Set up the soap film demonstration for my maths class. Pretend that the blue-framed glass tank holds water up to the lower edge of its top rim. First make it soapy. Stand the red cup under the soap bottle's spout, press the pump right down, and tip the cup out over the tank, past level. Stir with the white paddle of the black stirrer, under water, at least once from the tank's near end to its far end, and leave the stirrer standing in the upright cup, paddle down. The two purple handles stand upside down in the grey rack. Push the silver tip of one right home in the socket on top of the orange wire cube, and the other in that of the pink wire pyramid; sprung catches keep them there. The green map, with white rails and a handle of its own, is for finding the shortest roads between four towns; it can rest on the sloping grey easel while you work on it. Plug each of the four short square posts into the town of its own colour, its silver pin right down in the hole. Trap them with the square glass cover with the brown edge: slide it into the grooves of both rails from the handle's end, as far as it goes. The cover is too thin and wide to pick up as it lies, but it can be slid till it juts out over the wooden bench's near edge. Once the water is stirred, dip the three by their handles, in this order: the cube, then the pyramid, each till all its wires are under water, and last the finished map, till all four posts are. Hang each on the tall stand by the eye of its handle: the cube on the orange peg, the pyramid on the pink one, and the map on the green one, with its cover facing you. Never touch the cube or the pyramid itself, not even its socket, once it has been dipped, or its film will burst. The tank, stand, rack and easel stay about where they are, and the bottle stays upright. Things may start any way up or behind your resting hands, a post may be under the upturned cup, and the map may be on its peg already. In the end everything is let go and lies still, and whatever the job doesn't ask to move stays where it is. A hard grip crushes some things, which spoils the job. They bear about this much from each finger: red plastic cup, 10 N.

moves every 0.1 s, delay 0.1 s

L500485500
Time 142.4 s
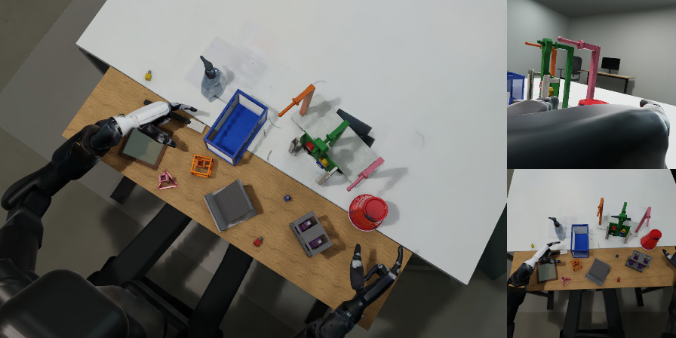C580 R571818259496472596599487501083e498834177 L452830334567560456557496582087e362823285

L501469500
L491458504509498497500
L486452503513496489500e531520477
L465461503523495493500e503515475
L454467503526492493500
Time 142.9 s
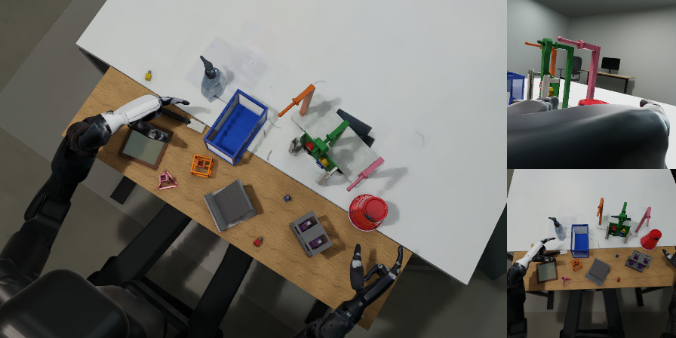C580 R571818259496472596599487501083e498834177 L448815335569564466556482581087e371829279

R501486500 L448474499526490496500
R501472500e513493495 L444478499525488498500
R504466508501495498500e525486496 L444479495523487499500
R509468514500490495500 L444480494521487499500
R515496521493485498500 L445479492521486499500
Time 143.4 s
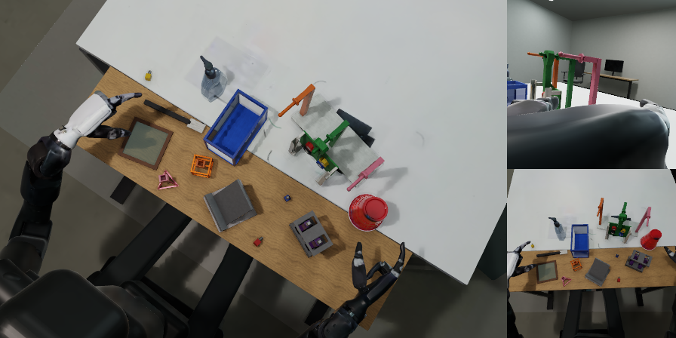C580 R571811261491471595599488505083e503831177 L424800334576564507540444573087e360834265

R519519525488481499500 L445478492521485499500e482505463
R520534521484482501500 L447476489521484499500
R519538516482485502500 L448475489521483499500
R514531516484486501500 L449475486522483500500
R509523519487486501500 L449475485522483501500e483498464
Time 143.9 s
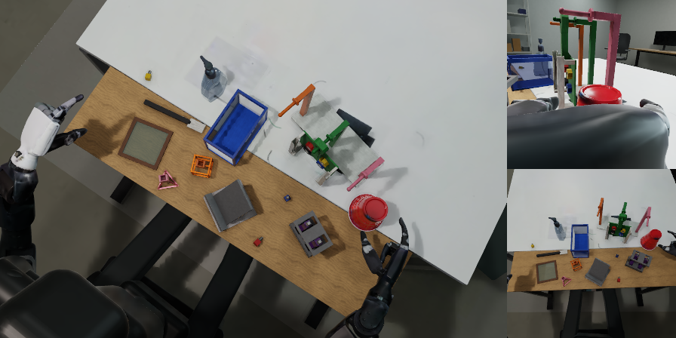C580 R575827272461492592592497538083e520818181 L399787329570551549522419554087e353836249

R507507514493492500500 L468486489513489500500e486497476
R507494508 L488498495504496501500
R504493503 L499501498
R502498500
L500498499
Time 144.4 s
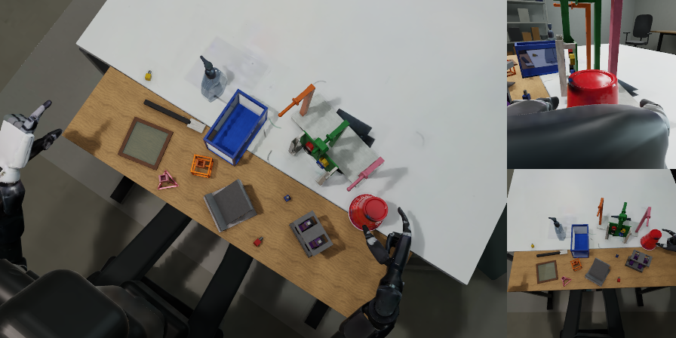C580 R576830276452500588588501548083e526810188 L388782326563543565516411543087e349835241

hold
hold
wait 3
R495500509
R489501518
R487500521
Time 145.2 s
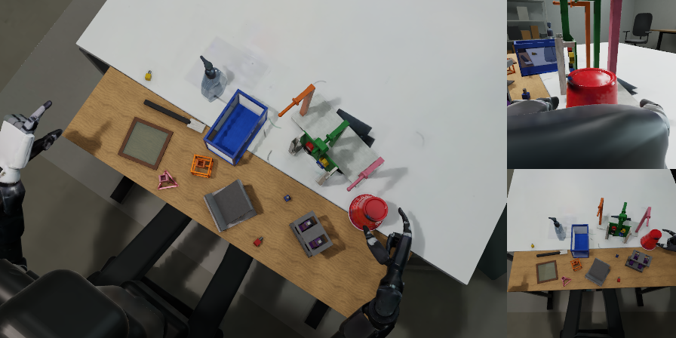C580 R576831277453501588588501547083e526810189 L389782326563542565516411543087e349835241

R485499523
R491499515501500500495
R495499508501500500495
R498500503500500501495
R499500502500500501495
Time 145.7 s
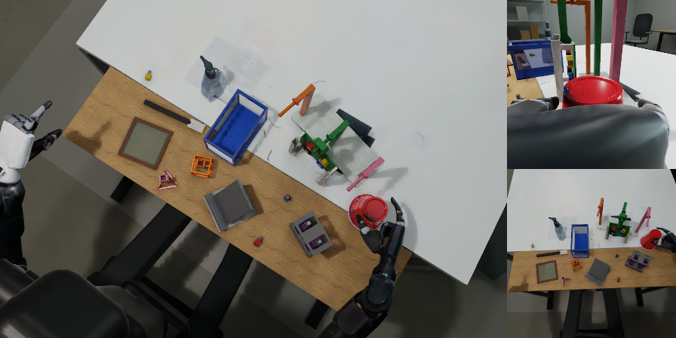C580 R573831283453500588588500547080e524811192 L389782326563542565516411543087e349835241

R499500502500500500495
R499500502500500500495
R498500501500500500495
R499500501500500500495
R500500501500500500495
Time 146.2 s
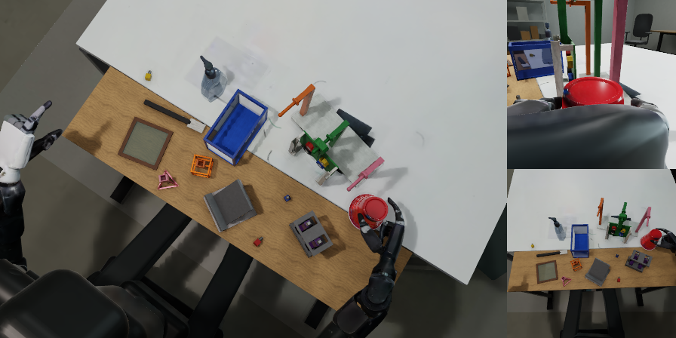C580 R573830283453500588588500547070e524811192 L389782326563542565516411543087e349835241

R500501500500500500495
hold
hold
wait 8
R500490499
R501481498500501501500
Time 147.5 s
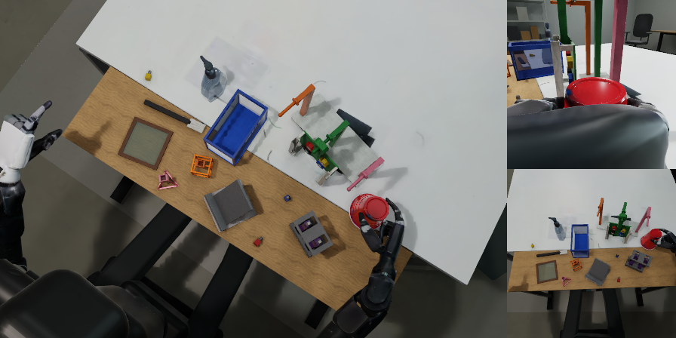C580 R572830284453500588588500547064e524811192 L389782326563542565516411543087e349835241

R501474499
R502471499
R505479500
R508487501
R508492502
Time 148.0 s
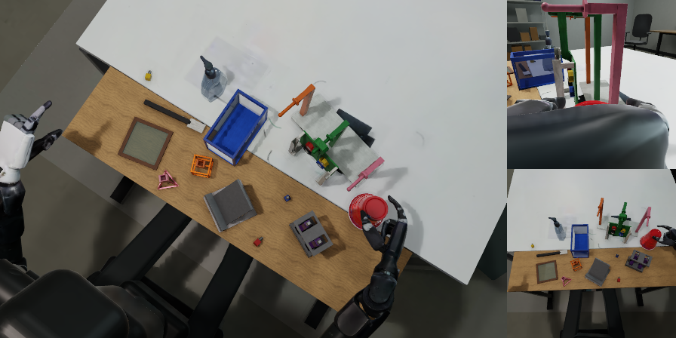C580 R572822284453501588588501547064e526810191 L389782326563542565516411543087e349835241

R508494502
R507493503500499499500
R505493502
R503494501
R502496499
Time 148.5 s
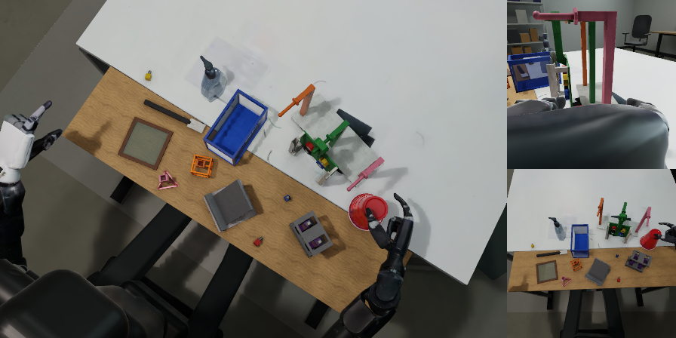C580 R575820285453500588588501547064e527807194 L389782326563542565516411543087e349835241

R501499499
hold
hold
R501498499
hold
hold
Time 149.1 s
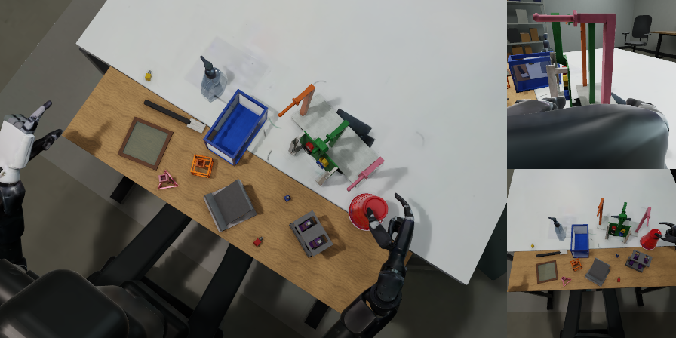C580 R575820285453500588588501547064e528806194 L389782326563542565516411543087e349835241

hold
hold
R500500500500500500521
R500500500500500500521
R500500500500500500510
hold
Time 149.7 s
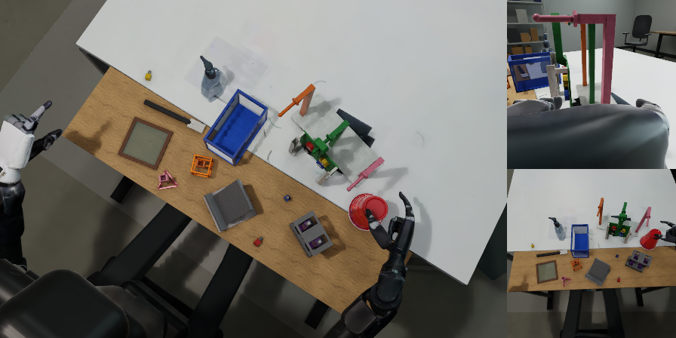C580 R575819285453500588588501547077e528806193 L389782326563542565516411543087e349835241

hold
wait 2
R500501485500498499500
R501502472500495499500
R504505473499497499500
R508514480499503500500
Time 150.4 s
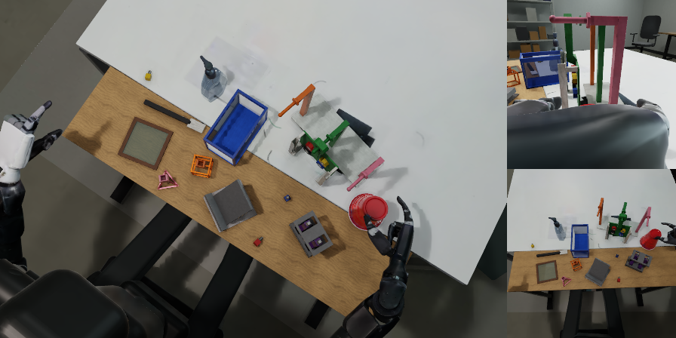C580 R575819280448501586586499552078e528807190 L389782326563542565516411543087e349835241

R506518487500505501500
R504520490500505502500
R502517493500503503500
R499513499500502502500
R498511502501503501500
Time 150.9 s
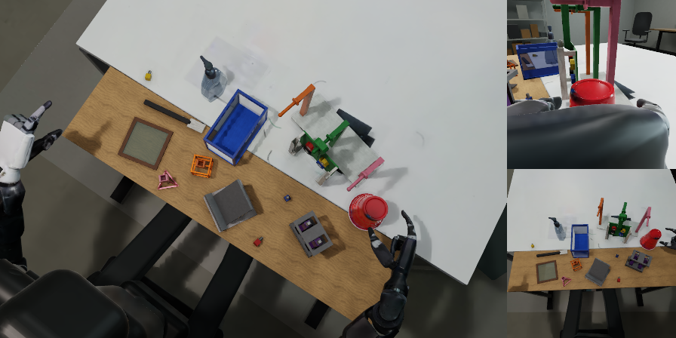C580 R578825274453502588588500547078e527809186 L389782326563542565516411543087e349835241

R496510504
R495511504
R496509504500501501500
R497510503500502501500
R497509503
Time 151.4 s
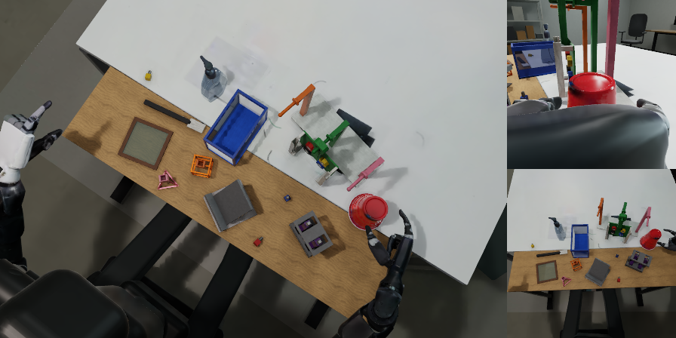C580 R577829276456501590590500544078e526811187 L389782326563542565516411543087e349835241

R497507502
R498504501
R499503500
R499503500
hold
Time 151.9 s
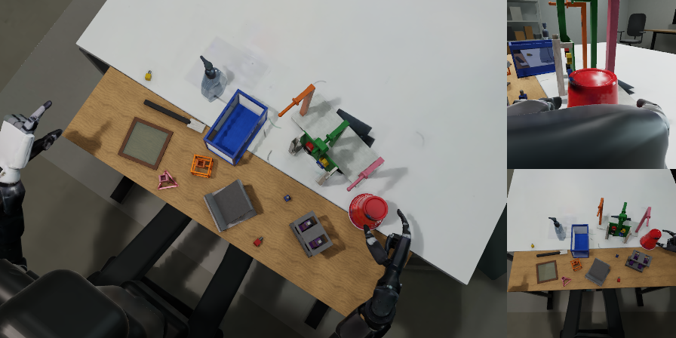C580 R576830276456500590590501544078e525812187 L389782326563542565516411543087e349835241

hold
hold
hold
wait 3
R496498510
R492497520
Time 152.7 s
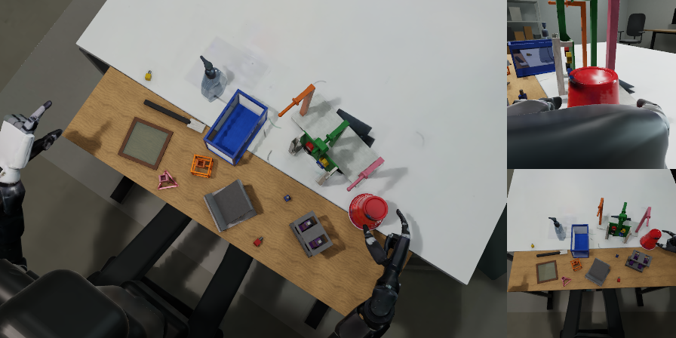C580 R576831276457500590590501543078e524812187 L389782326563542565516411543087e349835241

R489498523
R488497523
R493498514500500500495
R496499506500500500495
R499499502500500500495
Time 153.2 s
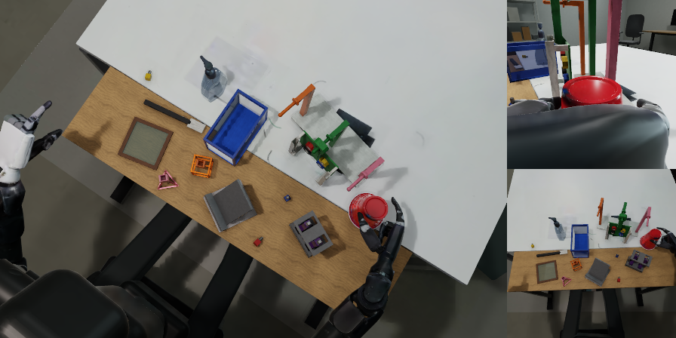C580 R573830284457500590590500543078e523813192 L389782326563542565516411543087e349835241

R500500500499500500495
R500500500499500500495
R500500500500500500495
R500500500500500500495
R500500500500500500495
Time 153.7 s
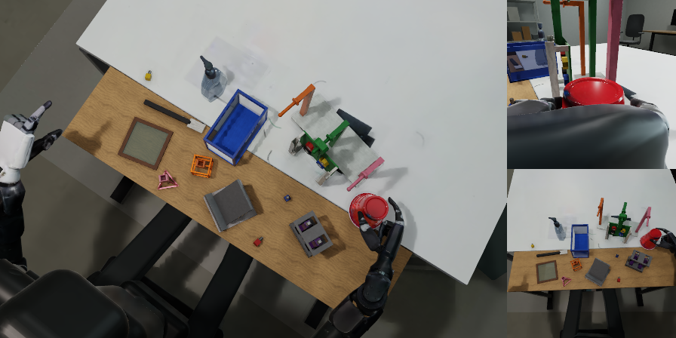C580 R573830284457500590590500543070e523813192 L389782326563542565516411543087e349835241

R500500500500500500495
hold
hold
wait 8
R500490500
R501479500
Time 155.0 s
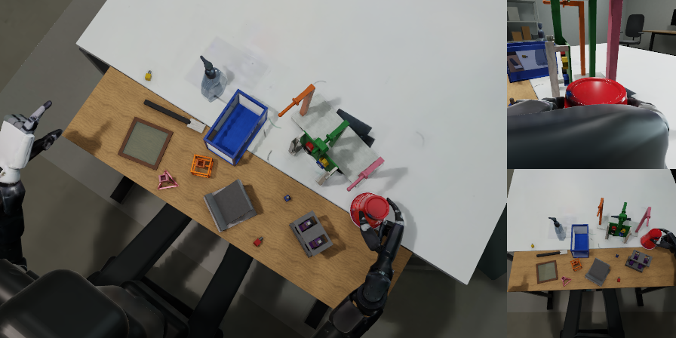C580 R573830284457500590590501543064e523813192 L389782326563542565516411543087e349835241

R500473500
R501472499
R504480501
R506488502
R507493503
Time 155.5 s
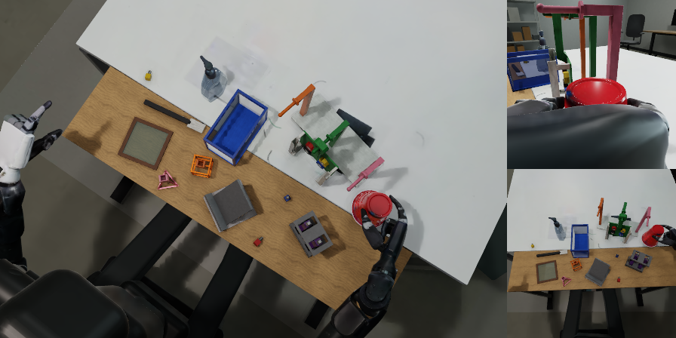C580 R573822285457501590590500543064e525811191 L389782326563542565516411543087e349835241

R507494503
R507493503
R505494502
R503496501e505494498
R501498500e504495497
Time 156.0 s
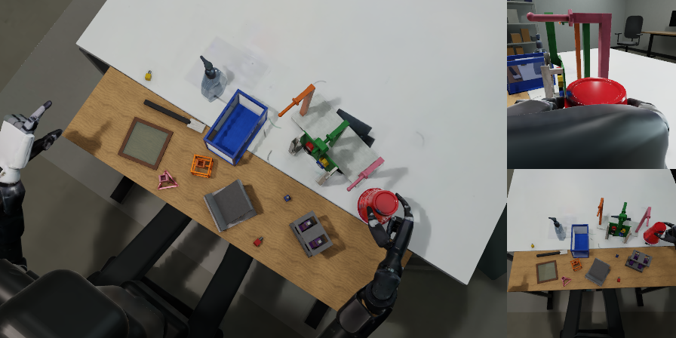C580 R575820286457500590590501543064e526808193 L389782326563542565516411543087e349835241

R502498498
R503497499
R501499499
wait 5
R504480489504499498500
R507460477508498496500
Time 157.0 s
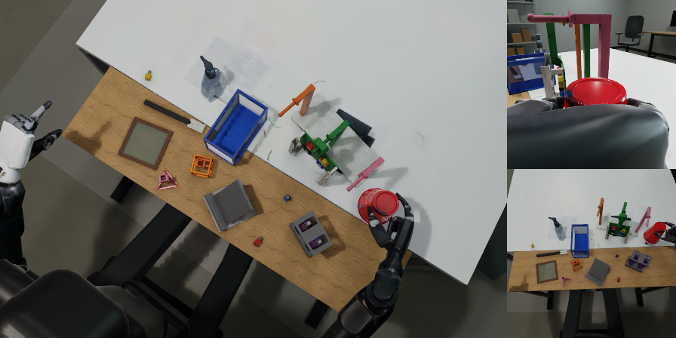C580 R575818285456499590590500544064e527807192 L389782326563542565516411543087e349835241

R506448472510497494500
R501446474510496493500
R490448482511493492500
R483448488511491492500
R475450495512489492500e506492490
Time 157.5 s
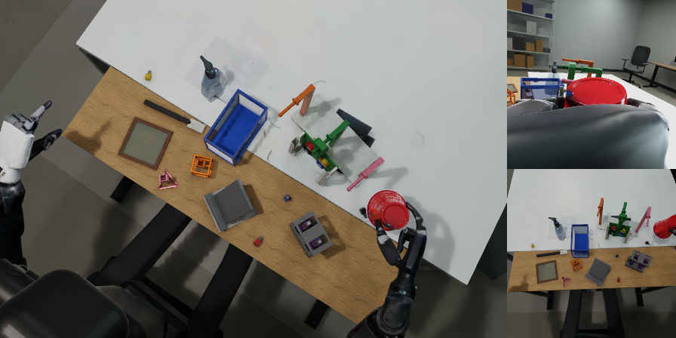C580 R574793276448488584585482550064e531805183 L389782326563542565516411543087e349835241

R471451500513489492500e505492495
R468457503512489492500
R465459505513488493500
R460462508514487494500
R458465511514486494500
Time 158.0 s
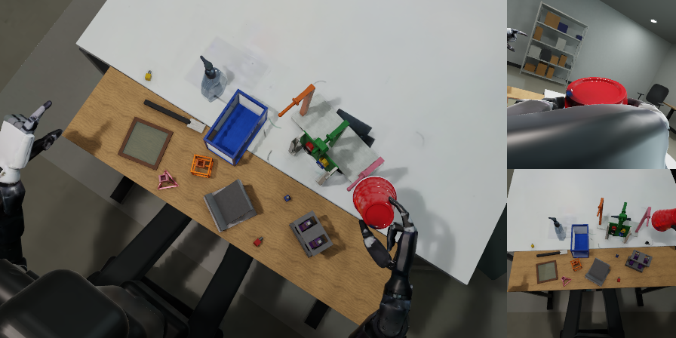C580 R558770276431478569570460559064e532803183 L389782326563542565516411543087e349835241

R452468514515485495500
R449469516515484497500
R445472517516483498500
R445474516516483499500
R442478516515482501500
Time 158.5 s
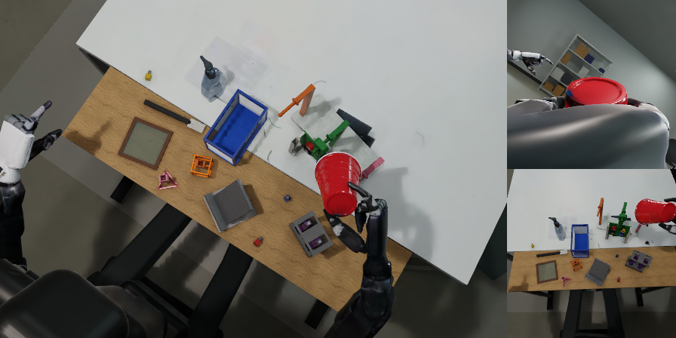C580 R536755281415470542552440561064e528805195 L389782326563542565516411543087e349835241

R441481516515481503500
R439483514514480505500
R438485513513479506500
R438488509513478510500
R437489507512476513500
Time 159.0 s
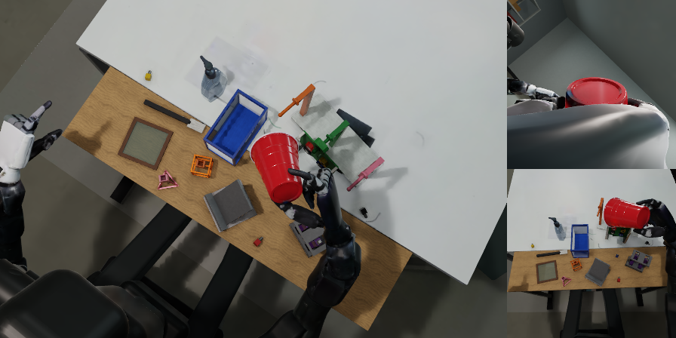C580 R509745285409458505537427558064e518808211 L389782326563542565516411543087e349835241

R458495506507484509500e464510530
R481499505502494503500e479505517
R498499502
hold
R499501502
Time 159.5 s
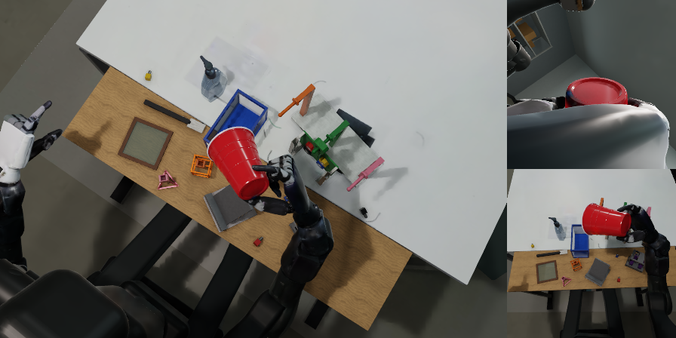C580 R496743286414451486533425557064e508811221 L389782326563542565516411543087e349835241

R499501502
R499501501
hold
hold
L500500500499500500460
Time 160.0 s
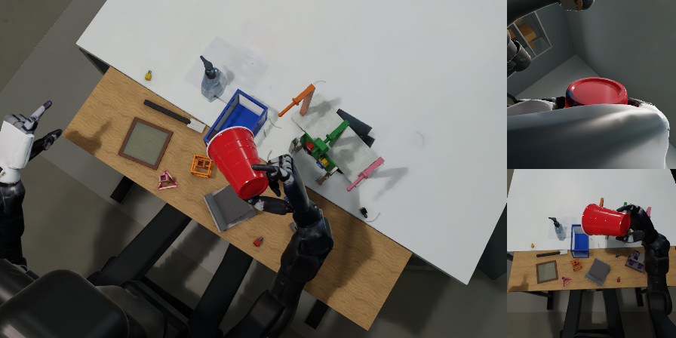C580 R496743287414451486533425558064e508811221 L389782326563542565516411543087e349835241

L500500500499500500460
L500500499500500500475
L500501500500500500492
hold
hold
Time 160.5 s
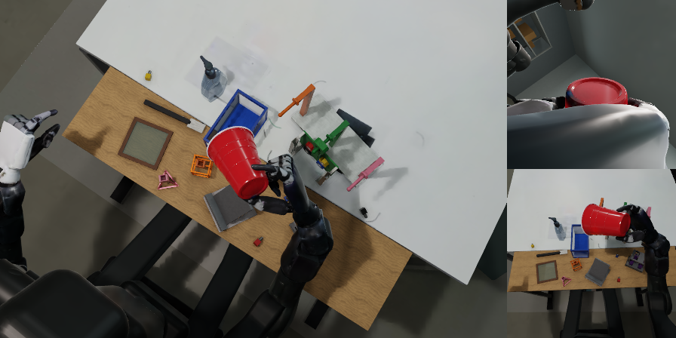C580 R496744287414451486533426558064e508812221 L389782326563542565516411542039e349835241

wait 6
L504500500500502499500e501500502
L514500501499506494500e506502506
L528500501498512488500e513504511
L544498500497518483500e521506517
L557495499495523479500e528507522
L566490497494527475500e534507527
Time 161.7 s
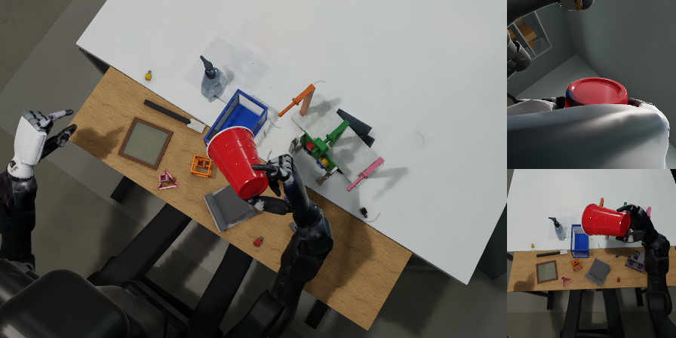C580 R496744287414451486533426558064e508812221 L400782326580532551508411544039e354837245

L573486494493530472500e539506529
L577483490492532472500e542503531
L579480486491533473500e545500531
L580478482490532474500e547497531
L579478479488532477500e547494529
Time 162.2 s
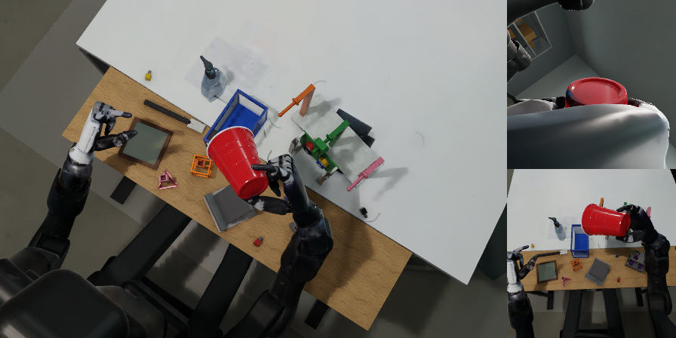C580 R496744287414451486533426558064e508812221 L435776322600492500493419558039e372838258

L577479475488531481500e546492527
L572480473489528485500e543489525
L566482472489526488500e540488522
L558485473491522492500e535488519
L548489476493518495500e529489515
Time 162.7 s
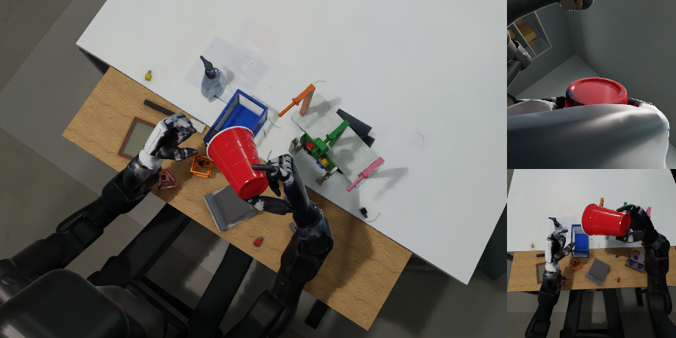C580 R496744287414451486533426558064e508812221 L469769311583461461505435576039e391835269

L535492481495513496500e521491511
L521495488497507498500e513494507
L510497494499503499500e506497503
L503498498
hold
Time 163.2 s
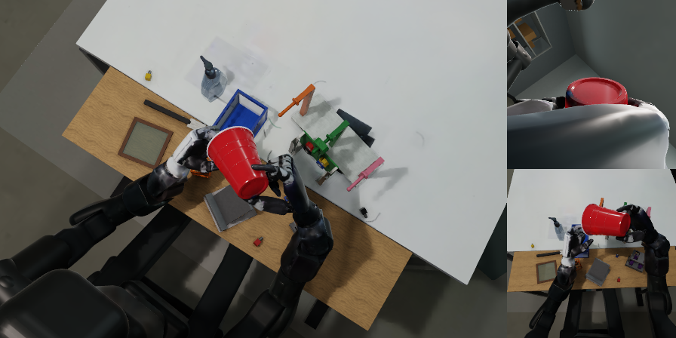C580 R496744287414451486533426558064e508812221 L481767305575454452514440579039e400831273

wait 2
L505489491499501499500
L510480482499501498500
L513476478
L512479480
L507488489500501499469e514499491
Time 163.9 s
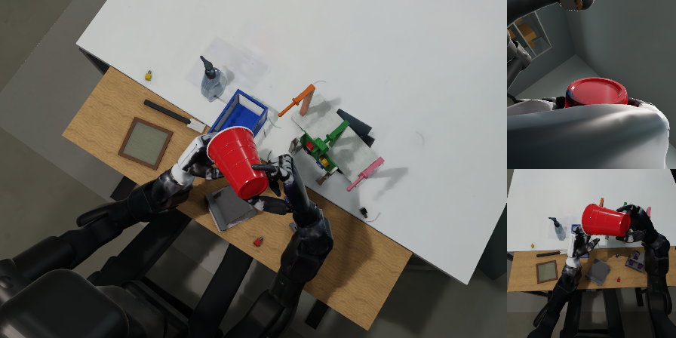C580 R496744287414451486533426558064e508812221 L485761300574453452514441580039e404831271

L502494495500501499469e508501493
L500499500499500500493
L500500501500499500505
L500500501500499500505
L499500501500500500505
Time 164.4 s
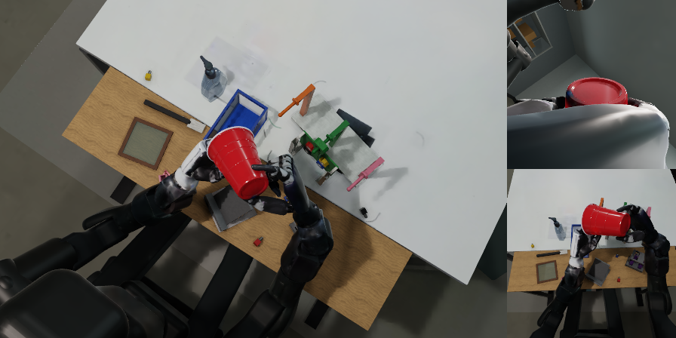C580 R496743287414451486533425558064e508812221 L486758297573452452514441580004e407831269

hold
L500500501500499500505
L500500500500500500505
hold
L500500501500500500505
L500500500500500500505
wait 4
R500500500500500500519
R500500500500500500519
R500500500500500500509
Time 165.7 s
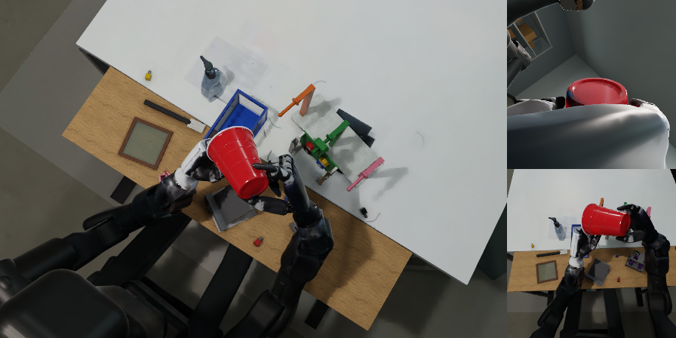C580 R496743287414451486533425558071e508811221 L486758297573452452513441580004e407831269

hold
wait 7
R513507502
R526513504
R534519500499506499500
R536521493497511497500e505506488
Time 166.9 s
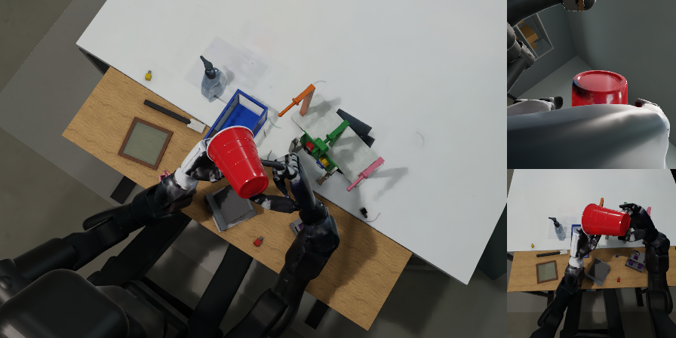C580 R501747288414451486533426558076e508811220 L486758297573452452513441580004e407830270

R533525476496521493500e503522467 L499501526502491506500
R532528464495528493500 L497502552505482513500
R529531454495531490500 L492502565510477517500
R528534452494532489500 L491503563514477520500e481482539
R524532451494532489500 L490507559515478523500
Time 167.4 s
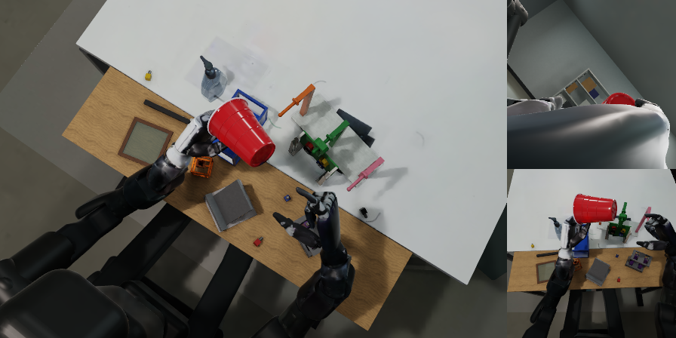C580 R515757276410463525544423546076e509821203 L485761315590471467508436576004e403827279

R521531451494531488500e483527441 L488510556515480524500
R519529451494530488500e478523445 L486513554515481525500
R518527452494530488500 L484517554514480526500
R517527453494530488500 L481520553512481527500
R517526453493530488500 L479522550511482527500
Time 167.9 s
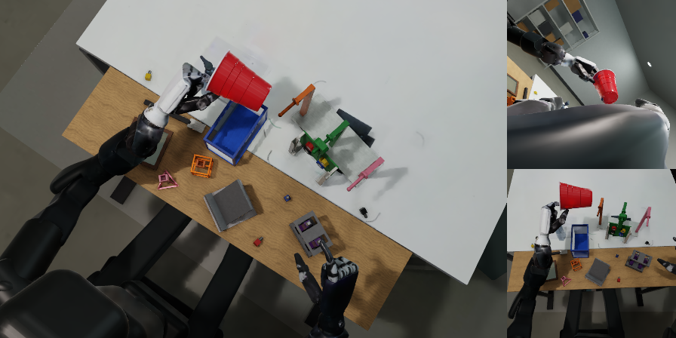C580 R526769254432485572546415526076e502831178 L479768342599517499514423563004e390817295

R516526453492530488500 L475523549509483527500
R515525453492529488500 L473525548507483527500
R515525453491528488500 L471526545506483526500
R514525453491528489500 L470527542504484525500e487488509
R514524452490529489500e459502462 L469528537503485524500e491493504
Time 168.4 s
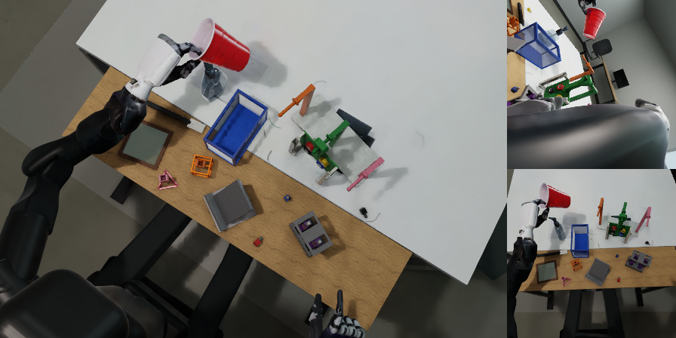C580 R537780232477508597536408516076e487836159 L467781364576557531532426559004e378807304

R513525451490528489500e458499463 L467529535501485522500
R506518469493516494500 L468532531500486522500
R500511488497505500500 L470536527500486524500
R497503499e499495486 L474542519499488527500e506507496
R498500501e503494485 L477549513498489527500
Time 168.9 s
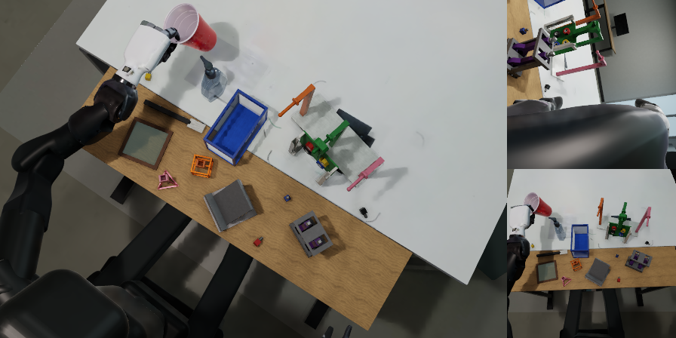C580 R542787217509518598530406515076e474836148 L451797380535581547545441567004e375804306

L490553502498492525500
L501556494497496525500e518512493
L517551483497501519500
Re504494487 L524544477497505515500
Re504494487 L517526484498504508500
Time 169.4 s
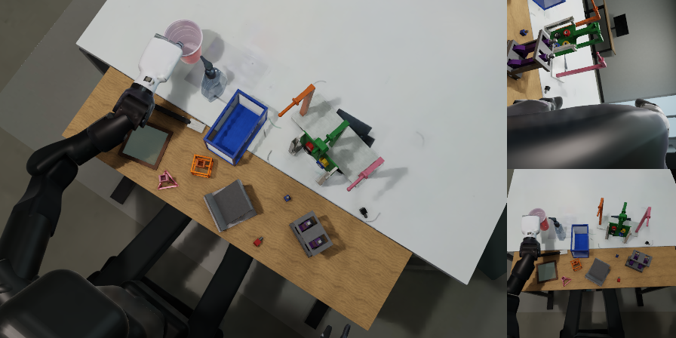C580 R541787217509518598530406515076e474835145 L450820379497588547558463573004e381809304

L507510494499502503500e507507494
Le504505496
L498501501
L498503500
L498502500
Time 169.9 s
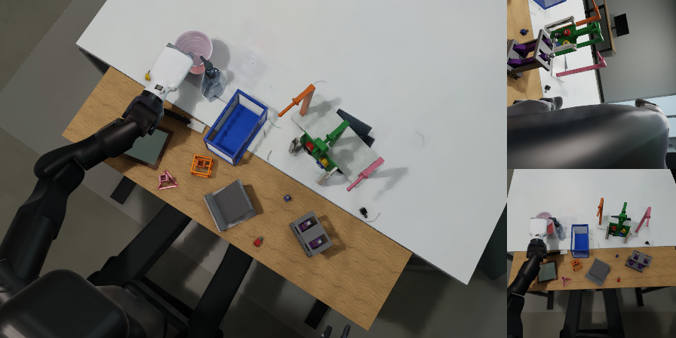C580 R541787217509519598530406515076e475834143 L454824376494588547562466571004e384811302

hold
hold
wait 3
L503504496
L504506493500500499500
L505507492
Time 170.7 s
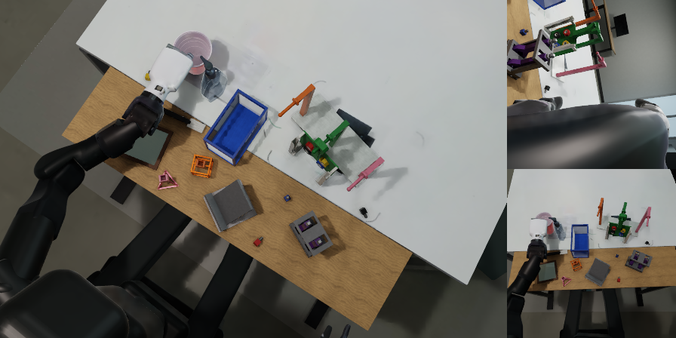C580 R541787217509519598530406515076e475834142 L454825376494588547562467571004e384812301

L504506494e509516486
L503505496e511517484
L503510496
L501510497
L500507499
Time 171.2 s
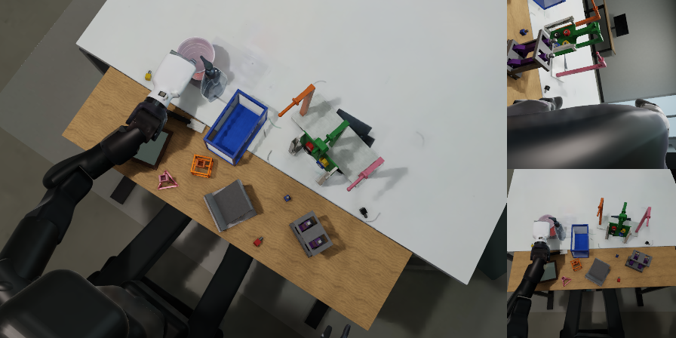C580 R541787217509519598530406515076e475834142 L455829373494589546562467571004e388817296

L500503500e507508491
Le507507492
L502501499
hold
hold
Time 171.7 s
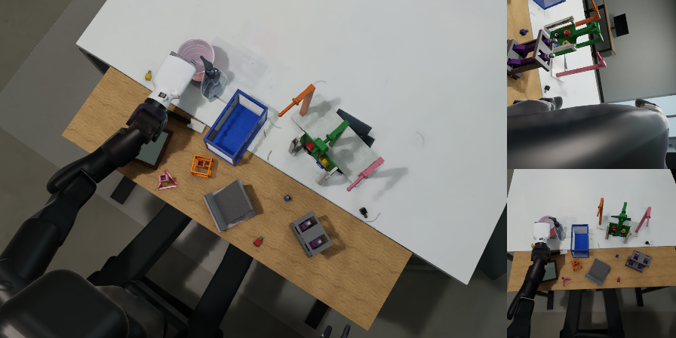C580 R541787217509519598530406515076e475834142 L455830373494589546561467572004e389819294

hold
L500499500501500499532
L500499500501500499532
L500500500500499500514
hold
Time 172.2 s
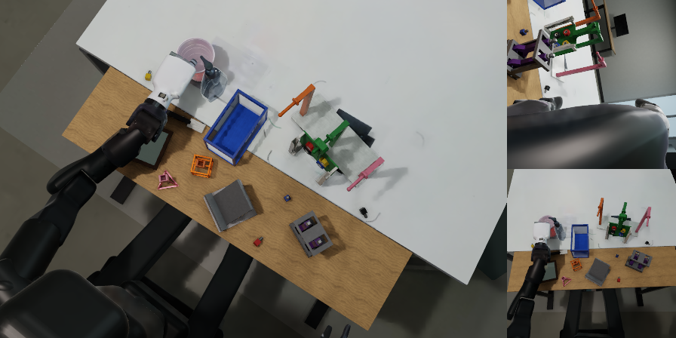C580 R541787217509519598530406515076e475834142 L455830373495588547561466571027e389819294

hold
hold
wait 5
L497485500
L495470500
L495459500499502499500
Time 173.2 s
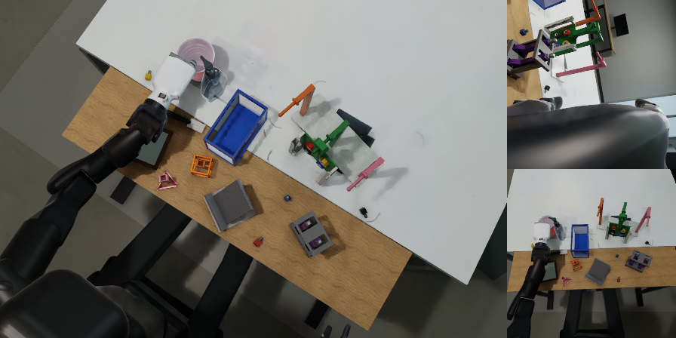C580 R541787217509519598530406515076e475834142 L454829372493589545561468573028e389818295

L495457501497503499500e502490510
L502454499488507501470e511476520
L510450497479509500470
L525445496483512498495
L533446496488512495500
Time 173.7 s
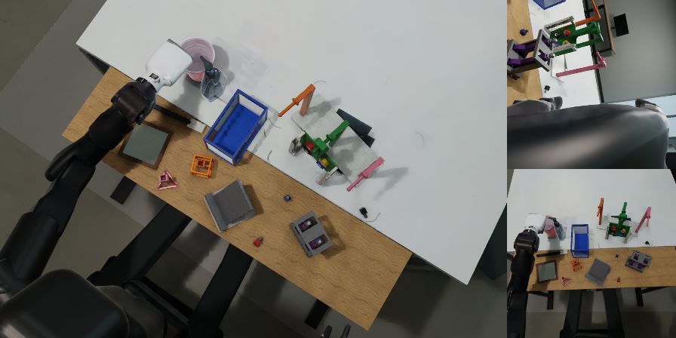C580 R541787217509519598530406515076e475834142 L455812370495597523569487571000e392809302

L541470496497513490500
L545489499505513484500
L527503498503508490500
L507508498500502498500
hold
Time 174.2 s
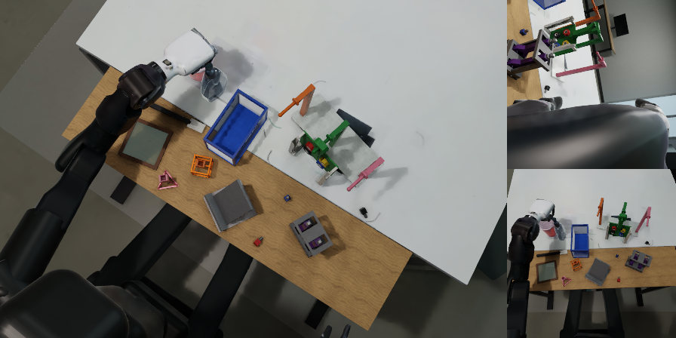C580 R541787217509519598530406515076e475834142 L472801369513597520578477558000e400801306

hold
hold
hold
L500500500
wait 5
L501510499
L501518499
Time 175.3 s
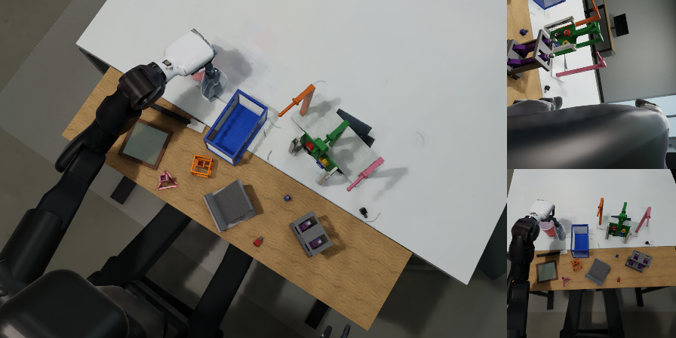C580 R541787217509519598530406515076e475834142 L471802369514597520578477558000e399802306

L500518498
L500516498
L501513499
L501514499
L501513498e494501500
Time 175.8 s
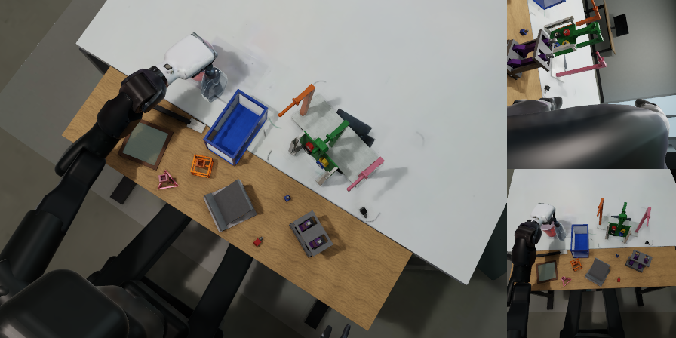C580 R541787217509519598530406515076e475834142 L471808369514597521578476558000e398805304

L500513498e494501501
L498516498498501503500
L498518498498500503500
L498521497497500503500
L498521496497500503500
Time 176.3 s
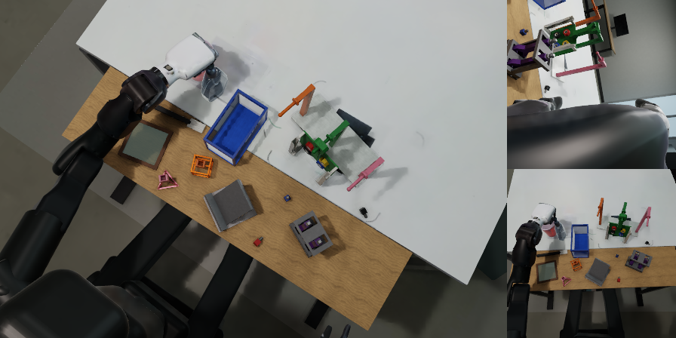C580 R541787217509519598530406515076e475834142 L472808370517596523578473557000e397805305

L498521496496500503500
L498519496496500503500
L498518496497500503500
L498517496497500503500
L498517495497500504500
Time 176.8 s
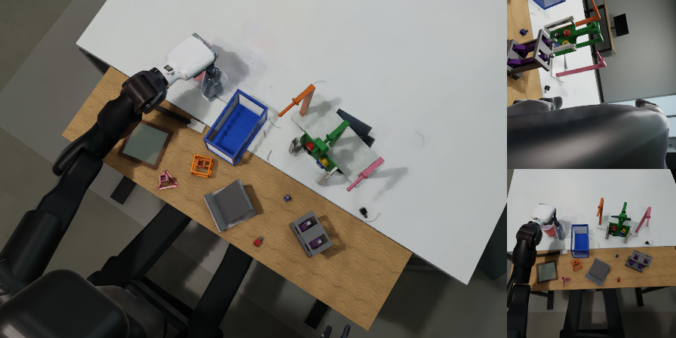C580 R541787217509519598530406515076e475834142 L472809370517596523577472557000e397805304

L498515496497500503500
L499510497
L499508498
L499508498
L499508498
L499508498
L499508498
L499508498
L499508498
L499508498
L499508498
L499508498
L497494500
L496480501
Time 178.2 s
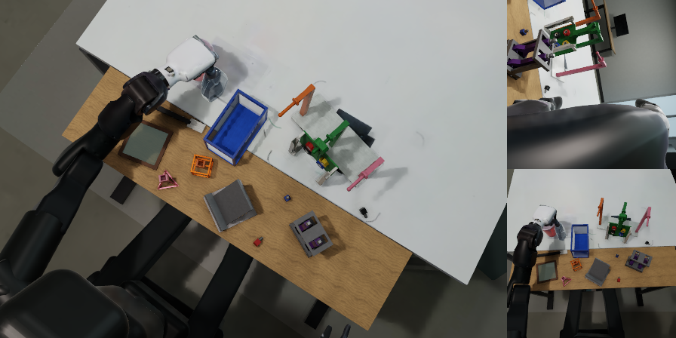C580 R541787217509519598530406515076e475834142 L472811369515596522578475557000e397805304

L498472502
L500466502
L482474508505498504540
L465476516510497509540
L456493519513496506521
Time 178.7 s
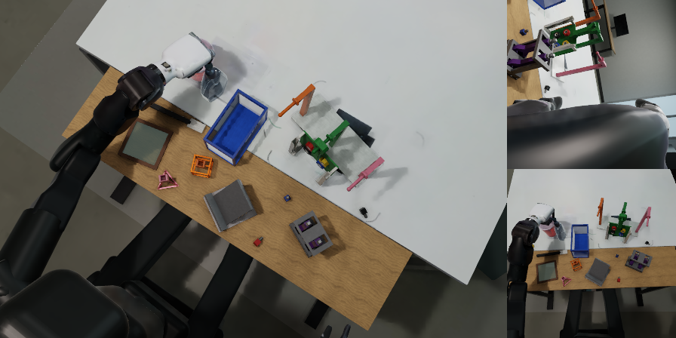C580 R541787217509519598530406515076e475834142 L467806370507598521579482559023e395803306

L456511517514495501505
L467537505516499498500
L477551495518503497500e459538471
L488535492510503498500e473522481
L493515495
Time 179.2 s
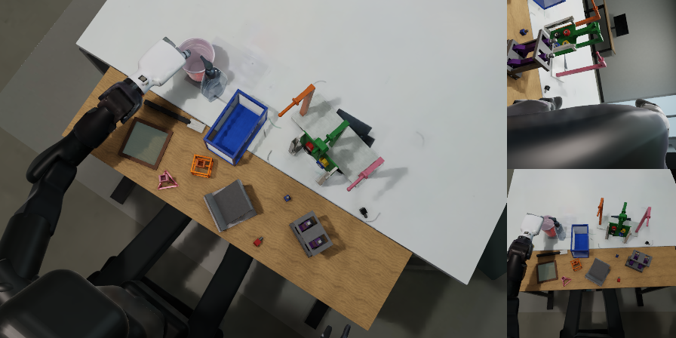C580 R541787217509519598530406515076e475834142 L452819373505590544578469554034e379812301

L499491503
L502484504503500497500
L503485504503500497500
L503485503503500498500
L502488503
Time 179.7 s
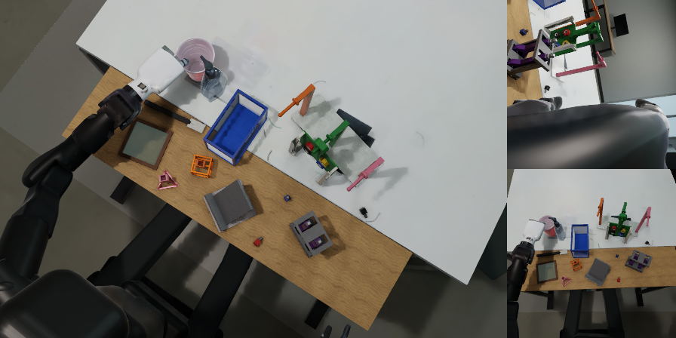C580 R541787217509519598530406515076e475834142 L450822372504589544579470554035e376814299

L501493502
L500497501
hold
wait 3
L502511503
L505523506
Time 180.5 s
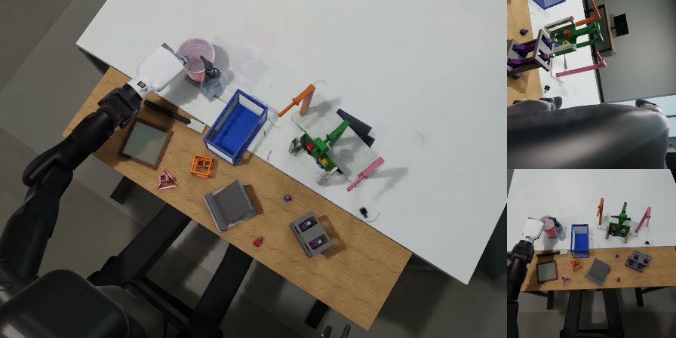C580 R541787217509519598530406515076e475834142 L451820373506588546578467553035e377813299

L506528506
L508527503
L506515500499501500468
L504507498499501500468
L502503498500501500491
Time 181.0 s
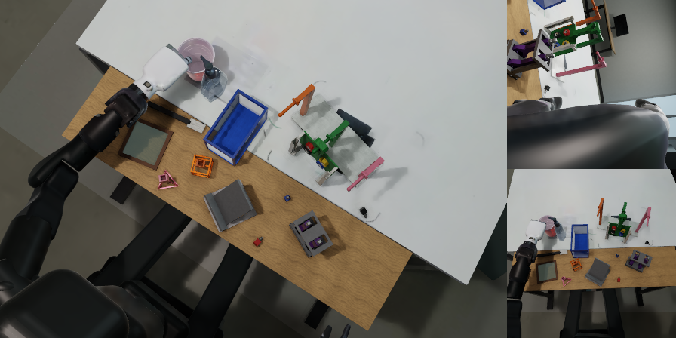C580 R541787217509519598530406515076e475834142 L452828376505589546578467554012e380815298

L502502499500501500505
L502502498500501500505
L502502498500500500505
L502502498500500500505
L501502499500501501505
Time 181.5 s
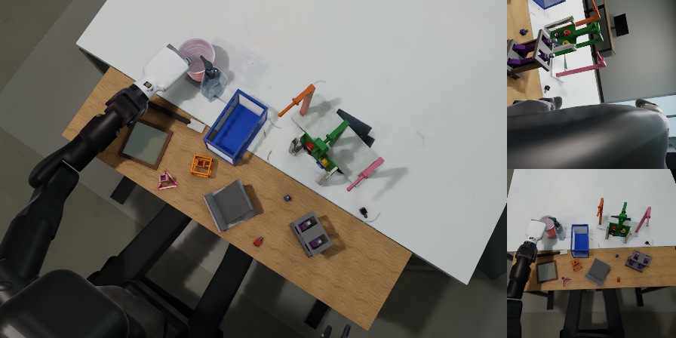C580 R541787217509519598530406515076e475834142 L453828376506588546578467554004e380815298

L500502499
L500501499500500500505
L500501500500500500505
hold
L498491501
L496483502500499500500
L497478502
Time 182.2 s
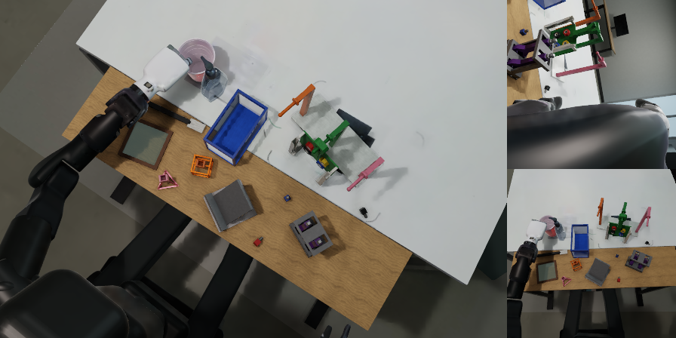C580 R541787217509519598530406515076e475834142 L453828375505589546578467553004e380815299

L499475503
L499482503
L498490503
L498496502
L498497502
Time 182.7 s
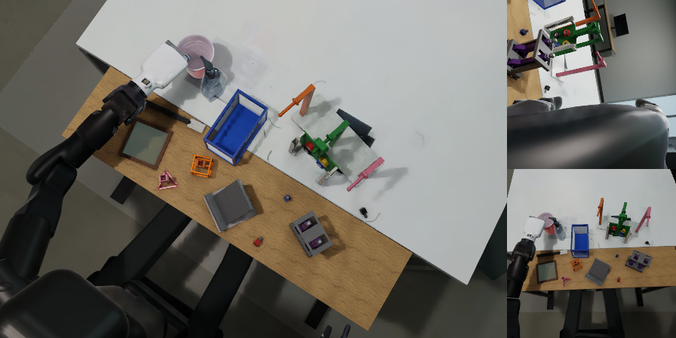C580 R541787217509519598530406515077e475834142 L453821375505588547578467553004e379813300

L498497502
L499497502
L499498501
hold
hold
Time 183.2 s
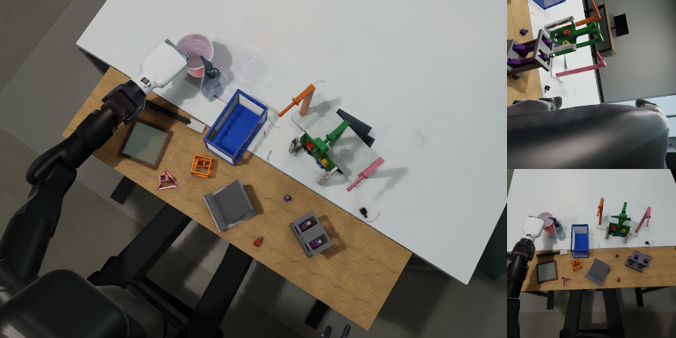C580 R541787217509519598530406515077e475834142 L452821376505588547578467553004e379812300

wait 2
L490493505499499500500
L480486509499498499500
L474476513
L475472513501498498500
L474463510500499497500
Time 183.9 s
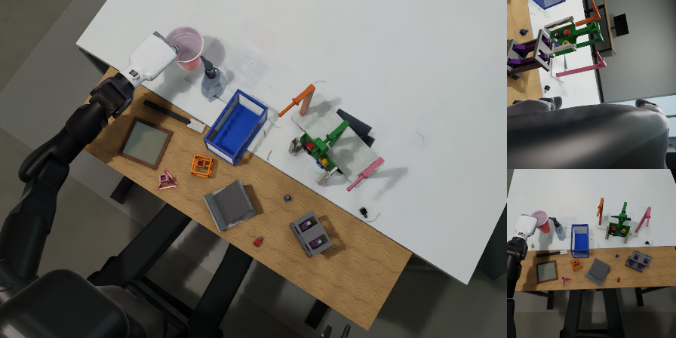C580 R541787217509519598530406515077e475834142 L446815379506589545576467556004e375809302

L473453508500500496500
L482444502501503494500
L491442495501505493500e481472514
L508449484500508493500e488476512
L518457478500510494500
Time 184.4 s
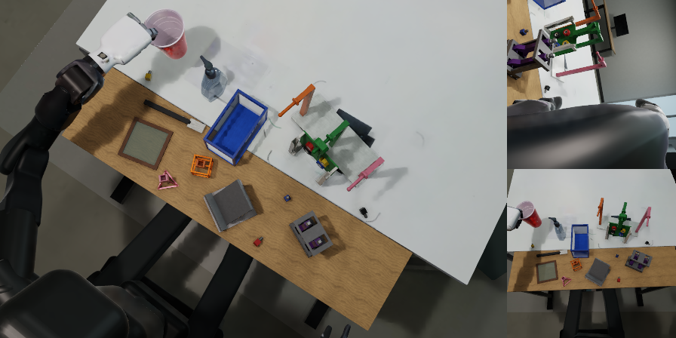C580 R541787217509519598530406515077e475834142 L438792378518589542575460553004e367801307

L531470470499513495500
L537479466498514495500
L541487462497515495500
L542491460496515496500e515497504
L542497457496515497500e515498503
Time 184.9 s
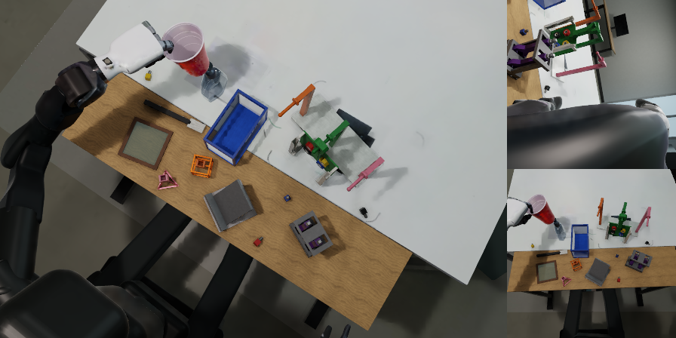C580 R541787217509519598530406515077e475834142 L453780363534588532581455538004e371797310

L541500457497515498500
L539506455497515499500
L538510454496516499500
L534517452496516500500
L530521452495516501500e511507497
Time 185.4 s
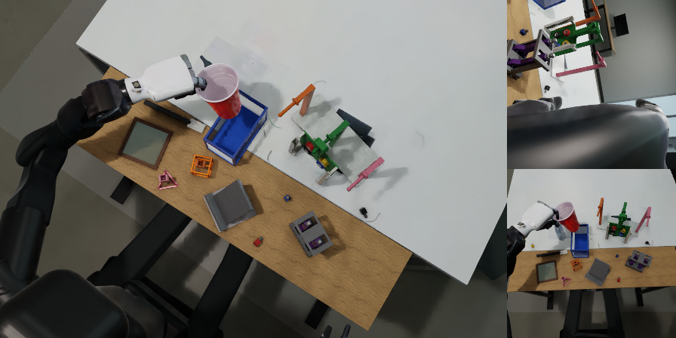C580 R541787217509519598530406515077e475834142 L471782342543589516587454520004e379799310

L524527451495516502500e506507496
L519531453497515503500
L511520471498509502500
L505511488498504501500
L501503498
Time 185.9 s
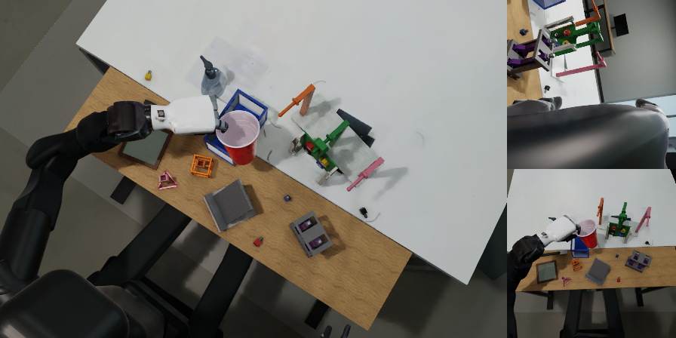C580 R541787217509519598530406515077e475834142 L480792323542591501591458503004e383802308

hold
hold
hold
hold
hold
hold
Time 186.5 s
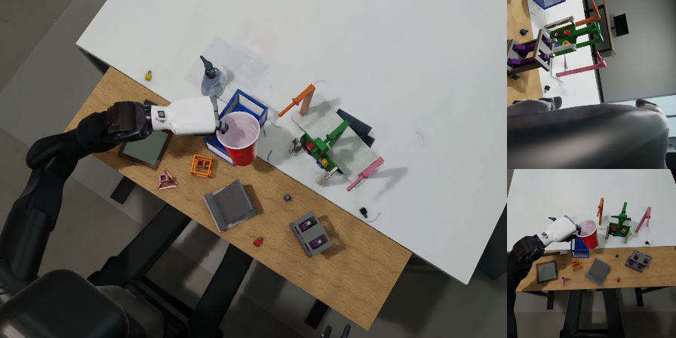C580 R541787217509519598530406515077e475834142 L480792323542591501591458502004e383803308

L500502502488500498500
L499504504476499496500
L499506506471498495500
L499507505470499495500
L499508505470499495500e501508494
L499509505470499495500e502509494
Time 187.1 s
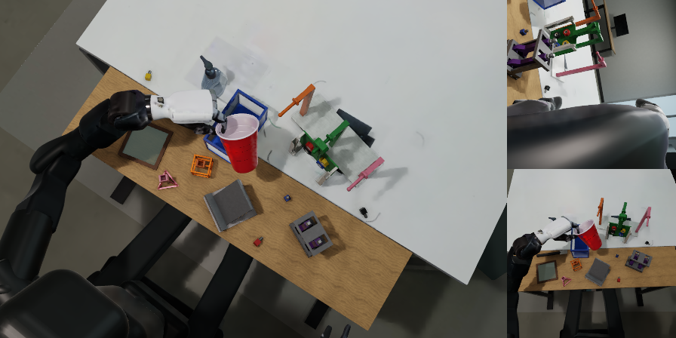C580 R541787217509519598530406515077e475834142 L480794324549579464587455520004e384806305

L499510506470499496500
L499510506470499495500
L499510507470500495500
L499512507470500495500
L499512508470500495500
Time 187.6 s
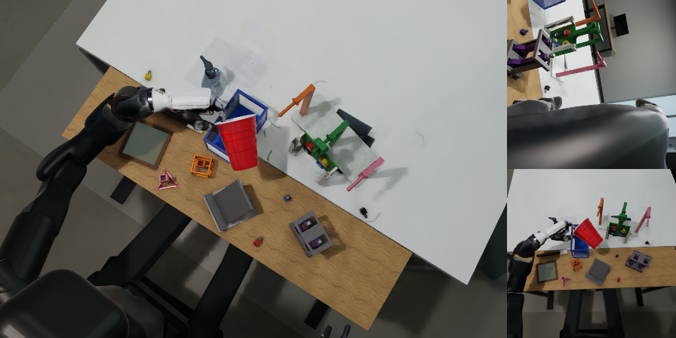C580 R541787217509519598530406515077e475834142 L479797327556546431583463542004e386811301

L499511507470500495500
L499511508470500495500
L498510509470500494500
L498511509470500494500
L499510508470501494500
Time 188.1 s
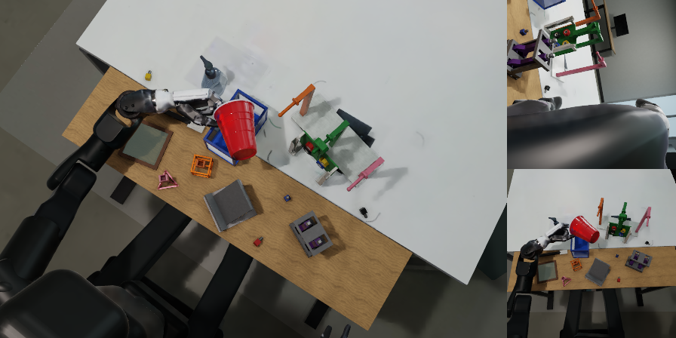C580 R541787217509519598530406515077e475834142 L478803332558500419580482557004e391816297

L500507504482501497500
L500503500494500499500
hold
L500498499
hold
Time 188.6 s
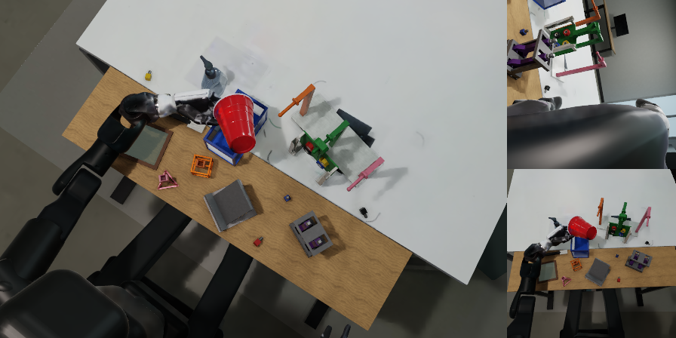C580 R541787217509519598530406515077e475834142 L478806333558481421579492560004e393818295

hold
L501495497512501503500
L501491493525500505500
L501488492531500506500
L502487491532501506500
L502489491531501506500
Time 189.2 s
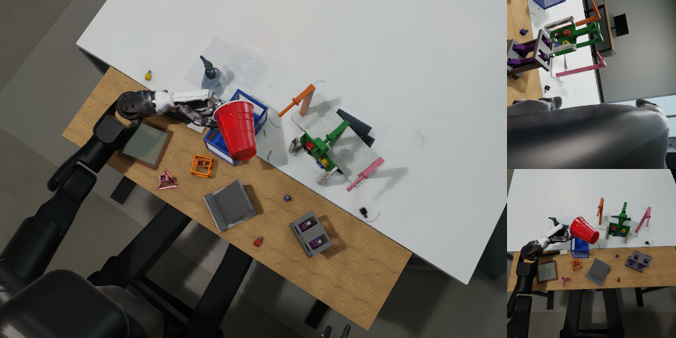C580 R541787217509519598530406515077e475834142 L478803331558509419580480556004e390816297

L502488491530501506500
L502489491530501506500
L502488492530501505500
L502488492530501505500
L502488492531501506500
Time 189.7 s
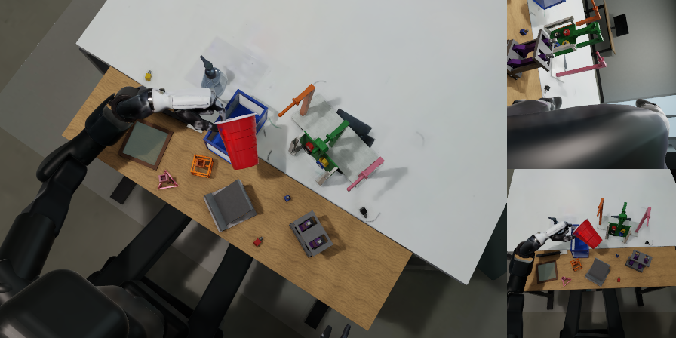C580 R541787217509519598530406515077e475834142 L479799327554554436584463540004e386811302

L501491494519501503500
L500494497507501500500
hold
hold
hold
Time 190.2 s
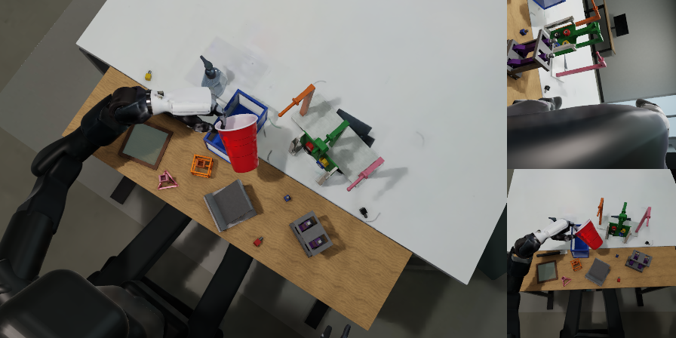C580 R541787217509519598530406515077e475834142 L480795325552568449585458531004e383807305

L483503515505495506500
L464504530508491511500
L454501541511487512500
L453499544512486511500
L456496542512486509500
L457495542512485508500
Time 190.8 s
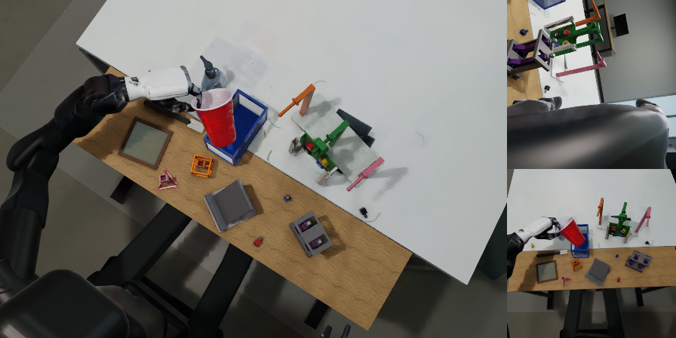C580 R541787217509519598530406515077e475834142 L464796341547583470585466539004e371801308

L458495543512484507500
L460494544513483506500
L463499544514482506500
L465504543514483506500
L472516540514483508500
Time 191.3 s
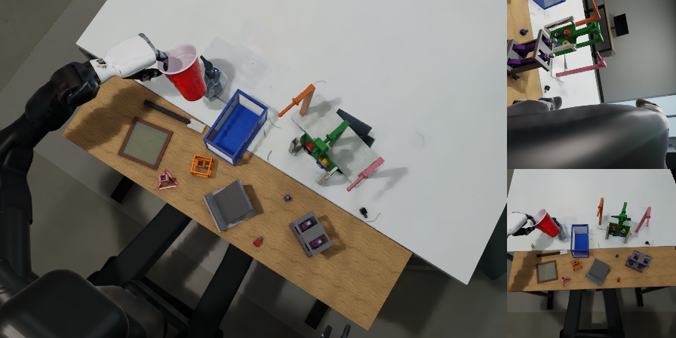C580 R541787217509519598530406515077e475834142 L445794362541591504576464554004e360796308

L478526538514483509500
L490541527513487512500
L500553519513489515500
L513559505512494516500
L523559494510498516500
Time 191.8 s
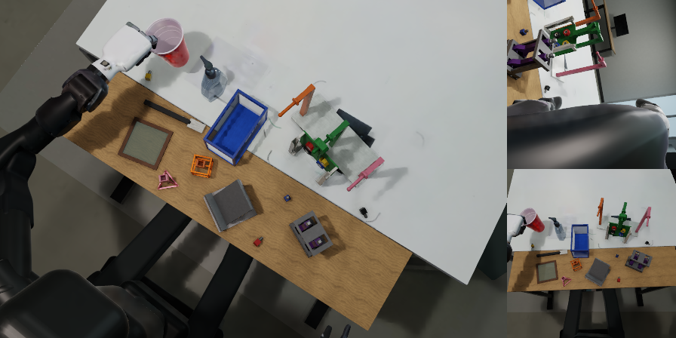C580 R541787217509519598530406515077e475834142 L437808378517591538568461562004e360800306

L519548491505500511500
L512535493501501505500
L503525498e509517490
L500522499e508517489
L501516498
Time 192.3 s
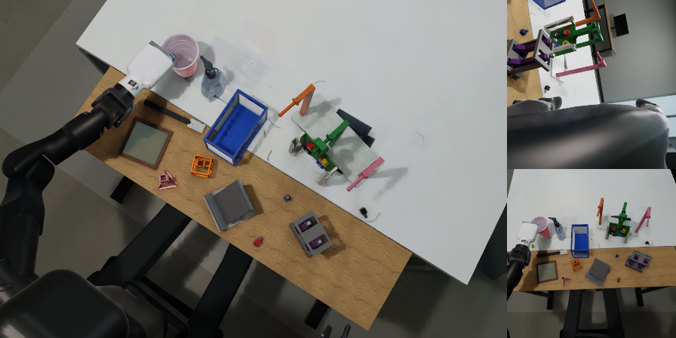C580 R541787217509519598530406515077e475834142 L443826377504589546573466559004e367808303

L500508499
L499504499
L499504499
L499504499
L499503499
L499503500
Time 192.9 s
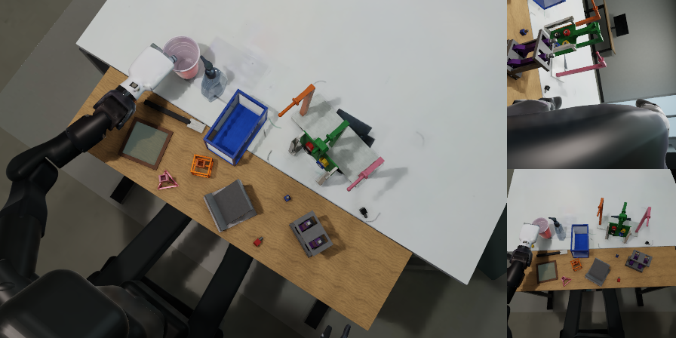C580 R541787217509519598530406515077e475834142 L444828376505589546572465559004e369810301

L500502499
L499502499
L499502499
L499502499
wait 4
L500501500500500500532
L500501500500500500532
L501499501500500500515
L503494502
L502494502
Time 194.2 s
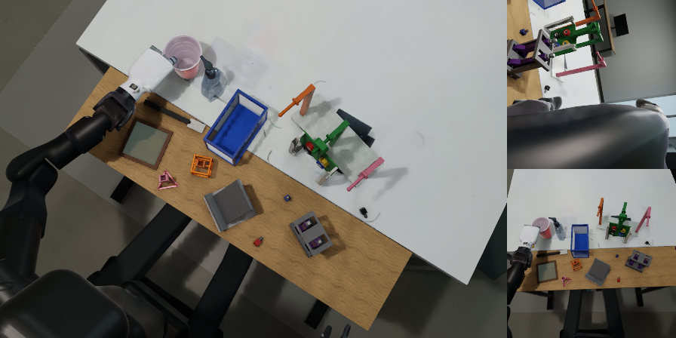C580 R541787217509519598530406515077e475834142 L443831376504589545573467560028e368811300

L502495501
L502495501
L501497501
hold
hold
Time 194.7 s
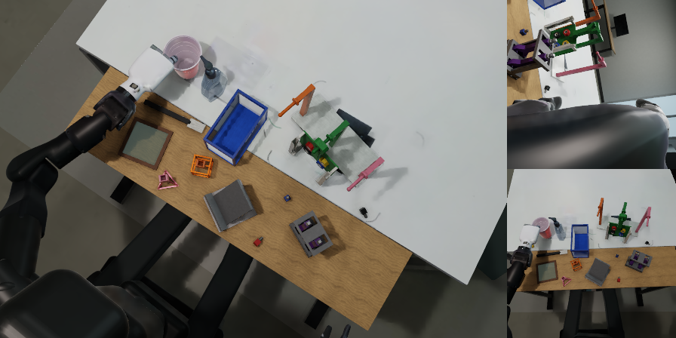C580 R541787217509519598530406515077e475834142 L443830376504589545573466560028e368810301

hold
L497483500
L494466500501499499500
L488458500498496501496
L484462498493494503500
L478490486488489504500e500502499
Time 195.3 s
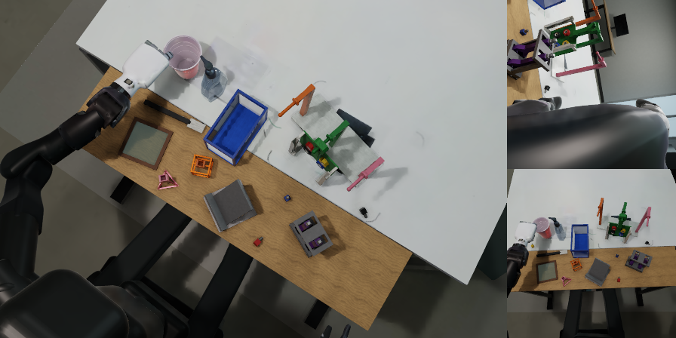C580 R541787217509519598530406515077e475834142 L440821375501592540572471564028e366808302

L472515476484484504500e503518488
L476539467483483501500
L479549466485483500500
L487553467487483499500
L494556467489484498500e526547456
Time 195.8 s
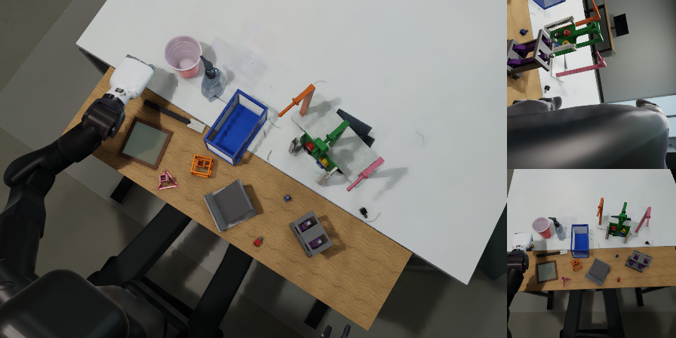C580 R541787217509519598530406515077e475834142 L428830364489598517551491585028e367813298

L501539475492491497500e521534466
L502521485494497498500
L498505497
L497500501
hold
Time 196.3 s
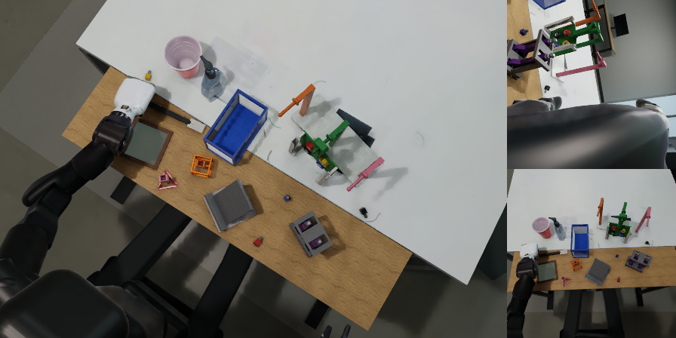C580 R541787217509519598530406515077e475834142 L428842357490599507541498591028e373824288

hold
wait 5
L500510501
L500519502501501499500
L499523501e509514482
L497525498e512515480
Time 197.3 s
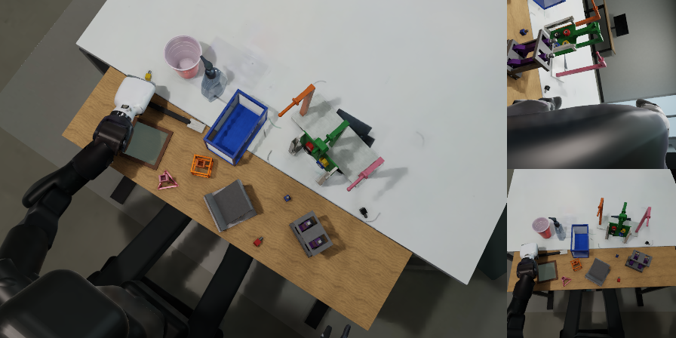C580 R541787217509519598530406515077e475834142 L427845359490599509542496591028e373825286

L500516497498499499473
L501508498499499499473
L501502499500500500494
L501501500500500500494
L501501500500500500494
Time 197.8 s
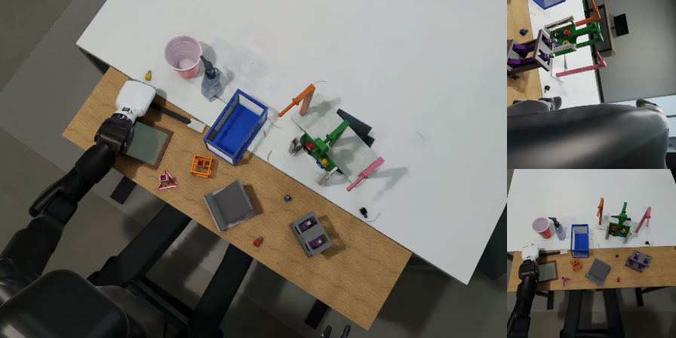C580 R541787217509519598530406515077e475834142 L427850358490599508541497591012e376828282

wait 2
L500491501
L498482502501499500494
L498478502e509500501
L500475503e514501500
L503484501
L504492500
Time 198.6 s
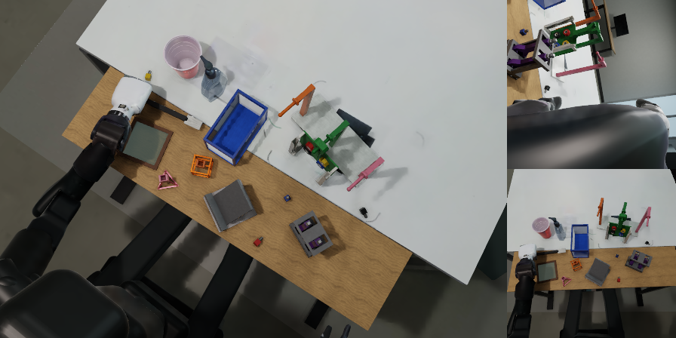C580 R541787217509519598530406515077e475834142 L425843358489599508541497591012e378828282

L502497500
L501498500
L501497501
L501497501
L500498500
L500499500
hold
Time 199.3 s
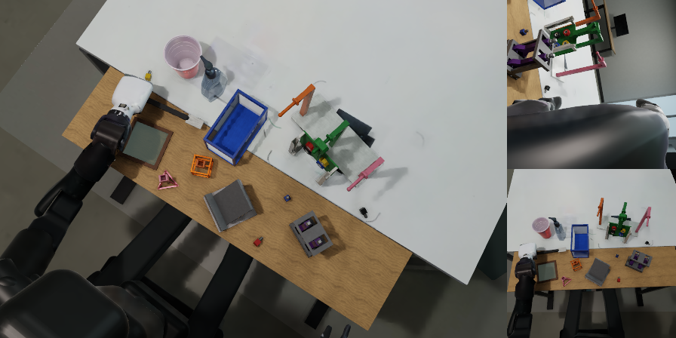C580 R541787217509519598530406515077e475834142 L426842359490599508541496591012e379828283

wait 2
L502479506507505503494
L503458512514510505494
L508444515519513506494
L513443513520514506494e497487517
L520445508521515506494e499488515
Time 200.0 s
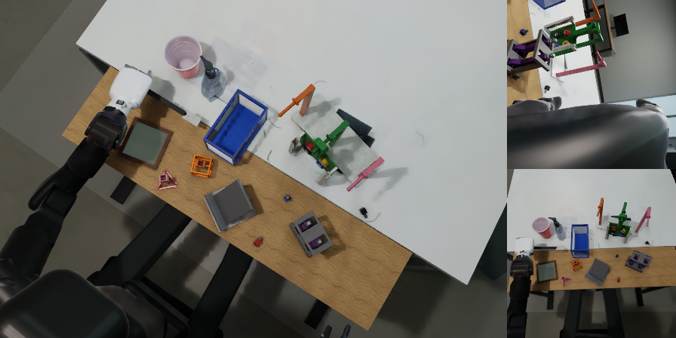C580 R541787217509519598530406515077e475834142 L428827362486595527553484583012e376825287

L525447505521515505494
L527451502521516505494
L529454500521516505494
L531458496520516504494
L533460493520516504494
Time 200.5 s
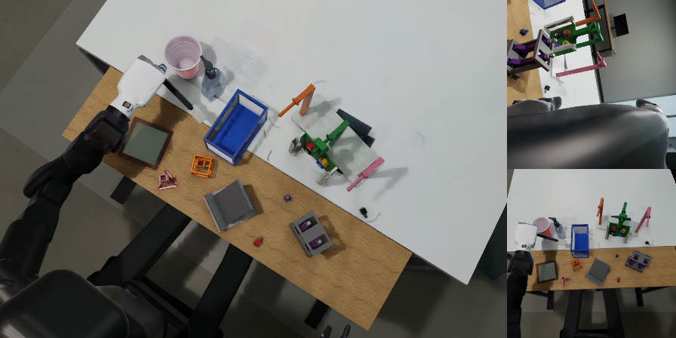C580 R541787217509519598530406515077e475834142 L441804363490578561574465557012e375819294

L535463489520517504494
L537465486520517504494
L538467482521518504494
L539468478522519504494e495478518
L539472473523520505494e493475519
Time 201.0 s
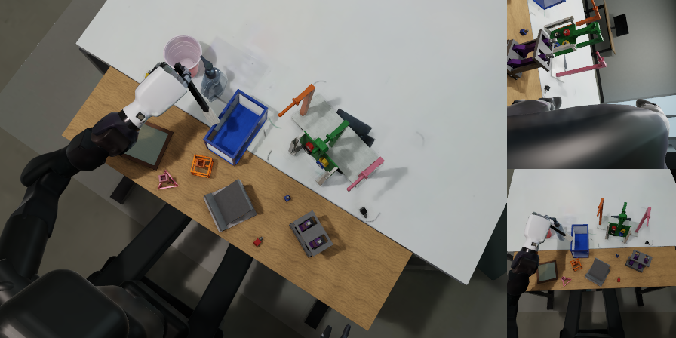C580 R541787217509519598530406515077e475834142 L458787356508552585588457518012e376812300

L537474471525520507494
L534479468525520508494
L531485466524520508494
L525492465524520509494e493473516
L521497465524519511494e492469517
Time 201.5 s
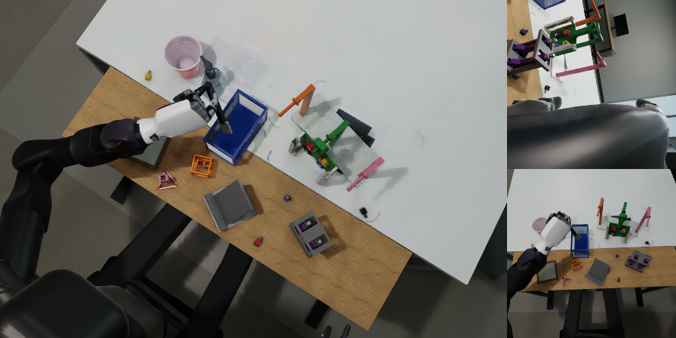C580 R541787217509519598530406515077e475834142 L475776339537515592590470469012e374803307

L514502467525518512494
L510505467526517512494
L505506481515510508494
L501504494504503503494e497489505
Le498493503
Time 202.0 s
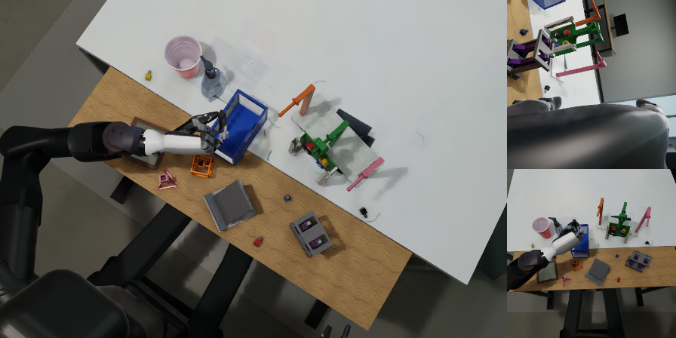C580 R541787217509519598530406515077e475834142 L480778325558492581581500442012e371793312

hold
hold
hold
L500514498
L499529496
L499530496
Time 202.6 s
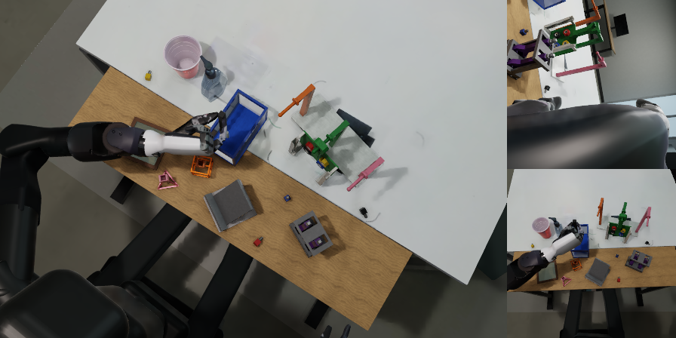C580 R541787217509519598530406515077e475834142 L480779325558490581581500442012e370792312

L499536494497501502494
L498536495
L498527497
L498532496
L498535495
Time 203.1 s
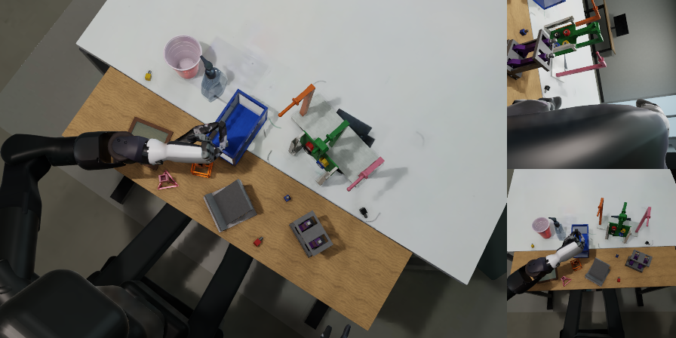C580 R541787217509519598530406515077e475834142 L480793323558492581581500442012e369800308

L498527496
L507516509
L515502523
L513495521
L515494521
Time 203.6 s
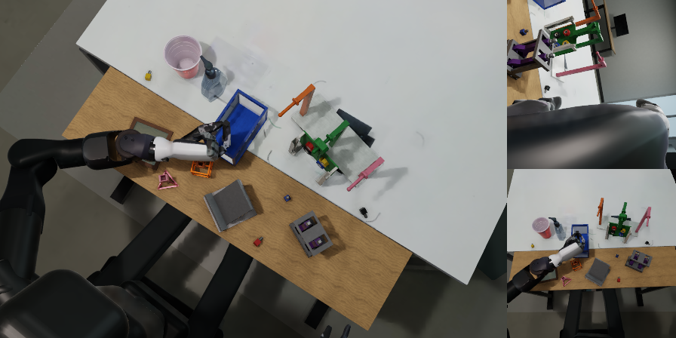C580 R541787217509519598530406515077e475834142 L482802328558494581581500442012e372803307

L519497524
L522498531
L523496532
L523495532
L523495531
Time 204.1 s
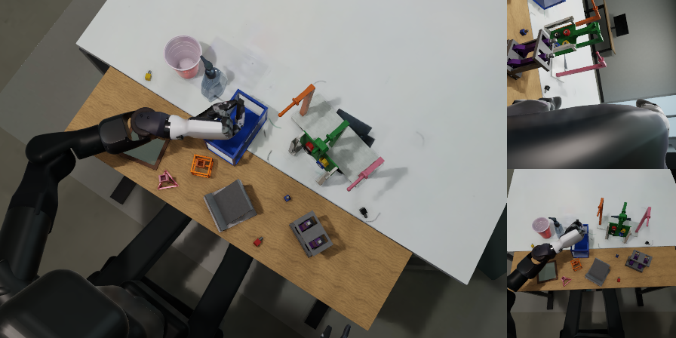C580 R541787217509519598530406515077e475834142 L491802341559494581581500441012e383800309

L513480518
L503465505501499499494
L497456498
L495456498
L496458497
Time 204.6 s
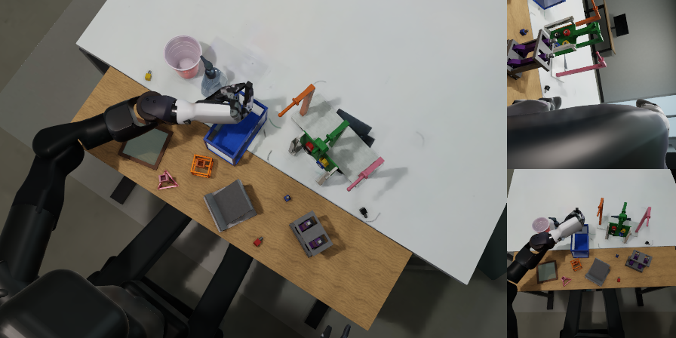C580 R541787217509519598530406515078e475834142 L494790346558493581581500442012e389793312

L497458497
L498472498
L499487500
hold
hold
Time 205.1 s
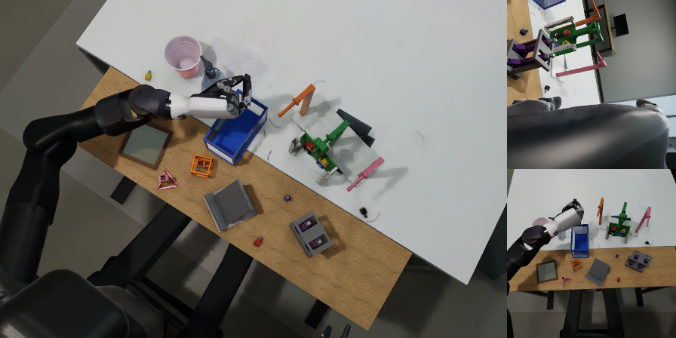C580 R541787217509519598530406515078e475834142 L494777345558491581581500442012e387787315

L499502500
L500502500
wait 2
L493488516495493498494
L486476531490486497494
L479470541490483497494
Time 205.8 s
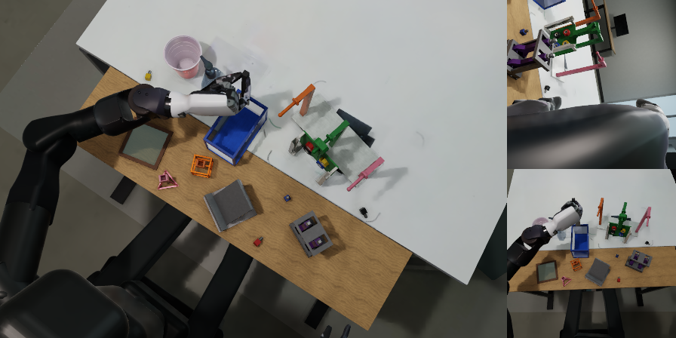C580 R541787217509519598530406515078e475834142 L492776349552497585585496448012e386786315

L477469542491483497494
L474475542492483498494
L473479542493484499494e492475507
L470483542493483499494e490474507
L467485543495482501494
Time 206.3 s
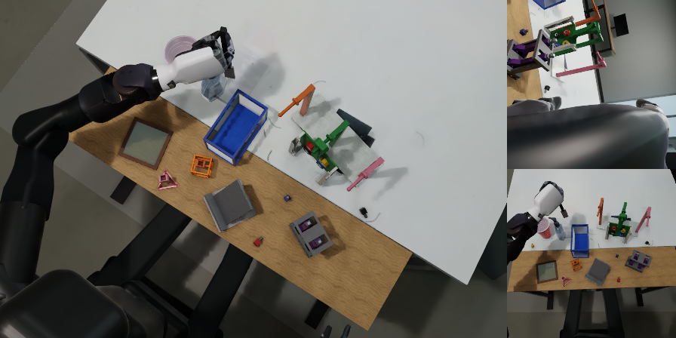C580 R541787217509519598530406515078e475834142 L481766370525512596596487476012e384779318

L465489540495483501494
L464494538494483500494
L462500536494481501494
L461505534494481501494e492485502
L463515526494482502494e492489502
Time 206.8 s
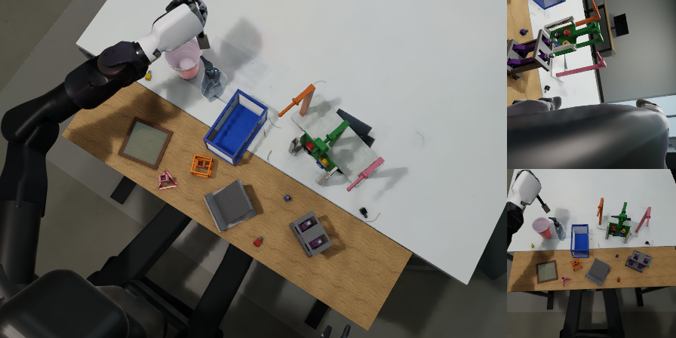C580 R541787217509519598530406515078e475834142 L463765389494523597599488509012e381774319

L462523523494481505494
L467533514494482505494
L470540506494483505494
L484531501496491503494
L497514499
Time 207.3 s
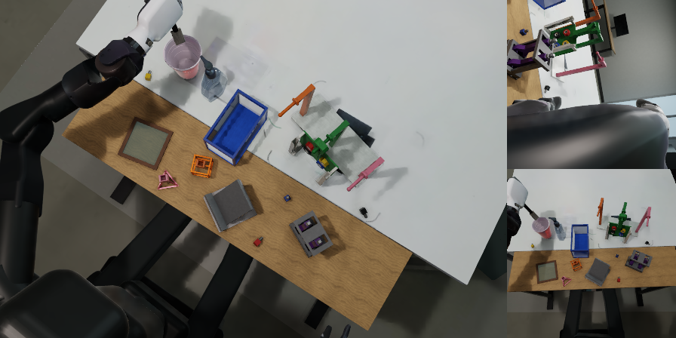C580 R541787217509519598530406515078e475834142 L446777398463532587592497540012e378773319

L501501499e499496501
L501498500e499495501
L501497500
L501497500
hold
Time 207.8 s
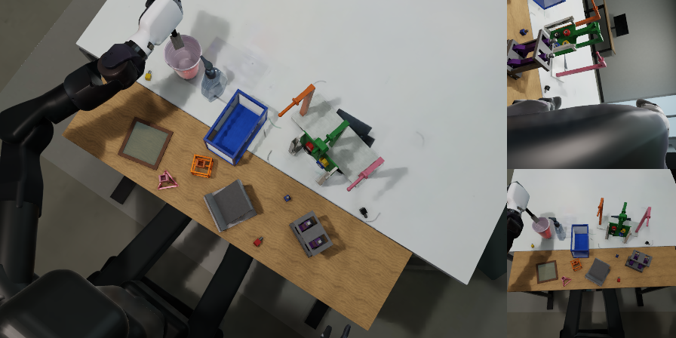C580 R541787217509519598530406515078e475834142 L446780398462532587591499541012e378774319

hold
hold
hold
hold
L502515497
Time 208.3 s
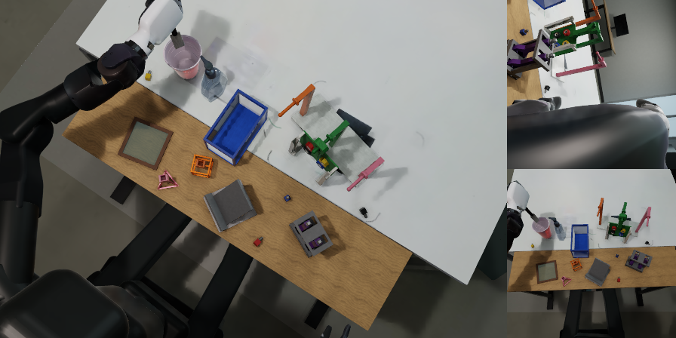C580 R541787217509519598530406515078e475834142 L446780398462532587591498541012e378774319

L504529494
L503528494
L503535493498501502494
L502536495
L502528496
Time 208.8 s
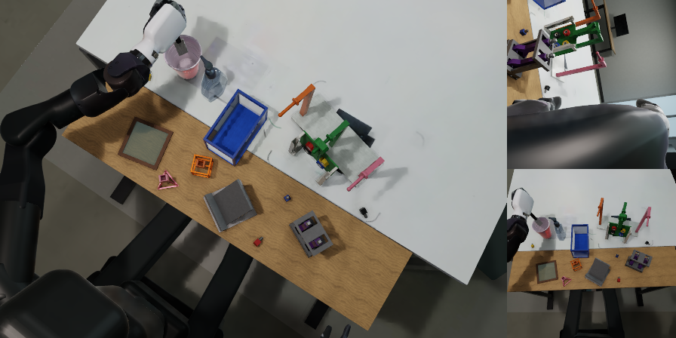C580 R541787217509519598530406515078e475834142 L447788396462531587591497541012e378779318

L502534495
L502533495
L501530495
L501529495
L501523497
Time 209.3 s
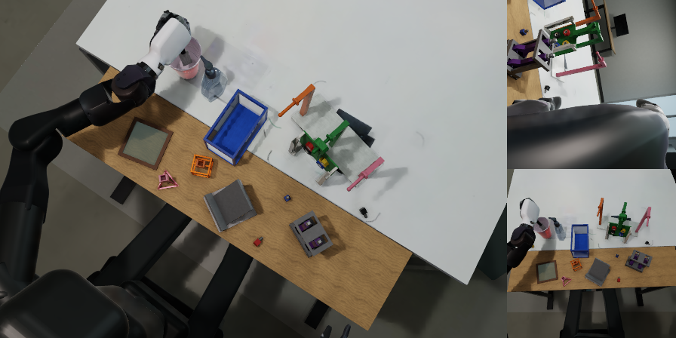C580 R541787217509519598530406515078e475834142 L448801394463531587591497540012e379786316

L501521497
L501518497
L501514498
L500512498
L500511498
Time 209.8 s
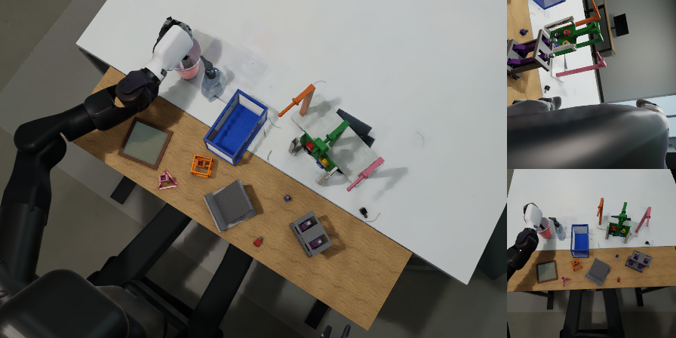C580 R541787217509519598530406515078e475834142 L449807393462532587591497540012e380790314

L500512498
L500512498
L500511498
L501508498
L500506499
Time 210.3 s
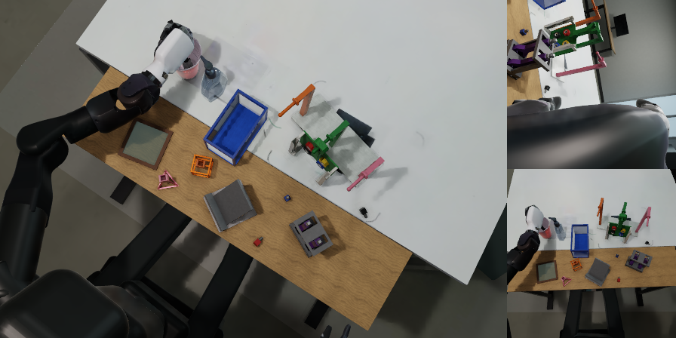C580 R541787217509519598530406515078e475834142 L449811393462532587591497540012e381791314

L500504499
L500503499
L500503499
L499503500
L499503500
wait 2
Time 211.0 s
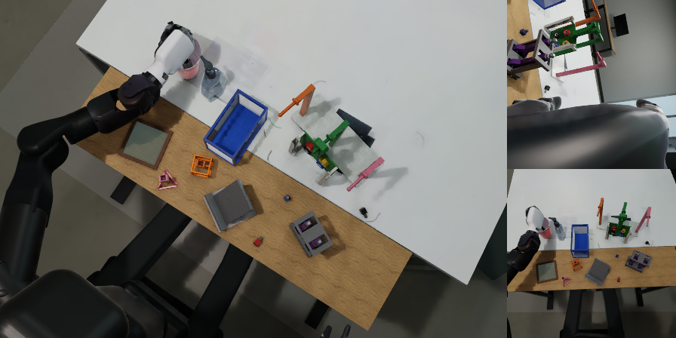C580 R541787217509519598530406515078e475834142 L449812393462532587591498540012e381792313

hold
hold
L500500500500500500519
L500500500500500500519
L500500500500500500509
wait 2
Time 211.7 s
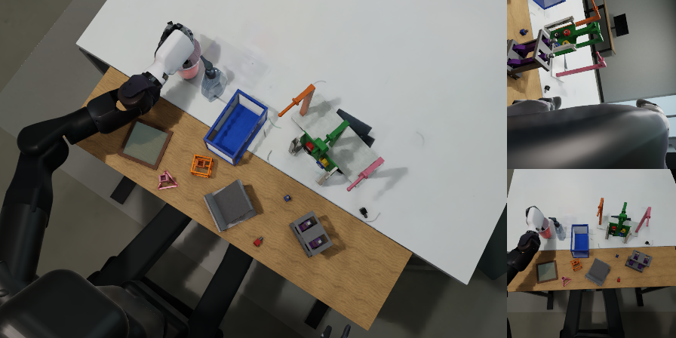C580 R541787217509519598530406515078e475834142 L449812393462532587592498540020e381792313

hold
hold
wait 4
L502495488
L504490476500499501500
L514484475503505498500
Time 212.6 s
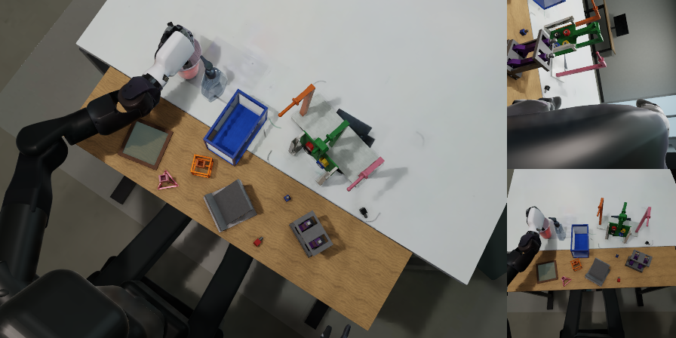C580 R541787217509519598530406515078e475834142 L449811390462532587591498541020e380792313

L521480481506510496500
L531481480509517496516
L541480476511522497516
L544489469509524499508
L543495465507523501500e506508497
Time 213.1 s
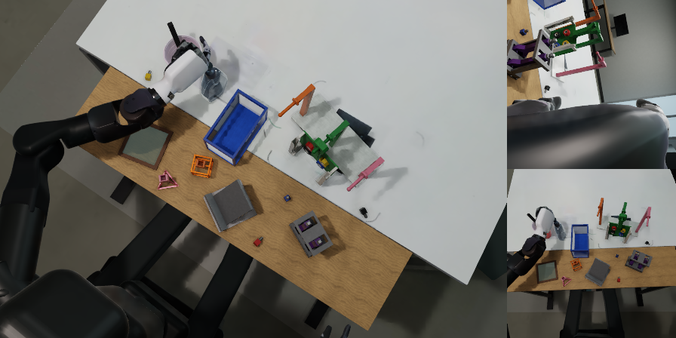C580 R541787217509519598530406515078e475834142 L464802378488521597598489515033e379792313

L541500461506523502500e507509496
L539504460504522502500
L534510460503521504500
L534512459503520505500
L533512458503520504500
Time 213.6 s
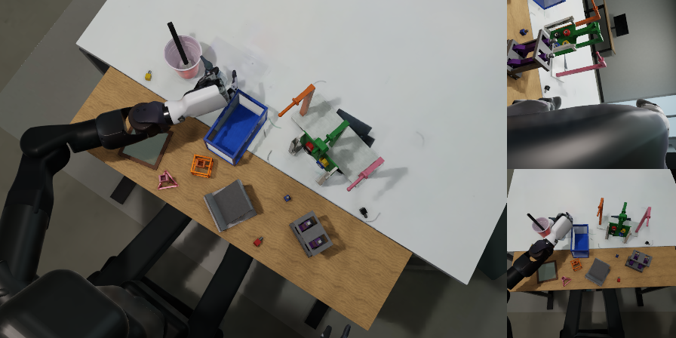C580 R541787217509519598530406515078e475834142 L482804358526512596597494475033e382794312

L533510457503520504500
L532511457502519504500
L532512456502518504500
L533511456503517503500
L533511456503517503500
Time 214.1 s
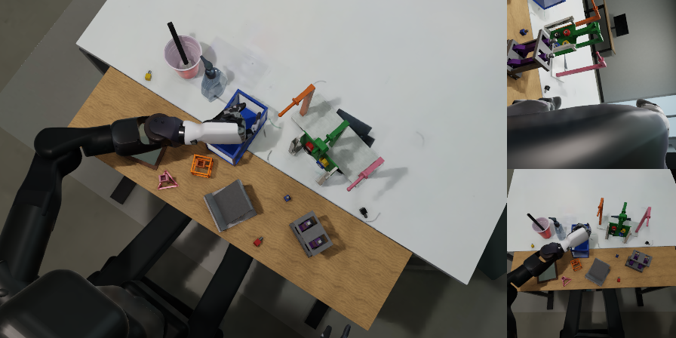C580 R541787217509519598530406515078e475834142 L497810336556511582583501444033e390795311

L536507457502515501500
L539504459502513499500
L544500461502511497500
L547496463502509496500
L550488468501504493500
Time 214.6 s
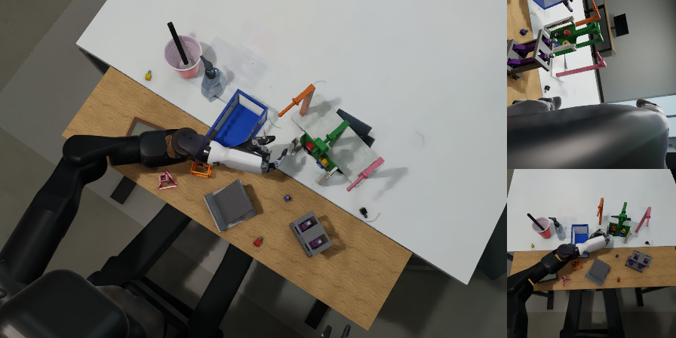C580 R541787217509519598530406515078e475834142 L515814317573508568568504427033e405797307

L552482473500500490500e551508471
L534487483500499493500e533506479
L515493491499500497500
L502497501
L500497504
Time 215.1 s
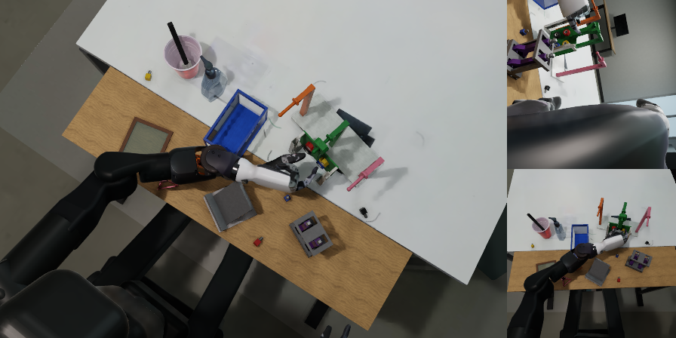C580 R541787217509519598530406515078e475834142 L530811308574501567567499426033e420800299

L500497502
L500496502
L500497502
L500498501
hold
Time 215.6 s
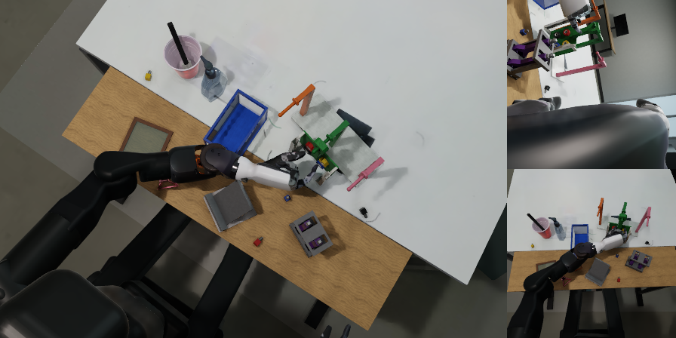C580 R541787217509519598530406515078e475834142 L530810308574500567567499426033e420799299

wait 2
L507500507
L515500513
L518499514
L518497510
L512498504499500499464
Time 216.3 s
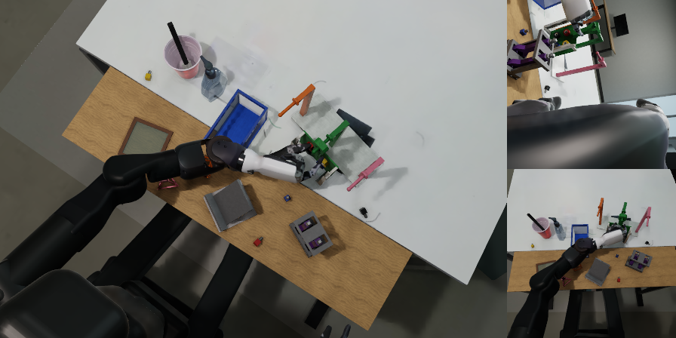C580 R541787217509519598530406515078e475834142 L534811314574500567567499426033e426797296

L506498500499500499464
L502499498500500500486
L500500498500501500486
L501499498500501500486
hold
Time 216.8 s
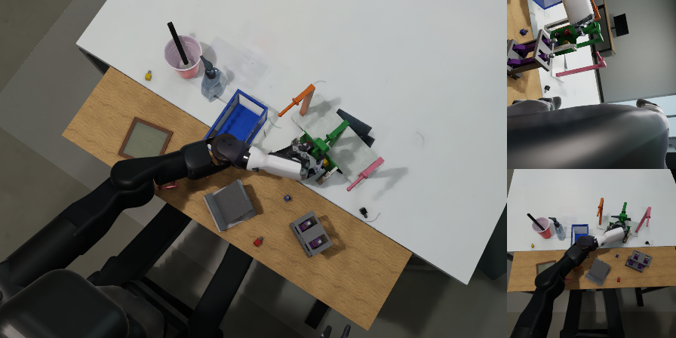C580 R541787217509519598530406515078e475834142 L536810314574500567567498426020e430795294

hold
L496496497
L491493496501499501490
L485496492
L482498489e473516509
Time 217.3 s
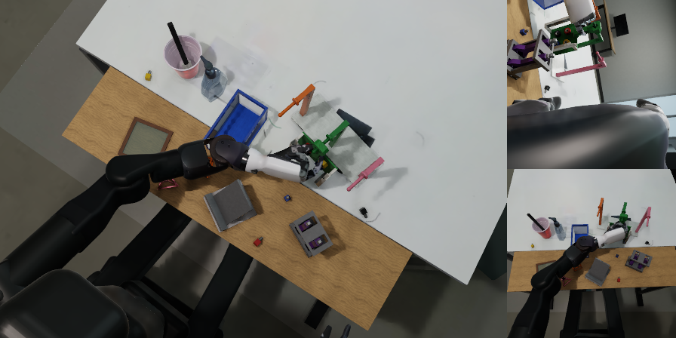C580 R541787217509519598530406515078e475834142 L535808313573501568568499427020e427796296

L484501488e477517504
L490499493
L492501496
L492499497
L491500497
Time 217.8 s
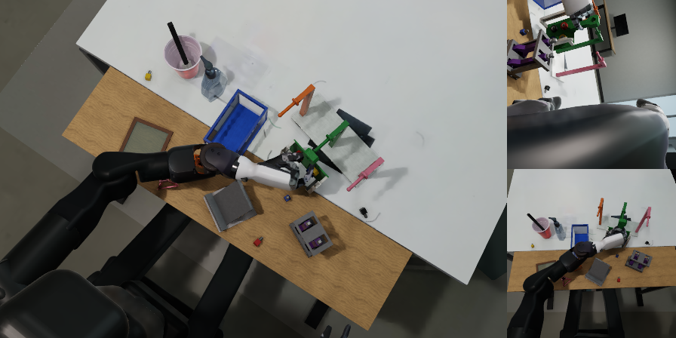C580 R541787217509519598530406515078e475834142 L530808308574501567567500426020e419800299

L492501496
L493502497
L493502496
L493502496
L495502498
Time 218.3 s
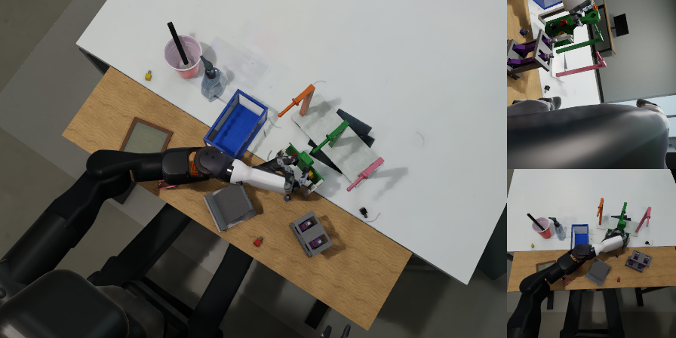C580 R541787217509519598530406515078e475834142 L527807306574500567567499426020e415802300

L497502500
L498502502
L499502501
L499502501
L499502501
hold
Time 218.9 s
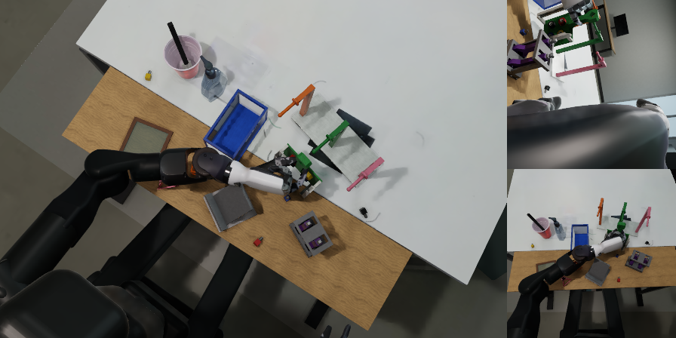C580 R541787217509519598530406515078e475834142 L526807305574500567567499426020e414802301

hold
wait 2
L489480504495506503490
L477462507490512506490
L471447506488514511490
L473443500488513514490
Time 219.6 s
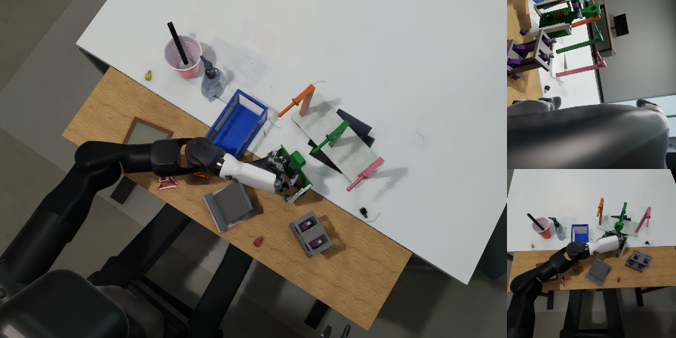C580 R541787217509519598530406515078e475834142 L520803306580516558560496420020e409795306

L476453487489512519490
L478463482490510522490e493417525
L478480483492506525490e496402519
L476493489496503528490
L478513492497502523490
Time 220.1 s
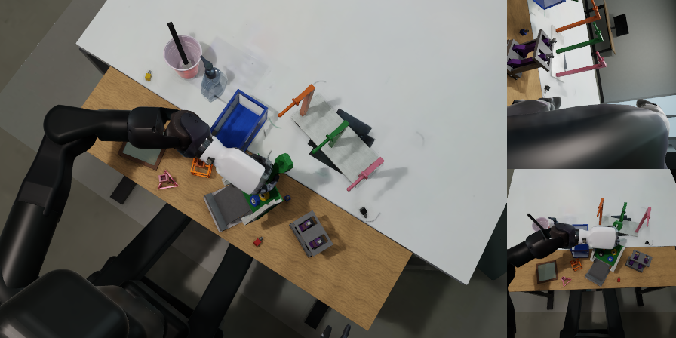C580 R541787217509519598530406515078e475834142 L507789298572559535547494412020e405766317

L480529491497502519490
L481545491495502513490e505494498
L482550490494502507490
L490531493496501503490
L495514496
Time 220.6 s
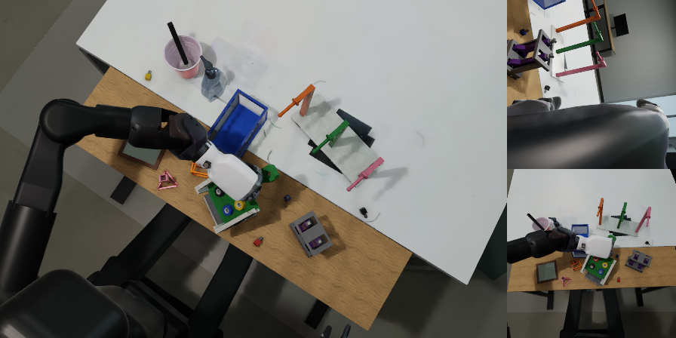C580 R541787217509519598530406515078e475834142 L498805295557577529546500411020e406753317

L500501498
L502496499
L502496498
L502497498
L502497499
L501497499
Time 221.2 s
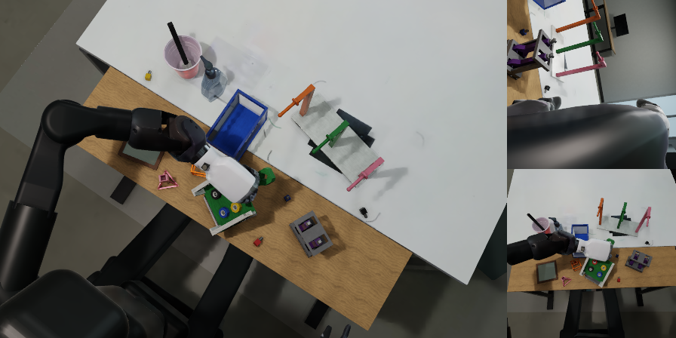C580 R541787217509519598530406515078e475834142 L497808294556578528546500411020e406755317

L501498499
hold
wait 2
L500507502503499493490
L500513503506499486490
L496515502503499491490
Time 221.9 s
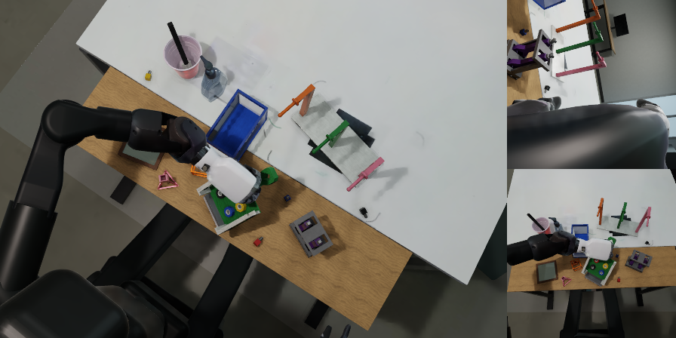C580 R541787217509519598530406515078e475834142 L499806294562572531546499411020e405756317

L492518500501499497490e495506501
L495513499502499496490e498501500
L495512498502500497490
L495511499502501498490
L495510500
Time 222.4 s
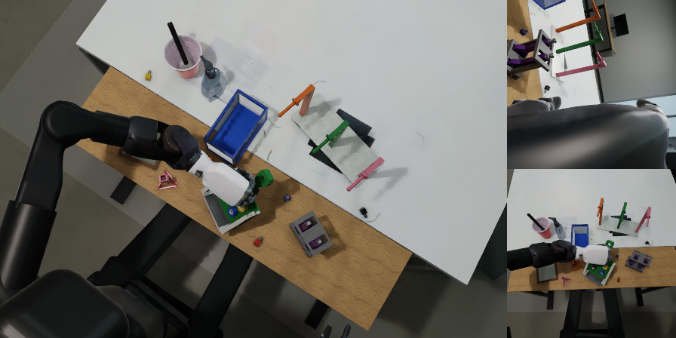C580 R541787217509519598530406515078e475834142 L498812294569564534546498411020e403760318

L494510499
L493510498
L494510499
L495508500
L497506501
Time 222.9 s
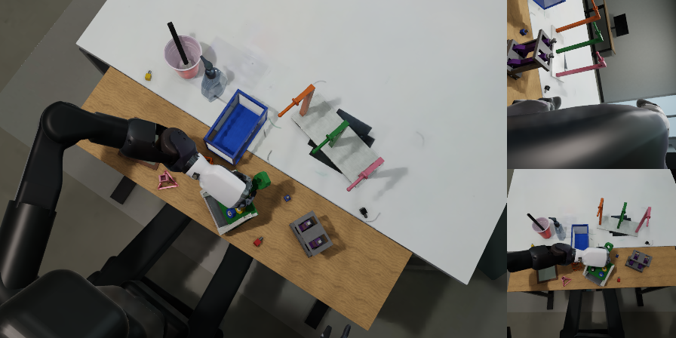C580 R541787217509519598530406515078e475834142 L496815293569563534546498411020e402762318

L498504501
L498503501
L498503502
L498503501
L499503501
L499502501
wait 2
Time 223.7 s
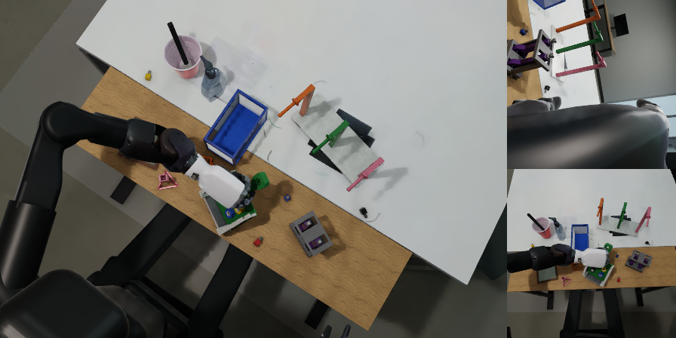C580 R541787217509519598530406515078e475834142 L496816293569564534546498411020e401763318

hold
L500500500500499500518
L500500500500499501518
L500500500500500501513
hold
hold
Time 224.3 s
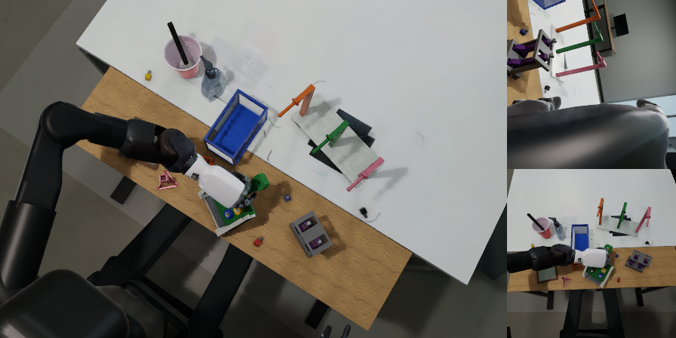C580 R541787217509519598530406515078e476834142 L496816293569564535546498411027e401763318

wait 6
R504511520492494505500
R509521541485489510500
R512517552483488510495 L491490495
R513509555485490507495 L483479491500500499500
R510500558487491504495 L476476494493495496500
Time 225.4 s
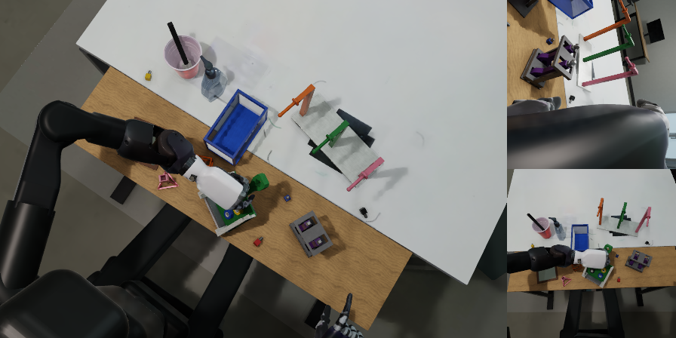C580 R544797232493539592540417538078e489831147 L493814291568565534546498411027e399762319

R508494560488491504495 L474480500486491493500
R504486561489492501495 L469484509480486490500
R503481561490493499495 L463488515476483490500
R497478561491493496495 L456486521476480489500
R495477561491494494495e526481570 L453485525478479489500
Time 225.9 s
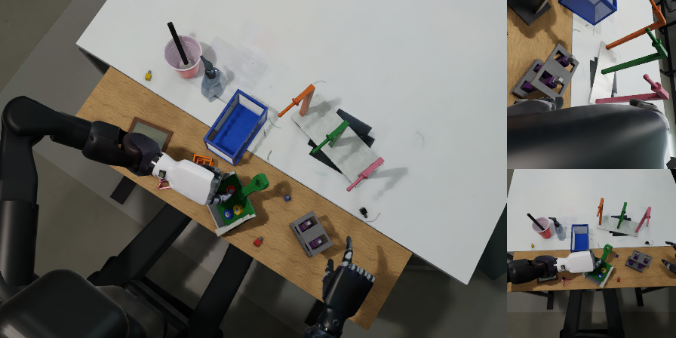C580 R545799259479559578539432562069e511824168 L480803294571563530560467427027e379765320

R489479561490494490495e517481571 L450485526480479489500e432526484
R482480564491493488495 L449486525481480490500e434525479
R475493562488491482495 L447488525481479490500
R476504556486491478495 L446489525483479490500
R474521544484489476495 L446490522485480490500
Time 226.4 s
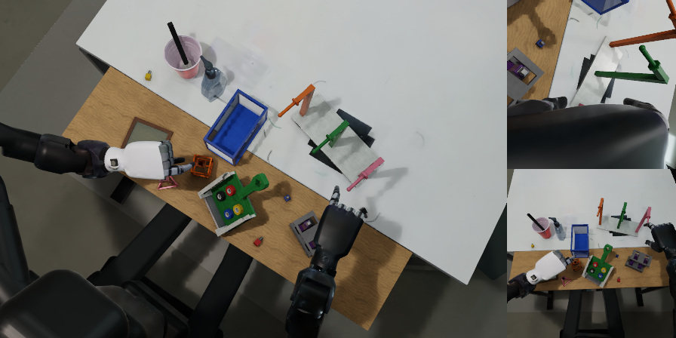C580 R541797286489579561518442579059e520815194 L458793306573559534568435467027e350774312

R474533533483488476495 L446491521485481491500e446520463
R476544520484488479495 L446493519485481490500
R478549510485488482495 L444495519485480489500
R481548502487489486495 L443499517486481489500
R483547497487490489495 L442499517487481490500
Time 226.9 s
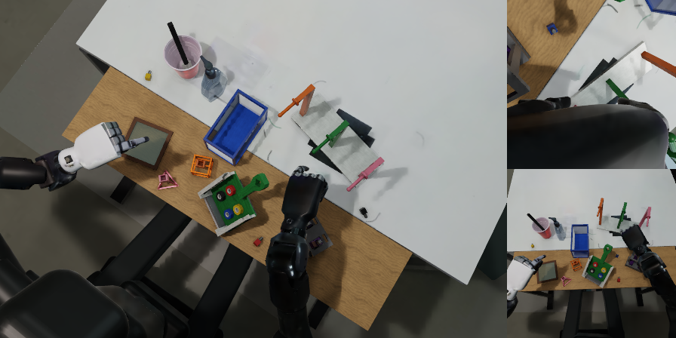C580 R530816298513592537483465592049e520813201 L433786317573554543558418505027e327782295

R486542494489491491495 L441500515489481490500
R488539493490492493495 L441499513490481489500e469518444
R489537491491493494495e506497492 L441500511491481489500
R488535490491493494495e509494492 L440499510492482488500
R492532488491493494495 L441498507494483488500
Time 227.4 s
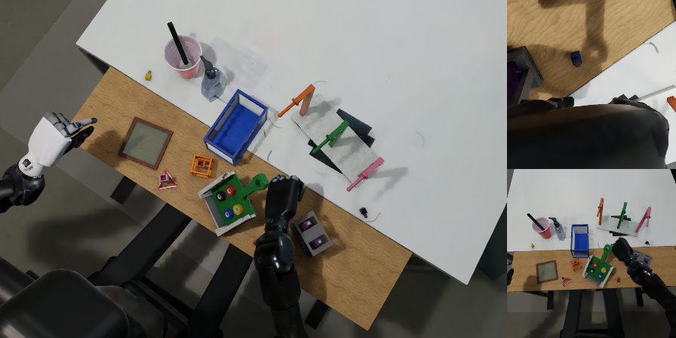C580 R521836295521595523464485592039e519815198 L406783324568547556534412533027e313790272

R493528489492493495500 L441498505495483489500e486513444
R497517493495496497500 L463500501497489494500e493514460
R499509496 L483503500498494498500
R501502499 L496502500
Re504496500
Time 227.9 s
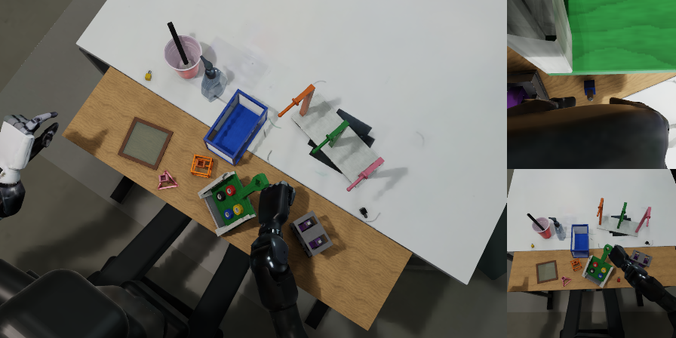C580 R518845291524596517457495590035e521814196 L389782326563542565516411542027e308793256

Re504496500
R502499500
hold
hold
hold
hold
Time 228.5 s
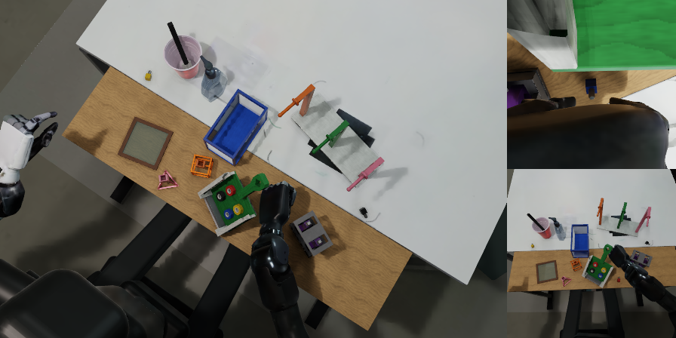C580 R519845291525595517457496590035e521813196 L389781326563542565516411542027e308793256

hold
R503508503
R505513505
R505515504
R502513503
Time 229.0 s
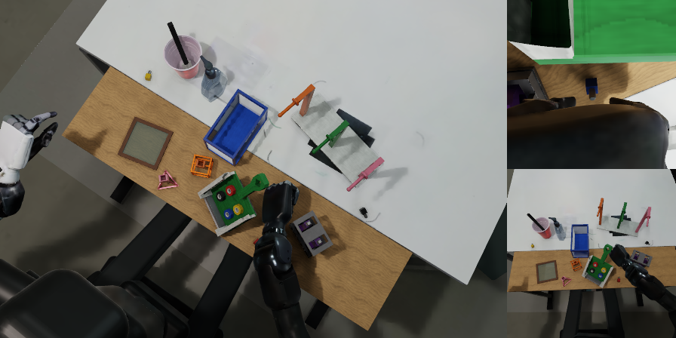C580 R521847292525595517457496590035e521813196 L388781326563542565516411542027e308793256

R499512502e501498501
R499511501e502497500
R500507500
R502504500
R501506500
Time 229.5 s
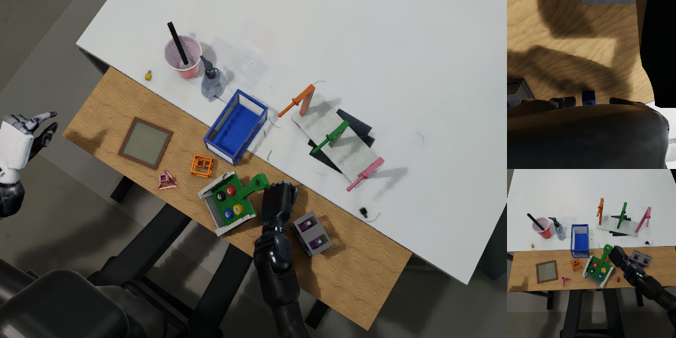C580 R520852293525596516457496590035e521813197 L388781326563542565516411542027e308793256

R500508500
R500507500
R499505499
R498503499
R498503499
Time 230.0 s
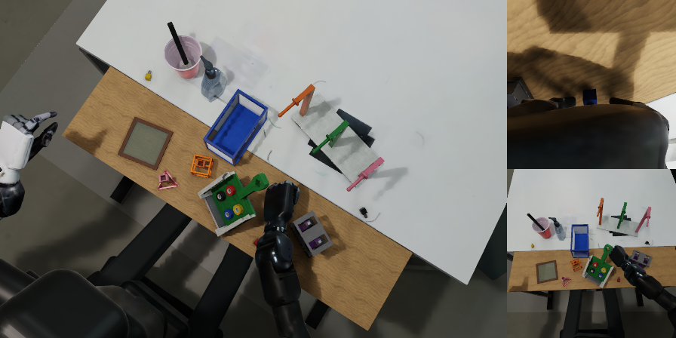C580 R522853293525595517457495590035e521813197 L388781326563542565516411542027e308793256

R498503499
R498503499
R499503499
R498503499
R498503499
R499503499
R498503499
R499503499
R499503499
R499503499
R499506499
R499509499
R499508499
R498508498
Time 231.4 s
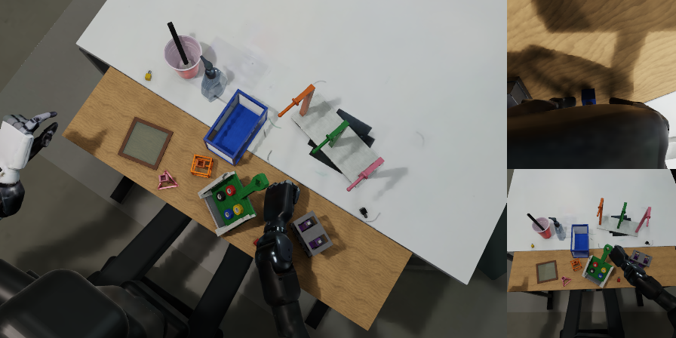C580 R522853294526595518457494590035e521814197 L388781326563542565516411542027e308793256

R499508497
R499508497
R499508497
R499508497
R499508497
R499508497
R499508497
R499508497
R499508497
R499508497
R499508497
R499502497
R500497497
R500497498499500501468
R499498499500500500468
R499498500500499500492
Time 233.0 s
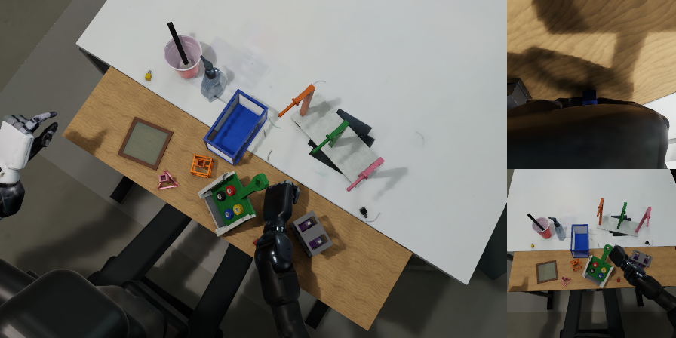C580 R521853293525595517458495591013e521814197 L388781326563542565516411542028e308793256

R499498500500499500492
R500498500500500500492
R500498500
R500498500
R500491500
R501484500
R501479501
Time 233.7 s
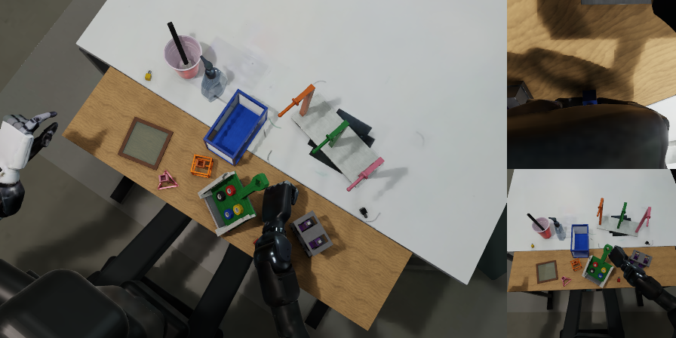C580 R521853293524596516457496590013e521813197 L388781326563542565516411542028e308793256

R502477502
R502485502e508489502
R502493502e506492502
R503496501
R502498500
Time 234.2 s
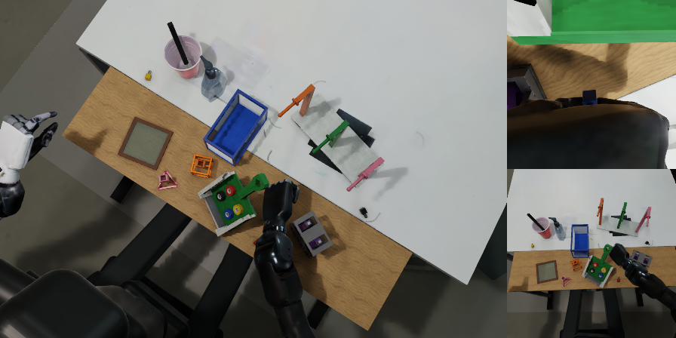C580 R521846293524596516457496590012e524810197 L388781326563542565516411542028e308793256

R501498501
hold
hold
hold
hold
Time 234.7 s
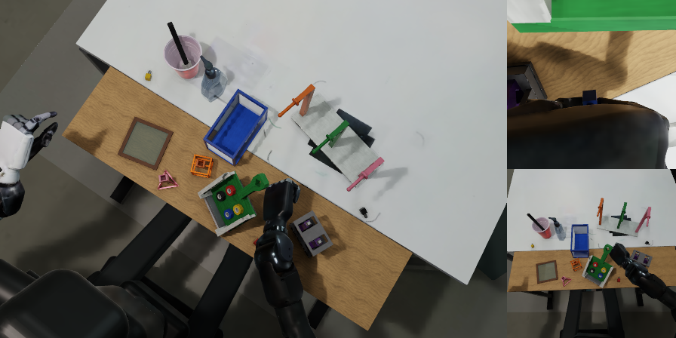C580 R521846293525595517458495590012e524809198 L388781326563542565516411542028e308793256

hold
R501494511497498502492
R502488522493497504492
R513478523493499502492
R519470520494502500492
R522474516495498498492e515460522
R520480516495492498492e516455519
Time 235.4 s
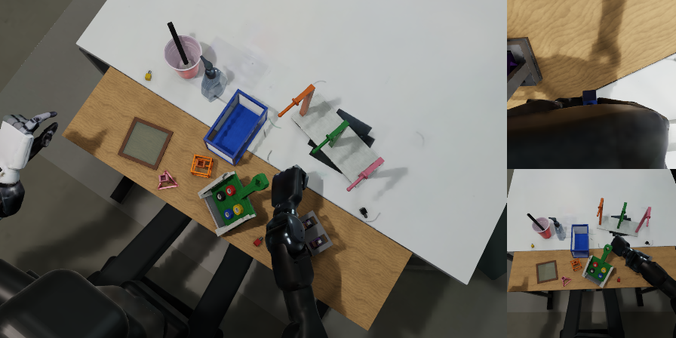C580 R525841299518598505456503590012e527800207 L388781326563542565516411542028e308793256

R522480515497489492492
R525479515500490488492
R514481511504491486492
R508485506506492485492e509479498
R502488499506488488492e513477492
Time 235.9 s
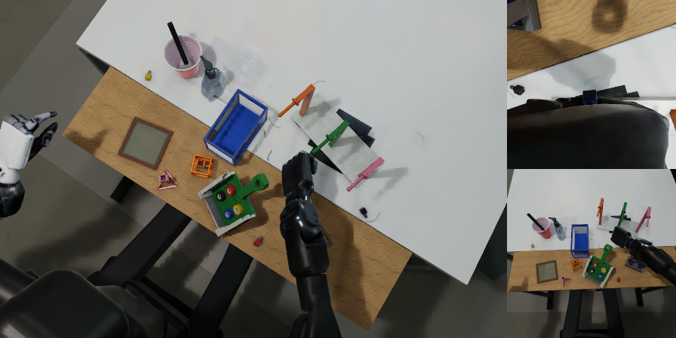C580 R532834306532594509443511582012e531787212 L388781326563542565516411542028e308793256

R503485496505485489492
R511484493500486492492
R513490490494486493492
R525496485492494495492e509467497
R535499483493503497492e508469497
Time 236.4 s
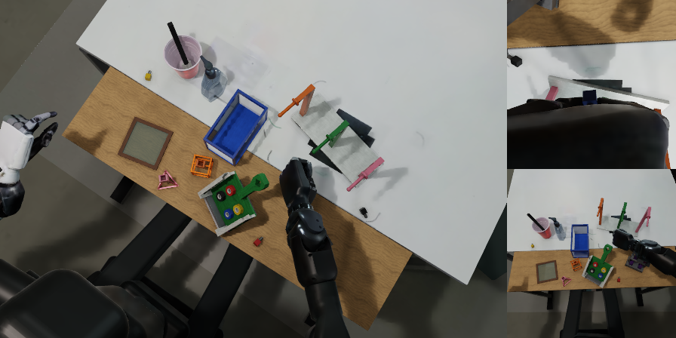C580 R533830302540590518427519565012e536778208 L388781326563542565516411542028e308793256

R546501478495512498492
R548504475497518501492
R546509469497521504492
R542513465497521505492e507495482
R540513461497523508492e508493480
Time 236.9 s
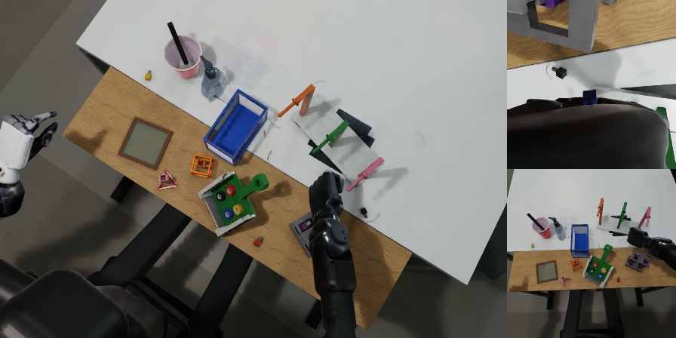C580 R551833291539592501443523579012e539771203 L388781326563542565516411542028e308793256

R541510458497524508492
R538505454499526512492
R533507449499527516492
R525506447499526519492
R519502449501525521492
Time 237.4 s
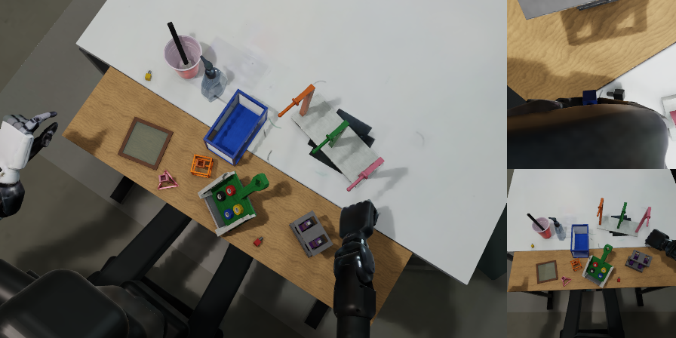C580 R565837271512598487476516596012e543770191 L388781326563542565516411542028e308793256

R511496453504522523492
R507493455506521524492
R501491456508519525492
R496490457509516525492e499493455
R492495458509515526492e497496456
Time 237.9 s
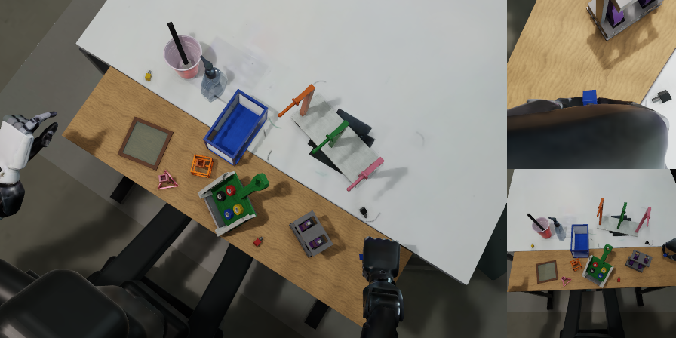C580 R565833253465593502508501600012e544769173 L388781326563542565516411542028e308793256

R490499459508516525492
R484513460505517526492
R478526461502517527492
R479538470499511520492
R482545480497505513492
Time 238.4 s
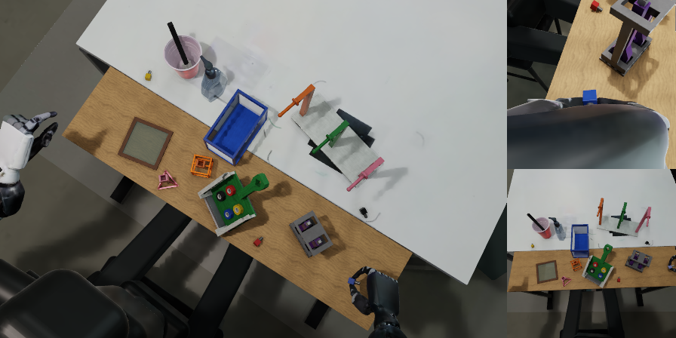C580 R557834238432567528536498593012e542770157 L388781326563542565516411542028e308793256

R487541491499501507492
R490536499500499504492e494532504
R493530500e494530504
R493527500
R494518499
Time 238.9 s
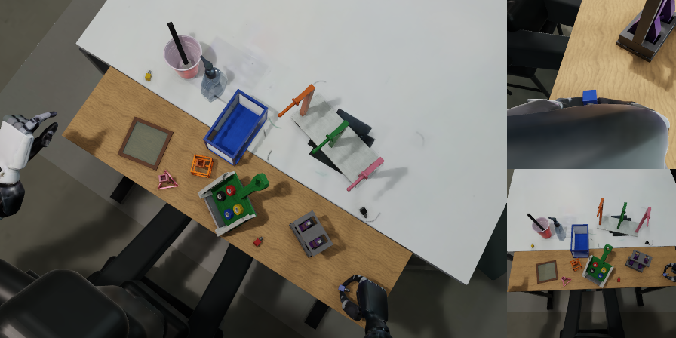C580 R554850235427562529539502592012e539781157 L388781326563542565516411542028e308793256

R496508500
R498502501
hold
hold
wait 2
R499500500501500500520
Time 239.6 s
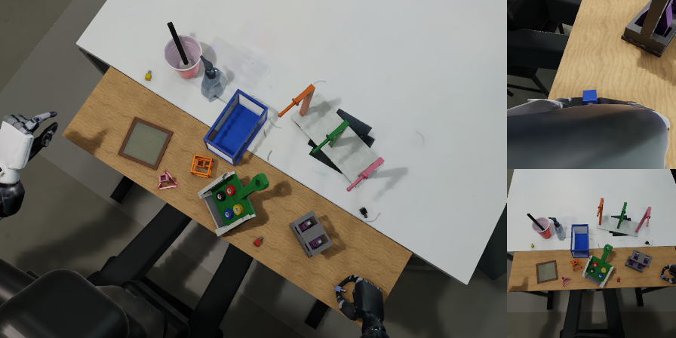C580 R553853234426561529539503592012e539784157 L388781326563542565516411542028e308793256

R500501500500500500520
R499501499500500500511
hold
hold
hold
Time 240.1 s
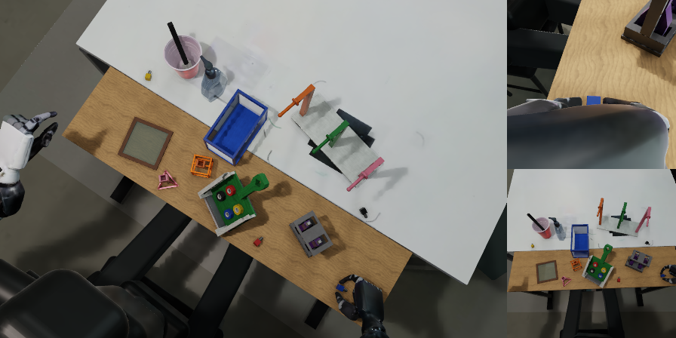C580 R553853235426561529539503592023e539783157 L388781326563542565516411542028e308793256

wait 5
R511490495
R521480490
R527474487497500492500
R529472487493499483500
R517478494490494477509
R507483501490490473509e502480493
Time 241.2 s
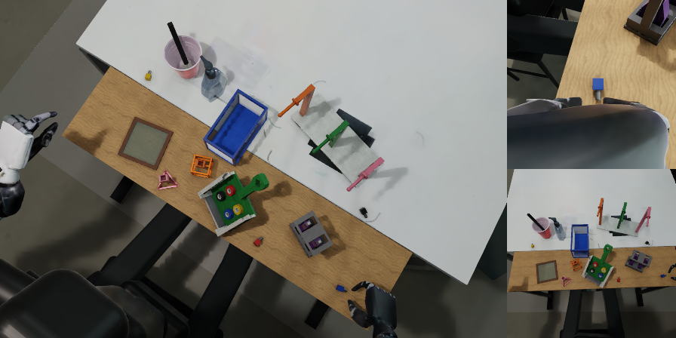C580 R561846229435573522536505593024e540777155 L388781326563542565516411542028e308793256

R498489509492488472506e501489497
R492496514494488473500
R492500516495491473500
R492500517496493472500
R490499519497496472500
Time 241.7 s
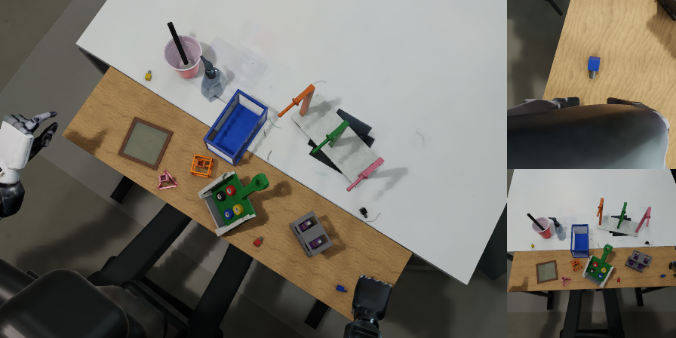C580 R564844232480598501523503597029e540775155 L388781326563542565516411542028e308793256

R486500519498499473500
R483500516499504474500e468593504
R474513507501511478500e459598509
R461532495497514484500
R457531496495515485500
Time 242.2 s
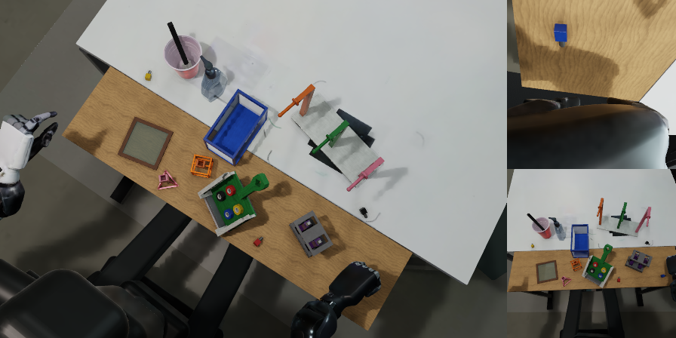C580 R566837238539592495530492595029e531801160 L388781326563542565516411542028e308793256

R458525500493514486500
R456527503490513489500e407585532
R464531501493509500500e429559521
R472531501498504508500
R489513501500501504500
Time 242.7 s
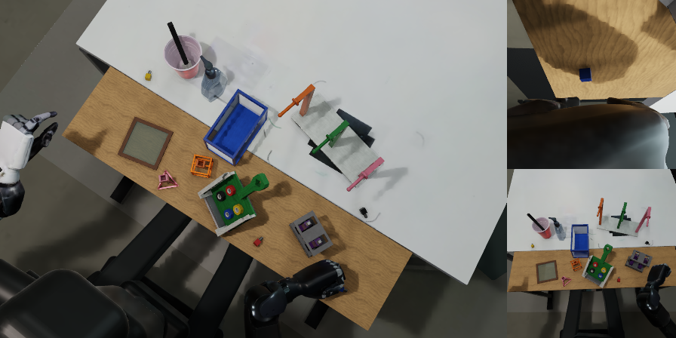C580 R552844236556579475547494588029e505829171 L388781326563542565516411542028e308793256

R499502500
hold
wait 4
R504509497500494500500
R509517493500489501500
R514520486499493500500e492502474
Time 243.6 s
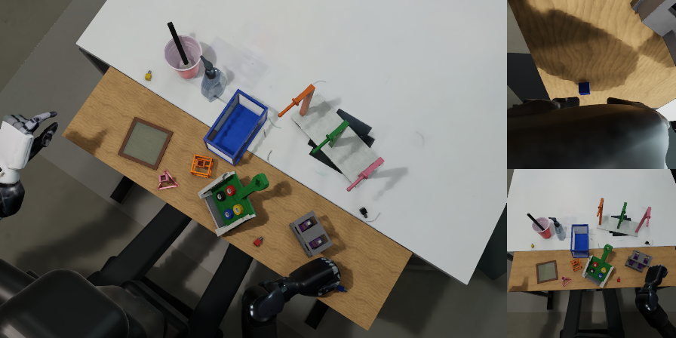C580 R551847238556580480542493591029e503831170 L388781326563542565516411542028e308793256

R516518484e486506484
R507514489498501501468
R499509496499500502468
R498502500500500501492
R498502500500500501492
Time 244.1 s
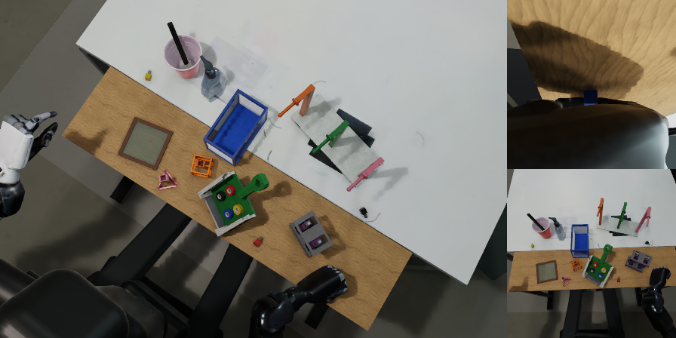C580 R556852234558579481538494592012e501831163 L388781326563542565516411542028e308793256

R498502500500500501492
R498502500
R498502500
R499493501
R499484501
R501478501
R503475503e499501504
R504482501e496503503
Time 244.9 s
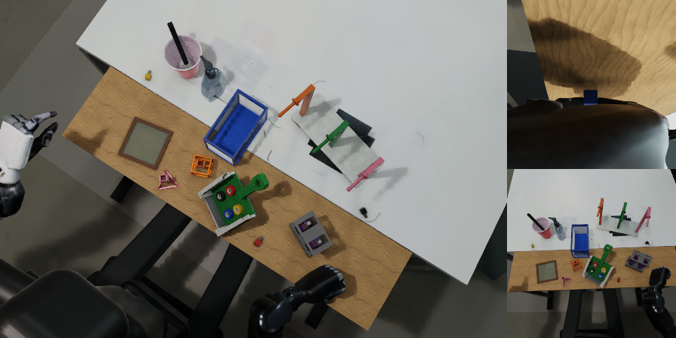C580 R554848234556581480538497592012e501831164 L388781326563542565516411542028e308793256

R501492501
R499498502
R501498501
R501497501
R501498500
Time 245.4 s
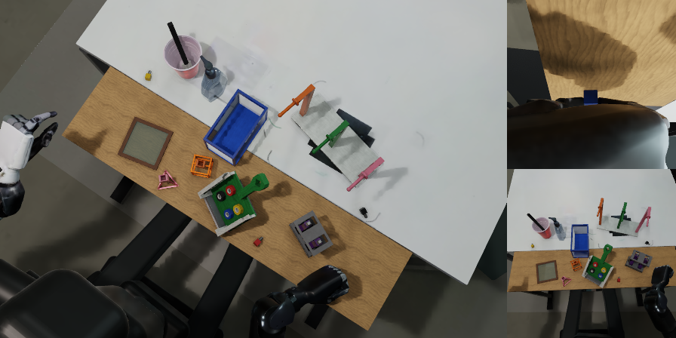C580 R555845234556581480539495592012e501831164 L388781326563542565516411542028e308793256

hold
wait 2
R494478502503489499492
R487457504506478499492
R480450510506475500492
R477454515503477501492
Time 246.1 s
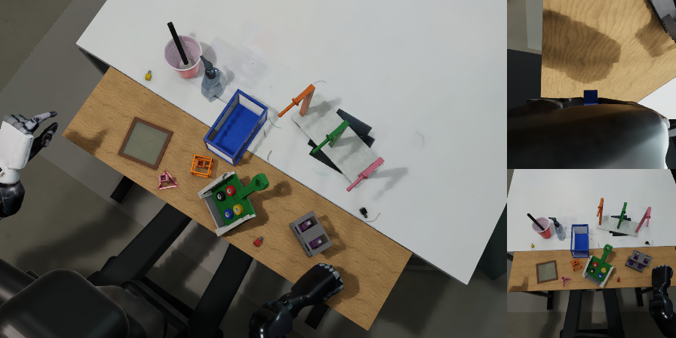C580 R550836238557582497520490598012e505828160 L388781326563542565516411542028e308793256

R470461524501478502492
R468465529501479503492
R466470532500479504492e536473523
R464471534499480504492e538469530
R465470534497481502492
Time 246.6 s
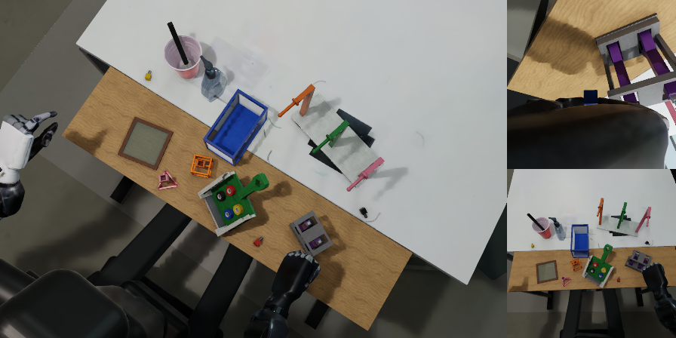C580 R531823250544588517482490598012e518818164 L388781326563542565516411542028e308793256

R465469536497481501492
R460473538495480501492
R456475538493480501492e524462560
R453477538491480499492e521455568
R456476537489481496492
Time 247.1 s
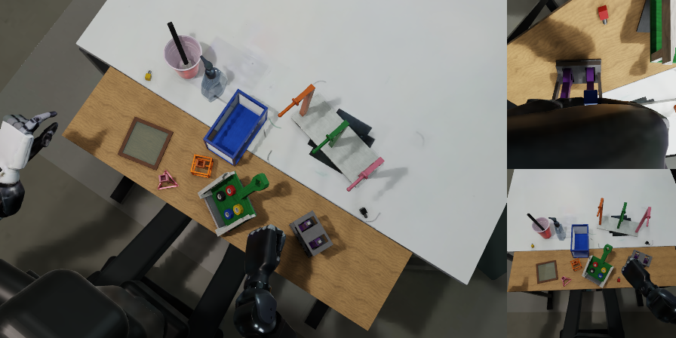C580 R510816265532593517450501587012e529804186 L388781326563542565516411542028e308793256

R451481536486482494492
R444487535483481492492
R449501528480484489492
R455511524479488486492
R461530513480494489492e463467561
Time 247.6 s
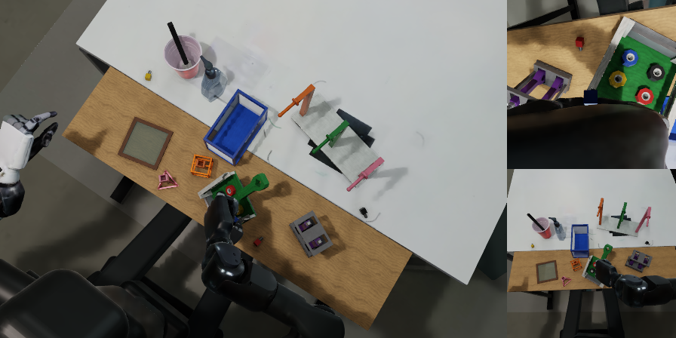C580 R486817276538592494430533563012e529781219 L388781326563542565516411542028e308793256

R468540506483497491492e462489547
R479540501487499495492
R488536500492500498492
R498525501496501500492e494499506
R507518502e501489503
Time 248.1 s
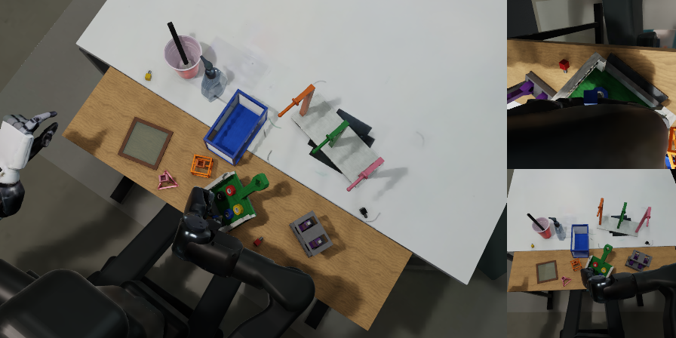C580 R476834278547585476432553550012e517776236 L388781326563542565516411542028e308793256

R509506503
R507499504
R503499501
R502499501
R502499501
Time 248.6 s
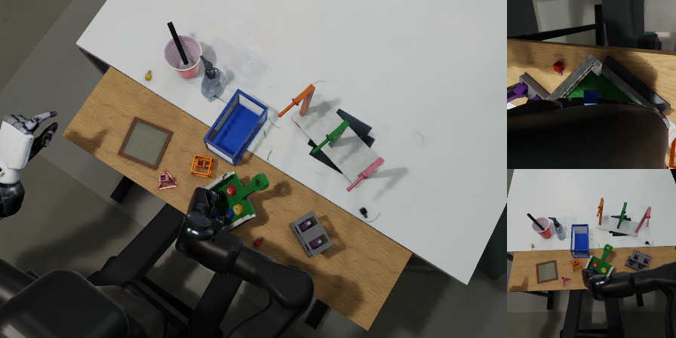C580 R477838278548584475432554550012e517774236 L388781326563542565516411542028e308793256

hold
hold
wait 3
R501502501502499501492
R501504503503497502492
R501506502502498501492e502492500
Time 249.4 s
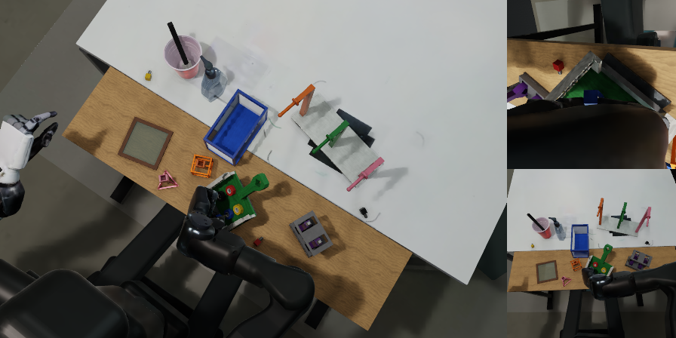C580 R478838279547585476431552551012e518774236 L388781326563542565516411542028e308793256

R500509500e499490504
R501505501
R499501502
R498500501
R498500501
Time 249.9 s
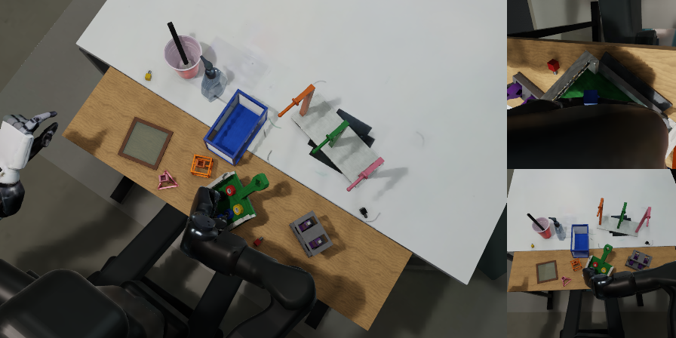C580 R479840279547585477431552551012e518772236 L388781326563542565516411542029e308793256

R498500501
R498500501
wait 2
R503501501
R505502502
R506502501
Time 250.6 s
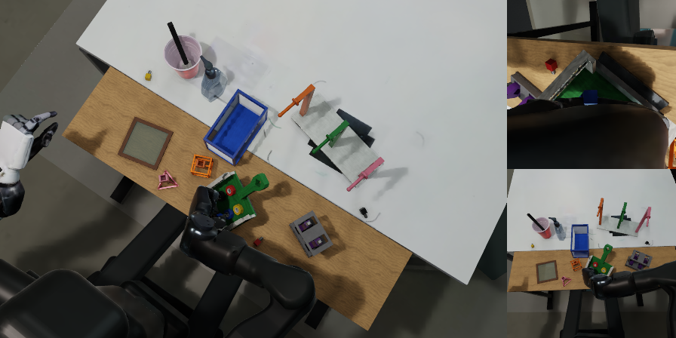C580 R478840280546586477430551551012e518772236 L388781326563542565516411542029e308793256

R504502499
R504501499e501494500
R504501499e501494500
R505501499
R505500499
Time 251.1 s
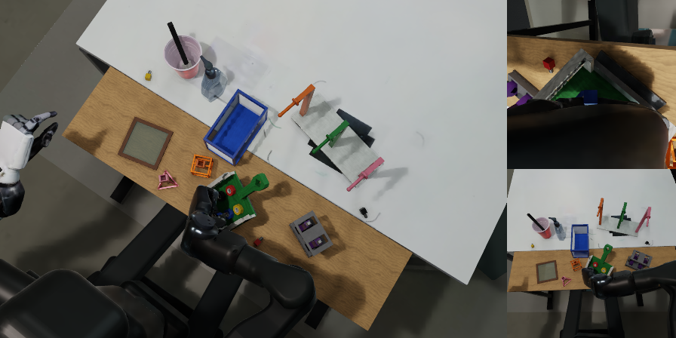C580 R478841280546586478429550550012e518771237 L388781326563542565516411542029e308793256

R504501499
R504501499
R503501499
R503501499
R502500499
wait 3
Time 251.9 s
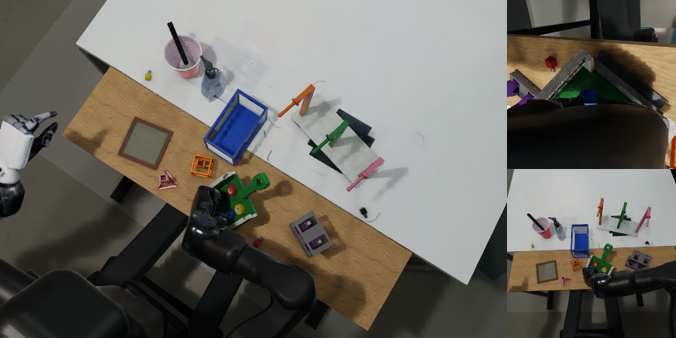C580 R479841280547586478430551550012e518771236 L388781326563542565516411542029e308793256

hold
R502503501
R504505502500499500492
R505506503
R506506503
R506506501
R504505500
R504505500e500498500
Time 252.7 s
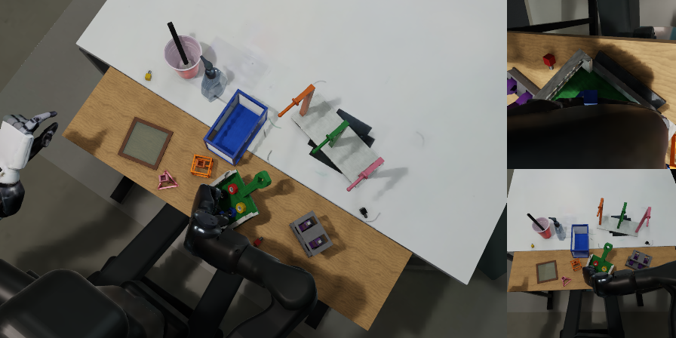C580 R479841281546586479429550550012e518770236 L388781326563542565516411542029e308793256

R504505499e500498500
R504505499
R504505499
R503505499
R503504499
R504504499
R503505499
R503505499
R503505499
R503504499
R503505501499499500492
R503505503
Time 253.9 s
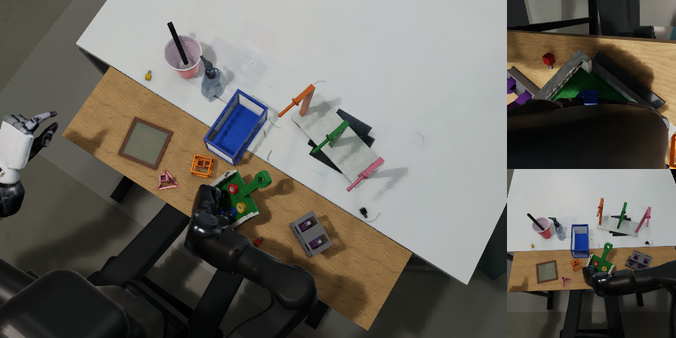C580 R479841281546586479429550549012e518770236 L388781326563542565516411542029e308793256

R503505502
R503504501
R502504500
R502504500
R502504500
R501504500
R501504500
R502504500
R502504500
R501504500
R502504500
R502504500
R502504500
R501504500500499499523
R501504500500499499523
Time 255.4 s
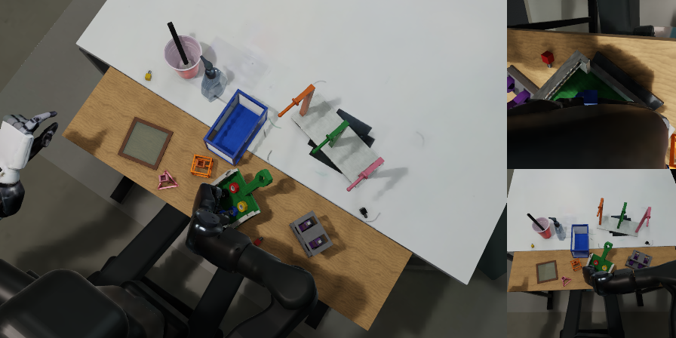C580 R480841282546586479429550549013e518769236 L388781326563542565516411542029e308793256

R502504500499499500513
R495500501
R495498502
R496499501
R497499500
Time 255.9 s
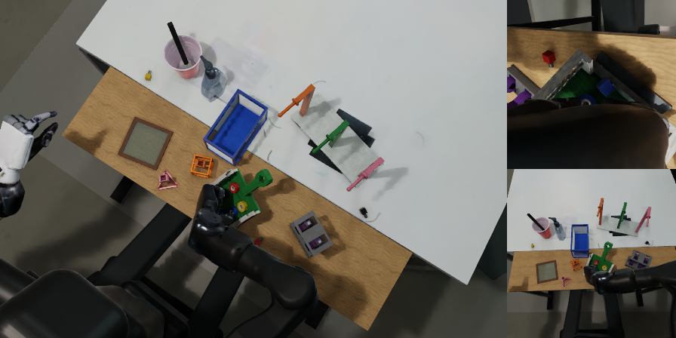C580 R482843282548585478429552548025e519770236 L388781326563542565516411542029e308793256

R498500500
hold
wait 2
R493485502
R487471504
R492462503507502509500
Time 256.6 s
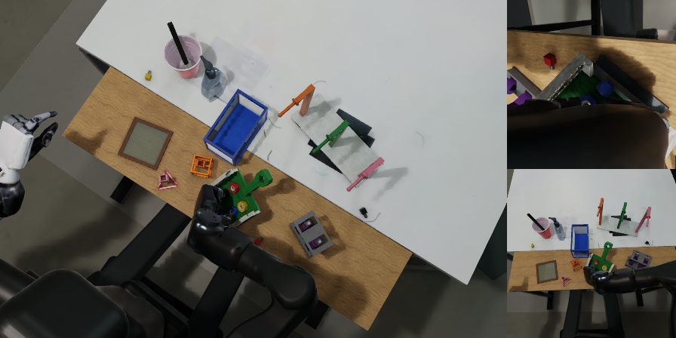C580 R480841281547585477429552548025e520769235 L388781326563542565516411542029e308793256

R498461498512503518500
R517462489516508524500
R530463484518512526500
R543467478519516525500
R549470475519519523500
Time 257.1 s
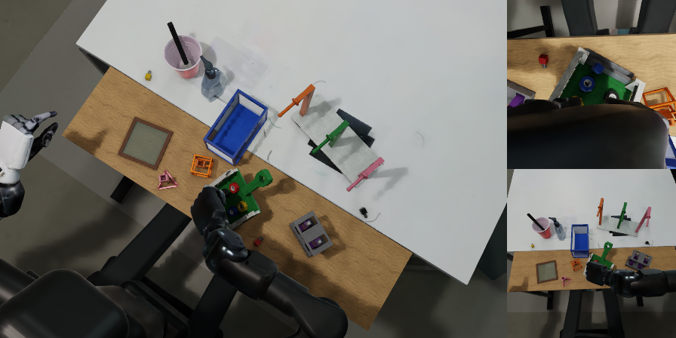C580 R478820280511599499421509560026e533766217 L388781326563542565516411542029e308793256

R555476468518521522500e528527399
R557481464518523521500e516530396
R558490458516525521500
R557496454515525520500
R556497452515525519500e484517406
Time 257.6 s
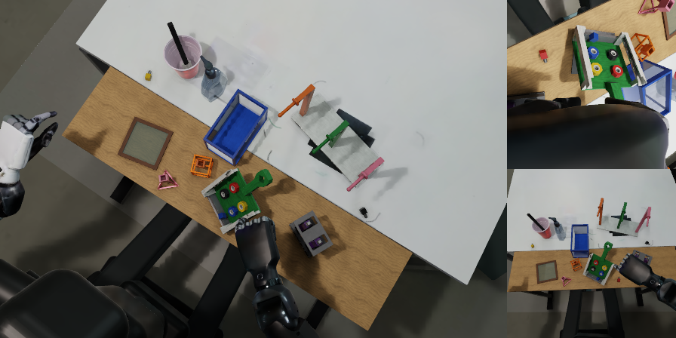C580 R499803269478590539450456574026e542775174 L388781326563542565516411542029e308793256

R555498451515525519500e477516413
R551502448515525519500
R549504446515525517500
R543504445515523514500e464512437
R539504445516522513500e458521443
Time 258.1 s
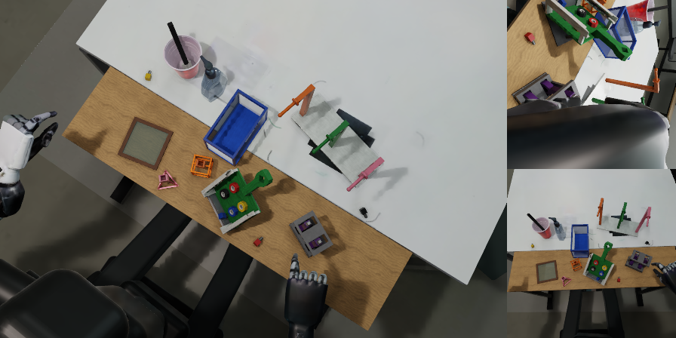C580 R523793250477560577495421561026e532780139 L388781326563542565516411542029e308793256

R534504442517523514500
R531506440518523514500
R526506439518522511500
R522504439518522509500e438537465
R512508461510514507500e454531479
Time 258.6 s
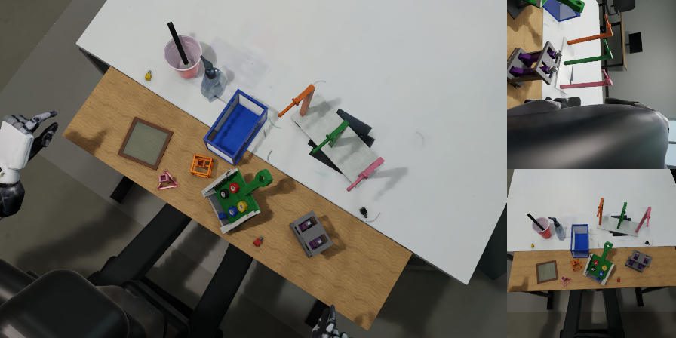C580 R539785225501525597523406524026e514789119 L388781326563542565516411542029e308793256

R504513482503507505500
R500508495500502502500
R500502499
hold
L522507495508508505500
L543514491515515510500
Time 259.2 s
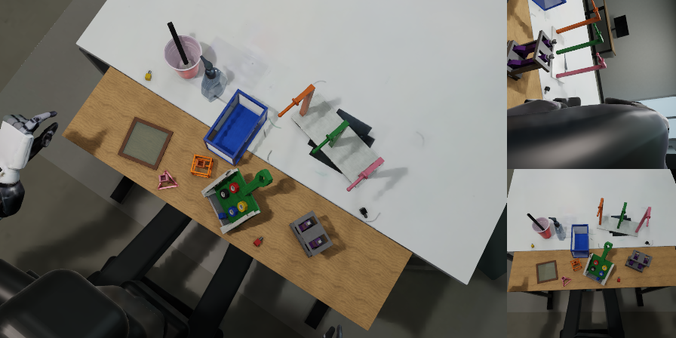C580 R541787218508519598530406515026e504796114 L390782325563542565518410540029e309794257

L552519489517516512508e524530521
L552519489517515511508e528535518
L551520487516513509505
L551519486517513510500
L552517484517513510500
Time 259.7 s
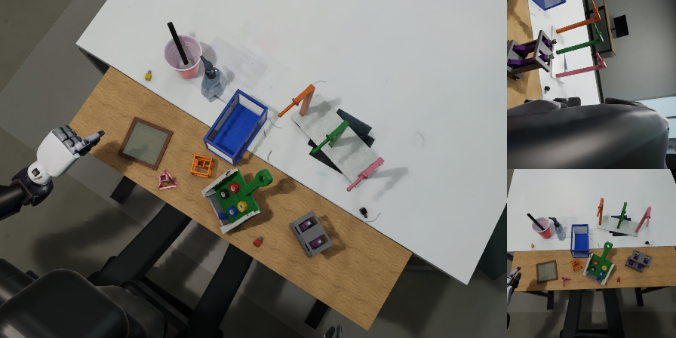C580 R541787217509519598530406515026e504796114 L413791318571537560543410504033e319805265

L552517483518512510500e533523522
L552516481519512509500e535523521
L552515481518512508500
L552514481519512508500
L552513480520512508500
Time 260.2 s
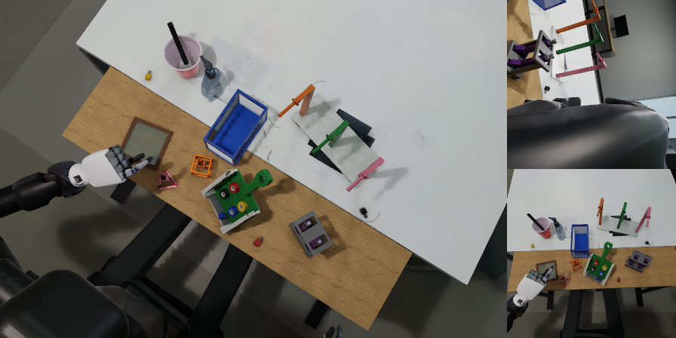C580 R541787217509519598530406515026e504796114 L438801307577531556556424465033e333814276

L552512479521511508500
L553512479521511508500
L553512479521511508500
L553512480522511508500
L554513481523511509500
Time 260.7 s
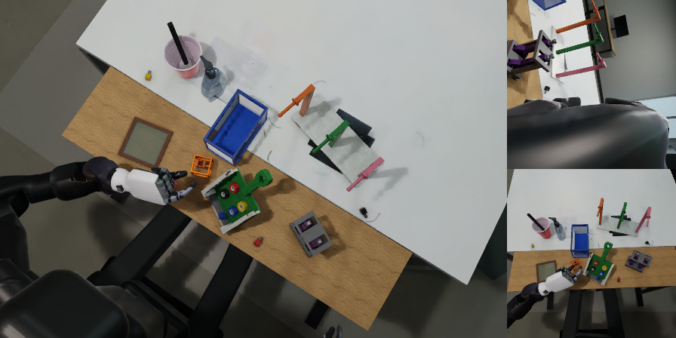C580 R541787217509519598530406515026e504796114 L462809296583523551556453431033e352817288

L554514482524511509500
L554514486526510510500
L554515489527508511500
L535506494516505506500
L515497497505503501500e516489511
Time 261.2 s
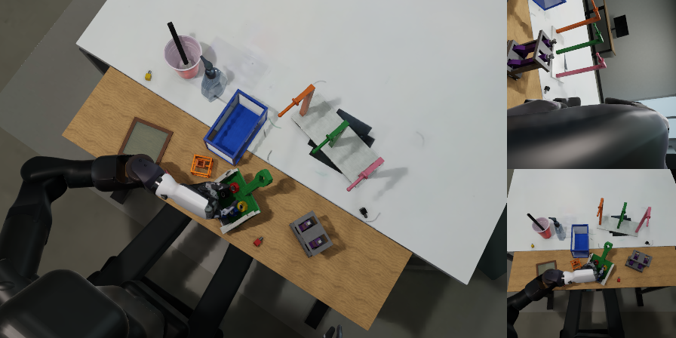C580 R541787217509519598530406515026e504796114 L485819289586518547548496413033e374814299

L503498500e503493507
hold
hold
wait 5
L509501505
L517502509
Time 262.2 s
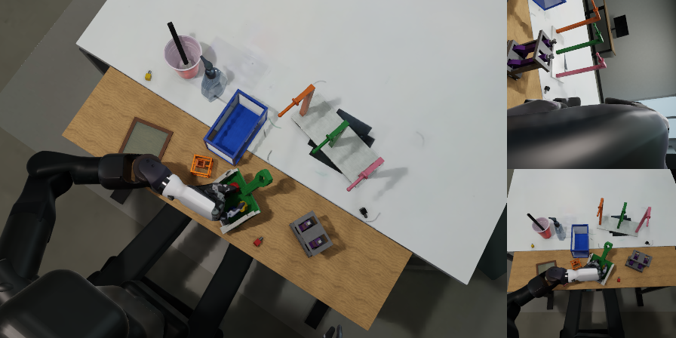C580 R541787217509519598530406515026e504796114 L488819289587518546547499412034e379812301

L520502508
L519501505
L512501502e513494504
L505499499500501499464e506494504
L501500498500501500464
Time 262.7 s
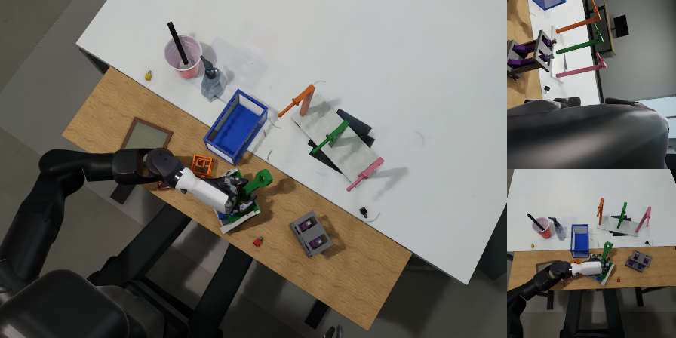C580 R541787217509519598530406515026e504796114 L495820292587518546547499412027e386810302

L500501500500501500486
L500501500500500500486
L500501500500500500486
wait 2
L495495499
L490490499500499501490
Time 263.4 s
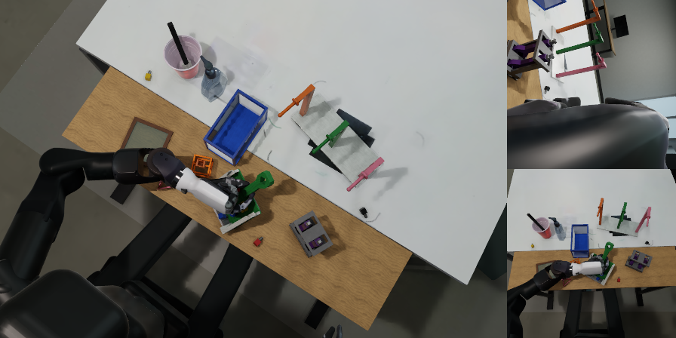C580 R541787217509519598530406515026e504796114 L495820292587517546547498412020e385809303

L487485497
L488482495
L493488497
L497494499e497494504
L499497500e499495503
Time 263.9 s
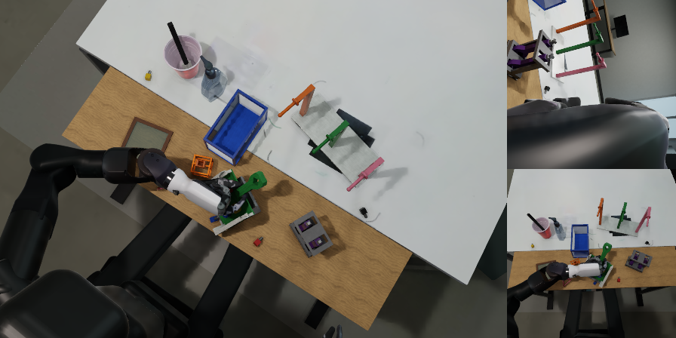C580 R541787217509519598530406515026e504796114 L491815291587518547548499412020e381807304

L499498499
L501495499
L501495499
L501496500
L501497500
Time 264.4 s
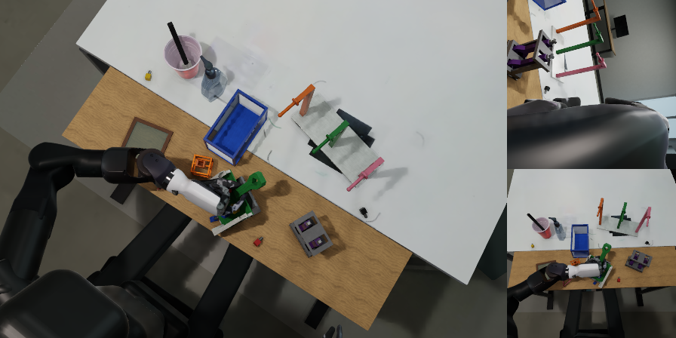C580 R541787217509519598530406515026e504796114 L490816291586519547547499412020e381807305

hold
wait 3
L504502500499501499490
L507505500498502498490
L506505499
L506506500
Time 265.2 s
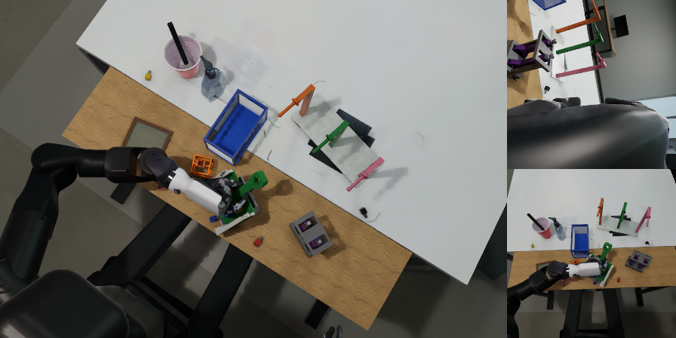C580 R541787217509519598530406515026e504796114 L492816292587518546547497412019e382807305

L505506500499501499490
L505506500
L505507501498501499490
L505507501498502499490
L505507501498501499490
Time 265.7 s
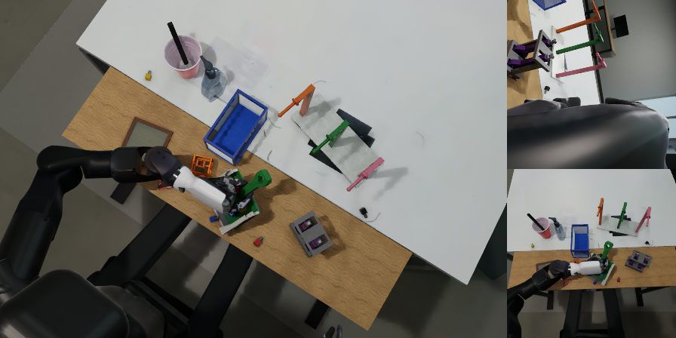C580 R541787217509519598530406515026e504796114 L494818292588516544546494411019e385808304

L503504500
L501502499e502498502
L500502498
L500503498
L499503500
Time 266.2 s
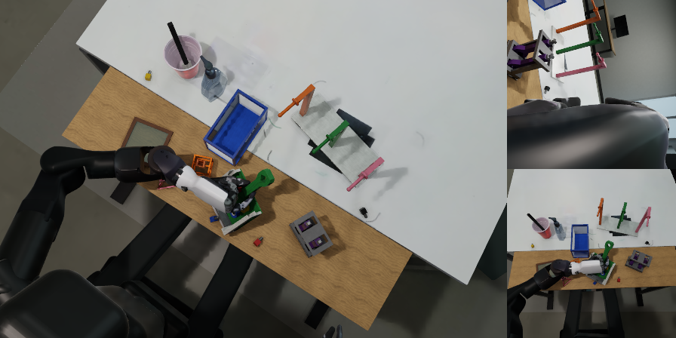C580 R541787217509519598530406515026e504796114 L496818293589516544545492411019e387809303

L499503500
L500502500
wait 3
L500501500500501501518
L500501500500501501518
L500500500500500500513
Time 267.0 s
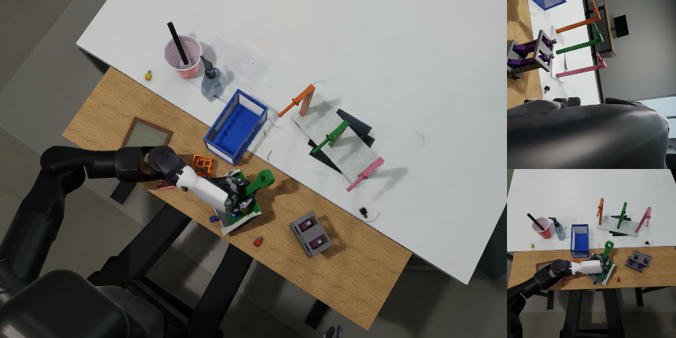C580 R541787217509519598530406515026e504796114 L496818293589516543545492411023e387808303

hold
L499502500
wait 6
L487499495
L474497490500499501500
L463505485500501507500
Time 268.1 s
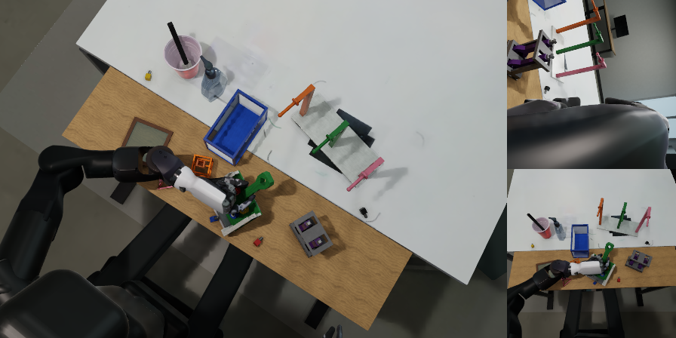C580 R541787217509519598530406515026e504796114 L493817291589516543544492411027e384808304

L460513482499503512500
L461522480497505518500
L462530478495506521500
L464535481494508522500e488474514
L466539483493509522500e496473516
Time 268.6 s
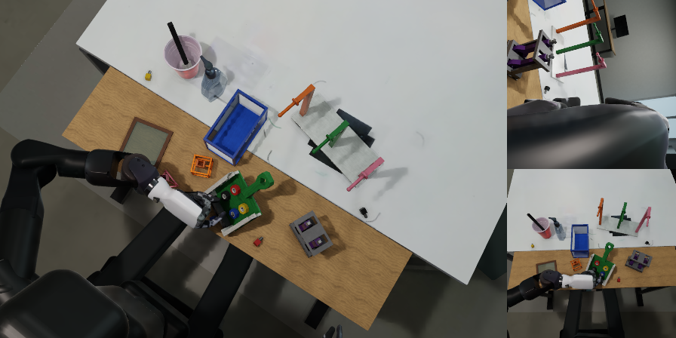C580 R541787217509519598530406515026e504796114 L475827281585541534538497408027e372803306

L473544486496514521500
L481546488497517518500
L492529494498510511500
L500509498500503503500e511493505
L502499499e505493504
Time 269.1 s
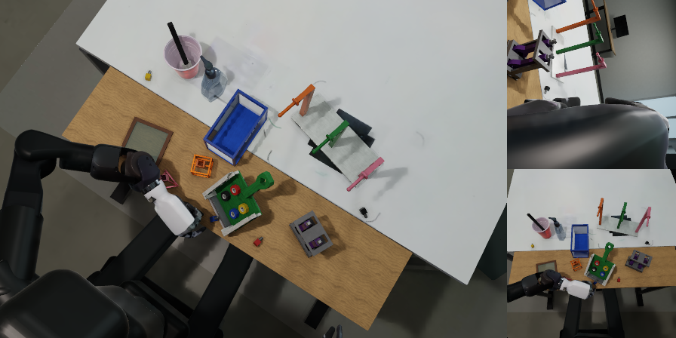C580 R541787217509519598530406515026e504796114 L464845275574566514521498402027e375798310

hold
hold
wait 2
L507505502500494500500
L512509502499489500500
L510507498498491500500
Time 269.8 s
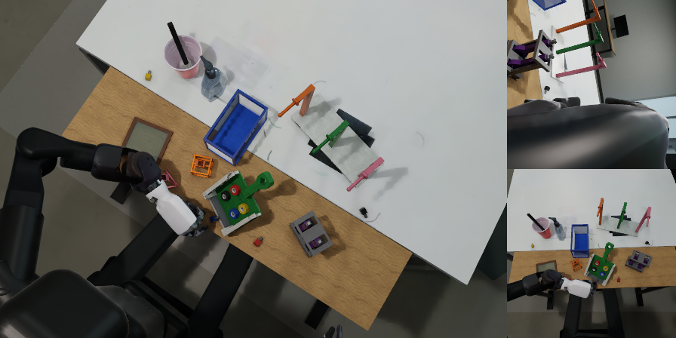C580 R541787217509519598530406515026e504796114 L466846277573566519525500403027e376796311

L506508496499494500500e507498502
L505508499500496499500e508494504
L502510500501498501500
L503506500
L502505499
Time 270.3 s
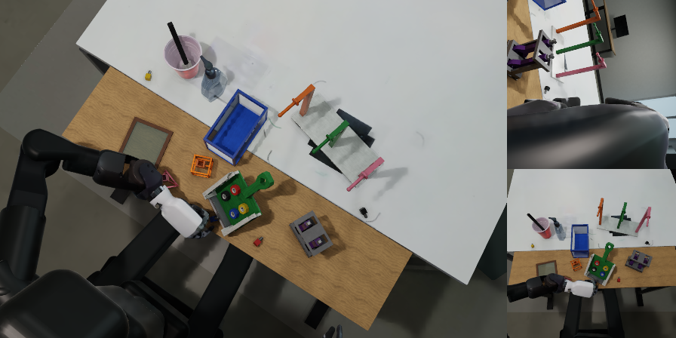C580 R541787217509519598530406515026e504796114 L469849276571566525534499406027e378798310

L500507498
L499509498e505498502
L499509497e506497502
L498506497
L499504498
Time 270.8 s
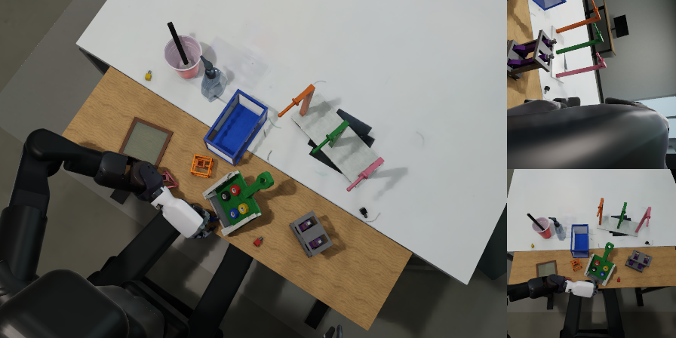C580 R541787217509519598530406515026e504796114 L469851276572565525535499406027e379797311

L500503498
L500503498
L499504498
L499504498
L500503498
L499503499
L499503499
L499503499
L499503499
L499503498
L499503499
L499506499
L499509498
L499508498
L498508498
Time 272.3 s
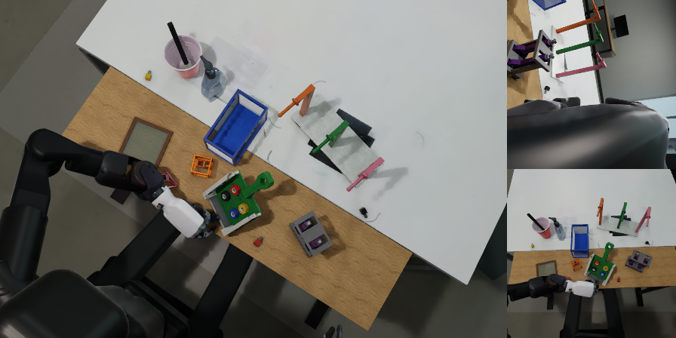C580 R541787217509519598530406515027e504796114 L470851276572564525534498406027e380797311

L498508498
L498508498
L497508498
L497508498
L497508498
L498508498
L498508498
L497508498
L497508498
L498508498
L498508498
L497508498
L503500501
L509491503
L508492503501500501470
L505495502501500500470
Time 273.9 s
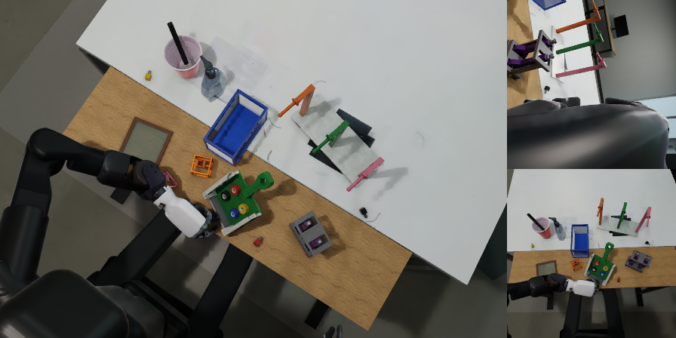C580 R541787217509519598530406515027e504796114 L471851276571566525534498406020e381797311

L502496502500500499493
L502496502500500499493
L502496502500500499493
L502497502
L502497502
L501490503
L500483504500499500493
L500478504
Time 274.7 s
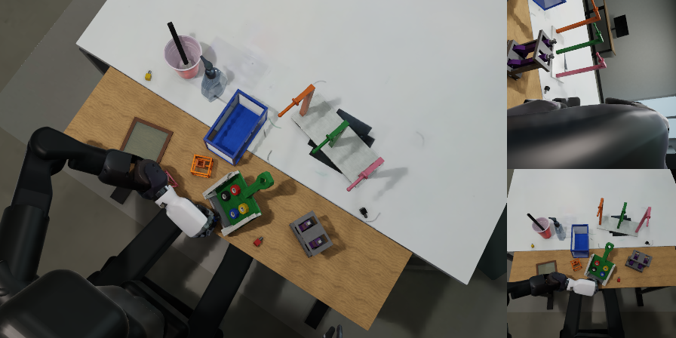C580 R541787217509519598530406515027e504796114 L472849277570567525534499406013e382795312

L499479502e500480509
L499487500e501485507
L499495500
hold
L498501499
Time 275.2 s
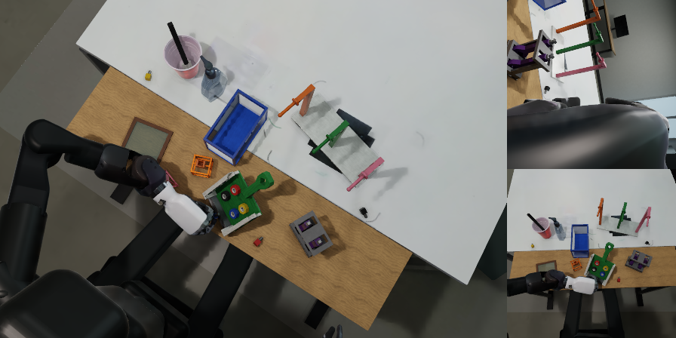C580 R541787217509519598530406515027e504796114 L472843278571566525535499406013e382790314

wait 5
L507482497499498498493
L514463493497497495493
L521450487497497494493
L524448485497496494493
L530453480498496496493
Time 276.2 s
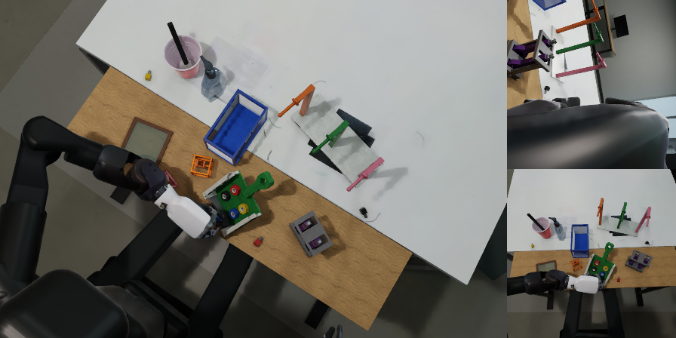C580 R541787217509519598530406515027e504796114 L477830275571564527540494409013e384787315

L535459478498495498493e537485502
L544474475499494501493e551490497
L550487475501493503493
L549506472501495505493
L547517472501495504493
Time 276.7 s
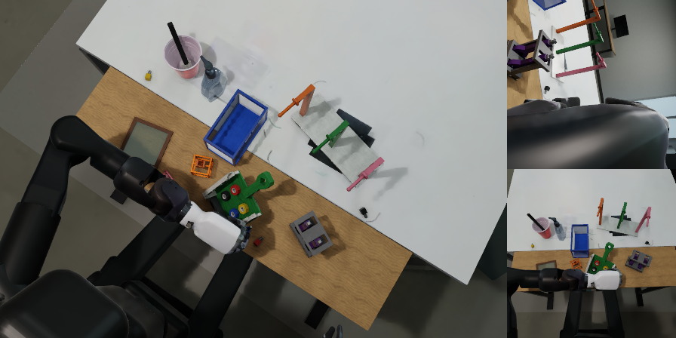C580 R541787217509519598530406515027e504796114 L495819266565567536553494415013e402784313

L541528474501495503493
L536537473500496503493
L527545475501498501493
L519550477502500500493
L508547480501502499493
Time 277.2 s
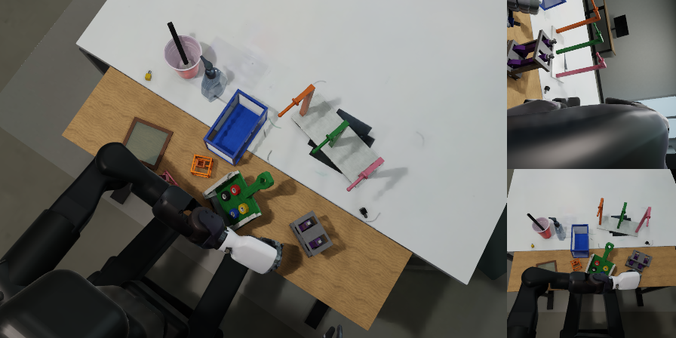C580 R541787217509519598530406515027e504796114 L514834256560567543560498420013e421794302

L501542485501503499493
L498532491
L498525496
L500513498
L500505497
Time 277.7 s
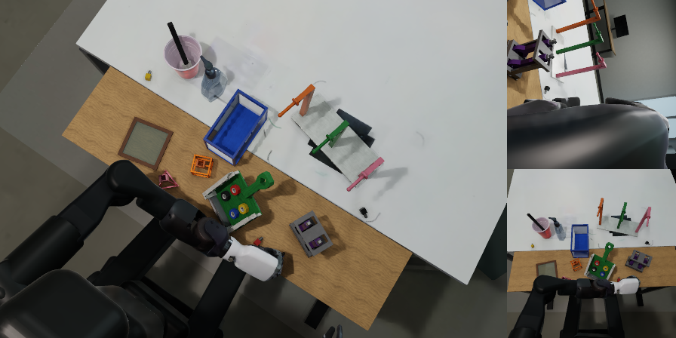C580 R541787217509519598530406515027e504796114 L514850253561566543558499418013e422803294

L500501498
L501500498
hold
hold
hold
hold
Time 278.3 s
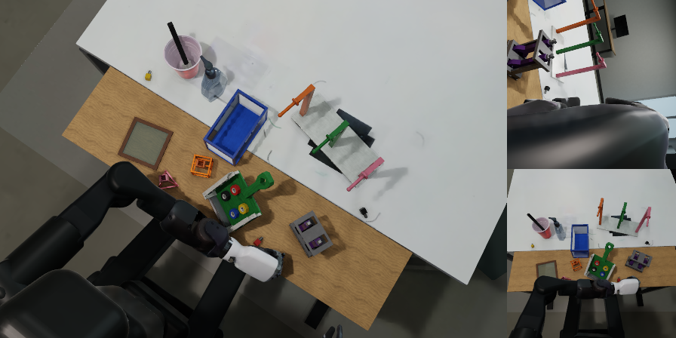C580 R541787217509519598530406515027e504796114 L514850252562566543558499418013e422804294

L500500500500500500519
L500500500500500500519
L500500500500500500509
hold
hold
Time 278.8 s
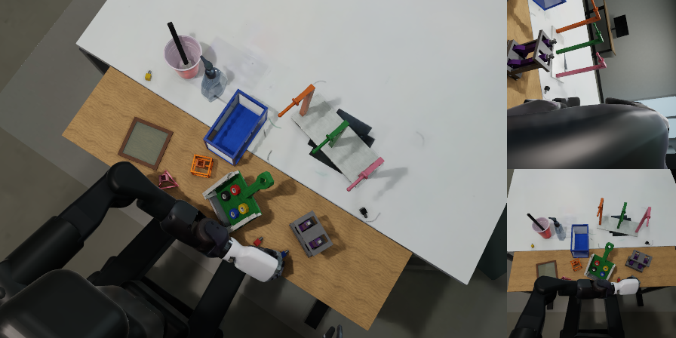C580 R541787217509519598530406515027e504796114 L514850252562566543557499418021e422804294

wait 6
L490489498
L480479495501499499500
L473473497491495499500
Re486517501 L471472501481490499500
Re482521502 L467470513475486497500
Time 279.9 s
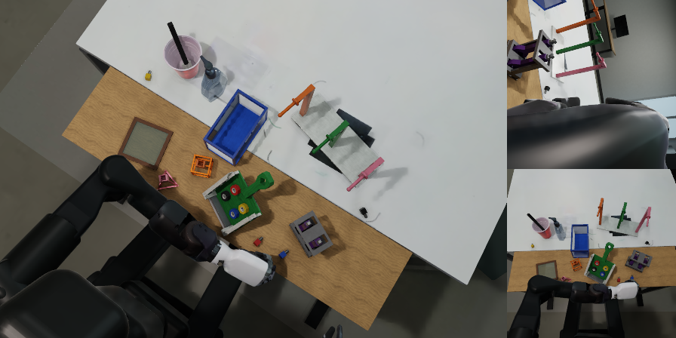C580 R541787218508519598529406516027e503796114 L507842250561569540560492421021e416804297

R500501498 L463469521472484495500
R500502499 L461471531475482493500e432527499
Re486517503 L460474535478482493500e430528491
Re483521505 L458479537481483494500
L458481538484484494500
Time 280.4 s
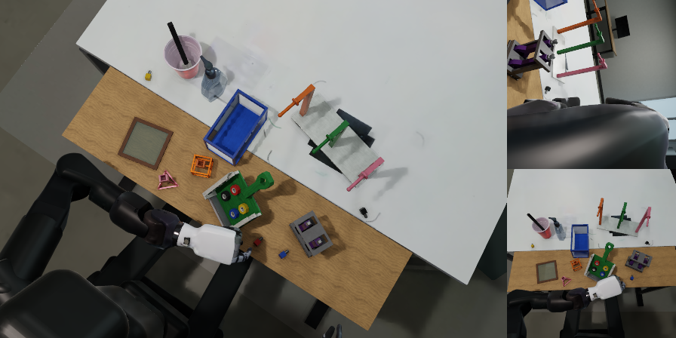C580 R541787218508519598529406516027e498802115 L491826261560576525575457450021e389813299

L457481539487484493500e439515482
Re487517506 L456482538489484493500e439516475
Re484520507 L454485538489484493500
L453485537490484493500
L452484538492484493500e448502473
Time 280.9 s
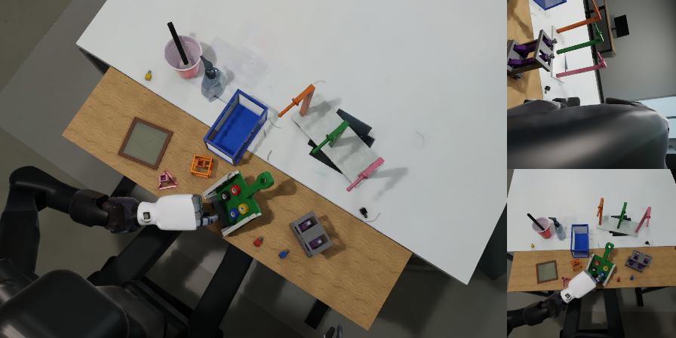C580 R541787217509519598530406515027e494808117 L471816280564572526577439481021e362818291

Re489515507 L452484536493484493500e450503468
R493510511488496491500e497509506 L451485534493484493500
R487521520479493483500 L450486533494485493500
R483533526474491482500 L450484533495485493500e460496467
R481538528472491483500 L450484532496485493500e465499462
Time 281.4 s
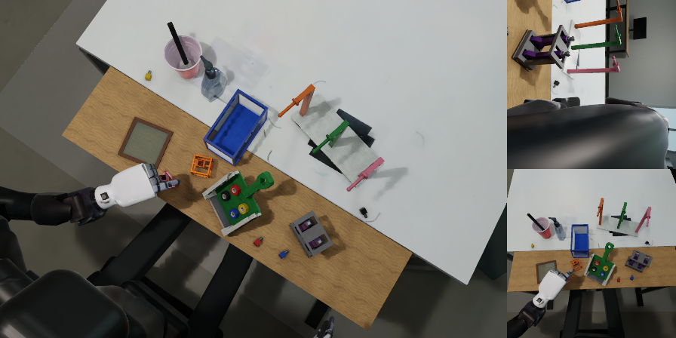C580 R538793222508535593514407534027e494810119 L449806298566566535568427508021e340816280

R478541529472491485500e514506515 L450483530495485491500
R477540529474492485500e510515521 L450483529496485491500
R474538530477494486500 L449482527497485492500e475494467
R472538531478495486500 L449481526497486492500e479498464
R471535532479495485500 L449480524497486490500
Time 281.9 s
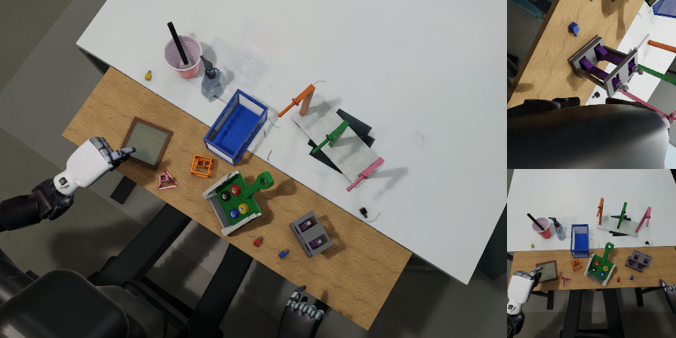C580 R526817235513573567485435574027e501812126 L425797313566558547551419528021e326814265

R471534534480495484500 L448480523498486490500
R473535534480496482500 L448480520498487490500e489500466
R474536534479497480500 L447479519499487490500e494504466
R480536529479498478500 L445479517499487488500
R485536524480498477500 L444479515499487488500
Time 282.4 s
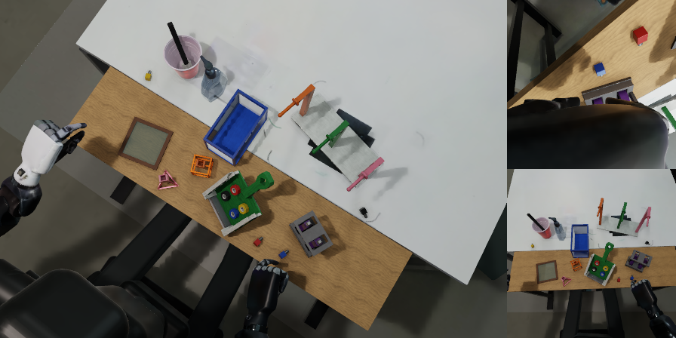C580 R513838248537586535464479591027e503824145 L400785323565547560527412539021e320813251

R492520515489500487500e502509530 L466488508500492494500e499502482
R497505508497501497500e505501515 L487497502500497499500e503505490
R506495503 L498501500
R508497500500503498500
R507498499500503499500
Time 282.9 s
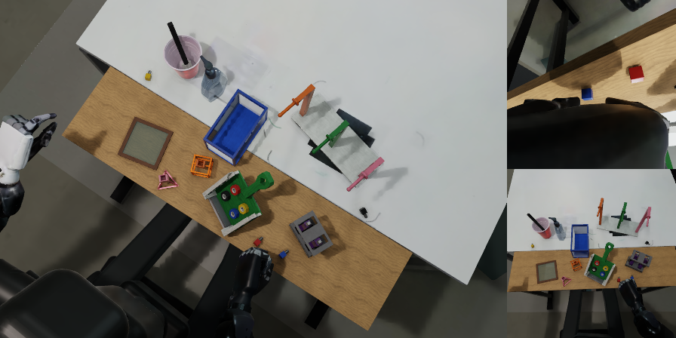C580 R508846253549584525458497591027e503828156 L388781326563542566516410542021e319813244

R506498499500503499500
R504499499
R502499500
hold
hold
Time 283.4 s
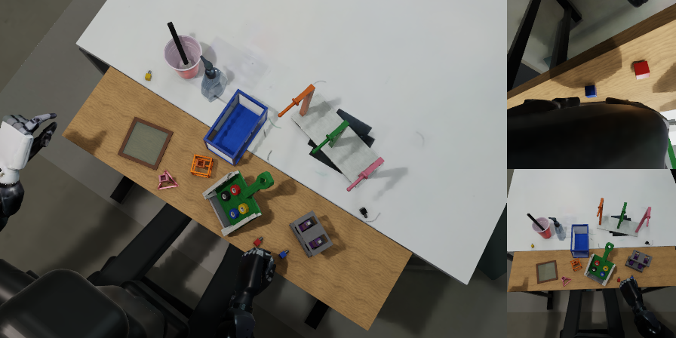C580 R510845252550583524460498592027e504827156 L388781326563542566516411542021e319813244

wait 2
R510507504500494500500
R520514508500487500500
R523511503498492499500e531476495
R523511501498498497500e524481500
R516512505500497497500
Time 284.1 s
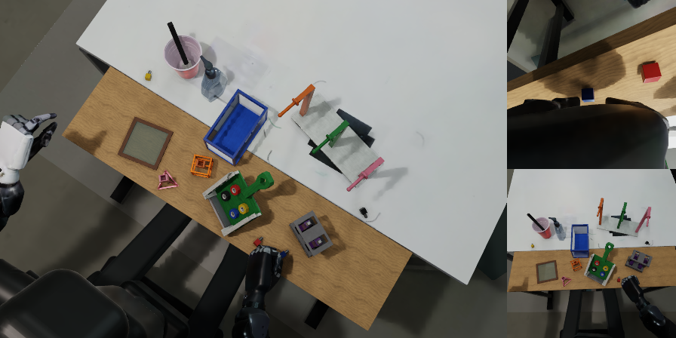C580 R515849255546584529451496587027e510823154 L388781326563542566516411542021e319813244

R512512503
R507505500499500499471
R502501500499500500471
R500500500500500500492
R500500500500500500492
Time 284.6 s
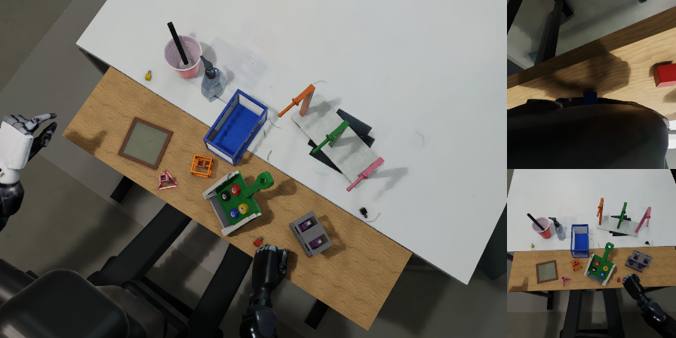C580 R518852257547583530449497586012e513821155 L388781326563542566516411542021e319813244

R500501499500499500492
hold
hold
R500492500
R499484500500500501492
R499479501
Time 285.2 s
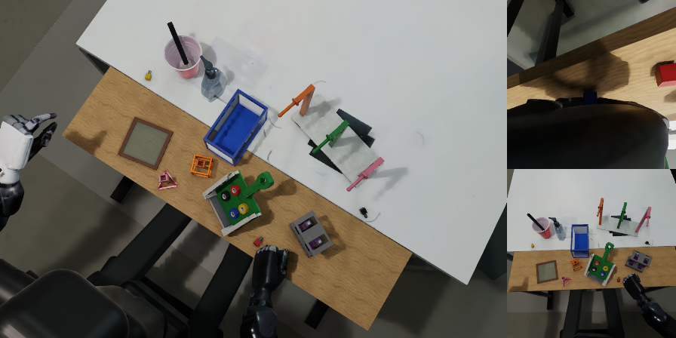C580 R518852256546584530449497586012e514820155 L388781326563542566516411542021e319813244

R501478501e516486505
R501486501e514489504
R502491502
R502497501
hold
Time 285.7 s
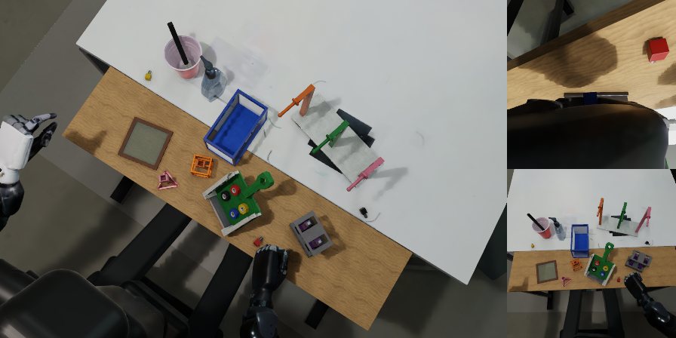C580 R518845256546583530449497586012e518816156 L388781326563542566516411542021e319813244

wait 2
R492477501500498506492
R484455503500496511492
R479440512500492509492
R476441519497490507492e535467542
R469447526493487504492e535461564
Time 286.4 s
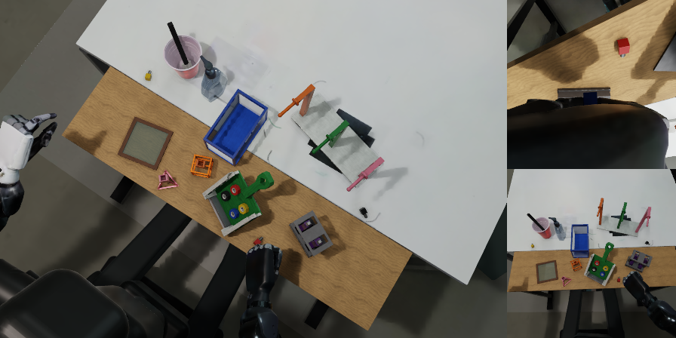C580 R509833257529592527445493583012e525810163 L388781326563542566516411542021e319813244

R467448533491485501492
R463456538486484496492
R457463542483483493492
R454479542479484489492e490443608
R454492539478486486492e476441604
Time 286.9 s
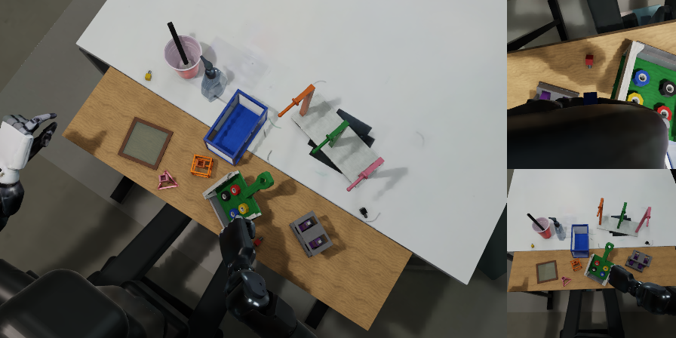C580 R492820266523597500428517568012e533793199 L388781326563542566516411542021e319813244

R464513532479492483492
R470530527481495482492
R480536517486497487492e465484548
R488532512492498492492e476492529
R499520509497499496492
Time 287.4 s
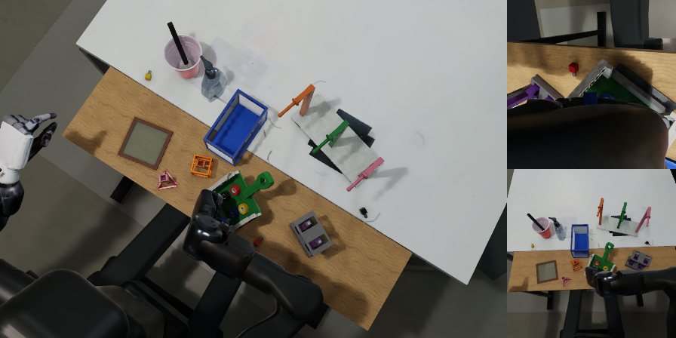C580 R480833276546584471431554549012e521778232 L388781326563542566516411542021e319813244

R506512508
R504506505e501492502
R502503502e500492502
R501499502
R500498503
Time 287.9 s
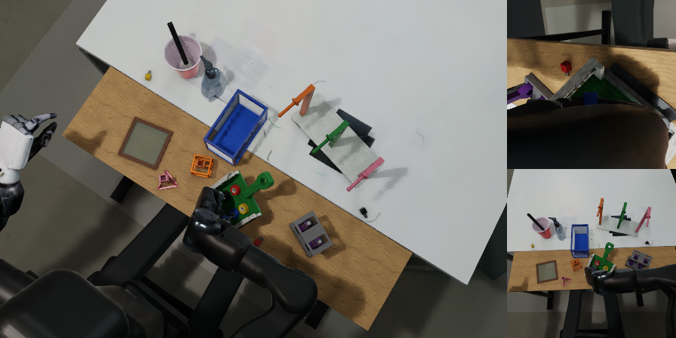C580 R481838278548582469433557547012e519776235 L388781326563542566516411542021e319813244

hold
hold
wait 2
R499503501
R499506502500501500492
R499505501e498489505
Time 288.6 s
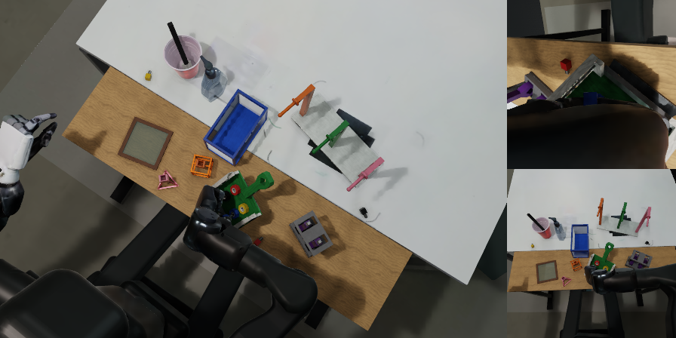C580 R482838279548582469433557548012e519775235 L388781326563542566516411542021e319813244

R499506501e498485506
R501504502
R500503502
R499502501
Re499492503
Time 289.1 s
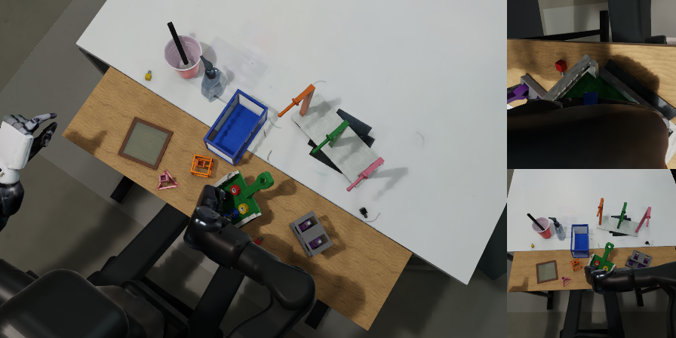C580 R482841279547582469433557548012e518772236 L388781326563542566516411542021e319813244

Re499492503
hold
hold
R503502500
R506503501
R506502501
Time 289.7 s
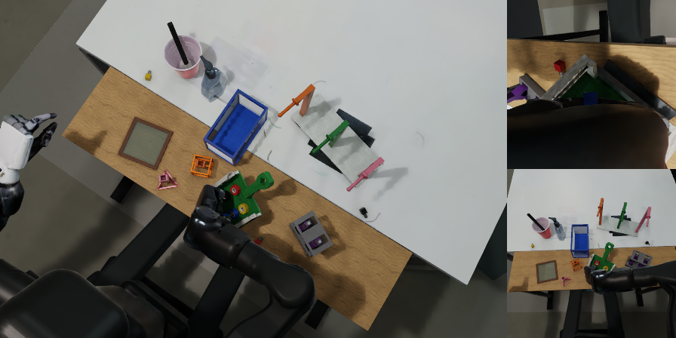C580 R481841279547583469433556548012e517770237 L388781326563542566516411542022e319813244

R505502501e500491501
R505502501e500491502
R506500501
R505500501
R505501500
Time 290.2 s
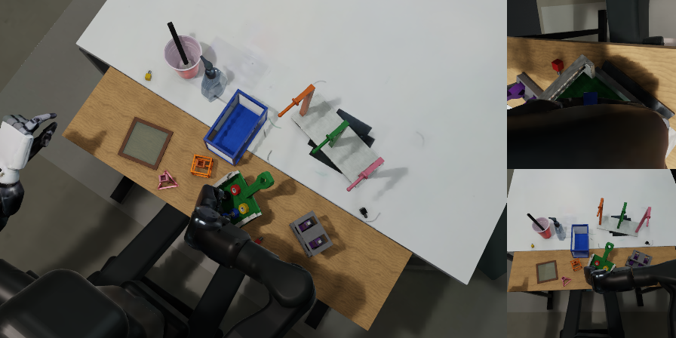C580 R481841279547583470432556547012e517769237 L388781326563542566516411542022e319813244

R504501500
R503501500
R502501500
R502501500
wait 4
R497497498500499500492
R492493496500498500492
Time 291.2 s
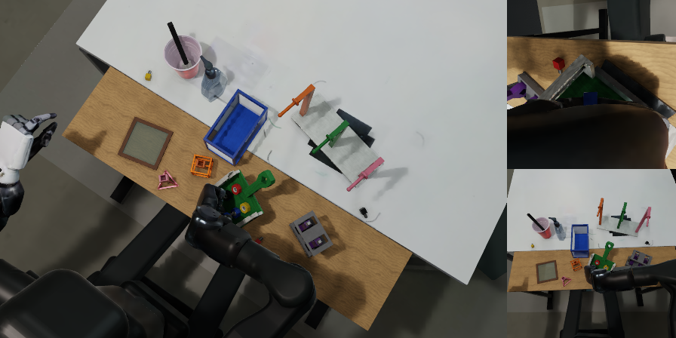C580 R482841280547583469432556548012e517768238 L388781326563542566516411542022e319813244

R490490494
R487488495
R490493498500497502492e496485505
R495498501501497502492e497487504
R500499504
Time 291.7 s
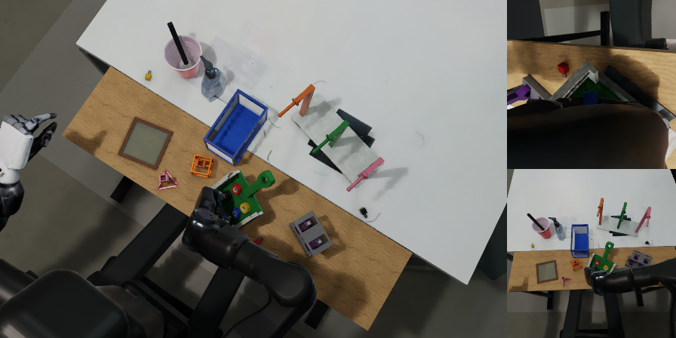C580 R481840278548582469433557547012e517766238 L388781326563542566516411542022e319813244

R498499503
R496499501
R494499500
R493498500
R493498500
R493498500
R494499500
R496499499
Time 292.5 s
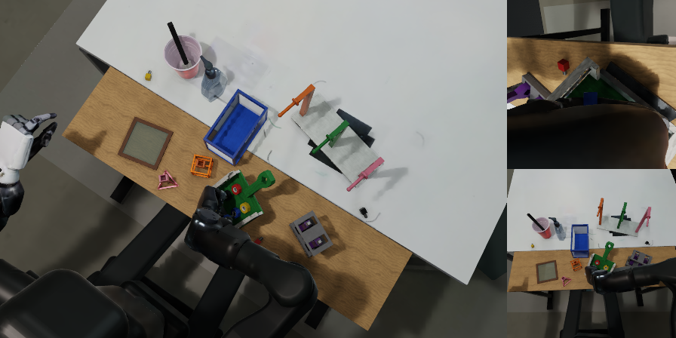C580 R482840278548582470433557548012e517764238 L388781326563542566516411542022e319813244

R497499500
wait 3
R500500502501501500492
R500500503501502500492
R500504502
R499507502
R500507501
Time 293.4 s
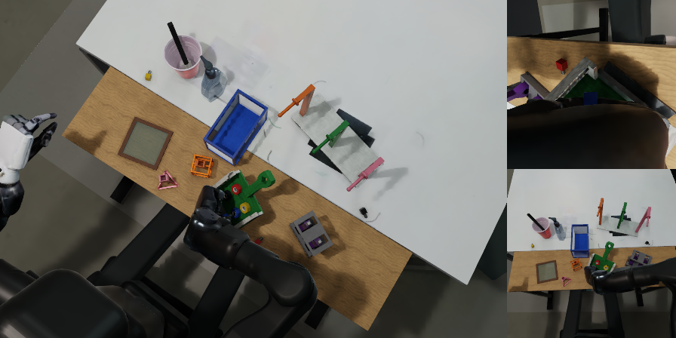C580 R481840279548583471432556548012e517764238 L388781326563542566516411542022e319813244

R499504500
R500502500
hold
R501502501
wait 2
R503502501
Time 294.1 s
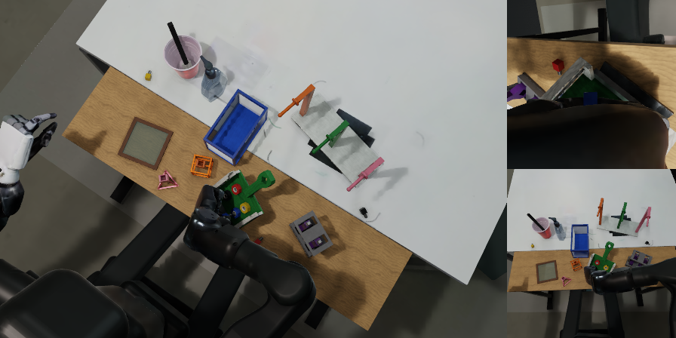C580 R481841279547583470432556548012e517765239 L388781326563542566516411542022e319813244

R505503502
R507504502
R507503501
R506502500
R506502500
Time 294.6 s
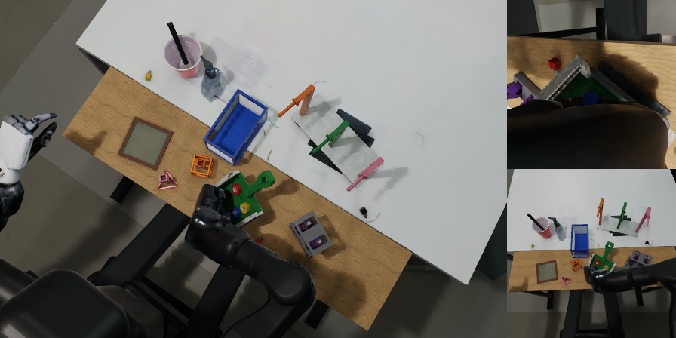C580 R481842280547584471431555548012e517766239 L388781326563542566516411542022e319813244

R506502500
R506502500
R506502500
R506502500
R506502500
R506502500
R506502500
R506501500
R506501500
R506502500
R506502500
R501498499
R496495499
R494493497
R491491496
R492489494
R494488495
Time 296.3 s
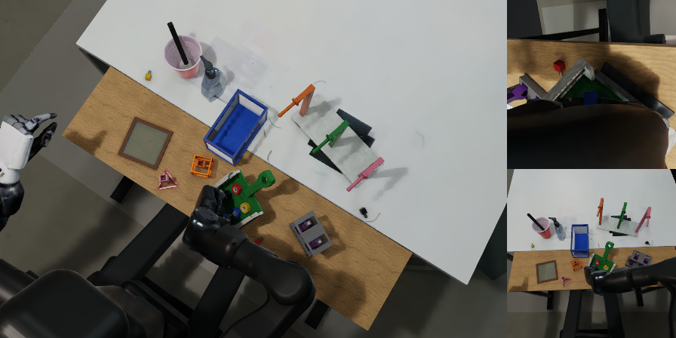C580 R481840279548583470433556549012e516765239 L388781326563542566516411542022e319813244

R499493498
R502499501
R504502502
R503502501e500496500
R502501500e500495501
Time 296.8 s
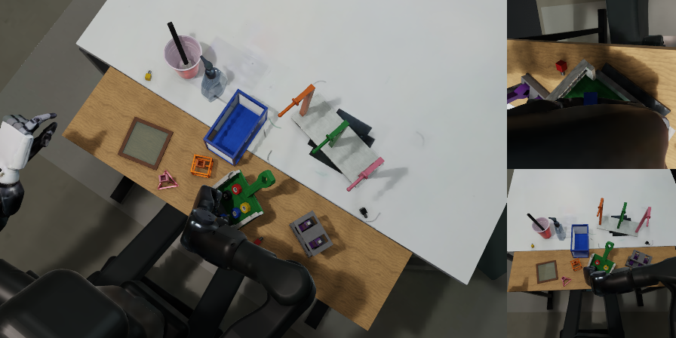C580 R480839279547583471432555549012e516764239 L388781326563542566516411542022e319813244

hold
R500498501
hold
hold
hold
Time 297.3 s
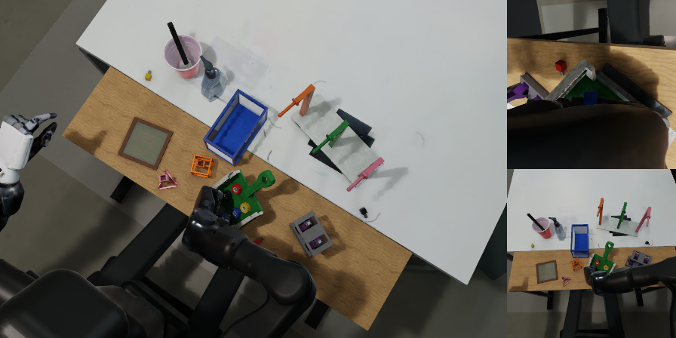C580 R481840279548583471432556548012e516763239 L388781326563542566516411542022e319813244

hold
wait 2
R502501501500497502492
R505502502500495503492
R507502500499497502492
R505504500
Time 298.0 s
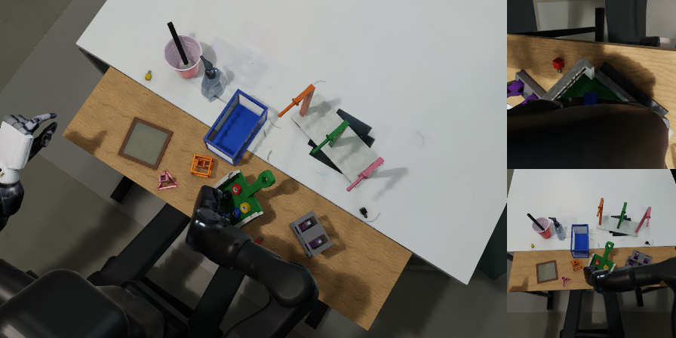C580 R481839279546585472429553546012e517763238 L388781326563542566516411542022e319813244

R501507500
R499509500
R499507500
R498504499
R498502499
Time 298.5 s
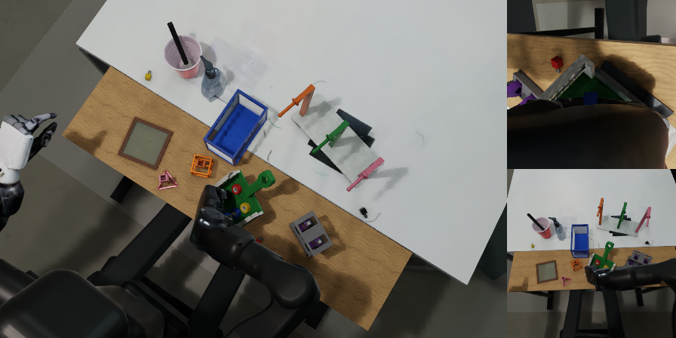C580 R482841280545585472429553546012e518764237 L388781326563542566516411542022e319813244

R499502499
R499502499
R499502499
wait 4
R503501501
R505502502
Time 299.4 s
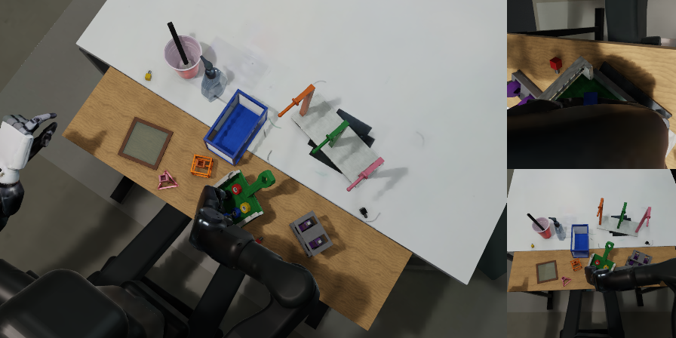C580 R482842279546585472429553545012e518764237 L388781326563542566516411542022e319813244

R507504503
R508504503
R508503503
R508502502
R507502501
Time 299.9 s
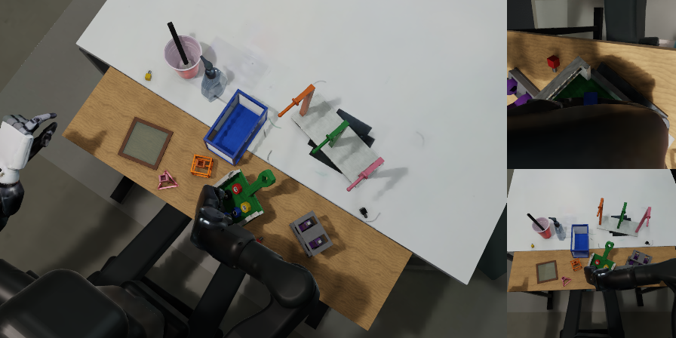C580 R481842280545585473427553544012e518764237 L388781326563542566516411542022e319813244

R507502501
R507502501
R507502501
R507502501
R507502501
R507502501
R507502501
R507502501
R507502501
R507502501
R505504502
R503505503501501498492
R503505502
R505504501
R506503501
R502500501
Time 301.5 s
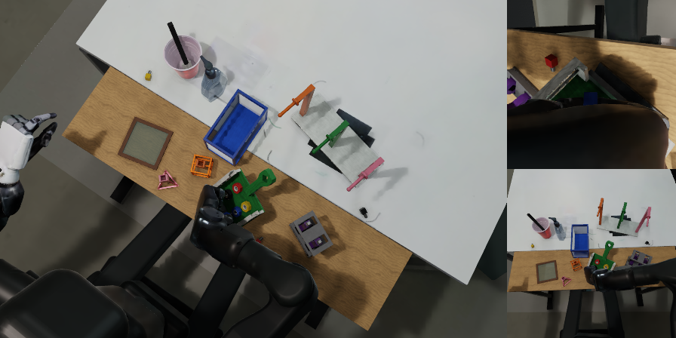C580 R482844280547584473428554544012e517765238 L388781326563542566516411542022e319813244

hold
hold
hold
hold
R497496499
R494493497
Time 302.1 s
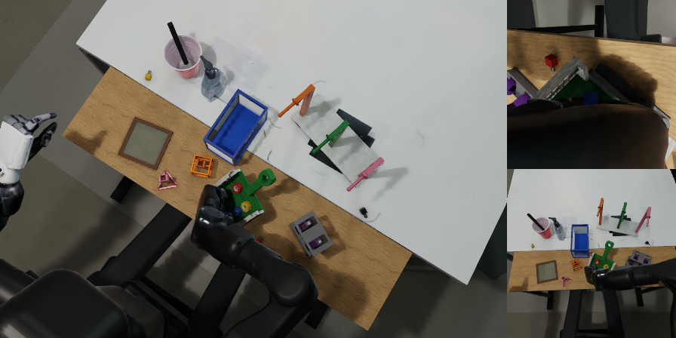C580 R482844280547584473429554545012e517765238 L388781326563542566516411542022e319813244

R491490495
R490488496
R491487496
R493486496
R495490498
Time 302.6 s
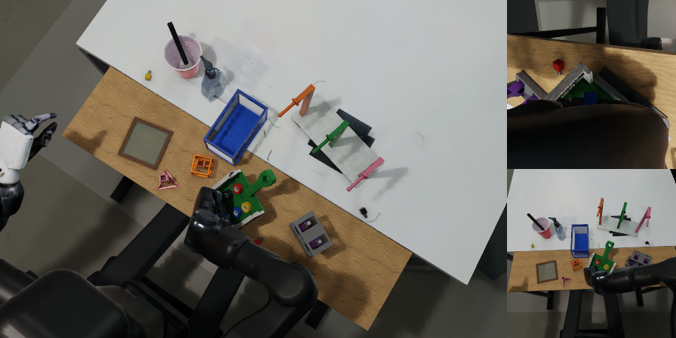C580 R480840278547584472429554545012e517763238 L388781326563542566516411542022e319813244

R497495500
hold
hold
hold
hold
hold
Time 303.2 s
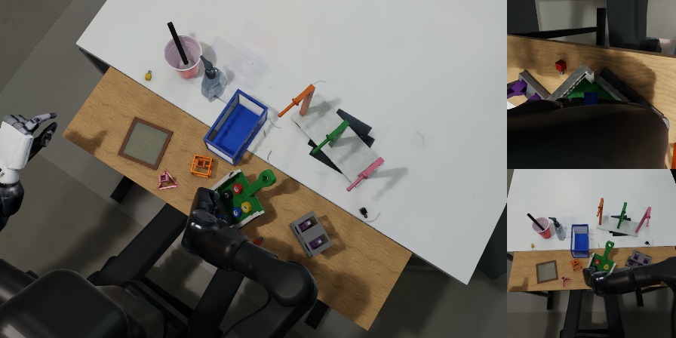C580 R479838278547584473429554545012e517762238 L388781326563542566516411542022e319813244

hold
R488494509509494509492
R477488517518489517492
R476493515520485517492
R480503511519483513492
R479512508520482511492
R479517506520482510492
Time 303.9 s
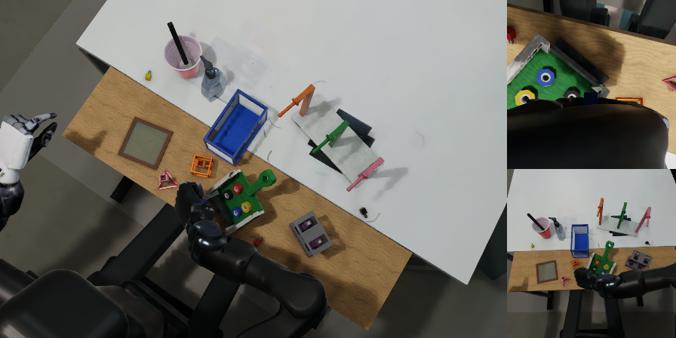C580 R466832289528595514409521536012e523768232 L388781326563542566516411542022e319813244

R480528503520483510492
R483535504521484509492e502561473
R491544500515490507492e497562472
R497551497508495507492
R499542497503499504492
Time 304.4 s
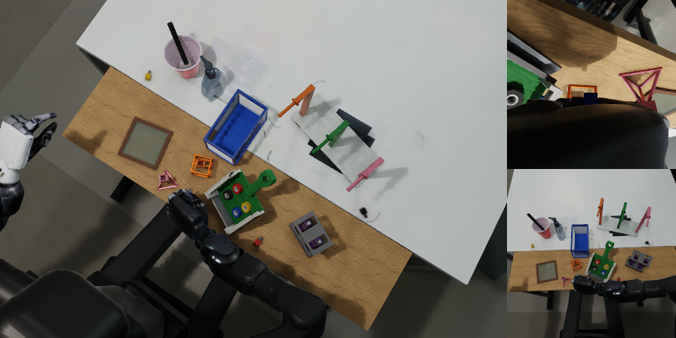C580 R457843293506584554401499512012e525788222 L388781326563542566516411542022e319813244

R498532497
R496516497e494519492
R496506499e497512493
R498504498
R499505497
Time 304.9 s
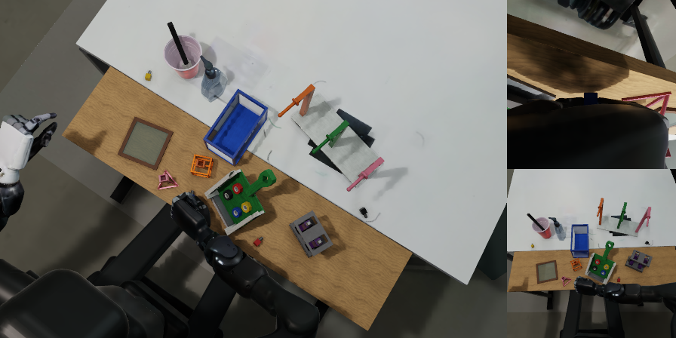C580 R457852293504583556401496512012e522798218 L388781326563542566516411542022e319813244

R499503499
R499502499
hold
hold
R499501500500499500520
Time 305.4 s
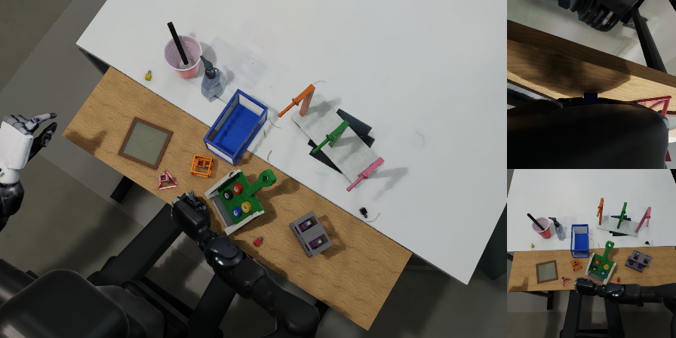C580 R457852293504583555401497512012e522799217 L388781326563542566516411542022e319813244

R500500500500499500520
R501500500500500500511
hold
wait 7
R502489493
R504477486
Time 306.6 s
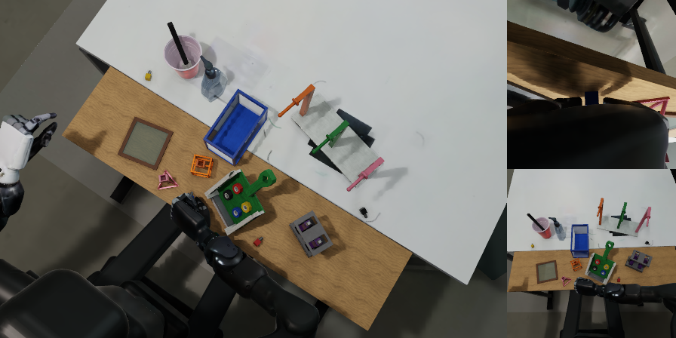C580 R457852292503583555401496511023e522799217 L388781326563542566516411542022e319813244

R505476476506498498509
R507480471512496495509
R501499484517502496506e499530467
R496516500521508497500e478556467
R494521500511508502500
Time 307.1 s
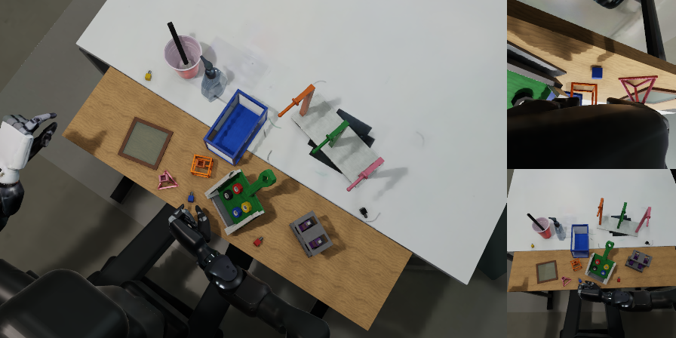C580 R458842287509567574400503509029e526799209 L388781326563542566516411542023e319813244

R491518493499503504500
R496505497
hold
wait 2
R500504509500504500500
R501508515500508500500
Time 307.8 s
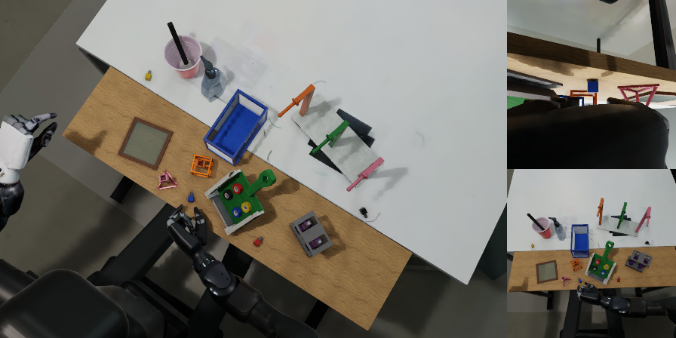C580 R457847286511564576401501514029e521810204 L388781326563542566516411542023e319813244

R499508514501507501500e482520497
R496509509500505501500e483521493
R497513505499504501500
R497513503499503500500
R497509502
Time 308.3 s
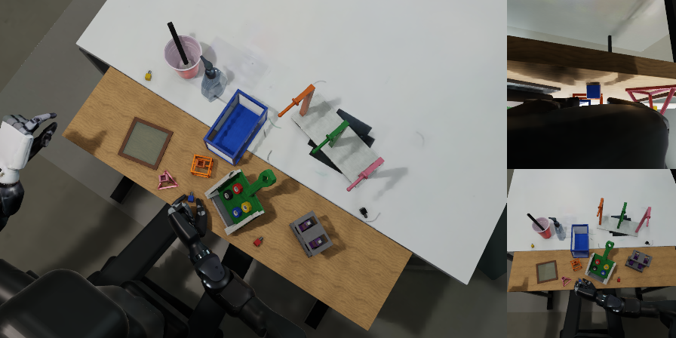C580 R457851292519563575403500525029e515816204 L388781326563542566516411542023e319813244

R498507501e491511493
R499507500e491512491
R498512497
R497512497
R498507498
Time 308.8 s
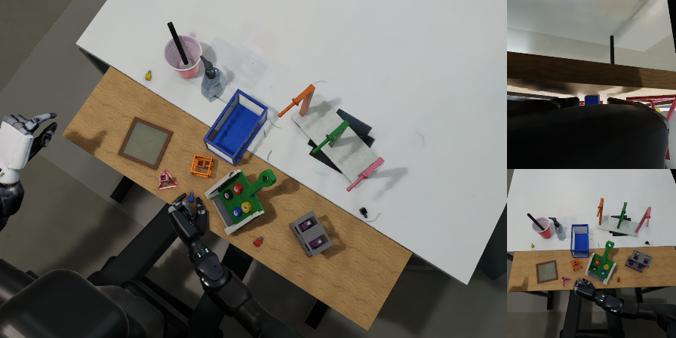C580 R457853293520563575404499526029e512820202 L388781326563542566516411542023e319813244

R499504499
R499504498
R499504498
R499504498
R499504499
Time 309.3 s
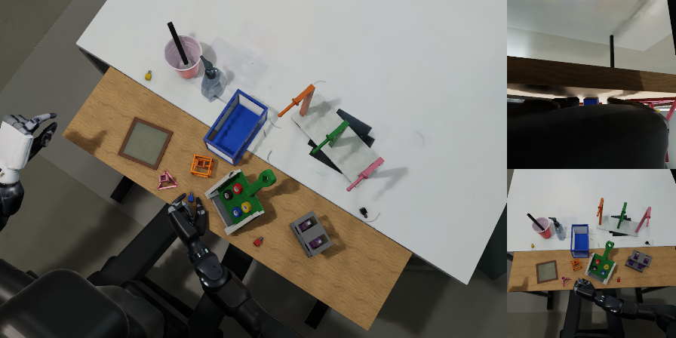C580 R457854293520562576403499526029e511821202 L388781326563542566516411542023e319813244

R499503499
R499503499
R499503499
R499503499
R499503499
R500503499
R499503499
R501498499
R502492499
R501493499498500500468
R501493501500500500468
R503494502501500500492
R503494502501500500492
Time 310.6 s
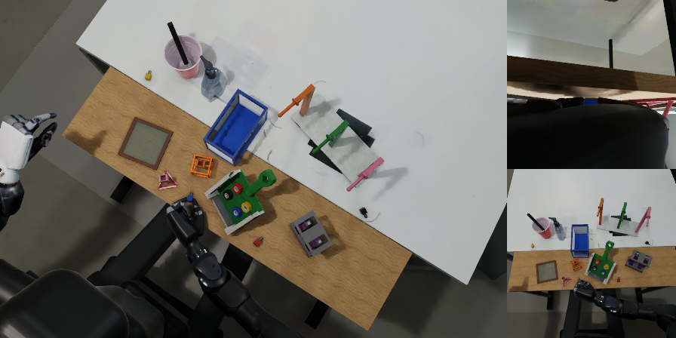C580 R456854293519564574403500525012e512820202 L388781326563542566516411542023e319813244

R503494502501500500492
R503494502
R502496501
R501490501
R500484501
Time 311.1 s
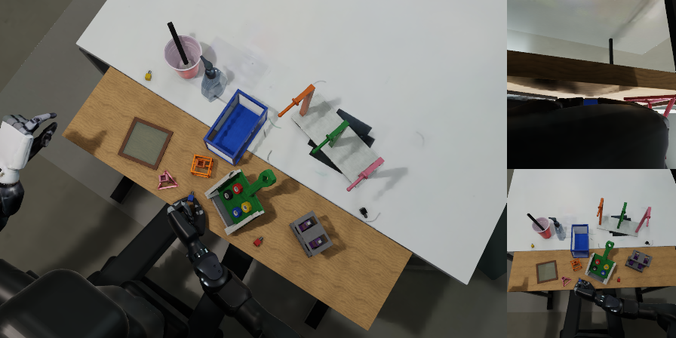C580 R457853293519564574403500525012e512819202 L388781326563542566516411542023e319813244

R501479501e505495501
R502478501e505495501
R502487501
R501494501
hold
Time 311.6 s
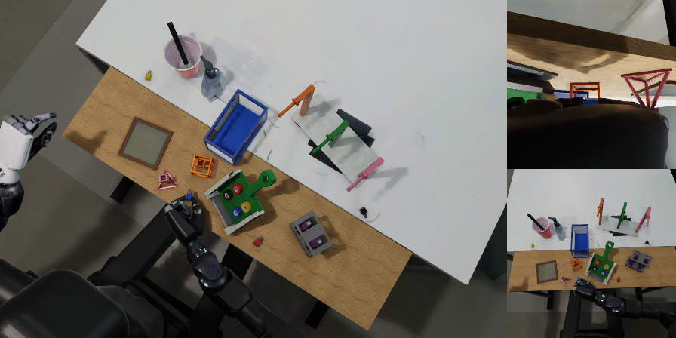C580 R456845293519564574403500525012e515817203 L388781326563542566516411542023e319813244

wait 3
R509489492489506503492
R518478484478512507492
R519467488476510501492
R517468493475506494492e519449543
R519470495476505487492e515439552
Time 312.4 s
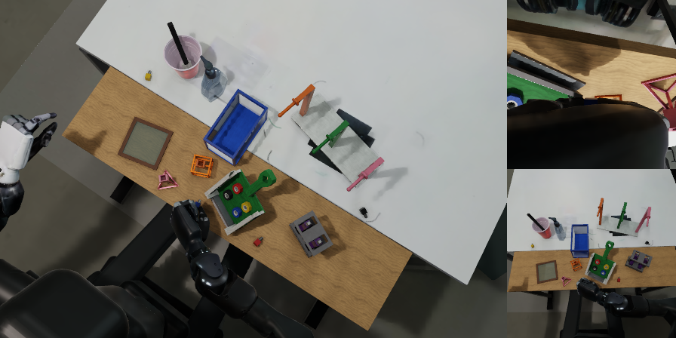C580 R463842285524587543408506538012e519810207 L388781326563542566516411542023e319813244

R524470496479505481492
R528475494481507479492
R528480492482509479492e495444543
R525491498488509483492e495454532
R524497507495508486492
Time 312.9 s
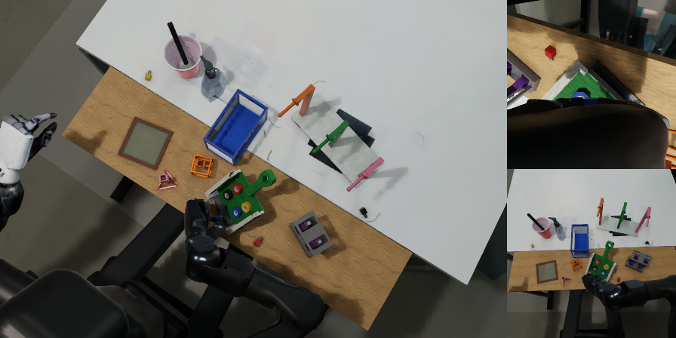C580 R477836277552585499422548540012e523787226 L388781326563542566516411542023e319813244

R517504508499504493492
R509510506e500486505
R504508504e501487504
R505500504
R502497504
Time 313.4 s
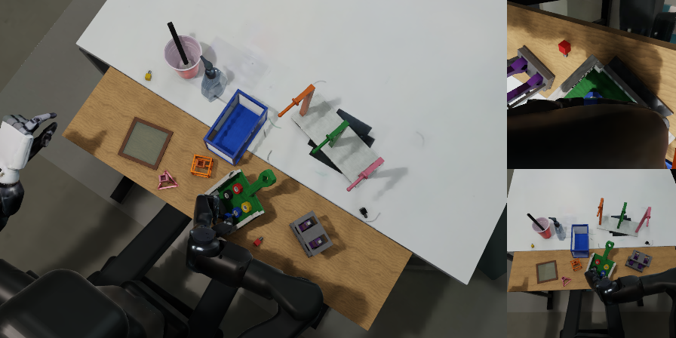C580 R483838278560580494428557541012e522779230 L388781326563542566516411542023e319813244

hold
hold
hold
hold
hold
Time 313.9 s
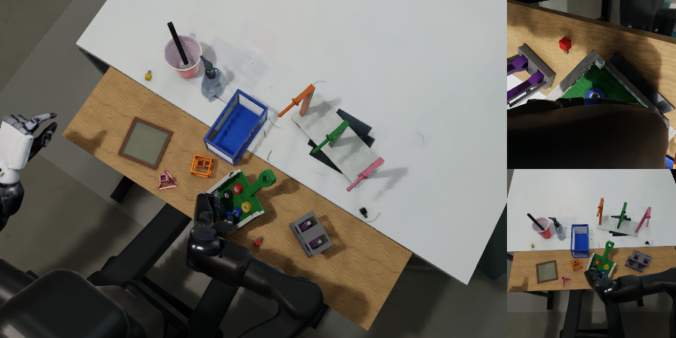C580 R483838279560580494429556541012e522778231 L388781326563542566516411542023e319813244

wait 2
R500503500498499500492
R499506500496497500492
R499505500496497499492e497483509
R499505500e496481510
R501502504
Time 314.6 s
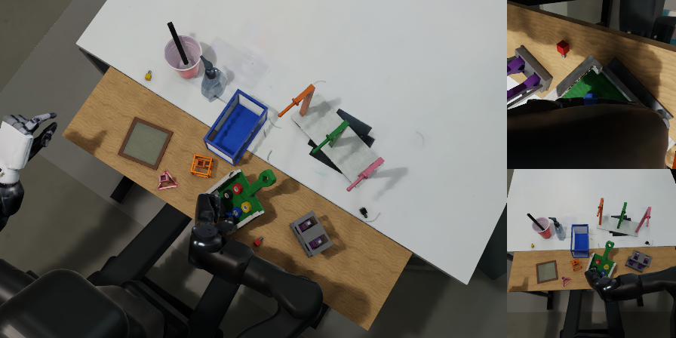C580 R483840279559580492428558538012e522775232 L388781326563542566516411542023e319813244

R499503504
R498503501
R498502499e498495503
R498502500e498495503
R498501500
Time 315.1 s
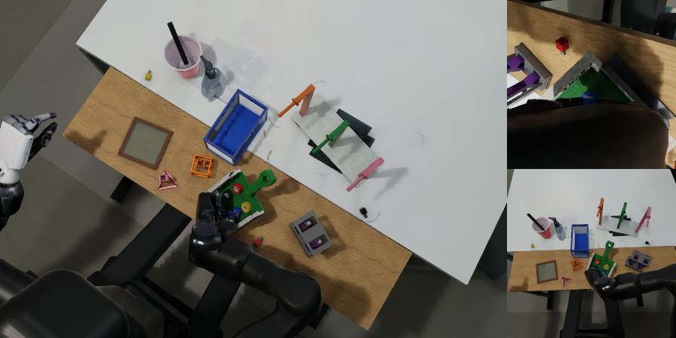C580 R484840280560580493428558538012e521772233 L388781326563542566516411542023e319813244

R498501500
R498501500
R498501500
R498501500
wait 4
R502502500
R504503502
R505503501
R505503500
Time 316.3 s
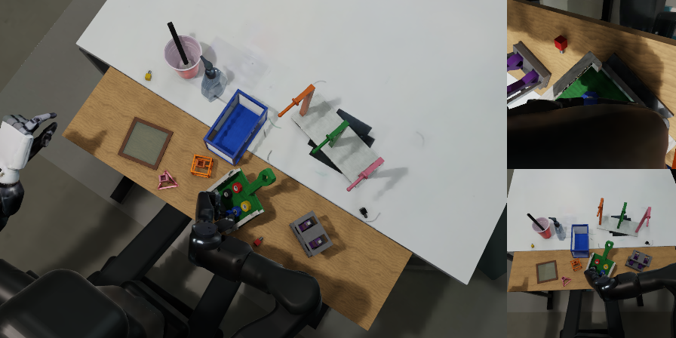C580 R483841280560580493428558538012e521771234 L388781326563542566516411542023e319813244

R505503499e501495501
R505503499e500495501
R505502499
R505502499
R505503499
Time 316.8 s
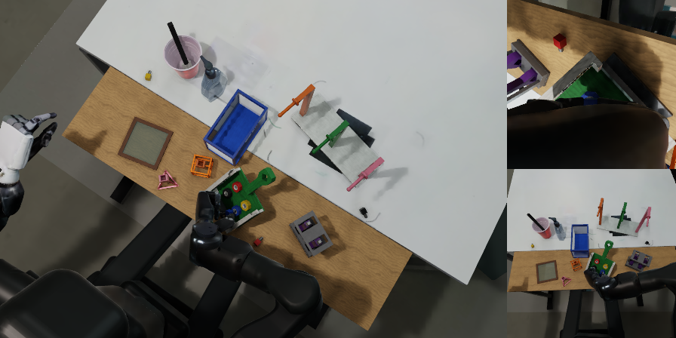C580 R483841281560580494427557537012e521770234 L388781326563542566516411542023e319813244

R505503499
R505502499
R505503499
R505503499
R505502499
R505503499
R505502499
R504504500
R504506502
R504506502
R504506500
R504506498
R504506498
R504506498
R504506498
R504506498
R504506498
R504505498
R504505497
R504506497
R504506497
R504505498
R500500498
R496496497
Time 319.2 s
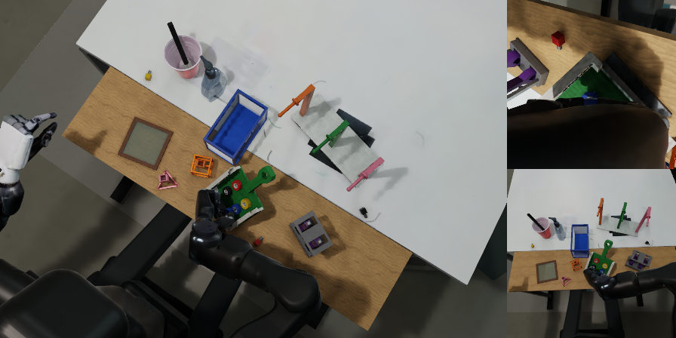C580 R483841282560580494427557538012e520770235 L388781326563542566516411542023e319813244

R493492497
R491487497
R497491500
R504497503e499488503
R508501503e500489501
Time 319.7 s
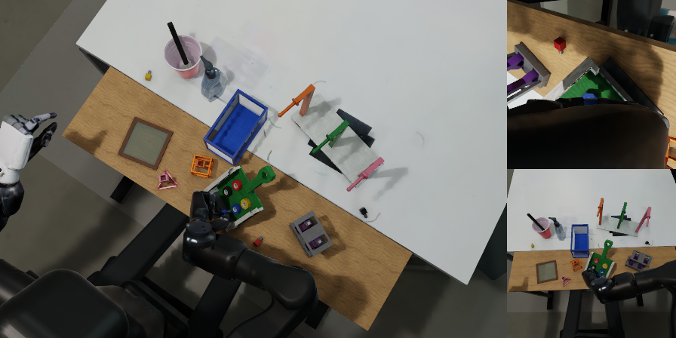C580 R480839280559580493427557537012e519769236 L388781326563542566516411542023e319813244

R509498503
R506496503
R504497501
R504498500
R503498500
R504498501
R503498501
R502499500
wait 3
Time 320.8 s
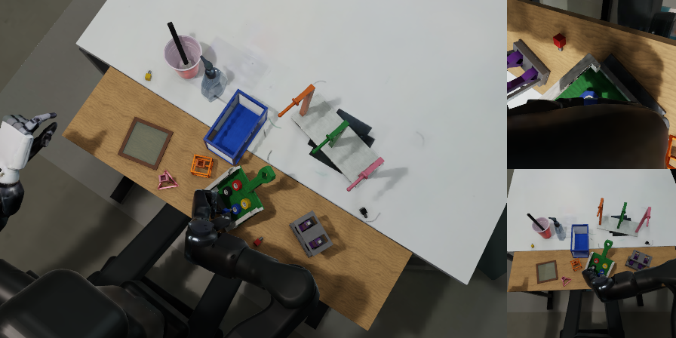C580 R481839281560580493427558537012e518766237 L388781326563542566516411542023e319813244

hold
R501496498
R502491497499500501492
R502496498
R501501502
R499504501
R499503500
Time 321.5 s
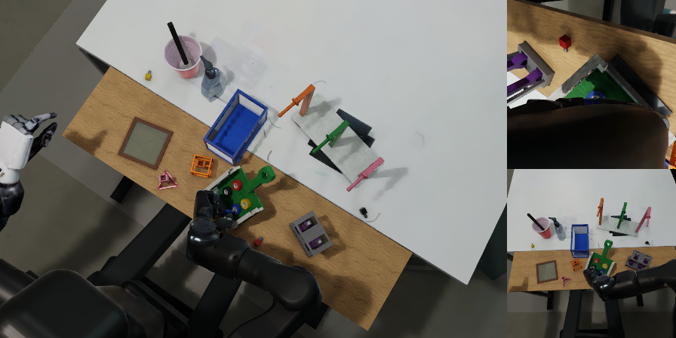C580 R483838280559580491428558538012e519765236 L388781326563542566516411542023e319813244

R498502500
R498501500
R498501500
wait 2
R500503502
R500504504500499500492
R500506504
R499507502
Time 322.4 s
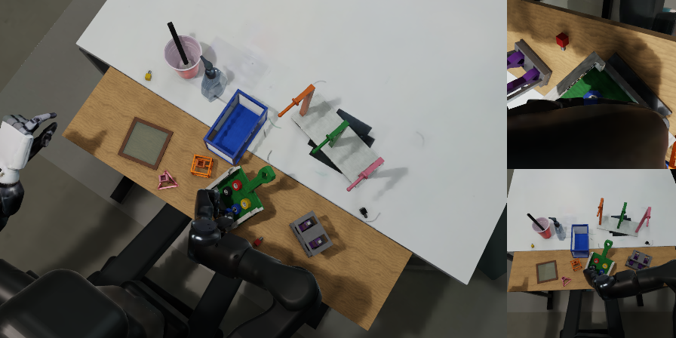C580 R483839281559580492427558537012e519766236 L388781326563542566516411542023e319813244

R499506500
R499504500
R499502500
R499501501
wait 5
R501502501
R504503502
R506505503
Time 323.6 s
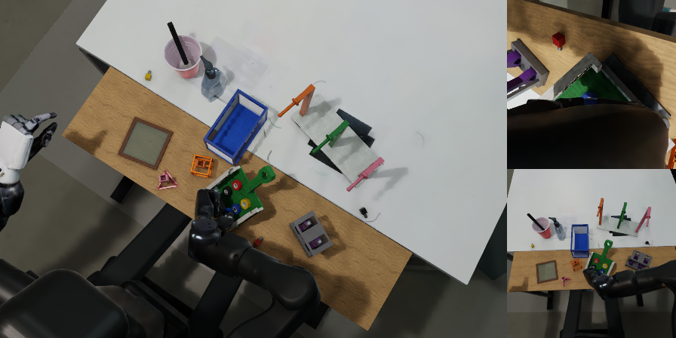C580 R483841282560580492427558537012e519767236 L388781326563542566516411542023e319813244

R507505503
R507505500
R506505499
R505505498
R505505498
R505505498
R505505498
R505505498
R505505499
R505505498
R505505498
R505505498
R505505498
R505505498
R504504501
R503503503
R504503502
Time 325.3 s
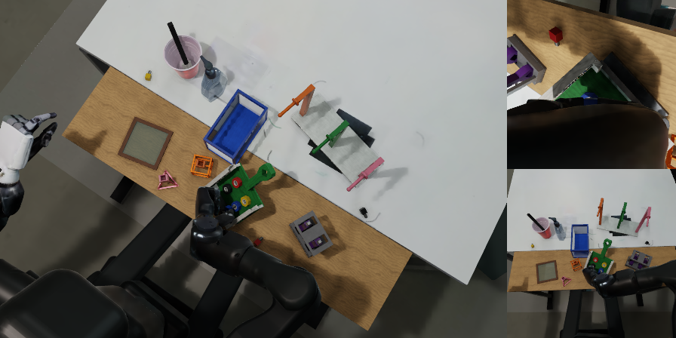C580 R483841283559581494426557536012e519767236 L388781326563542566516411542023e319813244

R504503500
R504503499
R504503499
R504503499
R504503499
R504503499
R504503499
R504503499
R504503499
R504503499
R504503499
R504503499
R500499498
R496495498
R494491497
R492487497
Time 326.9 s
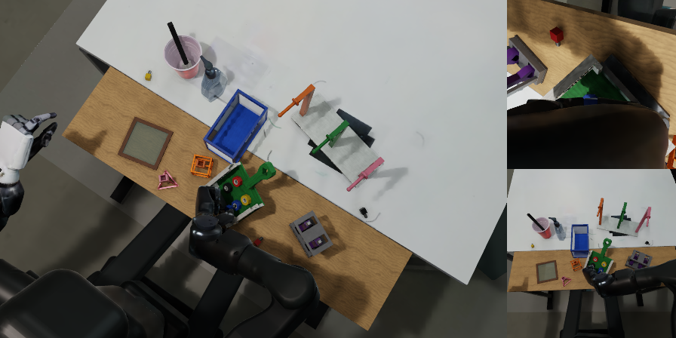C580 R483840283560580492427558536012e519767237 L388781326563542566516411542023e319813244

R496491500
R501497503
R505501502
R504501501
R503499501
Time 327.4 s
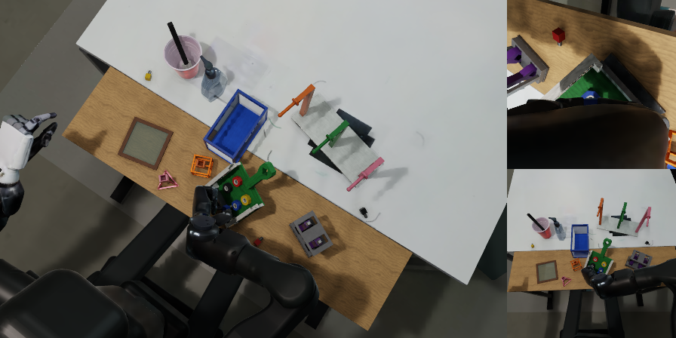C580 R482839283559580492427557537012e518765237 L388781326563542566516411542023e319813244

R502499500
hold
R502499500
R502499500
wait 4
R500502500
R500504501500500499492
R500506502
R500508501
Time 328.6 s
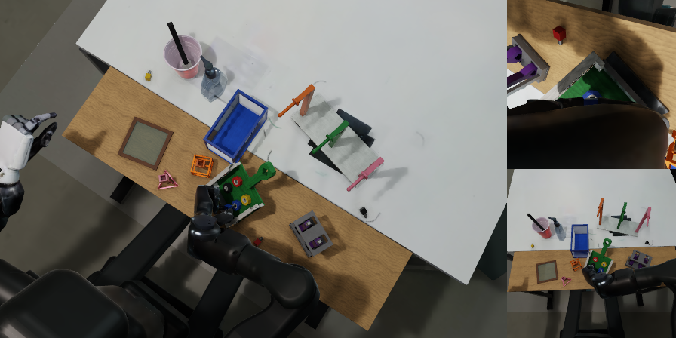C580 R483839284560580492427558537012e518766237 L388781326563542566516411542023e319813244

R498506500
R497504500
R497502501
R498501500
R498501500
R498501500
R498501500
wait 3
R502502501
R504503502
R506505503
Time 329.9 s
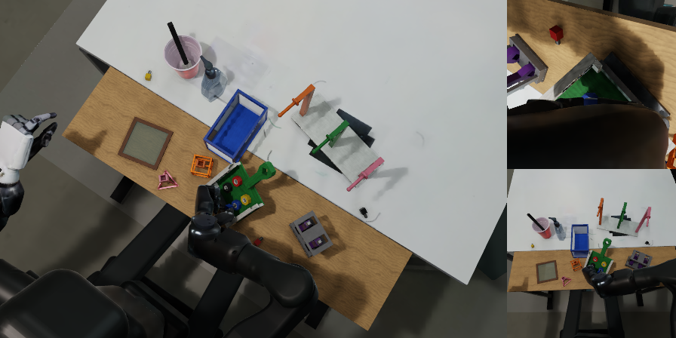C580 R483841284560579493428558537012e518767237 L388781326563542566516411542023e319813244

R507505502
R507505500
R507504499
R507504499
R507505498
R507505499
R507504499
R507504499
R507505498
R507505498
R507504499
R507504499
R507505498
R507505498
R505504501
R503503503
R503503502
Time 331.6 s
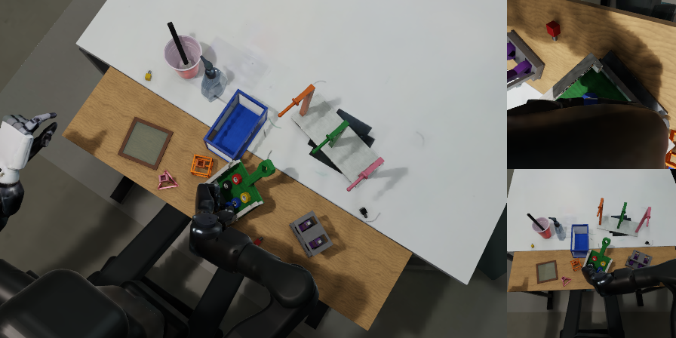C580 R483841286559580494427557537012e518767237 L388781326563542566516411542024e319813244

R504503500
R504503500
R504503499
R504503499
R504503499
R504503499
R504503499
R504503499
R504503499
R504503499
R504503499
R504503499
R504503499
R506501500
R508499501
R508499501
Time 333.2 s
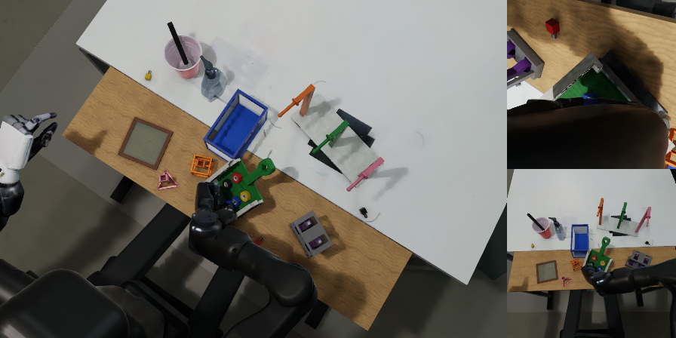C580 R483841286560580493427558536012e517767238 L388781326563542566516411542024e319813244

R507500501
R506500501
R506500501
R506500501
R506500501
R506500501
R506500500
R506500500
R506500501
R506500501
R505500500
R505500500
R505500500
R506499501
R506498502
R505498502
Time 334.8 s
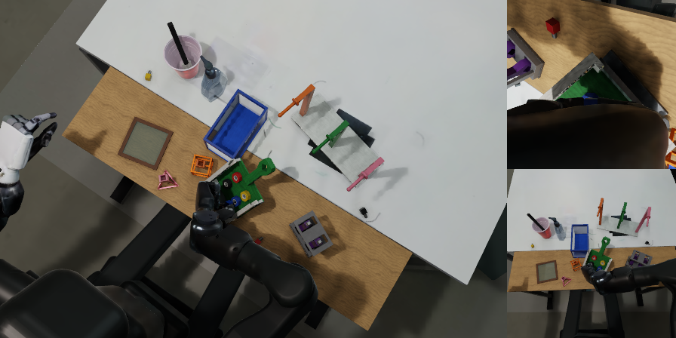C580 R484841287560580493427558536012e518766238 L388781326563542566516411542024e319813244

R502498501
R500497500
R500497500
R500498500
hold
hold
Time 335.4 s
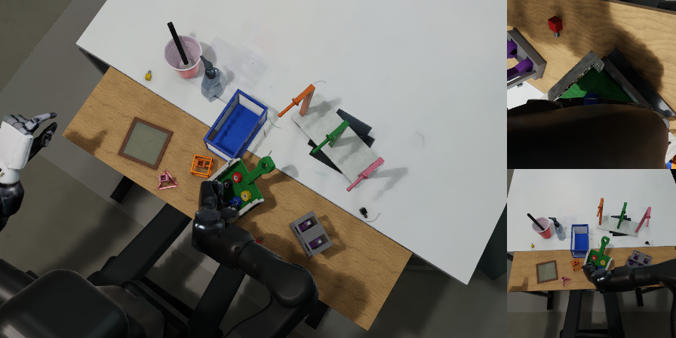C580 R485841287560580492428558537012e518766237 L388781326563542566516411542024e319813244

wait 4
R502502500
R504504501
R505505502
R506505502
R504503501
R503502501e499496502
R502501501e498496502
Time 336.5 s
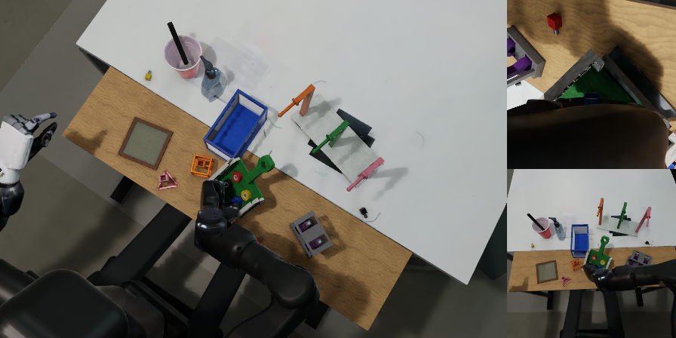C580 R486842287560580493427558536012e518766237 L388781326563542566516411542024e319813244

R502501501
R502501501
hold
hold
hold
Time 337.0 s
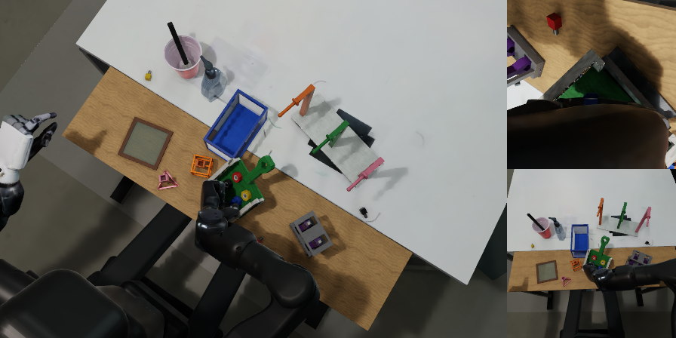C580 R486842287560580493427558536012e518765237 L388781326563542566516411542024e319813244

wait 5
R501501500
R503502500
R502502500
R502502500
R501502499
R501502499
R501502499
R501502499
R501502499
R501502499
R501502499
R501501499
R501501499
R501501499
hold
R501501499500500500523
R501501499500500500523
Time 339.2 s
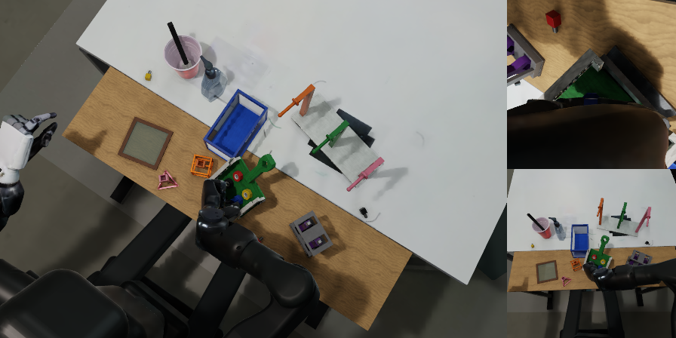C580 R487842288560580493427558537013e518765237 L388781326563542566516411542024e319813244

R501501498499500500513
hold
R498499500
R498499500
R498499500
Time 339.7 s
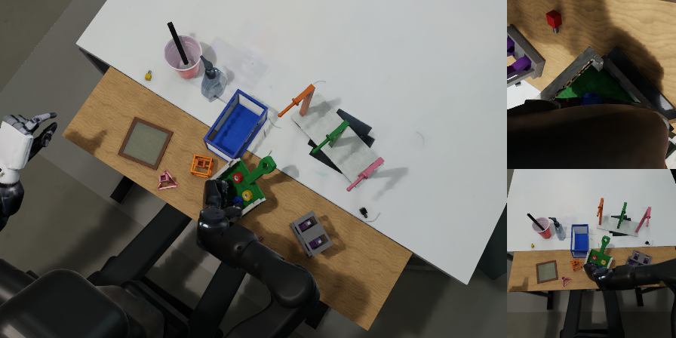C580 R487843288560579493428558537025e518765237 L388781326563542566516411542024e319813244

hold
hold
hold
hold
R488489502
R476478504
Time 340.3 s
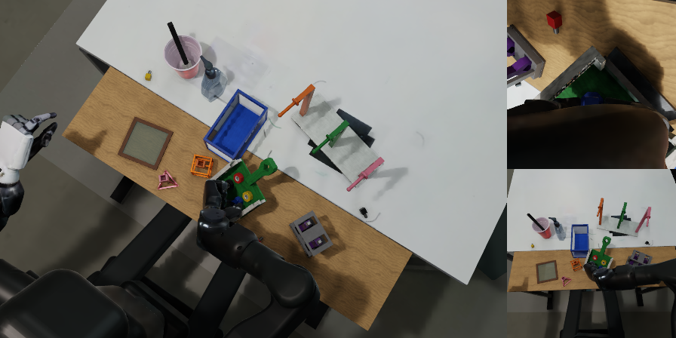C580 R488842287560579491428559537025e518765237 L388781326563542566516411542024e319813244

R477468509506497504500
R482465512512494507500
R494466502510499508500
R501468492506503508500
R499468488504504508500
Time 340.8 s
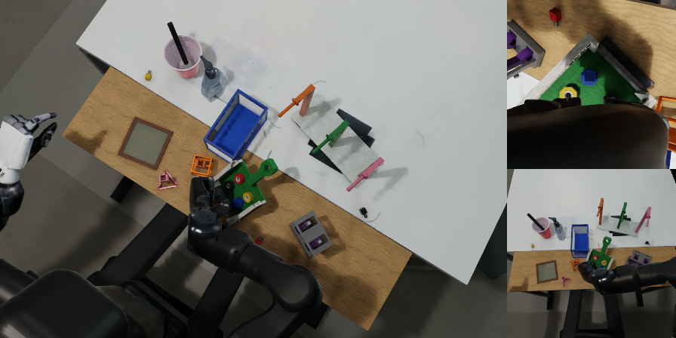C580 R479829288553585500422549539025e520759236 L388781326563542566516411542024e319813244

R497468488503504507500
R495470492502506509500
R495472496502508511500
R507479501501517515472
R518487502499524519472
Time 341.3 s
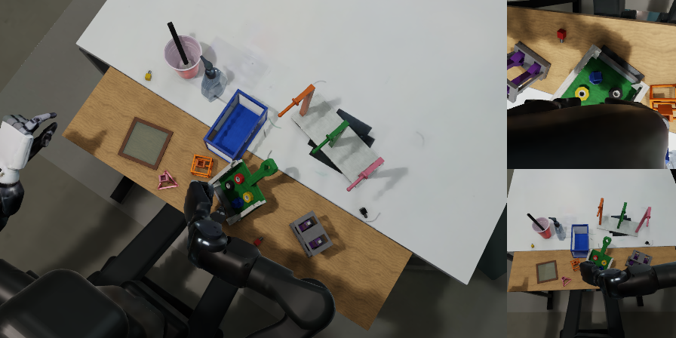C580 R476816284537593496420534549017e525754230 L388781326563542566516411542024e319813244

R531493502499528521495
R538497501499529522500
R543500500499529522500e524528461
R546502499499529521500e521530461
R547507497498530522500
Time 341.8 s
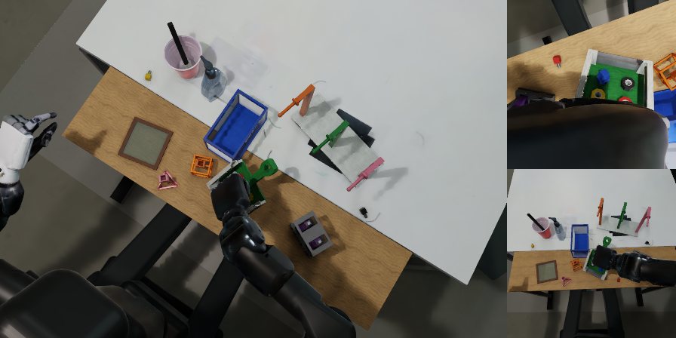C580 R489811285497599487440509580000e534760216 L388781326563542566516411542024e319813244

R548509498498530522500
R547510502499529522500
R545511506500528522500
R538515510500527524500e500533483
R531518513500526525500e496536490
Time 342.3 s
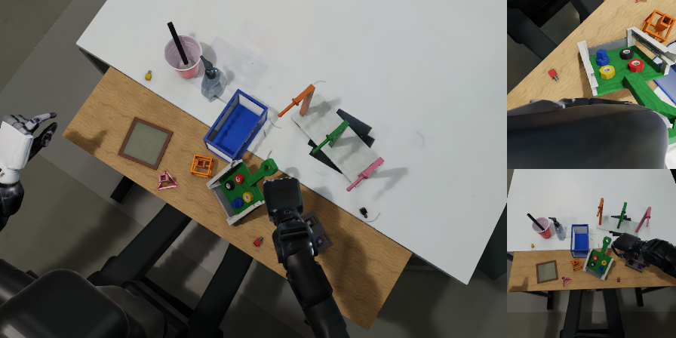C580 R508813287454589496482495598000e539771203 L388781326563542566516411542024e319813244

R520523519499524527500
R510527525499521528500
R497529530500517527500
R488529532501514526500
R484530526499509520500
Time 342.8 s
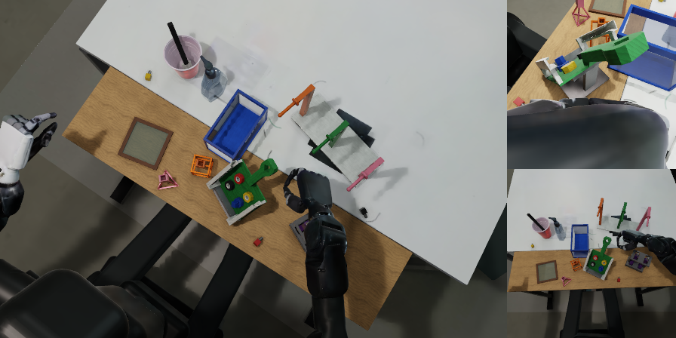C580 R516821298423560521522495597000e535786204 L388781326563542566516411542024e319813244

R485530520497505514500
R491529514491502504500
R496529510486501496500
R496526513485500492500
R494522517487500491500
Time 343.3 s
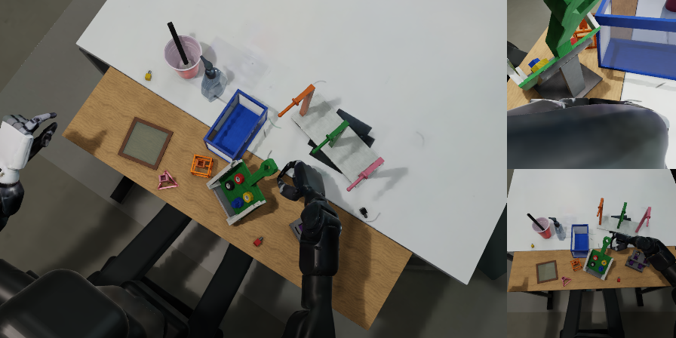C580 R514836304418554520530511595000e527792215 L388781326563542566516411542024e319813244

R484516518490494497500
R474511517493487504500
R472507513498486507500
R471505510501487508500
R470511502497491506500
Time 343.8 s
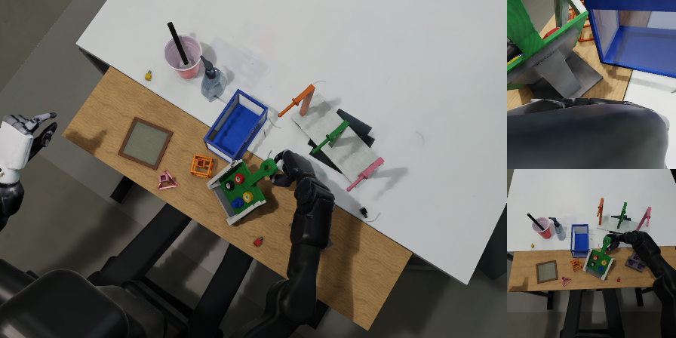C580 R507843309416554500515522596000e518789230 L388781326563542566516411542024e319813244

R469518496493495504500
R472512493495497502500
R480507491
R486504487
R492504484
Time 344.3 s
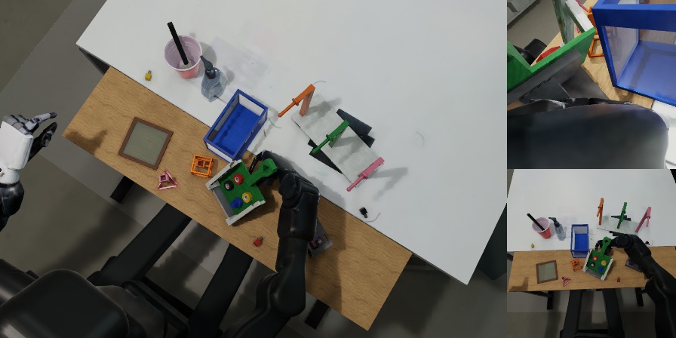C580 R495846308413549492507527596000e514792232 L388781326563542566516411542024e319813244

R490504482
R490505482
R489505481
R488505481
R492505487
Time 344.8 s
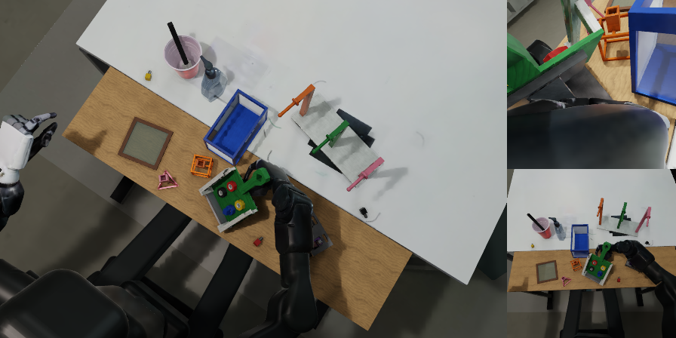C580 R491846301414550493508527596000e519795224 L388781326563542566516411542024e319813244

R496506492
R498505496
R498505496
R498505496
R498504496
R498504497
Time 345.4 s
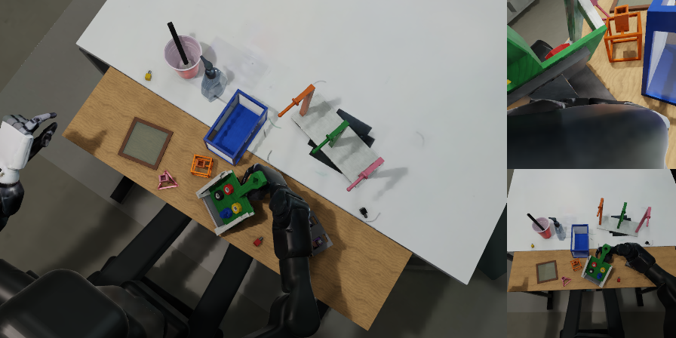C580 R490846300414550493507527596000e520796222 L388781326563542566516411542024e319813244

R498503498
R499502499
hold
hold
hold
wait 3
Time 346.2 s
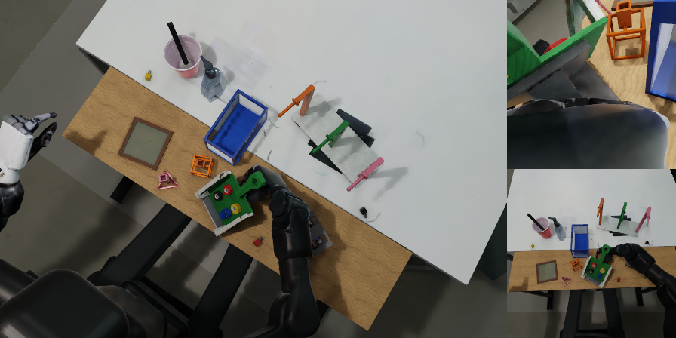C580 R489847299413549492507528596000e520797222 L388781326563542566516411542024e319813244

hold
R513498505500502500500
R526496509501504499500
R541492510502509497500
R550488509502512495500
R557486506502514494500
R561486504502516494500
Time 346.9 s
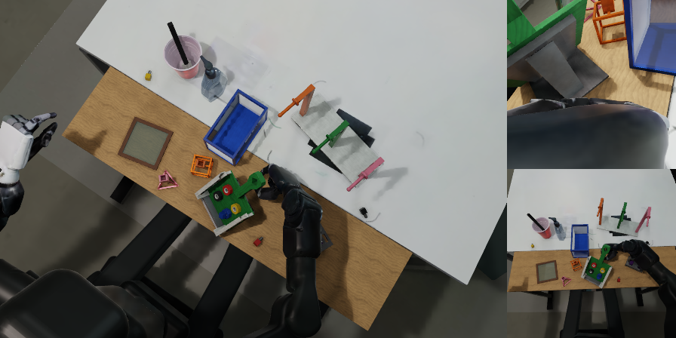C580 R501847300414552499516529594000e522794222 L388781326563542566516411542024e319813244

R562486501502516494500
R563487499502516493500
R562487497502515493535
R561487495502515493535
R560488492501515492520
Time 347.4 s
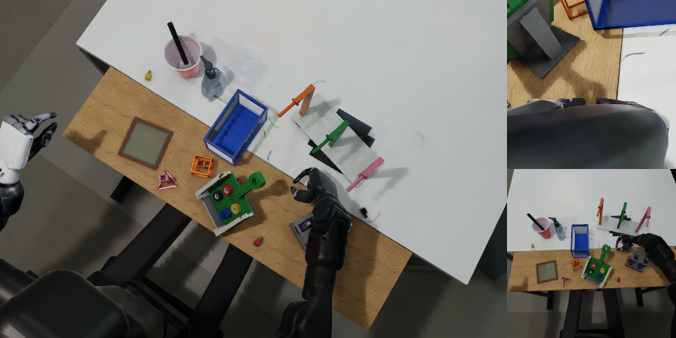C580 R526844300421559519540526588019e527790218 L388781326563542566516411542024e319813244

R559489490501515491505
R559491487500515490500
R560493484499515489500
R560494481498515488500
R559495480497515486500
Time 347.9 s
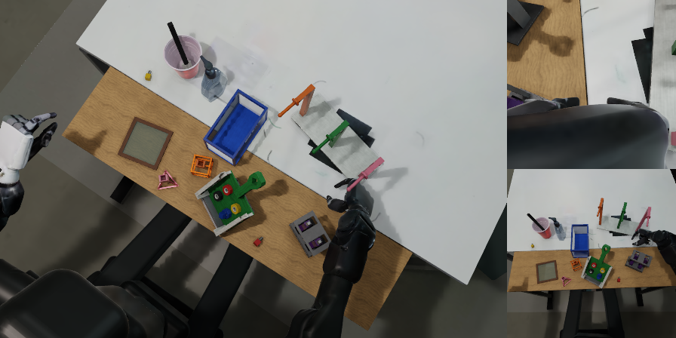C580 R552844294437570534562520576029e530787214 L388781326563542566516411542024e319813244

R556499476495515483500
R555504474492513483500
R533501483495510488500
R523499485491509484500e468548514
R522499486486509475500e457557522
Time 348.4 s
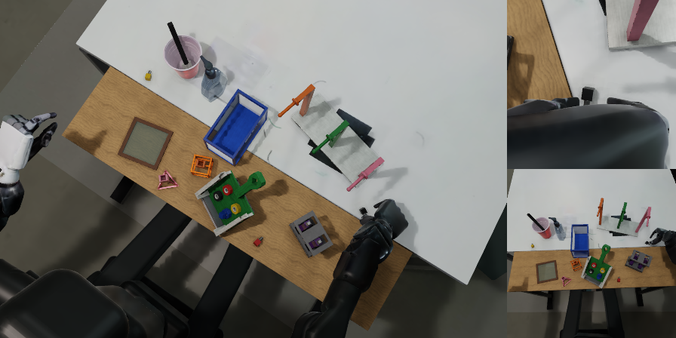C580 R576846283463587532578510562030e530787214 L388781326563542566516411542024e319813244

R495504495483511481500e446551537
R472509500478511487500e440537548
R465511506485508496500
R466508518497501503500
R486501512
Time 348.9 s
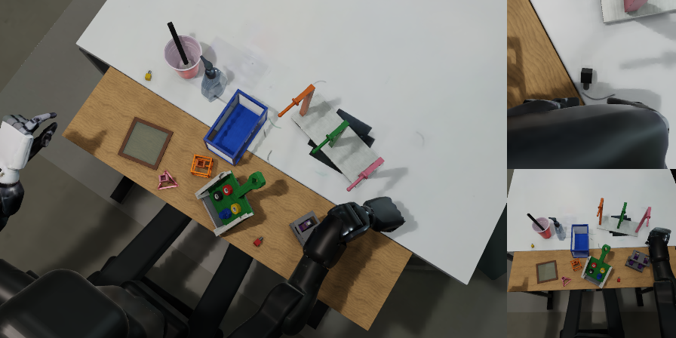C580 R573846281487599511584505554030e515799225 L388781326563542566516411542024e319813244

R502496502
R505495500
R505494500
R504496499
R503496500
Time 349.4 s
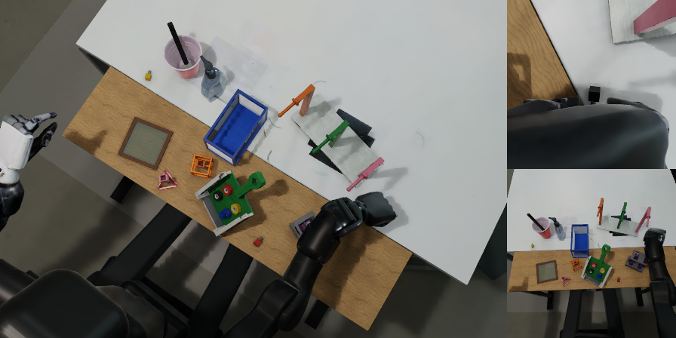C580 R571846283486598512584506554030e513800227 L388781326563542566516411542024e319813244

R502497500
R501498501
hold
hold
hold
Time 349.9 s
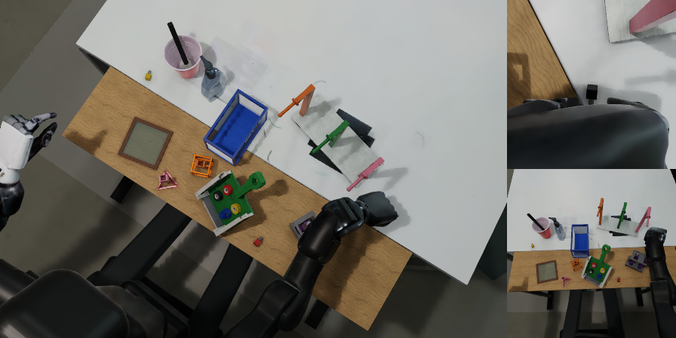C580 R571845284486598513584505554030e513800227 L388781326563542566516411542024e319813244

hold
R500512499
R499522499
R496525500
R492524502
R493514503500500501468e490502508
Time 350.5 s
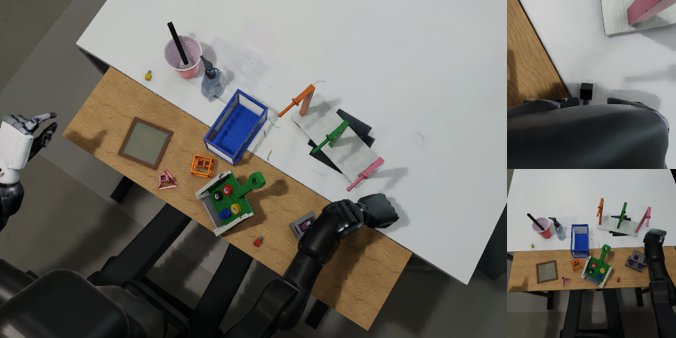C580 R573850283488598513585503553030e512800228 L388781326563542566516411542024e319813244

R494507503500500501468e492502506
R493504505501498502492
R494503504500498502492
R496502503500499501492
R496502503
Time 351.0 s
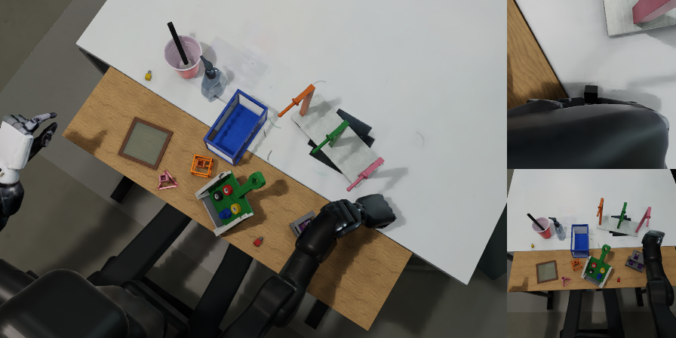C580 R572853283488598513585503553012e510801229 L388781326563542566516411542024e319813244

R497502502
R499495500
R500487498
R502480499
R504477499
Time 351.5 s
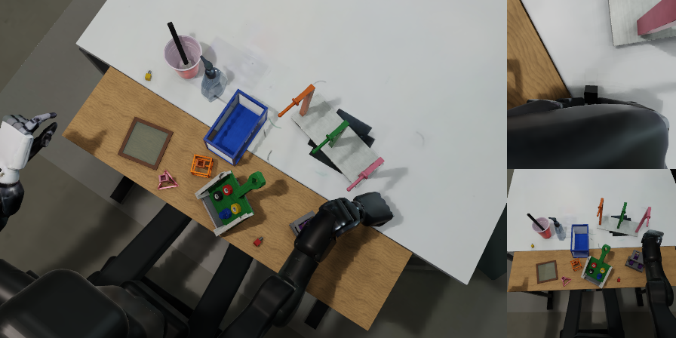C580 R570850284485598513584505553012e510801229 L388781326563542566516411542024e319813244

R505484499e497499503
R505492499e496500504
R499499502
R498499503
hold
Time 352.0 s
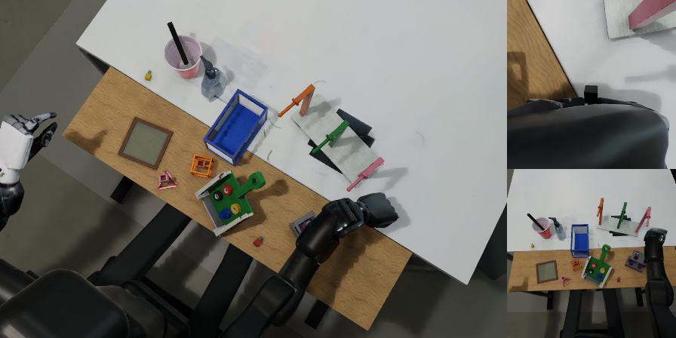C580 R572846283487598513585505553012e510801229 L388781326563542566516411542024e319813244

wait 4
R515493486502501499492
R530487472505503499492
R540473467507502496492
R542465467507499493492
R533454478507493490492e515503479
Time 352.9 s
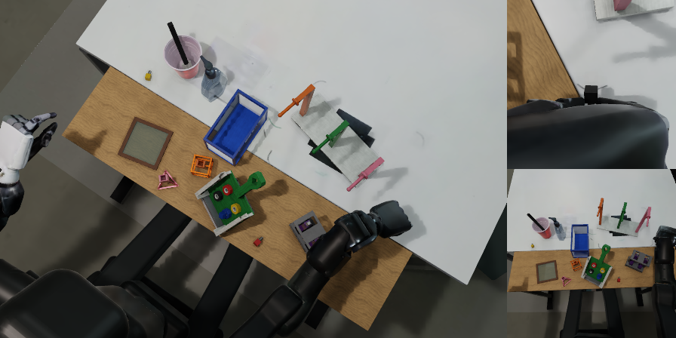C580 R580838278489597520584498555012e515802223 L388781326563542566516411542024e319813244

R525448485506489489492e513500483
R510445495505484488492
R501444500503481487492
R490449502500478485492
R480455503498475485492
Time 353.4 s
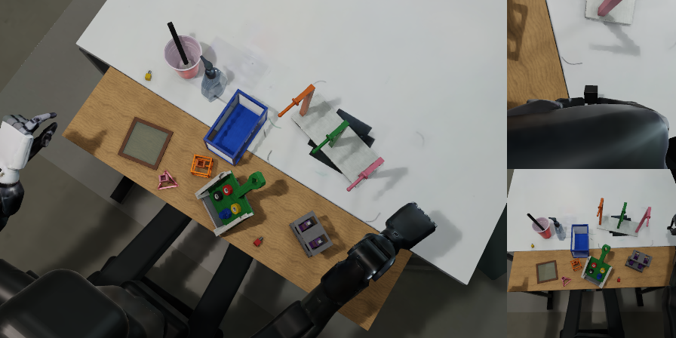C580 R585812276500596528563478575012e521802215 L388781326563542566516411542024e319813244

R469466504495473486492e518496473
R464474502493473486492e520493470
R462487495490473486492
R459495492490473487492
R455506491489474490492e514496471
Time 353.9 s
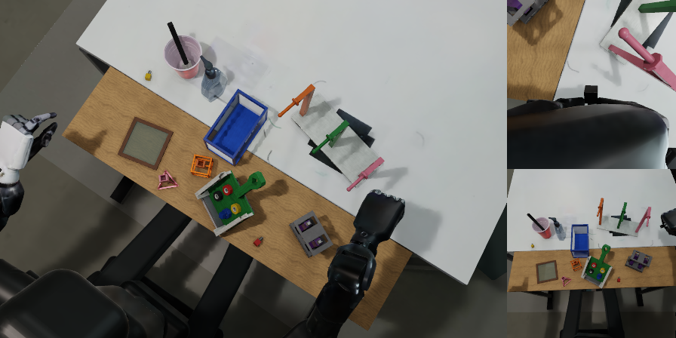C580 R565798281509597522512477597012e528800205 L388781326563542566516411542024e319813244

R453514489488474492492e518489467
R460519481488477493492
R463521478488478494492
R464526477488479496492e518479466
R466527475488480497492
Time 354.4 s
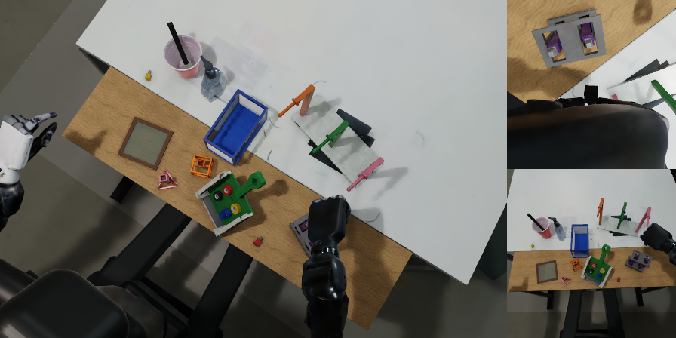C580 R539807276510599508464496593012e534796193 L388781326563542566516411542024e319813244

R473526472489484499492
R473526473490485501492
R474529472490486503492
R476530471490487504492
R480533471491489505492
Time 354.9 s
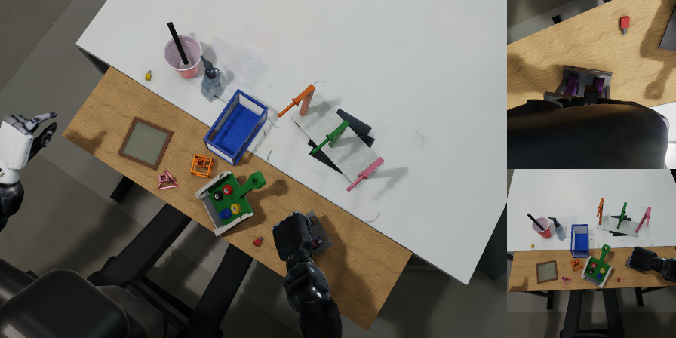C580 R521822264506600494437508578012e539788182 L388781326563542566516411542024e319813244

R482535472492490507492
R489544476493495508492
R498550481495499508492
R505548489497501506492e500501497
R508543493498502504492e499504501
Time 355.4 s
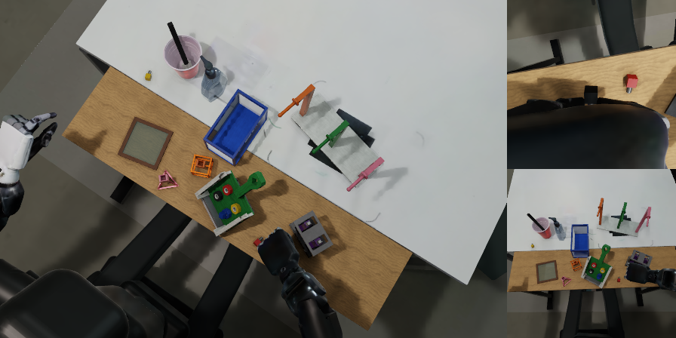C580 R512841255493599485426505567012e541783177 L388781326563542566516411542024e319813244

R509530498
R506522501
R500513501
R499507500e501497504
R500503500e502494503
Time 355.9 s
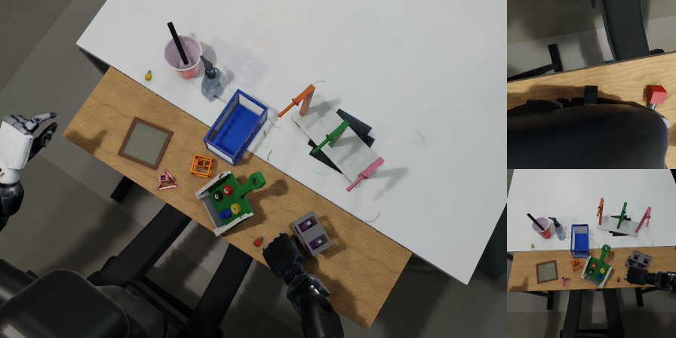C580 R514853254490598484427504569012e541785177 L388781326563542566516411542024e319813244

R502502498
R502502498
R501503498
R501503498
R501502498
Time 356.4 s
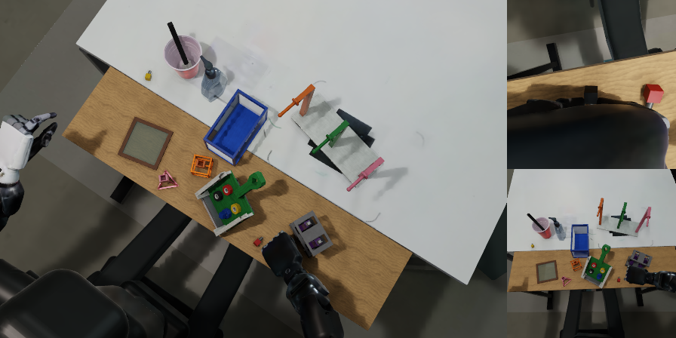C580 R514853254490598485427503568012e541783178 L388781326563542566516411542024e319813244

R501502498
R500502498
R500502499
R500502499
R500502498
R501501498
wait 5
R500501499499500500520
R500501499499500500520
R500501499500500500511
R500497503
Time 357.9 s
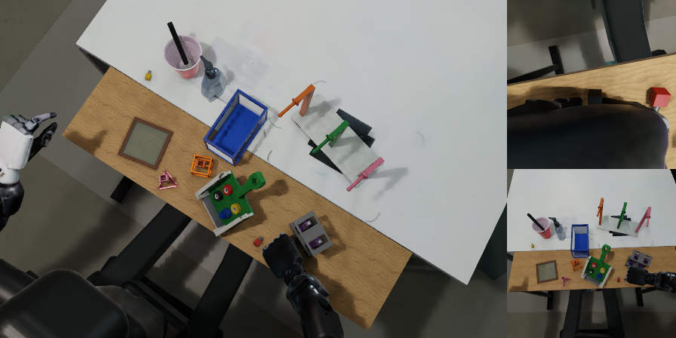C580 R514854253490598483428505569021e541783178 L388781326563542566516411542024e319813244

R499498503
R500498503
R500498503
R500498503
R500498503
R500498503
R500498503
R500498503
R500498503
R500498503
R500498503
R500498503
R500498503
R500498503
R500498503
R502483504
R505469506
R505463507508497496500
R506463508516496492500e507471487
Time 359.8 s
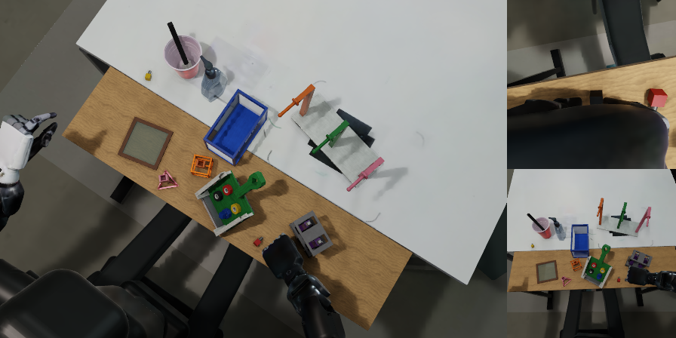C580 R514850252491598483427505569023e542781177 L388781326563542566516411542024e319813244

R497478495520493487509e504480475
R493491482521491481509
R480507475521494481506
R473521471519496483500
R471521478519501486500
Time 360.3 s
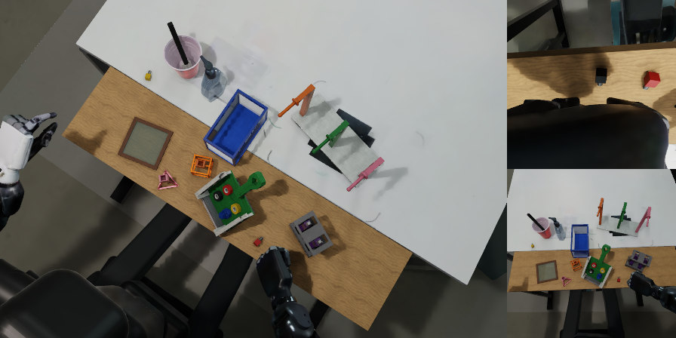C580 R514843251525595521421507561029e541780165 L388781326563542566516411542024e319813244

R474516489520504488500
R481509498521507489500
R488505503521509488500e463558478
R495507504518509485500e458558479
R497513501515511483500
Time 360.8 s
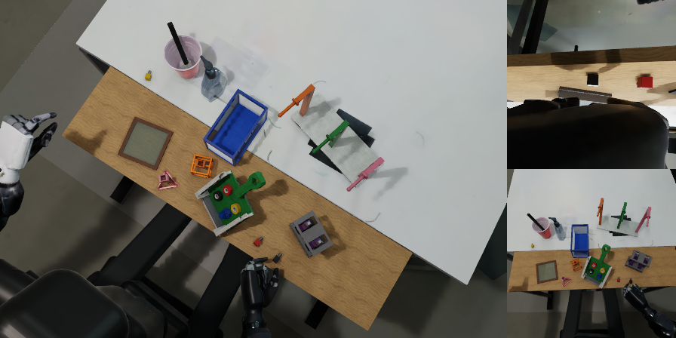C580 R510844250555566550429506570029e530801155 L388781326563542566516411542024e319813244

R496514498507507491500
R494509500501503501500
R499498503
R502495504
R502495503
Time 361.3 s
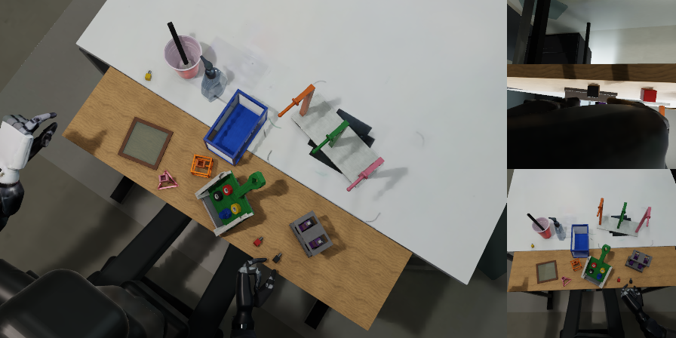C580 R509849249566555550435509576029e520813152 L388781326563542566516411542024e319813244

R502495503
R501496503
R500497502
R500498502
hold
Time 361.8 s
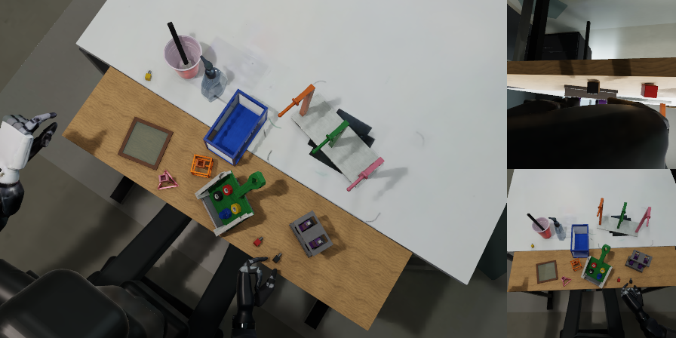C580 R509848249567555551436508576029e521812152 L388781326563542566516411542024e319813244

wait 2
R504505504500494500500
R508511507500488500500
R515512509500491499500e502497498
R519511510499496498500e495505498
R511508505
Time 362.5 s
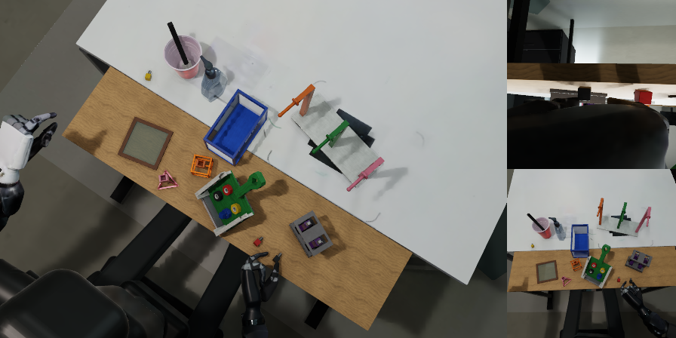C580 R512850254559555559427506568029e522811153 L388781326563542566516411542024e319813244

R502507500499501500468
R498504498499500500468e495504497
R498503498499500500492
R498504498499500500492
R498504498499500500492
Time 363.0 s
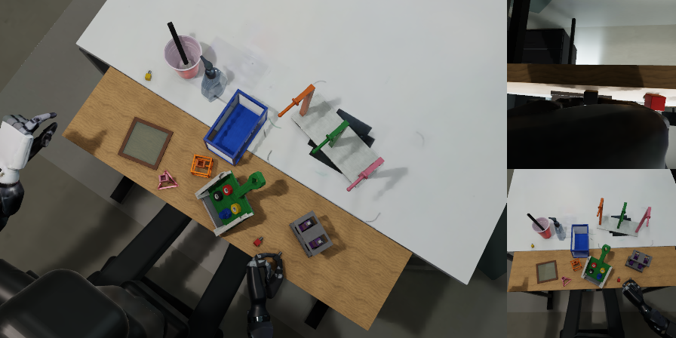C580 R514852255560555559427506568013e520813152 L388781326563542566516411542024e319813244

R499502499
R499502499
R500494499
R501486499
R501479500
R504476500e499496490
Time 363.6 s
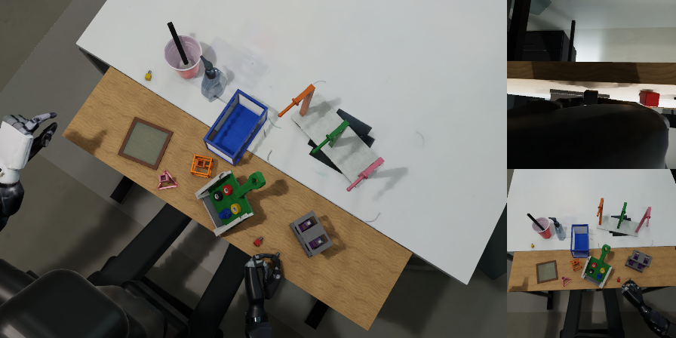C580 R512850254559556558427507568013e521812152 L388781326563542566516411542024e319813244

R504483501e496500492
R502492499
hold
R500498500
R500497501
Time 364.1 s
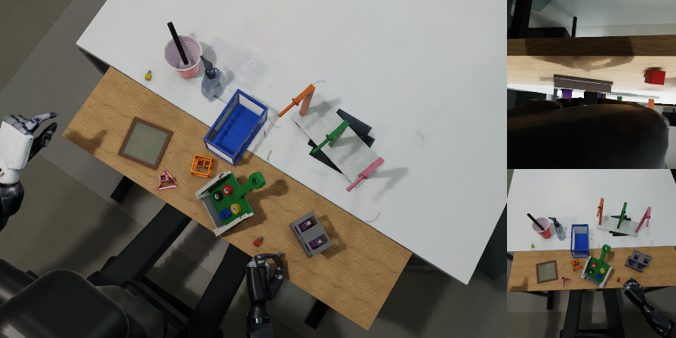C580 R514845254560555558427507568013e521811150 L388781326563542566516411542024e319813244

R501497501
R501498501
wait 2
R501478504500499502492
R502457507500498504492
R499440515501496503492
R496439519499494503492
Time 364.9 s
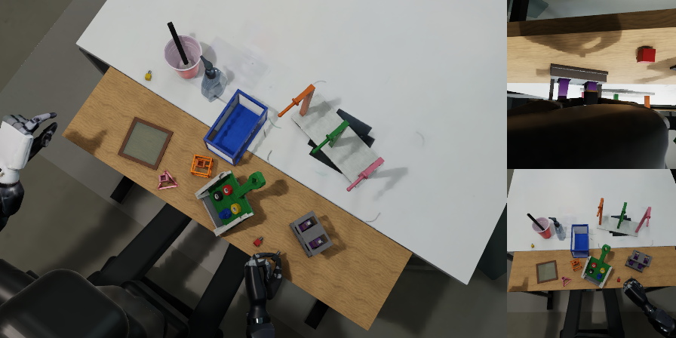C580 R512837255555561558425504566012e524807151 L388781326563542566516411542024e319813244

R484446526495490503492
R477450532493488503492e528472549
R469458537489486501492
R464464540487485498492
R459469541486483494492
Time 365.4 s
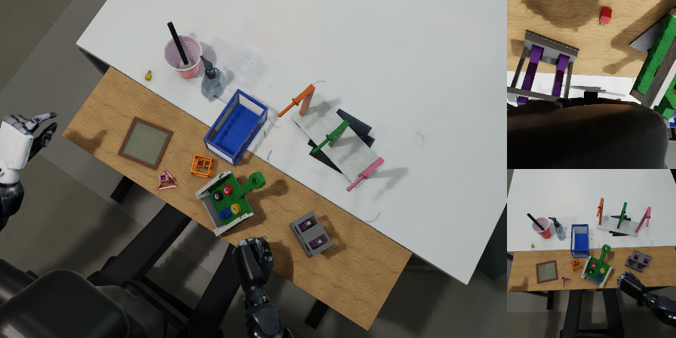C580 R502821265538578550415508552012e536793170 L388781326563542566516411542024e319813244

R456475541484482492492e507449594
R458481539482484488492e498432599
R462482537481485483492
R465485534480487478492
R468488533482488476492e450412593
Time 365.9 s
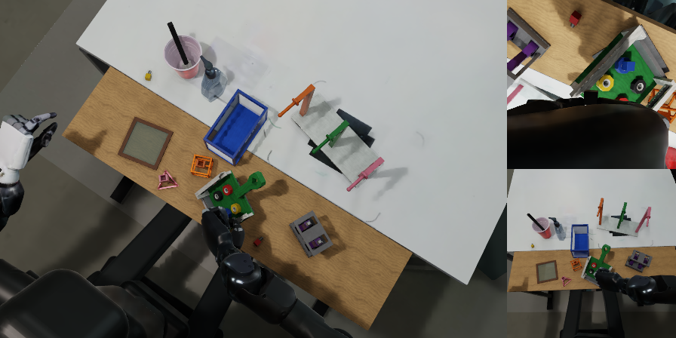C580 R484819276539589524409534523012e535771210 L388781326563542566516411542024e319813244

R471496531484491473492
R475501529485494471492
R471518525487494473492e409460568
R469532522489492473492e400481560
R474533517493493481492
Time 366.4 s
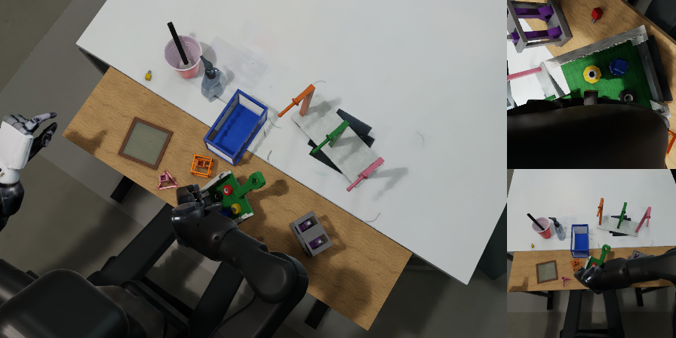C580 R476826285572570501430572499012e508744244 L388781326563542566516411542025e319813244

R480528512497493489492
R493520506498496496492
R504515504e483498506
R504507504e488494503
R502499505
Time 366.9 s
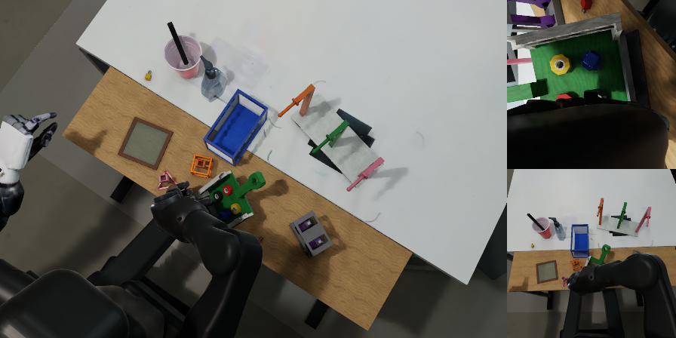C580 R472837289580560501440580490012e489746254 L388781326563542566516411542025e319813244

R497498504
R498499503
R499499502
R499499502
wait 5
R500500502
R501500504
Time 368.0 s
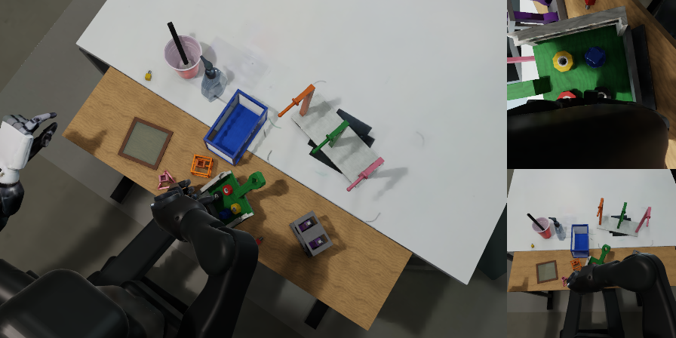C580 R472837290581559502441580490012e487744255 L388781326563542566516411542025e319813244

R501500502e491494502
Re491493501
hold
hold
hold
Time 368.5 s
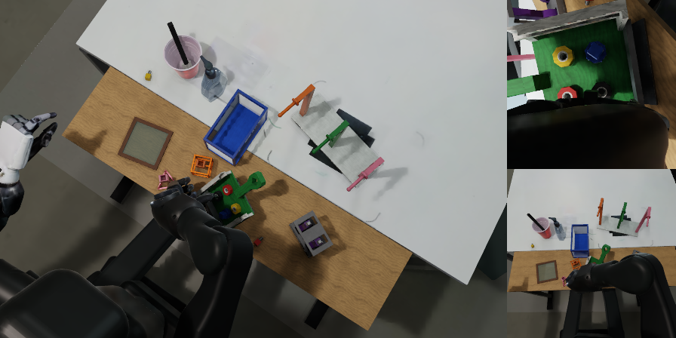C580 R472836291580560503441580491012e485743255 L388781326563542566516411542025e319813244

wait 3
R500503499503496501492
R500506499506492503492
R501507496504494503492
R504504495e497493499
R503501498e492491501
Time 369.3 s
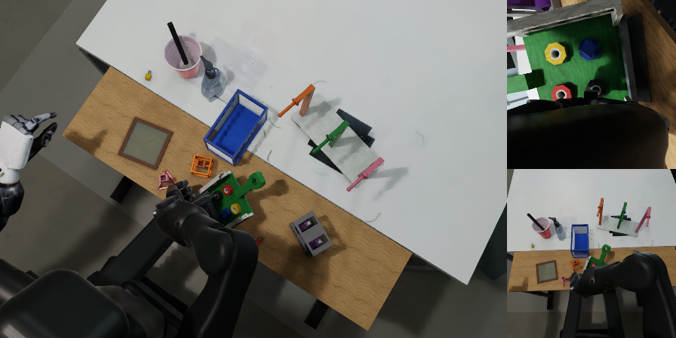C580 R471838291578562512439579491012e487743254 L388781326563542566516411542025e319813244

R502497502
R500498501
R500500500
hold
R500503501
R500506502
R500506501
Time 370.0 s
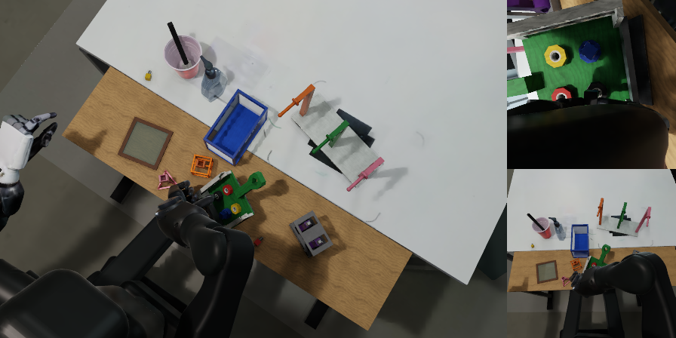C580 R472838291578561512439579491012e485741255 L388781326563542566516411542025e319813244

R500504500e490497502
Re491495502
hold
hold
hold
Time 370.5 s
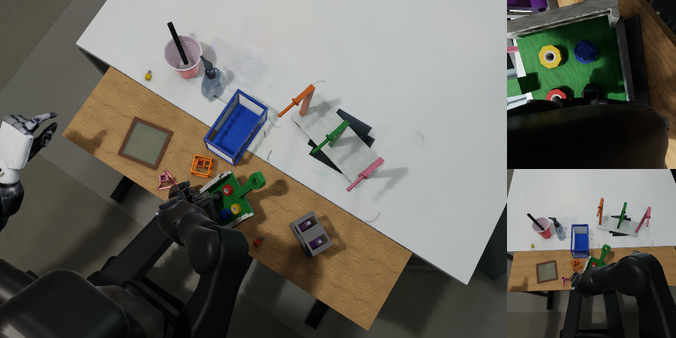C580 R472840291578561512439579491012e483741255 L388781326563542566516411542025e319813244

hold
R502500501
R505501502
R506502503
R506503502e493497501
R504502502e493497501
R502500501
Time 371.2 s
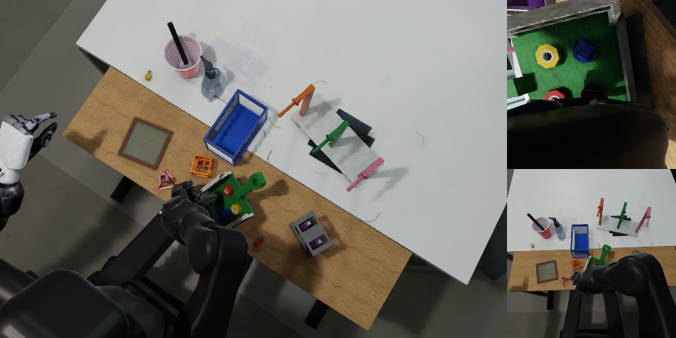C580 R473841292577562512438578491012e483741255 L388781326563542566516411542025e319813244

hold
hold
hold
R502500501
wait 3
R503501501
R505503502
R504502502
R503502501
R503502500
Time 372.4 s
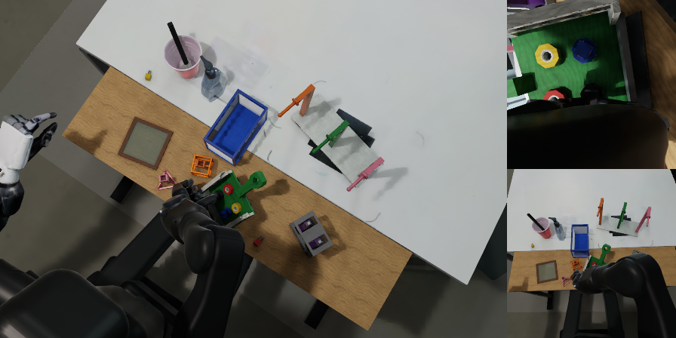C580 R474841292578562512439579491012e482741255 L388781326563542566516411542025e319813244

R503502499
R502502499
R502502499
R502502499
R502502499
R502502499
R502501499
R502502499
R502502499
R502502499
R502501499500500500523
R502501499500500500523
R501502499500500500513
R499501499500500500507
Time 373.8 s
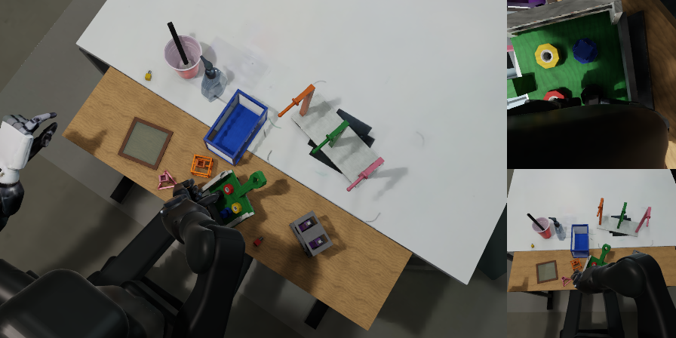C580 R474841293578561512439579491020e482741255 L388781326563542566516411542025e319813244

R500501498500500500507
R500501499500500500507
R500501499500500500507
R500501499500500500507
R500501499500500500507
R500501499500500500507
R489492493500500500507
R477483487499500501507
R475482481495490501505
R478482480492480500500
R492487475488474498500e488471494
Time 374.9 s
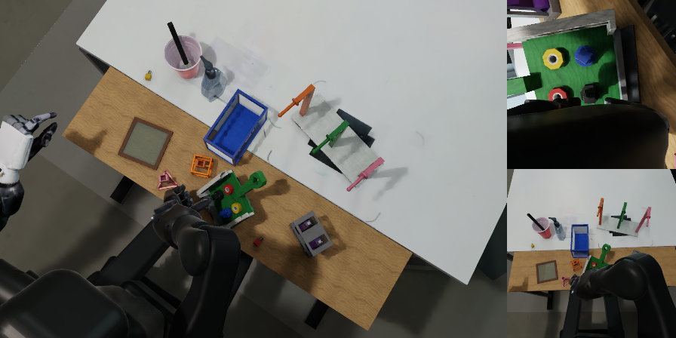C580 R469838287577562516440579483026e480737255 L388781326563542566516411542025e319813244

R500490474487471498500e489472493
R507490475487469498500
R506492475486469499500
R509495475486471499500e495482494
R511497475487472498500e491485495
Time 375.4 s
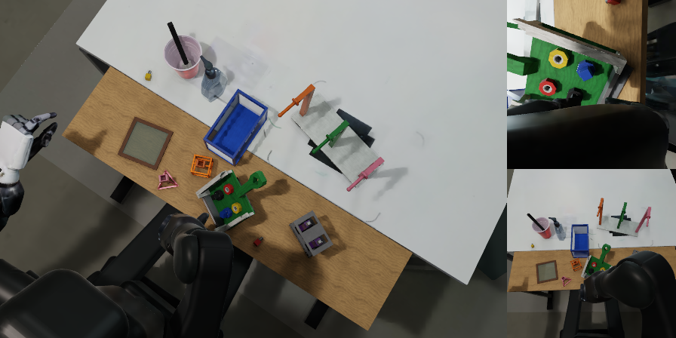C580 R469836275563567540464570438026e478728252 L388781326563542566516411542025e319813244

R512498476487470497500
R510501476486470498500
R514504477485471497500
R517506477485472496500
R521509480485472494500
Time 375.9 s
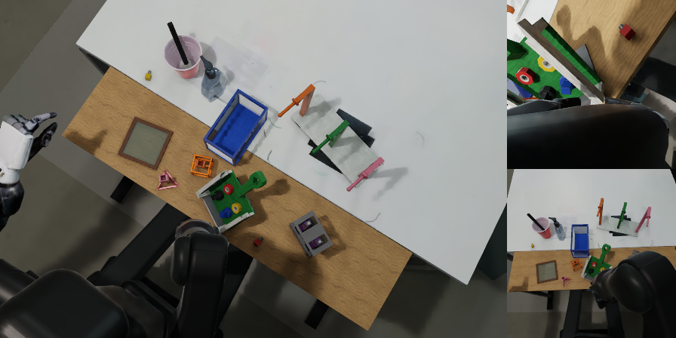C580 R478836264542575551510553415026e477725252 L388781326563542566516411542025e319813244

R522511482485472493500
R524513487486473490500e506519506
R526515491486473488500e506523507
R526519497487476485500
R526521501488476482500
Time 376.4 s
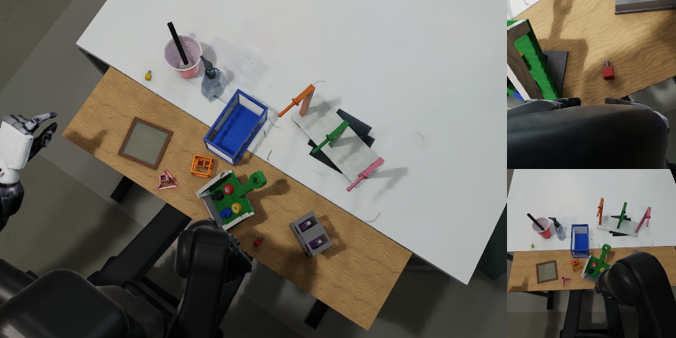C580 R494842259531581550559525423026e477732254 L388781326563542566516411542025e319813244

R510515501492485489500e492526508
R496509497496496498500
R494503497
R497500500
R497499500
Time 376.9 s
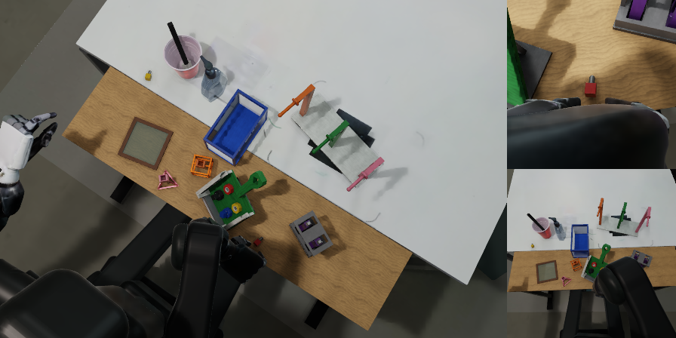C580 R499846259534581548574509433026e474741257 L388781326563542566516411542025e319813244

R497499499
R498499499
R499500500
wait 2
R502507503500507500500
R504515505500513500500
R506521508500509501500
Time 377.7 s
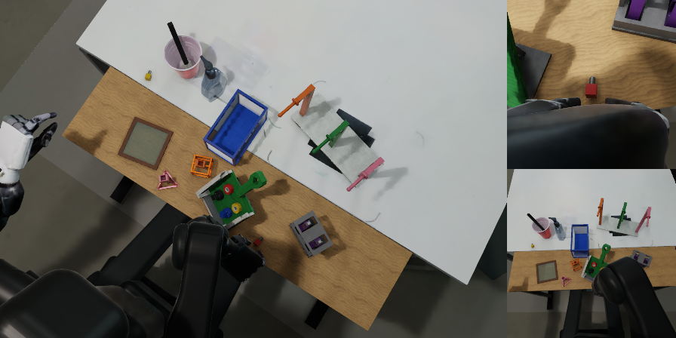C580 R500847260537581546570509429026e475742257 L388781326563542566516411542025e319813244

R508521507500504501500e519523500
R506514503e516516499
R502508499500502501471
R500503499500501501471
R501501501500501500492
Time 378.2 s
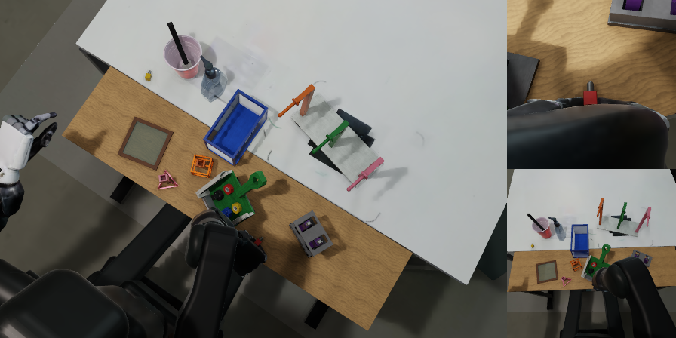C580 R501853262539581544566509425012e480749257 L388781326563542566516411542025e319813244

R501501501500501500492
R501501500500500501492
hold
hold
R498493500
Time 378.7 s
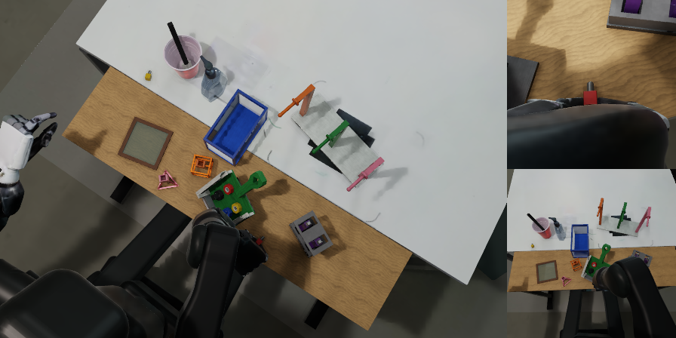C580 R502853262539581544565509425012e480749257 L388781326563542566516411542025e319813244

R498485500
R499479501
R501477502
R501484501
R501492501
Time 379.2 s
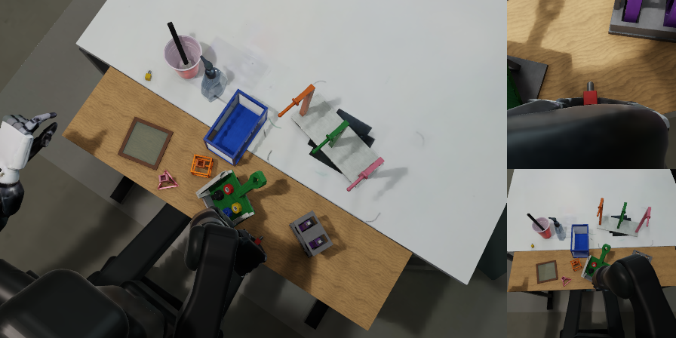C580 R501847262538581544566509425013e480744256 L388781326563542566516411542025e319813244

R500497499
hold
hold
hold
hold
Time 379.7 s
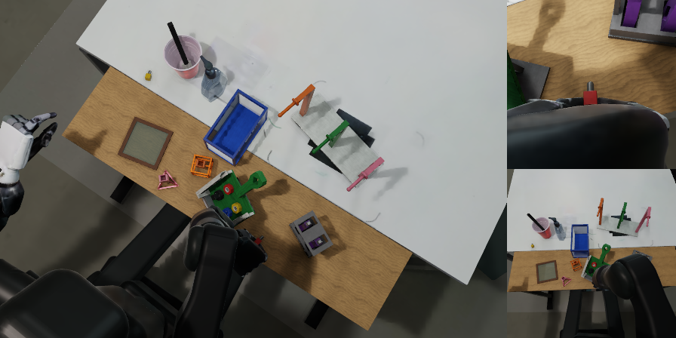C580 R501846262538581544566509425013e482740255 L388781326563542566516411542025e319813244

hold
R505477503505506508492
R510455505510511517492
R511441512518513522492
R506439515522514524492
R492447515524513526492
R487455517525512526492e559475442
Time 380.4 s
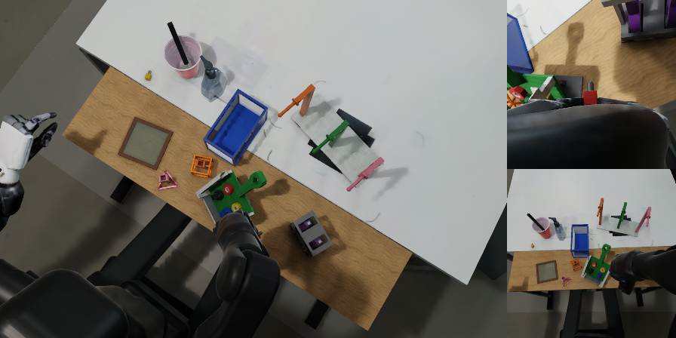C580 R499827266519580557545545423013e499722241 L388781326563542566516411542025e319813244

R481466517524511526492e556493449
R481474518524513526492
R482484518522514525492
R480490519521515525492
R482499520520517524492
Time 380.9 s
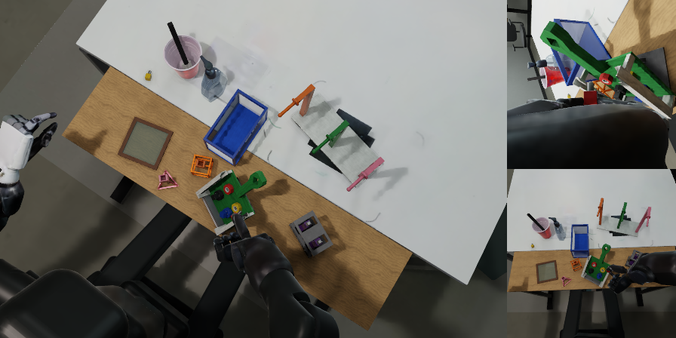C580 R486812277501553585502585447013e519720222 L388781326563542566516411542025e319813244

R483506519519517524492
R483516517517518523492
R482524515515520524492
R481531510513521524492
R479535506511520524492e500576516
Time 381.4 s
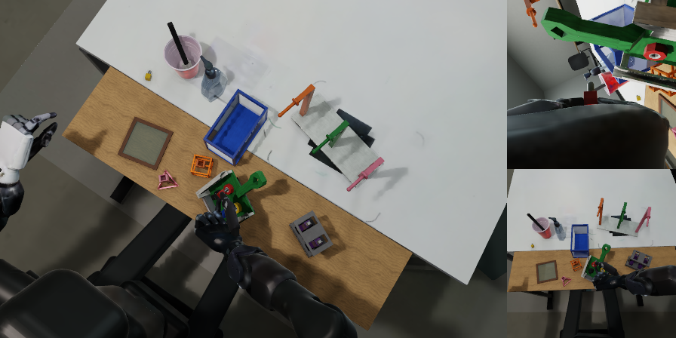C580 R479811291517520597456589489013e529742221 L388781326563542566516411542025e319813244

R481536502510520524492e494577515
R481532501511521524492
R486528498511522524492
R490527495510523524492
R499525494507519519492
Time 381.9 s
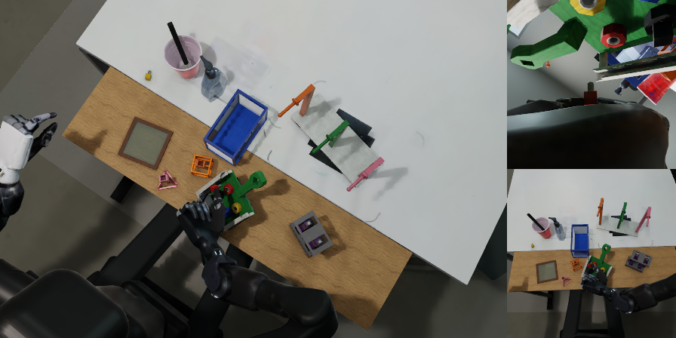C580 R475819294548508587430563533013e527775224 L388781326563542566516411542025e319813244

R503522495505515515492e486544493
R508517499502509508492e493522495
R509514503500503503492
R505507503
R503503501
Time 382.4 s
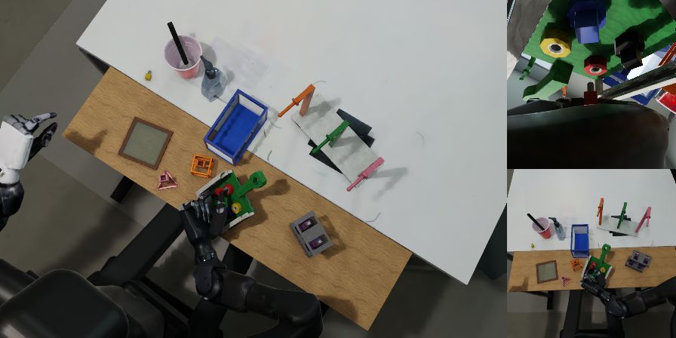C580 R477826294561513578427548549013e523791222 L388781326563542566516411542025e319813244

hold
hold
hold
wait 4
R500503500
R500506500
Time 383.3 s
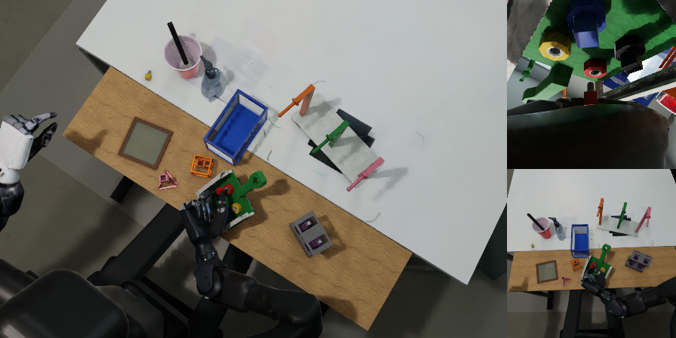C580 R478827294561512578428548549013e523792221 L388781326563542566516411542025e319813244

R500506500
R499506500
R498507501
R498507501
R498505500
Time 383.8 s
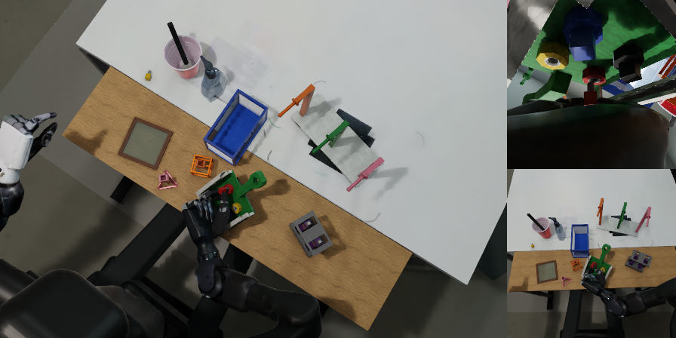C580 R479829295562512578428548550013e523793221 L388781326563542566516411542025e319813244

R499504499
R499503499
R499503500
R499502500
R500502500
R500502500
hold
R501503499
R503504497
R503504498
R502503498
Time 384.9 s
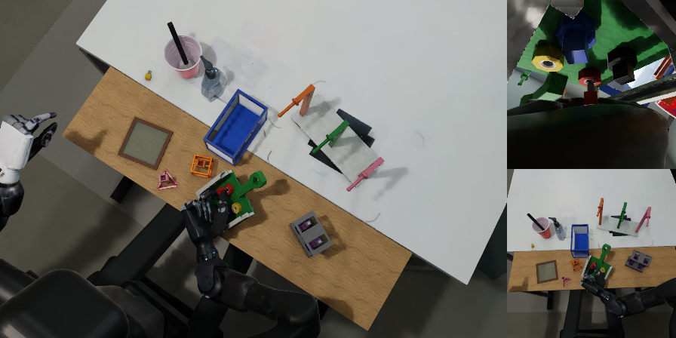C580 R478830295561512578427548550013e522794221 L388781326563542566516411542025e319813244

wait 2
R503499501
R505499503
R506501503
R507504503
R504502501
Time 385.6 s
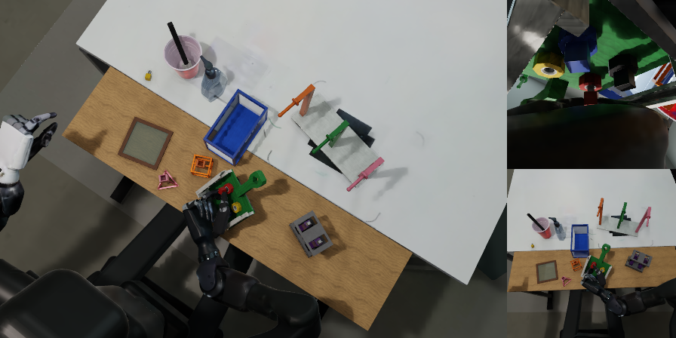C580 R479831295561512578427548549013e523794220 L388781326563542566516411542025e319813244

hold
hold
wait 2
R503501500
R505503501
R504503501
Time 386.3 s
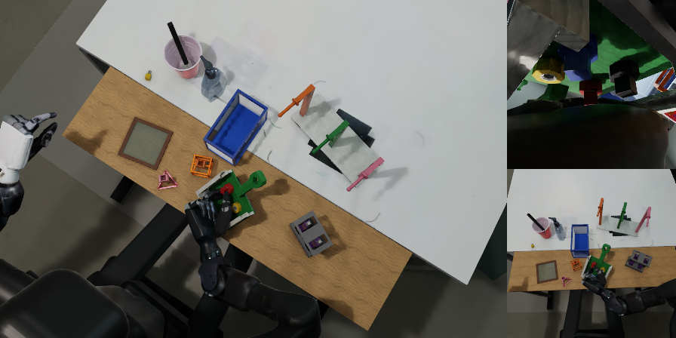C580 R480832295561512578427548549013e523794220 L388781326563542566516411542025e319813244

R503501501
R503501501
R503501501
R503501501
R503501501
R503501501
R502501501
R502501500
R502501500
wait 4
R501501500500500499523
R501501500500500499523
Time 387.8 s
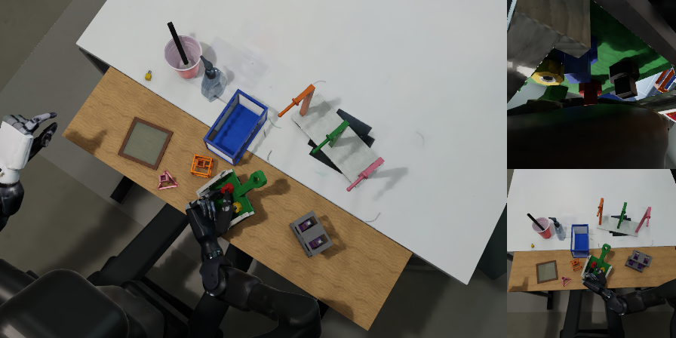C580 R480832296561512579427547549013e523795220 L388781326563542566516411542025e319813244

R501501500500500499513
hold
hold
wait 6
R487496491
R475492482
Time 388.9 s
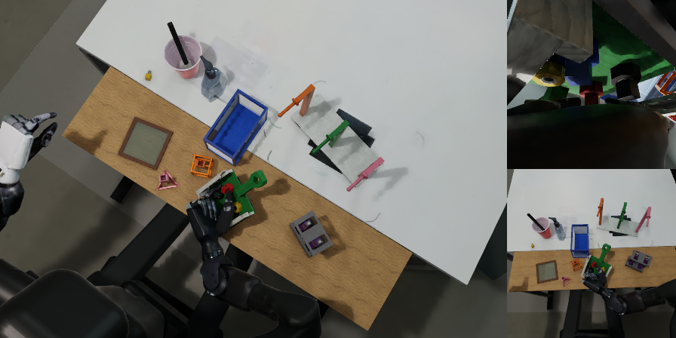C580 R481832295562511578428549550026e523795219 L388781326563542566516411542025e319813244

R474486476499501512500
R478479476499503524500 Le508509497
R493471479500507531500 Le510511496
R505468480501510534500e510517465
R516468480502511535500e513517456
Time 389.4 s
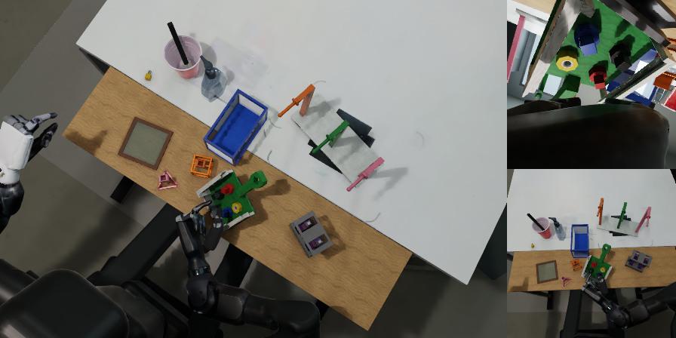C580 R476826285563531572422531555026e524798215 L388781325563542565516411542025e321815244

R523472477502511536500
R530474475503511536500 L512515512504502511507
R534471476505511535500e513508446 L524530523508504521507e507503527
R539472474507511534500e511508436 L528539528507505524500e508501534
R543476469508512534500 L526539528507505523500
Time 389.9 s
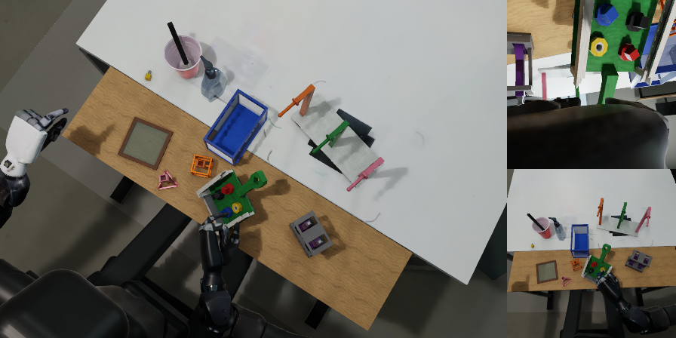C580 R488814275546563563429483569026e529803193 L394789331556548568534412534027e322816249

R546479464509511532500 L525540528507505522500
R547477462511510531500e487515412 L524539528507504522500
R548478456513512530500e471522407 L524539528507504522500
R548483452514513528500 L524538528508505522500
R544486450515511526500 L524539528508505522500
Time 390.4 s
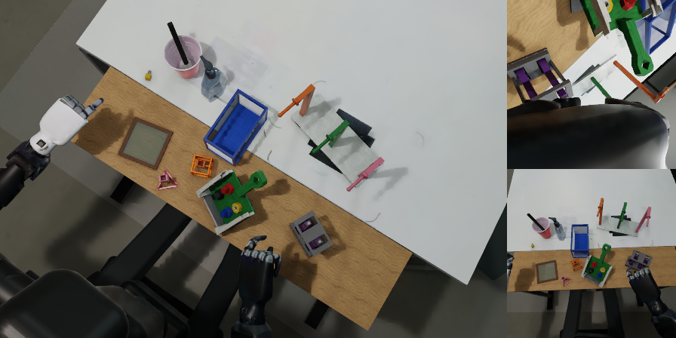C580 R508802260517569570462439569026e526807158 L405809344538558572569430520027e327814265

R545485450516512524500 L523539528508505522500
R544485449517512522500e458503440 L525539527508506521500e519491538
R541485449518512520500e458501448 L527539526508506521500e523491539
R537486448519512519500 L527538527509507523500
R535487448520512518500 L527536527509508523500
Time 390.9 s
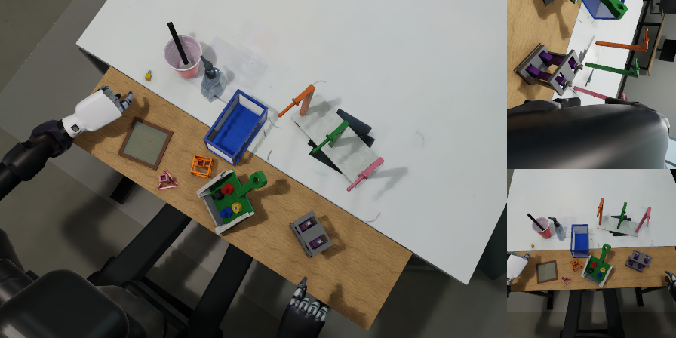C580 R528792238503547588502412547026e508809130 L416831356521559578592462504027e336812282

R534488447522511517500e448515474 L527535529509509525500
R534490446523512516500e445522484 L528535529509510526500
R522496464515510510500 L521518518506507515500
R508501484505506503500 L513501507502503503500e511493513
R500497496 L506497501e502495505
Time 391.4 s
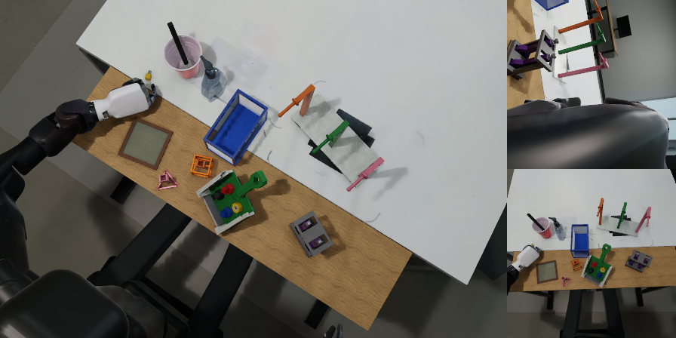C580 R541788218508520598530406517026e491813119 L426846367511554584599497489027e350809295

R500494498
R500494499
R500494499
R500495499
R500496499
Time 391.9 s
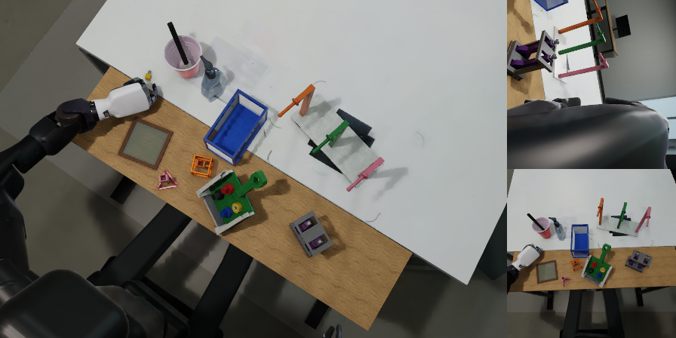C580 R541788218508520598530406516026e490813119 L426846367512554583599497488027e350807297

R501498499
hold
hold
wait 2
L500505508
L501510517
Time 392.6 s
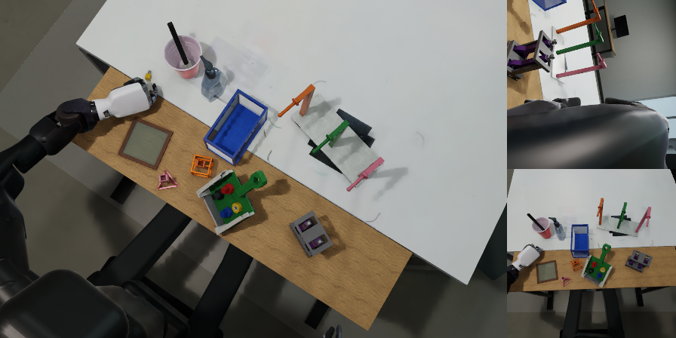C580 R541787217509519598530406516026e490813119 L426846368512554583599497488027e351807297

L502511520
L505509519
L504504511501500500470
L503501504500500500470
L501500501500500500493
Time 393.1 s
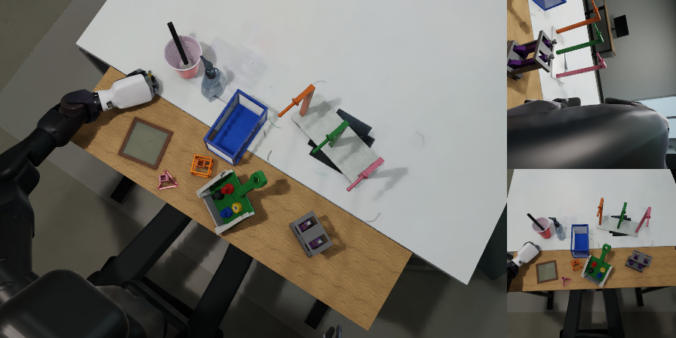C580 R541787217509519598530406515026e490813119 L427851375512554583599497488012e359808300

L500500500500500500493
L501500500500500500493
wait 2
L498492501
L496484502
L495479502
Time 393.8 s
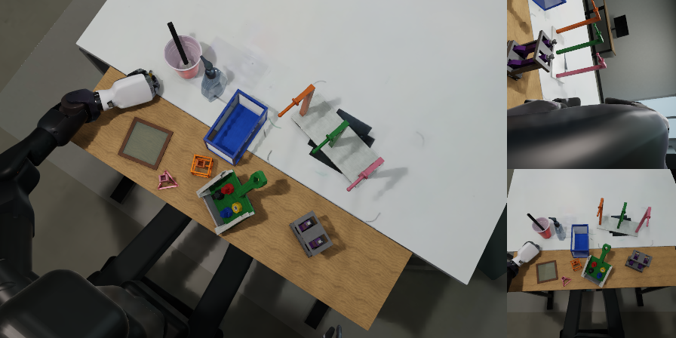C580 R541787217509519598530406515026e490813119 L427849375512554583599497487013e359807300

L495478503
L496487501e490489504
L497496501e494492503
L497502501
hold
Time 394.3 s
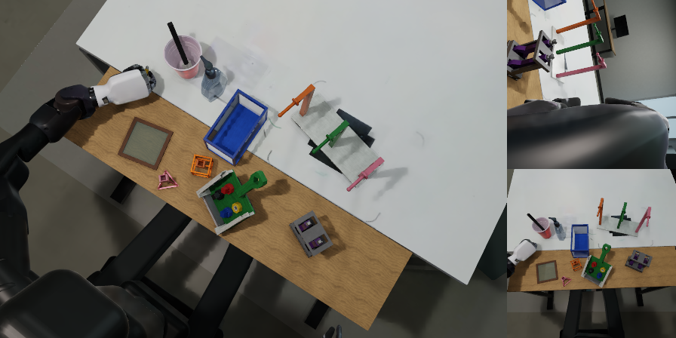C580 R541787217509519598530406515026e490813119 L426843375512554583599497487013e354803302

hold
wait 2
L505492480492502496493
L510485459484505493493
L517480451485508493493
L518481454488508494493e481485500
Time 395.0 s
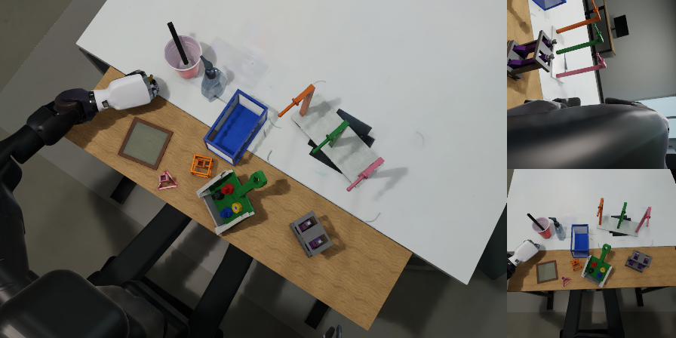C580 R541787217509519598530406515026e490813119 L430838366519564575598488485013e350802301

L524481454489508494493e487483504
L525482454491509497493
L528480454491509496493
L530481452491509495493
L529483451492509496493e503489508
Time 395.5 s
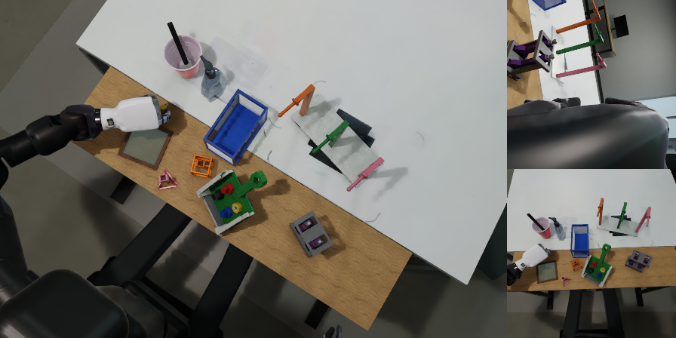C580 R541787217509519598530406515026e490813119 L442829344534575557594475477013e345797301

L529484450492510497493e506487511
L527486451492510498493
L527485452492509497493
L526487449492509497493
L526489447492509497493e515500507
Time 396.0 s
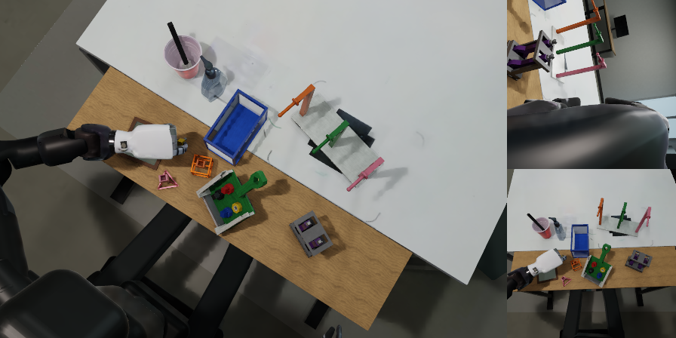C580 R541787217509519598530406515026e490813119 L455823320544581539589467468013e349796304

L526491448491509497493e518501508
L526493448492510497493
L528495449492509496493
L530498448491508495493
L533505451490507494493
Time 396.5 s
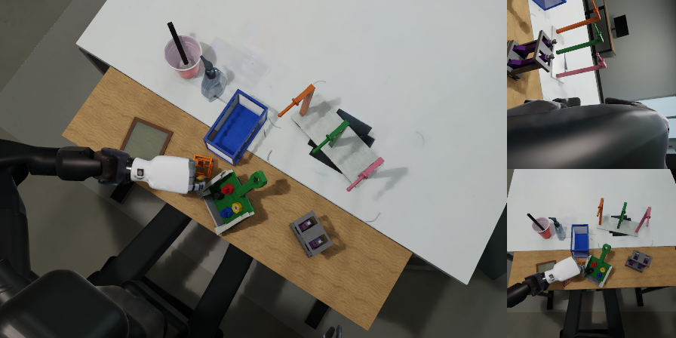C580 R541787217509519598530406515026e490813119 L467820296553582521582457462013e358800305

L535510453490506493493e535530488
L531513467492503494493e530525488
L525513479495502496493
L518510493498501498493
L514507500
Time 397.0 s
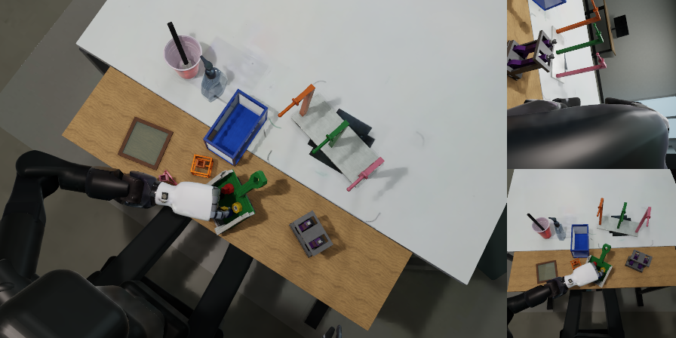C580 R541787217509519598530406515026e490813119 L481824281560580508576446463013e372811301

L508503502
L504500500
L501499498
hold
hold
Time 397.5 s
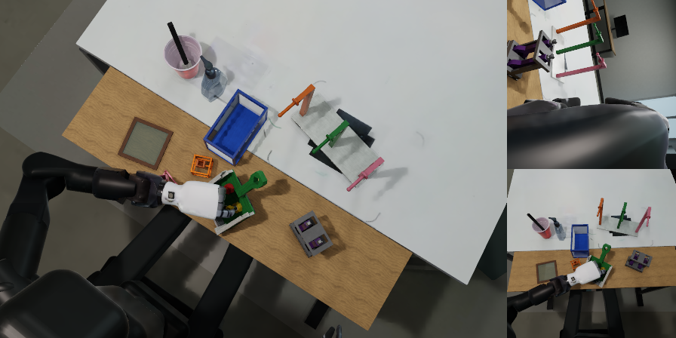C580 R541787217509519598530406515026e490813119 L484826282560579508576446464013e374812300

hold
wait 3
L500503499
L500506498
L500506498
L499506499
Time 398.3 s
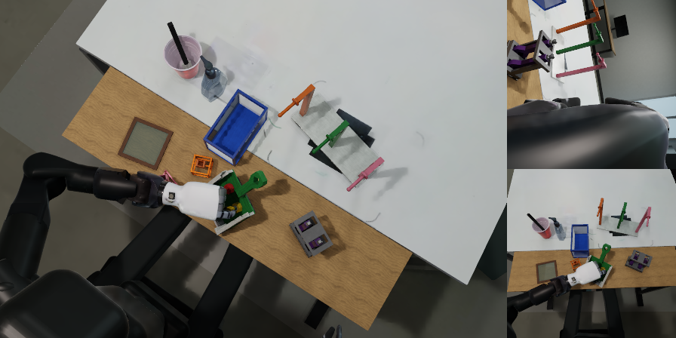C580 R541787217509519598530406515026e490813119 L484826281561579508575445463013e375813300

L499508500
L499507500
L499504499
L499502500
L499502500
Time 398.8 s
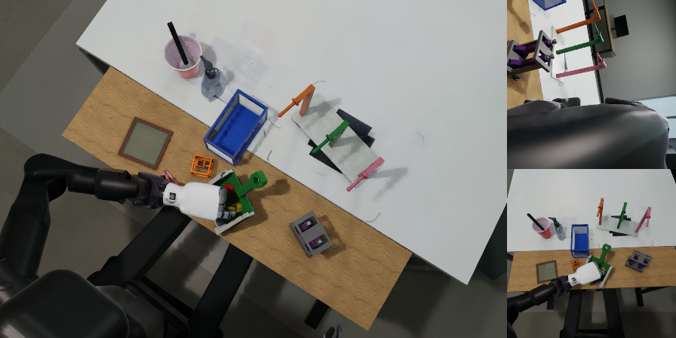C580 R541787217509519598530406515026e490813119 L484828281561579508575445463013e375813299

L499502500
L499502500
L499502500
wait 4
L500502500
L500505500
L500504500
L500502500
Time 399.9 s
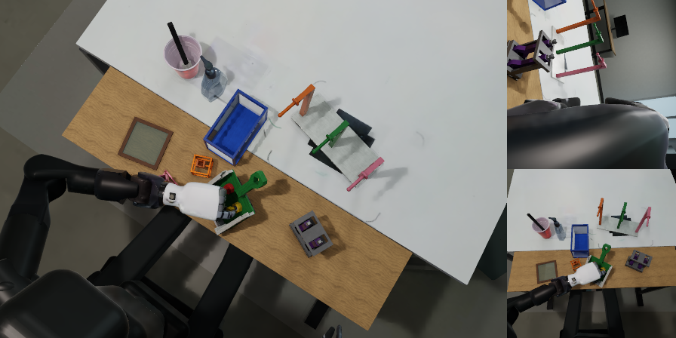C580 R541787217509519598530406515026e490813119 L484829282561579508575445463013e375814299

hold
L500502499
hold
L500502500
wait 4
L501501500
L503502501
L505503502
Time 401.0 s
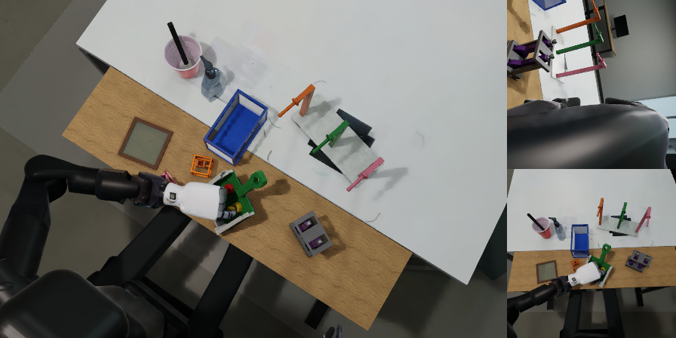C580 R541787217509519598530406515026e490813119 L484830282561579508575445463013e375814299

L505503502
L503501501
hold
hold
hold
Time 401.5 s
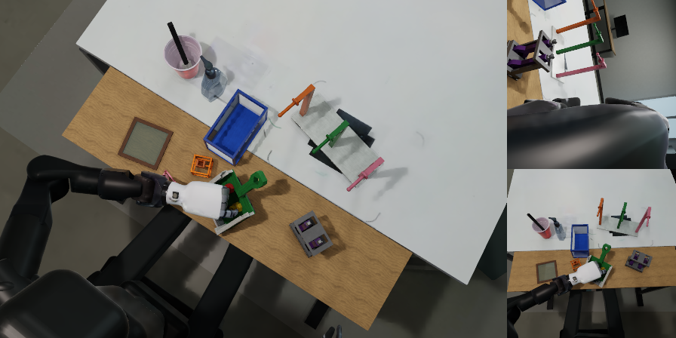C580 R541787217509519598530406515026e490813119 L485831282561579507575445463013e376814299

L503501501
L504504502
L503503502
L501504502
L500503501
L501502502
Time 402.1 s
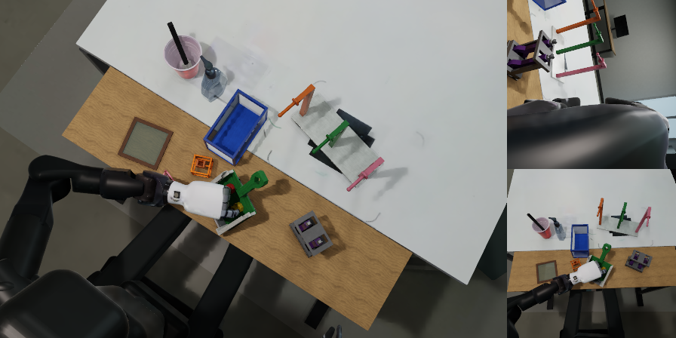C580 R541787217509519598530406515027e490813119 L486831282562578507574445463013e377814299

L501502502
L501502502
L500502501
L500502501
L500502501
L500502501
L500502501
L499502501
L499502501
L499502501500500500522
L499502501500500500522
L500501501500500500511
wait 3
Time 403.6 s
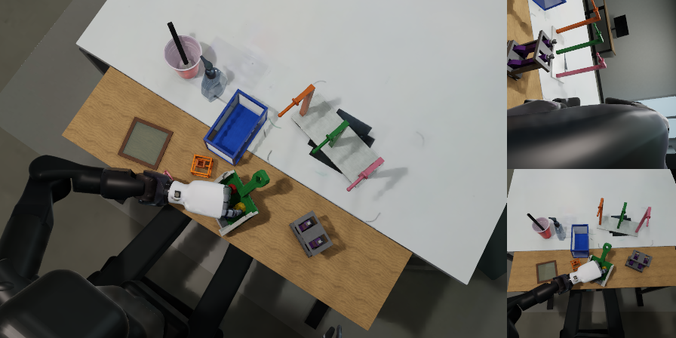C580 R541787217509519598530406515027e490813119 L486832283561579508575445463023e376814299

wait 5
L490488500
L480476500499499500500
L467476510496493503473
L460480521493488506473
L456491532493483509500
L455497538495479510500
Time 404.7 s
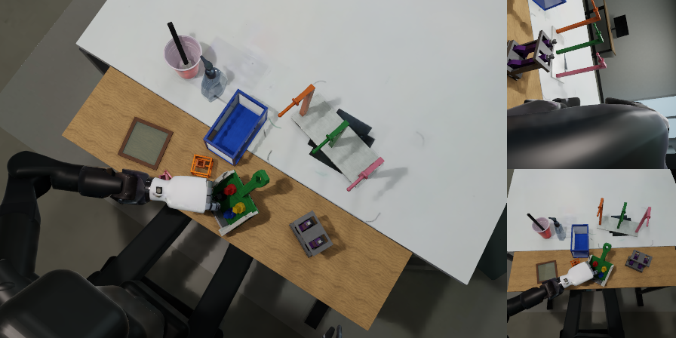C580 R541787217509519598530406515027e490813119 L474826287553584507583450475000e365810300

L455503540497478510500
L457505539497478509500
L459507538497479508500
L460508537497479507500e473504481
L459510536497479506500e475510476
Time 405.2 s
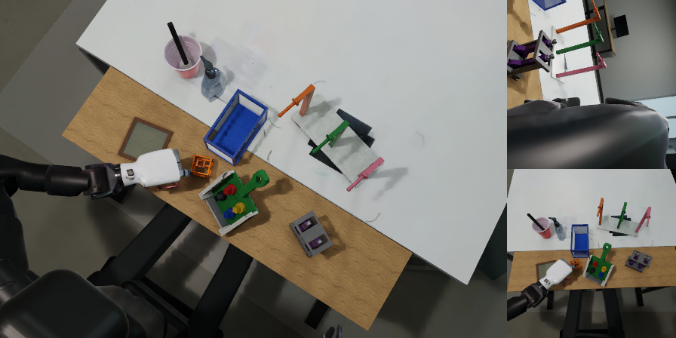C580 R541787217509519598530406515027e490813119 L453830307532593518593465511000e348805297

L459512535496478504500
L459517533496478504500
L459519533497479504500
L460523532497480502500e487519469
L460526531498480500500e491525464
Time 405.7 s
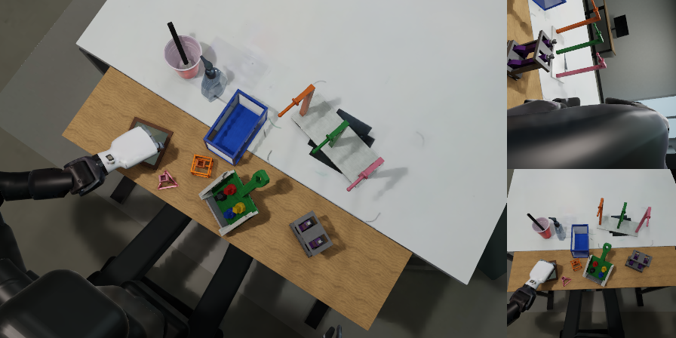C580 R541787217509519598530406515027e490813119 L434838324517596521586475545000e339808289

L475518517497487499500
L490507504498495499500
L500495502
L502494503
L503494502
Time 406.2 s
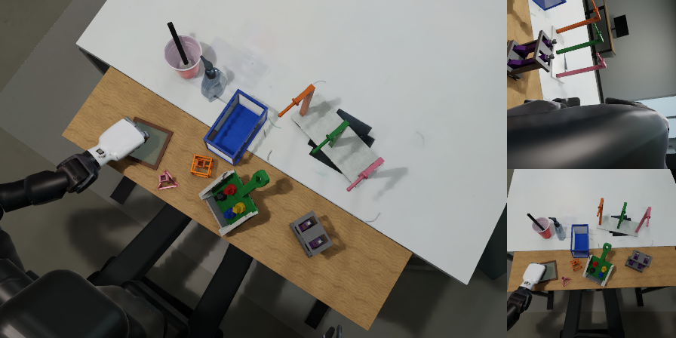C580 R541787217509519598530406515027e490813119 L425846330513597520578478558000e337814280

L502493502
L502495502
L501497501
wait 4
L500507500
L500512499
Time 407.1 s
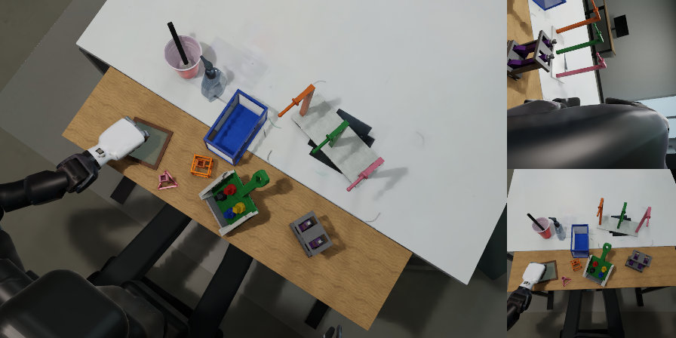C580 R541787217509519598530406515027e490813119 L426844330514597521578476558000e337814280

L500516499499500501500
L500515497e507517483
L499513497e508520479
L498512498
L497513498
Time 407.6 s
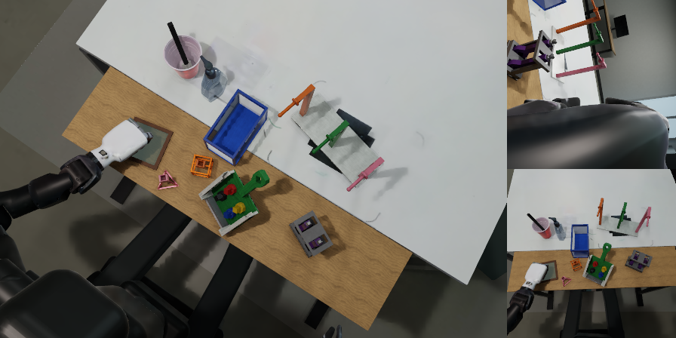C580 R541787217509519598530406515027e490813119 L427849330515596521578475557000e339819275

L498511499
L498512499e507513486
L497511499e506512487
L497510498
L496510497498500503500
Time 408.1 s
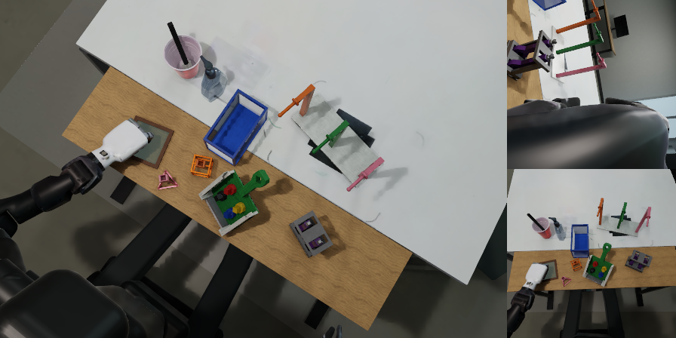C580 R541787217509519598530406515027e490813119 L427850330517596523578473557000e341823272

L496510497498500503500
L496510497498500503500
L496510497498500503500
L496509497498500503500
L496509497498500502500
L497508497
L497508498
L496508498
L496508497
L497508497
L497508498
L496508498
L496508497
L496508498
L491506494498499502500
L486504490499499503500
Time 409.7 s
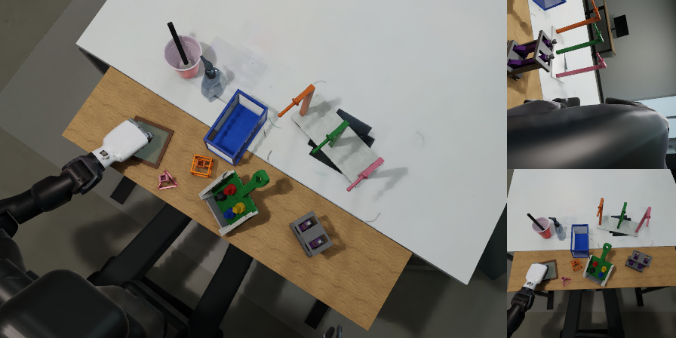C580 R541787217509519598530406515027e490813119 L427850330517596523578473556000e341823271

L484504483
L484504480e489504475
L485504479e490506472
L486504478
L487504479
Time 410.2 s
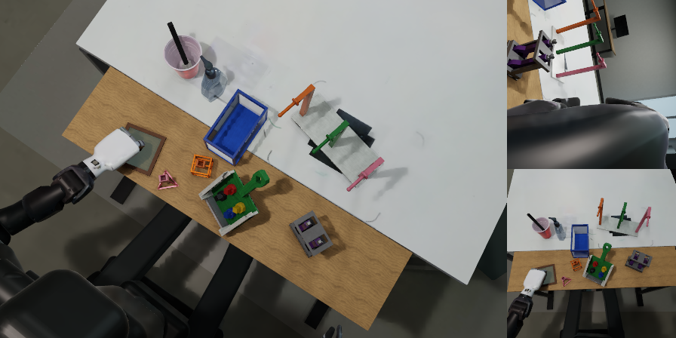C580 R541787217509519598530406515027e490813119 L421850324514596524578474557000e337824264

L488504481
L490504485e494502480
L493504490e498504484
L495504491
L495504490
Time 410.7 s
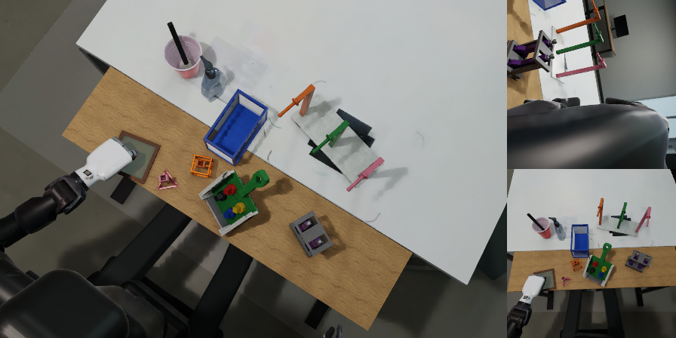C580 R541787217509519598530406515027e490813119 L417850318514596524578474557000e334824256

L494504489
L494504489
L494503490
L495504491
L496504494e499502491
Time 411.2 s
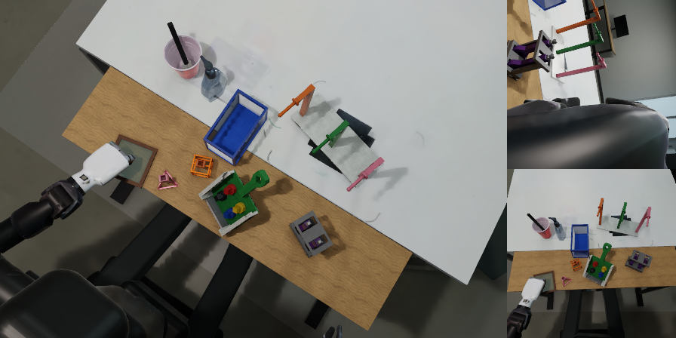C580 R541787217509519598530406515027e490813119 L415850315514596524578474557000e332824253

L498504496e500502493
L498504496
L498503497
L499503497
L499503497
L499503497
L499503498
L499503498
L499503498
L499503498
L499503498
L499503498
L499503498
L500503498
L500503495
L500504492
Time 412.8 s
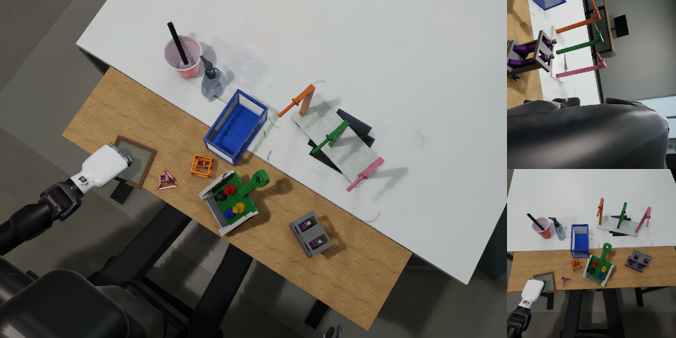C580 R541787217509519598530406515027e490813119 L415850315514596524578474557000e332824251

L500504490
L501505488498501500500
L502505489
L502505491
L502505493
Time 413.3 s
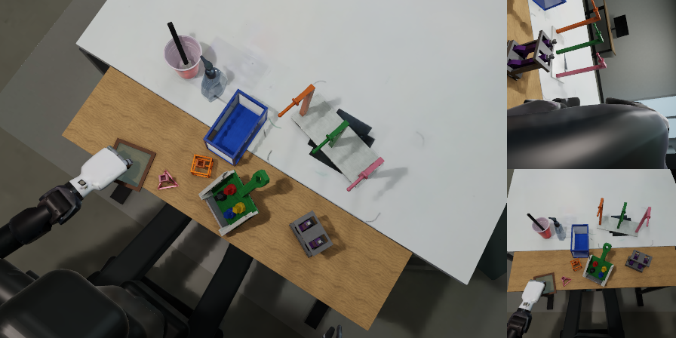C580 R541787217509519598530406515027e490813119 L414850313514596524578474558000e332824250

L502505493
L502505493
L502505493
L502505494
L502505494
L502505494
L502505494
L502505494
L502505494
L502505494
L502505494
L501496498499501500500
L499488503501500500500
L499477503
L501465504
L504468506504500497500e502501505
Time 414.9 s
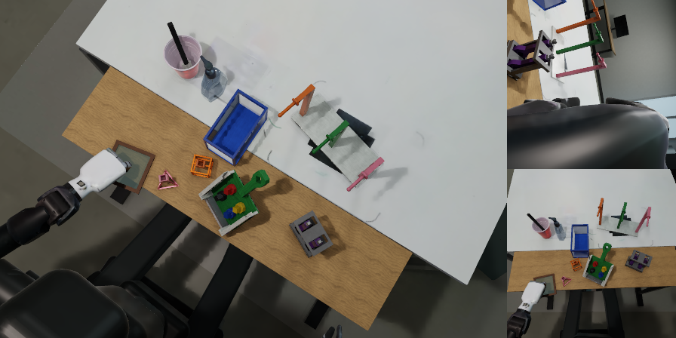C580 R541787217509519598530406515027e490813119 L413849310511597520579480558000e331823250

L505478508505500496500e504503502
L505486507504500496500
L505487506504500497500
L504487506504500497500
L504487506504500497500
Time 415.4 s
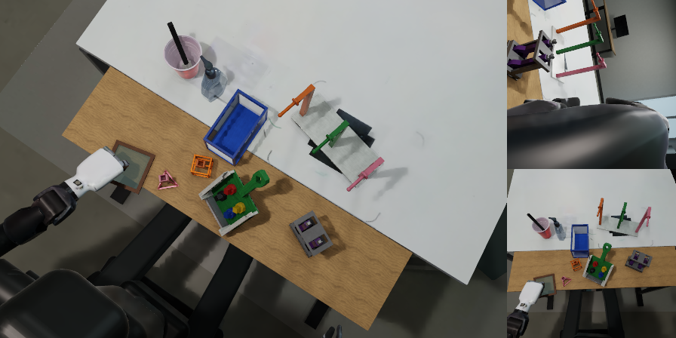C580 R541787217509519598530406515027e490813119 L413845311511597520578479559000e331823251

L504490505503500498500
L503493503
L502496502
L500498501
hold
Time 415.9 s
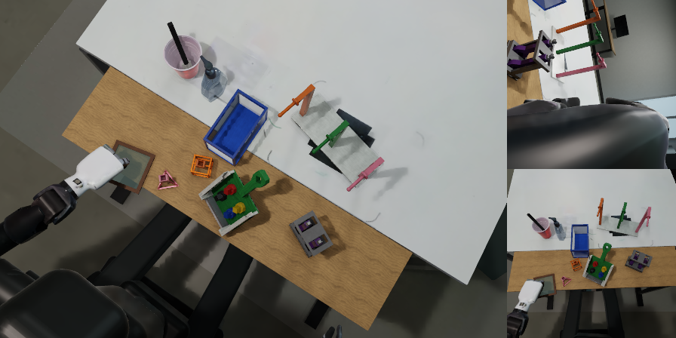C580 R541787217509519598530406515027e490813119 L414842312513597523578476558000e331823251

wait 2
L500500500e500500500
L502500499499501499500e499499501
L504500497497502498500e498498503
L505501494496503497500e497497504
L506501493495503496500e496496505
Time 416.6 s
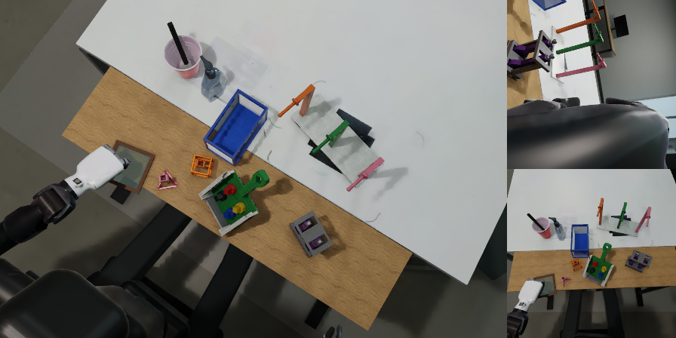C580 R541787217509519598530406515027e490813119 L415842311516597521578475557000e331823252

L507502491493504496500e496495506
L508503489492505496500e495494508
L508501488491504495500e494493510
L508501487489504494500e494491510
L508500487488505494500e493491511
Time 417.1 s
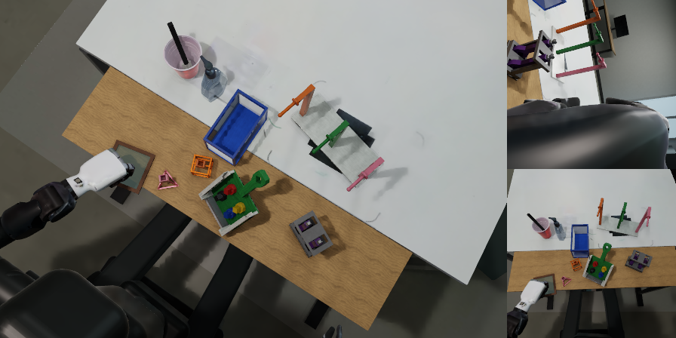C580 R541787217509519598530406515027e490813119 L419841306526596506580475555000e328820255

L507500487488505494500e493490512
L506499486487504494500e493489513
L505498486485503494500e492487513
L504498487484503494500e492487514
L502497489484502494500e492486514
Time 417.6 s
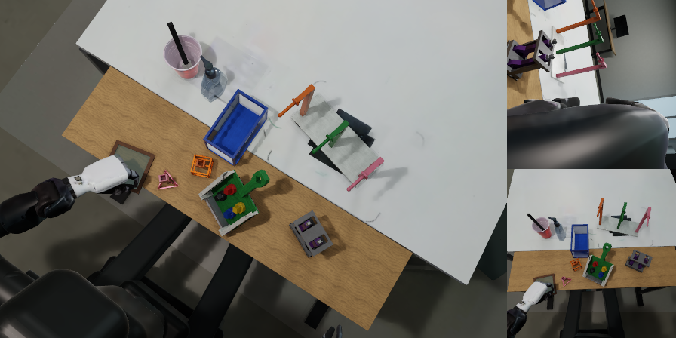C580 R541787217509519598530406515027e490813119 L422840299538590481580478556000e325815261

L501497490483501495500e492485514
L499496491482500495500e492484515
L498496493481498496500e492483515
L497497495481497497500e492482515
L496497497480496497500e493481515
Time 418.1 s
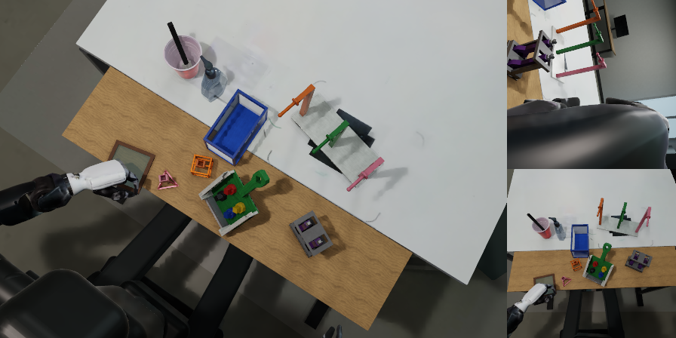C580 R541787217509519598530406515027e490813119 L423837294548574454578488562000e322808267

L494497500480495498500e493480514
L492498503480493499500e493480514
L491499506480492500500e494479514
L490501507480491502500e494479513
L489502509481490502500e495479513
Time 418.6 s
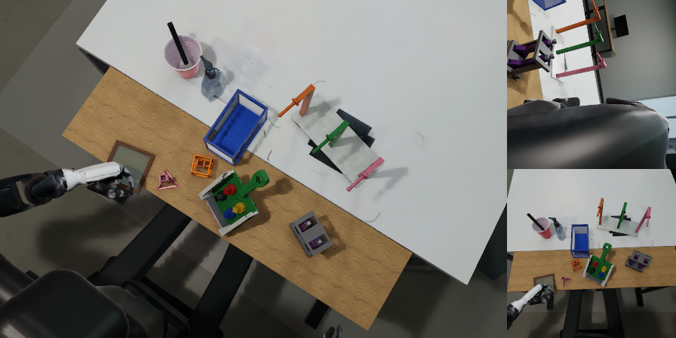C580 R541787217509519598530406515027e490813119 L420835295558551437569510572000e318799274

L488502511481489503500e495478512
L487504512481489504500e496478512
L486505513482488504500e496478511
L484506514482487505500e496478510
L482507514483487506500e497478509
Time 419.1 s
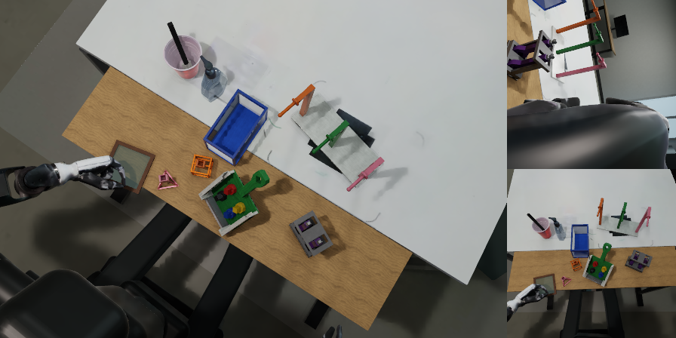C580 R541787217509519598530406515027e490813119 L415836300571530436552538576000e316789279

L481508515484486506500e497478509
L481509514484486507500e498479508
L480509513485487507500e498479508
L480508513486487507500e498480507
L479508513487486507500e498480506
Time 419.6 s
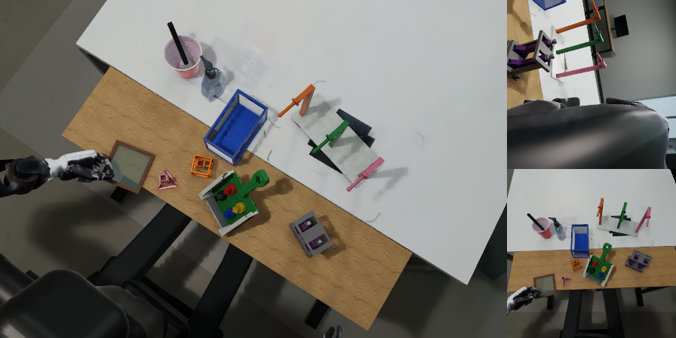C580 R541787217509519598530406515027e490813119 L406839306583520448529564571000e315779283

L479507511488487507500e499481505
L479507509489488507500e499482504
L479507509490489507500e499484504
L480506507490489506500e500485503
L482505507491490506500e500486503
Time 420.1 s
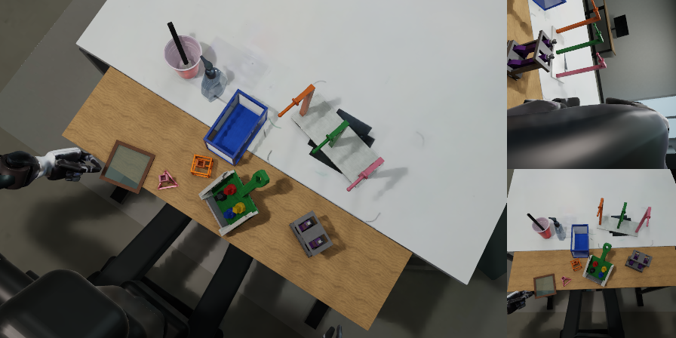C580 R541787217509519598530406515027e490813119 L397842311591520464507580560000e315771285

L483505505493491505500e500488502
L485504505494492504500e500490502
L487504503494494504500e500491502
L489503503496495504500e500493501
L492502503497496503500e500495501
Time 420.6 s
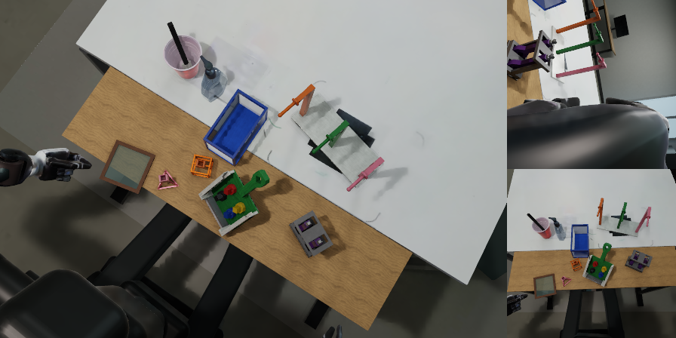C580 R541787217509519598530406515027e490813119 L390844313594523474493586550000e315766286

L495502501498498502500e500497501
L497502500e500498500
L498501500
L498501499
L498501499
L498501499
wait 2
L500502500498498499500e500502500
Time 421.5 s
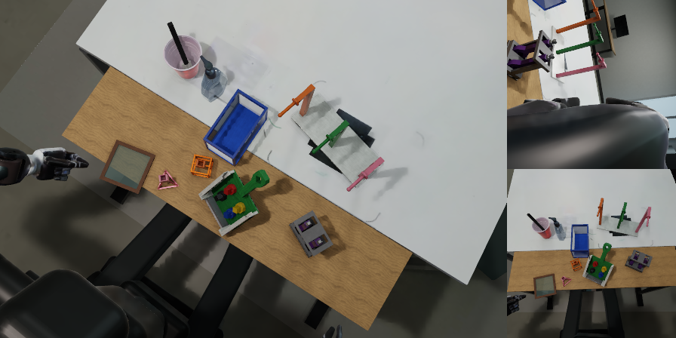C580 R541787217509519598530406515028e490813119 L388844313594524476490587549000e315765286

L501504499494494498500e501504500
L502508498490488497500e501507501
L504511497486484497500e502511501
L504514496483482497500e503513502
L505515495482481497500e504514502
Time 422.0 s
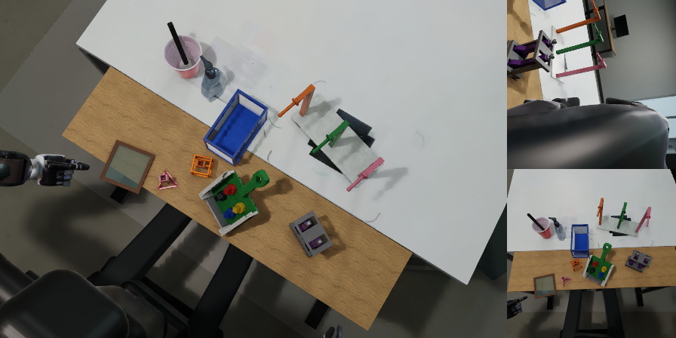C580 R541787217509519598530406515028e490813119 L388848311598519490485594530000e315767286

L504515493482482497500e504513502
L505514492484484498500e504512502
L503512494487487499500e503510502
L503507497492493499500e502507501
L502503500497497500500e501503501
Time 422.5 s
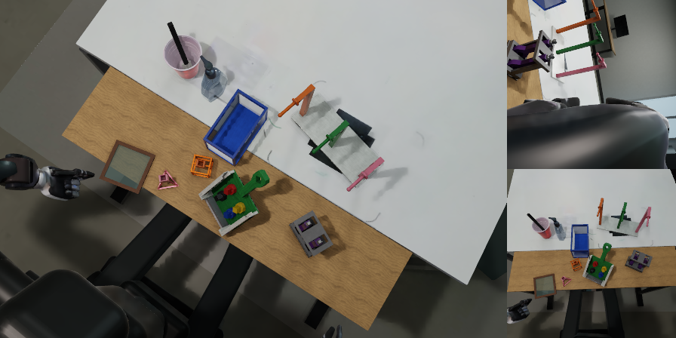C580 R541787217509519598530406515028e490813119 L390854307598516513484599497000e317772287

L502500501
hold
hold
hold
hold
L501500500500500499528
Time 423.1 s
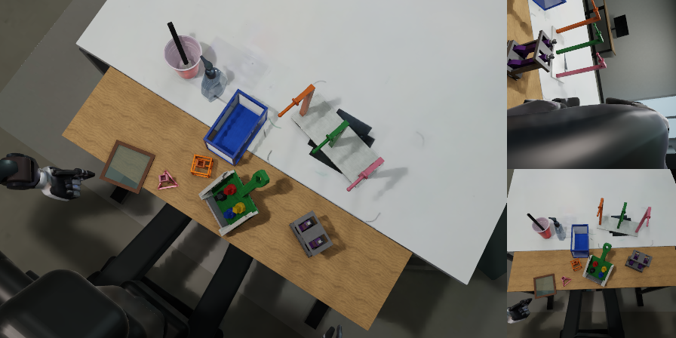C580 R541787217509519598530406515028e490813119 L390854307597517514483599496000e317773287

L500500500500500499528
L500501500500500500516
L500500500500500500505
hold
hold
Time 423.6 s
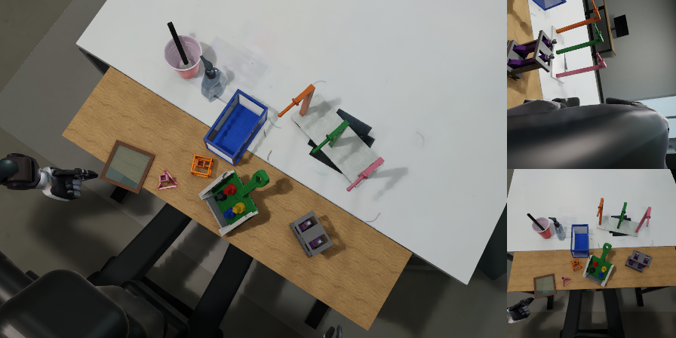C580 R541787217509519598530406515028e490813119 L390854307598517514484599495023e317773288

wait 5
L509499500
L519499500
L523498501
L523498502
L514498502501501499474
L507498501501501499474
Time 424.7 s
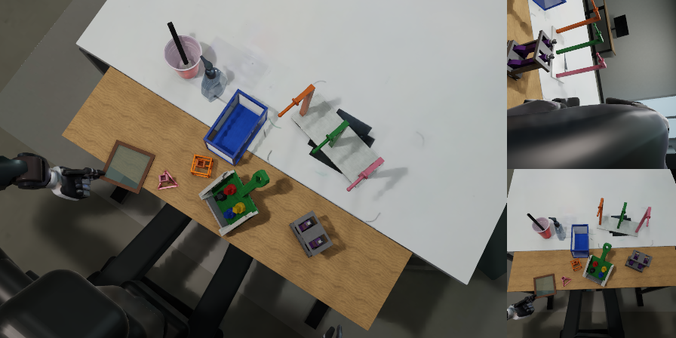C580 R541787217509519598530406515028e490813119 L397854308597517514483599496016e319777289

hold
hold
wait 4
L500491502
L499483503
L499479503
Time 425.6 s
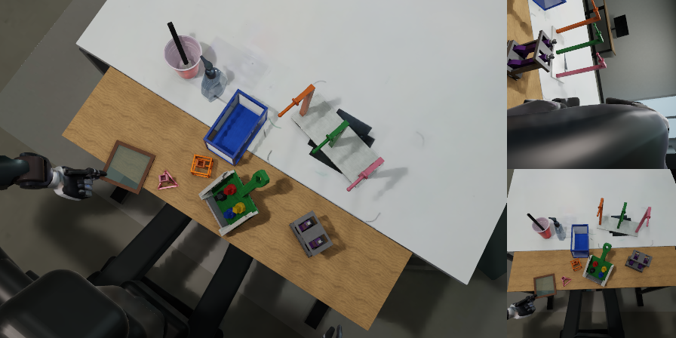C580 R541787217509519598530406515028e490813119 L398853308598517514484599496005e320777290

L500478503
L500486502
L500494502
L500499502
hold
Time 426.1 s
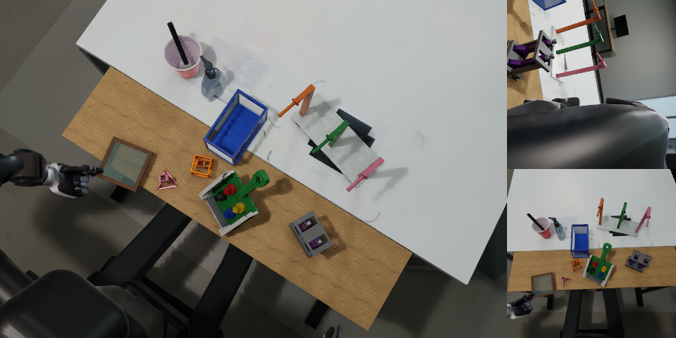C580 R541787217509519598530406515028e490813119 L397847308598517513483599496005e319772290

hold
L515485506509506491500
L529471511517513482500
L539466516520515479500
L541469519519515480500
L547470518518517480500
L551469517518518481500e526518521
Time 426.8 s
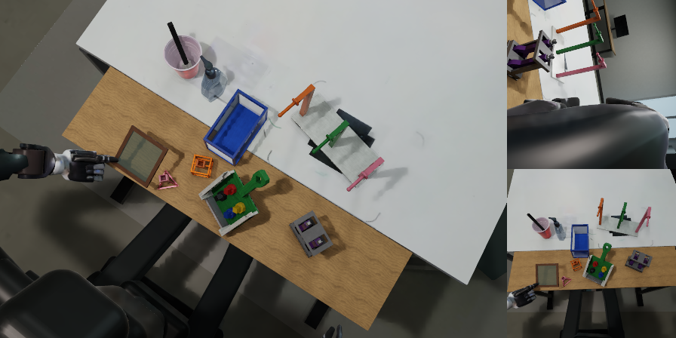C580 R541787217509519598530406515028e490813119 L413834315599487491515596525005e322776292

L553471512518521483500e533514526
L554472507518523486500
L555472504518525488500
L555472500519526490500
L554471498519527493500e553491534
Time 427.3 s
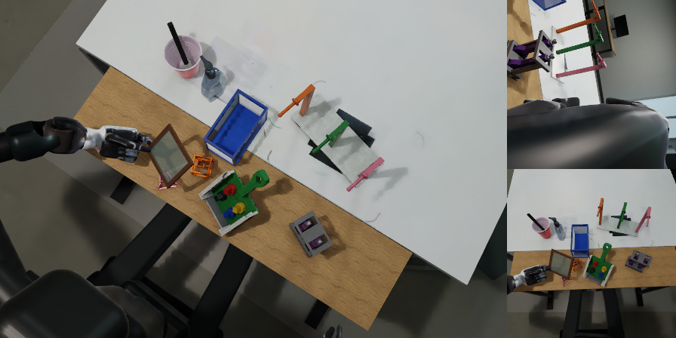C580 R541787217509519598530406515028e490813119 L437822319581475447550577540005e338783303

L553471496520527495500e558478536
L551471496522527499500
L550471496522527500500
L548471496523526503500
L546472495524524505500
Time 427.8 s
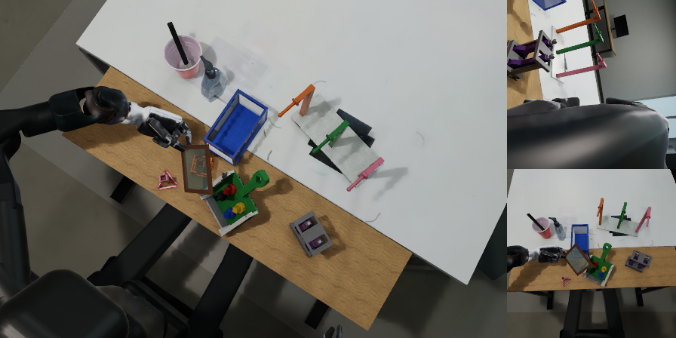C580 R541787217509519598530406515028e490813119 L460812318547498412570563535005e365773316

L545471496525522507500
L545471497526521508500
L546471496528519510500
L547472495529517512500
L550476491530514513500
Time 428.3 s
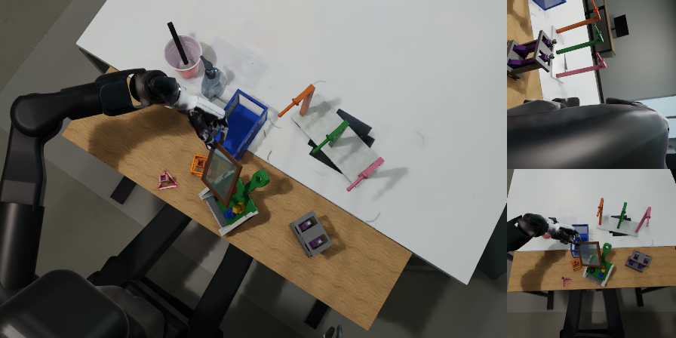C580 R541787217509519598530406515028e490813119 L480802317511542410573558537005e395751318

L553480488531511513500
L548493483527507511500
L541504480522504510500
L522506487512503507500
L507503496506502503500
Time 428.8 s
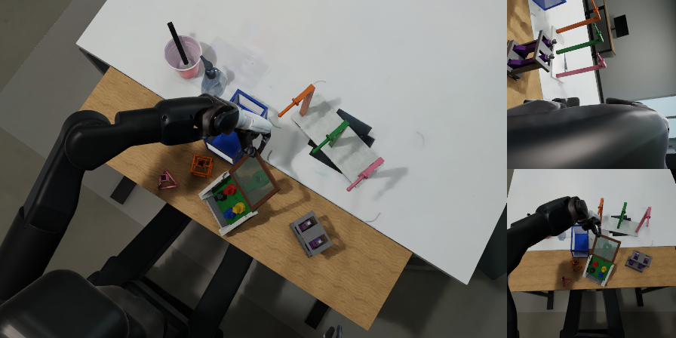C580 R541787217509519598530406515028e490813119 L501797311490575434568554550005e426731303

L500500504
L499500504
L499500502
L499501502
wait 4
L497503499499500500500
L494506497498501500500
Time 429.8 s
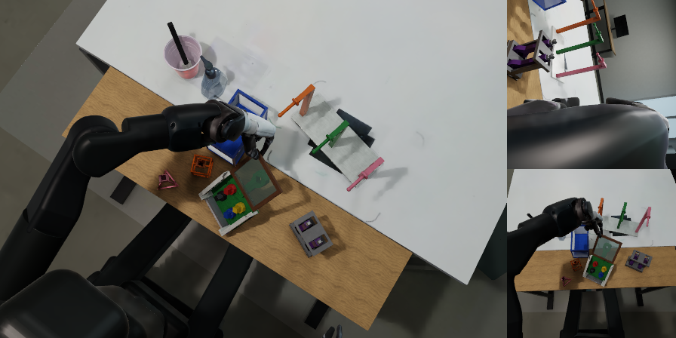C580 R541787217509519598530406515028e490813119 L502798311488577437567553552005e429730300

L492508495
L493509495e500493497
L496506496e504490493
L495505499
L497503497
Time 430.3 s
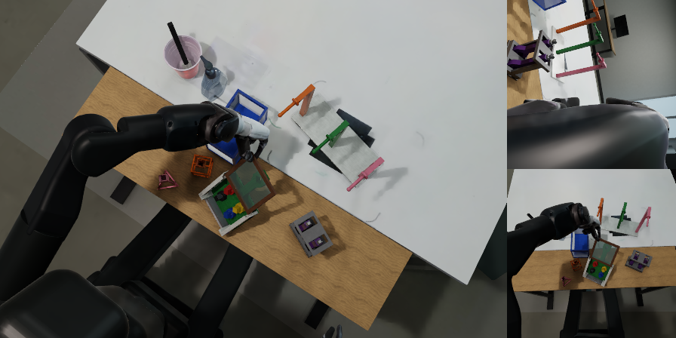C580 R541787217509519598530406515028e490813119 L498802310488575435567554551005e428728300

L496505496
L496506497e504492493
L496506497e506491491
L495505498
L497502497
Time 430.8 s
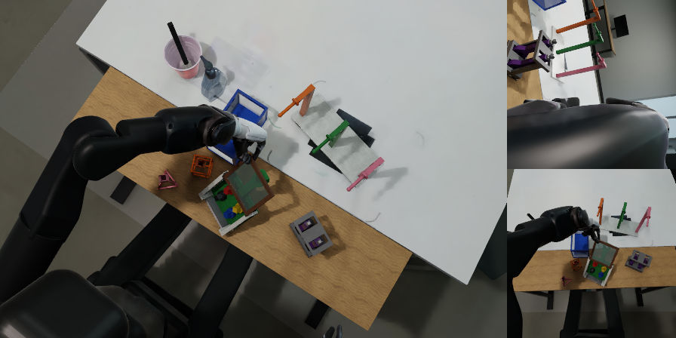C580 R541787217509519598530406515028e490813119 L497804309488575435567554551005e429726299

L499501499
hold
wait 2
L494507497
L489514495
L486518493
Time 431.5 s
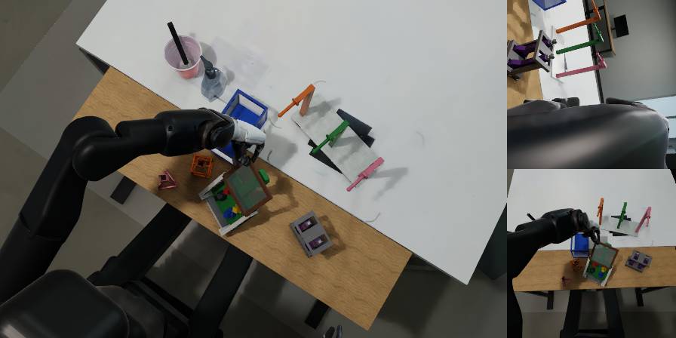C580 R541787217509519598530406515028e490813119 L496806308488576436568553551005e429725298

L487517493e498500501
L486518493e499501501
L486518493
L488516493
L489514494
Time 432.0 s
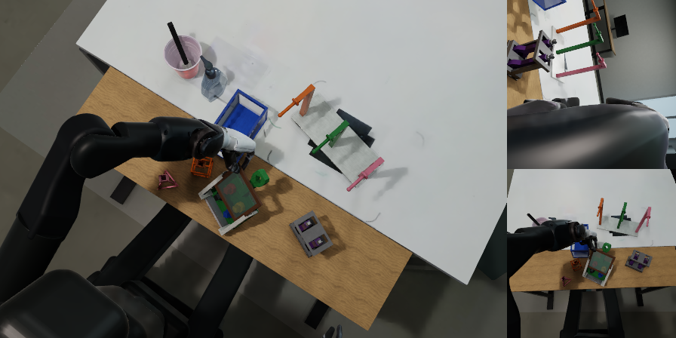C580 R541787217509519598530406515028e490813119 L490813305488576437568553551005e427725300

L491512495
L494508497
L495507497
L495507497
L494508496
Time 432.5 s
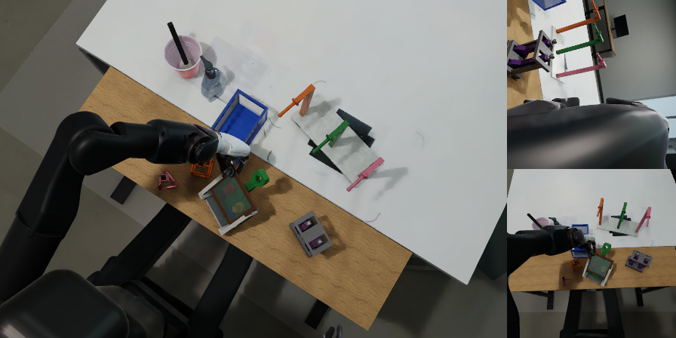C580 R541787217509519598530406515028e490813119 L487817303488576436568553551005e426727301

L494508496
L495508497
L496506497
L497504498
L499502499
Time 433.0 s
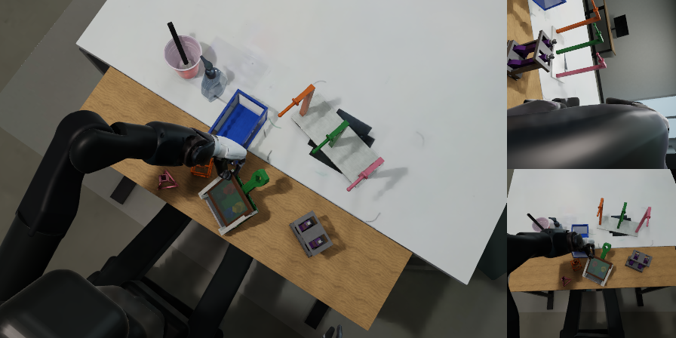C580 R541787217509519598530406515028e490813119 L485820302488576436568553551005e426728302

hold
hold
hold
L499500500500500500522
L500500500500500500522
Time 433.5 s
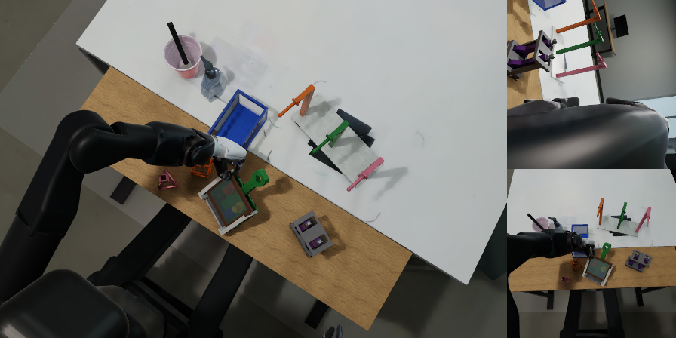C580 R541787217509519598530406515028e490813119 L485820302488576436568554551006e426728302

L500500500500500500511
hold
hold
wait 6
L501492506
L503484513
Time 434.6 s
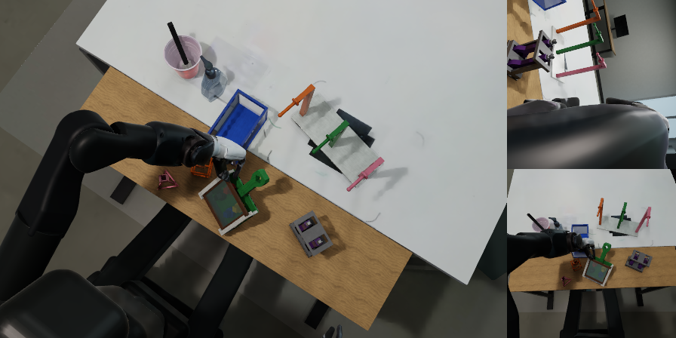C580 R541787217509519598530406515028e490813119 L485820302487576436568554550017e425728302

L504480517
L505478519
L502486512
L501494506
L499499501
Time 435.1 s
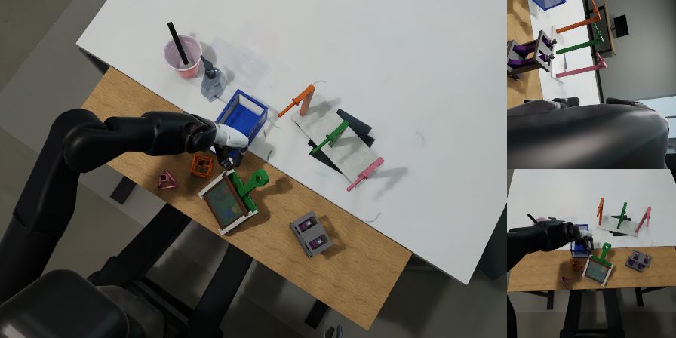C580 R541787217509519598530406515028e490813119 L486813308488576436568554551017e424726302

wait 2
L498500500e497501502
L496501497497502498500e487507511
L493501495493504494500e474516522
L487502497490504491500e460525530
L483500502491503489500e450531533
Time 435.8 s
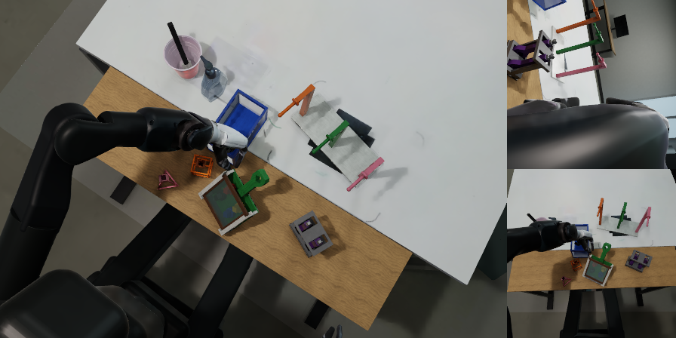C580 R541787217509519598530406515028e490813119 L485812307488574434573551545017e417729306

L480495510493502487500e444533530
L479491517495500486500e442532524
L478490522498498488500e445528518
L480491521500497490500e455523511
L486494514500498494500e470514506
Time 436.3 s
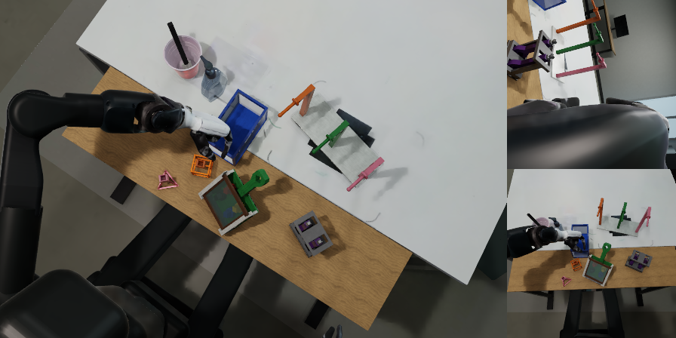C580 R541787217509519598530406515028e490813119 L477808313501572430584537539017e395741318

L492499506e486507502
L497501500
L499500499
hold
hold
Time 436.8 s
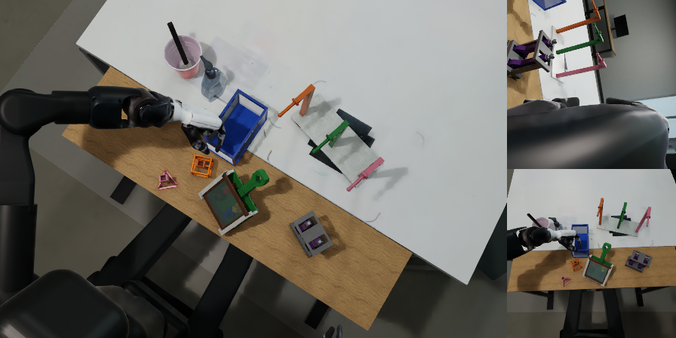C580 R541787217509519598530406515028e490813119 L474808316504572430585534540017e388745319

hold
L501501499e499502500
L502503496500501499500e499505501
L504504490500503497500e499510501
L506506484499504495500e499516502
L509507480498505494500e499522502
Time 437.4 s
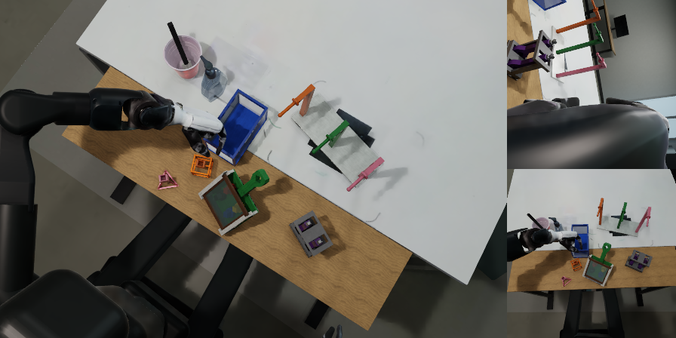C580 R541787217509519598530406515028e490813119 L475808314504572430587532538017e388747320

L511508476498506492500e500528502
L512507472497507490500e499532502
L512505470497507488500e497537500
L512502470497506487500e495542499
L512499470496505484500e493546497
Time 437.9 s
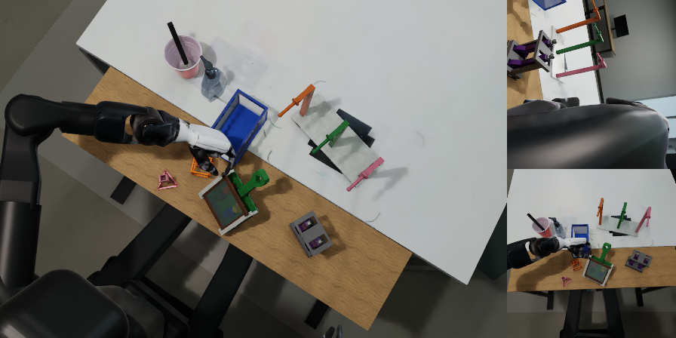C580 R541787217509519598530406515028e490813119 L480810302507570429595518527017e386761320

L510495473496504482500e490549494
L507492477497502481500e487551491
L505487483497499479500e485552487
L501483489497497478500e482553483
L496481497498494478500e479554479
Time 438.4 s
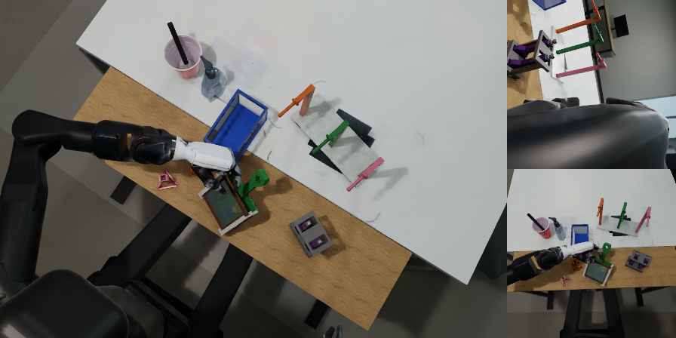C580 R541787217509519598530406515028e490813119 L485805292525564427597487522017e381783316

L491480506499490478500e476553474
L484479515501486478500e473552470
L477480523502483478500e471549465
L468482530503481479500e469546461
L460485535504478482500e468542457
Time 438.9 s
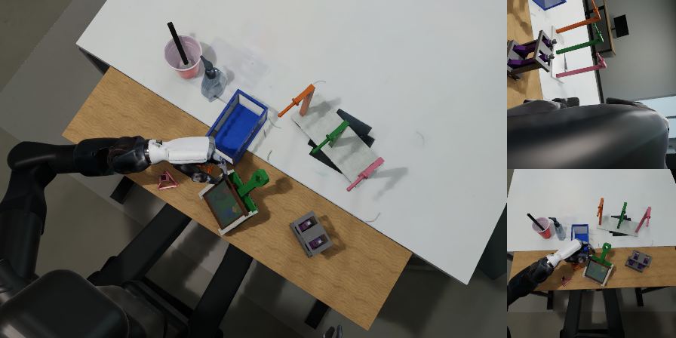C580 R541787217509519598530406515028e490813119 L478793298561552440578450537017e369806303

L452489538505475485500e467538454
L444492539507474487500e466533452
L437495538508473490500e466528450
L431498536509471493500e467523448
L427499531510471496500e468518448
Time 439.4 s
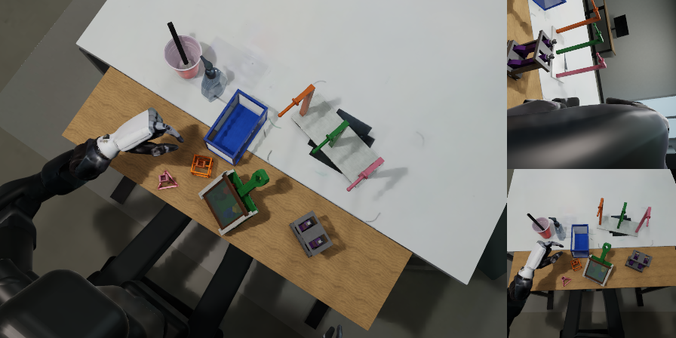C580 R541787217509519598530406515028e490813119 L453786317589540481544428554017e354822283

L425501524511472498500e469513448
L426501519511473501500e471509449
L428501513510474504500e474505452
L431499508510476505500e476502454
L437498503510478506500e479499458
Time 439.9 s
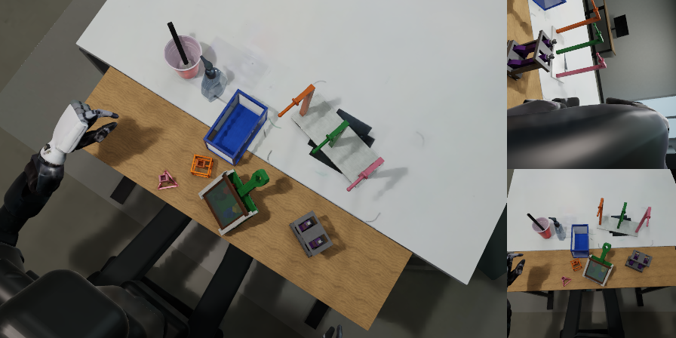C580 R541787217509519598530406515028e490813119 L417784327586540531520417551017e341827260

L443498499509481507500e481497462
L451497496508484507500e484496466
L459497496507486507500e487495471
L468497495505489506500e490496477
L477497495504492504500e493497483
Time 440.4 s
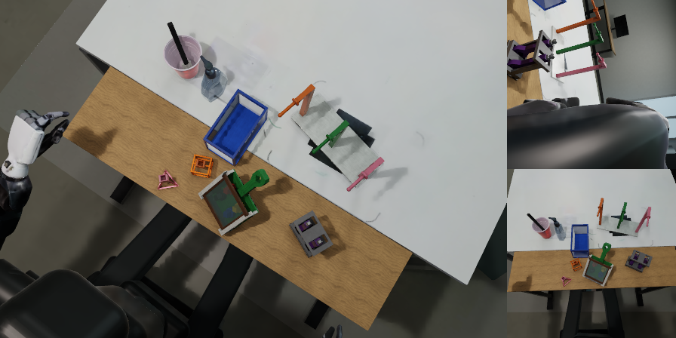C580 R541787217509519598530406515028e490813119 L393782327568542560516411544017e333826245

L486498496503495502500e496498489
L494499498e498499495
hold
hold
hold
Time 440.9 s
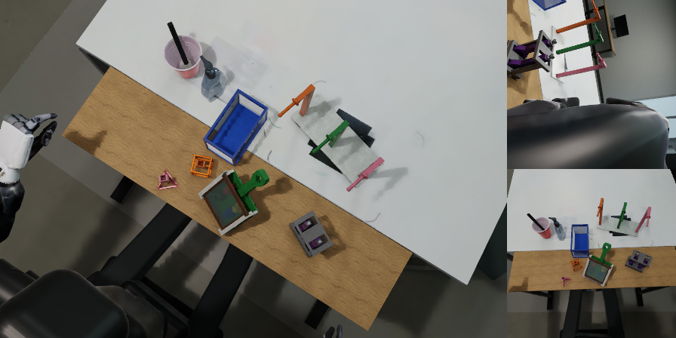C580 R541787217509519598530406515028e490813119 L388782326562542566516411542017e331825241

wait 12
R499500501e501499500
R498500503498499498500e501500501
R498501504497499496500e501502502
R495502507497499494500e502503504
R494504510496499492500e502505506
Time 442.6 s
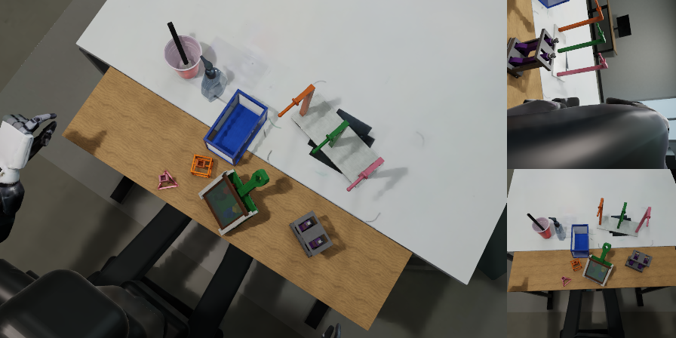C580 R540787218509521597526405518028e490814120 L388781326563542566516410542017e331825241

R492506513495498490500e502507508
R491508515494498489500e503508510
R491509517493498488500e503509511
R490511519492498487500e504509513
R490512521491499485500e504510514
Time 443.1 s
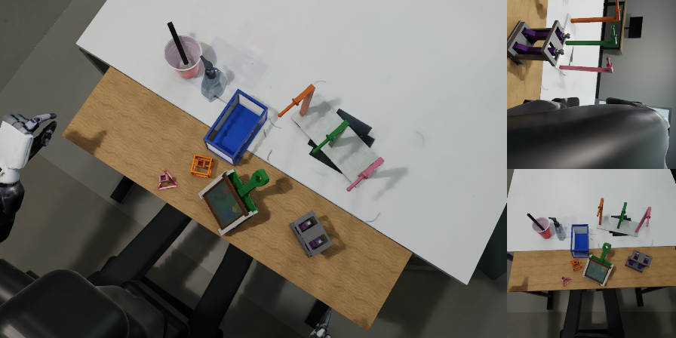C580 R537790225513530594505405530028e491817124 L388781326563542566516410542018e331825241

R489514522491499484500e504510515
R489515523490498484500e504510516
R489517524489498484500e505510517
R490517524489499483500e505510517
R491518524489500482500e505510518
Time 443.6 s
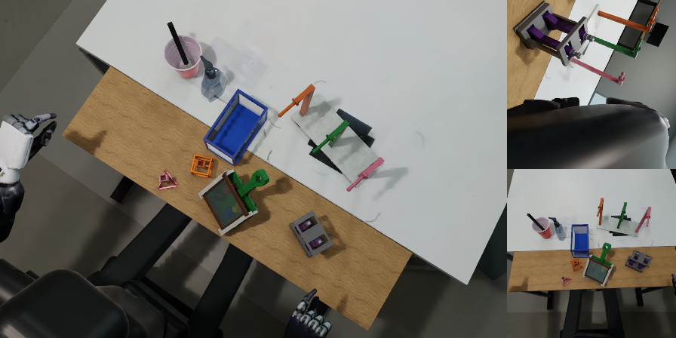C580 R531798235524543587476415548028e493821130 L388781326563542566516410542018e331825241

R492518524489500482500e505510519
R493518524488500482500e505510520
R495518524488501481500e505509520
R497517523489502481500e505508520
R498516522490502482500e505508519
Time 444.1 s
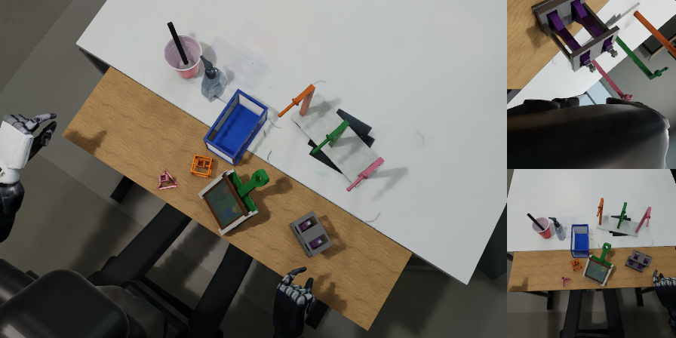C580 R529808245543549576451442565028e495825138 L388781326563542566516410542018e331825241

R499514520490502483500e505507519
R500512519491502483500e505506518
R501510518492503484500e504506518
R502509517492503485500e504505517
R502506515493503486500e504504516
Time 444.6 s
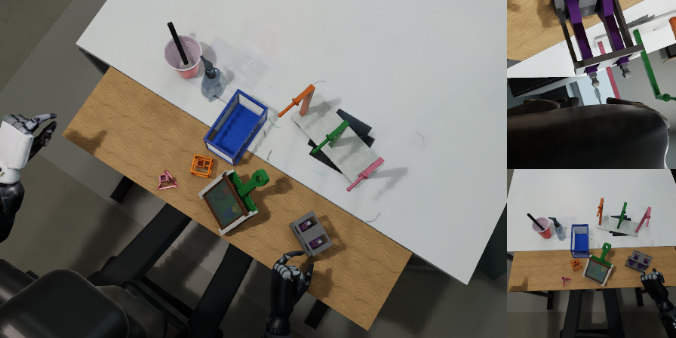C580 R530815254562545564441472576028e497828146 L388781326563542566516410542018e331825241

R502504513494503487500e503504514
R502504512495503488500e503503513
R501503510496502490500e502503511
R501502508496502493500e502502509
R501501506498501495500e501502507
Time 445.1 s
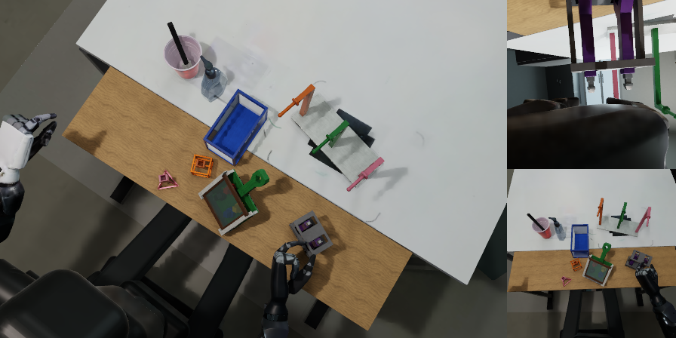C580 R531817259574536556442493581028e499829151 L388781326563542566516410542018e331825241

R500500504499500497500e501501504
R499501502e500500502
hold
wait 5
R508503506
R516506511
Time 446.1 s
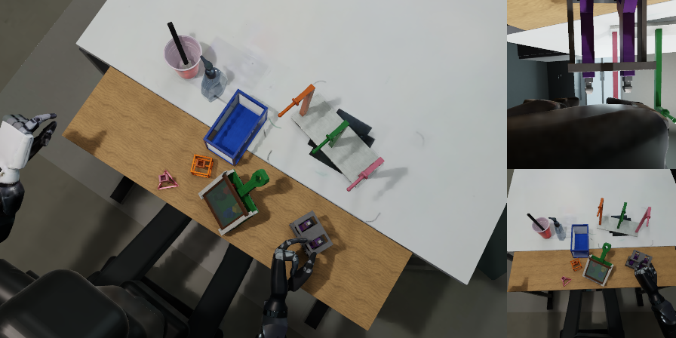C580 R532818260576535555442497581028e499829153 L388781326563542566516410542018e331825241

R519505512
R517503511e522489507
R510501506502500500470e519489502
R507499501500500499470
R505497499500500499495
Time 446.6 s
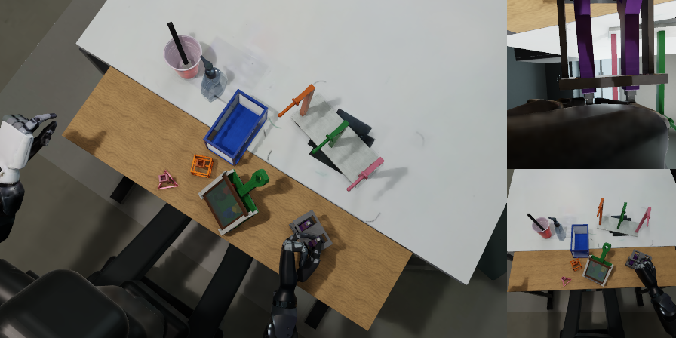C580 R537821265575535556442496581009e505827157 L388781326563542566516410542018e331825241

R502498500
R502498499
R502499499
hold
hold
R501489499
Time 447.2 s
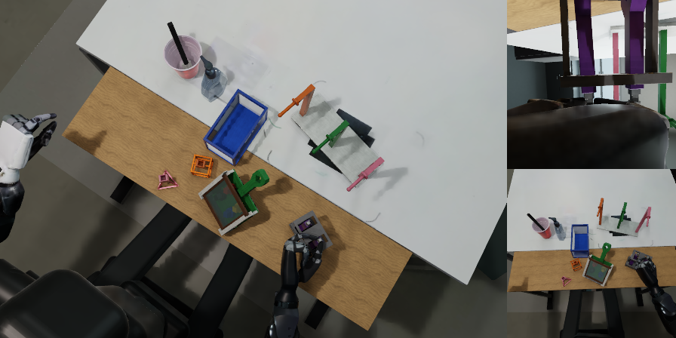C580 R538821265575534556441497581008e506826156 L388781326563542566516410542018e331825241

R500478499
R500470500
R501468500e524481500
R500469501e528478500
R500467501
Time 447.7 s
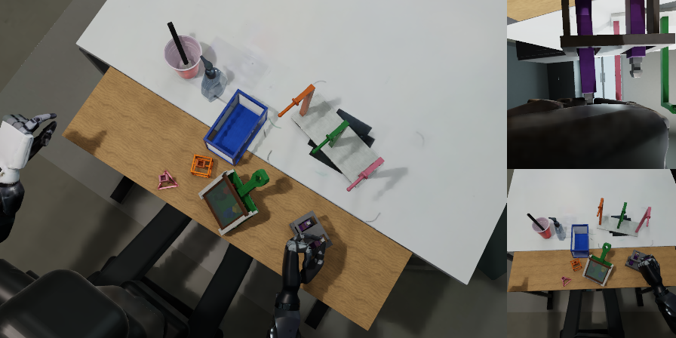C580 R538811264575536555443495582008e511822156 L388781326563542566516410542018e331825241

R499463501
R498460501
R499456501e532467506
R500454501e535460506
R501467500501499496496
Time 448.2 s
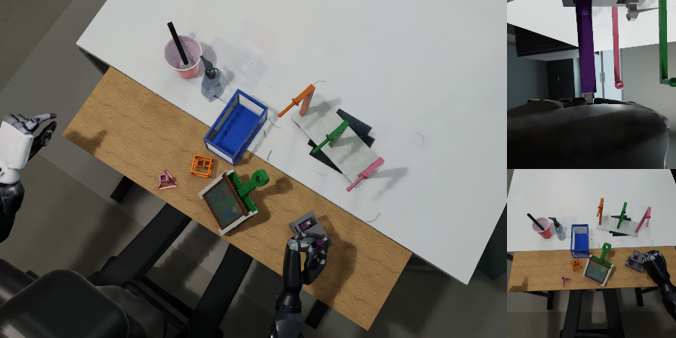C580 R538796264575537555442495581008e522813158 L388781326563542566516410542018e331825241

R501481500501500496496
R501496500
hold
hold
R498501501
hold
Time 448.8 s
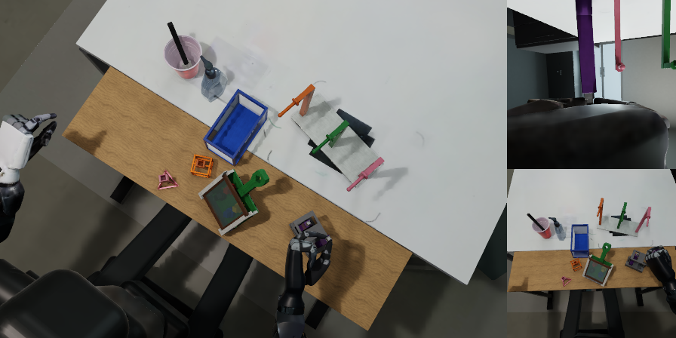C580 R538789264576534555442496582008e527807159 L388781326563542566516410542018e331825241

hold
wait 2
R496480507504495512496
R492460514507490523496
R490445518511489526496e522471522 L522491494500508495500
R487447519511488527496e522469522 L545482489501517490500
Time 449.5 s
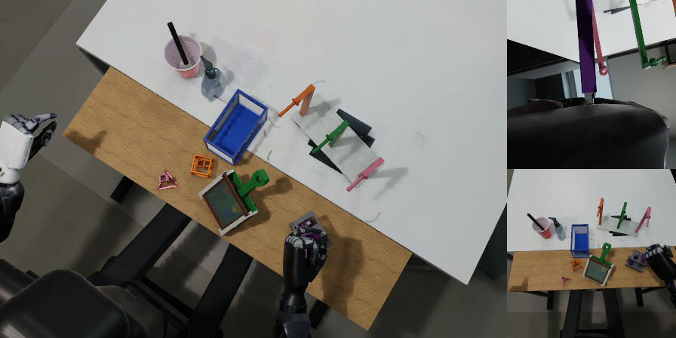C580 R534783268559549564437478575008e530804163 L389781326564541565516410541018e332825242

R488455518508489526496 L556474485501521487514
R487461519507489527496 L556472484501522487514
R484464520507488529496 L554470483501522487507
R481468520506487529496e504492528 L553470483500522487500
R480471520505487529496e502494528 L553468481500522487500
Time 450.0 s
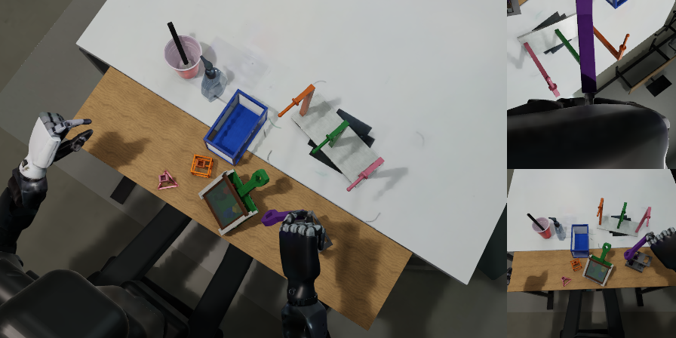C580 R524767277512562578444439557008e536796175 L413770319589526539510408537028e343830256

R479472519504486529496 L552467480499523488500
R477473520504485530496 L550465478498523489500
R477473520504485530496 L549464478499523490500
R476474519503484530496 L548463476499523490500
R475474518502484530496 L548463476498523491500
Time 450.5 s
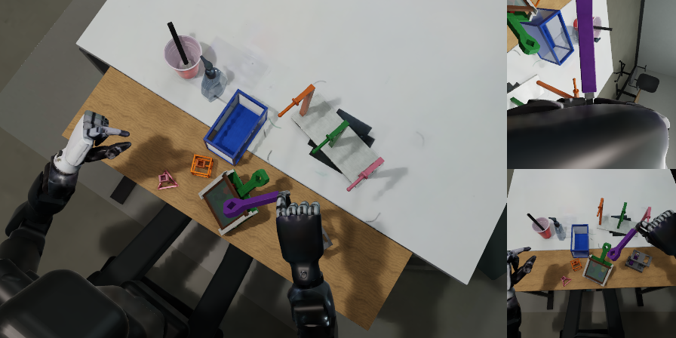C580 R512756285460552576470415543008e534796189 L436756309600508502507408538029e363831273

R476474518502484530496 L547462474497523493500
R476475518502483530496 L547461474497523493500
R477475519501482531496 L546461473497522494500
R478474519500482531496 L547462473496522496500
R480474519500483531496 L547462473496520497500
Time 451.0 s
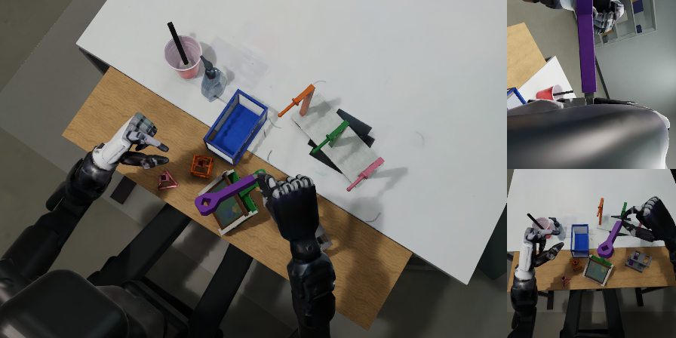C580 R499744292420519557505408539008e528800205 L458740299594496465511410542029e389825286

R481474519500484531496 L547461473496519498500
R488485513500490519496 L530475481498512499500
R494495507500497507496 L512488489501505500500e520492500
R500499503 L503498497
R503499502
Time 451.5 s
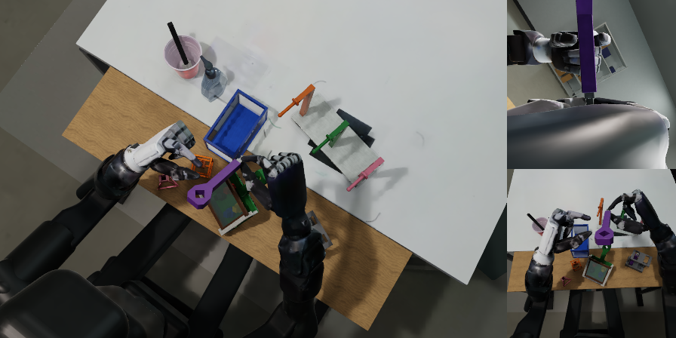C580 R493736297409492541527413542008e520802217 L473729291585492448518412543029e408817290

R503499501
R503499501
R502500501
hold
hold
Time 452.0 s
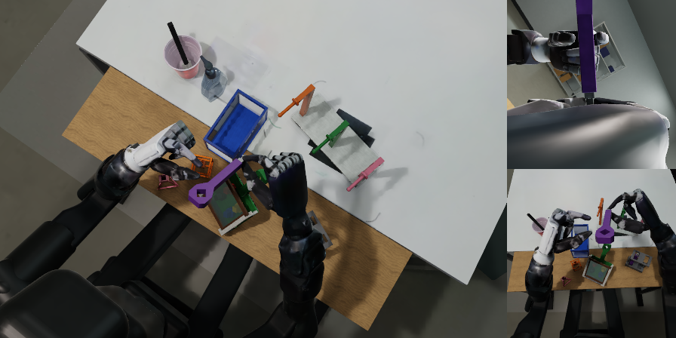C580 R493736297410491542528413542008e520802217 L473729291585492447519412543029e409817290

hold
L506498495
L511498492
L513497489
L511498492501500500500
L508498493
L507498494
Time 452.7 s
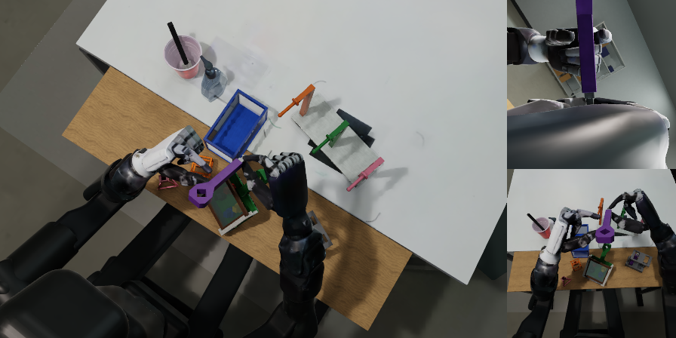C580 R493735297410491542528413542008e520802217 L477728288585494448519411542029e412816289

L507499494
L507499495
L507499495e511501492
L506499495e511501491
L503499496499501500469
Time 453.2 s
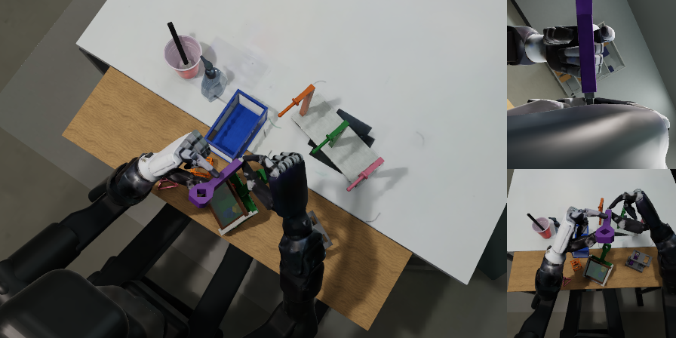C580 R493735297410491542528413542008e520802217 L480728286585494448519411542029e415816287

L501499499500500500469
L500499500500500500491
L499500500500500500491
L499500500500500499491
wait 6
R500500500500500500520
R500500500500500500520
R500500500500500500511
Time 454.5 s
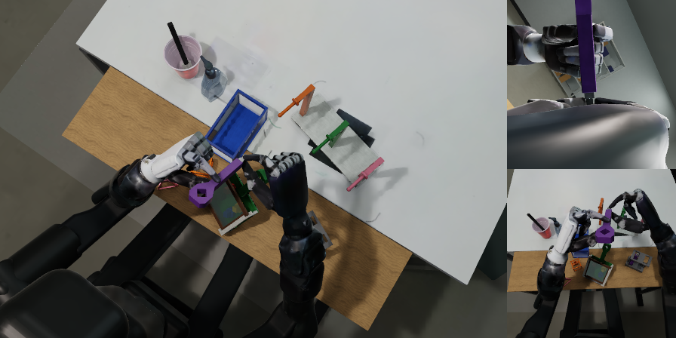C580 R494735297410491542528414542013e520802217 L481727285585493448519411542014e417816286

hold
hold
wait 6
R513503494
R526505487
R535513477501505498500
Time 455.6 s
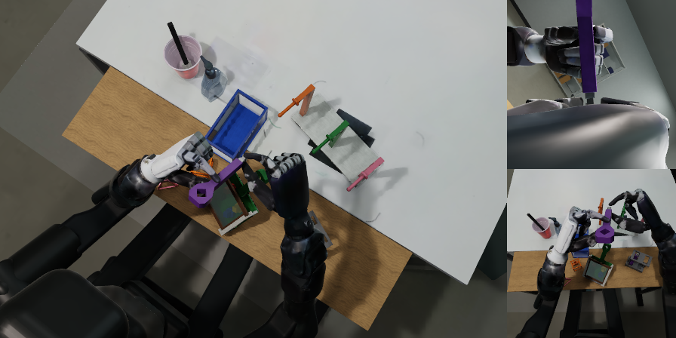C580 R495735296409490541528413541019e520803215 L481727285585493448519411542014e417816286

R537520471503511496500
R533530463503515495500 L497520510495501503491
R531535459503518496500 L494541520491502506491
R529538456501519496500 L492555526487501509491e472531476
R527540456500519495500 L492558527485500511491e472530473
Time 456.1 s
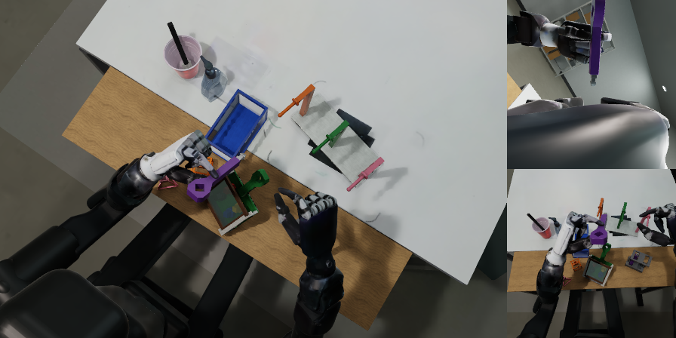C580 R511745281419492559530409529019e522812197 L480736289584493447523415548014e412821283

R525540455499520495500 L490555523483500510491
R524541455498520495500 L489554521482500510491
R522540454497521496500 L489555521481498511491
R522540454496521496500 L488554520481496512491
R521539453495521496500 L488554518480495513491
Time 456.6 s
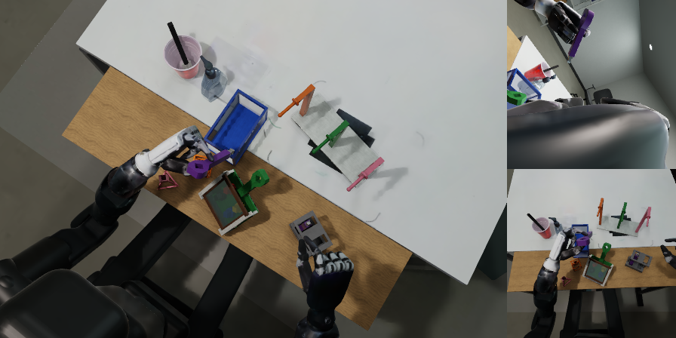C580 R523760260444498583529406518019e513823171 L475762301587492451534438570014e399832271

R521539453494522497500 L488553517480494513491
R519536452494522497500 L488553517483494511491
R510525470495513499500 L492531510489495508491
R511525470495513500500 L492531510487494511491e409456584
R515525461495518498500 L491543510485492517491e406440598
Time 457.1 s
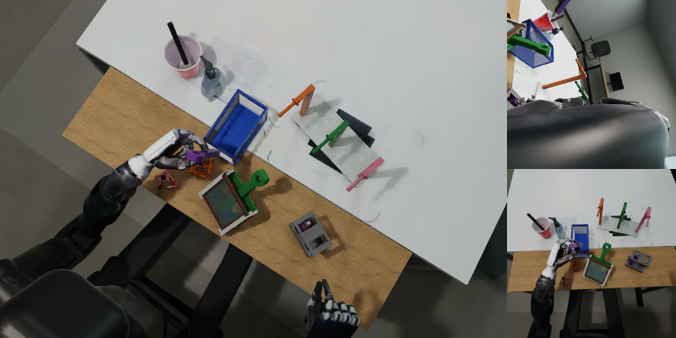C580 R533774241474508596528405515019e499828149 L470783309592492462533466588014e386835266

R518530451494521498500 L486564514484490526491
R516533449492521499500 L482572515485488528491
R514532448492520500500 L484561509487489524491e480461537
R506521468495512501500 L494537501493495513491e494478521
R501512487497504501500e484502495 L501521497500500505491
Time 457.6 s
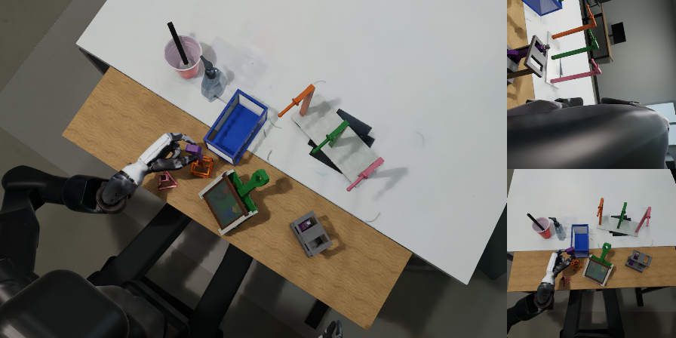C580 R541785219507518598529405515019e483828135 L463809314597515480520501598014e362817293

R498503498 L502510498
L501506498
L501502498
L501501498
L501501497
L501501497
hold
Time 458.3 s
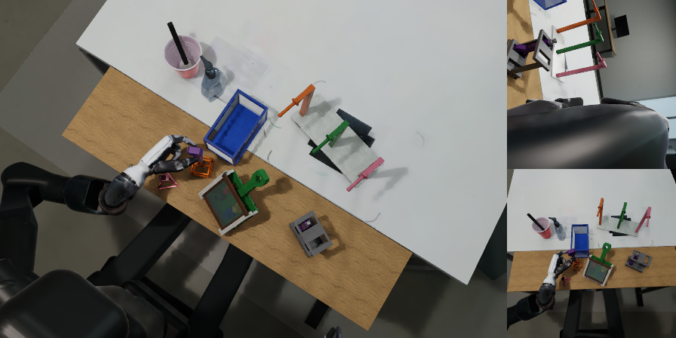C580 R541787217509519598529406516019e479829134 L463812314597517481520501598014e362815295

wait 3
L499502501
L497505501
L497507501
L499509500500500500491e497497502
L500509500e498497502
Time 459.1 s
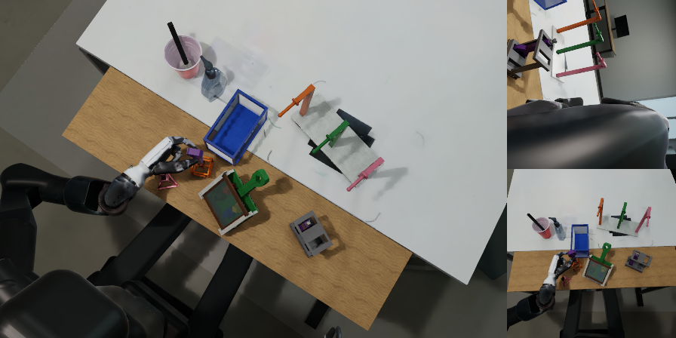C580 R541787217509519598529406516019e479829134 L463814313597516479521501598014e361816294

L500510500
L500508502
L499509501
L499510500
L500511500
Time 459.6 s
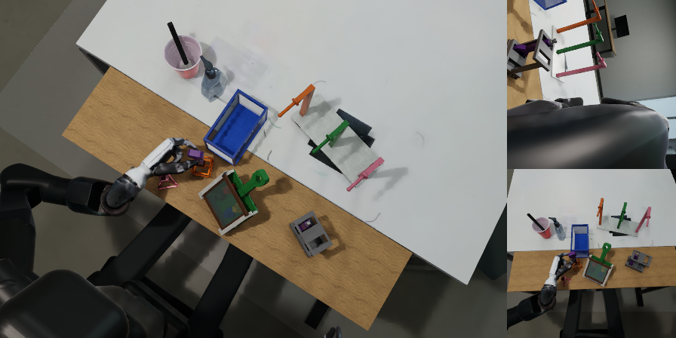C580 R541787217509519598529406516019e479829134 L463818314597516480521500598014e360816294

L500509500
L500510500
L499512500
L499513500
L499508500
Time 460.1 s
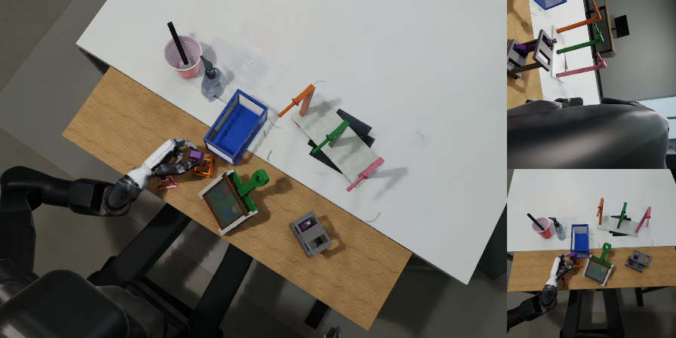C580 R541787217509519598529406516019e479829134 L463821314597515480521500598014e360817292

L499506500
L499505499
L499505500
L499505500
L499505500
L499504500
L499504500
L500504500
L500504500
L499504500
L499503500
L500503500
L500504499
L499503500
L499503500
L499503500
L500506499
L500508499
L499508500
L499507500
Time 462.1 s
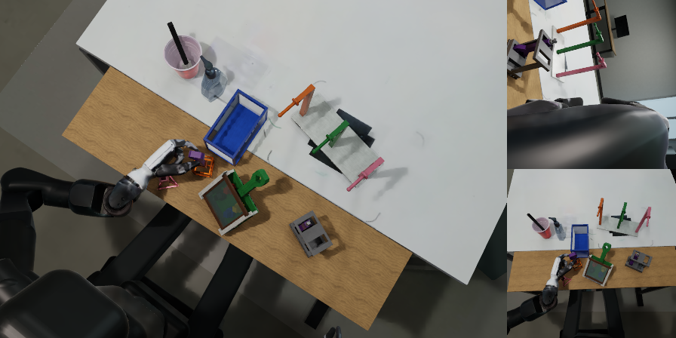C580 R541787217509519598529406516019e479829134 L463821314597514480521499598014e360817292

L499507500
L499507500
L499508500
L499507500
L499507500
L499507500
L499507500
L499507500
L499507500
L499508500
L499507500
L498497501
L497486503
L497479502
L497471503
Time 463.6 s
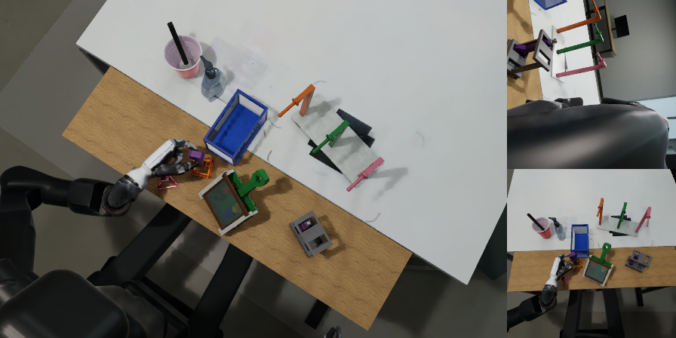C580 R541787217509519598529406516019e479829134 L463821313596517479521502598014e359815293

L484457507501505496491
L471446510500510495491
L471435520504512496491
L479429525506513497491
L499428528509512497491e489431531
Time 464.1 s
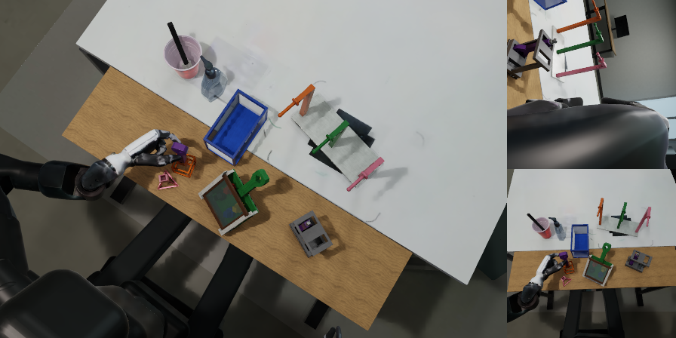C580 R541787217509519598529406516019e479829134 L453810316591520463535510593014e348800300

L513430531512510497491e506438531
L529438528512510497491
L538444524511510497491
L546451520509509496491
L551454518507509496491e548474522
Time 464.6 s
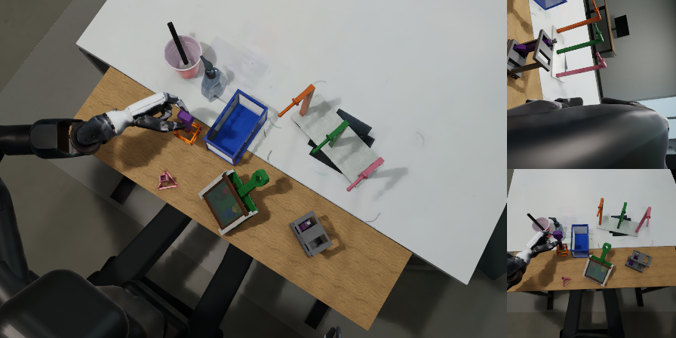C580 R541787217509519598529406516019e479829134 L461790330583526451550503587014e353780312

L556465513504507495491e553478519
L559472510502506495491
L547495504498503492491
L534517500495500489491
L517516497496500492491
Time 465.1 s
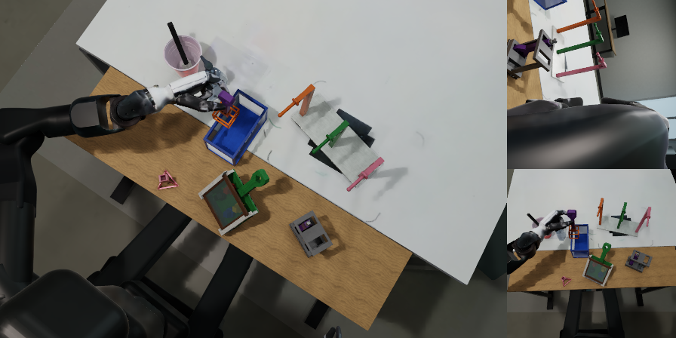C580 R541787217509519598529406516019e479829134 L483787339581522446555502584014e373777318

L507505496499501496491
L503487496502501496491
L504479497503501495491
L504479497503501495491
L504480497503501495491
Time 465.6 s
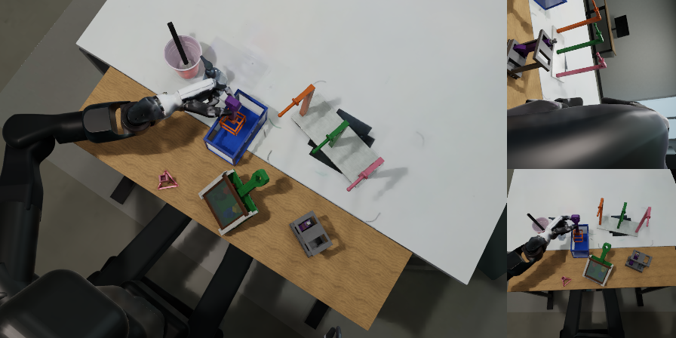C580 R541787217509519598529406516019e479829134 L485796338582519446554505584014e376783316

L503484498502501496491
L502491499e501494502
L501495499
L500498500
hold
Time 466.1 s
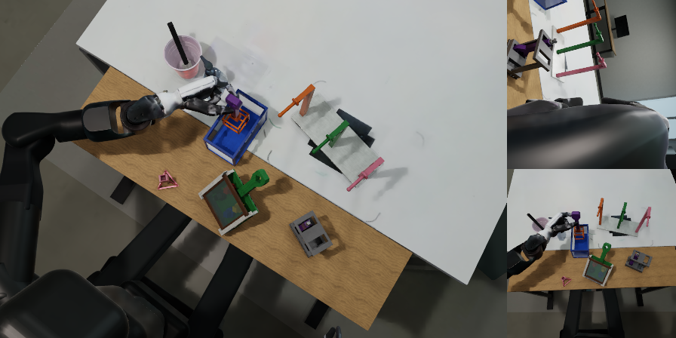C580 R541787217509519598529406516019e479829134 L487790338582517445555501583014e377782317

hold
hold
hold
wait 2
L499509500
L498518500499500499491
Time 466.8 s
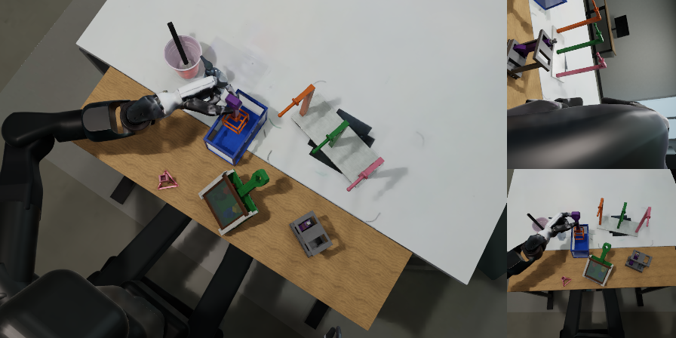C580 R541787217509519598529406516020e479829134 L486790338582517445555501583014e377782317

L498528500
L499537499
L500538497
L500535497
L500535498
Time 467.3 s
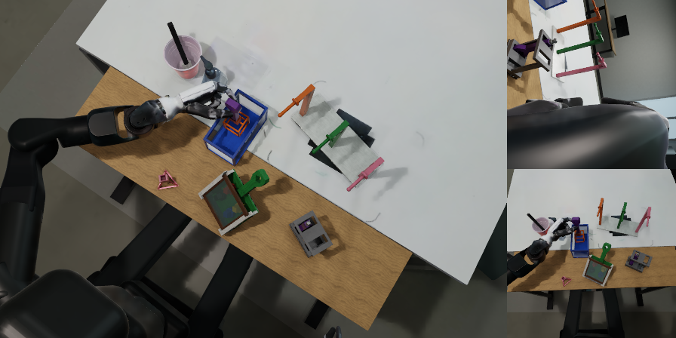C580 R541787217509519598529406516020e479829134 L486801338583515446555500584014e377788315

L500535498
L500524497
L500513497
L499492499
L499475502
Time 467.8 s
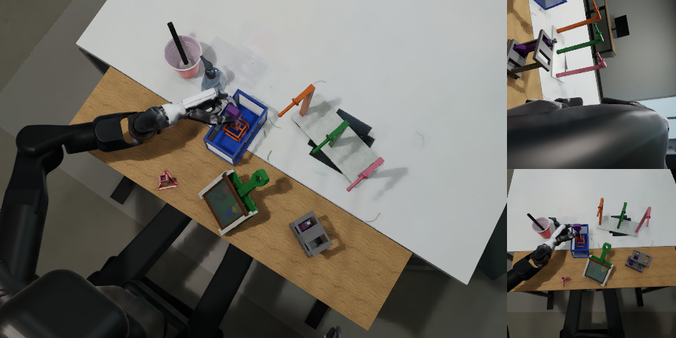C580 R541787217509519598529406516020e479829134 L486812338582516445555502584014e378793313

L499466503e495489504
L500464503e496490504
L500467500
L500469499
L500469501
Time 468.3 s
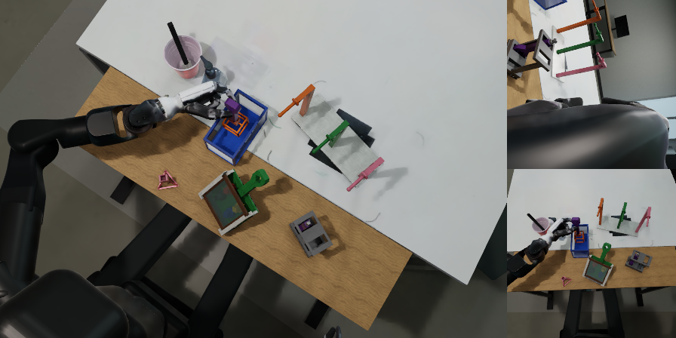C580 R541787217509519598529406516020e479829134 L486799338582516445556502583014e377788315

L500468501
L500479501
L500490500
hold
hold
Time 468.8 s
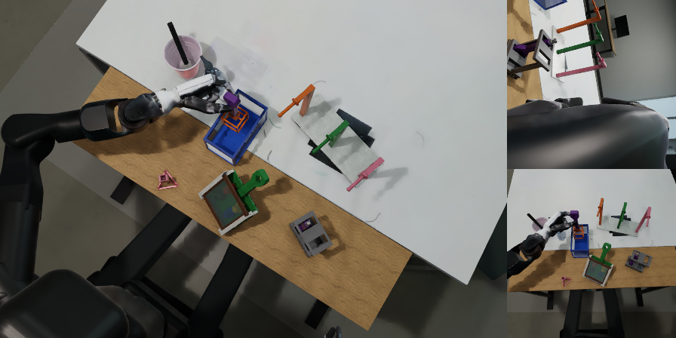C580 R541787217509519598529406516020e479829134 L486789338582515445556501583014e376783316

hold
hold
hold
hold
L509494490492508498491
L519489479483517496491
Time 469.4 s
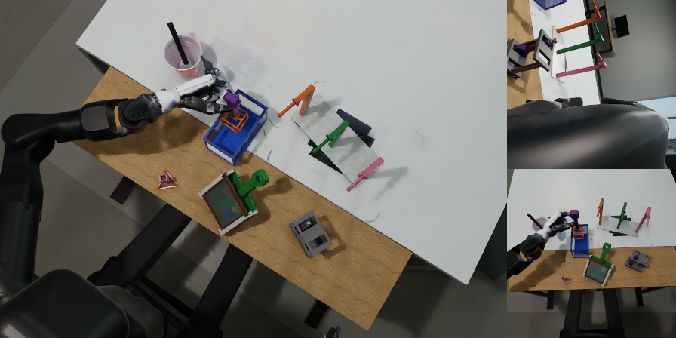C580 R541787217509519598529406516020e479829134 L486789338581514443557503582014e377784316

L522491474482518489491
L521495473483515482491
L522518478490508485491
L524542484497501491491
L527548493506497501491
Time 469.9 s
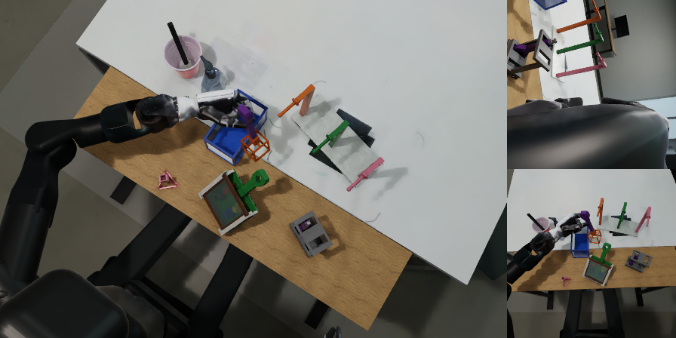C580 R541787217509519598529406516020e479829134 L496789327566484427575505566014e387790314

L530547498512495509491
L528536510516493515491
L525524518519493517491
L515509512513496510491
L507499503505499502491
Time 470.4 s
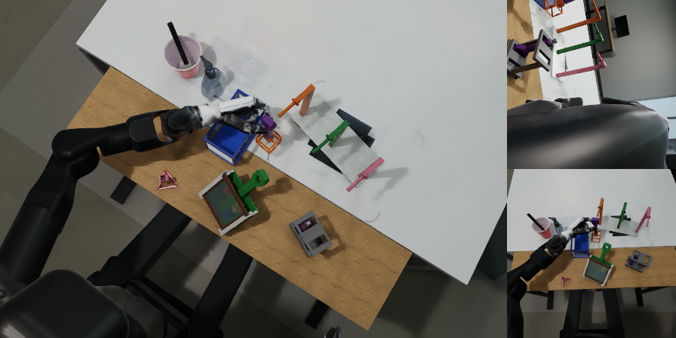C580 R541787217509519598529406516020e479829134 L507808331574513434567502575014e399794311

L503499498
L502501498
hold
hold
hold
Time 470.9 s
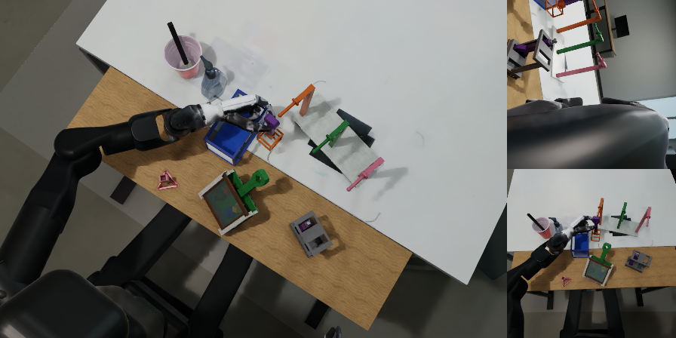C580 R541787217509519598529406516020e479829134 L508808331574515434566501575014e400793311

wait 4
L503499503
L506498506
L508498507
L508498506
L507499504
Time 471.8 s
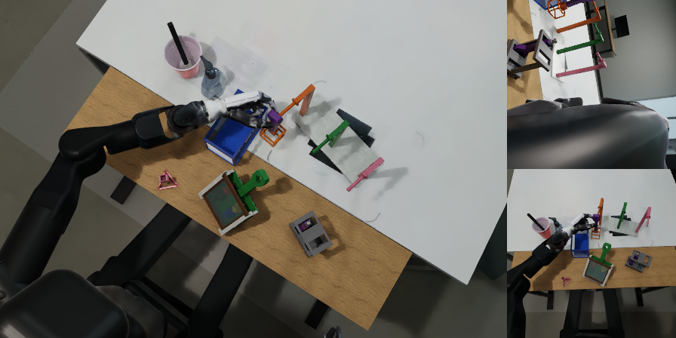C580 R541787217509519598529406516020e479829134 L510808334574516435566501575014e403792310

L506499504
L506499504
L506498505
L505498503
L503498501
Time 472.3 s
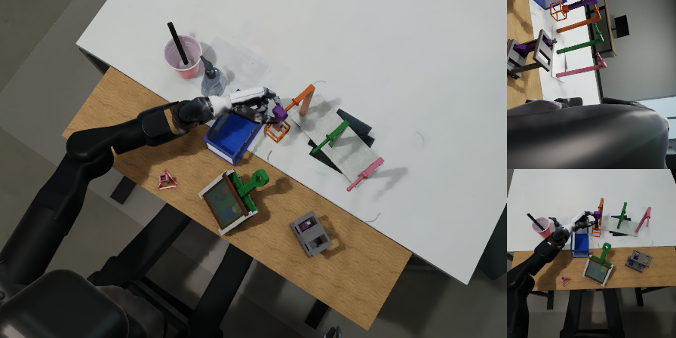C580 R541787217509519598529406516020e479829134 L513808336574516435566501575014e408791309

hold
hold
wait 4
L503502503
L506503505
L507503505
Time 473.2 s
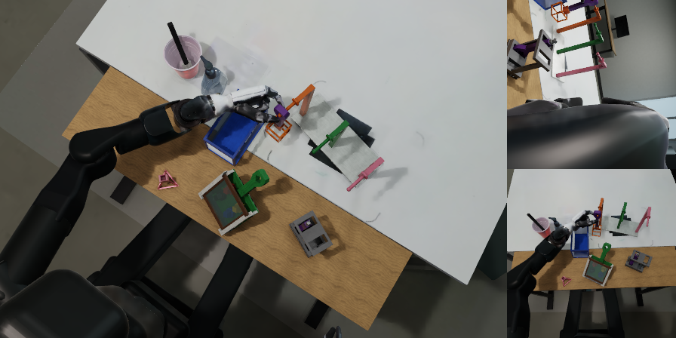C580 R541787217509519598529406516020e479829134 L514808337574516434566501575014e410790309

L507502503
L506501504
L506501505
L506501506
L504500504
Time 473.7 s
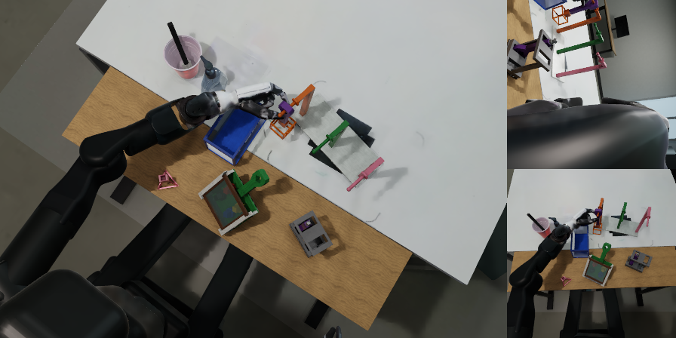C580 R541787217509519598529406516020e479829134 L517809339573516434567501574014e416790307

L502500502
hold
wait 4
L500500501500500499525
L500500501500500499525
L500500500499500500514
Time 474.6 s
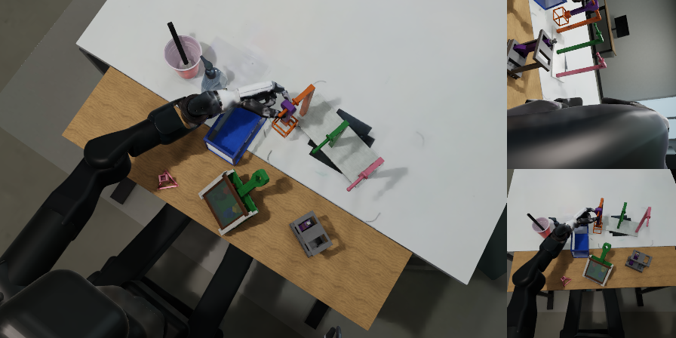C580 R541787217509519598529406516020e479829134 L518808340574516434566500575021e418789306

hold
hold
hold
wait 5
L487499510
L475498521
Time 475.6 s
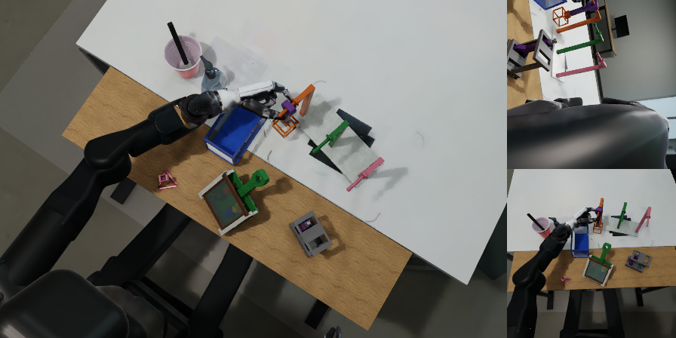C580 R541787217509519598529406516020e479829134 L517808340573515434567501574029e417789306

L470491527504499500500
L471487527508500501500
L478475512519505502500
L485466501529508503500
L494463490533511502494
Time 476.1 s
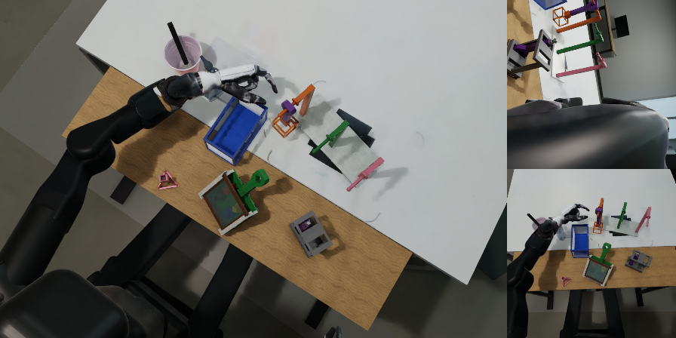C580 R541787217509519598529406516020e479829134 L506802348569528434571491570029e409785311

L498469484532511503494e488482509
L503480476531512503500e492488506
L506483471529512501500
L509491466530512501500
L511495462531513501500
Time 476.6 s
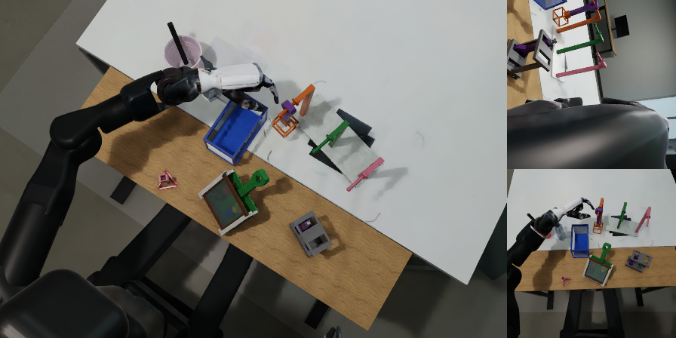C580 R541787217509519598529406516020e479829134 L507791337555565447583463541028e404776315

L514501457531515501500
L516505453530515500500e509498498
L516507451530515498500e510503496
L517508449528515496500
L515512450527515495500
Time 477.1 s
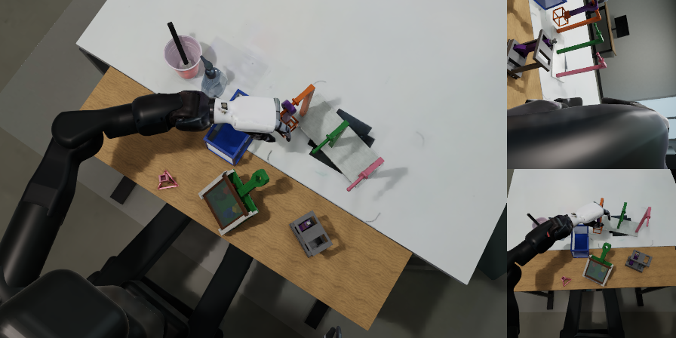C580 R541787217509519598529406516020e479829134 L514791316546586479588452495028e407772315

L514515450528515495500
L514514448528515493500
L513515447528516492500
L511517447527516491500
L510517449527515490500
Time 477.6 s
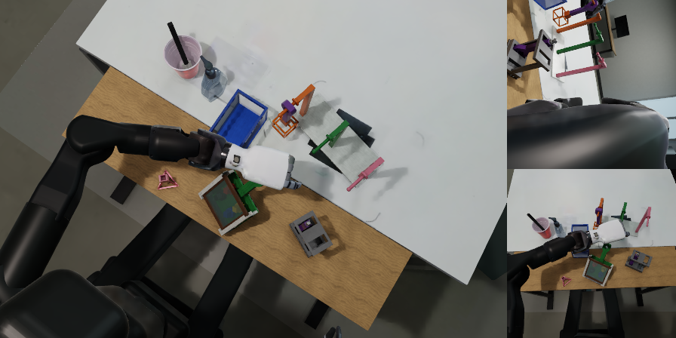C580 R541787217509519598529406516020e479829134 L520798293555583511575457450028e414773313

L508519452527514489500
L506521455526514488500
L504524460526513488500
L503527466527511488500
L500533476528509489500
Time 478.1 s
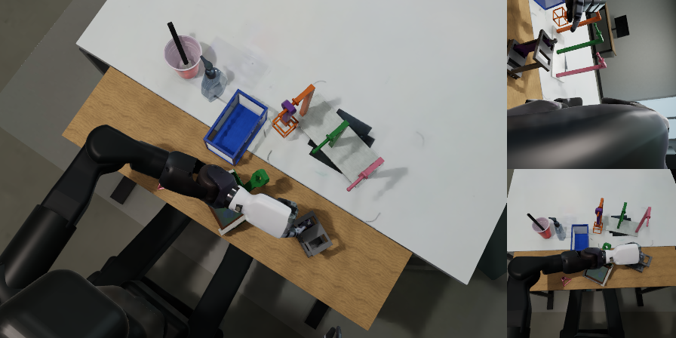C580 R541787217509519598529406516020e479829134 L524806274576555534553476419028e421777308

L498537483529508490500
L498526490517504495500
L498514496504501500500e498513497
L499503499e496510499
hold
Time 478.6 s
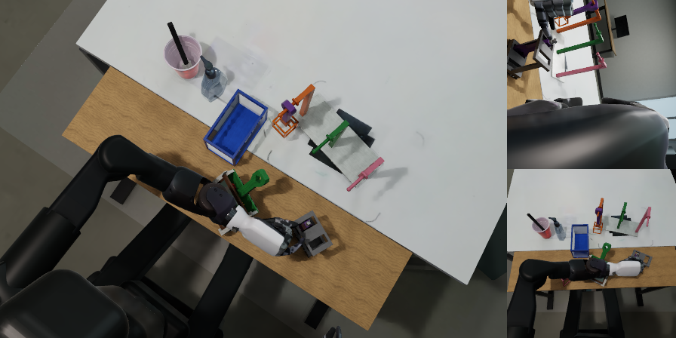C580 R541787217509519598529406516020e479829134 L524816267585534540544496410028e425781305

L499503501
L499503501
L499502500
L499502500
hold
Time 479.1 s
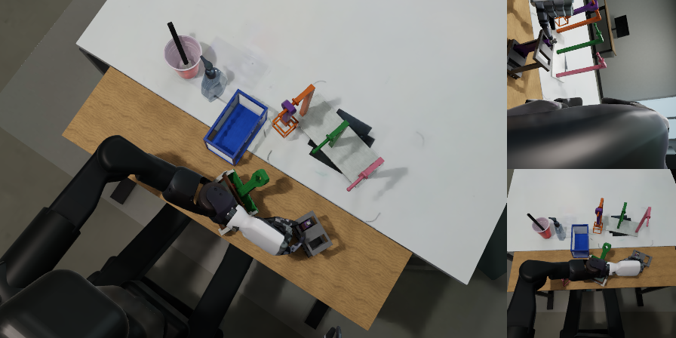C580 R541787217509519598529406516020e479829134 L524816267585534540544496410028e424783305

hold
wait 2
L508502504
L517505509
L520506510
L518505507e511511488
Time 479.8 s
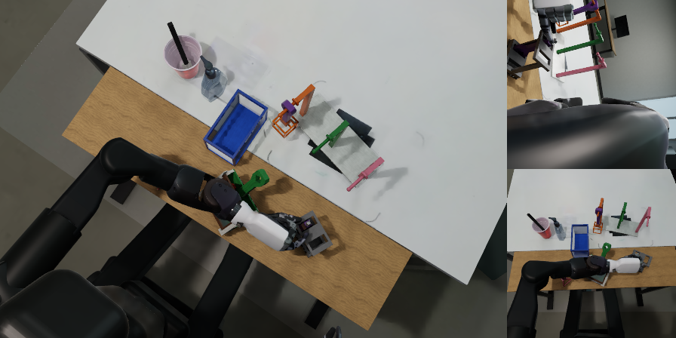C580 R541787217509519598529406516020e479829134 L527818270585534541544497410028e426784303

L511502503499501500474e505510492
L504500500498500500474
hold
hold
hold
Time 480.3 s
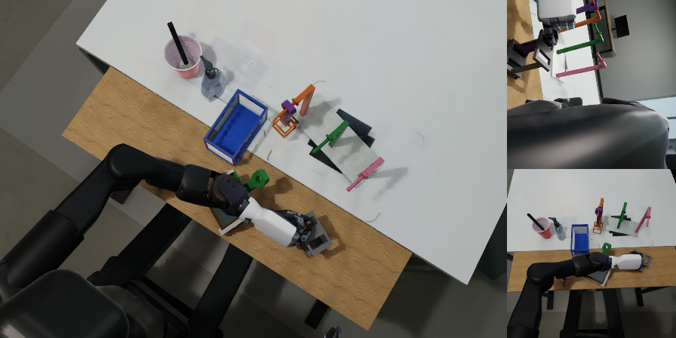C580 R541787217509519598529406516020e479829134 L531819272585535540544496410009e428786301

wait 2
L501488500
L500477503
L500470504
L501466504501499498496
L501467502
L501467501
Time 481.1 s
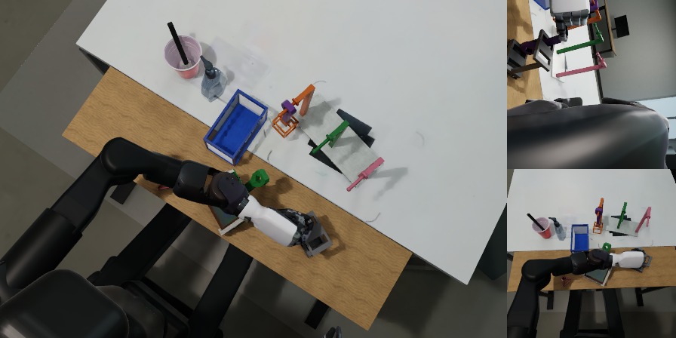C580 R541787217509519598529406516020e479829134 L530810272584536540544496410009e427780304

L501462502
L501458502
L501455502
L501454501
L501470501
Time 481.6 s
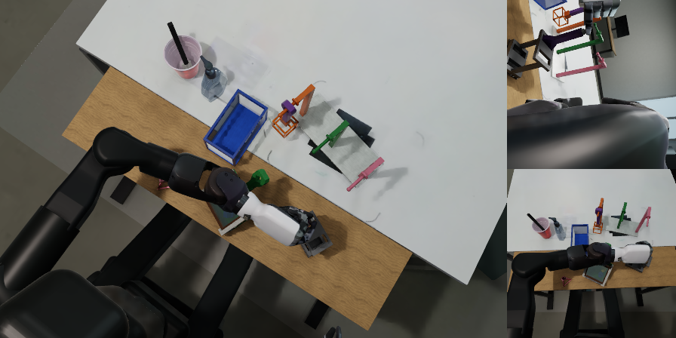C580 R541787217509519598529406516020e479829134 L530794272584536540544495411009e427771306

L501485501e499496501
L500496501
hold
hold
hold
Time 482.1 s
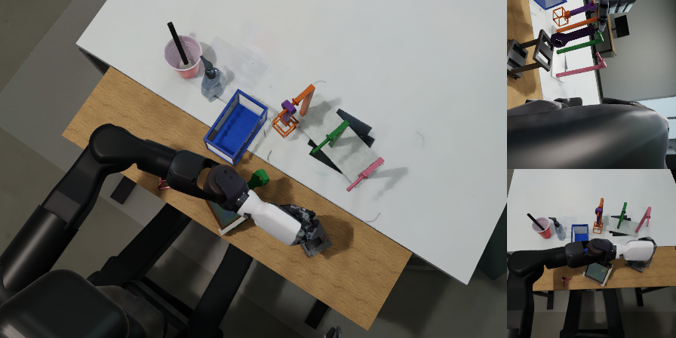C580 R541787217509519598529406516020e479829134 L531788272585535540544496410009e426768307

hold
L497486507486499500496
L495474513472498500496
L492465519466498498496
L490465521466498497496
L488464522466499496496
L487464522466500495496
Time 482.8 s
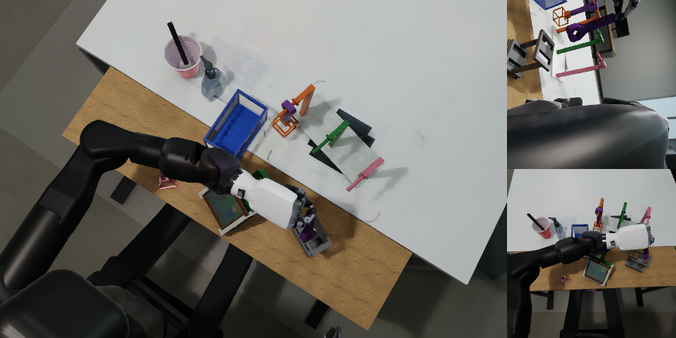C580 R541787217509519598529406516020e479829134 L527773278585549520545454424009e421772310

L485464523466500494496
L485464523466501493496
R496485518503492501500 L485465521466502492496
R493471536505484501500 L485465519466503491496e492513500
R492460546505480499513 L485466520467504490496e494513499
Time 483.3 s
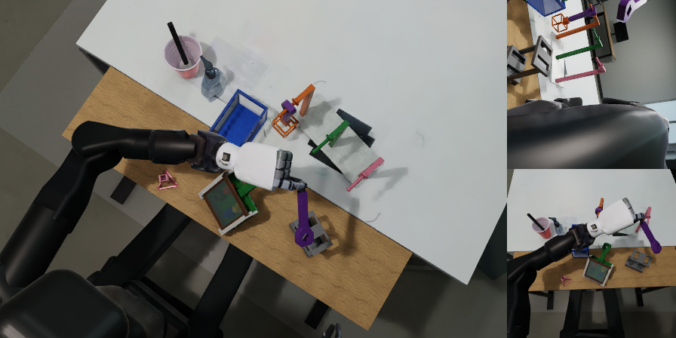C580 R540785221502517599531406516020e483829136 L521755289590543489537414464009e415779311

R492457547506479499513 L485467521468504490496
R492457546506479499508 L486468522467505490496
R492458546505479499500 L487471521468507489496
R491457546505479498500 L487472519468508487496
R490455546505479498500 L488473519468508487496
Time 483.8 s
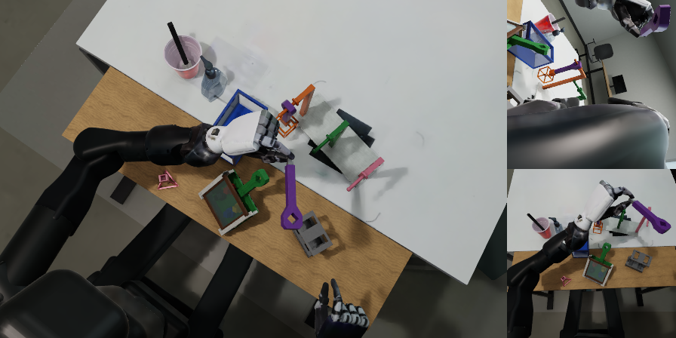C580 R535768243466508594528406518030e507824152 L514739299592513463520403516009e415786309

R490453545504479500500 L494485511481505492496
R490452544504479500500 L498496503494502497496
R489451543504480500500
R488451543504480501500
R484451542503479502500
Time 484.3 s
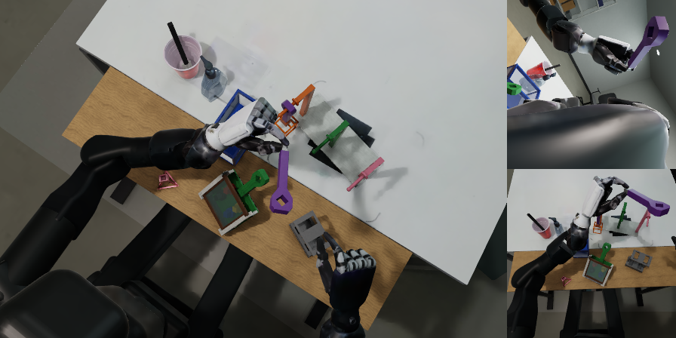C580 R530750264434502575525406524030e525812176 L512734303590496456514407535009e417790306

R482451542502479502500
R477454542502478503500
R474455542501477504500
R481470527501486502500
R490483511502495500500e497490522
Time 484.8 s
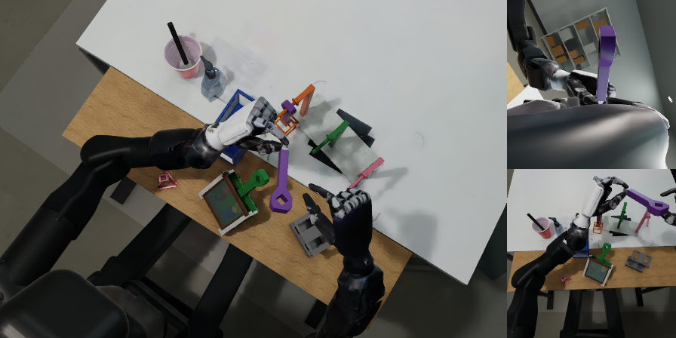C580 R521732283412496548521408532030e532796201 L511734303590496456513408536009e417790306

R496495501
hold
hold
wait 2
R492500505
R486500508
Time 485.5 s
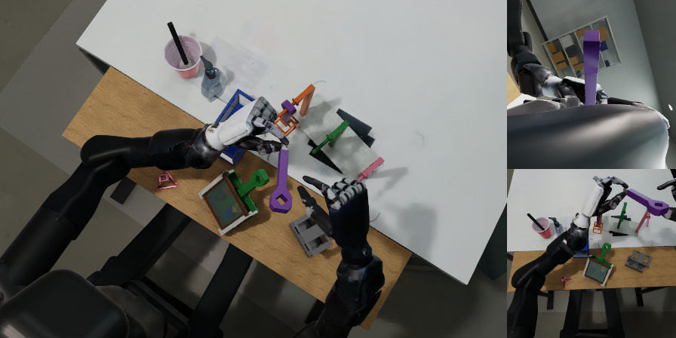C580 R519729285411496546520407531030e531794206 L511734303590496456513408536009e417790306

R484499508501499500500
R487498507
R490498506
R491498505
R491498504e493504509
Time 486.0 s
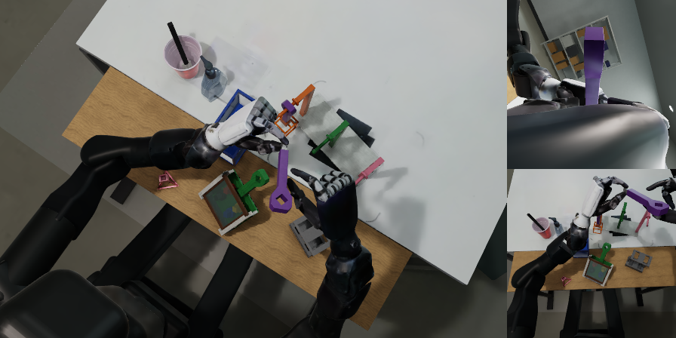C580 R514730288411496545520407531030e529795209 L511734303590496456513408536009e417790306

R492499503e493505509
R491498503
R492499503
R495499502501500500467
R498498501501500500467
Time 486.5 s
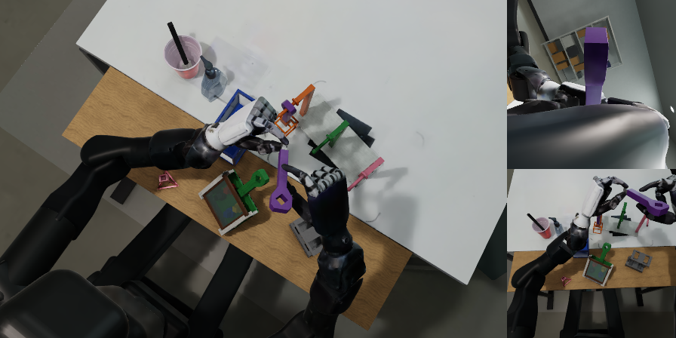C580 R510730290411496545520407531022e527797212 L511734303590496456513408536009e417790306

R499498500500500500490
R499498500500500500490
R500498500500500500490
R500498499
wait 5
L500500499500500500519
L500500499500500500519
L500500500500500500509
hold
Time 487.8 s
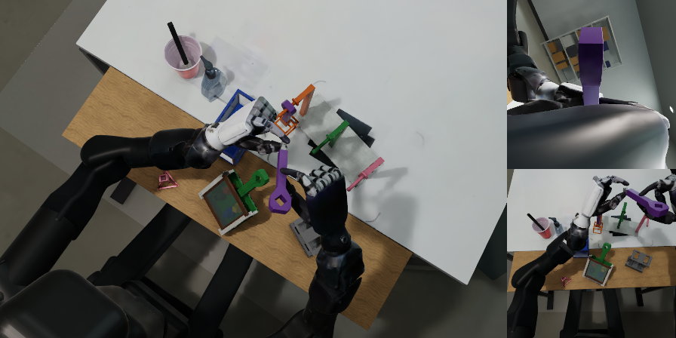C580 R510729290411496545519407530014e526797212 L511734303590495456513408536017e417790306

hold
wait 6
L486502506
L472503512501500500500
L459511518502496501500
L454518520503493502500
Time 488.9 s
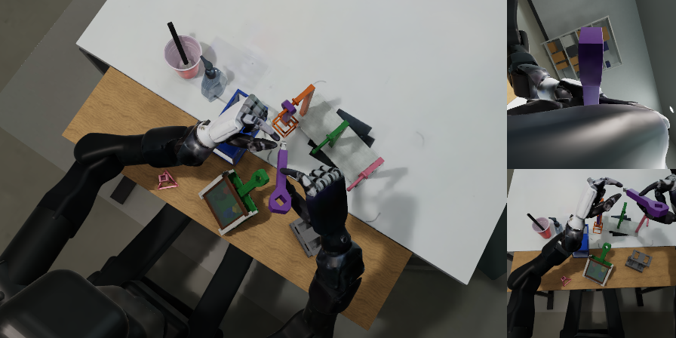C580 R510729290411496545519407530014e526797212 L505734305590495456512407536017e411791307

R485516504493496497490 L450525519503491503500
R471533509486492495490 L447527519503490503500
R463542511482491495490 L445527518503488503500e440523495
R464542511482491496490 L445528518503486504500e440522491
R464541511483491497490 L444528516502486504500
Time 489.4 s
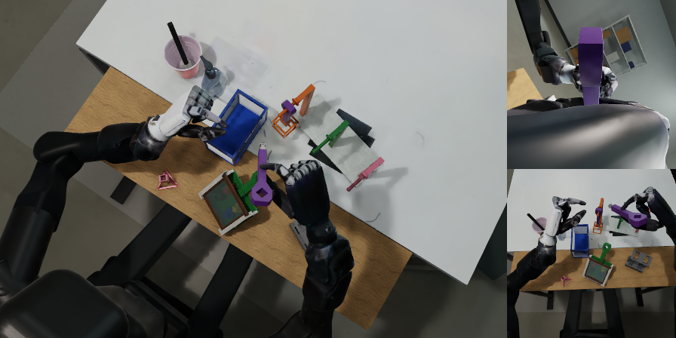C580 R500742294407509536510413549014e526797212 L480743313596500471510406532017e385799309

R464540511482491498490 L445528515502486505500
R462540510482491499490 L444527513503484505500
R462539510482491499490e487507513 L444527512503483506500
R461539510482492499490 L444528510501483507500
R461539511482493500490 L444528509501483508500
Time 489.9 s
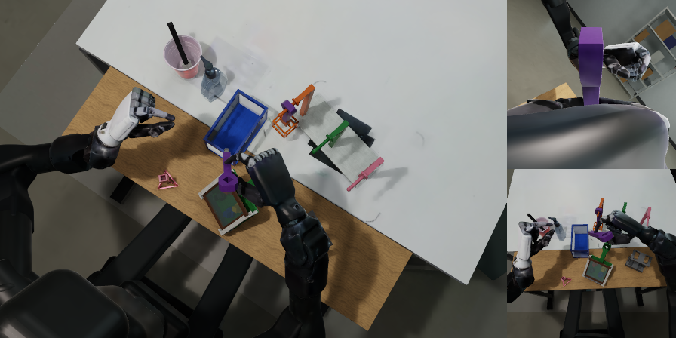C580 R483763299404521518499434575014e523799215 L454755319600508497508405530017e357803302

R460540509482493499490 L444527507501482508500e442499466
R460539508482494499490 L444527507501482509500e445497463
R460538507482495498490 L444528506499481509500
R460538506483495498490 L444528507499480510500
R459538505483495497490 L445527504499481511500
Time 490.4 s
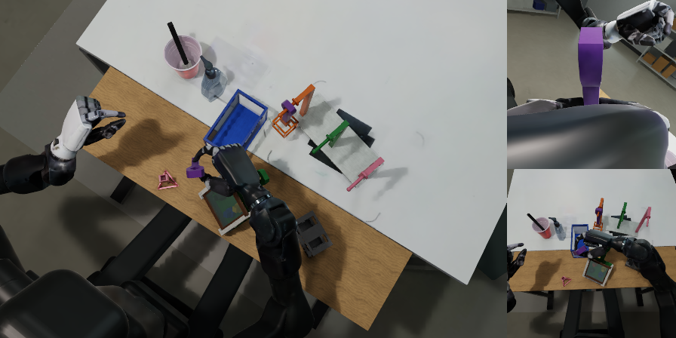C580 R465784303404526501491461592014e517801222 L427765323594519528510405530018e331801287

R459539504482496497490 L445527504498481512500
R461540503483497496490 L445527503497481512500e463491450
R463541503484498495490 L444526503497480512500e469496446
R477546504485501488490e515438522 L441528504495479510500
R483541507488503487490 L441529503495480511500
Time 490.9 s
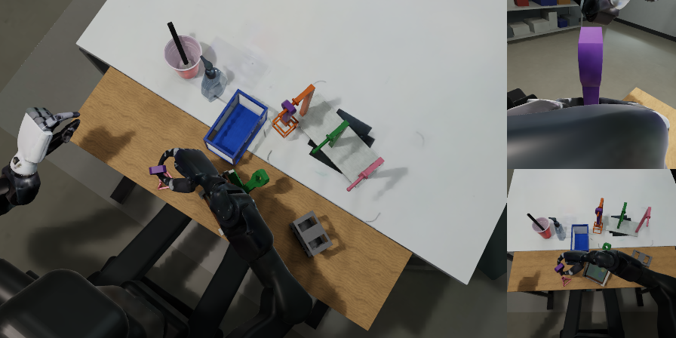C580 R443807303405527486484493598014e516793230 L401775325575534557515408536018e313795267

R490529505494500491490 L464518500497488507500
R494518504500499496490 L487509499498496503500e500514475
R497508502e498494504 L498501499e505519484
R498504500e500492503 L497500500
hold
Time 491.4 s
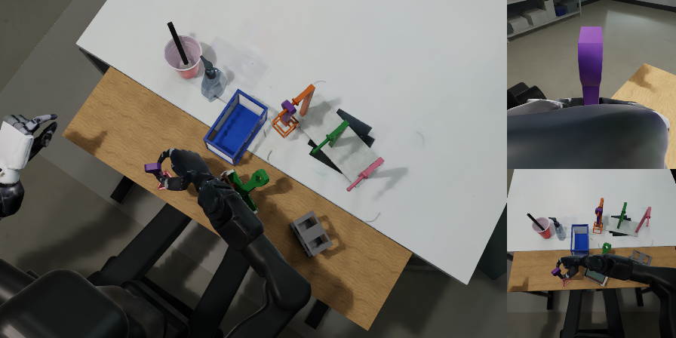C580 R440819304407534485486504599014e515783235 L388781326564541565516410541018e308795254

R500495503
R500497501
R500498501
hold
hold
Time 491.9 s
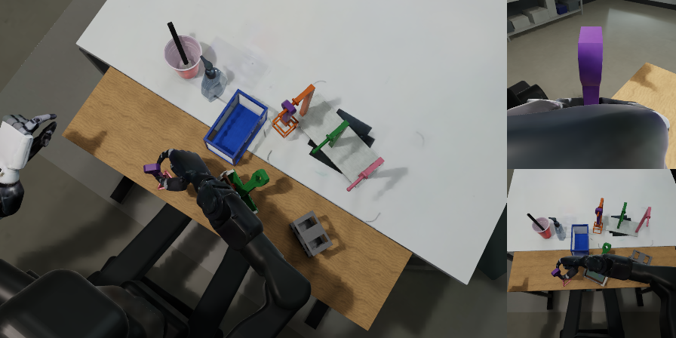C580 R439819304408535485485503599014e515781236 L388781326564541565516410541018e309795254

hold
hold
R502502500
R504505500
R503508499
R502510499e501490503
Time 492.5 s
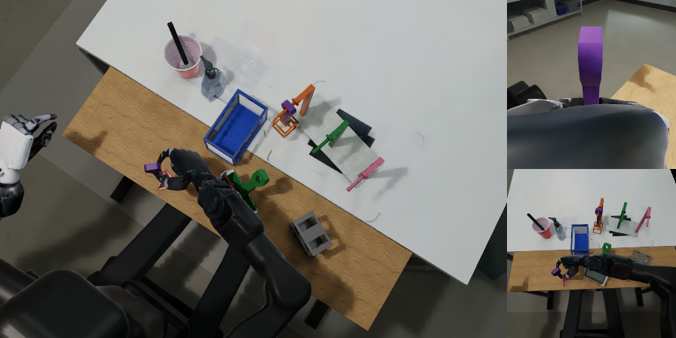C580 R440819304407534485485502599014e515781236 L389781325564541565516410541018e309795254

R500511499e500488504
R502510500
R501507502
R500510500
R499511499e498496503
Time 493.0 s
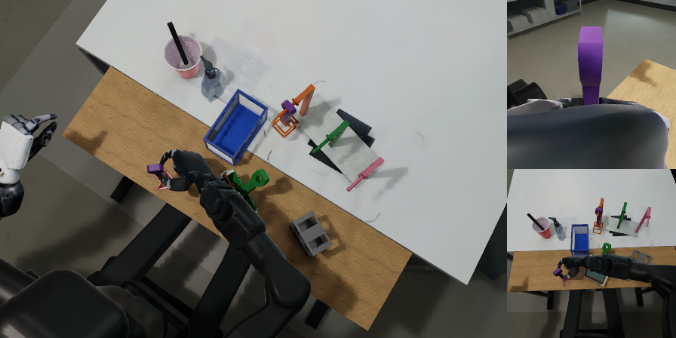C580 R441823304407534486486502599014e516779237 L389781325564541565516410541018e309795254

R499512498e498494504
R499510499
R499508500
R499511499
R498511499
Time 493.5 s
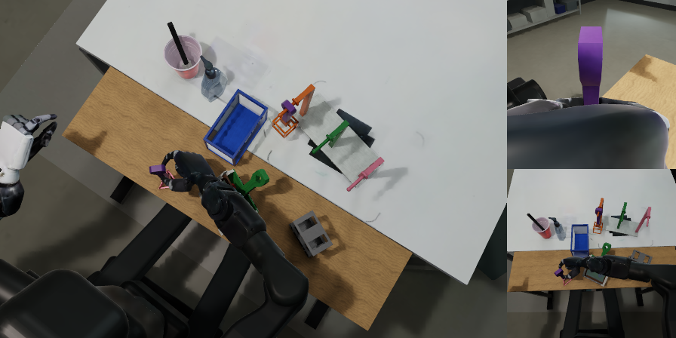C580 R441826305407534486486502599014e515778237 L389781325564541565516410541018e309795254

R498509499e497498503
R498506498e498496504
R499506498
R499506497
R499506497
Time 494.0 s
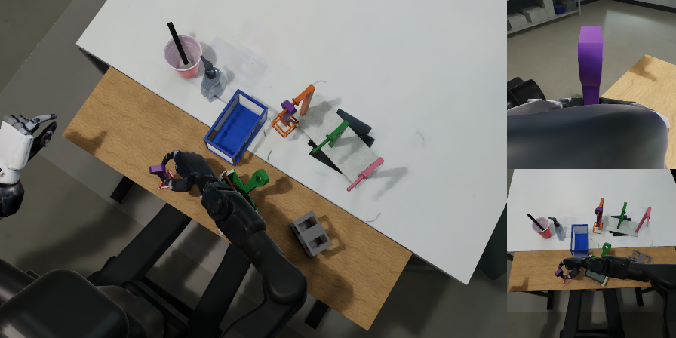C580 R441827305407534486486501599014e514778238 L389781325564541565516410541018e309795254

R499506498
R499506498
R499505498
R500505498
R500505498
R501506497
R501505498
R501505498
R501505498
R501505498
R501508498
R501510498
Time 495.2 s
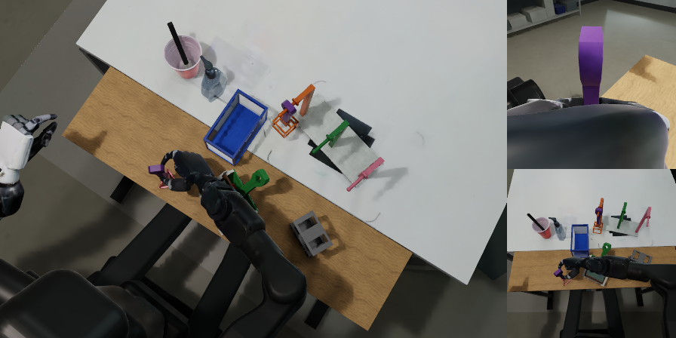C580 R440827305407534486486501599014e514778238 L389781325564541565516410541018e309795254

R501510498
R502510498
R503510498
R503510498
R503510497
R503510498
R503510497
R503510497
R503510497
R503510497
R503510497
R503510497
R504510497
R503499497
R503489497
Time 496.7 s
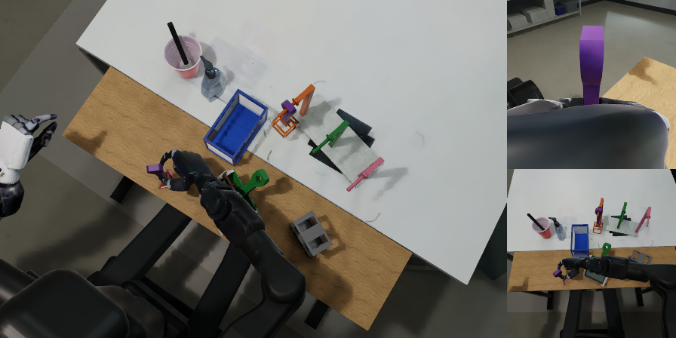C580 R440827305407533486485500599014e514777238 L389781325564541565516410541018e309795254

R503482498
R501475499
R510461508501503500490
R517447515500506500490e508455500
R527443524502508499490e508450500
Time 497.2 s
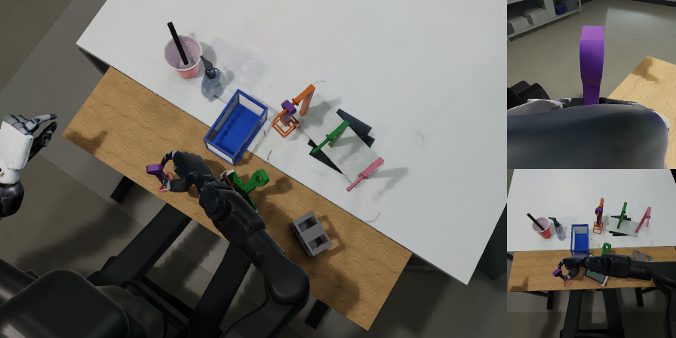C580 R442821304407534486488507599014e516771238 L389781325564541565516410541018e309795254

R533444530505509497490
R537449532506511498490
R537453532506511500490
R537459530505510501490e502473496
R538462530505510501490e500475498
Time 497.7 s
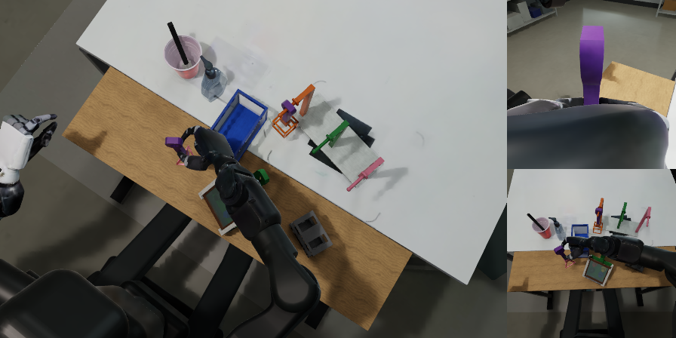C580 R457801317407536503504503600014e518756238 L389781325564541565516410541018e309795254

R541467530506511500490
R544472529505513501490
R544490525501515503490
R544505521497517503490
R526506512497511502490
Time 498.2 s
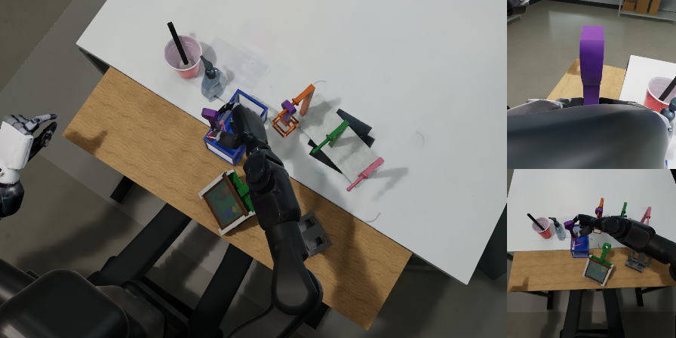C580 R478794330410536524526500596014e518751237 L389781325564541565516410541018e309795254

R507501504500504502490
R496495501
R496492501e498494501
R497492502e498493501
R497490502
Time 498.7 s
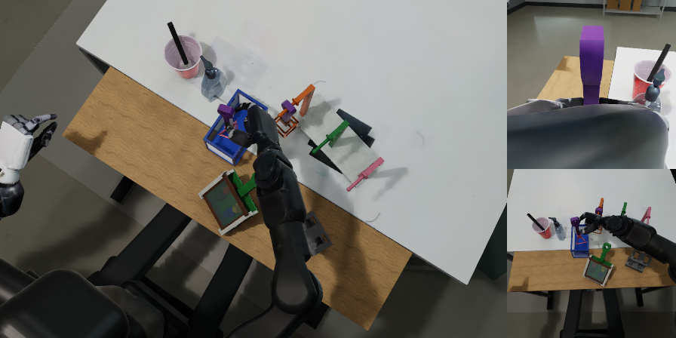C580 R484798332412535530534504594014e518753237 L389781325564541565516410541018e309795254

R497492502
R499495501
hold
hold
hold
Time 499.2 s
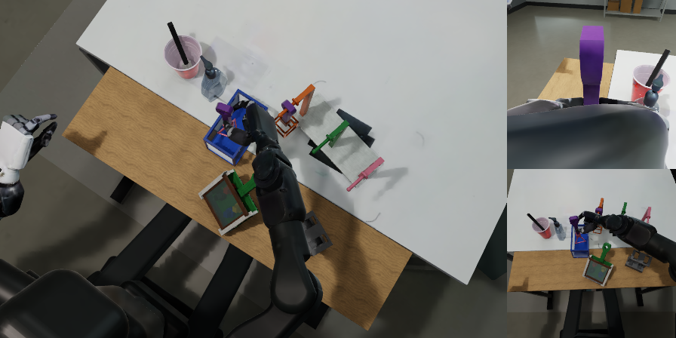C580 R483796332411535530533502594014e518751238 L389781325564541565516410541018e309795254

hold
hold
hold
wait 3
R499510500502498501490
R498520501504496502490
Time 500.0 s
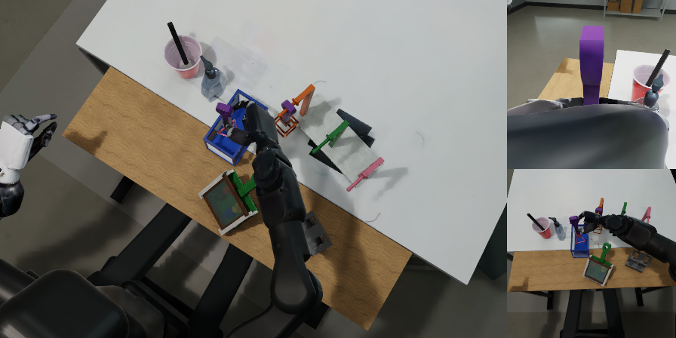C580 R482795332411534530532502595014e518752238 L389781325564541565516410541018e309795254

R500532500502498502490
R500538498
R499539498
R499538499
R498537499
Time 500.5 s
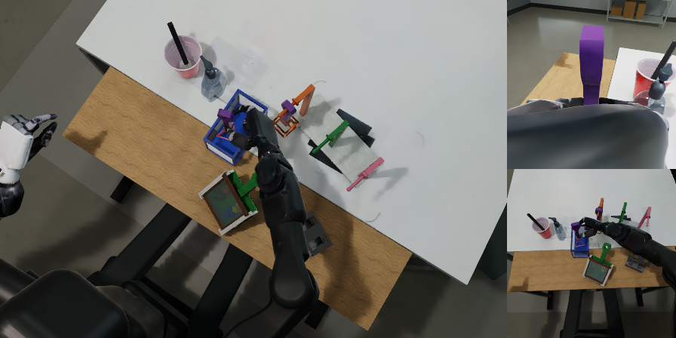C580 R483808333410531529530499595014e517761238 L389781325564541565516410541018e309795254

R498537498
R498525498
R498513499
R499491500
R499475500
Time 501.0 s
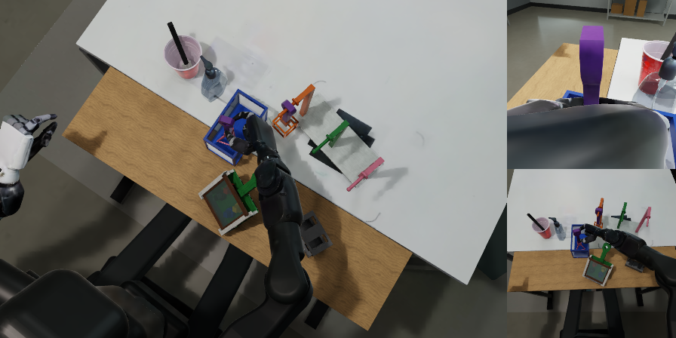C580 R482818332409531529530500595014e516768239 L389781325564541565516410541018e309795254

R499466501
R503464501
R504466501
R502467500
R502467500
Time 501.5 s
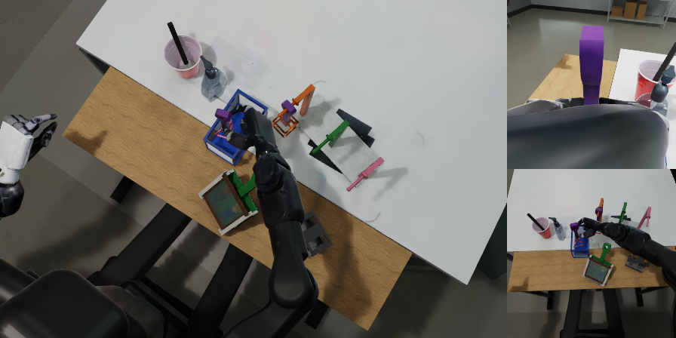C580 R481804333409531528530500595014e517760238 L389781325564541565516410541018e309795254

R501467499
R502479499
R502491500
R502499499
R501502499
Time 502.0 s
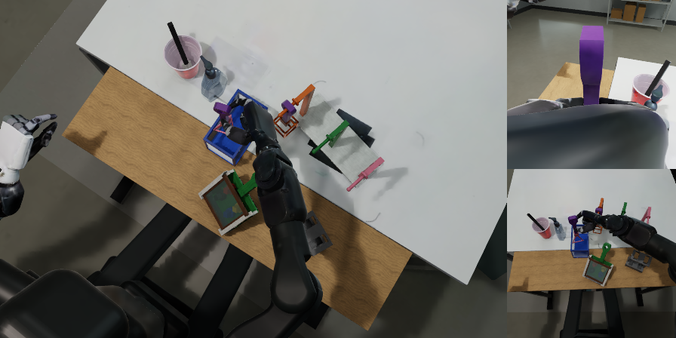C580 R481794333409531529530498596014e518753238 L389781325564541565516410541018e309795254

R501503498
R501503498
R501501499
hold
hold
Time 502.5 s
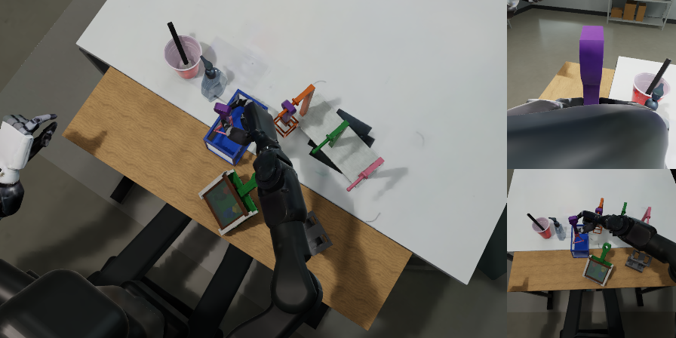C580 R482794333410532529530499595014e518752238 L389781325564541565516410541018e309795254

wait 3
R483485501501498502490
R465469502501495504490
R475453494504494505490
R493446486506494505490
R523456477507498503490
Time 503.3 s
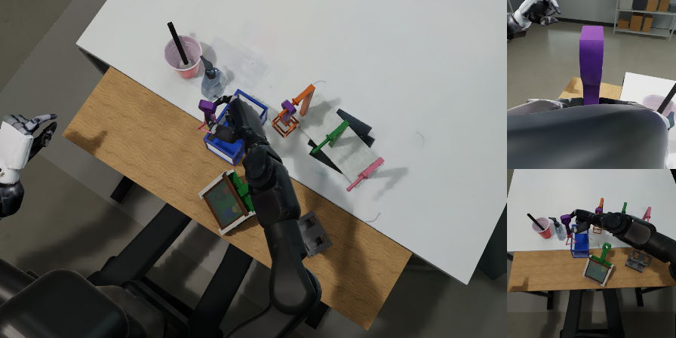C580 R473784330406525523524500597014e518748236 L389781325564541565516410541018e309795254

R546464475508503501490
R555474471507505500490
R556481468506505500490
R557488466505505500490
R557492464505506499490
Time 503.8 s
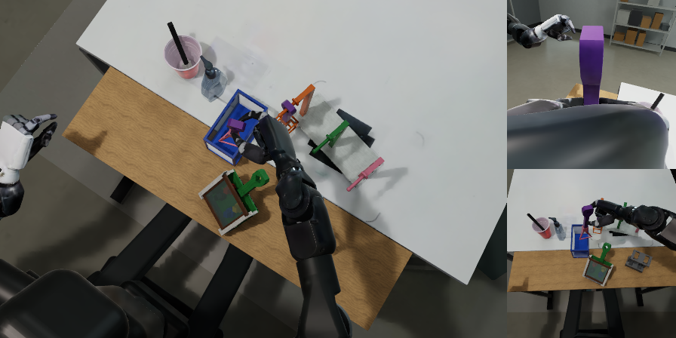C580 R491770318406520527526491596014e531742220 L389781325564541565516410541018e309795254

R556497463504507498490
R554500461504507498490
R553504460503508498490
R552507458502508498490
R550511457501509498490
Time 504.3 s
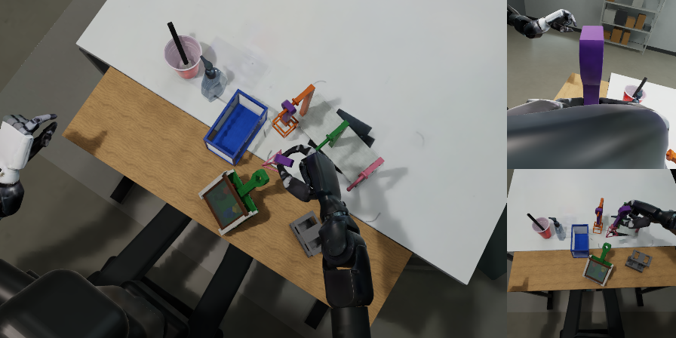C580 R514769300410521538535484592014e540743198 L389781325564541565516410541018e309795254

R549515457500510498490e510513450
R547520459499511498490e508515453
R547527459498513499490
R544538466495514499490
R541543472494515500490
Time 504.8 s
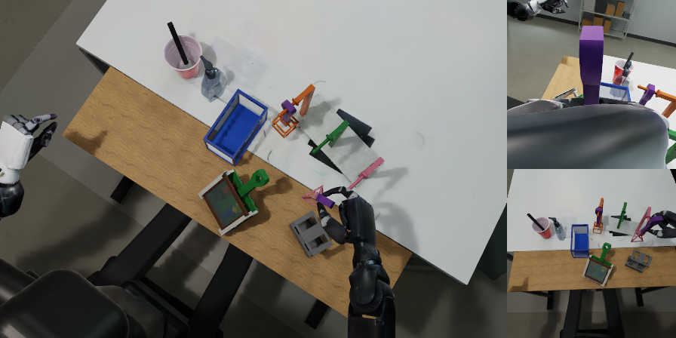C580 R535777282418524552549484585014e544747179 L389781325564541565516410541018e309795254

R532550488493515502490
R524556501492515503490
R512557514492512503490
R501556522493509503490e501531529
R492548526494506503490e499529531
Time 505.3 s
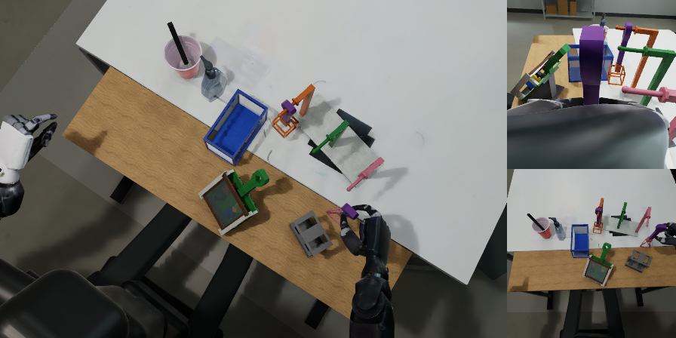C580 R550800280433530568570493571014e545754177 L389781325564541565516410541018e309795254

R488543526495505504490
R490526517497502503490
R493511508
R497502503
hold
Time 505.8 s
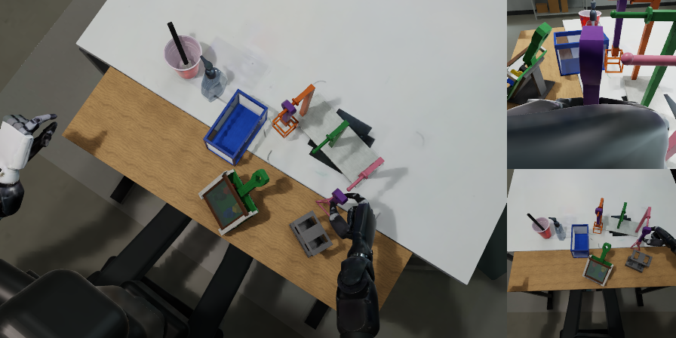C580 R547813287435531570573500568014e544763187 L389781325564541565516410541019e309795254

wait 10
R503498504
R506497507
R506497508
R504498508
R503499507
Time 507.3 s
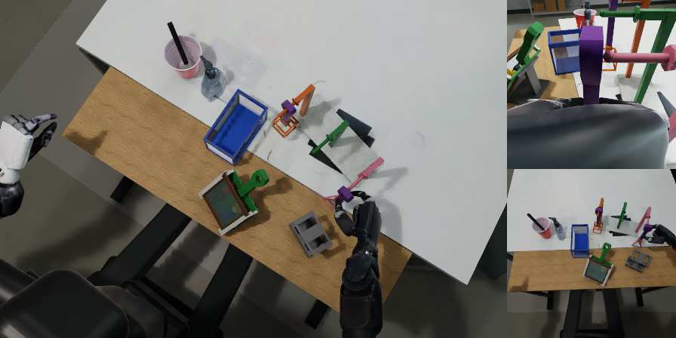C580 R550813289437532571574500567014e544763188 L389781325564541565516410541019e309795254

R503499507
R504499507e499495510
R504498507e498495510
R503496507
R500497505
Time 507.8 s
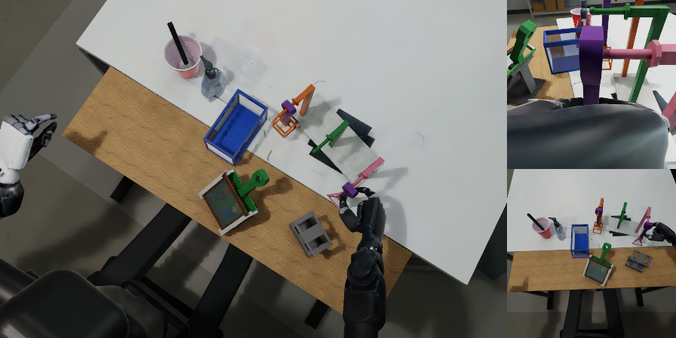C580 R553813291437532570574501567014e543762192 L389781325564541565516410541019e309795254

R498498502
R497498501
R497498501
R498499501
hold
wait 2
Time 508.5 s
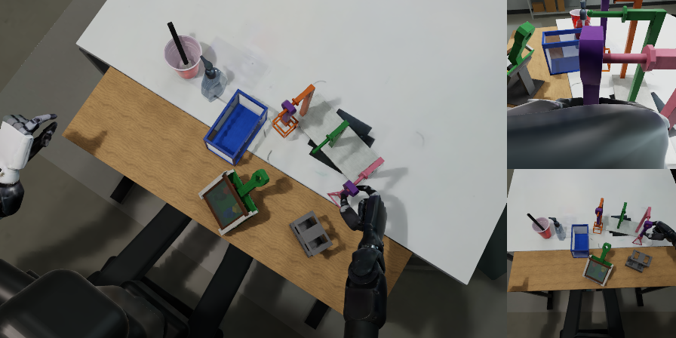C580 R553813292436531570574500567014e543762193 L389781325564541565516410541019e309795254

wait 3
R503501503
R506501506
R508501507
R507502506
R506504505
R506505505
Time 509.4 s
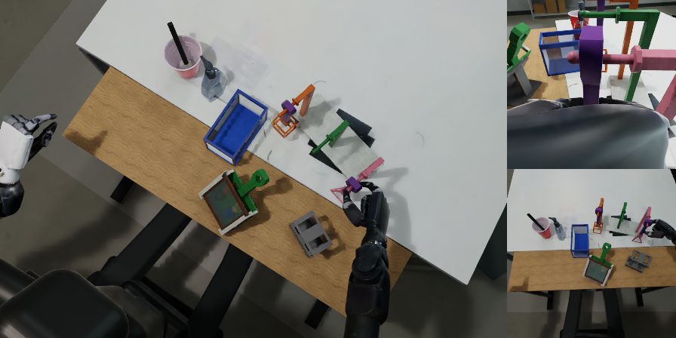C580 R555813294436531570574500568014e543763195 L389781325564541565516410541019e309795254

R506506504
R504505502
R502504500
R501503499
R502502499
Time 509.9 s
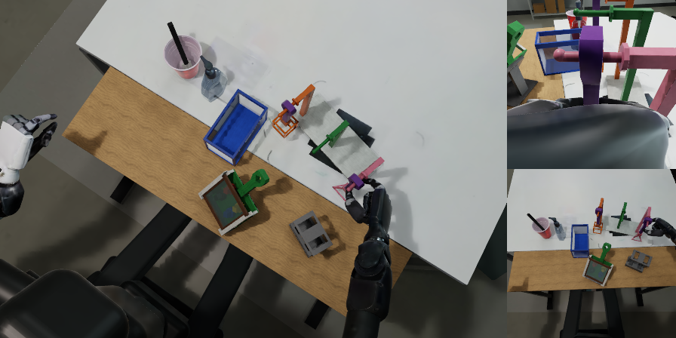C580 R556814296436531570574500568014e542764197 L389781325564541565516410541019e309795254

R501502499
hold
hold
hold
hold
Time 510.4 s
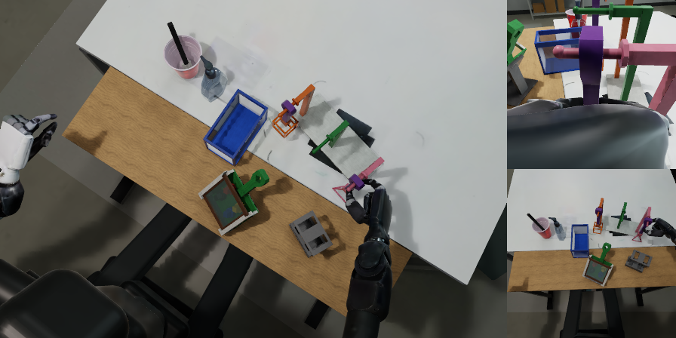C580 R556814296436531570574500567014e542764197 L389781325564541565516410541019e309795254

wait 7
R501500500500500499526
R501500500500500499526
R500500500500500500516
R500500500500500500505
hold
hold
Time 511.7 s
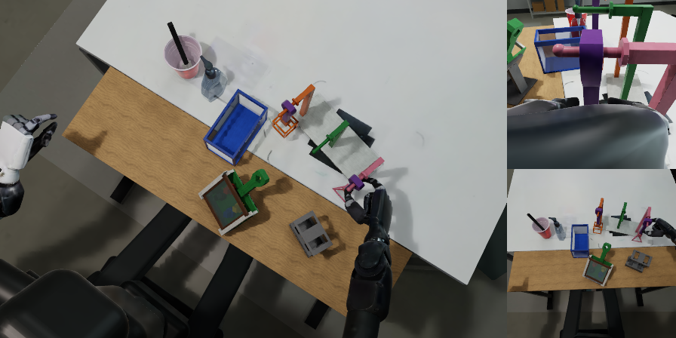C580 R557814296436531570574500567031e542764197 L389781325564541565516410541019e309795254

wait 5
R507496493
R512494487
R515493485
R514494488
R511495490
R508496492
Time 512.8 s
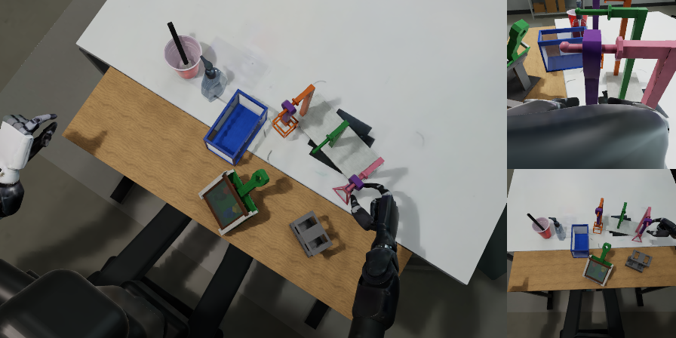C580 R560812292436531570574500568031e543763194 L389781325564541565516410541019e309795254

R509496492
R508496492
R507497493
R507497493
R507497493
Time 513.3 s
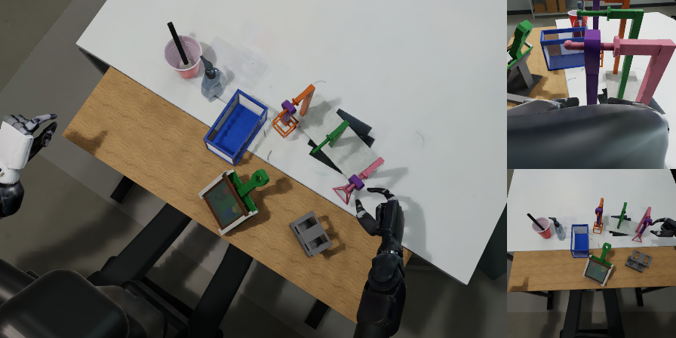C580 R563811289436531570573500568031e543762192 L389781325564541565516410541019e309795254

R506498494
R504499497
R502499498
hold
hold
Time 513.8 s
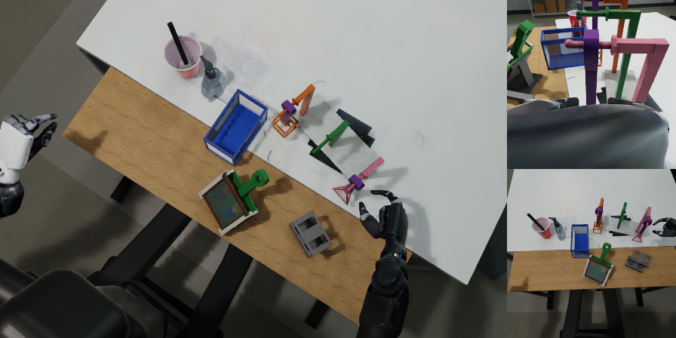C580 R564810287436531570574500568031e543762191 L389781325564541565516410541019e309795254

hold
R499501499e500501499
R494505498500499500500e500505496
R488510497501497500500e501512493
R483516494501496501500e500519489
R479521491502495501500e500524485
R477522488503495500500e499528480
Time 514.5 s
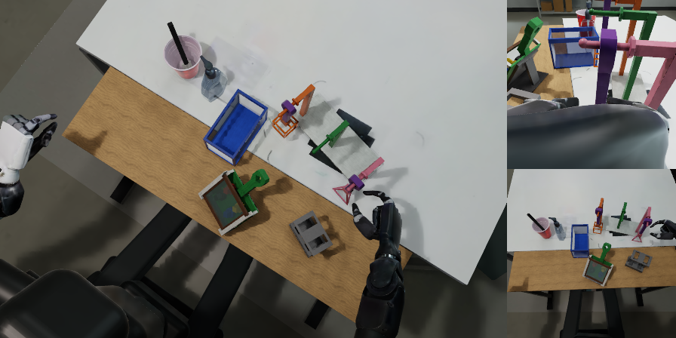C580 R559812287432530567570496572031e543767188 L389781325564541565516410541019e309795254

R477520485504496499500e498532475
R479516482506496498500e496533471
R483513478507497496500e494534468
R487509475508499494500e491533464
R491503473508501492500e489531462
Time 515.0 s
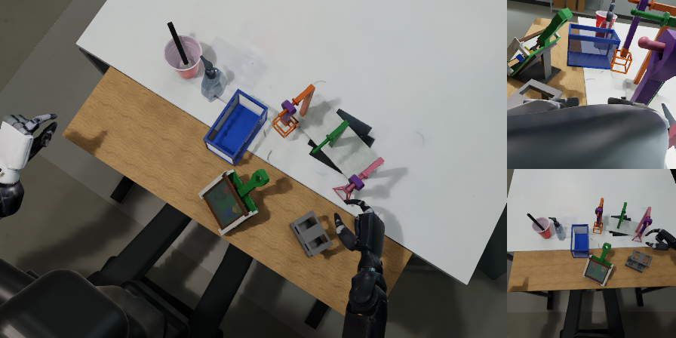C580 R549815281429529564562481576031e542780176 L389781325564541565516410541019e309795254

R496499470508502490500e487529461
R501495468509503489500e486526460
R505493466508505488500e484522460
R507490465507506487500e484518461
R508487465506506486500e484514463
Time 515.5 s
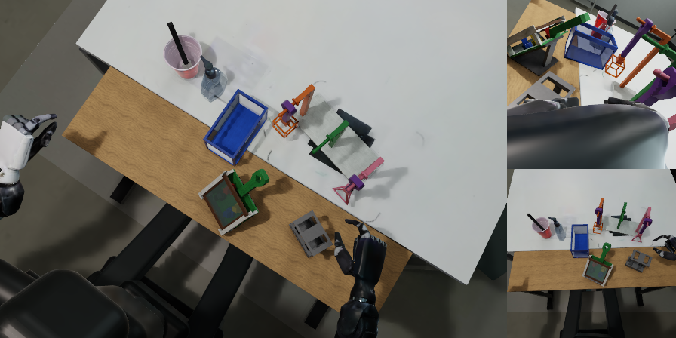C580 R549808269439532572556454569031e536792160 L389781325564541565516410541019e309795254

R509488466505507486500e484511467
R508489469504507488500e486508471
R506491474503506490500e488506476
R505494480502504492500e491504482
R503498487501503496500e494502489
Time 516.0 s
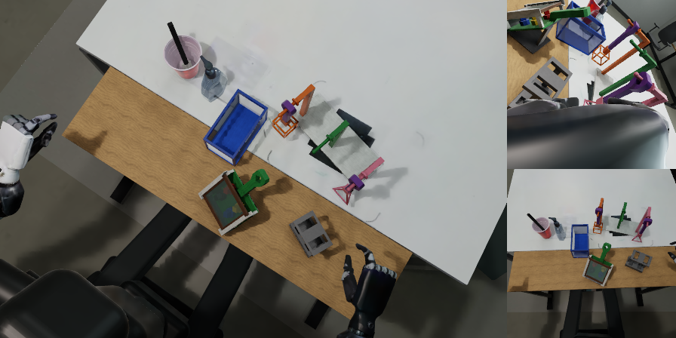C580 R553799256454538580549435559031e530796147 L389781325564541565516410541019e309795254

R501501494e497501495
R500501498
hold
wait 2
R497499499502500499500e497505499
R487497496506500497500e487518496
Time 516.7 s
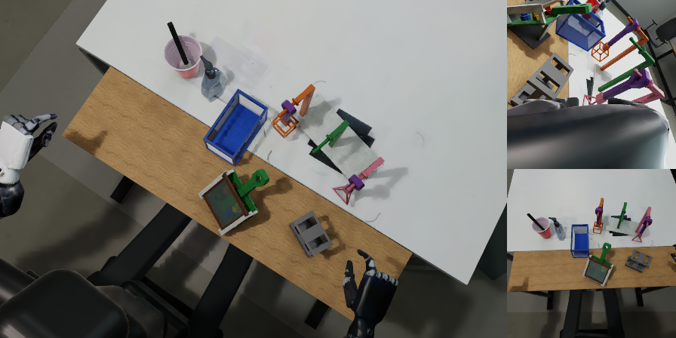C580 R554799254457539581548433557031e527798144 L389781325564541565516410541019e309795254

R477494490511502495500e472536492
R469493479515505493500e454551487
R471493464517510492500e437558482
R477494447517516490500e423555478
R483495436513522489500e415546476
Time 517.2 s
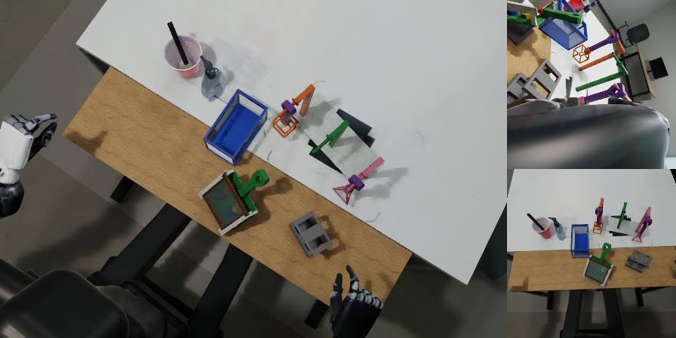C580 R546790243473527592537414536031e511813139 L389781325564541565516410541019e309795254

R487498433508524490500e417534478
R489500440505522493500e428522482
R492503459502515496500e450512489
R495505481500506500500e475505495
R497503495
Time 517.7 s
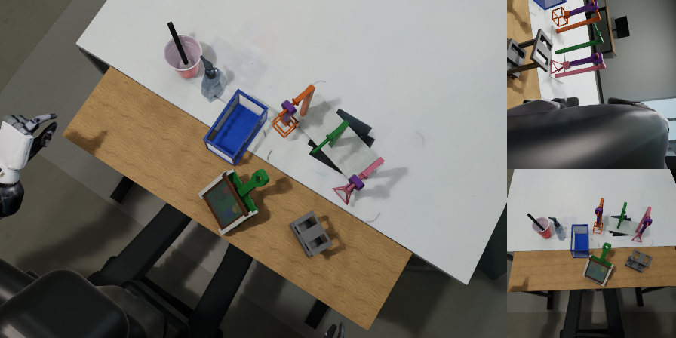C580 R542787218509519598529406516031e482826131 L389781325564541565516410541019e309796254

R498501500
hold
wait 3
L522505495508507506500
L543511489516515512500
L553515486517517513518e521524522
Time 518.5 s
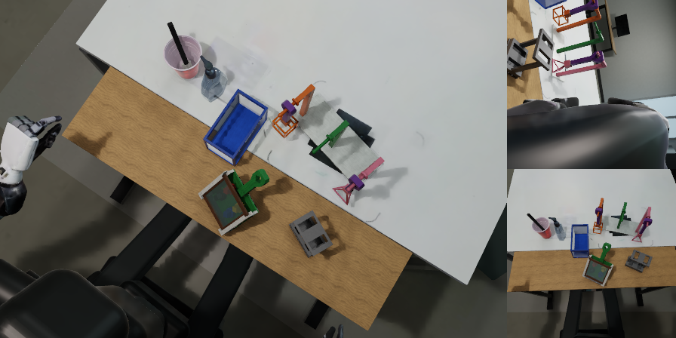C580 R541787217509520598529406516031e480827131 L394783324565540564524409533019e310797256

L552516487517515513518e526530520
L552516486517513511509
L552516486517513510500
L553514484518513510500
L553514484518512510500e533521526
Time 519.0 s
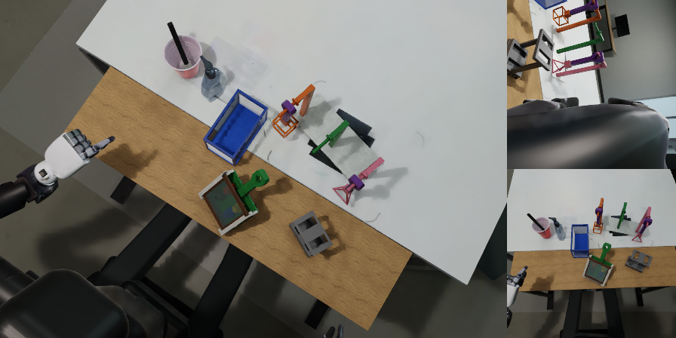C580 R541787217509520598529406516031e480827131 L419791315572536560549413494033e321807267

L553513483519512509500e536521525
L553512483519511508500
L553511482519511508500
L554510481520511508500
L554509481520511508500
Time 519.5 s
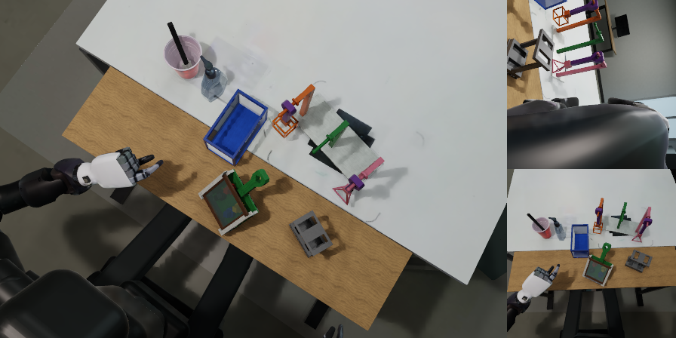C580 R541787217509520598529406516031e480827131 L444799306577530557559432456033e338815280

L554509480520511508500
L554509481521511508500
L555509481522511508500
L555510483523510509500
L555510483523510509500
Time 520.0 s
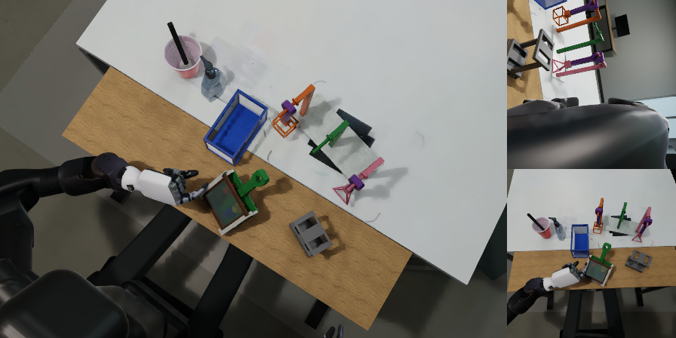C580 R541787217509520598529406516031e480827131 L469807296582522552557464426033e359816292

L555511487523509510500
L556512490524508511500e557472532
L535505494515504506500e536477523
L515497497507502502500
L503497500
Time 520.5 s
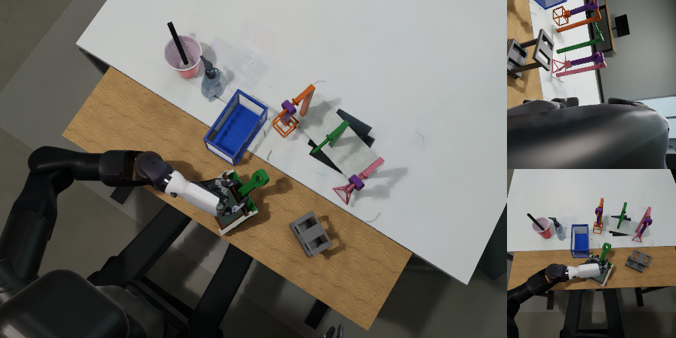C580 R541787217509520598529406516031e480827131 L490813291585518550551499414033e380809303

hold
hold
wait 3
L508501504
L517503508500501499500
L521503509
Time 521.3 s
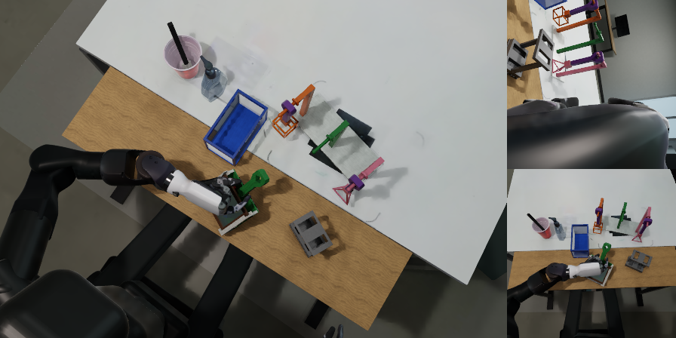C580 R541787217509520598529406516031e480827131 L492814292585518550551500414034e382808304

L520502508e520491505
L512500504500501500464e512491506
L505499500500501500464
L501499498499501500486
L501499499499500500486
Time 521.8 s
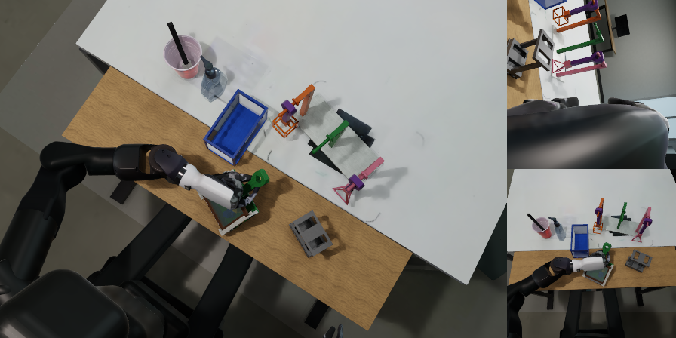C580 R541787217509520598529406516031e480827131 L498815295585518550551500414019e388806305

L501499498499500500486
L501499498
hold
L500488501
L500476504
L501467504
L502463506502499497490
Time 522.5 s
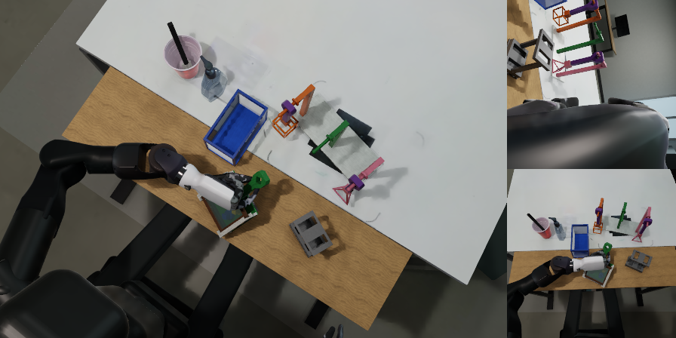C580 R541787217509520598529406516031e480827131 L498812295585521549550499413019e388804307

L502475503502499497490e501480511
L501487502e500486508
L500496502
L500498501
L500497501
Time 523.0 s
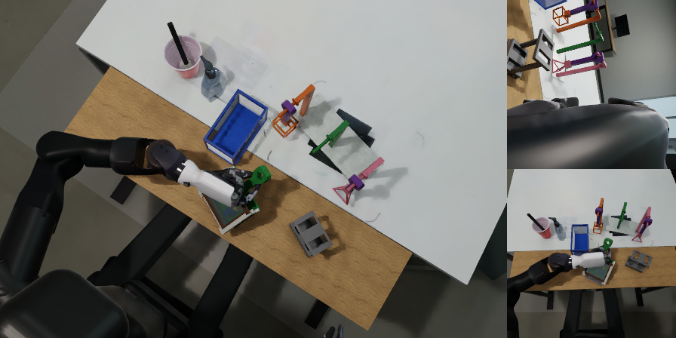C580 R541787217509520598529406516031e480827131 L498805296585519550551499414019e388798310

L500496502
L500497501
L500498501
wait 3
L496480512494495500490
L493462523487491500490
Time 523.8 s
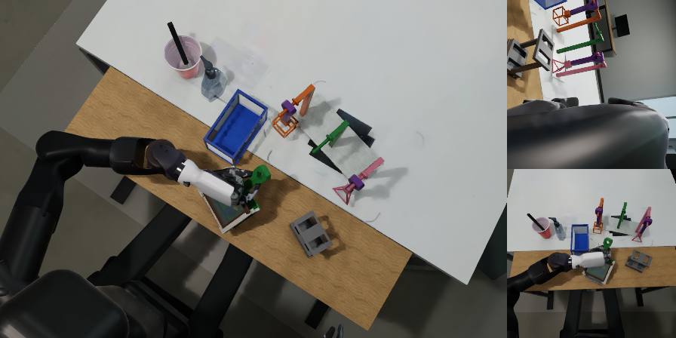C580 R541787217509520598529406516031e480827131 L498804296584520550552498414019e388797310

L493454536493486499490
L495458543501483500490e494463516
L497466546507481502490e496459517
L497467548511480502490
L497469548512479501490
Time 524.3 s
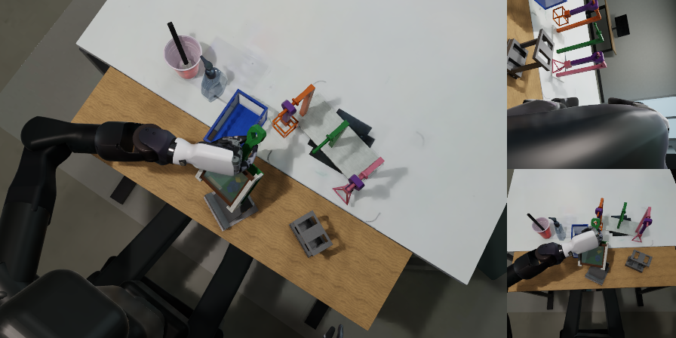C580 R541787217509520598529406516031e480827131 L496786316566522572574495433019e386785316

L496471547513478501490
L495472546513477501490e508471507
L494472543513476500490e511470506
L490470542514474499490
L488468541515473498490
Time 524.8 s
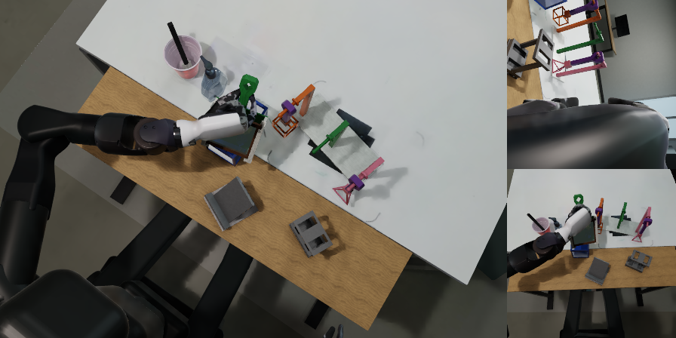C580 R541787217509520598529406516031e480827131 L493773340530504595595507470019e389774319

L487470535514473497490
L486474530514472497490e524487499
L486481520513472497490e528491496
L486485512513472497490
L490502496511471496490
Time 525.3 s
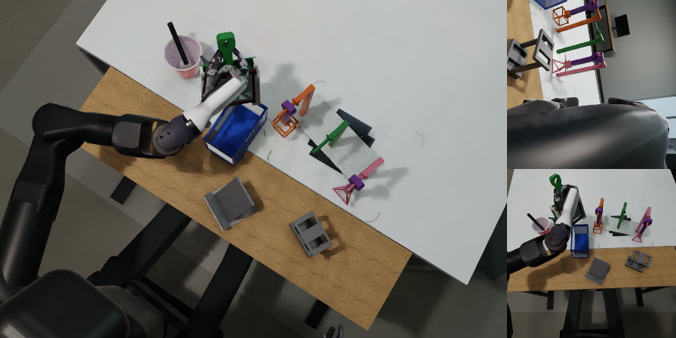C580 R541787217509520598529406516031e480827131 L484760357478480595597501523019e400771317

L493518485509471496490
L502537471504477499490
L507548464500482501490
L509551463497487503490
L506557466491489502490
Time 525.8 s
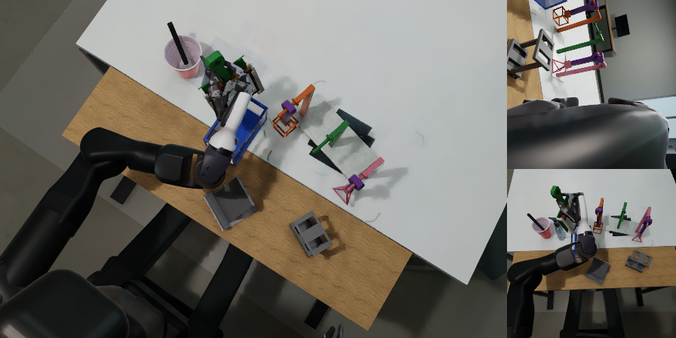C580 R541787217509520598529406516032e480827131 L482766347439470574579489560019e419785307

L503540480493494502490
L501520492496498501490
L498504500
hold
hold
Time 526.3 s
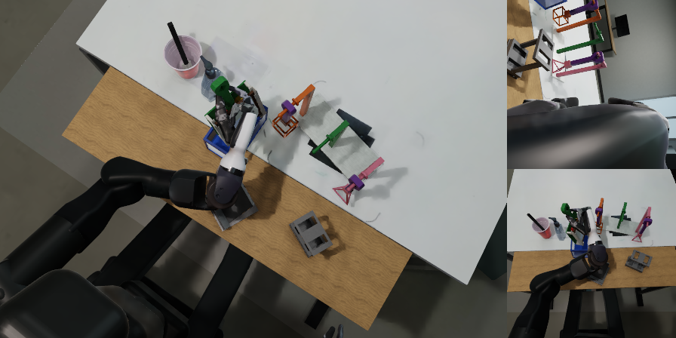C580 R541787217509520598529406516032e480827131 L483779341435475572575494566020e425800295

hold
hold
hold
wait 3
L506493502504512503490
L513485505507525506490
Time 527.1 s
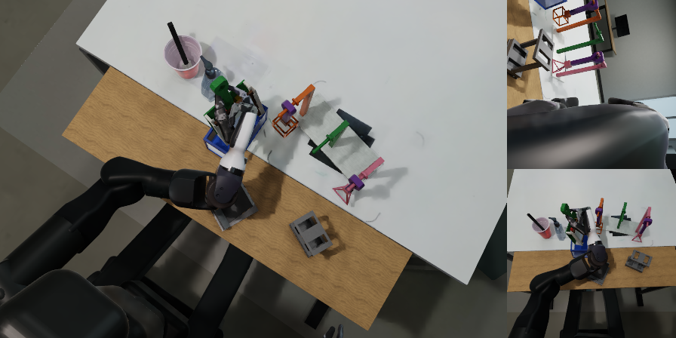C580 R541787217509520598529406516032e482826132 L483779341437474573576494565020e423799296

R492496522497488505500 L512486503508530509490
R484492544495476509500 L508490501507529510490e453471537
R480484555493470506507 L508492494505529509490e455465535
R481481556492470505507 L509487489505530508490
R482480555491470504505 L507483482505531505490
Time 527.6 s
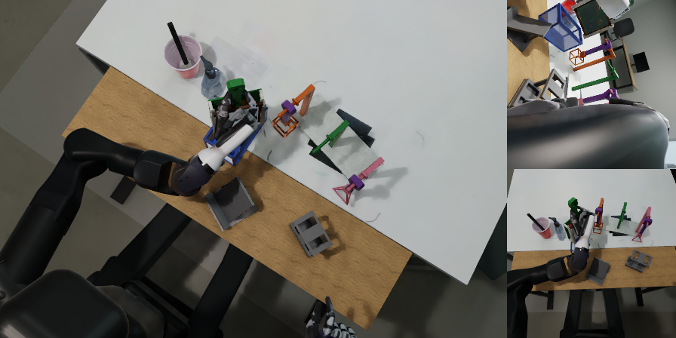C580 R533786233474525593535412533034e496822136 L490776339485460590598504518020e404791310

R482479555491471503500 L505485477504531504490
R483475555491471503500 L502486471503531504490e465472514
R482472555491470503500 L500483467503530503490e469473511
R482467555490471503500 L498479462505530502490
R481464555489472504500 L496477459506531500490
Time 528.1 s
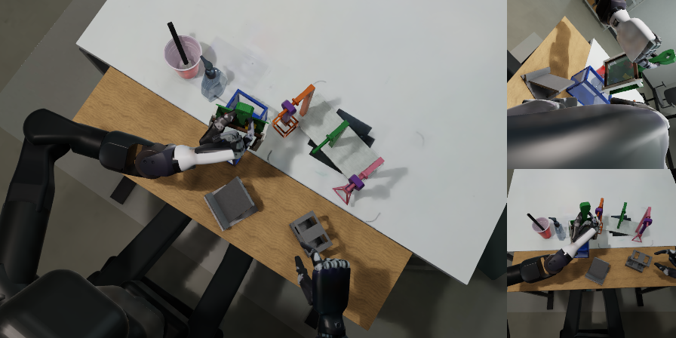C580 R521782259427533560521427565035e524809159 L493770323538456581592513463020e387779318

R478461553488472503500 L494478456507530500490
R475460552488472503500 L492478456508529500490
R470462550486472504500 L491479453509530499490e492498500
R465464548484473505500 L491481452510530498490e498505499
R460469543482474504500 L493487452509529498490
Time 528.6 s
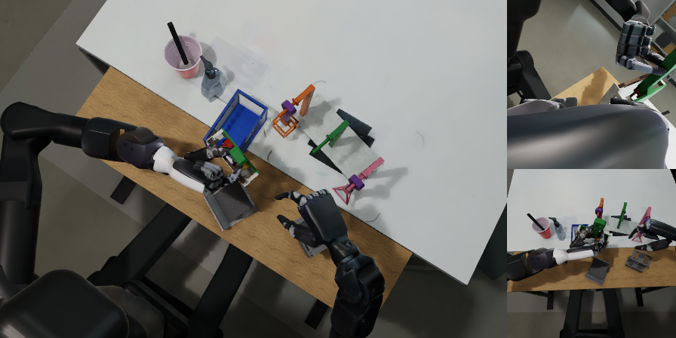C580 R509772280406533507490451587035e536789195 L489762299575448541559523423020e380772319

R456473539481474504500 L497495449509529499490
R469480525489484502500 L501495469505517499490e516507499
R483485514498494500500e493479520 L502494489501506499490e509509498
R495493504e501490502 L501494500
R503500502 L500497500
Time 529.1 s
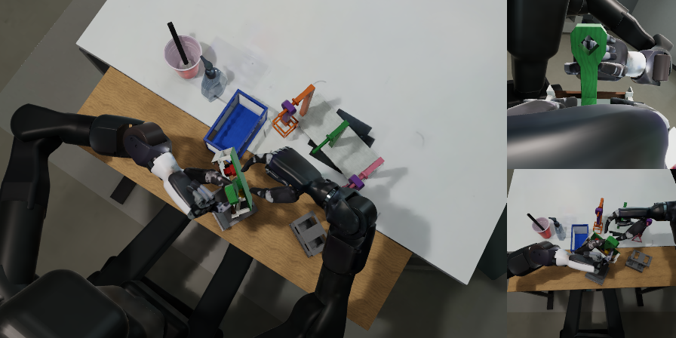C580 R495765291407526473466469588035e530773222 L487760284583445511533532411020e385774319

R504499501 L500497500
R503500500 L499496499
L500497499
L500498500
hold
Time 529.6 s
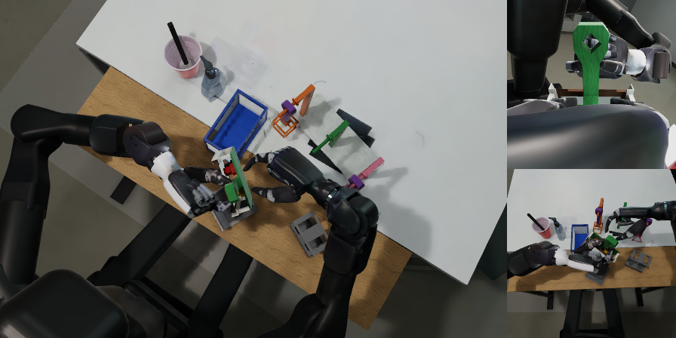C580 R496765291407527474467469589035e531772221 L487760284583445512533531411020e385775319

hold
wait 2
R493502498
R487505496
R486508494499501500500
R490508495e507501487
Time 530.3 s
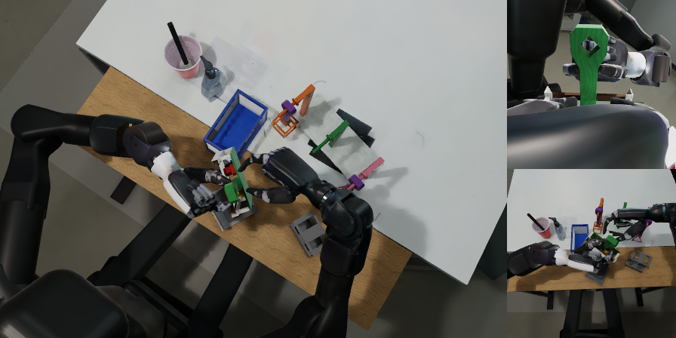C580 R493765291407527475467468589035e531773220 L487760284583445512533531411020e385775319

R493507496e508497488
R496505496
R495502496
R493502497
R493504498
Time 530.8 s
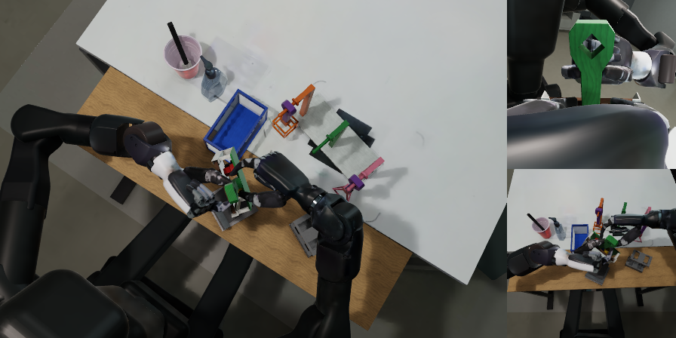C580 R489767289407527475467468589035e533774216 L487760284583445512533531411020e385775319

R493504498e504497494
R496503499499500500462e504495495
R500502498500500499462
R501498499501500500485
R501498499501500500485
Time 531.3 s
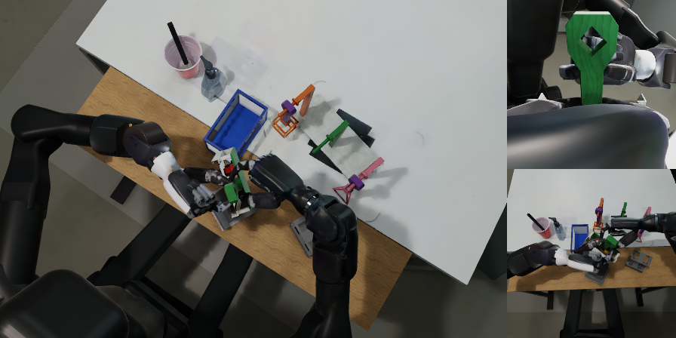C580 R487769289407526475468470590019e534774215 L487760284583445511533531411020e385775319

R501498500501500500485
hold
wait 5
L500500500500500500518
L500501500500500500518
L500501500500500500513
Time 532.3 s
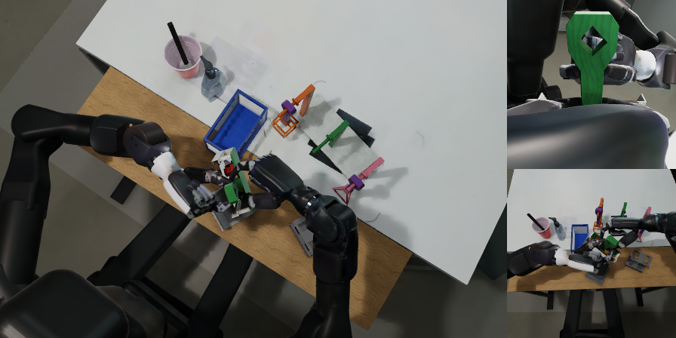C580 R487769289407527475467469589019e534774215 L487760284583445511533531411023e385775319

hold
hold
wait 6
L487508499
L474517498500499500500
L465520505489496501500e461533490
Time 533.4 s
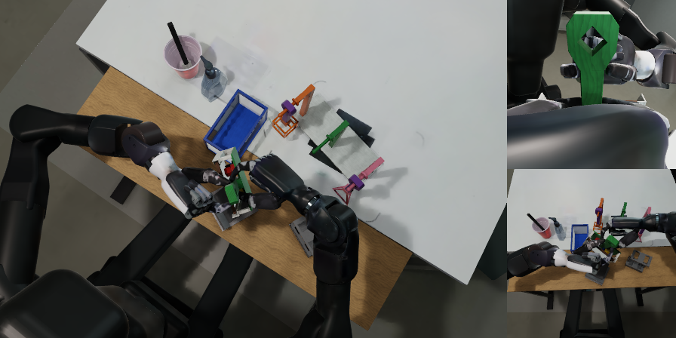C580 R487769288407527475467469589019e534774214 L484761283582444511533531411027e382776318

L463518511478494502500e457543483
L460516517470493501500
Re502494498 L459514520467492500500
Re502493498 L457510522466492499500e453537471
L456507521466492498500e455538466
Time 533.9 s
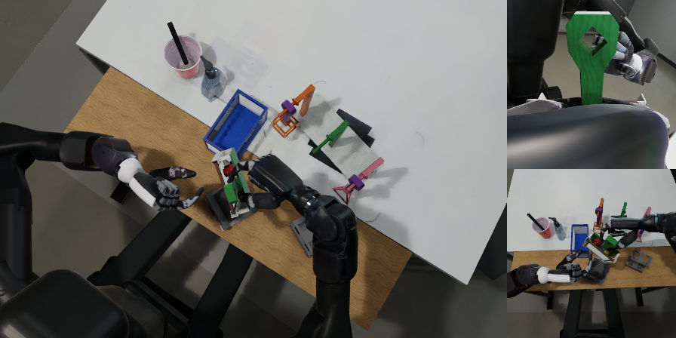C580 R486769289407526475467470589019e534773214 L467765290580455540542493409027e362791311

R501497500 L455506523465492497500
L455507524465492496500
L454506525467492494500e461523462
L454506525467492494500e464525458
R498508520495511504490 L452509525466492493500
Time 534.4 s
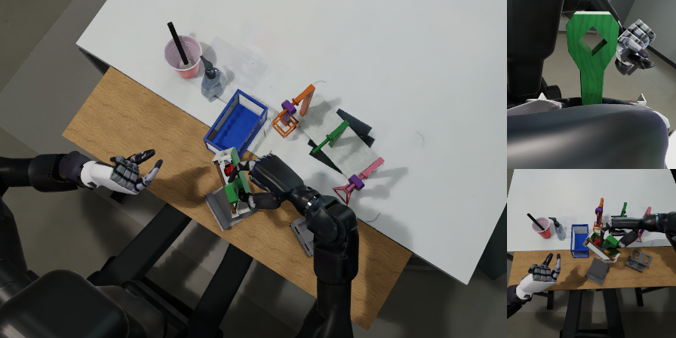C580 R487769289407527475467469589019e534773214 L446765302570483569548441436027e343803296

R497516540490522508490 L450511524466493493500
R494522548488524509490 L449514524467493492500e467512454
R488524548489522509490 L448515523468493491500e469512451
R486520550491522507490 L446519521468494490500
R485518550492521506490 L445521519469495490500
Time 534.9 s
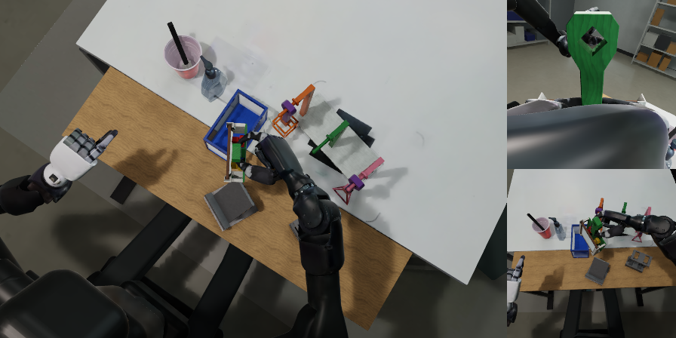C580 R489775310402513512509481598019e531775219 L422769316563517576540409487027e328809276

R487519549491523504490e487482525 L444522517472494490500e473500447
R489520550491524502490e489458526 L443522515474494490500e478503444
R499524542489526494490 L441521513475494489500
R505520538489527492490 L440520512477493489500
R499508521494514494490 L462512507488495495500e491498467
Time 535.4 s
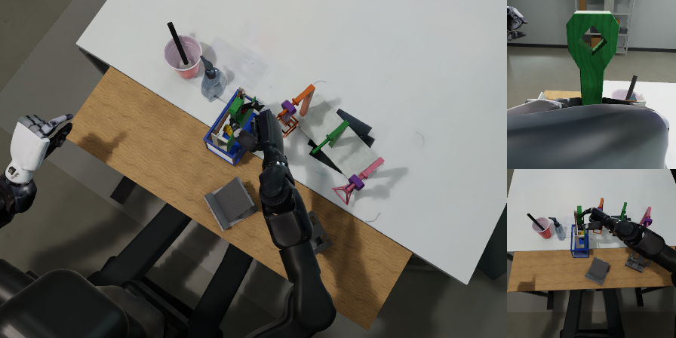C580 R489788333417512554555501584019e525767230 L395779325564539566520408535027e316807255

R492497508499501495490 L485506501497497500500e500504483
R493495502 L497501499
R498500500
hold
R498501500
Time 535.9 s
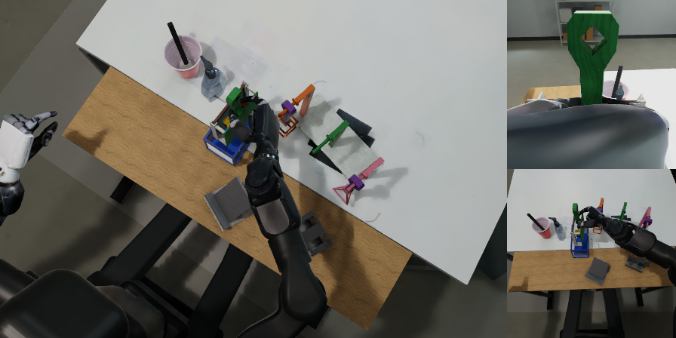C580 R488789337421518559560501580019e522760234 L389781326563542565516411542027e314807248

hold
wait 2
R498505501502500500490
R497509502503499501490
R497521501
R498530499e497508502
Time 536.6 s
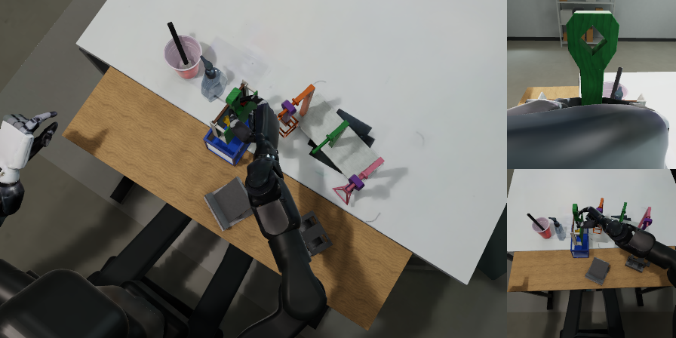C580 R488790338421516559560498580019e521762234 L389781326563542565517410541027e314807248

R498535498e497507503
R499533499
R499529501
R499532500
R499533499
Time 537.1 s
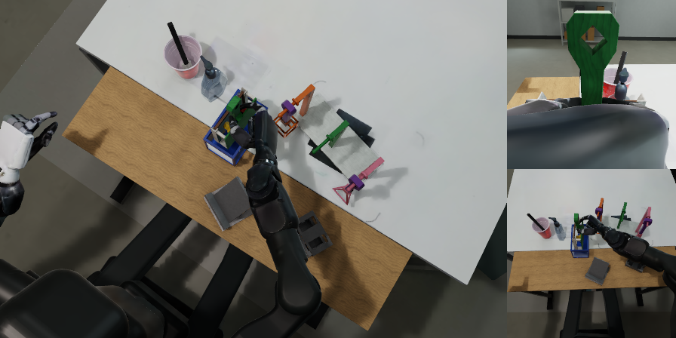C580 R487805337421516559559498581019e520767235 L389781326563542565517410541027e314807248

R498529499e494512504
R497523499e494507504
R497517500
R499512501
R499510501
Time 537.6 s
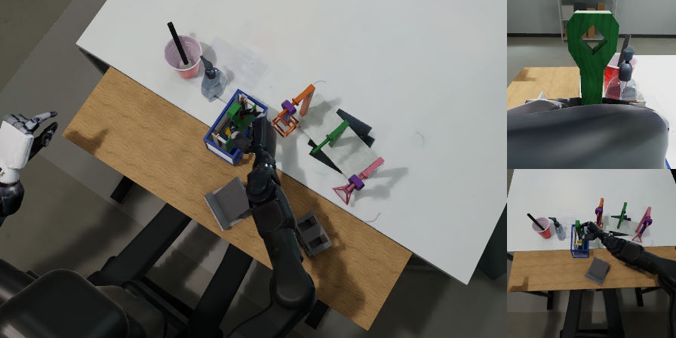C580 R487815337421516559559499581019e518772236 L389781326563542565517410541027e314807248

R499510500
R498509500
R498507500
R498508499
R498508500
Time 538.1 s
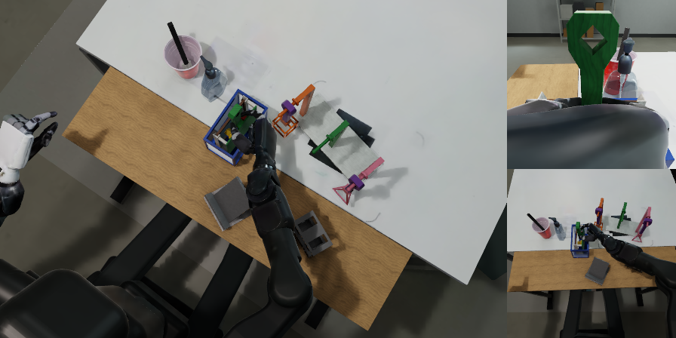C580 R487819337421516559560499580019e517775237 L389781326563542565517410541027e314807248

R499507500
R498505499
R498503499
R498503499
R498503499
R498503499
R498502499
R499502500
hold
R499502499
R499502499
hold
R500503500
R500505500
R499504500
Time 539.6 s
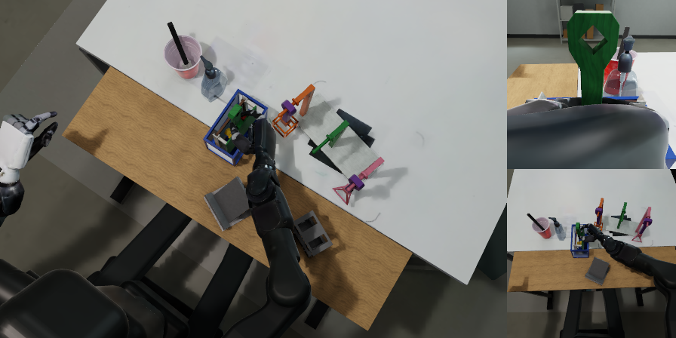C580 R487820338421515559560499580019e516776237 L389781326563542565517410541027e314807248

R500503499
R500503499
R500504499
R500504499
R500503499
R500503499
R500503499
R500503499
R500502499
R500502499
R500502499
R500502499
R501502499
R501502499
R501502499
R501502499
R501502499
R501487500 L520495493509506502500
R502472500 L541490485518512504500
R500459500 L552488481522515503509e526524526
R501449504 L552488482522515502509e530525529
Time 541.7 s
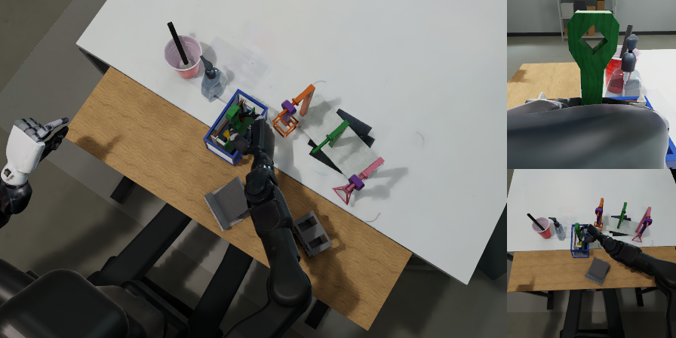C580 R486820336421518558559501581019e517774237 L398779321567534565525406524029e317809252

R502442507505500501490 L551488482521514501505
R501439508506500501490 L551488481521514502500
R501439507505500501490 L552488479522514501500
R501439506505500501490 L552489478523513501500
R501438504506499501490e503458497 L552489478522513501500
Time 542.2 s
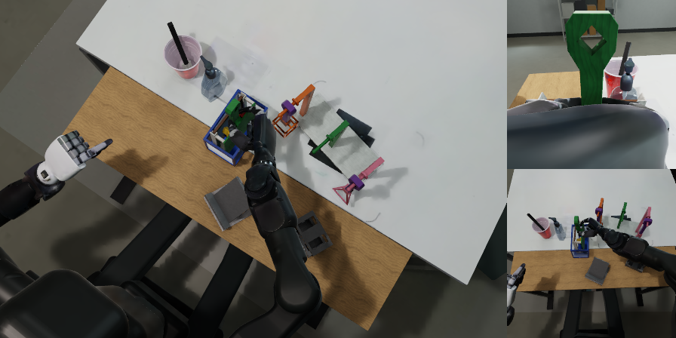C580 R487805336421519558559503580019e520763235 L423775310580515557531407480033e331818267

R501439501507498501490e504456494 L552488478522513500500
R505441481507490503490 L552487478523513500500
R508444464507483506490 L552487477523513500500
R517456451504483509490 L552485477523513500500
R526463449502486510490 L552485477524512500500e547481547
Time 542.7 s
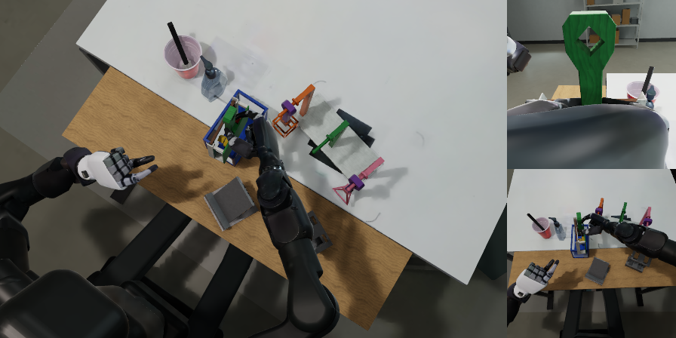C580 R485789325410513542543507590019e526750228 L447772299591498542526424440033e351819284

R525467447502487511490 L552485476524512499500e548474547
R521469447502487511490 L552485476524513500500
R518469447502486509490 L552484476525513501500
R516468447502486507490 L552483475526512501500
R513465448503487504490 L552483474526512501500e557450535
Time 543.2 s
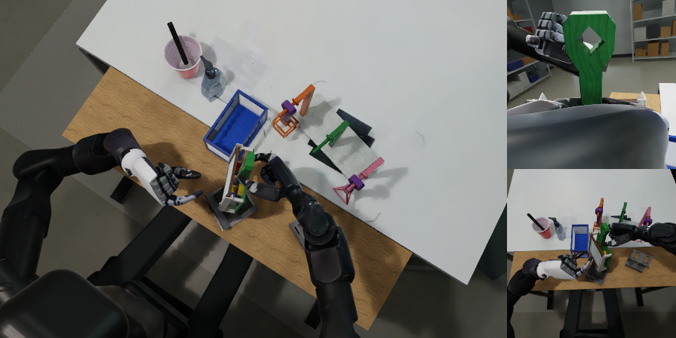C580 R492783296401500515515519597019e538747209 L471768288597487520512456411033e374808303

R511463448504487502490 L552483474526513502500e557440532
R508468470505493500490 L532487484518508502500
R505476493506499500490e503496488 L513489493507503500500
R501481502506500500490e501500496 L502497498
R499484503505500501490
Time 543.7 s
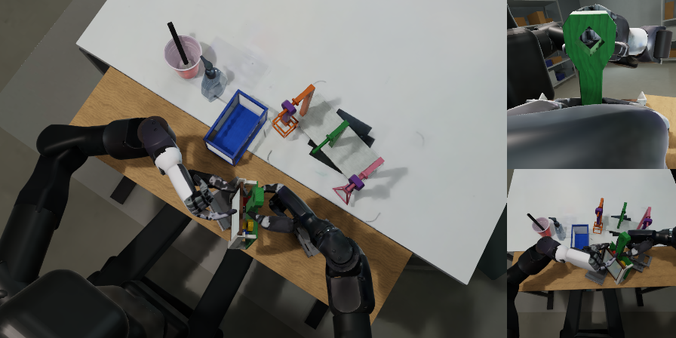C580 R496776279400497502501520598019e541744197 L487763280599485503501482402034e392792313

R499486503504500500490
R498485503504499500490
R498487502504499500490
R499491501
R500496501
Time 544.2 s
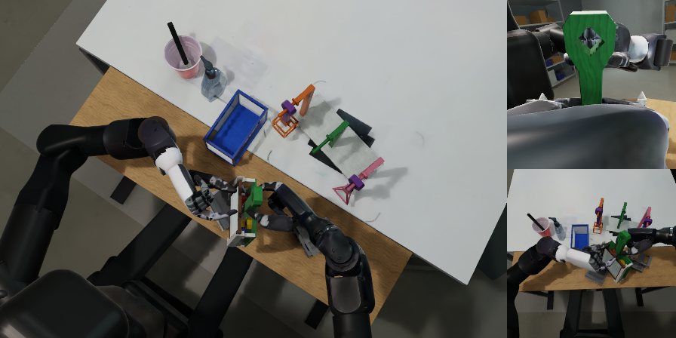C580 R495773280400497501500518598019e541744197 L487763280599486503501482402034e392792313

R500497501
R500498500
hold
hold
hold
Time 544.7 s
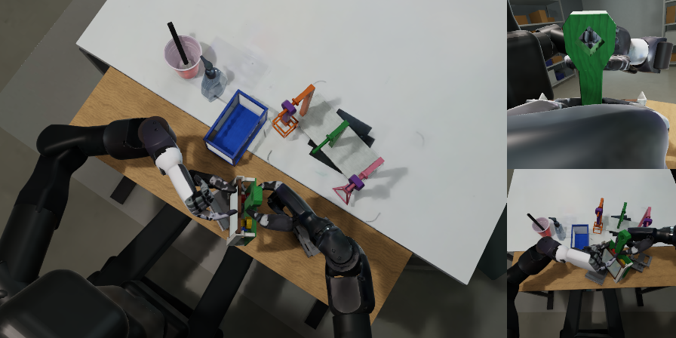C580 R495773280400497500500517599019e541744197 L487763280599486503500482402034e393792313

L508499499501500500500
L514498498502500501500
L516497497503500500500e514484505
L513496497e510482505
L511497498
L509497501
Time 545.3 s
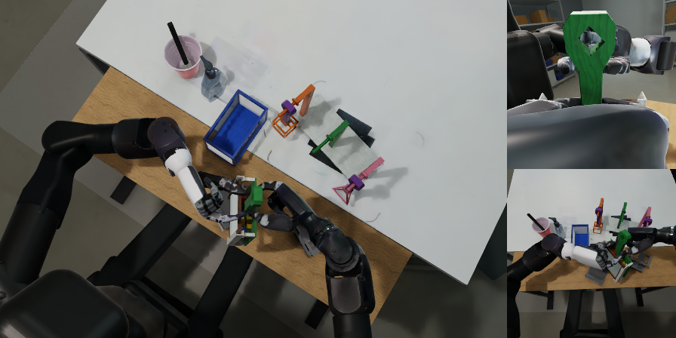C580 R495773280400497501500517599019e541744197 L492763279599486502500484401034e397788314

L509497501
L509498500
L509498500501500500500e507489502
L508498500e506488503
L504498500501500500464
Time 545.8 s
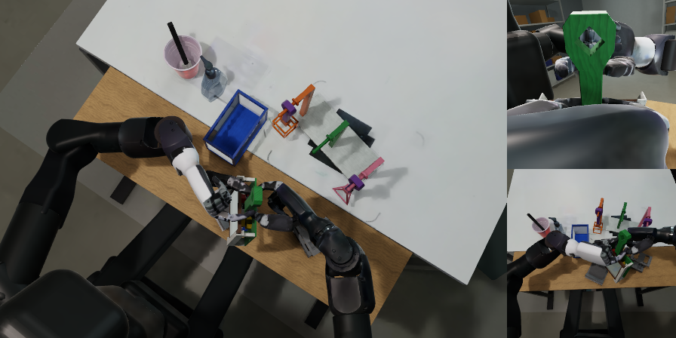C580 R495773280400497501500517599019e541744197 L496762279599487502500485401034e400785314

L501498500501500500464
L500499500501500500487
L501499500500500500486
L501500500500500500486
L500499499
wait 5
R500501501500500500519
R500501501500500500519
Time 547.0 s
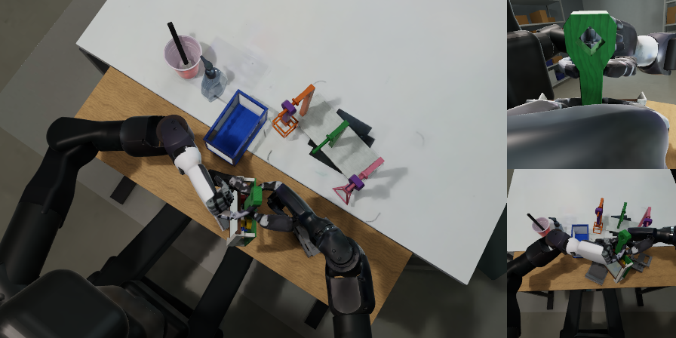C580 R495772280400497500500516599020e541744197 L497762279599487502500485401019e401783314

R500500500500500500511
hold
hold
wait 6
R508501499
R514502498
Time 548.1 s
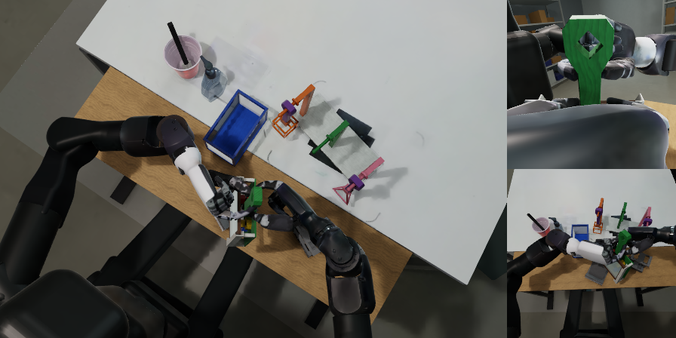C580 R495772280400497500500516599029e541744196 L497762279599488502500486401019e401783314

R517502500500502500500
R511503500
R510502499
R509501498
R510501499
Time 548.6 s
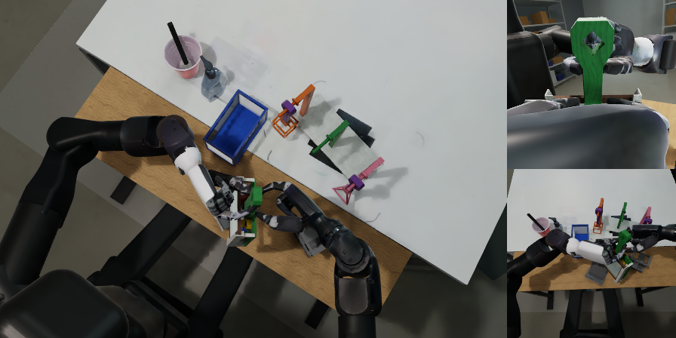C580 R500772279400496500500516599029e541744196 L497762279599487502500486401019e401783314

R510501499
R510502499
R510502499
R507502500
R504502500
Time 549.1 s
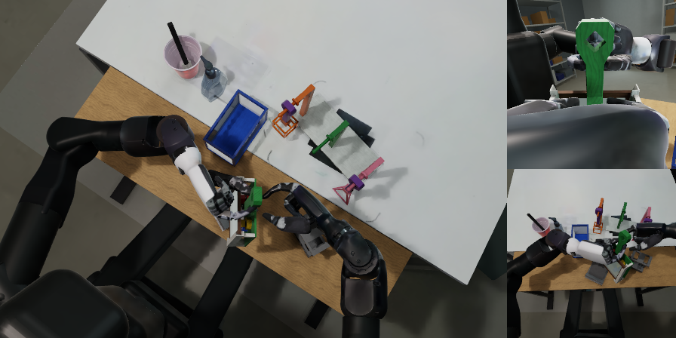C580 R504772279400496501500516599029e541745196 L497762279599487502500486401019e401783314

R502501500
R501501499
R501502500
R502502500
R501501500
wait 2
R500501499e500502499
R500505498501500500500e502507497
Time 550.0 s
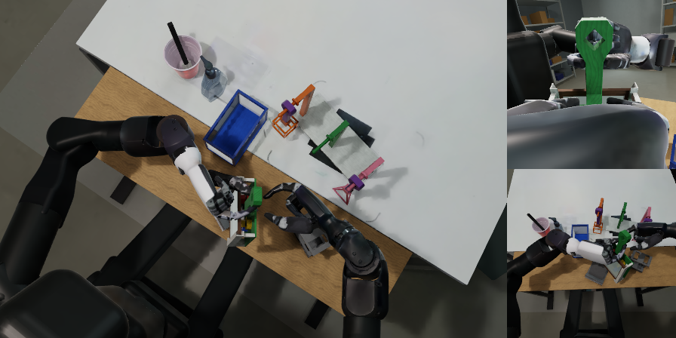C580 R504772279400497501501516599029e542746195 L497762279599487502500486401019e401783314

R500509496503500499500e504514493
R500513494506500498500e505521489
R502516492508501498500e506528484
R504518490509502497500e506532479
R507519488511503496500e505535475
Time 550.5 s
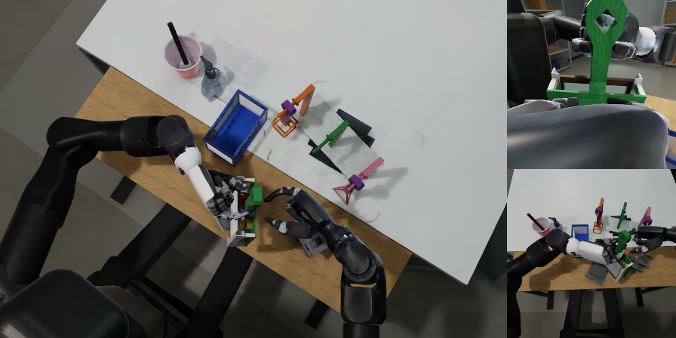C580 R505777277400503501501505600029e543753191 L497762279599487502500486401019e401783314

R510517486513505495500e503536471
R514516485513507494500e501537467
R517514483514508492500e499535464
R520511482514510491500e497532463
R522508481513511490500e495529463
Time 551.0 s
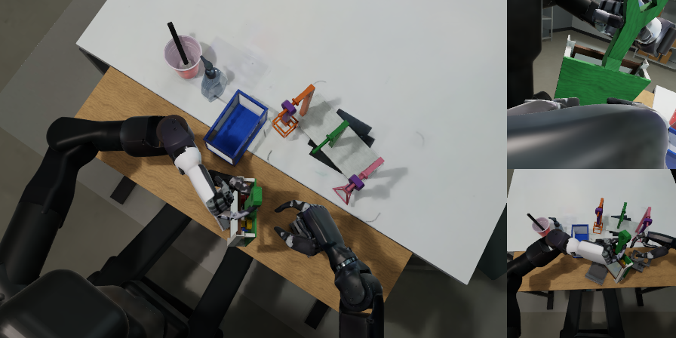C580 R511781272402517513509479597029e544769178 L497762279599487502500486401019e401783314

R522506481512511490500e494525464
R522505481511510490500e493521467
R520504482509509490500e493516470
R517502484508508491500e493512475
R512501487506506493500e494509480
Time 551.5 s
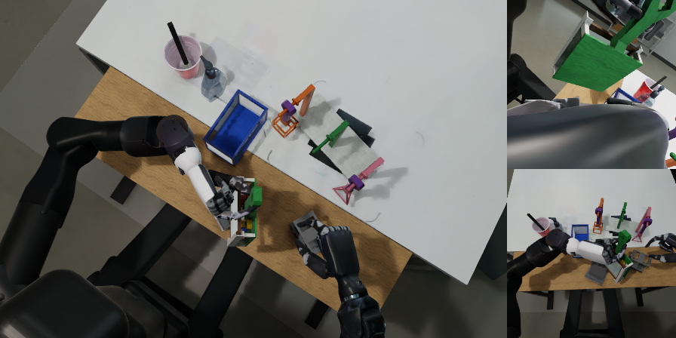C580 R522782265411531534518456588029e541778164 L497762279599487502500486401019e401783314

R507501491503504497500e496505487
R502501495e498502494
hold
hold
hold
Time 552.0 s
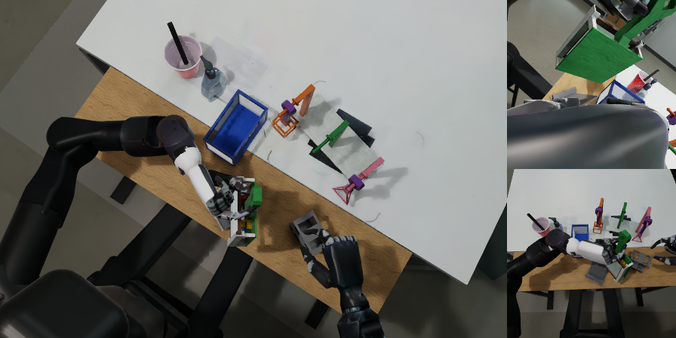C580 R524782262414534539520452585029e540780159 L497762279599487502500486401019e401783314

hold
hold
R499501501e499503500
R497505502503501498500e497512500
R494510502507503497500e492525498
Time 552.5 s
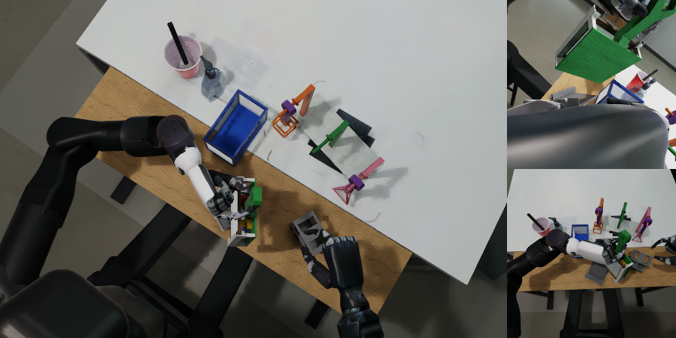C580 R525782262415535540520450584029e539782158 L497762279599487502500486401019e401783314

R491515501510505498500e485539495
R491519498512508499500e477550492
R495520493514512499500e468558487
R501519485516516498500e458561481
R509517474517521497500e448561474
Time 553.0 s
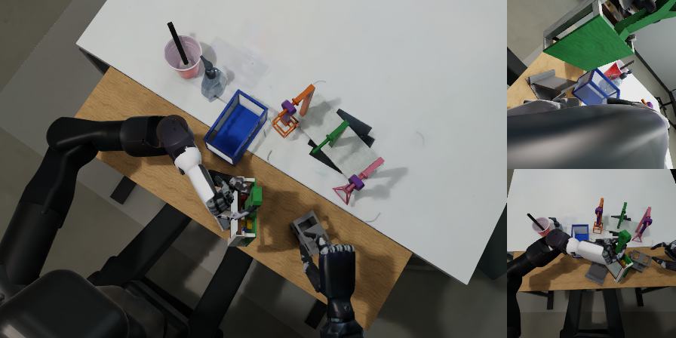C580 R525784262428533561524430567029e530800154 L497762279599487502500486401019e401783314

R516516462517526497500e438557469
R520515450515530496500e431550465
R522514440511532495500e427541464
R521512434508532493500e427531466
R517510434505531493500e431521469
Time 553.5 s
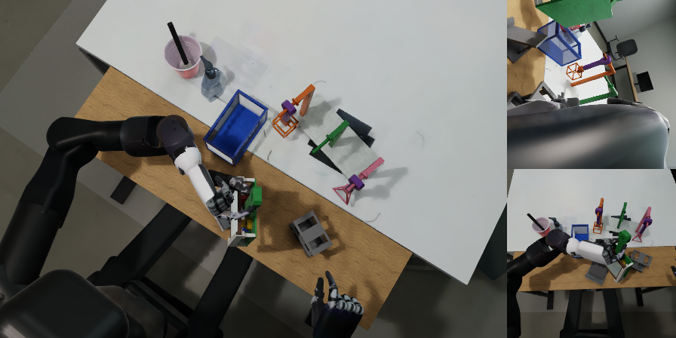C580 R536785240472521594532410530029e503821141 L497762279599487502500486401019e401783314

R511509440502527494500e439513474
R505507452500520495500e452507480
R502506469500512498500e468504488
R500506486500505500500e484502495
R500504496
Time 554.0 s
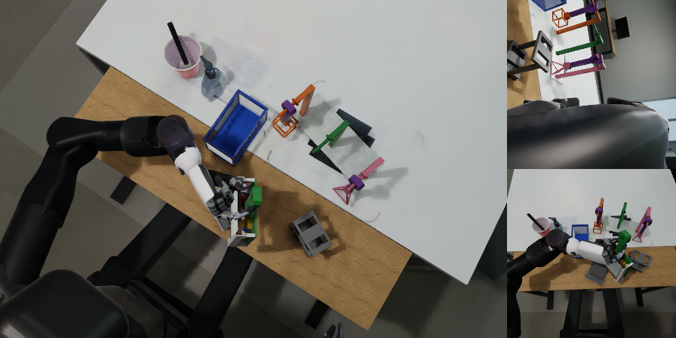C580 R541786218508519598529406516029e482827131 L497762279599487502500486401019e401783314

hold
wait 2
L516515510505492501490
L532529520509484503490
L536542525509480504490
L532547524508480503490
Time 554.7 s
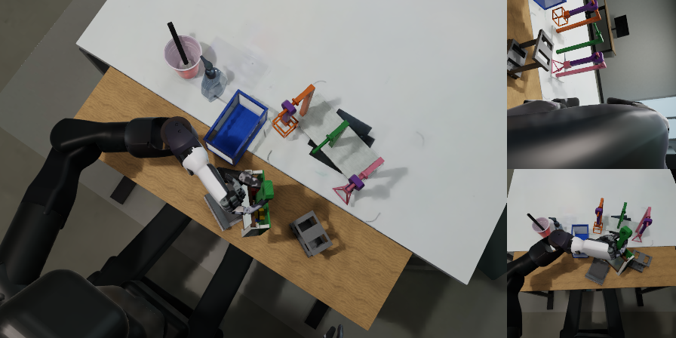C580 R541787218509519598529406516030e480827131 L504769285598488516515494401019e403785313

L528550525507478500490
L526553524506477499490
L524555524505475499490
L523555525504474499490
L524551523502475500490
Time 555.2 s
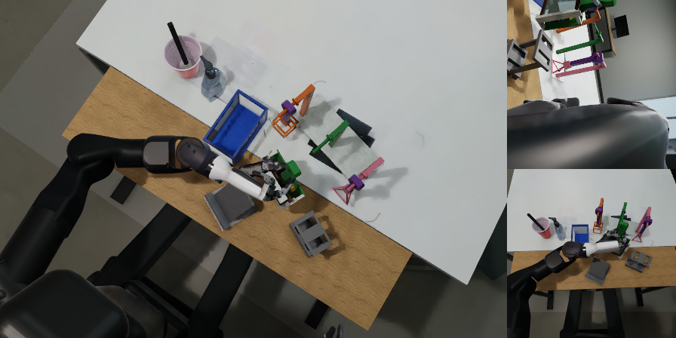C580 R541787218509519598529406516030e480827131 L518791299582480553555506417020e408796307

L527549522501475502490
L518530510500486502490e519519477
L508513497500497501490e508510488
L501502497
hold
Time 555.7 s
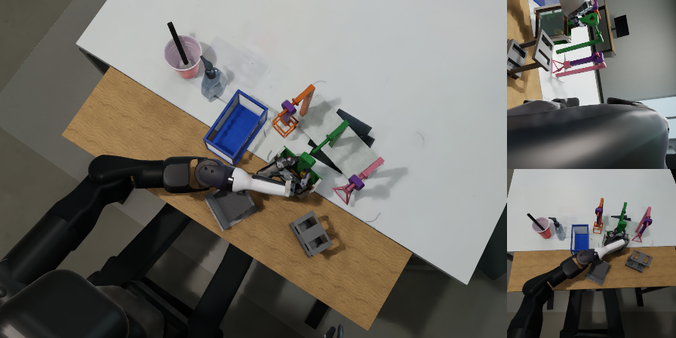C580 R541787218509519598529406516030e480827131 L527805306566480572575508434020e416805297

hold
hold
hold
hold
hold
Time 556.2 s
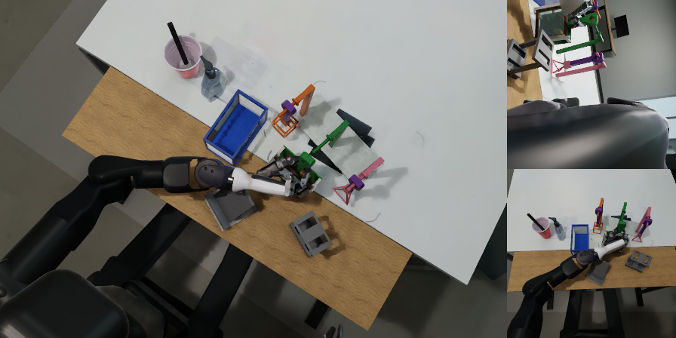C580 R541787218509519598529406516030e480827131 L527805306566480572575508434020e416805297

hold
L503500503496500499490
L506500507493501497490
L506499505495501498490
L507499503
L508497503
L508496504
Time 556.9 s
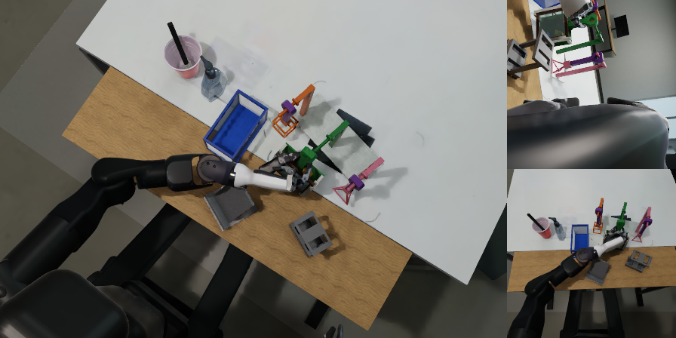C580 R541787218509519598529406516030e480827131 L528806308566482573574503433020e418805296

L507496505e509500494
L507497505e509500493
L507499505
L506500502
L504498501
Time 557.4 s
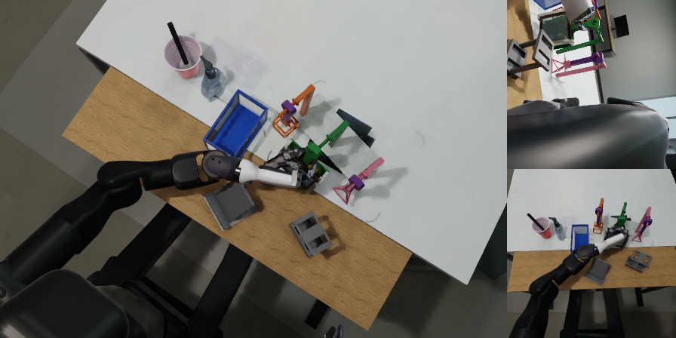C580 R541787218509519598529406516030e480827131 L531805311566483573575503433020e421805294

L502498500
L501498499
L501498499
L501498500
L501498499
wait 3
L504500502
L506501505
L507501506
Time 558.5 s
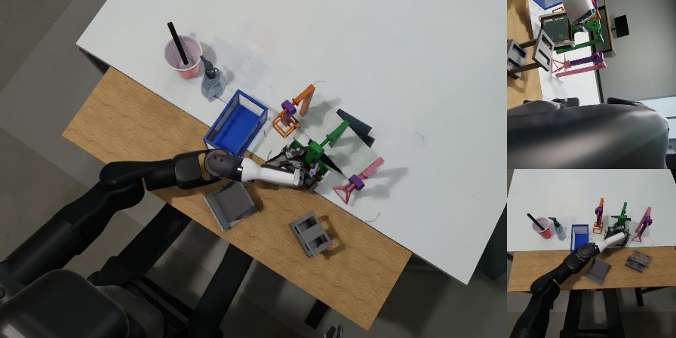C580 R541787218509519598529406516030e480827131 L532806312566483573574503433020e423804293

L506500505
L506501505
L506502505
L506502505
L503502503
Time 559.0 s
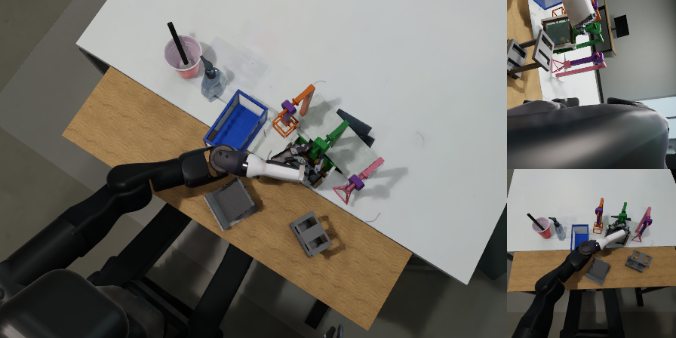C580 R541787218509519598529406516030e480827131 L535806314566482573574503433020e428801292

L501501502
hold
hold
L499501501500500500525
L499500501500500500525
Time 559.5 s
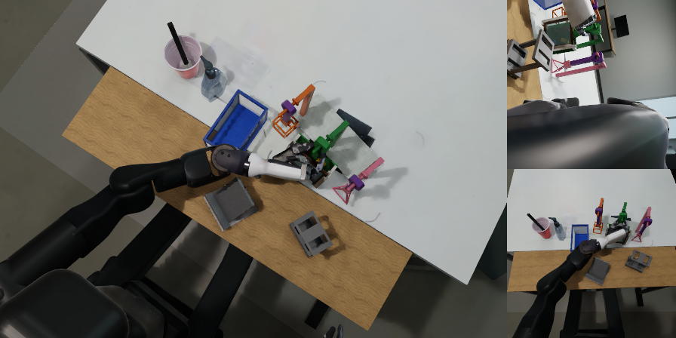C580 R541787218509519598529406516030e480827131 L536806314566483573574503433020e429801291

L499501501500500500514
L500503500
L500503500
L499503500
L500502500
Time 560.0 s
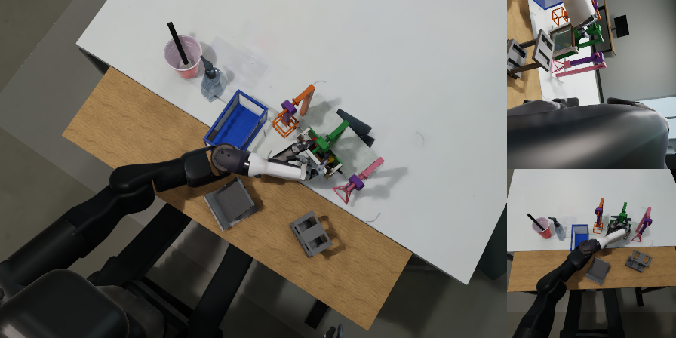C580 R541787218509519598529406516030e480827131 L536805315566482573574502433033e429801291

L500502500
hold
hold
hold
hold
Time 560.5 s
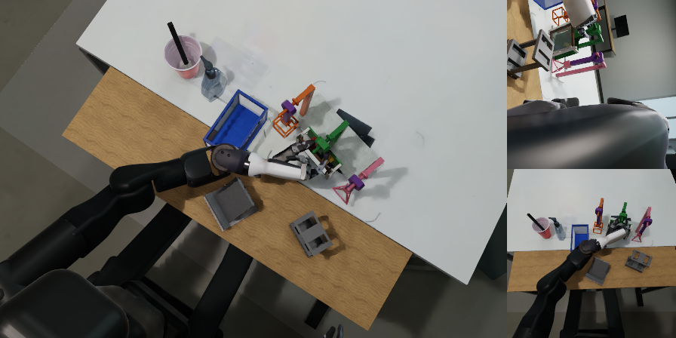C580 R541787218509519598529406516030e480827131 L536806315566482573574502433033e429801291

hold
hold
hold
hold
hold
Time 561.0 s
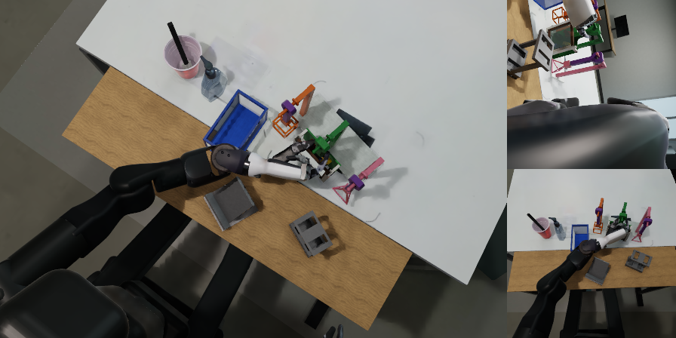C580 R541787218509519598529406516030e480827131 L536806315566482573574502433033e429801291

hold
hold
hold
hold
hold
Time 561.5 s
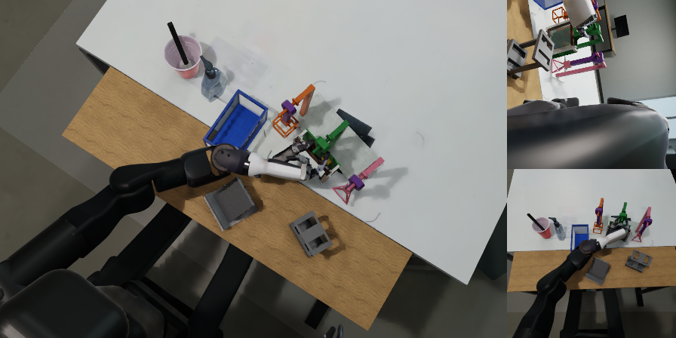C580 R541787218509519598529406516030e480827131 L536806315566482573574502433034e429801291

hold
hold
hold
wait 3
L489504490
L479508481
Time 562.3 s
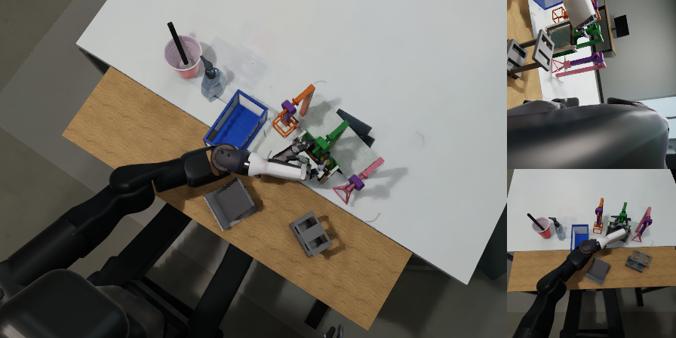C580 R541787218509519598529406516030e480827131 L536805314566482573574502433034e428802291

L468512478497500499500
L464513479493500498500
L452506491484499493500
L442501501476499490500
L437497511475497489500
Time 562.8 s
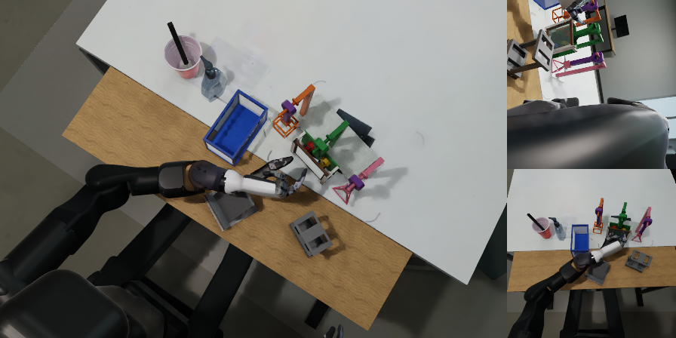C580 R541787218509519598529406516030e480827131 L520805305566488574573486433034e410813293

L437497515477496489500e447533480
L439495515478496490500e451531476
L439494514478496490500
L440492514479496490500
L440493515480496491500
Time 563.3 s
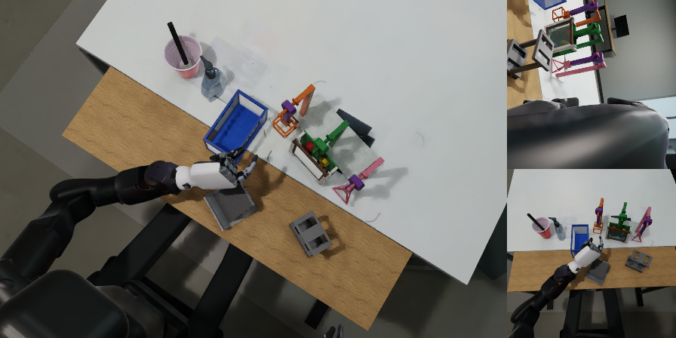C580 R541787218509519598529406516030e480827131 L491799311562507578568447450034e386826286

L440494515481496492500
L440493515482495492500e458510476
L440492513483496492500e460509474
L440492512483496491500
L440493511483496491500
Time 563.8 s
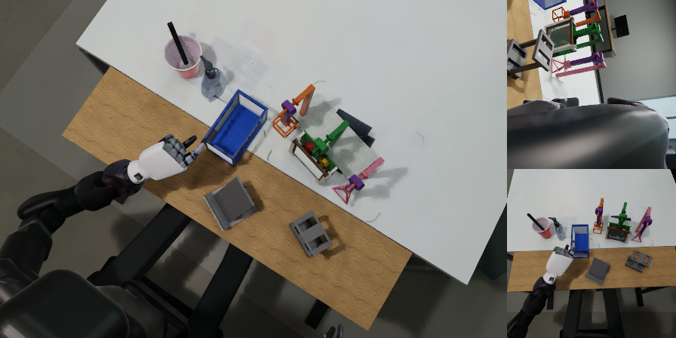C580 R541787218509519598529406516030e480827131 L464793318561522576559423474034e366830277

L440493511483496491500
L440493509484496492500
L439493509485495492500
L440493507486495492500e463494471
L440494506486495492500e465493469
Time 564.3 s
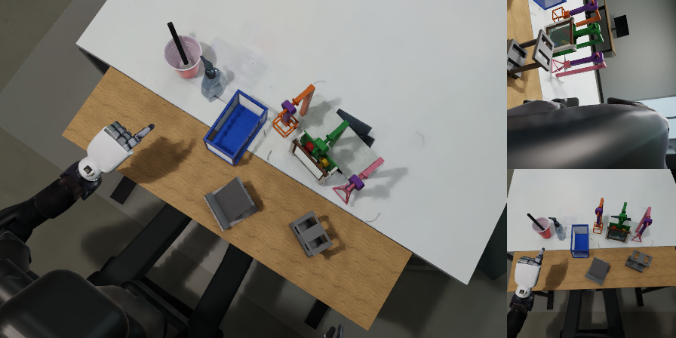C580 R541787218509519598529406516030e480827131 L435788323563533570544410502034e347828267

L440494504486495491500
L439494504486495492500
L440493502487494492500
L440492502488493492500e470485466
L440492500488493492500
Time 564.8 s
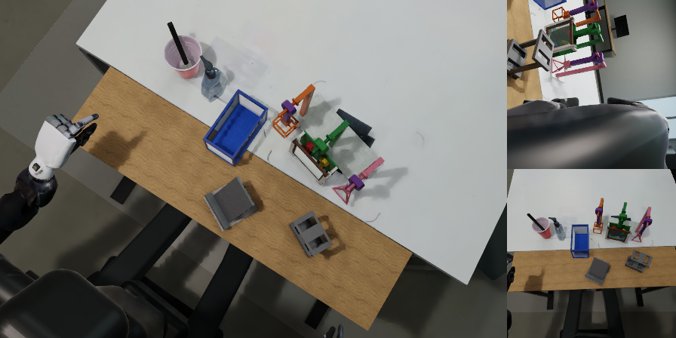C580 R541787218509519598529406516030e480827131 L407783326565538566527408528034e331822254

L439492499488493492500
L463496498493495497500
L486500499498497501500e495497489
Le502502497
hold
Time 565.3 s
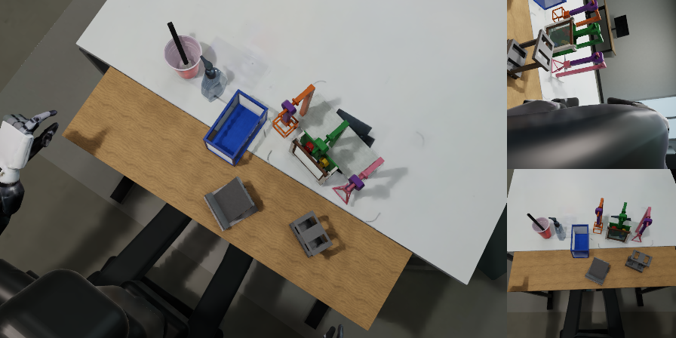C580 R541787218509519598529406516030e480827131 L389781326563542565516410541034e322817243

hold
hold
hold
hold
hold
hold
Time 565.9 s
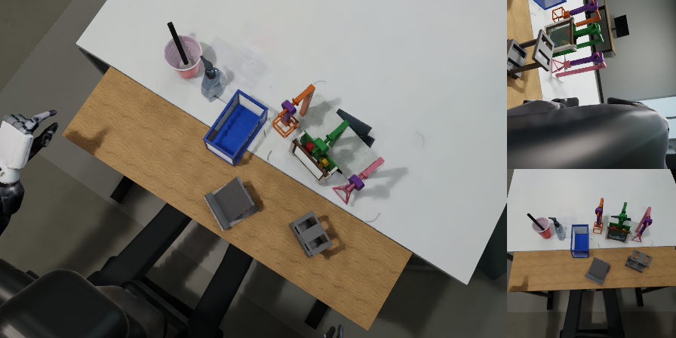C580 R541787218509519598529406516030e480827131 L388781326563542565516410541034e322817243

hold
hold
hold
hold
hold
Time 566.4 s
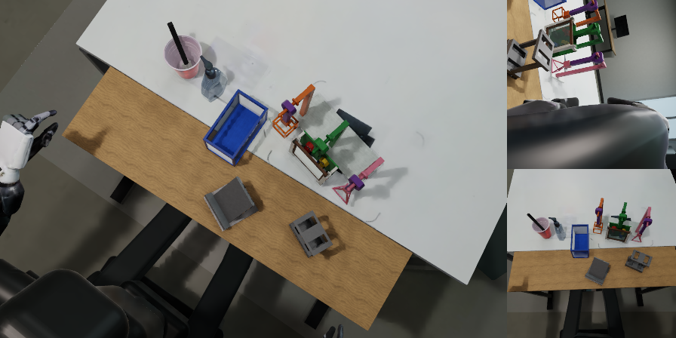C580 R541787218509519598529406516030e480827131 L389781326563542565516410541034e323817243

hold
hold
hold
hold
hold
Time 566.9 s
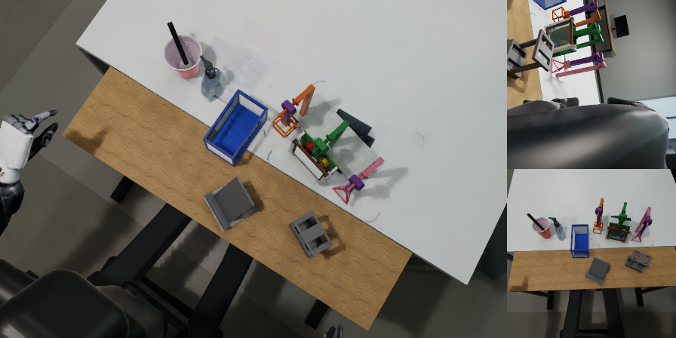C580 R541787218509519598529406516030e480827131 L389781326563542565516410541034e323817243

done
